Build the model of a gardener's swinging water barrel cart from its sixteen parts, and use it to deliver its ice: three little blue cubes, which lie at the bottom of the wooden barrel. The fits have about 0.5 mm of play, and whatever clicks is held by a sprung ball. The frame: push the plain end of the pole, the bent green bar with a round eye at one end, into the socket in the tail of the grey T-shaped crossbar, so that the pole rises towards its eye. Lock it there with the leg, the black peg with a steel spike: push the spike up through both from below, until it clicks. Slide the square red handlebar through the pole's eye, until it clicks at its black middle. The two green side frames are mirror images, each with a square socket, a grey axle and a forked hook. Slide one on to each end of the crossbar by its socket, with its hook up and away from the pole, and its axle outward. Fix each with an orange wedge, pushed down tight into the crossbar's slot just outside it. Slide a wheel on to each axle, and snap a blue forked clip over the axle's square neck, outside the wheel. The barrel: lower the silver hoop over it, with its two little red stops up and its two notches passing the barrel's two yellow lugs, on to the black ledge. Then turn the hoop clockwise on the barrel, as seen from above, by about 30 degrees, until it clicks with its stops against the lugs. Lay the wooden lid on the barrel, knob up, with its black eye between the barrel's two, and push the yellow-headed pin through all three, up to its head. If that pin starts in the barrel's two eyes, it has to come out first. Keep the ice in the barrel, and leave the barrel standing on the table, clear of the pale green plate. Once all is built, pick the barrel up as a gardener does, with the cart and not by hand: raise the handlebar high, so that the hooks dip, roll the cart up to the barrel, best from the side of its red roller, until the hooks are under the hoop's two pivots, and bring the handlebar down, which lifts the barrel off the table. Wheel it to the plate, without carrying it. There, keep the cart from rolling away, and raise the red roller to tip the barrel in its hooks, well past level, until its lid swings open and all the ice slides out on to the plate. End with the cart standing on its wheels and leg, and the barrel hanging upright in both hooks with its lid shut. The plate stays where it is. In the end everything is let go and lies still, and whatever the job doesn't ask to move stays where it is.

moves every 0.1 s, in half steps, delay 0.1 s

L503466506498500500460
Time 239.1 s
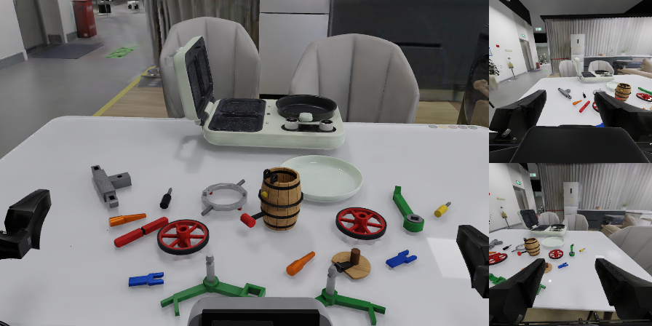C528 R571566340501512599600500499083 L430562352511503599599506489083

L507434513496502500460
L515416531484504503460
L522416546474506506479
L528434562467508507492
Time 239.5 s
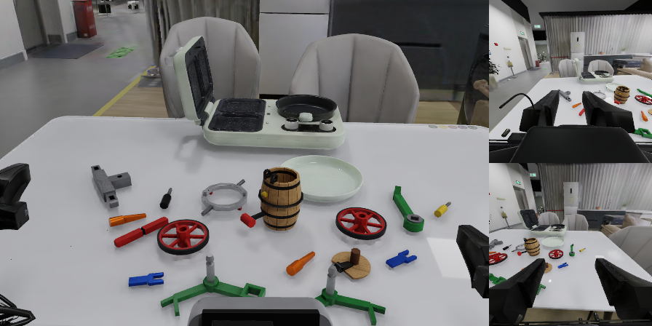C528 R571566340501512599600500499083 L431554355512507599599507488034

L531448571465508507500
L526464560472506507500
L528472562474508506500
L533476569474508506500
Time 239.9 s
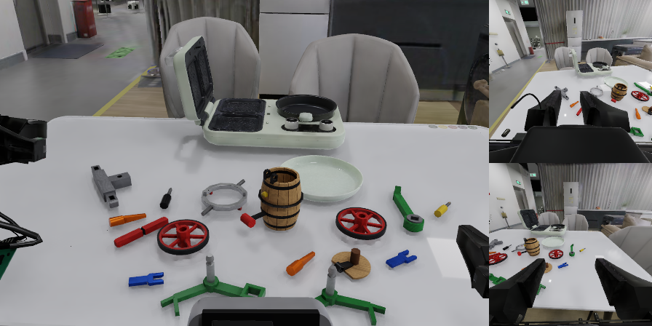C528 R571566340501512599600500499083 L434546364515526595598508483030

L532476567476508506500
L537482571478508504500
L539488573476510504500
L541492576476510504500
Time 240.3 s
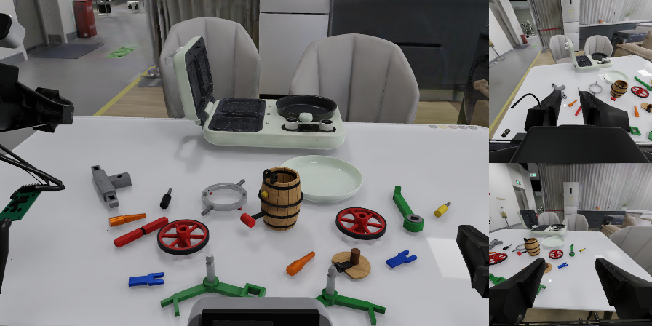C528 R571566340501512599600500499083 L438544374516538591597509479030

L543498576478510506500
L545504574478510504500
L547508572478510504500
L535500551486508503500
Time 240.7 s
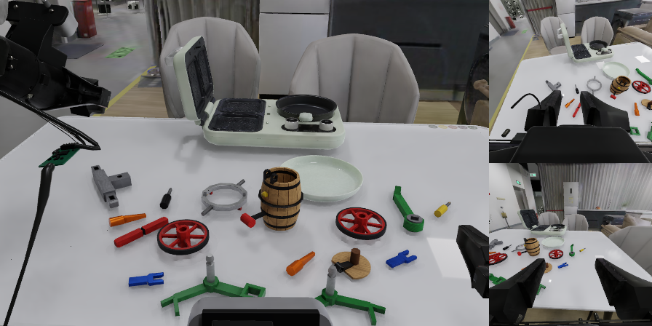C528 R571566340501512599600500499083 L445548389519555581596509472030

L537504547488508503500
L541508550486508501500
L546514558484510501500
L538506543488508501500
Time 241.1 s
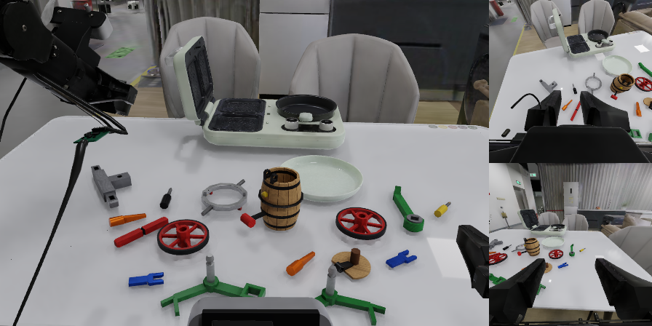C528 R571566340501512599600500499083 L451553399520564574594509467030

L538510539488508501500
L542512540488508501500
L546518546486510501500
L539508532490508501500
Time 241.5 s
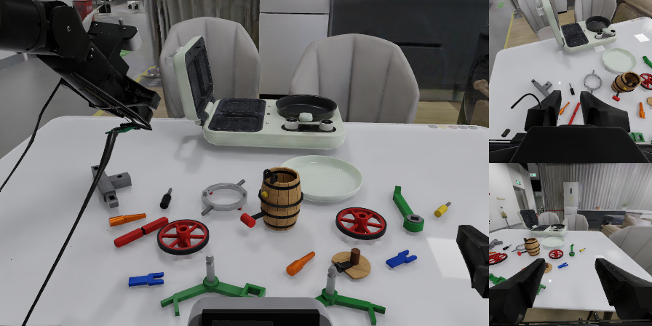C528 R571566340501512599600500499083 L456561408520572566593508463030

L539510528490508501500
L541512528490508499500
L545520534488510501500
L538508523492508499500
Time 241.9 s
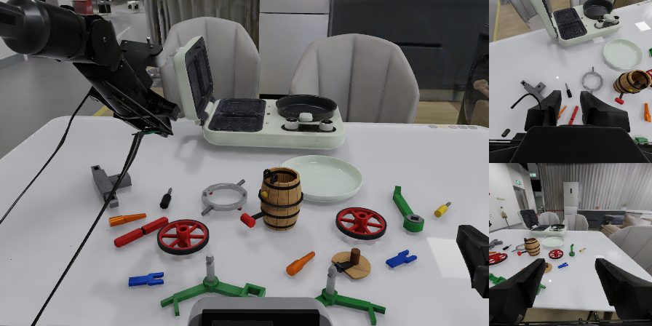C528 R571566340501512599600500499083 L461569414520578560591507460030

L538508519492508499500
L540510518490508499500
L544516524488510499500
L537504513492508499500
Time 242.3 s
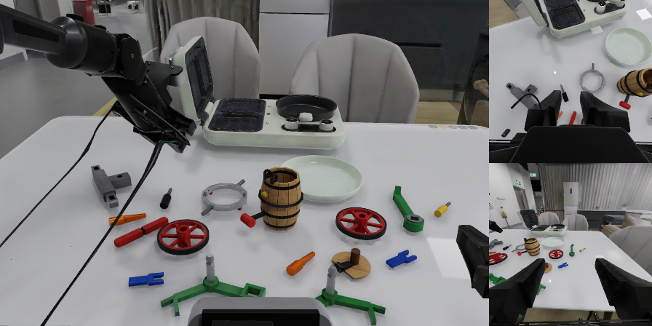C528 R571566340501512599600500499083 L467581421520584551589505455030

L537504509492508499500
L539502508494508499500
L539502508492510499500
L535496505494508499500
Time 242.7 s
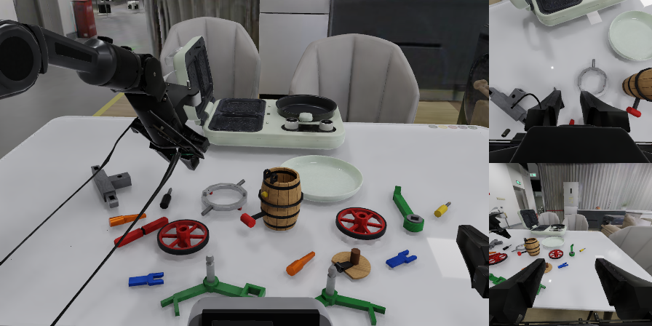C528 R571566340501512599600500499083 L471592425520588543588504452030

L528478499496506496500
L526466498498506496500
L524460496499506494500
L522458494500506496500
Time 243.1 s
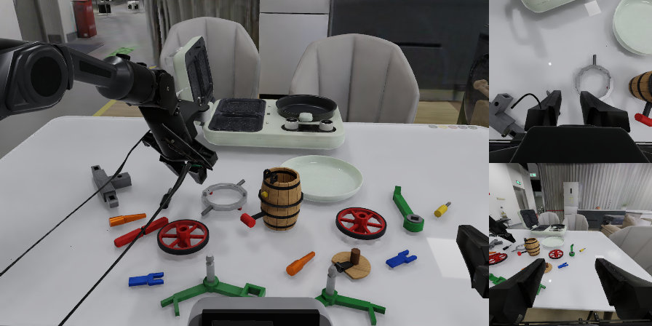C528 R571566340501512599600500499083 L474599426520590538587503450030

L521456492502504496500
L521452492502504496500
L520450494501504494500
L518448494501504494500
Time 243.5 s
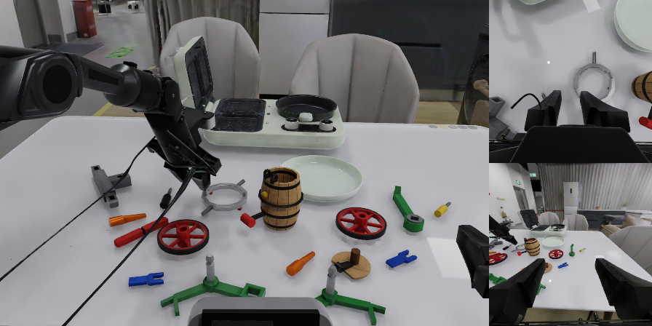C528 R571566340501512599600500499083 L476604427520591536586502448030

L518448494502504496500
L515444493
L513438491503502494500
L513434491503502494500
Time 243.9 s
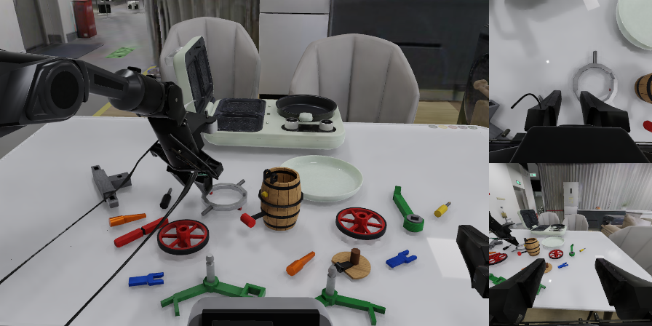C528 R571566340501512599600500499083 L476606427520592534585501448030

L511432491503502494500
L511432491504502496500
L511432491504502496500
L511434493506502495500
L510442497508500495500
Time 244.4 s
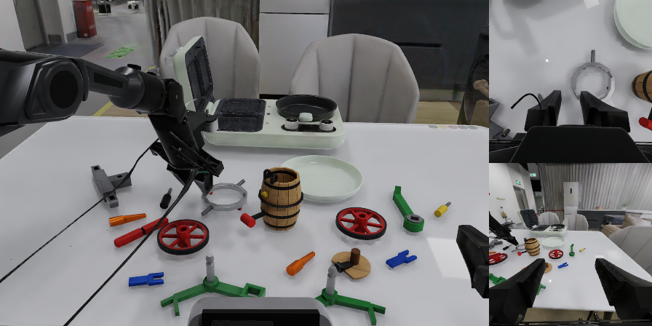C528 R571566340501512599600500499083 L477604426520592533585500447030

L506462501506500495500
L502484500
L500498500
hold
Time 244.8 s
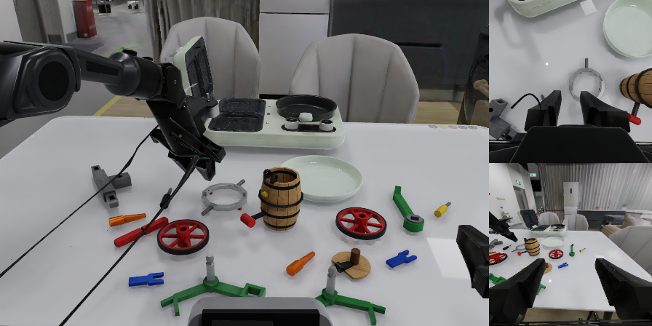C528 R571566340501512599600500499083 L478598426522591536585500447030

hold
L500512504
L505522510
L509538515
L512550521
L514554521
L512540517
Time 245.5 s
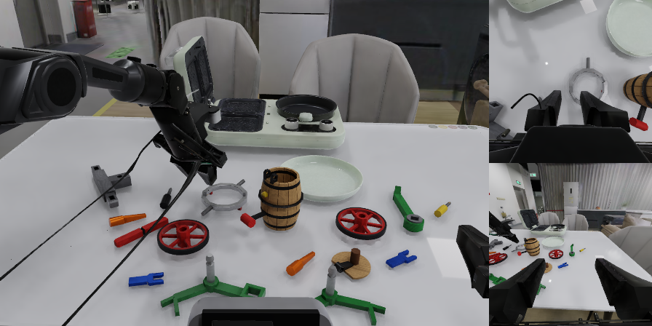C528 R571566340501512599600500499083 L479602428522591535585500447030

L512532517
L510526517
L509526515
L509526513
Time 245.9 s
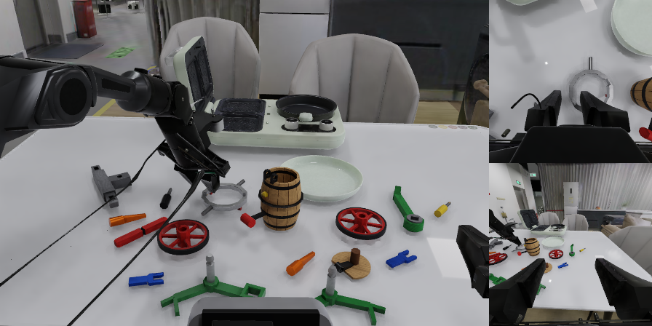C528 R571566340501512599600500499083 L480607429522591535585500447030

L509524513
L509518511
L507516511
L507516511
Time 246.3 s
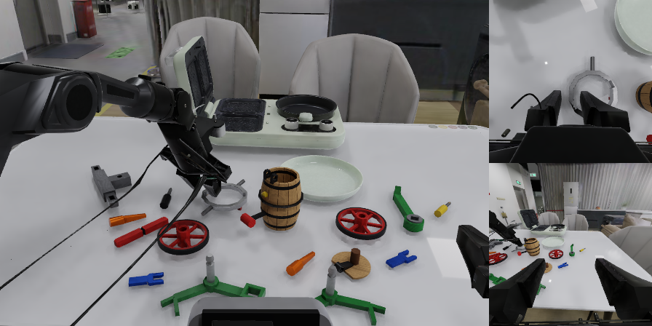C528 R571566340501512599600500499083 L481609430522591534585500447030

L507514509
L507512507
L505508508
L505506508
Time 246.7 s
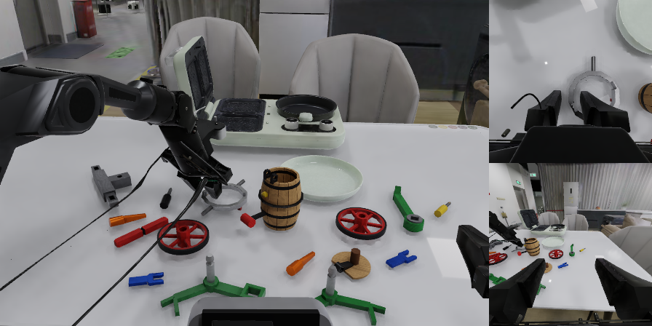C528 R571566340501512599600500499083 L481611431522591534585500447030

L505506508
L505506508
L502506504
L502504502
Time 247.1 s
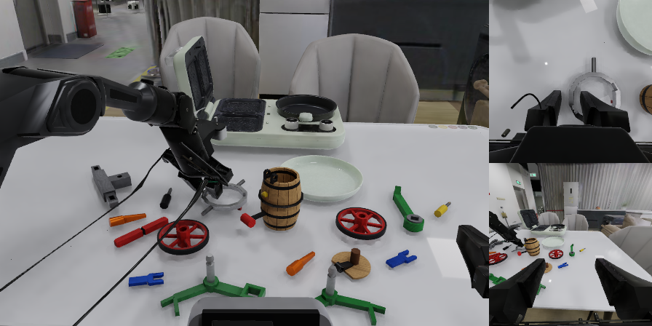C528 R571566340501512599600500499083 L481611431522591535585500447030

hold
hold
L500502498498500500469
L500502498498500500469
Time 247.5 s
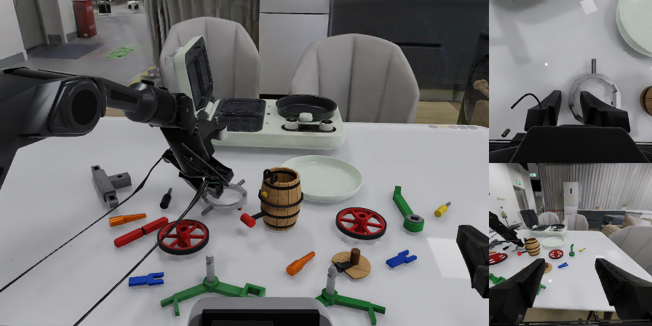C528 R571566340501512599600500499083 L481611432522591536585500447023

L500500498498500500484
L500500498500500500492
L500500500500500500492
L500500500498500500492
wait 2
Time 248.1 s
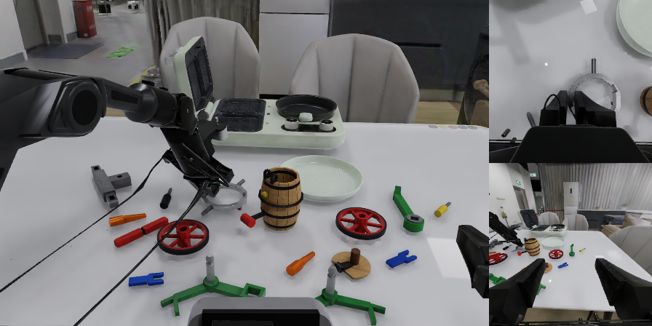C528 R571566340501512599600500499083 L482611432522591536585500447008

hold
hold
R500492500 L498488498
R500484502 L498474498
R498482502 L496448498
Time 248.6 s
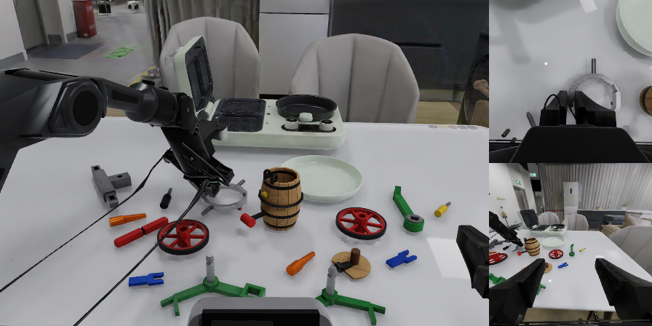C528 R571566340501512599600500499083 L482611431522591534585500447008

R498482502498500502500 L496422502502498498492
R495472509493498513460 L502412502503494492492
R489462513486498521460 L506416501501490486492
R482450522479496532461 L514434497498486480492
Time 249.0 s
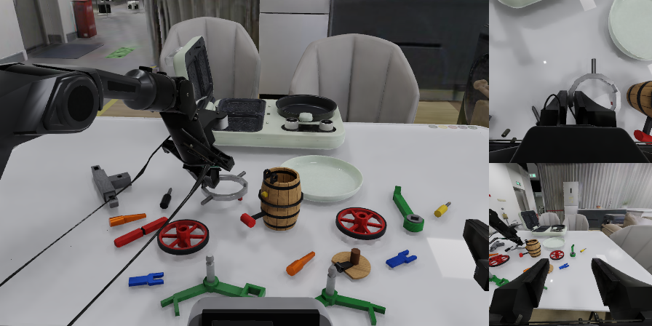C528 R571564340500513599600503499060 L482604430523592533585498447008

R477444528475494538480 L516448495494484476492
R469444537474494543492 L518452494494484474492
R466446541472494545500 L518452494493484472492
R460448548472492545500 L518450494493482472492
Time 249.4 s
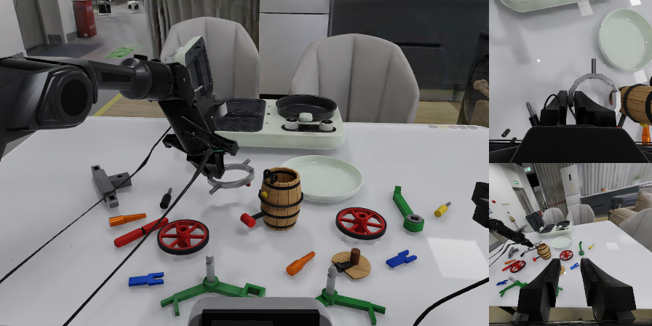C528 R567556344494524597597523501031 L485599429530590530587486454008

R457450552472492545500 L520448494493482472492
R451452557472490543500 L519450492491484471492
R447452559472490543500 L519452490491484471492
R444456562472488543500 L521452488489484471492
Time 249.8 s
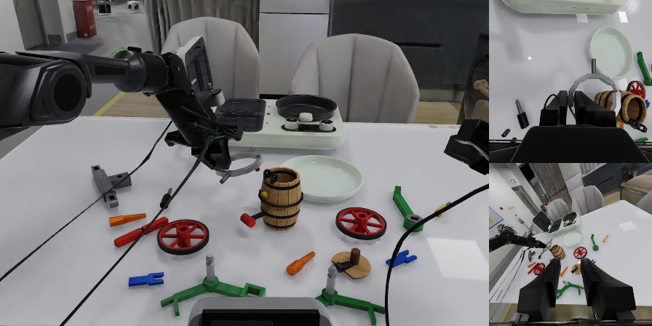C528 R561548352482536592589546499031 L489594428540587529588472462008

R442460562472488541500 L523452486487482469492
R439468560472488541500 L526452481483480465492
R437474558470488541500 L528454475478480462492
R435478556470488543500 L530454473476478458492
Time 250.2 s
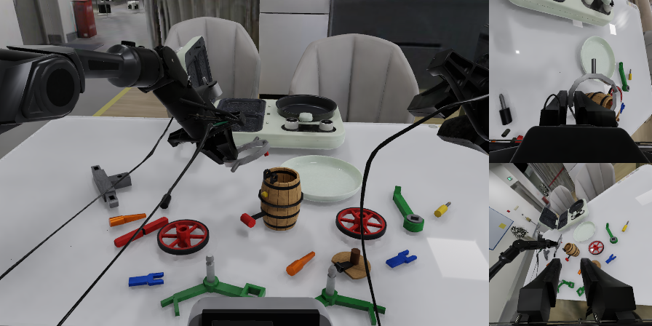C528 R552543363470544584577564495031 L493589426550583527586457473008

R433478555470488545500 L530452473474478456492
R429478553470486545500 L532448473472478456492
R426478551470486547500 L530446475472476456492
R424476549472484547500 L530442475472478456492
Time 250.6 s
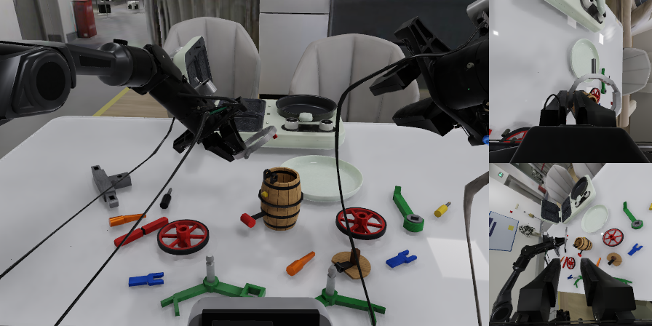C528 R543543374456550575562577484031 L497584422562575523578438490008

R424474547472484547500 L528442475472478454492
R422472546474482547500 L526438477472478454492
R420470544474480549500 L524436480469478453492
R419468540474480549500 L523432484469478453492
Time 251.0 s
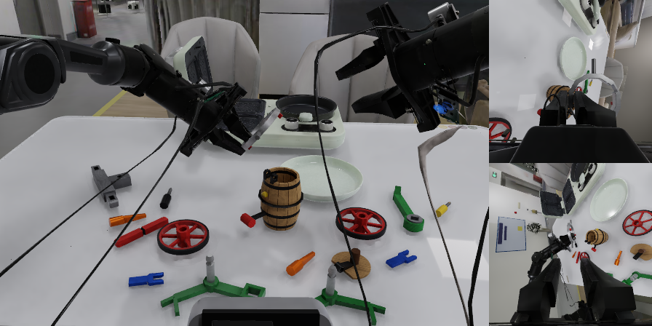C528 R535543384445550567547585475031 L501579419572566522566425507008

R419464536475478551500 L521432486469478453492
R421460532477478550500 L519432486472480454492
R426456523480478548500 L515434489474482456492
R436452508488480539500 L511442491479486464492
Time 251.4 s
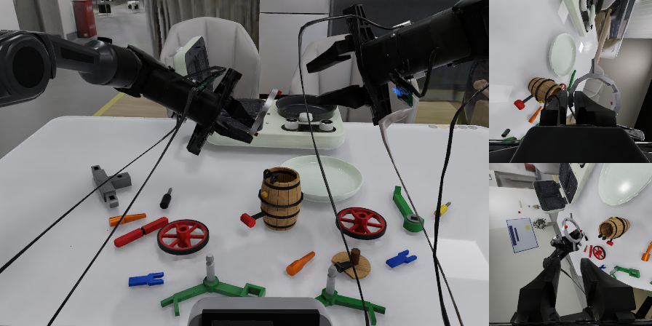C528 R525545397431546556526588461031 L504571418582552523546416527008

R443448497491480537500 L507446493481488468492
R449444491495478533500 L507450493483490469492
R451440487497478532500 L507452491485492471492
R454438480499478530500 L505454493487494473492
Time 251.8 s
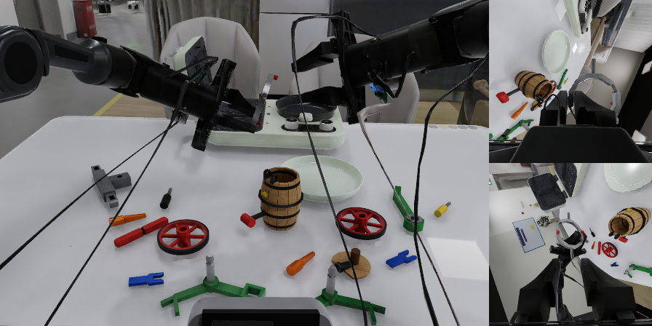C528 R520548404425541552515587454031 L504567418586545526533414538008

R457434474501480528500 L505458491488494475492
R463432467502480524500 L505462491490496479492
R463428467504480524500 L505464491490498481492
R463428467504478524500 L505462491492498479492
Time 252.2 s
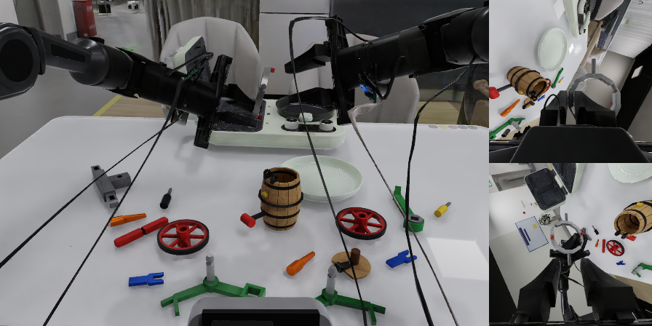C528 R518549408422538550510586450031 L504565418587540528526413543008

R463428467502478526500 L505460491490498479492
R463428465504478524500 L503460492492498479492
R466426461506480522500 L505464489494500482492
R470424457508480519500 L505468489495502484492
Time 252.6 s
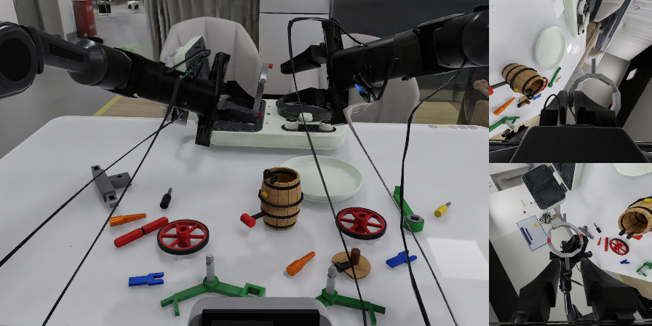C528 R516550410420536548507585448031 L505563419588538530522414546008

R471422452508482517500 L505470489497504486492
R473420452510480517500 L505470489497504486492
R473422452510480517500 L505470489497504486492
R473420452510480517500 L505474487497504488492
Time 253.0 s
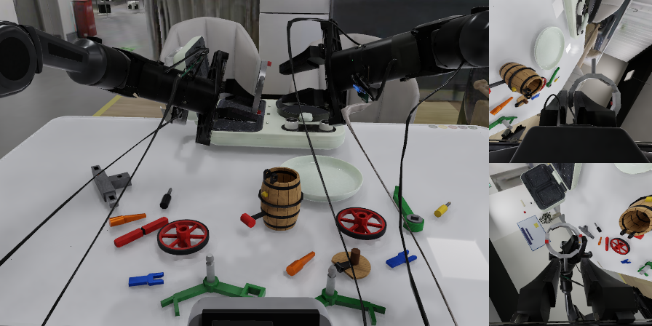C528 R515550410420535548506585447031 L504562419588536530519414547008

R476430456509482513500 L505482487497504492492
R483448463507486509500 L505492491498504496492
R488472475505490506500 L502500496
R493492485500494502500
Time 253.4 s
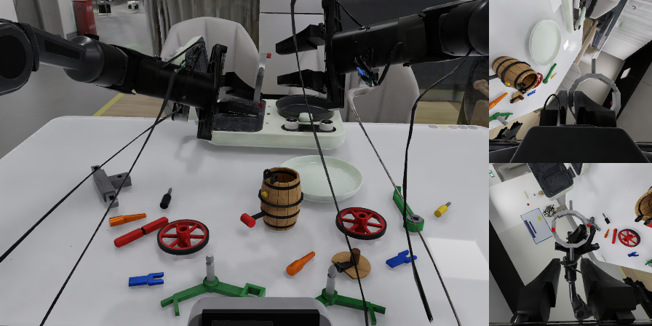C528 R513541406415528545503587451031 L505559417590533529517413547008

R497502494
R500506498
R500506500
R500506500
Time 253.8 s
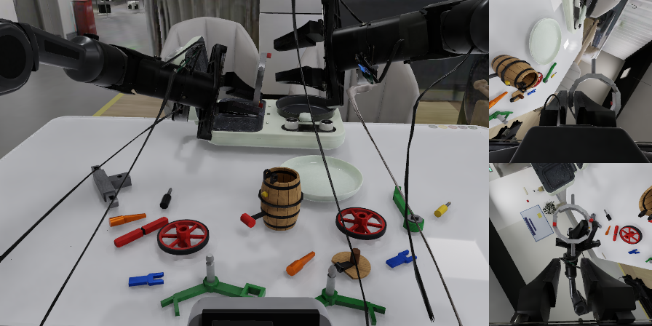C528 R512540405414527543504587451031 L505559417590533528516413547008

R500506500
R500506500
R500506500
R500504500
R502504502
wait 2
R494504505
R491508509500500498500
R481512516500500496500
R478516524
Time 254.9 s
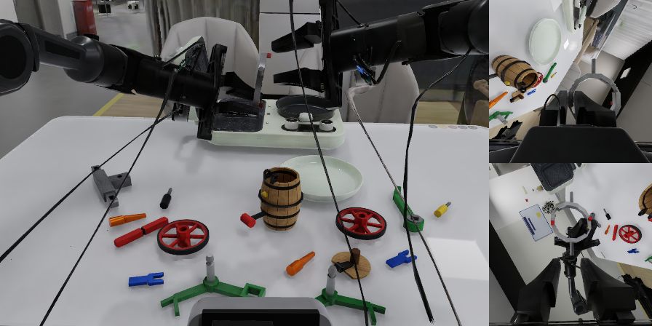C528 R511540404414528542505587451031 L505559417590533528516414547008

R481516528500502496500
R488510523
R492506519
R490502517502502498500
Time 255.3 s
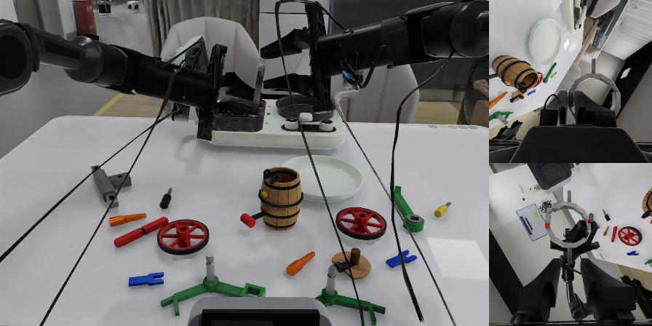C528 R507543406414530541507587451031 L505559417590533528517414547008

R490502519
R488504519
R490504517
R490502517
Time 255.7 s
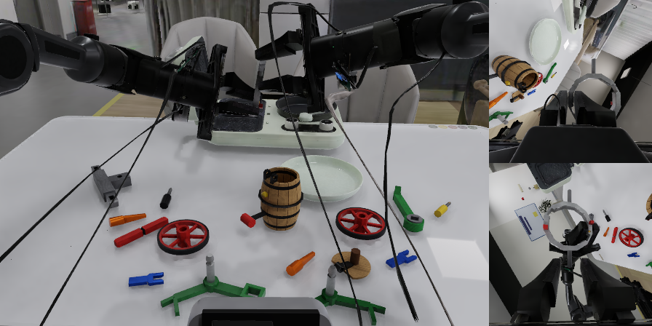C528 R505544408414531540508587451031 L505559417590533528517414547008

R495498514
R499496512
R501494510
R503494510
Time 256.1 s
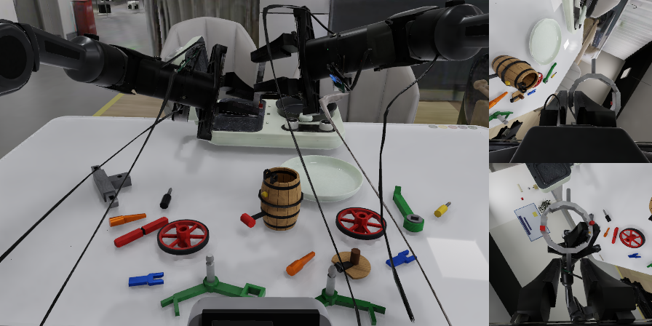C528 R504545408414531540508587451031 L505559417590533528517414547008

R503496512
R503494510
R503496508
R503498506
hold
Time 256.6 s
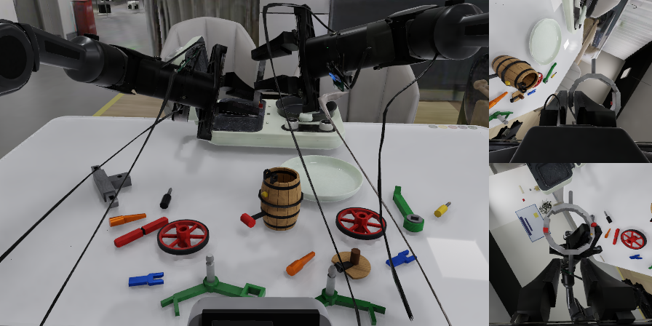C528 R504544409414530542507587451031 L505559417590533528517414547008

hold
hold
R500500500500500498470
R500500500500500498470
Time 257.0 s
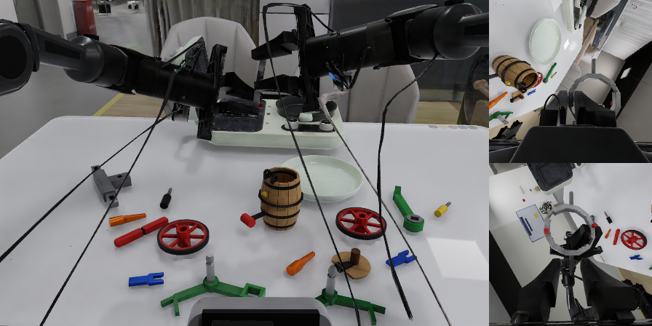C528 R504544410414531542507587452024 L505559417590533528517414547008

R500500500500500500484
R500498500500500500494
R500498500500500500494
R500498498500500500494
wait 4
L502500500502500500516
L502500500502500500516
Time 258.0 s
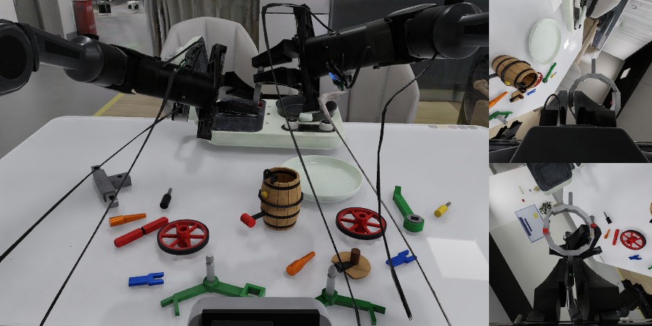C528 R504544410415531542508587451008 L505559418590533528516414548009

L500500500500500500512
hold
hold
hold
hold
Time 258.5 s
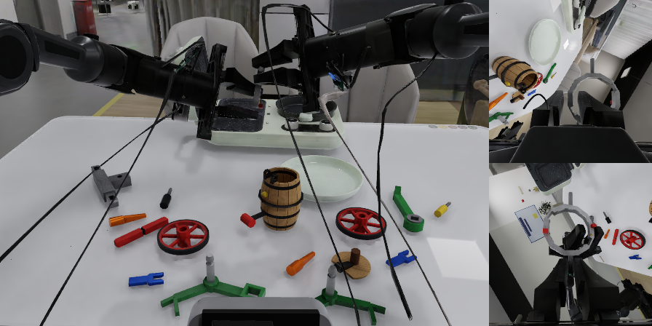C528 R504545409415532542508587451008 L505559418590533528517413547022

L488496497
L475492492
R500500500502500500494 L454488484500500502500
R500504500504498498494 L439482476502500504500
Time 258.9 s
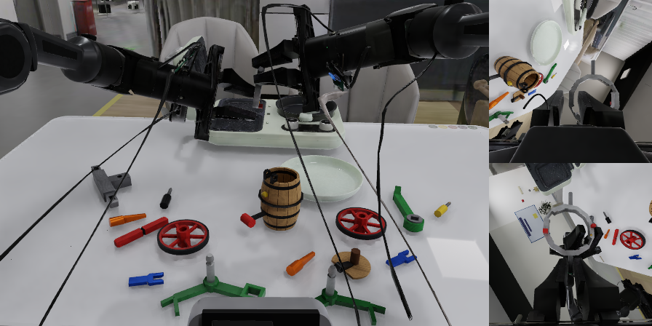C528 R504545409415532542508587451008 L503559417590533529516414548022

R504514500511496489494 L445492475507500515521
R506522497518494480494 L460508478513498527521
R508532497523490472494 L466536485514496539511
R510536497527488467494 L469558493514492545500
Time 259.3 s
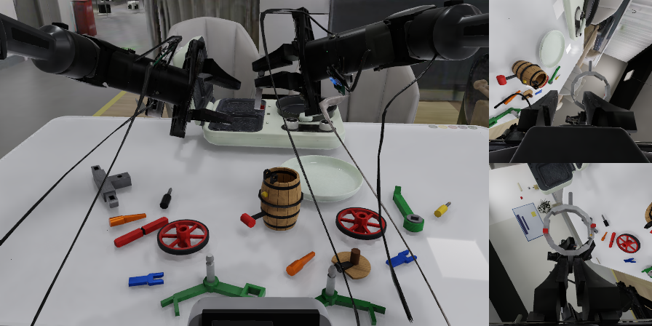C528 R505547409415534541515589456008 L494558414587539531522414546042

R512532497529488467494 L464576501512492547500
R512532497527488469494 L461584508510490547500
R510526499522490476494 L465570509508492537500
R510524499522490476494 L459570512510492539500
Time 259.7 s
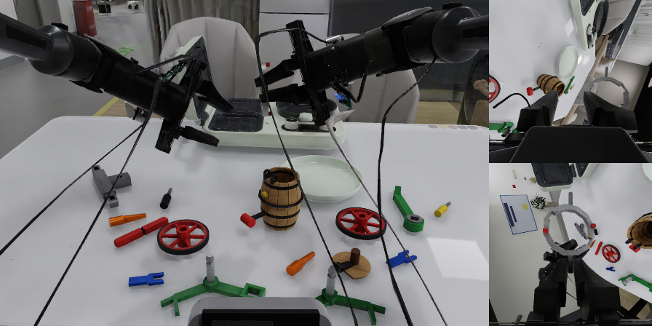C528 R507552409418542540532590471008 L489569413575556535541419542042

R512524499524490474494 L453574512512492543500
R510522499520492478494 L459562512512494537500
R514524499524490474494 L451564515516494541500
R516526499525486470494 L445566517520496546500
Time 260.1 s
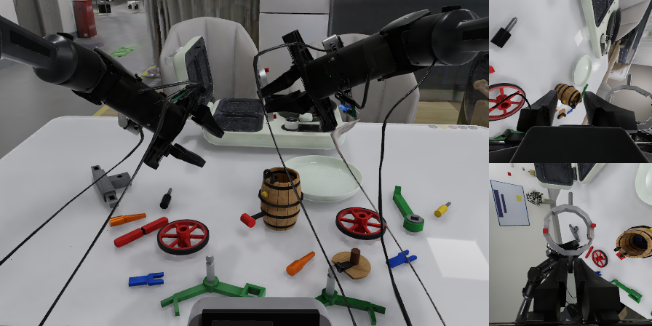C528 R508555408421547540544588483008 L484578413564567538554426541042

R518530498529482465494 L437570518525498552500
R520534498531482463494 L434566520527500554500
R520534498531480463494 L436556522531504553500
R522534500531480463494 L438548526533506553500
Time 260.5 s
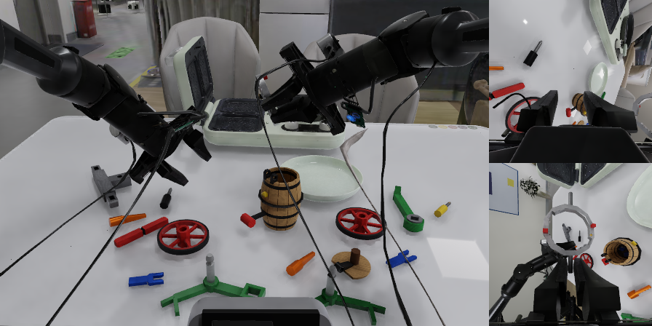C528 R510560408425554539559581500008 L476589413548577543570437535042

R522532500531480463494 L444538527537512551500
R524532502531480463494 L450530529539514551500
R524530502531480463494 L459522530541518548500
R524530504531478463494 L467516531545522546500
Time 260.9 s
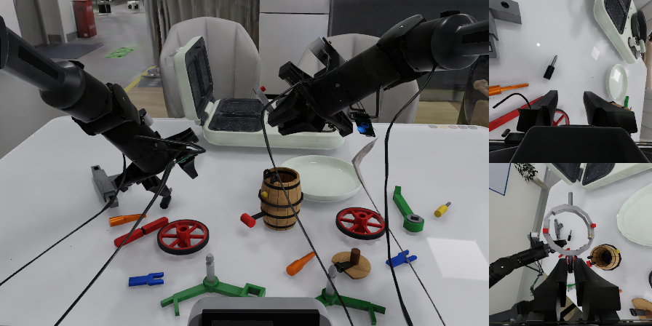C528 R513565407431561538571567521008 L469596414533580550584451524042

R526528504531478463494 L479508530546526542500
R526528504531476463494 L487502529546530540500
R528528503528476461494 L499498528548536538500
R528528503528476461494 L508492525550540536500
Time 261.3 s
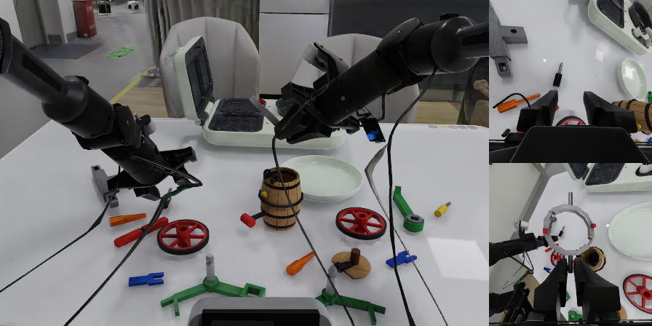C528 R516569406437568537577549541008 L465599414524578558593465508042

R529528505528476461494 L522490520549544532500
R531526505529476463494 L534488515549546528500
R531526507529474463494 L547486508546548520500
R531524507529474463494 L558484501546552518500
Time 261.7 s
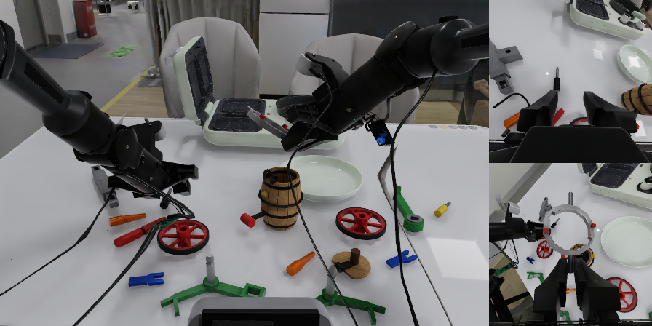C528 R519572405443573537576529559008 L466600414524572565597480486042

R531524509528472461494 L570484491543556512500
R533524509527472461494 L577484483543558508500
R533522509527472461494 L586484470539562504500
R533522509527472461494 L590484457536564501500
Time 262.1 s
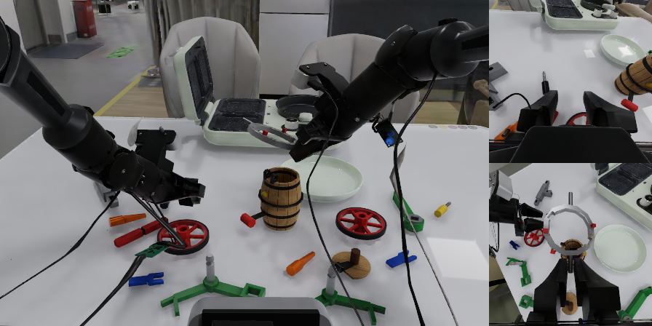C528 R522576404450578537567508574008 L473601410534565568592492462042

R531520509525474464494 L594484449532564495500
R529518509523476468494 L589484445529560491500
R525514510520482474494 L580484450523552490500
R523512512516486478494 L572486453519544488500
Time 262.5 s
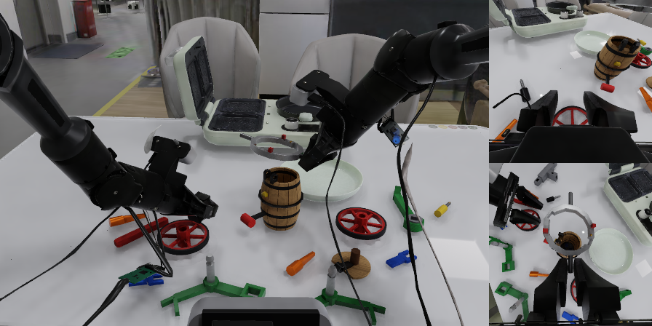C528 R525579403456582537553490584008 L481601403549560563579499439042

R521510512514490481494 L564486456517540488500
R519508512512492483494 L559486460515536487500
R517508512511494485494 L553486463513532487500
R515508513511496487494 L551486467513530487500
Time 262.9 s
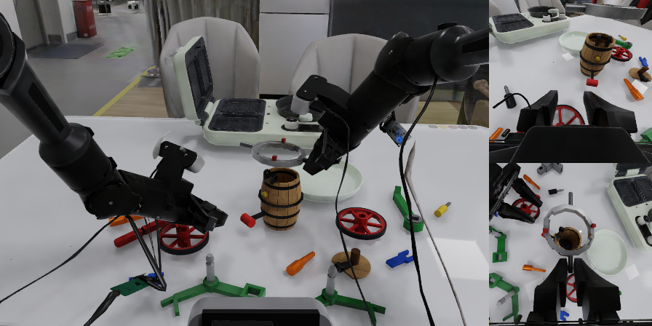C528 R526580403459583538545483588008 L486601398557558558571501430042

R515508513511496489494 L549486467511528487500
R515508513509498489494 L547486469511528487500
R515508513509498489494 L545486470509528487500
R513512513509498489494 L545486468509526485500
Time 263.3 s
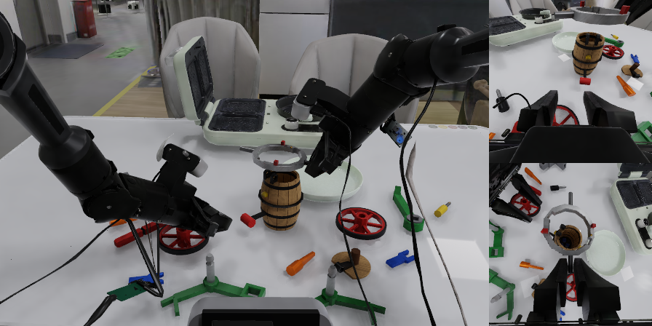C528 R526581403460584538541479589008 L488601396561557556567501426042

R513510513509500491494 L542488472509524485500
R511508513507500491494 L540486476509522485500
R511506513507502493494 L536486481509520487500
R511504513505502493494 L534486481507518487500
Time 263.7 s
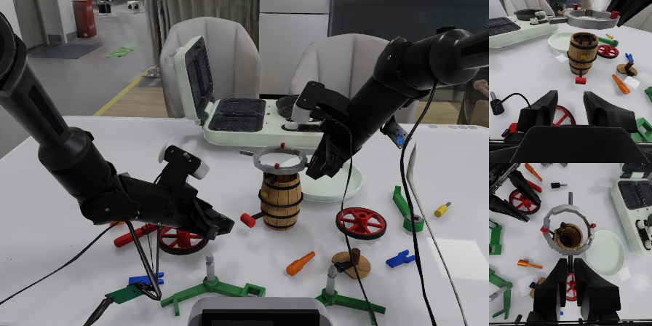C528 R527582403461584538538477590008 L489601394563556554565501424042

R511504515506504495494 L534486481507518487500
R511504513506504495494 L534486481507518487500
R509504511506504495494 L531486485507516487500
R507504507 L525484490507510487500
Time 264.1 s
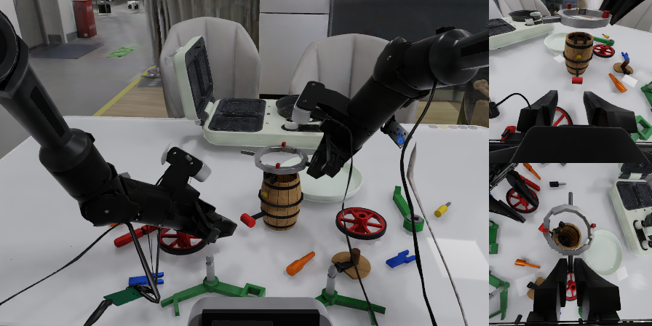C528 R527581404462584540538475589008 L491601393565555552561501421042

R504504504 L518484494505506489500
L512486499503504492500
L506490501
L502496502
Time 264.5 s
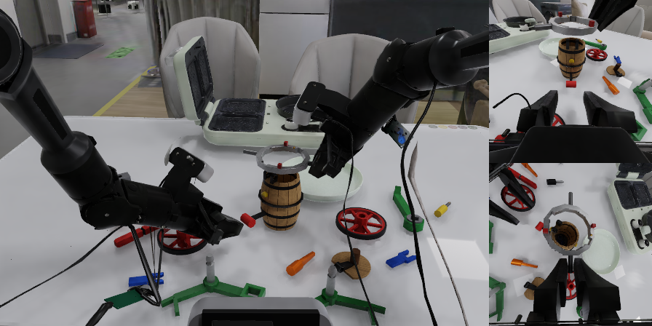C528 R528582404464584541539473588008 L493600391570551550558500419042

L498498504
L498498504
L498498504
hold
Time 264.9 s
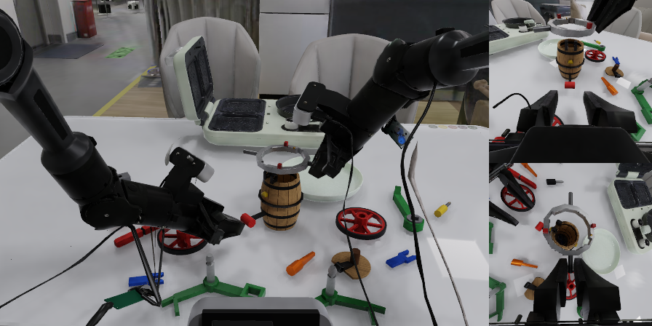C528 R528582404464584541539474588008 L494600391571551550558500418042

hold
R500506502498498500494
R502510502
R502514502496498502494
R500514502
R500514502
R502516502
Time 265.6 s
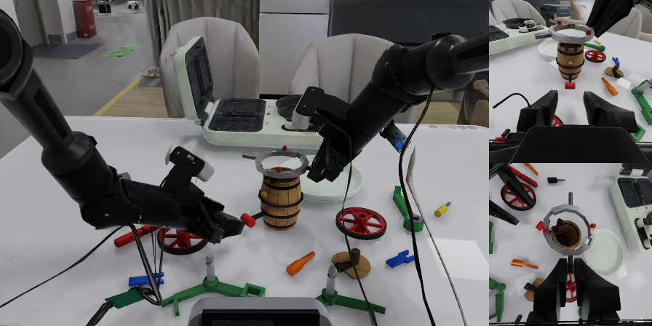C528 R528584404463584540538475589008 L494599391571551550558500418042

R504522504
R504528504
R504530502
R504532502
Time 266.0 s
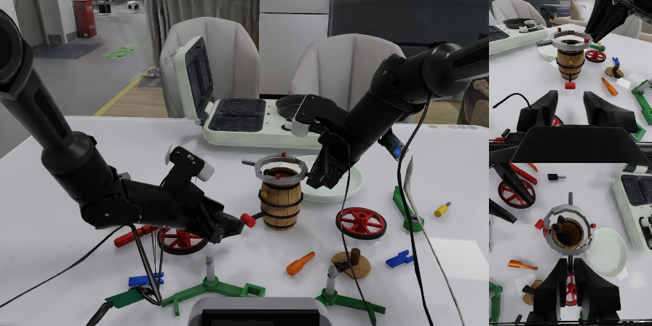C528 R528588404463584539538475589008 L494599392571550550558500418042

R504530502
R502530502
R504526502
R504524502
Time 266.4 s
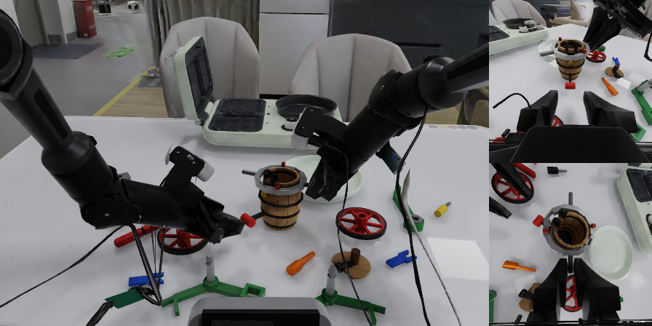C528 R528593404463584539539475589008 L494599392571550550558500418042

R502522500
R502520500
R502516500
R502514498
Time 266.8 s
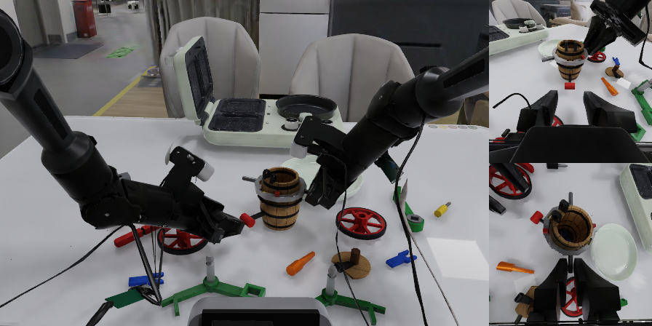C528 R528596405463584540539475589008 L494599392571550550558500418042

R502516498
R502512498
R502512498
R502510498
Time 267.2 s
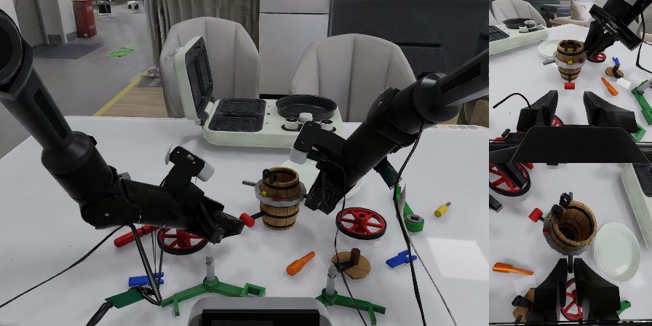C528 R528598405463584540539475589008 L494599392571550550558500418042

R502506498
R502504498
R502504498
R502504498
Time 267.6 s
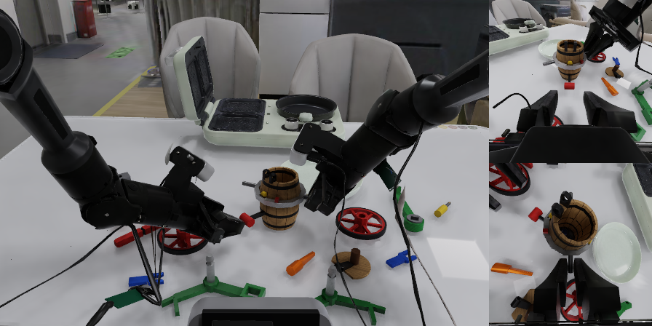C528 R528599405463584540539475589008 L494599392571551550558500418042

R502504498
R502504498
R502502498
R502504496
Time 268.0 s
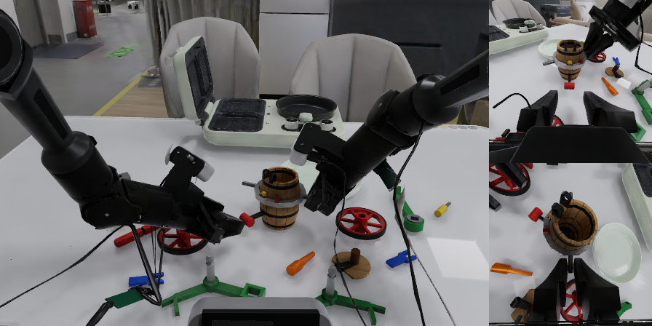C528 R528599405462583540539475589008 L494599392571551550558500418042

R502502496
R502502498
R502502496
R502502496
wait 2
L507504505
L513508511
L522516518500498500500
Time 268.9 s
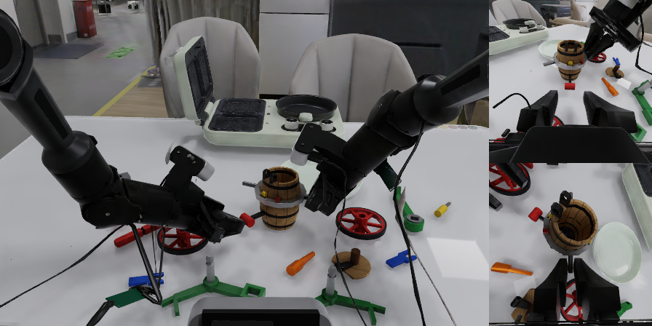C528 R528599405462583540539475589008 L494599392571550550558500418042

L526520522
L528520519
L521512514
L517510510
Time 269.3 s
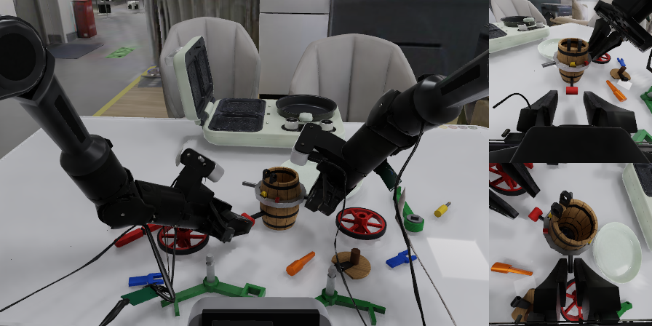C528 R528599405462583540539475589008 L497602396570551550559499419042

L517508508
L517508508
L517508508502498502500
L515504509
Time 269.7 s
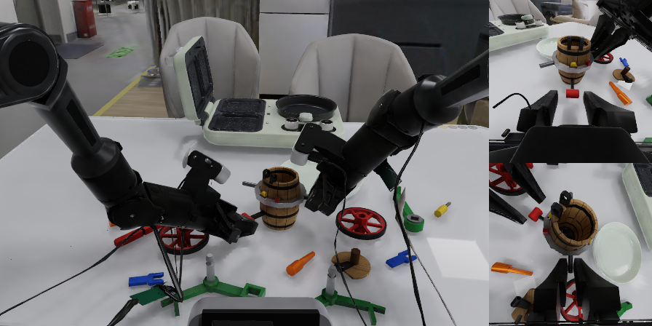C528 R528599405462583540539475589008 L500604397570551550559499419042

L515504507
L513504507
L510502503
L508498501
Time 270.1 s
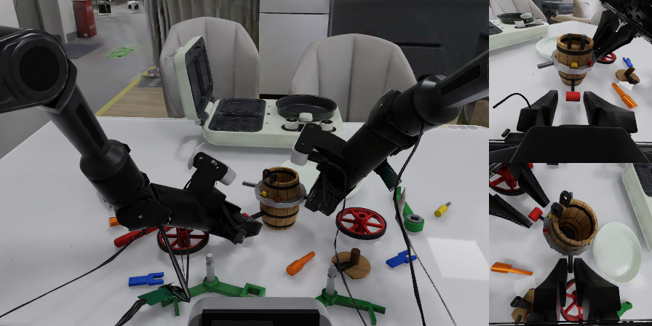C528 R528599405462583540539475589008 L501605399569551551560500420042

L506496499
L504496500
L504496500
L504496500
L504496500
L504496500
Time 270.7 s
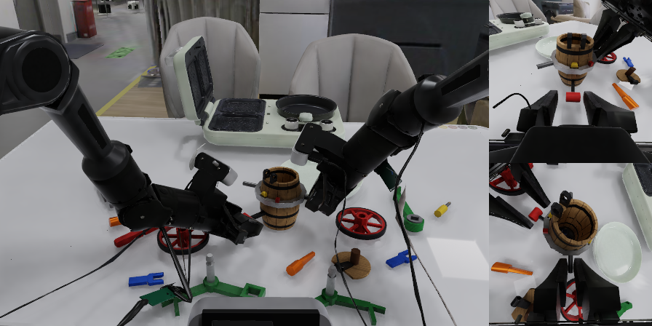C528 R528599405462583540539475589008 L501606399569551551560500420042

hold
L502498500500500498460
L500498500500500498460
L500498500500500498471
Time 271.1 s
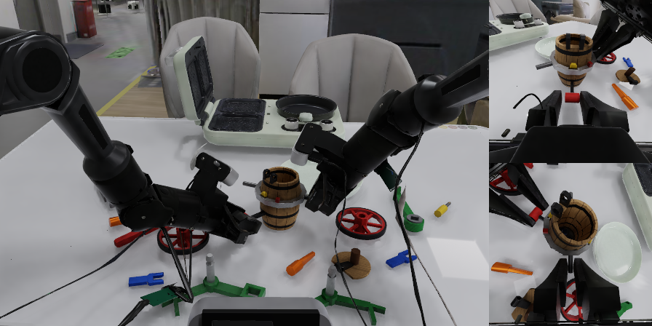C528 R528599405462584540539475589008 L502605399569551551559500420026

L500498500500500498477
L500498500500500498477
L500498500500500498477
R496500498498506500494
R493500495498512500494
R487500489498526502494
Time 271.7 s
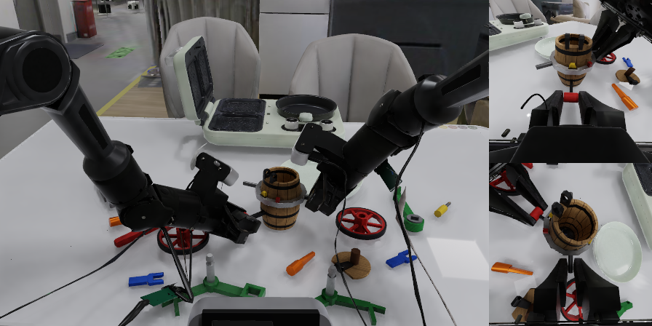C528 R528599404462584540540476588008 L502605399569551551559500420024

R485498485500536500494
R482498484500542500494
R480500484500544502494
R478500484500544502494
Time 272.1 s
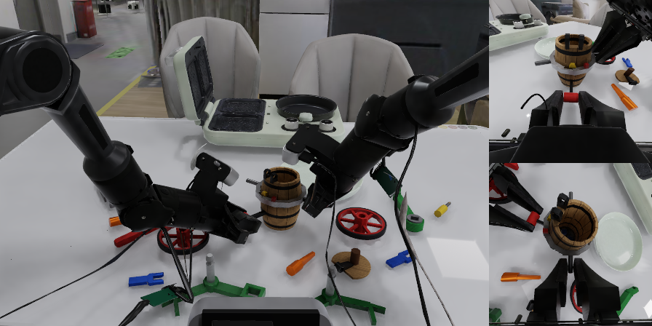C528 R527598402471585545556477579008 L502605399569551551559500419024

R479500486500540504494
R483500490502530502494
R483502492502526502494
R481502492502526502494
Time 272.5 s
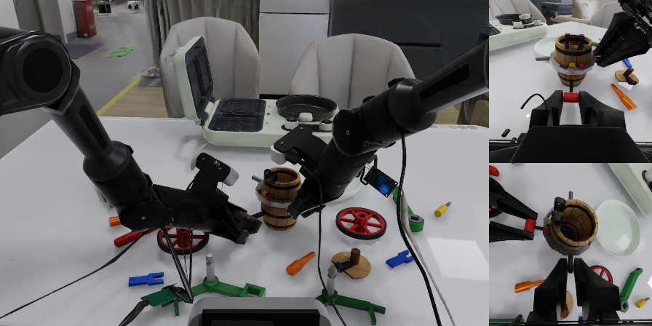C528 R525599400482585550572477566008 L502605398570551551559500419024

R481500492502528502494
R483500494502526502494
R484500496502522500494
R486500499502514500494
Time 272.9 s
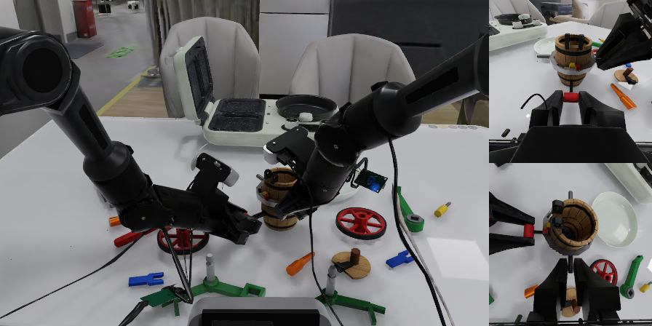C528 R524599398489585552580477555008 L502605398570551551559500419024

R486500503502510504494
R486500505502506504494 L498498504
R486498505502504504494 L498498504
R486498505 L498498504
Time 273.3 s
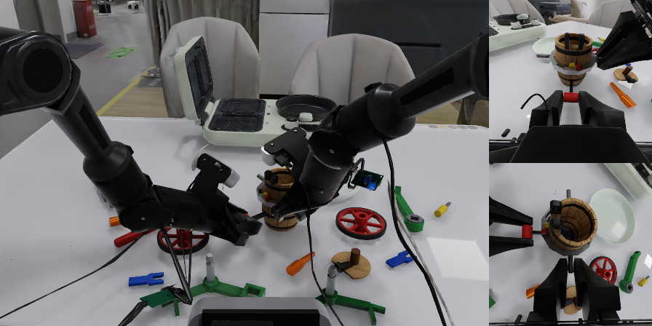C528 R525599397493585553582475551008 L502606398570551550558501418024

R486500505501502506494 L498498504
R486498505 L498498504
R488498505 L498498504
R488498505
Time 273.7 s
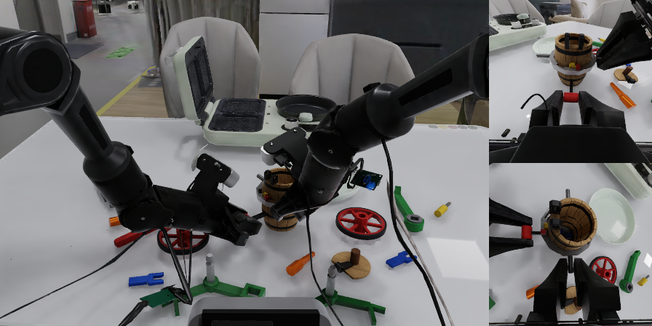C528 R525599398494585553582475551008 L502606398570551550558501419024

R490498503
R490498503
R492498501
R492498501
R492498501
R494498501
R494498501
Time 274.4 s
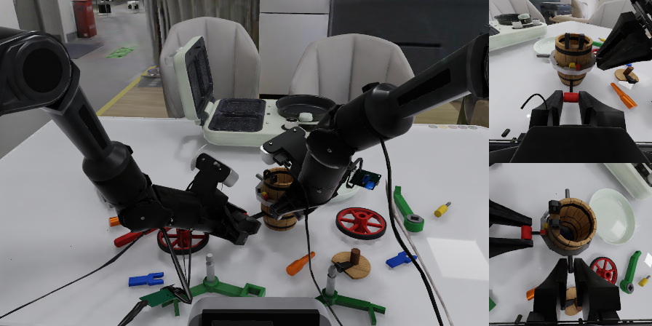C528 R524599398494585552583475550008 L502606398570551550558501419024

R494498501
R494498501
R494498501
R494498501
R494498501
R496498500
R496498500
R496500500
R496500500
R496500500
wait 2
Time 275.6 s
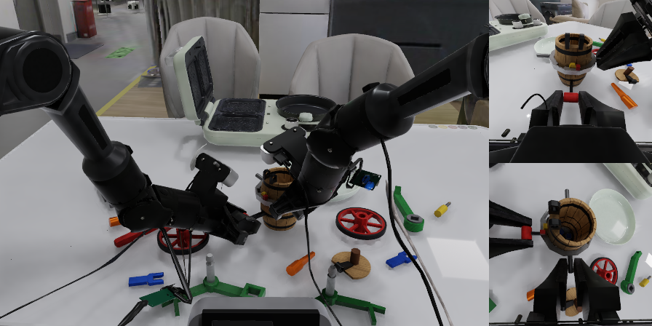C528 R524599398493585553583476550008 L502606398570551551559500419024

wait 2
R496500498502500500514 L500500500500500500520
R496500498502500500512 L500500500500500500520
R500500498500498498508 L502500500502502502516
R522500502499496490500 L499508490507508509500
R526498504501496488500 L501508486507510511500
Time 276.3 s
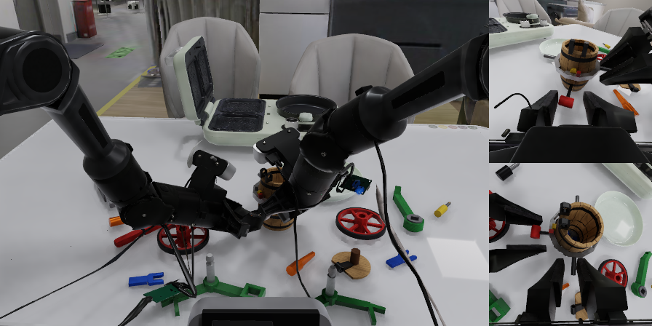C528 R520599397489584553585480549018 L502604400569550553563495422041

R524498504501498490500 L501508486507510509500
R522498504499500492500 L501508488503508506500
R520488494499500494500 L490500483500504504500
R513476487 L480492480
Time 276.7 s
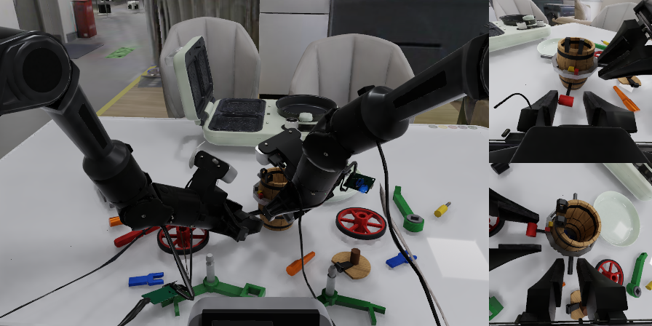C528 R522599398491584553583477551018 L502605399569550552560499420042

R506452475 L463478471
R501434468 L453466466498500502500
R490418475509500505500 L469472471494496505494
R481412486513498511500 L492484479489494507494
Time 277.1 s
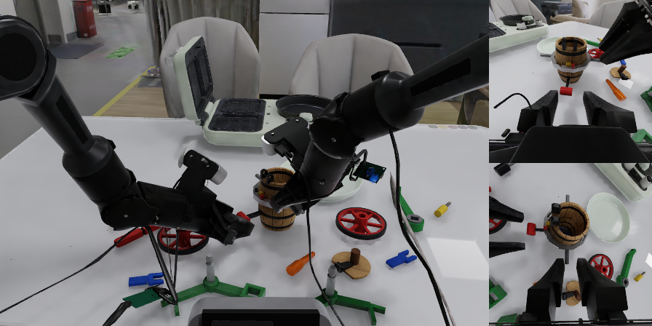C528 R524592395492584554583476550018 L497601394569552551559501419041

R477422494515496511500 L502502484485492511500
R476420502517496512500 L513510485481490514500
R472414507519496514500 L519508488481488514500
R467404511522496516500 L525506490481486514500
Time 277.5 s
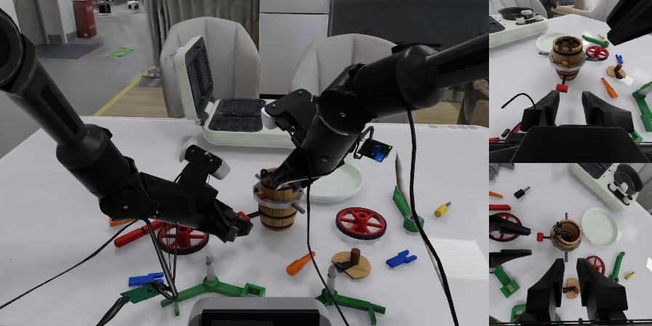C528 R522580394488579560584476549018 L498600391564559549561499421037

R473424509517496512500 L516504495485488509500
R474424506517496514500 L515502493485486511500
R476418504517496514500 L517500490485482513500
R474402504522496516500 L525498484484482518500
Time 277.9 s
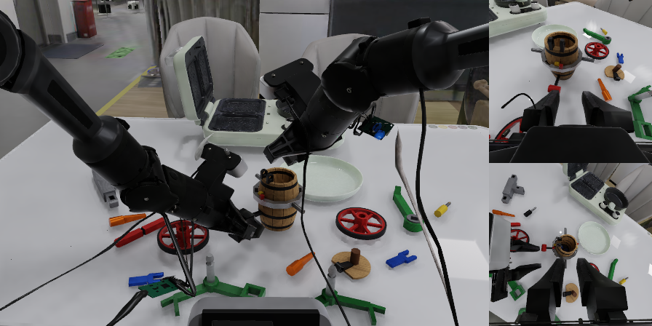C528 R519569395483573566585477548018 L502600389558566548565497424037

R476422504517496514500 L515500489487484513500
R484420503517498514500 L518494482485480515500
R490414503519498514500 L528486473486476519500
R492410503521498514500 L531482469486474521500
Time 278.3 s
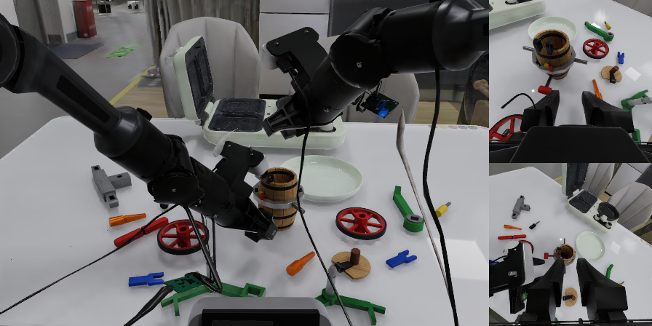C528 R518558395479567571586478547018 L507599385550573547570498429037

R494412503521498514500 L539478470490468519500
R498418502519500514500 L544476472494464521500
R498432502515500511500 L534484479496466520500
R500450504511500509500 L537502486498466516500
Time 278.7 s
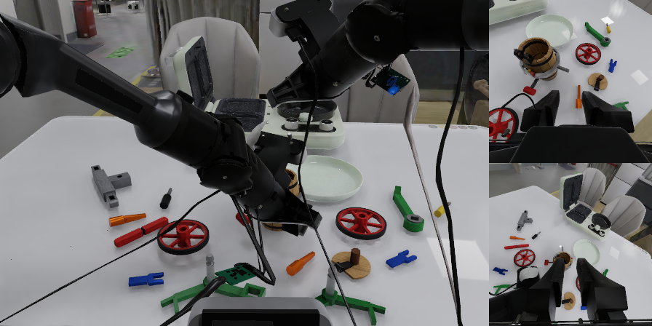C528 R519548395476560576587478545018 L516594380541577549578498438037

R503464506509502507500 L542516494499464514500
R503474508507502505500 L550520497499462512500
R503478508507502505500 L548518494503464510500
R503480508507500505500 L538514494505466510500
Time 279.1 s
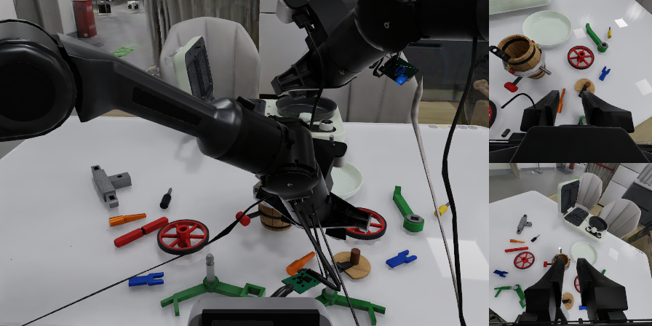C528 R521543394476558578588478543018 L530594376531579553588497453037

R501480508507500505500 L524512496507468509500
R499482506507500505500 L514508501507472509500
R495486507506500503500 L503504506509476511500
R493488507504500504500 L491498511509482513500
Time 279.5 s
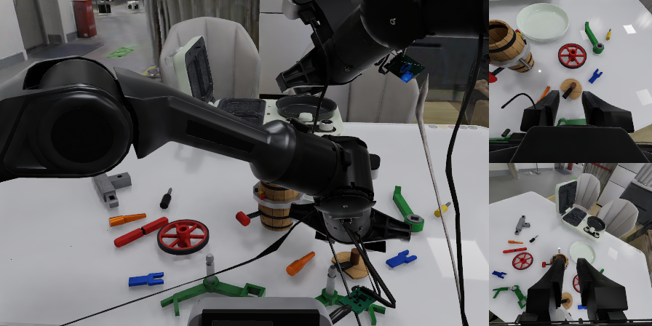C528 R522542395477557579588478542018 L539596372526579555593495464037

R493488507504500504500 L485496511509484513500
R492488505504498504500 L483494512511484513500
R492488505505498506500 L483494510511484511500
R492488505505498506500 L485496509511484511500
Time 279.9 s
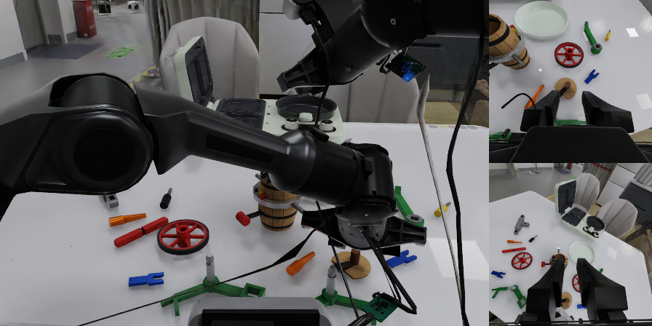C528 R523542395477557579588478541018 L542597371524579556595494468037

R494488505504498504500 L485494511511484511500
R496488504504500504500 L483492512511484511500
R494488505504500504500 L477490514511486513500
R494488505504500504500 L473488517511488513500
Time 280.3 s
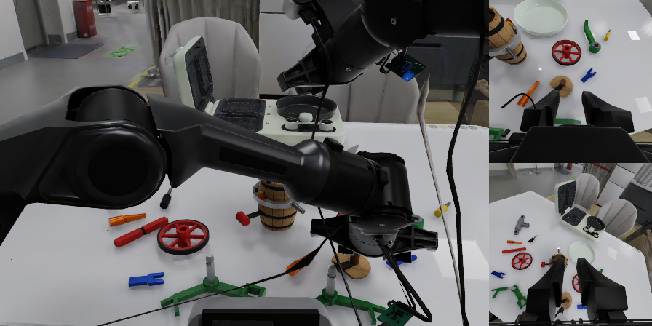C528 R523542395477557579588478541018 L545598369523579557596493472037

R494490505 L470488521511490513500
R494490505 L468488521511490513500
R494490503 L468488521511490513500
R494492503 L468488521511492513500
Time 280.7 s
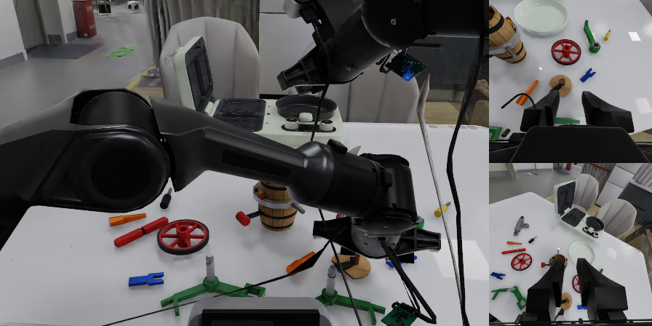C528 R523542395477556579589478541018 L545598369522579557596493473037

R496494502 L472488519509492513500
R496496500 L479492514507494509500
L485494507505496506500
L492498505
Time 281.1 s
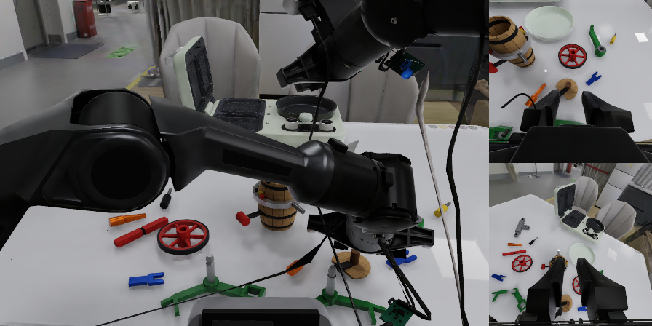C528 R522541395477555580589479541018 L542597371517577561597498475037

L496500502
L496500500
hold
hold
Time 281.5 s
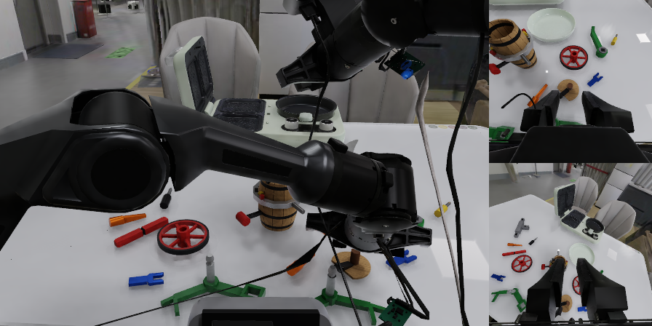C528 R522541395477555580589479540018 L542597372516577562597499476037

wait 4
L501508508
L500516516
L503530528
L505540532500500500500
L509544531
L512532523
L514522519
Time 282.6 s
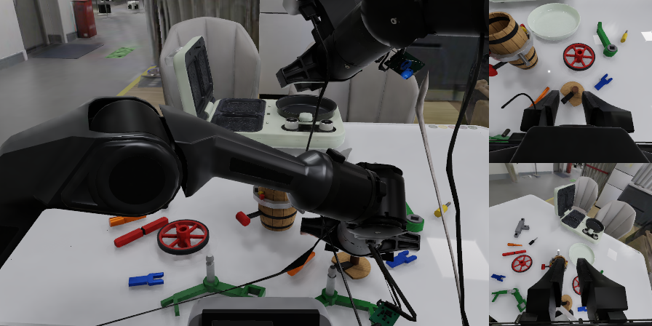C528 R522541395477555580589479540018 L540602376513577562597502477037

L516518517
L514518517
L513518515
L511518515
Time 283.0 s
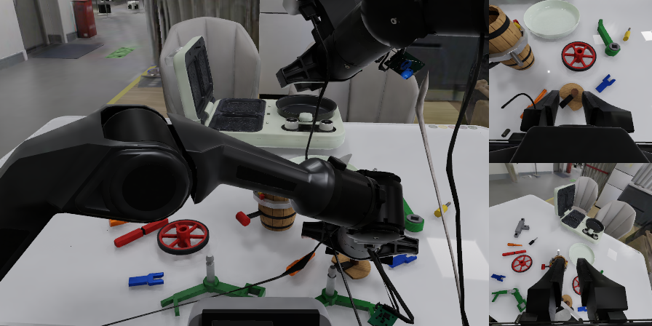C528 R522541395477555580589479540018 L541605378513577562597502476037

L511512511
L511512511
L511510513
L513508511
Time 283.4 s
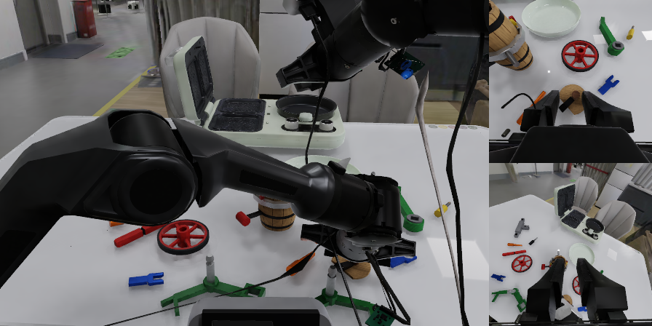C528 R522541395477555580589479540018 L541607379513577562597502477037

L511506507
L511502505
L510502503
L510502503
L508502503
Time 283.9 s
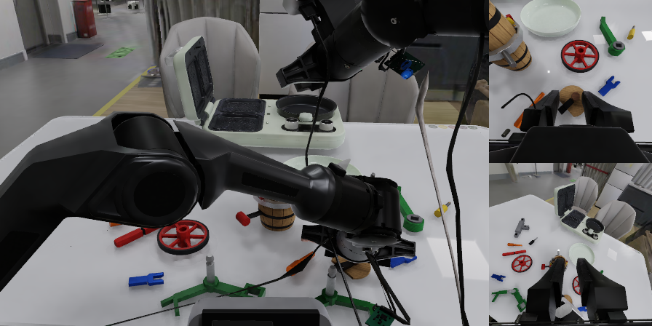C528 R522541395477555580589479540018 L542608380513577562597502477037

L506502503
L504500504
hold
hold
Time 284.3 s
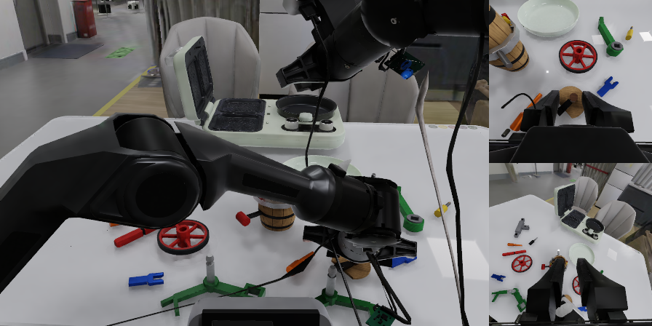C528 R522541395477555580589479540018 L543608380515577562597501476037

hold
L500500498500500502463
L500500498500500502463
L500500500500500502478
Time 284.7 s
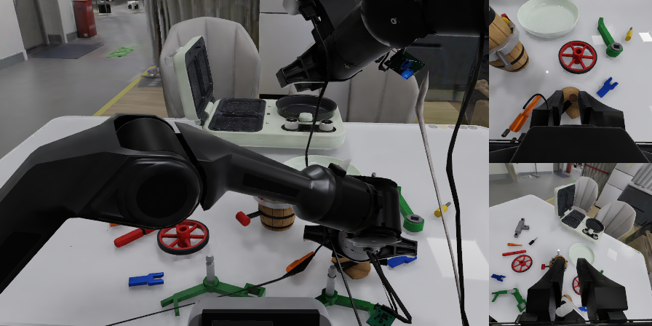C528 R522541395477555580589479540018 L543608380515577562597500476018

L498502500500500502487
L498500500500500500488
L498500500500500500488
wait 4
L498488498
L498476498
R504498502 L496448500
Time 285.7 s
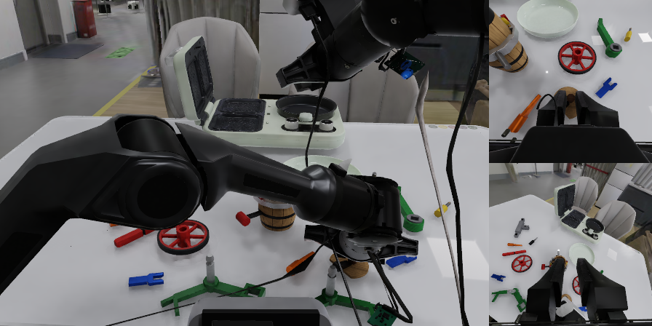C528 R522541395477555580589479540018 L543608381515577562597500476013

R506498503 L496422502
R531490513503508506500 L487406513498500500490
R556480521503514510500 L480404524
R579472527505520514500 L471418531498502498490
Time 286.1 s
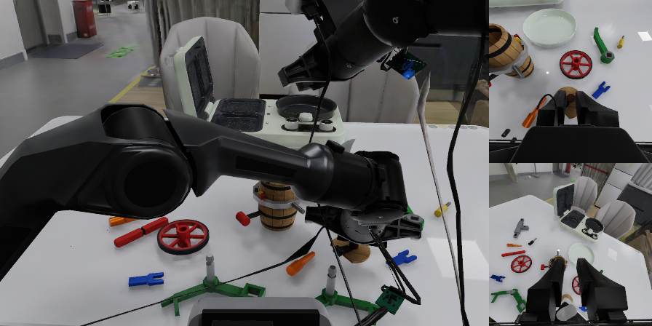C528 R524540396478555581590480539018 L542599381515577562597501474013

R585468524507520513500 L467430533498504498490
R580468523507520513500 L471442531
R576466517509518513500 L465444533498506498490
R576464513509518515500 L460444540498506498490
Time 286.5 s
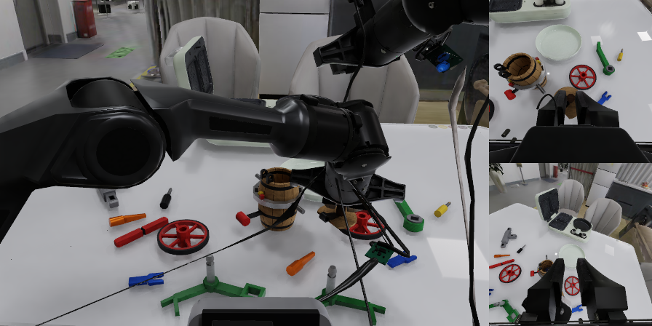C528 R538536400484551585595485527018 L537589387516578561596501473013

R555468509509512513500 L471454531500506498490
R522472500509504509500 L470458539502504496490
R493474495509498507500 L466464547501502494490
R483476492509494507500 L466464549499504492490
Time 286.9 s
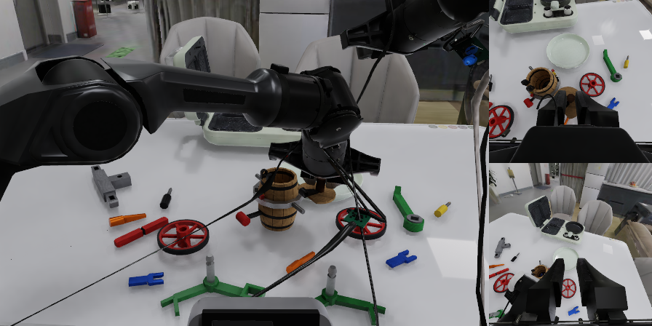C528 R546531401487547588597490520018 L529582394515578561596503473013

R473476490509492507500 L465464554501502490490
R469478489507490507500 L468464549503502490490
R469484489505490508500 L476468542503504490490
R473486490505492506500 L485472536503504490490
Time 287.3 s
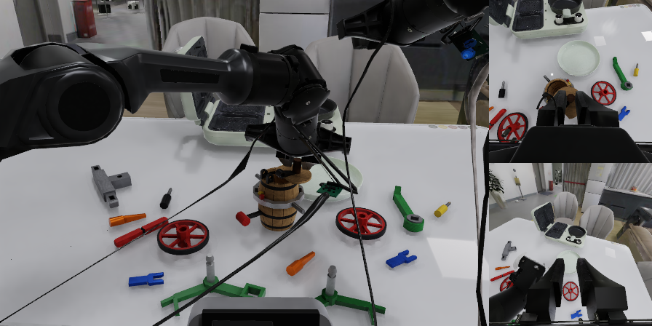C528 R543527400483543589597491523018 L521579403514578561597503474013

R479488494505494506500 L496476522503504490490
R482490496505494506500 L502482518503504490490
R486490497504496504500 L503486516503504490490
R486492497504496504500 L505490514503504490490
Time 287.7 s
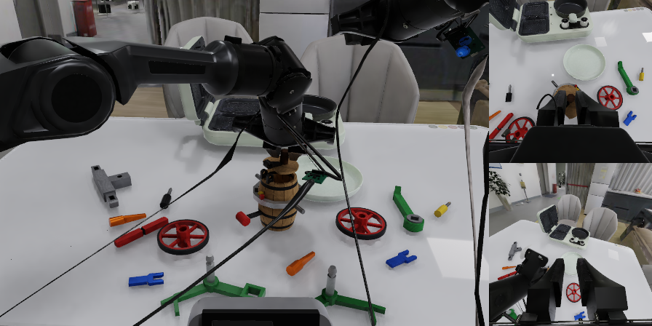C528 R540526398480541589596493525018 L517577407514578561597503475013

R486494497502496504500 L505490514503504490490
R488494497504496504500 L505488514503504488490
R490494499 L511492511505504487490
R492496499 L515496507503504488490
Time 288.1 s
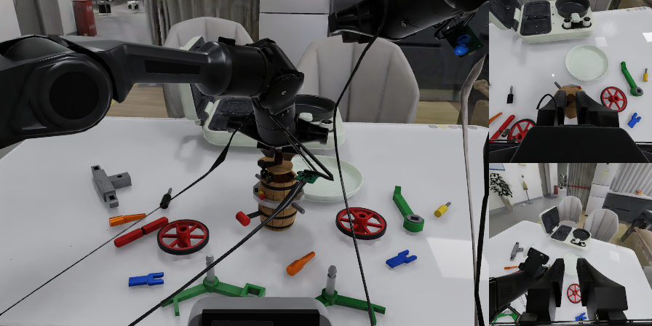C528 R539525398478540589596493527018 L514579409514578561597503475013

R494500501 L518496504503504490490
R496500500 L518490504503504490490
R496500500 L520488502503504490490
R496502500 L520488502503504490490
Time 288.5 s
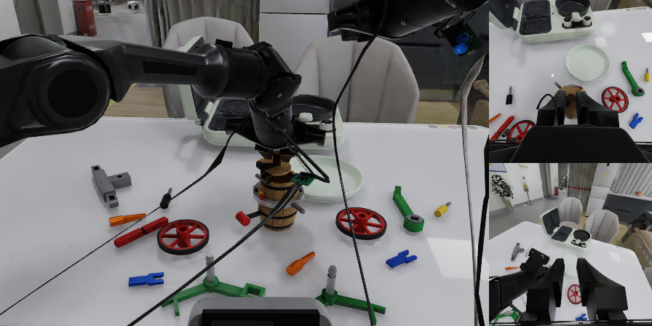C528 R538524398478540589596493527018 L514579410514578561597502474013

R496502500 L518488502503504490490
L518488502503504490490
L516490502503502492490
L510492501501502494490
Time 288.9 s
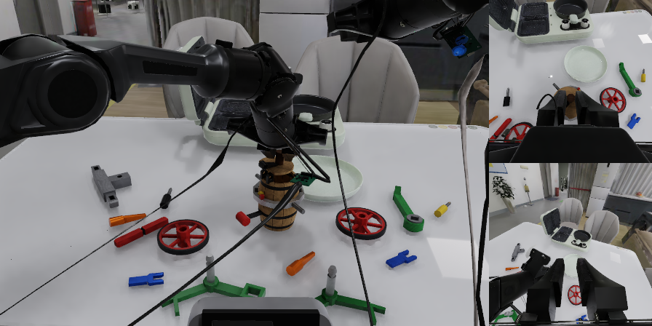C528 R538524398477539589596493527018 L515579410517577562596501473013

L506494499
L504496500
hold
hold
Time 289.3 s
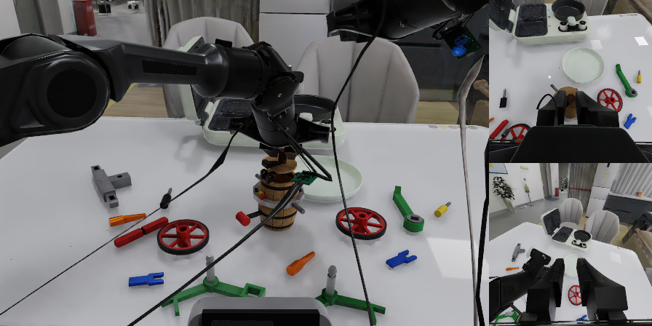C528 R538524398477539589596493527018 L516578410519576562596499473013

hold
L500502500
L502504500
L502508502
L502512502498498500490
L502512502
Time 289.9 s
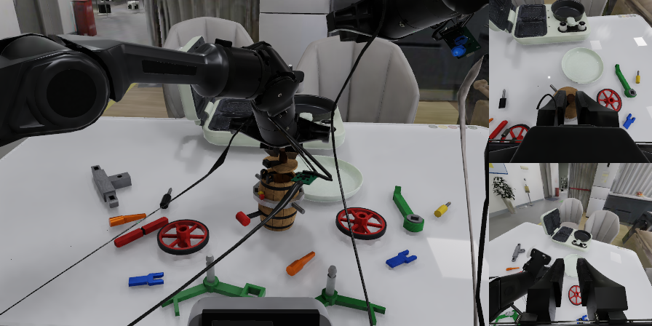C528 R538524398477539589596493527018 L517578410519576562596498472013

L500512502
L500512502
L500512502
L500512502
L500514502
L500514502
L500514500
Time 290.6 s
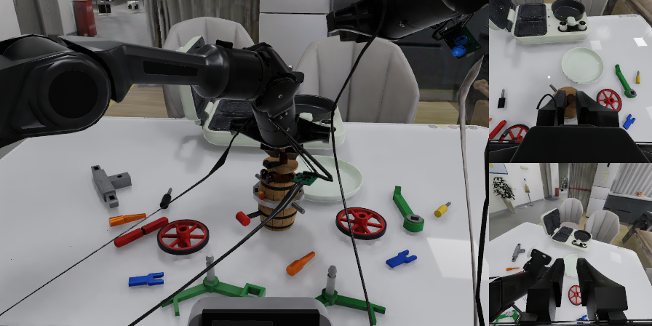C528 R538524398477539589596493527018 L517579410519576562596498473013

L498510502
L498506502
L500504502
L502504500
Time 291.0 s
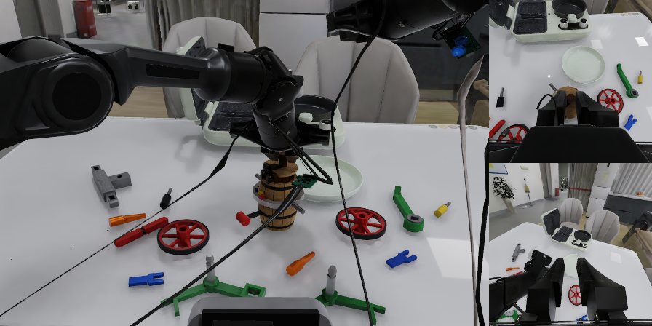C528 R538524398477539589596493527018 L517580410519577561596498474013

L504504496
L505504493
L504502496
L500504498
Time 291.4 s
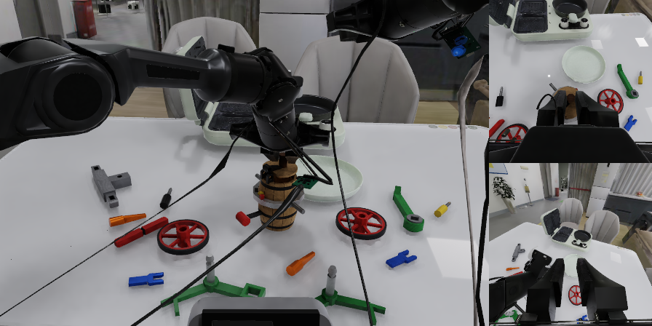C528 R538524398477539589596493527018 L517581411518577561597497475013

L500504500
L498504502
L500506500
L502508498
L502508496
L500508498
L500508498
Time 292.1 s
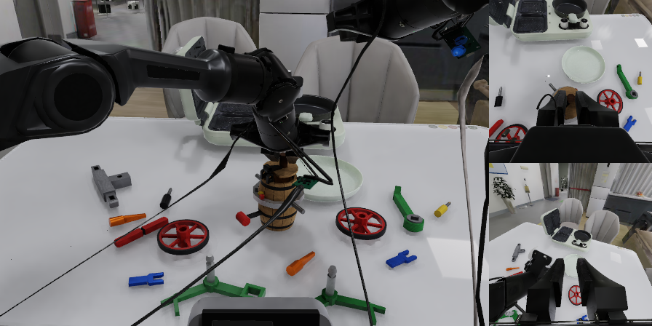C528 R538524398477539589596493527018 L517581411519577561597497475013

L500508498
L500508498
L500508498
L500506498
hold
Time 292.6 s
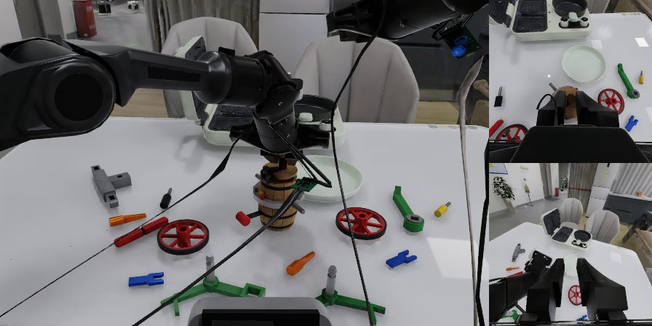C528 R538524398477539589596493527018 L516582411518577561597497474013

hold
hold
hold
L502502498
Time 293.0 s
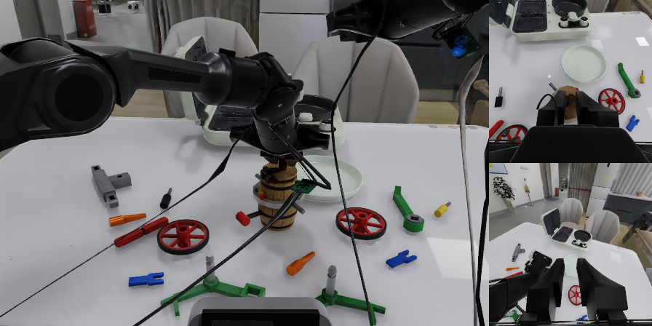C528 R538524398477539589596493527018 L517582410518577561596498474013

L502508498
L502510500
L502512500
L500508500
L500506500
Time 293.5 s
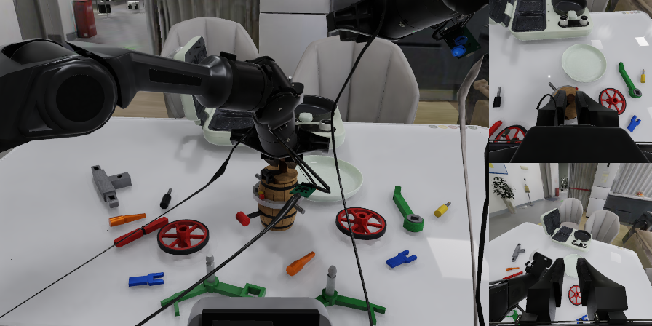C528 R538524398477539589596493527018 L517583410518577562596498474013

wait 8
L498500500
L498500502
L498500502500502500514
L498500502500502500514
L498500502500502500511
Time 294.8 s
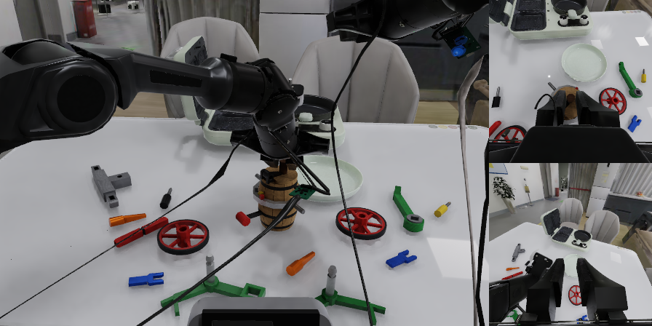C528 R538524398477539589596493527018 L517584410519577562596498473019

hold
hold
hold
hold
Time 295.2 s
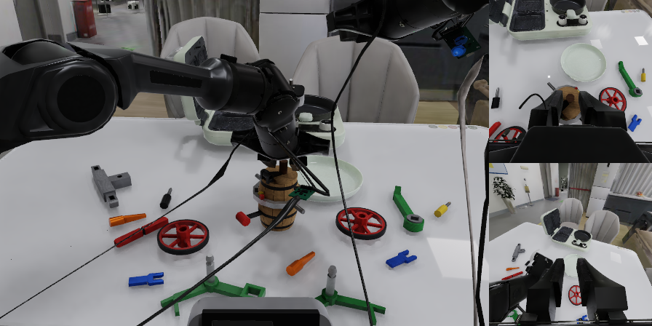C528 R538524398477539589596493527018 L517584410519577561596498472025

L497488490
L494478480
R502502504498502500500 L489458465
R505506506 L486440455500500498500
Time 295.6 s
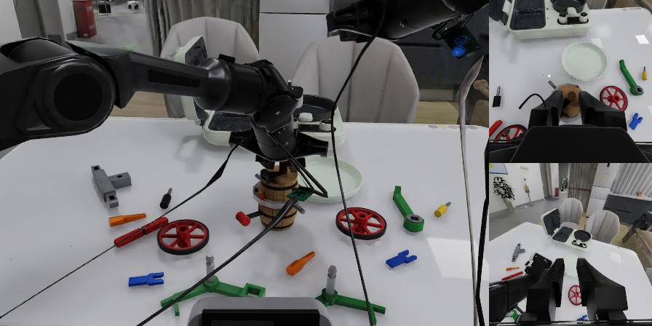C528 R538524398477539589596494527018 L516584409519577561596498472025

R516526521488510503516 L482452456496508502518
R527548534478516506516 L478472462493514509518
R540568544472522507509 L477498474489520513510
R549578548469526507500 L476510484489522513500
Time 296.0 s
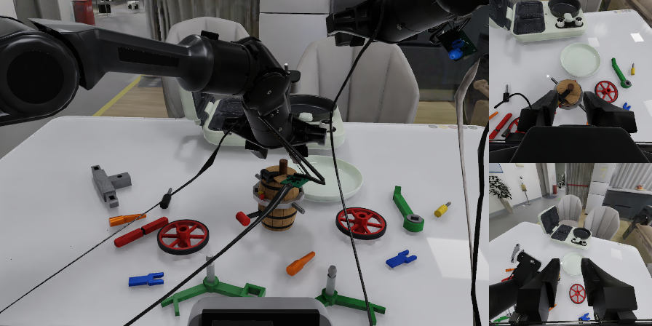C528 R540528400480543588597497523033 L514577403522578559594499467042

R544568540472524507500 L477512492491518509500
R548566536472524507500 L479512494493518507500
R551566533472526507500 L483508494494520505500
R549562530474524506500 L489504495494520503500
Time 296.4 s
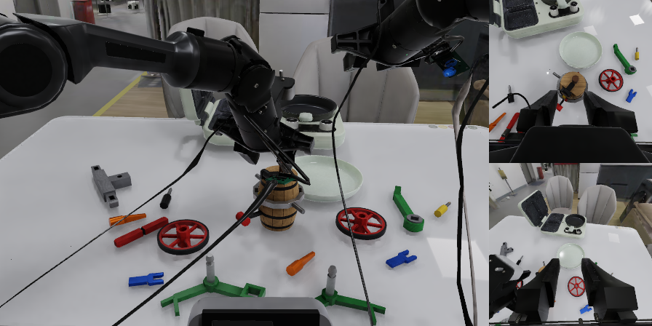C528 R546539407489555583599504511034 L510579402523583552590502457043

R553564525474526506500 L492502497496522502500
R556566523474528506500 L492502497498522500500
R554560519476526506500 L494500497498520498500
R558564517474528504500 L494500497498520498500
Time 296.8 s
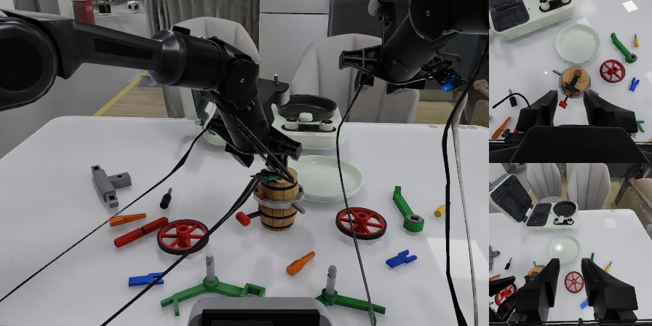C528 R552549411496564577600508498034 L508581401525585547585504447043

R561566512474528504500 L496498496500520496500
R559560509476528504500 L498498498500518496500
R563562504474528504500 L498496500501518494500
R564562502474530504500 L496494500501518494500
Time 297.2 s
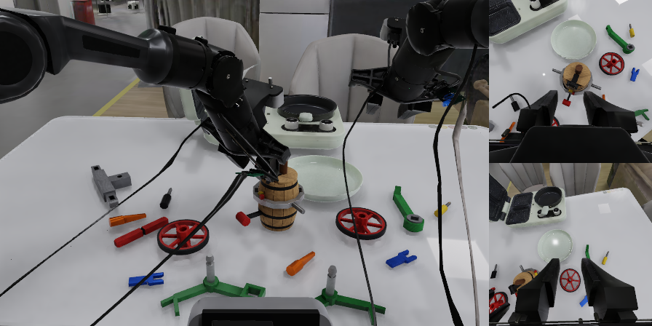C528 R561561414504574567598512481034 L505582401530586542577505436043

R562558500476528502500 L498494500501518494500
R562560494474530504500 L496496500501518494500
R566562492474530502500 L496498500501518492500
R563556488474528502500 L496500500501516492500
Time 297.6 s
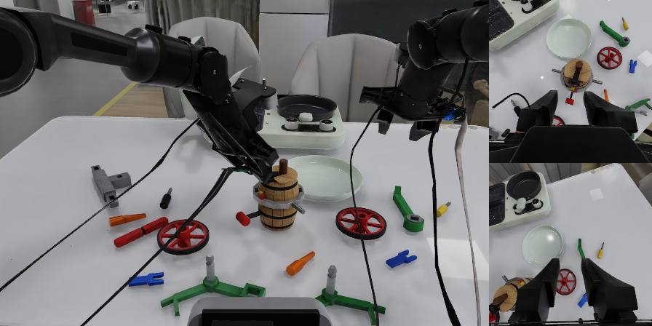C528 R569572416510581558593512466034 L503582401534586539569505428043

R565560482474530502500 L494514497499516494500
R564562478474530502500 L489526491498516496500
R562562476474530502500 L487534487496516496500
R560558472474528500500 L487536487494514497500
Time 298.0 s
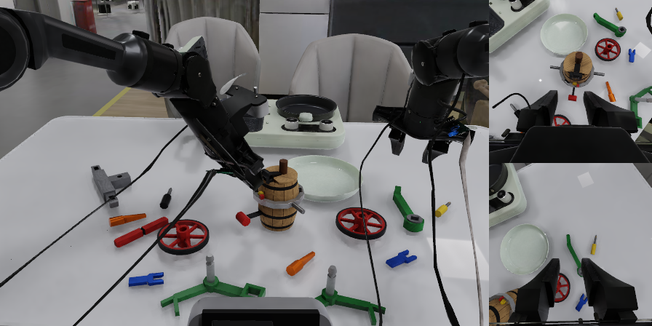C528 R577584416515587546587511451034 L499586400537586534560505421043

R556550471476526500500 L489532489493510495500
R549540469478522500500 L493528489493508495500
R543530470482518498500 L495526488493506495500
R539522470484516498500 L499522490493504495500
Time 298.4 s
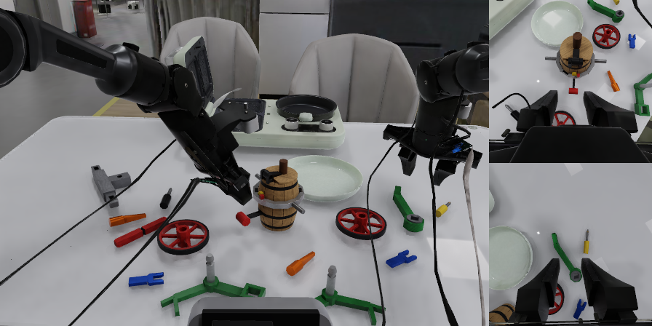C528 R583593415518591537580508441034 L496591398539587529553505415043

R529510471486512497500 L501516494495500492500
R527506471486510497500 L503514494493498493500
R527504471486508495500 L503514494493498493500
R527504471486510495500 L503514492493498493500
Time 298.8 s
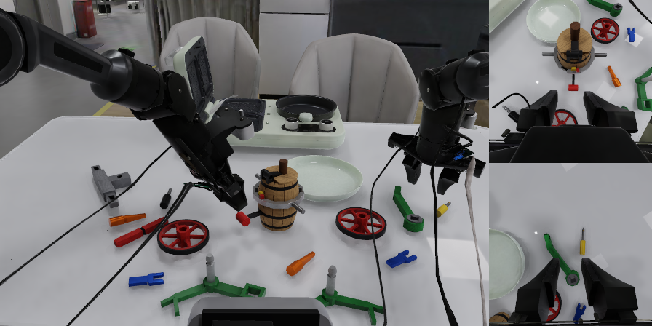C528 R585597414519592533577507437034 L494593397540587528550505414043

R527506469486510497500 L503516492493498495500
R529506469486510497500 L503516492493498495500
R529504469486508495500 L503514494493498495500
R523500470486508495500 L505512493493498493500
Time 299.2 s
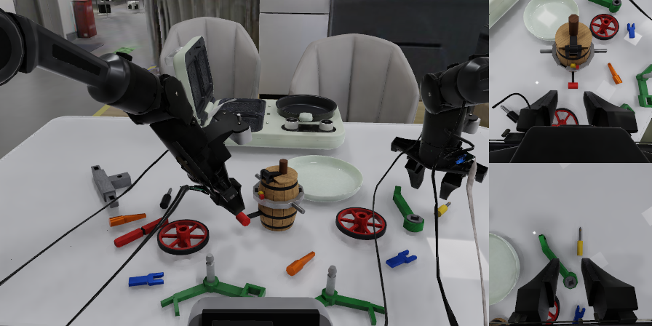C528 R587599413519593531575506434034 L493594396541587527548505412043

R519496472487506495500 L508510495493496493500
R517492472487504495500 L508508495491494493500
R517490472487504495500 L510508495491494493500
R517490472487504495500 L510508495491494495500
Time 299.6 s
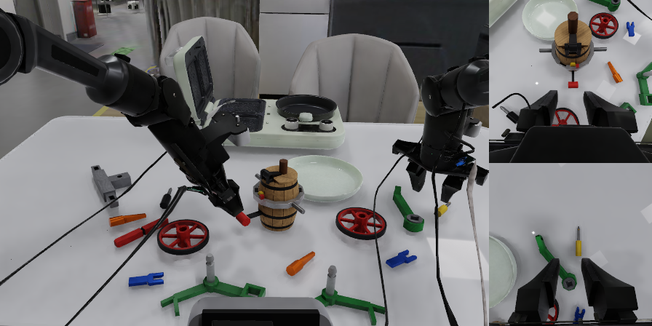C528 R588600413520594529574506433034 L493595396541587527547505412043

R517490472489504495500 L510508495491494495500
R516490476492502497500 L508508495493496495500
R510490483494502497500 L506506495494496497500
R505492487 L504504496
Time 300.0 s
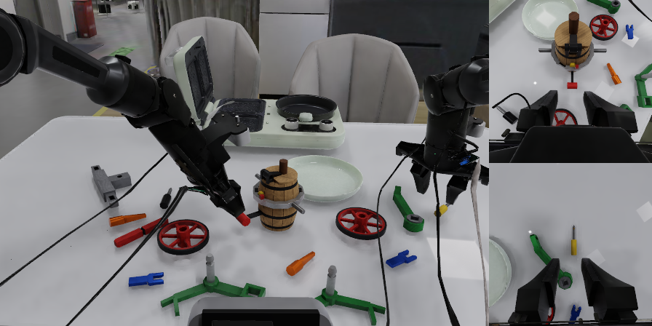C528 R589600411521594526573502432034 L494595396543587526549502413043

R501494494 L502504498
R500496498
hold
hold
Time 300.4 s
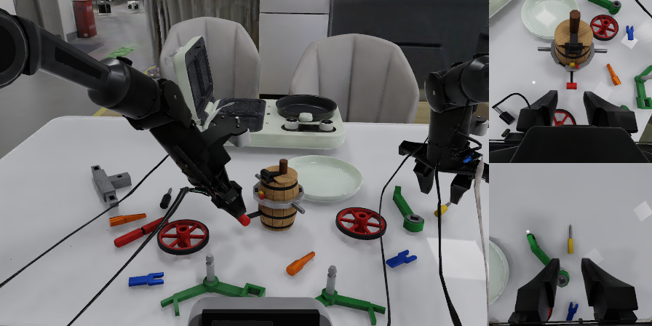C528 R590599409522594524573501431034 L494596396543587525550501413043

hold
hold
R502510504 L504506502
R505520508 L510516503
R511536511 L517528506
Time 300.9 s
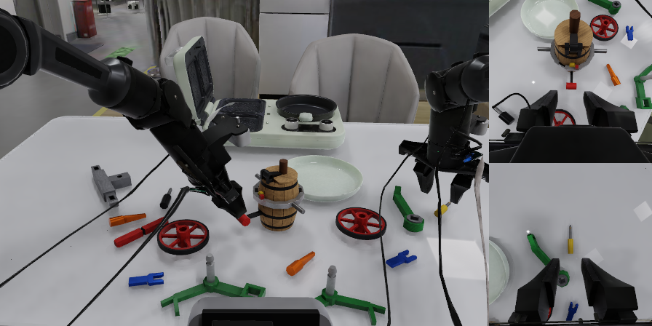C528 R590599410522594524573501431034 L494596396543587525550500413043

R513546515 L521532510
R516550519 L523528512
R511540515 L519518512
R509532515 L517512510506500497500
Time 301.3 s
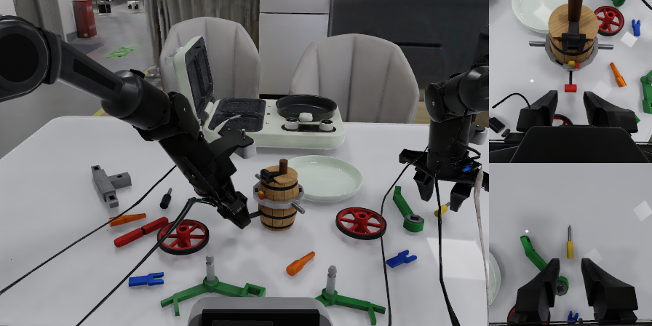C528 R592605410522595523573500431034 L496602396542588523550499413043

R509526515 L515510511506502497500
R509524513 L515510511506502497500
R507524513 L515508509
R507522513 L515506509
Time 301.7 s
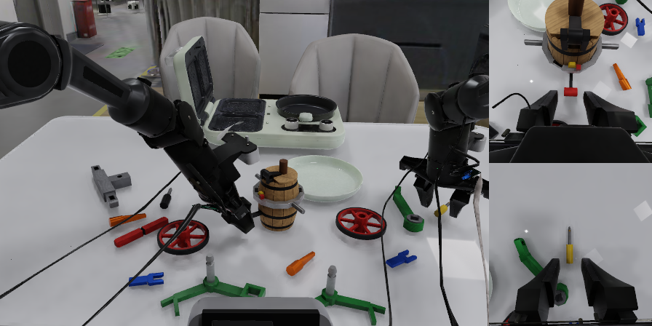C528 R593608411522595523573500431034 L498605397542588523550499414043

R505522512 L513504509
R507520511 L513504509
R505516512 L511500507
R505512510 L509496505
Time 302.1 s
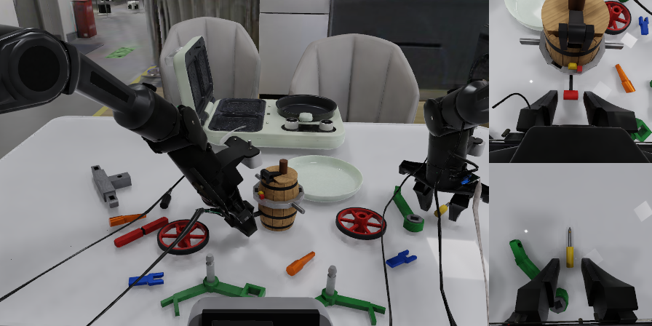C528 R593611412522595523573499432034 L499607398542588523550498414043

R503508508 L507494505
R503506508 L507494505
R503506508 L507492505
R503506508 L504494504
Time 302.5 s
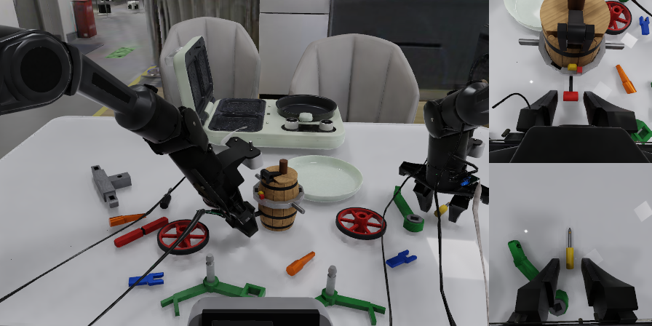C528 R593611412522595523573500432034 L499607398542587524550499413043

R503504506 L502496502
R500502504 L502496502
hold
R500500502502500500466 L500498500500500500460
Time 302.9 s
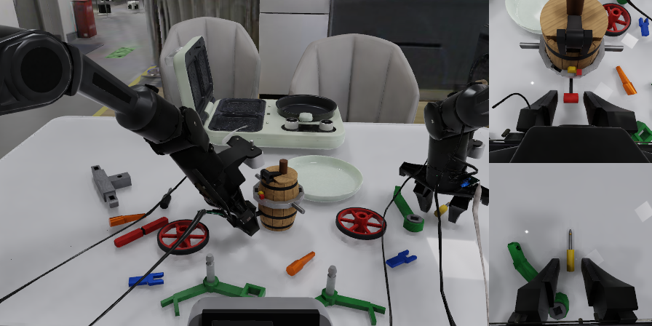C528 R594612413522594524573500432034 L500607399543587525550500413043

R500500500502500500466 L500498500500500500460
R500500500500500500480 L500498500500500500471
R500500498500500500490 L500498500500500500477
R500502496498500500490 L500498500500500500477
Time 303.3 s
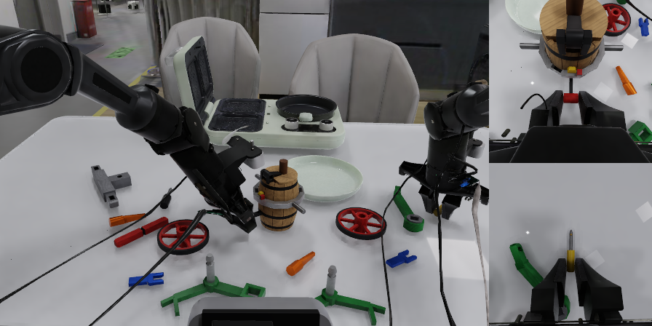C528 R594612414522594525573501432012 L500607399543587525550500413024

R500502496498500500490 L500498500500500500477
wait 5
R500488498
R500474498
R496446498500498500490
R492420501
R466414503504484500490
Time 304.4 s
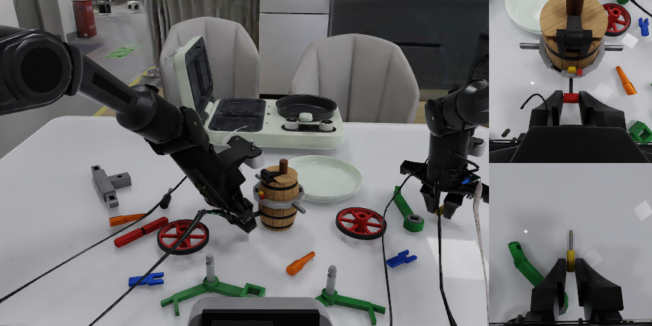C528 R594609412523595523573499431012 L500607399543587525550500413024

R440424504506472501490
R442450503504474502490
R428466501504468502490
R419474494502464502490
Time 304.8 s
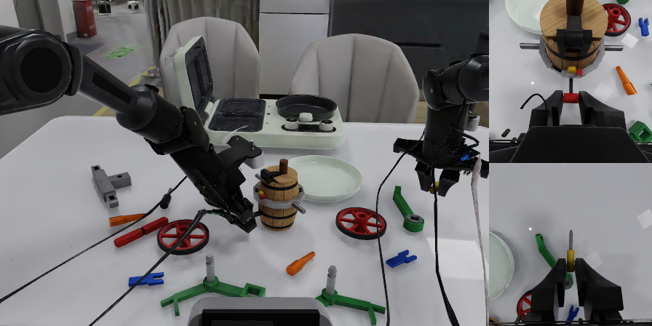C528 R587599413519594528580501439012 L500607399543587525550500413024

R423476493504466500490
R415472496508462501490
R409470496510460501490
R417474496508462501490
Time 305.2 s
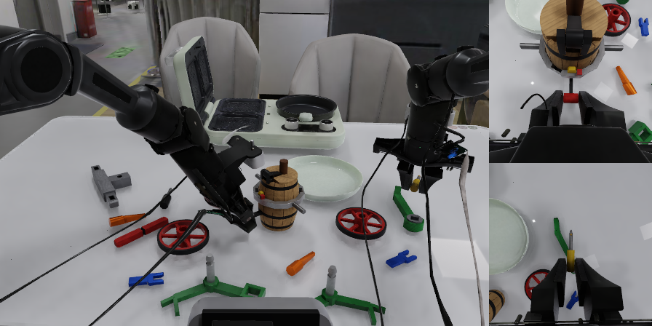C528 R576596411514594530589501455012 L500607399543587525550500413024

R415474492510462501490
R413472488510460503490
R421476491510464503490
R416474488510462503490
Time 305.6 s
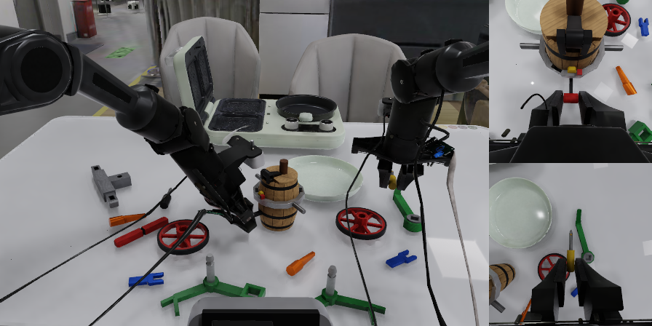C528 R564593408508594534596502473012 L500607399543587525550500413024

R412474484512460503490
R422476485510464503490
R420476481512464503490
R416476478512462503490
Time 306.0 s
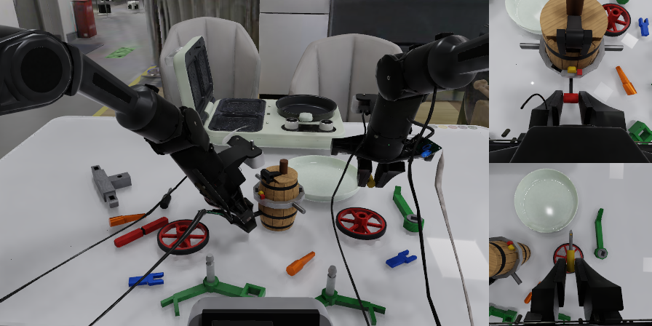C528 R553589404500593538600503493012 L500607399543587525550500413024

R426480481512466503490
R422478477512464503490
R417478472512462503490
R429480476513468505490
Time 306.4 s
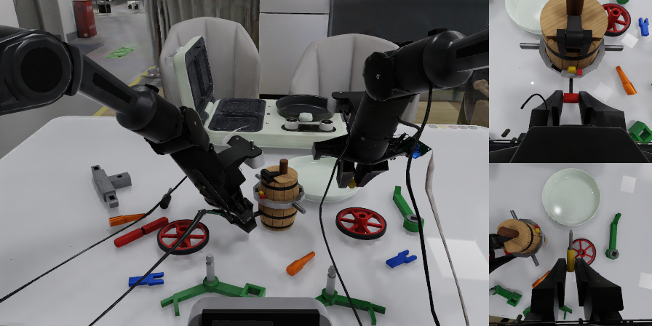C528 R543586399493591540599502512012 L500607399543587525550500413024

R425480473513464505490
R423480469514462505490
R433484474513468505490
R437494474510470503490
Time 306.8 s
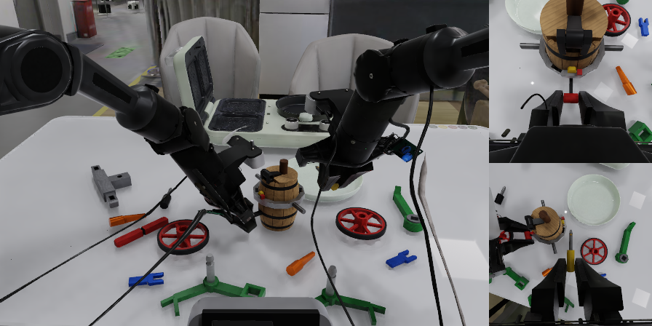C528 R533583393486590542595501530012 L500607399543587525550500413024

R443506475506472503490
R448512477506474503490
R455510486507480505490
R459510496505484506490
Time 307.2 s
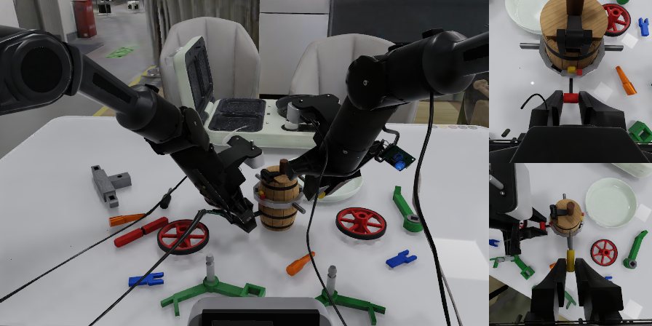C528 R527584388480589540590500544012 L500607399543587525550500413024

R464512503504488504490
R467514507502490504490
R469520509500492504490
R471522509500492504490
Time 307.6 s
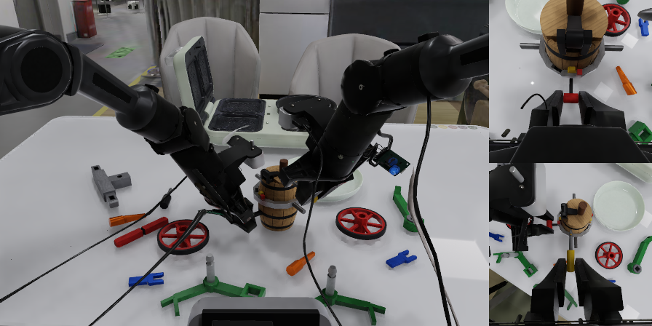C528 R524585386478589540587499550012 L500607399543587525550500413024

R469516515502494504490
R470510521503496506490
R470506523503498506490
R474504521503498506490
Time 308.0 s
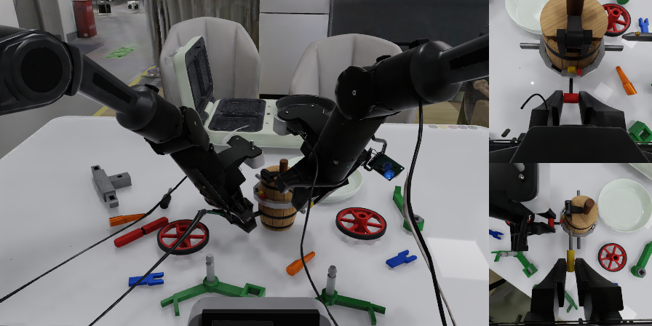C528 R522587387478590538585499552012 L500607399543587525550500413024

R477502514503500506490
R479504512503500506490
R479504510503500506490
R479504510503500506490
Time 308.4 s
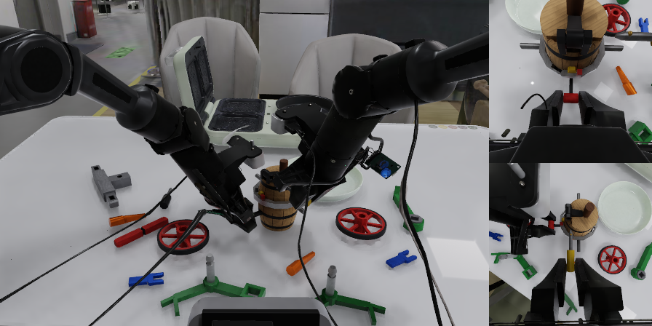C528 R522587388478590538585499552012 L500607399543587525550500413024

R483502510
R489498507
R494498505
R496498502
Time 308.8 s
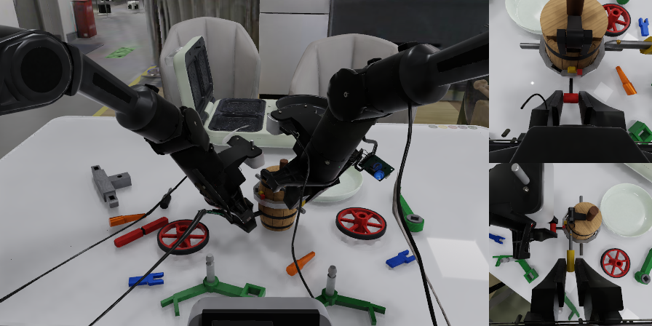C528 R520588389476589539585500552012 L500607399543587525550500413024

hold
hold
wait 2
R498498504
R497498506
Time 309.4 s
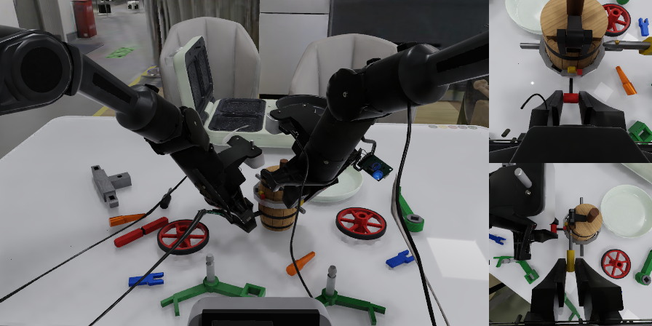C528 R519588389476589539585500552012 L500607399543587525550500413024

R495496511500502500490
R495498509500504500490
R496500504
R500500502
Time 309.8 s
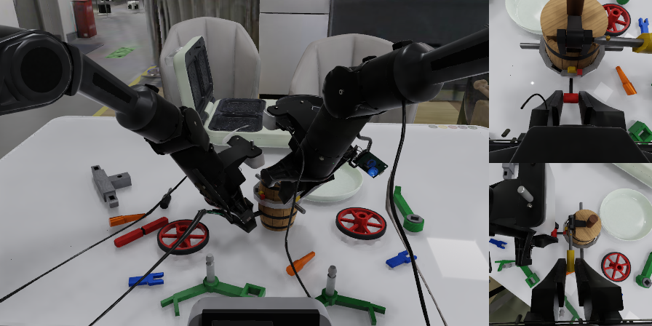C528 R518587391475588540586501551012 L500607399543587525550500413024

hold
hold
R504500498
R504500498
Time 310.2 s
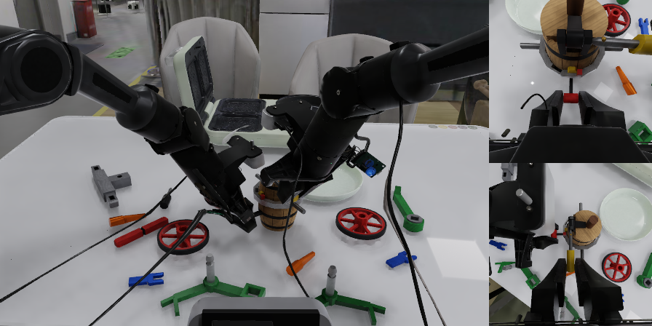C528 R517587391475588541586501551012 L500607399543587525550500413024

R502500500
hold
R500500500
R498500502
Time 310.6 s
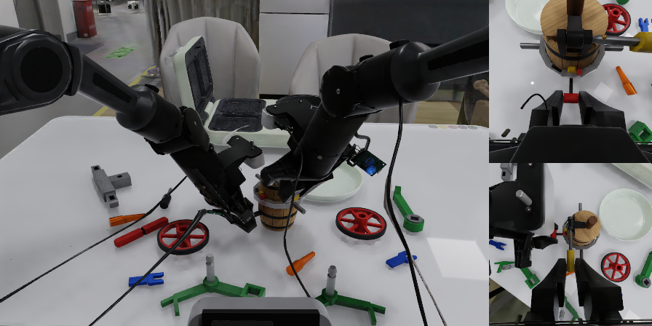C528 R518587391476588540586500551012 L500607399543587525550500413024

R497502506
R495502509
R495500509
R497500506
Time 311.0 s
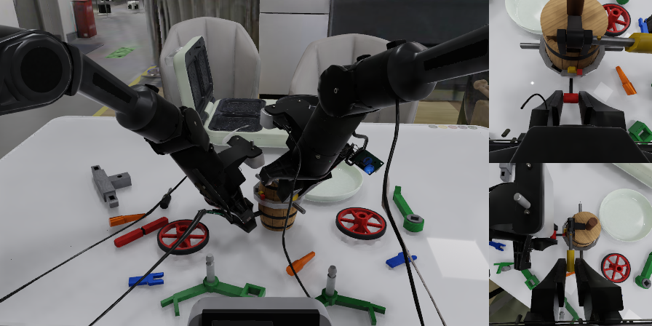C528 R517587392476588540586500551012 L500607399543587525550500413024

R498498502
hold
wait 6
R498498502500500502507
R496498504
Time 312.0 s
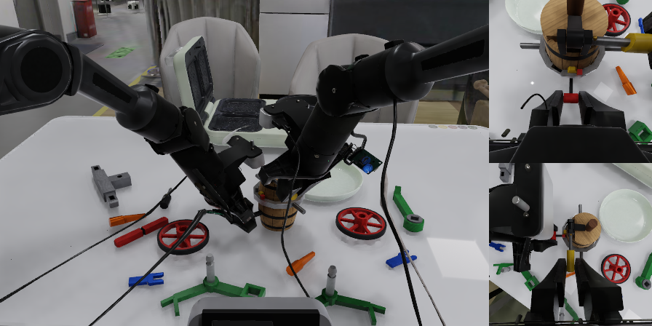C528 R517587393476589540586500551012 L500607399543587525550500413024

R495498509
R491498513
R492498517
R490498517
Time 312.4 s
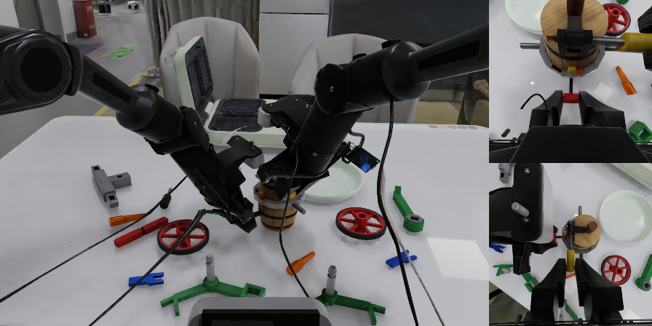C528 R516587394476589540586500551012 L500607399543587525550500413024

R491498515
R491498513
R493498511
R493498509
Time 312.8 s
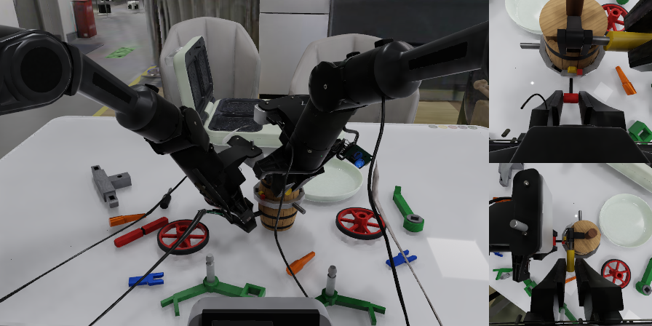C528 R515587396476588540586500551012 L500607399543587525550500413024

R496498504
R496498502
hold
hold
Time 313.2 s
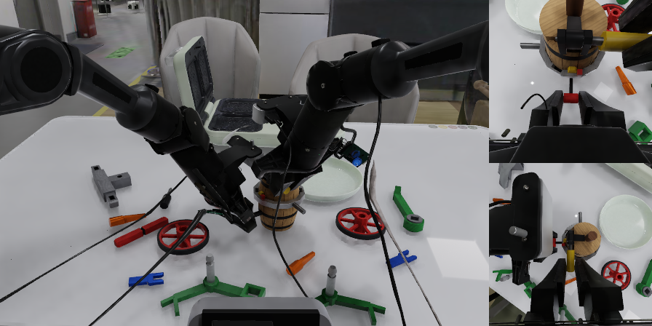C528 R515587397476589540586500551012 L500607399543587525550500413024

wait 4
R500500500502500500490
R500500500
R498500502
R498500502
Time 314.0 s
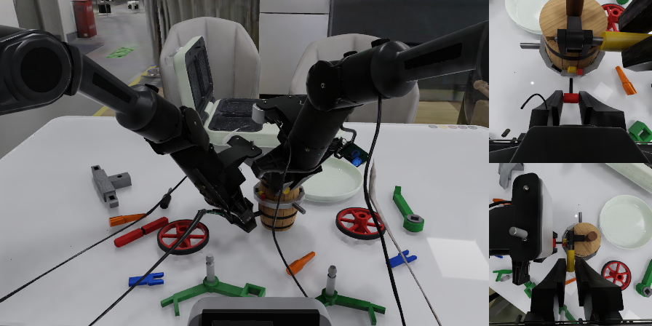C528 R515587397476589540586500551012 L500607399543587525550500413024

R498498500502500500514
R498500500500500500511
R498500500500500500508
R504500502
R506500501
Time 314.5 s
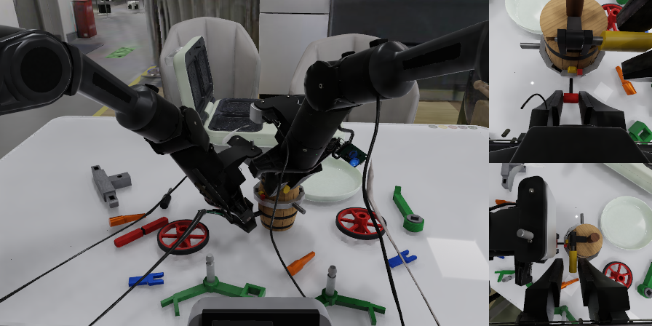C528 R514587397475588540586501551022 L500607399543587525550500413024

R504500502
R508502495
R511502491
R520506478
R525504470
R522502476
R518500482
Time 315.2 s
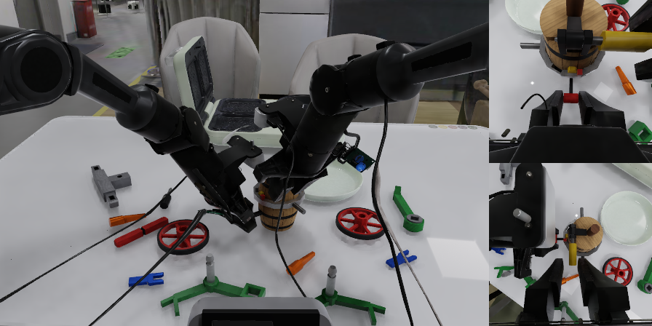C528 R516588394476589540586501551022 L500607399543587525550500413024

R515502485
R513504487500500500478
R509504491500500500478
R508502495500500500491
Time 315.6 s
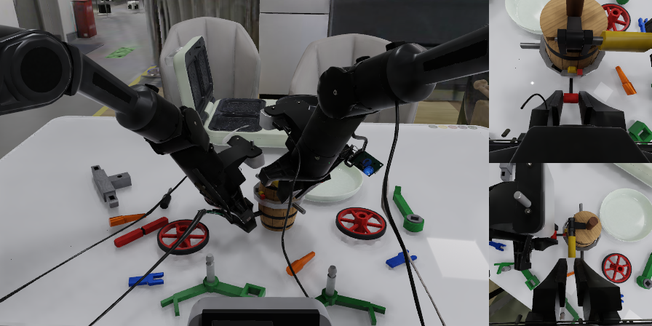C528 R517587392476588540586500551005 L500607399543587525550500413024

R506502497
R506502497
R506504497
R502502502
R497502506
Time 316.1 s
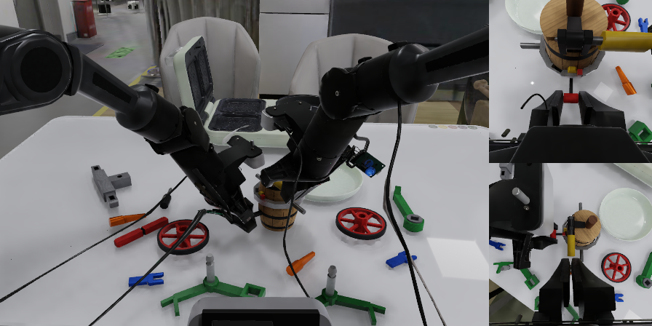C528 R518588392476588540586500551000 L500607399543587525550500413024

R493500511
R489500515
R487502515
R487506513
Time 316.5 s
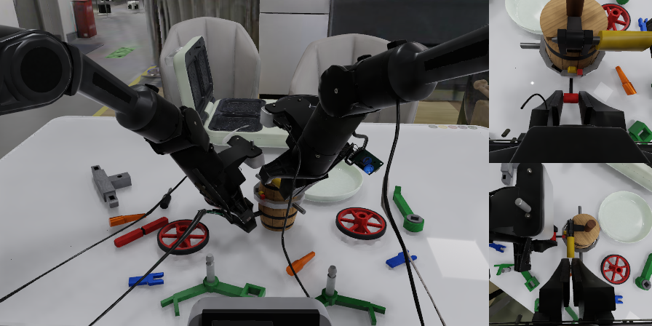C528 R517587393475588542586500551000 L500607399543587525550500413024

R489506511
R490506505
R492504505
R492504505
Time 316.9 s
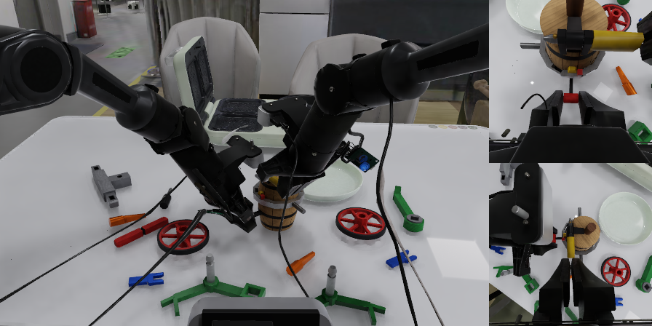C528 R516587394476588541586500551000 L500607399543587525550500413024

R492504505
R492504505
R492502505
R494502505
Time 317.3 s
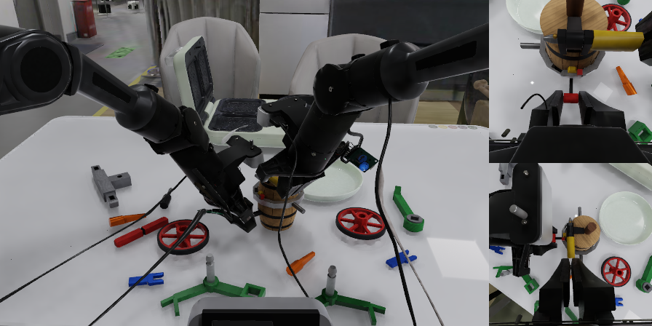C528 R516587394476588540586500551000 L500607399543587525550500414024

R496500502
hold
R496498502
R496498502
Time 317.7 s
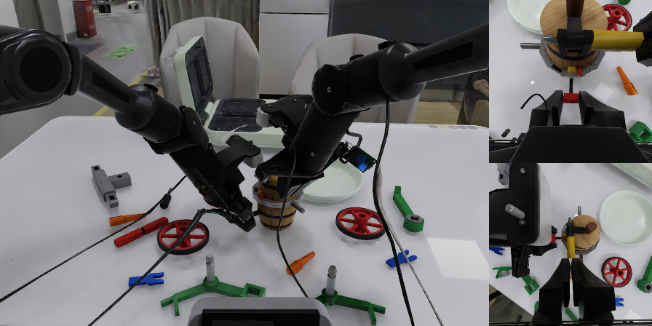C528 R516588395476589540587501550000 L499607399543587525550500414024

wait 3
L502500496
hold
hold
R502498496
R503498494
R505500489
R507500487
R507498487
R507496491
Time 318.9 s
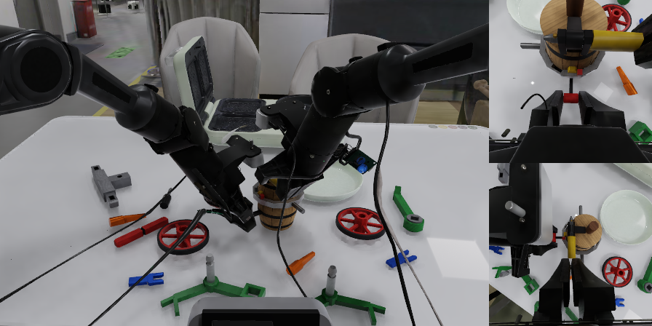C528 R516588394476589540586500550000 L500607399543587525550500413024

R511484487
R512474483
R519454472
R527440463 L498502500498496500490
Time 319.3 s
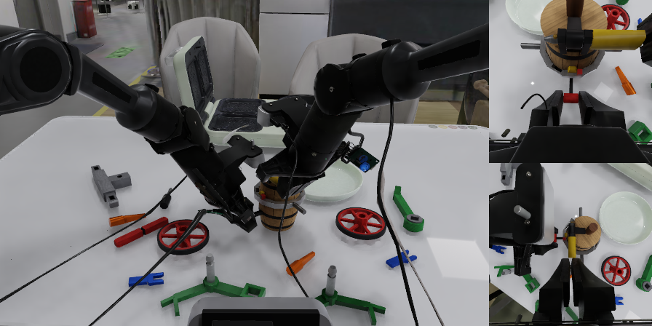C528 R516586394476588541586500550000 L500606399543587525549500413024

R536450456 L500502498498488500490
R542468456494500497500 L500502498498478498490
R546490459491500495500 L502502496500468498490
R551506465489500495500 L504500498502462498490
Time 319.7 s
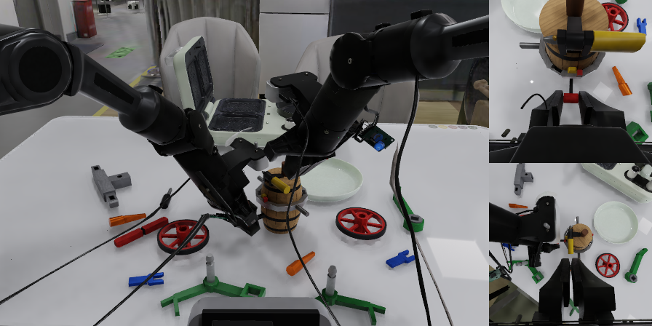C528 R519576390474586544586500551000 L501607396542587525552500415024

R551514467489502495500 L506500499502460498490
R551516467490502497500 L508500501502458496490
R551518467490502497500 L508500503502458496490
R549516467492500497500 L511500505504458496490
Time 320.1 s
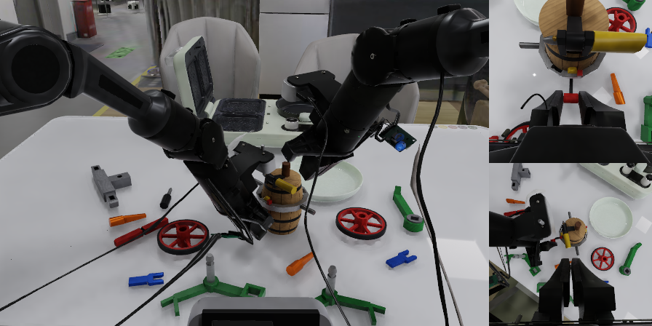C528 R525575387475586543586499551000 L503607393535588532567500426024

R547516469492500497500 L511500505504460496490
R543516470492500497500 L511500507504462496490
R536518475492502497500 L507500509504472498490
R530518475492502499500 L503500512504476498490
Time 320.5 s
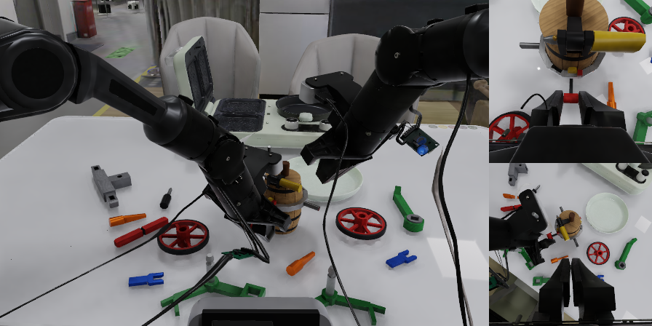C528 R530575385475587543586499551000 L506607391529588539581499441024

R528518477492502499500 L501500516504478500490
R530518477492502499500 L503502516502478500490
R526518479492502499500 L503504516502480500490
R526518479492502499500 L501506516502482500490
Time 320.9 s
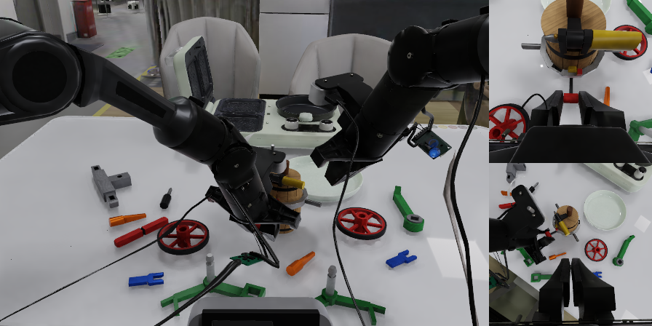C528 R533575383475587543586499551000 L508606391525587542587499450024

R524518480492500499500 L500508516504484500490
R520518480492500499500 L498508518504488502490
R516518482490502499500 L494508519504492502490
R513520485490502499500 L492506519502496504490
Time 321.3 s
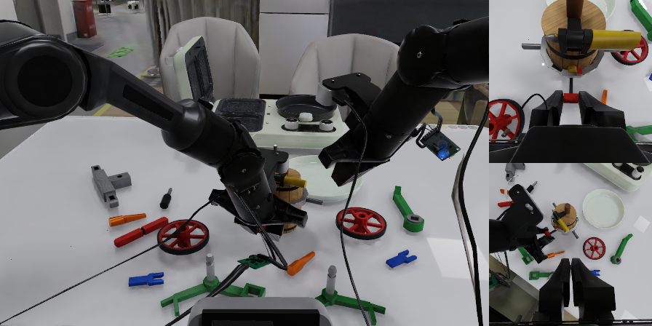C528 R535574383475587544586498552000 L509606390523587544590498457024

R511520485490502499500 L492506521
R511520485490502499500 L492508519
R510520483490502499500 L493506515
R509518485490502499500 L493502513
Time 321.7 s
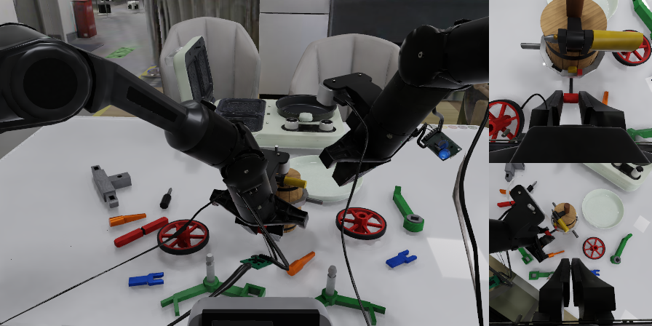C528 R535575383476587543586499551000 L509606391521587544590500457024

R507516487492500499500 L495500511
R503510492 L497500506
R502506496
R500504498
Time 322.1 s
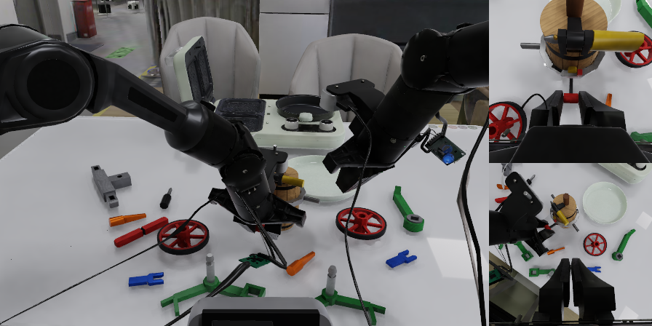C528 R536576381476588541586500551000 L508606392521587545591500458024

hold
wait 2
L500500500500500500520
L500500500500500500520
L500500500500500500516
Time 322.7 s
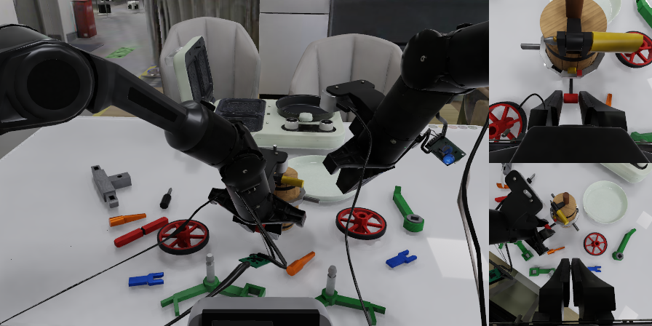C528 R536577381476588540586500551000 L508606392521587545591500458033

hold
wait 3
L497490492
L495478486
L486452477
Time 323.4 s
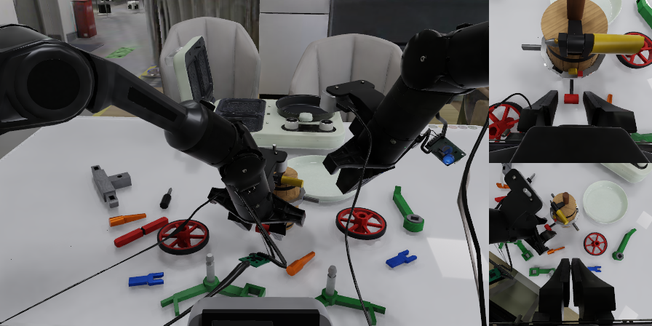C528 R536577381476588540586500551000 L508606393521587545591500458041

L477430468
L463420487500494500496
L451420509498488502500
L439450532494484505500
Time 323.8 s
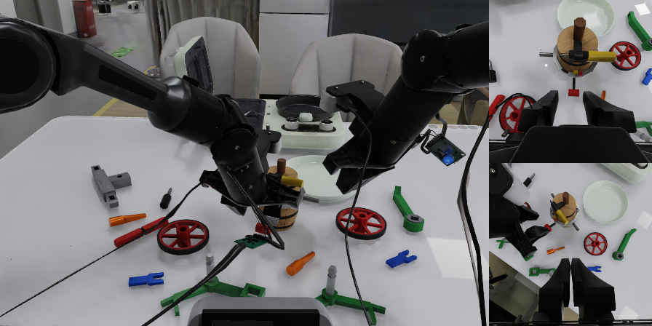C528 R536577381476588540586500551000 L504596391520586546591500460040

L430474549492482505500
L433490553490482505500
L432504551488482505500
L432516549485484507500
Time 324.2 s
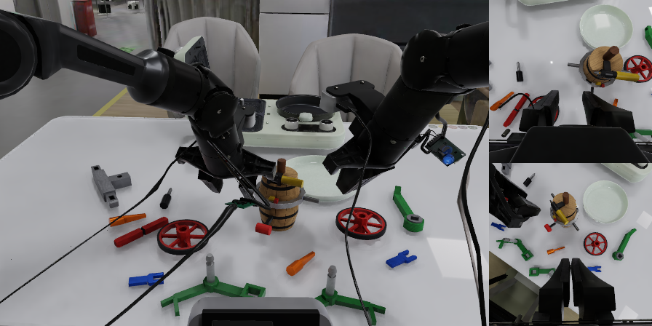C528 R536577381476588540586500551000 L494590399514588546595501470039

L430526547483484508500
L451522531486490505500
L448522527486490503500
L443522530484488501500
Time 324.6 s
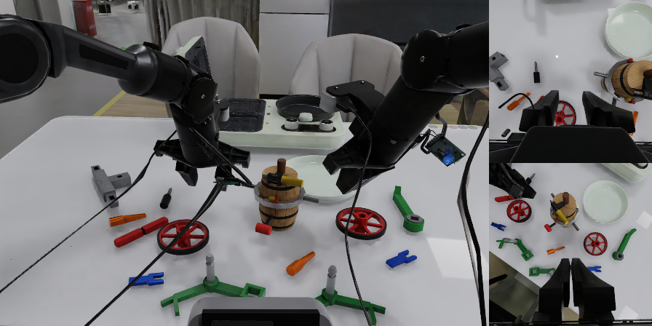C528 R536577381476588540586500551000 L483592407507591541598503478039

L433524534482486502500
L448520523486490501500
L454518518486492501500
L457516514486492499500
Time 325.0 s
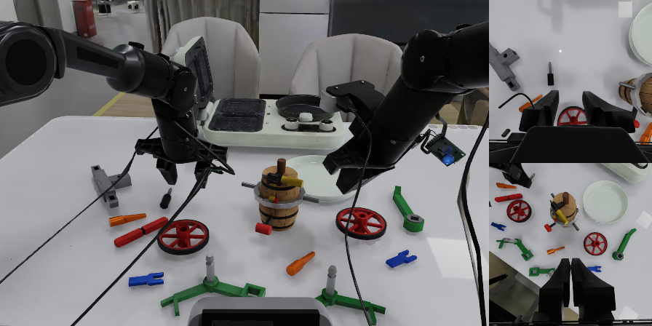C528 R536577381476588540586500551000 L474595413503593536599503485039

L457514514486492497500
L459514512488492497500
L467512507490494497500
L482510502492498499500
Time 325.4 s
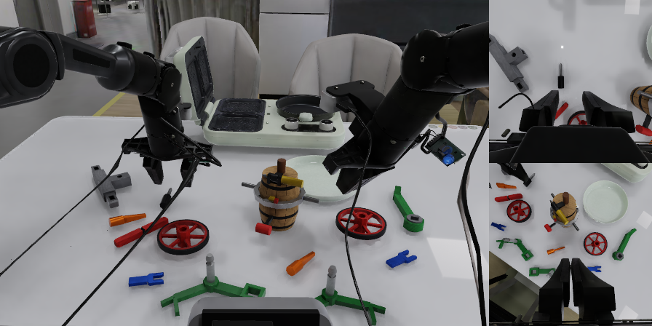C528 R536577381476588540586500551000 L466597417501595531599502490039

L486508499492498499500
L488506499492498497500
L488506497492498497500
L486506497492498497500
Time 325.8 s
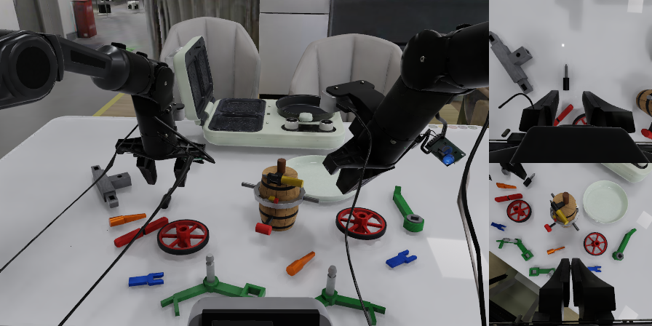C528 R536577381476588540586500551000 L463598418501596529600502491039

L488506497492498497500
L488506497492498497500
L491506495494498497500
L497504492494498499500
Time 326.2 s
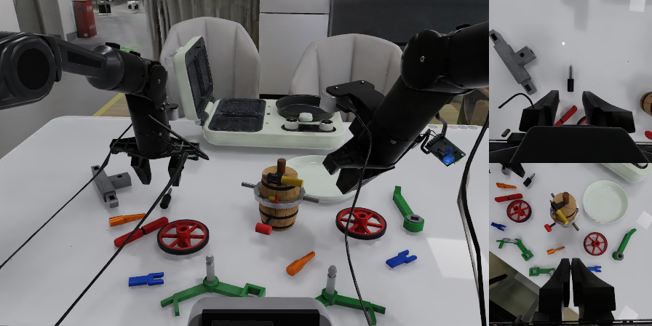C528 R536577381476588540586500551000 L460598419501596527600501492039

L503504492
L505504491
L505502489
L505502489
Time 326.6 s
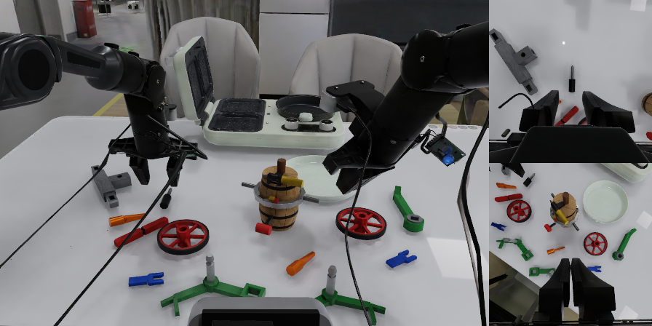C528 R536577381476588540586500551000 L460599420501596527600501493039

L503502492
L503500494
L502500496
hold
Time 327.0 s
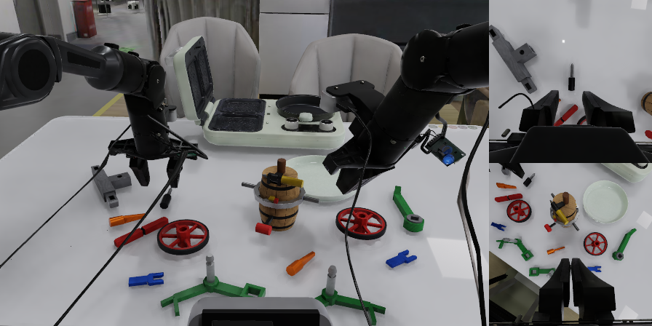C528 R536577381476588540586500551000 L460599419501597525600500493039

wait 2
L500510502
L500520504
L503536510
L503548514500500498500
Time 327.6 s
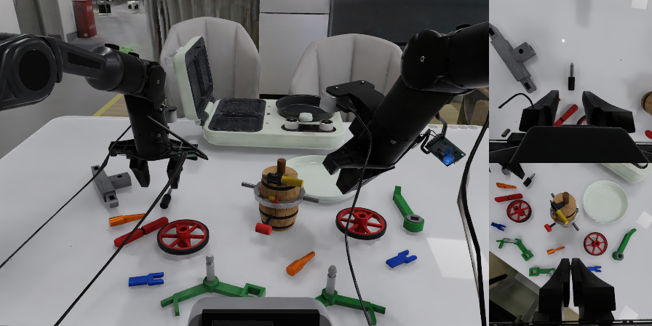C528 R536577381476588540586500551000 L460600419501597525600500493038

L503548516
L503536512
L501528512
L499524512
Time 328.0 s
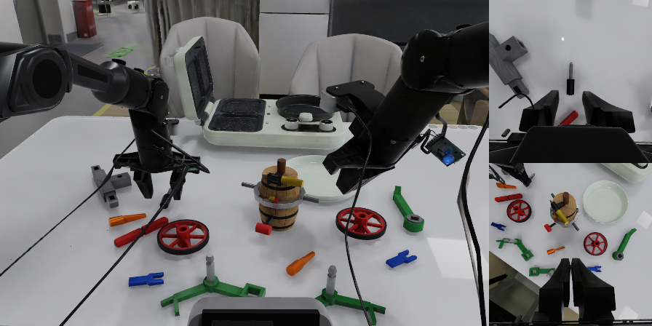C528 R536577381476588540586500551000 L461607420502597523600500493038

L499522512
L499522512
L499520510
L501518510
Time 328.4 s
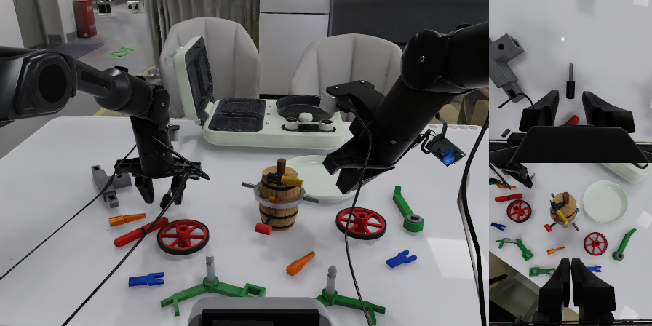C528 R536577381476588540586500551000 L461610420502597523600500493038

L499516512
L499512510
L499506508
L501502508
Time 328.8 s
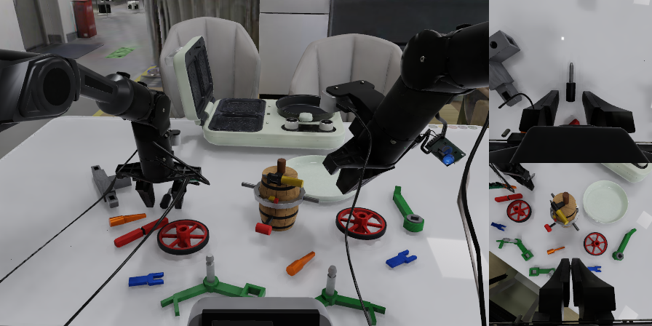C528 R536577381476588540586500551000 L460612421502597523600500493038

L501500508
L501500508
L501500508
L501500506
L498500504
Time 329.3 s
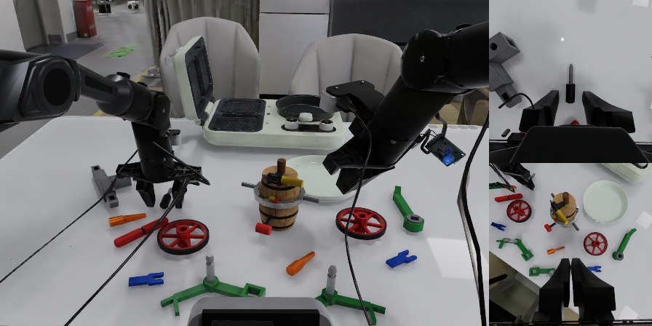C528 R536577381476588540586500551000 L461612421502597524600499493038

hold
hold
L500502500500500500461
L500502500500500500461
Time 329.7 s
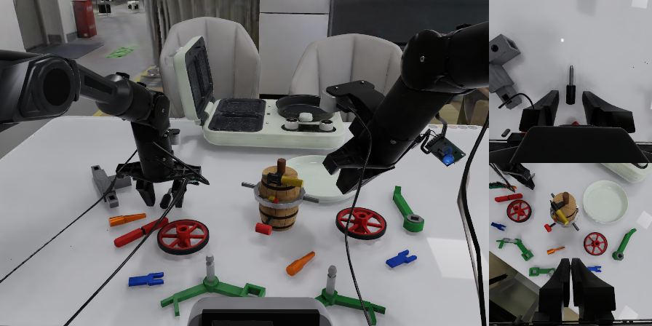C528 R536577381476588540586500551000 L460612422502597525600499493031

L500502500500500500476
L500500498500500500486
L500500498500500500486
L500500500500500500486
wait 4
L500486498
L500472498
R504500502500502500500 L511448489500496500490
R508498503 L524424478500492498490
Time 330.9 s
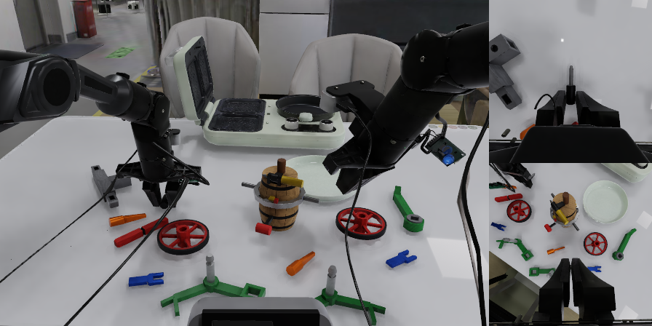C528 R536577381476588540586500551000 L460612422502597524600499493014

R517498506502506500500 L543422464500484496490
R525498510502508500500 L562434452500478496490
R529498509502510502500 L567450443500472496490
R529498511502510502500 L562464436498470498490
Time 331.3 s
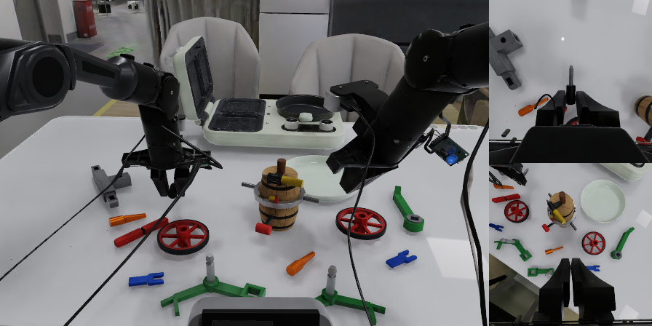C528 R539577382477588541587500549000 L467603416503597524600497502014

R529498511502510502500 L558470432498470498490
R527496512504510500500 L554472431498470500490
R521496510504506500500 L536478450498478502490
R515496509504506500500 L534488451498480504490
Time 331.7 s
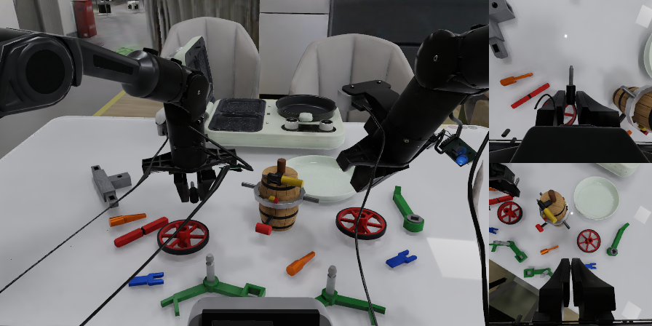C528 R542577383479589541589501545000 L478599406501597524598495518014

R515496507502506500500 L535496444499480506490
R515496507 L542502434497478506490
R513496505 L533498445499484506490
R511496505 L531500445499484506490
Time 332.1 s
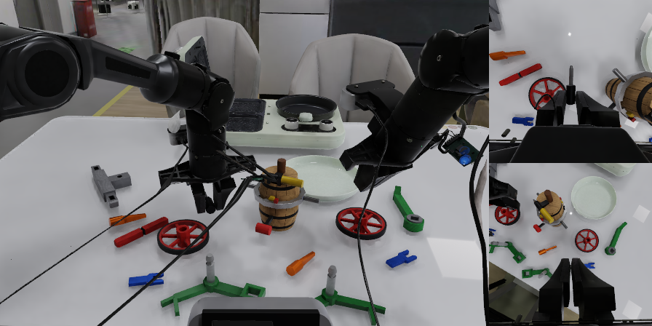C528 R544577383479588542590500544000 L485599398499597523596495528014

R508496503 L531504441499482508490
R508496503 L536508430499478510490
R508496503 L525506443499484510490
R508496503 L519512444501484510490
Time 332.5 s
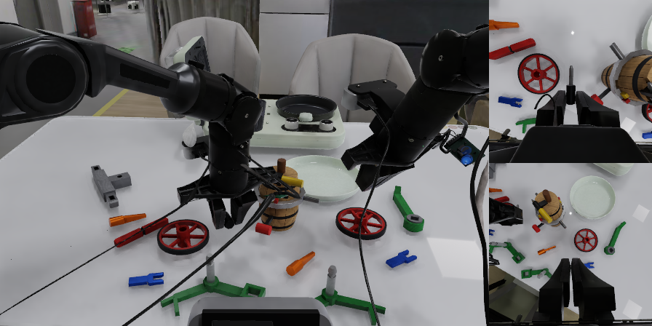C528 R544577383480588542590500543000 L493601389496597522593495537014

R506496503 L515516444501484512490
R504498502 L513518447501484512490
R502498502 L506512461501490510490
L494522476501494512490
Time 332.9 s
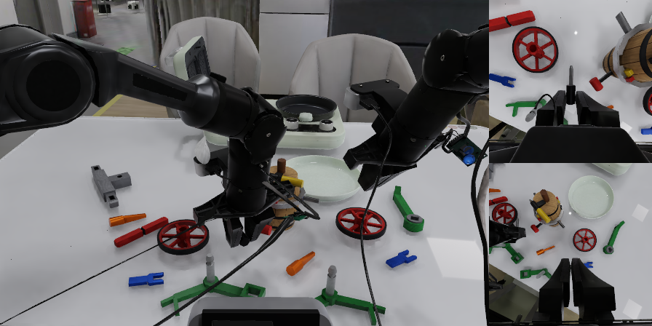C528 R545577383480588542591500542000 L498603381494597523590495544014

L487530487501496512490
L489534491501496512490
L491534493501498510490
L489530495501500510490
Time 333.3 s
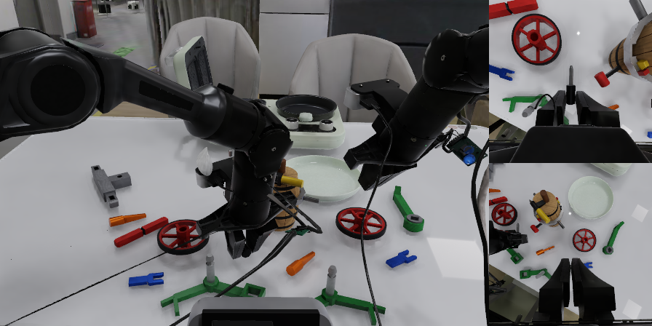C528 R545577384480588542591500543000 L499606378492597523588496547014

L488526497501500510490
L488526497499500510490
L488526497499502510490
L488520497499502510490
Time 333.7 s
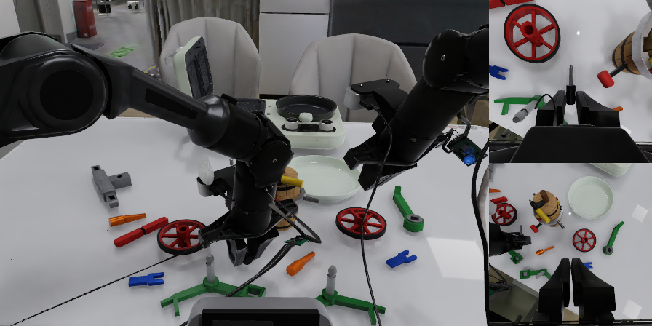C528 R545577384480588543591500542000 L499609378492597523588496547014

L488518497501502510490
L488516499501500510490
L486514497501500510490
L486512497499500510490
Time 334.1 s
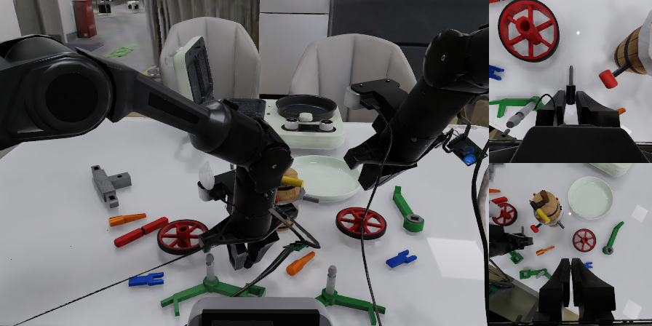C528 R545577384480588543591500543000 L499611378493597523588496547014

L486510497499502510490
L488508497499502510490
L488508497501502510490
L488508497501502510490
L488506497499502508490
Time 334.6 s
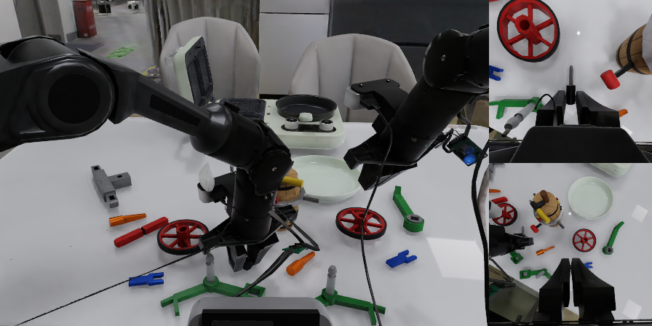C528 R545577384480588543591500542000 L499612378492597523588496547014

L490504497499500506490
L490502497
L492502497
L494502499
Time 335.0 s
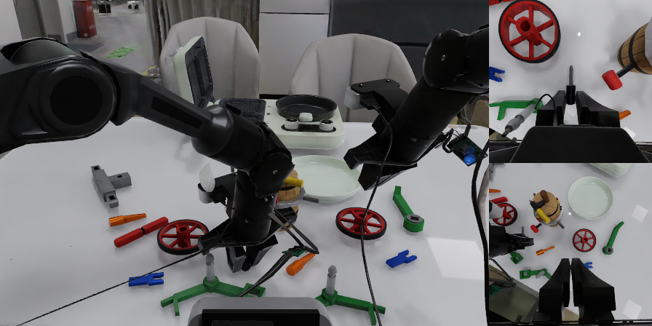C528 R545577384480588543591500543000 L498612378490597524589498546014

hold
hold
hold
L498502500500500502514
L500500500500500500514
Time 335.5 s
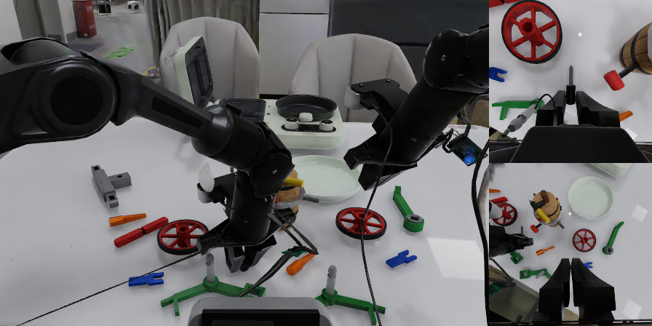C528 R545577384480588543591500543000 L498612378489597523589499546015

L500500500500500500511
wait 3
L504486498
L504472496
L507446491
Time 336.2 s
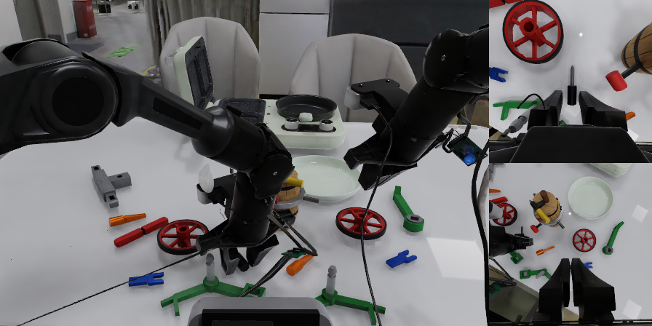C528 R545577384480588543591500543000 L497612377488597523589500546026

L511420487
L504410504500498496519
L496414520500498496519
L478438544500496496510
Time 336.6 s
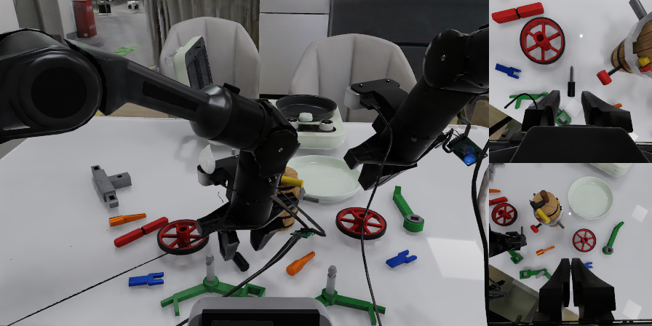C528 R545577384480588543591500543000 L498603377488596523588500547039

L464456564500494496500
L459468574500494496500
L455474577499494494500
L451484573
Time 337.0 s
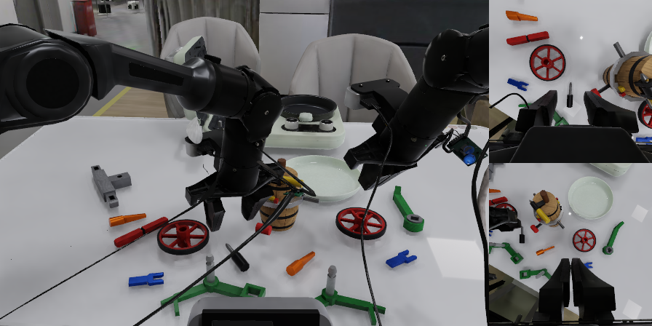C528 R545577384480588543591500543000 L492596387488597523587499550044

L448492571
L466494549
L464496548
L457498550
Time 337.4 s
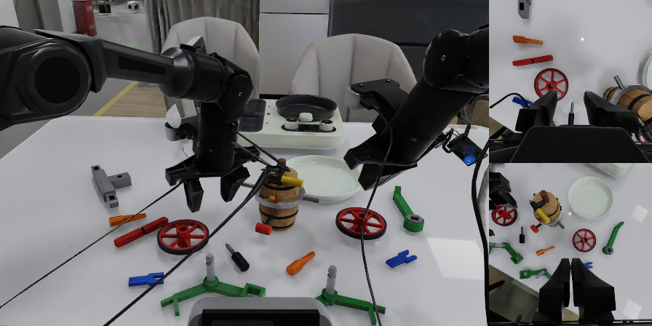C528 R545577384480588543591500543000 L484595397488597522586499551044

L447498559
L438498566
L438498566
L438498564504504496500
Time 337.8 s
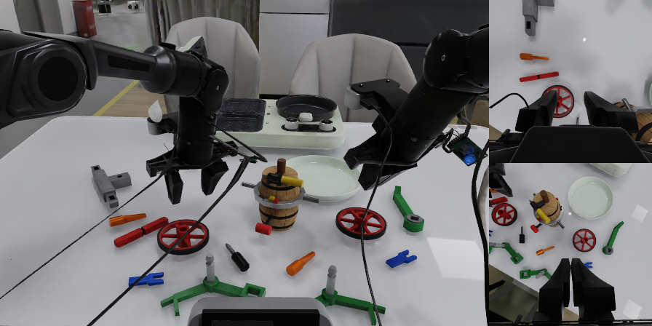C528 R545577384480588543591500542000 L474596405487597519586501552044

L460496548504504496500
L460494548505504493500
L455494550505504493500
L443494558507504493500
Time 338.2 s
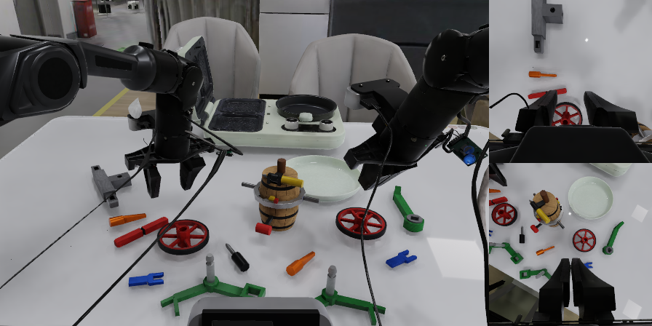C528 R545577384480588543591500542000 L464598411486597518586503551044

L454492548508504495500
L452492547508504495500
L448490547510504495500
L437490552510504495500
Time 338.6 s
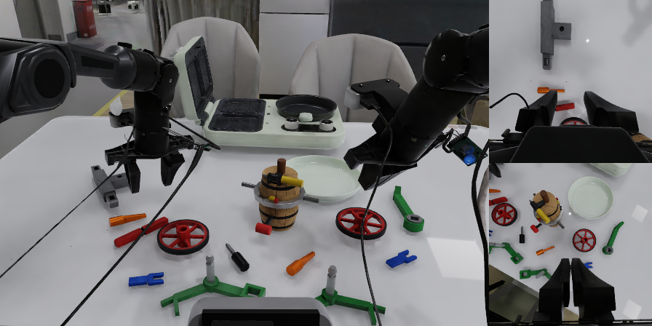C528 R545577384480588543591500542000 L454599417486598517586504550044

L448490547510502495500
L448488545510502495500
L452488541512502495500
L454488541512504495500
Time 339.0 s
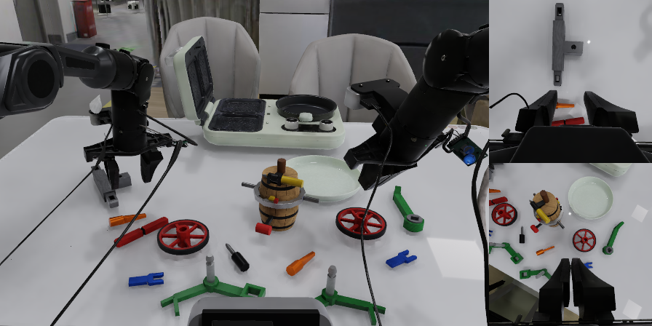C528 R545577384480588543591500542000 L444600421486597517586504550044

L457486538512504495500
L465486535512504495500
L481484530512502495500
L487482529512502495500
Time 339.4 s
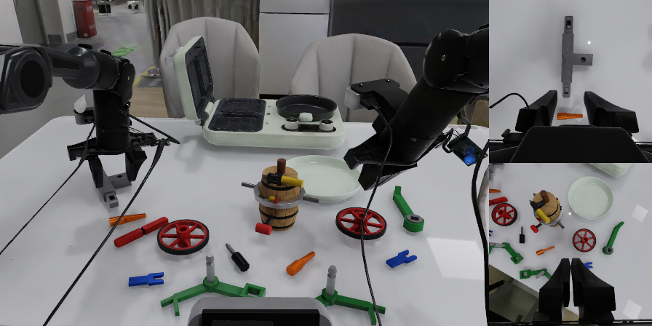C528 R545577384480588543591500542000 L436601424486597517587504549044

L490482527512502495500
L488482527512502495500
L488484525512502495500
L488484527512502495500
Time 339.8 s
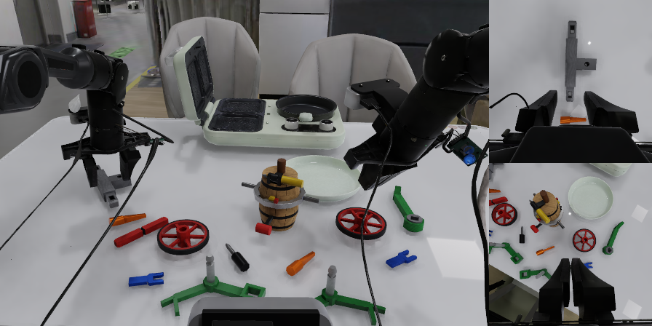C528 R545577384480588543591500542000 L433601425486597517587504549044

L488482527512502495500
L490482527512502495500
L496480524512500495500
L502480522512500495500
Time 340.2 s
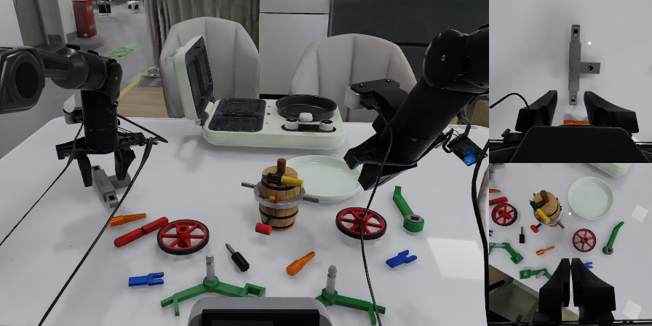C528 R545577384480588543591500542000 L430601426486597517587504549044

L504480522511500493500
L506480522512502495500
L506480522512502495500
L504484518510502495500
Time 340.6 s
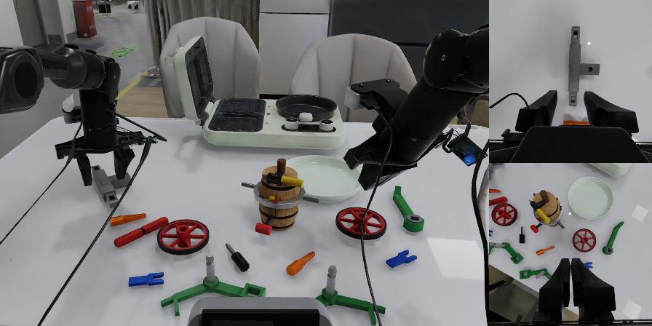C528 R545577384480588543591500542000 L430601426487597518587503549044

L503486514508500497500
L501488508
L500490504
L500492502
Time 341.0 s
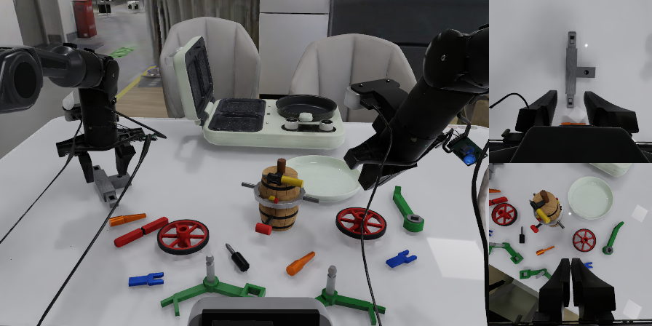C528 R545577384480588543591500542000 L431600428488597521588500548044

L500494502
L500496500
hold
hold
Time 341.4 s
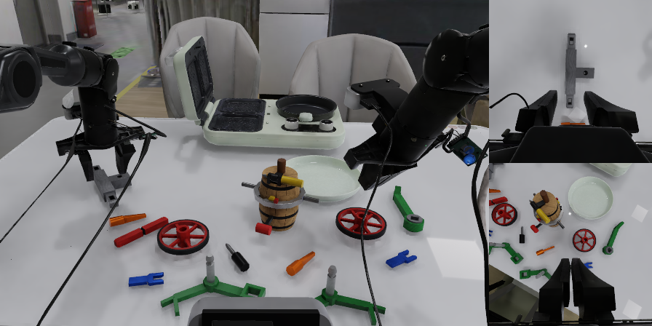C528 R545577384480588543591500542000 L431599428488597522588500548044

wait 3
L498512502
L496522504
L493538509
L491550509
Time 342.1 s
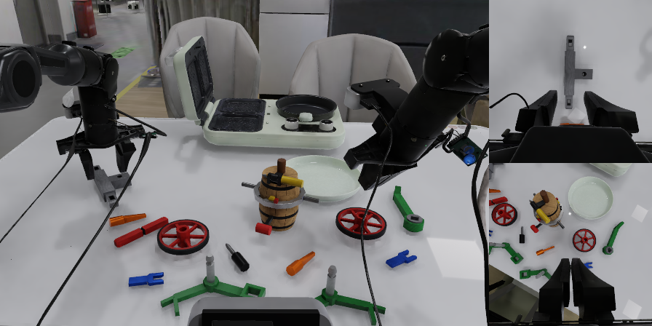C528 R545577384480588543591500542000 L431599429488596524588499548044

L489558507
L490550503
L492542501
L492538501
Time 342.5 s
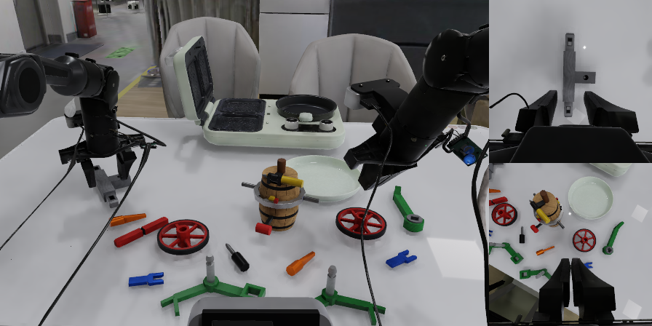C528 R545577384480588543591500542000 L430605431489597524588499548044

L492536501
L492536501
L492534499
L492532499
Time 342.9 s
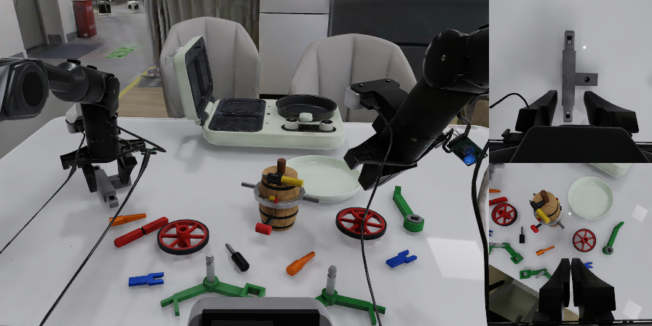C528 R545577384480588543591500542000 L430608432489597524588498548044

L492530499
L492526499
L492522497
L492518497
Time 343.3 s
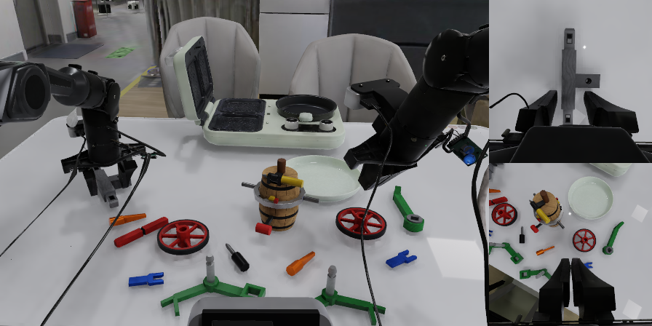C528 R545577384480588543591500542000 L430610432489597523588498548044

L494516497
L494516497
L494516497
L496514496
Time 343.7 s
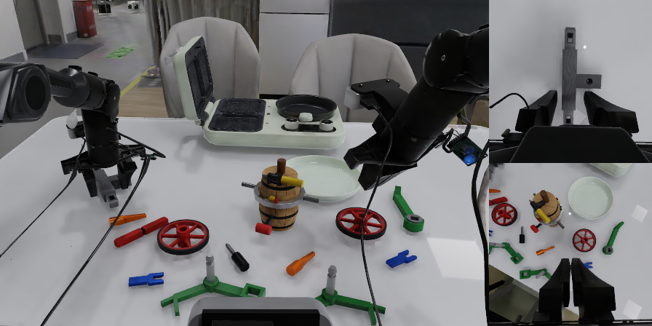C528 R545577384480588543591500542000 L429611432489597523588499548044

L496508496
L498504498
hold
L500500498502500500460
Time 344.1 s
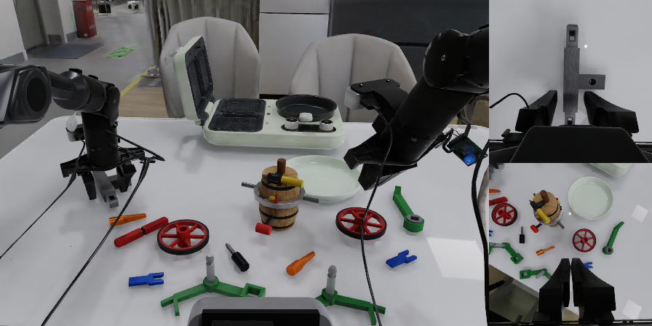C528 R545577384480588543591500542000 L429612432488597522588500548044

L500500498502500500460
L500498500502500500469
L502494502500500500477
L502494502500500500477
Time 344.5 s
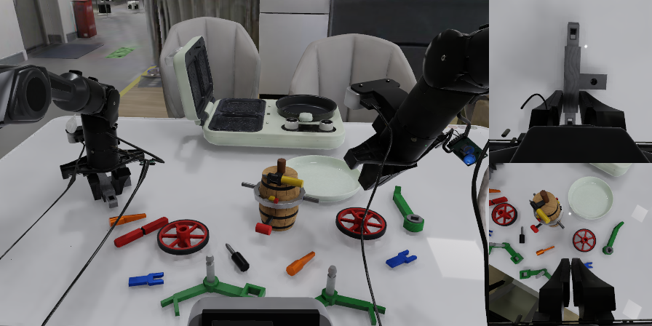C528 R545577384480588543591500542000 L429613431488597522588500548024

L502496500500500500477
L500496500
L502496500
L500496500
L500496500
L502496500
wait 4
L500486502
L500474500
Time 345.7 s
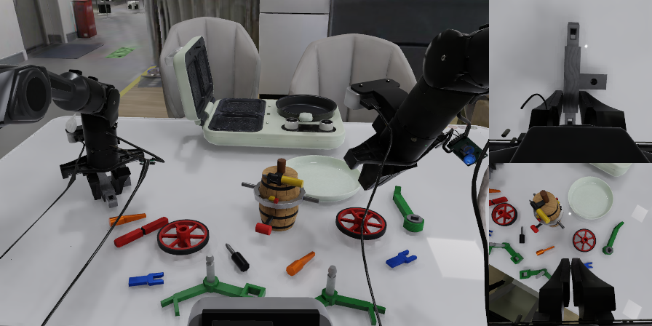C528 R545577384480588543591500542000 L429612431488597522588500548024

L498454496500504500490
L495438492500508498490
L484448481498522498490
L475464470496534496490
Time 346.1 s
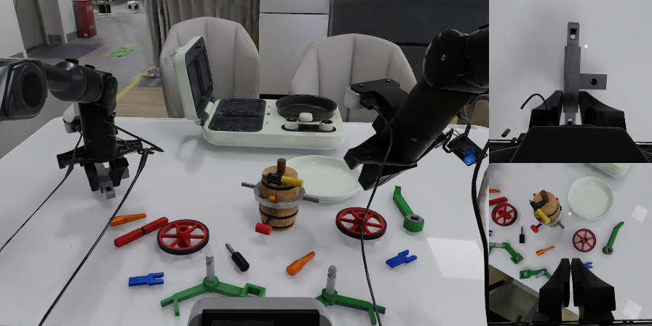C528 R545577384480588543591500542000 L428606431488597522589500546024

L466486457494544497490
L465502451494548497490
L467506453498550496490
L470506455502550496490
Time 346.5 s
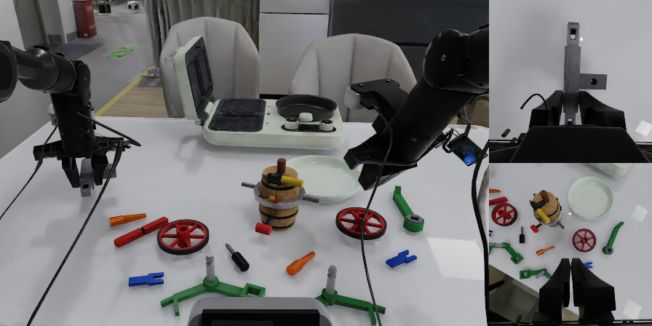C528 R545577384480588543591500542000 L422602423494598519597501525024

L472504454506548495490
L474506454506546495490
L476508454508544497490
L477510452508544497490
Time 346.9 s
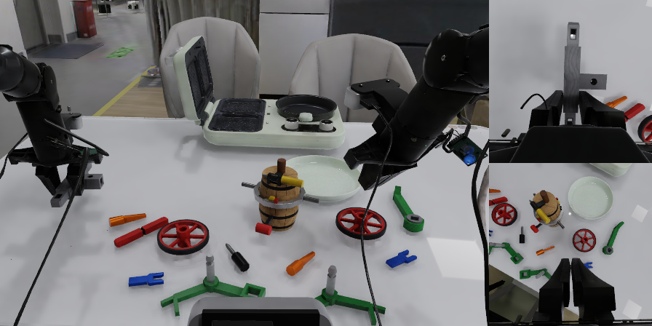C528 R545577384480588543591500542000 L417602414501598520600500498024

L482520458510538499490
L487528465510530497490
L495526484508516497490
L500532496504506496490
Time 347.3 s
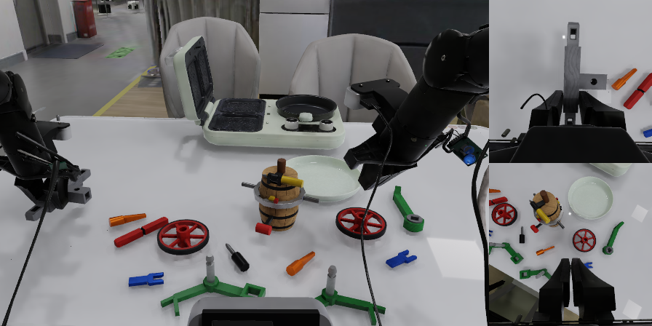C528 R545577384480588543591500542000 L413603406505597522597500476024

L502536504
L502540504
L502544502
L504546500
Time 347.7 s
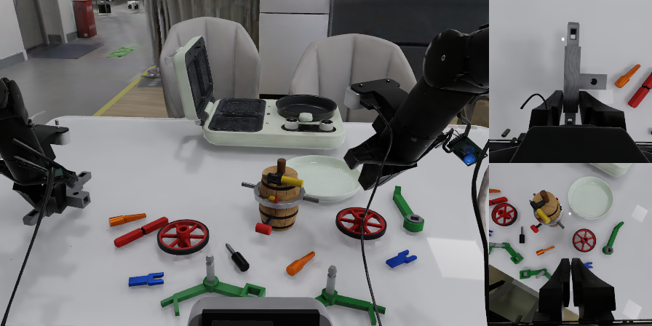C528 R545577384480588543591500542000 L412604406505597524597501474024

L504546500499498494490
L506546499
L504542502
L504538500498496496490
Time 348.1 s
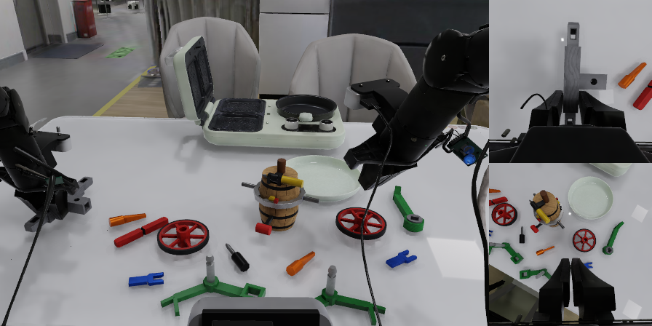C528 R545577384480588543591500542000 L412608406506597525596501473024

L504536500498494496490
L504532500498494496490
L504530500498496496490
L504528498498496496490
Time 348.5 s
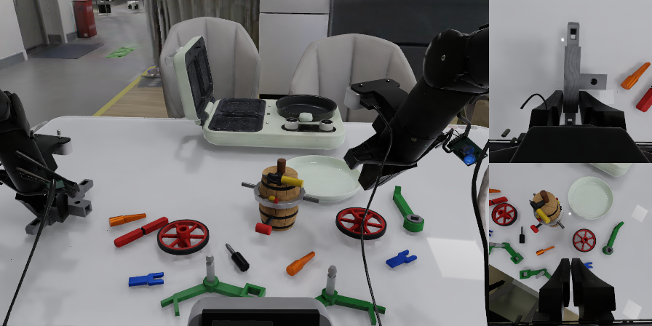C528 R545577384480588543591500542000 L412609406506597525596501473024

L504528498498496496490
L504528498498496496490
L504528500498496496490
L504522500498496496490
L504514500
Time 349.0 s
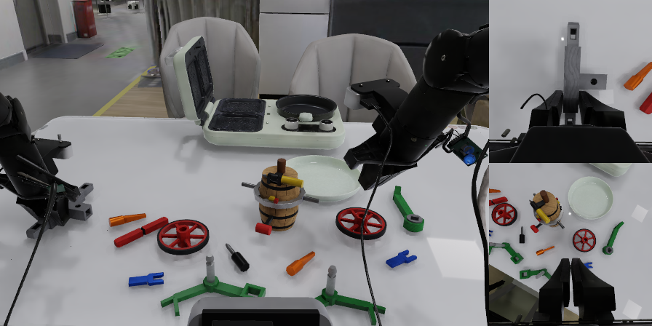C528 R545577384480588543591500542000 L412611406506597524596501474024

L504504500
hold
hold
hold
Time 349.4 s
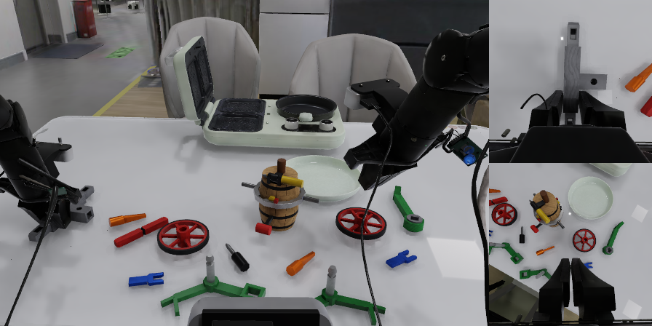C528 R545577384480588543591500542000 L413612406507597524597500475024

L500500500500500500514
L500500500500500500514
L500500500500500500512
hold
hold
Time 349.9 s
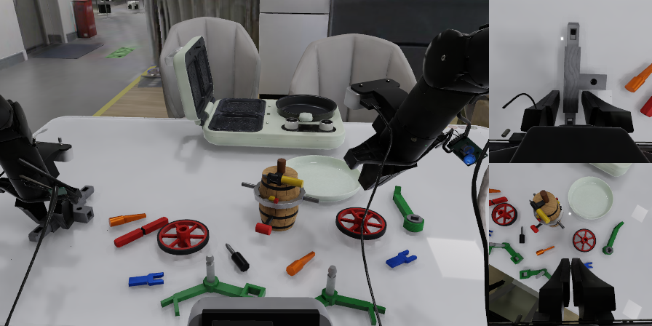C528 R545577384480588543591500542000 L413612406507597524597500475036

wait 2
L500488496
L497476494
L497450488
L496428482
L498424480498494498509
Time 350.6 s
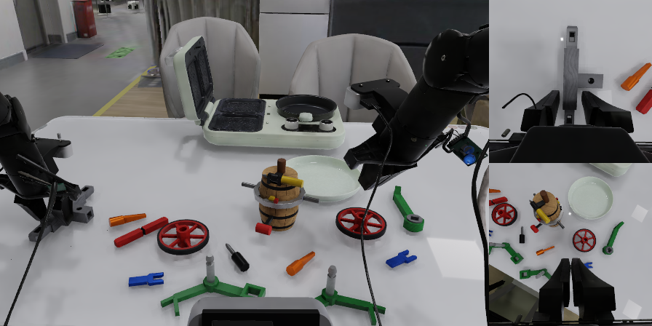C528 R545577384480588543591500542000 L413610406507597524597499475036

L496428482496490498509
L503452488492478497505
L509474491488468497500
L514490497486460497500
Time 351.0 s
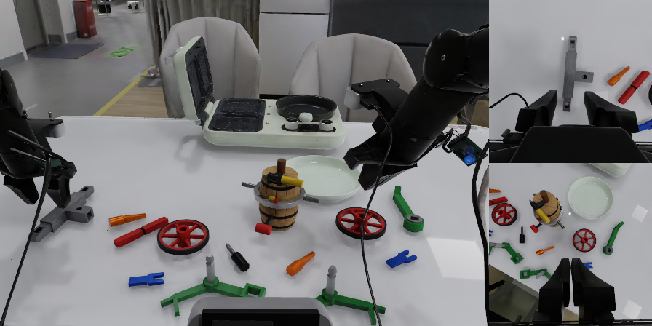C528 R545577384480588543591500542000 L413600404507597523599497483044

L518496498486458499500
L518502498486458501500
L516508499484456501500
L514508497486454503500
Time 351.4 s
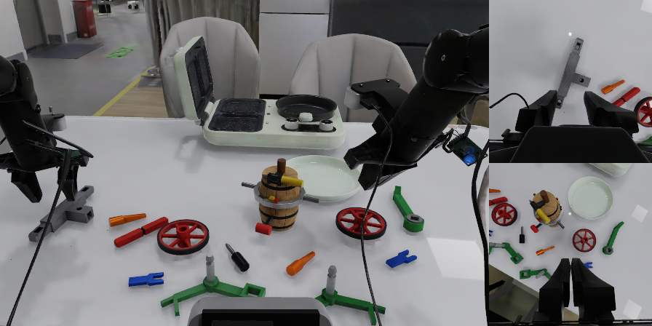C528 R545577384480588543591500542000 L416598405503598520600495507044

L512508497486454503500
L512506497488454505500
L510504497489454507500
L508504497491454509500
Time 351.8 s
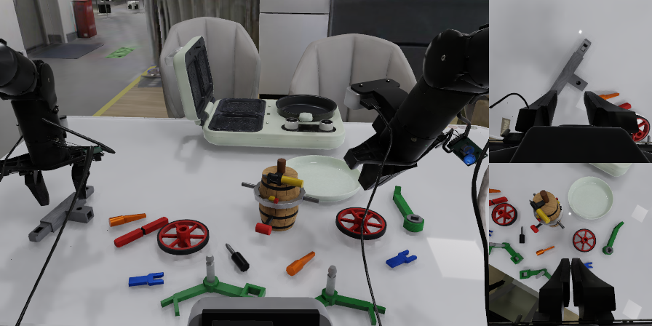C528 R545577384480588543591500542000 L420599406498599515594496533044

L508502497491454511500
L506502497493452511500
L504500498495452513500
L504500498495452514500
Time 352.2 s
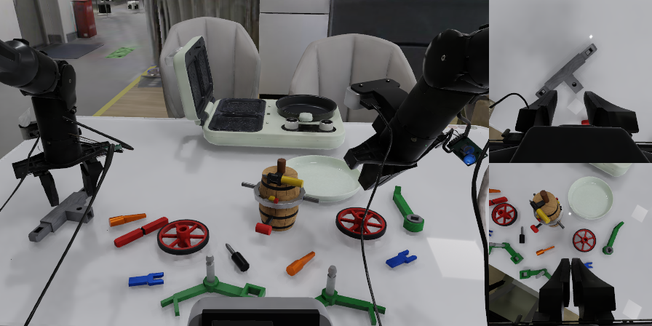C528 R545577384480588543591500542000 L422600408492599513582499557044

L502498498497452514500
L502496498500452516500
L500496498500452518500
L498494498502452518500
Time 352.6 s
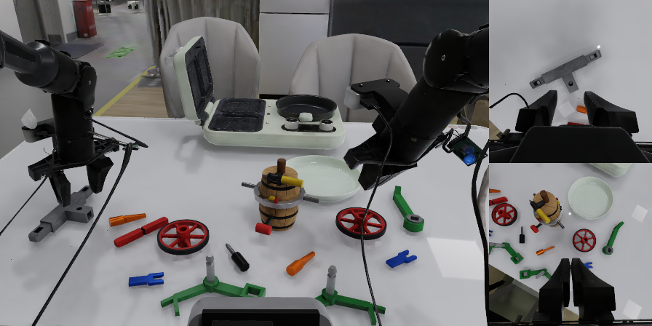C528 R545577384480588543591500542000 L425600409485598511563501577044

L496492498504454518500
L491492495501468516500
L490492497502470518500
L492490497504466518500
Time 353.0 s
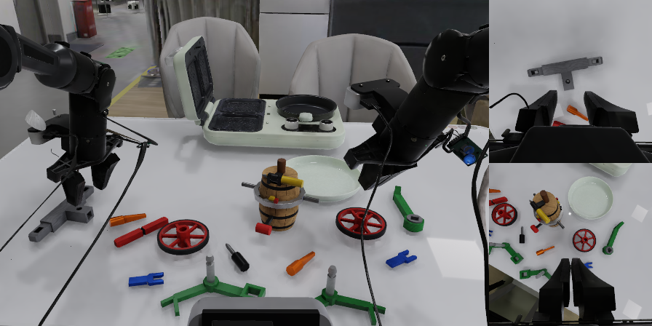C528 R545577384480588543591500542000 L428599410479597511544499590044

L489490495502472518500
L487490493501478516500
L483490494500482516500
L481490492498488516500
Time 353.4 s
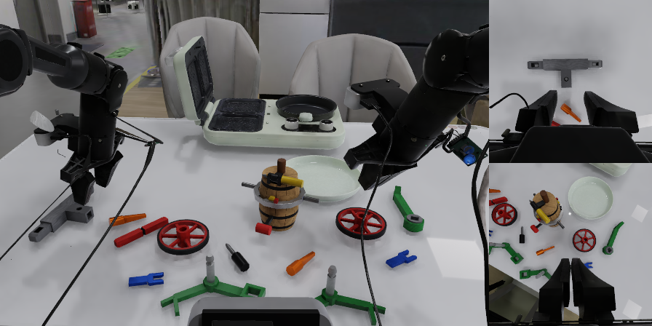C528 R545577384480588543591500542000 L429599411475596512530496595044

L479492490495492514500
L479492488495498514500
L477492488493500513500
L477492488493500513500
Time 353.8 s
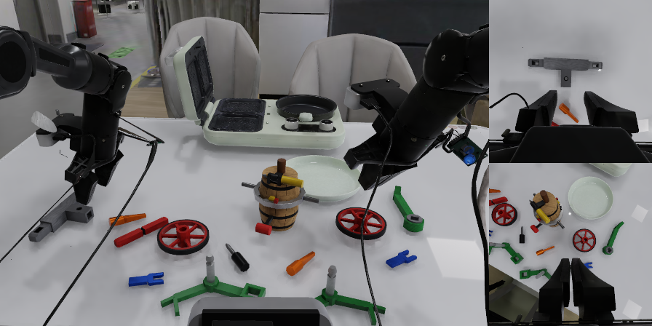C528 R545577384480588543591500542000 L430599412473596512525495597044

L479492488493500513500
L481492492495500511500
L487494495497500508500
L494498499
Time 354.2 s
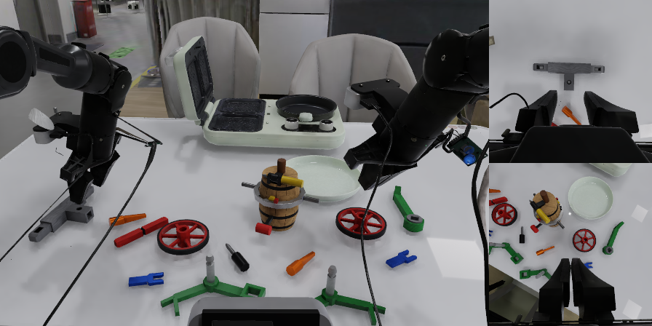C528 R545577384480588543591500542000 L427598410469595509526499597044

L498500498
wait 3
L496510500
L490520501
L484536501
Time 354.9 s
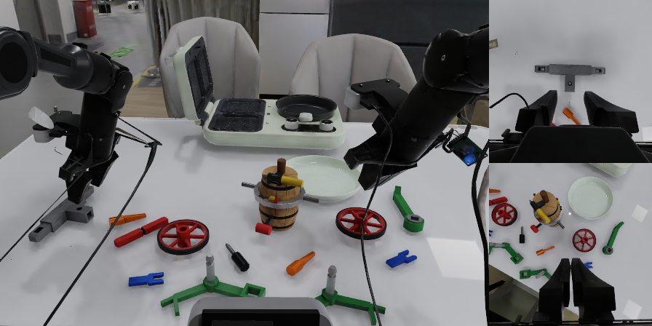C528 R545577384480588543591500542000 L427598410467594509526500597044

L480546504
L480546504
L482534504
L486528505
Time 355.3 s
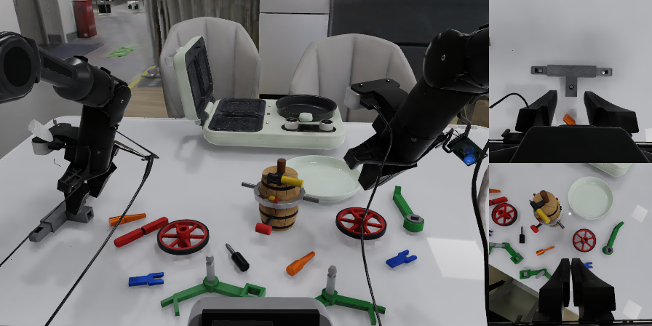C528 R545577384480588543591500542000 L425604410467594508526501597044

L488524505
L488524505
L488522503
L488522503
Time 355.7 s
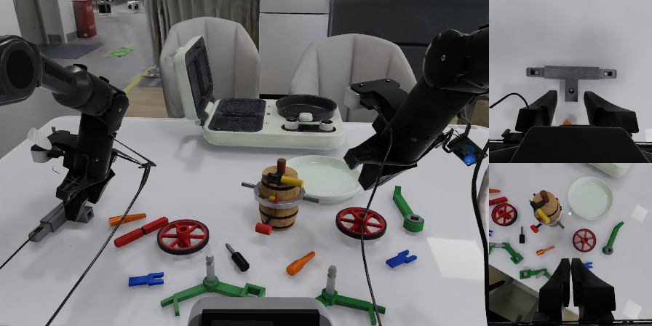C528 R545577384480588543591500542000 L423608410467594508526501596044

L492516503
L492516503
L492516503
L492512503
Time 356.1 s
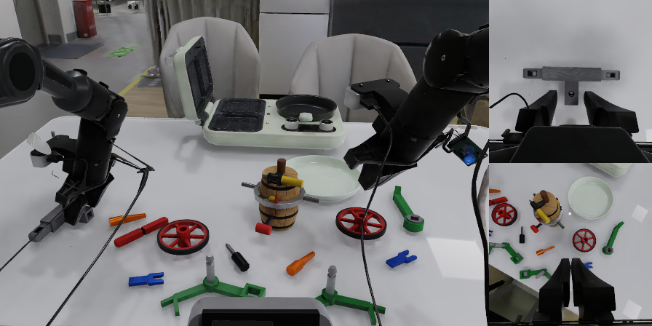C528 R545577384480588543591500542000 L423610411467594508526501596044

L494510503
L494506501
L496504500
L496504500
L496504502
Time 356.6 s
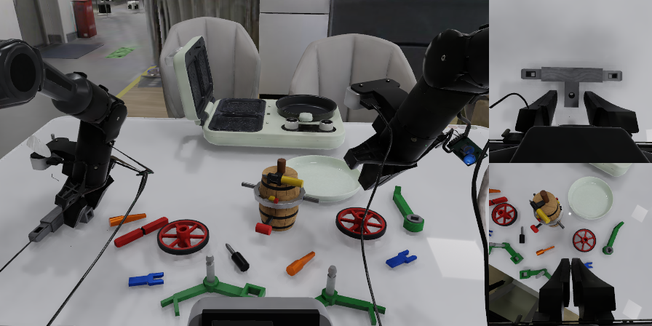C528 R545577384480588543591500542000 L422611411467594508526501596044

L496502502
hold
hold
L500500500500500500460
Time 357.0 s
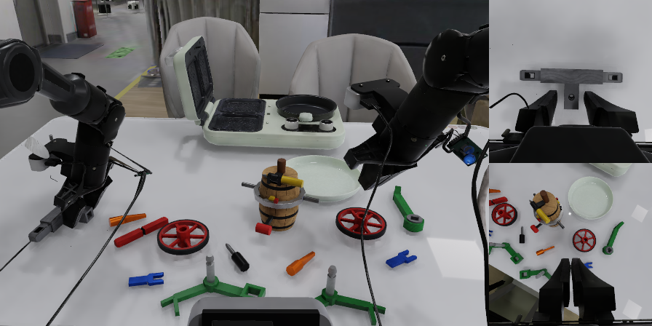C528 R545577384480588543591500542000 L422611411467594509526500597044

L502500500500500500460
L502500500500500500469
L500500500500500500477
L500498500500500500477
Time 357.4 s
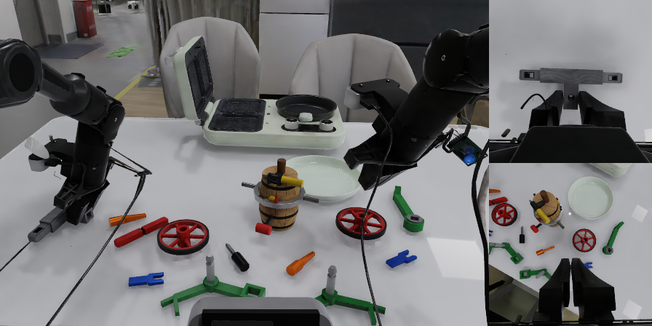C528 R545577384480588543591500542000 L422611411467594509526500597024

L502500500500500500477
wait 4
L500484500
L500470500
R502502500 L506444497
R502504502 L512418497500500498490
R507514505498498504540 L540418494503502492490
R511524511497494506540 L567434490505504487490
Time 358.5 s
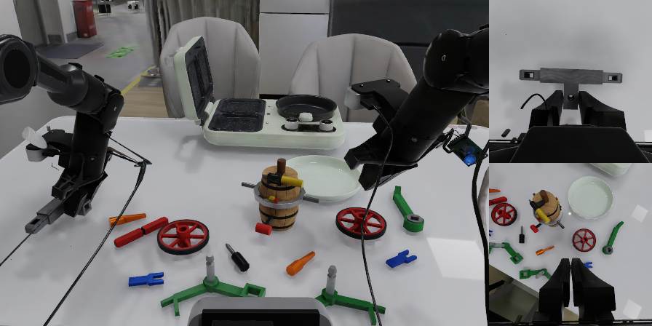C528 R546577384480588543591500543005 L422605411467594508525500597024

R511528511497492506540 L579454487505504486490
R513534513497492508524 L587466482504504484490
R515536515499494508510 L588472480504502482490
R518538516501494508500 L592474477504502480490
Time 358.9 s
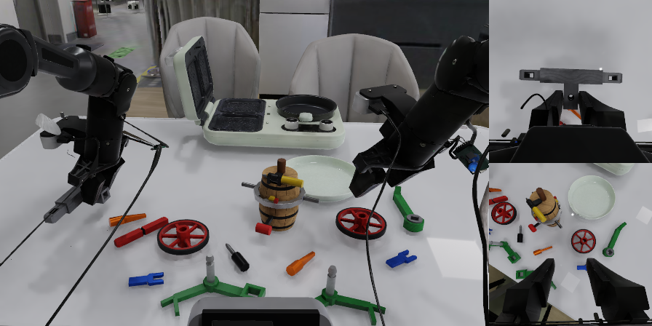C528 R548580386475587542589503546052 L433599409474596511527496596024

R513530513499496508500 L572480479502502484490
R515530513501496508500 L572480475502502484490
R519530514501498508500 L578480471502502482490
R524532516503498508500 L589478468504502480490
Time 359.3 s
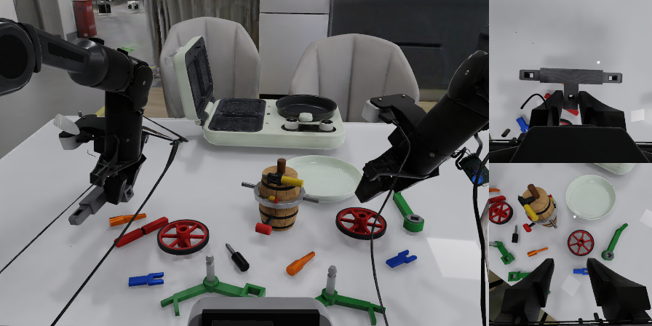C528 R551584388471586543588506548054 L445597405481597513528493596024

R517528512501498508500 L576480475502500482490
R519526512503500508500 L576480475502500482490
R525526512503500508500 L580478470502502480490
R531530513505502508500 L589476464502502478490
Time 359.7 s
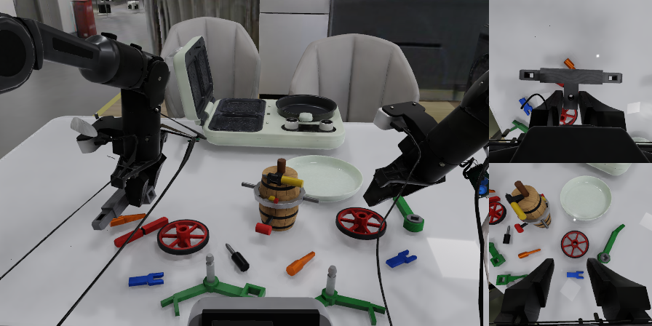C528 R556587391469583546587506548054 L456595401489598513528491595024

R523526510503500508500 L575478469502502480490
R525524510503502506500 L575480467502500480490
R529526509503504506500 L579478462502500478490
R537528511505504506500 L588476456500502476490
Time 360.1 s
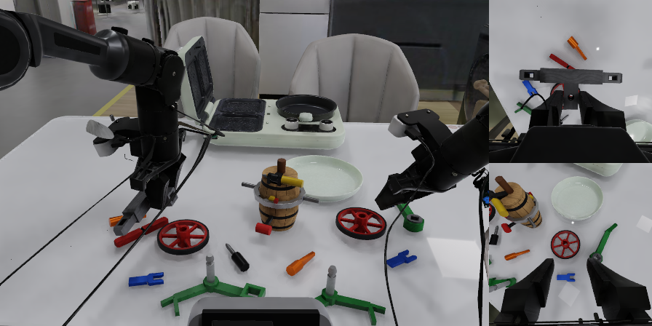C528 R562591394469581550588505547054 L466593395496599513529489595024

R527524506503502508500 L575478465500502478490
R526522504503504506500 L571478463500502478490
R526522504503504506500 L567480462498500478490
R526522502503504506500 L567480462498500478490
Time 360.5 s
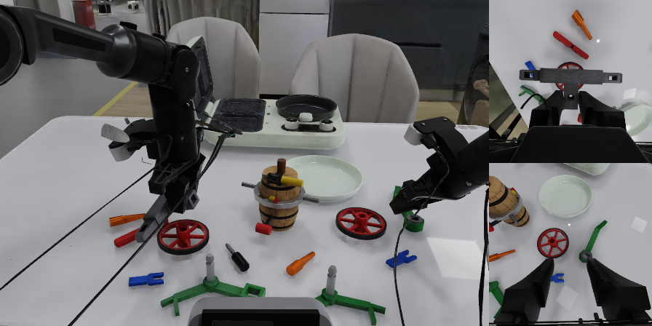C528 R569594396472579554590502544054 L476590389503599512529488595024

R522520500503502506500 L563480466498500480490
R514514499503502508500 L556482473498500482490
R502510498501500508500 L542486482501498486490
R498508498501498508500 L537486484501498486490
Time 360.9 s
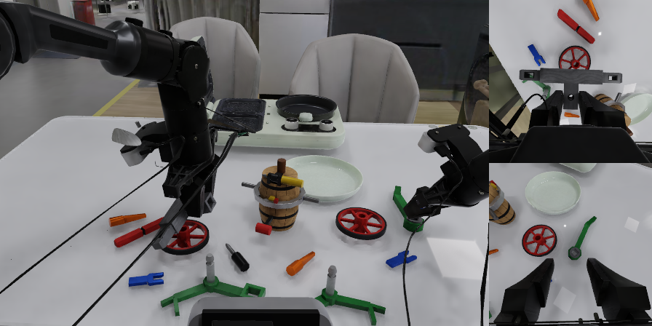C528 R576597398476578557592499540054 L482588384509599511529487595024

R494508497499498508500 L535488485501498486490
R493508495499498510500 L535486485499500486490
R495508494499498510500 L537488484499500486490
R493506495499498510500 L535488487499500486490
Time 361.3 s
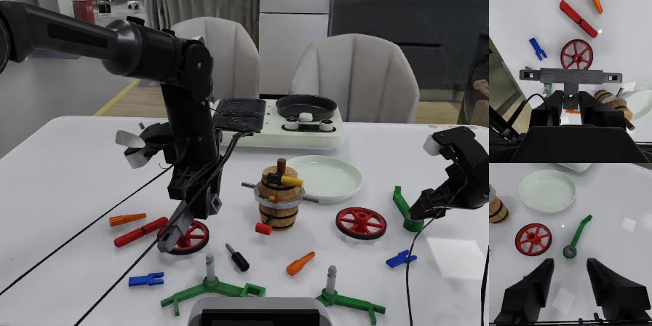C528 R579598398477578559592498539054 L485588382511599510529487595024

R493506495499498510500 L535486485499500486490
R489506495499498510500 L533488487499498486490
R486504495499498510500 L529488491499498488490
R482502496499496510500 L526490494499498490490
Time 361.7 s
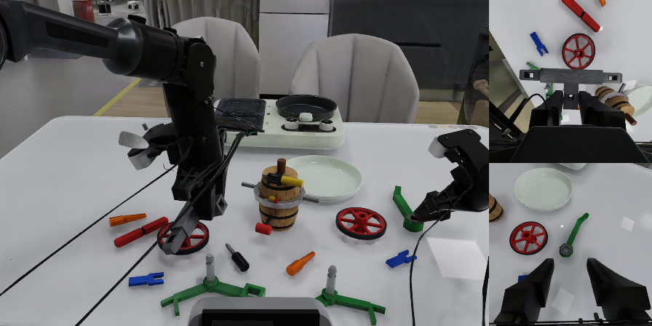C528 R581599398478578559592497538054 L487587380513599510529487595024

R480500496499496510500 L524490496501498490490
R479500494499496510500 L522492496501498490490
R479500494499496510500 L522492498501498490490
R480500496499496510500 L520492498501500490490
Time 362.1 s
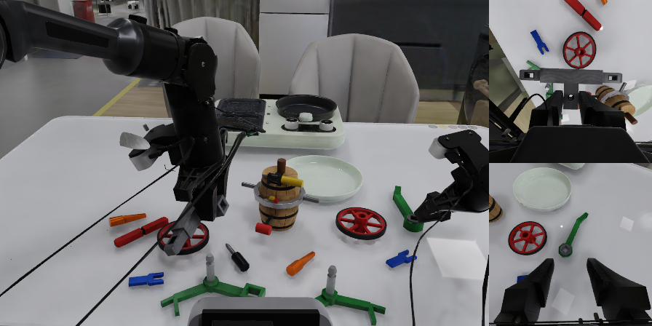C528 R581599398478578559593497537054 L487587379513599510529487595024

R484498496499496508500 L518492498499500492490
R488498497499496506500 L512494499499500494490
R494500499 L508496501
L504496504
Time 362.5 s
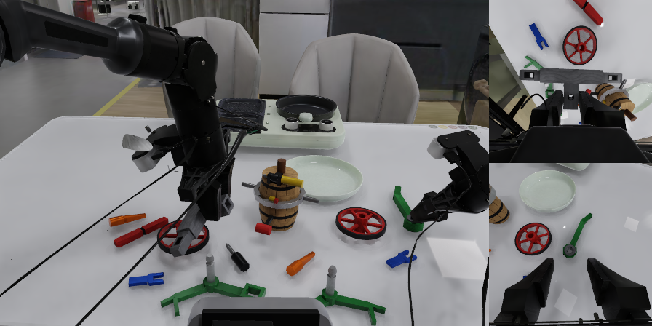C528 R579599397475577559592501539054 L489586379516598509528487595024

L502496504
hold
hold
hold
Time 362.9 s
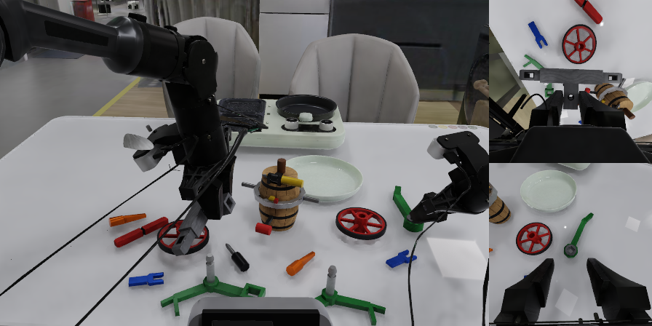C528 R579599397474577558592501539054 L490586379517598509528486595024

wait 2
R497506508
R493514515
R488528525
R487532529
R489530531
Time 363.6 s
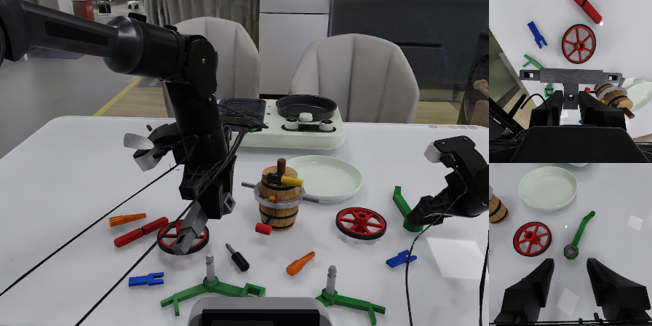C528 R578603399473577557592503539054 L490586379517598510528486595024

R492518523
R496514520504500496500
R496512518
R496510518
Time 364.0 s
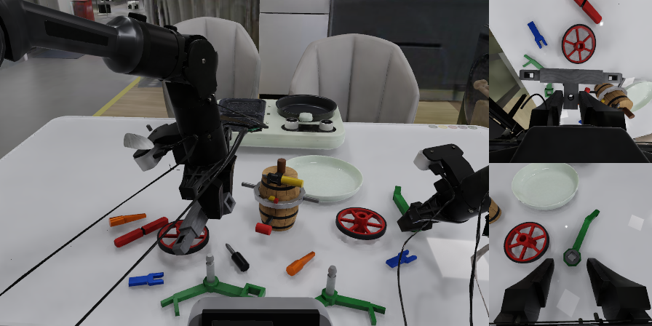C528 R576607402473578557592503539054 L490586379517598510528486595024

R494508517
R494508517
R495502513
R495502513
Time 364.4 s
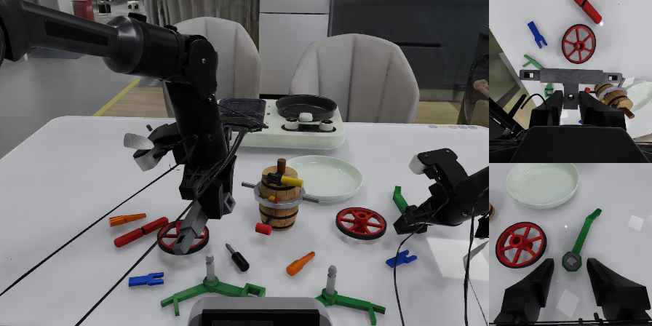C528 R576610404473578557592503539054 L490586379517598510528486595024

R495502513
R495498511
R495498507
R496498504
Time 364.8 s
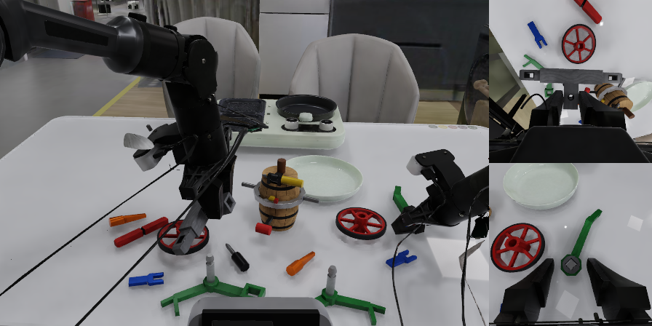C528 R575611405474577558592502539054 L490586379517598510528486595024

R496498502
R496498502
R496498502
R496498502
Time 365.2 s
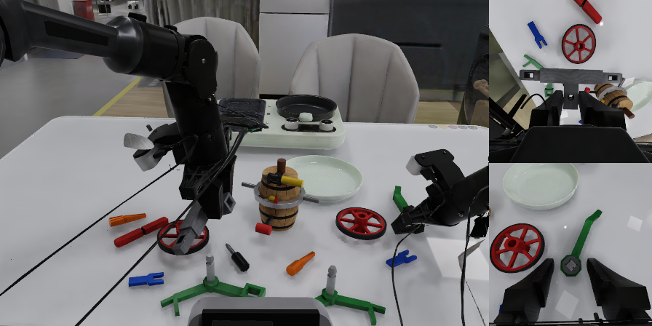C528 R575611405474577558592502539054 L490586379517598510528486595024

R498496500
R498498500
R498498500502500500460
R500498500502500500460
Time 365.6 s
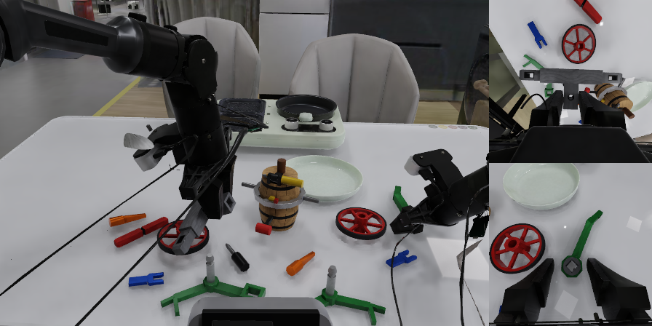C528 R575611406474577558592501539047 L490586379517598510528486595024

R500498500500500500460
R500500498500500500469
R500500498500500500469
R500500498500500500469
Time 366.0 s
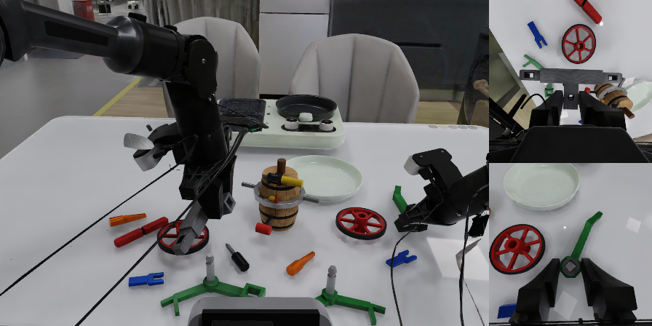C528 R575611406474577559592501540033 L490586379517598510528486595024

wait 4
R500486498
R502472498
R500446498
R500422502
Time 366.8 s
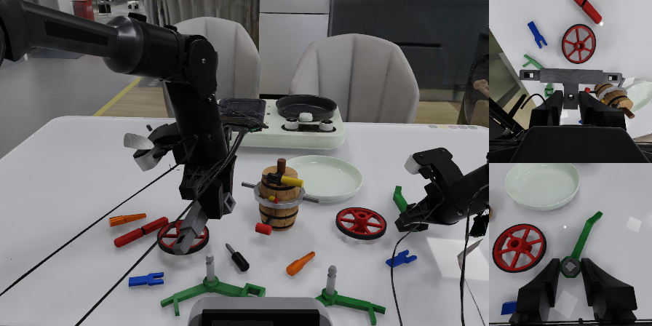C528 R575609405475577558592501539033 L490586379517598510528486595024

R478416500504488496490
R457418496503476492490
R439432488504464484490
R428442483504458482490
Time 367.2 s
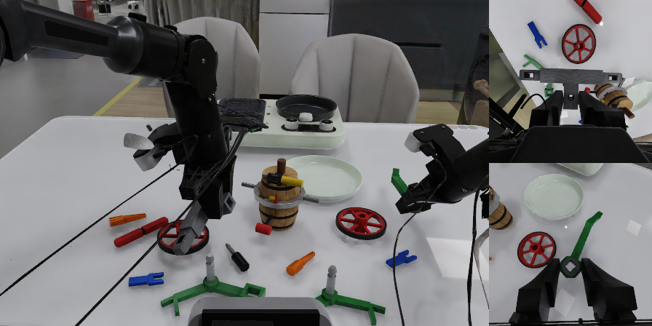C528 R571598403472578556589498546033 L490586379517598510528486595024

R432448480506456477490
R436450480508456475490
R444450477508458475490
R448450477508460473490
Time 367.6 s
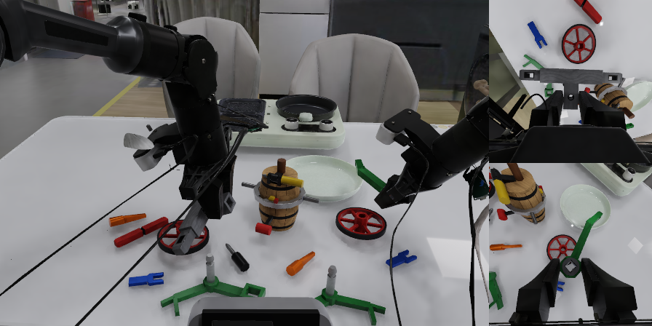C528 R558591398466581548572489569033 L490586379517598510528486595024

R453452474509462471490
R459452474511464471490
R466454475513466469490
R472454477513468469490
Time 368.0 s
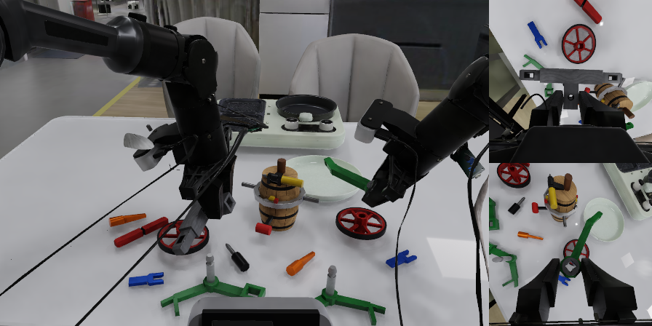C528 R548584390467585541549479584033 L490586379517598510528486595024

R480454480513470467490
R482452482515470466490
R489450485517472466490
R493450489521474466490
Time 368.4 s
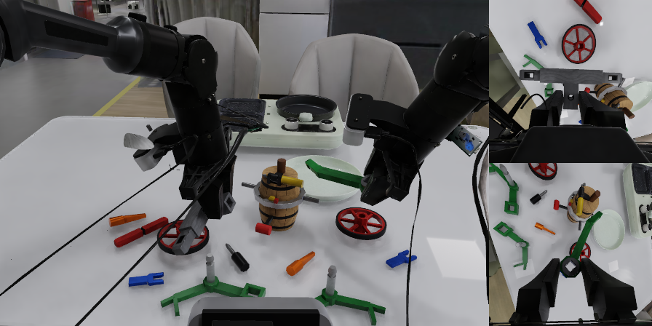C528 R544578382474589538526469591033 L490586379517598510528486595024

R497446492523476466490
R500444496523476466490
R504444500525478466490
R506444501527480465490
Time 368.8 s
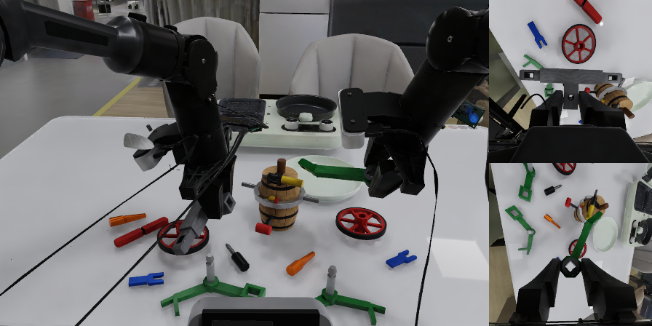C528 R543571376484590540504460592033 L490586379517598510528486595024

R502458504525480466490
R496472504521478466490
R491490507517474464490
R487504507515472462490
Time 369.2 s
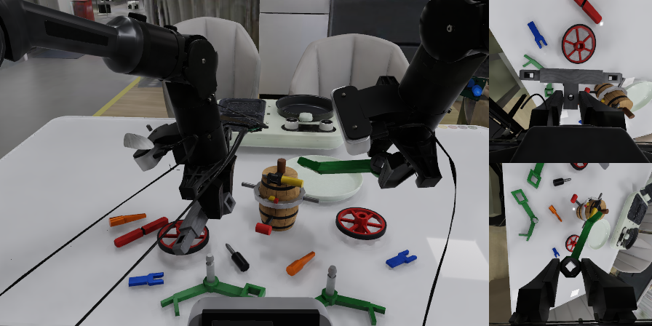C528 R542565372494589545485454588033 L490586379517598510528486595024

R485510507514470460490
R483510508516470460490
R483504512518470460490
R481500514520468460490
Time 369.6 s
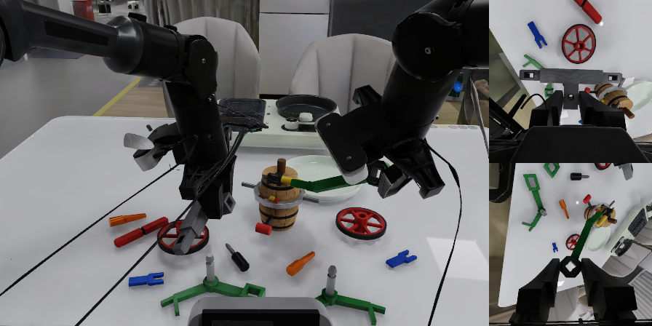C528 R540567368504588548462457582033 L490586379517598510528486595024

R479494516522466460490
R475492516524466460490
R473488517527466461490
R470484519528466461490
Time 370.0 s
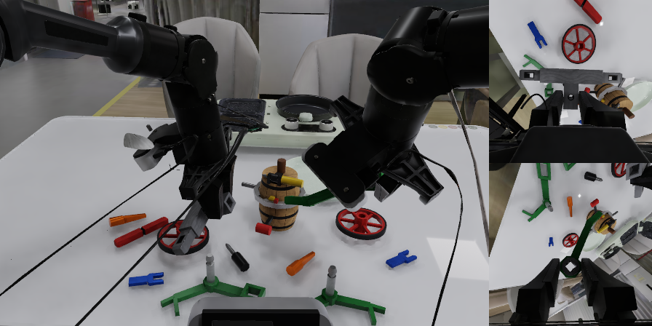C528 R537568366511583555441461570033 L490586379517598510528486595024

R466478519531464463490
R462474520531462463490
R458472518533462463490
R453468516535462465490
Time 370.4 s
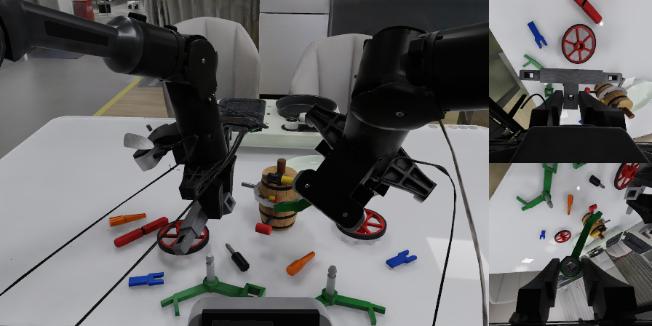C528 R533566365513575565425464556033 L490586379517598510528486595024

R451466517537464466490
R451466517535466471490
R459470518530472475490
R462478522524480482490
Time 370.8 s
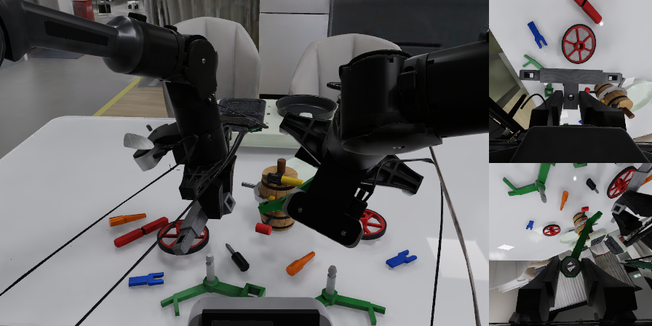C528 R527563364509564576412469537033 L490586379517598510528486595024

R464486523521486484490
R466492525517488486490
R466496525517488486490
R470494525515490487490
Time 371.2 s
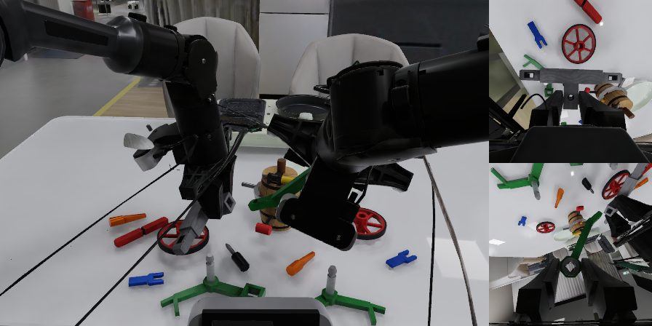C528 R523562364506559580409470529033 L490586379517598510528486595024

R468494525515490489490
R466496525513490489490
R466494527513492489490
R468492525513492491490
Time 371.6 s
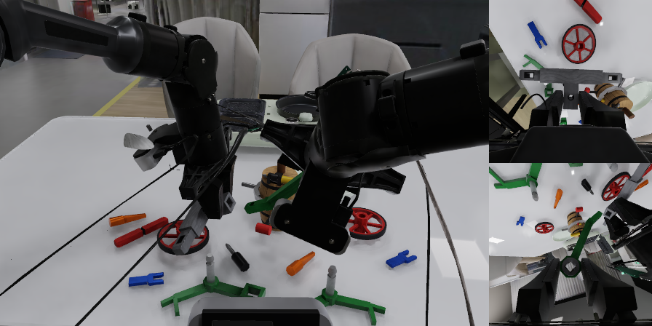C528 R521563364506559581408471528033 L490586379517598510528486595024

R474490525513492491490
R478488522513492491490
R480486522513492491490
R480486522513492491490
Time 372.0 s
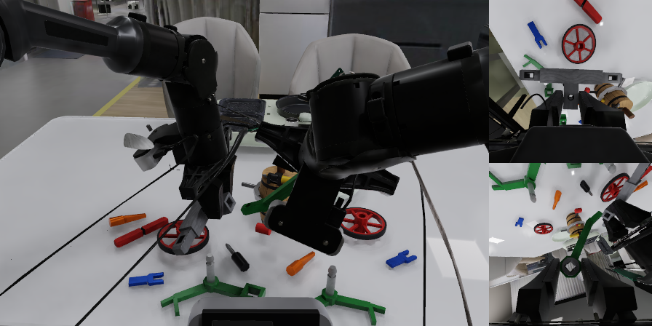C528 R520563365506559581408471528033 L490586379517598510528486595024

R480486522513492491490
R484488520513492493490
R489488515510494495490
R493490509508496497490
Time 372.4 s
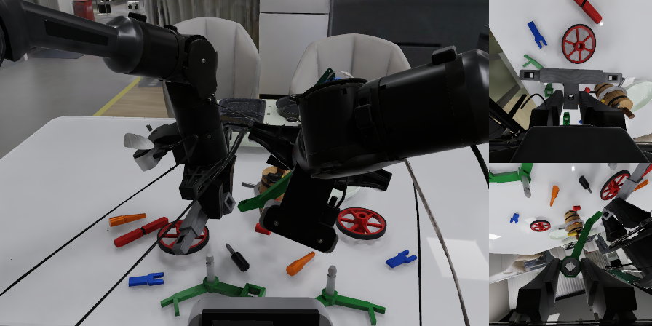C528 R518563367506556583407473525033 L490586379517598510528486595024

R496494504
hold
hold
hold
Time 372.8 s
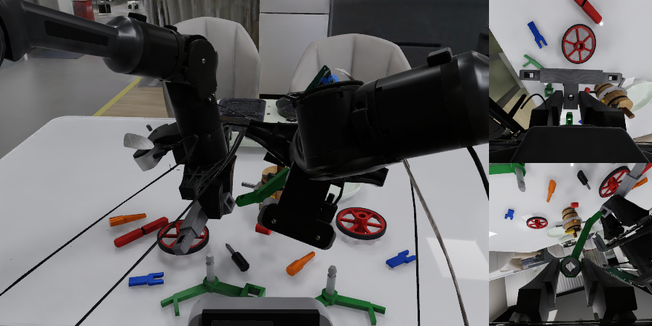C528 R518562367505554584406473523033 L490586379517598510528486595024

hold
R498502502
R496502504
R493502507
R491502509
R493502507
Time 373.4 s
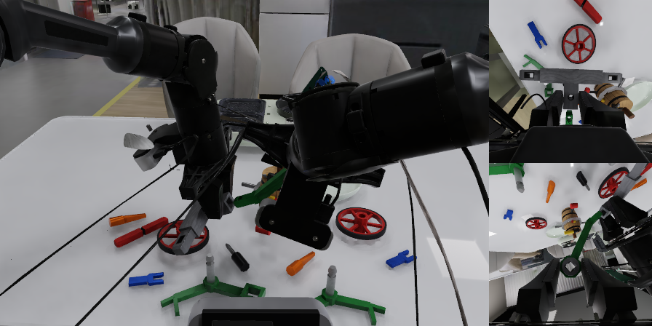C528 R517562368505554584406473523033 L490586379517598510528486595024

R496500504
R500498504
R500498504
R502498504
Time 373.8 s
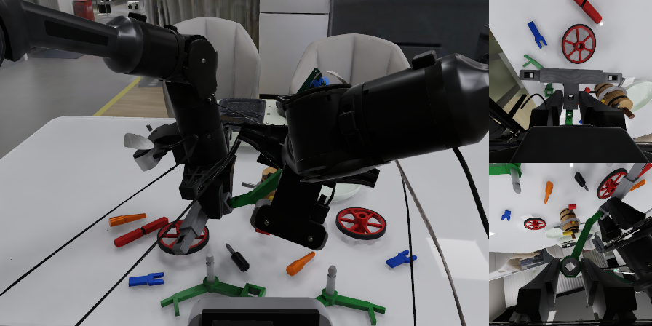C528 R515563368505554584406473522033 L490586379517598510528486595024

R502498502
R500498502
hold
R498500502
R496502502
R494504503
R494504503
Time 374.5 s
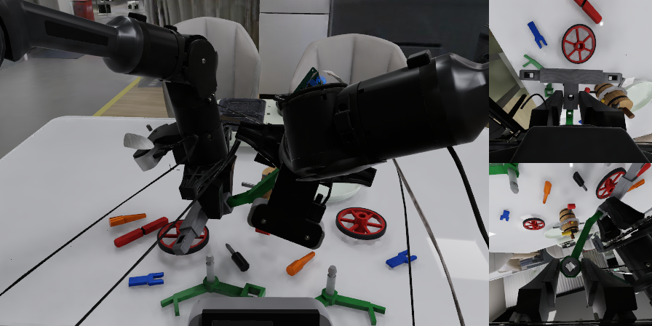C528 R515563369505554584406473522033 L490586379517598510528486595024

R494502503
R494502501
hold
hold
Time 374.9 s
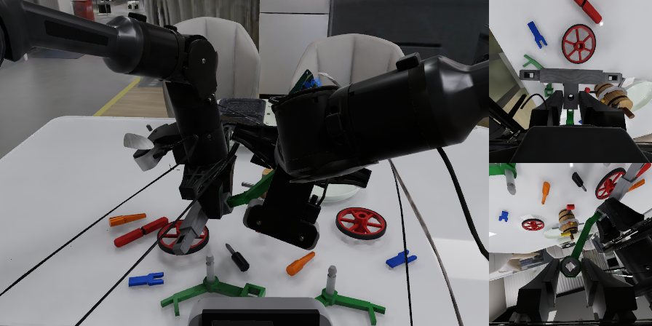C528 R514563369505554584406473523033 L490586379517598510528486595024

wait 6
R498500500
R496502502
R488506505
R483510508
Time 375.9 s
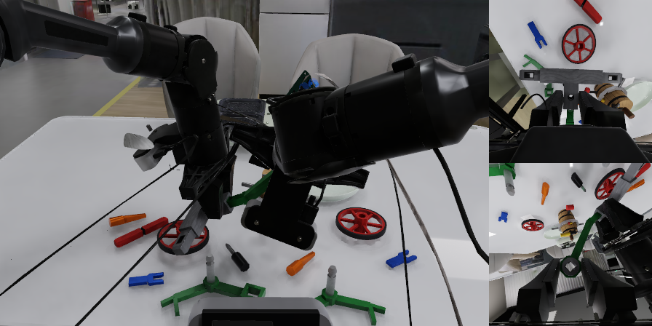C528 R513564369505554584406473523033 L490586379517598510528486595024

R481510508
R483508508
R486508505
R486506505
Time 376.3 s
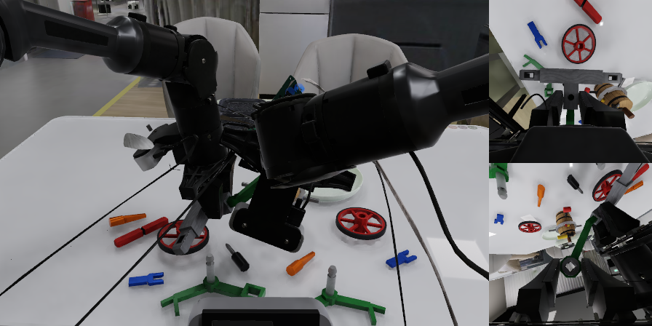C528 R510565371505554584406473523033 L490586379517598510528486595024

R486506505
R490506505
R494504503
R496504502
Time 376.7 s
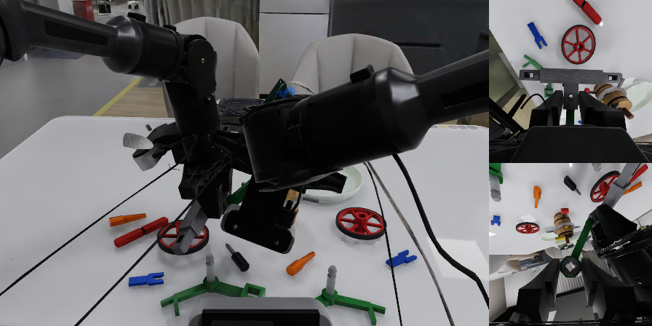C528 R508566371506553584406473523033 L489586379517598510527486595024

R496504500 L504500498
R498504500 L504500496
L504500496
L504500496
L504500496
L504500496
L504500496
L504500496
L504500498
L504500498
L504500498
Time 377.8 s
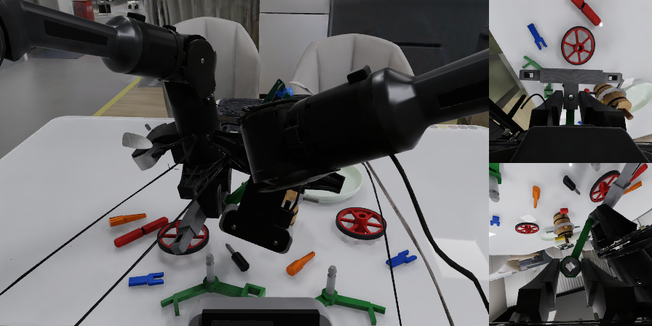C528 R508567372506553584407473523033 L489586380517598510528486595024

L504500498
L504500498
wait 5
R500500500
R502498498
R504496498
R504496498
R504496498500500502514
R504496498500500502512
R502496498500498502510
R502494498 L491498509
R502492498 L489498509
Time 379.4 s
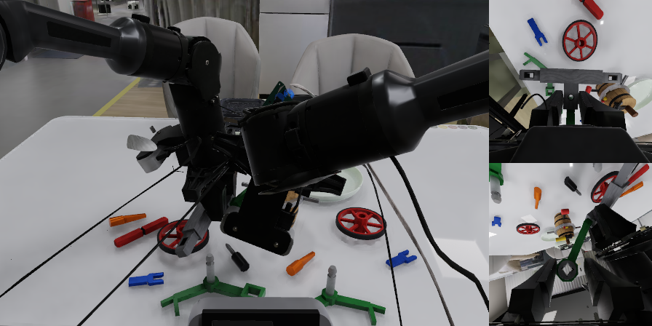C528 R508567371506554584407473524043 L491586378517598509529486595024

R500492500 L489498509
R501484488 L489498509
R500478478 L491500509
R502470460498504502500 L485498511
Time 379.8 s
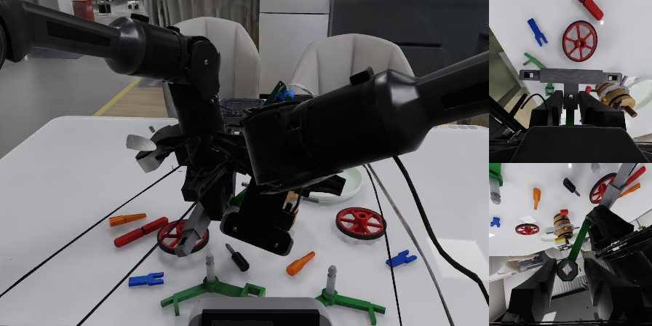C528 R508567371504554584407472523043 L491586378518598509528486595024

R505464445498506502500 L481498514502496500490
R512474457495512509495 L460494524502492498490
R520488476491518515495 L439492536502488498490
R521500492491520515500 L437492536502490498490
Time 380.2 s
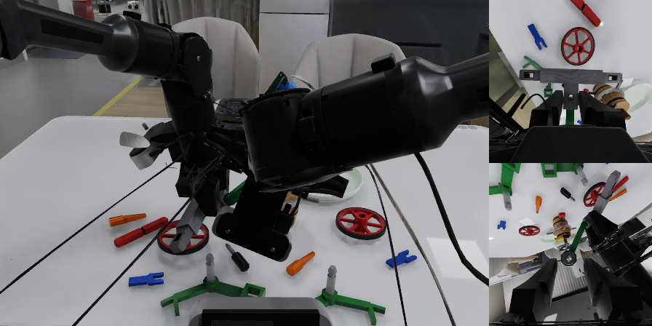C528 R506563364502555583408469523041 L487585381518598510525486596024

R522508500490522517500 L431492535502490498490
R523510508488526519500 L427492531502488496490
R523514510488526521500 L423492531502488496490
R519518510487530527500 L418490530501488494490
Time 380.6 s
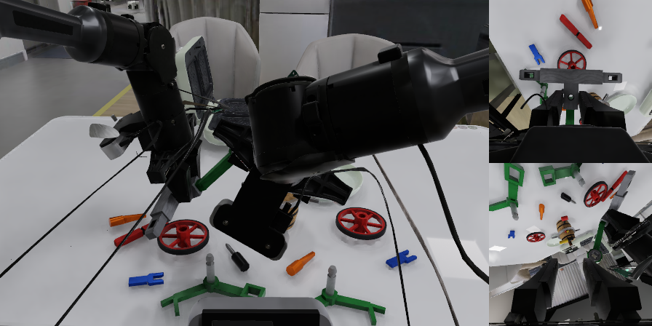C528 R508564363505560580414462534039 L476583387519597512518484597024

R515526511485532532500 L418488526503490494490
R507530509483534534500 L441488510503500494490
R501536508481536532500 L464488497503506494490
R497540506481536530500 L483488488503512494490
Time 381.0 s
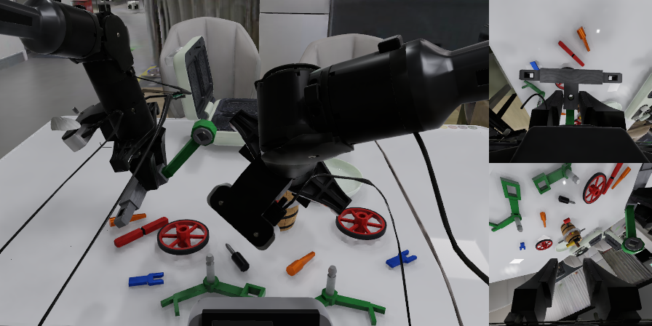C528 R511567365507566574427452550039 L464580391522596515513482597024

R494542505479538530500 L490490483503514494490
R492540505481538532500 L492490483503516494490
R490538505481538532500 L492490483503516492490
R490538503481540532500 L492490483503514492490
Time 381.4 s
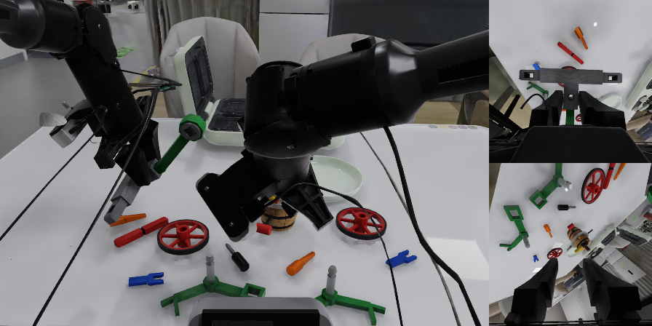C528 R510572367511574566447448567039 L462577389527595517520478595024

R490538503481540532500 L494492480503514492490
R488538503481540532500 L496492480505514493490
R488536503483540532500 L496492482505514493490
R484536503483542532500 L497492484505514491490
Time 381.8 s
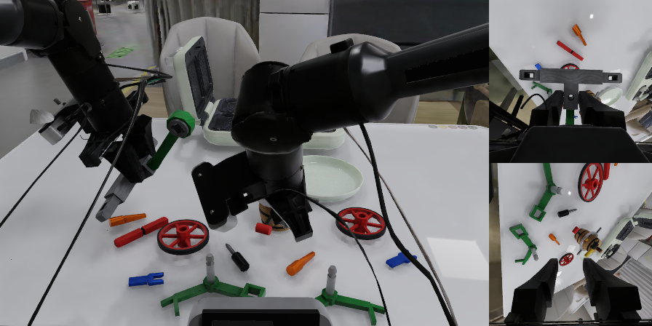C528 R510577368513581557469449580039 L461574386532593518526473593024

R484534501483542534500 L497492484505514491490
R482532502483544534500 L499494484505514491490
R482530502483544534500 L498494482505514491490
R480530504483544534500 L499494484505514491490
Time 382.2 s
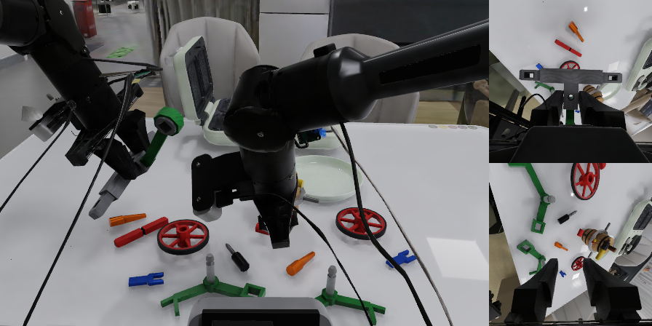C528 R509582369513587548495452588039 L460571384537591520533467589024

R478530504483544534500 L500494484507514491490
R476528504483544534500 L501494486507512491490
R474526504483544534500 L503494486507512491490
R474524504483546534500 L503494488507512491490
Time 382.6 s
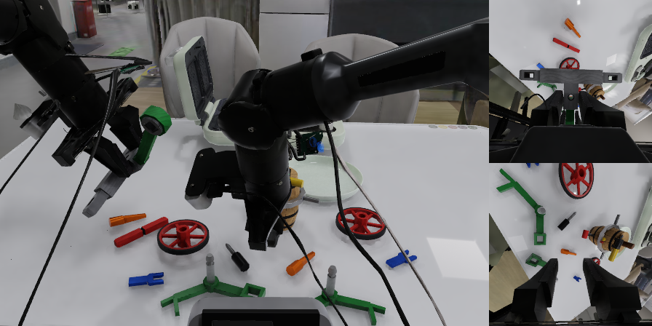C528 R507587371512591539521459589039 L460568381542588522538461584024

R472522505483546534500 L503494488509512491490
R472520507485548534500 L503494488509512491490
R471520507485548534500 L503494488509512491490
R471518509485548536500 L503494490509512491490
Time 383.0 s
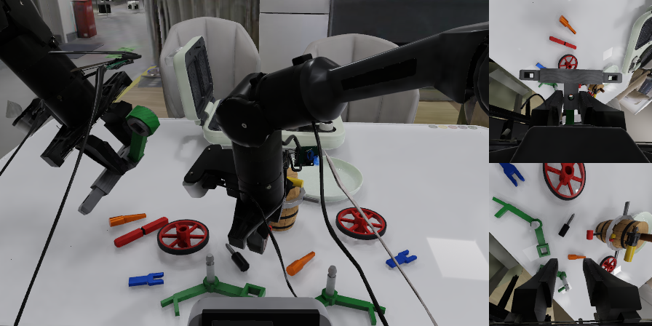C528 R506592372509595530546469583039 L459565378546585524543455578024

R469516509485548536500 L503496492509510491490
R467514509485548536500 L505496491509510491490
R467510509485544534500 L505498493507510491490
R471504507489534529500 L506500497505508491490
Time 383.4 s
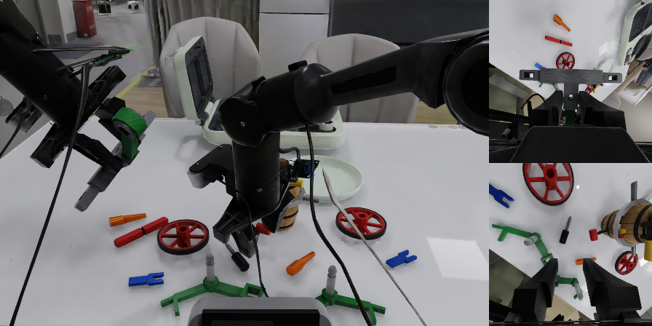C528 R504597374504597522568481571039 L459563376550582527547448571024

R472500507490530527500 L506502497503506492490
R471498509492530525500 L508502497503504492490
R471498509490532527500 L508502497503504492490
R472494507492526523500 L508502499501504494490
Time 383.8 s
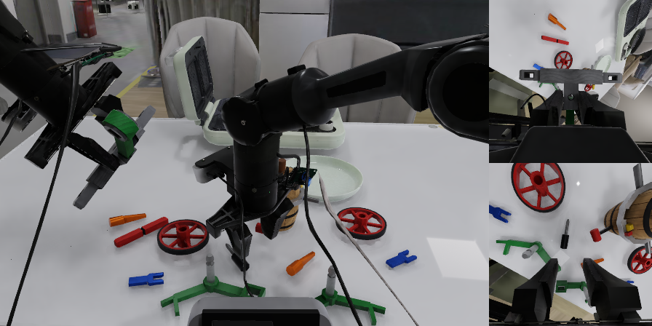C528 R503599376500598517579489561039 L458561375552580529550444566024

R474492504494524523500 L506504501501502494490
R472490507494524523500 L506504501501502492490
R474488504496518520500 L506506503499502492490
R476486502498512518500 L507508507497500492490
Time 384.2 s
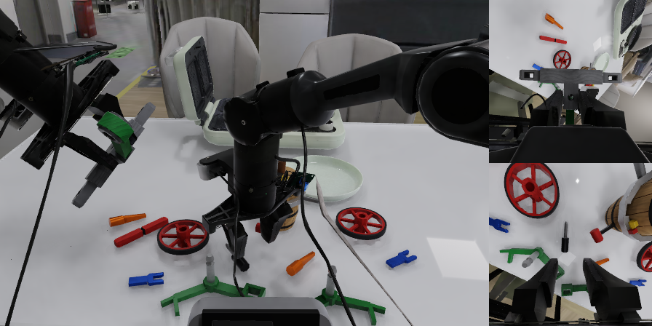C528 R502601377498599515585494552039 L458560373553579531551441563024

R478484500500508516500 L509508507495498494490
R478482500500508516500 L509510507495498494490
R478484500500508516500 L509510507493498493490
R478484500500508516500 L507510507495498494490
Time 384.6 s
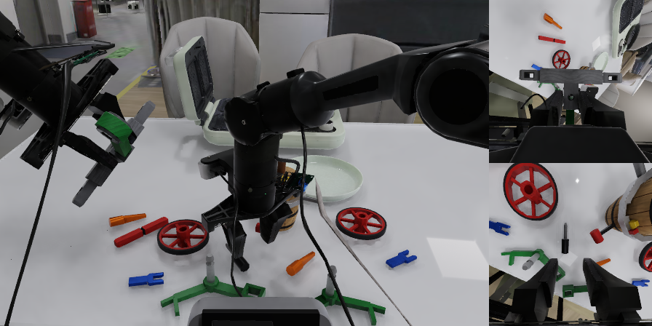C528 R502601377497599514586495551039 L459560374554578531551440562024

R482484500499506512500 L505510506
R488486501501504508500 L500508504
R494486503 L498504504
R496490502 L498502504
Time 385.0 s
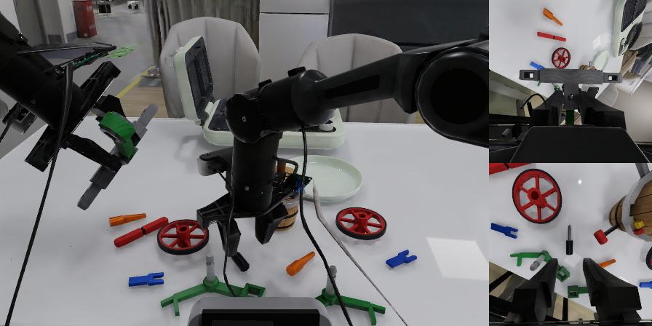C528 R500600377493599514588500548039 L459561374556578529549441564024

R498494502
hold
hold
hold
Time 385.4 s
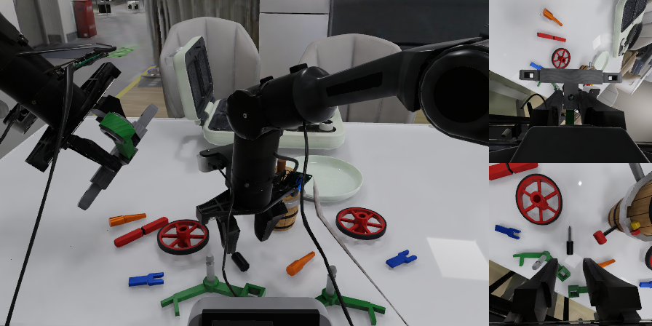C528 R499599377492599514588500548039 L459561374556578529549441564024

hold
R498510502
R496520504
R495536507500500502500
R495550507
R498556504
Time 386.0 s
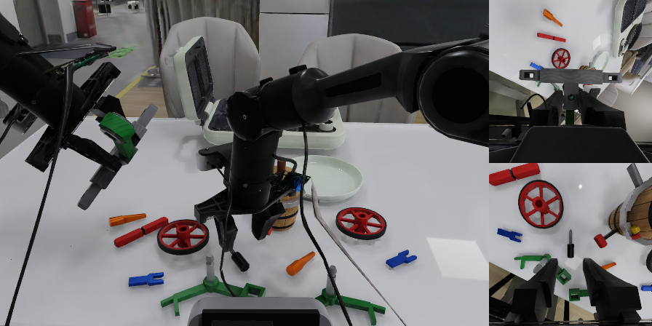C528 R498600378490598516588501548039 L459561374556578530549441564024

R502550500
R502544498
R502538498
R504538498
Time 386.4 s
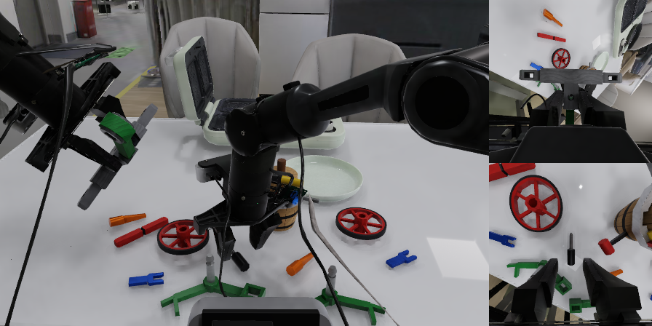C528 R497606380489598516588501548039 L459561374556578530549441564024

R504536496
R504534496
R504534496
R506532495
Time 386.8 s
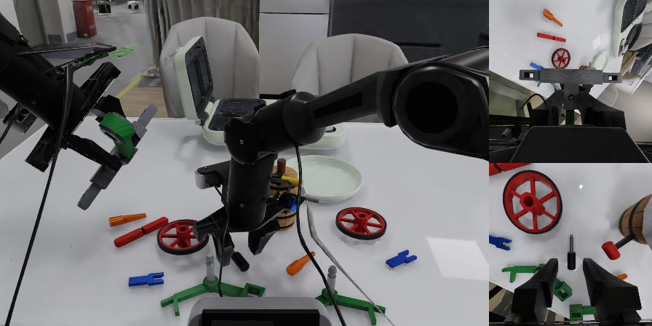C528 R497608380489598516588502548039 L459561374556578530549441564024

R505528493
R507522493
R507518493
R507516493
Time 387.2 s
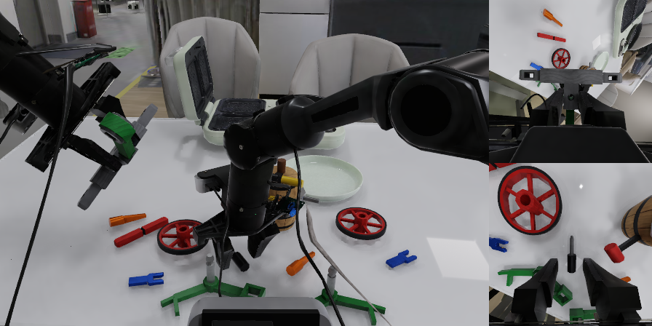C528 R497610380489598516588502548039 L459561374556578530549441564024

R505516493
R505516491
R505514493
R504510496
R502504498
hold
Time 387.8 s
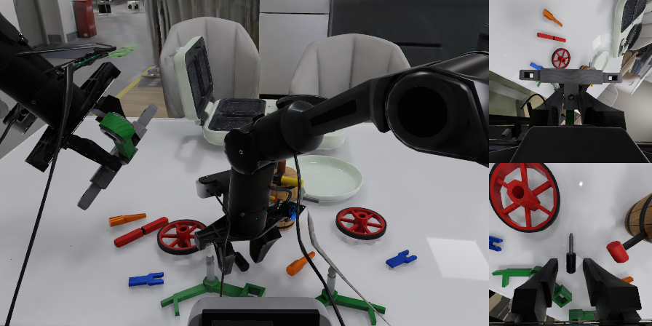C528 R498612379491598515588501548039 L459561374556578530549441564024

R500500500500502500461
R500500500500502500461
R500500500500502500476
R500500500500500500486
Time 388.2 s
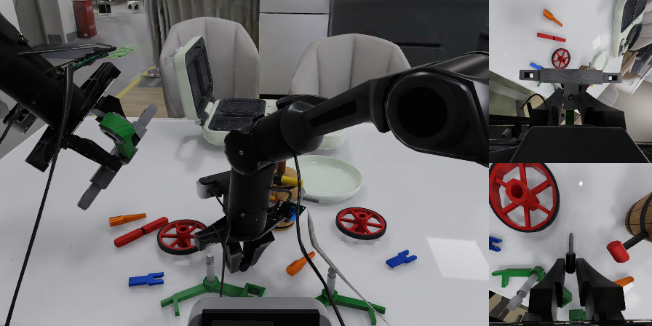C528 R498612379491598515588501547015 L459561374556578530549441564024

R500500500500500500487
R500500500500500500487
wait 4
R500486500
R500474500
R500448496500498500490 L504500500
R499420494500496502490 L506502499498502498490
R504412480499484510490 L528508497497508494490
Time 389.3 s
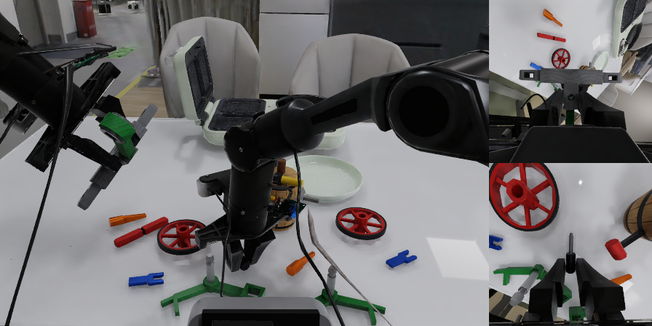C528 R498610379491599514588501547015 L459561374556578530549440564024

R509418465500472516490 L548516496495516490490
R519436450502462520490 L571524489493524487490
R527452441504458524490 L583528484493526485490
R527460443511458527490 L588530478491528485490
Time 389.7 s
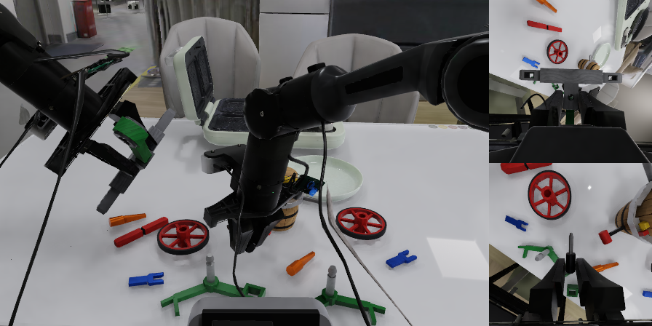C528 R500599375483598512582507556015 L465563374560576525551439561024

R525462447515460529490 L588530474491528485490
R515472464512472521490 L564520478493520489490
R517476468516474521490 L564520472493520489490
R523480464520476520490 L571522465491520487490
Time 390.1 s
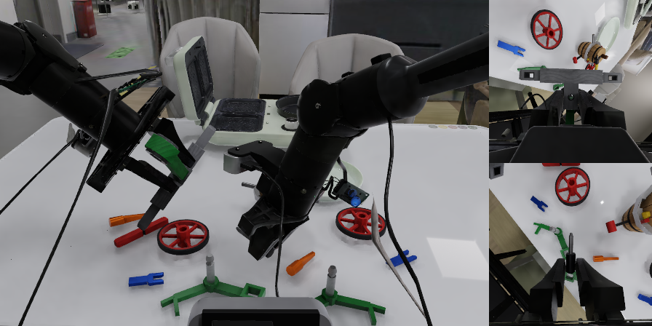C528 R505593365467594512566514574015 L479568372569572512555438556024

R519484470518480516490 L561518466491518489490
R523488470522482516490 L563520462491520489490
R529490469526484516490 L566520458491522489490
R526494475521486512490 L557516461491518489490
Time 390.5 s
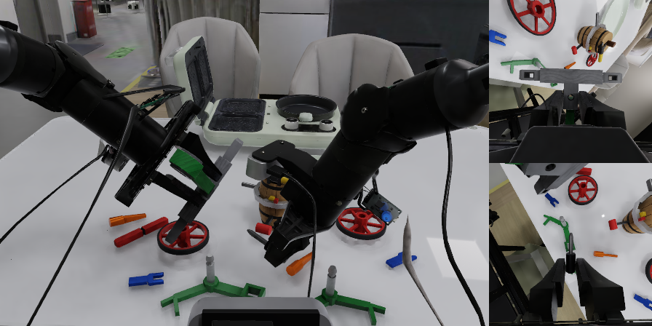C528 R509590359459590516556511582015 L487572369572569506556437554024

R526498479521490508490 L552516459491516489490
R525502484519494506490 L546512457491516491490
R527506483518494504490 L544510458491516491490
R521506486514496505490 L538506458491516491490
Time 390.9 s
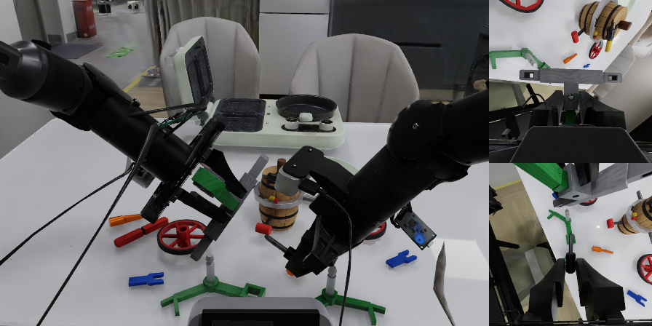C528 R516588353452584525548501588015 L496577365575566498557436551024

R509504493510498503490 L532504461491514493490
R502502498508500501490 L527500463493512493490
R498502502506500501490 L523498466493512493490
R496504502 L521496466493512495490
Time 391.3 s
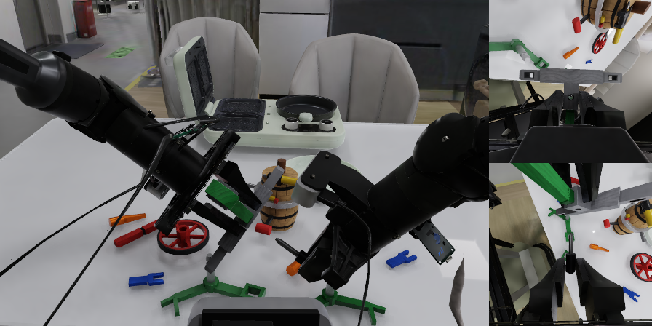C528 R519587351451581531546494588015 L501580363576564494558436550024

R488504503502500500490 L515492468493510495490
R482502506 L511488471493510495490
R481500510 L508486473493508495490
R485502509 L508486475495508494490
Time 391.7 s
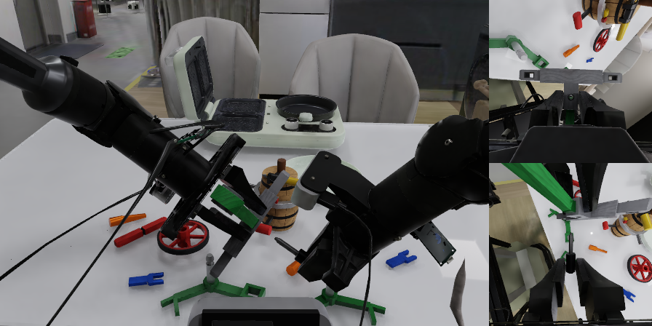C528 R518587351451581533545491589015 L502581362577564493558436550024

R487502511 L508486475495508494490
R489504509 L506486473495508494490
R489504509 L504488476496508496490
R489506509 L504488480496508496490
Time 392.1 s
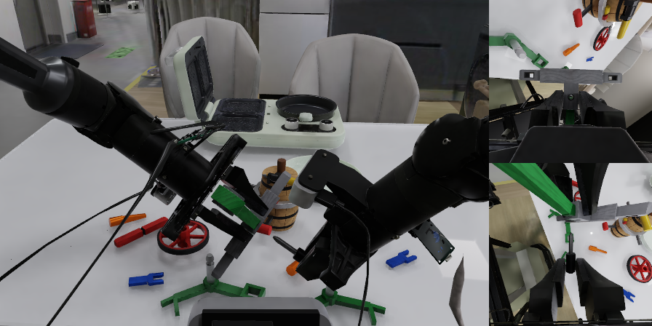C528 R518587351451581533545491589015 L503580361577563492558436550024

R489506509 L503488486498506496490
R493506509 L501490492
R495504507 L500492498
R496502502
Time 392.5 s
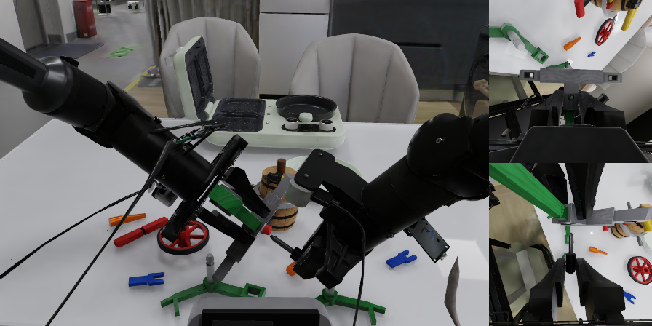C528 R517587352451581533545492589015 L503579358577562488559436550024

hold
hold
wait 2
R496498502
R494498503
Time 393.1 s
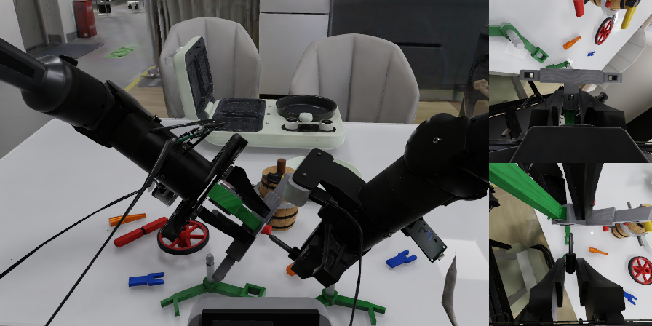C528 R516587352451581532546493588015 L503579358578562488559436550024

R490496505500500502490
R489494507
R490494505
R494496505
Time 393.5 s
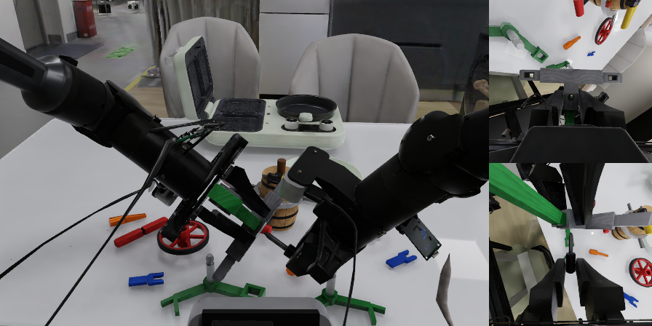C528 R515586353450580532547494588015 L503579358578562488559436549024

hold
hold
R500498502
hold
R498496502
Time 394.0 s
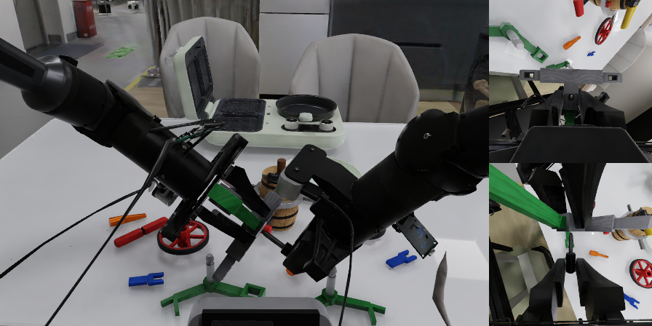C528 R514586354450580532547494588015 L503579358578562488559436549024

R496496502
R494496503
R492496503
R494496503
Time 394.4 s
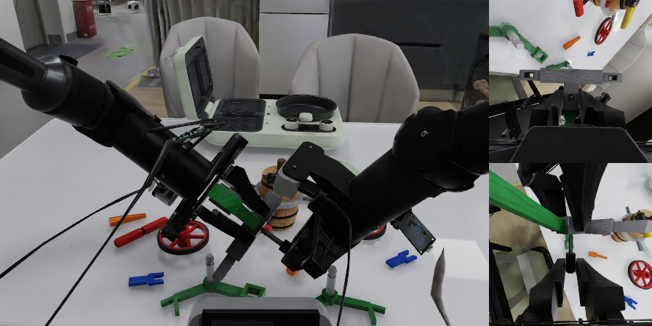C528 R513586354450580533546493588015 L503579358578562488559436549024

R494498503
hold
hold
hold
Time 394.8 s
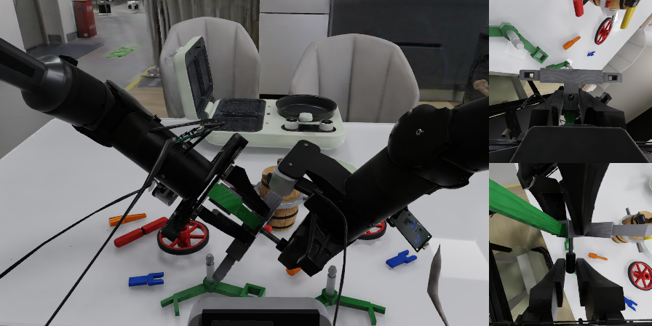C528 R513585355450580533547493588015 L503579358578562488559436549024

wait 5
R496498500500502500509
R492496503
R486492505
R481488510
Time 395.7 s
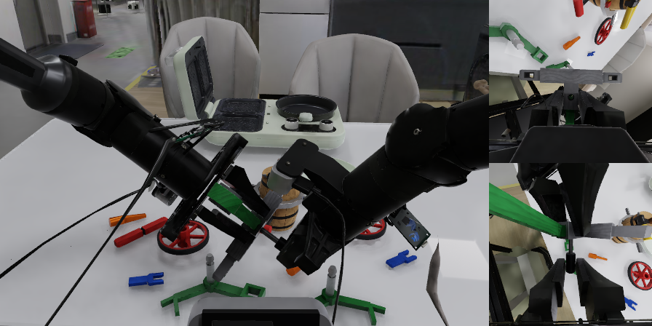C528 R512585355451581533547493588015 L503579358578562488559436550024

R485490507
R486492505
R488492505
R486492505
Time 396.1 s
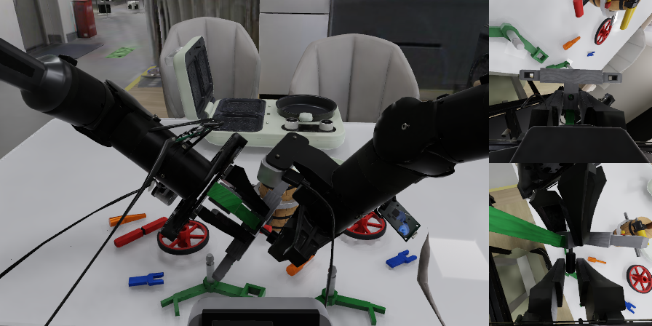C528 R509583356451580533547493588015 L503579358578562488558436550024

R486492505
R486492505
R490494503
R494496503
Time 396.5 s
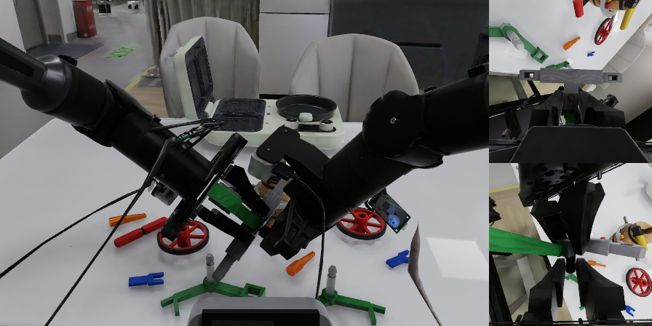C528 R507582358451580533547493588015 L503579359578562488558436550024

R494496503500498502500
R494496501
R496496500
R496496500
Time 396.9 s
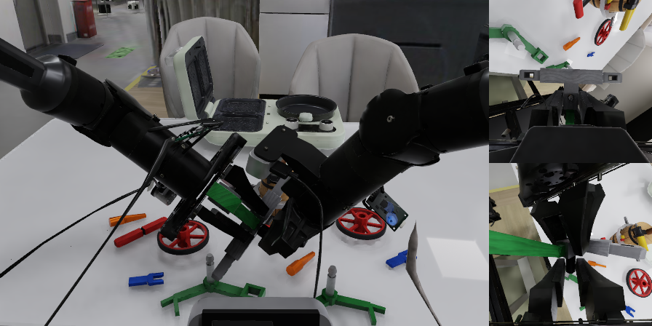C528 R507582358451581533547493588015 L503579359578562489558436550024

R496496500
R496496500
R496496500
R496496500
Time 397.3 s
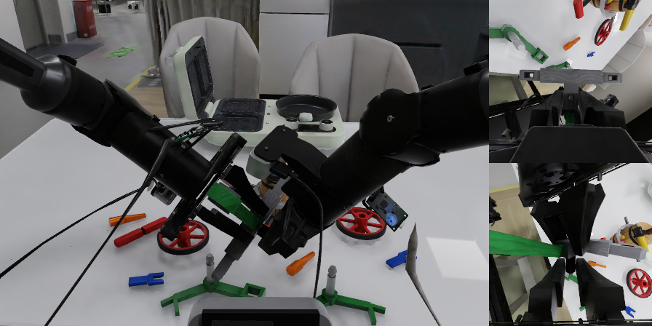C528 R507582358451581533547493588015 L503579359578562489559436550024

R496496500
R498496500
R498496500
R498496500
R498496500
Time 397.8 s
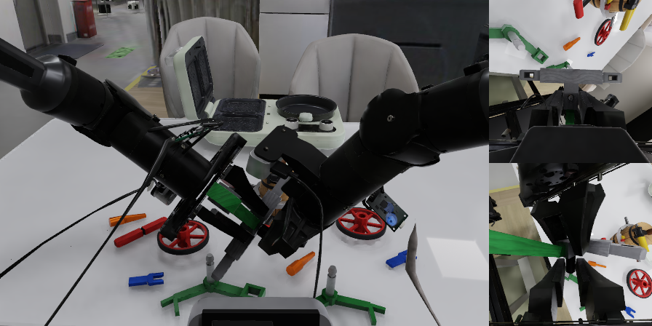C528 R507582358451581532547493588015 L503579359578562489559436550024

R498496500
hold
R498496500
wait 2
R500498500
R502498500
R504498502
R506500501500502500500
R506498501502502500514
R504498502502502500512
R506500501500502498506
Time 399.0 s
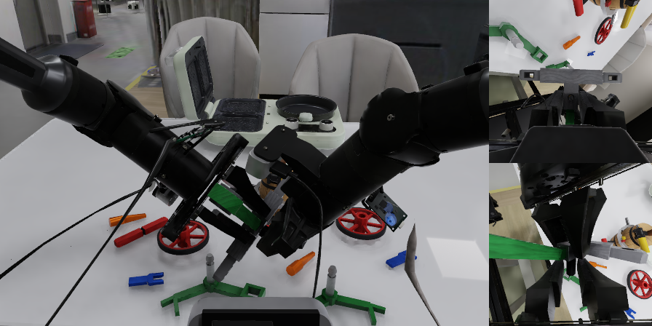C528 R506582357450580532546493588023 L504579358578562488559436549024

R510504503 L493502507
R510504503 L495502507
R510504503 L495502507
R516492497 L494502505
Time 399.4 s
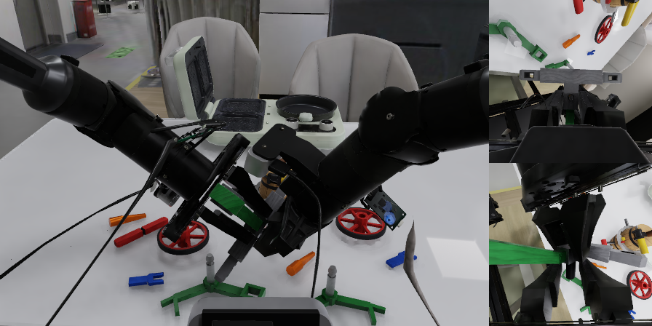C528 R506582358450580533547493588026 L504579358578562488559436549024

R521480490 L496502504
R531464483 L494498505502498502490
R538456478 L492494505506496501490
R531468487498500498523 L481480514518490500490
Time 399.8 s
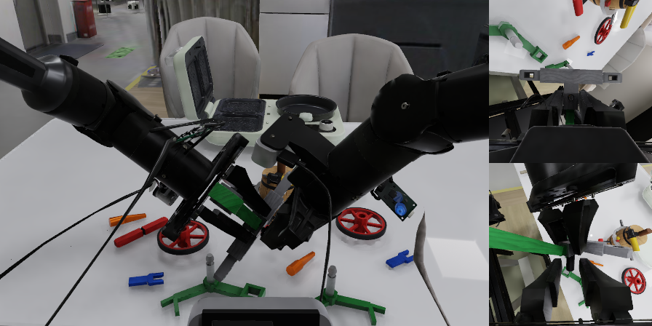C528 R508578357450580534546492588026 L503579358578562488558436549024

R522484498496500498523 L468466523530486499490
R509512509494498499513 L457464534540482500490
R499532514494496497500 L450466545545478504490
R489558513489492495500 L443480556545476508490
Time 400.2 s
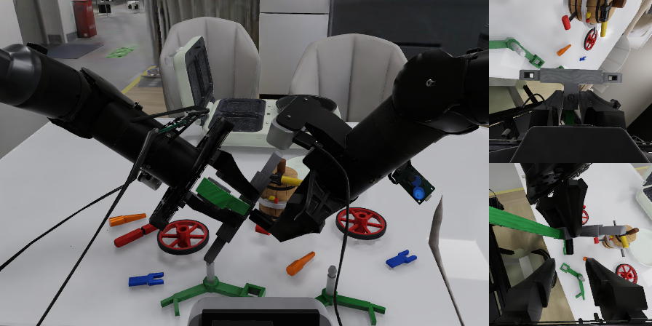C528 R511573356449579534546492588049 L499573361579561503555428542024

R485576513487490493500 L438488564545474512490
R485584515487490491500 L432496569544474516490
R487582513487490493500 L434496566542476516490
R493564509489494495500 L449498553531480513490
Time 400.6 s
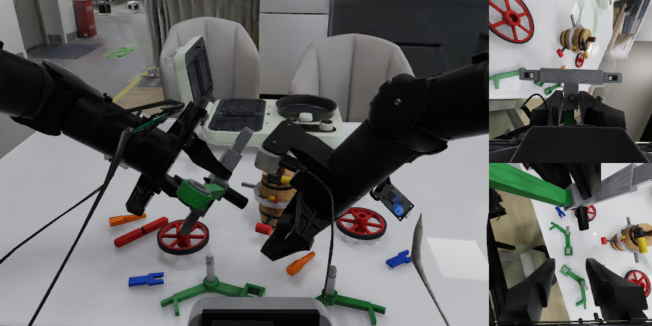C528 R508583358450583526541495591049 L490570369574562526554422531024

R497554506489494495500 L454498545527482513490
R498548502491496495500 L456500540523484514490
R500546500491496495500 L457500536523484514490
R500540500492496497500 L461500536521486512490
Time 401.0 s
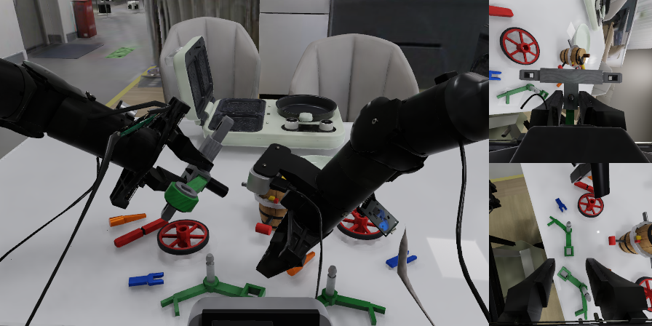C528 R507591360452585522538497593049 L484569374570561538556421525024

R500536496492496497500 L465500533519488512490
R502526496492498499500 L473500529515490509490
R504524496494498499500 L474500525513490509490
R504522496494498499500 L474500525513490509490
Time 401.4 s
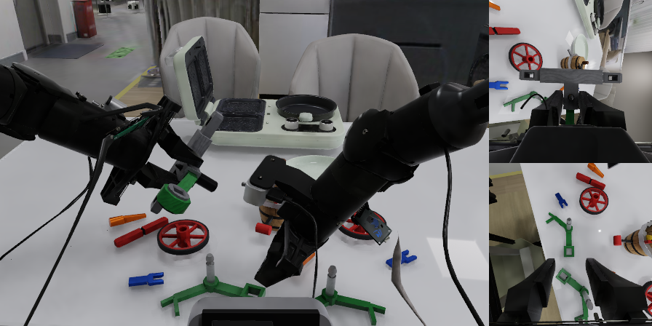C528 R506595360452586520536498593049 L480569376567560544557421522024

R503526494494498499500 L472500525513490511490
R503528492492498497500 L470500527513488511490
R503524492492498497500 L472500525511490511490
R505520489492498499500 L478502522511492511490
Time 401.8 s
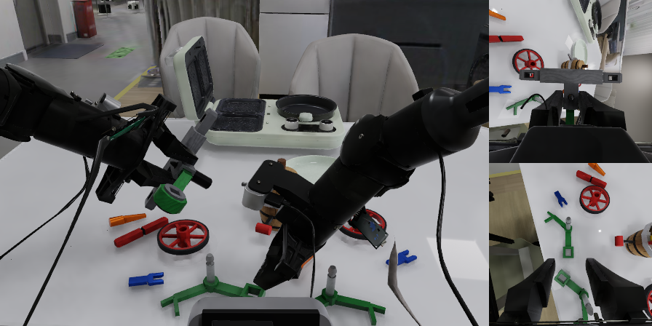C528 R506597361453586519536499593049 L478569377565559548557421521024

R505514489494498499500 L482502520509494509490
R505510491494498499500 L484504518509494509490
R505512489494500499500 L483504516507494509490
R505512489492500499500 L486504517507494507490
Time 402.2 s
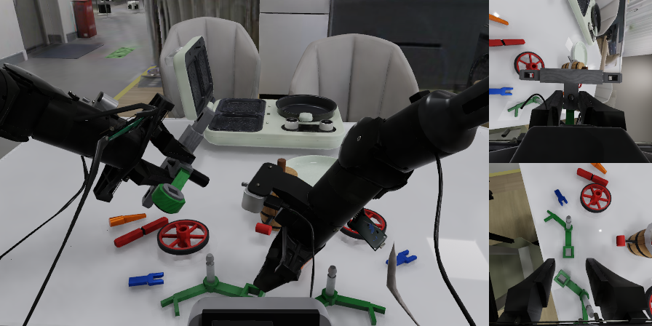C528 R506597361453586519535499594049 L477568378564559549558421520024

R505510489494500499500 L487502513505496508490
R503508490494500499500 L493502509505498506490
R503506490 L497500506
R501506490 L498500504
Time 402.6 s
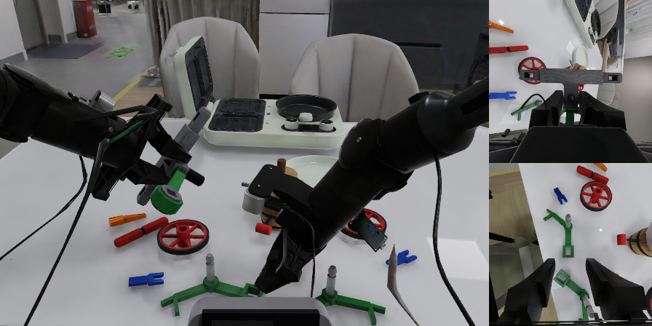C528 R506598361453586518536500593049 L475569380561560552560422519024

R501504494
R502502496
hold
hold
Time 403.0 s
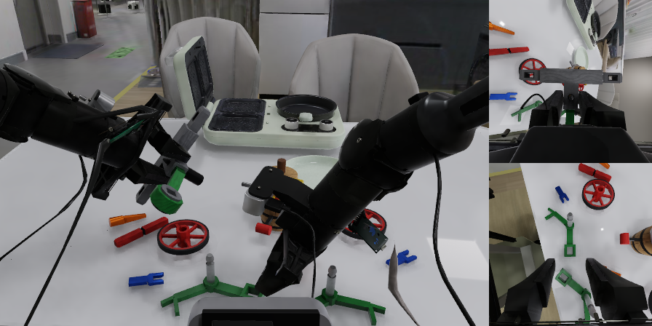C528 R507599360453587517535501593049 L475569380561560552560422519024

hold
hold
R494510501
R488520501
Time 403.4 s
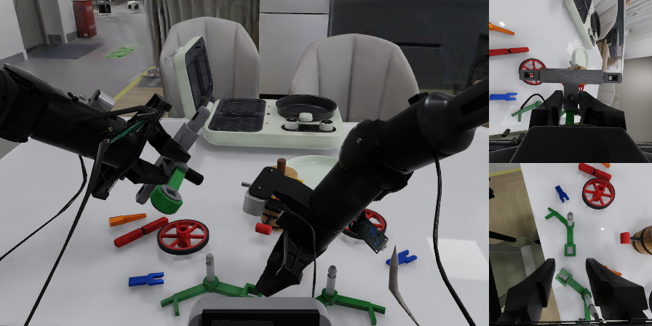C528 R507599360453587517536501593049 L475569380560560553560422519024

R482534504
R477538508502498502500
R475536510
R481524508
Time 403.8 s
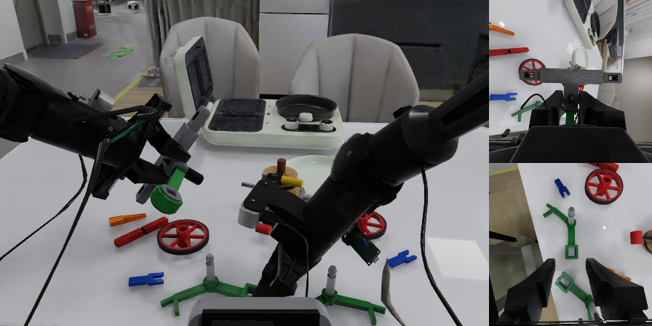C528 R505605360454587515536503593049 L475569380560560553560422519024

R483516508
R485512509
R485514507
R485512507
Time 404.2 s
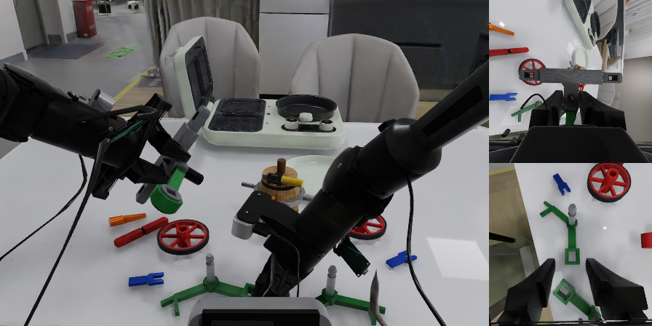C528 R503609360454587515536503593049 L475569380560560553560422519024

R485508509
R487502507
R487502509
R485500509
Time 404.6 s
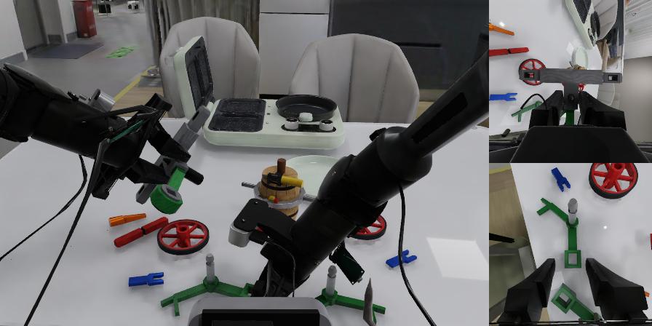C528 R502611360454588515536503593049 L475569380560560553560422519024

R487500507
R490500505
R492500503
R492500503
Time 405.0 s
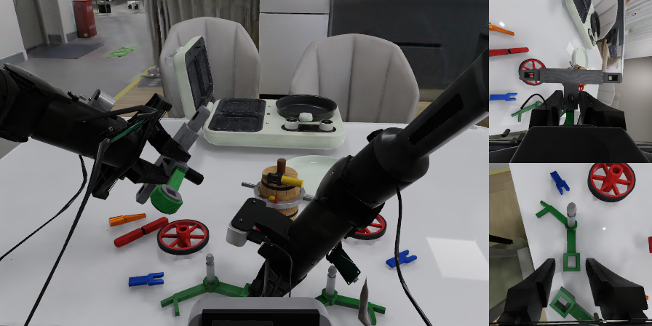C528 R501611361453587516536502593049 L475569380560560553560422519024

R494500503
R494500503
R494500501
R496500500
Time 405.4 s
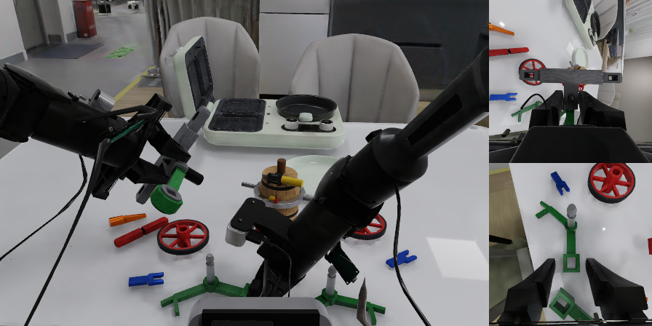C528 R501611361453587516536502593049 L475569380560560553560422519024

hold
hold
R500498500500500500460
R500498500500500500460
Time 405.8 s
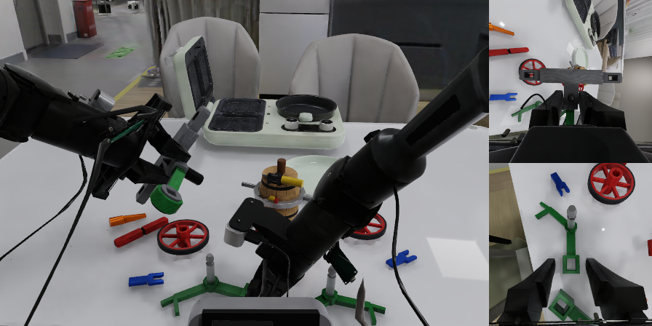C528 R501612362453587517535501594043 L475569380560560553560422519024

R500500500500502500464
R502498502500502500474
R502498500500502500474
R502498500498500500474
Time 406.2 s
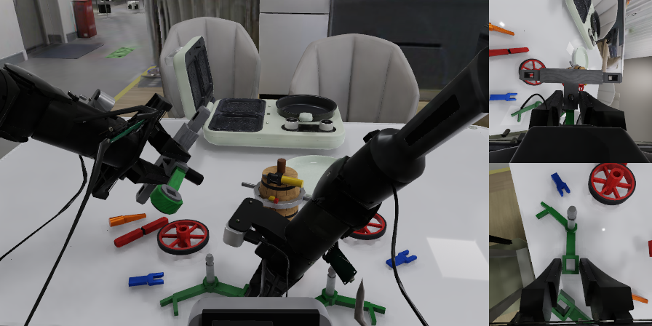C528 R500612362453587516535501593027 L475569380560560553560422519024

R502500500
hold
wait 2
R500486500
R498472500
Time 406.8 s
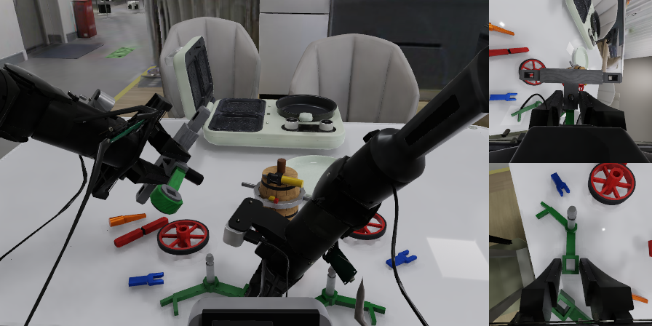C528 R500612362453587516536502593027 L475569380560560553560422519024

R498444502500502502490
R496418504 L498498500
R498408520499512508490 L494498501500498498490
R499414534497522510490 L490496501500496498490
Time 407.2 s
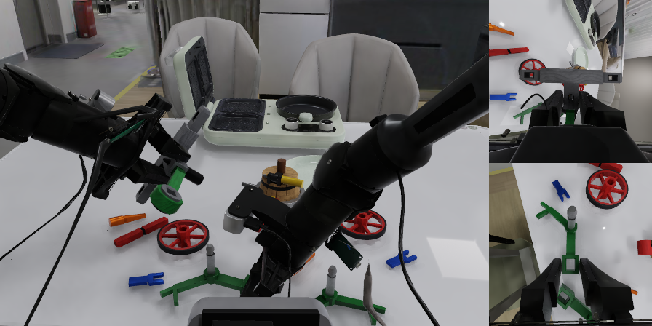C528 R501605362454587515536503593027 L475569380560560553560422519024

R505424552491534515490 L486496501
R508430564492542517490 L484494500500494498490
R513430569490544521490 L482492498502494498490
R515430569492546521490 L482492496502494498490
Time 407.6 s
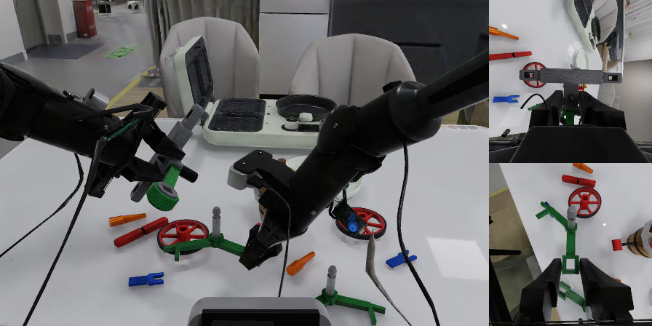C528 R502596368452586517552512585027 L473569381559560555560422521024

R516428567492544521490 L480492496502494498490
R518426567490546523490 L480492496502494498490
R520422564492544523490 L484492496
R522422562492544523490 L487494493502496498490
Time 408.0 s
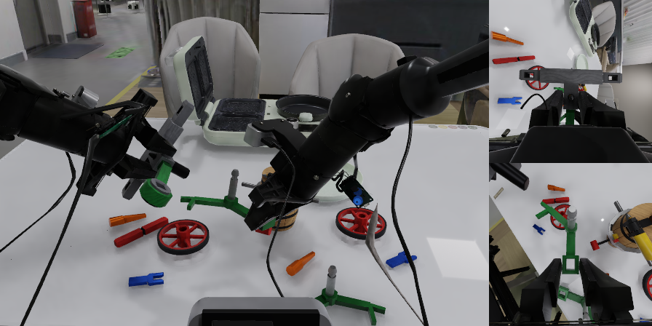C528 R505588378450583523569523568027 L470567382557559558558422522024

R519410554492544525490 L509496491500504498490
R516400547492544527490 L529498491500510500490
R509418533498530522490 L529496493500510498490
R506408526498528524490 L543500492498514498490
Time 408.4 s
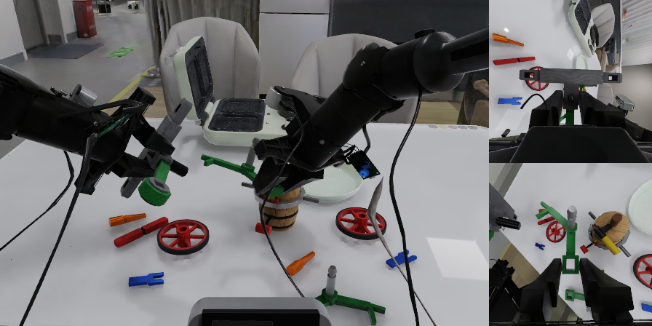C528 R509579386448581528580535548027 L470567382557558558558422521024

R506400524498528526490 L556502493498518500490
R504404520500526524490 L553502491498516498490
R504396520500530526490 L557502489498518498490
R506390518499530528490 L561504488496518500490
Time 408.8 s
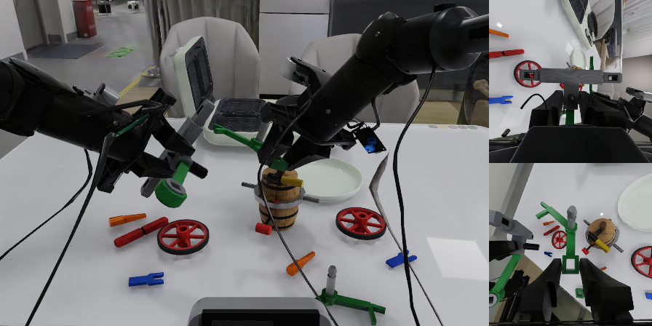C528 R510570388445578531583545534027 L478567382562559552560422517024

R505400516500526524490 L555502489498516498490
R509404513500524524490 L553500487498514498490
R507412509502522522490 L547500486498514500490
R507416509502520522490 L545498488498512498490
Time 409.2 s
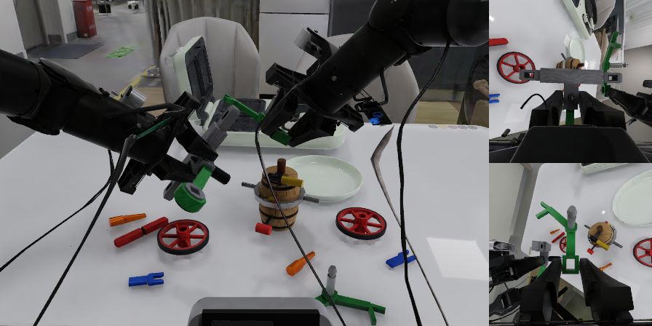C528 R512560389443575534582554519027 L486568380566560546562422513024

R505420508504518520490 L537498488498510498490
R503434510507514515490 L525500490500508498490
R497444508507512515490 L523498490500508498490
R493450507509510513490 L523496490500508498490
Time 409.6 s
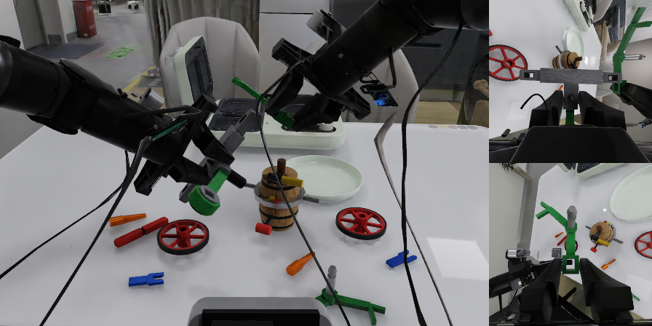C528 R513554389441573536580559510027 L491569379568560542563423510024

R491452507509510513490 L525494488500508498490
R489452507509510513490 L521494488500506498490
R487460507511508511490 L515494489
R485466509513506511490 L509492491
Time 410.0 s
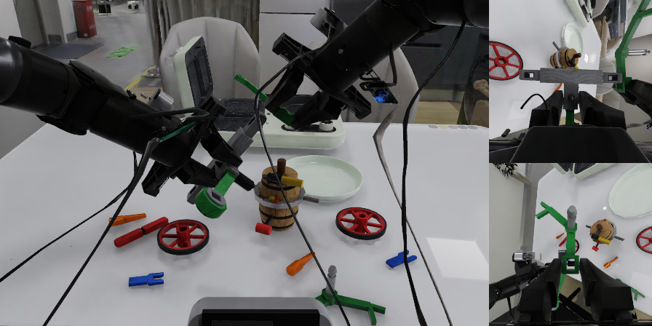C528 R513553388441572537579561505027 L494570379569561540563423508024

R483468510515504509490 L507492493
R487470511515504509490 L505492493
R491468513515504509490 L505492493
R495466513515504509490 L504494496
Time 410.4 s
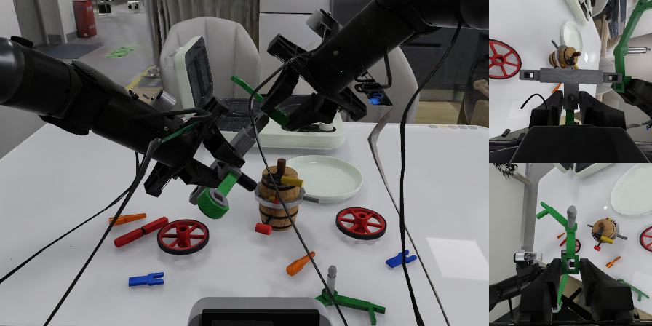C528 R511553388441572537578562505027 L495570378569561539563423508024

R495464513515504509490 L502494498
R493464513515504509490 L500494498
R493462513515504509490 L500494498
R495468511513502507490 L500494500
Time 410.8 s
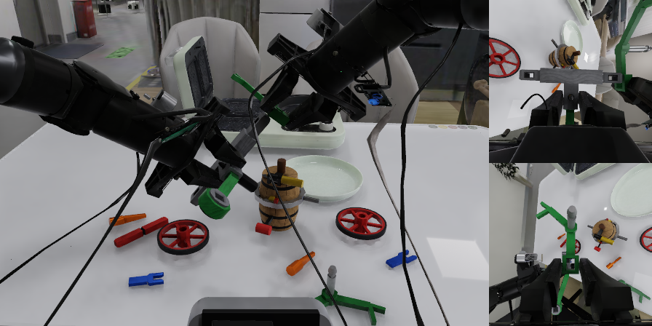C528 R511552389441571539578563505027 L495570378569561539563423509024

R497480506509500505490 L500494500
R496490504 L500496500
R498496502
hold
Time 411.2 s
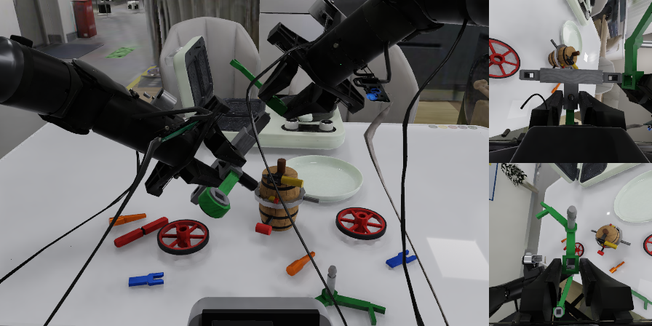C528 R510549390439567542576565508027 L495569378570560539563422508024

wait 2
R498504500
R496506500
R494510503
R492516503
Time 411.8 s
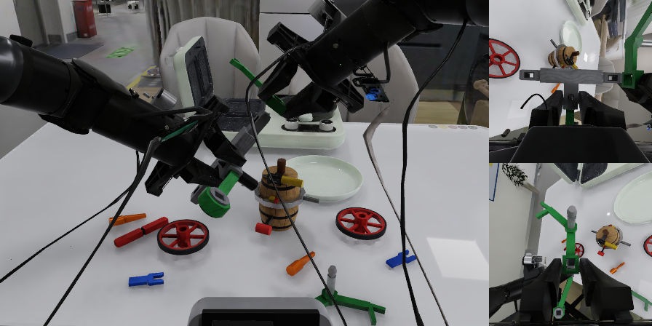C528 R510549390439567543576565508027 L495569378570560539562422508024

R494514503
R494514503
R496512502
R498512502
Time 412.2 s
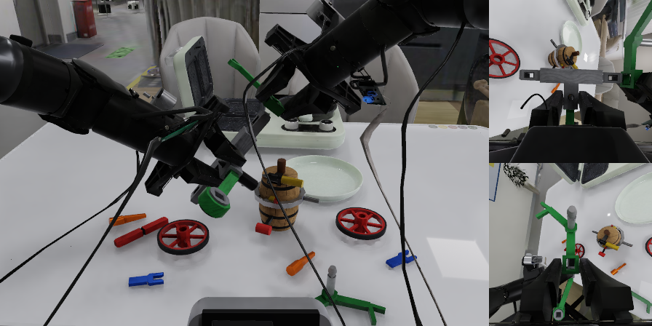C528 R510549390439566543576565509027 L495569378570560539562422508024

R498512502
R498512502
R498512502
R498512502
R498508500
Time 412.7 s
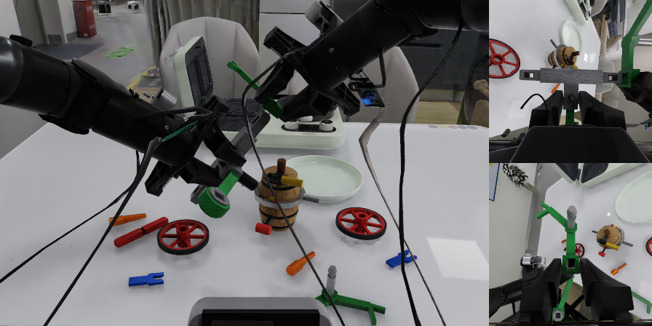C528 R509550390439567543576565508027 L495569378570560539563422508024

R496506500
R494506501
R494506501
R494506499
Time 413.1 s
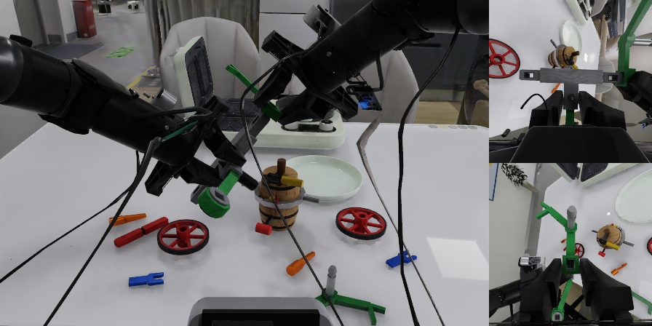C528 R509552390439567542576565508027 L495569378570560539563422508024

R496506498
R498504498
R498500500
hold
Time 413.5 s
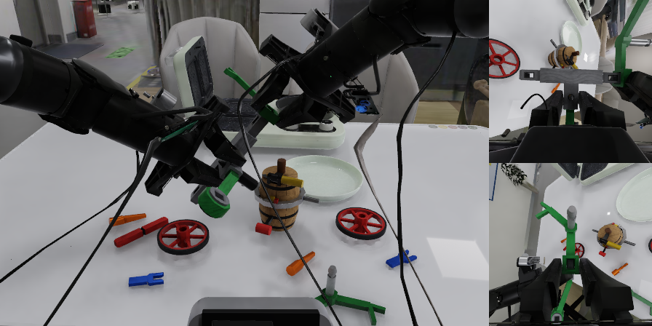C528 R508553390439567542576565508027 L495569378570560539563422508024

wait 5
R498502500
R494504501
R488512499
R484520498
R486518497
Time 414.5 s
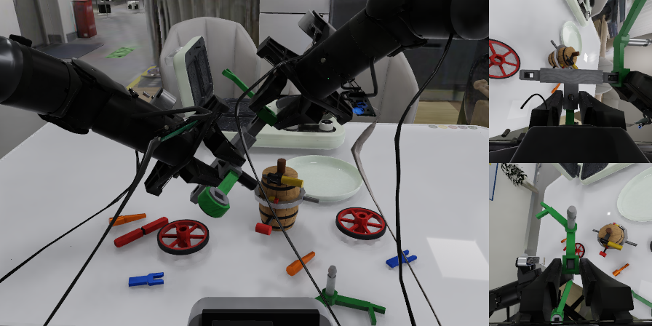C528 R507554390439567542576565508027 L495569378570560539563422508024

R488516497
R488516497
R488516497
R492512497
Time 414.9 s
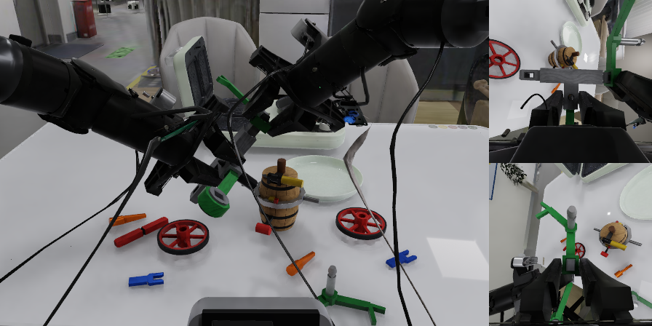C528 R505556390439567542576564508027 L495569378570560539563422508024

R492512497
R490512497
R492512497
R492510499
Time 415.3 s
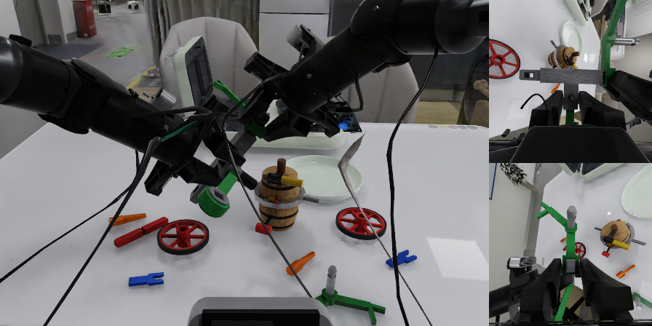C528 R503558390439567542576564508027 L495569378570560539563422508024

R494508499
R496506498
R498504498
R498504498
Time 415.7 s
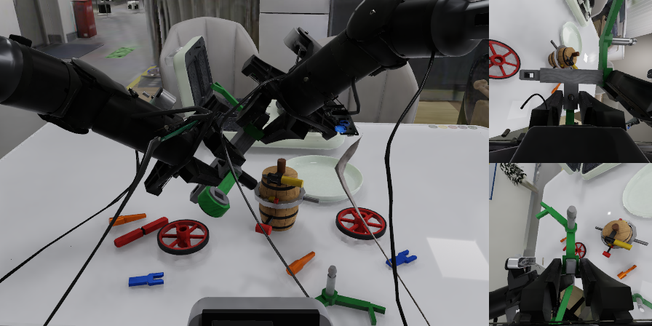C528 R503559390439567543576564508027 L495569378569560540563422508024

R498504496
R498504496
R498504496
R498504496
R500504496
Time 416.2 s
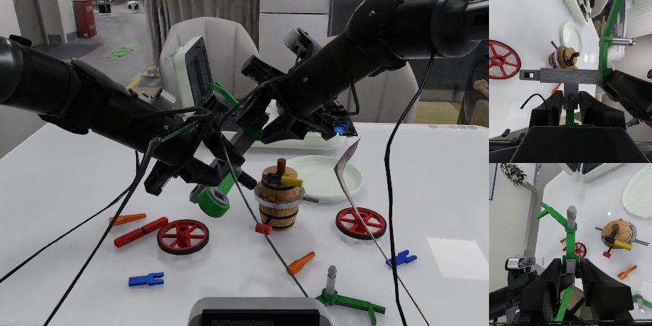C528 R503559390439567543576565508027 L495569378569560540563422508024

R500504496
R500502498
hold
hold
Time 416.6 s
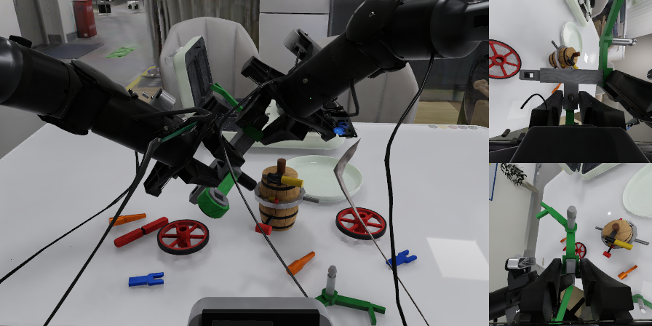C528 R503559390439567543576565508027 L494569378569560540563423508024

R502500500
R504498500
R506498501
R506496501
R506496501498500500514
R506496501498500500512
R506496499498500500510
R504496502 L496502500
R504496502 L494504503
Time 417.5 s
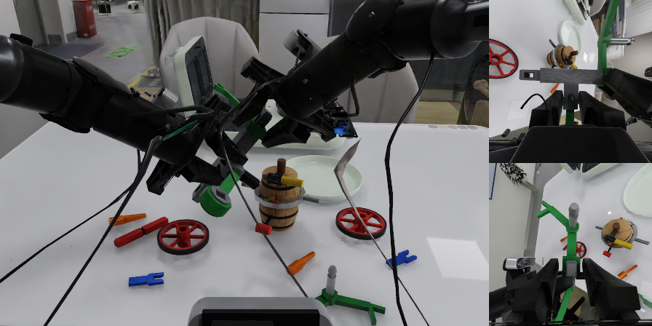C528 R502559389439567542576565508038 L495568378570560539562422507024

R504496504 L494504503
R514486499 L494504503
R521476492 L494504503
R534464481498502500500 L492506501
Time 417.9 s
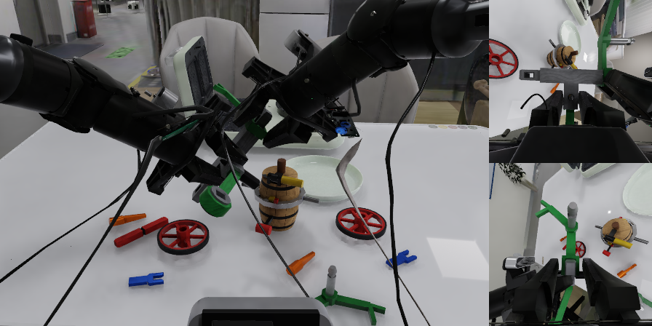C528 R503559389439567541576565507038 L495568378570560539562422507024

R543454470496502500500 L492506499500500502490
R541470466486508499500 L480510496503504506490
R533492467476514496500 L469512493505508508490
R528512473467522493500 L461516490507510511490
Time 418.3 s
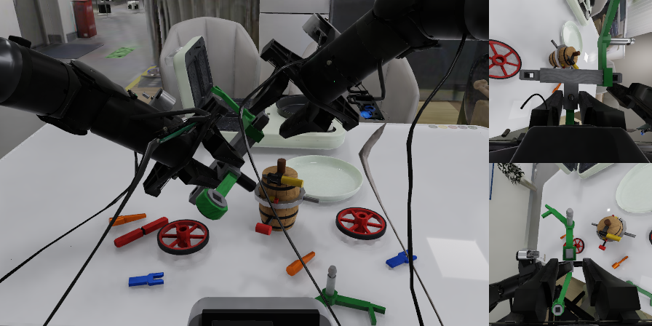C528 R509553385439569540576565503038 L494570378569561539564423507024

R526524475463526491500 L456516484507514513490
R526530479463530489500 L458518482507514513490
R526536481463530489500 L458518480507516513490
R521560490460528486500 L466516479507516511490
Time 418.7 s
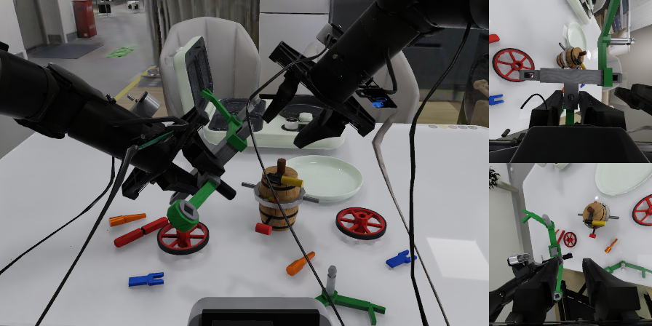C528 R514556381448578534577560480038 L487572376567564538568427500024

R518584498460526482500 L472512481505514510490
R510572501470518485500 L483508486503510506490
R510576501472516485500 L489506487503510506490
R510580499472514485500 L489506487503510506490
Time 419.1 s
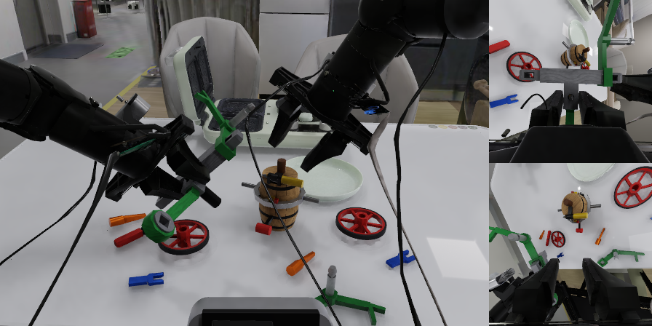C528 R516566380457587525577549460038 L482573374567565536572430493024

R510584499472512485500 L491506487503510506490
R512592497470512483500 L491508485502510504490
R513594493470512481500 L489508485502510504490
R515586491472512481500 L491508487500510504490
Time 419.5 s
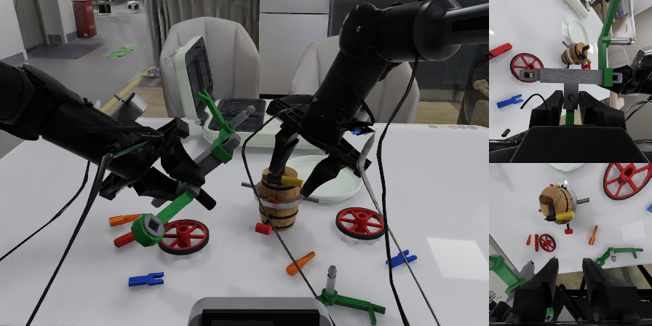C528 R517578380465592515577538448038 L481573373567566534573433488024

R517578486474512480500 L491506487500508504490
R519568484478510482500 L493506489500508504490
R518558482480508482500 L495506488500508502490
R516550482482506484500 L495506488498506502490
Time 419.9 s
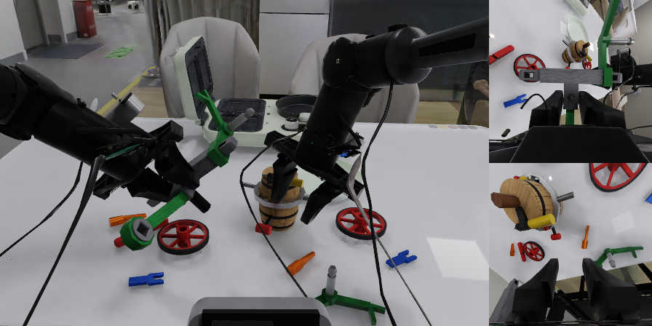C528 R519589380472596507575526439038 L479573372566567533574435484024

R516544482483504486500 L497506490
R514532483487502487500 L497506490498504500490
R514526483489502489500 L497508492
R514522483489502489500 L497508492
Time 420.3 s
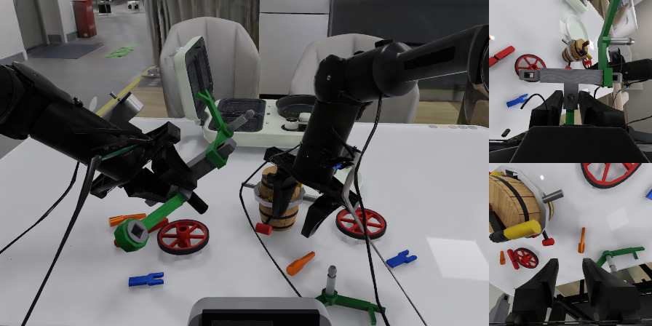C528 R519595380476597503574520436038 L478573371566567532574436481024

R516524482489500489500 L499506492496502500490
R516526480489500487500 L501504492
R516526480489500487500 L501504492496502500490
R516522480489500489500 L499504494
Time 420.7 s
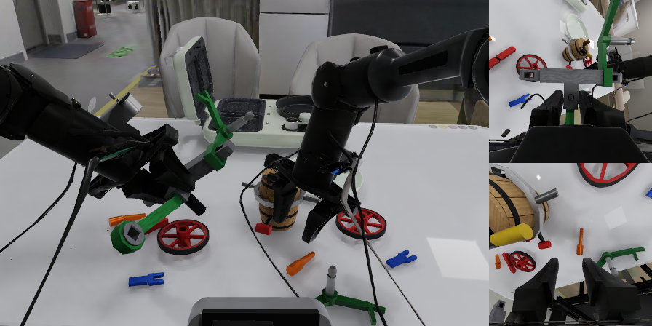C528 R520597379477597501573518434038 L478574371566568532575437480024

R514516481489500491500 L500504496
R514510483491500491500 L500504496
R514508483491498491500
R514508483493498493500
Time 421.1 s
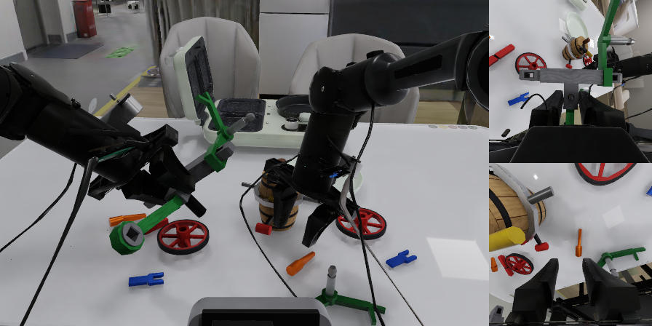C528 R520599379478598499573516433038 L478574370567568531574436480024

R514508483493498493500
R513506485493498493500
R509506487495500494500
R505504489
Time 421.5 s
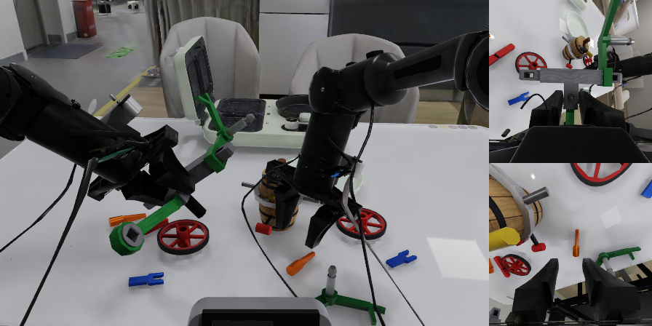C528 R521599378481598497574513434038 L478574370566568531574436480024

R501504494
hold
hold
hold
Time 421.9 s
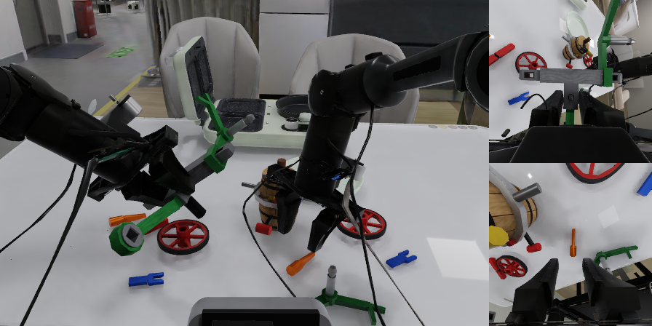C528 R522600377482598496574511433038 L478574370566568531575436480024

hold
R500508498498500498500
R498520496
R497536494494500497500
R497548492489500495500
R497550492489500495500
R498536496494500497500
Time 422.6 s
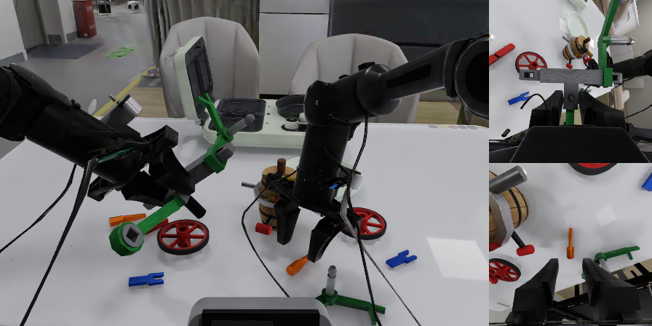C528 R522604375484598491574506434038 L478574370566568531575436480024

R496528500496500496500
R498526500
R496526500496500496500
R496522502
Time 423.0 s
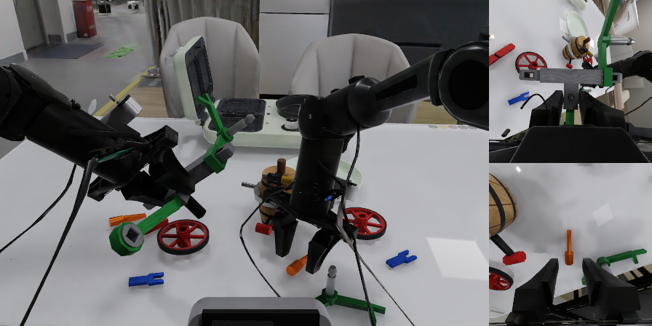C528 R521609374486598489575503434038 L478574370566568531575436480024

R496522500
R496518502498500498500
R496518504
R498514502
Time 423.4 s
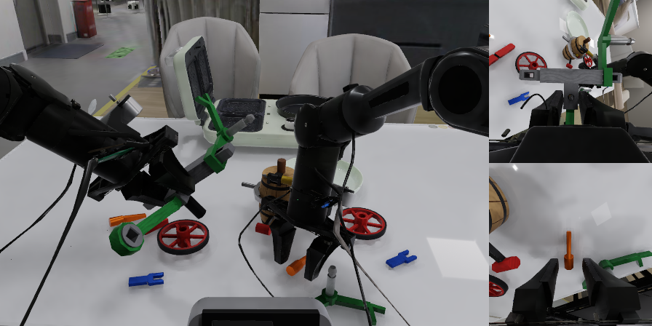C528 R521612374487598487575501434038 L478574370566568531575436480024

R498506504
R499502506
R499502506
R499502506
R499500506
R499500506
R498500504
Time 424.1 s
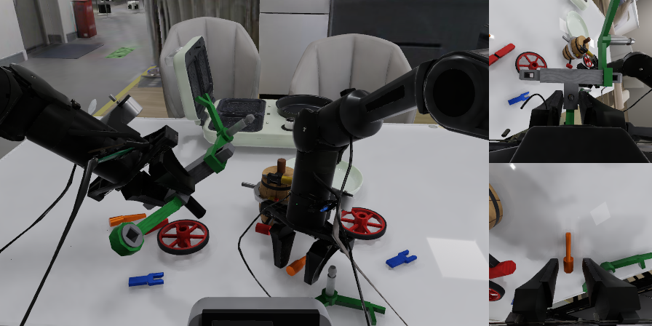C528 R521613374488598486575500434038 L478574370566568531575436480024

hold
hold
R500500500500500500462
R500500500500500500462
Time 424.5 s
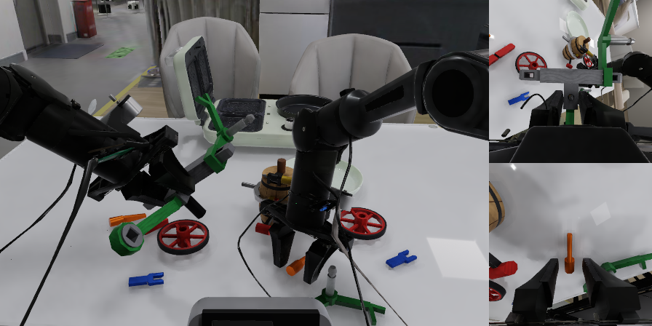C528 R521613374488598487575500434031 L478574370566568531575436480024

R500500500500500500477
R500500500500500500486
R500500500500500500486
R500500500500500500486
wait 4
R500486500
R500472500
R500442500500502502490
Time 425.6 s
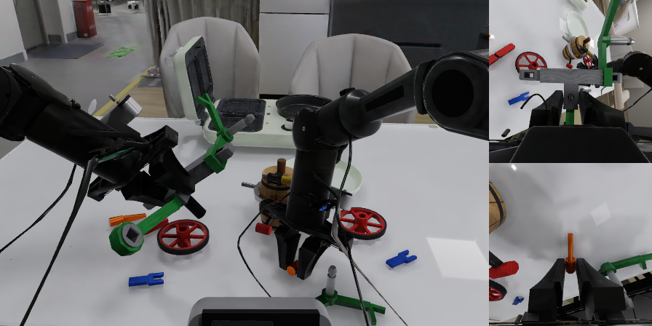C528 R520613374488598487575501433015 L478574370566568531575436480024

R502416498
R501396506505510512490
R497390514510516519490
R500388526515524527490
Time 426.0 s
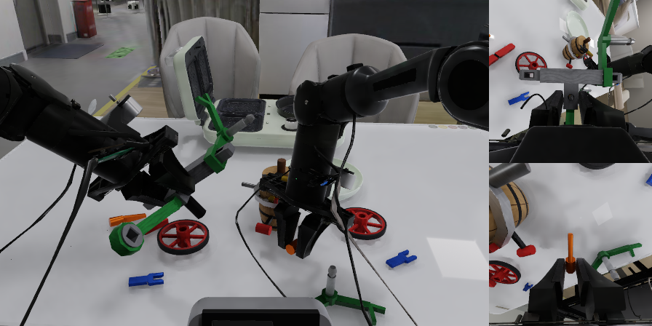C528 R520604375486598489574503433015 L478574370566568531575436480024

R499384532515528533490
R501380532517530537490
R501376532520530538490
R503372530522528540490
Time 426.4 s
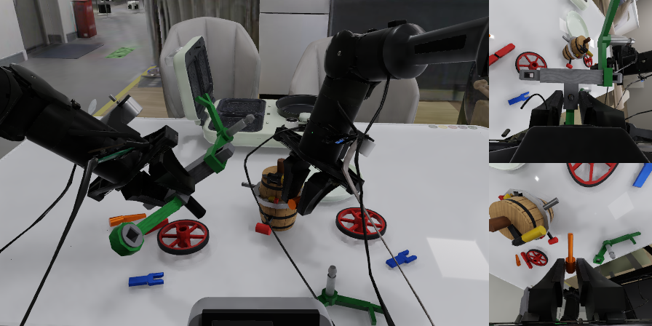C528 R520585381469595502560521423015 L478574370566568531575436480024

R503368530524528540490
R491368529524528542490
R479370530522528542490
R454374528518528546490
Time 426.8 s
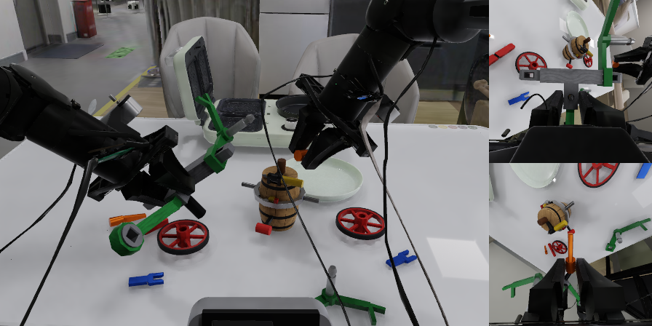C528 R521567384454587517543538418015 L478574370566568531575436480024

R434378528517528549490
R422378525513526551490
R415376520509524553490
R412390508501522554490
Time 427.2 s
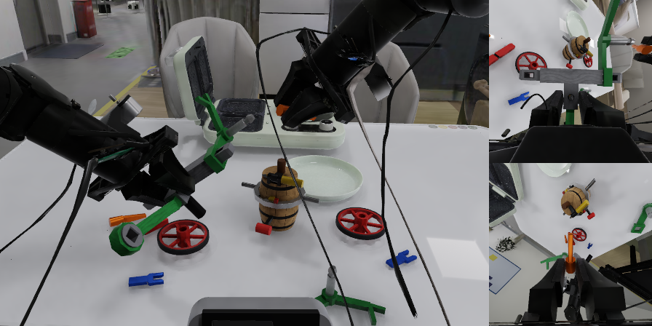C528 R512552387441575528522549416015 L478574370566568531575436480024

R412404500495520553490
R411434488485520550490
R410458480478518546490
R411478472470518543490
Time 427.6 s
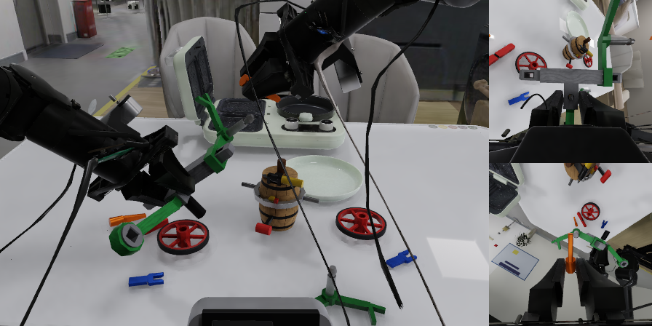C528 R499543385429564530504545411015 L478574370566568531575436480024

R415490470468516539490
R438488482477514530490
R447488487478514526490
R453492488478514524490
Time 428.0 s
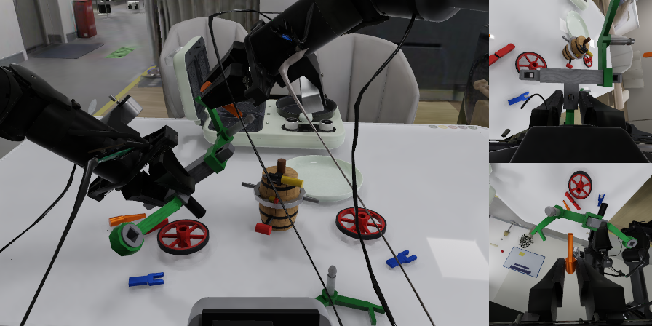C528 R487544378422558524493530405015 L478574370566568531575436480024

R453494488476514524490
R461494492482510522490
R472498497486510519490
R482500500490510517490
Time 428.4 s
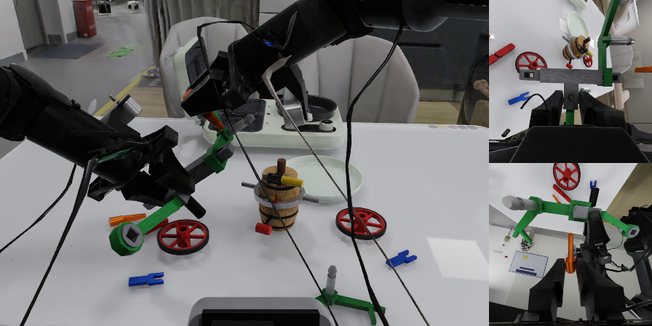C528 R482546375420556521488519402015 L478574370566568531575436480024

R486502501489510515490
R486498501491510515490
R488490503495508514490
R493488507497508512490
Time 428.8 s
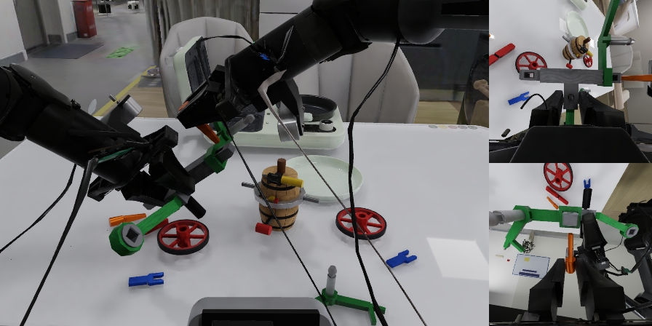C528 R481549373419556519485512402015 L478574370566568531575436480024

R497488506499506512490
R501490506501506512490
R501488506503506512490
R499480508503506512490
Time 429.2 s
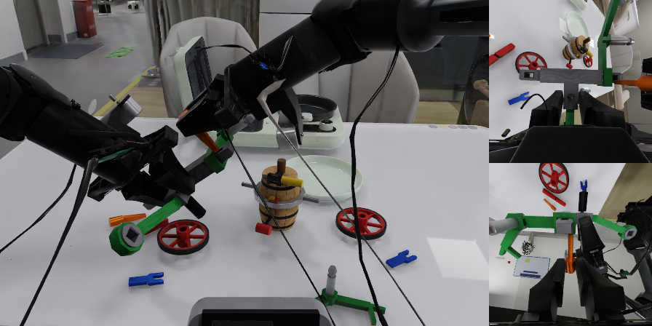C528 R481552372419555518485510402015 L478574370566568531575436480024

R499474510503506512490
R499472512503506510490
R499472512503506510490
R499472510503506510490
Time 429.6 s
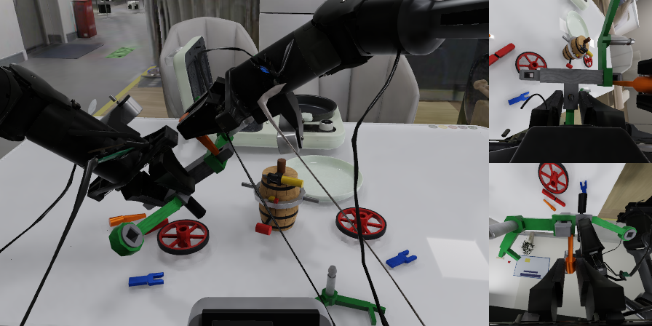C528 R481552372419555519484510402015 L478574370566568531575436480024

R499476508503504510490
R499482506503502508490
R498490504
R498496502
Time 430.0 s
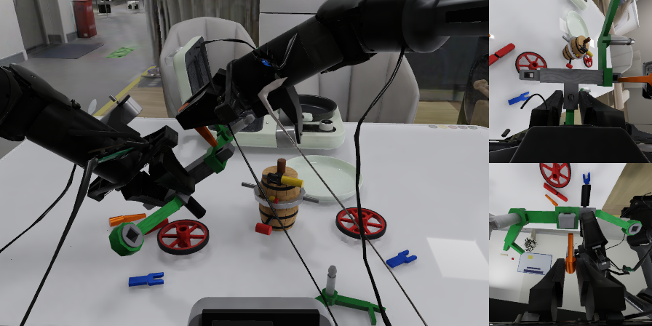C528 R480549374417551521482510402015 L478574370566568531575436480024

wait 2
R500502502
R502506504502500502490
R505510506
R505512506502500504490
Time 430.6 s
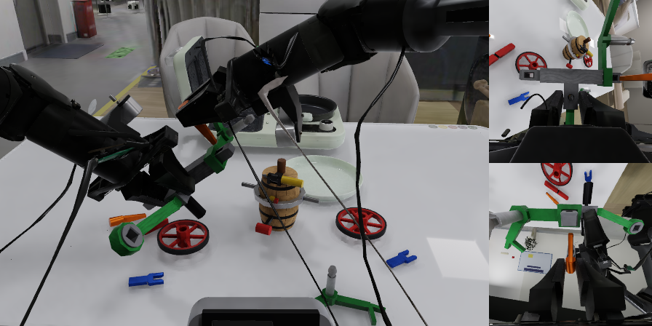C528 R480549374416550521482511402015 L478574370566568531575436480024

R504514504
R502512500
R502510498
R502510496
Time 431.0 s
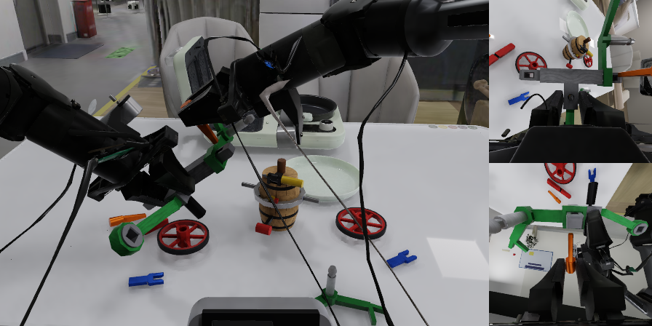C528 R481549375415548523481513403015 L478574370566568531575436480024

R502512496
R502510496
R502506498
R502506498
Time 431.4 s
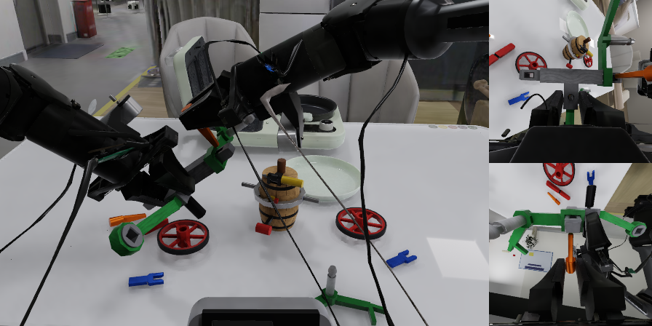C528 R481550375415548522481512403015 L478574370566568531575436480024

R502506500
R502506500
hold
hold
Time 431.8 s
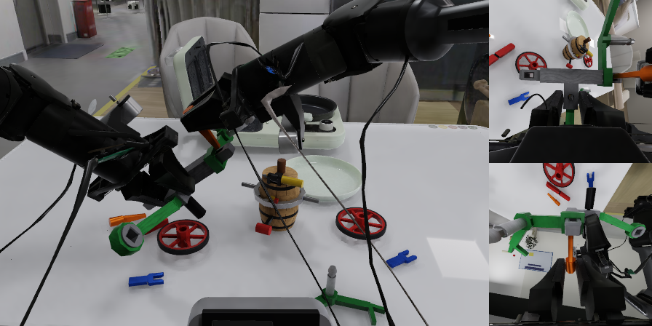C528 R481551375415548522481512402015 L478574370566568531575436480024

R500504496
R497504494
R499504494
R500502496
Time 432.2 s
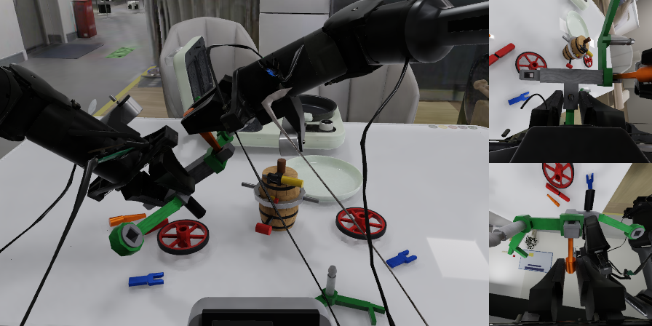C528 R482552375415549522481511402015 L478574370566568531575436480024

R502500498
R502500502
hold
R504500502
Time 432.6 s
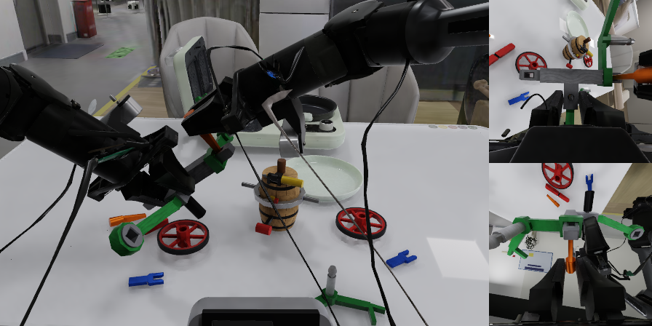C528 R482552375415549522481511402015 L478574370566568531575436480024

R504502502
hold
hold
hold
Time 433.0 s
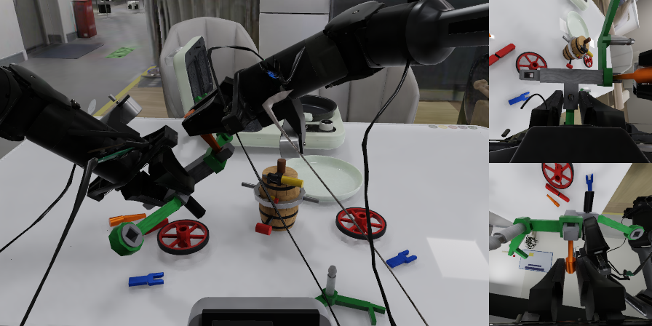C528 R482552375415548522481511402015 L478574370566568531575436481024

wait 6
R502504500
R504508500
R510514501
R512518501
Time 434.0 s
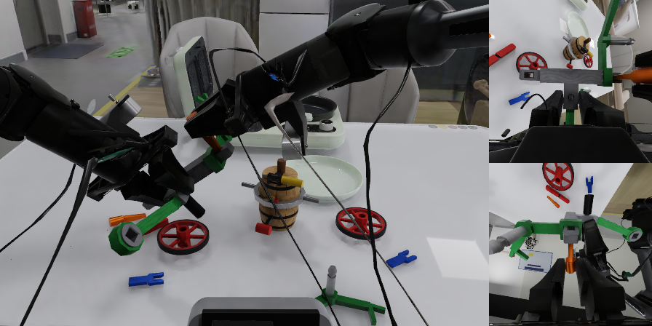C528 R483553375415549522482512402015 L478574370566568531575436481024

R510514501
R508512499
R508512499
R508512499
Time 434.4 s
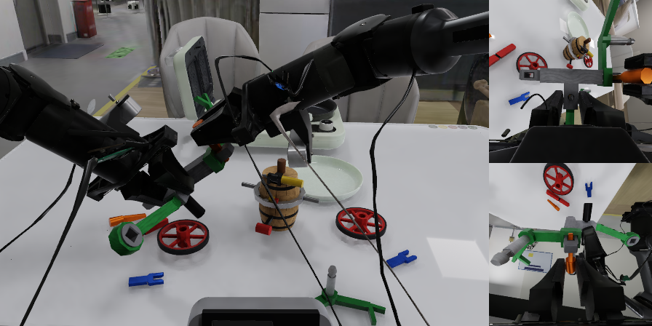C528 R485556375415549521482512402015 L478574370566568531575436481024

R508512499
R510512501
R508512501
R508514501
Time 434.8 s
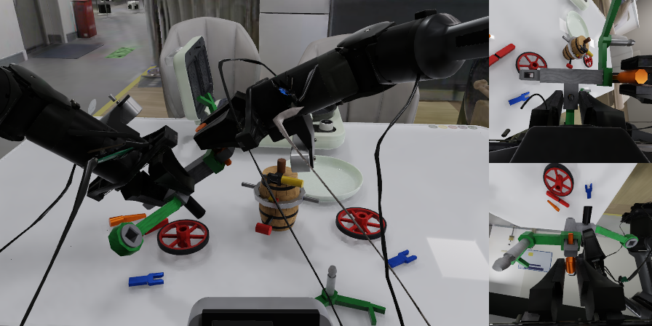C528 R485557374415547521482512402015 L478574370566568531575436480024

R510516503
R508514503
R508514503
R508514503
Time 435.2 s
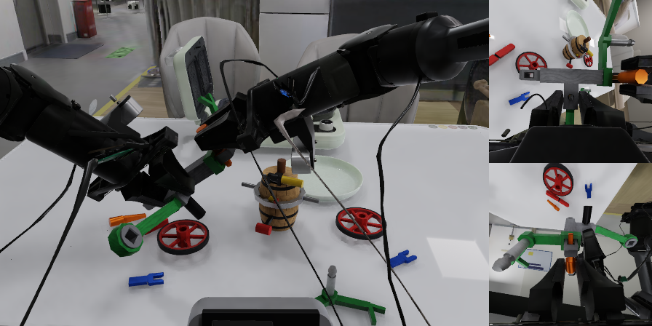C528 R485557374414547521482512402015 L478574370566568530575437480024

R508514503
R508514503
R506512503
R506510503
R506510503
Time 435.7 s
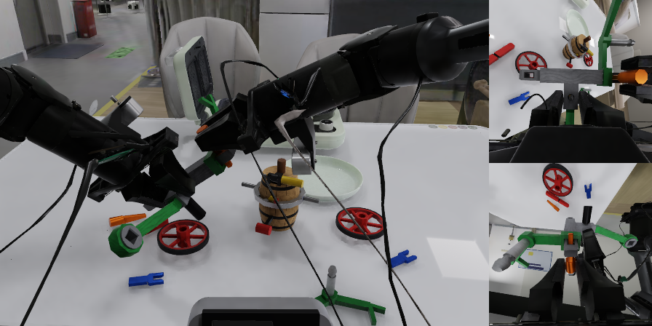C528 R486557374414547521482512402015 L478575369566569530575437480024

R506510503
R504508504
R504506504 L498498502
R504506504 L498498502
R502506504
R502504504
R502504504
R502504504
R502504504
R502504504
R502504504
R502504504
R502504504
R502504504
R498500502
R496496500
R492492501
R490488501
R490488501500500500514
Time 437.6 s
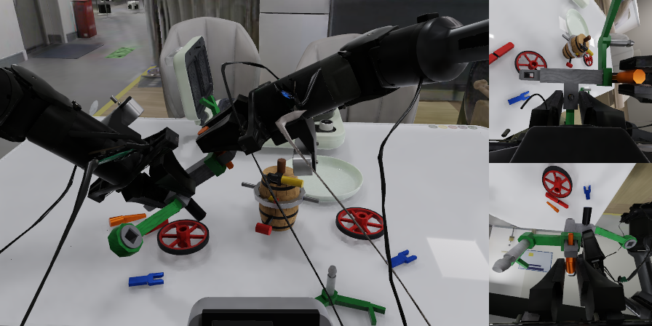C528 R486558374415548521482511402015 L478575369567569530574436480024

R490488501500500500512
R490490501500500502509
R479482488499496506500 L508500495
R472476483499494508500 L510500495
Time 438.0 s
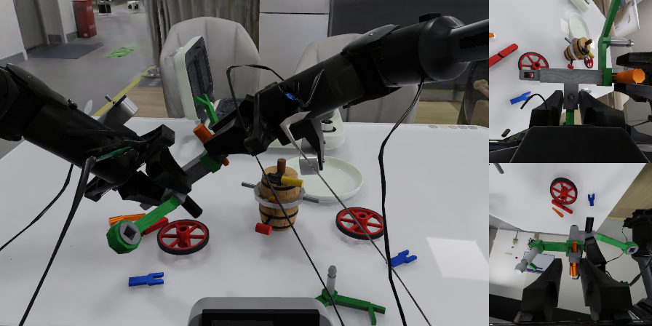C528 R489559377417551524480513403026 L477574370566568531575436482024

R472476483499494508500 L508500495
R488470483499494506500 L506502495
R506468483499496506500 L504502498
R533464483498498502500 L498508502502506502490
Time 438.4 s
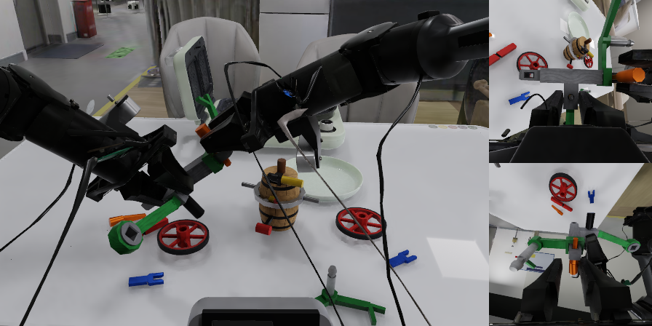C528 R488558376416550524480512403026 L477574370566568531575436482024

R555458483502498500500 L490514505502508504490
R560470496503498492518 L473538513501516508490
R555488511504498484518 L460560520497524510490
R537500513502498484510 L463556516497522508490
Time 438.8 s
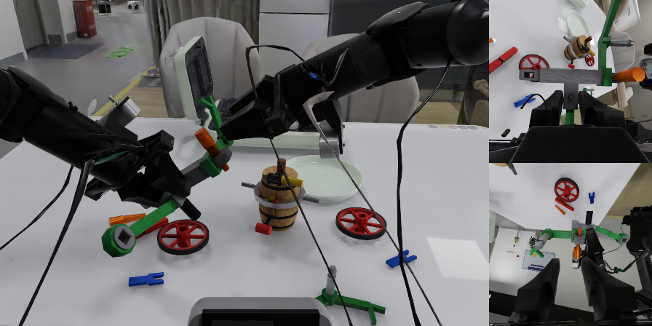C528 R495553377417551525479514403038 L475577371566570529575439475024

R538516523500500480500 L475540508498520504490
R543536532498502476500 L486526501500520500490
R541542532496504478500 L494518497498518496490
R545550532494504476500 L501508494497514494490
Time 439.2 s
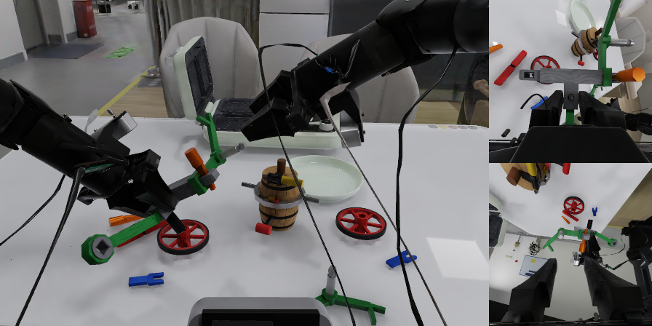C528 R503555381424559526480518404043 L470583374565572523575444466024

R549554532492506477500 L509498491497510494490
R555560533490506475500 L515492489497508492490
R559562533489508473500 L517490486497508492490
R563562532489508473500 L519490486499508492490
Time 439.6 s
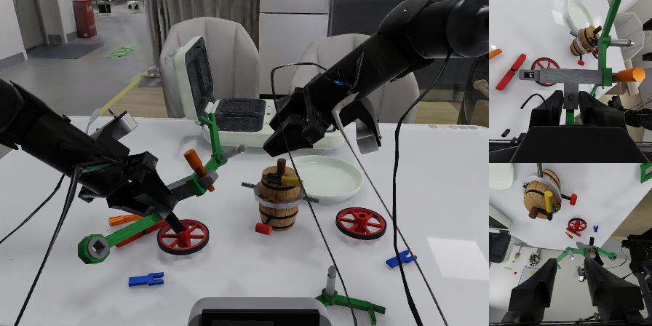C528 R511564386433570525480515403043 L470583375566572523574445462024

R565560532491508473500 L523488486499508492490
R548542520494506480500 L519490486497508492490
R550540517494506480500 L519488486499506492490
R556540519492506477500 L519486486499508492490
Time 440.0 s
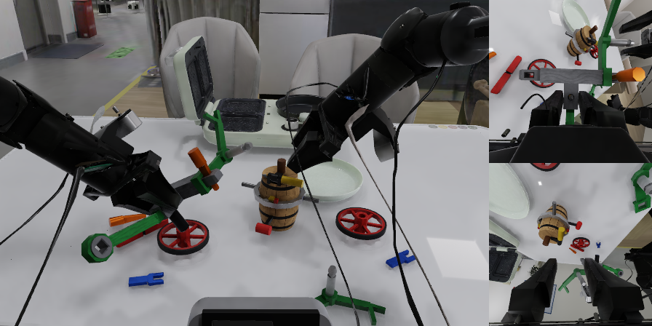C528 R520573391443579524477513404043 L472583375567571522572445459024

R569548524491508473500 L521484484499508492490
R556538517492506479500 L517484486499508492490
R558538517494506478500 L517482484499508492490
R564540516492506477500 L519482484501508492490
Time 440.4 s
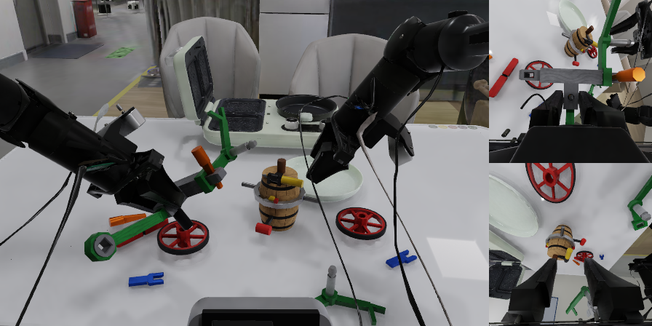C528 R528580394453585522475511404043 L473582375568570522571445456024

R576546519491508473500 L521480484501508492490
R563536512494506478500 L519482484499508492490
R563532510494506478500 L517482486499506492490
R561528510494506478500 L517482484499506492490
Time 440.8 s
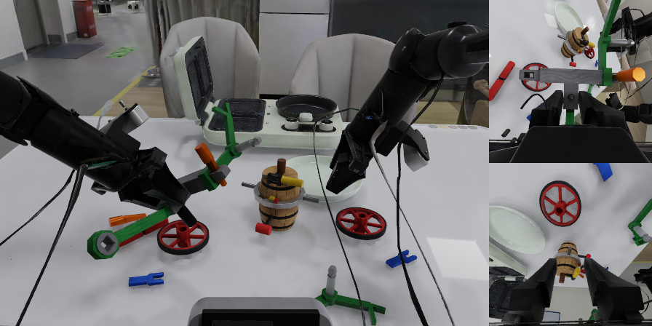C528 R538586397463591520472510404043 L475580374569569522570445453024

R563526508494506478500 L519482484499508492490
R559524507494506478500 L517484484499508492490
R551520503496504480500 L515486487499506492490
R536510501499502486500 L513486487499506492490
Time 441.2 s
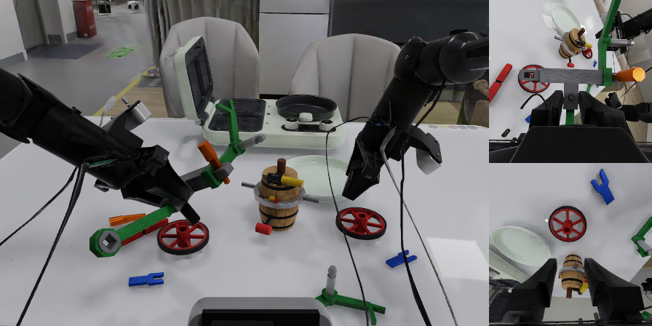C528 R546591399471594519469509405043 L476579374570568522568446451024

R532508501499500488500 L513486485497506492490
R530506501499500488500 L513488485497506492490
R532506499497500486500 L513488485497504492490
R532506499497500486500 L513488485497504492490
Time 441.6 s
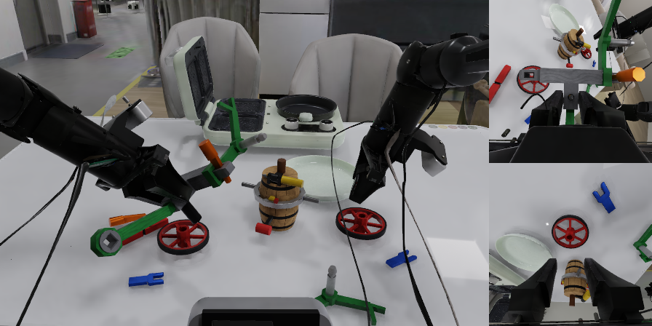C528 R549593400474595518468509406043 L477579374570568522568446450024

R532504499499500488500 L513488485497504492490
R532504499499502488500 L511488487497504494490
R528502497499500488500 L511490487497504494490
R522500498499500490500 L509490487495504494490
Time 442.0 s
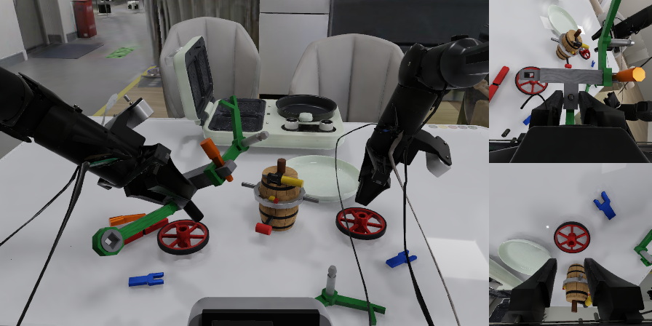C528 R551594400477596517468509406043 L477578374571567522567446449024

R518498498499500490500 L507492487495504494490
R516496497501500492500 L507492487495504494490
R516496495501498492500 L507492487495504494490
R516496495501498492500 L505494489495502494490
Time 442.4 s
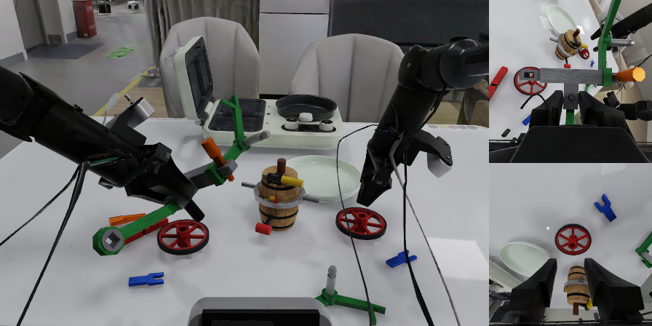C528 R552595401478596517467509406043 L478578373571567521566445449024

R513496493499498494500 L503494494
R508494495 L502496496
R504494498
R502496498
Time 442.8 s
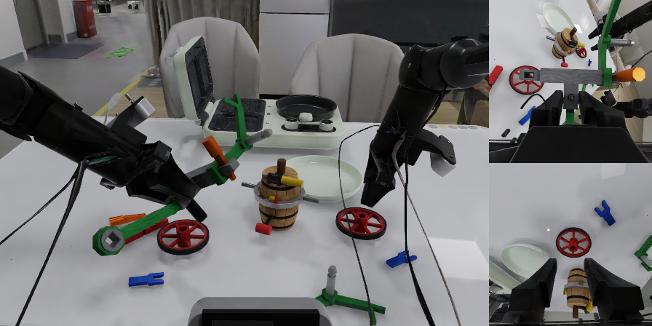C528 R554595400481597516468510406043 L479577372573566519565444449024

hold
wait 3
R498510500498500498500
R496522500494500499500
R494538499492500499500
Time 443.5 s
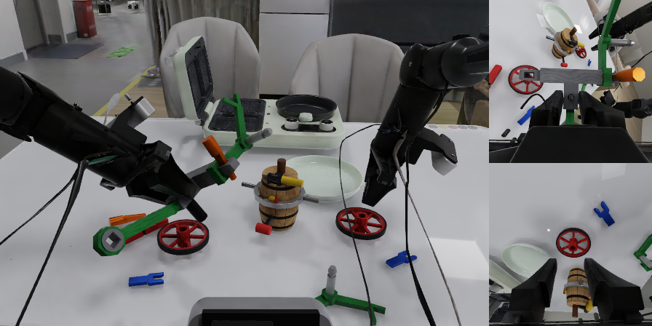C528 R554594400481597516468510406043 L479577372573565519565443449024

R490550501488498497500
R488550501488498497500
R490538503492498499500
R488530503494498499500
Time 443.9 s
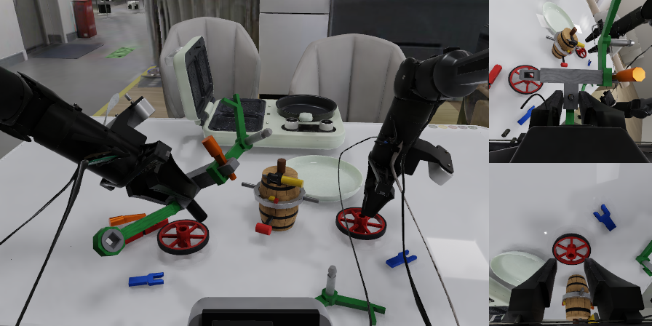C528 R554601400483598511468505405043 L479577372573565519565443449024

R488524503
R488524505496498498500
R490524505
R490524505496498498500
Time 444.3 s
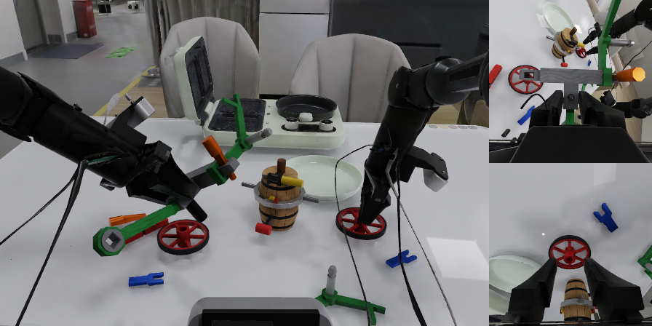C528 R553604399483598508468503405043 L479577372573565519565443449024

R490522505
R491520507496498500500
R490514505
R490510505
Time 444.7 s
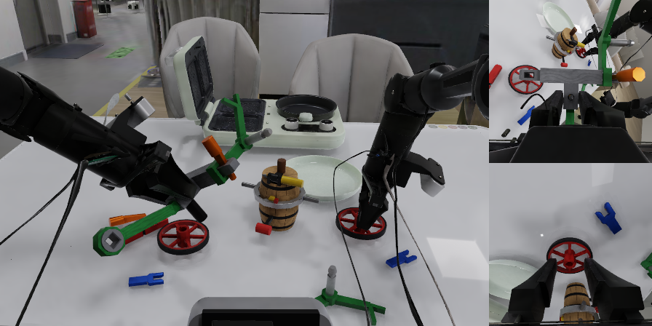C528 R553607400484598506468501405043 L479577372573565519565443449024

R492506501
R492504501
R492504501
R492504501
R492504499
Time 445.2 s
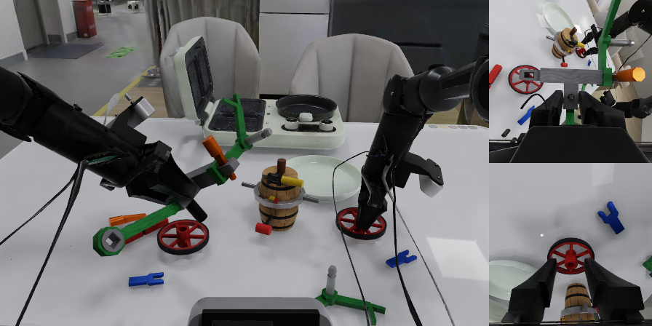C528 R553607400484598506468501405043 L479577372573565519565443449024

R494504499
R496502498
hold
hold
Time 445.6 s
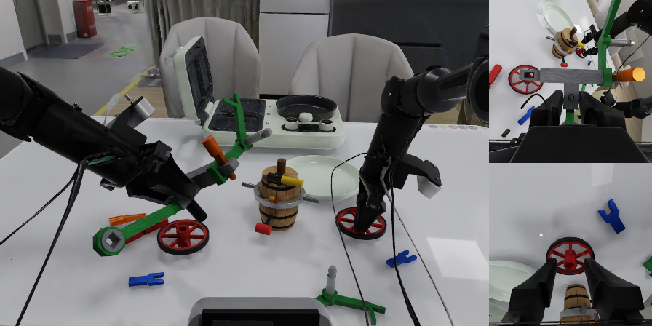C528 R552608400484598506469500405043 L479577372573565519565443449024

R500500500500500500460
R502500500500500500460
R502500500500500500471
R500500500500500500480
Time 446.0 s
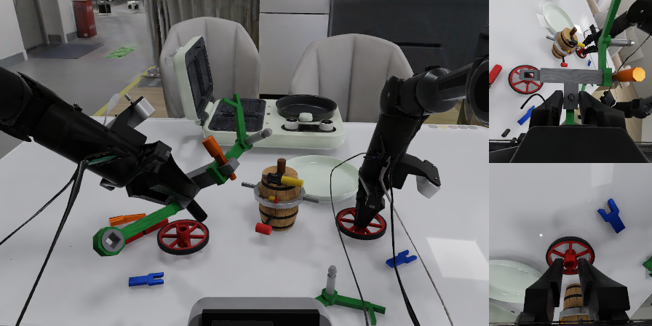C528 R552608400483598506469500405022 L479577372573565519565443449024

R500500500500502500480
R502500500500502500480
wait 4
R502486500502500500490
R502470502504500500490
R500440500512500503490
R498412500518498504490
R477394490525492512490
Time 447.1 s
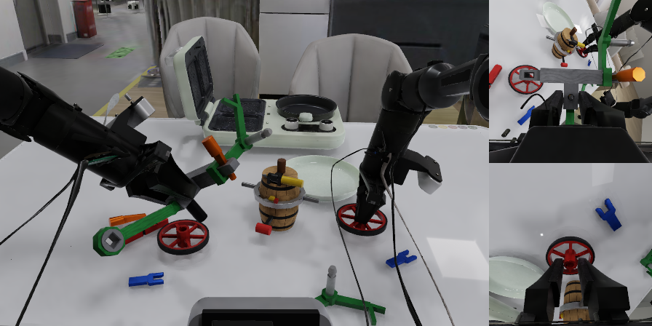C528 R552604400483598508469502405022 L479577372573565519565443449024

R458392482528486519490
R439392470531478527490
R427390467533474529490
R422390465537474531490
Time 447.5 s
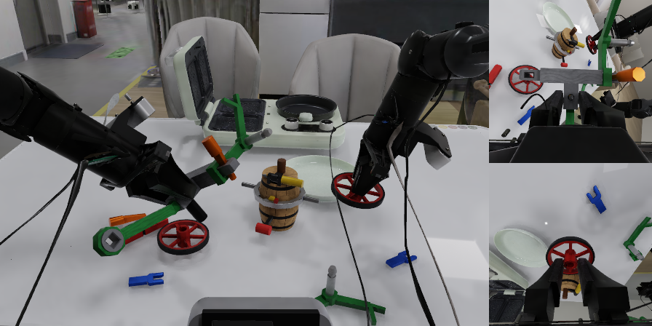C528 R547589397474595517473510404022 L479577372573565519565443449024

R420390463539474530490
R424392461541476530490
R428392459543476530490
R432400456543478532490
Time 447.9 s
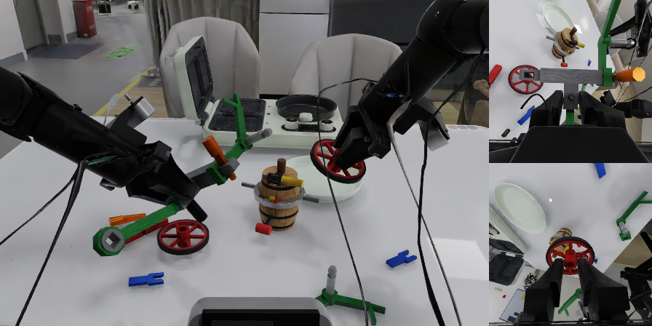C528 R535569388454584529485526404022 L479577372573565519565443449024

R436408456541478532490
R438426458539480532490
R442444463537482533490
R456464480529488525490
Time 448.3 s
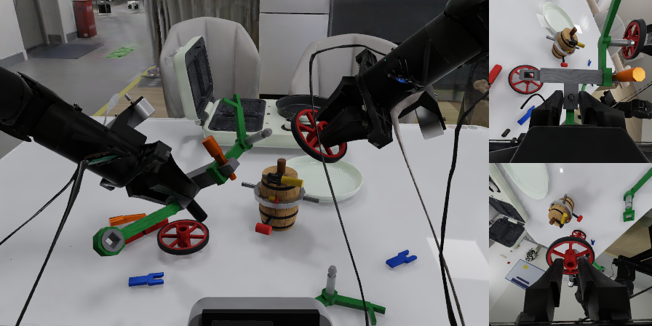C528 R525556378437568537493542410022 L479577372573565519565443449024

R465470489526492524490
R471474493524494522490
R473476492522496522490
R478482500516498519490
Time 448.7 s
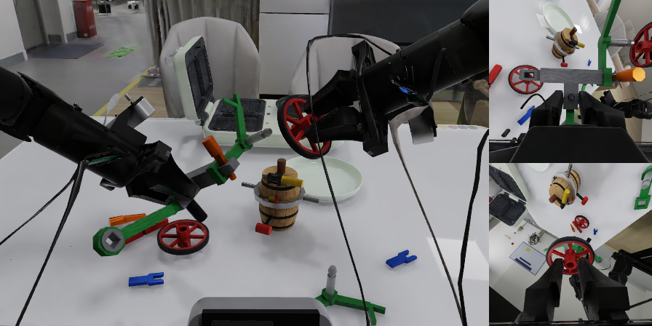C528 R520551372427556540494553416022 L479577372573565519565443449024

R477490510511500515490
R476498518509502513490
R476502520509502511490
R480502520507502509490
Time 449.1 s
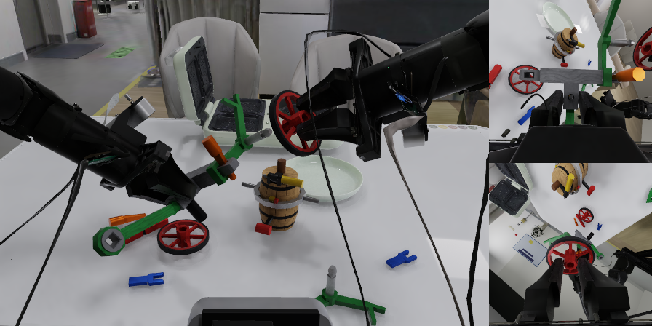C528 R517550371424549542493559420022 L479577372573565519565443449024

R482506522503502508490
R482510524501504508490
R482514526499504506490
R486514525497504506490
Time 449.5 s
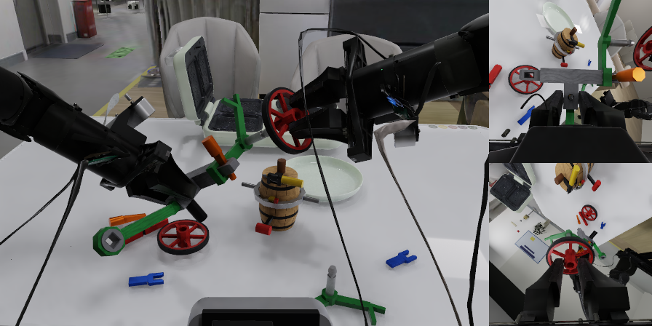C528 R515549372422546543493562422022 L479577372573565519565443449024

R490512523496504504490
R492510521496504504490
R494508519497502506490
R494508519497502506490
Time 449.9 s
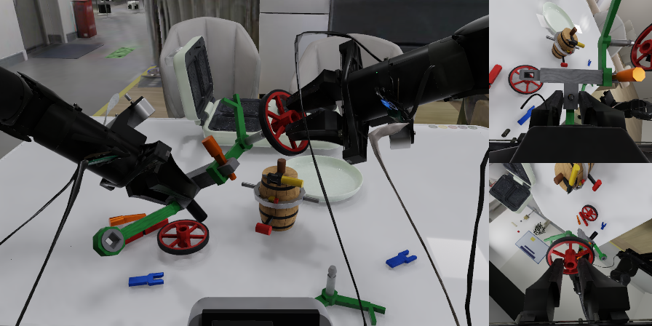C528 R514550372423546544493562422022 L479577372573565519565443449024

R494506517497502506490
R495504514
R497500510
R499496506
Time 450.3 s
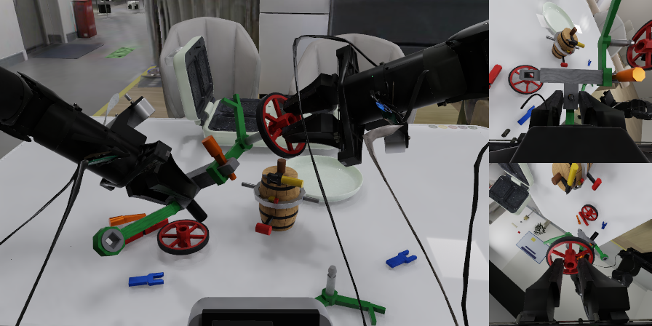C528 R513552374422545543491560420022 L479577372573565519565443449024

R498496502
hold
hold
hold
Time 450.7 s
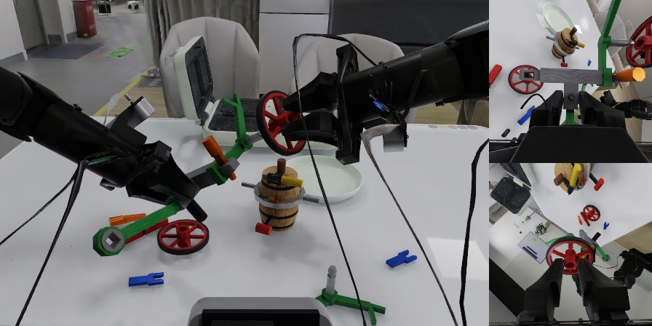C528 R513551375422545544490560421022 L479577372573565519565443449024

hold
R498502502
R498504504
R497506506502502500490
R497510508
R499508506
R500510504
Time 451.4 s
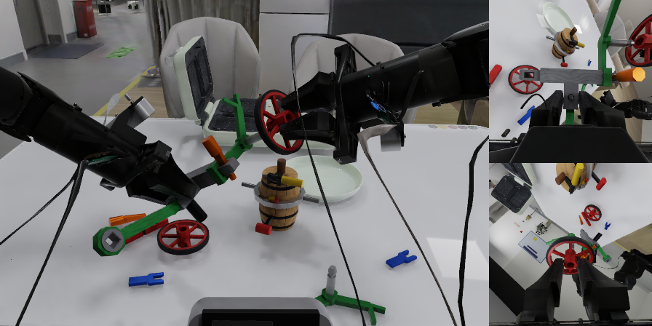C528 R513552376422544545489561422022 L479577372573565519565443449024

R500508500
R500508498
R500506496
R500506496
R498506498
R498508498
R498508500
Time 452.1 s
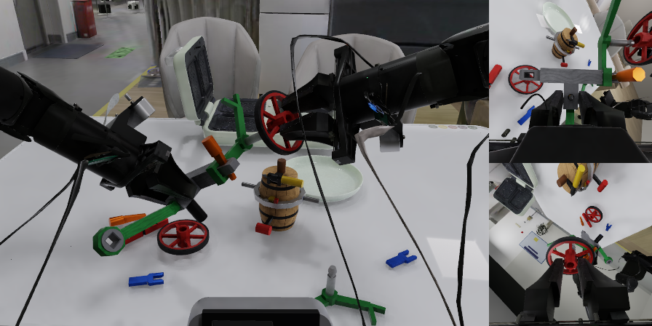C528 R513552377423544546489562422021 L479577372573565519565443449024

R496506502
R494506503
R494506505
R494504505
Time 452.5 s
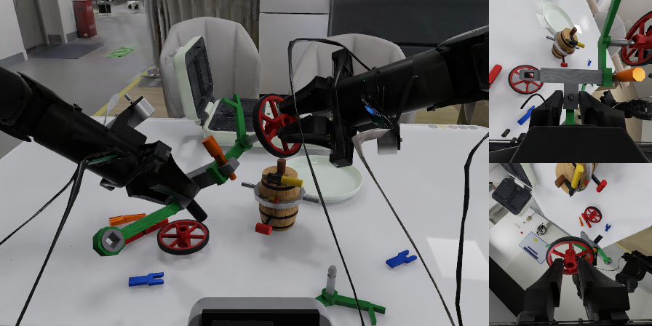C528 R512553377423544545489561422021 L479577372573565519565443449024

R496504504
hold
hold
hold
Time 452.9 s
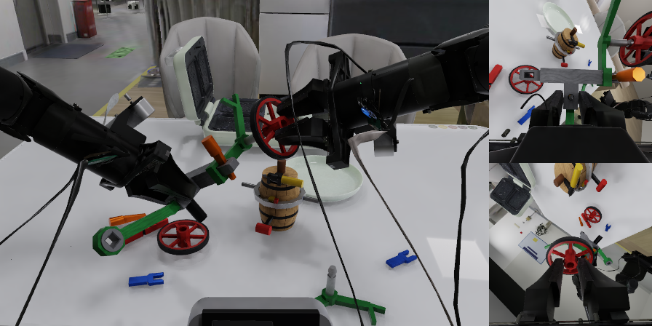C528 R511554377422544545489561421021 L478577372573565520565443450024

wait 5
R496500502
R494504505
R489508509
R485510513
R481514516
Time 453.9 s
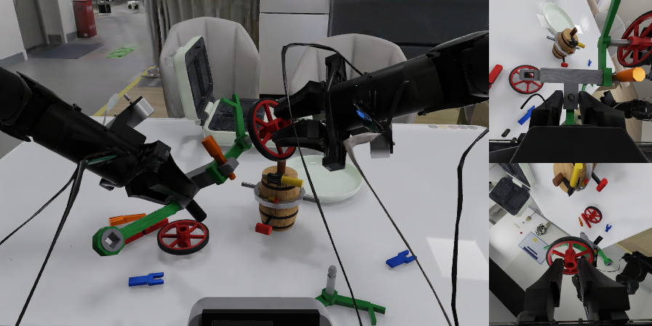C528 R510555378423544545489561421021 L478577372573565520565443450024

R482514518
R487508511
R489506509
R489506509
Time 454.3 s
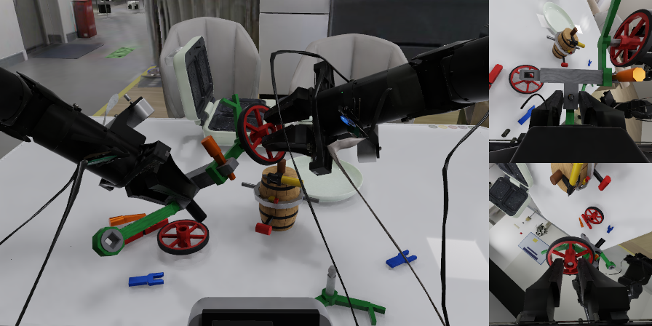C528 R507558380423544545489560421021 L478577372573566520565443450024

R489506509
R489506509
R489506509
R491504509
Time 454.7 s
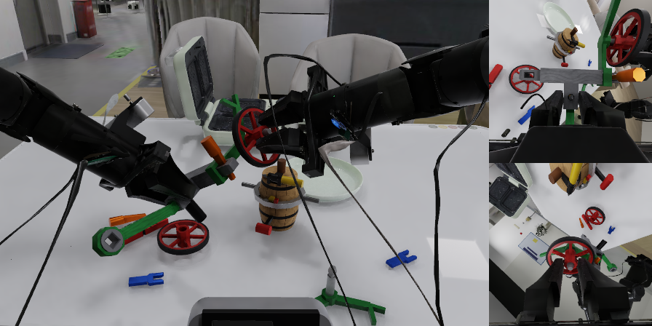C528 R505559382423544545489560421021 L478577372573566520565443450024

R493502507
R494500505
hold
hold
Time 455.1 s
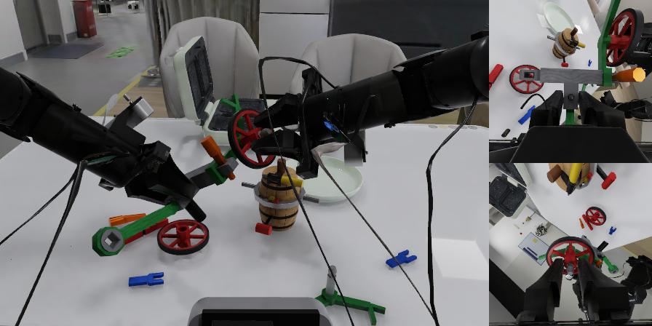C528 R504560383423544545488560421021 L478577372573566520565443450024

hold
hold
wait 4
R502498500
R504498500
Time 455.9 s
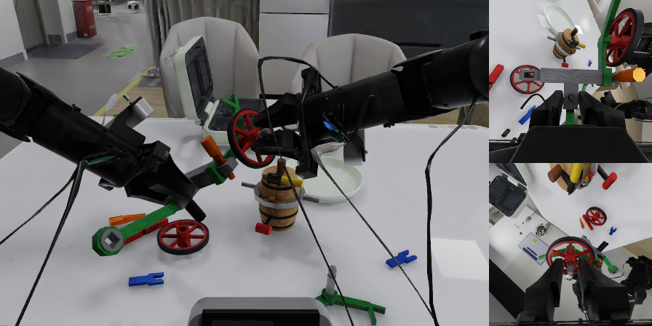C528 R504560383423544545489561421021 L478577372573566520565443450024

R504498500
R506496499
R506496499498500500514
R506498499498500500512
R506498499498502502510
R504498498
L496500504
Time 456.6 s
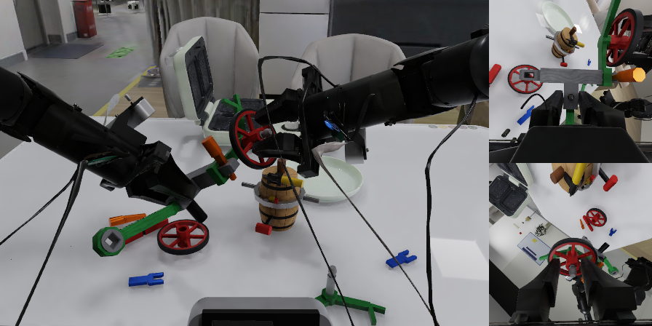C528 R504560383423545545490562422032 L479577372573565519564443449024

L496500504
R511492491 L498500504
R521488484 L498502504
R538480474498498500500 L498502504
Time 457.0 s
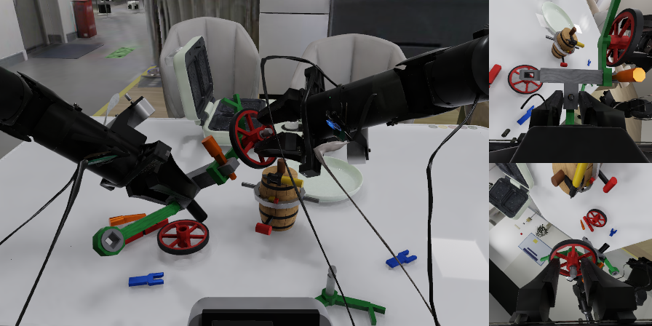C528 R505560384423545546489561422032 L479577372573565519564443449024

R551476467498496496500 L498502504
R556498477495490484500 L501504506498498498490
R557524489491488473500 L503506508496496496490
R557550503489486465500 L507506509493496495490
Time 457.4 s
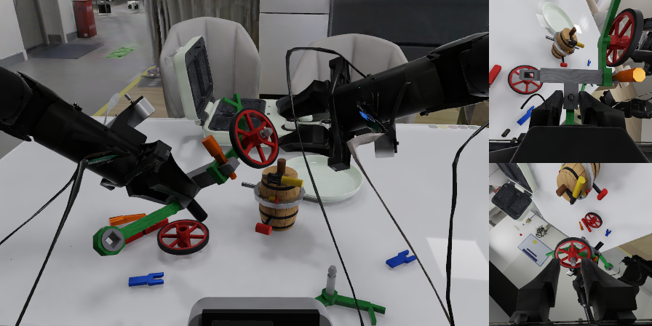C528 R514557381424548545492561421032 L479577372573565519564443449024

R559562511486488461500 L509510509491496495490
R543556512487492469500 L507510507491498495490
R543562508485492469500 L510508503491498495490
R543570504483492467500 L516508500491498493490
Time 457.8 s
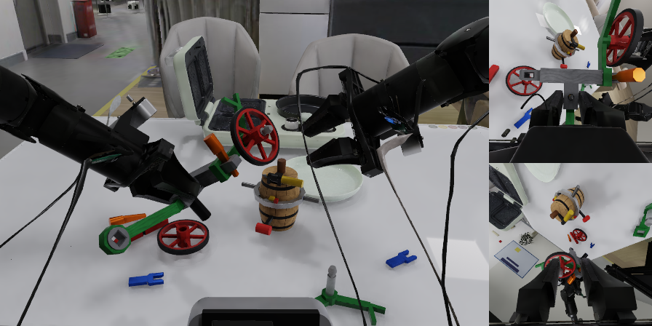C528 R523565381432564536509556417032 L480577374574564519564440452024

R536560503485494473500 L516506499491500495490
R540564500485496471500 L520506496491502493490
R544570500485494467500 L524508494491502493490
R538558500487496473500 L522506494491502493490
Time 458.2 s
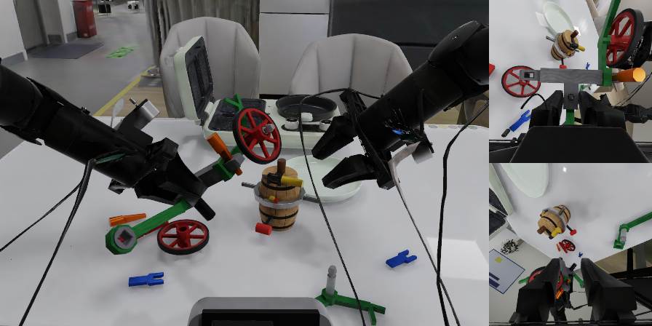C528 R529574381441576527520547414032 L481578374576563518563437454024

R546560500487496469500 L523506492491502493490
R552564499485496465500 L523506492491504493490
R546554500489496471500 L521504492491504495490
R552556499487496467500 L523504492491504495490
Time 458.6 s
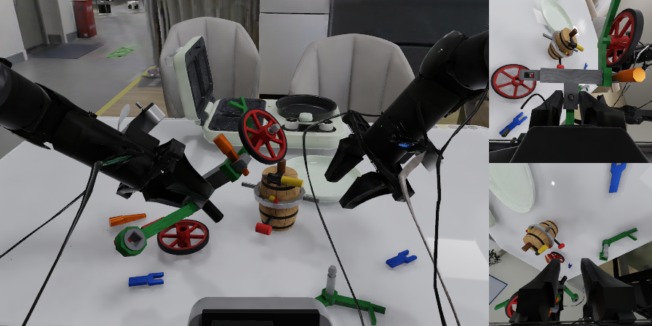C528 R536583380453586519530536412032 L484579374577561517561434457024

R560558498486494463500 L525504490491504493490
R552548499489496469500 L523504490491502493490
R560550498489494465500 L523504490489502493490
R562546498489494465500 L523504490491504493490
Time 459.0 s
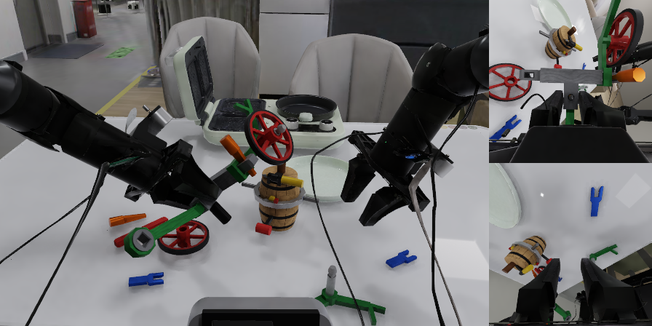C528 R544590379467594512537524410032 L487579374579560515560431458024

R558540501491496469500 L521504490491504493490
R556536501493496469500 L521504488491504493490
R552530501493496472500 L521502488491504495490
R550526501493496472500 L519500488493504495490
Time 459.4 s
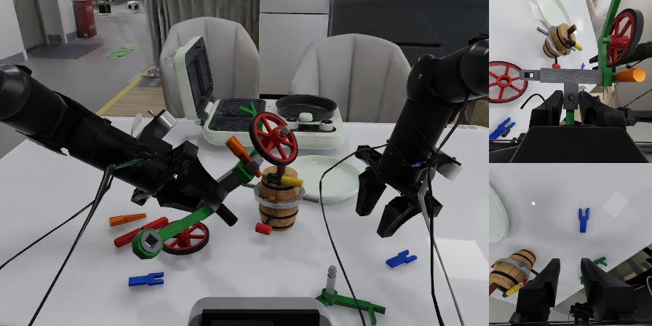C528 R551595379480598506542514410032 L489580374580559513559429461024

R544522500496496476500 L517500488493504495490
R540520500496496478500 L515500489493504495490
R532514501498498482500 L513498489495504494490
R530514501499498484500 L513498489496504496490
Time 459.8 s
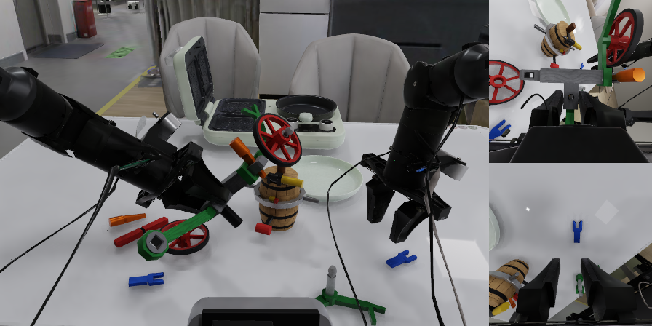C528 R556598379488599503544508411032 L490581374581558513558428462024

R530512501499498484500 L513498487496504496490
R530512501496496482500 L513500487496504496490
R532512501496496482500 L511500489494504497490
R530510501499496484500 L509500489496504496490
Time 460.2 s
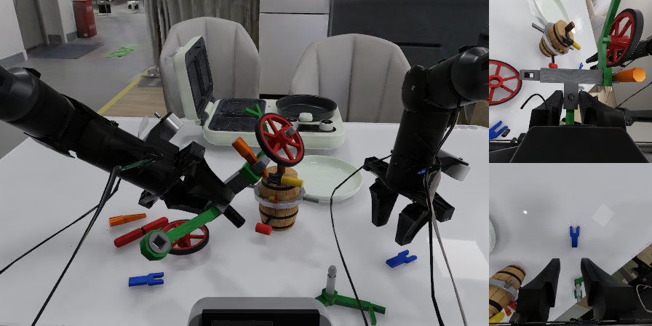C528 R558599379493600501545505411032 L491581374581557512557427462024

R524508500499496486500 L509498489496504496490
R520506500499496488500 L509498487496504496490
R518504500501498490500 L509498487496504496490
R516504499501498490500 L507498489496504496490
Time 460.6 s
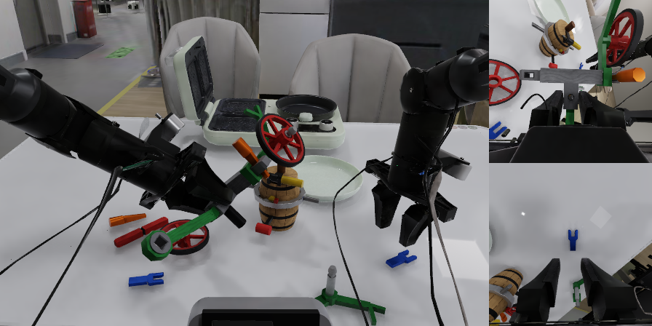C528 R559600379495600500545503411032 L492581374581557512557427463024

R516504499501498492500 L505498491
R516504499501496492500 L503498494
R512504499501496492500 L502498496
R508502499
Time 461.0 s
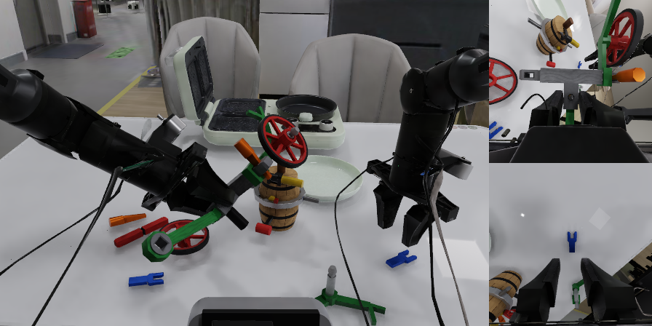C528 R561600379497600500546502411032 L492581373582556510556426463024

hold
hold
hold
hold
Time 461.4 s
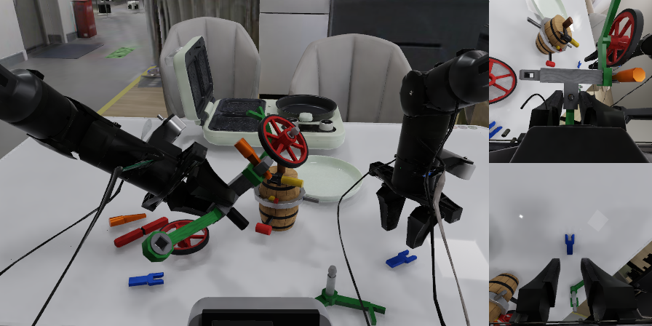C528 R562600379499600500547500412032 L492581373582556509555425463024

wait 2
R502510502
R502520502
R504536502
R504546502498502500500
R504550502
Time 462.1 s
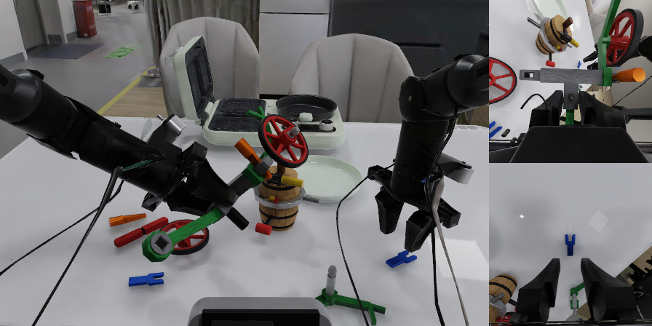C528 R562603379499600501547501412032 L492581373582556509555425463024

R504540502
R504532502
R504528502
R504526502
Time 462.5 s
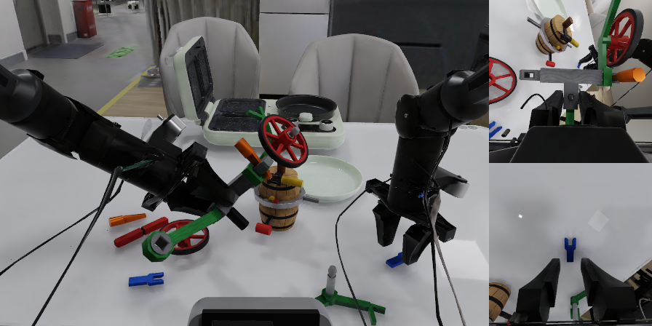C528 R562608379500600500547500412032 L492581373582556509555425463024

R504526500
R504524500
R504522500
R504522500
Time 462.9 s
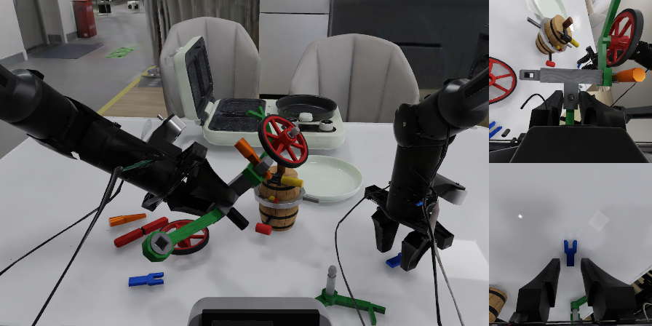C528 R562611379500600500547500412032 L492581373582556509555425463024

R504516500
R504512500
R504508500
R504506500
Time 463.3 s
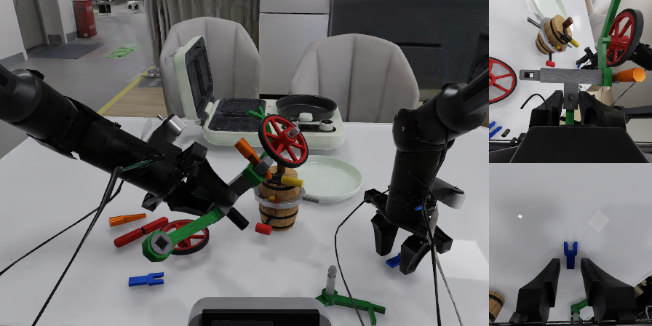C528 R562613379500600500547500412032 L492581373582556509555425463024

R504506500
R504506500
R504504500
hold
R502500500500500500468
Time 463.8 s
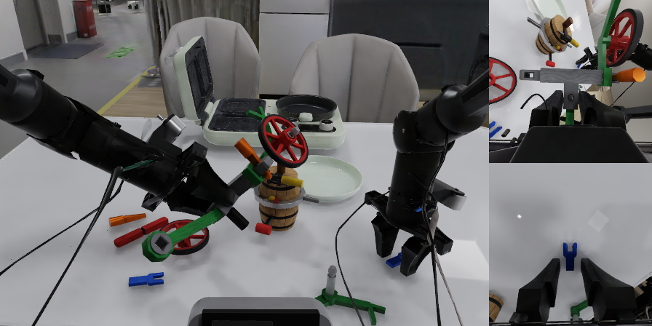C528 R562614379500600500546500411032 L492581373582556509555425463024

R500500500500500500468
R500500500500500500482
R500500498500500500490
R500500498500500500490
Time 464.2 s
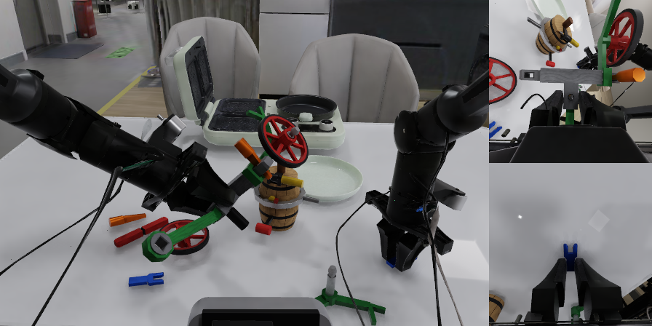C528 R562614379500600500546500411011 L492581373582556509555425463024

R498500498500500500490
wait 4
R500488498
R500476498
R498450500
R496424502502500502490
R480406506509494507490
R463402508515490515490
R440404508522482522490
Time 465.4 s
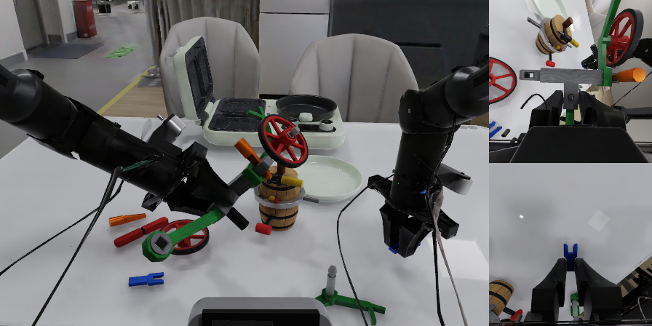C528 R561604379498600502546502411011 L492581373582556509555425463024

R426406507527478526490
R418406504531474527490
R416406500533474529490
R417406496535474529490
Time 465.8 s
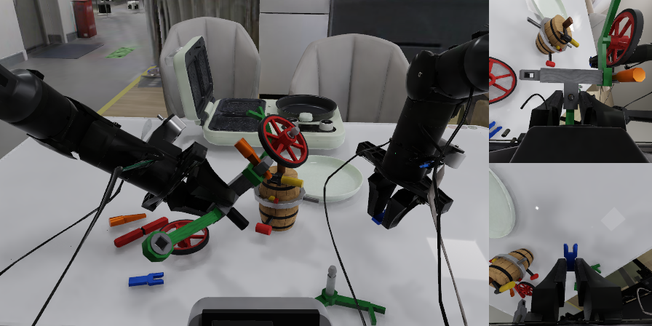C528 R552591379485598513554519418011 L492581373582556509555425463024

R417404498537474529490
R417404498539474528490
R415406498541474528490
R409422496539472527490
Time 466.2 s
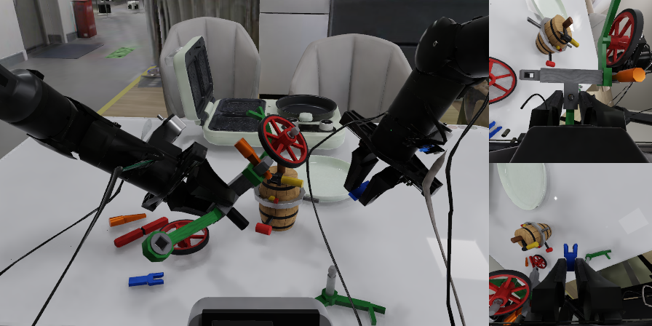C528 R540578376469592525560540430011 L492581373582556509555425463024

R405436497534470525490
R426454503528476519490
R426456501528476519490
R424456501528476519490
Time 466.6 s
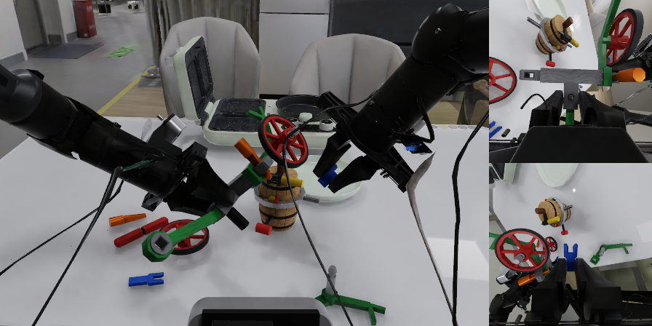C528 R528571373455584530565554447011 L492581373582556509555425463024

R430458503526480518490
R436460504526484518490
R442460503524486516490
R448462505522488516490
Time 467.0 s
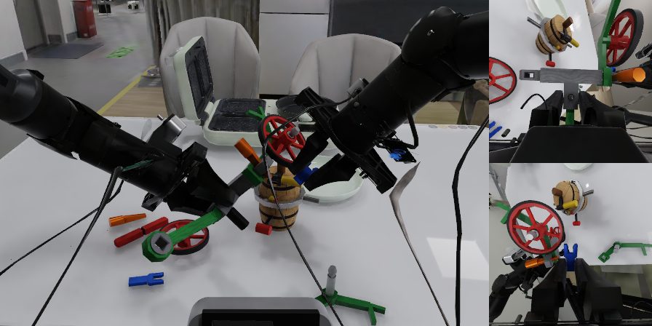C528 R519569371446578531567562460011 L492581373582556509555425463024

R454462506519490514490
R465466511517494512490
R472464523517496512490
R475462530517494514490
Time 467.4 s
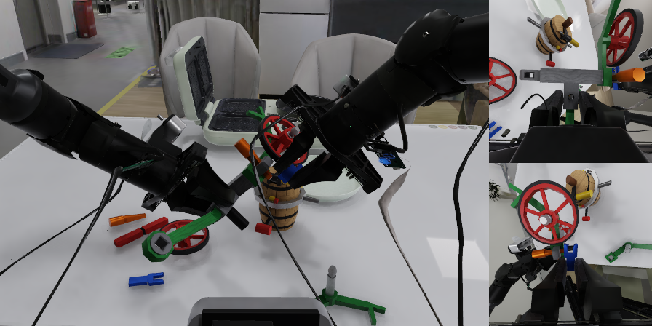C528 R514567369441574532567567468011 L492581373582556509555425463024

R481464536515496513490
R488466539513500511490
R492472539509502509490
R491476533507502507490
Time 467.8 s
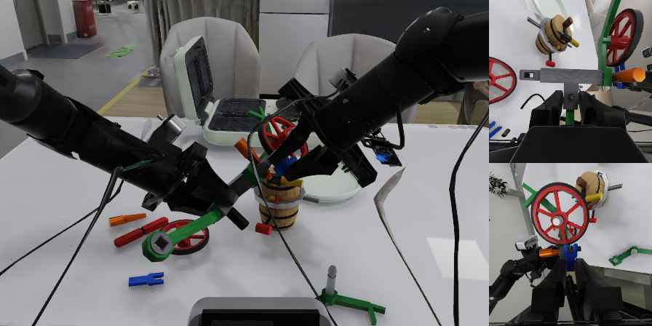C528 R512565371438571533567570473011 L492581373582556509555425463024

R488478527507502507490
R488478521507502507490
R490478519505502508490
R488478519505502508490
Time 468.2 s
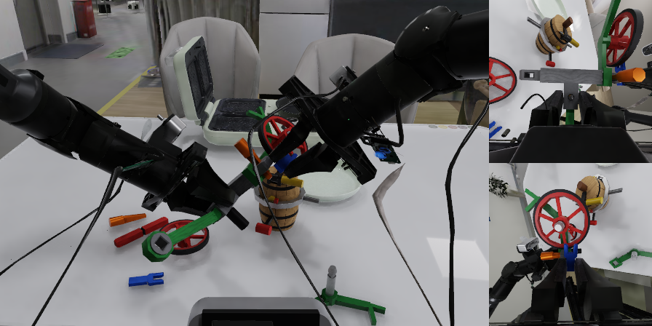C528 R512565373438571533566570474011 L492581373582556509555425463024

R488478519507502507490
R491482515505502508490
R495486511505502506490
R497492510
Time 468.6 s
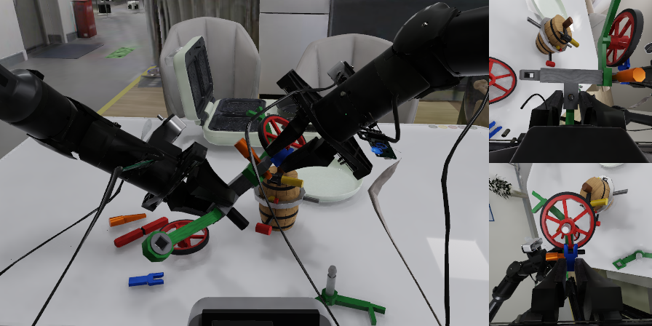C528 R511563374436569534565572475011 L492581373582556509555425463024

R501496508
R500498504
hold
hold
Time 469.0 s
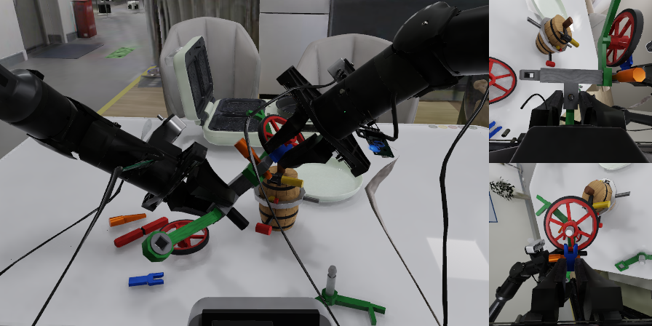C528 R511562375436568536564573475011 L492581373582556509555425463024

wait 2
R502498502
R505498506
R507496509502498500490
R507494511
R505496506
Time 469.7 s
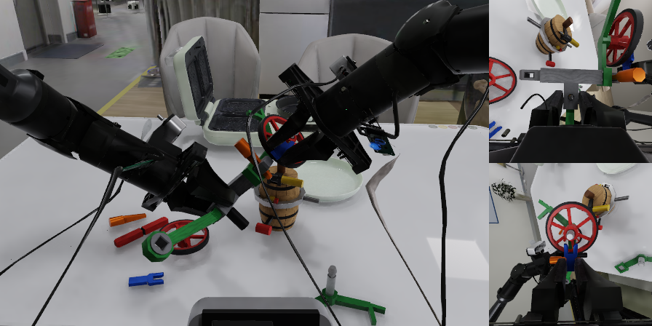C528 R512561377436567537563573476011 L492581373582556509555425463024

R502498500
R500502496
R499502494
R499502494
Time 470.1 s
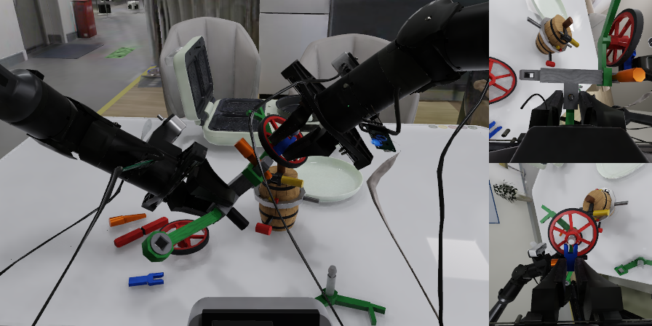C528 R512561378436567538563574476011 L492581373582556509555425463024

R499502494
R500500498
R500500502
R502500504
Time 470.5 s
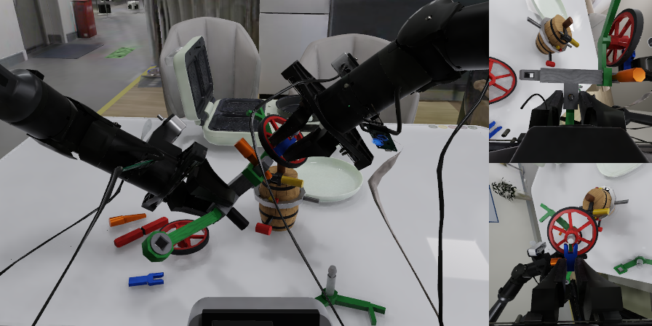C528 R512561378436568536564573476011 L492581373582556509555425463024

R502500504
R502500504
hold
R498502502
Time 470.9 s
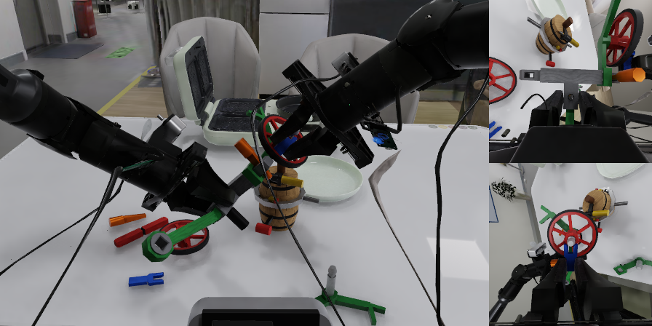C528 R513561378436568536564573476011 L492581373582556509555425463024

R496502502
R498502504
R500502504
R500500504
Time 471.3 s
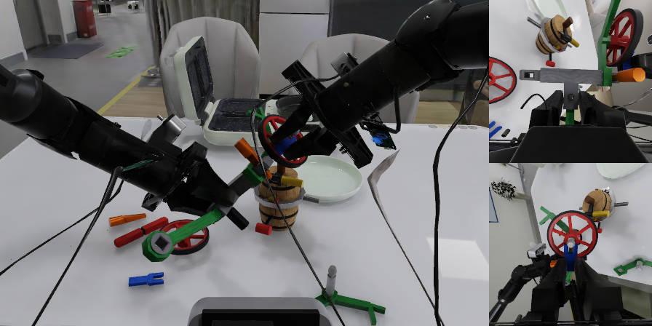C528 R513561379436568536564573476011 L492581373582556509555425463024

R503500506
R503500506
R503500506
R503500506
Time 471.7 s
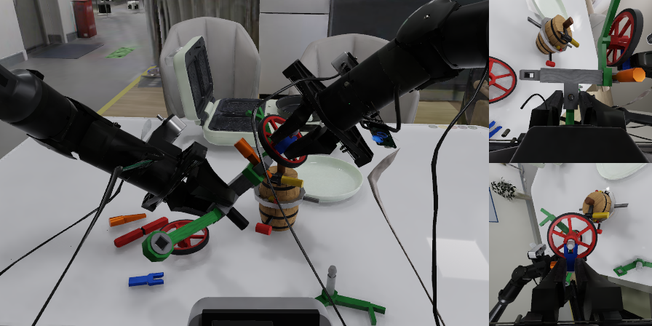C528 R513561380436568536564573476011 L492581373582556509555425464024

R503500506
R503500506
R503500506
R503500506
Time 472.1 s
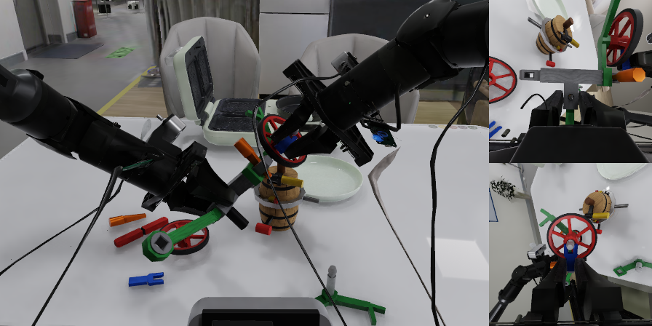C528 R513561380436568535564573476011 L492581373582556510555425464024

R502500504
R502500504
R502500504
R502500504
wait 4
R503498506
R505498510
R507498513
R510496517
R510496517
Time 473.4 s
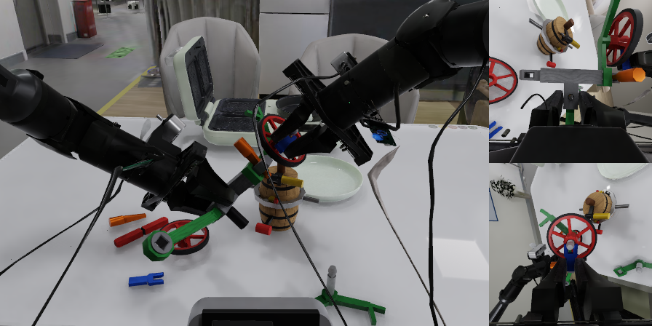C528 R513561381435568534564573476011 L492581373582556510556425464024

R512496517
R512496519504504498490 L502500496
R512496519504506498490 L502500496
R512496517504506498490 L502500496
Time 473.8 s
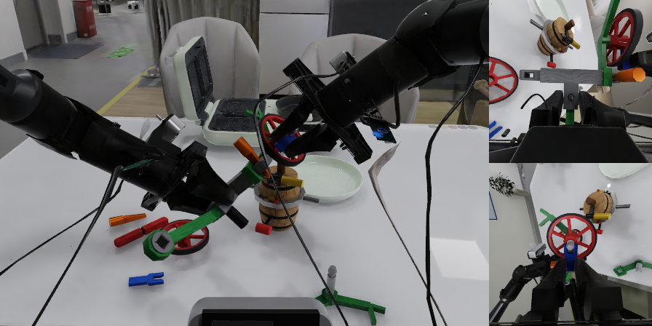C528 R513561381434568533564573477011 L492581374582556511556425465024

R514496517504506498490 L502500496
R514496517506506499490 L502500496
R514496517504506500490 L502500496
R511496515504506498490 L502500496
R511498515504506500490 L502500496
R511498513504506500490 L502502496
R509498511504506500490 L501502494
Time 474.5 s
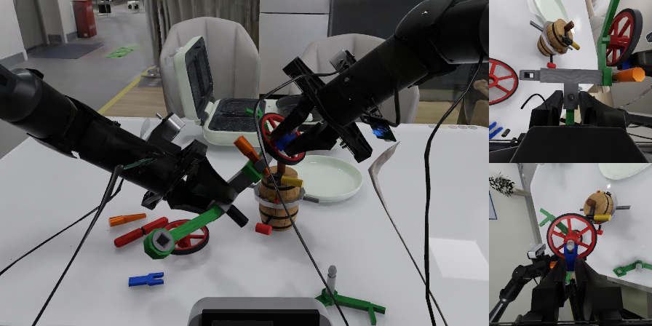C528 R513561381435568533564573477011 L492580374582556511556425464024

R509500511 L501502494
R509500511 L501504494
R509498511 L501504494
R509498511 L499504494
R509500511 L501504494
R509500511 L501504494
R509498511 L501504494
R509498511 L499504494
R509498511 L499504494
R509500513 L501504494
R509498513 L501504494
R512498517 L501504494
R512498519 L501504494
R512498519 L499504494
R512496517 L499502494
R512496517 L499502492
R512496517 L499502492
R512496517 L499502492
R511496515504504500490 L499502492
R512496517504504500490 L499502492
R511496515504504500490 L499502492
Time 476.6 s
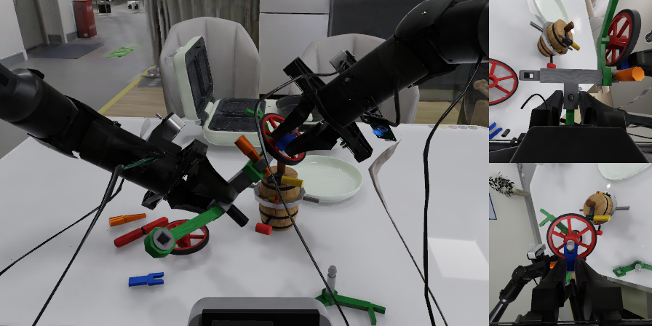C528 R513561382435568533564573477011 L492580374582556511556425465024

R511496515504506500490 L499502492
R511496515504506500490 L499502492
R511496515504506500490 L499502492
R511496515504506500490 L499502492
R511496515504506500490 L499502492
R511496515504506500490 L499502492
R511496515504506500490 L499502492
R511496515504506500490 L499502492
R511496515504506500490 L499502492
R512496519502504500490 L499502492
R514498521500502500490 L499502492
R514498525 L499502492
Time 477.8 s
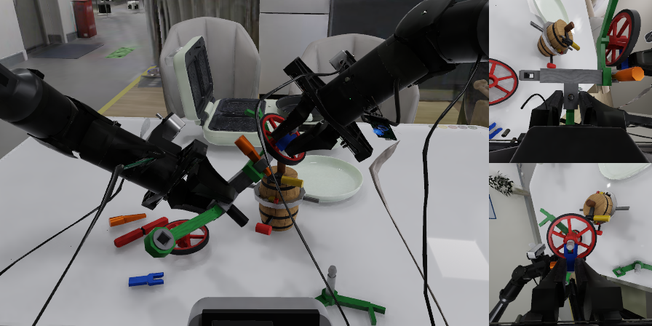C528 R513561382434569532565573477011 L492580374582556511556425465024

R517498527 L501502492
R516498525502506500490 L501502492
R516498523504508500490 L501502490
R516498521504508500490 L501502490502506500490
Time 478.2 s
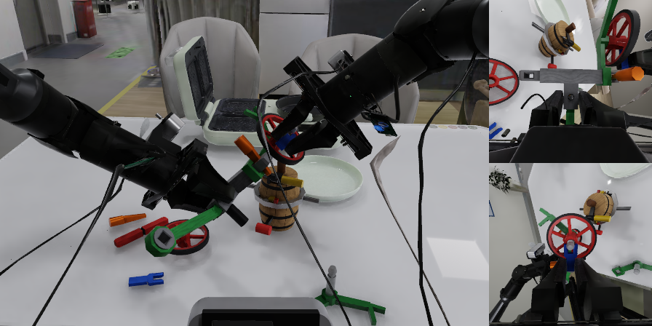C528 R513561383434569529565572477011 L492580375582556512556425466024

R516498521504508500490 L501502488502506500490
R516498521504508500490 L501502488502506502490
R516498521504508500490 L501502488502506502490
R516498521504508500490 L501502488502506502490
R516498521504508500490 L501502488502506500490
R516496519504508500490 L501502488502506500490
R516496519504508500490 L501502488502506502490
R516498519504508500490 L501502488502506502490
R516498519504508500490 L501502488502506502490
R516498519504508500490 L501502488502506502490
R516498519504508500490 L501502488502506502490
R516498519504508500490 L501502488502506502490
R516498519504508500490 L501502488502506502490
R516498519504508500490 L501502488502506502490
R514498517504508500490 L501502488502506502490
R511498515504508500490 L501502488502506502490
R513498515504508500490 L501502488502506502490
R514498517504508500490 L501502488502506502490
R516498519504508500490 L501502488502506502490
R516498519504508500490 L501502488502506502490
R516498519504508500490 L501502488502506500490
R516498519504508500490 L501502488502506500490
R516498519504508500490 L501502488502506502490
R516498519504508500490 L501502488502506502490
R516498519504508500490 L501502488502506502490
R516496519504508500490 L501502488502506502490
R516496519504508500490 L501502488502506502490
R516498519504508500490 L501502488502506502490
R516498519504508500490 L501502488502506502490
R516496519504508500490 L501502488502506502490
R516496519504508500490 L501502488502506502490
R516498519504508500490 L501502488502506502490
R516498519504508500490 L501502488502506502490
R516496519504508500490 L501502488502506502490
R516496519504508500490 L501502488502506502490
R516496519504508500490 L501502488502506502490
R514496519504508500490 L501502488502506502490
R514498517504508500490 L501502488502506502490
R513498515504508500490 L501502488502506502490
R513500515502508500490 L501502488502506502490
R516500517502508500490 L501502488502506502490
R516500519502508500490 L501502488502506502490
R518500520502508500490 L501502488502506502490
R518500520502508500490 L501502488502506502490
R516500519502508500490 L501502488502506502490
R516498519504508500490 L501502488502506500490
R516498519504508500490 L501502486502506500490
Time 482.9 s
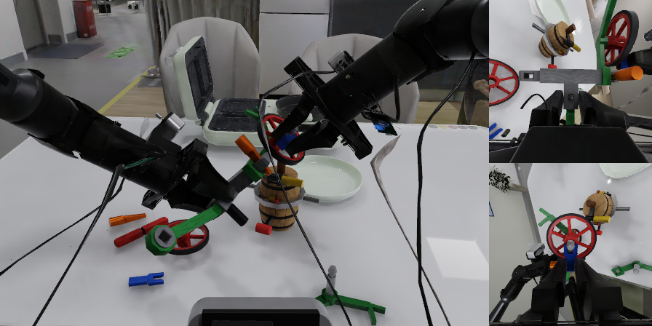C528 R514562383434569529565572476011 L492580375582556512556425466024

R516498519504508500490 L501502486502506502490
R516498519504508500490 L501502486502506502490
R516498519504508500490 L501502488500506500490
R516498519504508500490 L501502488500506500490
R516498519504508500490 L501502486502506502490
R516498519504508500490 L501502486502506502490
R516498519504508500490 L501502486502506500490
R516498519504508500490 L501502486500506500490
R516498519504508500490 L501502486502506502490
R516498519504508500490 L501502486502506502490
R516498519504508500490 L501502486500506500490
R516498519504508500490 L501502486500506500490
R516498519504508500490 L501502486502506502490
R514498517504508500490 L501502486502506502490
R513498515504508500490 L501502486500506500490
R513500515504508500490 L501502486500506500490
R514500517504508500490 L501502486502506502490
R516498517504508500490 L501502486502506502490
R516498519504508500490 L501502486500506500490
R516498519504508500490 L501502486500506500490
R516498519504508500490 L501502486502506502490
R516498519504508500490 L501502486502506502490
R516498519504508500490 L501502486500506500490
R516498519504508500490 L501502486500506500490
R516498519504508500490 L501502486502506502490
R516498519504508500490 L501502486502506502490
R516498519504508500490 L501502486500506500490
R516498519504508500490 L501502486500506500490
R516498519504508500490 L501502486502506502490
R516498519504508500490 L501502486502506502490
R516498519504508500490 L501502486500506500490
R516498519504508500490 L501502486500506500490
R516498519504508500490 L501502486502506502490
R516498519504508500490 L501502486502506502490
R516498519504508500490 L501502486500506500490
R516498519504508500490 L501502486500506500490
R511498513504508500490 L501502486502506502490
R509498507504508500490 L501502486502506502490
R504500498504508500490 L501502486500506500490
R499502492502508500490 L501502486500506500490
R499502490502506500490 L501502486500506500490
R497502486 L501502486
R494500482 L501500488
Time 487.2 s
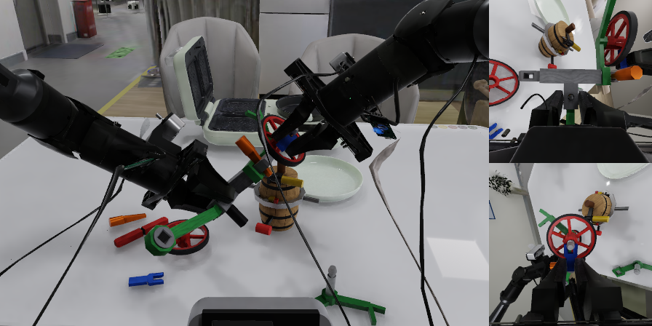C528 R514562383435569531564572475011 L492581375582556512556425465024

R492500481 L501500492
R490498481 L502498496
R488498481
R486498477
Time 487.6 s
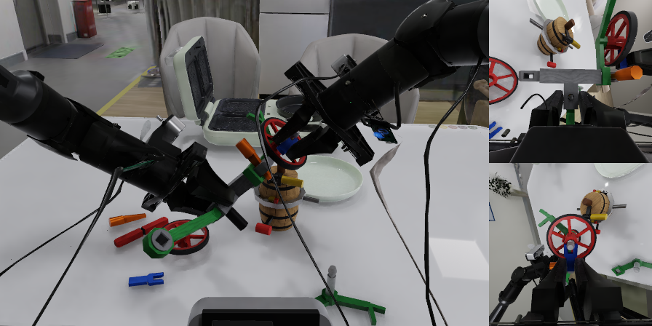C528 R514563381436569532564572474011 L492581373582556510556425464024

R486498479
R486498481
R486498483
R486498483
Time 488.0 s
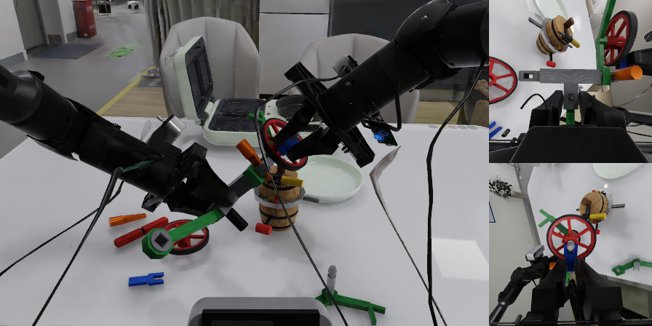C528 R514563381436569534564572474011 L492581373582556510555425464024

R486498483
R487500485
R489500487
R491500489
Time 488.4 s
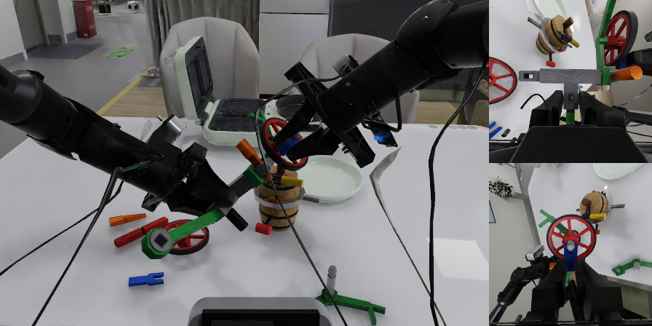C528 R514562381437569535564572474011 L492581373582556510555425463024

R491500489
R491500491
R493500491
R493500491
R493500493
R493502493
R495502492
R495502492
R495502494
R495502494
R495502494
R497502494
R497502494
R498502496
hold
R497502494
R495502492
R495502490
R495504486
R495504488
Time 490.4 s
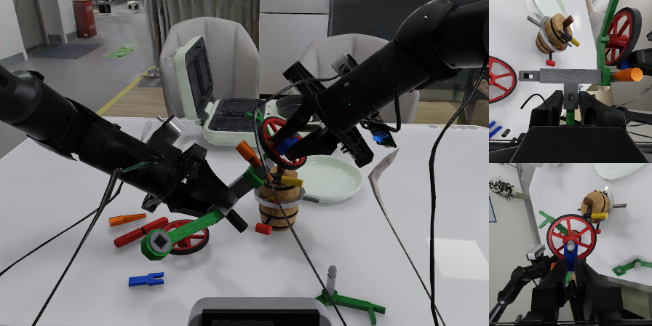C528 R513562380436569535564572475011 L492581372582556509555425463024

R495504488
R493504489
R493502489
R495504488
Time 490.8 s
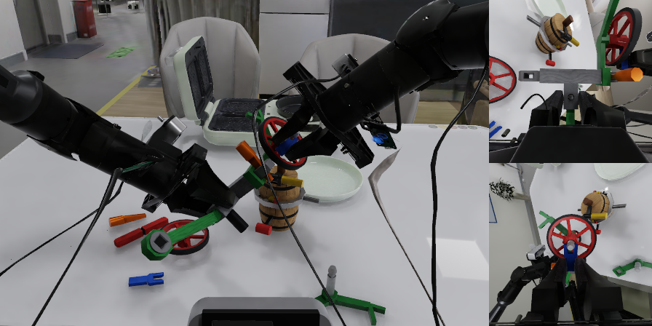C528 R513562380437568536564573475011 L492581372582556509555425463024

R495504488
R495504490
R495504490
R495504490
R495504490
R495504490
R495504490
R495504490
R495504490
R495504490
R495504490
R495504490
R495504494
R498504496498496498490
R498506500502494498490
R499506506504492496490
R499506508504490496490
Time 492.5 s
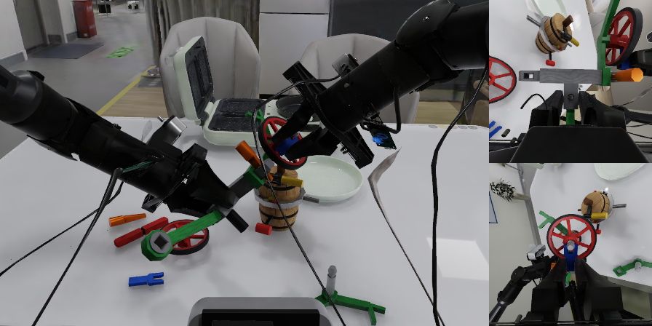C528 R513562380437568536564573476011 L492581372582556509555425463024

R499506508504492496490
R501506506502494496490
R500504504
R500504504
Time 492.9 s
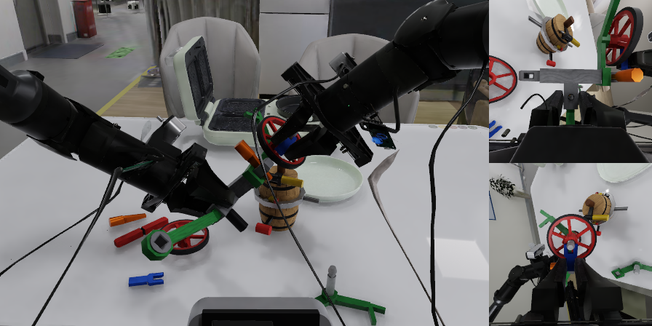C528 R513562380437568536566572479011 L492581373582556509556425464024

R500506504
R500506504
R500506502
R500504502
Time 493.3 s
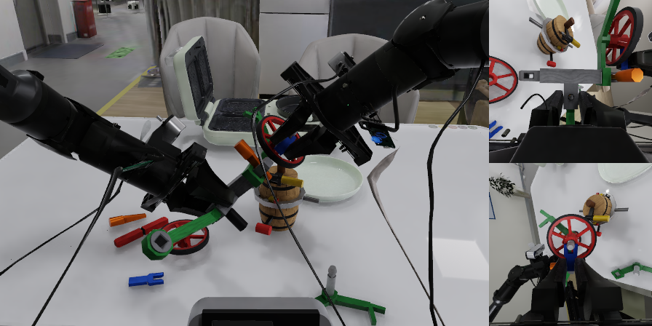C528 R513562381436569536566572480011 L492581373582556510556425464024

R502504500
hold
R502504500
hold
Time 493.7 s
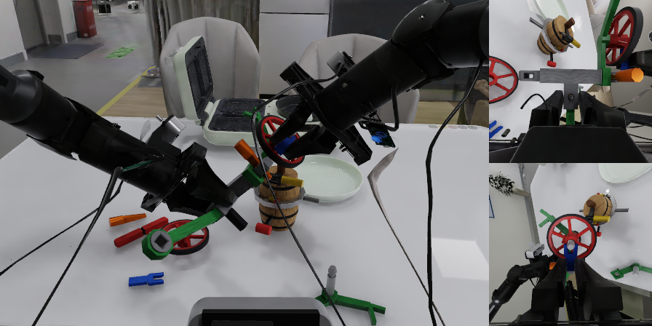C528 R513562381436569534567572481011 L492581373582556510556425464024

R505502506 L500500496
R507502507 L500500496
R507502507 L500500496
R505502508 L500500496
R505502506
R504502504
R504502502500502500506
hold
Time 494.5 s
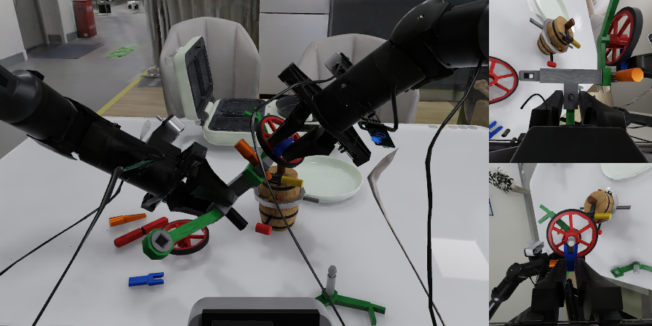C528 R512562380436569533567572481011 L492581373582556510556425464024

R502500498
R502500496
R501500494
R501498494
R502498496
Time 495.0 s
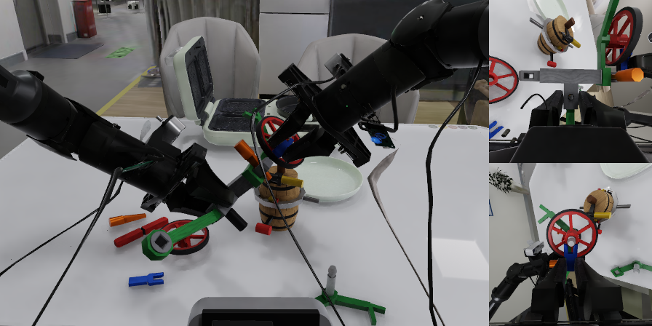C528 R512562380436569533567572480011 L492581373582557510556425464024

R502498496
R502498496
R502498498
hold
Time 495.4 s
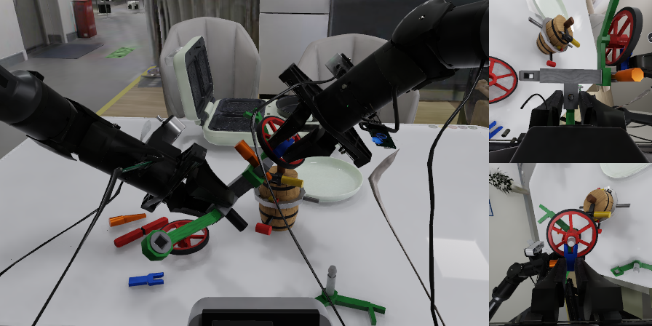C528 R512562379436569533567572480011 L492581373582556510556425464024

hold
hold
hold
R502500502
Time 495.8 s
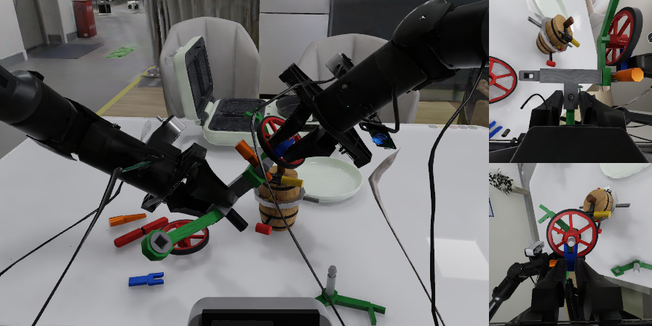C528 R512562379436569533567572480011 L492581373582556509555425464024

R504500504
R505498506
R507498507
R507498507
R509498509
R509498509
R509498509
R507498509
R507498509
R507498511
R507498511
R507498511
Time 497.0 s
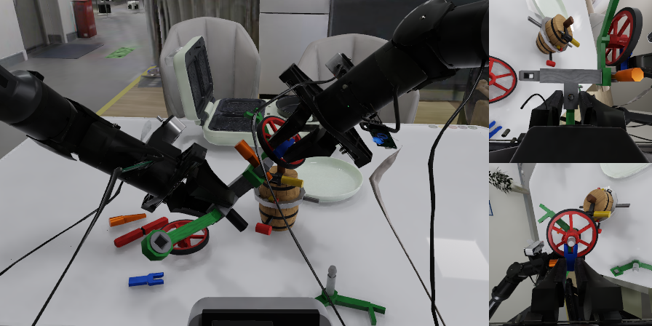C528 R512562379436569533567571481011 L492581373582556509555425464024

R505498512
R505496510
R503496506
R503496506
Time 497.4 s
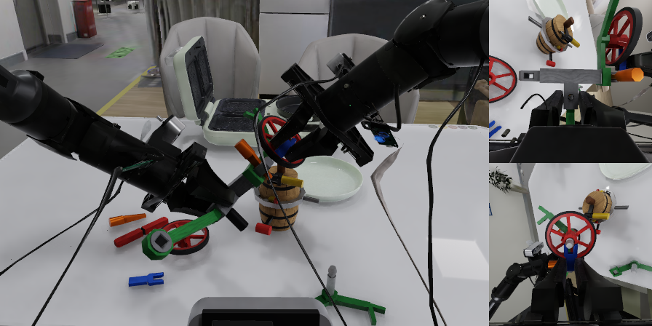C528 R513562380436570532567571480011 L492581373582556509555425464024

R502496504
R502496504
R500496504
R501498506
R501498506
R500500504
R502500504
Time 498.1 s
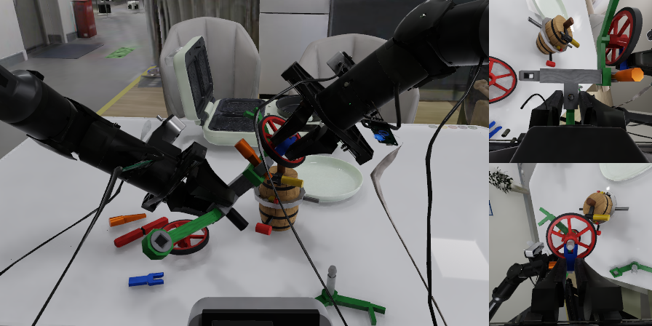C528 R513562381436569533567571481011 L492581373582556510555425464024

R502500504
R502498504
R502500504
R502500504
R502500502
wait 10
R500500500
R498500498498500498500
R498500498498500496500
R498500498497502494500
R498500496497500492500
R498500496495500492500
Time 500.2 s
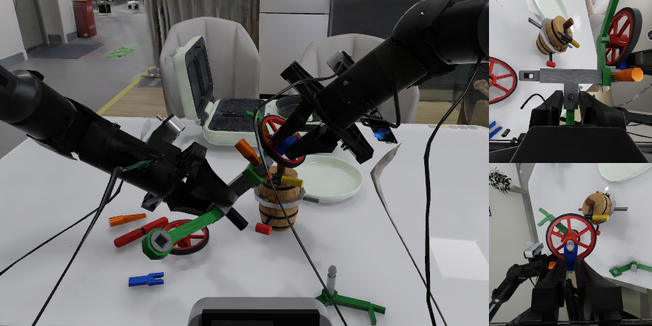C528 R513562381437570533568570480011 L492581373582556510555425464024

R498500498495500494500
R498500498495500494500
R498500498497500494500
R500500500
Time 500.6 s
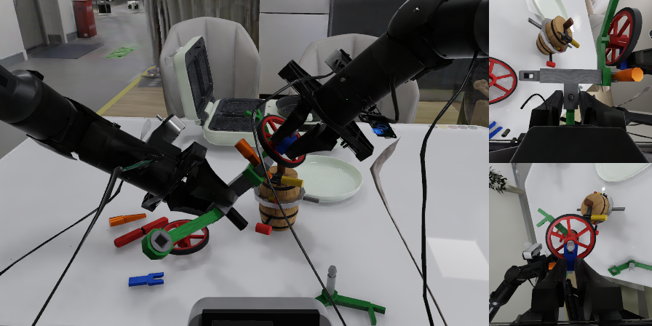C528 R513562381439573532570568478011 L492581373582556510555425463024

R498500498
R498500498
R498500498
R498500498500498502500
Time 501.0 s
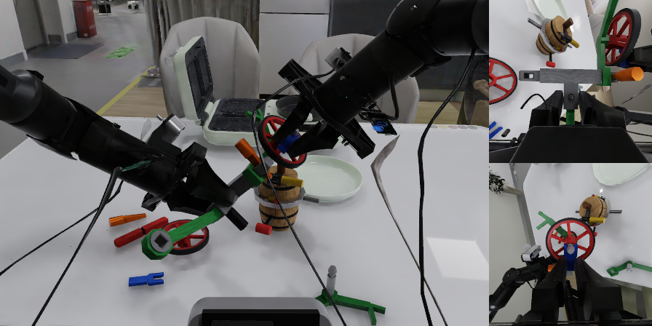C528 R514562382441574533571567478011 L492581373582556510555425463024

R500500500
hold
hold
R498500498
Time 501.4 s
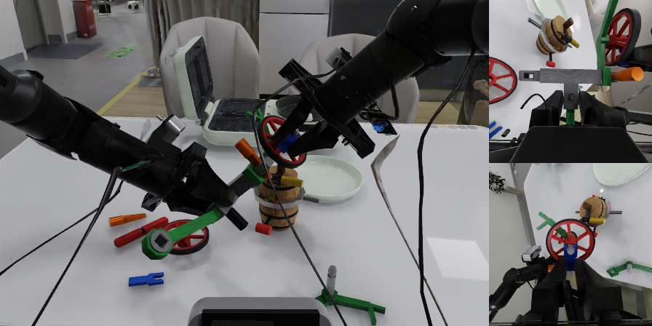C528 R514562382440573533571567478011 L492581373582556510555425463024

hold
hold
hold
hold
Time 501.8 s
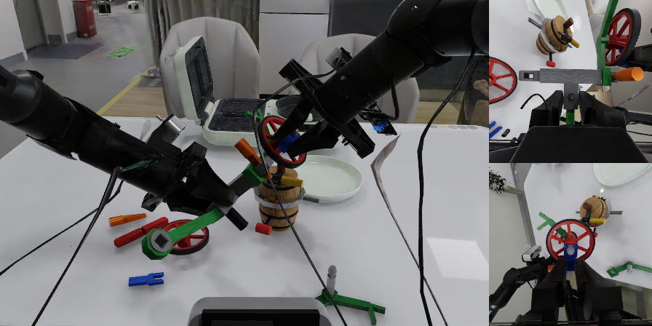C528 R514562382440573533570568478011 L492581373582556510555425464024

hold
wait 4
R500500500498498500490
R502500504
R503498506
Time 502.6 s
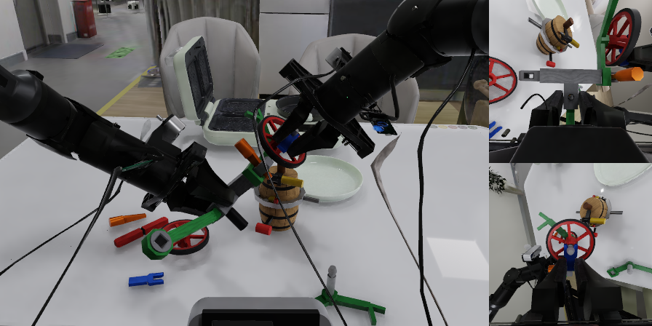C528 R514562382440573532570568478011 L492581373582556510555425464024

R505498510
R505498512
R507498511
R507496511
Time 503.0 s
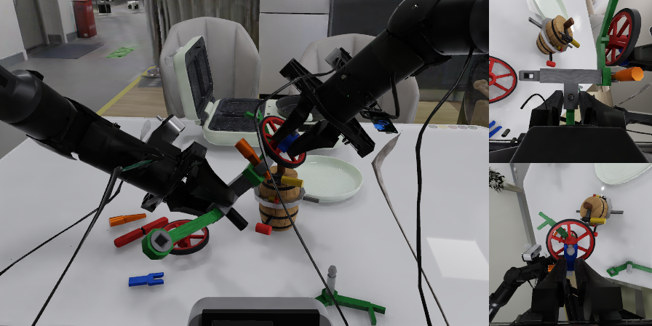C528 R514562383439573531570568478011 L492581373582556510555425464024

R505496510
R505498508
R503498506
R503498506
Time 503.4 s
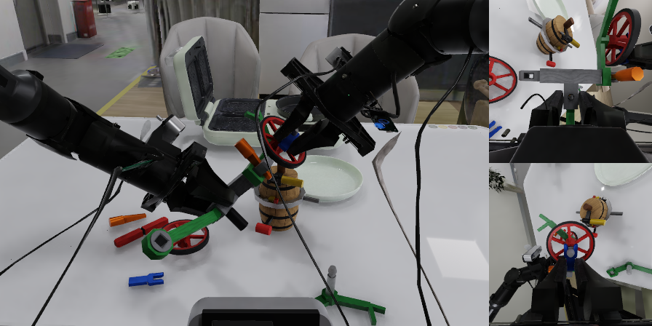C528 R514562383439573531570568478011 L492581373582556510555425464024

R503498506
R503498506
R503498506
R503498506
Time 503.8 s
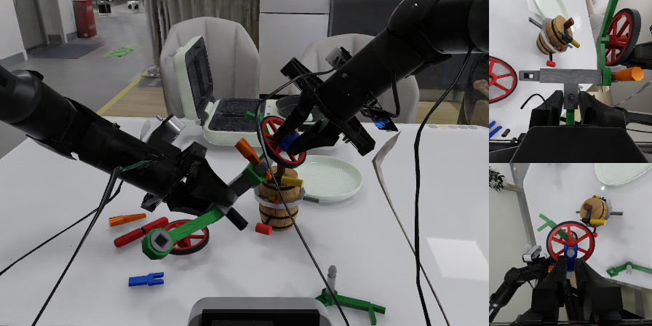C528 R514562383439573530570568478011 L492581373582556510555425464024

R502498504
R504498504
R502498504
R502498504
R502498504
R502498504
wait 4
R500500498
R498500496
R495500494
R495500490
R495500492502500500514
R495500492502500500512
R495500492500500500509
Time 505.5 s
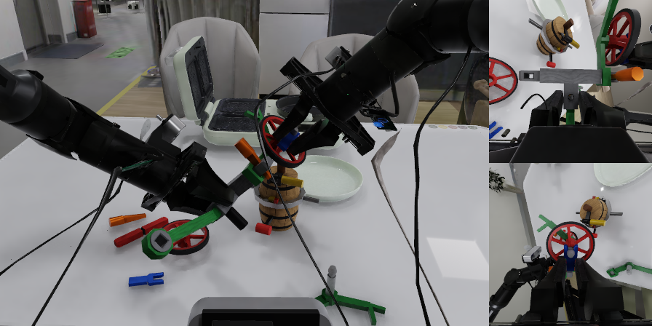C528 R515562384440573532571567478017 L492581373582556510555425463024

R493500487
R493500485 L498502504
R493500487 L498502504
R502488484 L496502504
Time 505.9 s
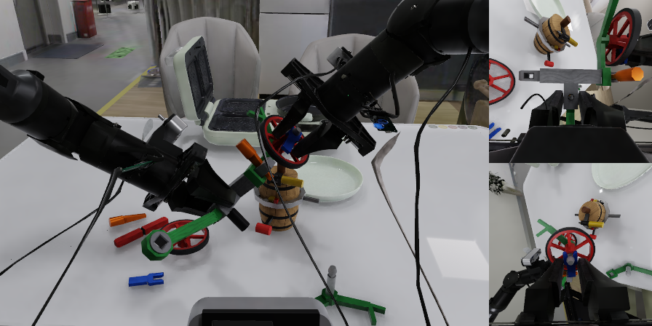C528 R515562384441574533571567477021 L493581372583556509554425462024

R512478483 L497502506
R528460481500498502500 L503502506496496502490
R544448478500500502500 L507500505494498505490
R556440497504506502500 L532498503485502509490
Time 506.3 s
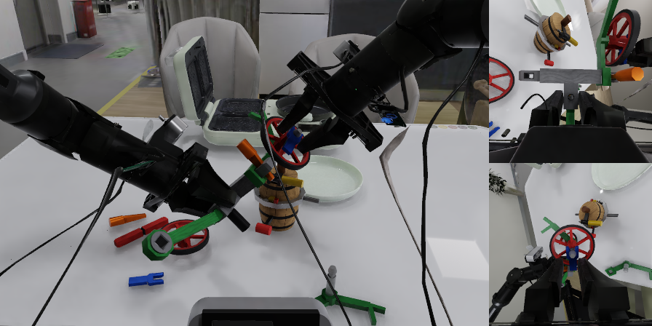C528 R518559382440573533570568478021 L493580372582556508555425463024

R560438516508510501500 L553498503477504514490
R544458518506508501500 L547502504479502514490
R546464524506510501500 L553506503478498518490
R551462529508514501500 L563504506478496522490
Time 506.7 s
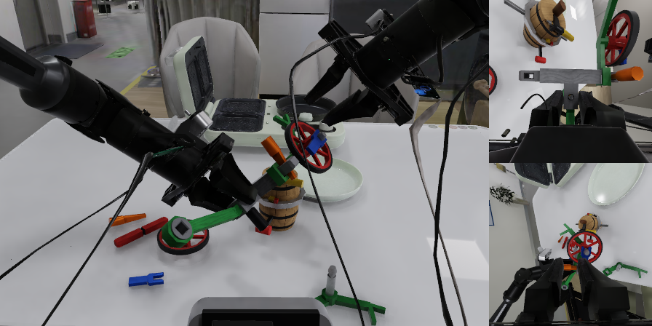C528 R526550385442570541568570477021 L501579371579561499558425468024

R545464528508512501500 L557502509482494522490
R543464526510512501500 L563504510482490524490
R542466524508512499500 L570508514485488528490
R532472519506508499500 L558506519492488523490
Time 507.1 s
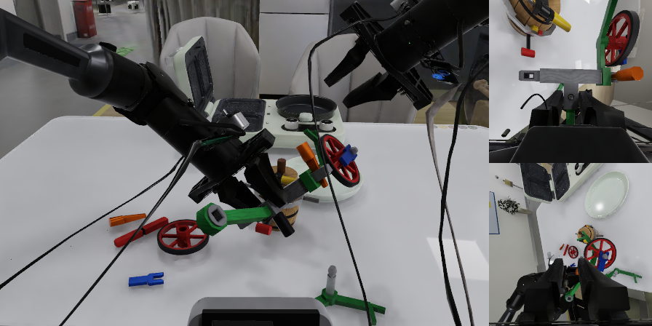C528 R534544390445568549566571476021 L511580369570570489567429477024

R523480512504506500500 L560516522496484526490
R515490507 L565522528499482530490
R510494503 L555518531502482524490
R508494503 L561518532508478523490
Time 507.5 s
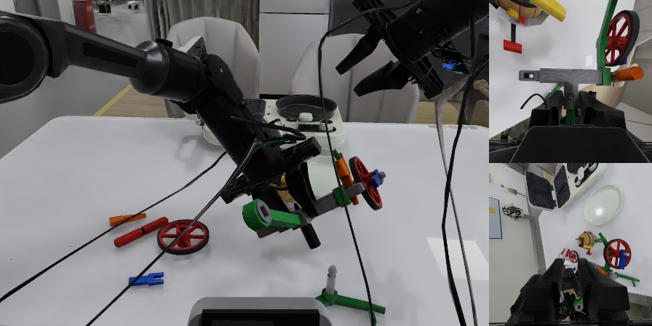C528 R537541392447566553565572475021 L521584368557581484579441484024

R506496503 L568518536514474525490
R506498501 L562508538518476518490
R506500503500500500500 L568506540521470514490
R506500503 L576504543527466513490
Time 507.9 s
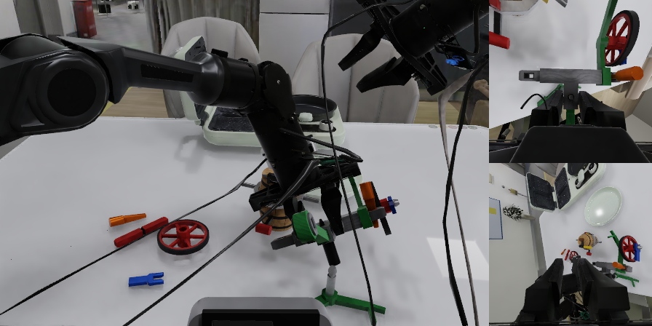C528 R538540392447566553565572476021 L529591368542590487590457491024

R506500503 L568494544529470507490
R506500503 L568494540530470501490
R506498503 L564490542532472497490
R504498504 L558484545531476493490
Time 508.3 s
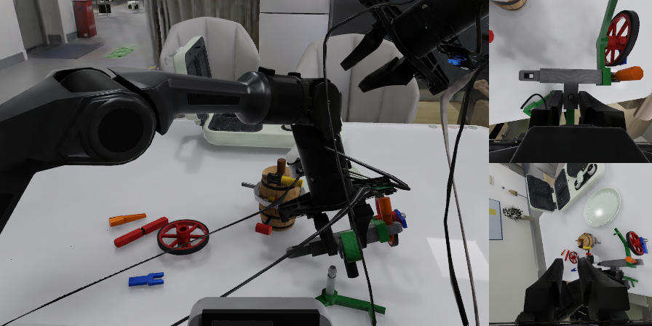C528 R539540393447566554565572475021 L537597368531595496595469501024

L546486544529482489490
L534486541527490485490
L530490541525494486490
L528494542523496484490
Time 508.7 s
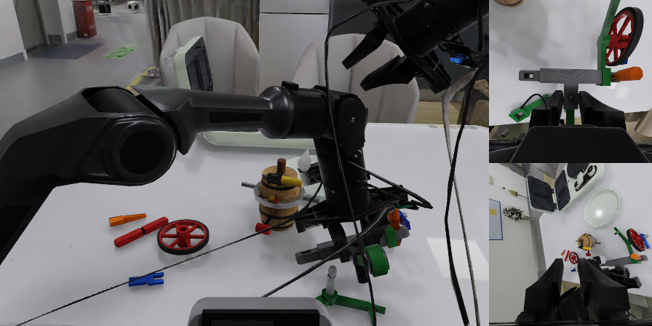C528 R539540393448566554565572476021 L541600369528596504596472507024

L526496538521496486490
R500504502 L523500536521498486490
L523504534519498488490
L521506532519500488490
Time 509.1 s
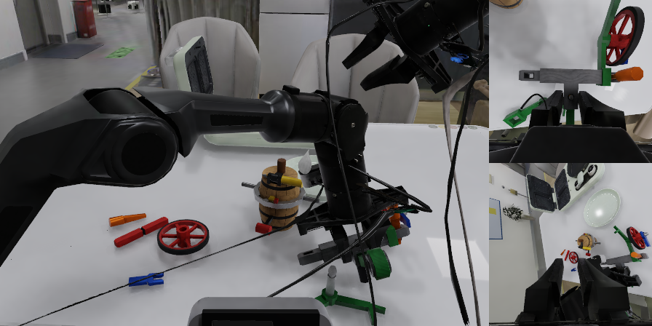C528 R539540393447566553565572476021 L542601370529596506595471508024

L519504530519500488490
L519502530519500488490
L519498530517500488490
L517496529517500490490
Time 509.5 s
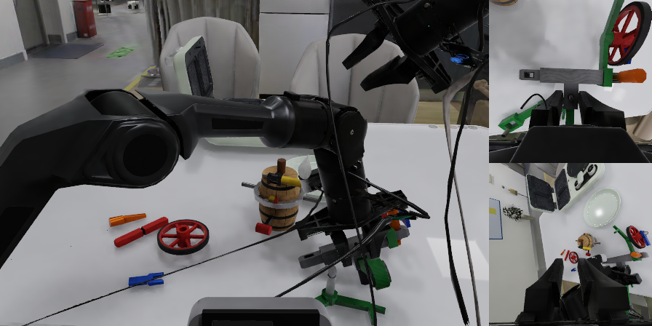C528 R539540393447566553565572476021 L542603371530595506595470509024

L517494529517500490490
L517494529517500490490
L517494527517500490490
L517494527517500490490
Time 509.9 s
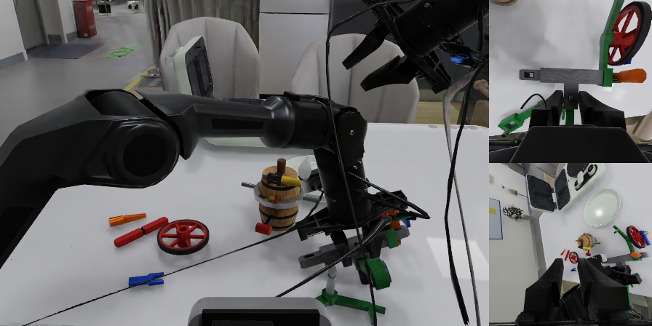C528 R539540393447566553565572476021 L542603371530595507595470509024

L516494525515500491490
L516494523513500491490
L514494521511500491490
L512494519507498493490
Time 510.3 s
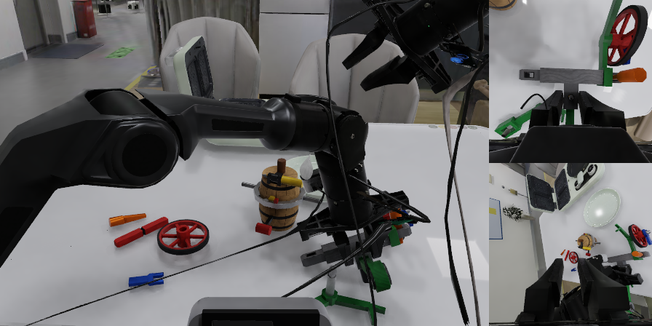C528 R539540393447566553565572476021 L544603372532594510594468507024

L507494513506498495490
L503494510
L503496508
L502494504
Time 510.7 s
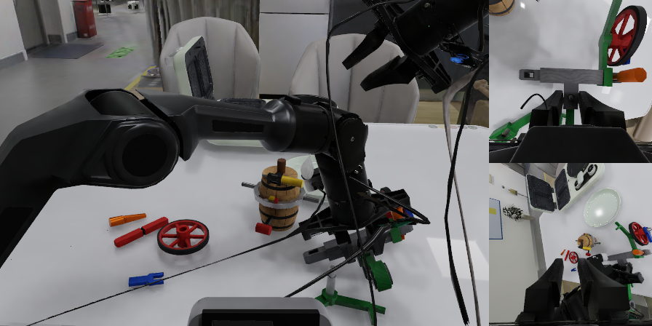C528 R539540393447566553565572476021 L544603373533593513594466506024

L502496502
L500496502
L500496502
L502496502
L502496500
L502496500
L502496500
L502496500
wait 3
L502496502500500500520
L500498502500500500520
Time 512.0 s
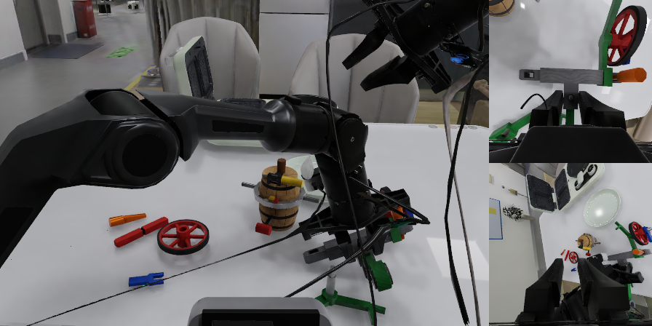C528 R539540393447566553565572476021 L545603373533593513594466506025

L500498500500500500516
hold
L496500498
L496500498
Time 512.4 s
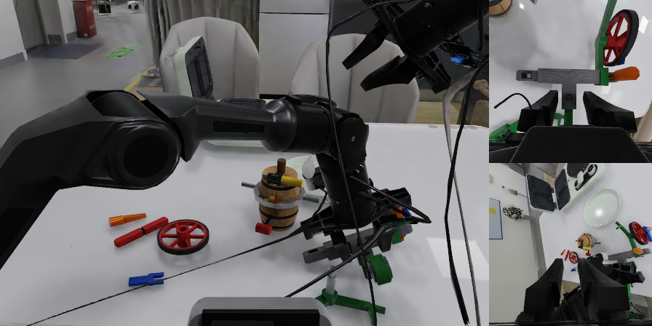C528 R539540393447566553565572476021 L545603374534593513594465506041

L496500498
L492486497
L488474497
L477446494
L471424493
L475438492
R500500500500502500523 L467442507500494502500
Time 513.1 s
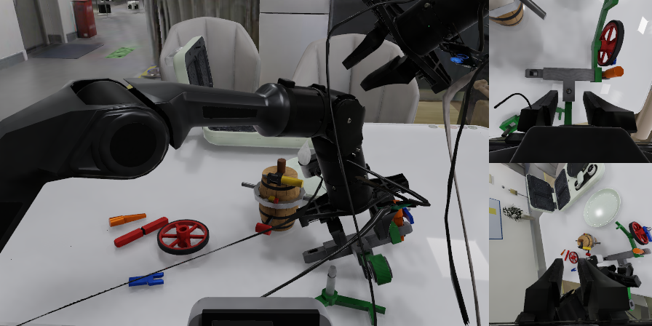C528 R539540393447566553565572476021 L543595374534593514593465506041

R500502500500502498523 L456446520498490504500
R502502500500502498512 L458458518498490504500
R508506497497502494500 L455458534500488502500
R512512497497504490500 L454458546504486500500
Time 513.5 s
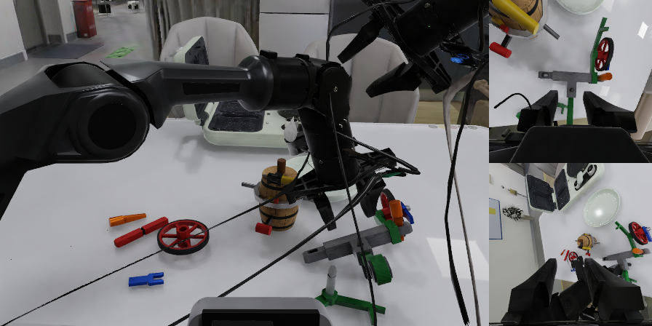C528 R540540393447567553565571475044 L537588377533593515593465511041

R516516497497504488500 L449458555504484500500
R522518496495504486500 L447454561506484495500
R528520495494504482500 L448450563507484493500
R529524493494504480500 L450448563507484491500
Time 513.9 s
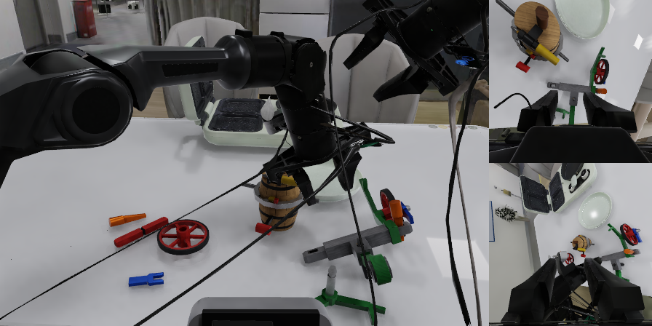C528 R543542393453570553569567473044 L530582386533592520591464518041

R522518494497502486500 L466464539505490493500
R521518492495502484500 L466466539505490493500
R523522490494502482500 L462460544507490493500
R527526489492504481500 L460456548507488491500
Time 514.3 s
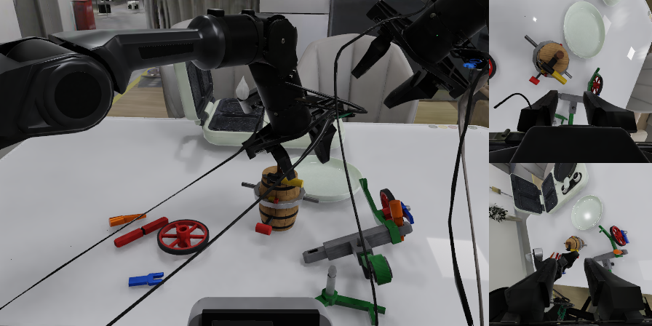C528 R546545392459575552574561471044 L523576394534591525588460524041

R512542473488498475500 L460458546507488491500
R494556454481492472500 L466460541507490491500
R490546461484492477500 L482470524507496493500
R488546457486490477500 L493476515505498493500
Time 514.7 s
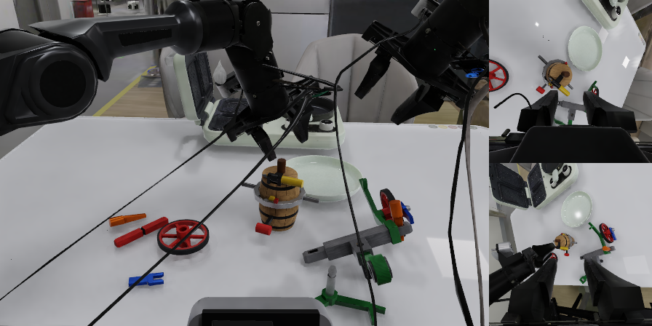C528 R547551388467583545581550469044 L515571402534589531585457530041

R483548451486488475500 L499480510506500495500
R483550449484488475500 L501486508504500496500
R488562453483486469500 L501486508504502496500
R494574458481484464500 L501486508504502496500
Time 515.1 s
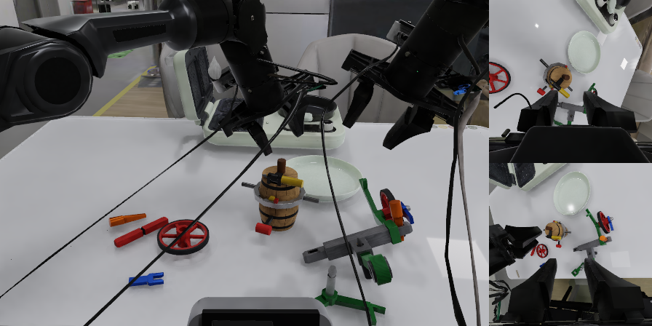C528 R542558381472589536588539471044 L514569403534588532585456530041

R503560472485488469500 L503486506504502496500
R508568477485486465500 L506486503504502496500
R512578481484484459500 L508486501504502496500
R514590479483480451500 L508486501504502496500
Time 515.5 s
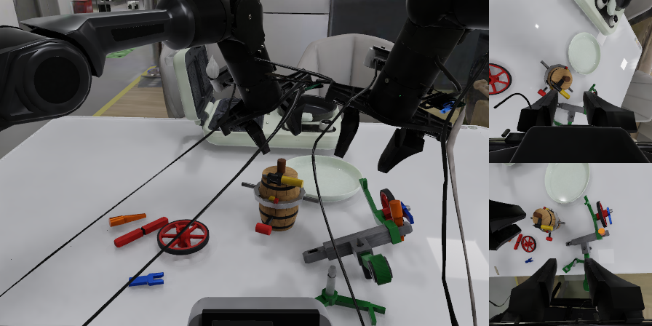C528 R540566377482594528594525477044 L514569403534588532585456530041

R514590479483480447500 L506486501
R517562486488486459500 L506488503
R519552488492486461500 L506492503
R523548486492484461500 L504496502
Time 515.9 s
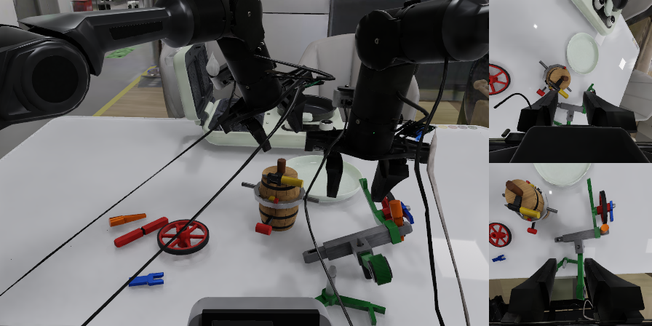C528 R539578375498598520599504487044 L514568403536588533584455529042

R525548486492484461500
R525544488494484460500
R525536490496486462500
R525530490497486466500
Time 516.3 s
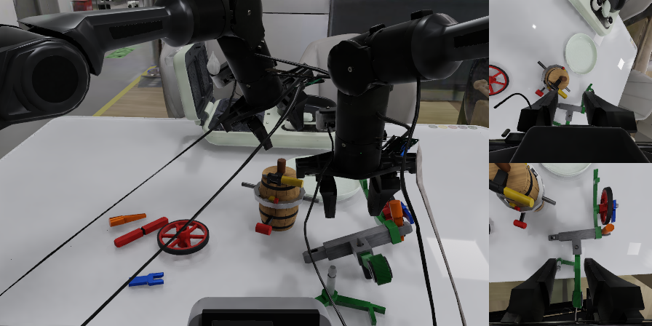C528 R538584373510598518599491496044 L515567404536587533584454529042

R527524491497488468500
R528520493499490470500
R529520493499490470500
R529520493499488468500
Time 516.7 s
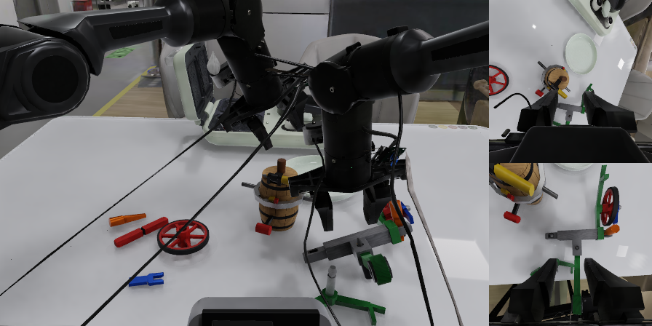C528 R537588372517597518598482502044 L515567404536587533584454529042

R530516495499488470500
R530510497500492476500
R530504499500496480500
R530500499502498482500
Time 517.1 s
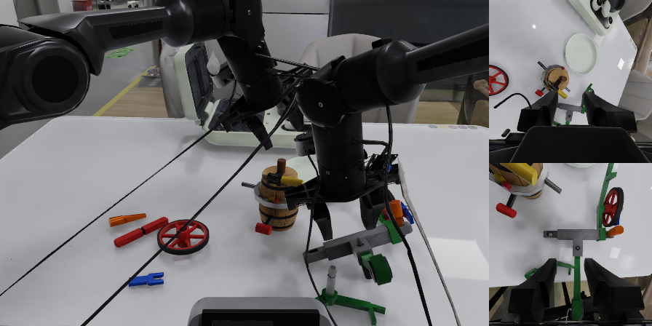C528 R537590372522596518597477507044 L515567404536587533584454529042

R530500499502498482500
R530500499502498482500
R524498500501498486500
R518498500499498490500
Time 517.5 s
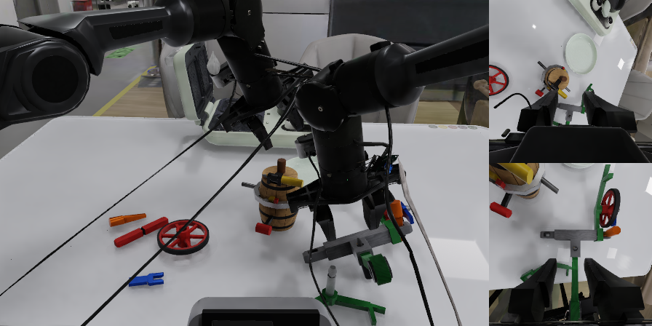C528 R539590372525595520596473507044 L515567404536587533584454529042

R514500497499500492500
R508500497
R504500498
hold
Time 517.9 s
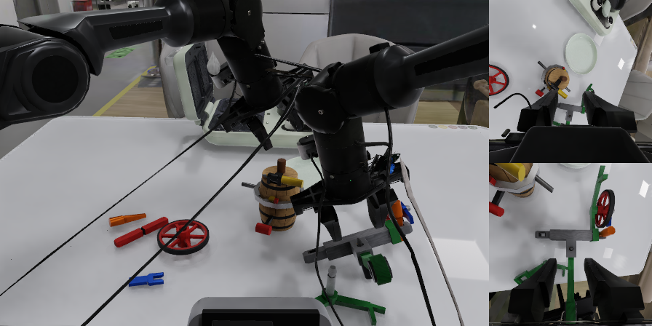C528 R540590372528594520595470508044 L515567404536587533584454529042

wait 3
R506510503
R513522505498502500500
R517538506
R519546512500504500500
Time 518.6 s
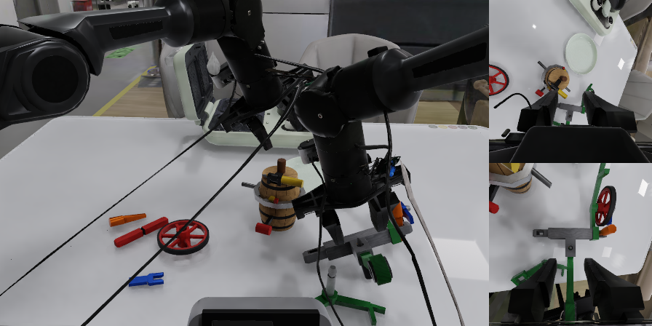C528 R541592372530594518595468508044 L515567404536587533584454529042

R517546514
R511530513
R509524511
R507522509
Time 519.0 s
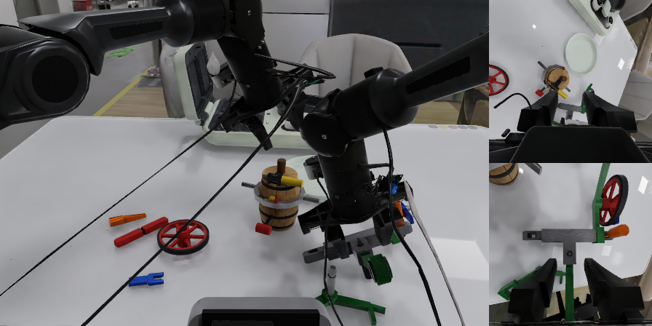C528 R544598372531594517594468507044 L515567404536587533584454529042

R509522509
R507520509
R507518509
R505514508
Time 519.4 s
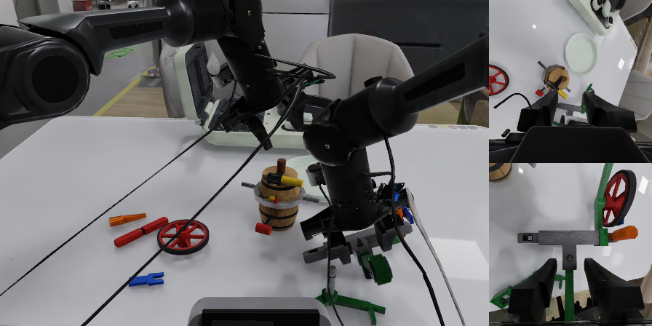C528 R545601373531594517594468507044 L515567404536587533584454529042

R505514508
R507516507
R505512508
R503508506
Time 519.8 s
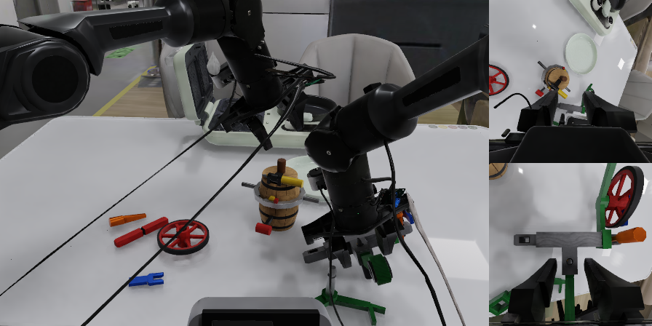C528 R546604374531593517594468507044 L515567404536587533584454529042

R501502506
R500502504
R500502504
R500502504
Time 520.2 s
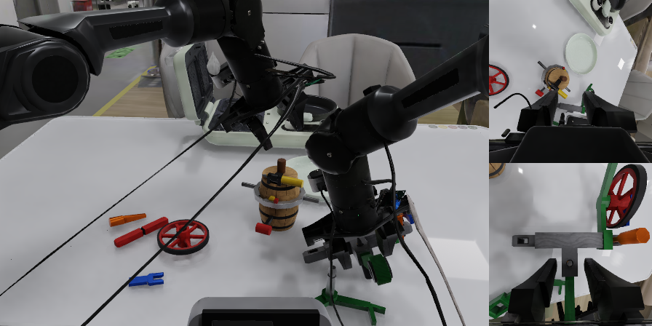C528 R546604374531594518594468507044 L515567404536587533584454529042

hold
hold
R500500502500500500460
R500498500500500500460
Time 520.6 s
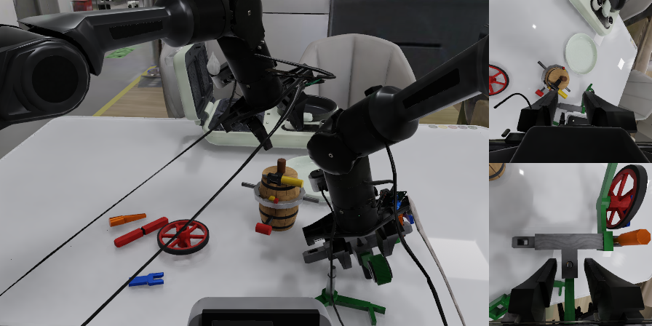C528 R546604374530594518595468506037 L515567404536587533584454529042

R500498500500500500471
R500498500500500500477
R500498500500500500477
R500498500500500500477
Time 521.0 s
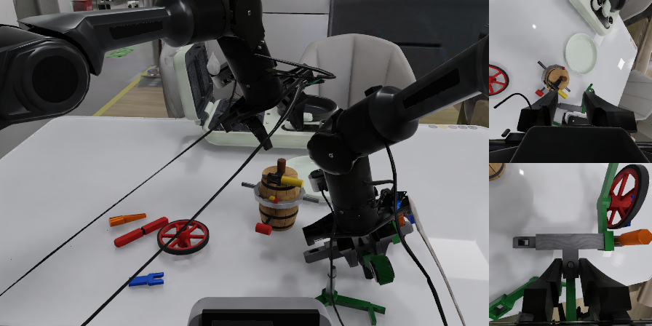C528 R546604374530594518595468506024 L515567404536587533584454529042

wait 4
R500486500
R500472500
R500446500 L500500498
R500420500 L500502496500502502500
R504414500501498508490 L496506480503512506507
R508420497501498514490 L491508465505522512507
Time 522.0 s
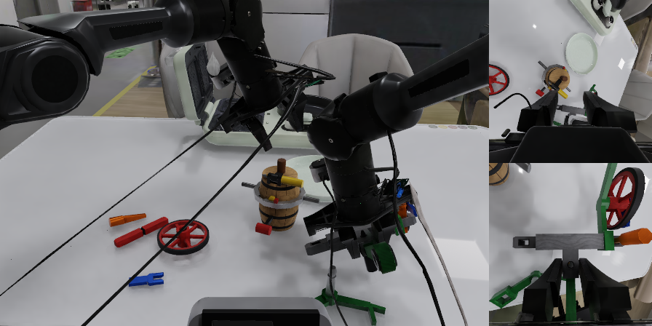C528 R546598374530594517595469506024 L514568403536587533585455528043

R512434497502496518490 L487512447508532517500
R514444497504496522490 L488516435508540521500
R512446499506496524490 L483520429510544523500
R510448497508494523490 L479524430510546523500
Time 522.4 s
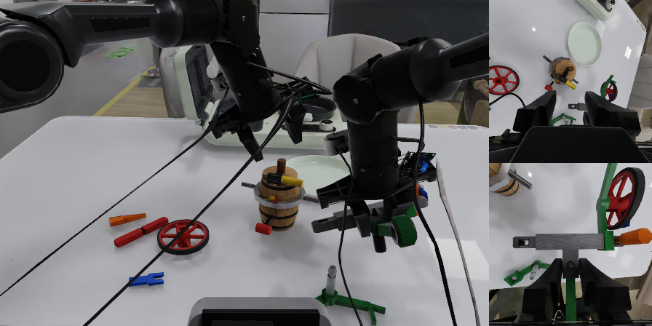C528 R549589373521596517597477507024 L512570394534589529591461513048

R508452497510494523490 L473526430510546523500
R506452499512492525490 L471528430508548525500
R506450499514492525490 L467532429508548525500
R502448504518492524490 L465536429508548525500
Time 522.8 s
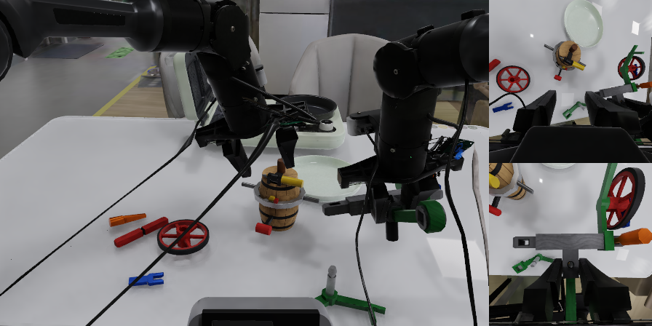C528 R552582370510598518599488507024 L507572382531592525595471487048

R499446508522490524490 L461540429506548526500
R497446512524490524490 L461544429506548526500
R490448519527488526490 L472550432504550524500
R482452524529488525490 L484554437504550524500
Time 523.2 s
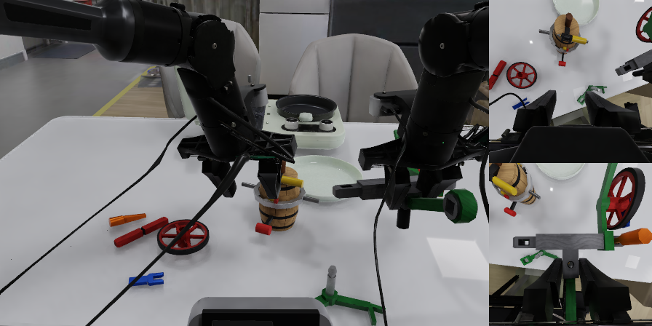C528 R555576368499597524599498510024 L502576370528594521591482462048

R467458533530484525490 L511564447502550524500
R458462540532482525490 L532572451500550524500
R452462547534482525490 L542578454500550524500
R454460548534484525490 L542584456498546524500
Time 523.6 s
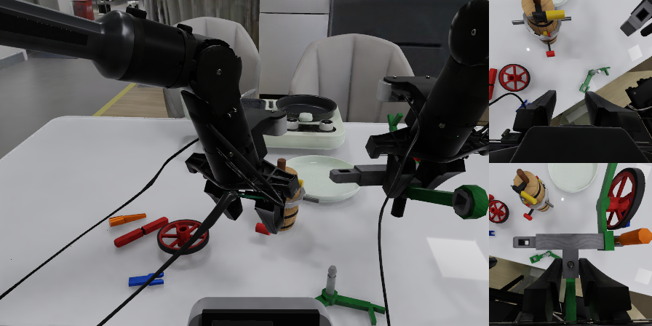C528 R552572369487594532598507518024 L504582361525595516578490438048

R462462544530490521490 L531570469498534520500
R470462543530492517490 L524560474498528518500
R474462543528494515490 L518554476498524516500
R476462542528496515490 L516552476498524516500
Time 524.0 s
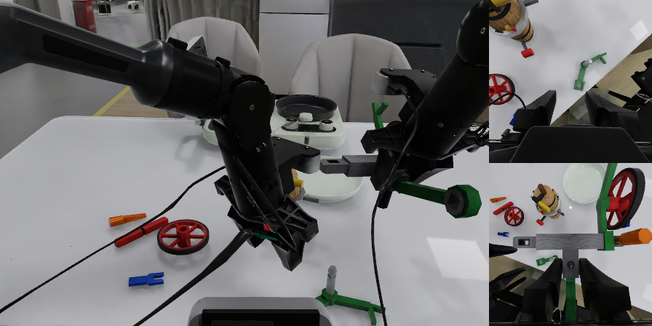C528 R548570371479590537596512526024 L510589356522597512566494425048

R476462540528498515490 L514548479497520514500
R478462540526500516490 L510544481499518514500
R481464538523500514490 L505536487499512512500
R483464538523502512490 L501536488499510512500
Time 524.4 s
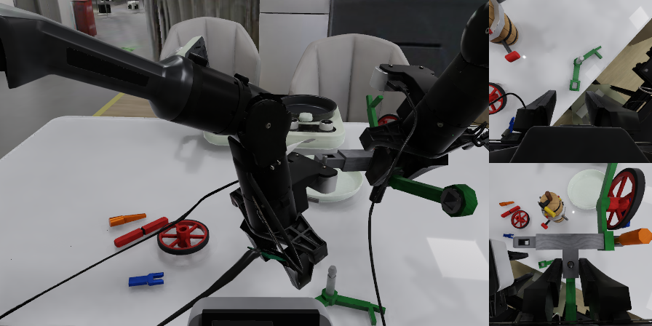C528 R547569373475588540594514530024 L513593353520597510558496419048

R483464538523502512490 L501536488497510512500
R483462538523502512490 L501536486497512512500
R481462538523502512490 L503538486497512514500
R483462538523502512490 L501534486497510512500
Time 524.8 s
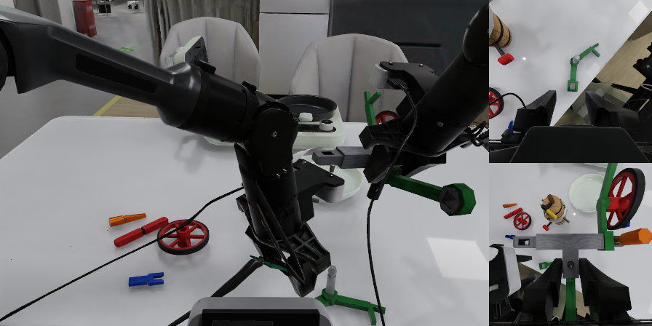C528 R546568373473587542594514531024 L514595351520598510554497416048

R485464536521504512490 L497532490497506512500
R485464534521504512490 L493528493497504510500
R487466533519504512490 L493526495497504510500
R487466533519504510490 L493526495497504510500
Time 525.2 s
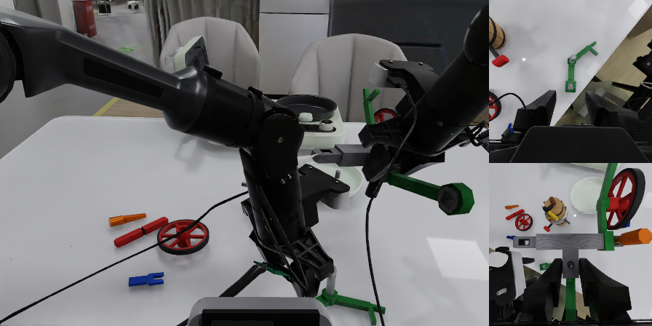C528 R546568374472586543594514532024 L515596351519598509552498415048

R487466535519504510490 L491526495497502510500
R489470531517504508490 L491522495497502510500
R492474525513502507490 L491512495499502508500
R496482516508502503490 L494506497
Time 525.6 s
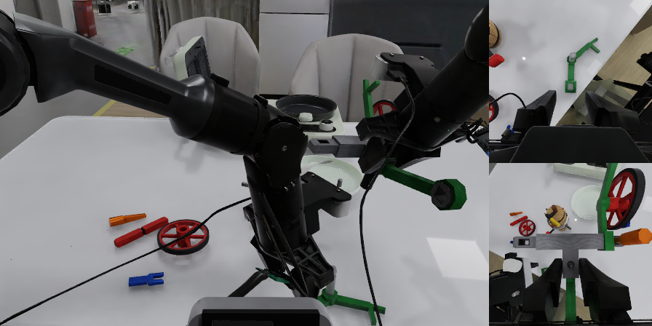C528 R544565376470582548594516531024 L515598350517598508551499414048

R499490508 L494502499
R500498504
hold
hold
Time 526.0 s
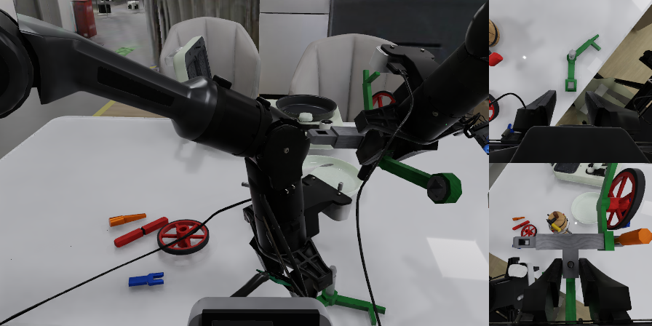C528 R544564378469581550593516532024 L514599350515599508551499414048

hold
hold
L500510502
L502520502
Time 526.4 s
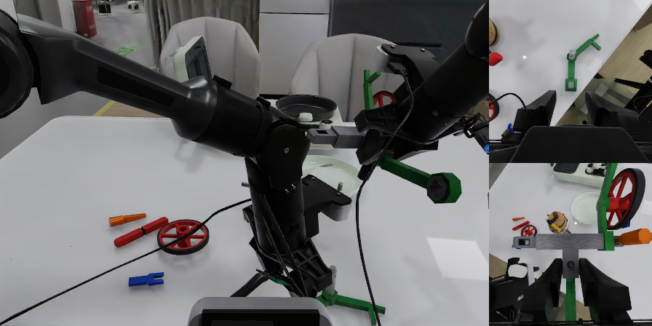C528 R544564378469581550594517531024 L514599350514599508551499414048

L505536506
L507544507
L507546507
L505534508
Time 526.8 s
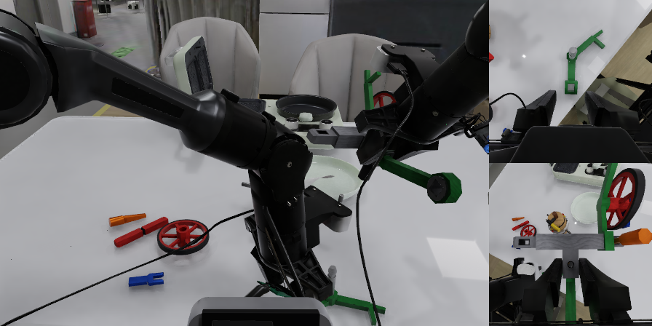C528 R544564378469581550594516531024 L514604350513599507550499414048

L505526508
L503522506
L503522506
L503522506
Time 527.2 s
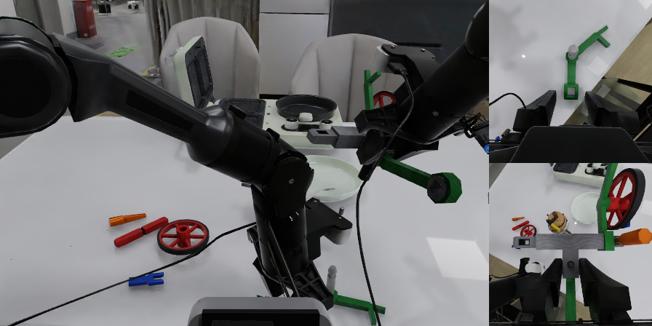C528 R544564378469581550594516531024 L515608350513599507550499414048

L503520508
L501518508502496498500
L501516506
L501510506
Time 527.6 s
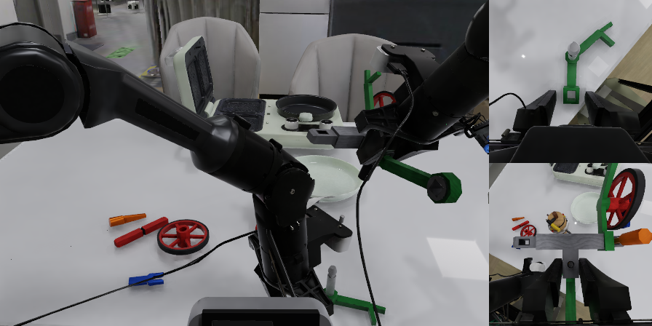C528 R544564378469581550594516531024 L515611351513599507550500414048

L500506504
L500502504
hold
hold
hold
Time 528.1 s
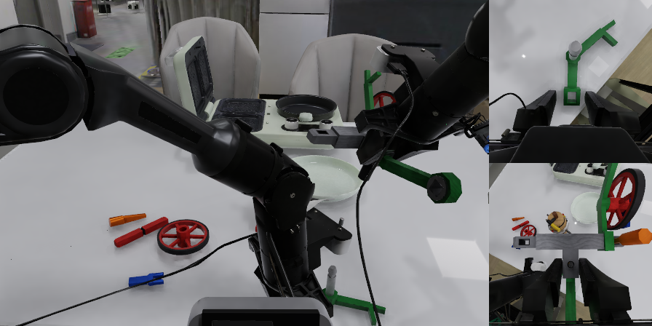C528 R544564378469581550594516531024 L515612351513599508551500414048

hold
L498500502500500498460
L498500502500500498460
L498500500500500498465
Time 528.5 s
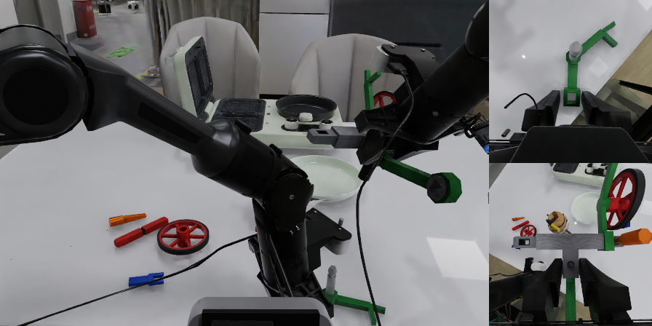C528 R544564378469581550594516531024 L516613351514599508551500414031

L498500500500500500473
L498500500500500500473
L498500500500500500473
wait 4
L498486500
L498474498
L498448498
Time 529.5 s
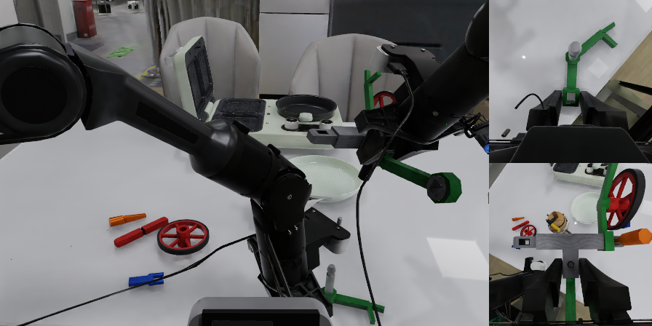C528 R544564378469581550594516531024 L515612352514599508551500414028

L500422498498500498490
R500504502498502504490 L499416506493492493490
R500506504499506506490 L497422512489484487490
R501510506497508510490 L492438519482474480490
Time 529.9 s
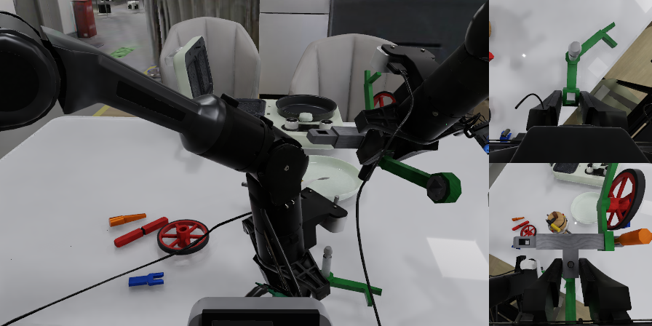C528 R544564378469581550594516531024 L514605352514599508552499415028

R503512506495512513490 L490446523480470476490
R505518506493514515490 L490448525479468472490
R504520504491514515490 L488450525479466472490
R504520504491516515490 L490448527479466470490
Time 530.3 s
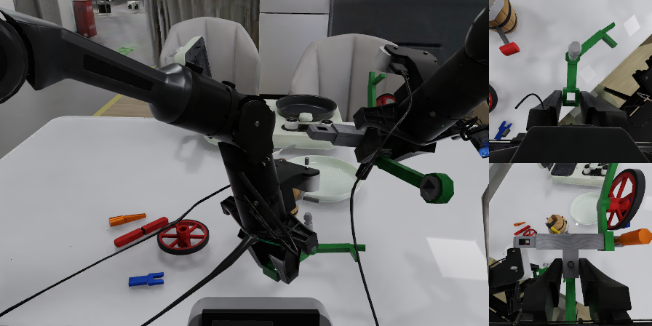C528 R544565380467579551594522526024 L510596358525597501567483427028

R504518504491516515490 L493446529481466468490
R506518503492516517490 L495444533483466465490
R506520503492516517490 L495440535484466463490
R506518501492516517490 L496436539488464461490
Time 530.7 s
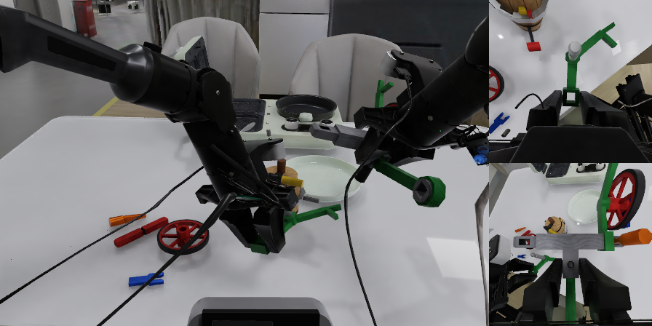C528 R545567381466579552594529518024 L506590363539592498576467444028

R506518501491516515490 L496434543490464461490
R506518501491516515490 L494430547492464461490
R504518502491516515490 L493428549492464459490
R492518501492512517490 L499420548492464457490
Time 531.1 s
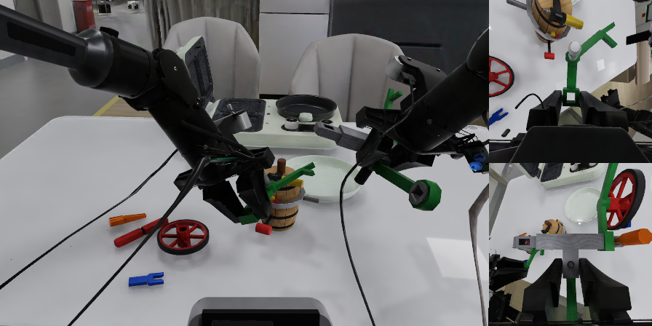C528 R546569383465578552593536509024 L502582371554584503579451463028

R478516498494508517490 L504414548494466454490
R455512494494504519490 L514404543496470454490
R439510490496500518490 L520400538496474452490
R445508487495498514490 L523418528496482462490
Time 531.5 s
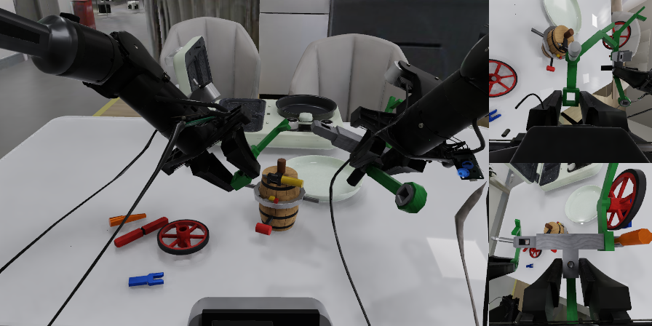C528 R543570384462576553590543504024 L500571378568573512573435479028

R451508487495496513490 L524420524499484464490
R457508486495496511490 L522422522499488466490
R458508486495498511490 L522420522501488466490
R462508483495498509490 L520424520501490470490
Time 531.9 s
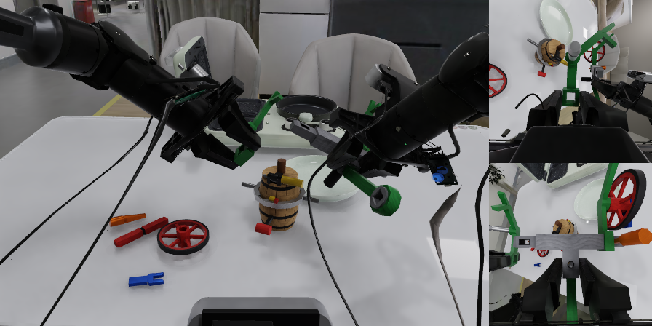C528 R535571383457574552588547506024 L500564382575563517566426486028

R475506486495498507490 L521440512502494476490
R479506486497498506490 L527446512502496478490
R481506486497498506490 L531450511500496478490
R481504486497498506490 L533452513500496478490
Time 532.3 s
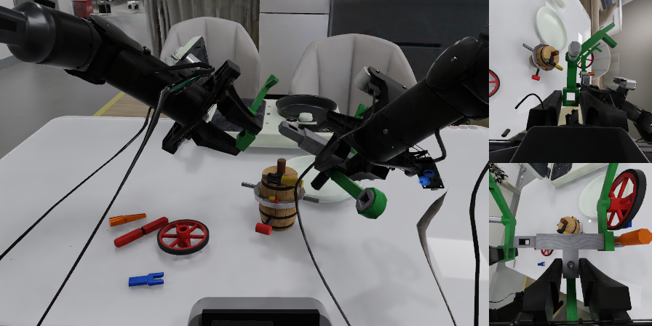C528 R531571383455573551586550506024 L501559384579558520561421489028

R481504486496498504490 L533454513500496478490
R487504487 L535464511500498480490
R491506489 L537474507500498484490
R495506488 L539480504501500486490
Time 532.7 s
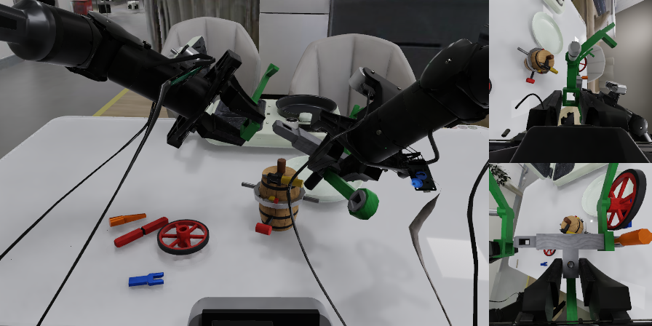C528 R529571382453572552586551506024 L502556386581554523558419490028

R497506488 L534482503499502488490
R497506488 L528482501497502488490
R499506488 L524478502497502488490
R499504490 L524476502499502488490
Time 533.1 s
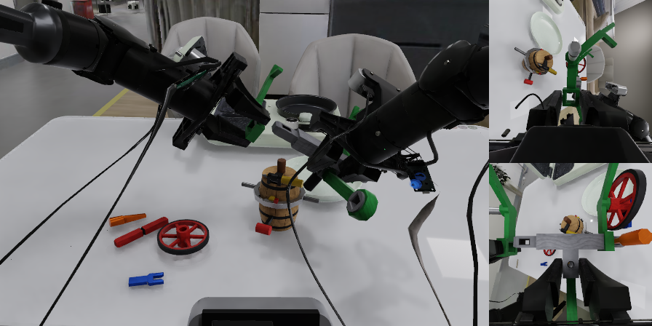C528 R528572382453572551586551506024 L504557386581554524557419490028

R497500492 L524476500499502488490
R497498494 L524476500499502488490
R497498494 L520480500499502490490
R498498496 L512486499499502492490
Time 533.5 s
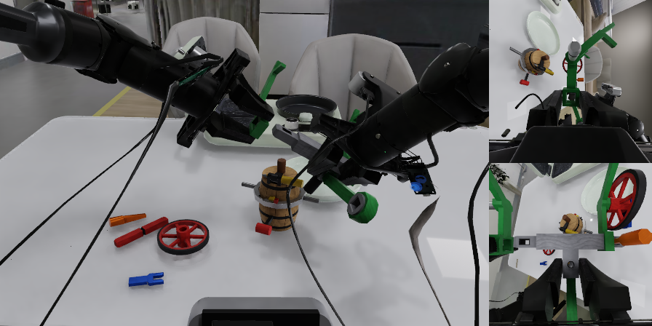C528 R528573381453573551585552505024 L506555387582551524555417490027

R498498496 L506492497
R498496498 L502496498
hold
hold
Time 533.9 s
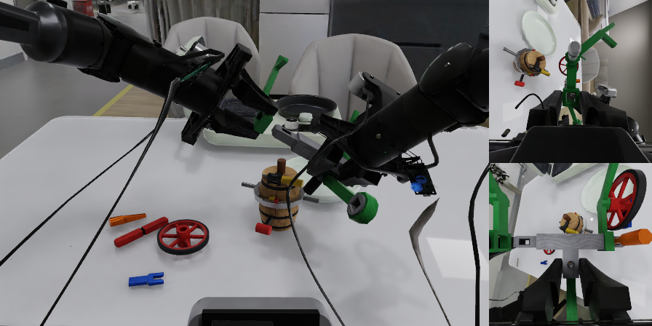C528 R528573381453573550585552505024 L507554387584549524553416490027

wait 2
L504504500
L506506499498502500490
L510510501496502498490
L512512503
L512510501
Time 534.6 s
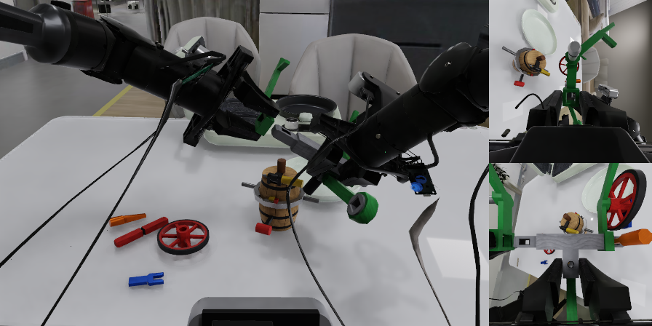C528 R528573381453573550585552505024 L508555387584549523552415490027

L510506499
L506502499498502498490
hold
hold
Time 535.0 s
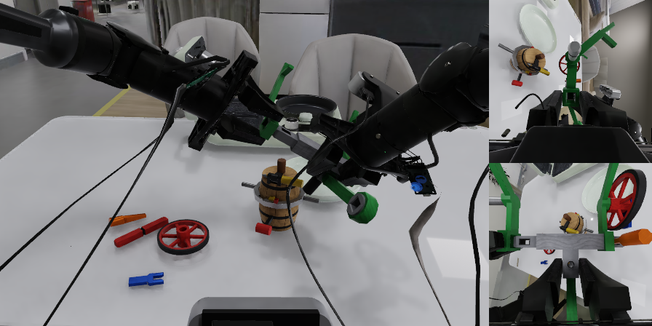C528 R528572381453573550585552505024 L509557387584549521552415491027

hold
hold
L500498500
L502500500
L502502502
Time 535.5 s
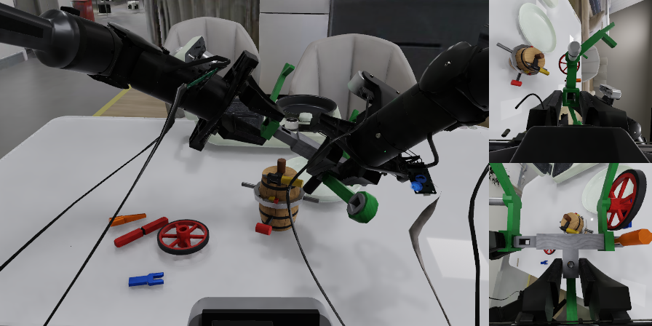C528 R528572381453573550585552505024 L509557387585549521551415491027

L504504502
L506504501
L508504501
L510504499
L508504501
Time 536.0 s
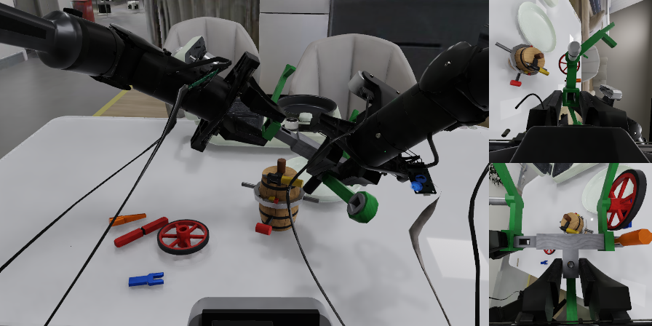C528 R528572381453572550585552505024 L510557387585549520551415491027

L506502501
L504500502
L504500502
L504500502
L504500502
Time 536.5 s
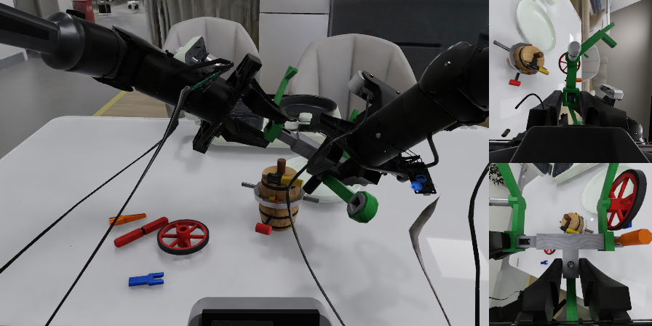C528 R528572381453572550585552505024 L511558387585549520551415491027

hold
hold
hold
hold
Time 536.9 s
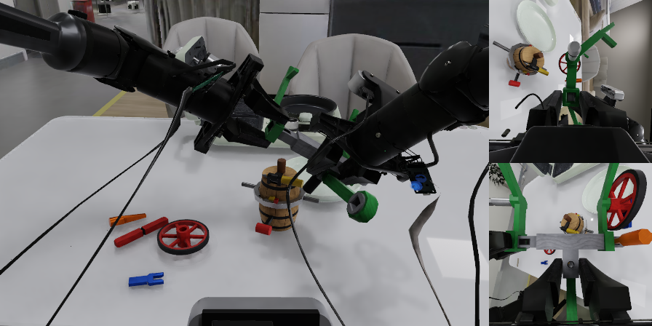C528 R528572381453572550585552505024 L511558387585549521551415491028

hold
L502502502
L506504501
L514508503
L520512502
L522512502
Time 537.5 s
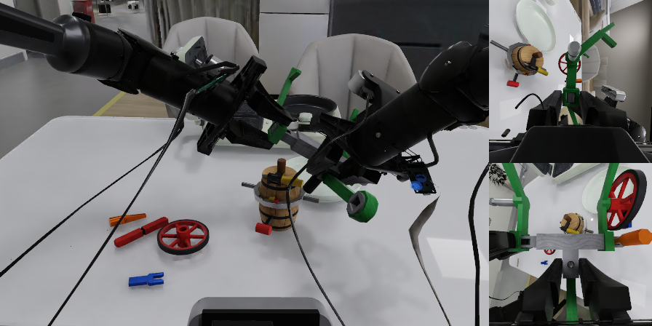C528 R528572381453572550585552505024 L513559387585549521551415491028

L520512502
L516510502
L514508503
L514506503
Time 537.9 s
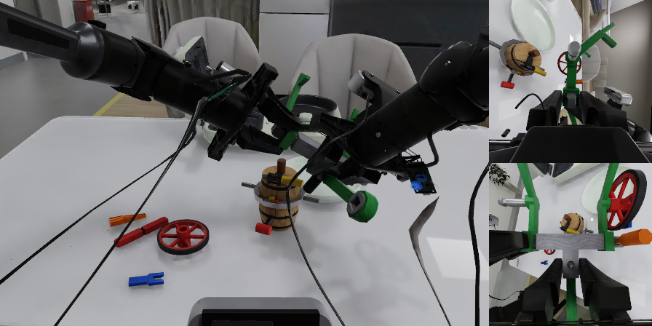C528 R528572381453572550585552505024 L516561388585549521551414492028

L512506501
L508504501
L508506499
L508504499
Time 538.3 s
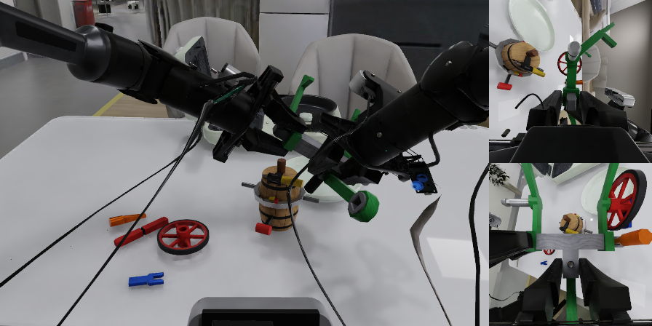C528 R529572381453573550585552505024 L518561388585549521551414492028

R498500498 L506504499
R496500496 L504504498
R496502496 L504504498
R496500496 L504504498
R496500496 L504504498
R496500498 L504502498
R496498498 L504502498
R496498498
R496498498
R496500498
R496500498
R496500498
R496500496
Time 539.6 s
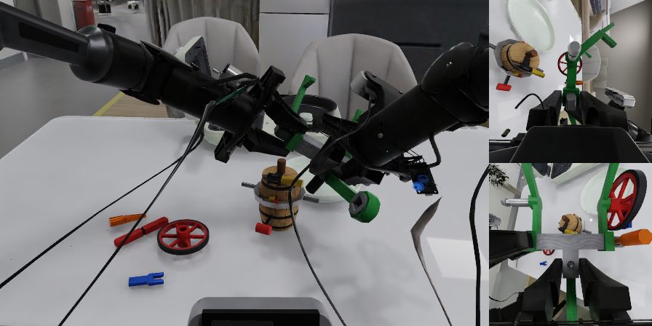C528 R529572381454573551586552505024 L518562388585549521551415491028

R496500498
R496500498
R496500498
R496500498 L498500500
R496500498 L496500500
R496500498 L496500500500500500490
R496500498 L494498503
R496500498 L494498503500500500514
R496500498 L494498503500498500512
R496500496 L494498503500498500510
R513500507 L490498503
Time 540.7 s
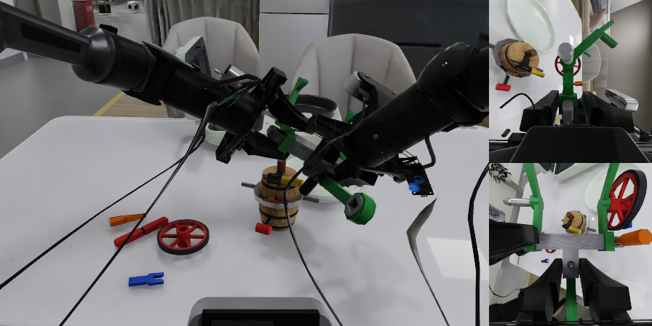C528 R526572380451572549585552508024 L519562388585549521552415491038

R519500510500506498490 L490494503
R519500510500506500490 L488494503
R517500508 L478488500
R513500509 L466482497
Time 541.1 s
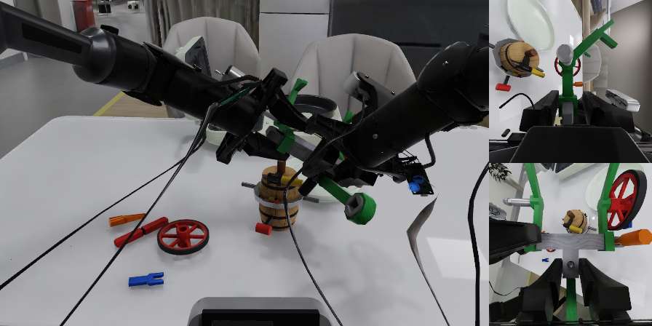C528 R526572380451573548585552507024 L519562388585549521552415491038

R511500509502506500490 L447474491502502502500
R511502511502506500490 L434472486502504504500
R522506520504510498490 L439492490507510511500
R533510531504514498490 L447512495510514519500
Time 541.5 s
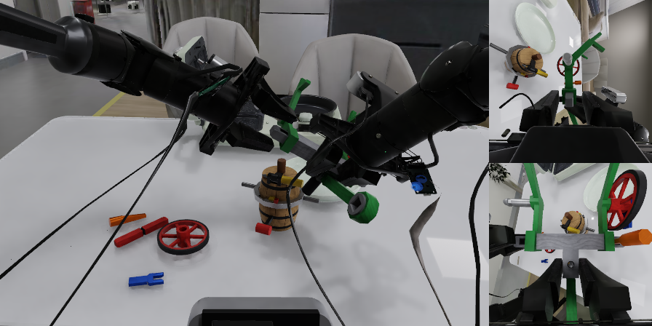C528 R528572380452573549585552506024 L512558388584549523552415489038

R531510529504514498490 L464522499508512517500
R524508522504512498490 L476518500505510514500
R511504513504506498490 L482516504507508511500
R507502507 L482518506507510511500
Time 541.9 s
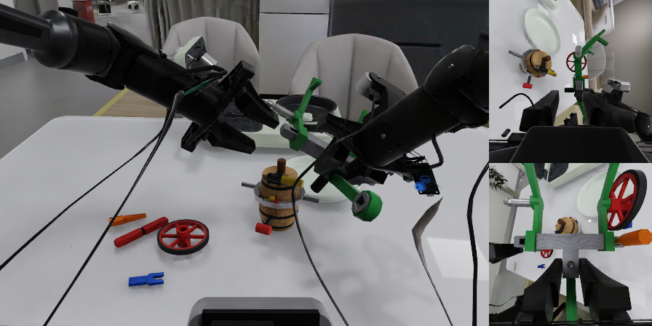C528 R531573384455572552586551503024 L506560387582554520558420482038

R504502502 L469536515512516521500
R504502500504502498490 L458552522517520531500
R502500496 L446568525520524538500
R499500494 L440574528520528540500
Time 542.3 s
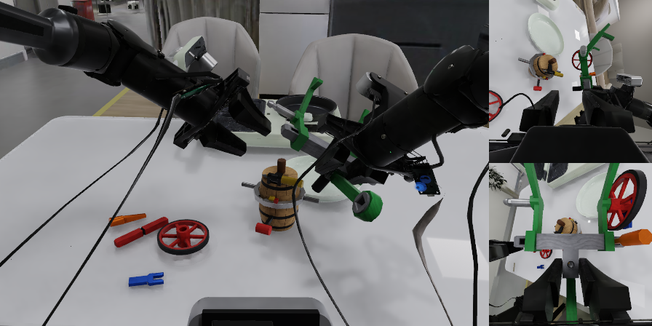C528 R532574384456573553586551502024 L503564389577561518564429470038

R499496492506500499490 L432574528518530541500
R499492492506500499490 L428572529516530543500
R497492492508498497490 L422570527514528543500
R497490492508500499490 L420568528514528543500
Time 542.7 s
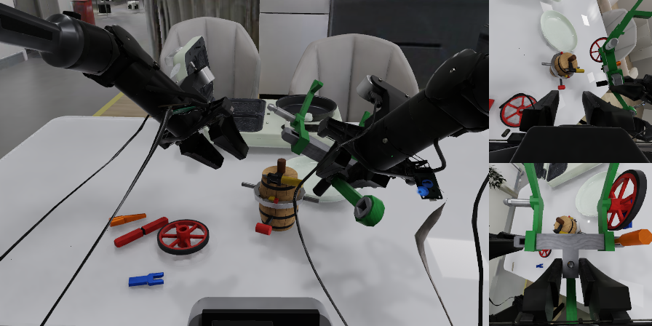C528 R532574382456573553587550503024 L493574393565575513570447452038

R498492496506500499490 L438550520509520529500
R500494496506500497490 L436548520507520529500
R499494494506500497490 L428550521507520533500
R499494494506500497490 L437544518505518528500
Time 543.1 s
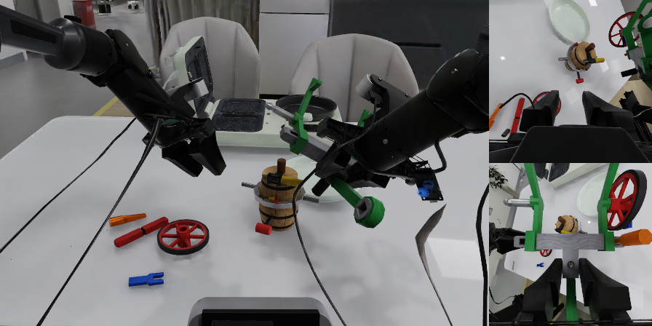C528 R531573381456572553587550504024 L484581396554584510570462440038

R500496496506500499490 L429546517505518530500
R500494496506500499490 L421548519503520534500
R500494498506500499490 L429542517503518530500
R500494496506500499490 L421542517501518532500
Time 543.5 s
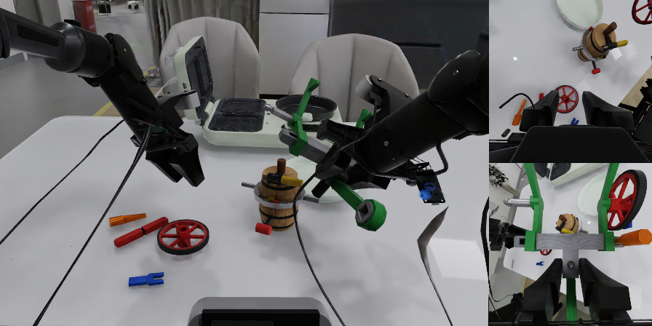C528 R531573380456572554587549506024 L475586399542590508568474431038

R500494496508500499490 L415542516501520534500
R500494496506500499490 L423538513501518530500
R498494496506500499490 L415538514501520532500
R498494496506500499490 L409538515499520534500
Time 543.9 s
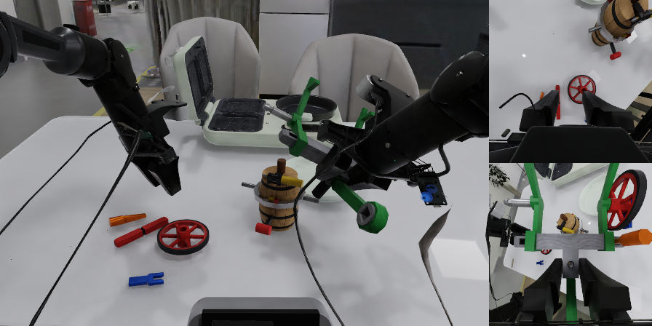C528 R531573379456571554587549507024 L465591402530595505563485424038

R498496496506500497490 L415532512499518532500
R500496496506500497490 L417530510497516530500
R500496498 L424526507497514528500
R502496498 L428522507496512526500
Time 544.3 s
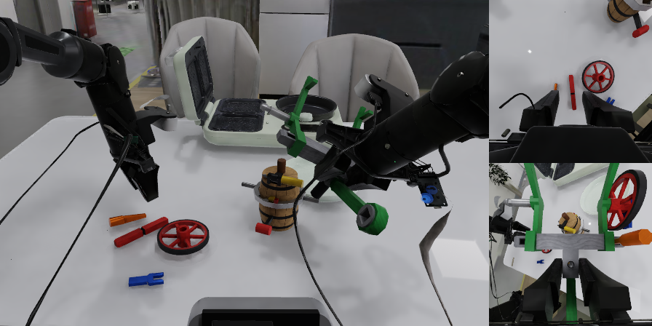C528 R530572378455571554587548509024 L455595404518598503556493418038

L436520504496510524500
L442518501496510520500
L452514501496506516500
R502498502 L456512500497506514500
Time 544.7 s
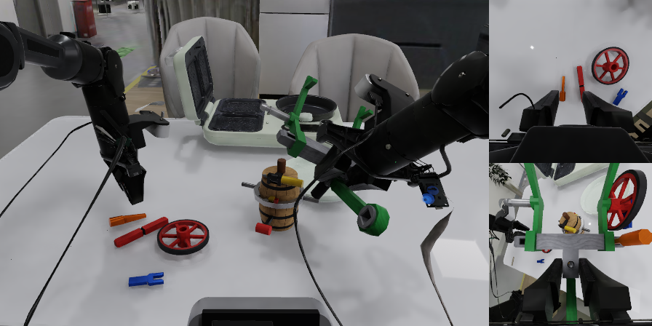C528 R530572377455571555587548509024 L449597405510599502552496414038

L458512498498504516500
R500498500 L456512498498504516500
R500500500504500500490 L454512498496504516500
R500500498 L454512498496504516500
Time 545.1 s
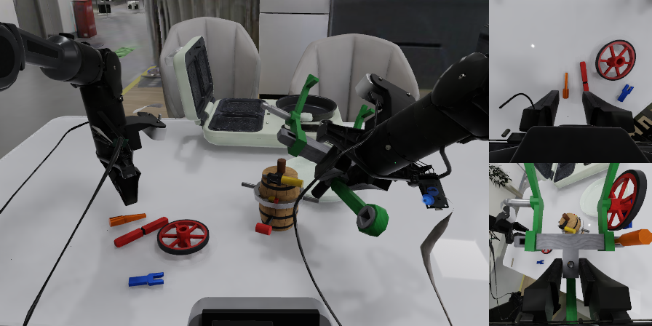C528 R530572377456570556587548509024 L447598405507600501550498413038

L458510498495504514500
L464510497497502512500
L468508497497502510500
L469508495497500510500
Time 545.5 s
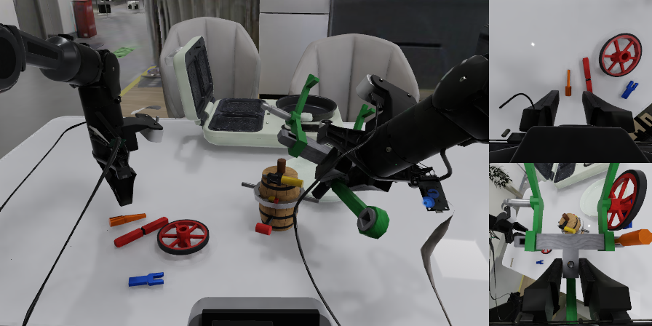C528 R530572377456570557588547510024 L445598406505600501548498412038

L471508495497500510500
L471508495497500510500
L475508494497500508500
L484506496497500506500
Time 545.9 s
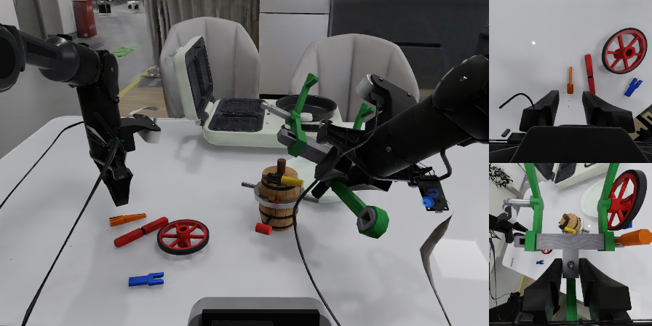C528 R530572377456570557588547510024 L443598406502600501547500412038

L491506495
L498504496
hold
hold
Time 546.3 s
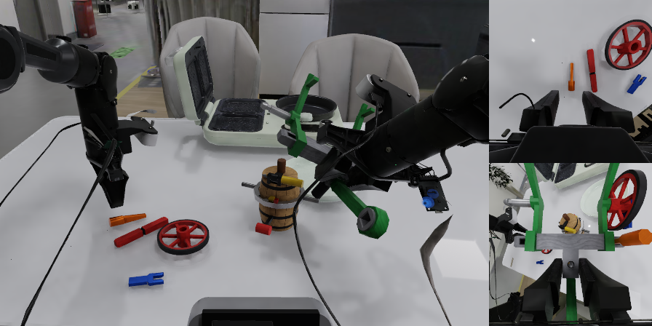C528 R530572377456570557588547510024 L441599405500600500547500412038

hold
L502510498
L502522498
L502538500
L503544506
L503542510
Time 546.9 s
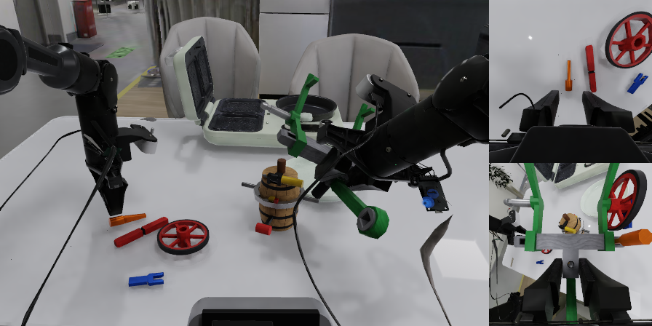C528 R530572377456570557588547510024 L441603404499600497548497412038

L503528510506498499500
L505522510
L505520510
L505520510
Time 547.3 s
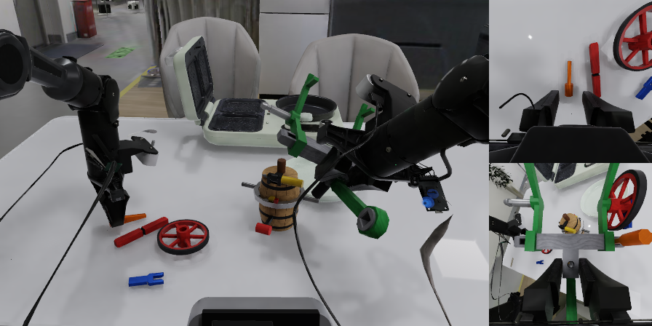C528 R530572377456570557588547510024 L440608404499600497549498413038

L505520508
L505518508
L507516509
L507516509
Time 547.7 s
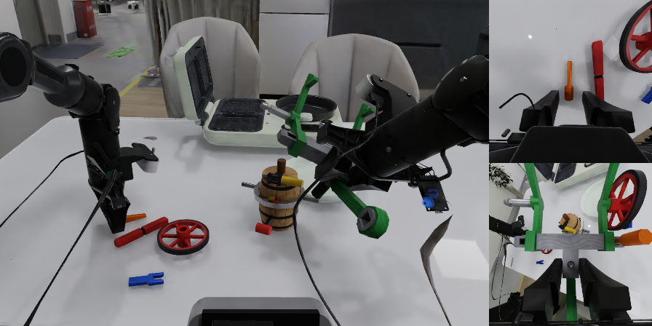C528 R530572377456570557588547510024 L440611403499600497549498413038

L507510509
L507504507
L507500507
L507500507
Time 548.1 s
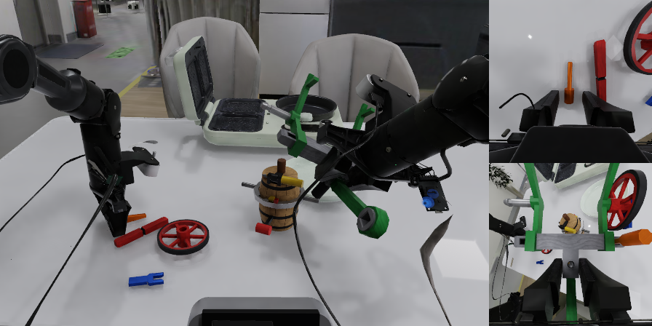C528 R530572377456570557588547510024 L440613404499600497549498413038

L505498508
L505498508
L505498508
L505498506
L502498504
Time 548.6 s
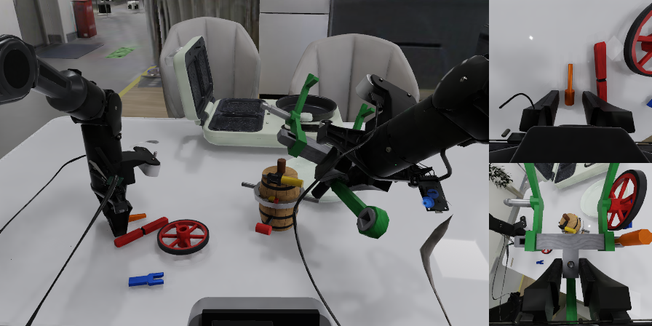C528 R530572377456570557588547510024 L441613404499600498549499413038

hold
L500498502500500500461
L500498502500500500461
L500498502500500500476
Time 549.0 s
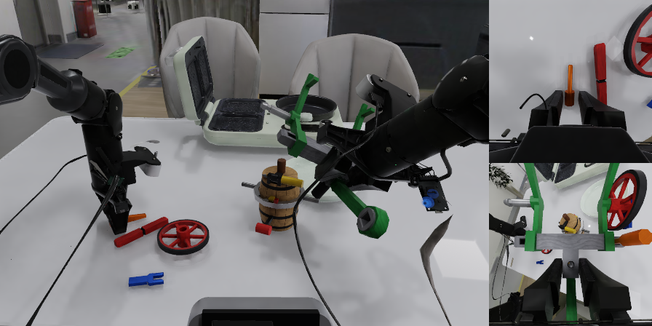C528 R530572377456570557588547510024 L441613404499600499548499413020

L500498502500500500485
L500498502500500500485
L500498502500500500485
hold
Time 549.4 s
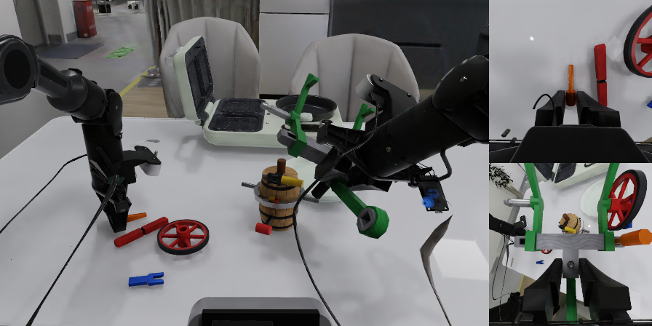C528 R530572377456570557588547510024 L441613405500600499548500412015

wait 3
L498488498
L498474498
L500446498500498498490
L500422496
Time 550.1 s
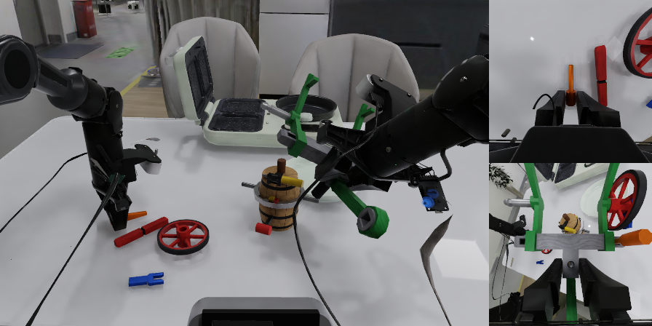C528 R530572377456570557588547510024 L441612405499600499548499412015

L516412499505486493490
L532416501507474487490
L550428499508462481490
L566434500510458477490
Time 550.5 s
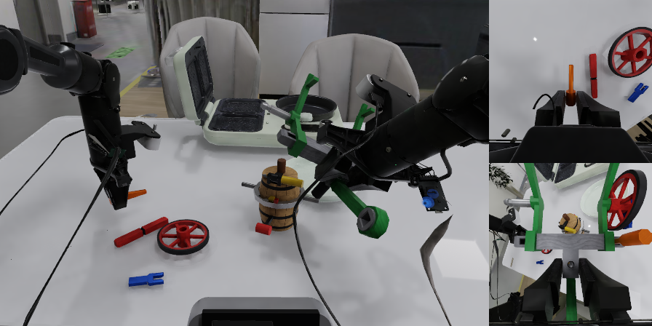C528 R530572377456570557588547510024 L442602406501600501553501415015

L572436497510456473490
L574434499509456471490
L574432499509454471490
L574430499507454469490
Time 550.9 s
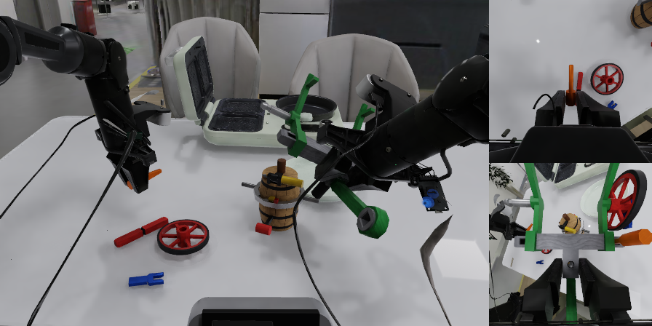C528 R530572377456570557588547510024 L453592406512599507573496432015

L574428497507456467490
L574426497507456465490
L574424495505456463490
L576424495505456463490
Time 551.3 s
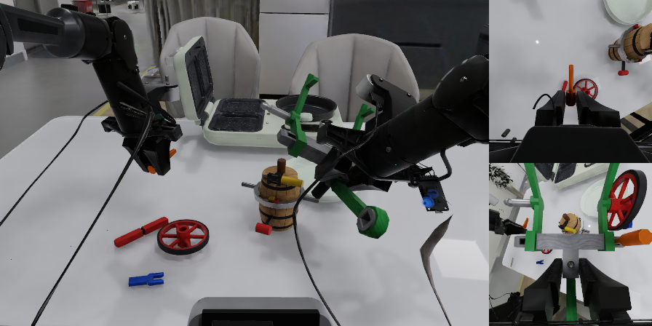C528 R530572377456570557588547510024 L464583404522597513586487452015

L576422495502458462490
L574420495502458460490
L574416493500460458490
L573414491500460458490
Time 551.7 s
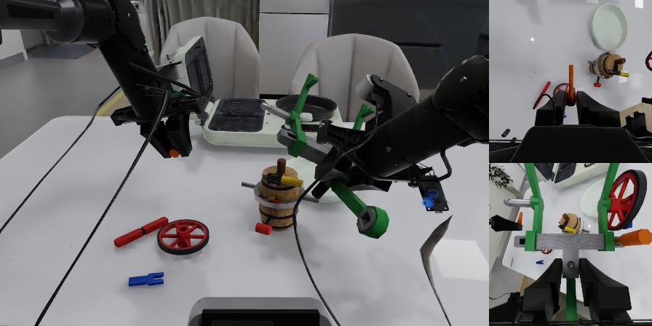C528 R530572377456570557588547510024 L474574402533593517592472473015

L573412489498460456490
L571410487496462456490
L569408485494462454490
L569408482494464454490
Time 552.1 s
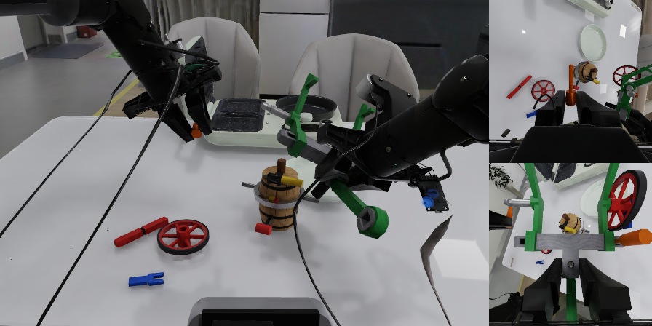C528 R530572377456570557588547510024 L483563398545587521589456494015

L566406480492464453490
L566406478489466451490
L562404476487466451490
L562404474485468451490
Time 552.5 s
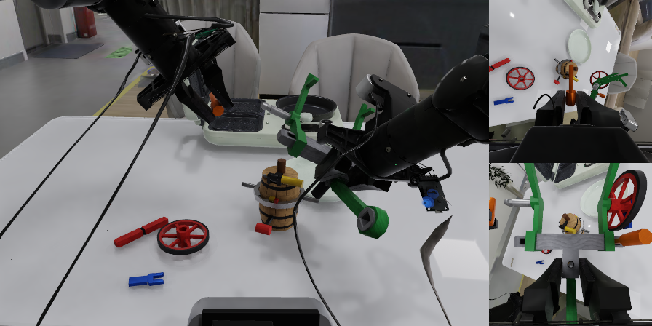C528 R530572377456570557588547510024 L491552393556579524579440515015

L560410474481468452490
L560416476479470452490
L559434484476472456490
L557450491472474458490
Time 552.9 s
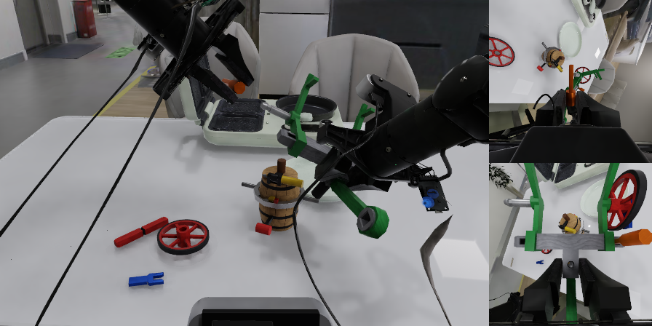C528 R530572377456570557588547510024 L499543388566572524563431535015

L558462495470474461490
L558470497466474461490
L558476499464474463490
L558484501461474466490
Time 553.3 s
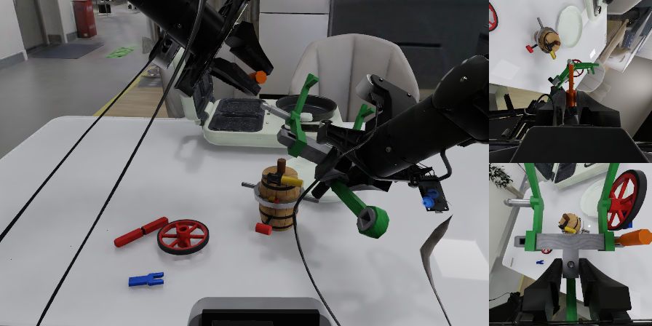C528 R530572377456570557588547510024 L506539384573566521547430554015

L558488501459474466490
L558486501459474466490
L558484501459474468490
L556486499457474468490
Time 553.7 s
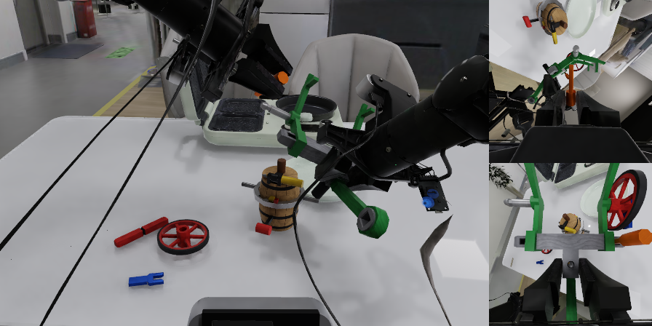C528 R530572377456570557588547510024 L513540382577561516532440573015

L554486497455474468490
L554484497453474468490
L552486497453476470490
L548488498453476472490
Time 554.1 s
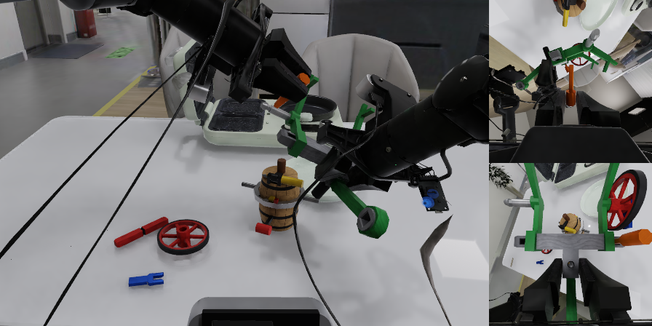C528 R530572377456570557588547510024 L519540380582557512518456588015

L538484500466482477490
L527490506474484480490
L519496510482488482490
L515500513484488481490
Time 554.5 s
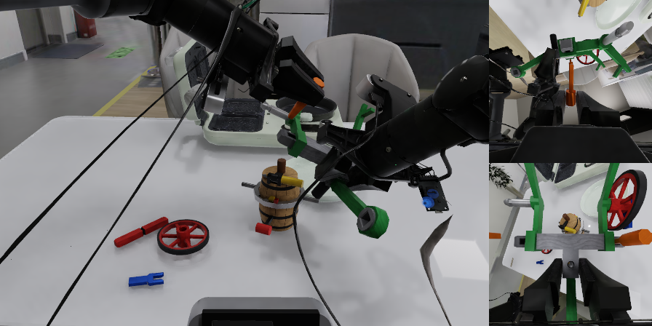C528 R530572377456570557588547510024 L523541378584554509509470595015

L513498513486490483490
L509496513491492487490
L505496516495492486490
L503500516495492488490
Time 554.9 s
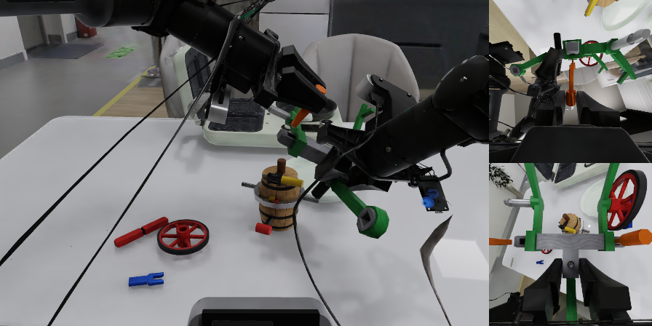C528 R530572377456570557588547510024 L524544378585553508506475597015

L505496516495492488490
L505488516497492488490
L507486513497494488490
L507486513497494488490
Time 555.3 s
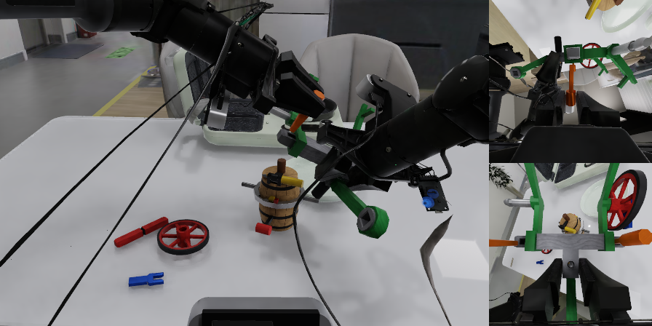C528 R530572377456570557588547510024 L523545378585553508506475597015

L507484513495494488490
L507486513495492488490
L507488509495494490490
L505490508497496492490
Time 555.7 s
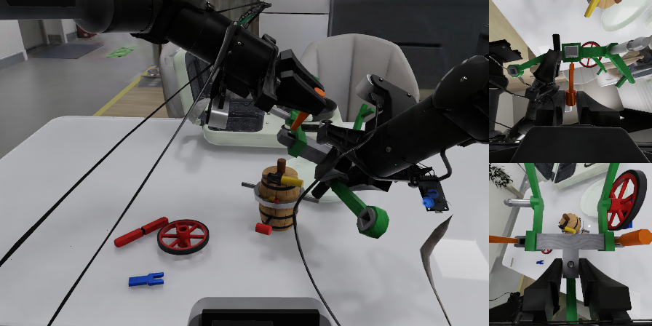C528 R530572377456570557588547510024 L524545379586551509505476597015

L502494502
hold
hold
hold
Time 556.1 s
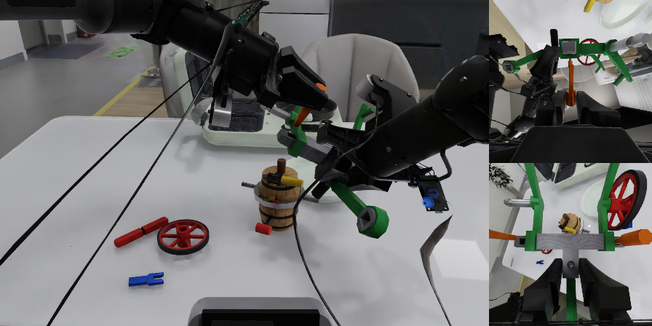C528 R530572377456570557588547510024 L524543380587548510502477597015

L500504500
L498506500498498498490
L496512502496496496490
L494516505496494496490
L494510503498496496490
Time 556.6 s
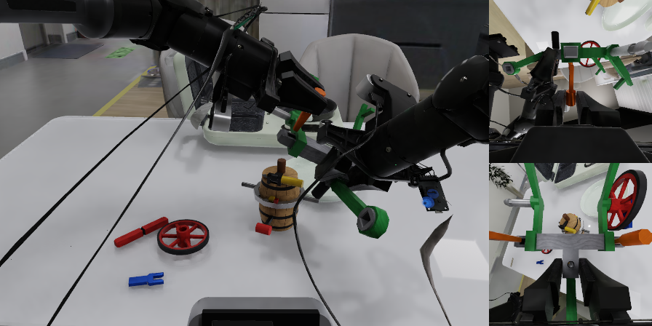C528 R530572377456570557588547510024 L524545380587548510500479598015

L496504500
L498496498
L500494496
L500492496
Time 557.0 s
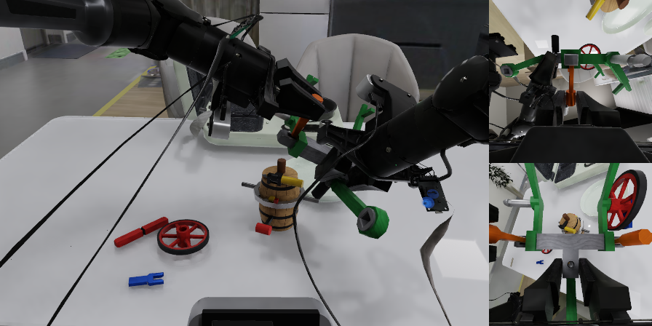C528 R530572377456570557588547510024 L524547381588547511498480598015

L498494496
L498494496
L498494496
L498496498
L498500498
L498500500
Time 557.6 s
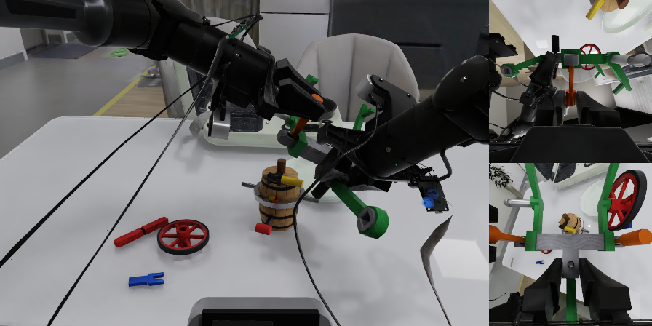C528 R530572377456570557588547510024 L523547380588547511499480598015

L498500502
L498500500
L500502498
L500502496
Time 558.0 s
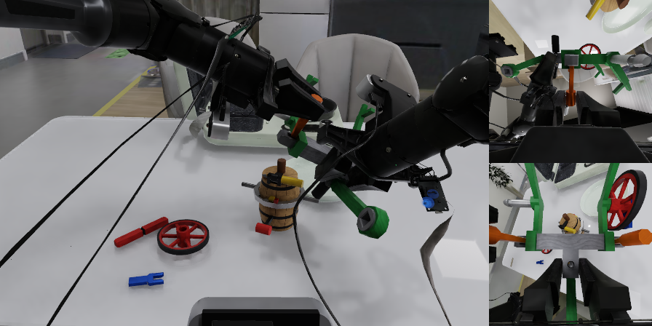C528 R530572377456570557588547510024 L523547380588546511499479598015

L500502496
L500502496
L498500498
L498500500
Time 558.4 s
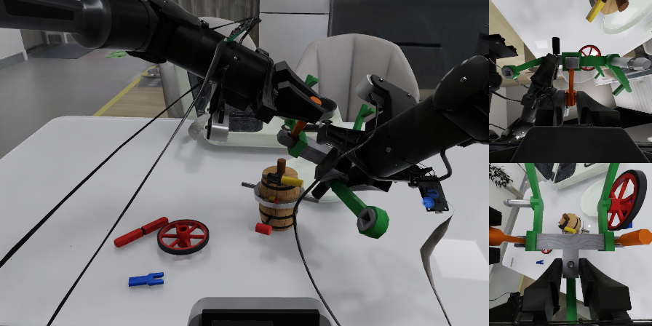C528 R530572377456570557588547510024 L523548380588547511498479598015

L498500502
hold
L498502502
hold
hold
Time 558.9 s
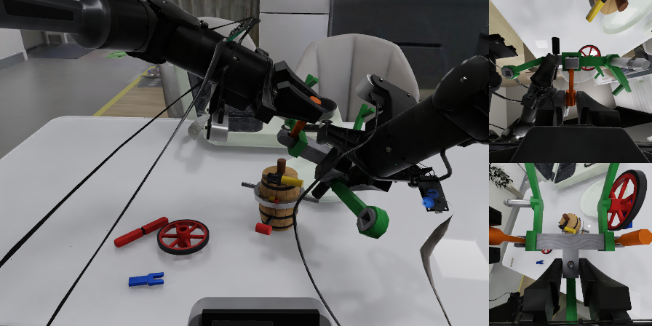C528 R530572377456570557588547510024 L523548380588546511498479598015

hold
hold
hold
hold
hold
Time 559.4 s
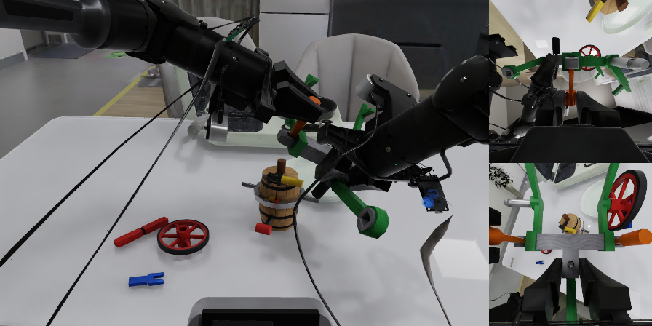C528 R530572377456569557588547510024 L523548380588546511499479598015

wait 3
L498506500
L496510502
L492520503
L490526505
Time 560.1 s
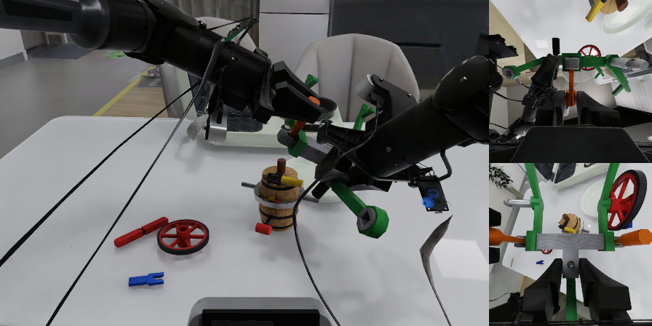C528 R530572377456569557588547510024 L522548380588546511499479598015

L492522505
L494522505
L494522505
L492524505
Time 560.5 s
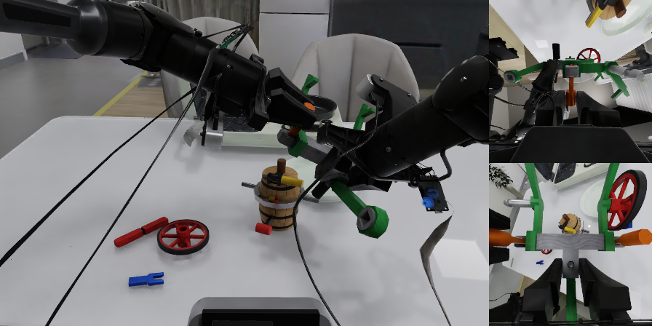C528 R530572377456569557588547510024 L521550381588546511499479598015

L492524505
L492524505
L494520505
L494520505
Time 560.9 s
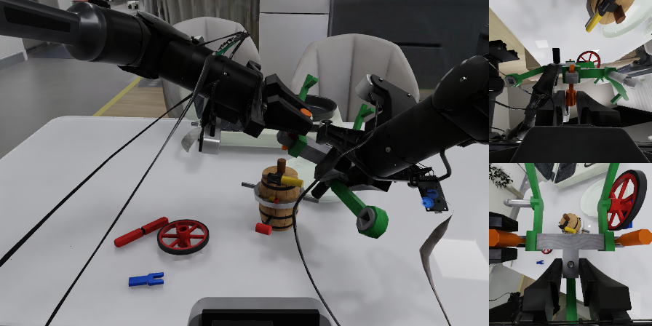C528 R530572377456569557587547510024 L520552381588545510500478598015

L494520505
L494520505
L494520505
L494520505
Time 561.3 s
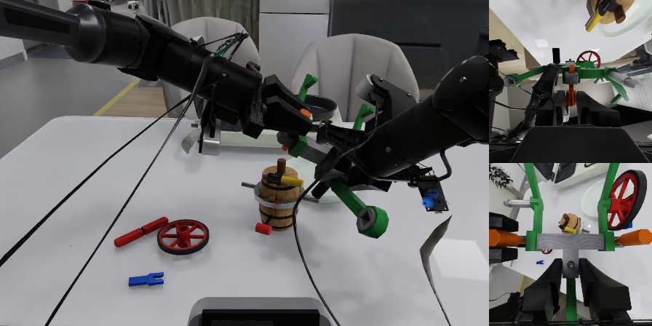C528 R530572377456569557588547510024 L520552381589545510499478598015

L494520505
L494520505
L494518505
L494516505
L496514504
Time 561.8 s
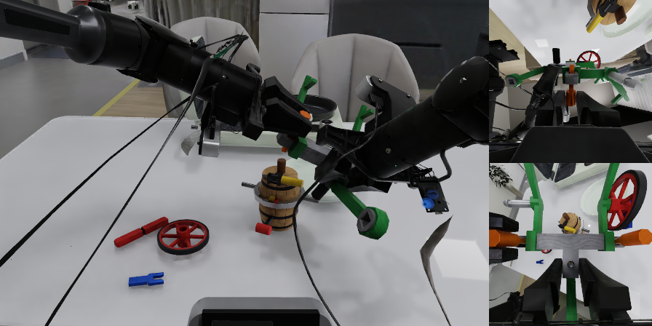C528 R530572377456570556588547510024 L520553381589545510499479598015

R500496502 L496512504
R500496502 L496510504
R500496504 L496508504
R500496502 L498508504
R500494502 L499506506
R500494502 L498506504
R500496502 L498506504
R500496502 L498504504
R500496502 L498504504
R500496502 L498504504
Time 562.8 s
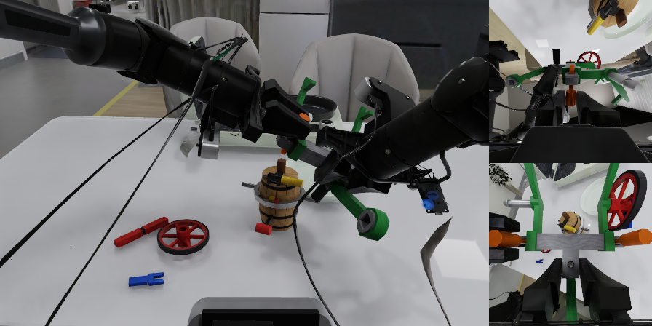C528 R530573377456570556588547510024 L520554381589545510499479598015

R500496502 L498504504
R500496502 L498502504
R500496502 L498504504
R500496502 L498504504
R500496502 L498502504
R500496502 L498502504
R500496502 L498502504
R500496502 L500498502
R500496502 L504494500
L506490499
L508486497
L508488497500500500514
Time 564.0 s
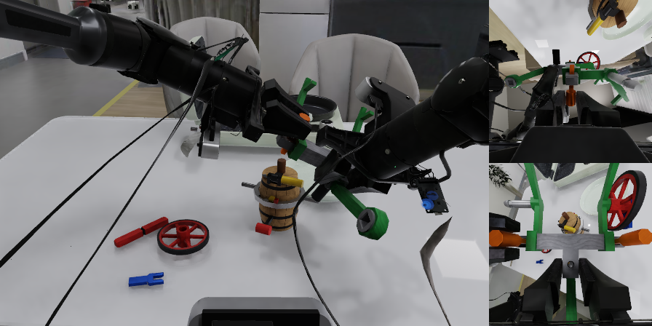C528 R530573377456570556588547509024 L520554381588546511499480598015

L506488495500500500512
L506490495500500500509
R500508498 L510480483
R500508500 L510480483502506496500
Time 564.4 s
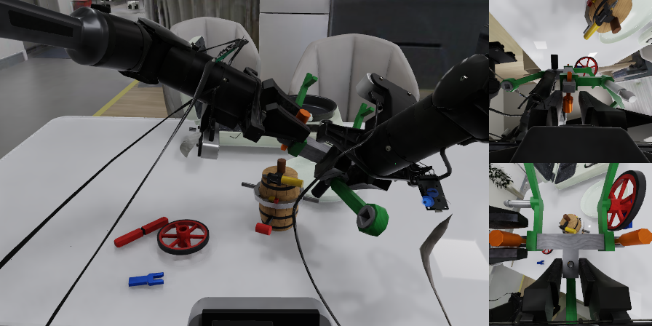C528 R530571377456569557587548510024 L519555383587547513496480598026

R500506500 L510480483502506496500
R500506498 L497474484502506498500
R500506498 L484470483502506498500
R502506498 L462462481502506498500
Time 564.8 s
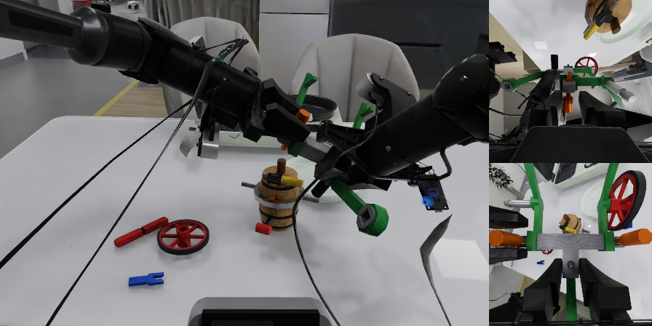C528 R530571377456569557587547510024 L519555383587548513497480598026

R504504498 L442456479504506500500
R509504493500500500490 L443470471509512507518
R515504491502498500490 L458484460511518515518
R519506484 L469506453514526523509
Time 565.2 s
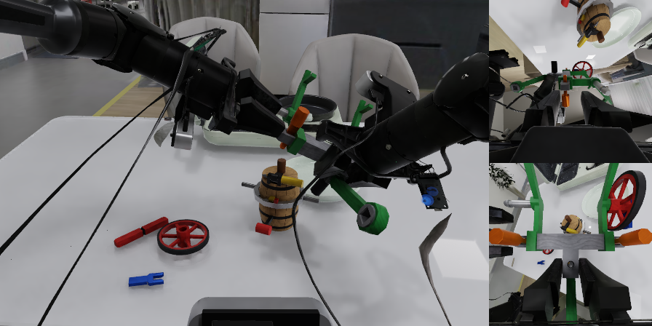C528 R530570377455568558587547512024 L510553384585551514498476597038

R520510480502498500490 L477518450515530529500
R518514476 L474528460515530531500
R516516476500496498490 L473534468517530533500
R510522477 L472542481517528535500
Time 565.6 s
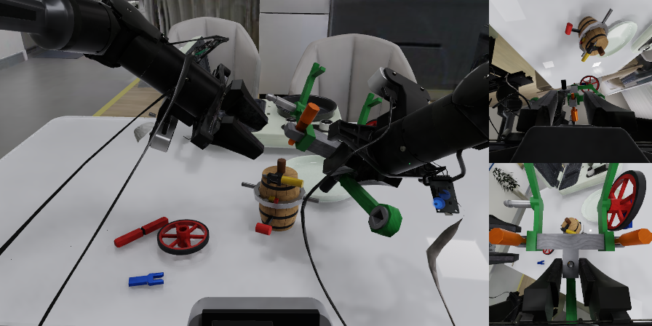C528 R533568376455565561587547515024 L504559380576565509514470594043

R504526476494494501490 L471554493516528537500
R500526480492496501490 L483538494509520527500
R500526480492494501490 L480544498507520528500
R498528476492494501490 L474550500507522531500
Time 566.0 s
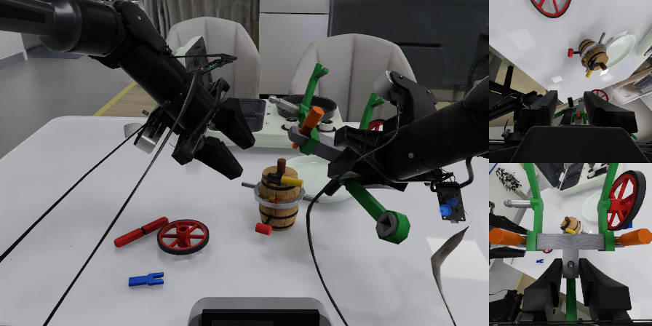C528 R534569374454564561587546517024 L498568381563577508530467590043

R498528478490494501490 L480538498506518526500
R496528474490494501490 L472544503507520529500
R493528472490492503490 L465548507509522533500
R494528474490492503490 L474536502506520526500
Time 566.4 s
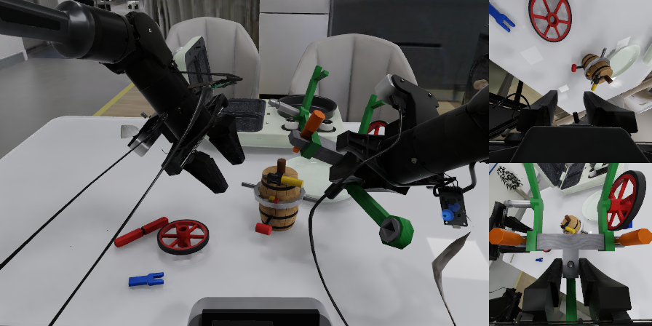C528 R534570373453564561587545519024 L493576384551586507541469586043

R494530474490492503490 L466538505507520529500
R491530471488492503490 L459542510507522533500
R489530467488490503490 L449548517510526541500
R489530467488490503490 L447546517510526541500
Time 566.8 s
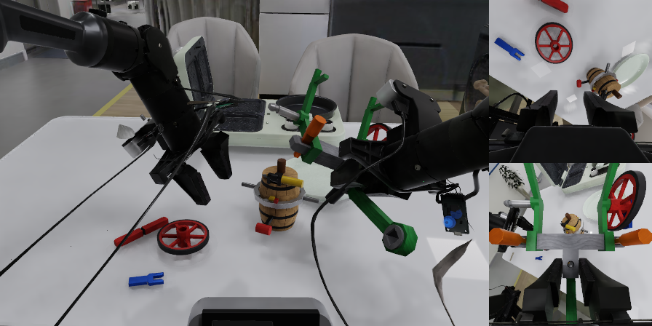C528 R534571372452563561587545521024 L487584387537593507553473581043

R489528471488490505490 L457532512507522533500
R489528471488490505490 L465522509507520528500
R487528471488490505490 L469514507504518526500
R485526471486490505490 L470512505504518524500
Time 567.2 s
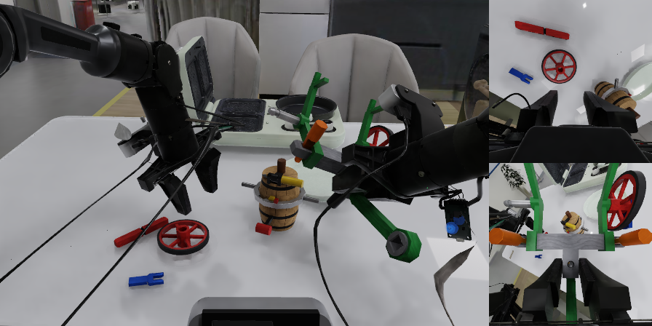C528 R535572370452563561587544523024 L480590390523597508563479575043

R485526471486492505490 L472508503504516522500
R485524473486492505490 L478506500504514520500
R485524473486492505490 L484500500503512516500
R485524473486492505490 L484498500503512514500
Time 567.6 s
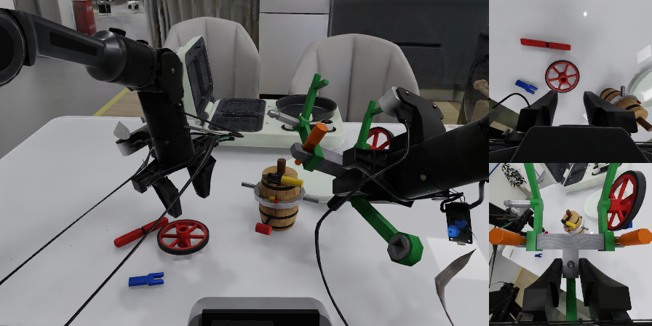C528 R535572370451563561586544524024 L477593392516598508568483572043

R485524473486492505490 L482498500501512516500
R486522477488492505490 L480500500501512516500
R491514485492494505490 L480500500501512516500
R493510489494496503490 L484496498501510514500
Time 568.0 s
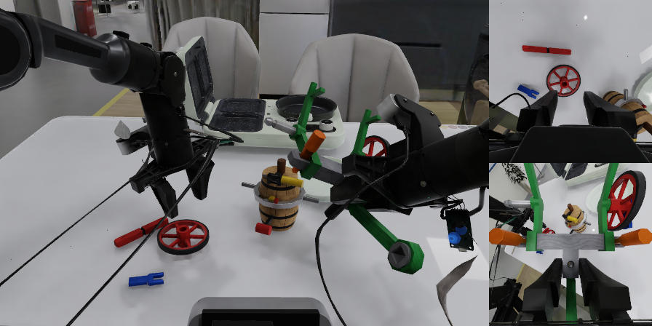C528 R533574367449564558585546525024 L475595393511599509571486569043

R495510490494496503490 L488492497503508512500
R495510490494496503490 L489490495501508510500
R495508494 L493490493501508508500
R498506496 L493490493501508508500
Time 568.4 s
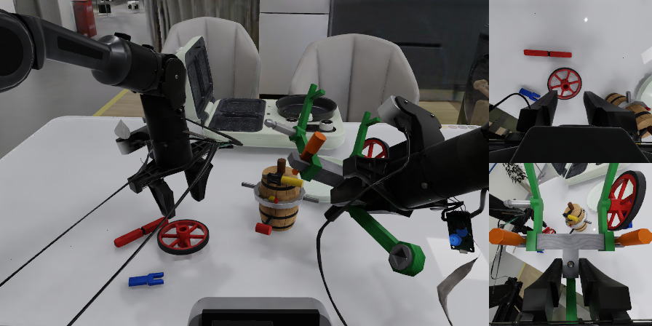C528 R533574367448564557585547525024 L474595394509599509572487568043

R498504498 L493490493501506508500
L493490495501506506500
L496492496
L498492498
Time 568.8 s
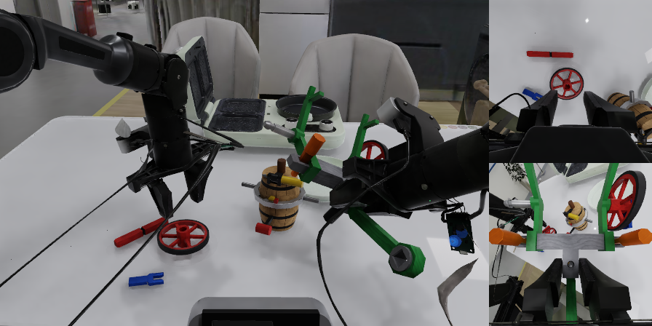C528 R533575366448564556584547525024 L473595393507599508574490567043

L500492500
L500494500
L500496500
hold
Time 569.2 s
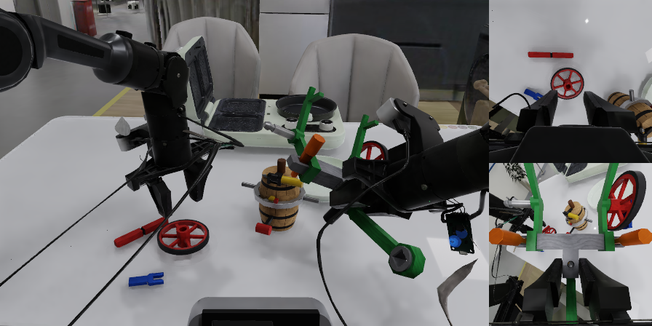C528 R533575366448564556584547525024 L473594393506599509574490566043

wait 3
L500512500
L500522500496500502500
L500538500492500505500
L500550498491500507500
L500554500491500507500
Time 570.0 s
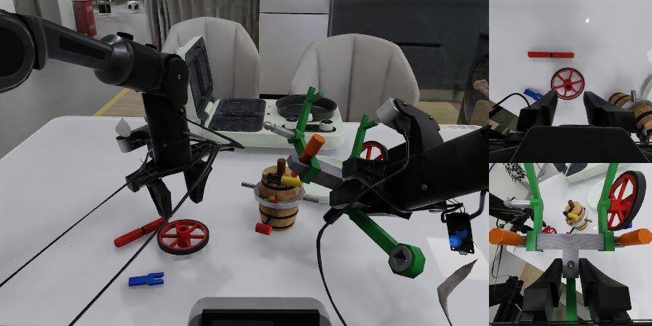C528 R533575366447564556584547525024 L473596392505600507575491566043

L500544500492500505500
L500536502494498503500
L500532504
L502530504496498502500
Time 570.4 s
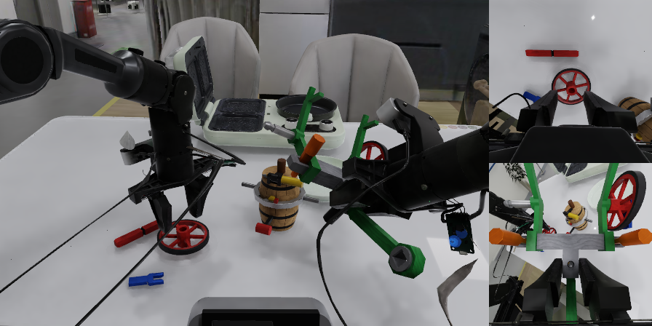C528 R533575366447564556584547525024 L472602392502600503575496566043

L502530504
L502528502496500502500
L500526502
L500526504496498502500
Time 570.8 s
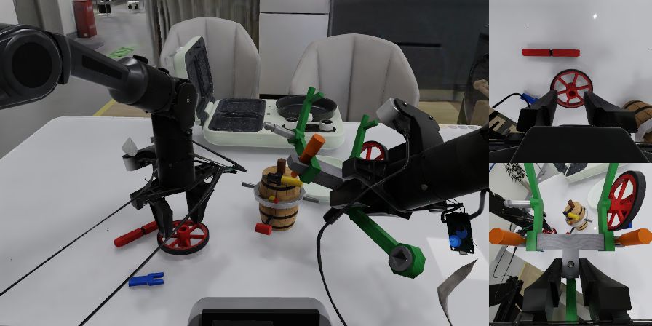C528 R533575366447564556584547525024 L473605392501600501575498566043

L500522504
L500518502
L500512502
L500510502
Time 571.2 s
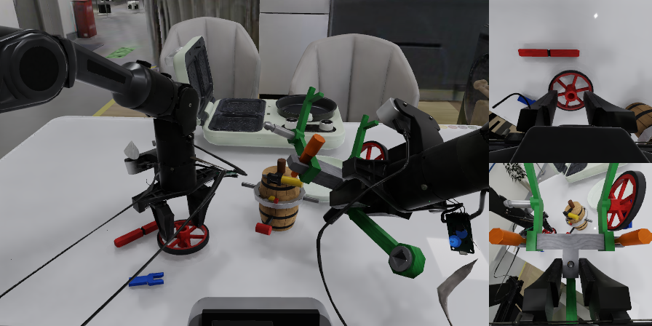C528 R533575366447564556584547525024 L473606392501600500575499566043

L500510502
L500510500
L500510500
L500506500
hold
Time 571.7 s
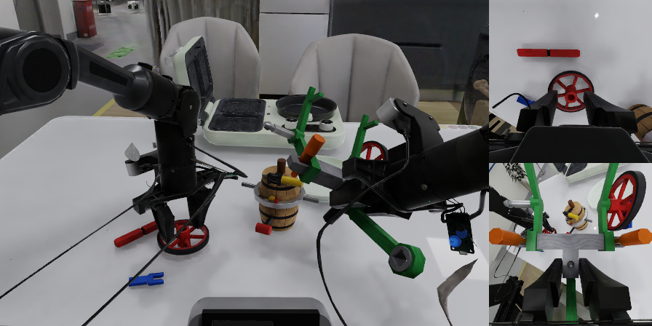C528 R533575366447564556584548525024 L473607392501600500575500566043

hold
L500500500500500500460
L500500500500500500460
L500500500500502500471
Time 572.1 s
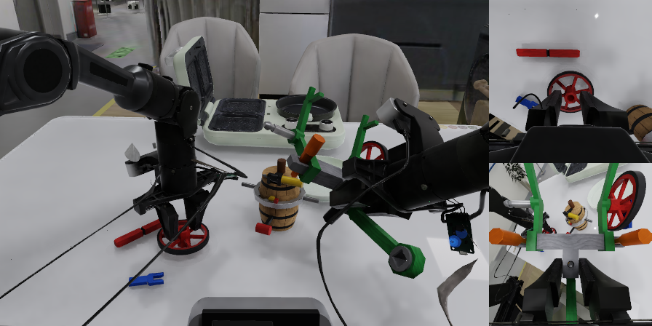C528 R533575366447564556584548525024 L473607392501600500575499566025

L500500500500502500479
L500500500500500500479
L500500500500500500479
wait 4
L500488500
L500474500
L500448498500500498490
L497424494
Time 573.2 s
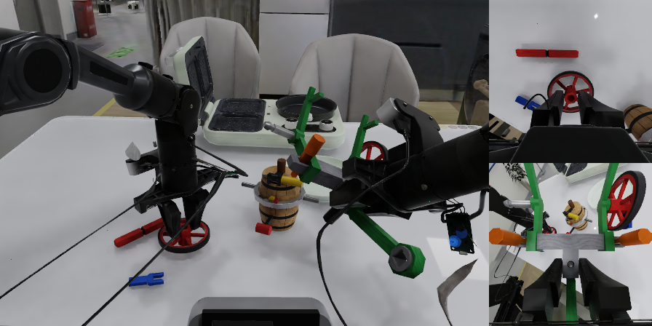C528 R533575366447564556584548525024 L473606393501600500575499566022

L507410485499500486490
L516408478498498476490
L529414471498496462490
L537416470500496454490
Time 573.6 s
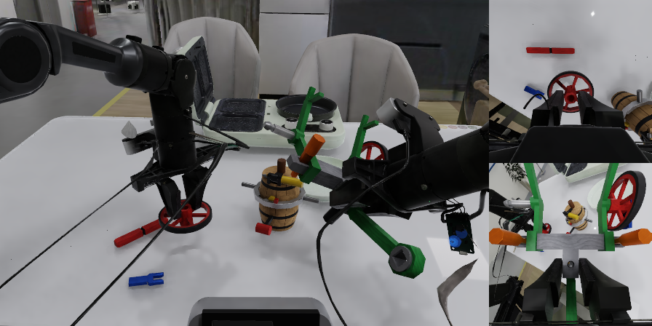C528 R533575366447564556584548525024 L475595392508600501575494566022

L541418468501496450490
L544416472503494447490
L544412476507492447490
L546408482509492445490
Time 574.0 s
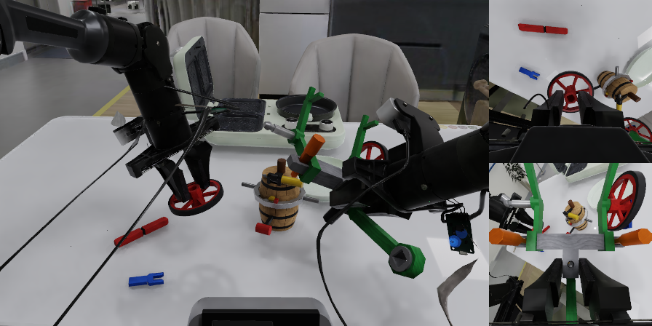C528 R533575366447564556584548525024 L480583386531595501570477568022

L545404484511490445490
L543400488513490445490
L539400488513488445490
L537398490515488442490
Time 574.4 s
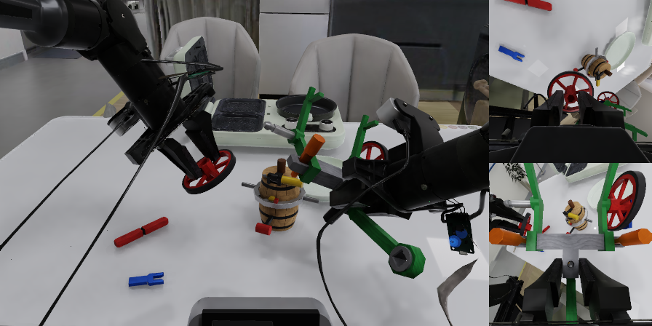C528 R533575366447564556584548525024 L485569383553584508559457568022

L539406490511486443490
L541412490509484443490
L541418492505482443490
L538422494505482443490
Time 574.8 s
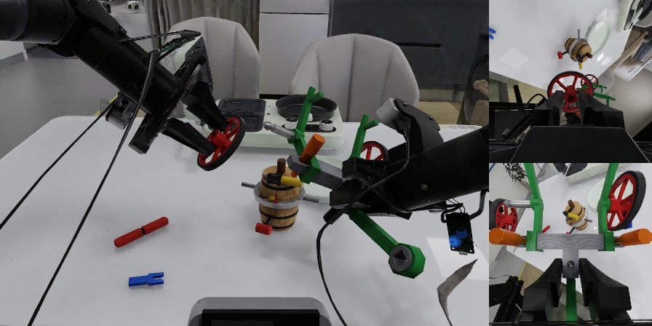C528 R533575366447564556584548525024 L490558380570570514545441567022

L535438505502484454490
L531456511501486464490
L530468515499488472490
L525474512500490476490
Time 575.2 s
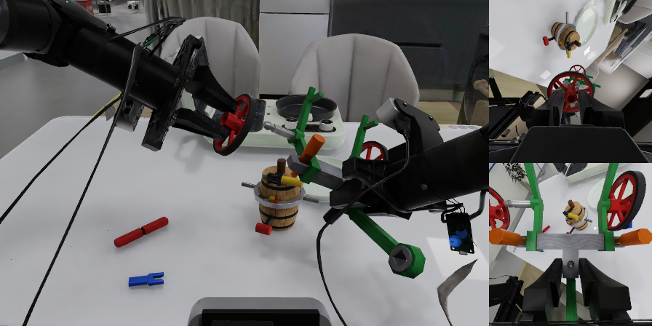C528 R533575366447564556584548525024 L494551378581554521528432568022

L527478510498492480490
L525482510499494484490
L525484512497494486490
L521484510497494486490
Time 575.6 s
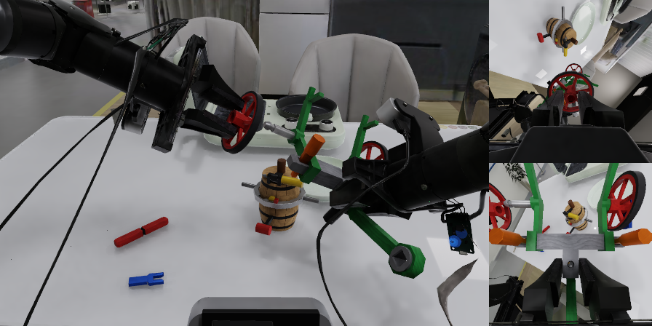C528 R533575366447564556584548525024 L497551379583551523525430567022

L517484510495494486490
L513486511495496486490
L513486511495496486490
L513486511495496486490
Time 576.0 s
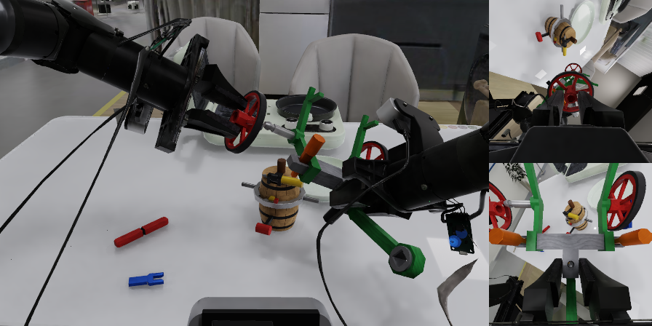C528 R533575366447564556584548525024 L497551379583551523524429566022

L511486511495494486490
L509488509495496488490
L507488507497496492490
L505492506
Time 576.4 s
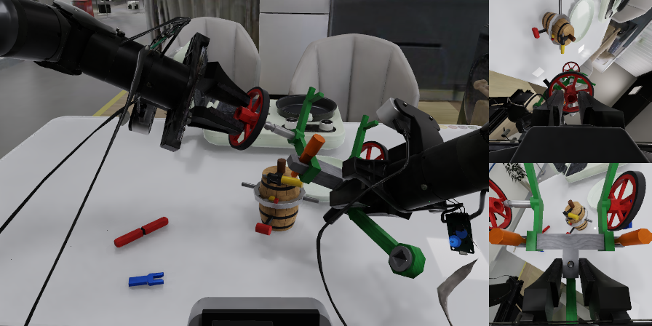C528 R533575366447564556584548525024 L499550379585548524520430568022

L500494504
L500496502
hold
hold
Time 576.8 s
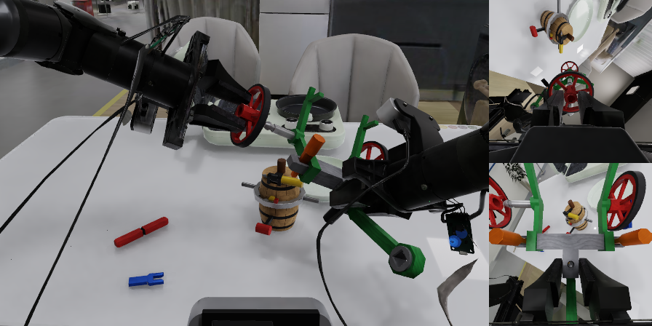C528 R533575366447564556584548525024 L499549380585546524519430569022

hold
L502502502
L504504502
L506508503500500498490
L508510503
L508508501
L506508497
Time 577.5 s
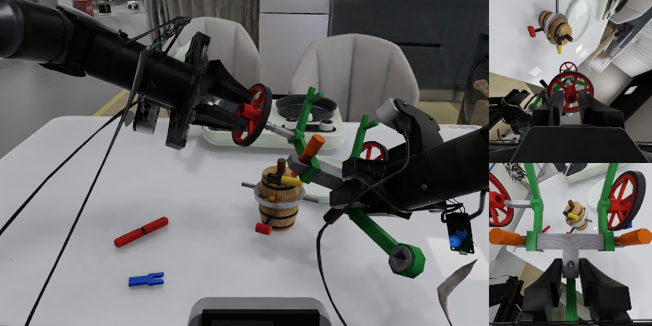C528 R533575366447564556584548525024 L500549382585545526517429569022

L503508494
L503506492
L503506492
L503506492
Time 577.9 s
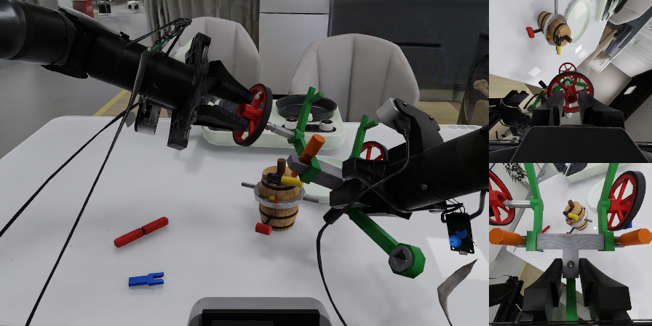C528 R533575366447564556584548525024 L500550382585545526517429569022

L503506494
L504504496
L504504500
L504504502
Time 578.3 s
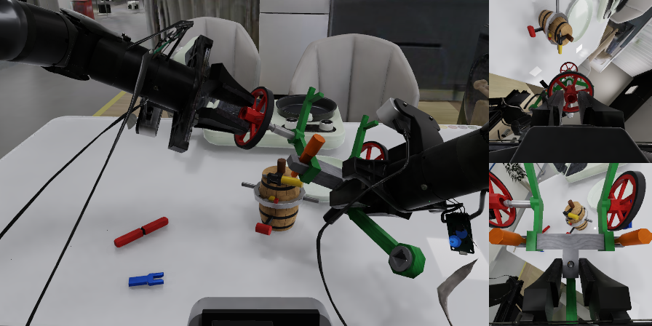C528 R533575366447564556584548525024 L500550381585546525518429568022

L506504501
L508504503
L506504503
L506502503
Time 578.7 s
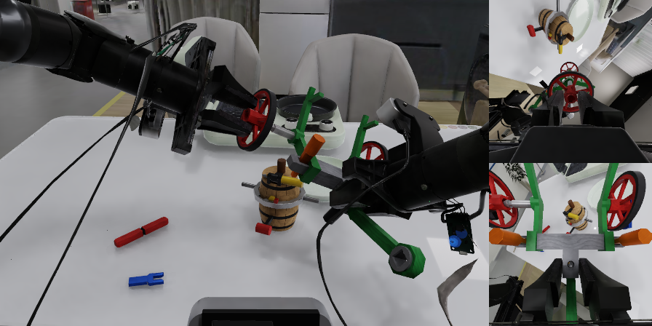C528 R533575366447564556584548525024 L501551381585546525518429569022

L504500502
hold
hold
hold
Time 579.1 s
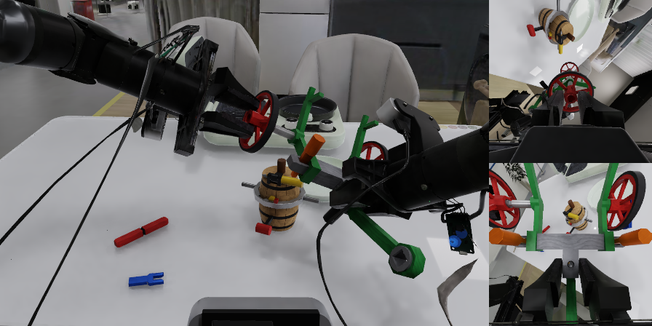C528 R533575366447564556584548525024 L502552381585546525518430569022

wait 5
L504500504
L506502503
L515506507
L519508508
L523510510
L525510510
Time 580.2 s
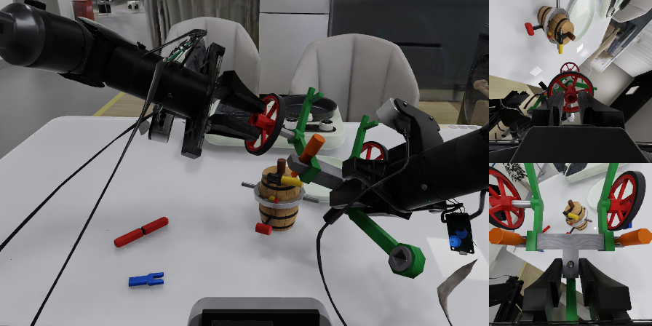C528 R533575366447564556584548525024 L504553382585546524518430569022

L517506506
L515504507
L513504505
L515504507
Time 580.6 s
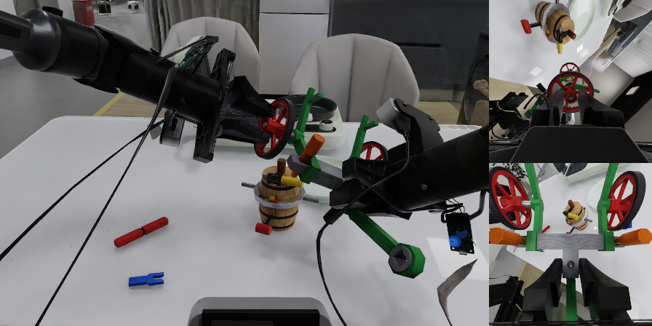C528 R533575366447565556584548524024 L508555383585546524518430569022

L515504507
L514502505
L511500505
L506498503
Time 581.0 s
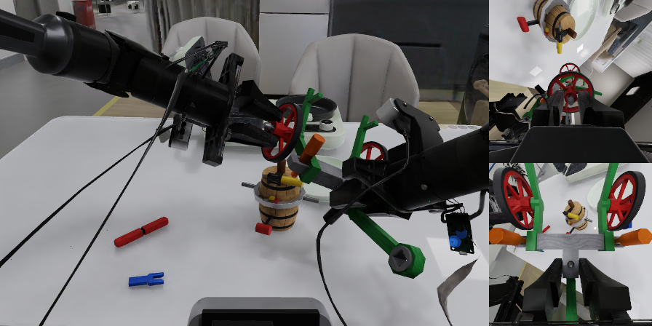C528 R533575366447565555584548524024 L510557384585546524518430569022

L504498504
L504498502
hold
hold
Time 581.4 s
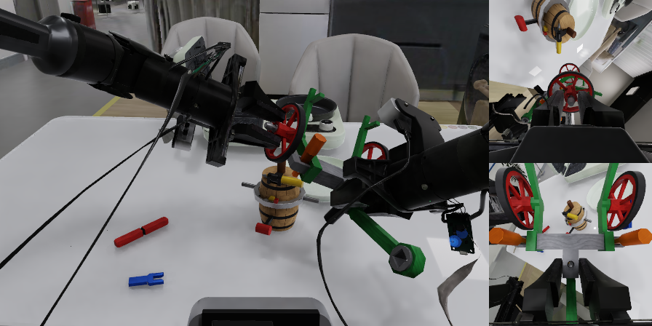C528 R533575367448565556585548524024 L511557384585546525518430569022

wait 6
L498498500
L496496500
L496496500
L494498503
L494498503500500500514
L494496503500498500512
L494498501500500500510
L494500501
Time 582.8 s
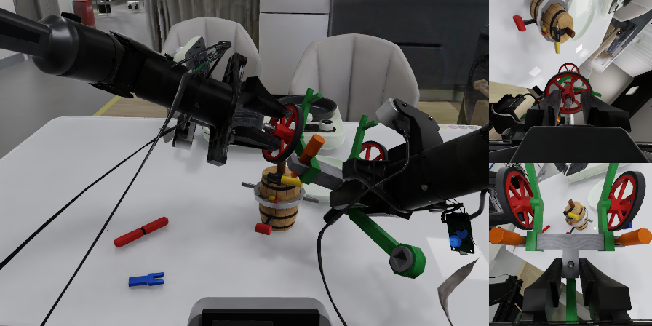C528 R533575366447565555584547525024 L511557385585546525518429569032

L494500501
L496498498
L486494495
L475486492
L456478484500502500500
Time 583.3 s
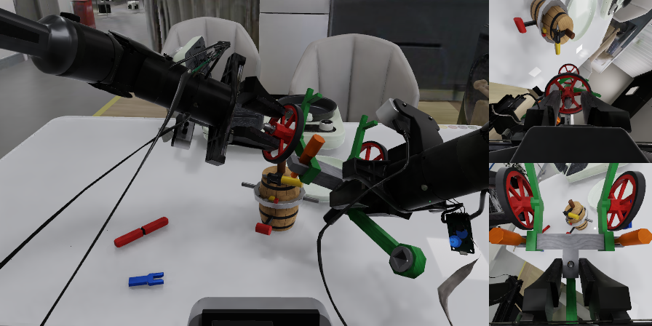C528 R533575366447565555584547525024 L510557385585546526518429568032

R502500502 L445472473502504502500
R504500504500504502490 L451492466507512509500
R506500503500506502490 L465512465512518517500
R508500503500508502490 L477536466516526525500
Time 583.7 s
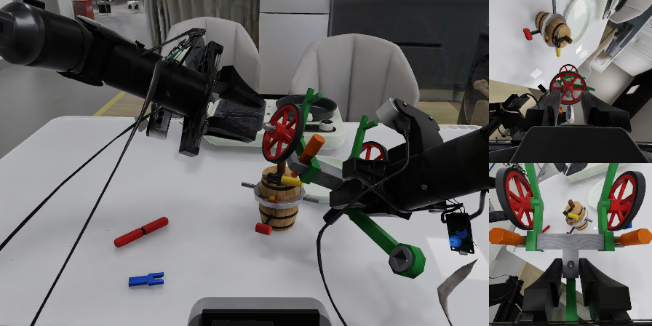C528 R533575366447564555584548525024 L502553383584547525521428566032

R510502503500508502490 L483546465519530526500
R512500503500508504490 L485552467521532528500
R514498505500510504490 L485554467521532528500
R515496507502510502490 L483556471521534528500
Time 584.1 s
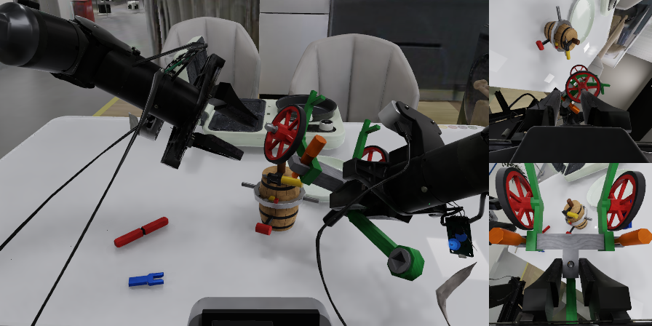C528 R533576366447564556584550522024 L499559379581556519540425553032

R515494507502508502490 L481558472519534530500
R513494505502506502490 L481558474521536530500
R510494503502506502490 L480562478521536530500
R506492501 L478562480521536528500
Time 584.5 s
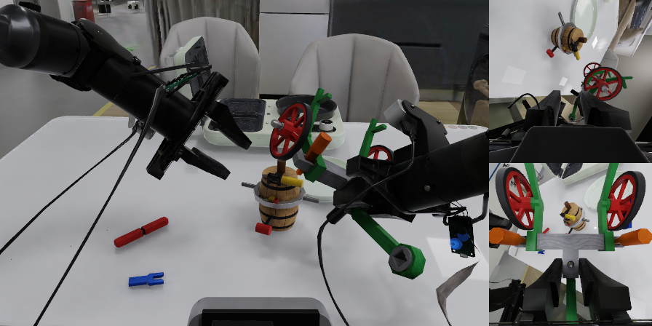C528 R534575367448564557584551520024 L496565376574566513559427534032

R504492502 L476562482521536528500
R502492500502502502490 L476560482521536528500
R502492500 L474560482519538528500
R502490500504500502490 L472558483519538528500
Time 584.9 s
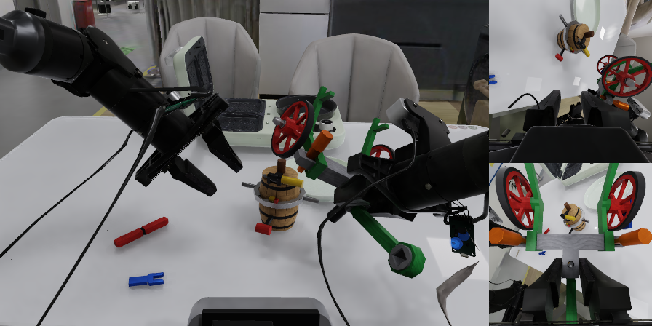C528 R535575366448563558583552519024 L492571374567574509573433511032

R500490500 L470560483519540528500
R500490500 L470558483519540528500
R502490500504500500490 L468558483517542529500
R502490500 L466556485517542529500
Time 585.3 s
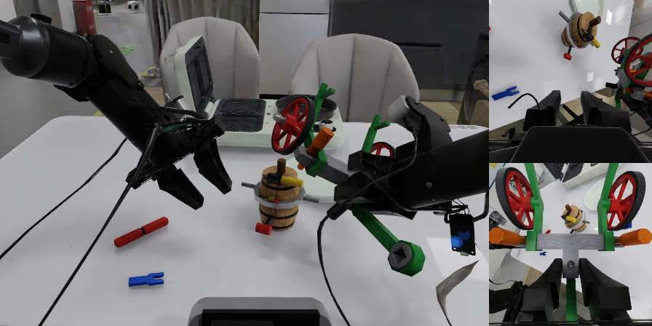C528 R534574367448562558583552519024 L488577372558581506581443488032

R500490500504500502490 L464554485517542529500
R500490500 L464554485515542529500
R500490500 L462554485515544529500
R500490500504498502490 L462552485513544527500
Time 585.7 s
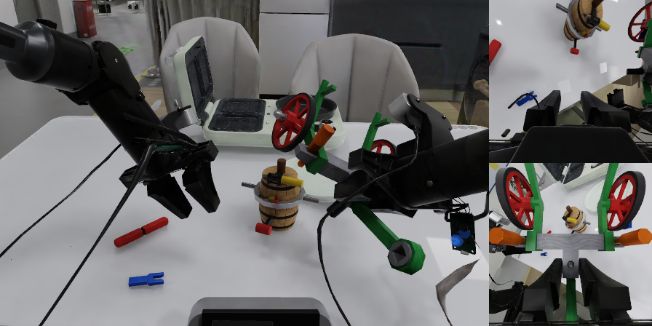C528 R534573367447561559583552519024 L483583371548588503582456464032

R498490500 L460552486513546527500
R498490498 L459550488513546527500
R500488498504498502490 L457548488513546529500
R498488498 L457548488511546529500
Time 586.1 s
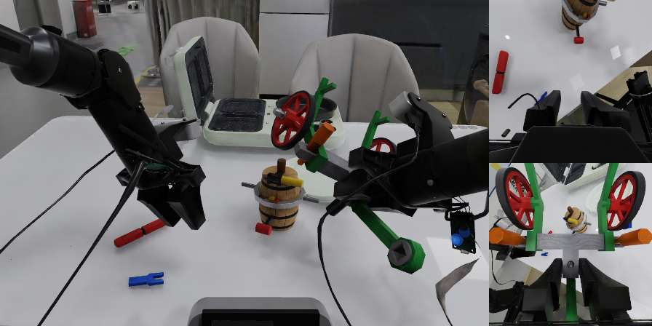C528 R534572366447560559582553520024 L478587370538592501576469443032

R498488498 L457546488509546529500
R500488500504500502490 L455546490509548529500
R498488500 L453544490509548529500
R498488500504498502490 L453542490507550529500
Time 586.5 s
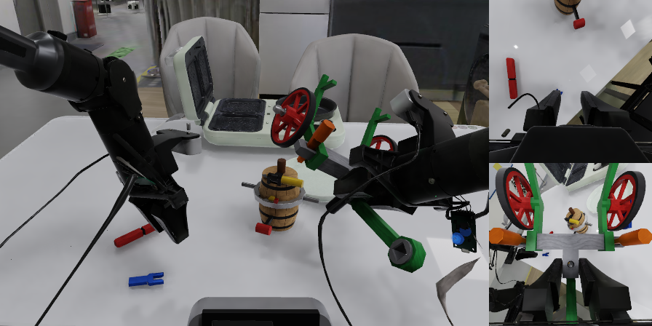C528 R534571366446560560582553521024 L473591369527596500563483424032

R498488498 L451542491505550530500
R496488498504498504490 L451540493505550528500
R498488498 L453536492502546526500
R498490500 L461532492502536522500
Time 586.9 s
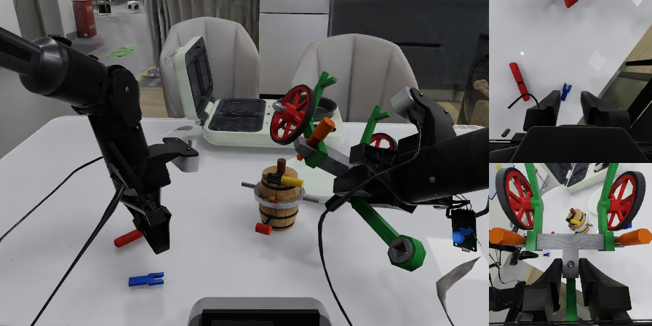C528 R534570366446558560582554522024 L467595369516599500544493410032

R500492500 L465530493500530522500
R500492500 L467528493500528520500
R500492498 L467528493500528520500
R500490500504498502490 L469526493500526518500
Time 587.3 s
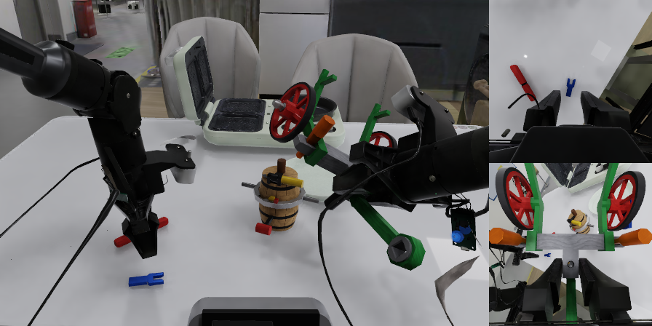C528 R533569366445558560581554522024 L464596369510600501530498405032

R500492500 L469526493498526518500
R498492500 L469526493498526518500
R500492500 L473524492498520516500
R500494500 L477522492497512514500
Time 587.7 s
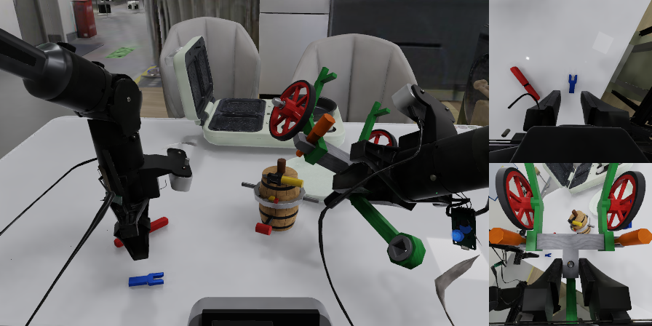C528 R533569366445557561581554523024 L461597370505600501520500402032

R500494500 L481520490495508513500
R500494500 L483520490495506511500
R500496500 L483520490495506511500
L483520492497506510500
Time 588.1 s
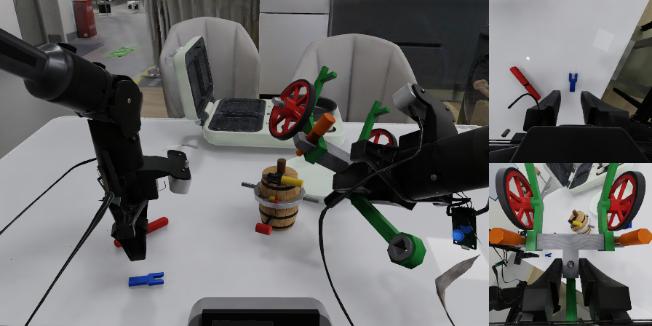C528 R533569366444557561581554523024 L461598370504600501518500402032

L487516491497504508500
L491510495498504504500
L496504498
hold
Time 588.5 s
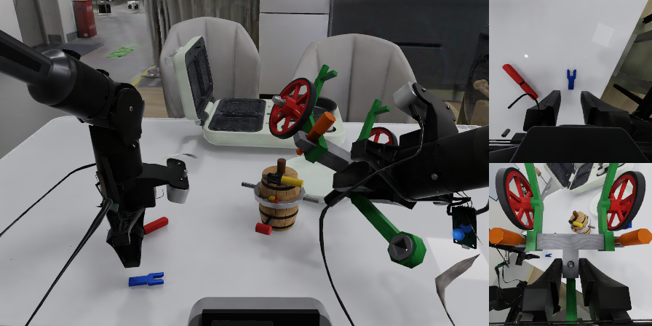C528 R533568366444556561581554524024 L459600368500600499516499401032

hold
hold
L500510502
L502522504
L502538502
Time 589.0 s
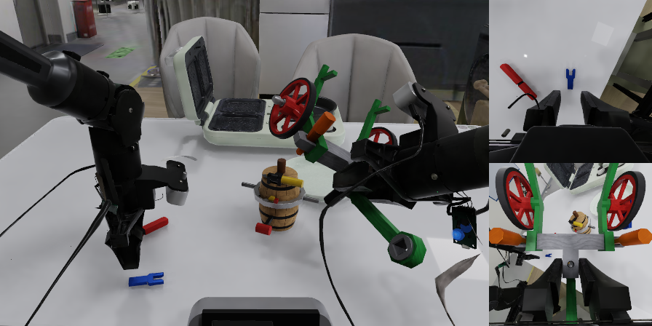C528 R533568366444556561581554524024 L458600368499600498515499401032

L502542504
L504540504
L505528506
L505524506
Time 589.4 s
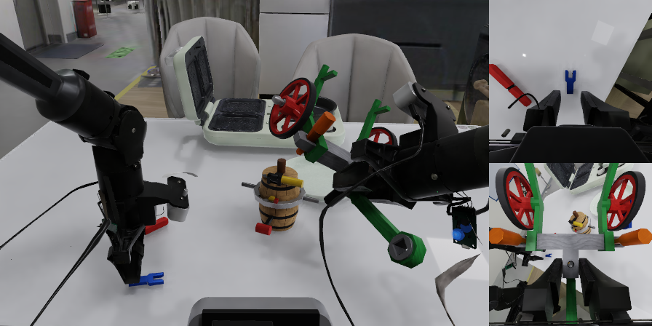C528 R533568366444556561581554524024 L458607368499600498515498401032

L504520504
L504520502
L504518502
L504516502
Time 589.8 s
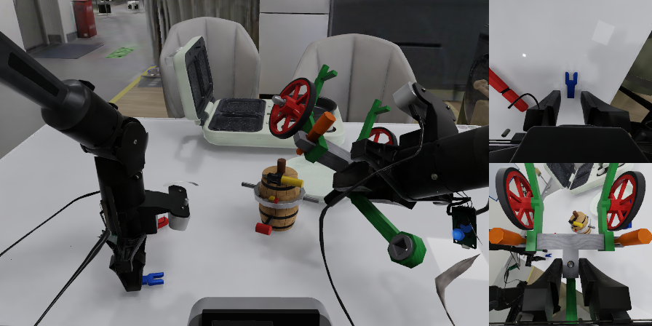C528 R533568366444556561581554524024 L458611368499600498515498401032

L504514502
L504514502
L504508502
L506504501
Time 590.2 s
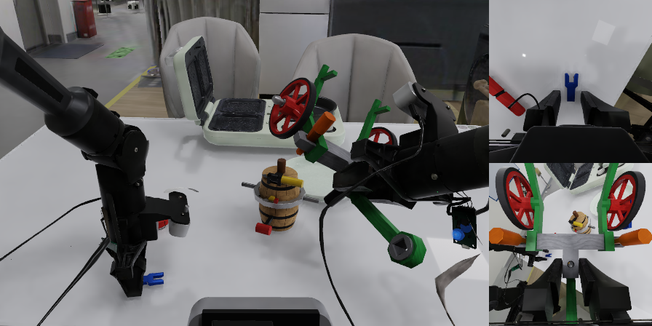C528 R533568366444556561581554524024 L458613368499600498515498401032

L504502502
L504502502
L506502501
L506502501
L504502502
L504502502
L506502501
L504502502
L504502502
L504502502
L504502502
L504502502502498500467
L504502502502498500467
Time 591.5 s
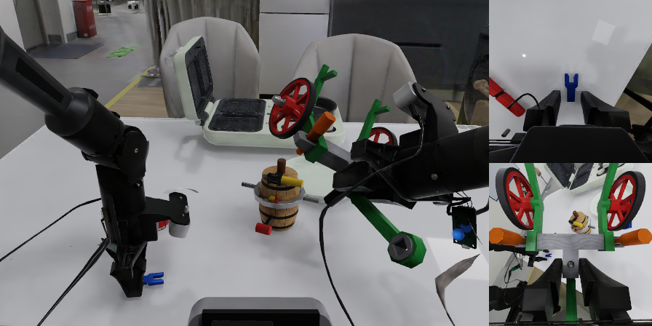C528 R533568366444556561581554524024 L458613368499600498514499401026

L502502502502498500481
L500502502500498500489
L500502502500498500489
L500502502500498500489
L500502502
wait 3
L500488502
L498474504
L500448502500496500490
L502422504502496498490
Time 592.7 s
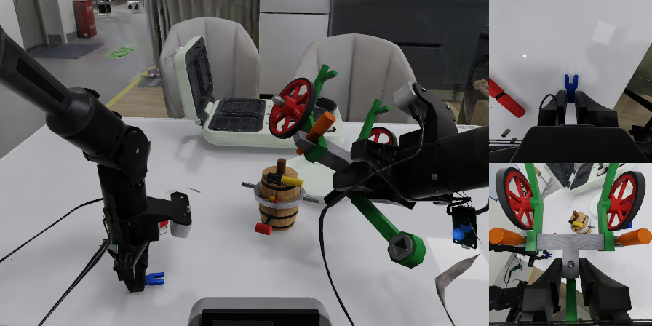C528 R533568366444556561581554524024 L459613368499600499515499401011

L516412500503488492490
L532418499505482486490
L552428495504472476490
L566434494503466470490
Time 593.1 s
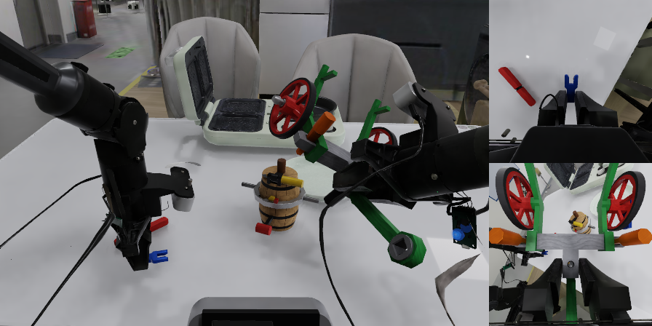C528 R533568366444556561581554524024 L462603369504600502521501402011

L572436495503462466490
L576434495503462464490
L576430495502462462490
L578426499502462460490
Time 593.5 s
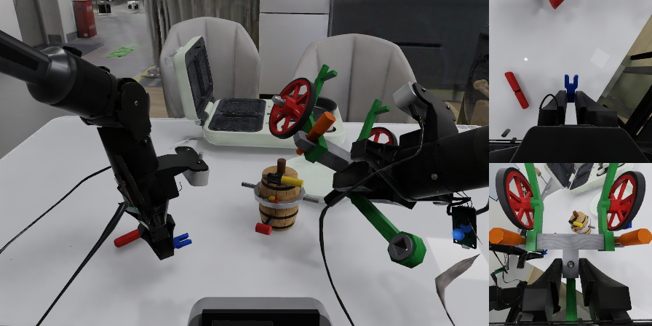C528 R533568366444556561581554524024 L472596367518598504539496408011

L578420501502462460490
L578416501500464458490
L578412501500464456490
L576410499498464454490
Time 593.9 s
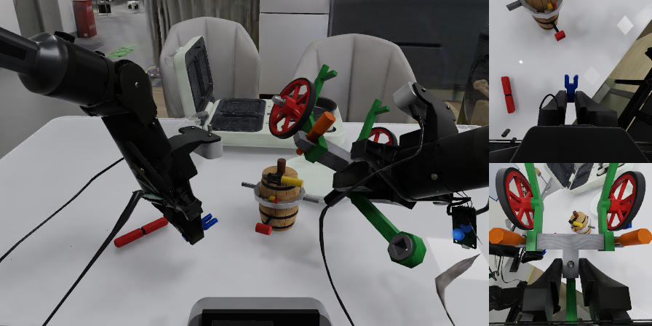C528 R533568366444556561581554524024 L482588366534594507555487418011

L574406497496464454490
L572402495496466454490
L570398495494466452490
L568394494494466452490
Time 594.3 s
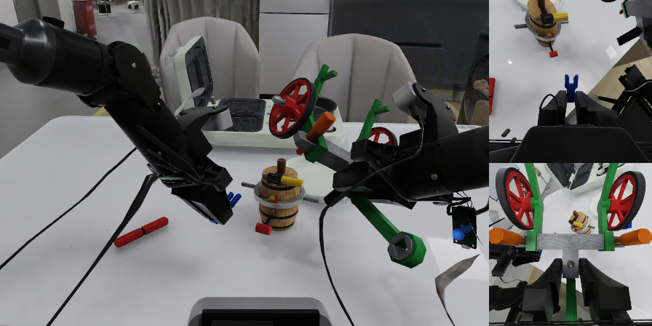C528 R533568366444556561581554524024 L492579364549587511566472430011

L566390492489468451490
L563388490489468451490
L560390492487470451490
L556392495485470451490
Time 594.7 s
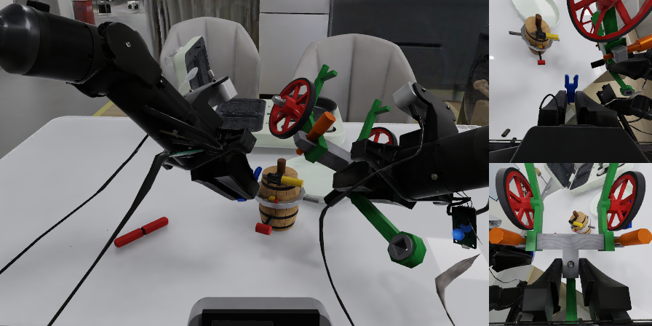C528 R533568366444556561581554524024 L501568362563577514569453445011

L552404501482470454490
L551414505480468456490
L547422512478468458490
L544426516478468460490
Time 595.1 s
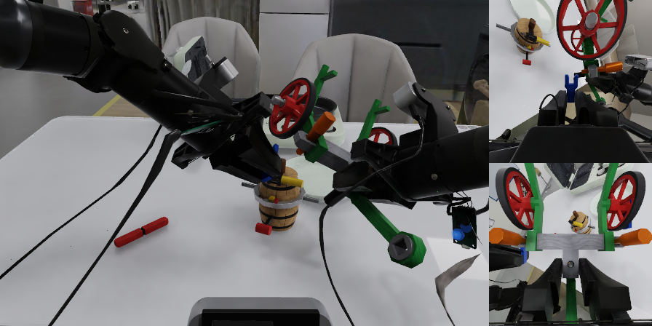C528 R533568366444556561581554524024 L508560361573567516567436463011

L534432523485476465490
L525440528489482473490
L517448529494488480490
L513452529496490482490
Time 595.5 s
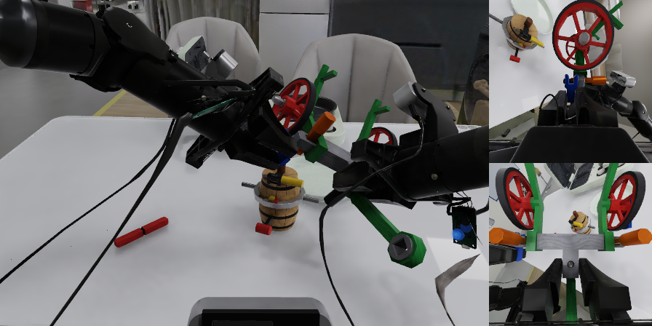C528 R533568366444556561581554524024 L512556363578559519562425478011

L510456521499492486490
L508458519501494486490
L506456520503496488490
L506456522503498488490
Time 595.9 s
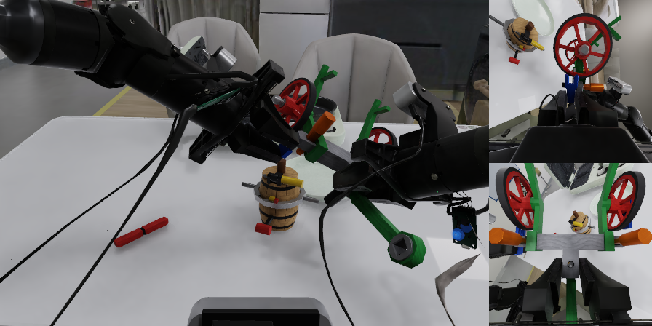C528 R533568366444556561581554524024 L512555366579558520562423482011

L506456518503498490490
L507460509503500490490
L506462503503500490490
L506462503503500490490
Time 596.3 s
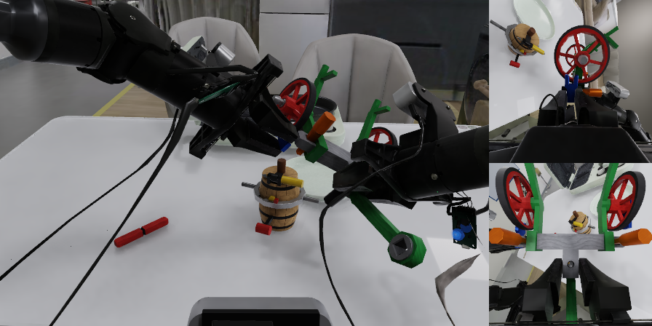C528 R533568366444556561581554524024 L512554368579558521561423483011

L506464503503500490490
L506464503503500490490
L506468501503500492490
L504476500503500494490
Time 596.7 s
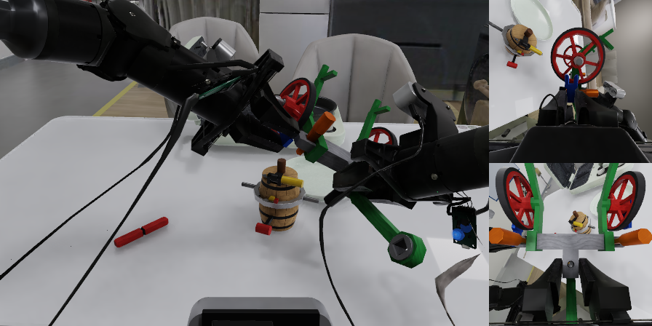C528 R533568366444556561581554524024 L513552368580556522560422482011

L500484498
L500488498
L498492498
L498496498
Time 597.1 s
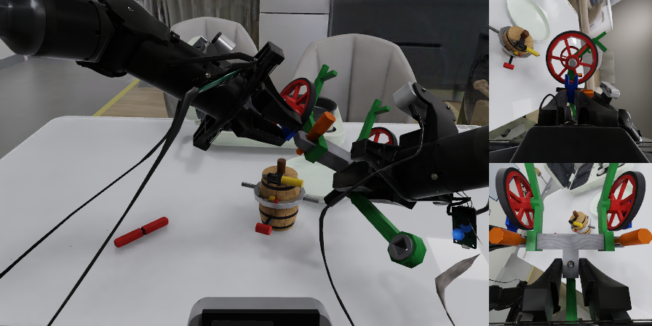C528 R533568366444556561581554524024 L513550368581554522558421482011

hold
hold
hold
hold
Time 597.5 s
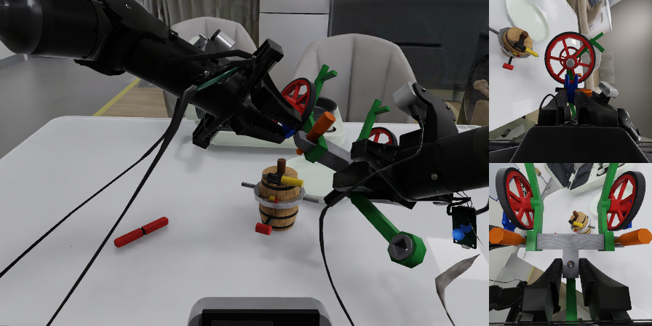C528 R533568366444556561581554524024 L513549368581554522558420481011

L498502504
L499500506
L497500510498498500490
L497498510
L497498510
L499500506
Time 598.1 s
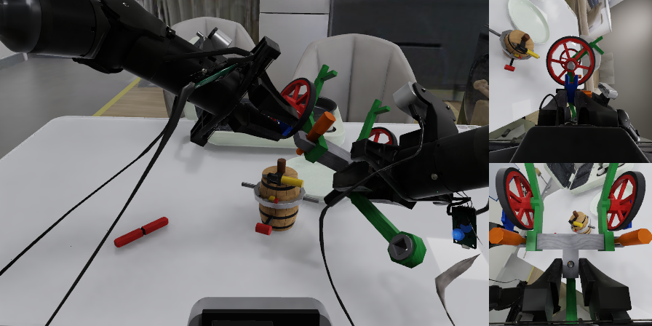C528 R533568366444556561581554524024 L512549369581553523558420481011

L500504504
L502504502
L502504504
L502504504
L502504504
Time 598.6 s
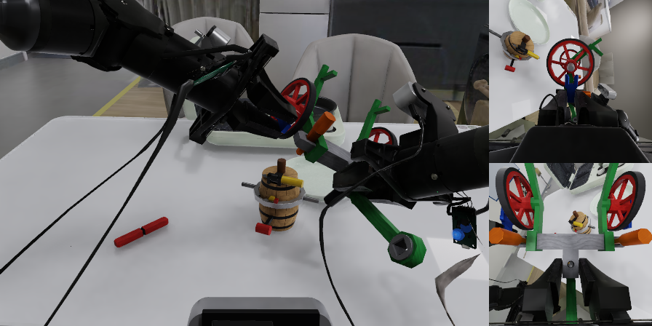C528 R533568366444556561581554524024 L512548370581553523557420481011

L503506506
L501504506
L501502506
L499500506
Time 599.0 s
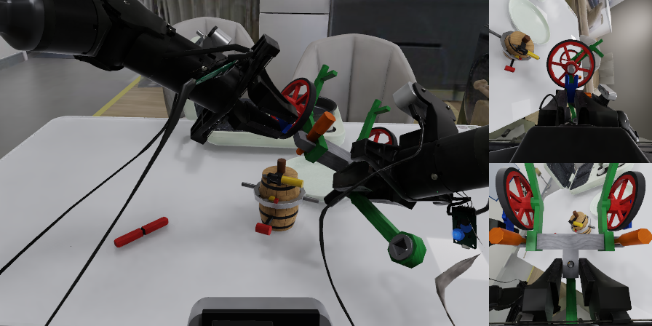C528 R533568366444556561581554524024 L513548371581554523558420482011

L499500506
L500500504
L504500502
L504500502
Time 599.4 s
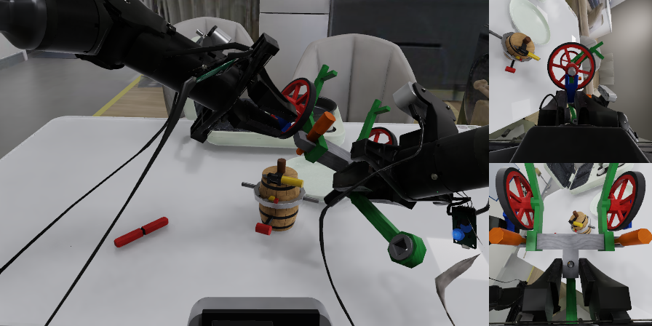C528 R533568366444556561581554524024 L512548372581554523558420483011

L504502502
L502502504
L501500506
L499498508
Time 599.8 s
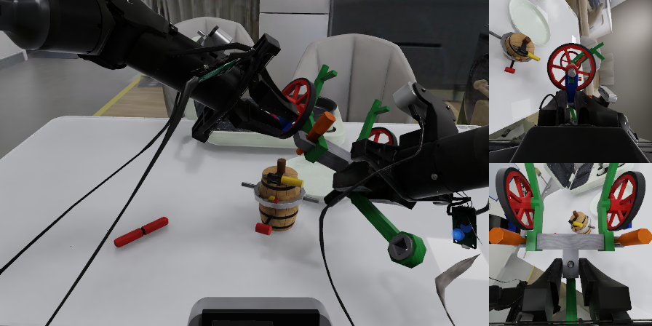C528 R533568366444556561581554524024 L513549372581554523558420483011

L499498506
L499498506
L499498506
L499498506
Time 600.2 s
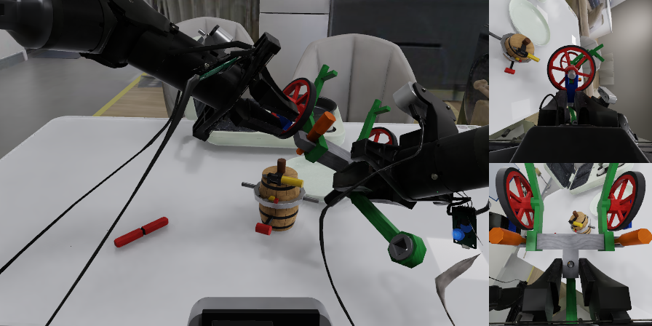C528 R533568366444556561581554524024 L513548373581554522558420483011

L499498506
L499498506
L499498506
L499498506
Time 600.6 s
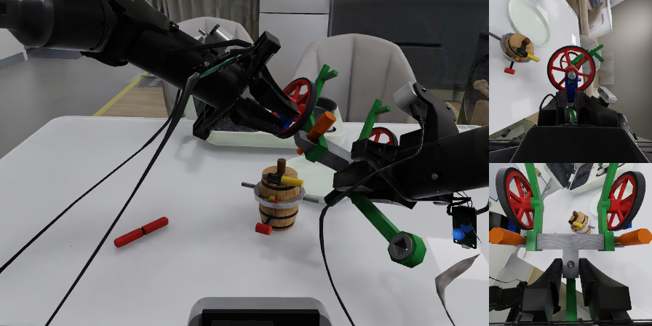C528 R533568366444556561581554524024 L513548373581554522557420483011

L499500506
L498500504
hold
hold
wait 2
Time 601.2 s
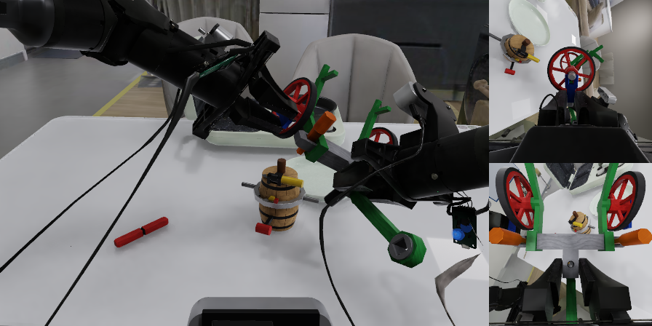C528 R533568366444556561581554523024 L513548373581554522558420483011

hold
hold
L500498504500498498505
L501498508
L499496512
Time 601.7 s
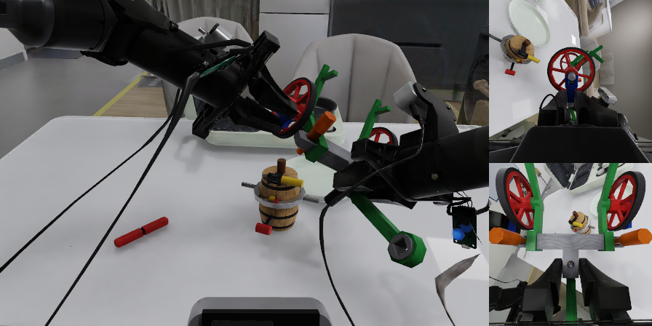C528 R533568366444556561581554524024 L513548374581554522558420482011

L498494518
L498494516
L499496510
L501496506
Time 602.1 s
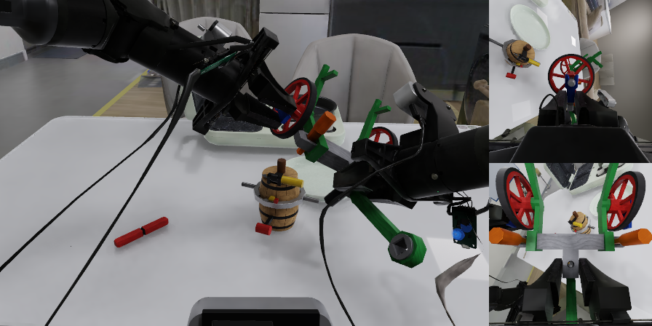C528 R533568366444556561581554524024 L513548376581553523558420482011

L499496506
L498498504
L498498504
L498498504
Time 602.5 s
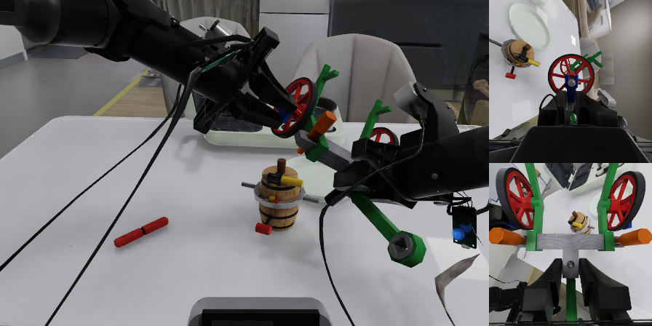C528 R534568366445556561581554523024 L513547376581553523557420482011

L498498504
L498498504
L498498504
L498498502
L498498502
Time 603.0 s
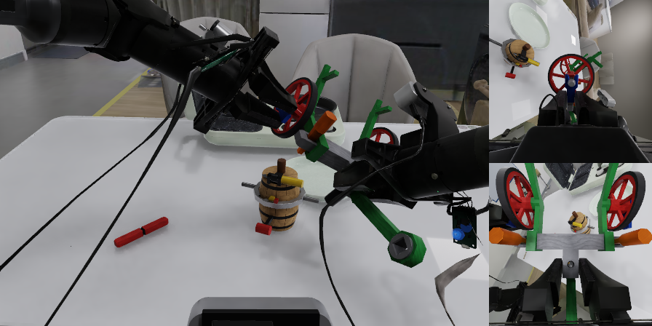C528 R534568366445556561581554523024 L513547376582553522557420482011

L498498502
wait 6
L500500500
L500500496
L501500494
L501500492
L501500494502500500514
L503500494502500500512
L503500492502502500507
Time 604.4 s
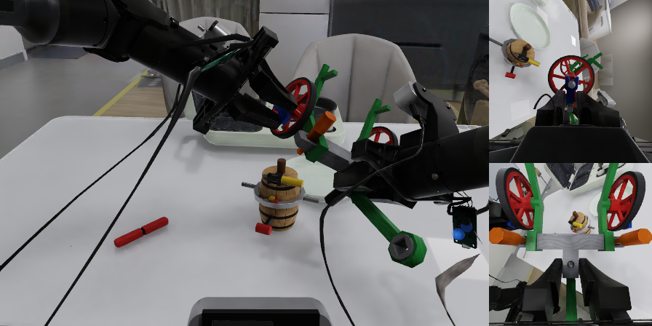C528 R533568366444556561581554525024 L512547377581553524557420484018

R502498502 L506502481500506502500
R504498504498506502490 L508502477498508502500
R504498504498506502490 L506502479498508502500
R505498506 L494494478498506502500
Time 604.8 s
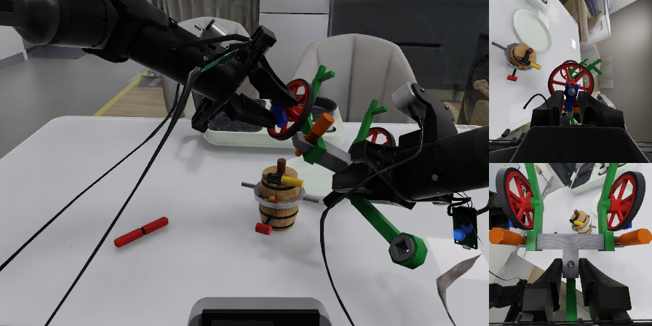C528 R533568365444557560581554525024 L512547378581553526557420484022

R504498504 L480486478
R501498506498502502490 L458480482502504504500
R499496506 L439482488503504508500
R493492515492504505490 L434512506508504517511
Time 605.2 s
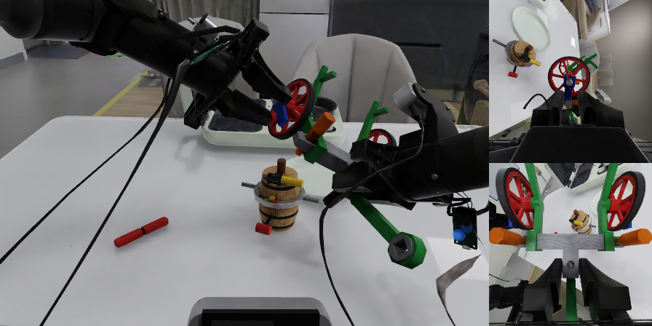C528 R533568365444557560580555524024 L510545375582553524557419483022

R488488523487504507490 L440544520513508527511
R490490523487504507490 L456552522513508527506
R488494525485504507490 L458562526513510529500
R486496523483504508490 L457572532511510533500
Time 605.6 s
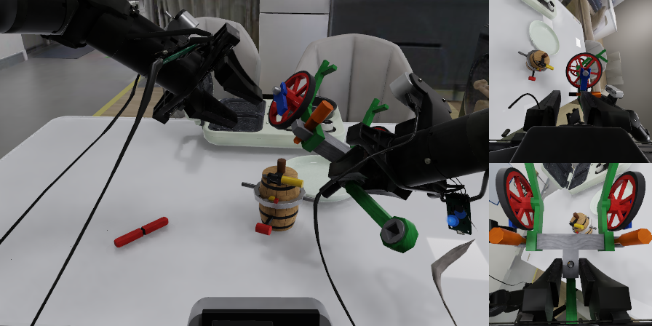C528 R532566368444557559579558519024 L500546377577558526564426477032

R486496525483504508490 L457580534509512533500
R488496525483506508490 L451586535507512535500
R488496527481506508490 L447586533508514537500
R490496527483506508490 L448580529507514535500
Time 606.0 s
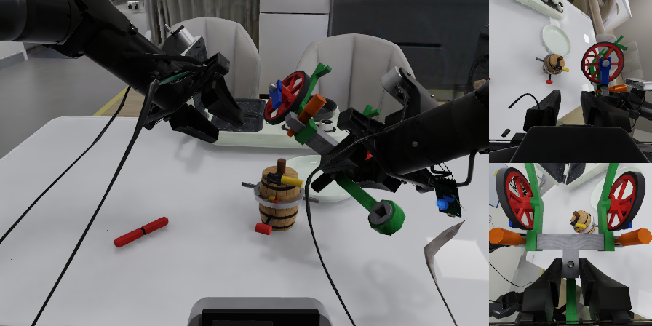C528 R530566372442561554576564510024 L493557382568569527573440468032

R493496529482508506490 L444580527507516535500
R493496529482510506490 L440582526506516538500
R495496529484510503490 L442578522505516536500
R497496530484510503490 L438578520503518536500
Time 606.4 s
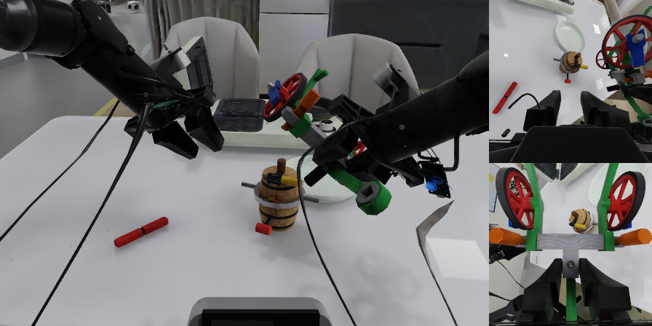C528 R528566375442565549574567500024 L485567387557578526580456459032

R497496532484512503490 L433578518501520536500
R497496530486512503490 L435572516501518534500
R499496532486514503490 L431574513499520534500
R501494534486514501490 L429574511499522536500
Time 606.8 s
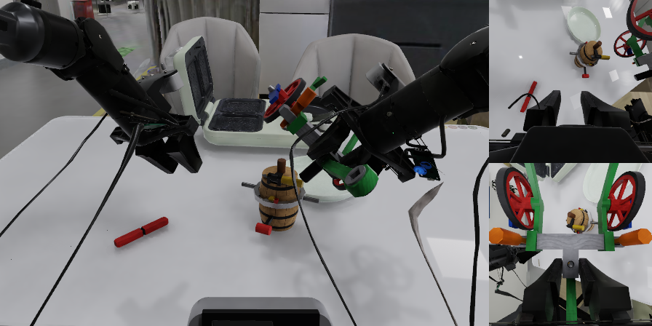C528 R527567379443569545572568488024 L476576390546586524582470451032

R501494534488514501490 L432568508497520534500
R503494534488516501490 L428570505497522534500
R503494536488518501490 L422570501495524535500
R505494534490518499490 L426564499495524533500
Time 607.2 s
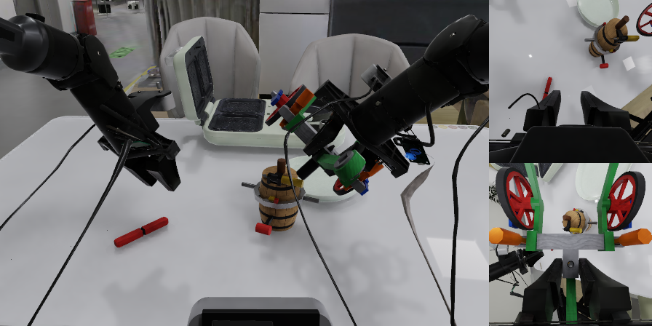C528 R527568383445573541571566475024 L466585392534591521580483442032

R505492534492516499490 L432560498493522531500
R507492531496516498490 L439554494492520527500
R507490529498514498490 L443548493492518525500
R506488526500512500490 L449542491492516523500
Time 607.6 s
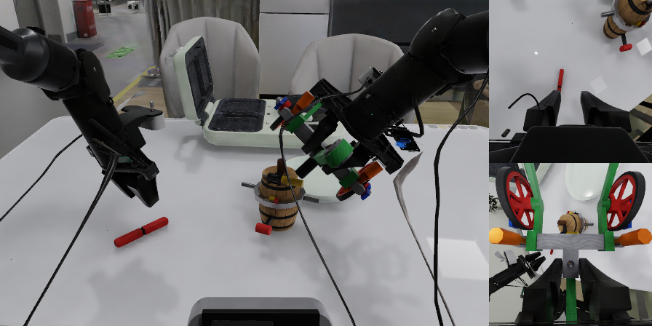C528 R527570387449577538569563463024 L457591393525595518575493434032

R506486524502510500490 L455536492492514519500
R506484520506508499490 L465530489491510515500
R506482520508508497490 L469528489491510515500
R506482520508506497490 L471528489491510515500
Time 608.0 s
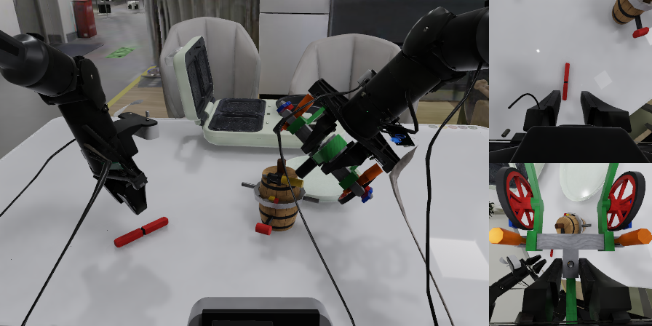C528 R527571388451579536567561458024 L453594393520597516572497430032

R506482520508506499490 L469528487491510515500
R508482519508506499490 L467528489491510513500
R508482519508508499490 L467526487491510513500
R506480518508506499490 L471526487491508513500
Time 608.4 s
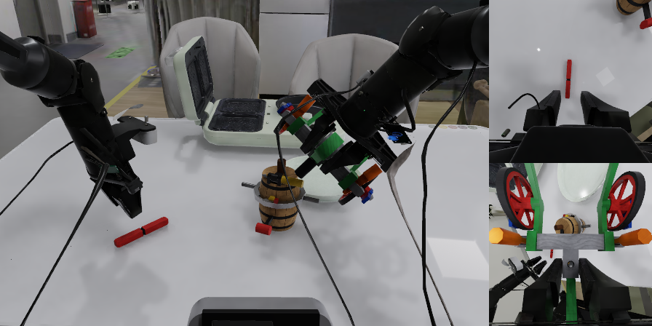C528 R527571389452580536566560455024 L451596393517597515569499428032

R505480516510504497490 L475522486491506511500
R505480514510504497490 L479520486493504509500
R507480513512504499490 L481518486493504509500
R505480514512502499490 L483518486493504509500
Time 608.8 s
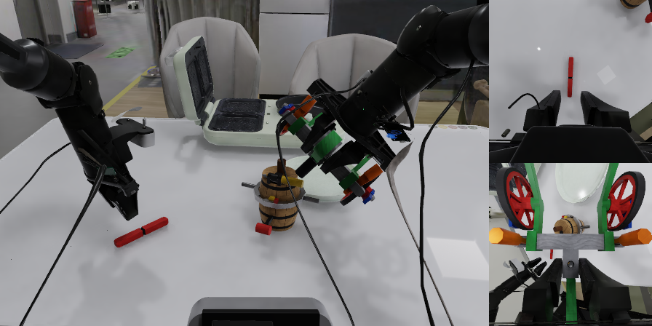C528 R527571390453581535566559453024 L449597393516598514568499427032

R505480514512502499490 L483516490493504509500
R503482512510502499490 L487514489493502507500
R503482510508500499490 L491510491494502505500
R503488506506500499490 L495504494
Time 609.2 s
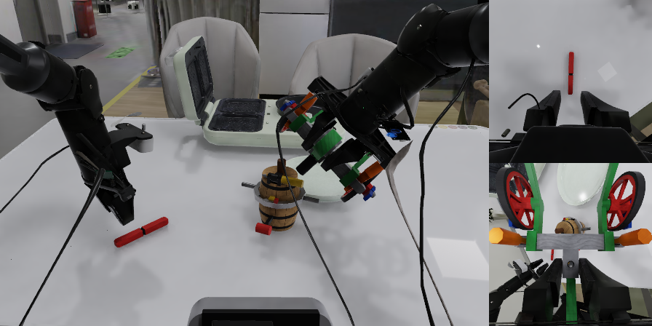C528 R528570391453580538566560454024 L448599392513598512567500426032

R502492502
hold
hold
hold
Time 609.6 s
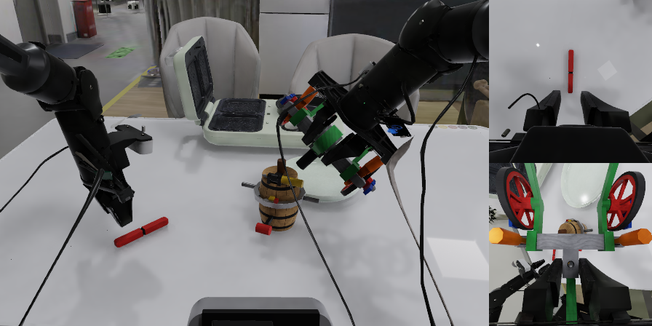C528 R528569391453579540566561456024 L447599392513599511567500426032

hold
L502510502
L504522504
L507536507
L509542511
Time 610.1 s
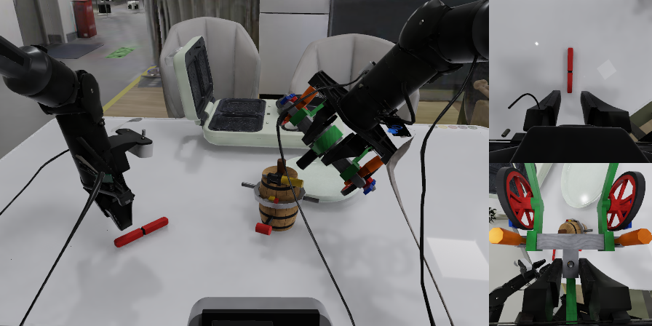C528 R528569391453579540566561456024 L447601391512599509567498426032

L509538515
L511528513506500497500
L513520511506500497500
L513518511506500497500
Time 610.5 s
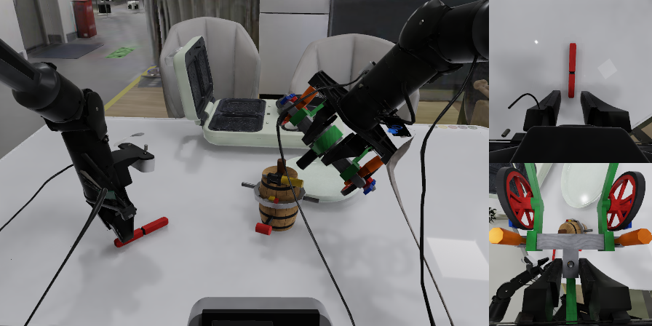C528 R528569391453579540566561456024 L447608392511599509567499426032

L513516511506500497500
L513516511
L513514509
L513512509
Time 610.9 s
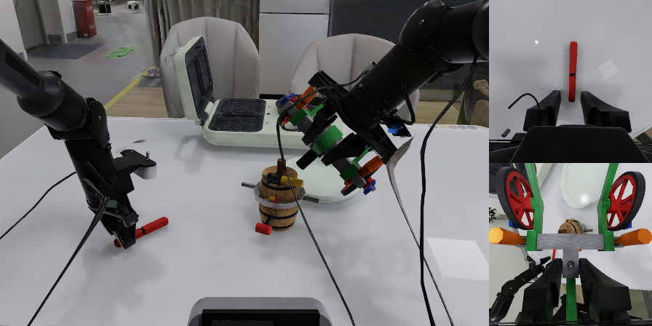C528 R528569391453579540566561456024 L447611392511599509567499426032

L513510509
L513504509
L513500509
L511498507
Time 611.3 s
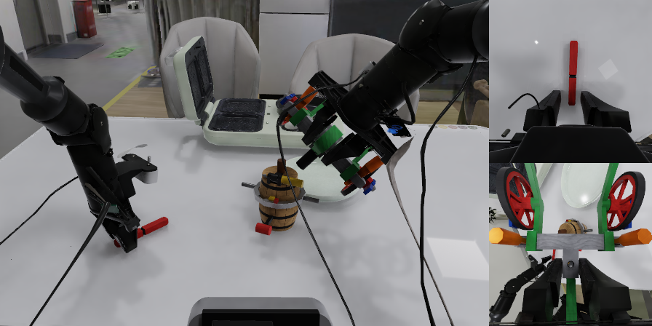C528 R528569391453579540566561456024 L447613392511599509567499426032

L511498507
L511498507
L511498507
L511498507
L506498503
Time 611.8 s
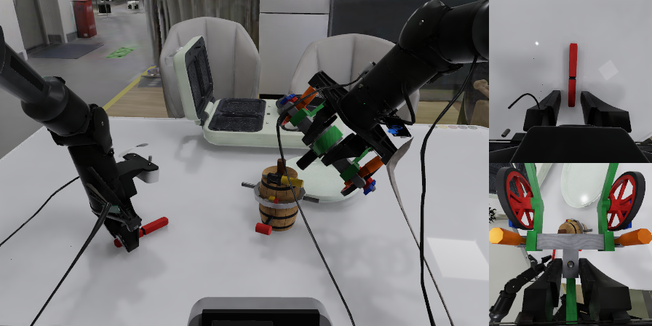C528 R528569391453579539566561456024 L448613393512599510567500426032

hold
hold
L500500500500500500467
L500500500500500500467
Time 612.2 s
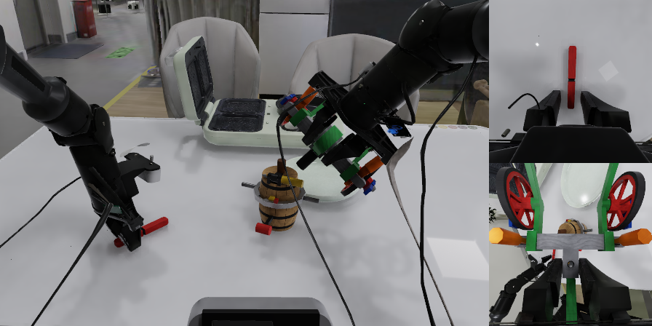C528 R528569391453579539566561456024 L449613393512599511567500426025

L498500500500500500481
L498500500500500500490
L500500500500500500490
L500500500500500500490
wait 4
L498486500
L498474500
L498446500
L498420502
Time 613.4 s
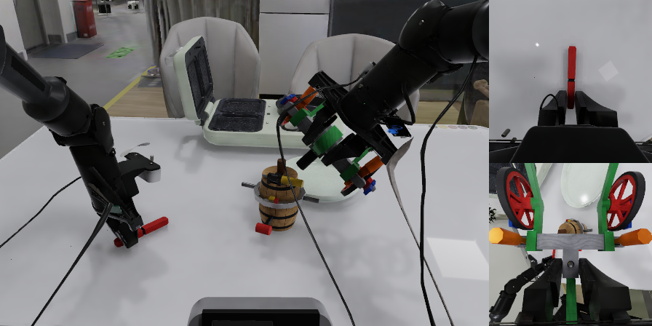C528 R528569391453579539566561456024 L449612393513599511567500426011

L504416504507510505490
L508424503511520511490
L516438502516530519490
L524446504520536520490
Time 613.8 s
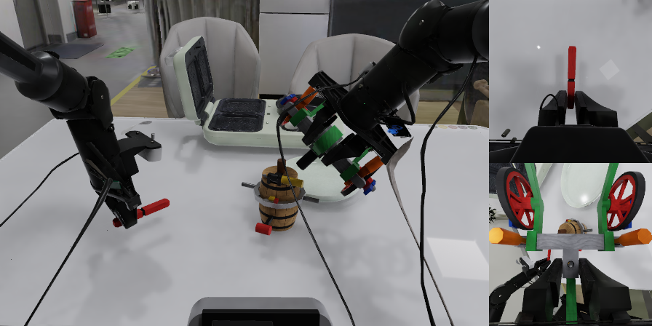C528 R528569391453579539566561456024 L450602394512599512564502423011

L527448508522540522490
L527448510524542522490
L529444513526544524490
L532442515530544523490
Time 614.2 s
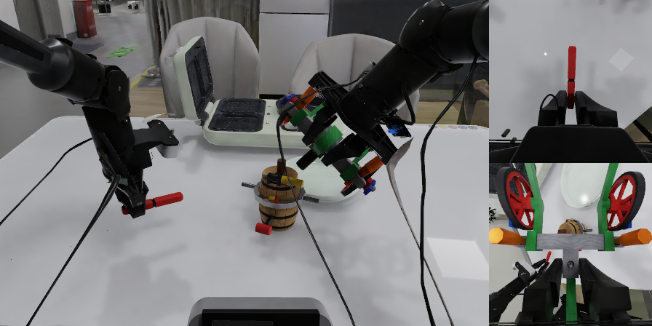C528 R528569391453579539566561456024 L455596393504598520544516411011

L534438517532544521490
L536436519532542519490
L538434519534542519490
L540432518534542519490
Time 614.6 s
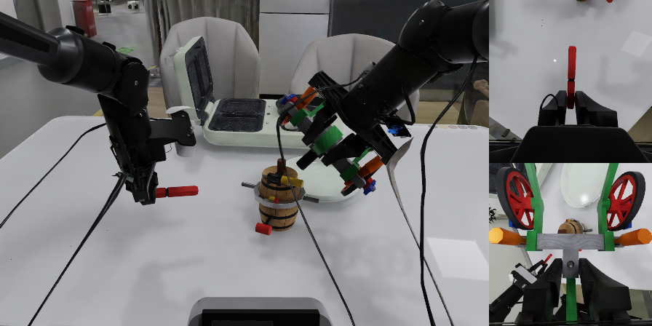C528 R528569391453579539566561456024 L461589393500595531519530407011

L544428518536542519490
L546426518538542519490
L550420517540542516490
L550418515540542514490
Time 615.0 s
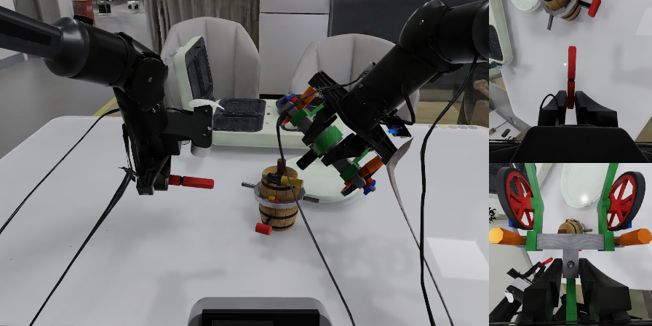C528 R528569391453579539566561456024 L468582393500590544495544410011

L551416513540542514490
L553414511540542514490
L555412507542542514490
L557408505542542514490
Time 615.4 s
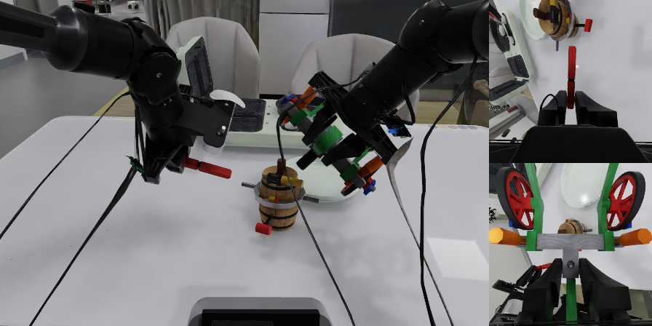C528 R528569391453579539566561456024 L475573392504583556472555421011

L558404501543542512490
L558404499543542512490
L560400494545542510490
L559400490545540510490
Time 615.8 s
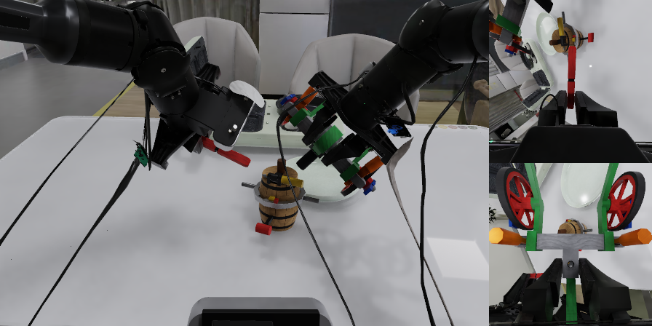C528 R528569391453579539566561456024 L484563390512573567453563439011

L559398486545540510490
L559398482545538510490
L558396478545538508490
L558394474547538506490
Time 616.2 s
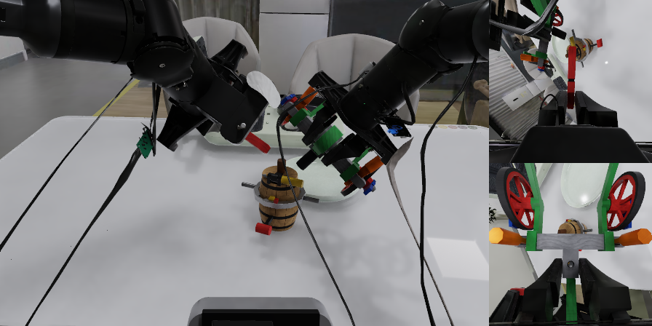C528 R528569391453579539566561456024 L492553386523562575439569461011

L557394470547538506490
L555396467545536504490
L546422474536526503490
L537442483528518501490
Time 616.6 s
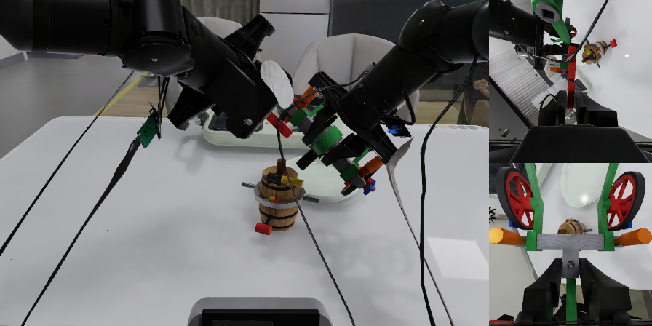C528 R528569391453579539566561456024 L499543381534551579432571483011

L529458491522510498490
L524466494518508498490
L520470496514506499490
L518476498514504499490
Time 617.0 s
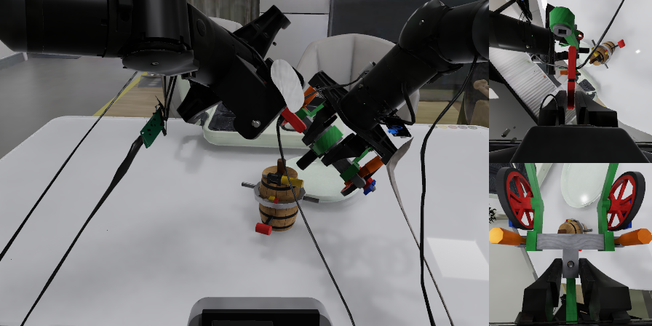C528 R528569391453579539566561456024 L504539377539545580430572494011

L518482498512504499490
L516484500512502499490
L513486505510502501490
L509484507510500501490
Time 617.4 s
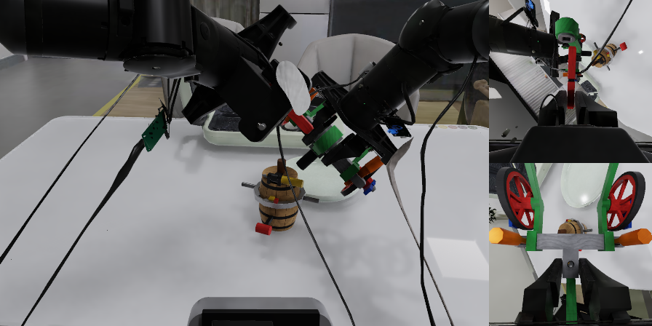C528 R528569391453579539566561456024 L506538376541544580431573496011

L507484509510500503490
L507484509510500501490
L505482510512500501490
L505482510510500501490
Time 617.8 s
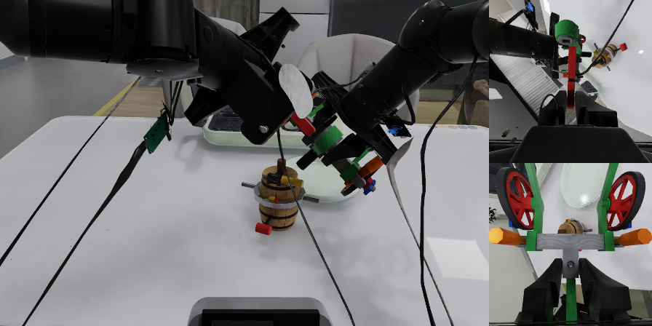C528 R528569391453579539566561456024 L507539376541543580431572497011

L503484506508500499490
L502490504
L500496502
hold
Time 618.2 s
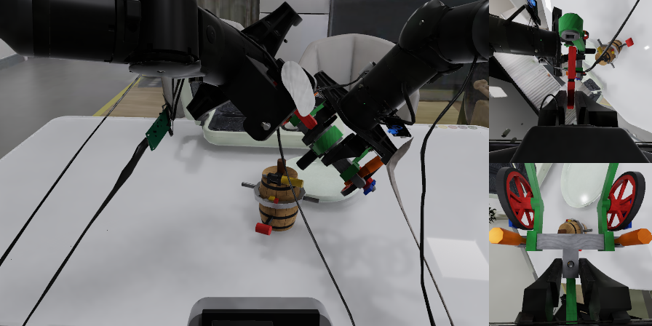C528 R528569391453579539566561456024 L507537377541540582431572500011

hold
hold
L502502496
L503504494498498500490
L507506489
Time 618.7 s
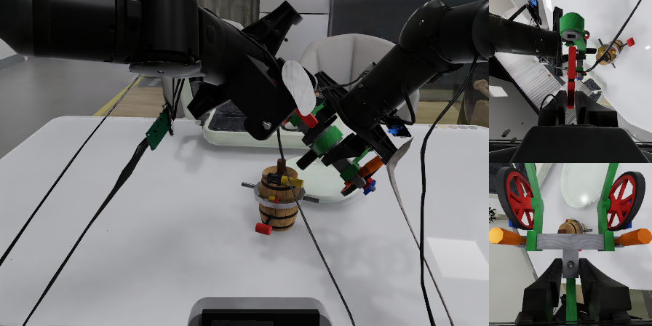C528 R528569391453579539566561456024 L507536377542540582431573500011

L507508489496496502490
L503506494
L500504498
L498504498
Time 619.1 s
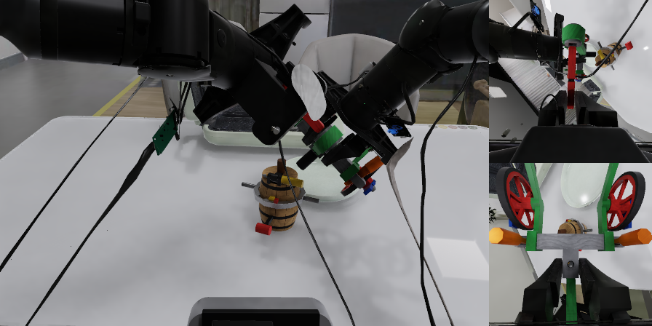C528 R528569391453579539566561456024 L509537375541541582431572499011

L496504498
L496502500
L496502500
L496502500
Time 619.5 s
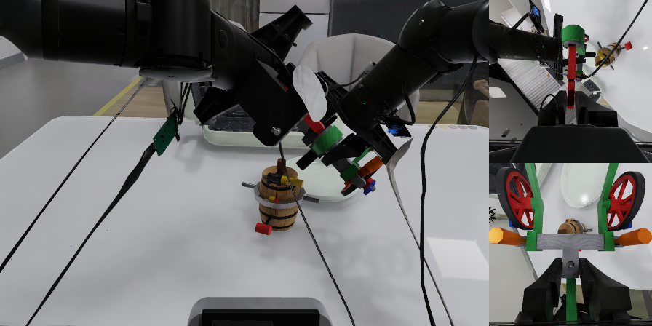C528 R528569391453579539566561456024 L509537375541541582430572499011

L498504500
hold
L502504498
L504504498
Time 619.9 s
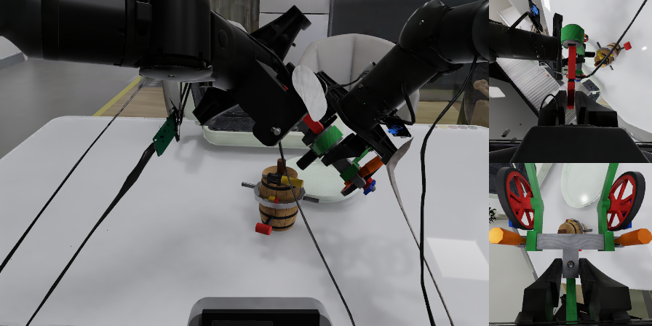C528 R528569391453579539566561456024 L509538375540541582431572498011

L506506495
L506508495
L506506495
L506506497
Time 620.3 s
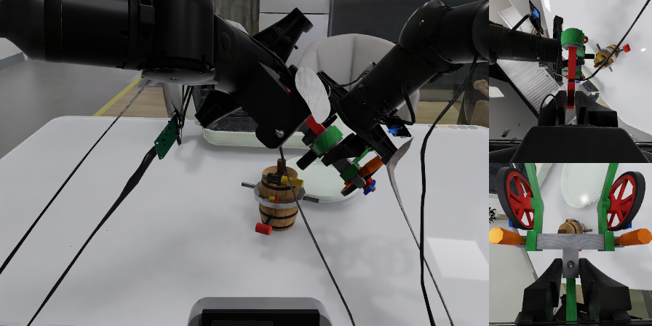C528 R528569391453579539566561456024 L509538374540542581431572497011

L504504500
hold
hold
hold
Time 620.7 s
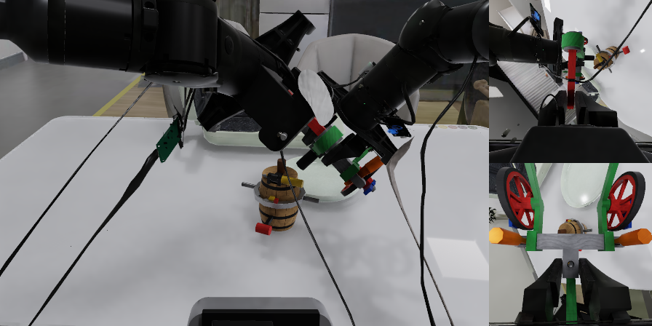C528 R528569391453579539566561456024 L510539374540542581431573496011

hold
hold
hold
hold
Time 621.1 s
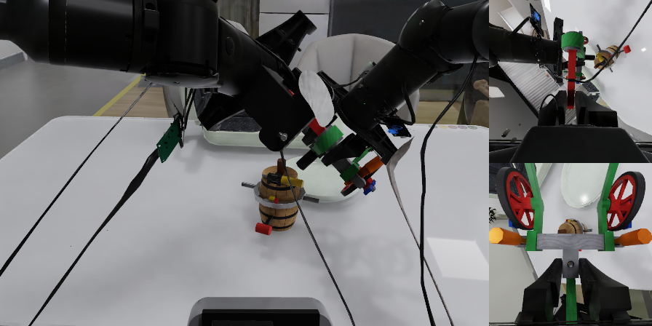C528 R528569391453579539566561456024 L510539374540541582431572497011

hold
hold
L502506498
L506508495
L511514491
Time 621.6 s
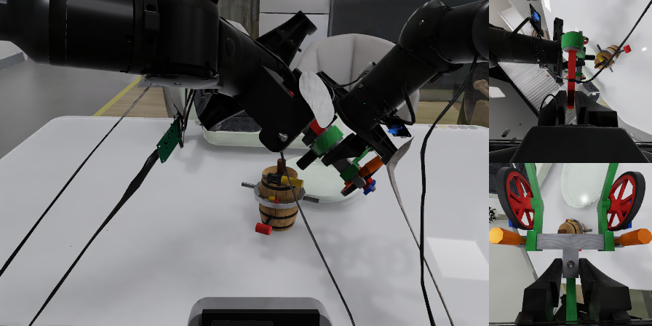C528 R528569391453579539566561456024 L510539374540541582431572498011

L517518488
L521520486
L525524484
L527528483
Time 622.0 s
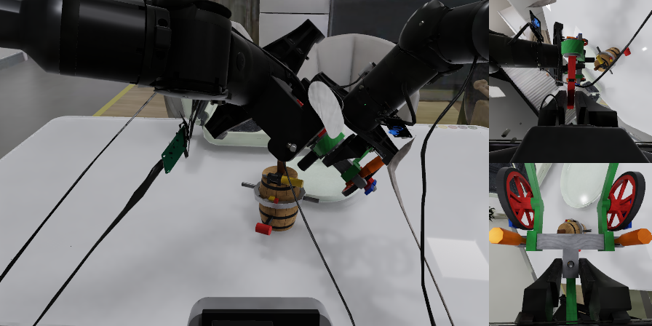C528 R528569391454580539567560456024 L513541372540541582431572498011

L525526484
L515516489
L511514491
L511512491
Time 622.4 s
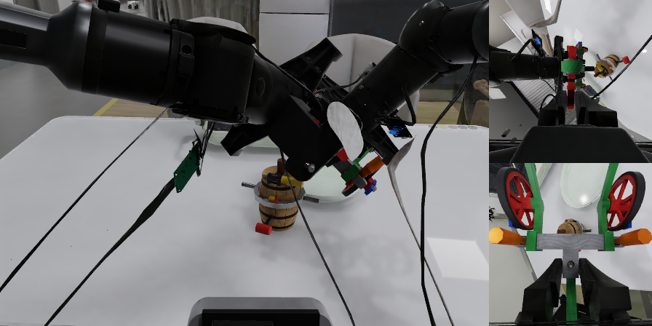C528 R528569391454580539567560456024 L517545370541541581431572498011

L511514491500498500490
L507510493
L505508493
L505508493
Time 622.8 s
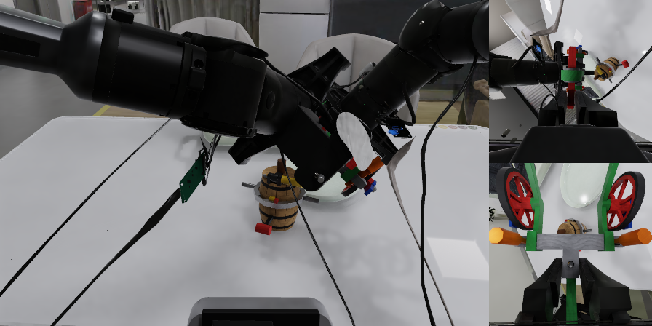C528 R528569391454579539566560456024 L519547369541541581431573498011

L507508493
L506508495
L504504496
hold
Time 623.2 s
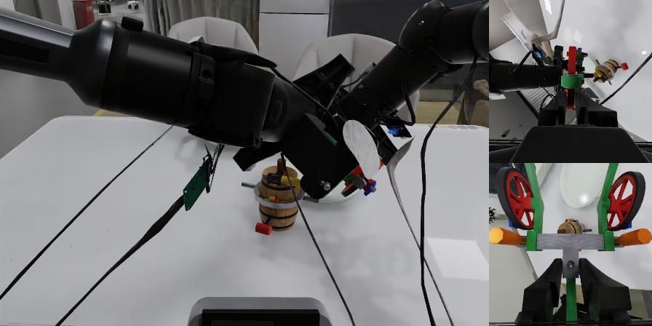C528 R528569391454579539566561456024 L520548368541541581431573498011

hold
hold
hold
hold
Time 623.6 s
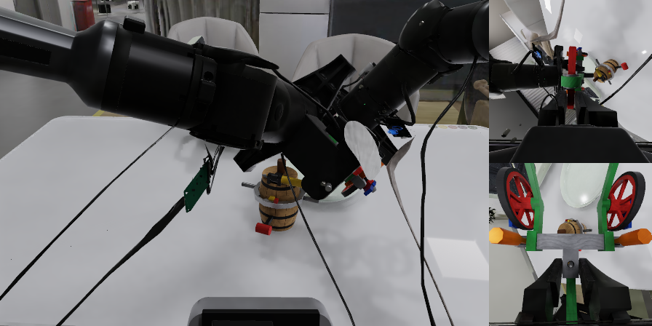C528 R528569391454579539566561456024 L520548367540541582431572498011

hold
hold
hold
hold
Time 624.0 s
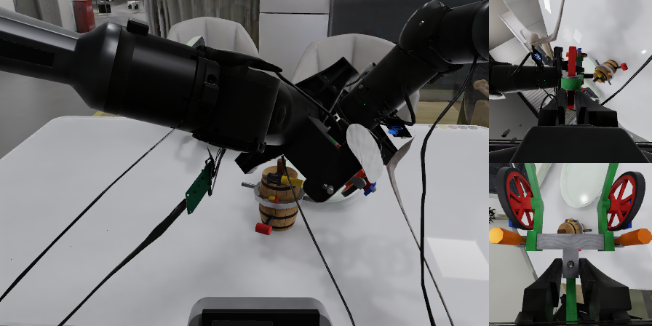C528 R528569391454579539566561456024 L520548367540541582431572498011

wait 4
L496498504
L495496507
L493494509
L491492511500498500490
L491492509
L489490509
L489490507
L488488505
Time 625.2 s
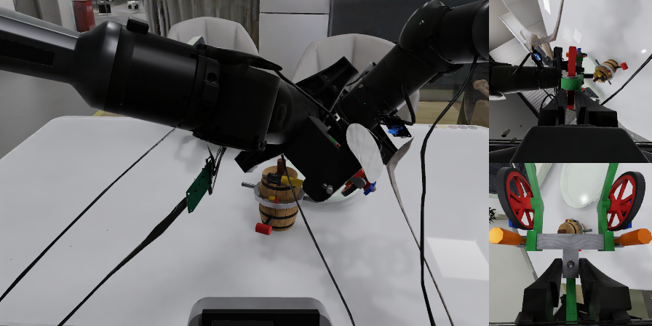C528 R528569391453579539566561456024 L520548367540541582430572498011

L486490505
L487492507
L489490507
L489490507
L489490507
L489490507
L491492507
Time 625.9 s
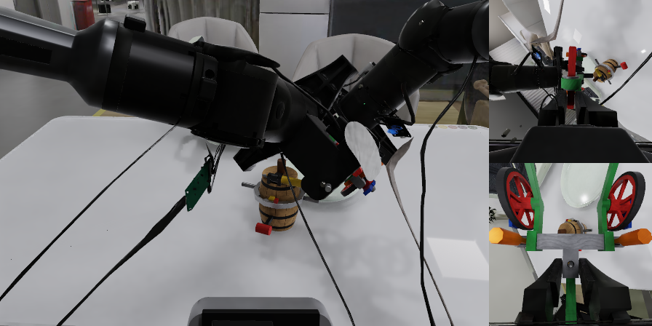C528 R528569391453579539566561456024 L520548367540542582430572498011

L494496505
L494496505
L494498503
L496498502
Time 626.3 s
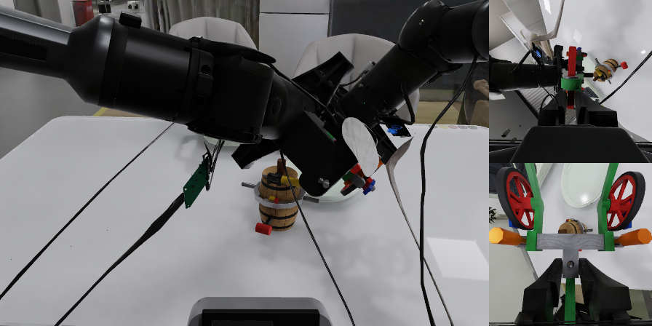C528 R528569391453579540566561456024 L520547368541542581431572498011

L496498502
L496498502
L496498502
L496498502
L496498502
L498498502
hold
hold
hold
hold
hold
L498498504
L496498504
L498498504
L500496504
L498496500
L498496498
L496496500
L494498501
L494500503
L496500502
L496498502
L498498502
hold
hold
hold
L498498502
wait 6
L498498504
L496498504
L498498504
L500496504
L500496502
L500494500
L498494498
L496496496
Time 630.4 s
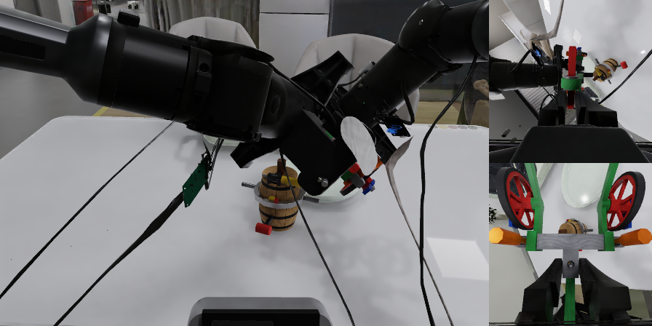C528 R528569391453579540565561456024 L519547368540542581431572497011

L496498498
L494500501
L494500501
L496500502
L498500502
L498498500
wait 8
L498500502
L498500504
L498498504
L500498504
L500496502
L500496500
L500496498
L498496498
L496498500
L494500501
L496502502
hold
L500502502
L502502500
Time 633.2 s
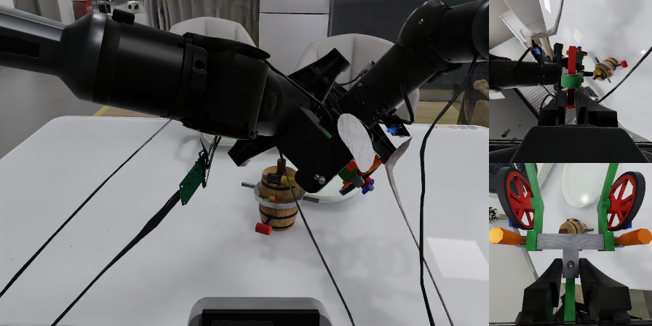C528 R527568391453579540566561456024 L518546368540542582431572497011

L504504500
L506506497
L506504497
L506506497
L506504497
L506504497
L506504497
L506504497
L506504497
L506504497
L506504497
L504504498
L504504498
L504502498
L504502498
L504502498
L502502498
hold
L502504498
L504504498
L506506497
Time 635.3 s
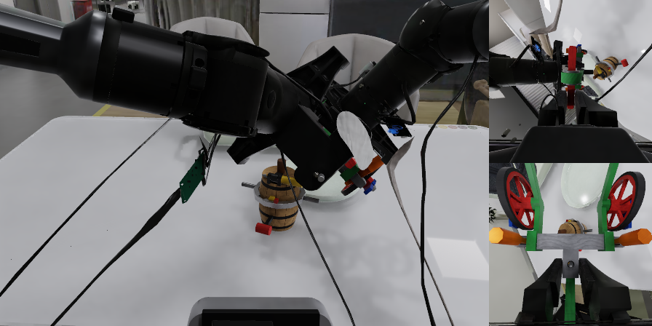C528 R528569391453579540566561456024 L518546369540541582431572497011

L508508497
L510510497
L510510495
R496498500 L512512495
R496498500 L512512495
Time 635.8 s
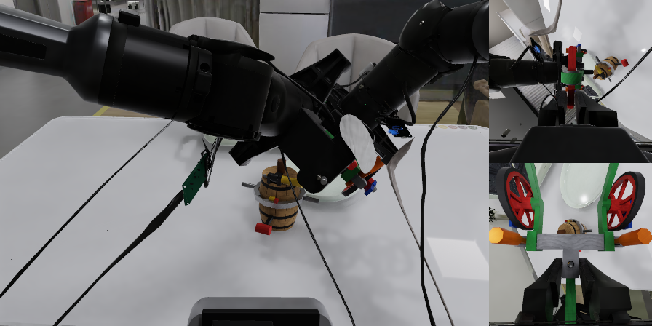C528 R528569391454579539566561456024 L519547369539541582430572497011

R496498500 L514512495
R496498500 L511510493
R496496500 L511508491
R496496500 L511506489
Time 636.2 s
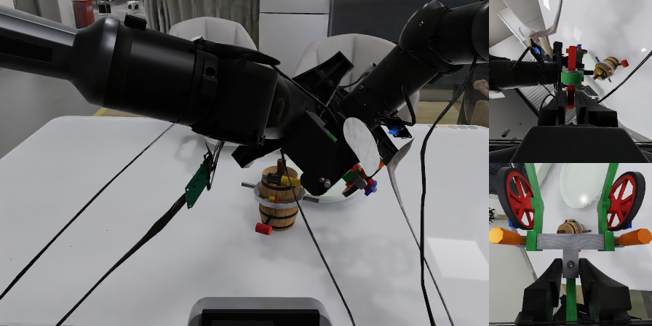C528 R528569391454580539566560456024 L519547368539541583430572497011

R498496500 L511508489
R498496500 L509508487
L507510489
L505512491
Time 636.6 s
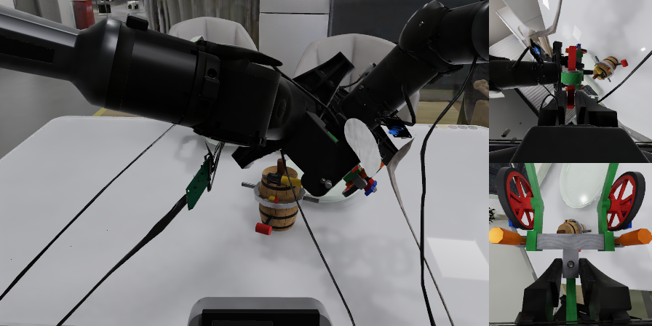C528 R528569391454580539566560456024 L519547368538541583430572497011

L507512491
L507512493
L509510491
L509510491
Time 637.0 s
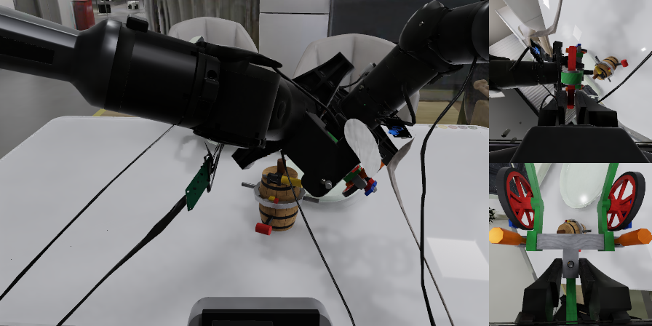C528 R528569391454580539566560456024 L519547368538540583431572497011

L509510491
L509510491
L509510491
L509508493
L509508493
L509508493
L507506493
L504504496
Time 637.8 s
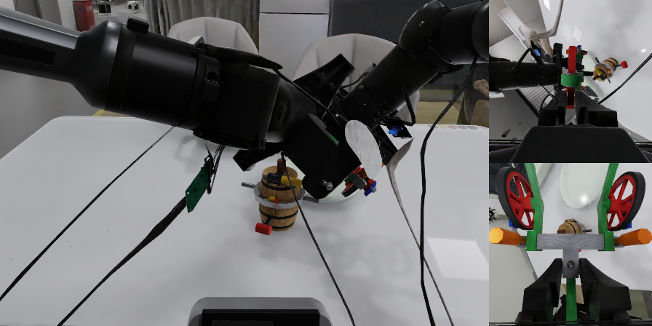C528 R528569391454579539566561455024 L520548368539541583431572497011

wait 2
L500500500
L498500502
L496498504
L495496507
L491494509
L489492511
L489490511
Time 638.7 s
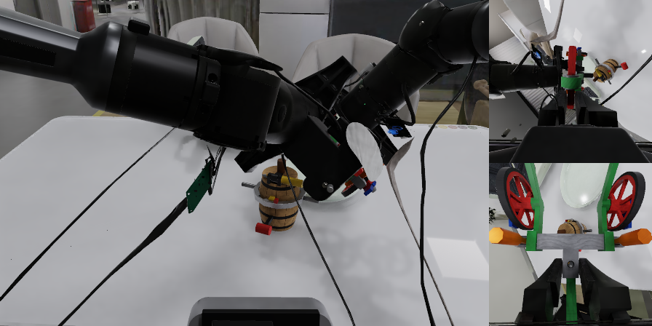C528 R528569391453579539566561456024 L520548368540541582431572498011

L489490509
L488488505
L490486503
L488488503
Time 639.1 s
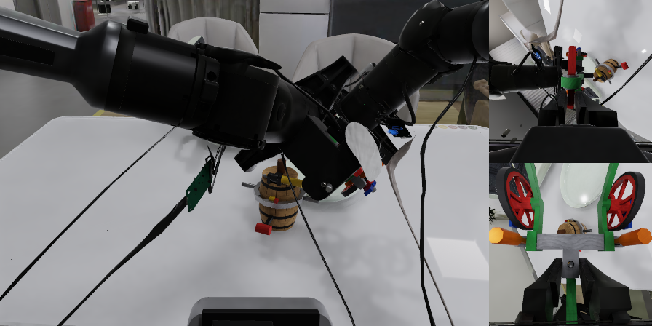C528 R528569391454579539566561456024 L520548368540541582430572498011

L486488501
L484490503
L484492505
L487492507
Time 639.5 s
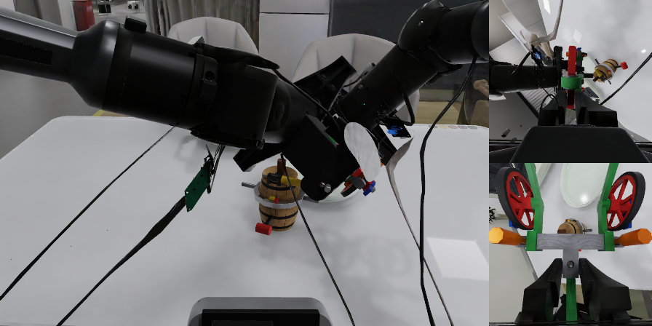C528 R528569391453579539566561456024 L520548368540542582430572498011

L489492507
L489490507
L491490507
L491490507
L491490507
L491490507
L491490507
L491490507
L491490507
L492492505
L494492505
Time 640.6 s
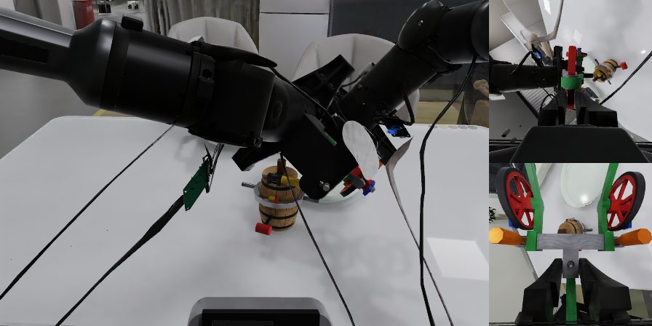C528 R528569391453579539566561456024 L520548368541542581430572498011

L496494502
L496496502
L496496502
L498496502
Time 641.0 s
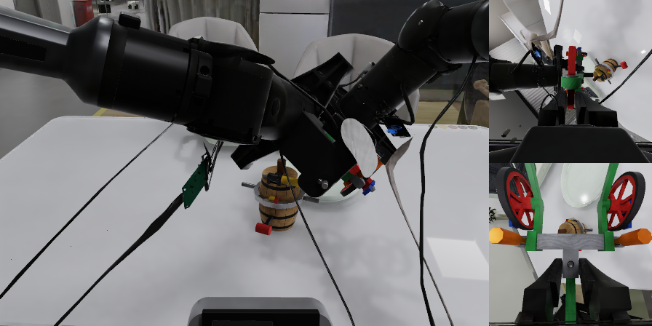C528 R528569391453579539566561456024 L519547368540542581431572498011

hold
hold
hold
hold
hold
L500500500
L498498502
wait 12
L498500500500500500508
hold
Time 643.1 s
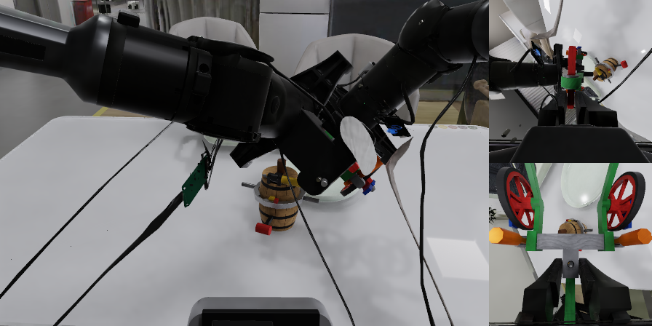C528 R528569391453579539566561456024 L519547368540542582431572498011

L500502500
hold
L502502500498502500500
hold
L502502500
L502504500498504500500
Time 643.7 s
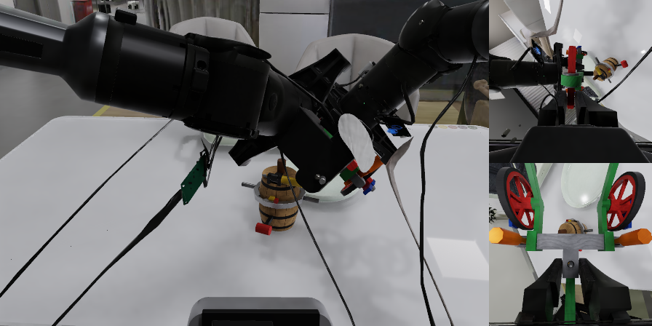C528 R528569391453579539566561456024 L519547368540542582431572497011

L504506498
L504506498
L504506498
L504506498
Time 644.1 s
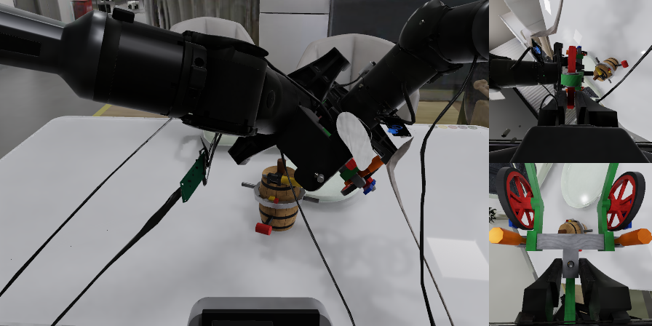C528 R528569391453579540566561456024 L519547369541542581431572498011

L504504498
L502504498
L502504498
L502504498
L502504498
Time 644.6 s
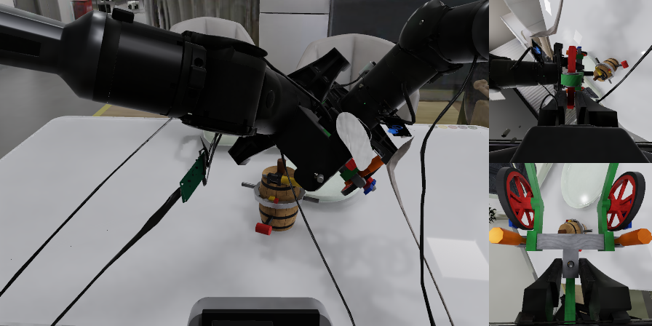C528 R528569391453579540566561456024 L519547369541542581431572498011

L502504498
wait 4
L504504498
L506504495
L506506495
L508508495500500502500
L508506495500500502514
L506506495500500502512
L506506497500500502507
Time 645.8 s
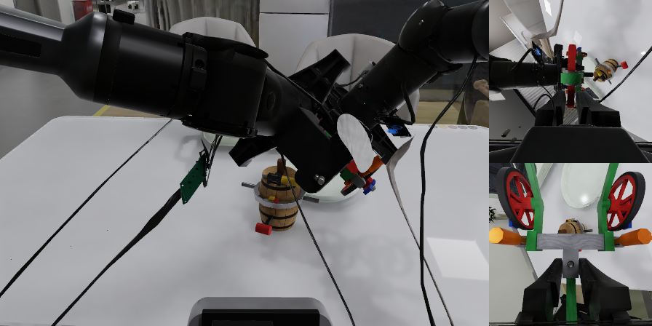C528 R528569391453579540566561456024 L519547368542542580431572498019

L506504497
L506504497
L504502500
L495492488
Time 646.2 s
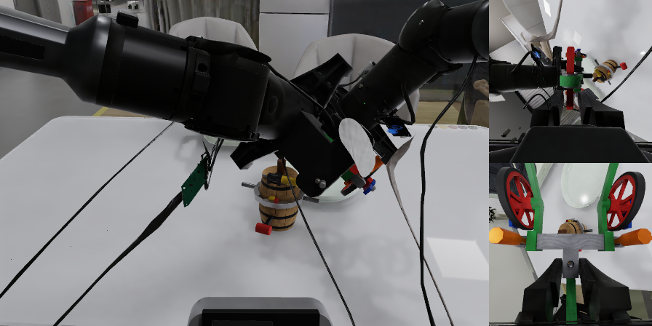C528 R528569391453579540566561456024 L520548368542543580430572498022

L488484477
R495504494498500498490 L468474461498498498500
R491506489498498496490 L445466451496496496500
R493506491 L453472466496496496500
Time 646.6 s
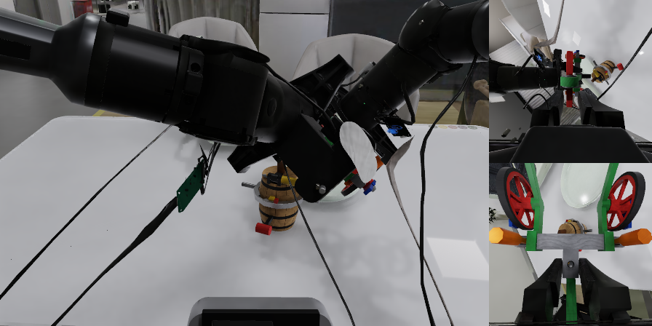C528 R528569391454579539566561455024 L518547364541543580430571497022

R482510480495496492490 L440486482491494495500
R475514468493494489490 L429500493485492493500
R470518459491492485490 L413504494481492490500
R479514466493492487490 L434504498485492493500
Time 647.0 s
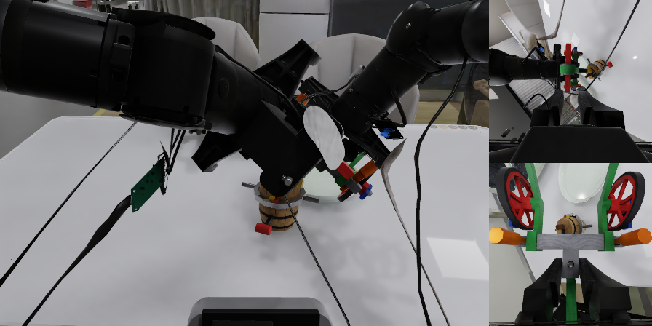C528 R524571388456582536569557455024 L508544359540547579433573491022

R483512465495494486490 L435510496485492491500
R483512463497494484490 L433516492483494490500
R480514460496494480490 L421522491479492486500
R483512465496494482490 L439518494483494490500
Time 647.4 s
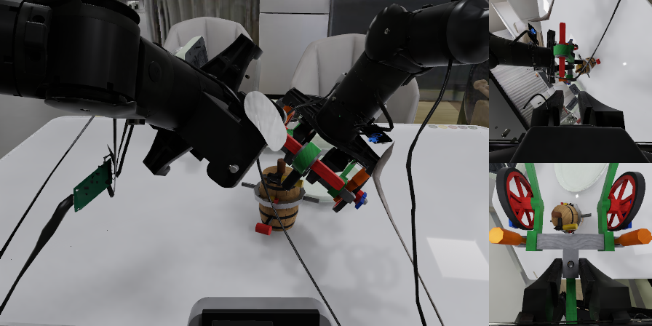C528 R520573383461586532575550456024 L495545359537552577438576480022

R487510467498494482490 L447522487483496488500
R489510465500494480490 L446528479480496484500
R488510463502496476490 L437534476478496480500
R493508472500496480490 L462526481483498486500
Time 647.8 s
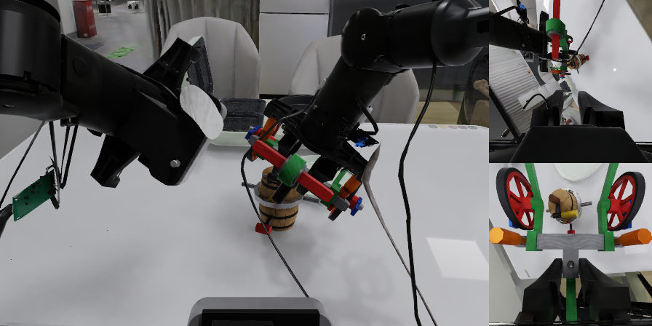C528 R516574377467590529580543459024 L481548357536556574445577468022

R496510474502498480490 L468532477483500486500
R496510474504496478490 L465538473482500482500
R494510474508496475490 L457546470480498480500
R489524473507494471490 L461556472478496484500
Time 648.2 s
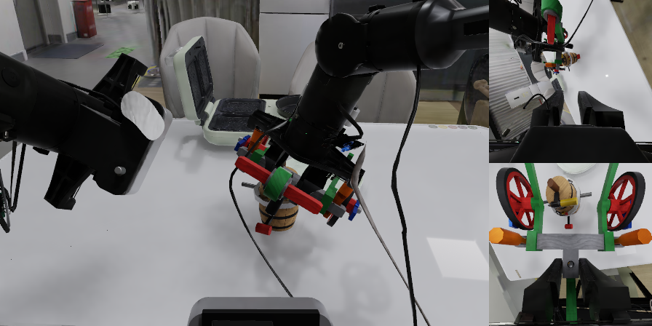C528 R513575372473592529584537460024 L472551354536560571452578459022

R486538475505494467490 L469564473477494488500
R484552477505494463490 L473572474475492490500
R495544488503496470490 L492552483483498492500
R493548493505496467490 L494554482481496494500
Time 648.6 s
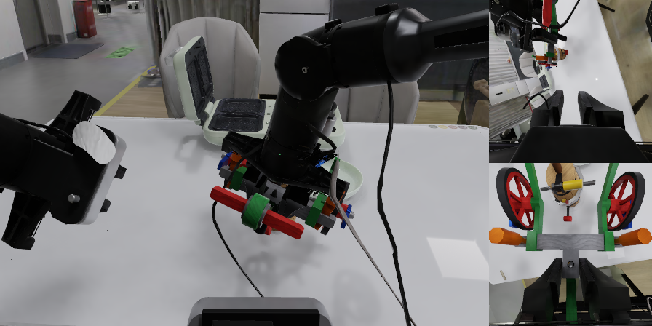C528 R508579366484594530590526464024 L460562349534567567461574445022

R491550491509494465490 L492560481479494494500
R485560487512492461490 L486572477475492494500
R493546493511492467490 L494558482481494494500
R491546493515492466490 L496556480481494492500
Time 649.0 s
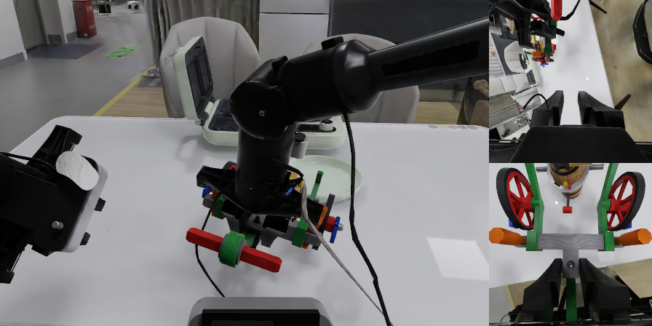C528 R503587362495595531593516468024 L454571346529573562466568436022

R491544495517492466490 L498556480481492492500
R494544497519492466490 L496558478479492492500
R502544502515494470490 L505542486485494491500
R513538509514496477490 L515526491489498491500
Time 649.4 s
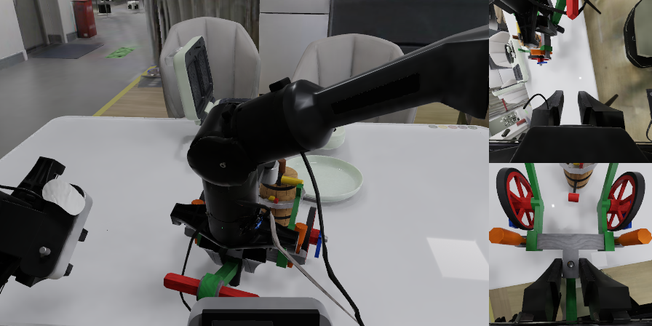C528 R497595359503593535596507473024 L449579343525578557471563428022

R519530512512498481490 L522514496493502491500
R521524514512498483490 L524512498495502490500
R525522514510498483490 L524510498495502490500
R527520513510496483490 L524508500495504492500
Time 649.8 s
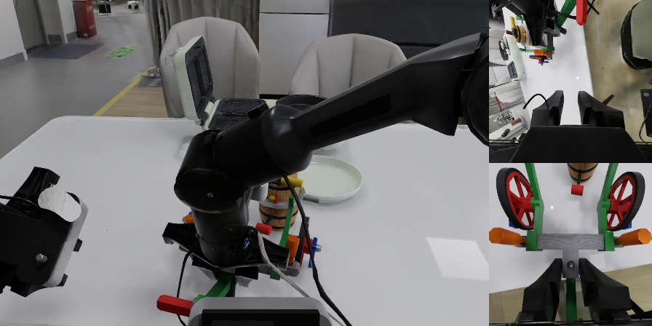C528 R496600358505593537596506474024 L448581342525579556473561426022

R529520513508496483490 L526504500497504492500
R529520513508498483490 L526504502497504492500
R529516513508498483490 L526504502497504492500
R529516511508498483490 L524504502497504492500
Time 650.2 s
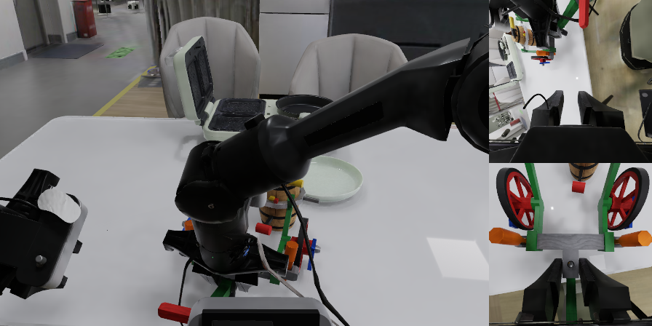C528 R496602359505592539597506475024 L448581342525579556473561426022

R529518511506498483490 L522506502497504494500
R527518510507498485490 L516506500
R527516508505500486490 L510504501
R527514508505500486490 L504502500
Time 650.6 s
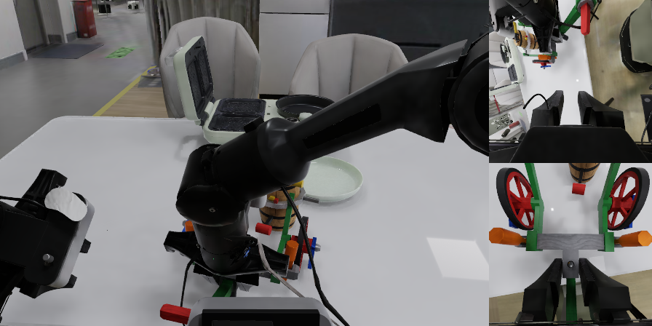C528 R496602360505592540597505475024 L451581342528579555473561426022

R527514508505500486490
R527514508505500486490
R527514508505500486490
R525512506503500488490
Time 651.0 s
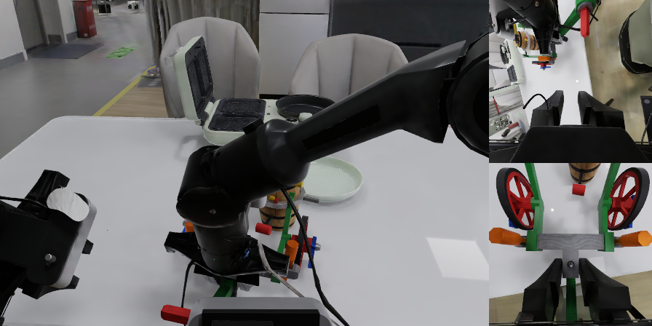C528 R496603360506591541597504476024 L451582342529579554473561425022

R520508502501502490490
R516506500501502494490
R512504499
R510502497
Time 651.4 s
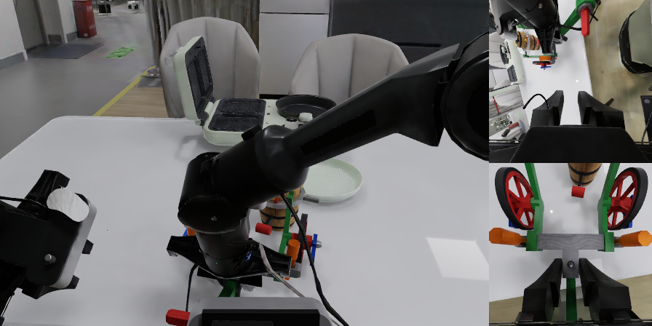C528 R497604361507590542597503477024 L451582342529579554473561425022

R508502497
R508502497
R508502497
R506502499
R506500499
R506500499
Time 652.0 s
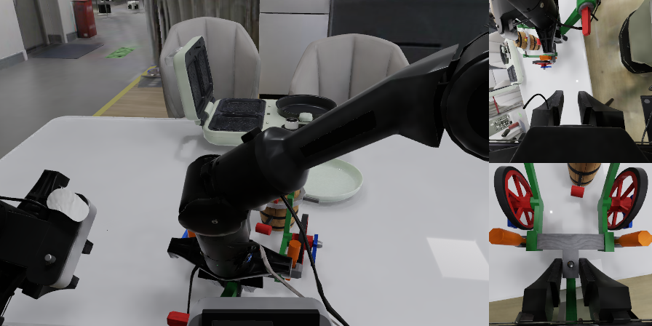C528 R498604360508590543597502477024 L451582342529579554473561425022

hold
hold
hold
hold
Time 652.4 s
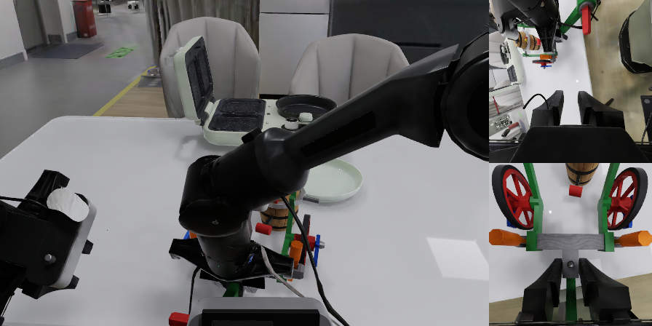C528 R498604360509590542597501477024 L451582342529579554473561425022

R500498500500500500520
R500500500500500500520
R500500500500500500516
R494498503
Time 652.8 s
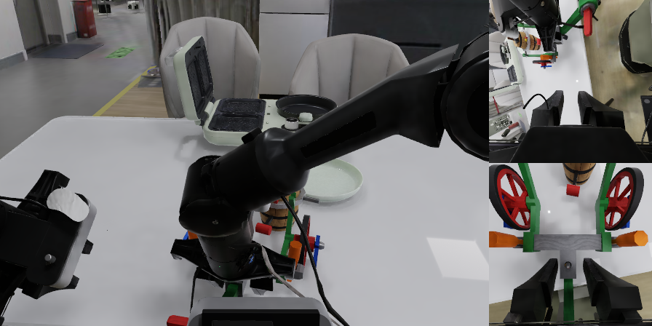C528 R499604360510590542597500476041 L451582342529579554473561425022

R494498503
R494498503
R494498503
R494484497
R491472493
R490444483 L502500500
R490420477
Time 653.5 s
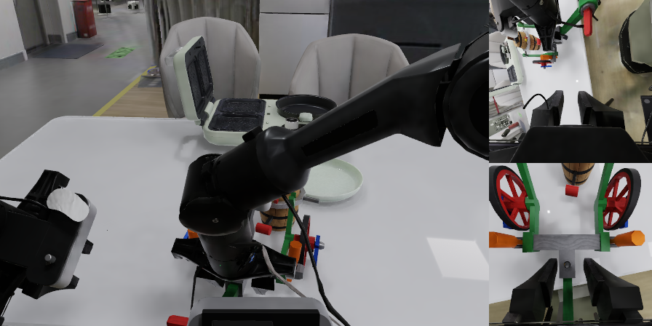C528 R499603360511590542597500475042 L451582342529579554473561425022

R490432479
R506434497497500506500 L516496499494500501511
R522434516493502511500 L530492497488500499511
R536434537494504517500 L544486498484498500506
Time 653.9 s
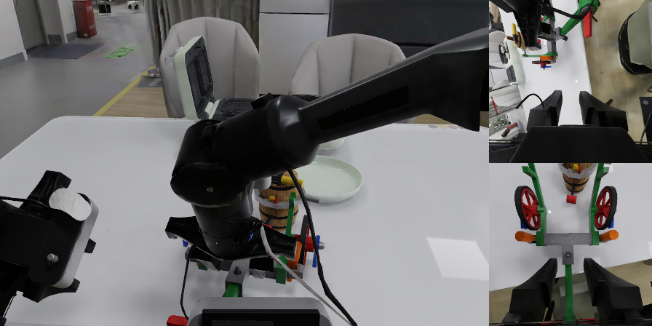C528 R499593358509591541597502475042 L452582342529580553473560424029

R545440552496506518500 L550486495482498500500
R545448556498504520500 L551490491480498500500
R543452556500502522500 L551492489480498500500
R543452556504502524500 L555494487478496502500
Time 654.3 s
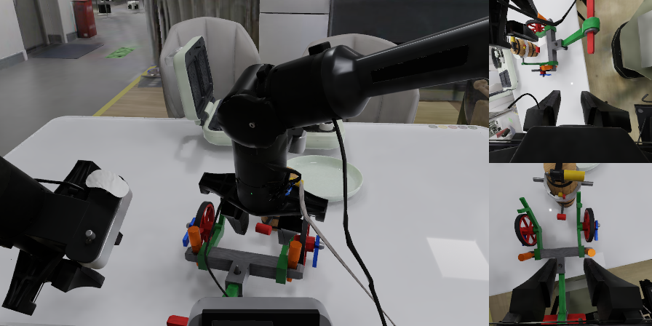C528 R508585365504593536595508469042 L460579341529584546473553420032

R541454556506502524500 L555496485478496502500
R547470556506502522500 L560498480478496502500
R552484557504502518500 L562500476478496502500
R547494554503502516500 L560500476478496504500
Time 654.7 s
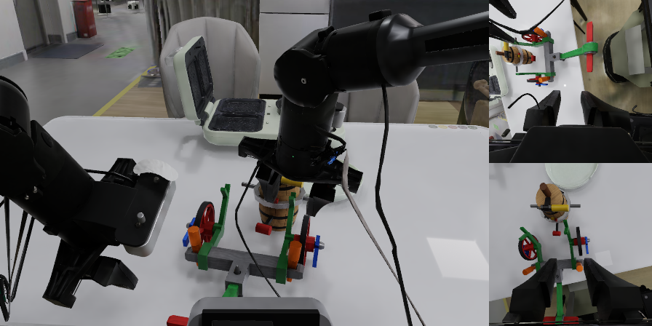C528 R519579373498593536592516464042 L471579340528589537473544414032

R547502554505504514500 L560504472478496506500
R549508552505504514500 L559506468478494506500
R551510553507506513500 L559508466478494506500
R549510550507506513500 L555510465480494506500
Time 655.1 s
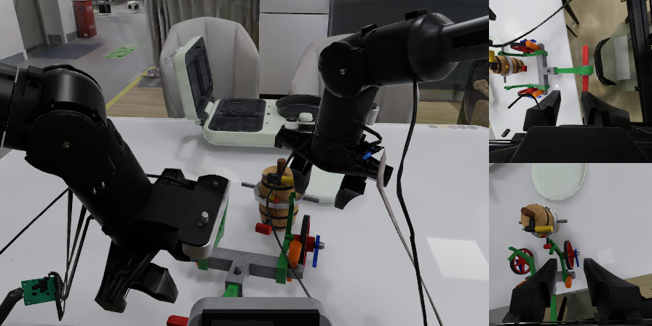C528 R530581380496594534589519459042 L482582336524593527473533410032

R543508546509506511500 L547508463482496506500
R534506541509504511500 L537506466484496505500
R525506536509502511500 L527502469486496505500
R519504532507502509500 L520498474488496505500
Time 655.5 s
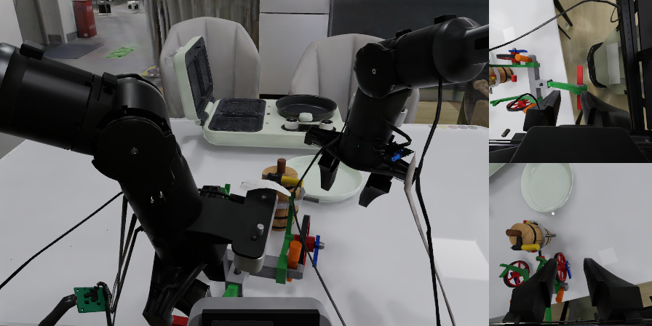C528 R540583385495594535587522455042 L491585332520596519473524407032

R507502528507500509500 L510494479492496503500
R502502526509500507500 L504492482494498503500
R498502526509500507500 L502492482494498503500
R500502526509502507500 L502492482494498503500
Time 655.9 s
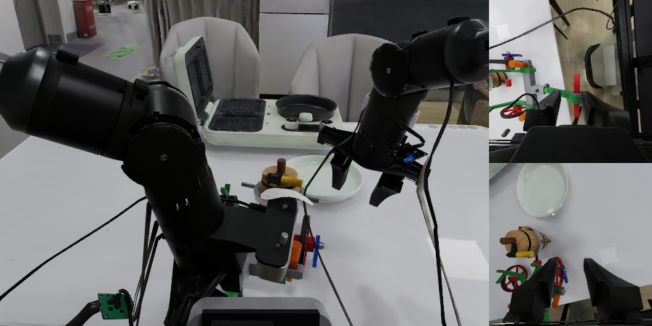C528 R544584386494594535586522454042 L495587330519597517474521406032

R502502526509502507500 L502492480494498503500
R502502526509502509500 L502490480494498503500
R500502526509500509500 L502490482494496503500
R496500524509500507500 L499488484494496501500
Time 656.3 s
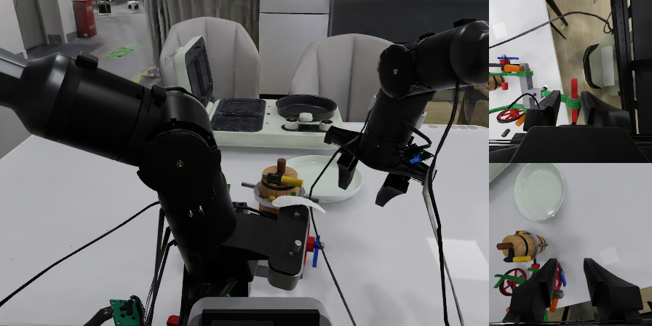C528 R547584387495593535585523452042 L497588329517597515473519406032

R492500523509500507500 L495486486
R488498521509500507500 L491484487
R486498521509500507500 L491482489
R486498519509498507500 L491482489
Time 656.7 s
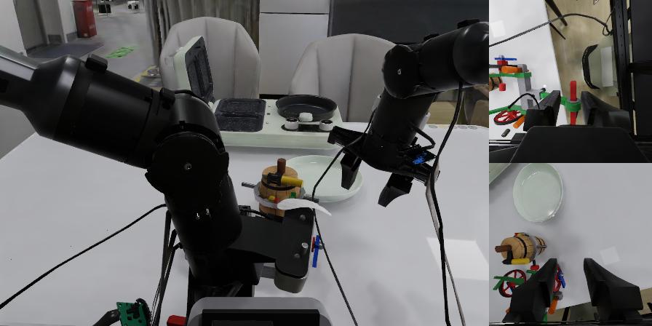C528 R548585388494593535585523452042 L498588328517598514474518405032

R486498519509498507500 L491482489
R488498517507500505500 L491484491
R493498511 L493486495
R497498506 L496490498
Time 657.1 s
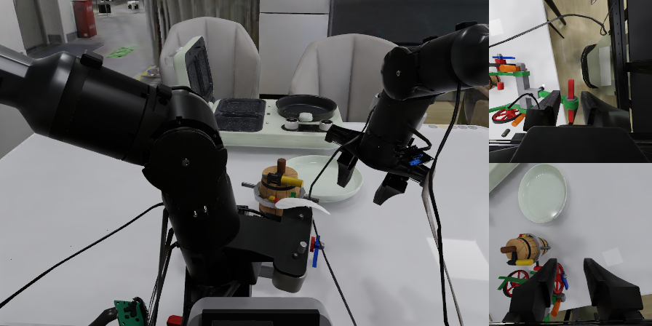C528 R546585389492592537584526453042 L497587327516598513475517405032

R496494504 L498494500
R498494502
R498496502
R498496502
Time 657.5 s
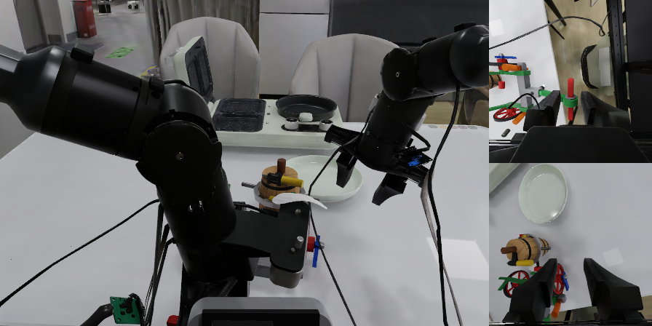C528 R546585390492592538584527453042 L496586327517598513475517405032

R498496502
R498496502
hold
hold
hold
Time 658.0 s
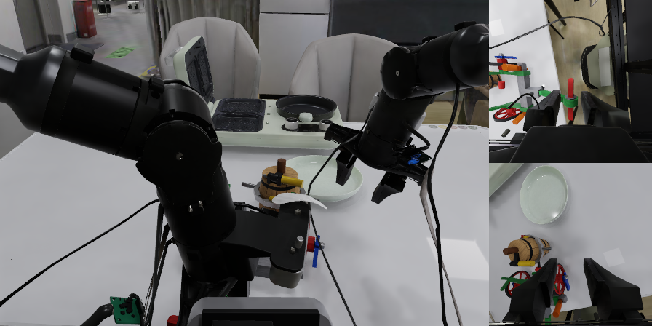C528 R546585390492592538584527453042 L496586327517598513475517405032

hold
L502508502
L504518504
L507530505
L507540507
L507546507
L505538506
L505534506
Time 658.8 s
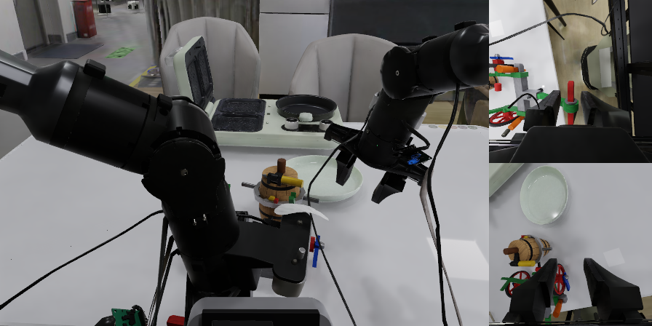C528 R546585390492592538584527453042 L497590327517598513475517405032

L505530506
L505530506
L503530506
L500526504
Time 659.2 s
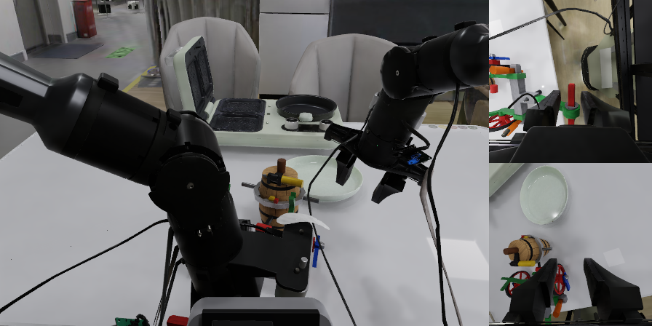C528 R546585390492592538584527453042 L498593328517598513475517404032

L500524504
L500524504
L500520504
L500516504
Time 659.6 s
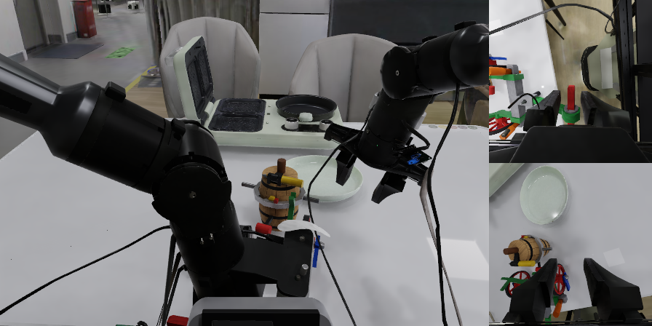C528 R546585390492592538584527453042 L498595328518598512475516404032

L498514502
L498512502
L498512502
L498512502
L498510502
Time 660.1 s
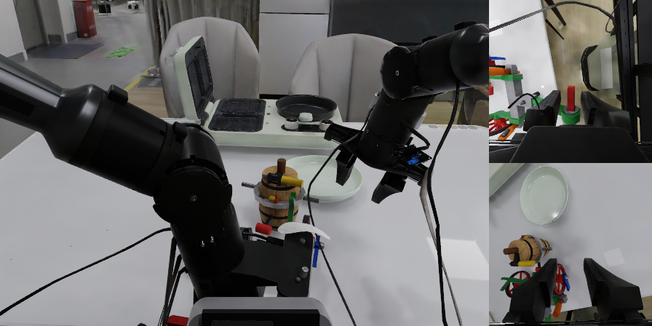C528 R546585390492592538584527453042 L498596328517598512475516404032

L498506502
L500504502
hold
L500500502500498500467
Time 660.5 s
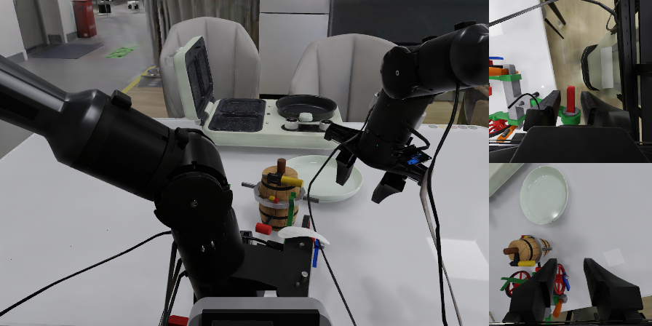C528 R546585390492592538584527453042 L498597328517598513475517405032

L500500502500498500467
L500500500500500500481
L500500500500500500488
L500500500500500500488
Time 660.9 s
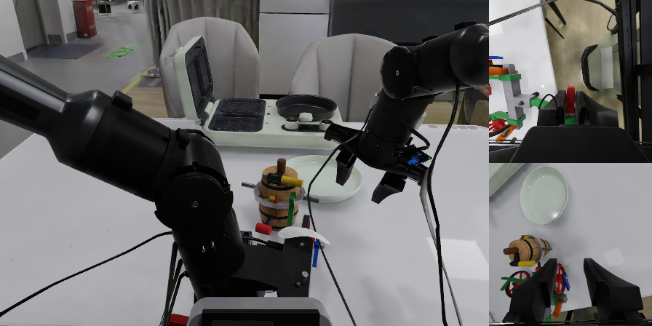C528 R546585390492592538584527453042 L498597328517598513476517404012

L500500500500500500489
L492490503500504500490
L484480505500508500490
L465474509500520500490
L447470511500528500490
L445464511502532500490
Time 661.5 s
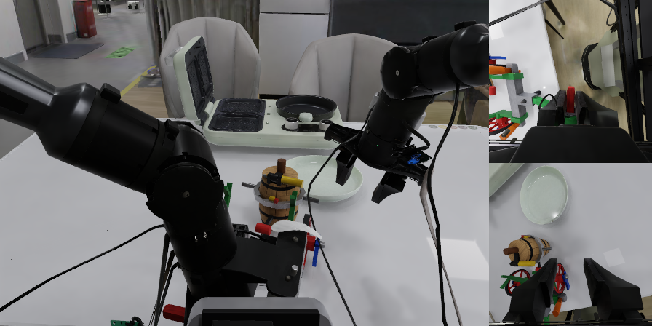C528 R546585390492592538584527453042 L495595330518598512470517406012

L451460511506530497490
L475436516512522495490
L494418521515512493490
L511404533519506490490
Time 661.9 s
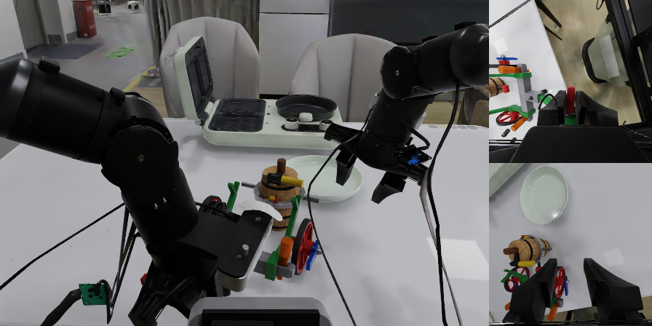C528 R546585390492592538584527453042 L489588333521597514457522412012

L518396544523502488490
L523398554525502486490
L526400558525500486490
L530404563525500488490
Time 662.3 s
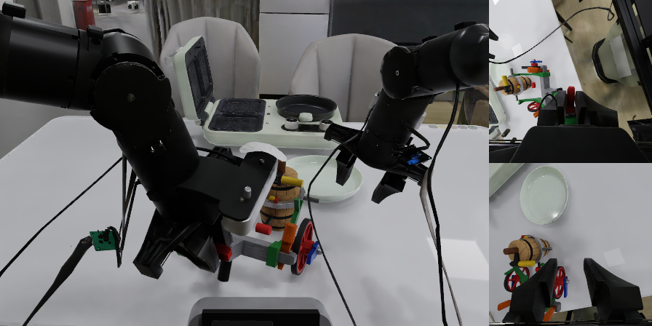C528 R546585390492592538584527453042 L492574340526593524457534416012

L533408569525502488490
L528428560521502490490
L525446550517502492490
L517466531512502495490
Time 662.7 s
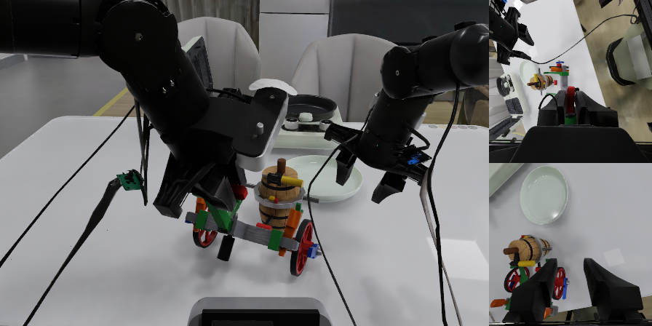C528 R546585390492592538584527453042 L496562350532588535460545420012

L512476517508502495490
L509482509506502495490
L509484507506502495490
L509484507506502495490
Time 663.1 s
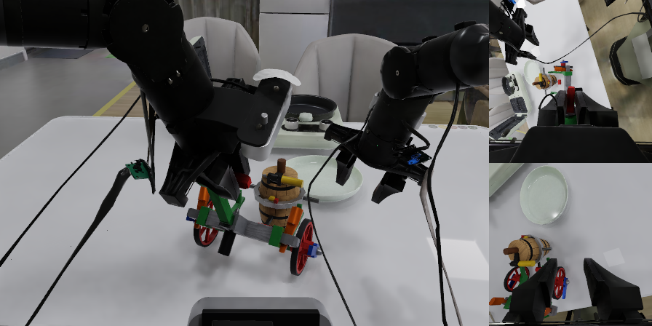C528 R546585390492592538584527453042 L497561352532588536460547421012

L509484507506502495490
L509484505504502496490
L507488505
L504492504
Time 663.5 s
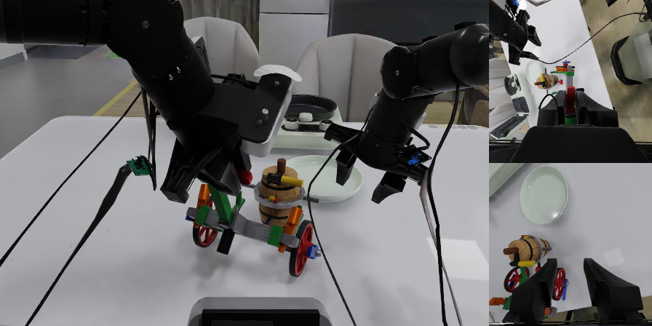C528 R546585390492592538584527453042 L497560353533587537460548422012

L504496500
L504498500
L504498500
L503500506500502498490
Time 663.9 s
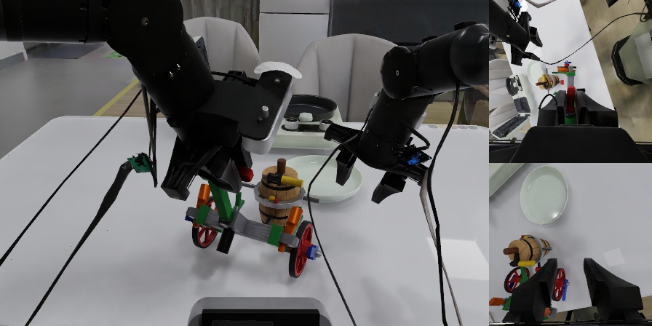C528 R546585390492592538584527453042 L497559353533586538460549423012

L503502510500504500490
L508504519
L512506525
L512506519498502498490
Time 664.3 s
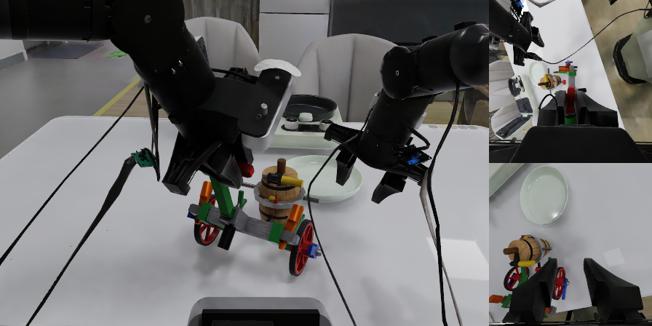C528 R546585390492592538584527453042 L498559356534586538459550424012

L512504517
L513502515
L513500515
L511500509
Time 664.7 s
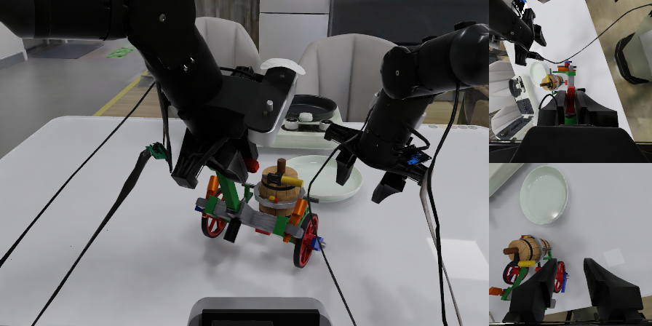C528 R546585390492592538584527453042 L499560360534586538458550424012

L509500507
L509500507
L511500509
L511500509
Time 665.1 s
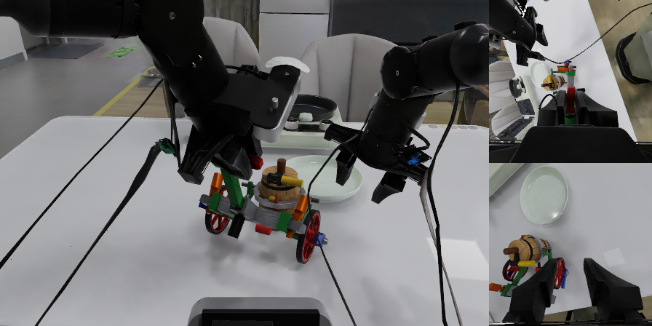C528 R546585390492592538584527453042 L501560362534586538458550424012

L509500507
L506500501
L504500498
L502502498
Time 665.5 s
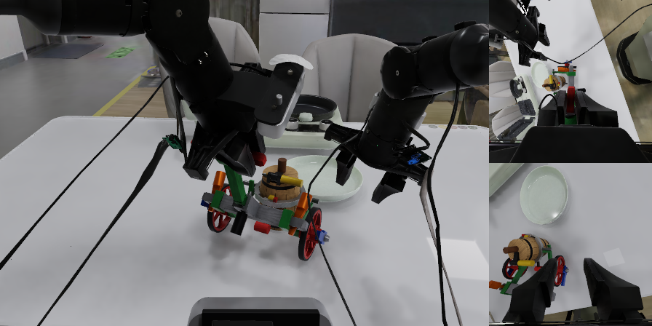C528 R546585390492592538584527453042 L502559363534586538458550424012

L502502496
L504502496
L502502498
L502500498
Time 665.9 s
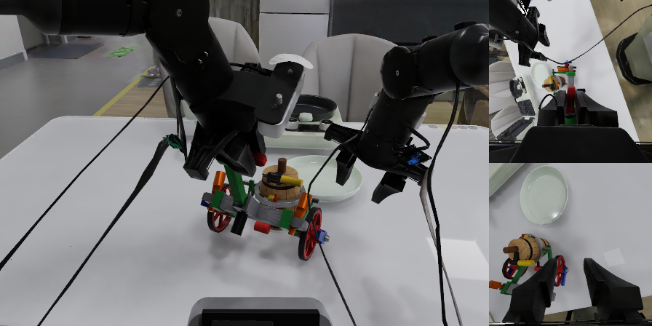C528 R546585390492592538584527453042 L502560363534586537458550424012

hold
hold
L500502496
L499504494
L497512486
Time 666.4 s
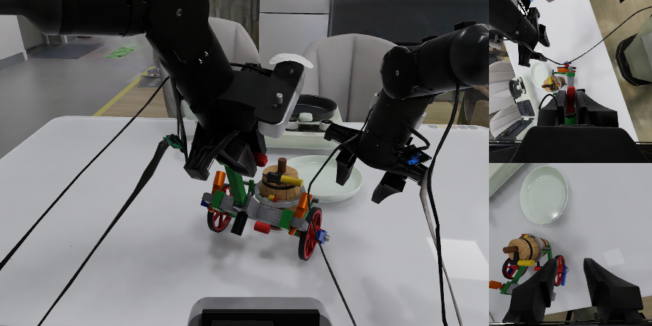C528 R546585390492592538584527453042 L502560363535586537458549424012

L492520481
L487526473
L485522471
L483520473
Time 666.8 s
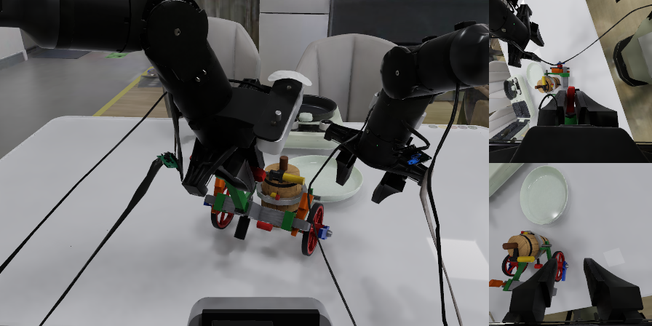C528 R546585390492592538584527453042 L501564360534587535459548422012

L483518473
L483522473
L483526473
L481538470
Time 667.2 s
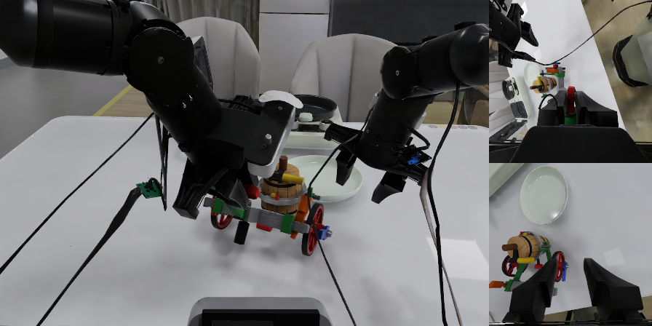C528 R546585390492592538584527453042 L499568356535586536459549423012

L481546468
L479556466
L479560464
L479562466502498502490
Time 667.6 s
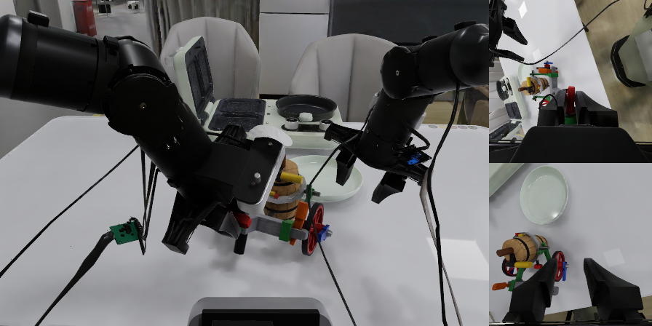C528 R546585390492592538584527453042 L497576351535586536459549423012

L481558472
L484544479
L489536485
L489534489
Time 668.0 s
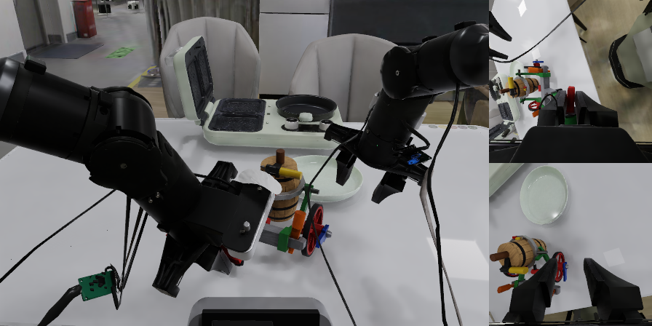C528 R546585390492592538584527453042 L494584347535586537460549423012

L489534489
L489532491
L489530493501502506490
L489526495501502508490
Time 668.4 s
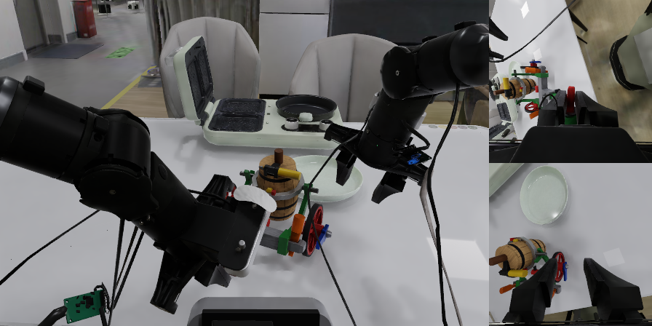C528 R546585390492592538584527453042 L494587346537585538462551423012

L487526493501502508490
L487528493501502508490
L487530493501500508490
L489528493499500508490
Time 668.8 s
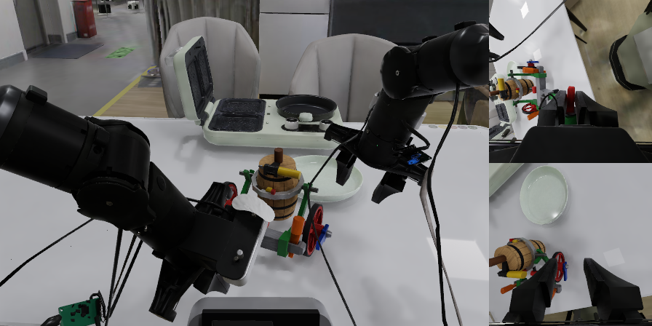C528 R546585390492592538584527453042 L494590345537585538461551423012

L489522495501500508490
L490518497501502508490
L488516497501502508490
L488514497501502508490
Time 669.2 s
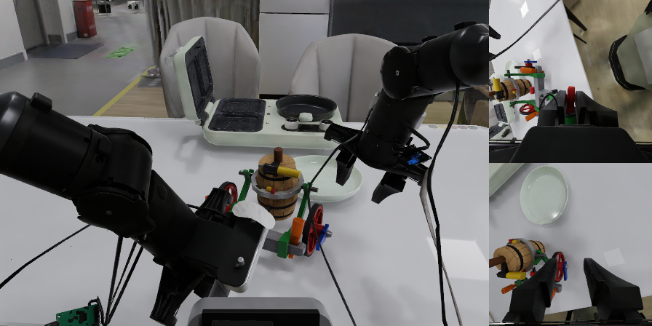C528 R546585390492592538584527453042 L494591345537585538461551423011

L488514497501502508490
L488514497501502508490
L490512499501502508490
L492510499
L494506499
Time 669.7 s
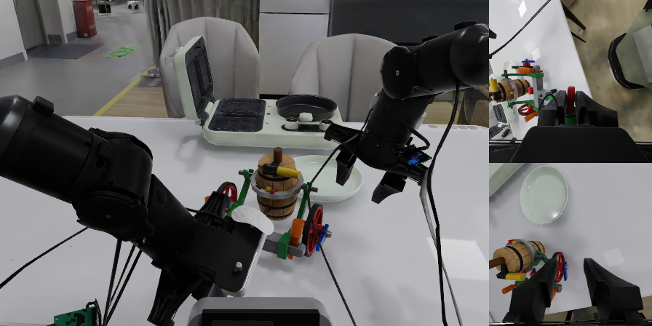C528 R546585390492592538584527453042 L493592344535586537460550423011

L494504501
L494502501
L496502500
hold
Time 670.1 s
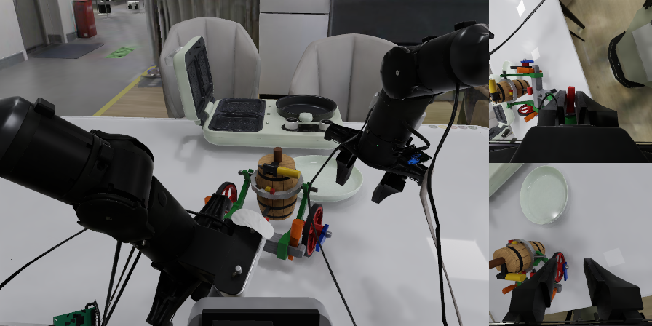C528 R546585390492592538584527453042 L493593344535586537459550424011

hold
hold
hold
L492502505500502500490
L485504507500506500490
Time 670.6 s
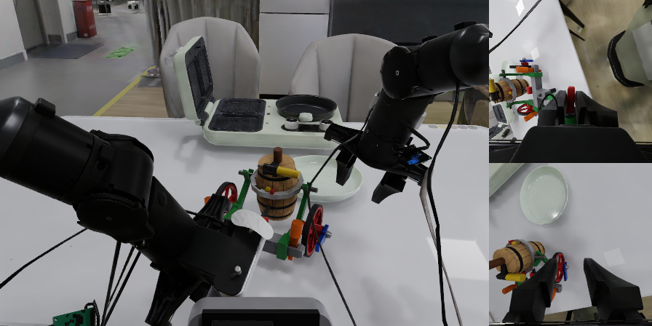C528 R546585390492592538584527453042 L492593344534586537458549424011

L474504521500516500490
L469500531500522496490
L476490546501528494490
L485484558503528492490
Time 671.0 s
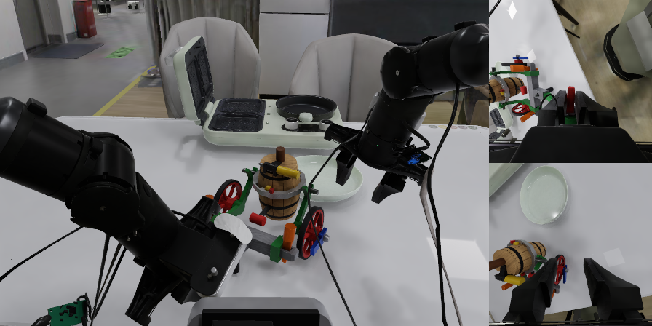C528 R546585390492592538584527453042 L486595347533588533450546427011

L504482566505524489490
L521478572507518487490
L537482573505510487490
L545484570503504490490
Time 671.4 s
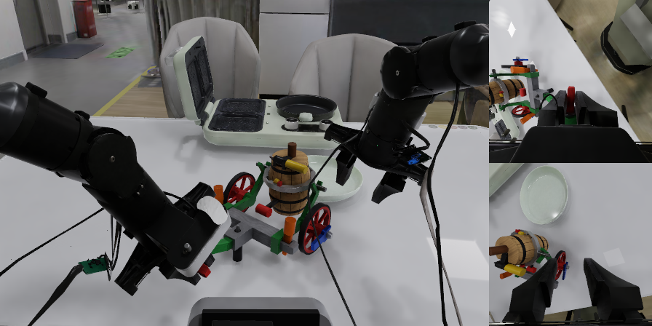C528 R546585390492592538584527453042 L485595356539588527440547435011

L554486559501496492490
L559486551501490492490
L566484540501482492490
L569484532501478492490
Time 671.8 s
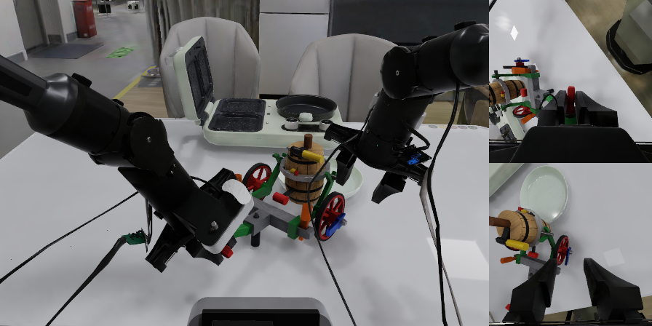C528 R546585390492592538584527453042 L493595365540588527440547436011

R490500505500498496500 L572482521501474492490
R481498510499496494500 L572480517501470490490
R458496524499494486500 L561478510501472490490
R443494533500494480500 L549478507503476490490
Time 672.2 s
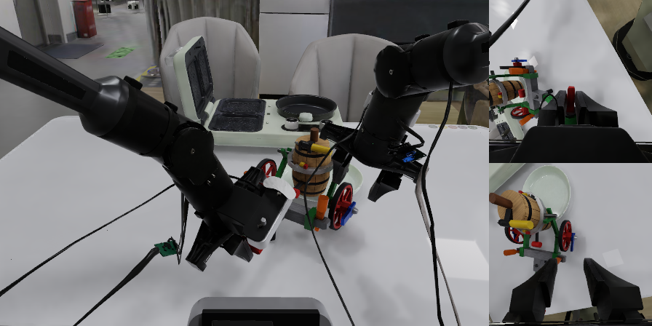C528 R544584391493592538585526454042 L503596367535588531447546429011

R443492533500496478500 L537476505503482490490
R441492534504498476500 L528480503503488490490
R439490534508502473500 L522484504503492490490
R443490533510504473500 L518486504503494490490
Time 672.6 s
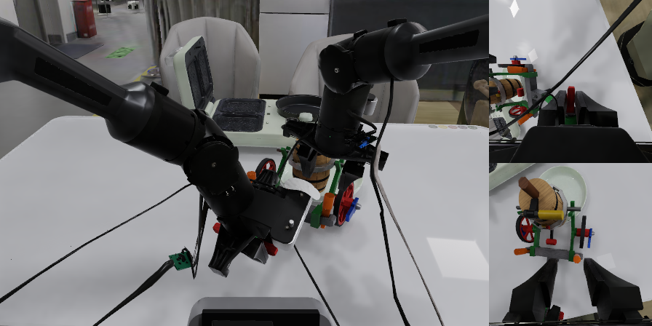C528 R534584397500592538589517458042 L507597367533588534453546425011

R459502534510506477500 L516488504505496489490
R479510534508506479500 L516492504505496489490
R495512533506508481500 L514496503503496490490
R501508528506506483500 L512498503503498492490
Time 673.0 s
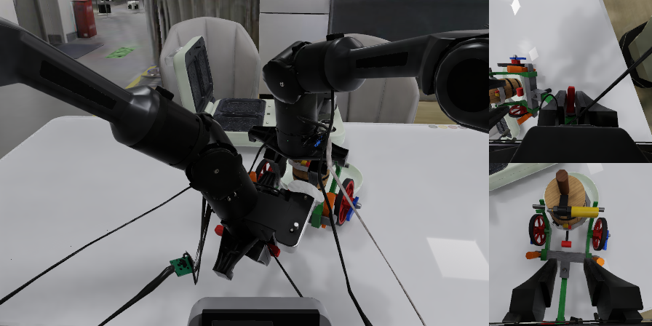C528 R523586403512590542590508457042 L508598367532588536456547424011

R504500522507506487500 L510498501501500492490
R507496515507504489500 L508500501501500492490
R511494513505504491500 L508502499501500492490
R513492513505504491500 L506502499501500494490
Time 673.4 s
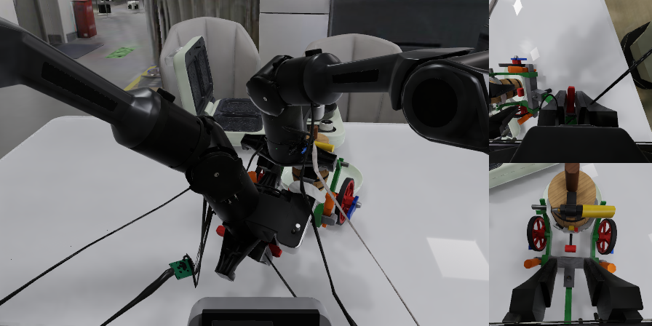C528 R522590407517589543590504456042 L508598367533587537456548424011

R513492513505504491500 L506504499501500494490
R515492513505504489500 L506504499
R515488511505504491500 L504504502
R515484507505504491500 L504504502
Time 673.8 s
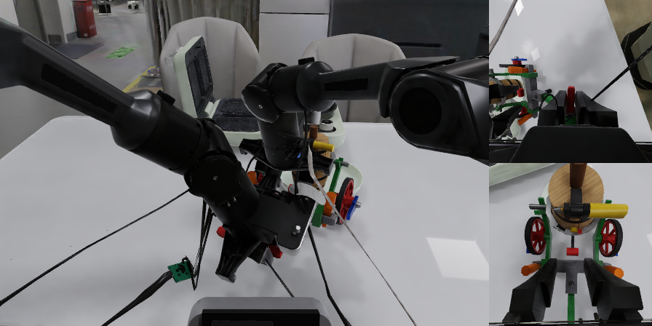C528 R521593408519588543589502455042 L508598367533587537457549424011

R516478502505502493500 L504504502
R516476500505502493500 L504504502
R516474500503502494500 L504504502
R516474500503502494500 L504504502
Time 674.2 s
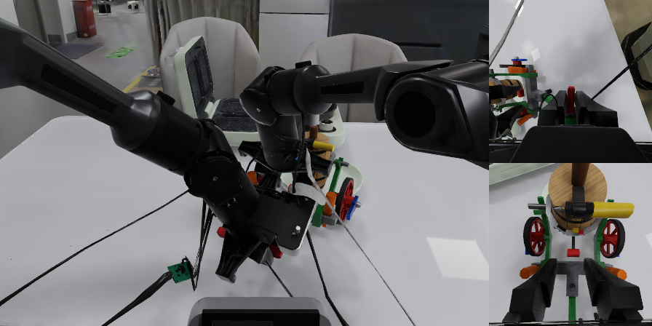C528 R521594409520588543589502455042 L509598367534587537457549425011

R514476501504502496500 L504504502
R510480501 L504504502
R504484502 L504504502
R502492500 L504504502
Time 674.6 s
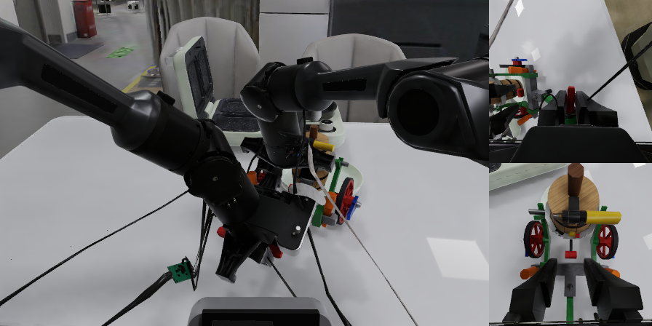C528 R523591409522587544589501454042 L509598367534586537457549425011

L504504502
L504504502
L504504502
L504504502
L504504502
L504504502
L504504502
L504504502
R505512506 L504504502
R509524513498504500500 L504502502
R507524511 L504504502
R509530513 L504504502
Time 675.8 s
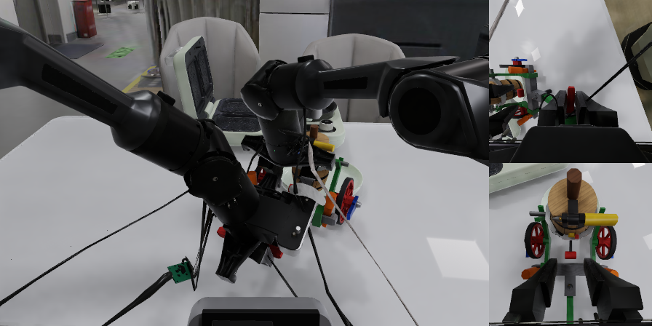C528 R523591410522587544589501454042 L509598367534586537457549425011

R511534513 L504504502
R509532515498502502500 L504504502
R507530515 L504502502
R507530515 L504502502
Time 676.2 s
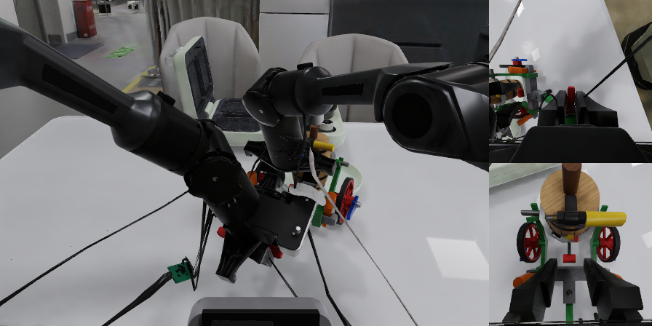C528 R524594411523587543588500452042 L509598367534586537457549425011

R505526512 L502504502
R505528512 L504504502
R505530512498502500500 L502502502
R505526510
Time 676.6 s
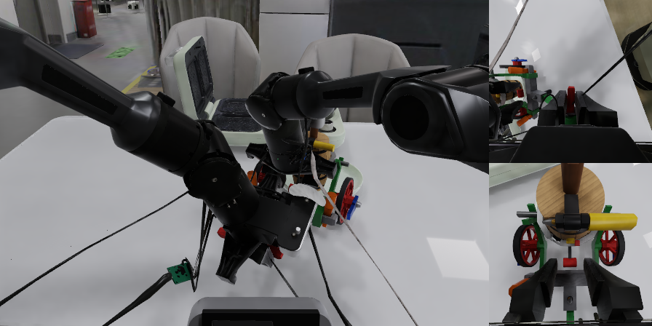C528 R525596412523587543588501452042 L509598367534586537457550425011

R503520508
R503512506
R503508506
R503508506
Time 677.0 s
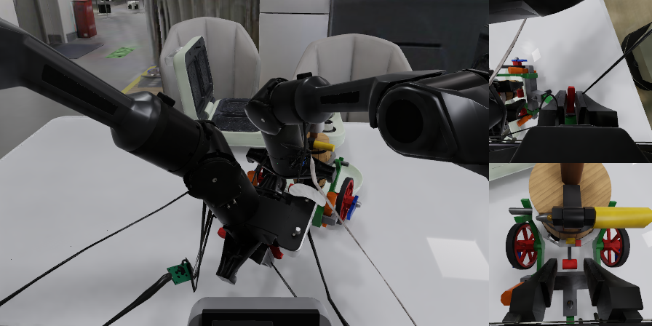C528 R525598412523588542588500452042 L509598367534586537457550425011

R503508506
R503508506
R500506504
R498502502
R498500502
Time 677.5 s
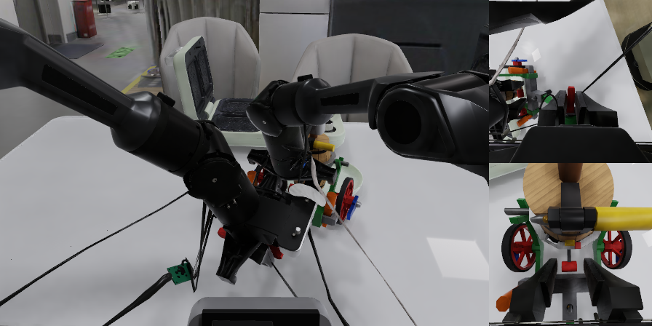C528 R525600413523588542587500451042 L509598367534586537457550425011

hold
R500500500500500502460
R500500500500500500460
R500500498500500500473
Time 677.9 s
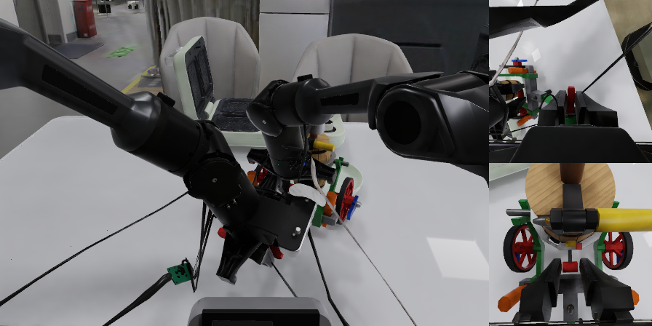C528 R525599413523588543587501451026 L509598367534586537457550425011

R500500498500500500477
R502500498500500500478
R500500498500500500478
R498494496502500500490
R495488492504500498490
R493474489508500495490
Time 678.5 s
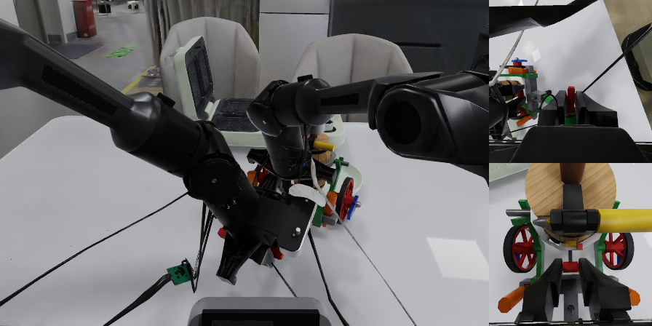C528 R525599413523587543587501451024 L509598367535586537457550425011

R493458485511500493490
R493448487513500493490
R497442488515500491490
R501440494515500489490
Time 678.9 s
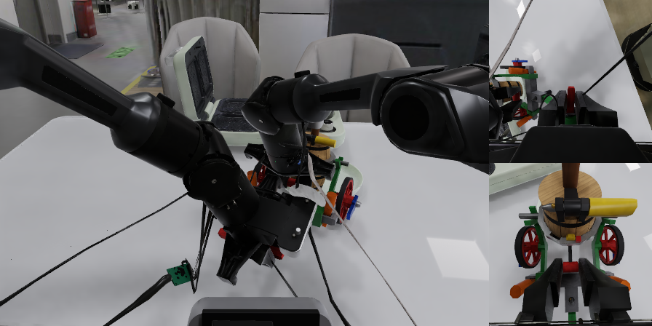C528 R524595412525584548587502451024 L509598367535586537457550425011

R504438498515500489490
R508438503515500489490
R511438509517500488490
R513436515517500488490
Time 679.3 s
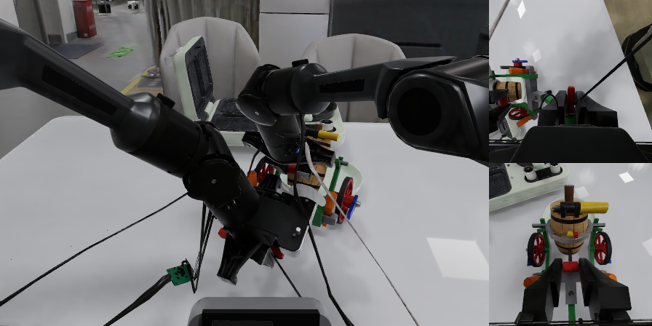C528 R524587412528580554587502452024 L509598367535586537457550425011

R516436521519500488490
R519436526519500488490
R523436532519502488490
R525440536519502488490 L498502498
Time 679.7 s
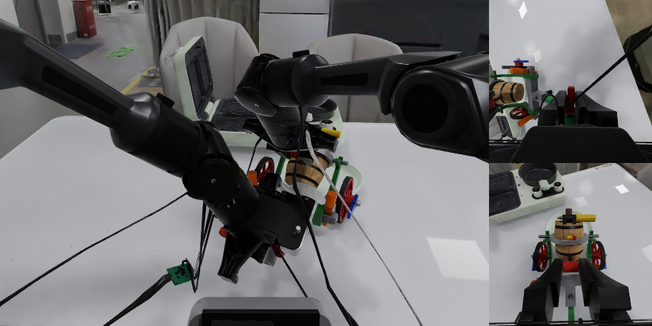C528 R526580414532574559588501452024 L509598367536585538458551425011

R530444537519502488490 L498504498
R528456538519502488490 L498504498
R527462536517500488490
R525470536515500489490
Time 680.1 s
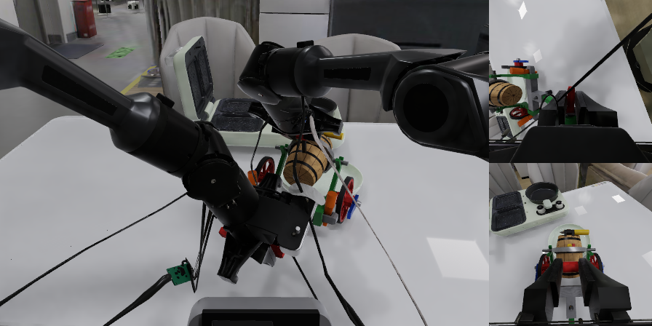C528 R528573419534568565588502452024 L509598367536585538457551425011

R523476534513500489490
R523478534513502491490
R523482534513502491490
R523486536513500491490
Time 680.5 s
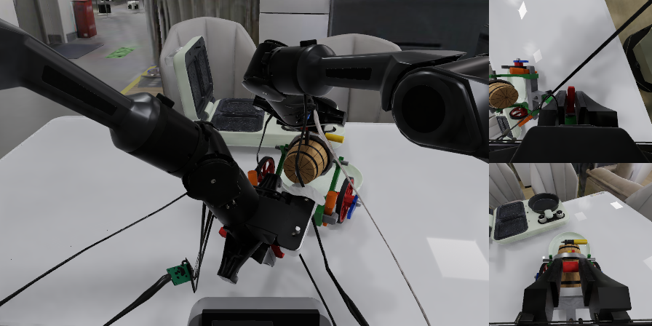C528 R530571423536563568588502452024 L509598367536585538457551425011

R523488536513500489490
R523490536511500489490
R523494534511502489490
R518496524507500491490
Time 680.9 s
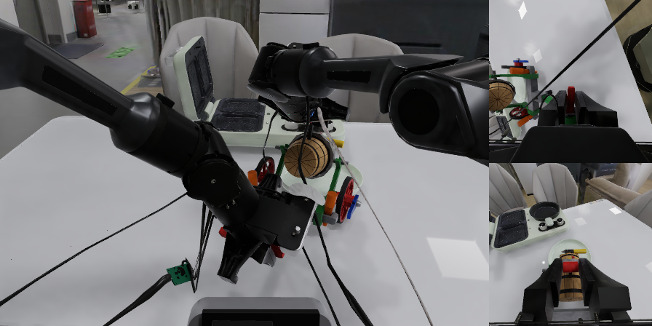C528 R533569428538558572588502452024 L509598367536585538457551425011

R516498523507500491490
R516500523507500491490
R516500523507502491490
R516502523507502491490
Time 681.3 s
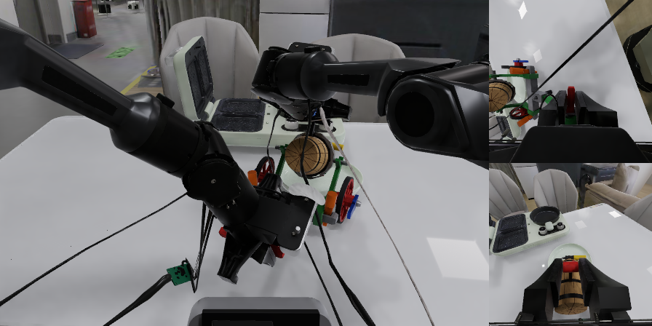C528 R535569431539555574588503452024 L509598367536585538458551425011

R516504523507500491490
R516502519505500491490
R513502515503500494490
R509502509503500494490
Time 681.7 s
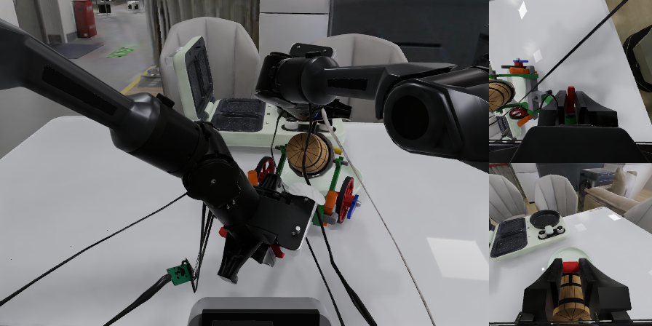C528 R536569433540552576588503452024 L509598367536585538458551425011

R509502507501502494490
R509502505501502494490
R507502505501500494490
R506502503
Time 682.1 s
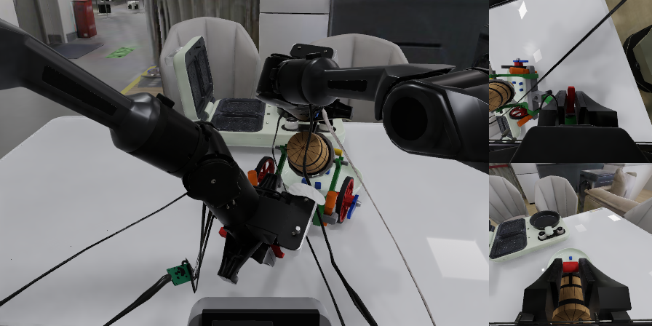C528 R536569434540551576588503452024 L509598367536585538458551425011

R506500503
R504500502
R504500500
R504500500
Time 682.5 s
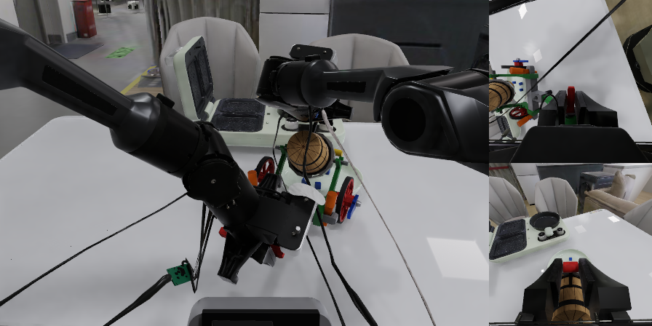C528 R537569435541550577588502452024 L509598367536585538458551425011

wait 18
R495498492498500502490
R491496485496500502490
R481496472490500505490
R474496458487500507490
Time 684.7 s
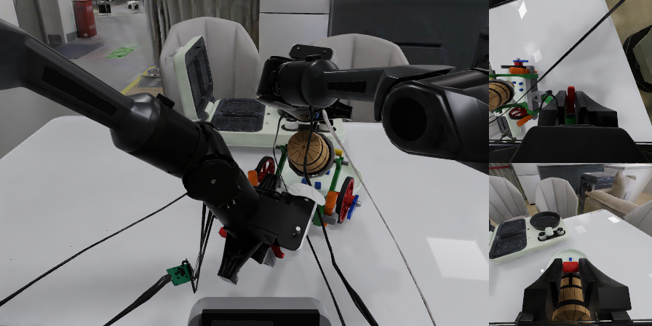C528 R536569434540550577588502453024 L509598367536585538458551425011

R469500447483502510490
R467506443481502512490
R467512443481502512490
R467518445481500512490
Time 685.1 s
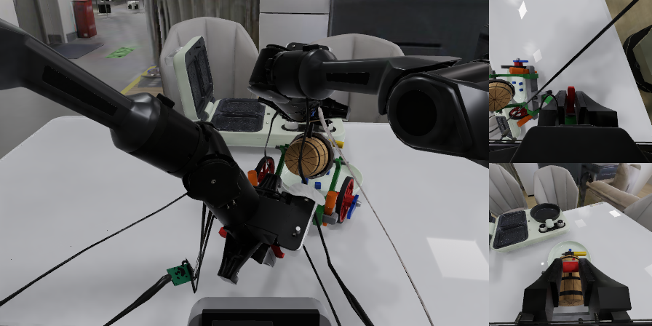C528 R533569427538558572588501453024 L509598367536585538458551425011

R469526449483500512490
R469530453483502514490
R472536456483502514490
R474540460483502514490
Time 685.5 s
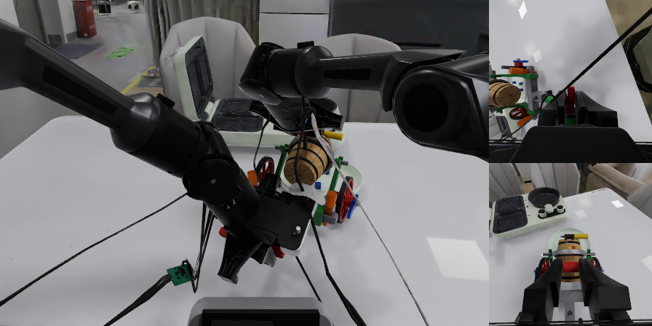C528 R528573419535567566588500453024 L509598367536585538458551425011

R477544466483502514490
R479546470485502513490
R484546477485502513490
R486550481485502511490
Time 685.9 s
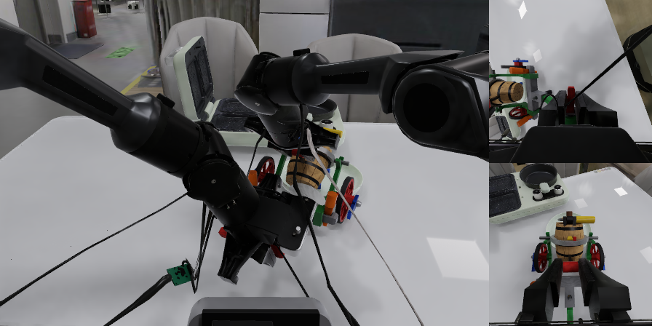C528 R526581414532575559588500453024 L509598367536586537458551425011

R489552489485502511490
R491558493483502512490
R494558499483500512490 L500496502
R496556502483500512490 L500496502
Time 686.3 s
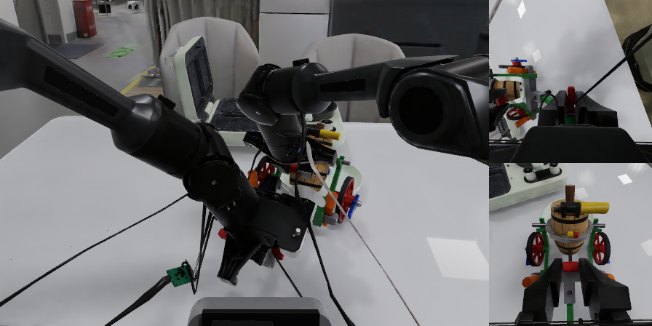C528 R525589411528581552588500452024 L509599367535586537457550425011

R496546504487500509490
R497538506489502509490
R495530509491502509490
R493524509493500509490
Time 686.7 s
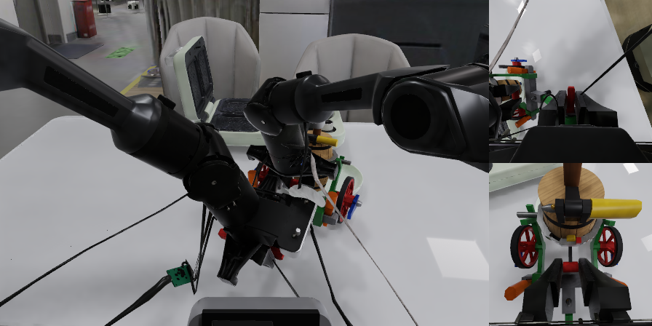C528 R526596412526585546588500452024 L509599367535586537457550425011

R492516505495500509490
R492512503495502509490
R490506501497502506490
R490504499499502506490
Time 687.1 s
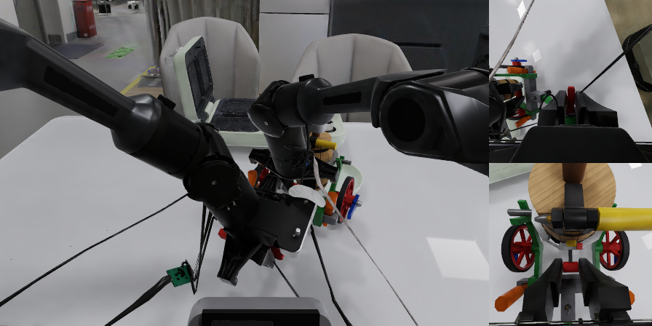C528 R526599413524586544588499453024 L509599367535586537457550425011

R490502499499502506490
R490502499499502506490
R490502499498502504524 L500498500500500500525
R492502499498502502524 L500498500500500500525
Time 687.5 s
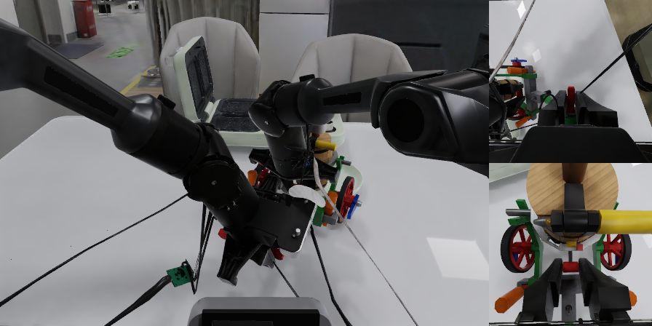C528 R526599413523587543588500452025 L509599367535586537457550425014

R494500499500502502519 L500498500500500500519
R494496501 L504490502
R496496500 L508484503
R498496500 L508486503
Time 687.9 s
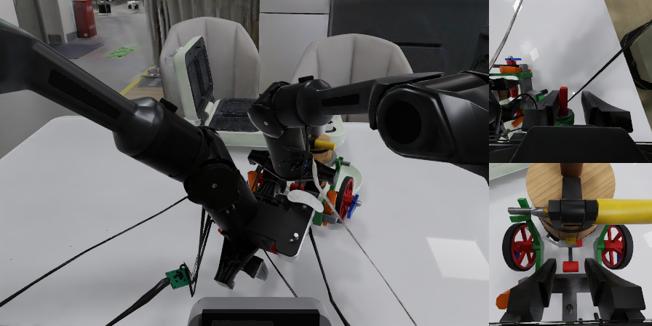C528 R526600413523588543588501452046 L508601367533587536456548424035

R498496500 L506486503
R495484494 L504476500
R491474489 L500464496
R486450481 L491444487
R484428475 L482432480
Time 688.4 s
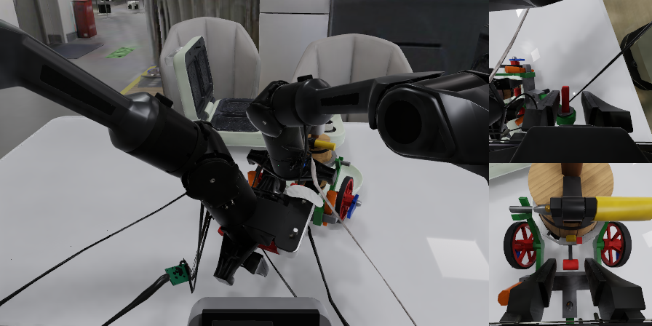C528 R525599412523588542588500452046 L508598366534587537457549424035

R485416471 L477424474
R489412469500498502500 L477424470
R512416477497494508500 L484442475
R531420485493490513500 L490458481
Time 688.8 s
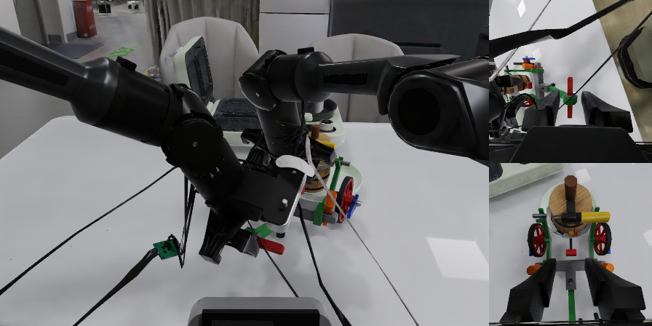C528 R522586408522588543587502451046 L504586363534586537458550424035

R533438493493492513500 L497476488
R546444500495490514500 L499486492
R552444501498486516500 L504492496
R557438503500484520500 L506496497
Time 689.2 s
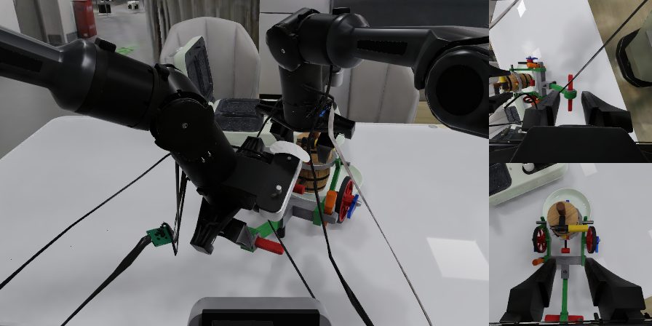C528 R527577406515590540588506454046 L502582361534586537458549424035

R541458504500486516500 L506496497
R539460506504486518500 L506496497
R541458506506484520500 L506496497
R543454506508484519500 L504498498
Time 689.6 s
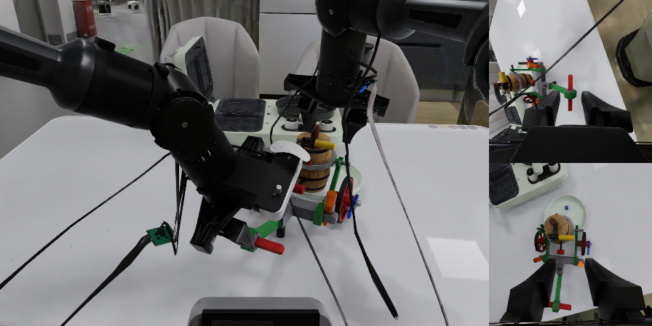C528 R536567406503592539590514460046 L502582361534586537457549424035

R550482517506488518500
R553518527500492516500
R541534528497494514500
R537552531495498513500
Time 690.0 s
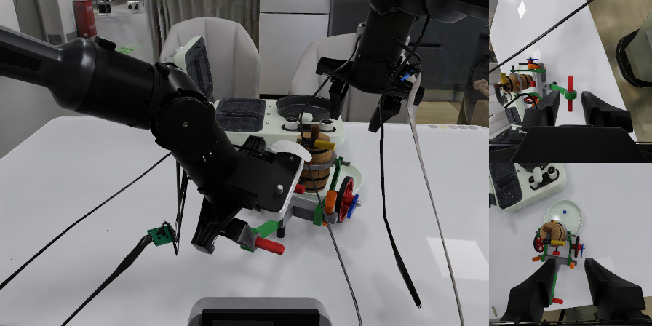C528 R546563407494592539591521464046 L503582361535586537457550424035

R535566531493500511500
R541578532491502511500
R527562528493502511500
R526558524495502513500
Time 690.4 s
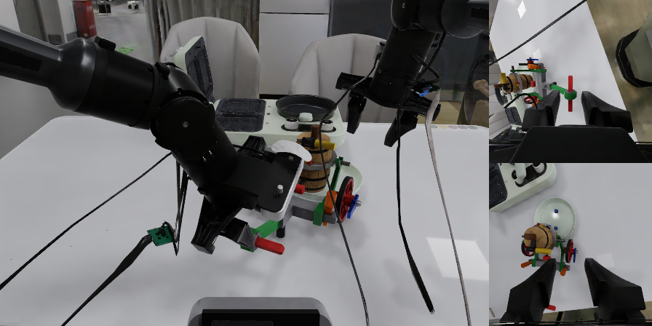C528 R554571409492594534590521461046 L503582361535586537457550424035

R524554522497502512500
R526552522497502512500
R524550520497504512500
R518542518497504510500
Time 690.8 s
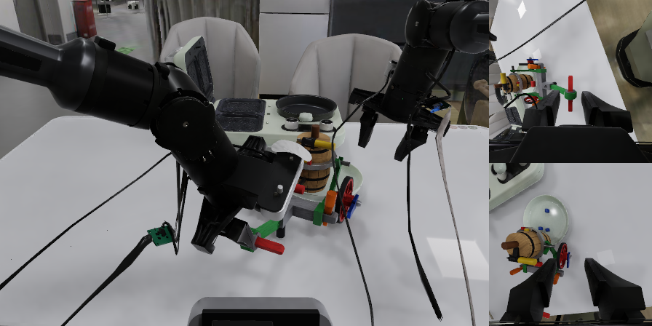C528 R560578411490595530589522459046 L503582361535586537457550424035

R507532515499502510500
R505526514501502510500
R503522514503502510500
R505522514503502510500
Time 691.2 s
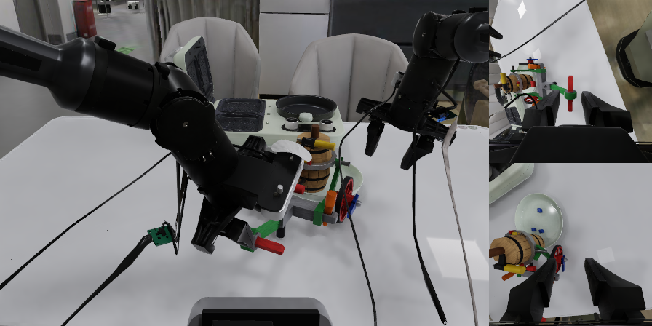C528 R563582411489596528588522458046 L503582361535586537457550424035

R503526514501502510500
R503526512501502510500
R503526512501502510500
R501522512501502510500
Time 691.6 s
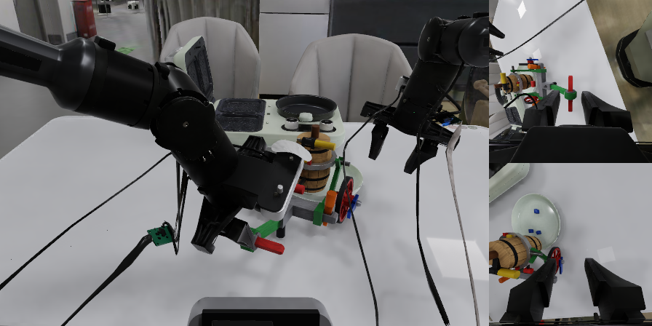C528 R565585412488596527587523457046 L503582361535586537457550424035

R497518512501502508500
R495514511503502508500
R493508511503502508500
R493506511505502508500
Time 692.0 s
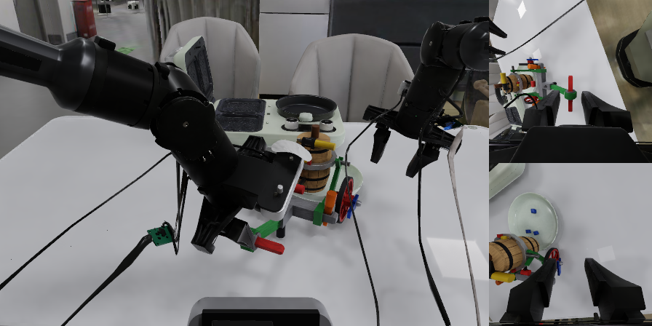C528 R566586412488596526587523457046 L503582361535586537457550424035

R493506511505502508500
R493506509503502506500
R494506505
R498506502
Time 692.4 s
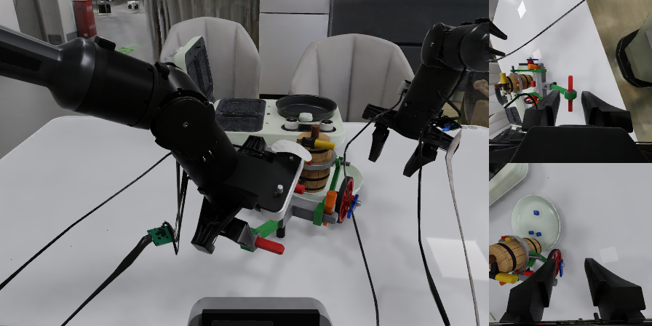C528 R565587413486595527586525456046 L503582361535586537457550424035

hold
hold
hold
hold
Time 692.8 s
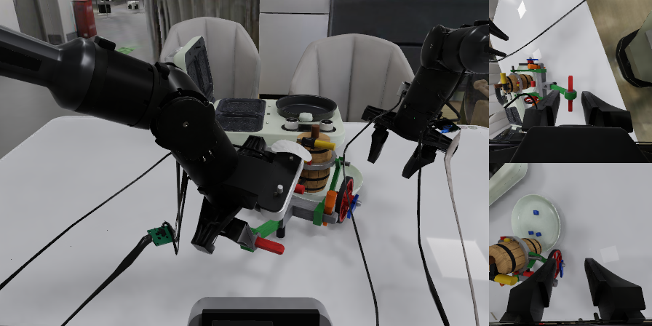C528 R565587413485595527586526456046 L503582361535586537457550424035

hold
hold
hold
hold
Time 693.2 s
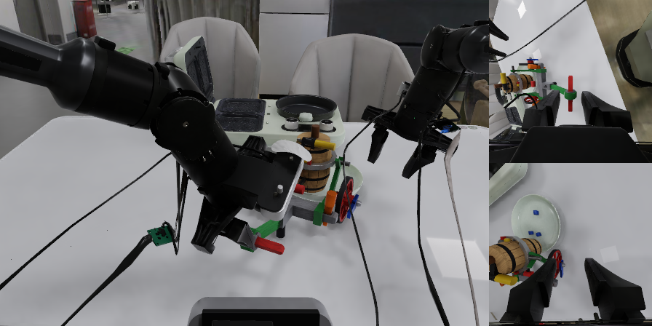C528 R565587413485595527586526456046 L503582361535586537457550424035

hold
hold
hold
hold
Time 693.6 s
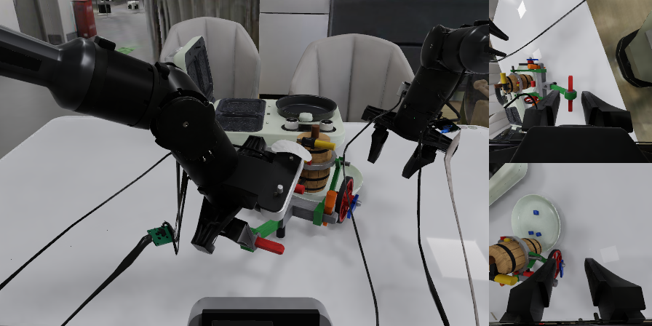C528 R565587413485595527586526456046 L503582361535586537457550424035

hold
hold
hold
hold
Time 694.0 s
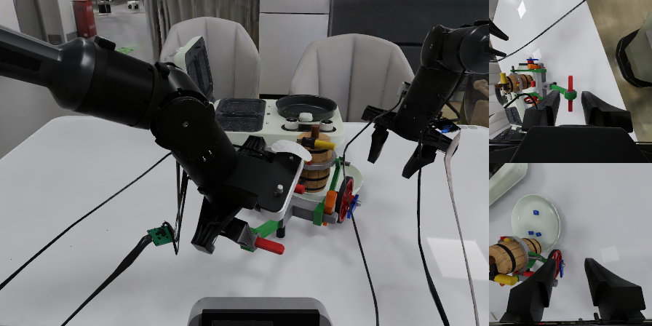C528 R565587413485595527586526456046 L503582361535586537457550424035

done
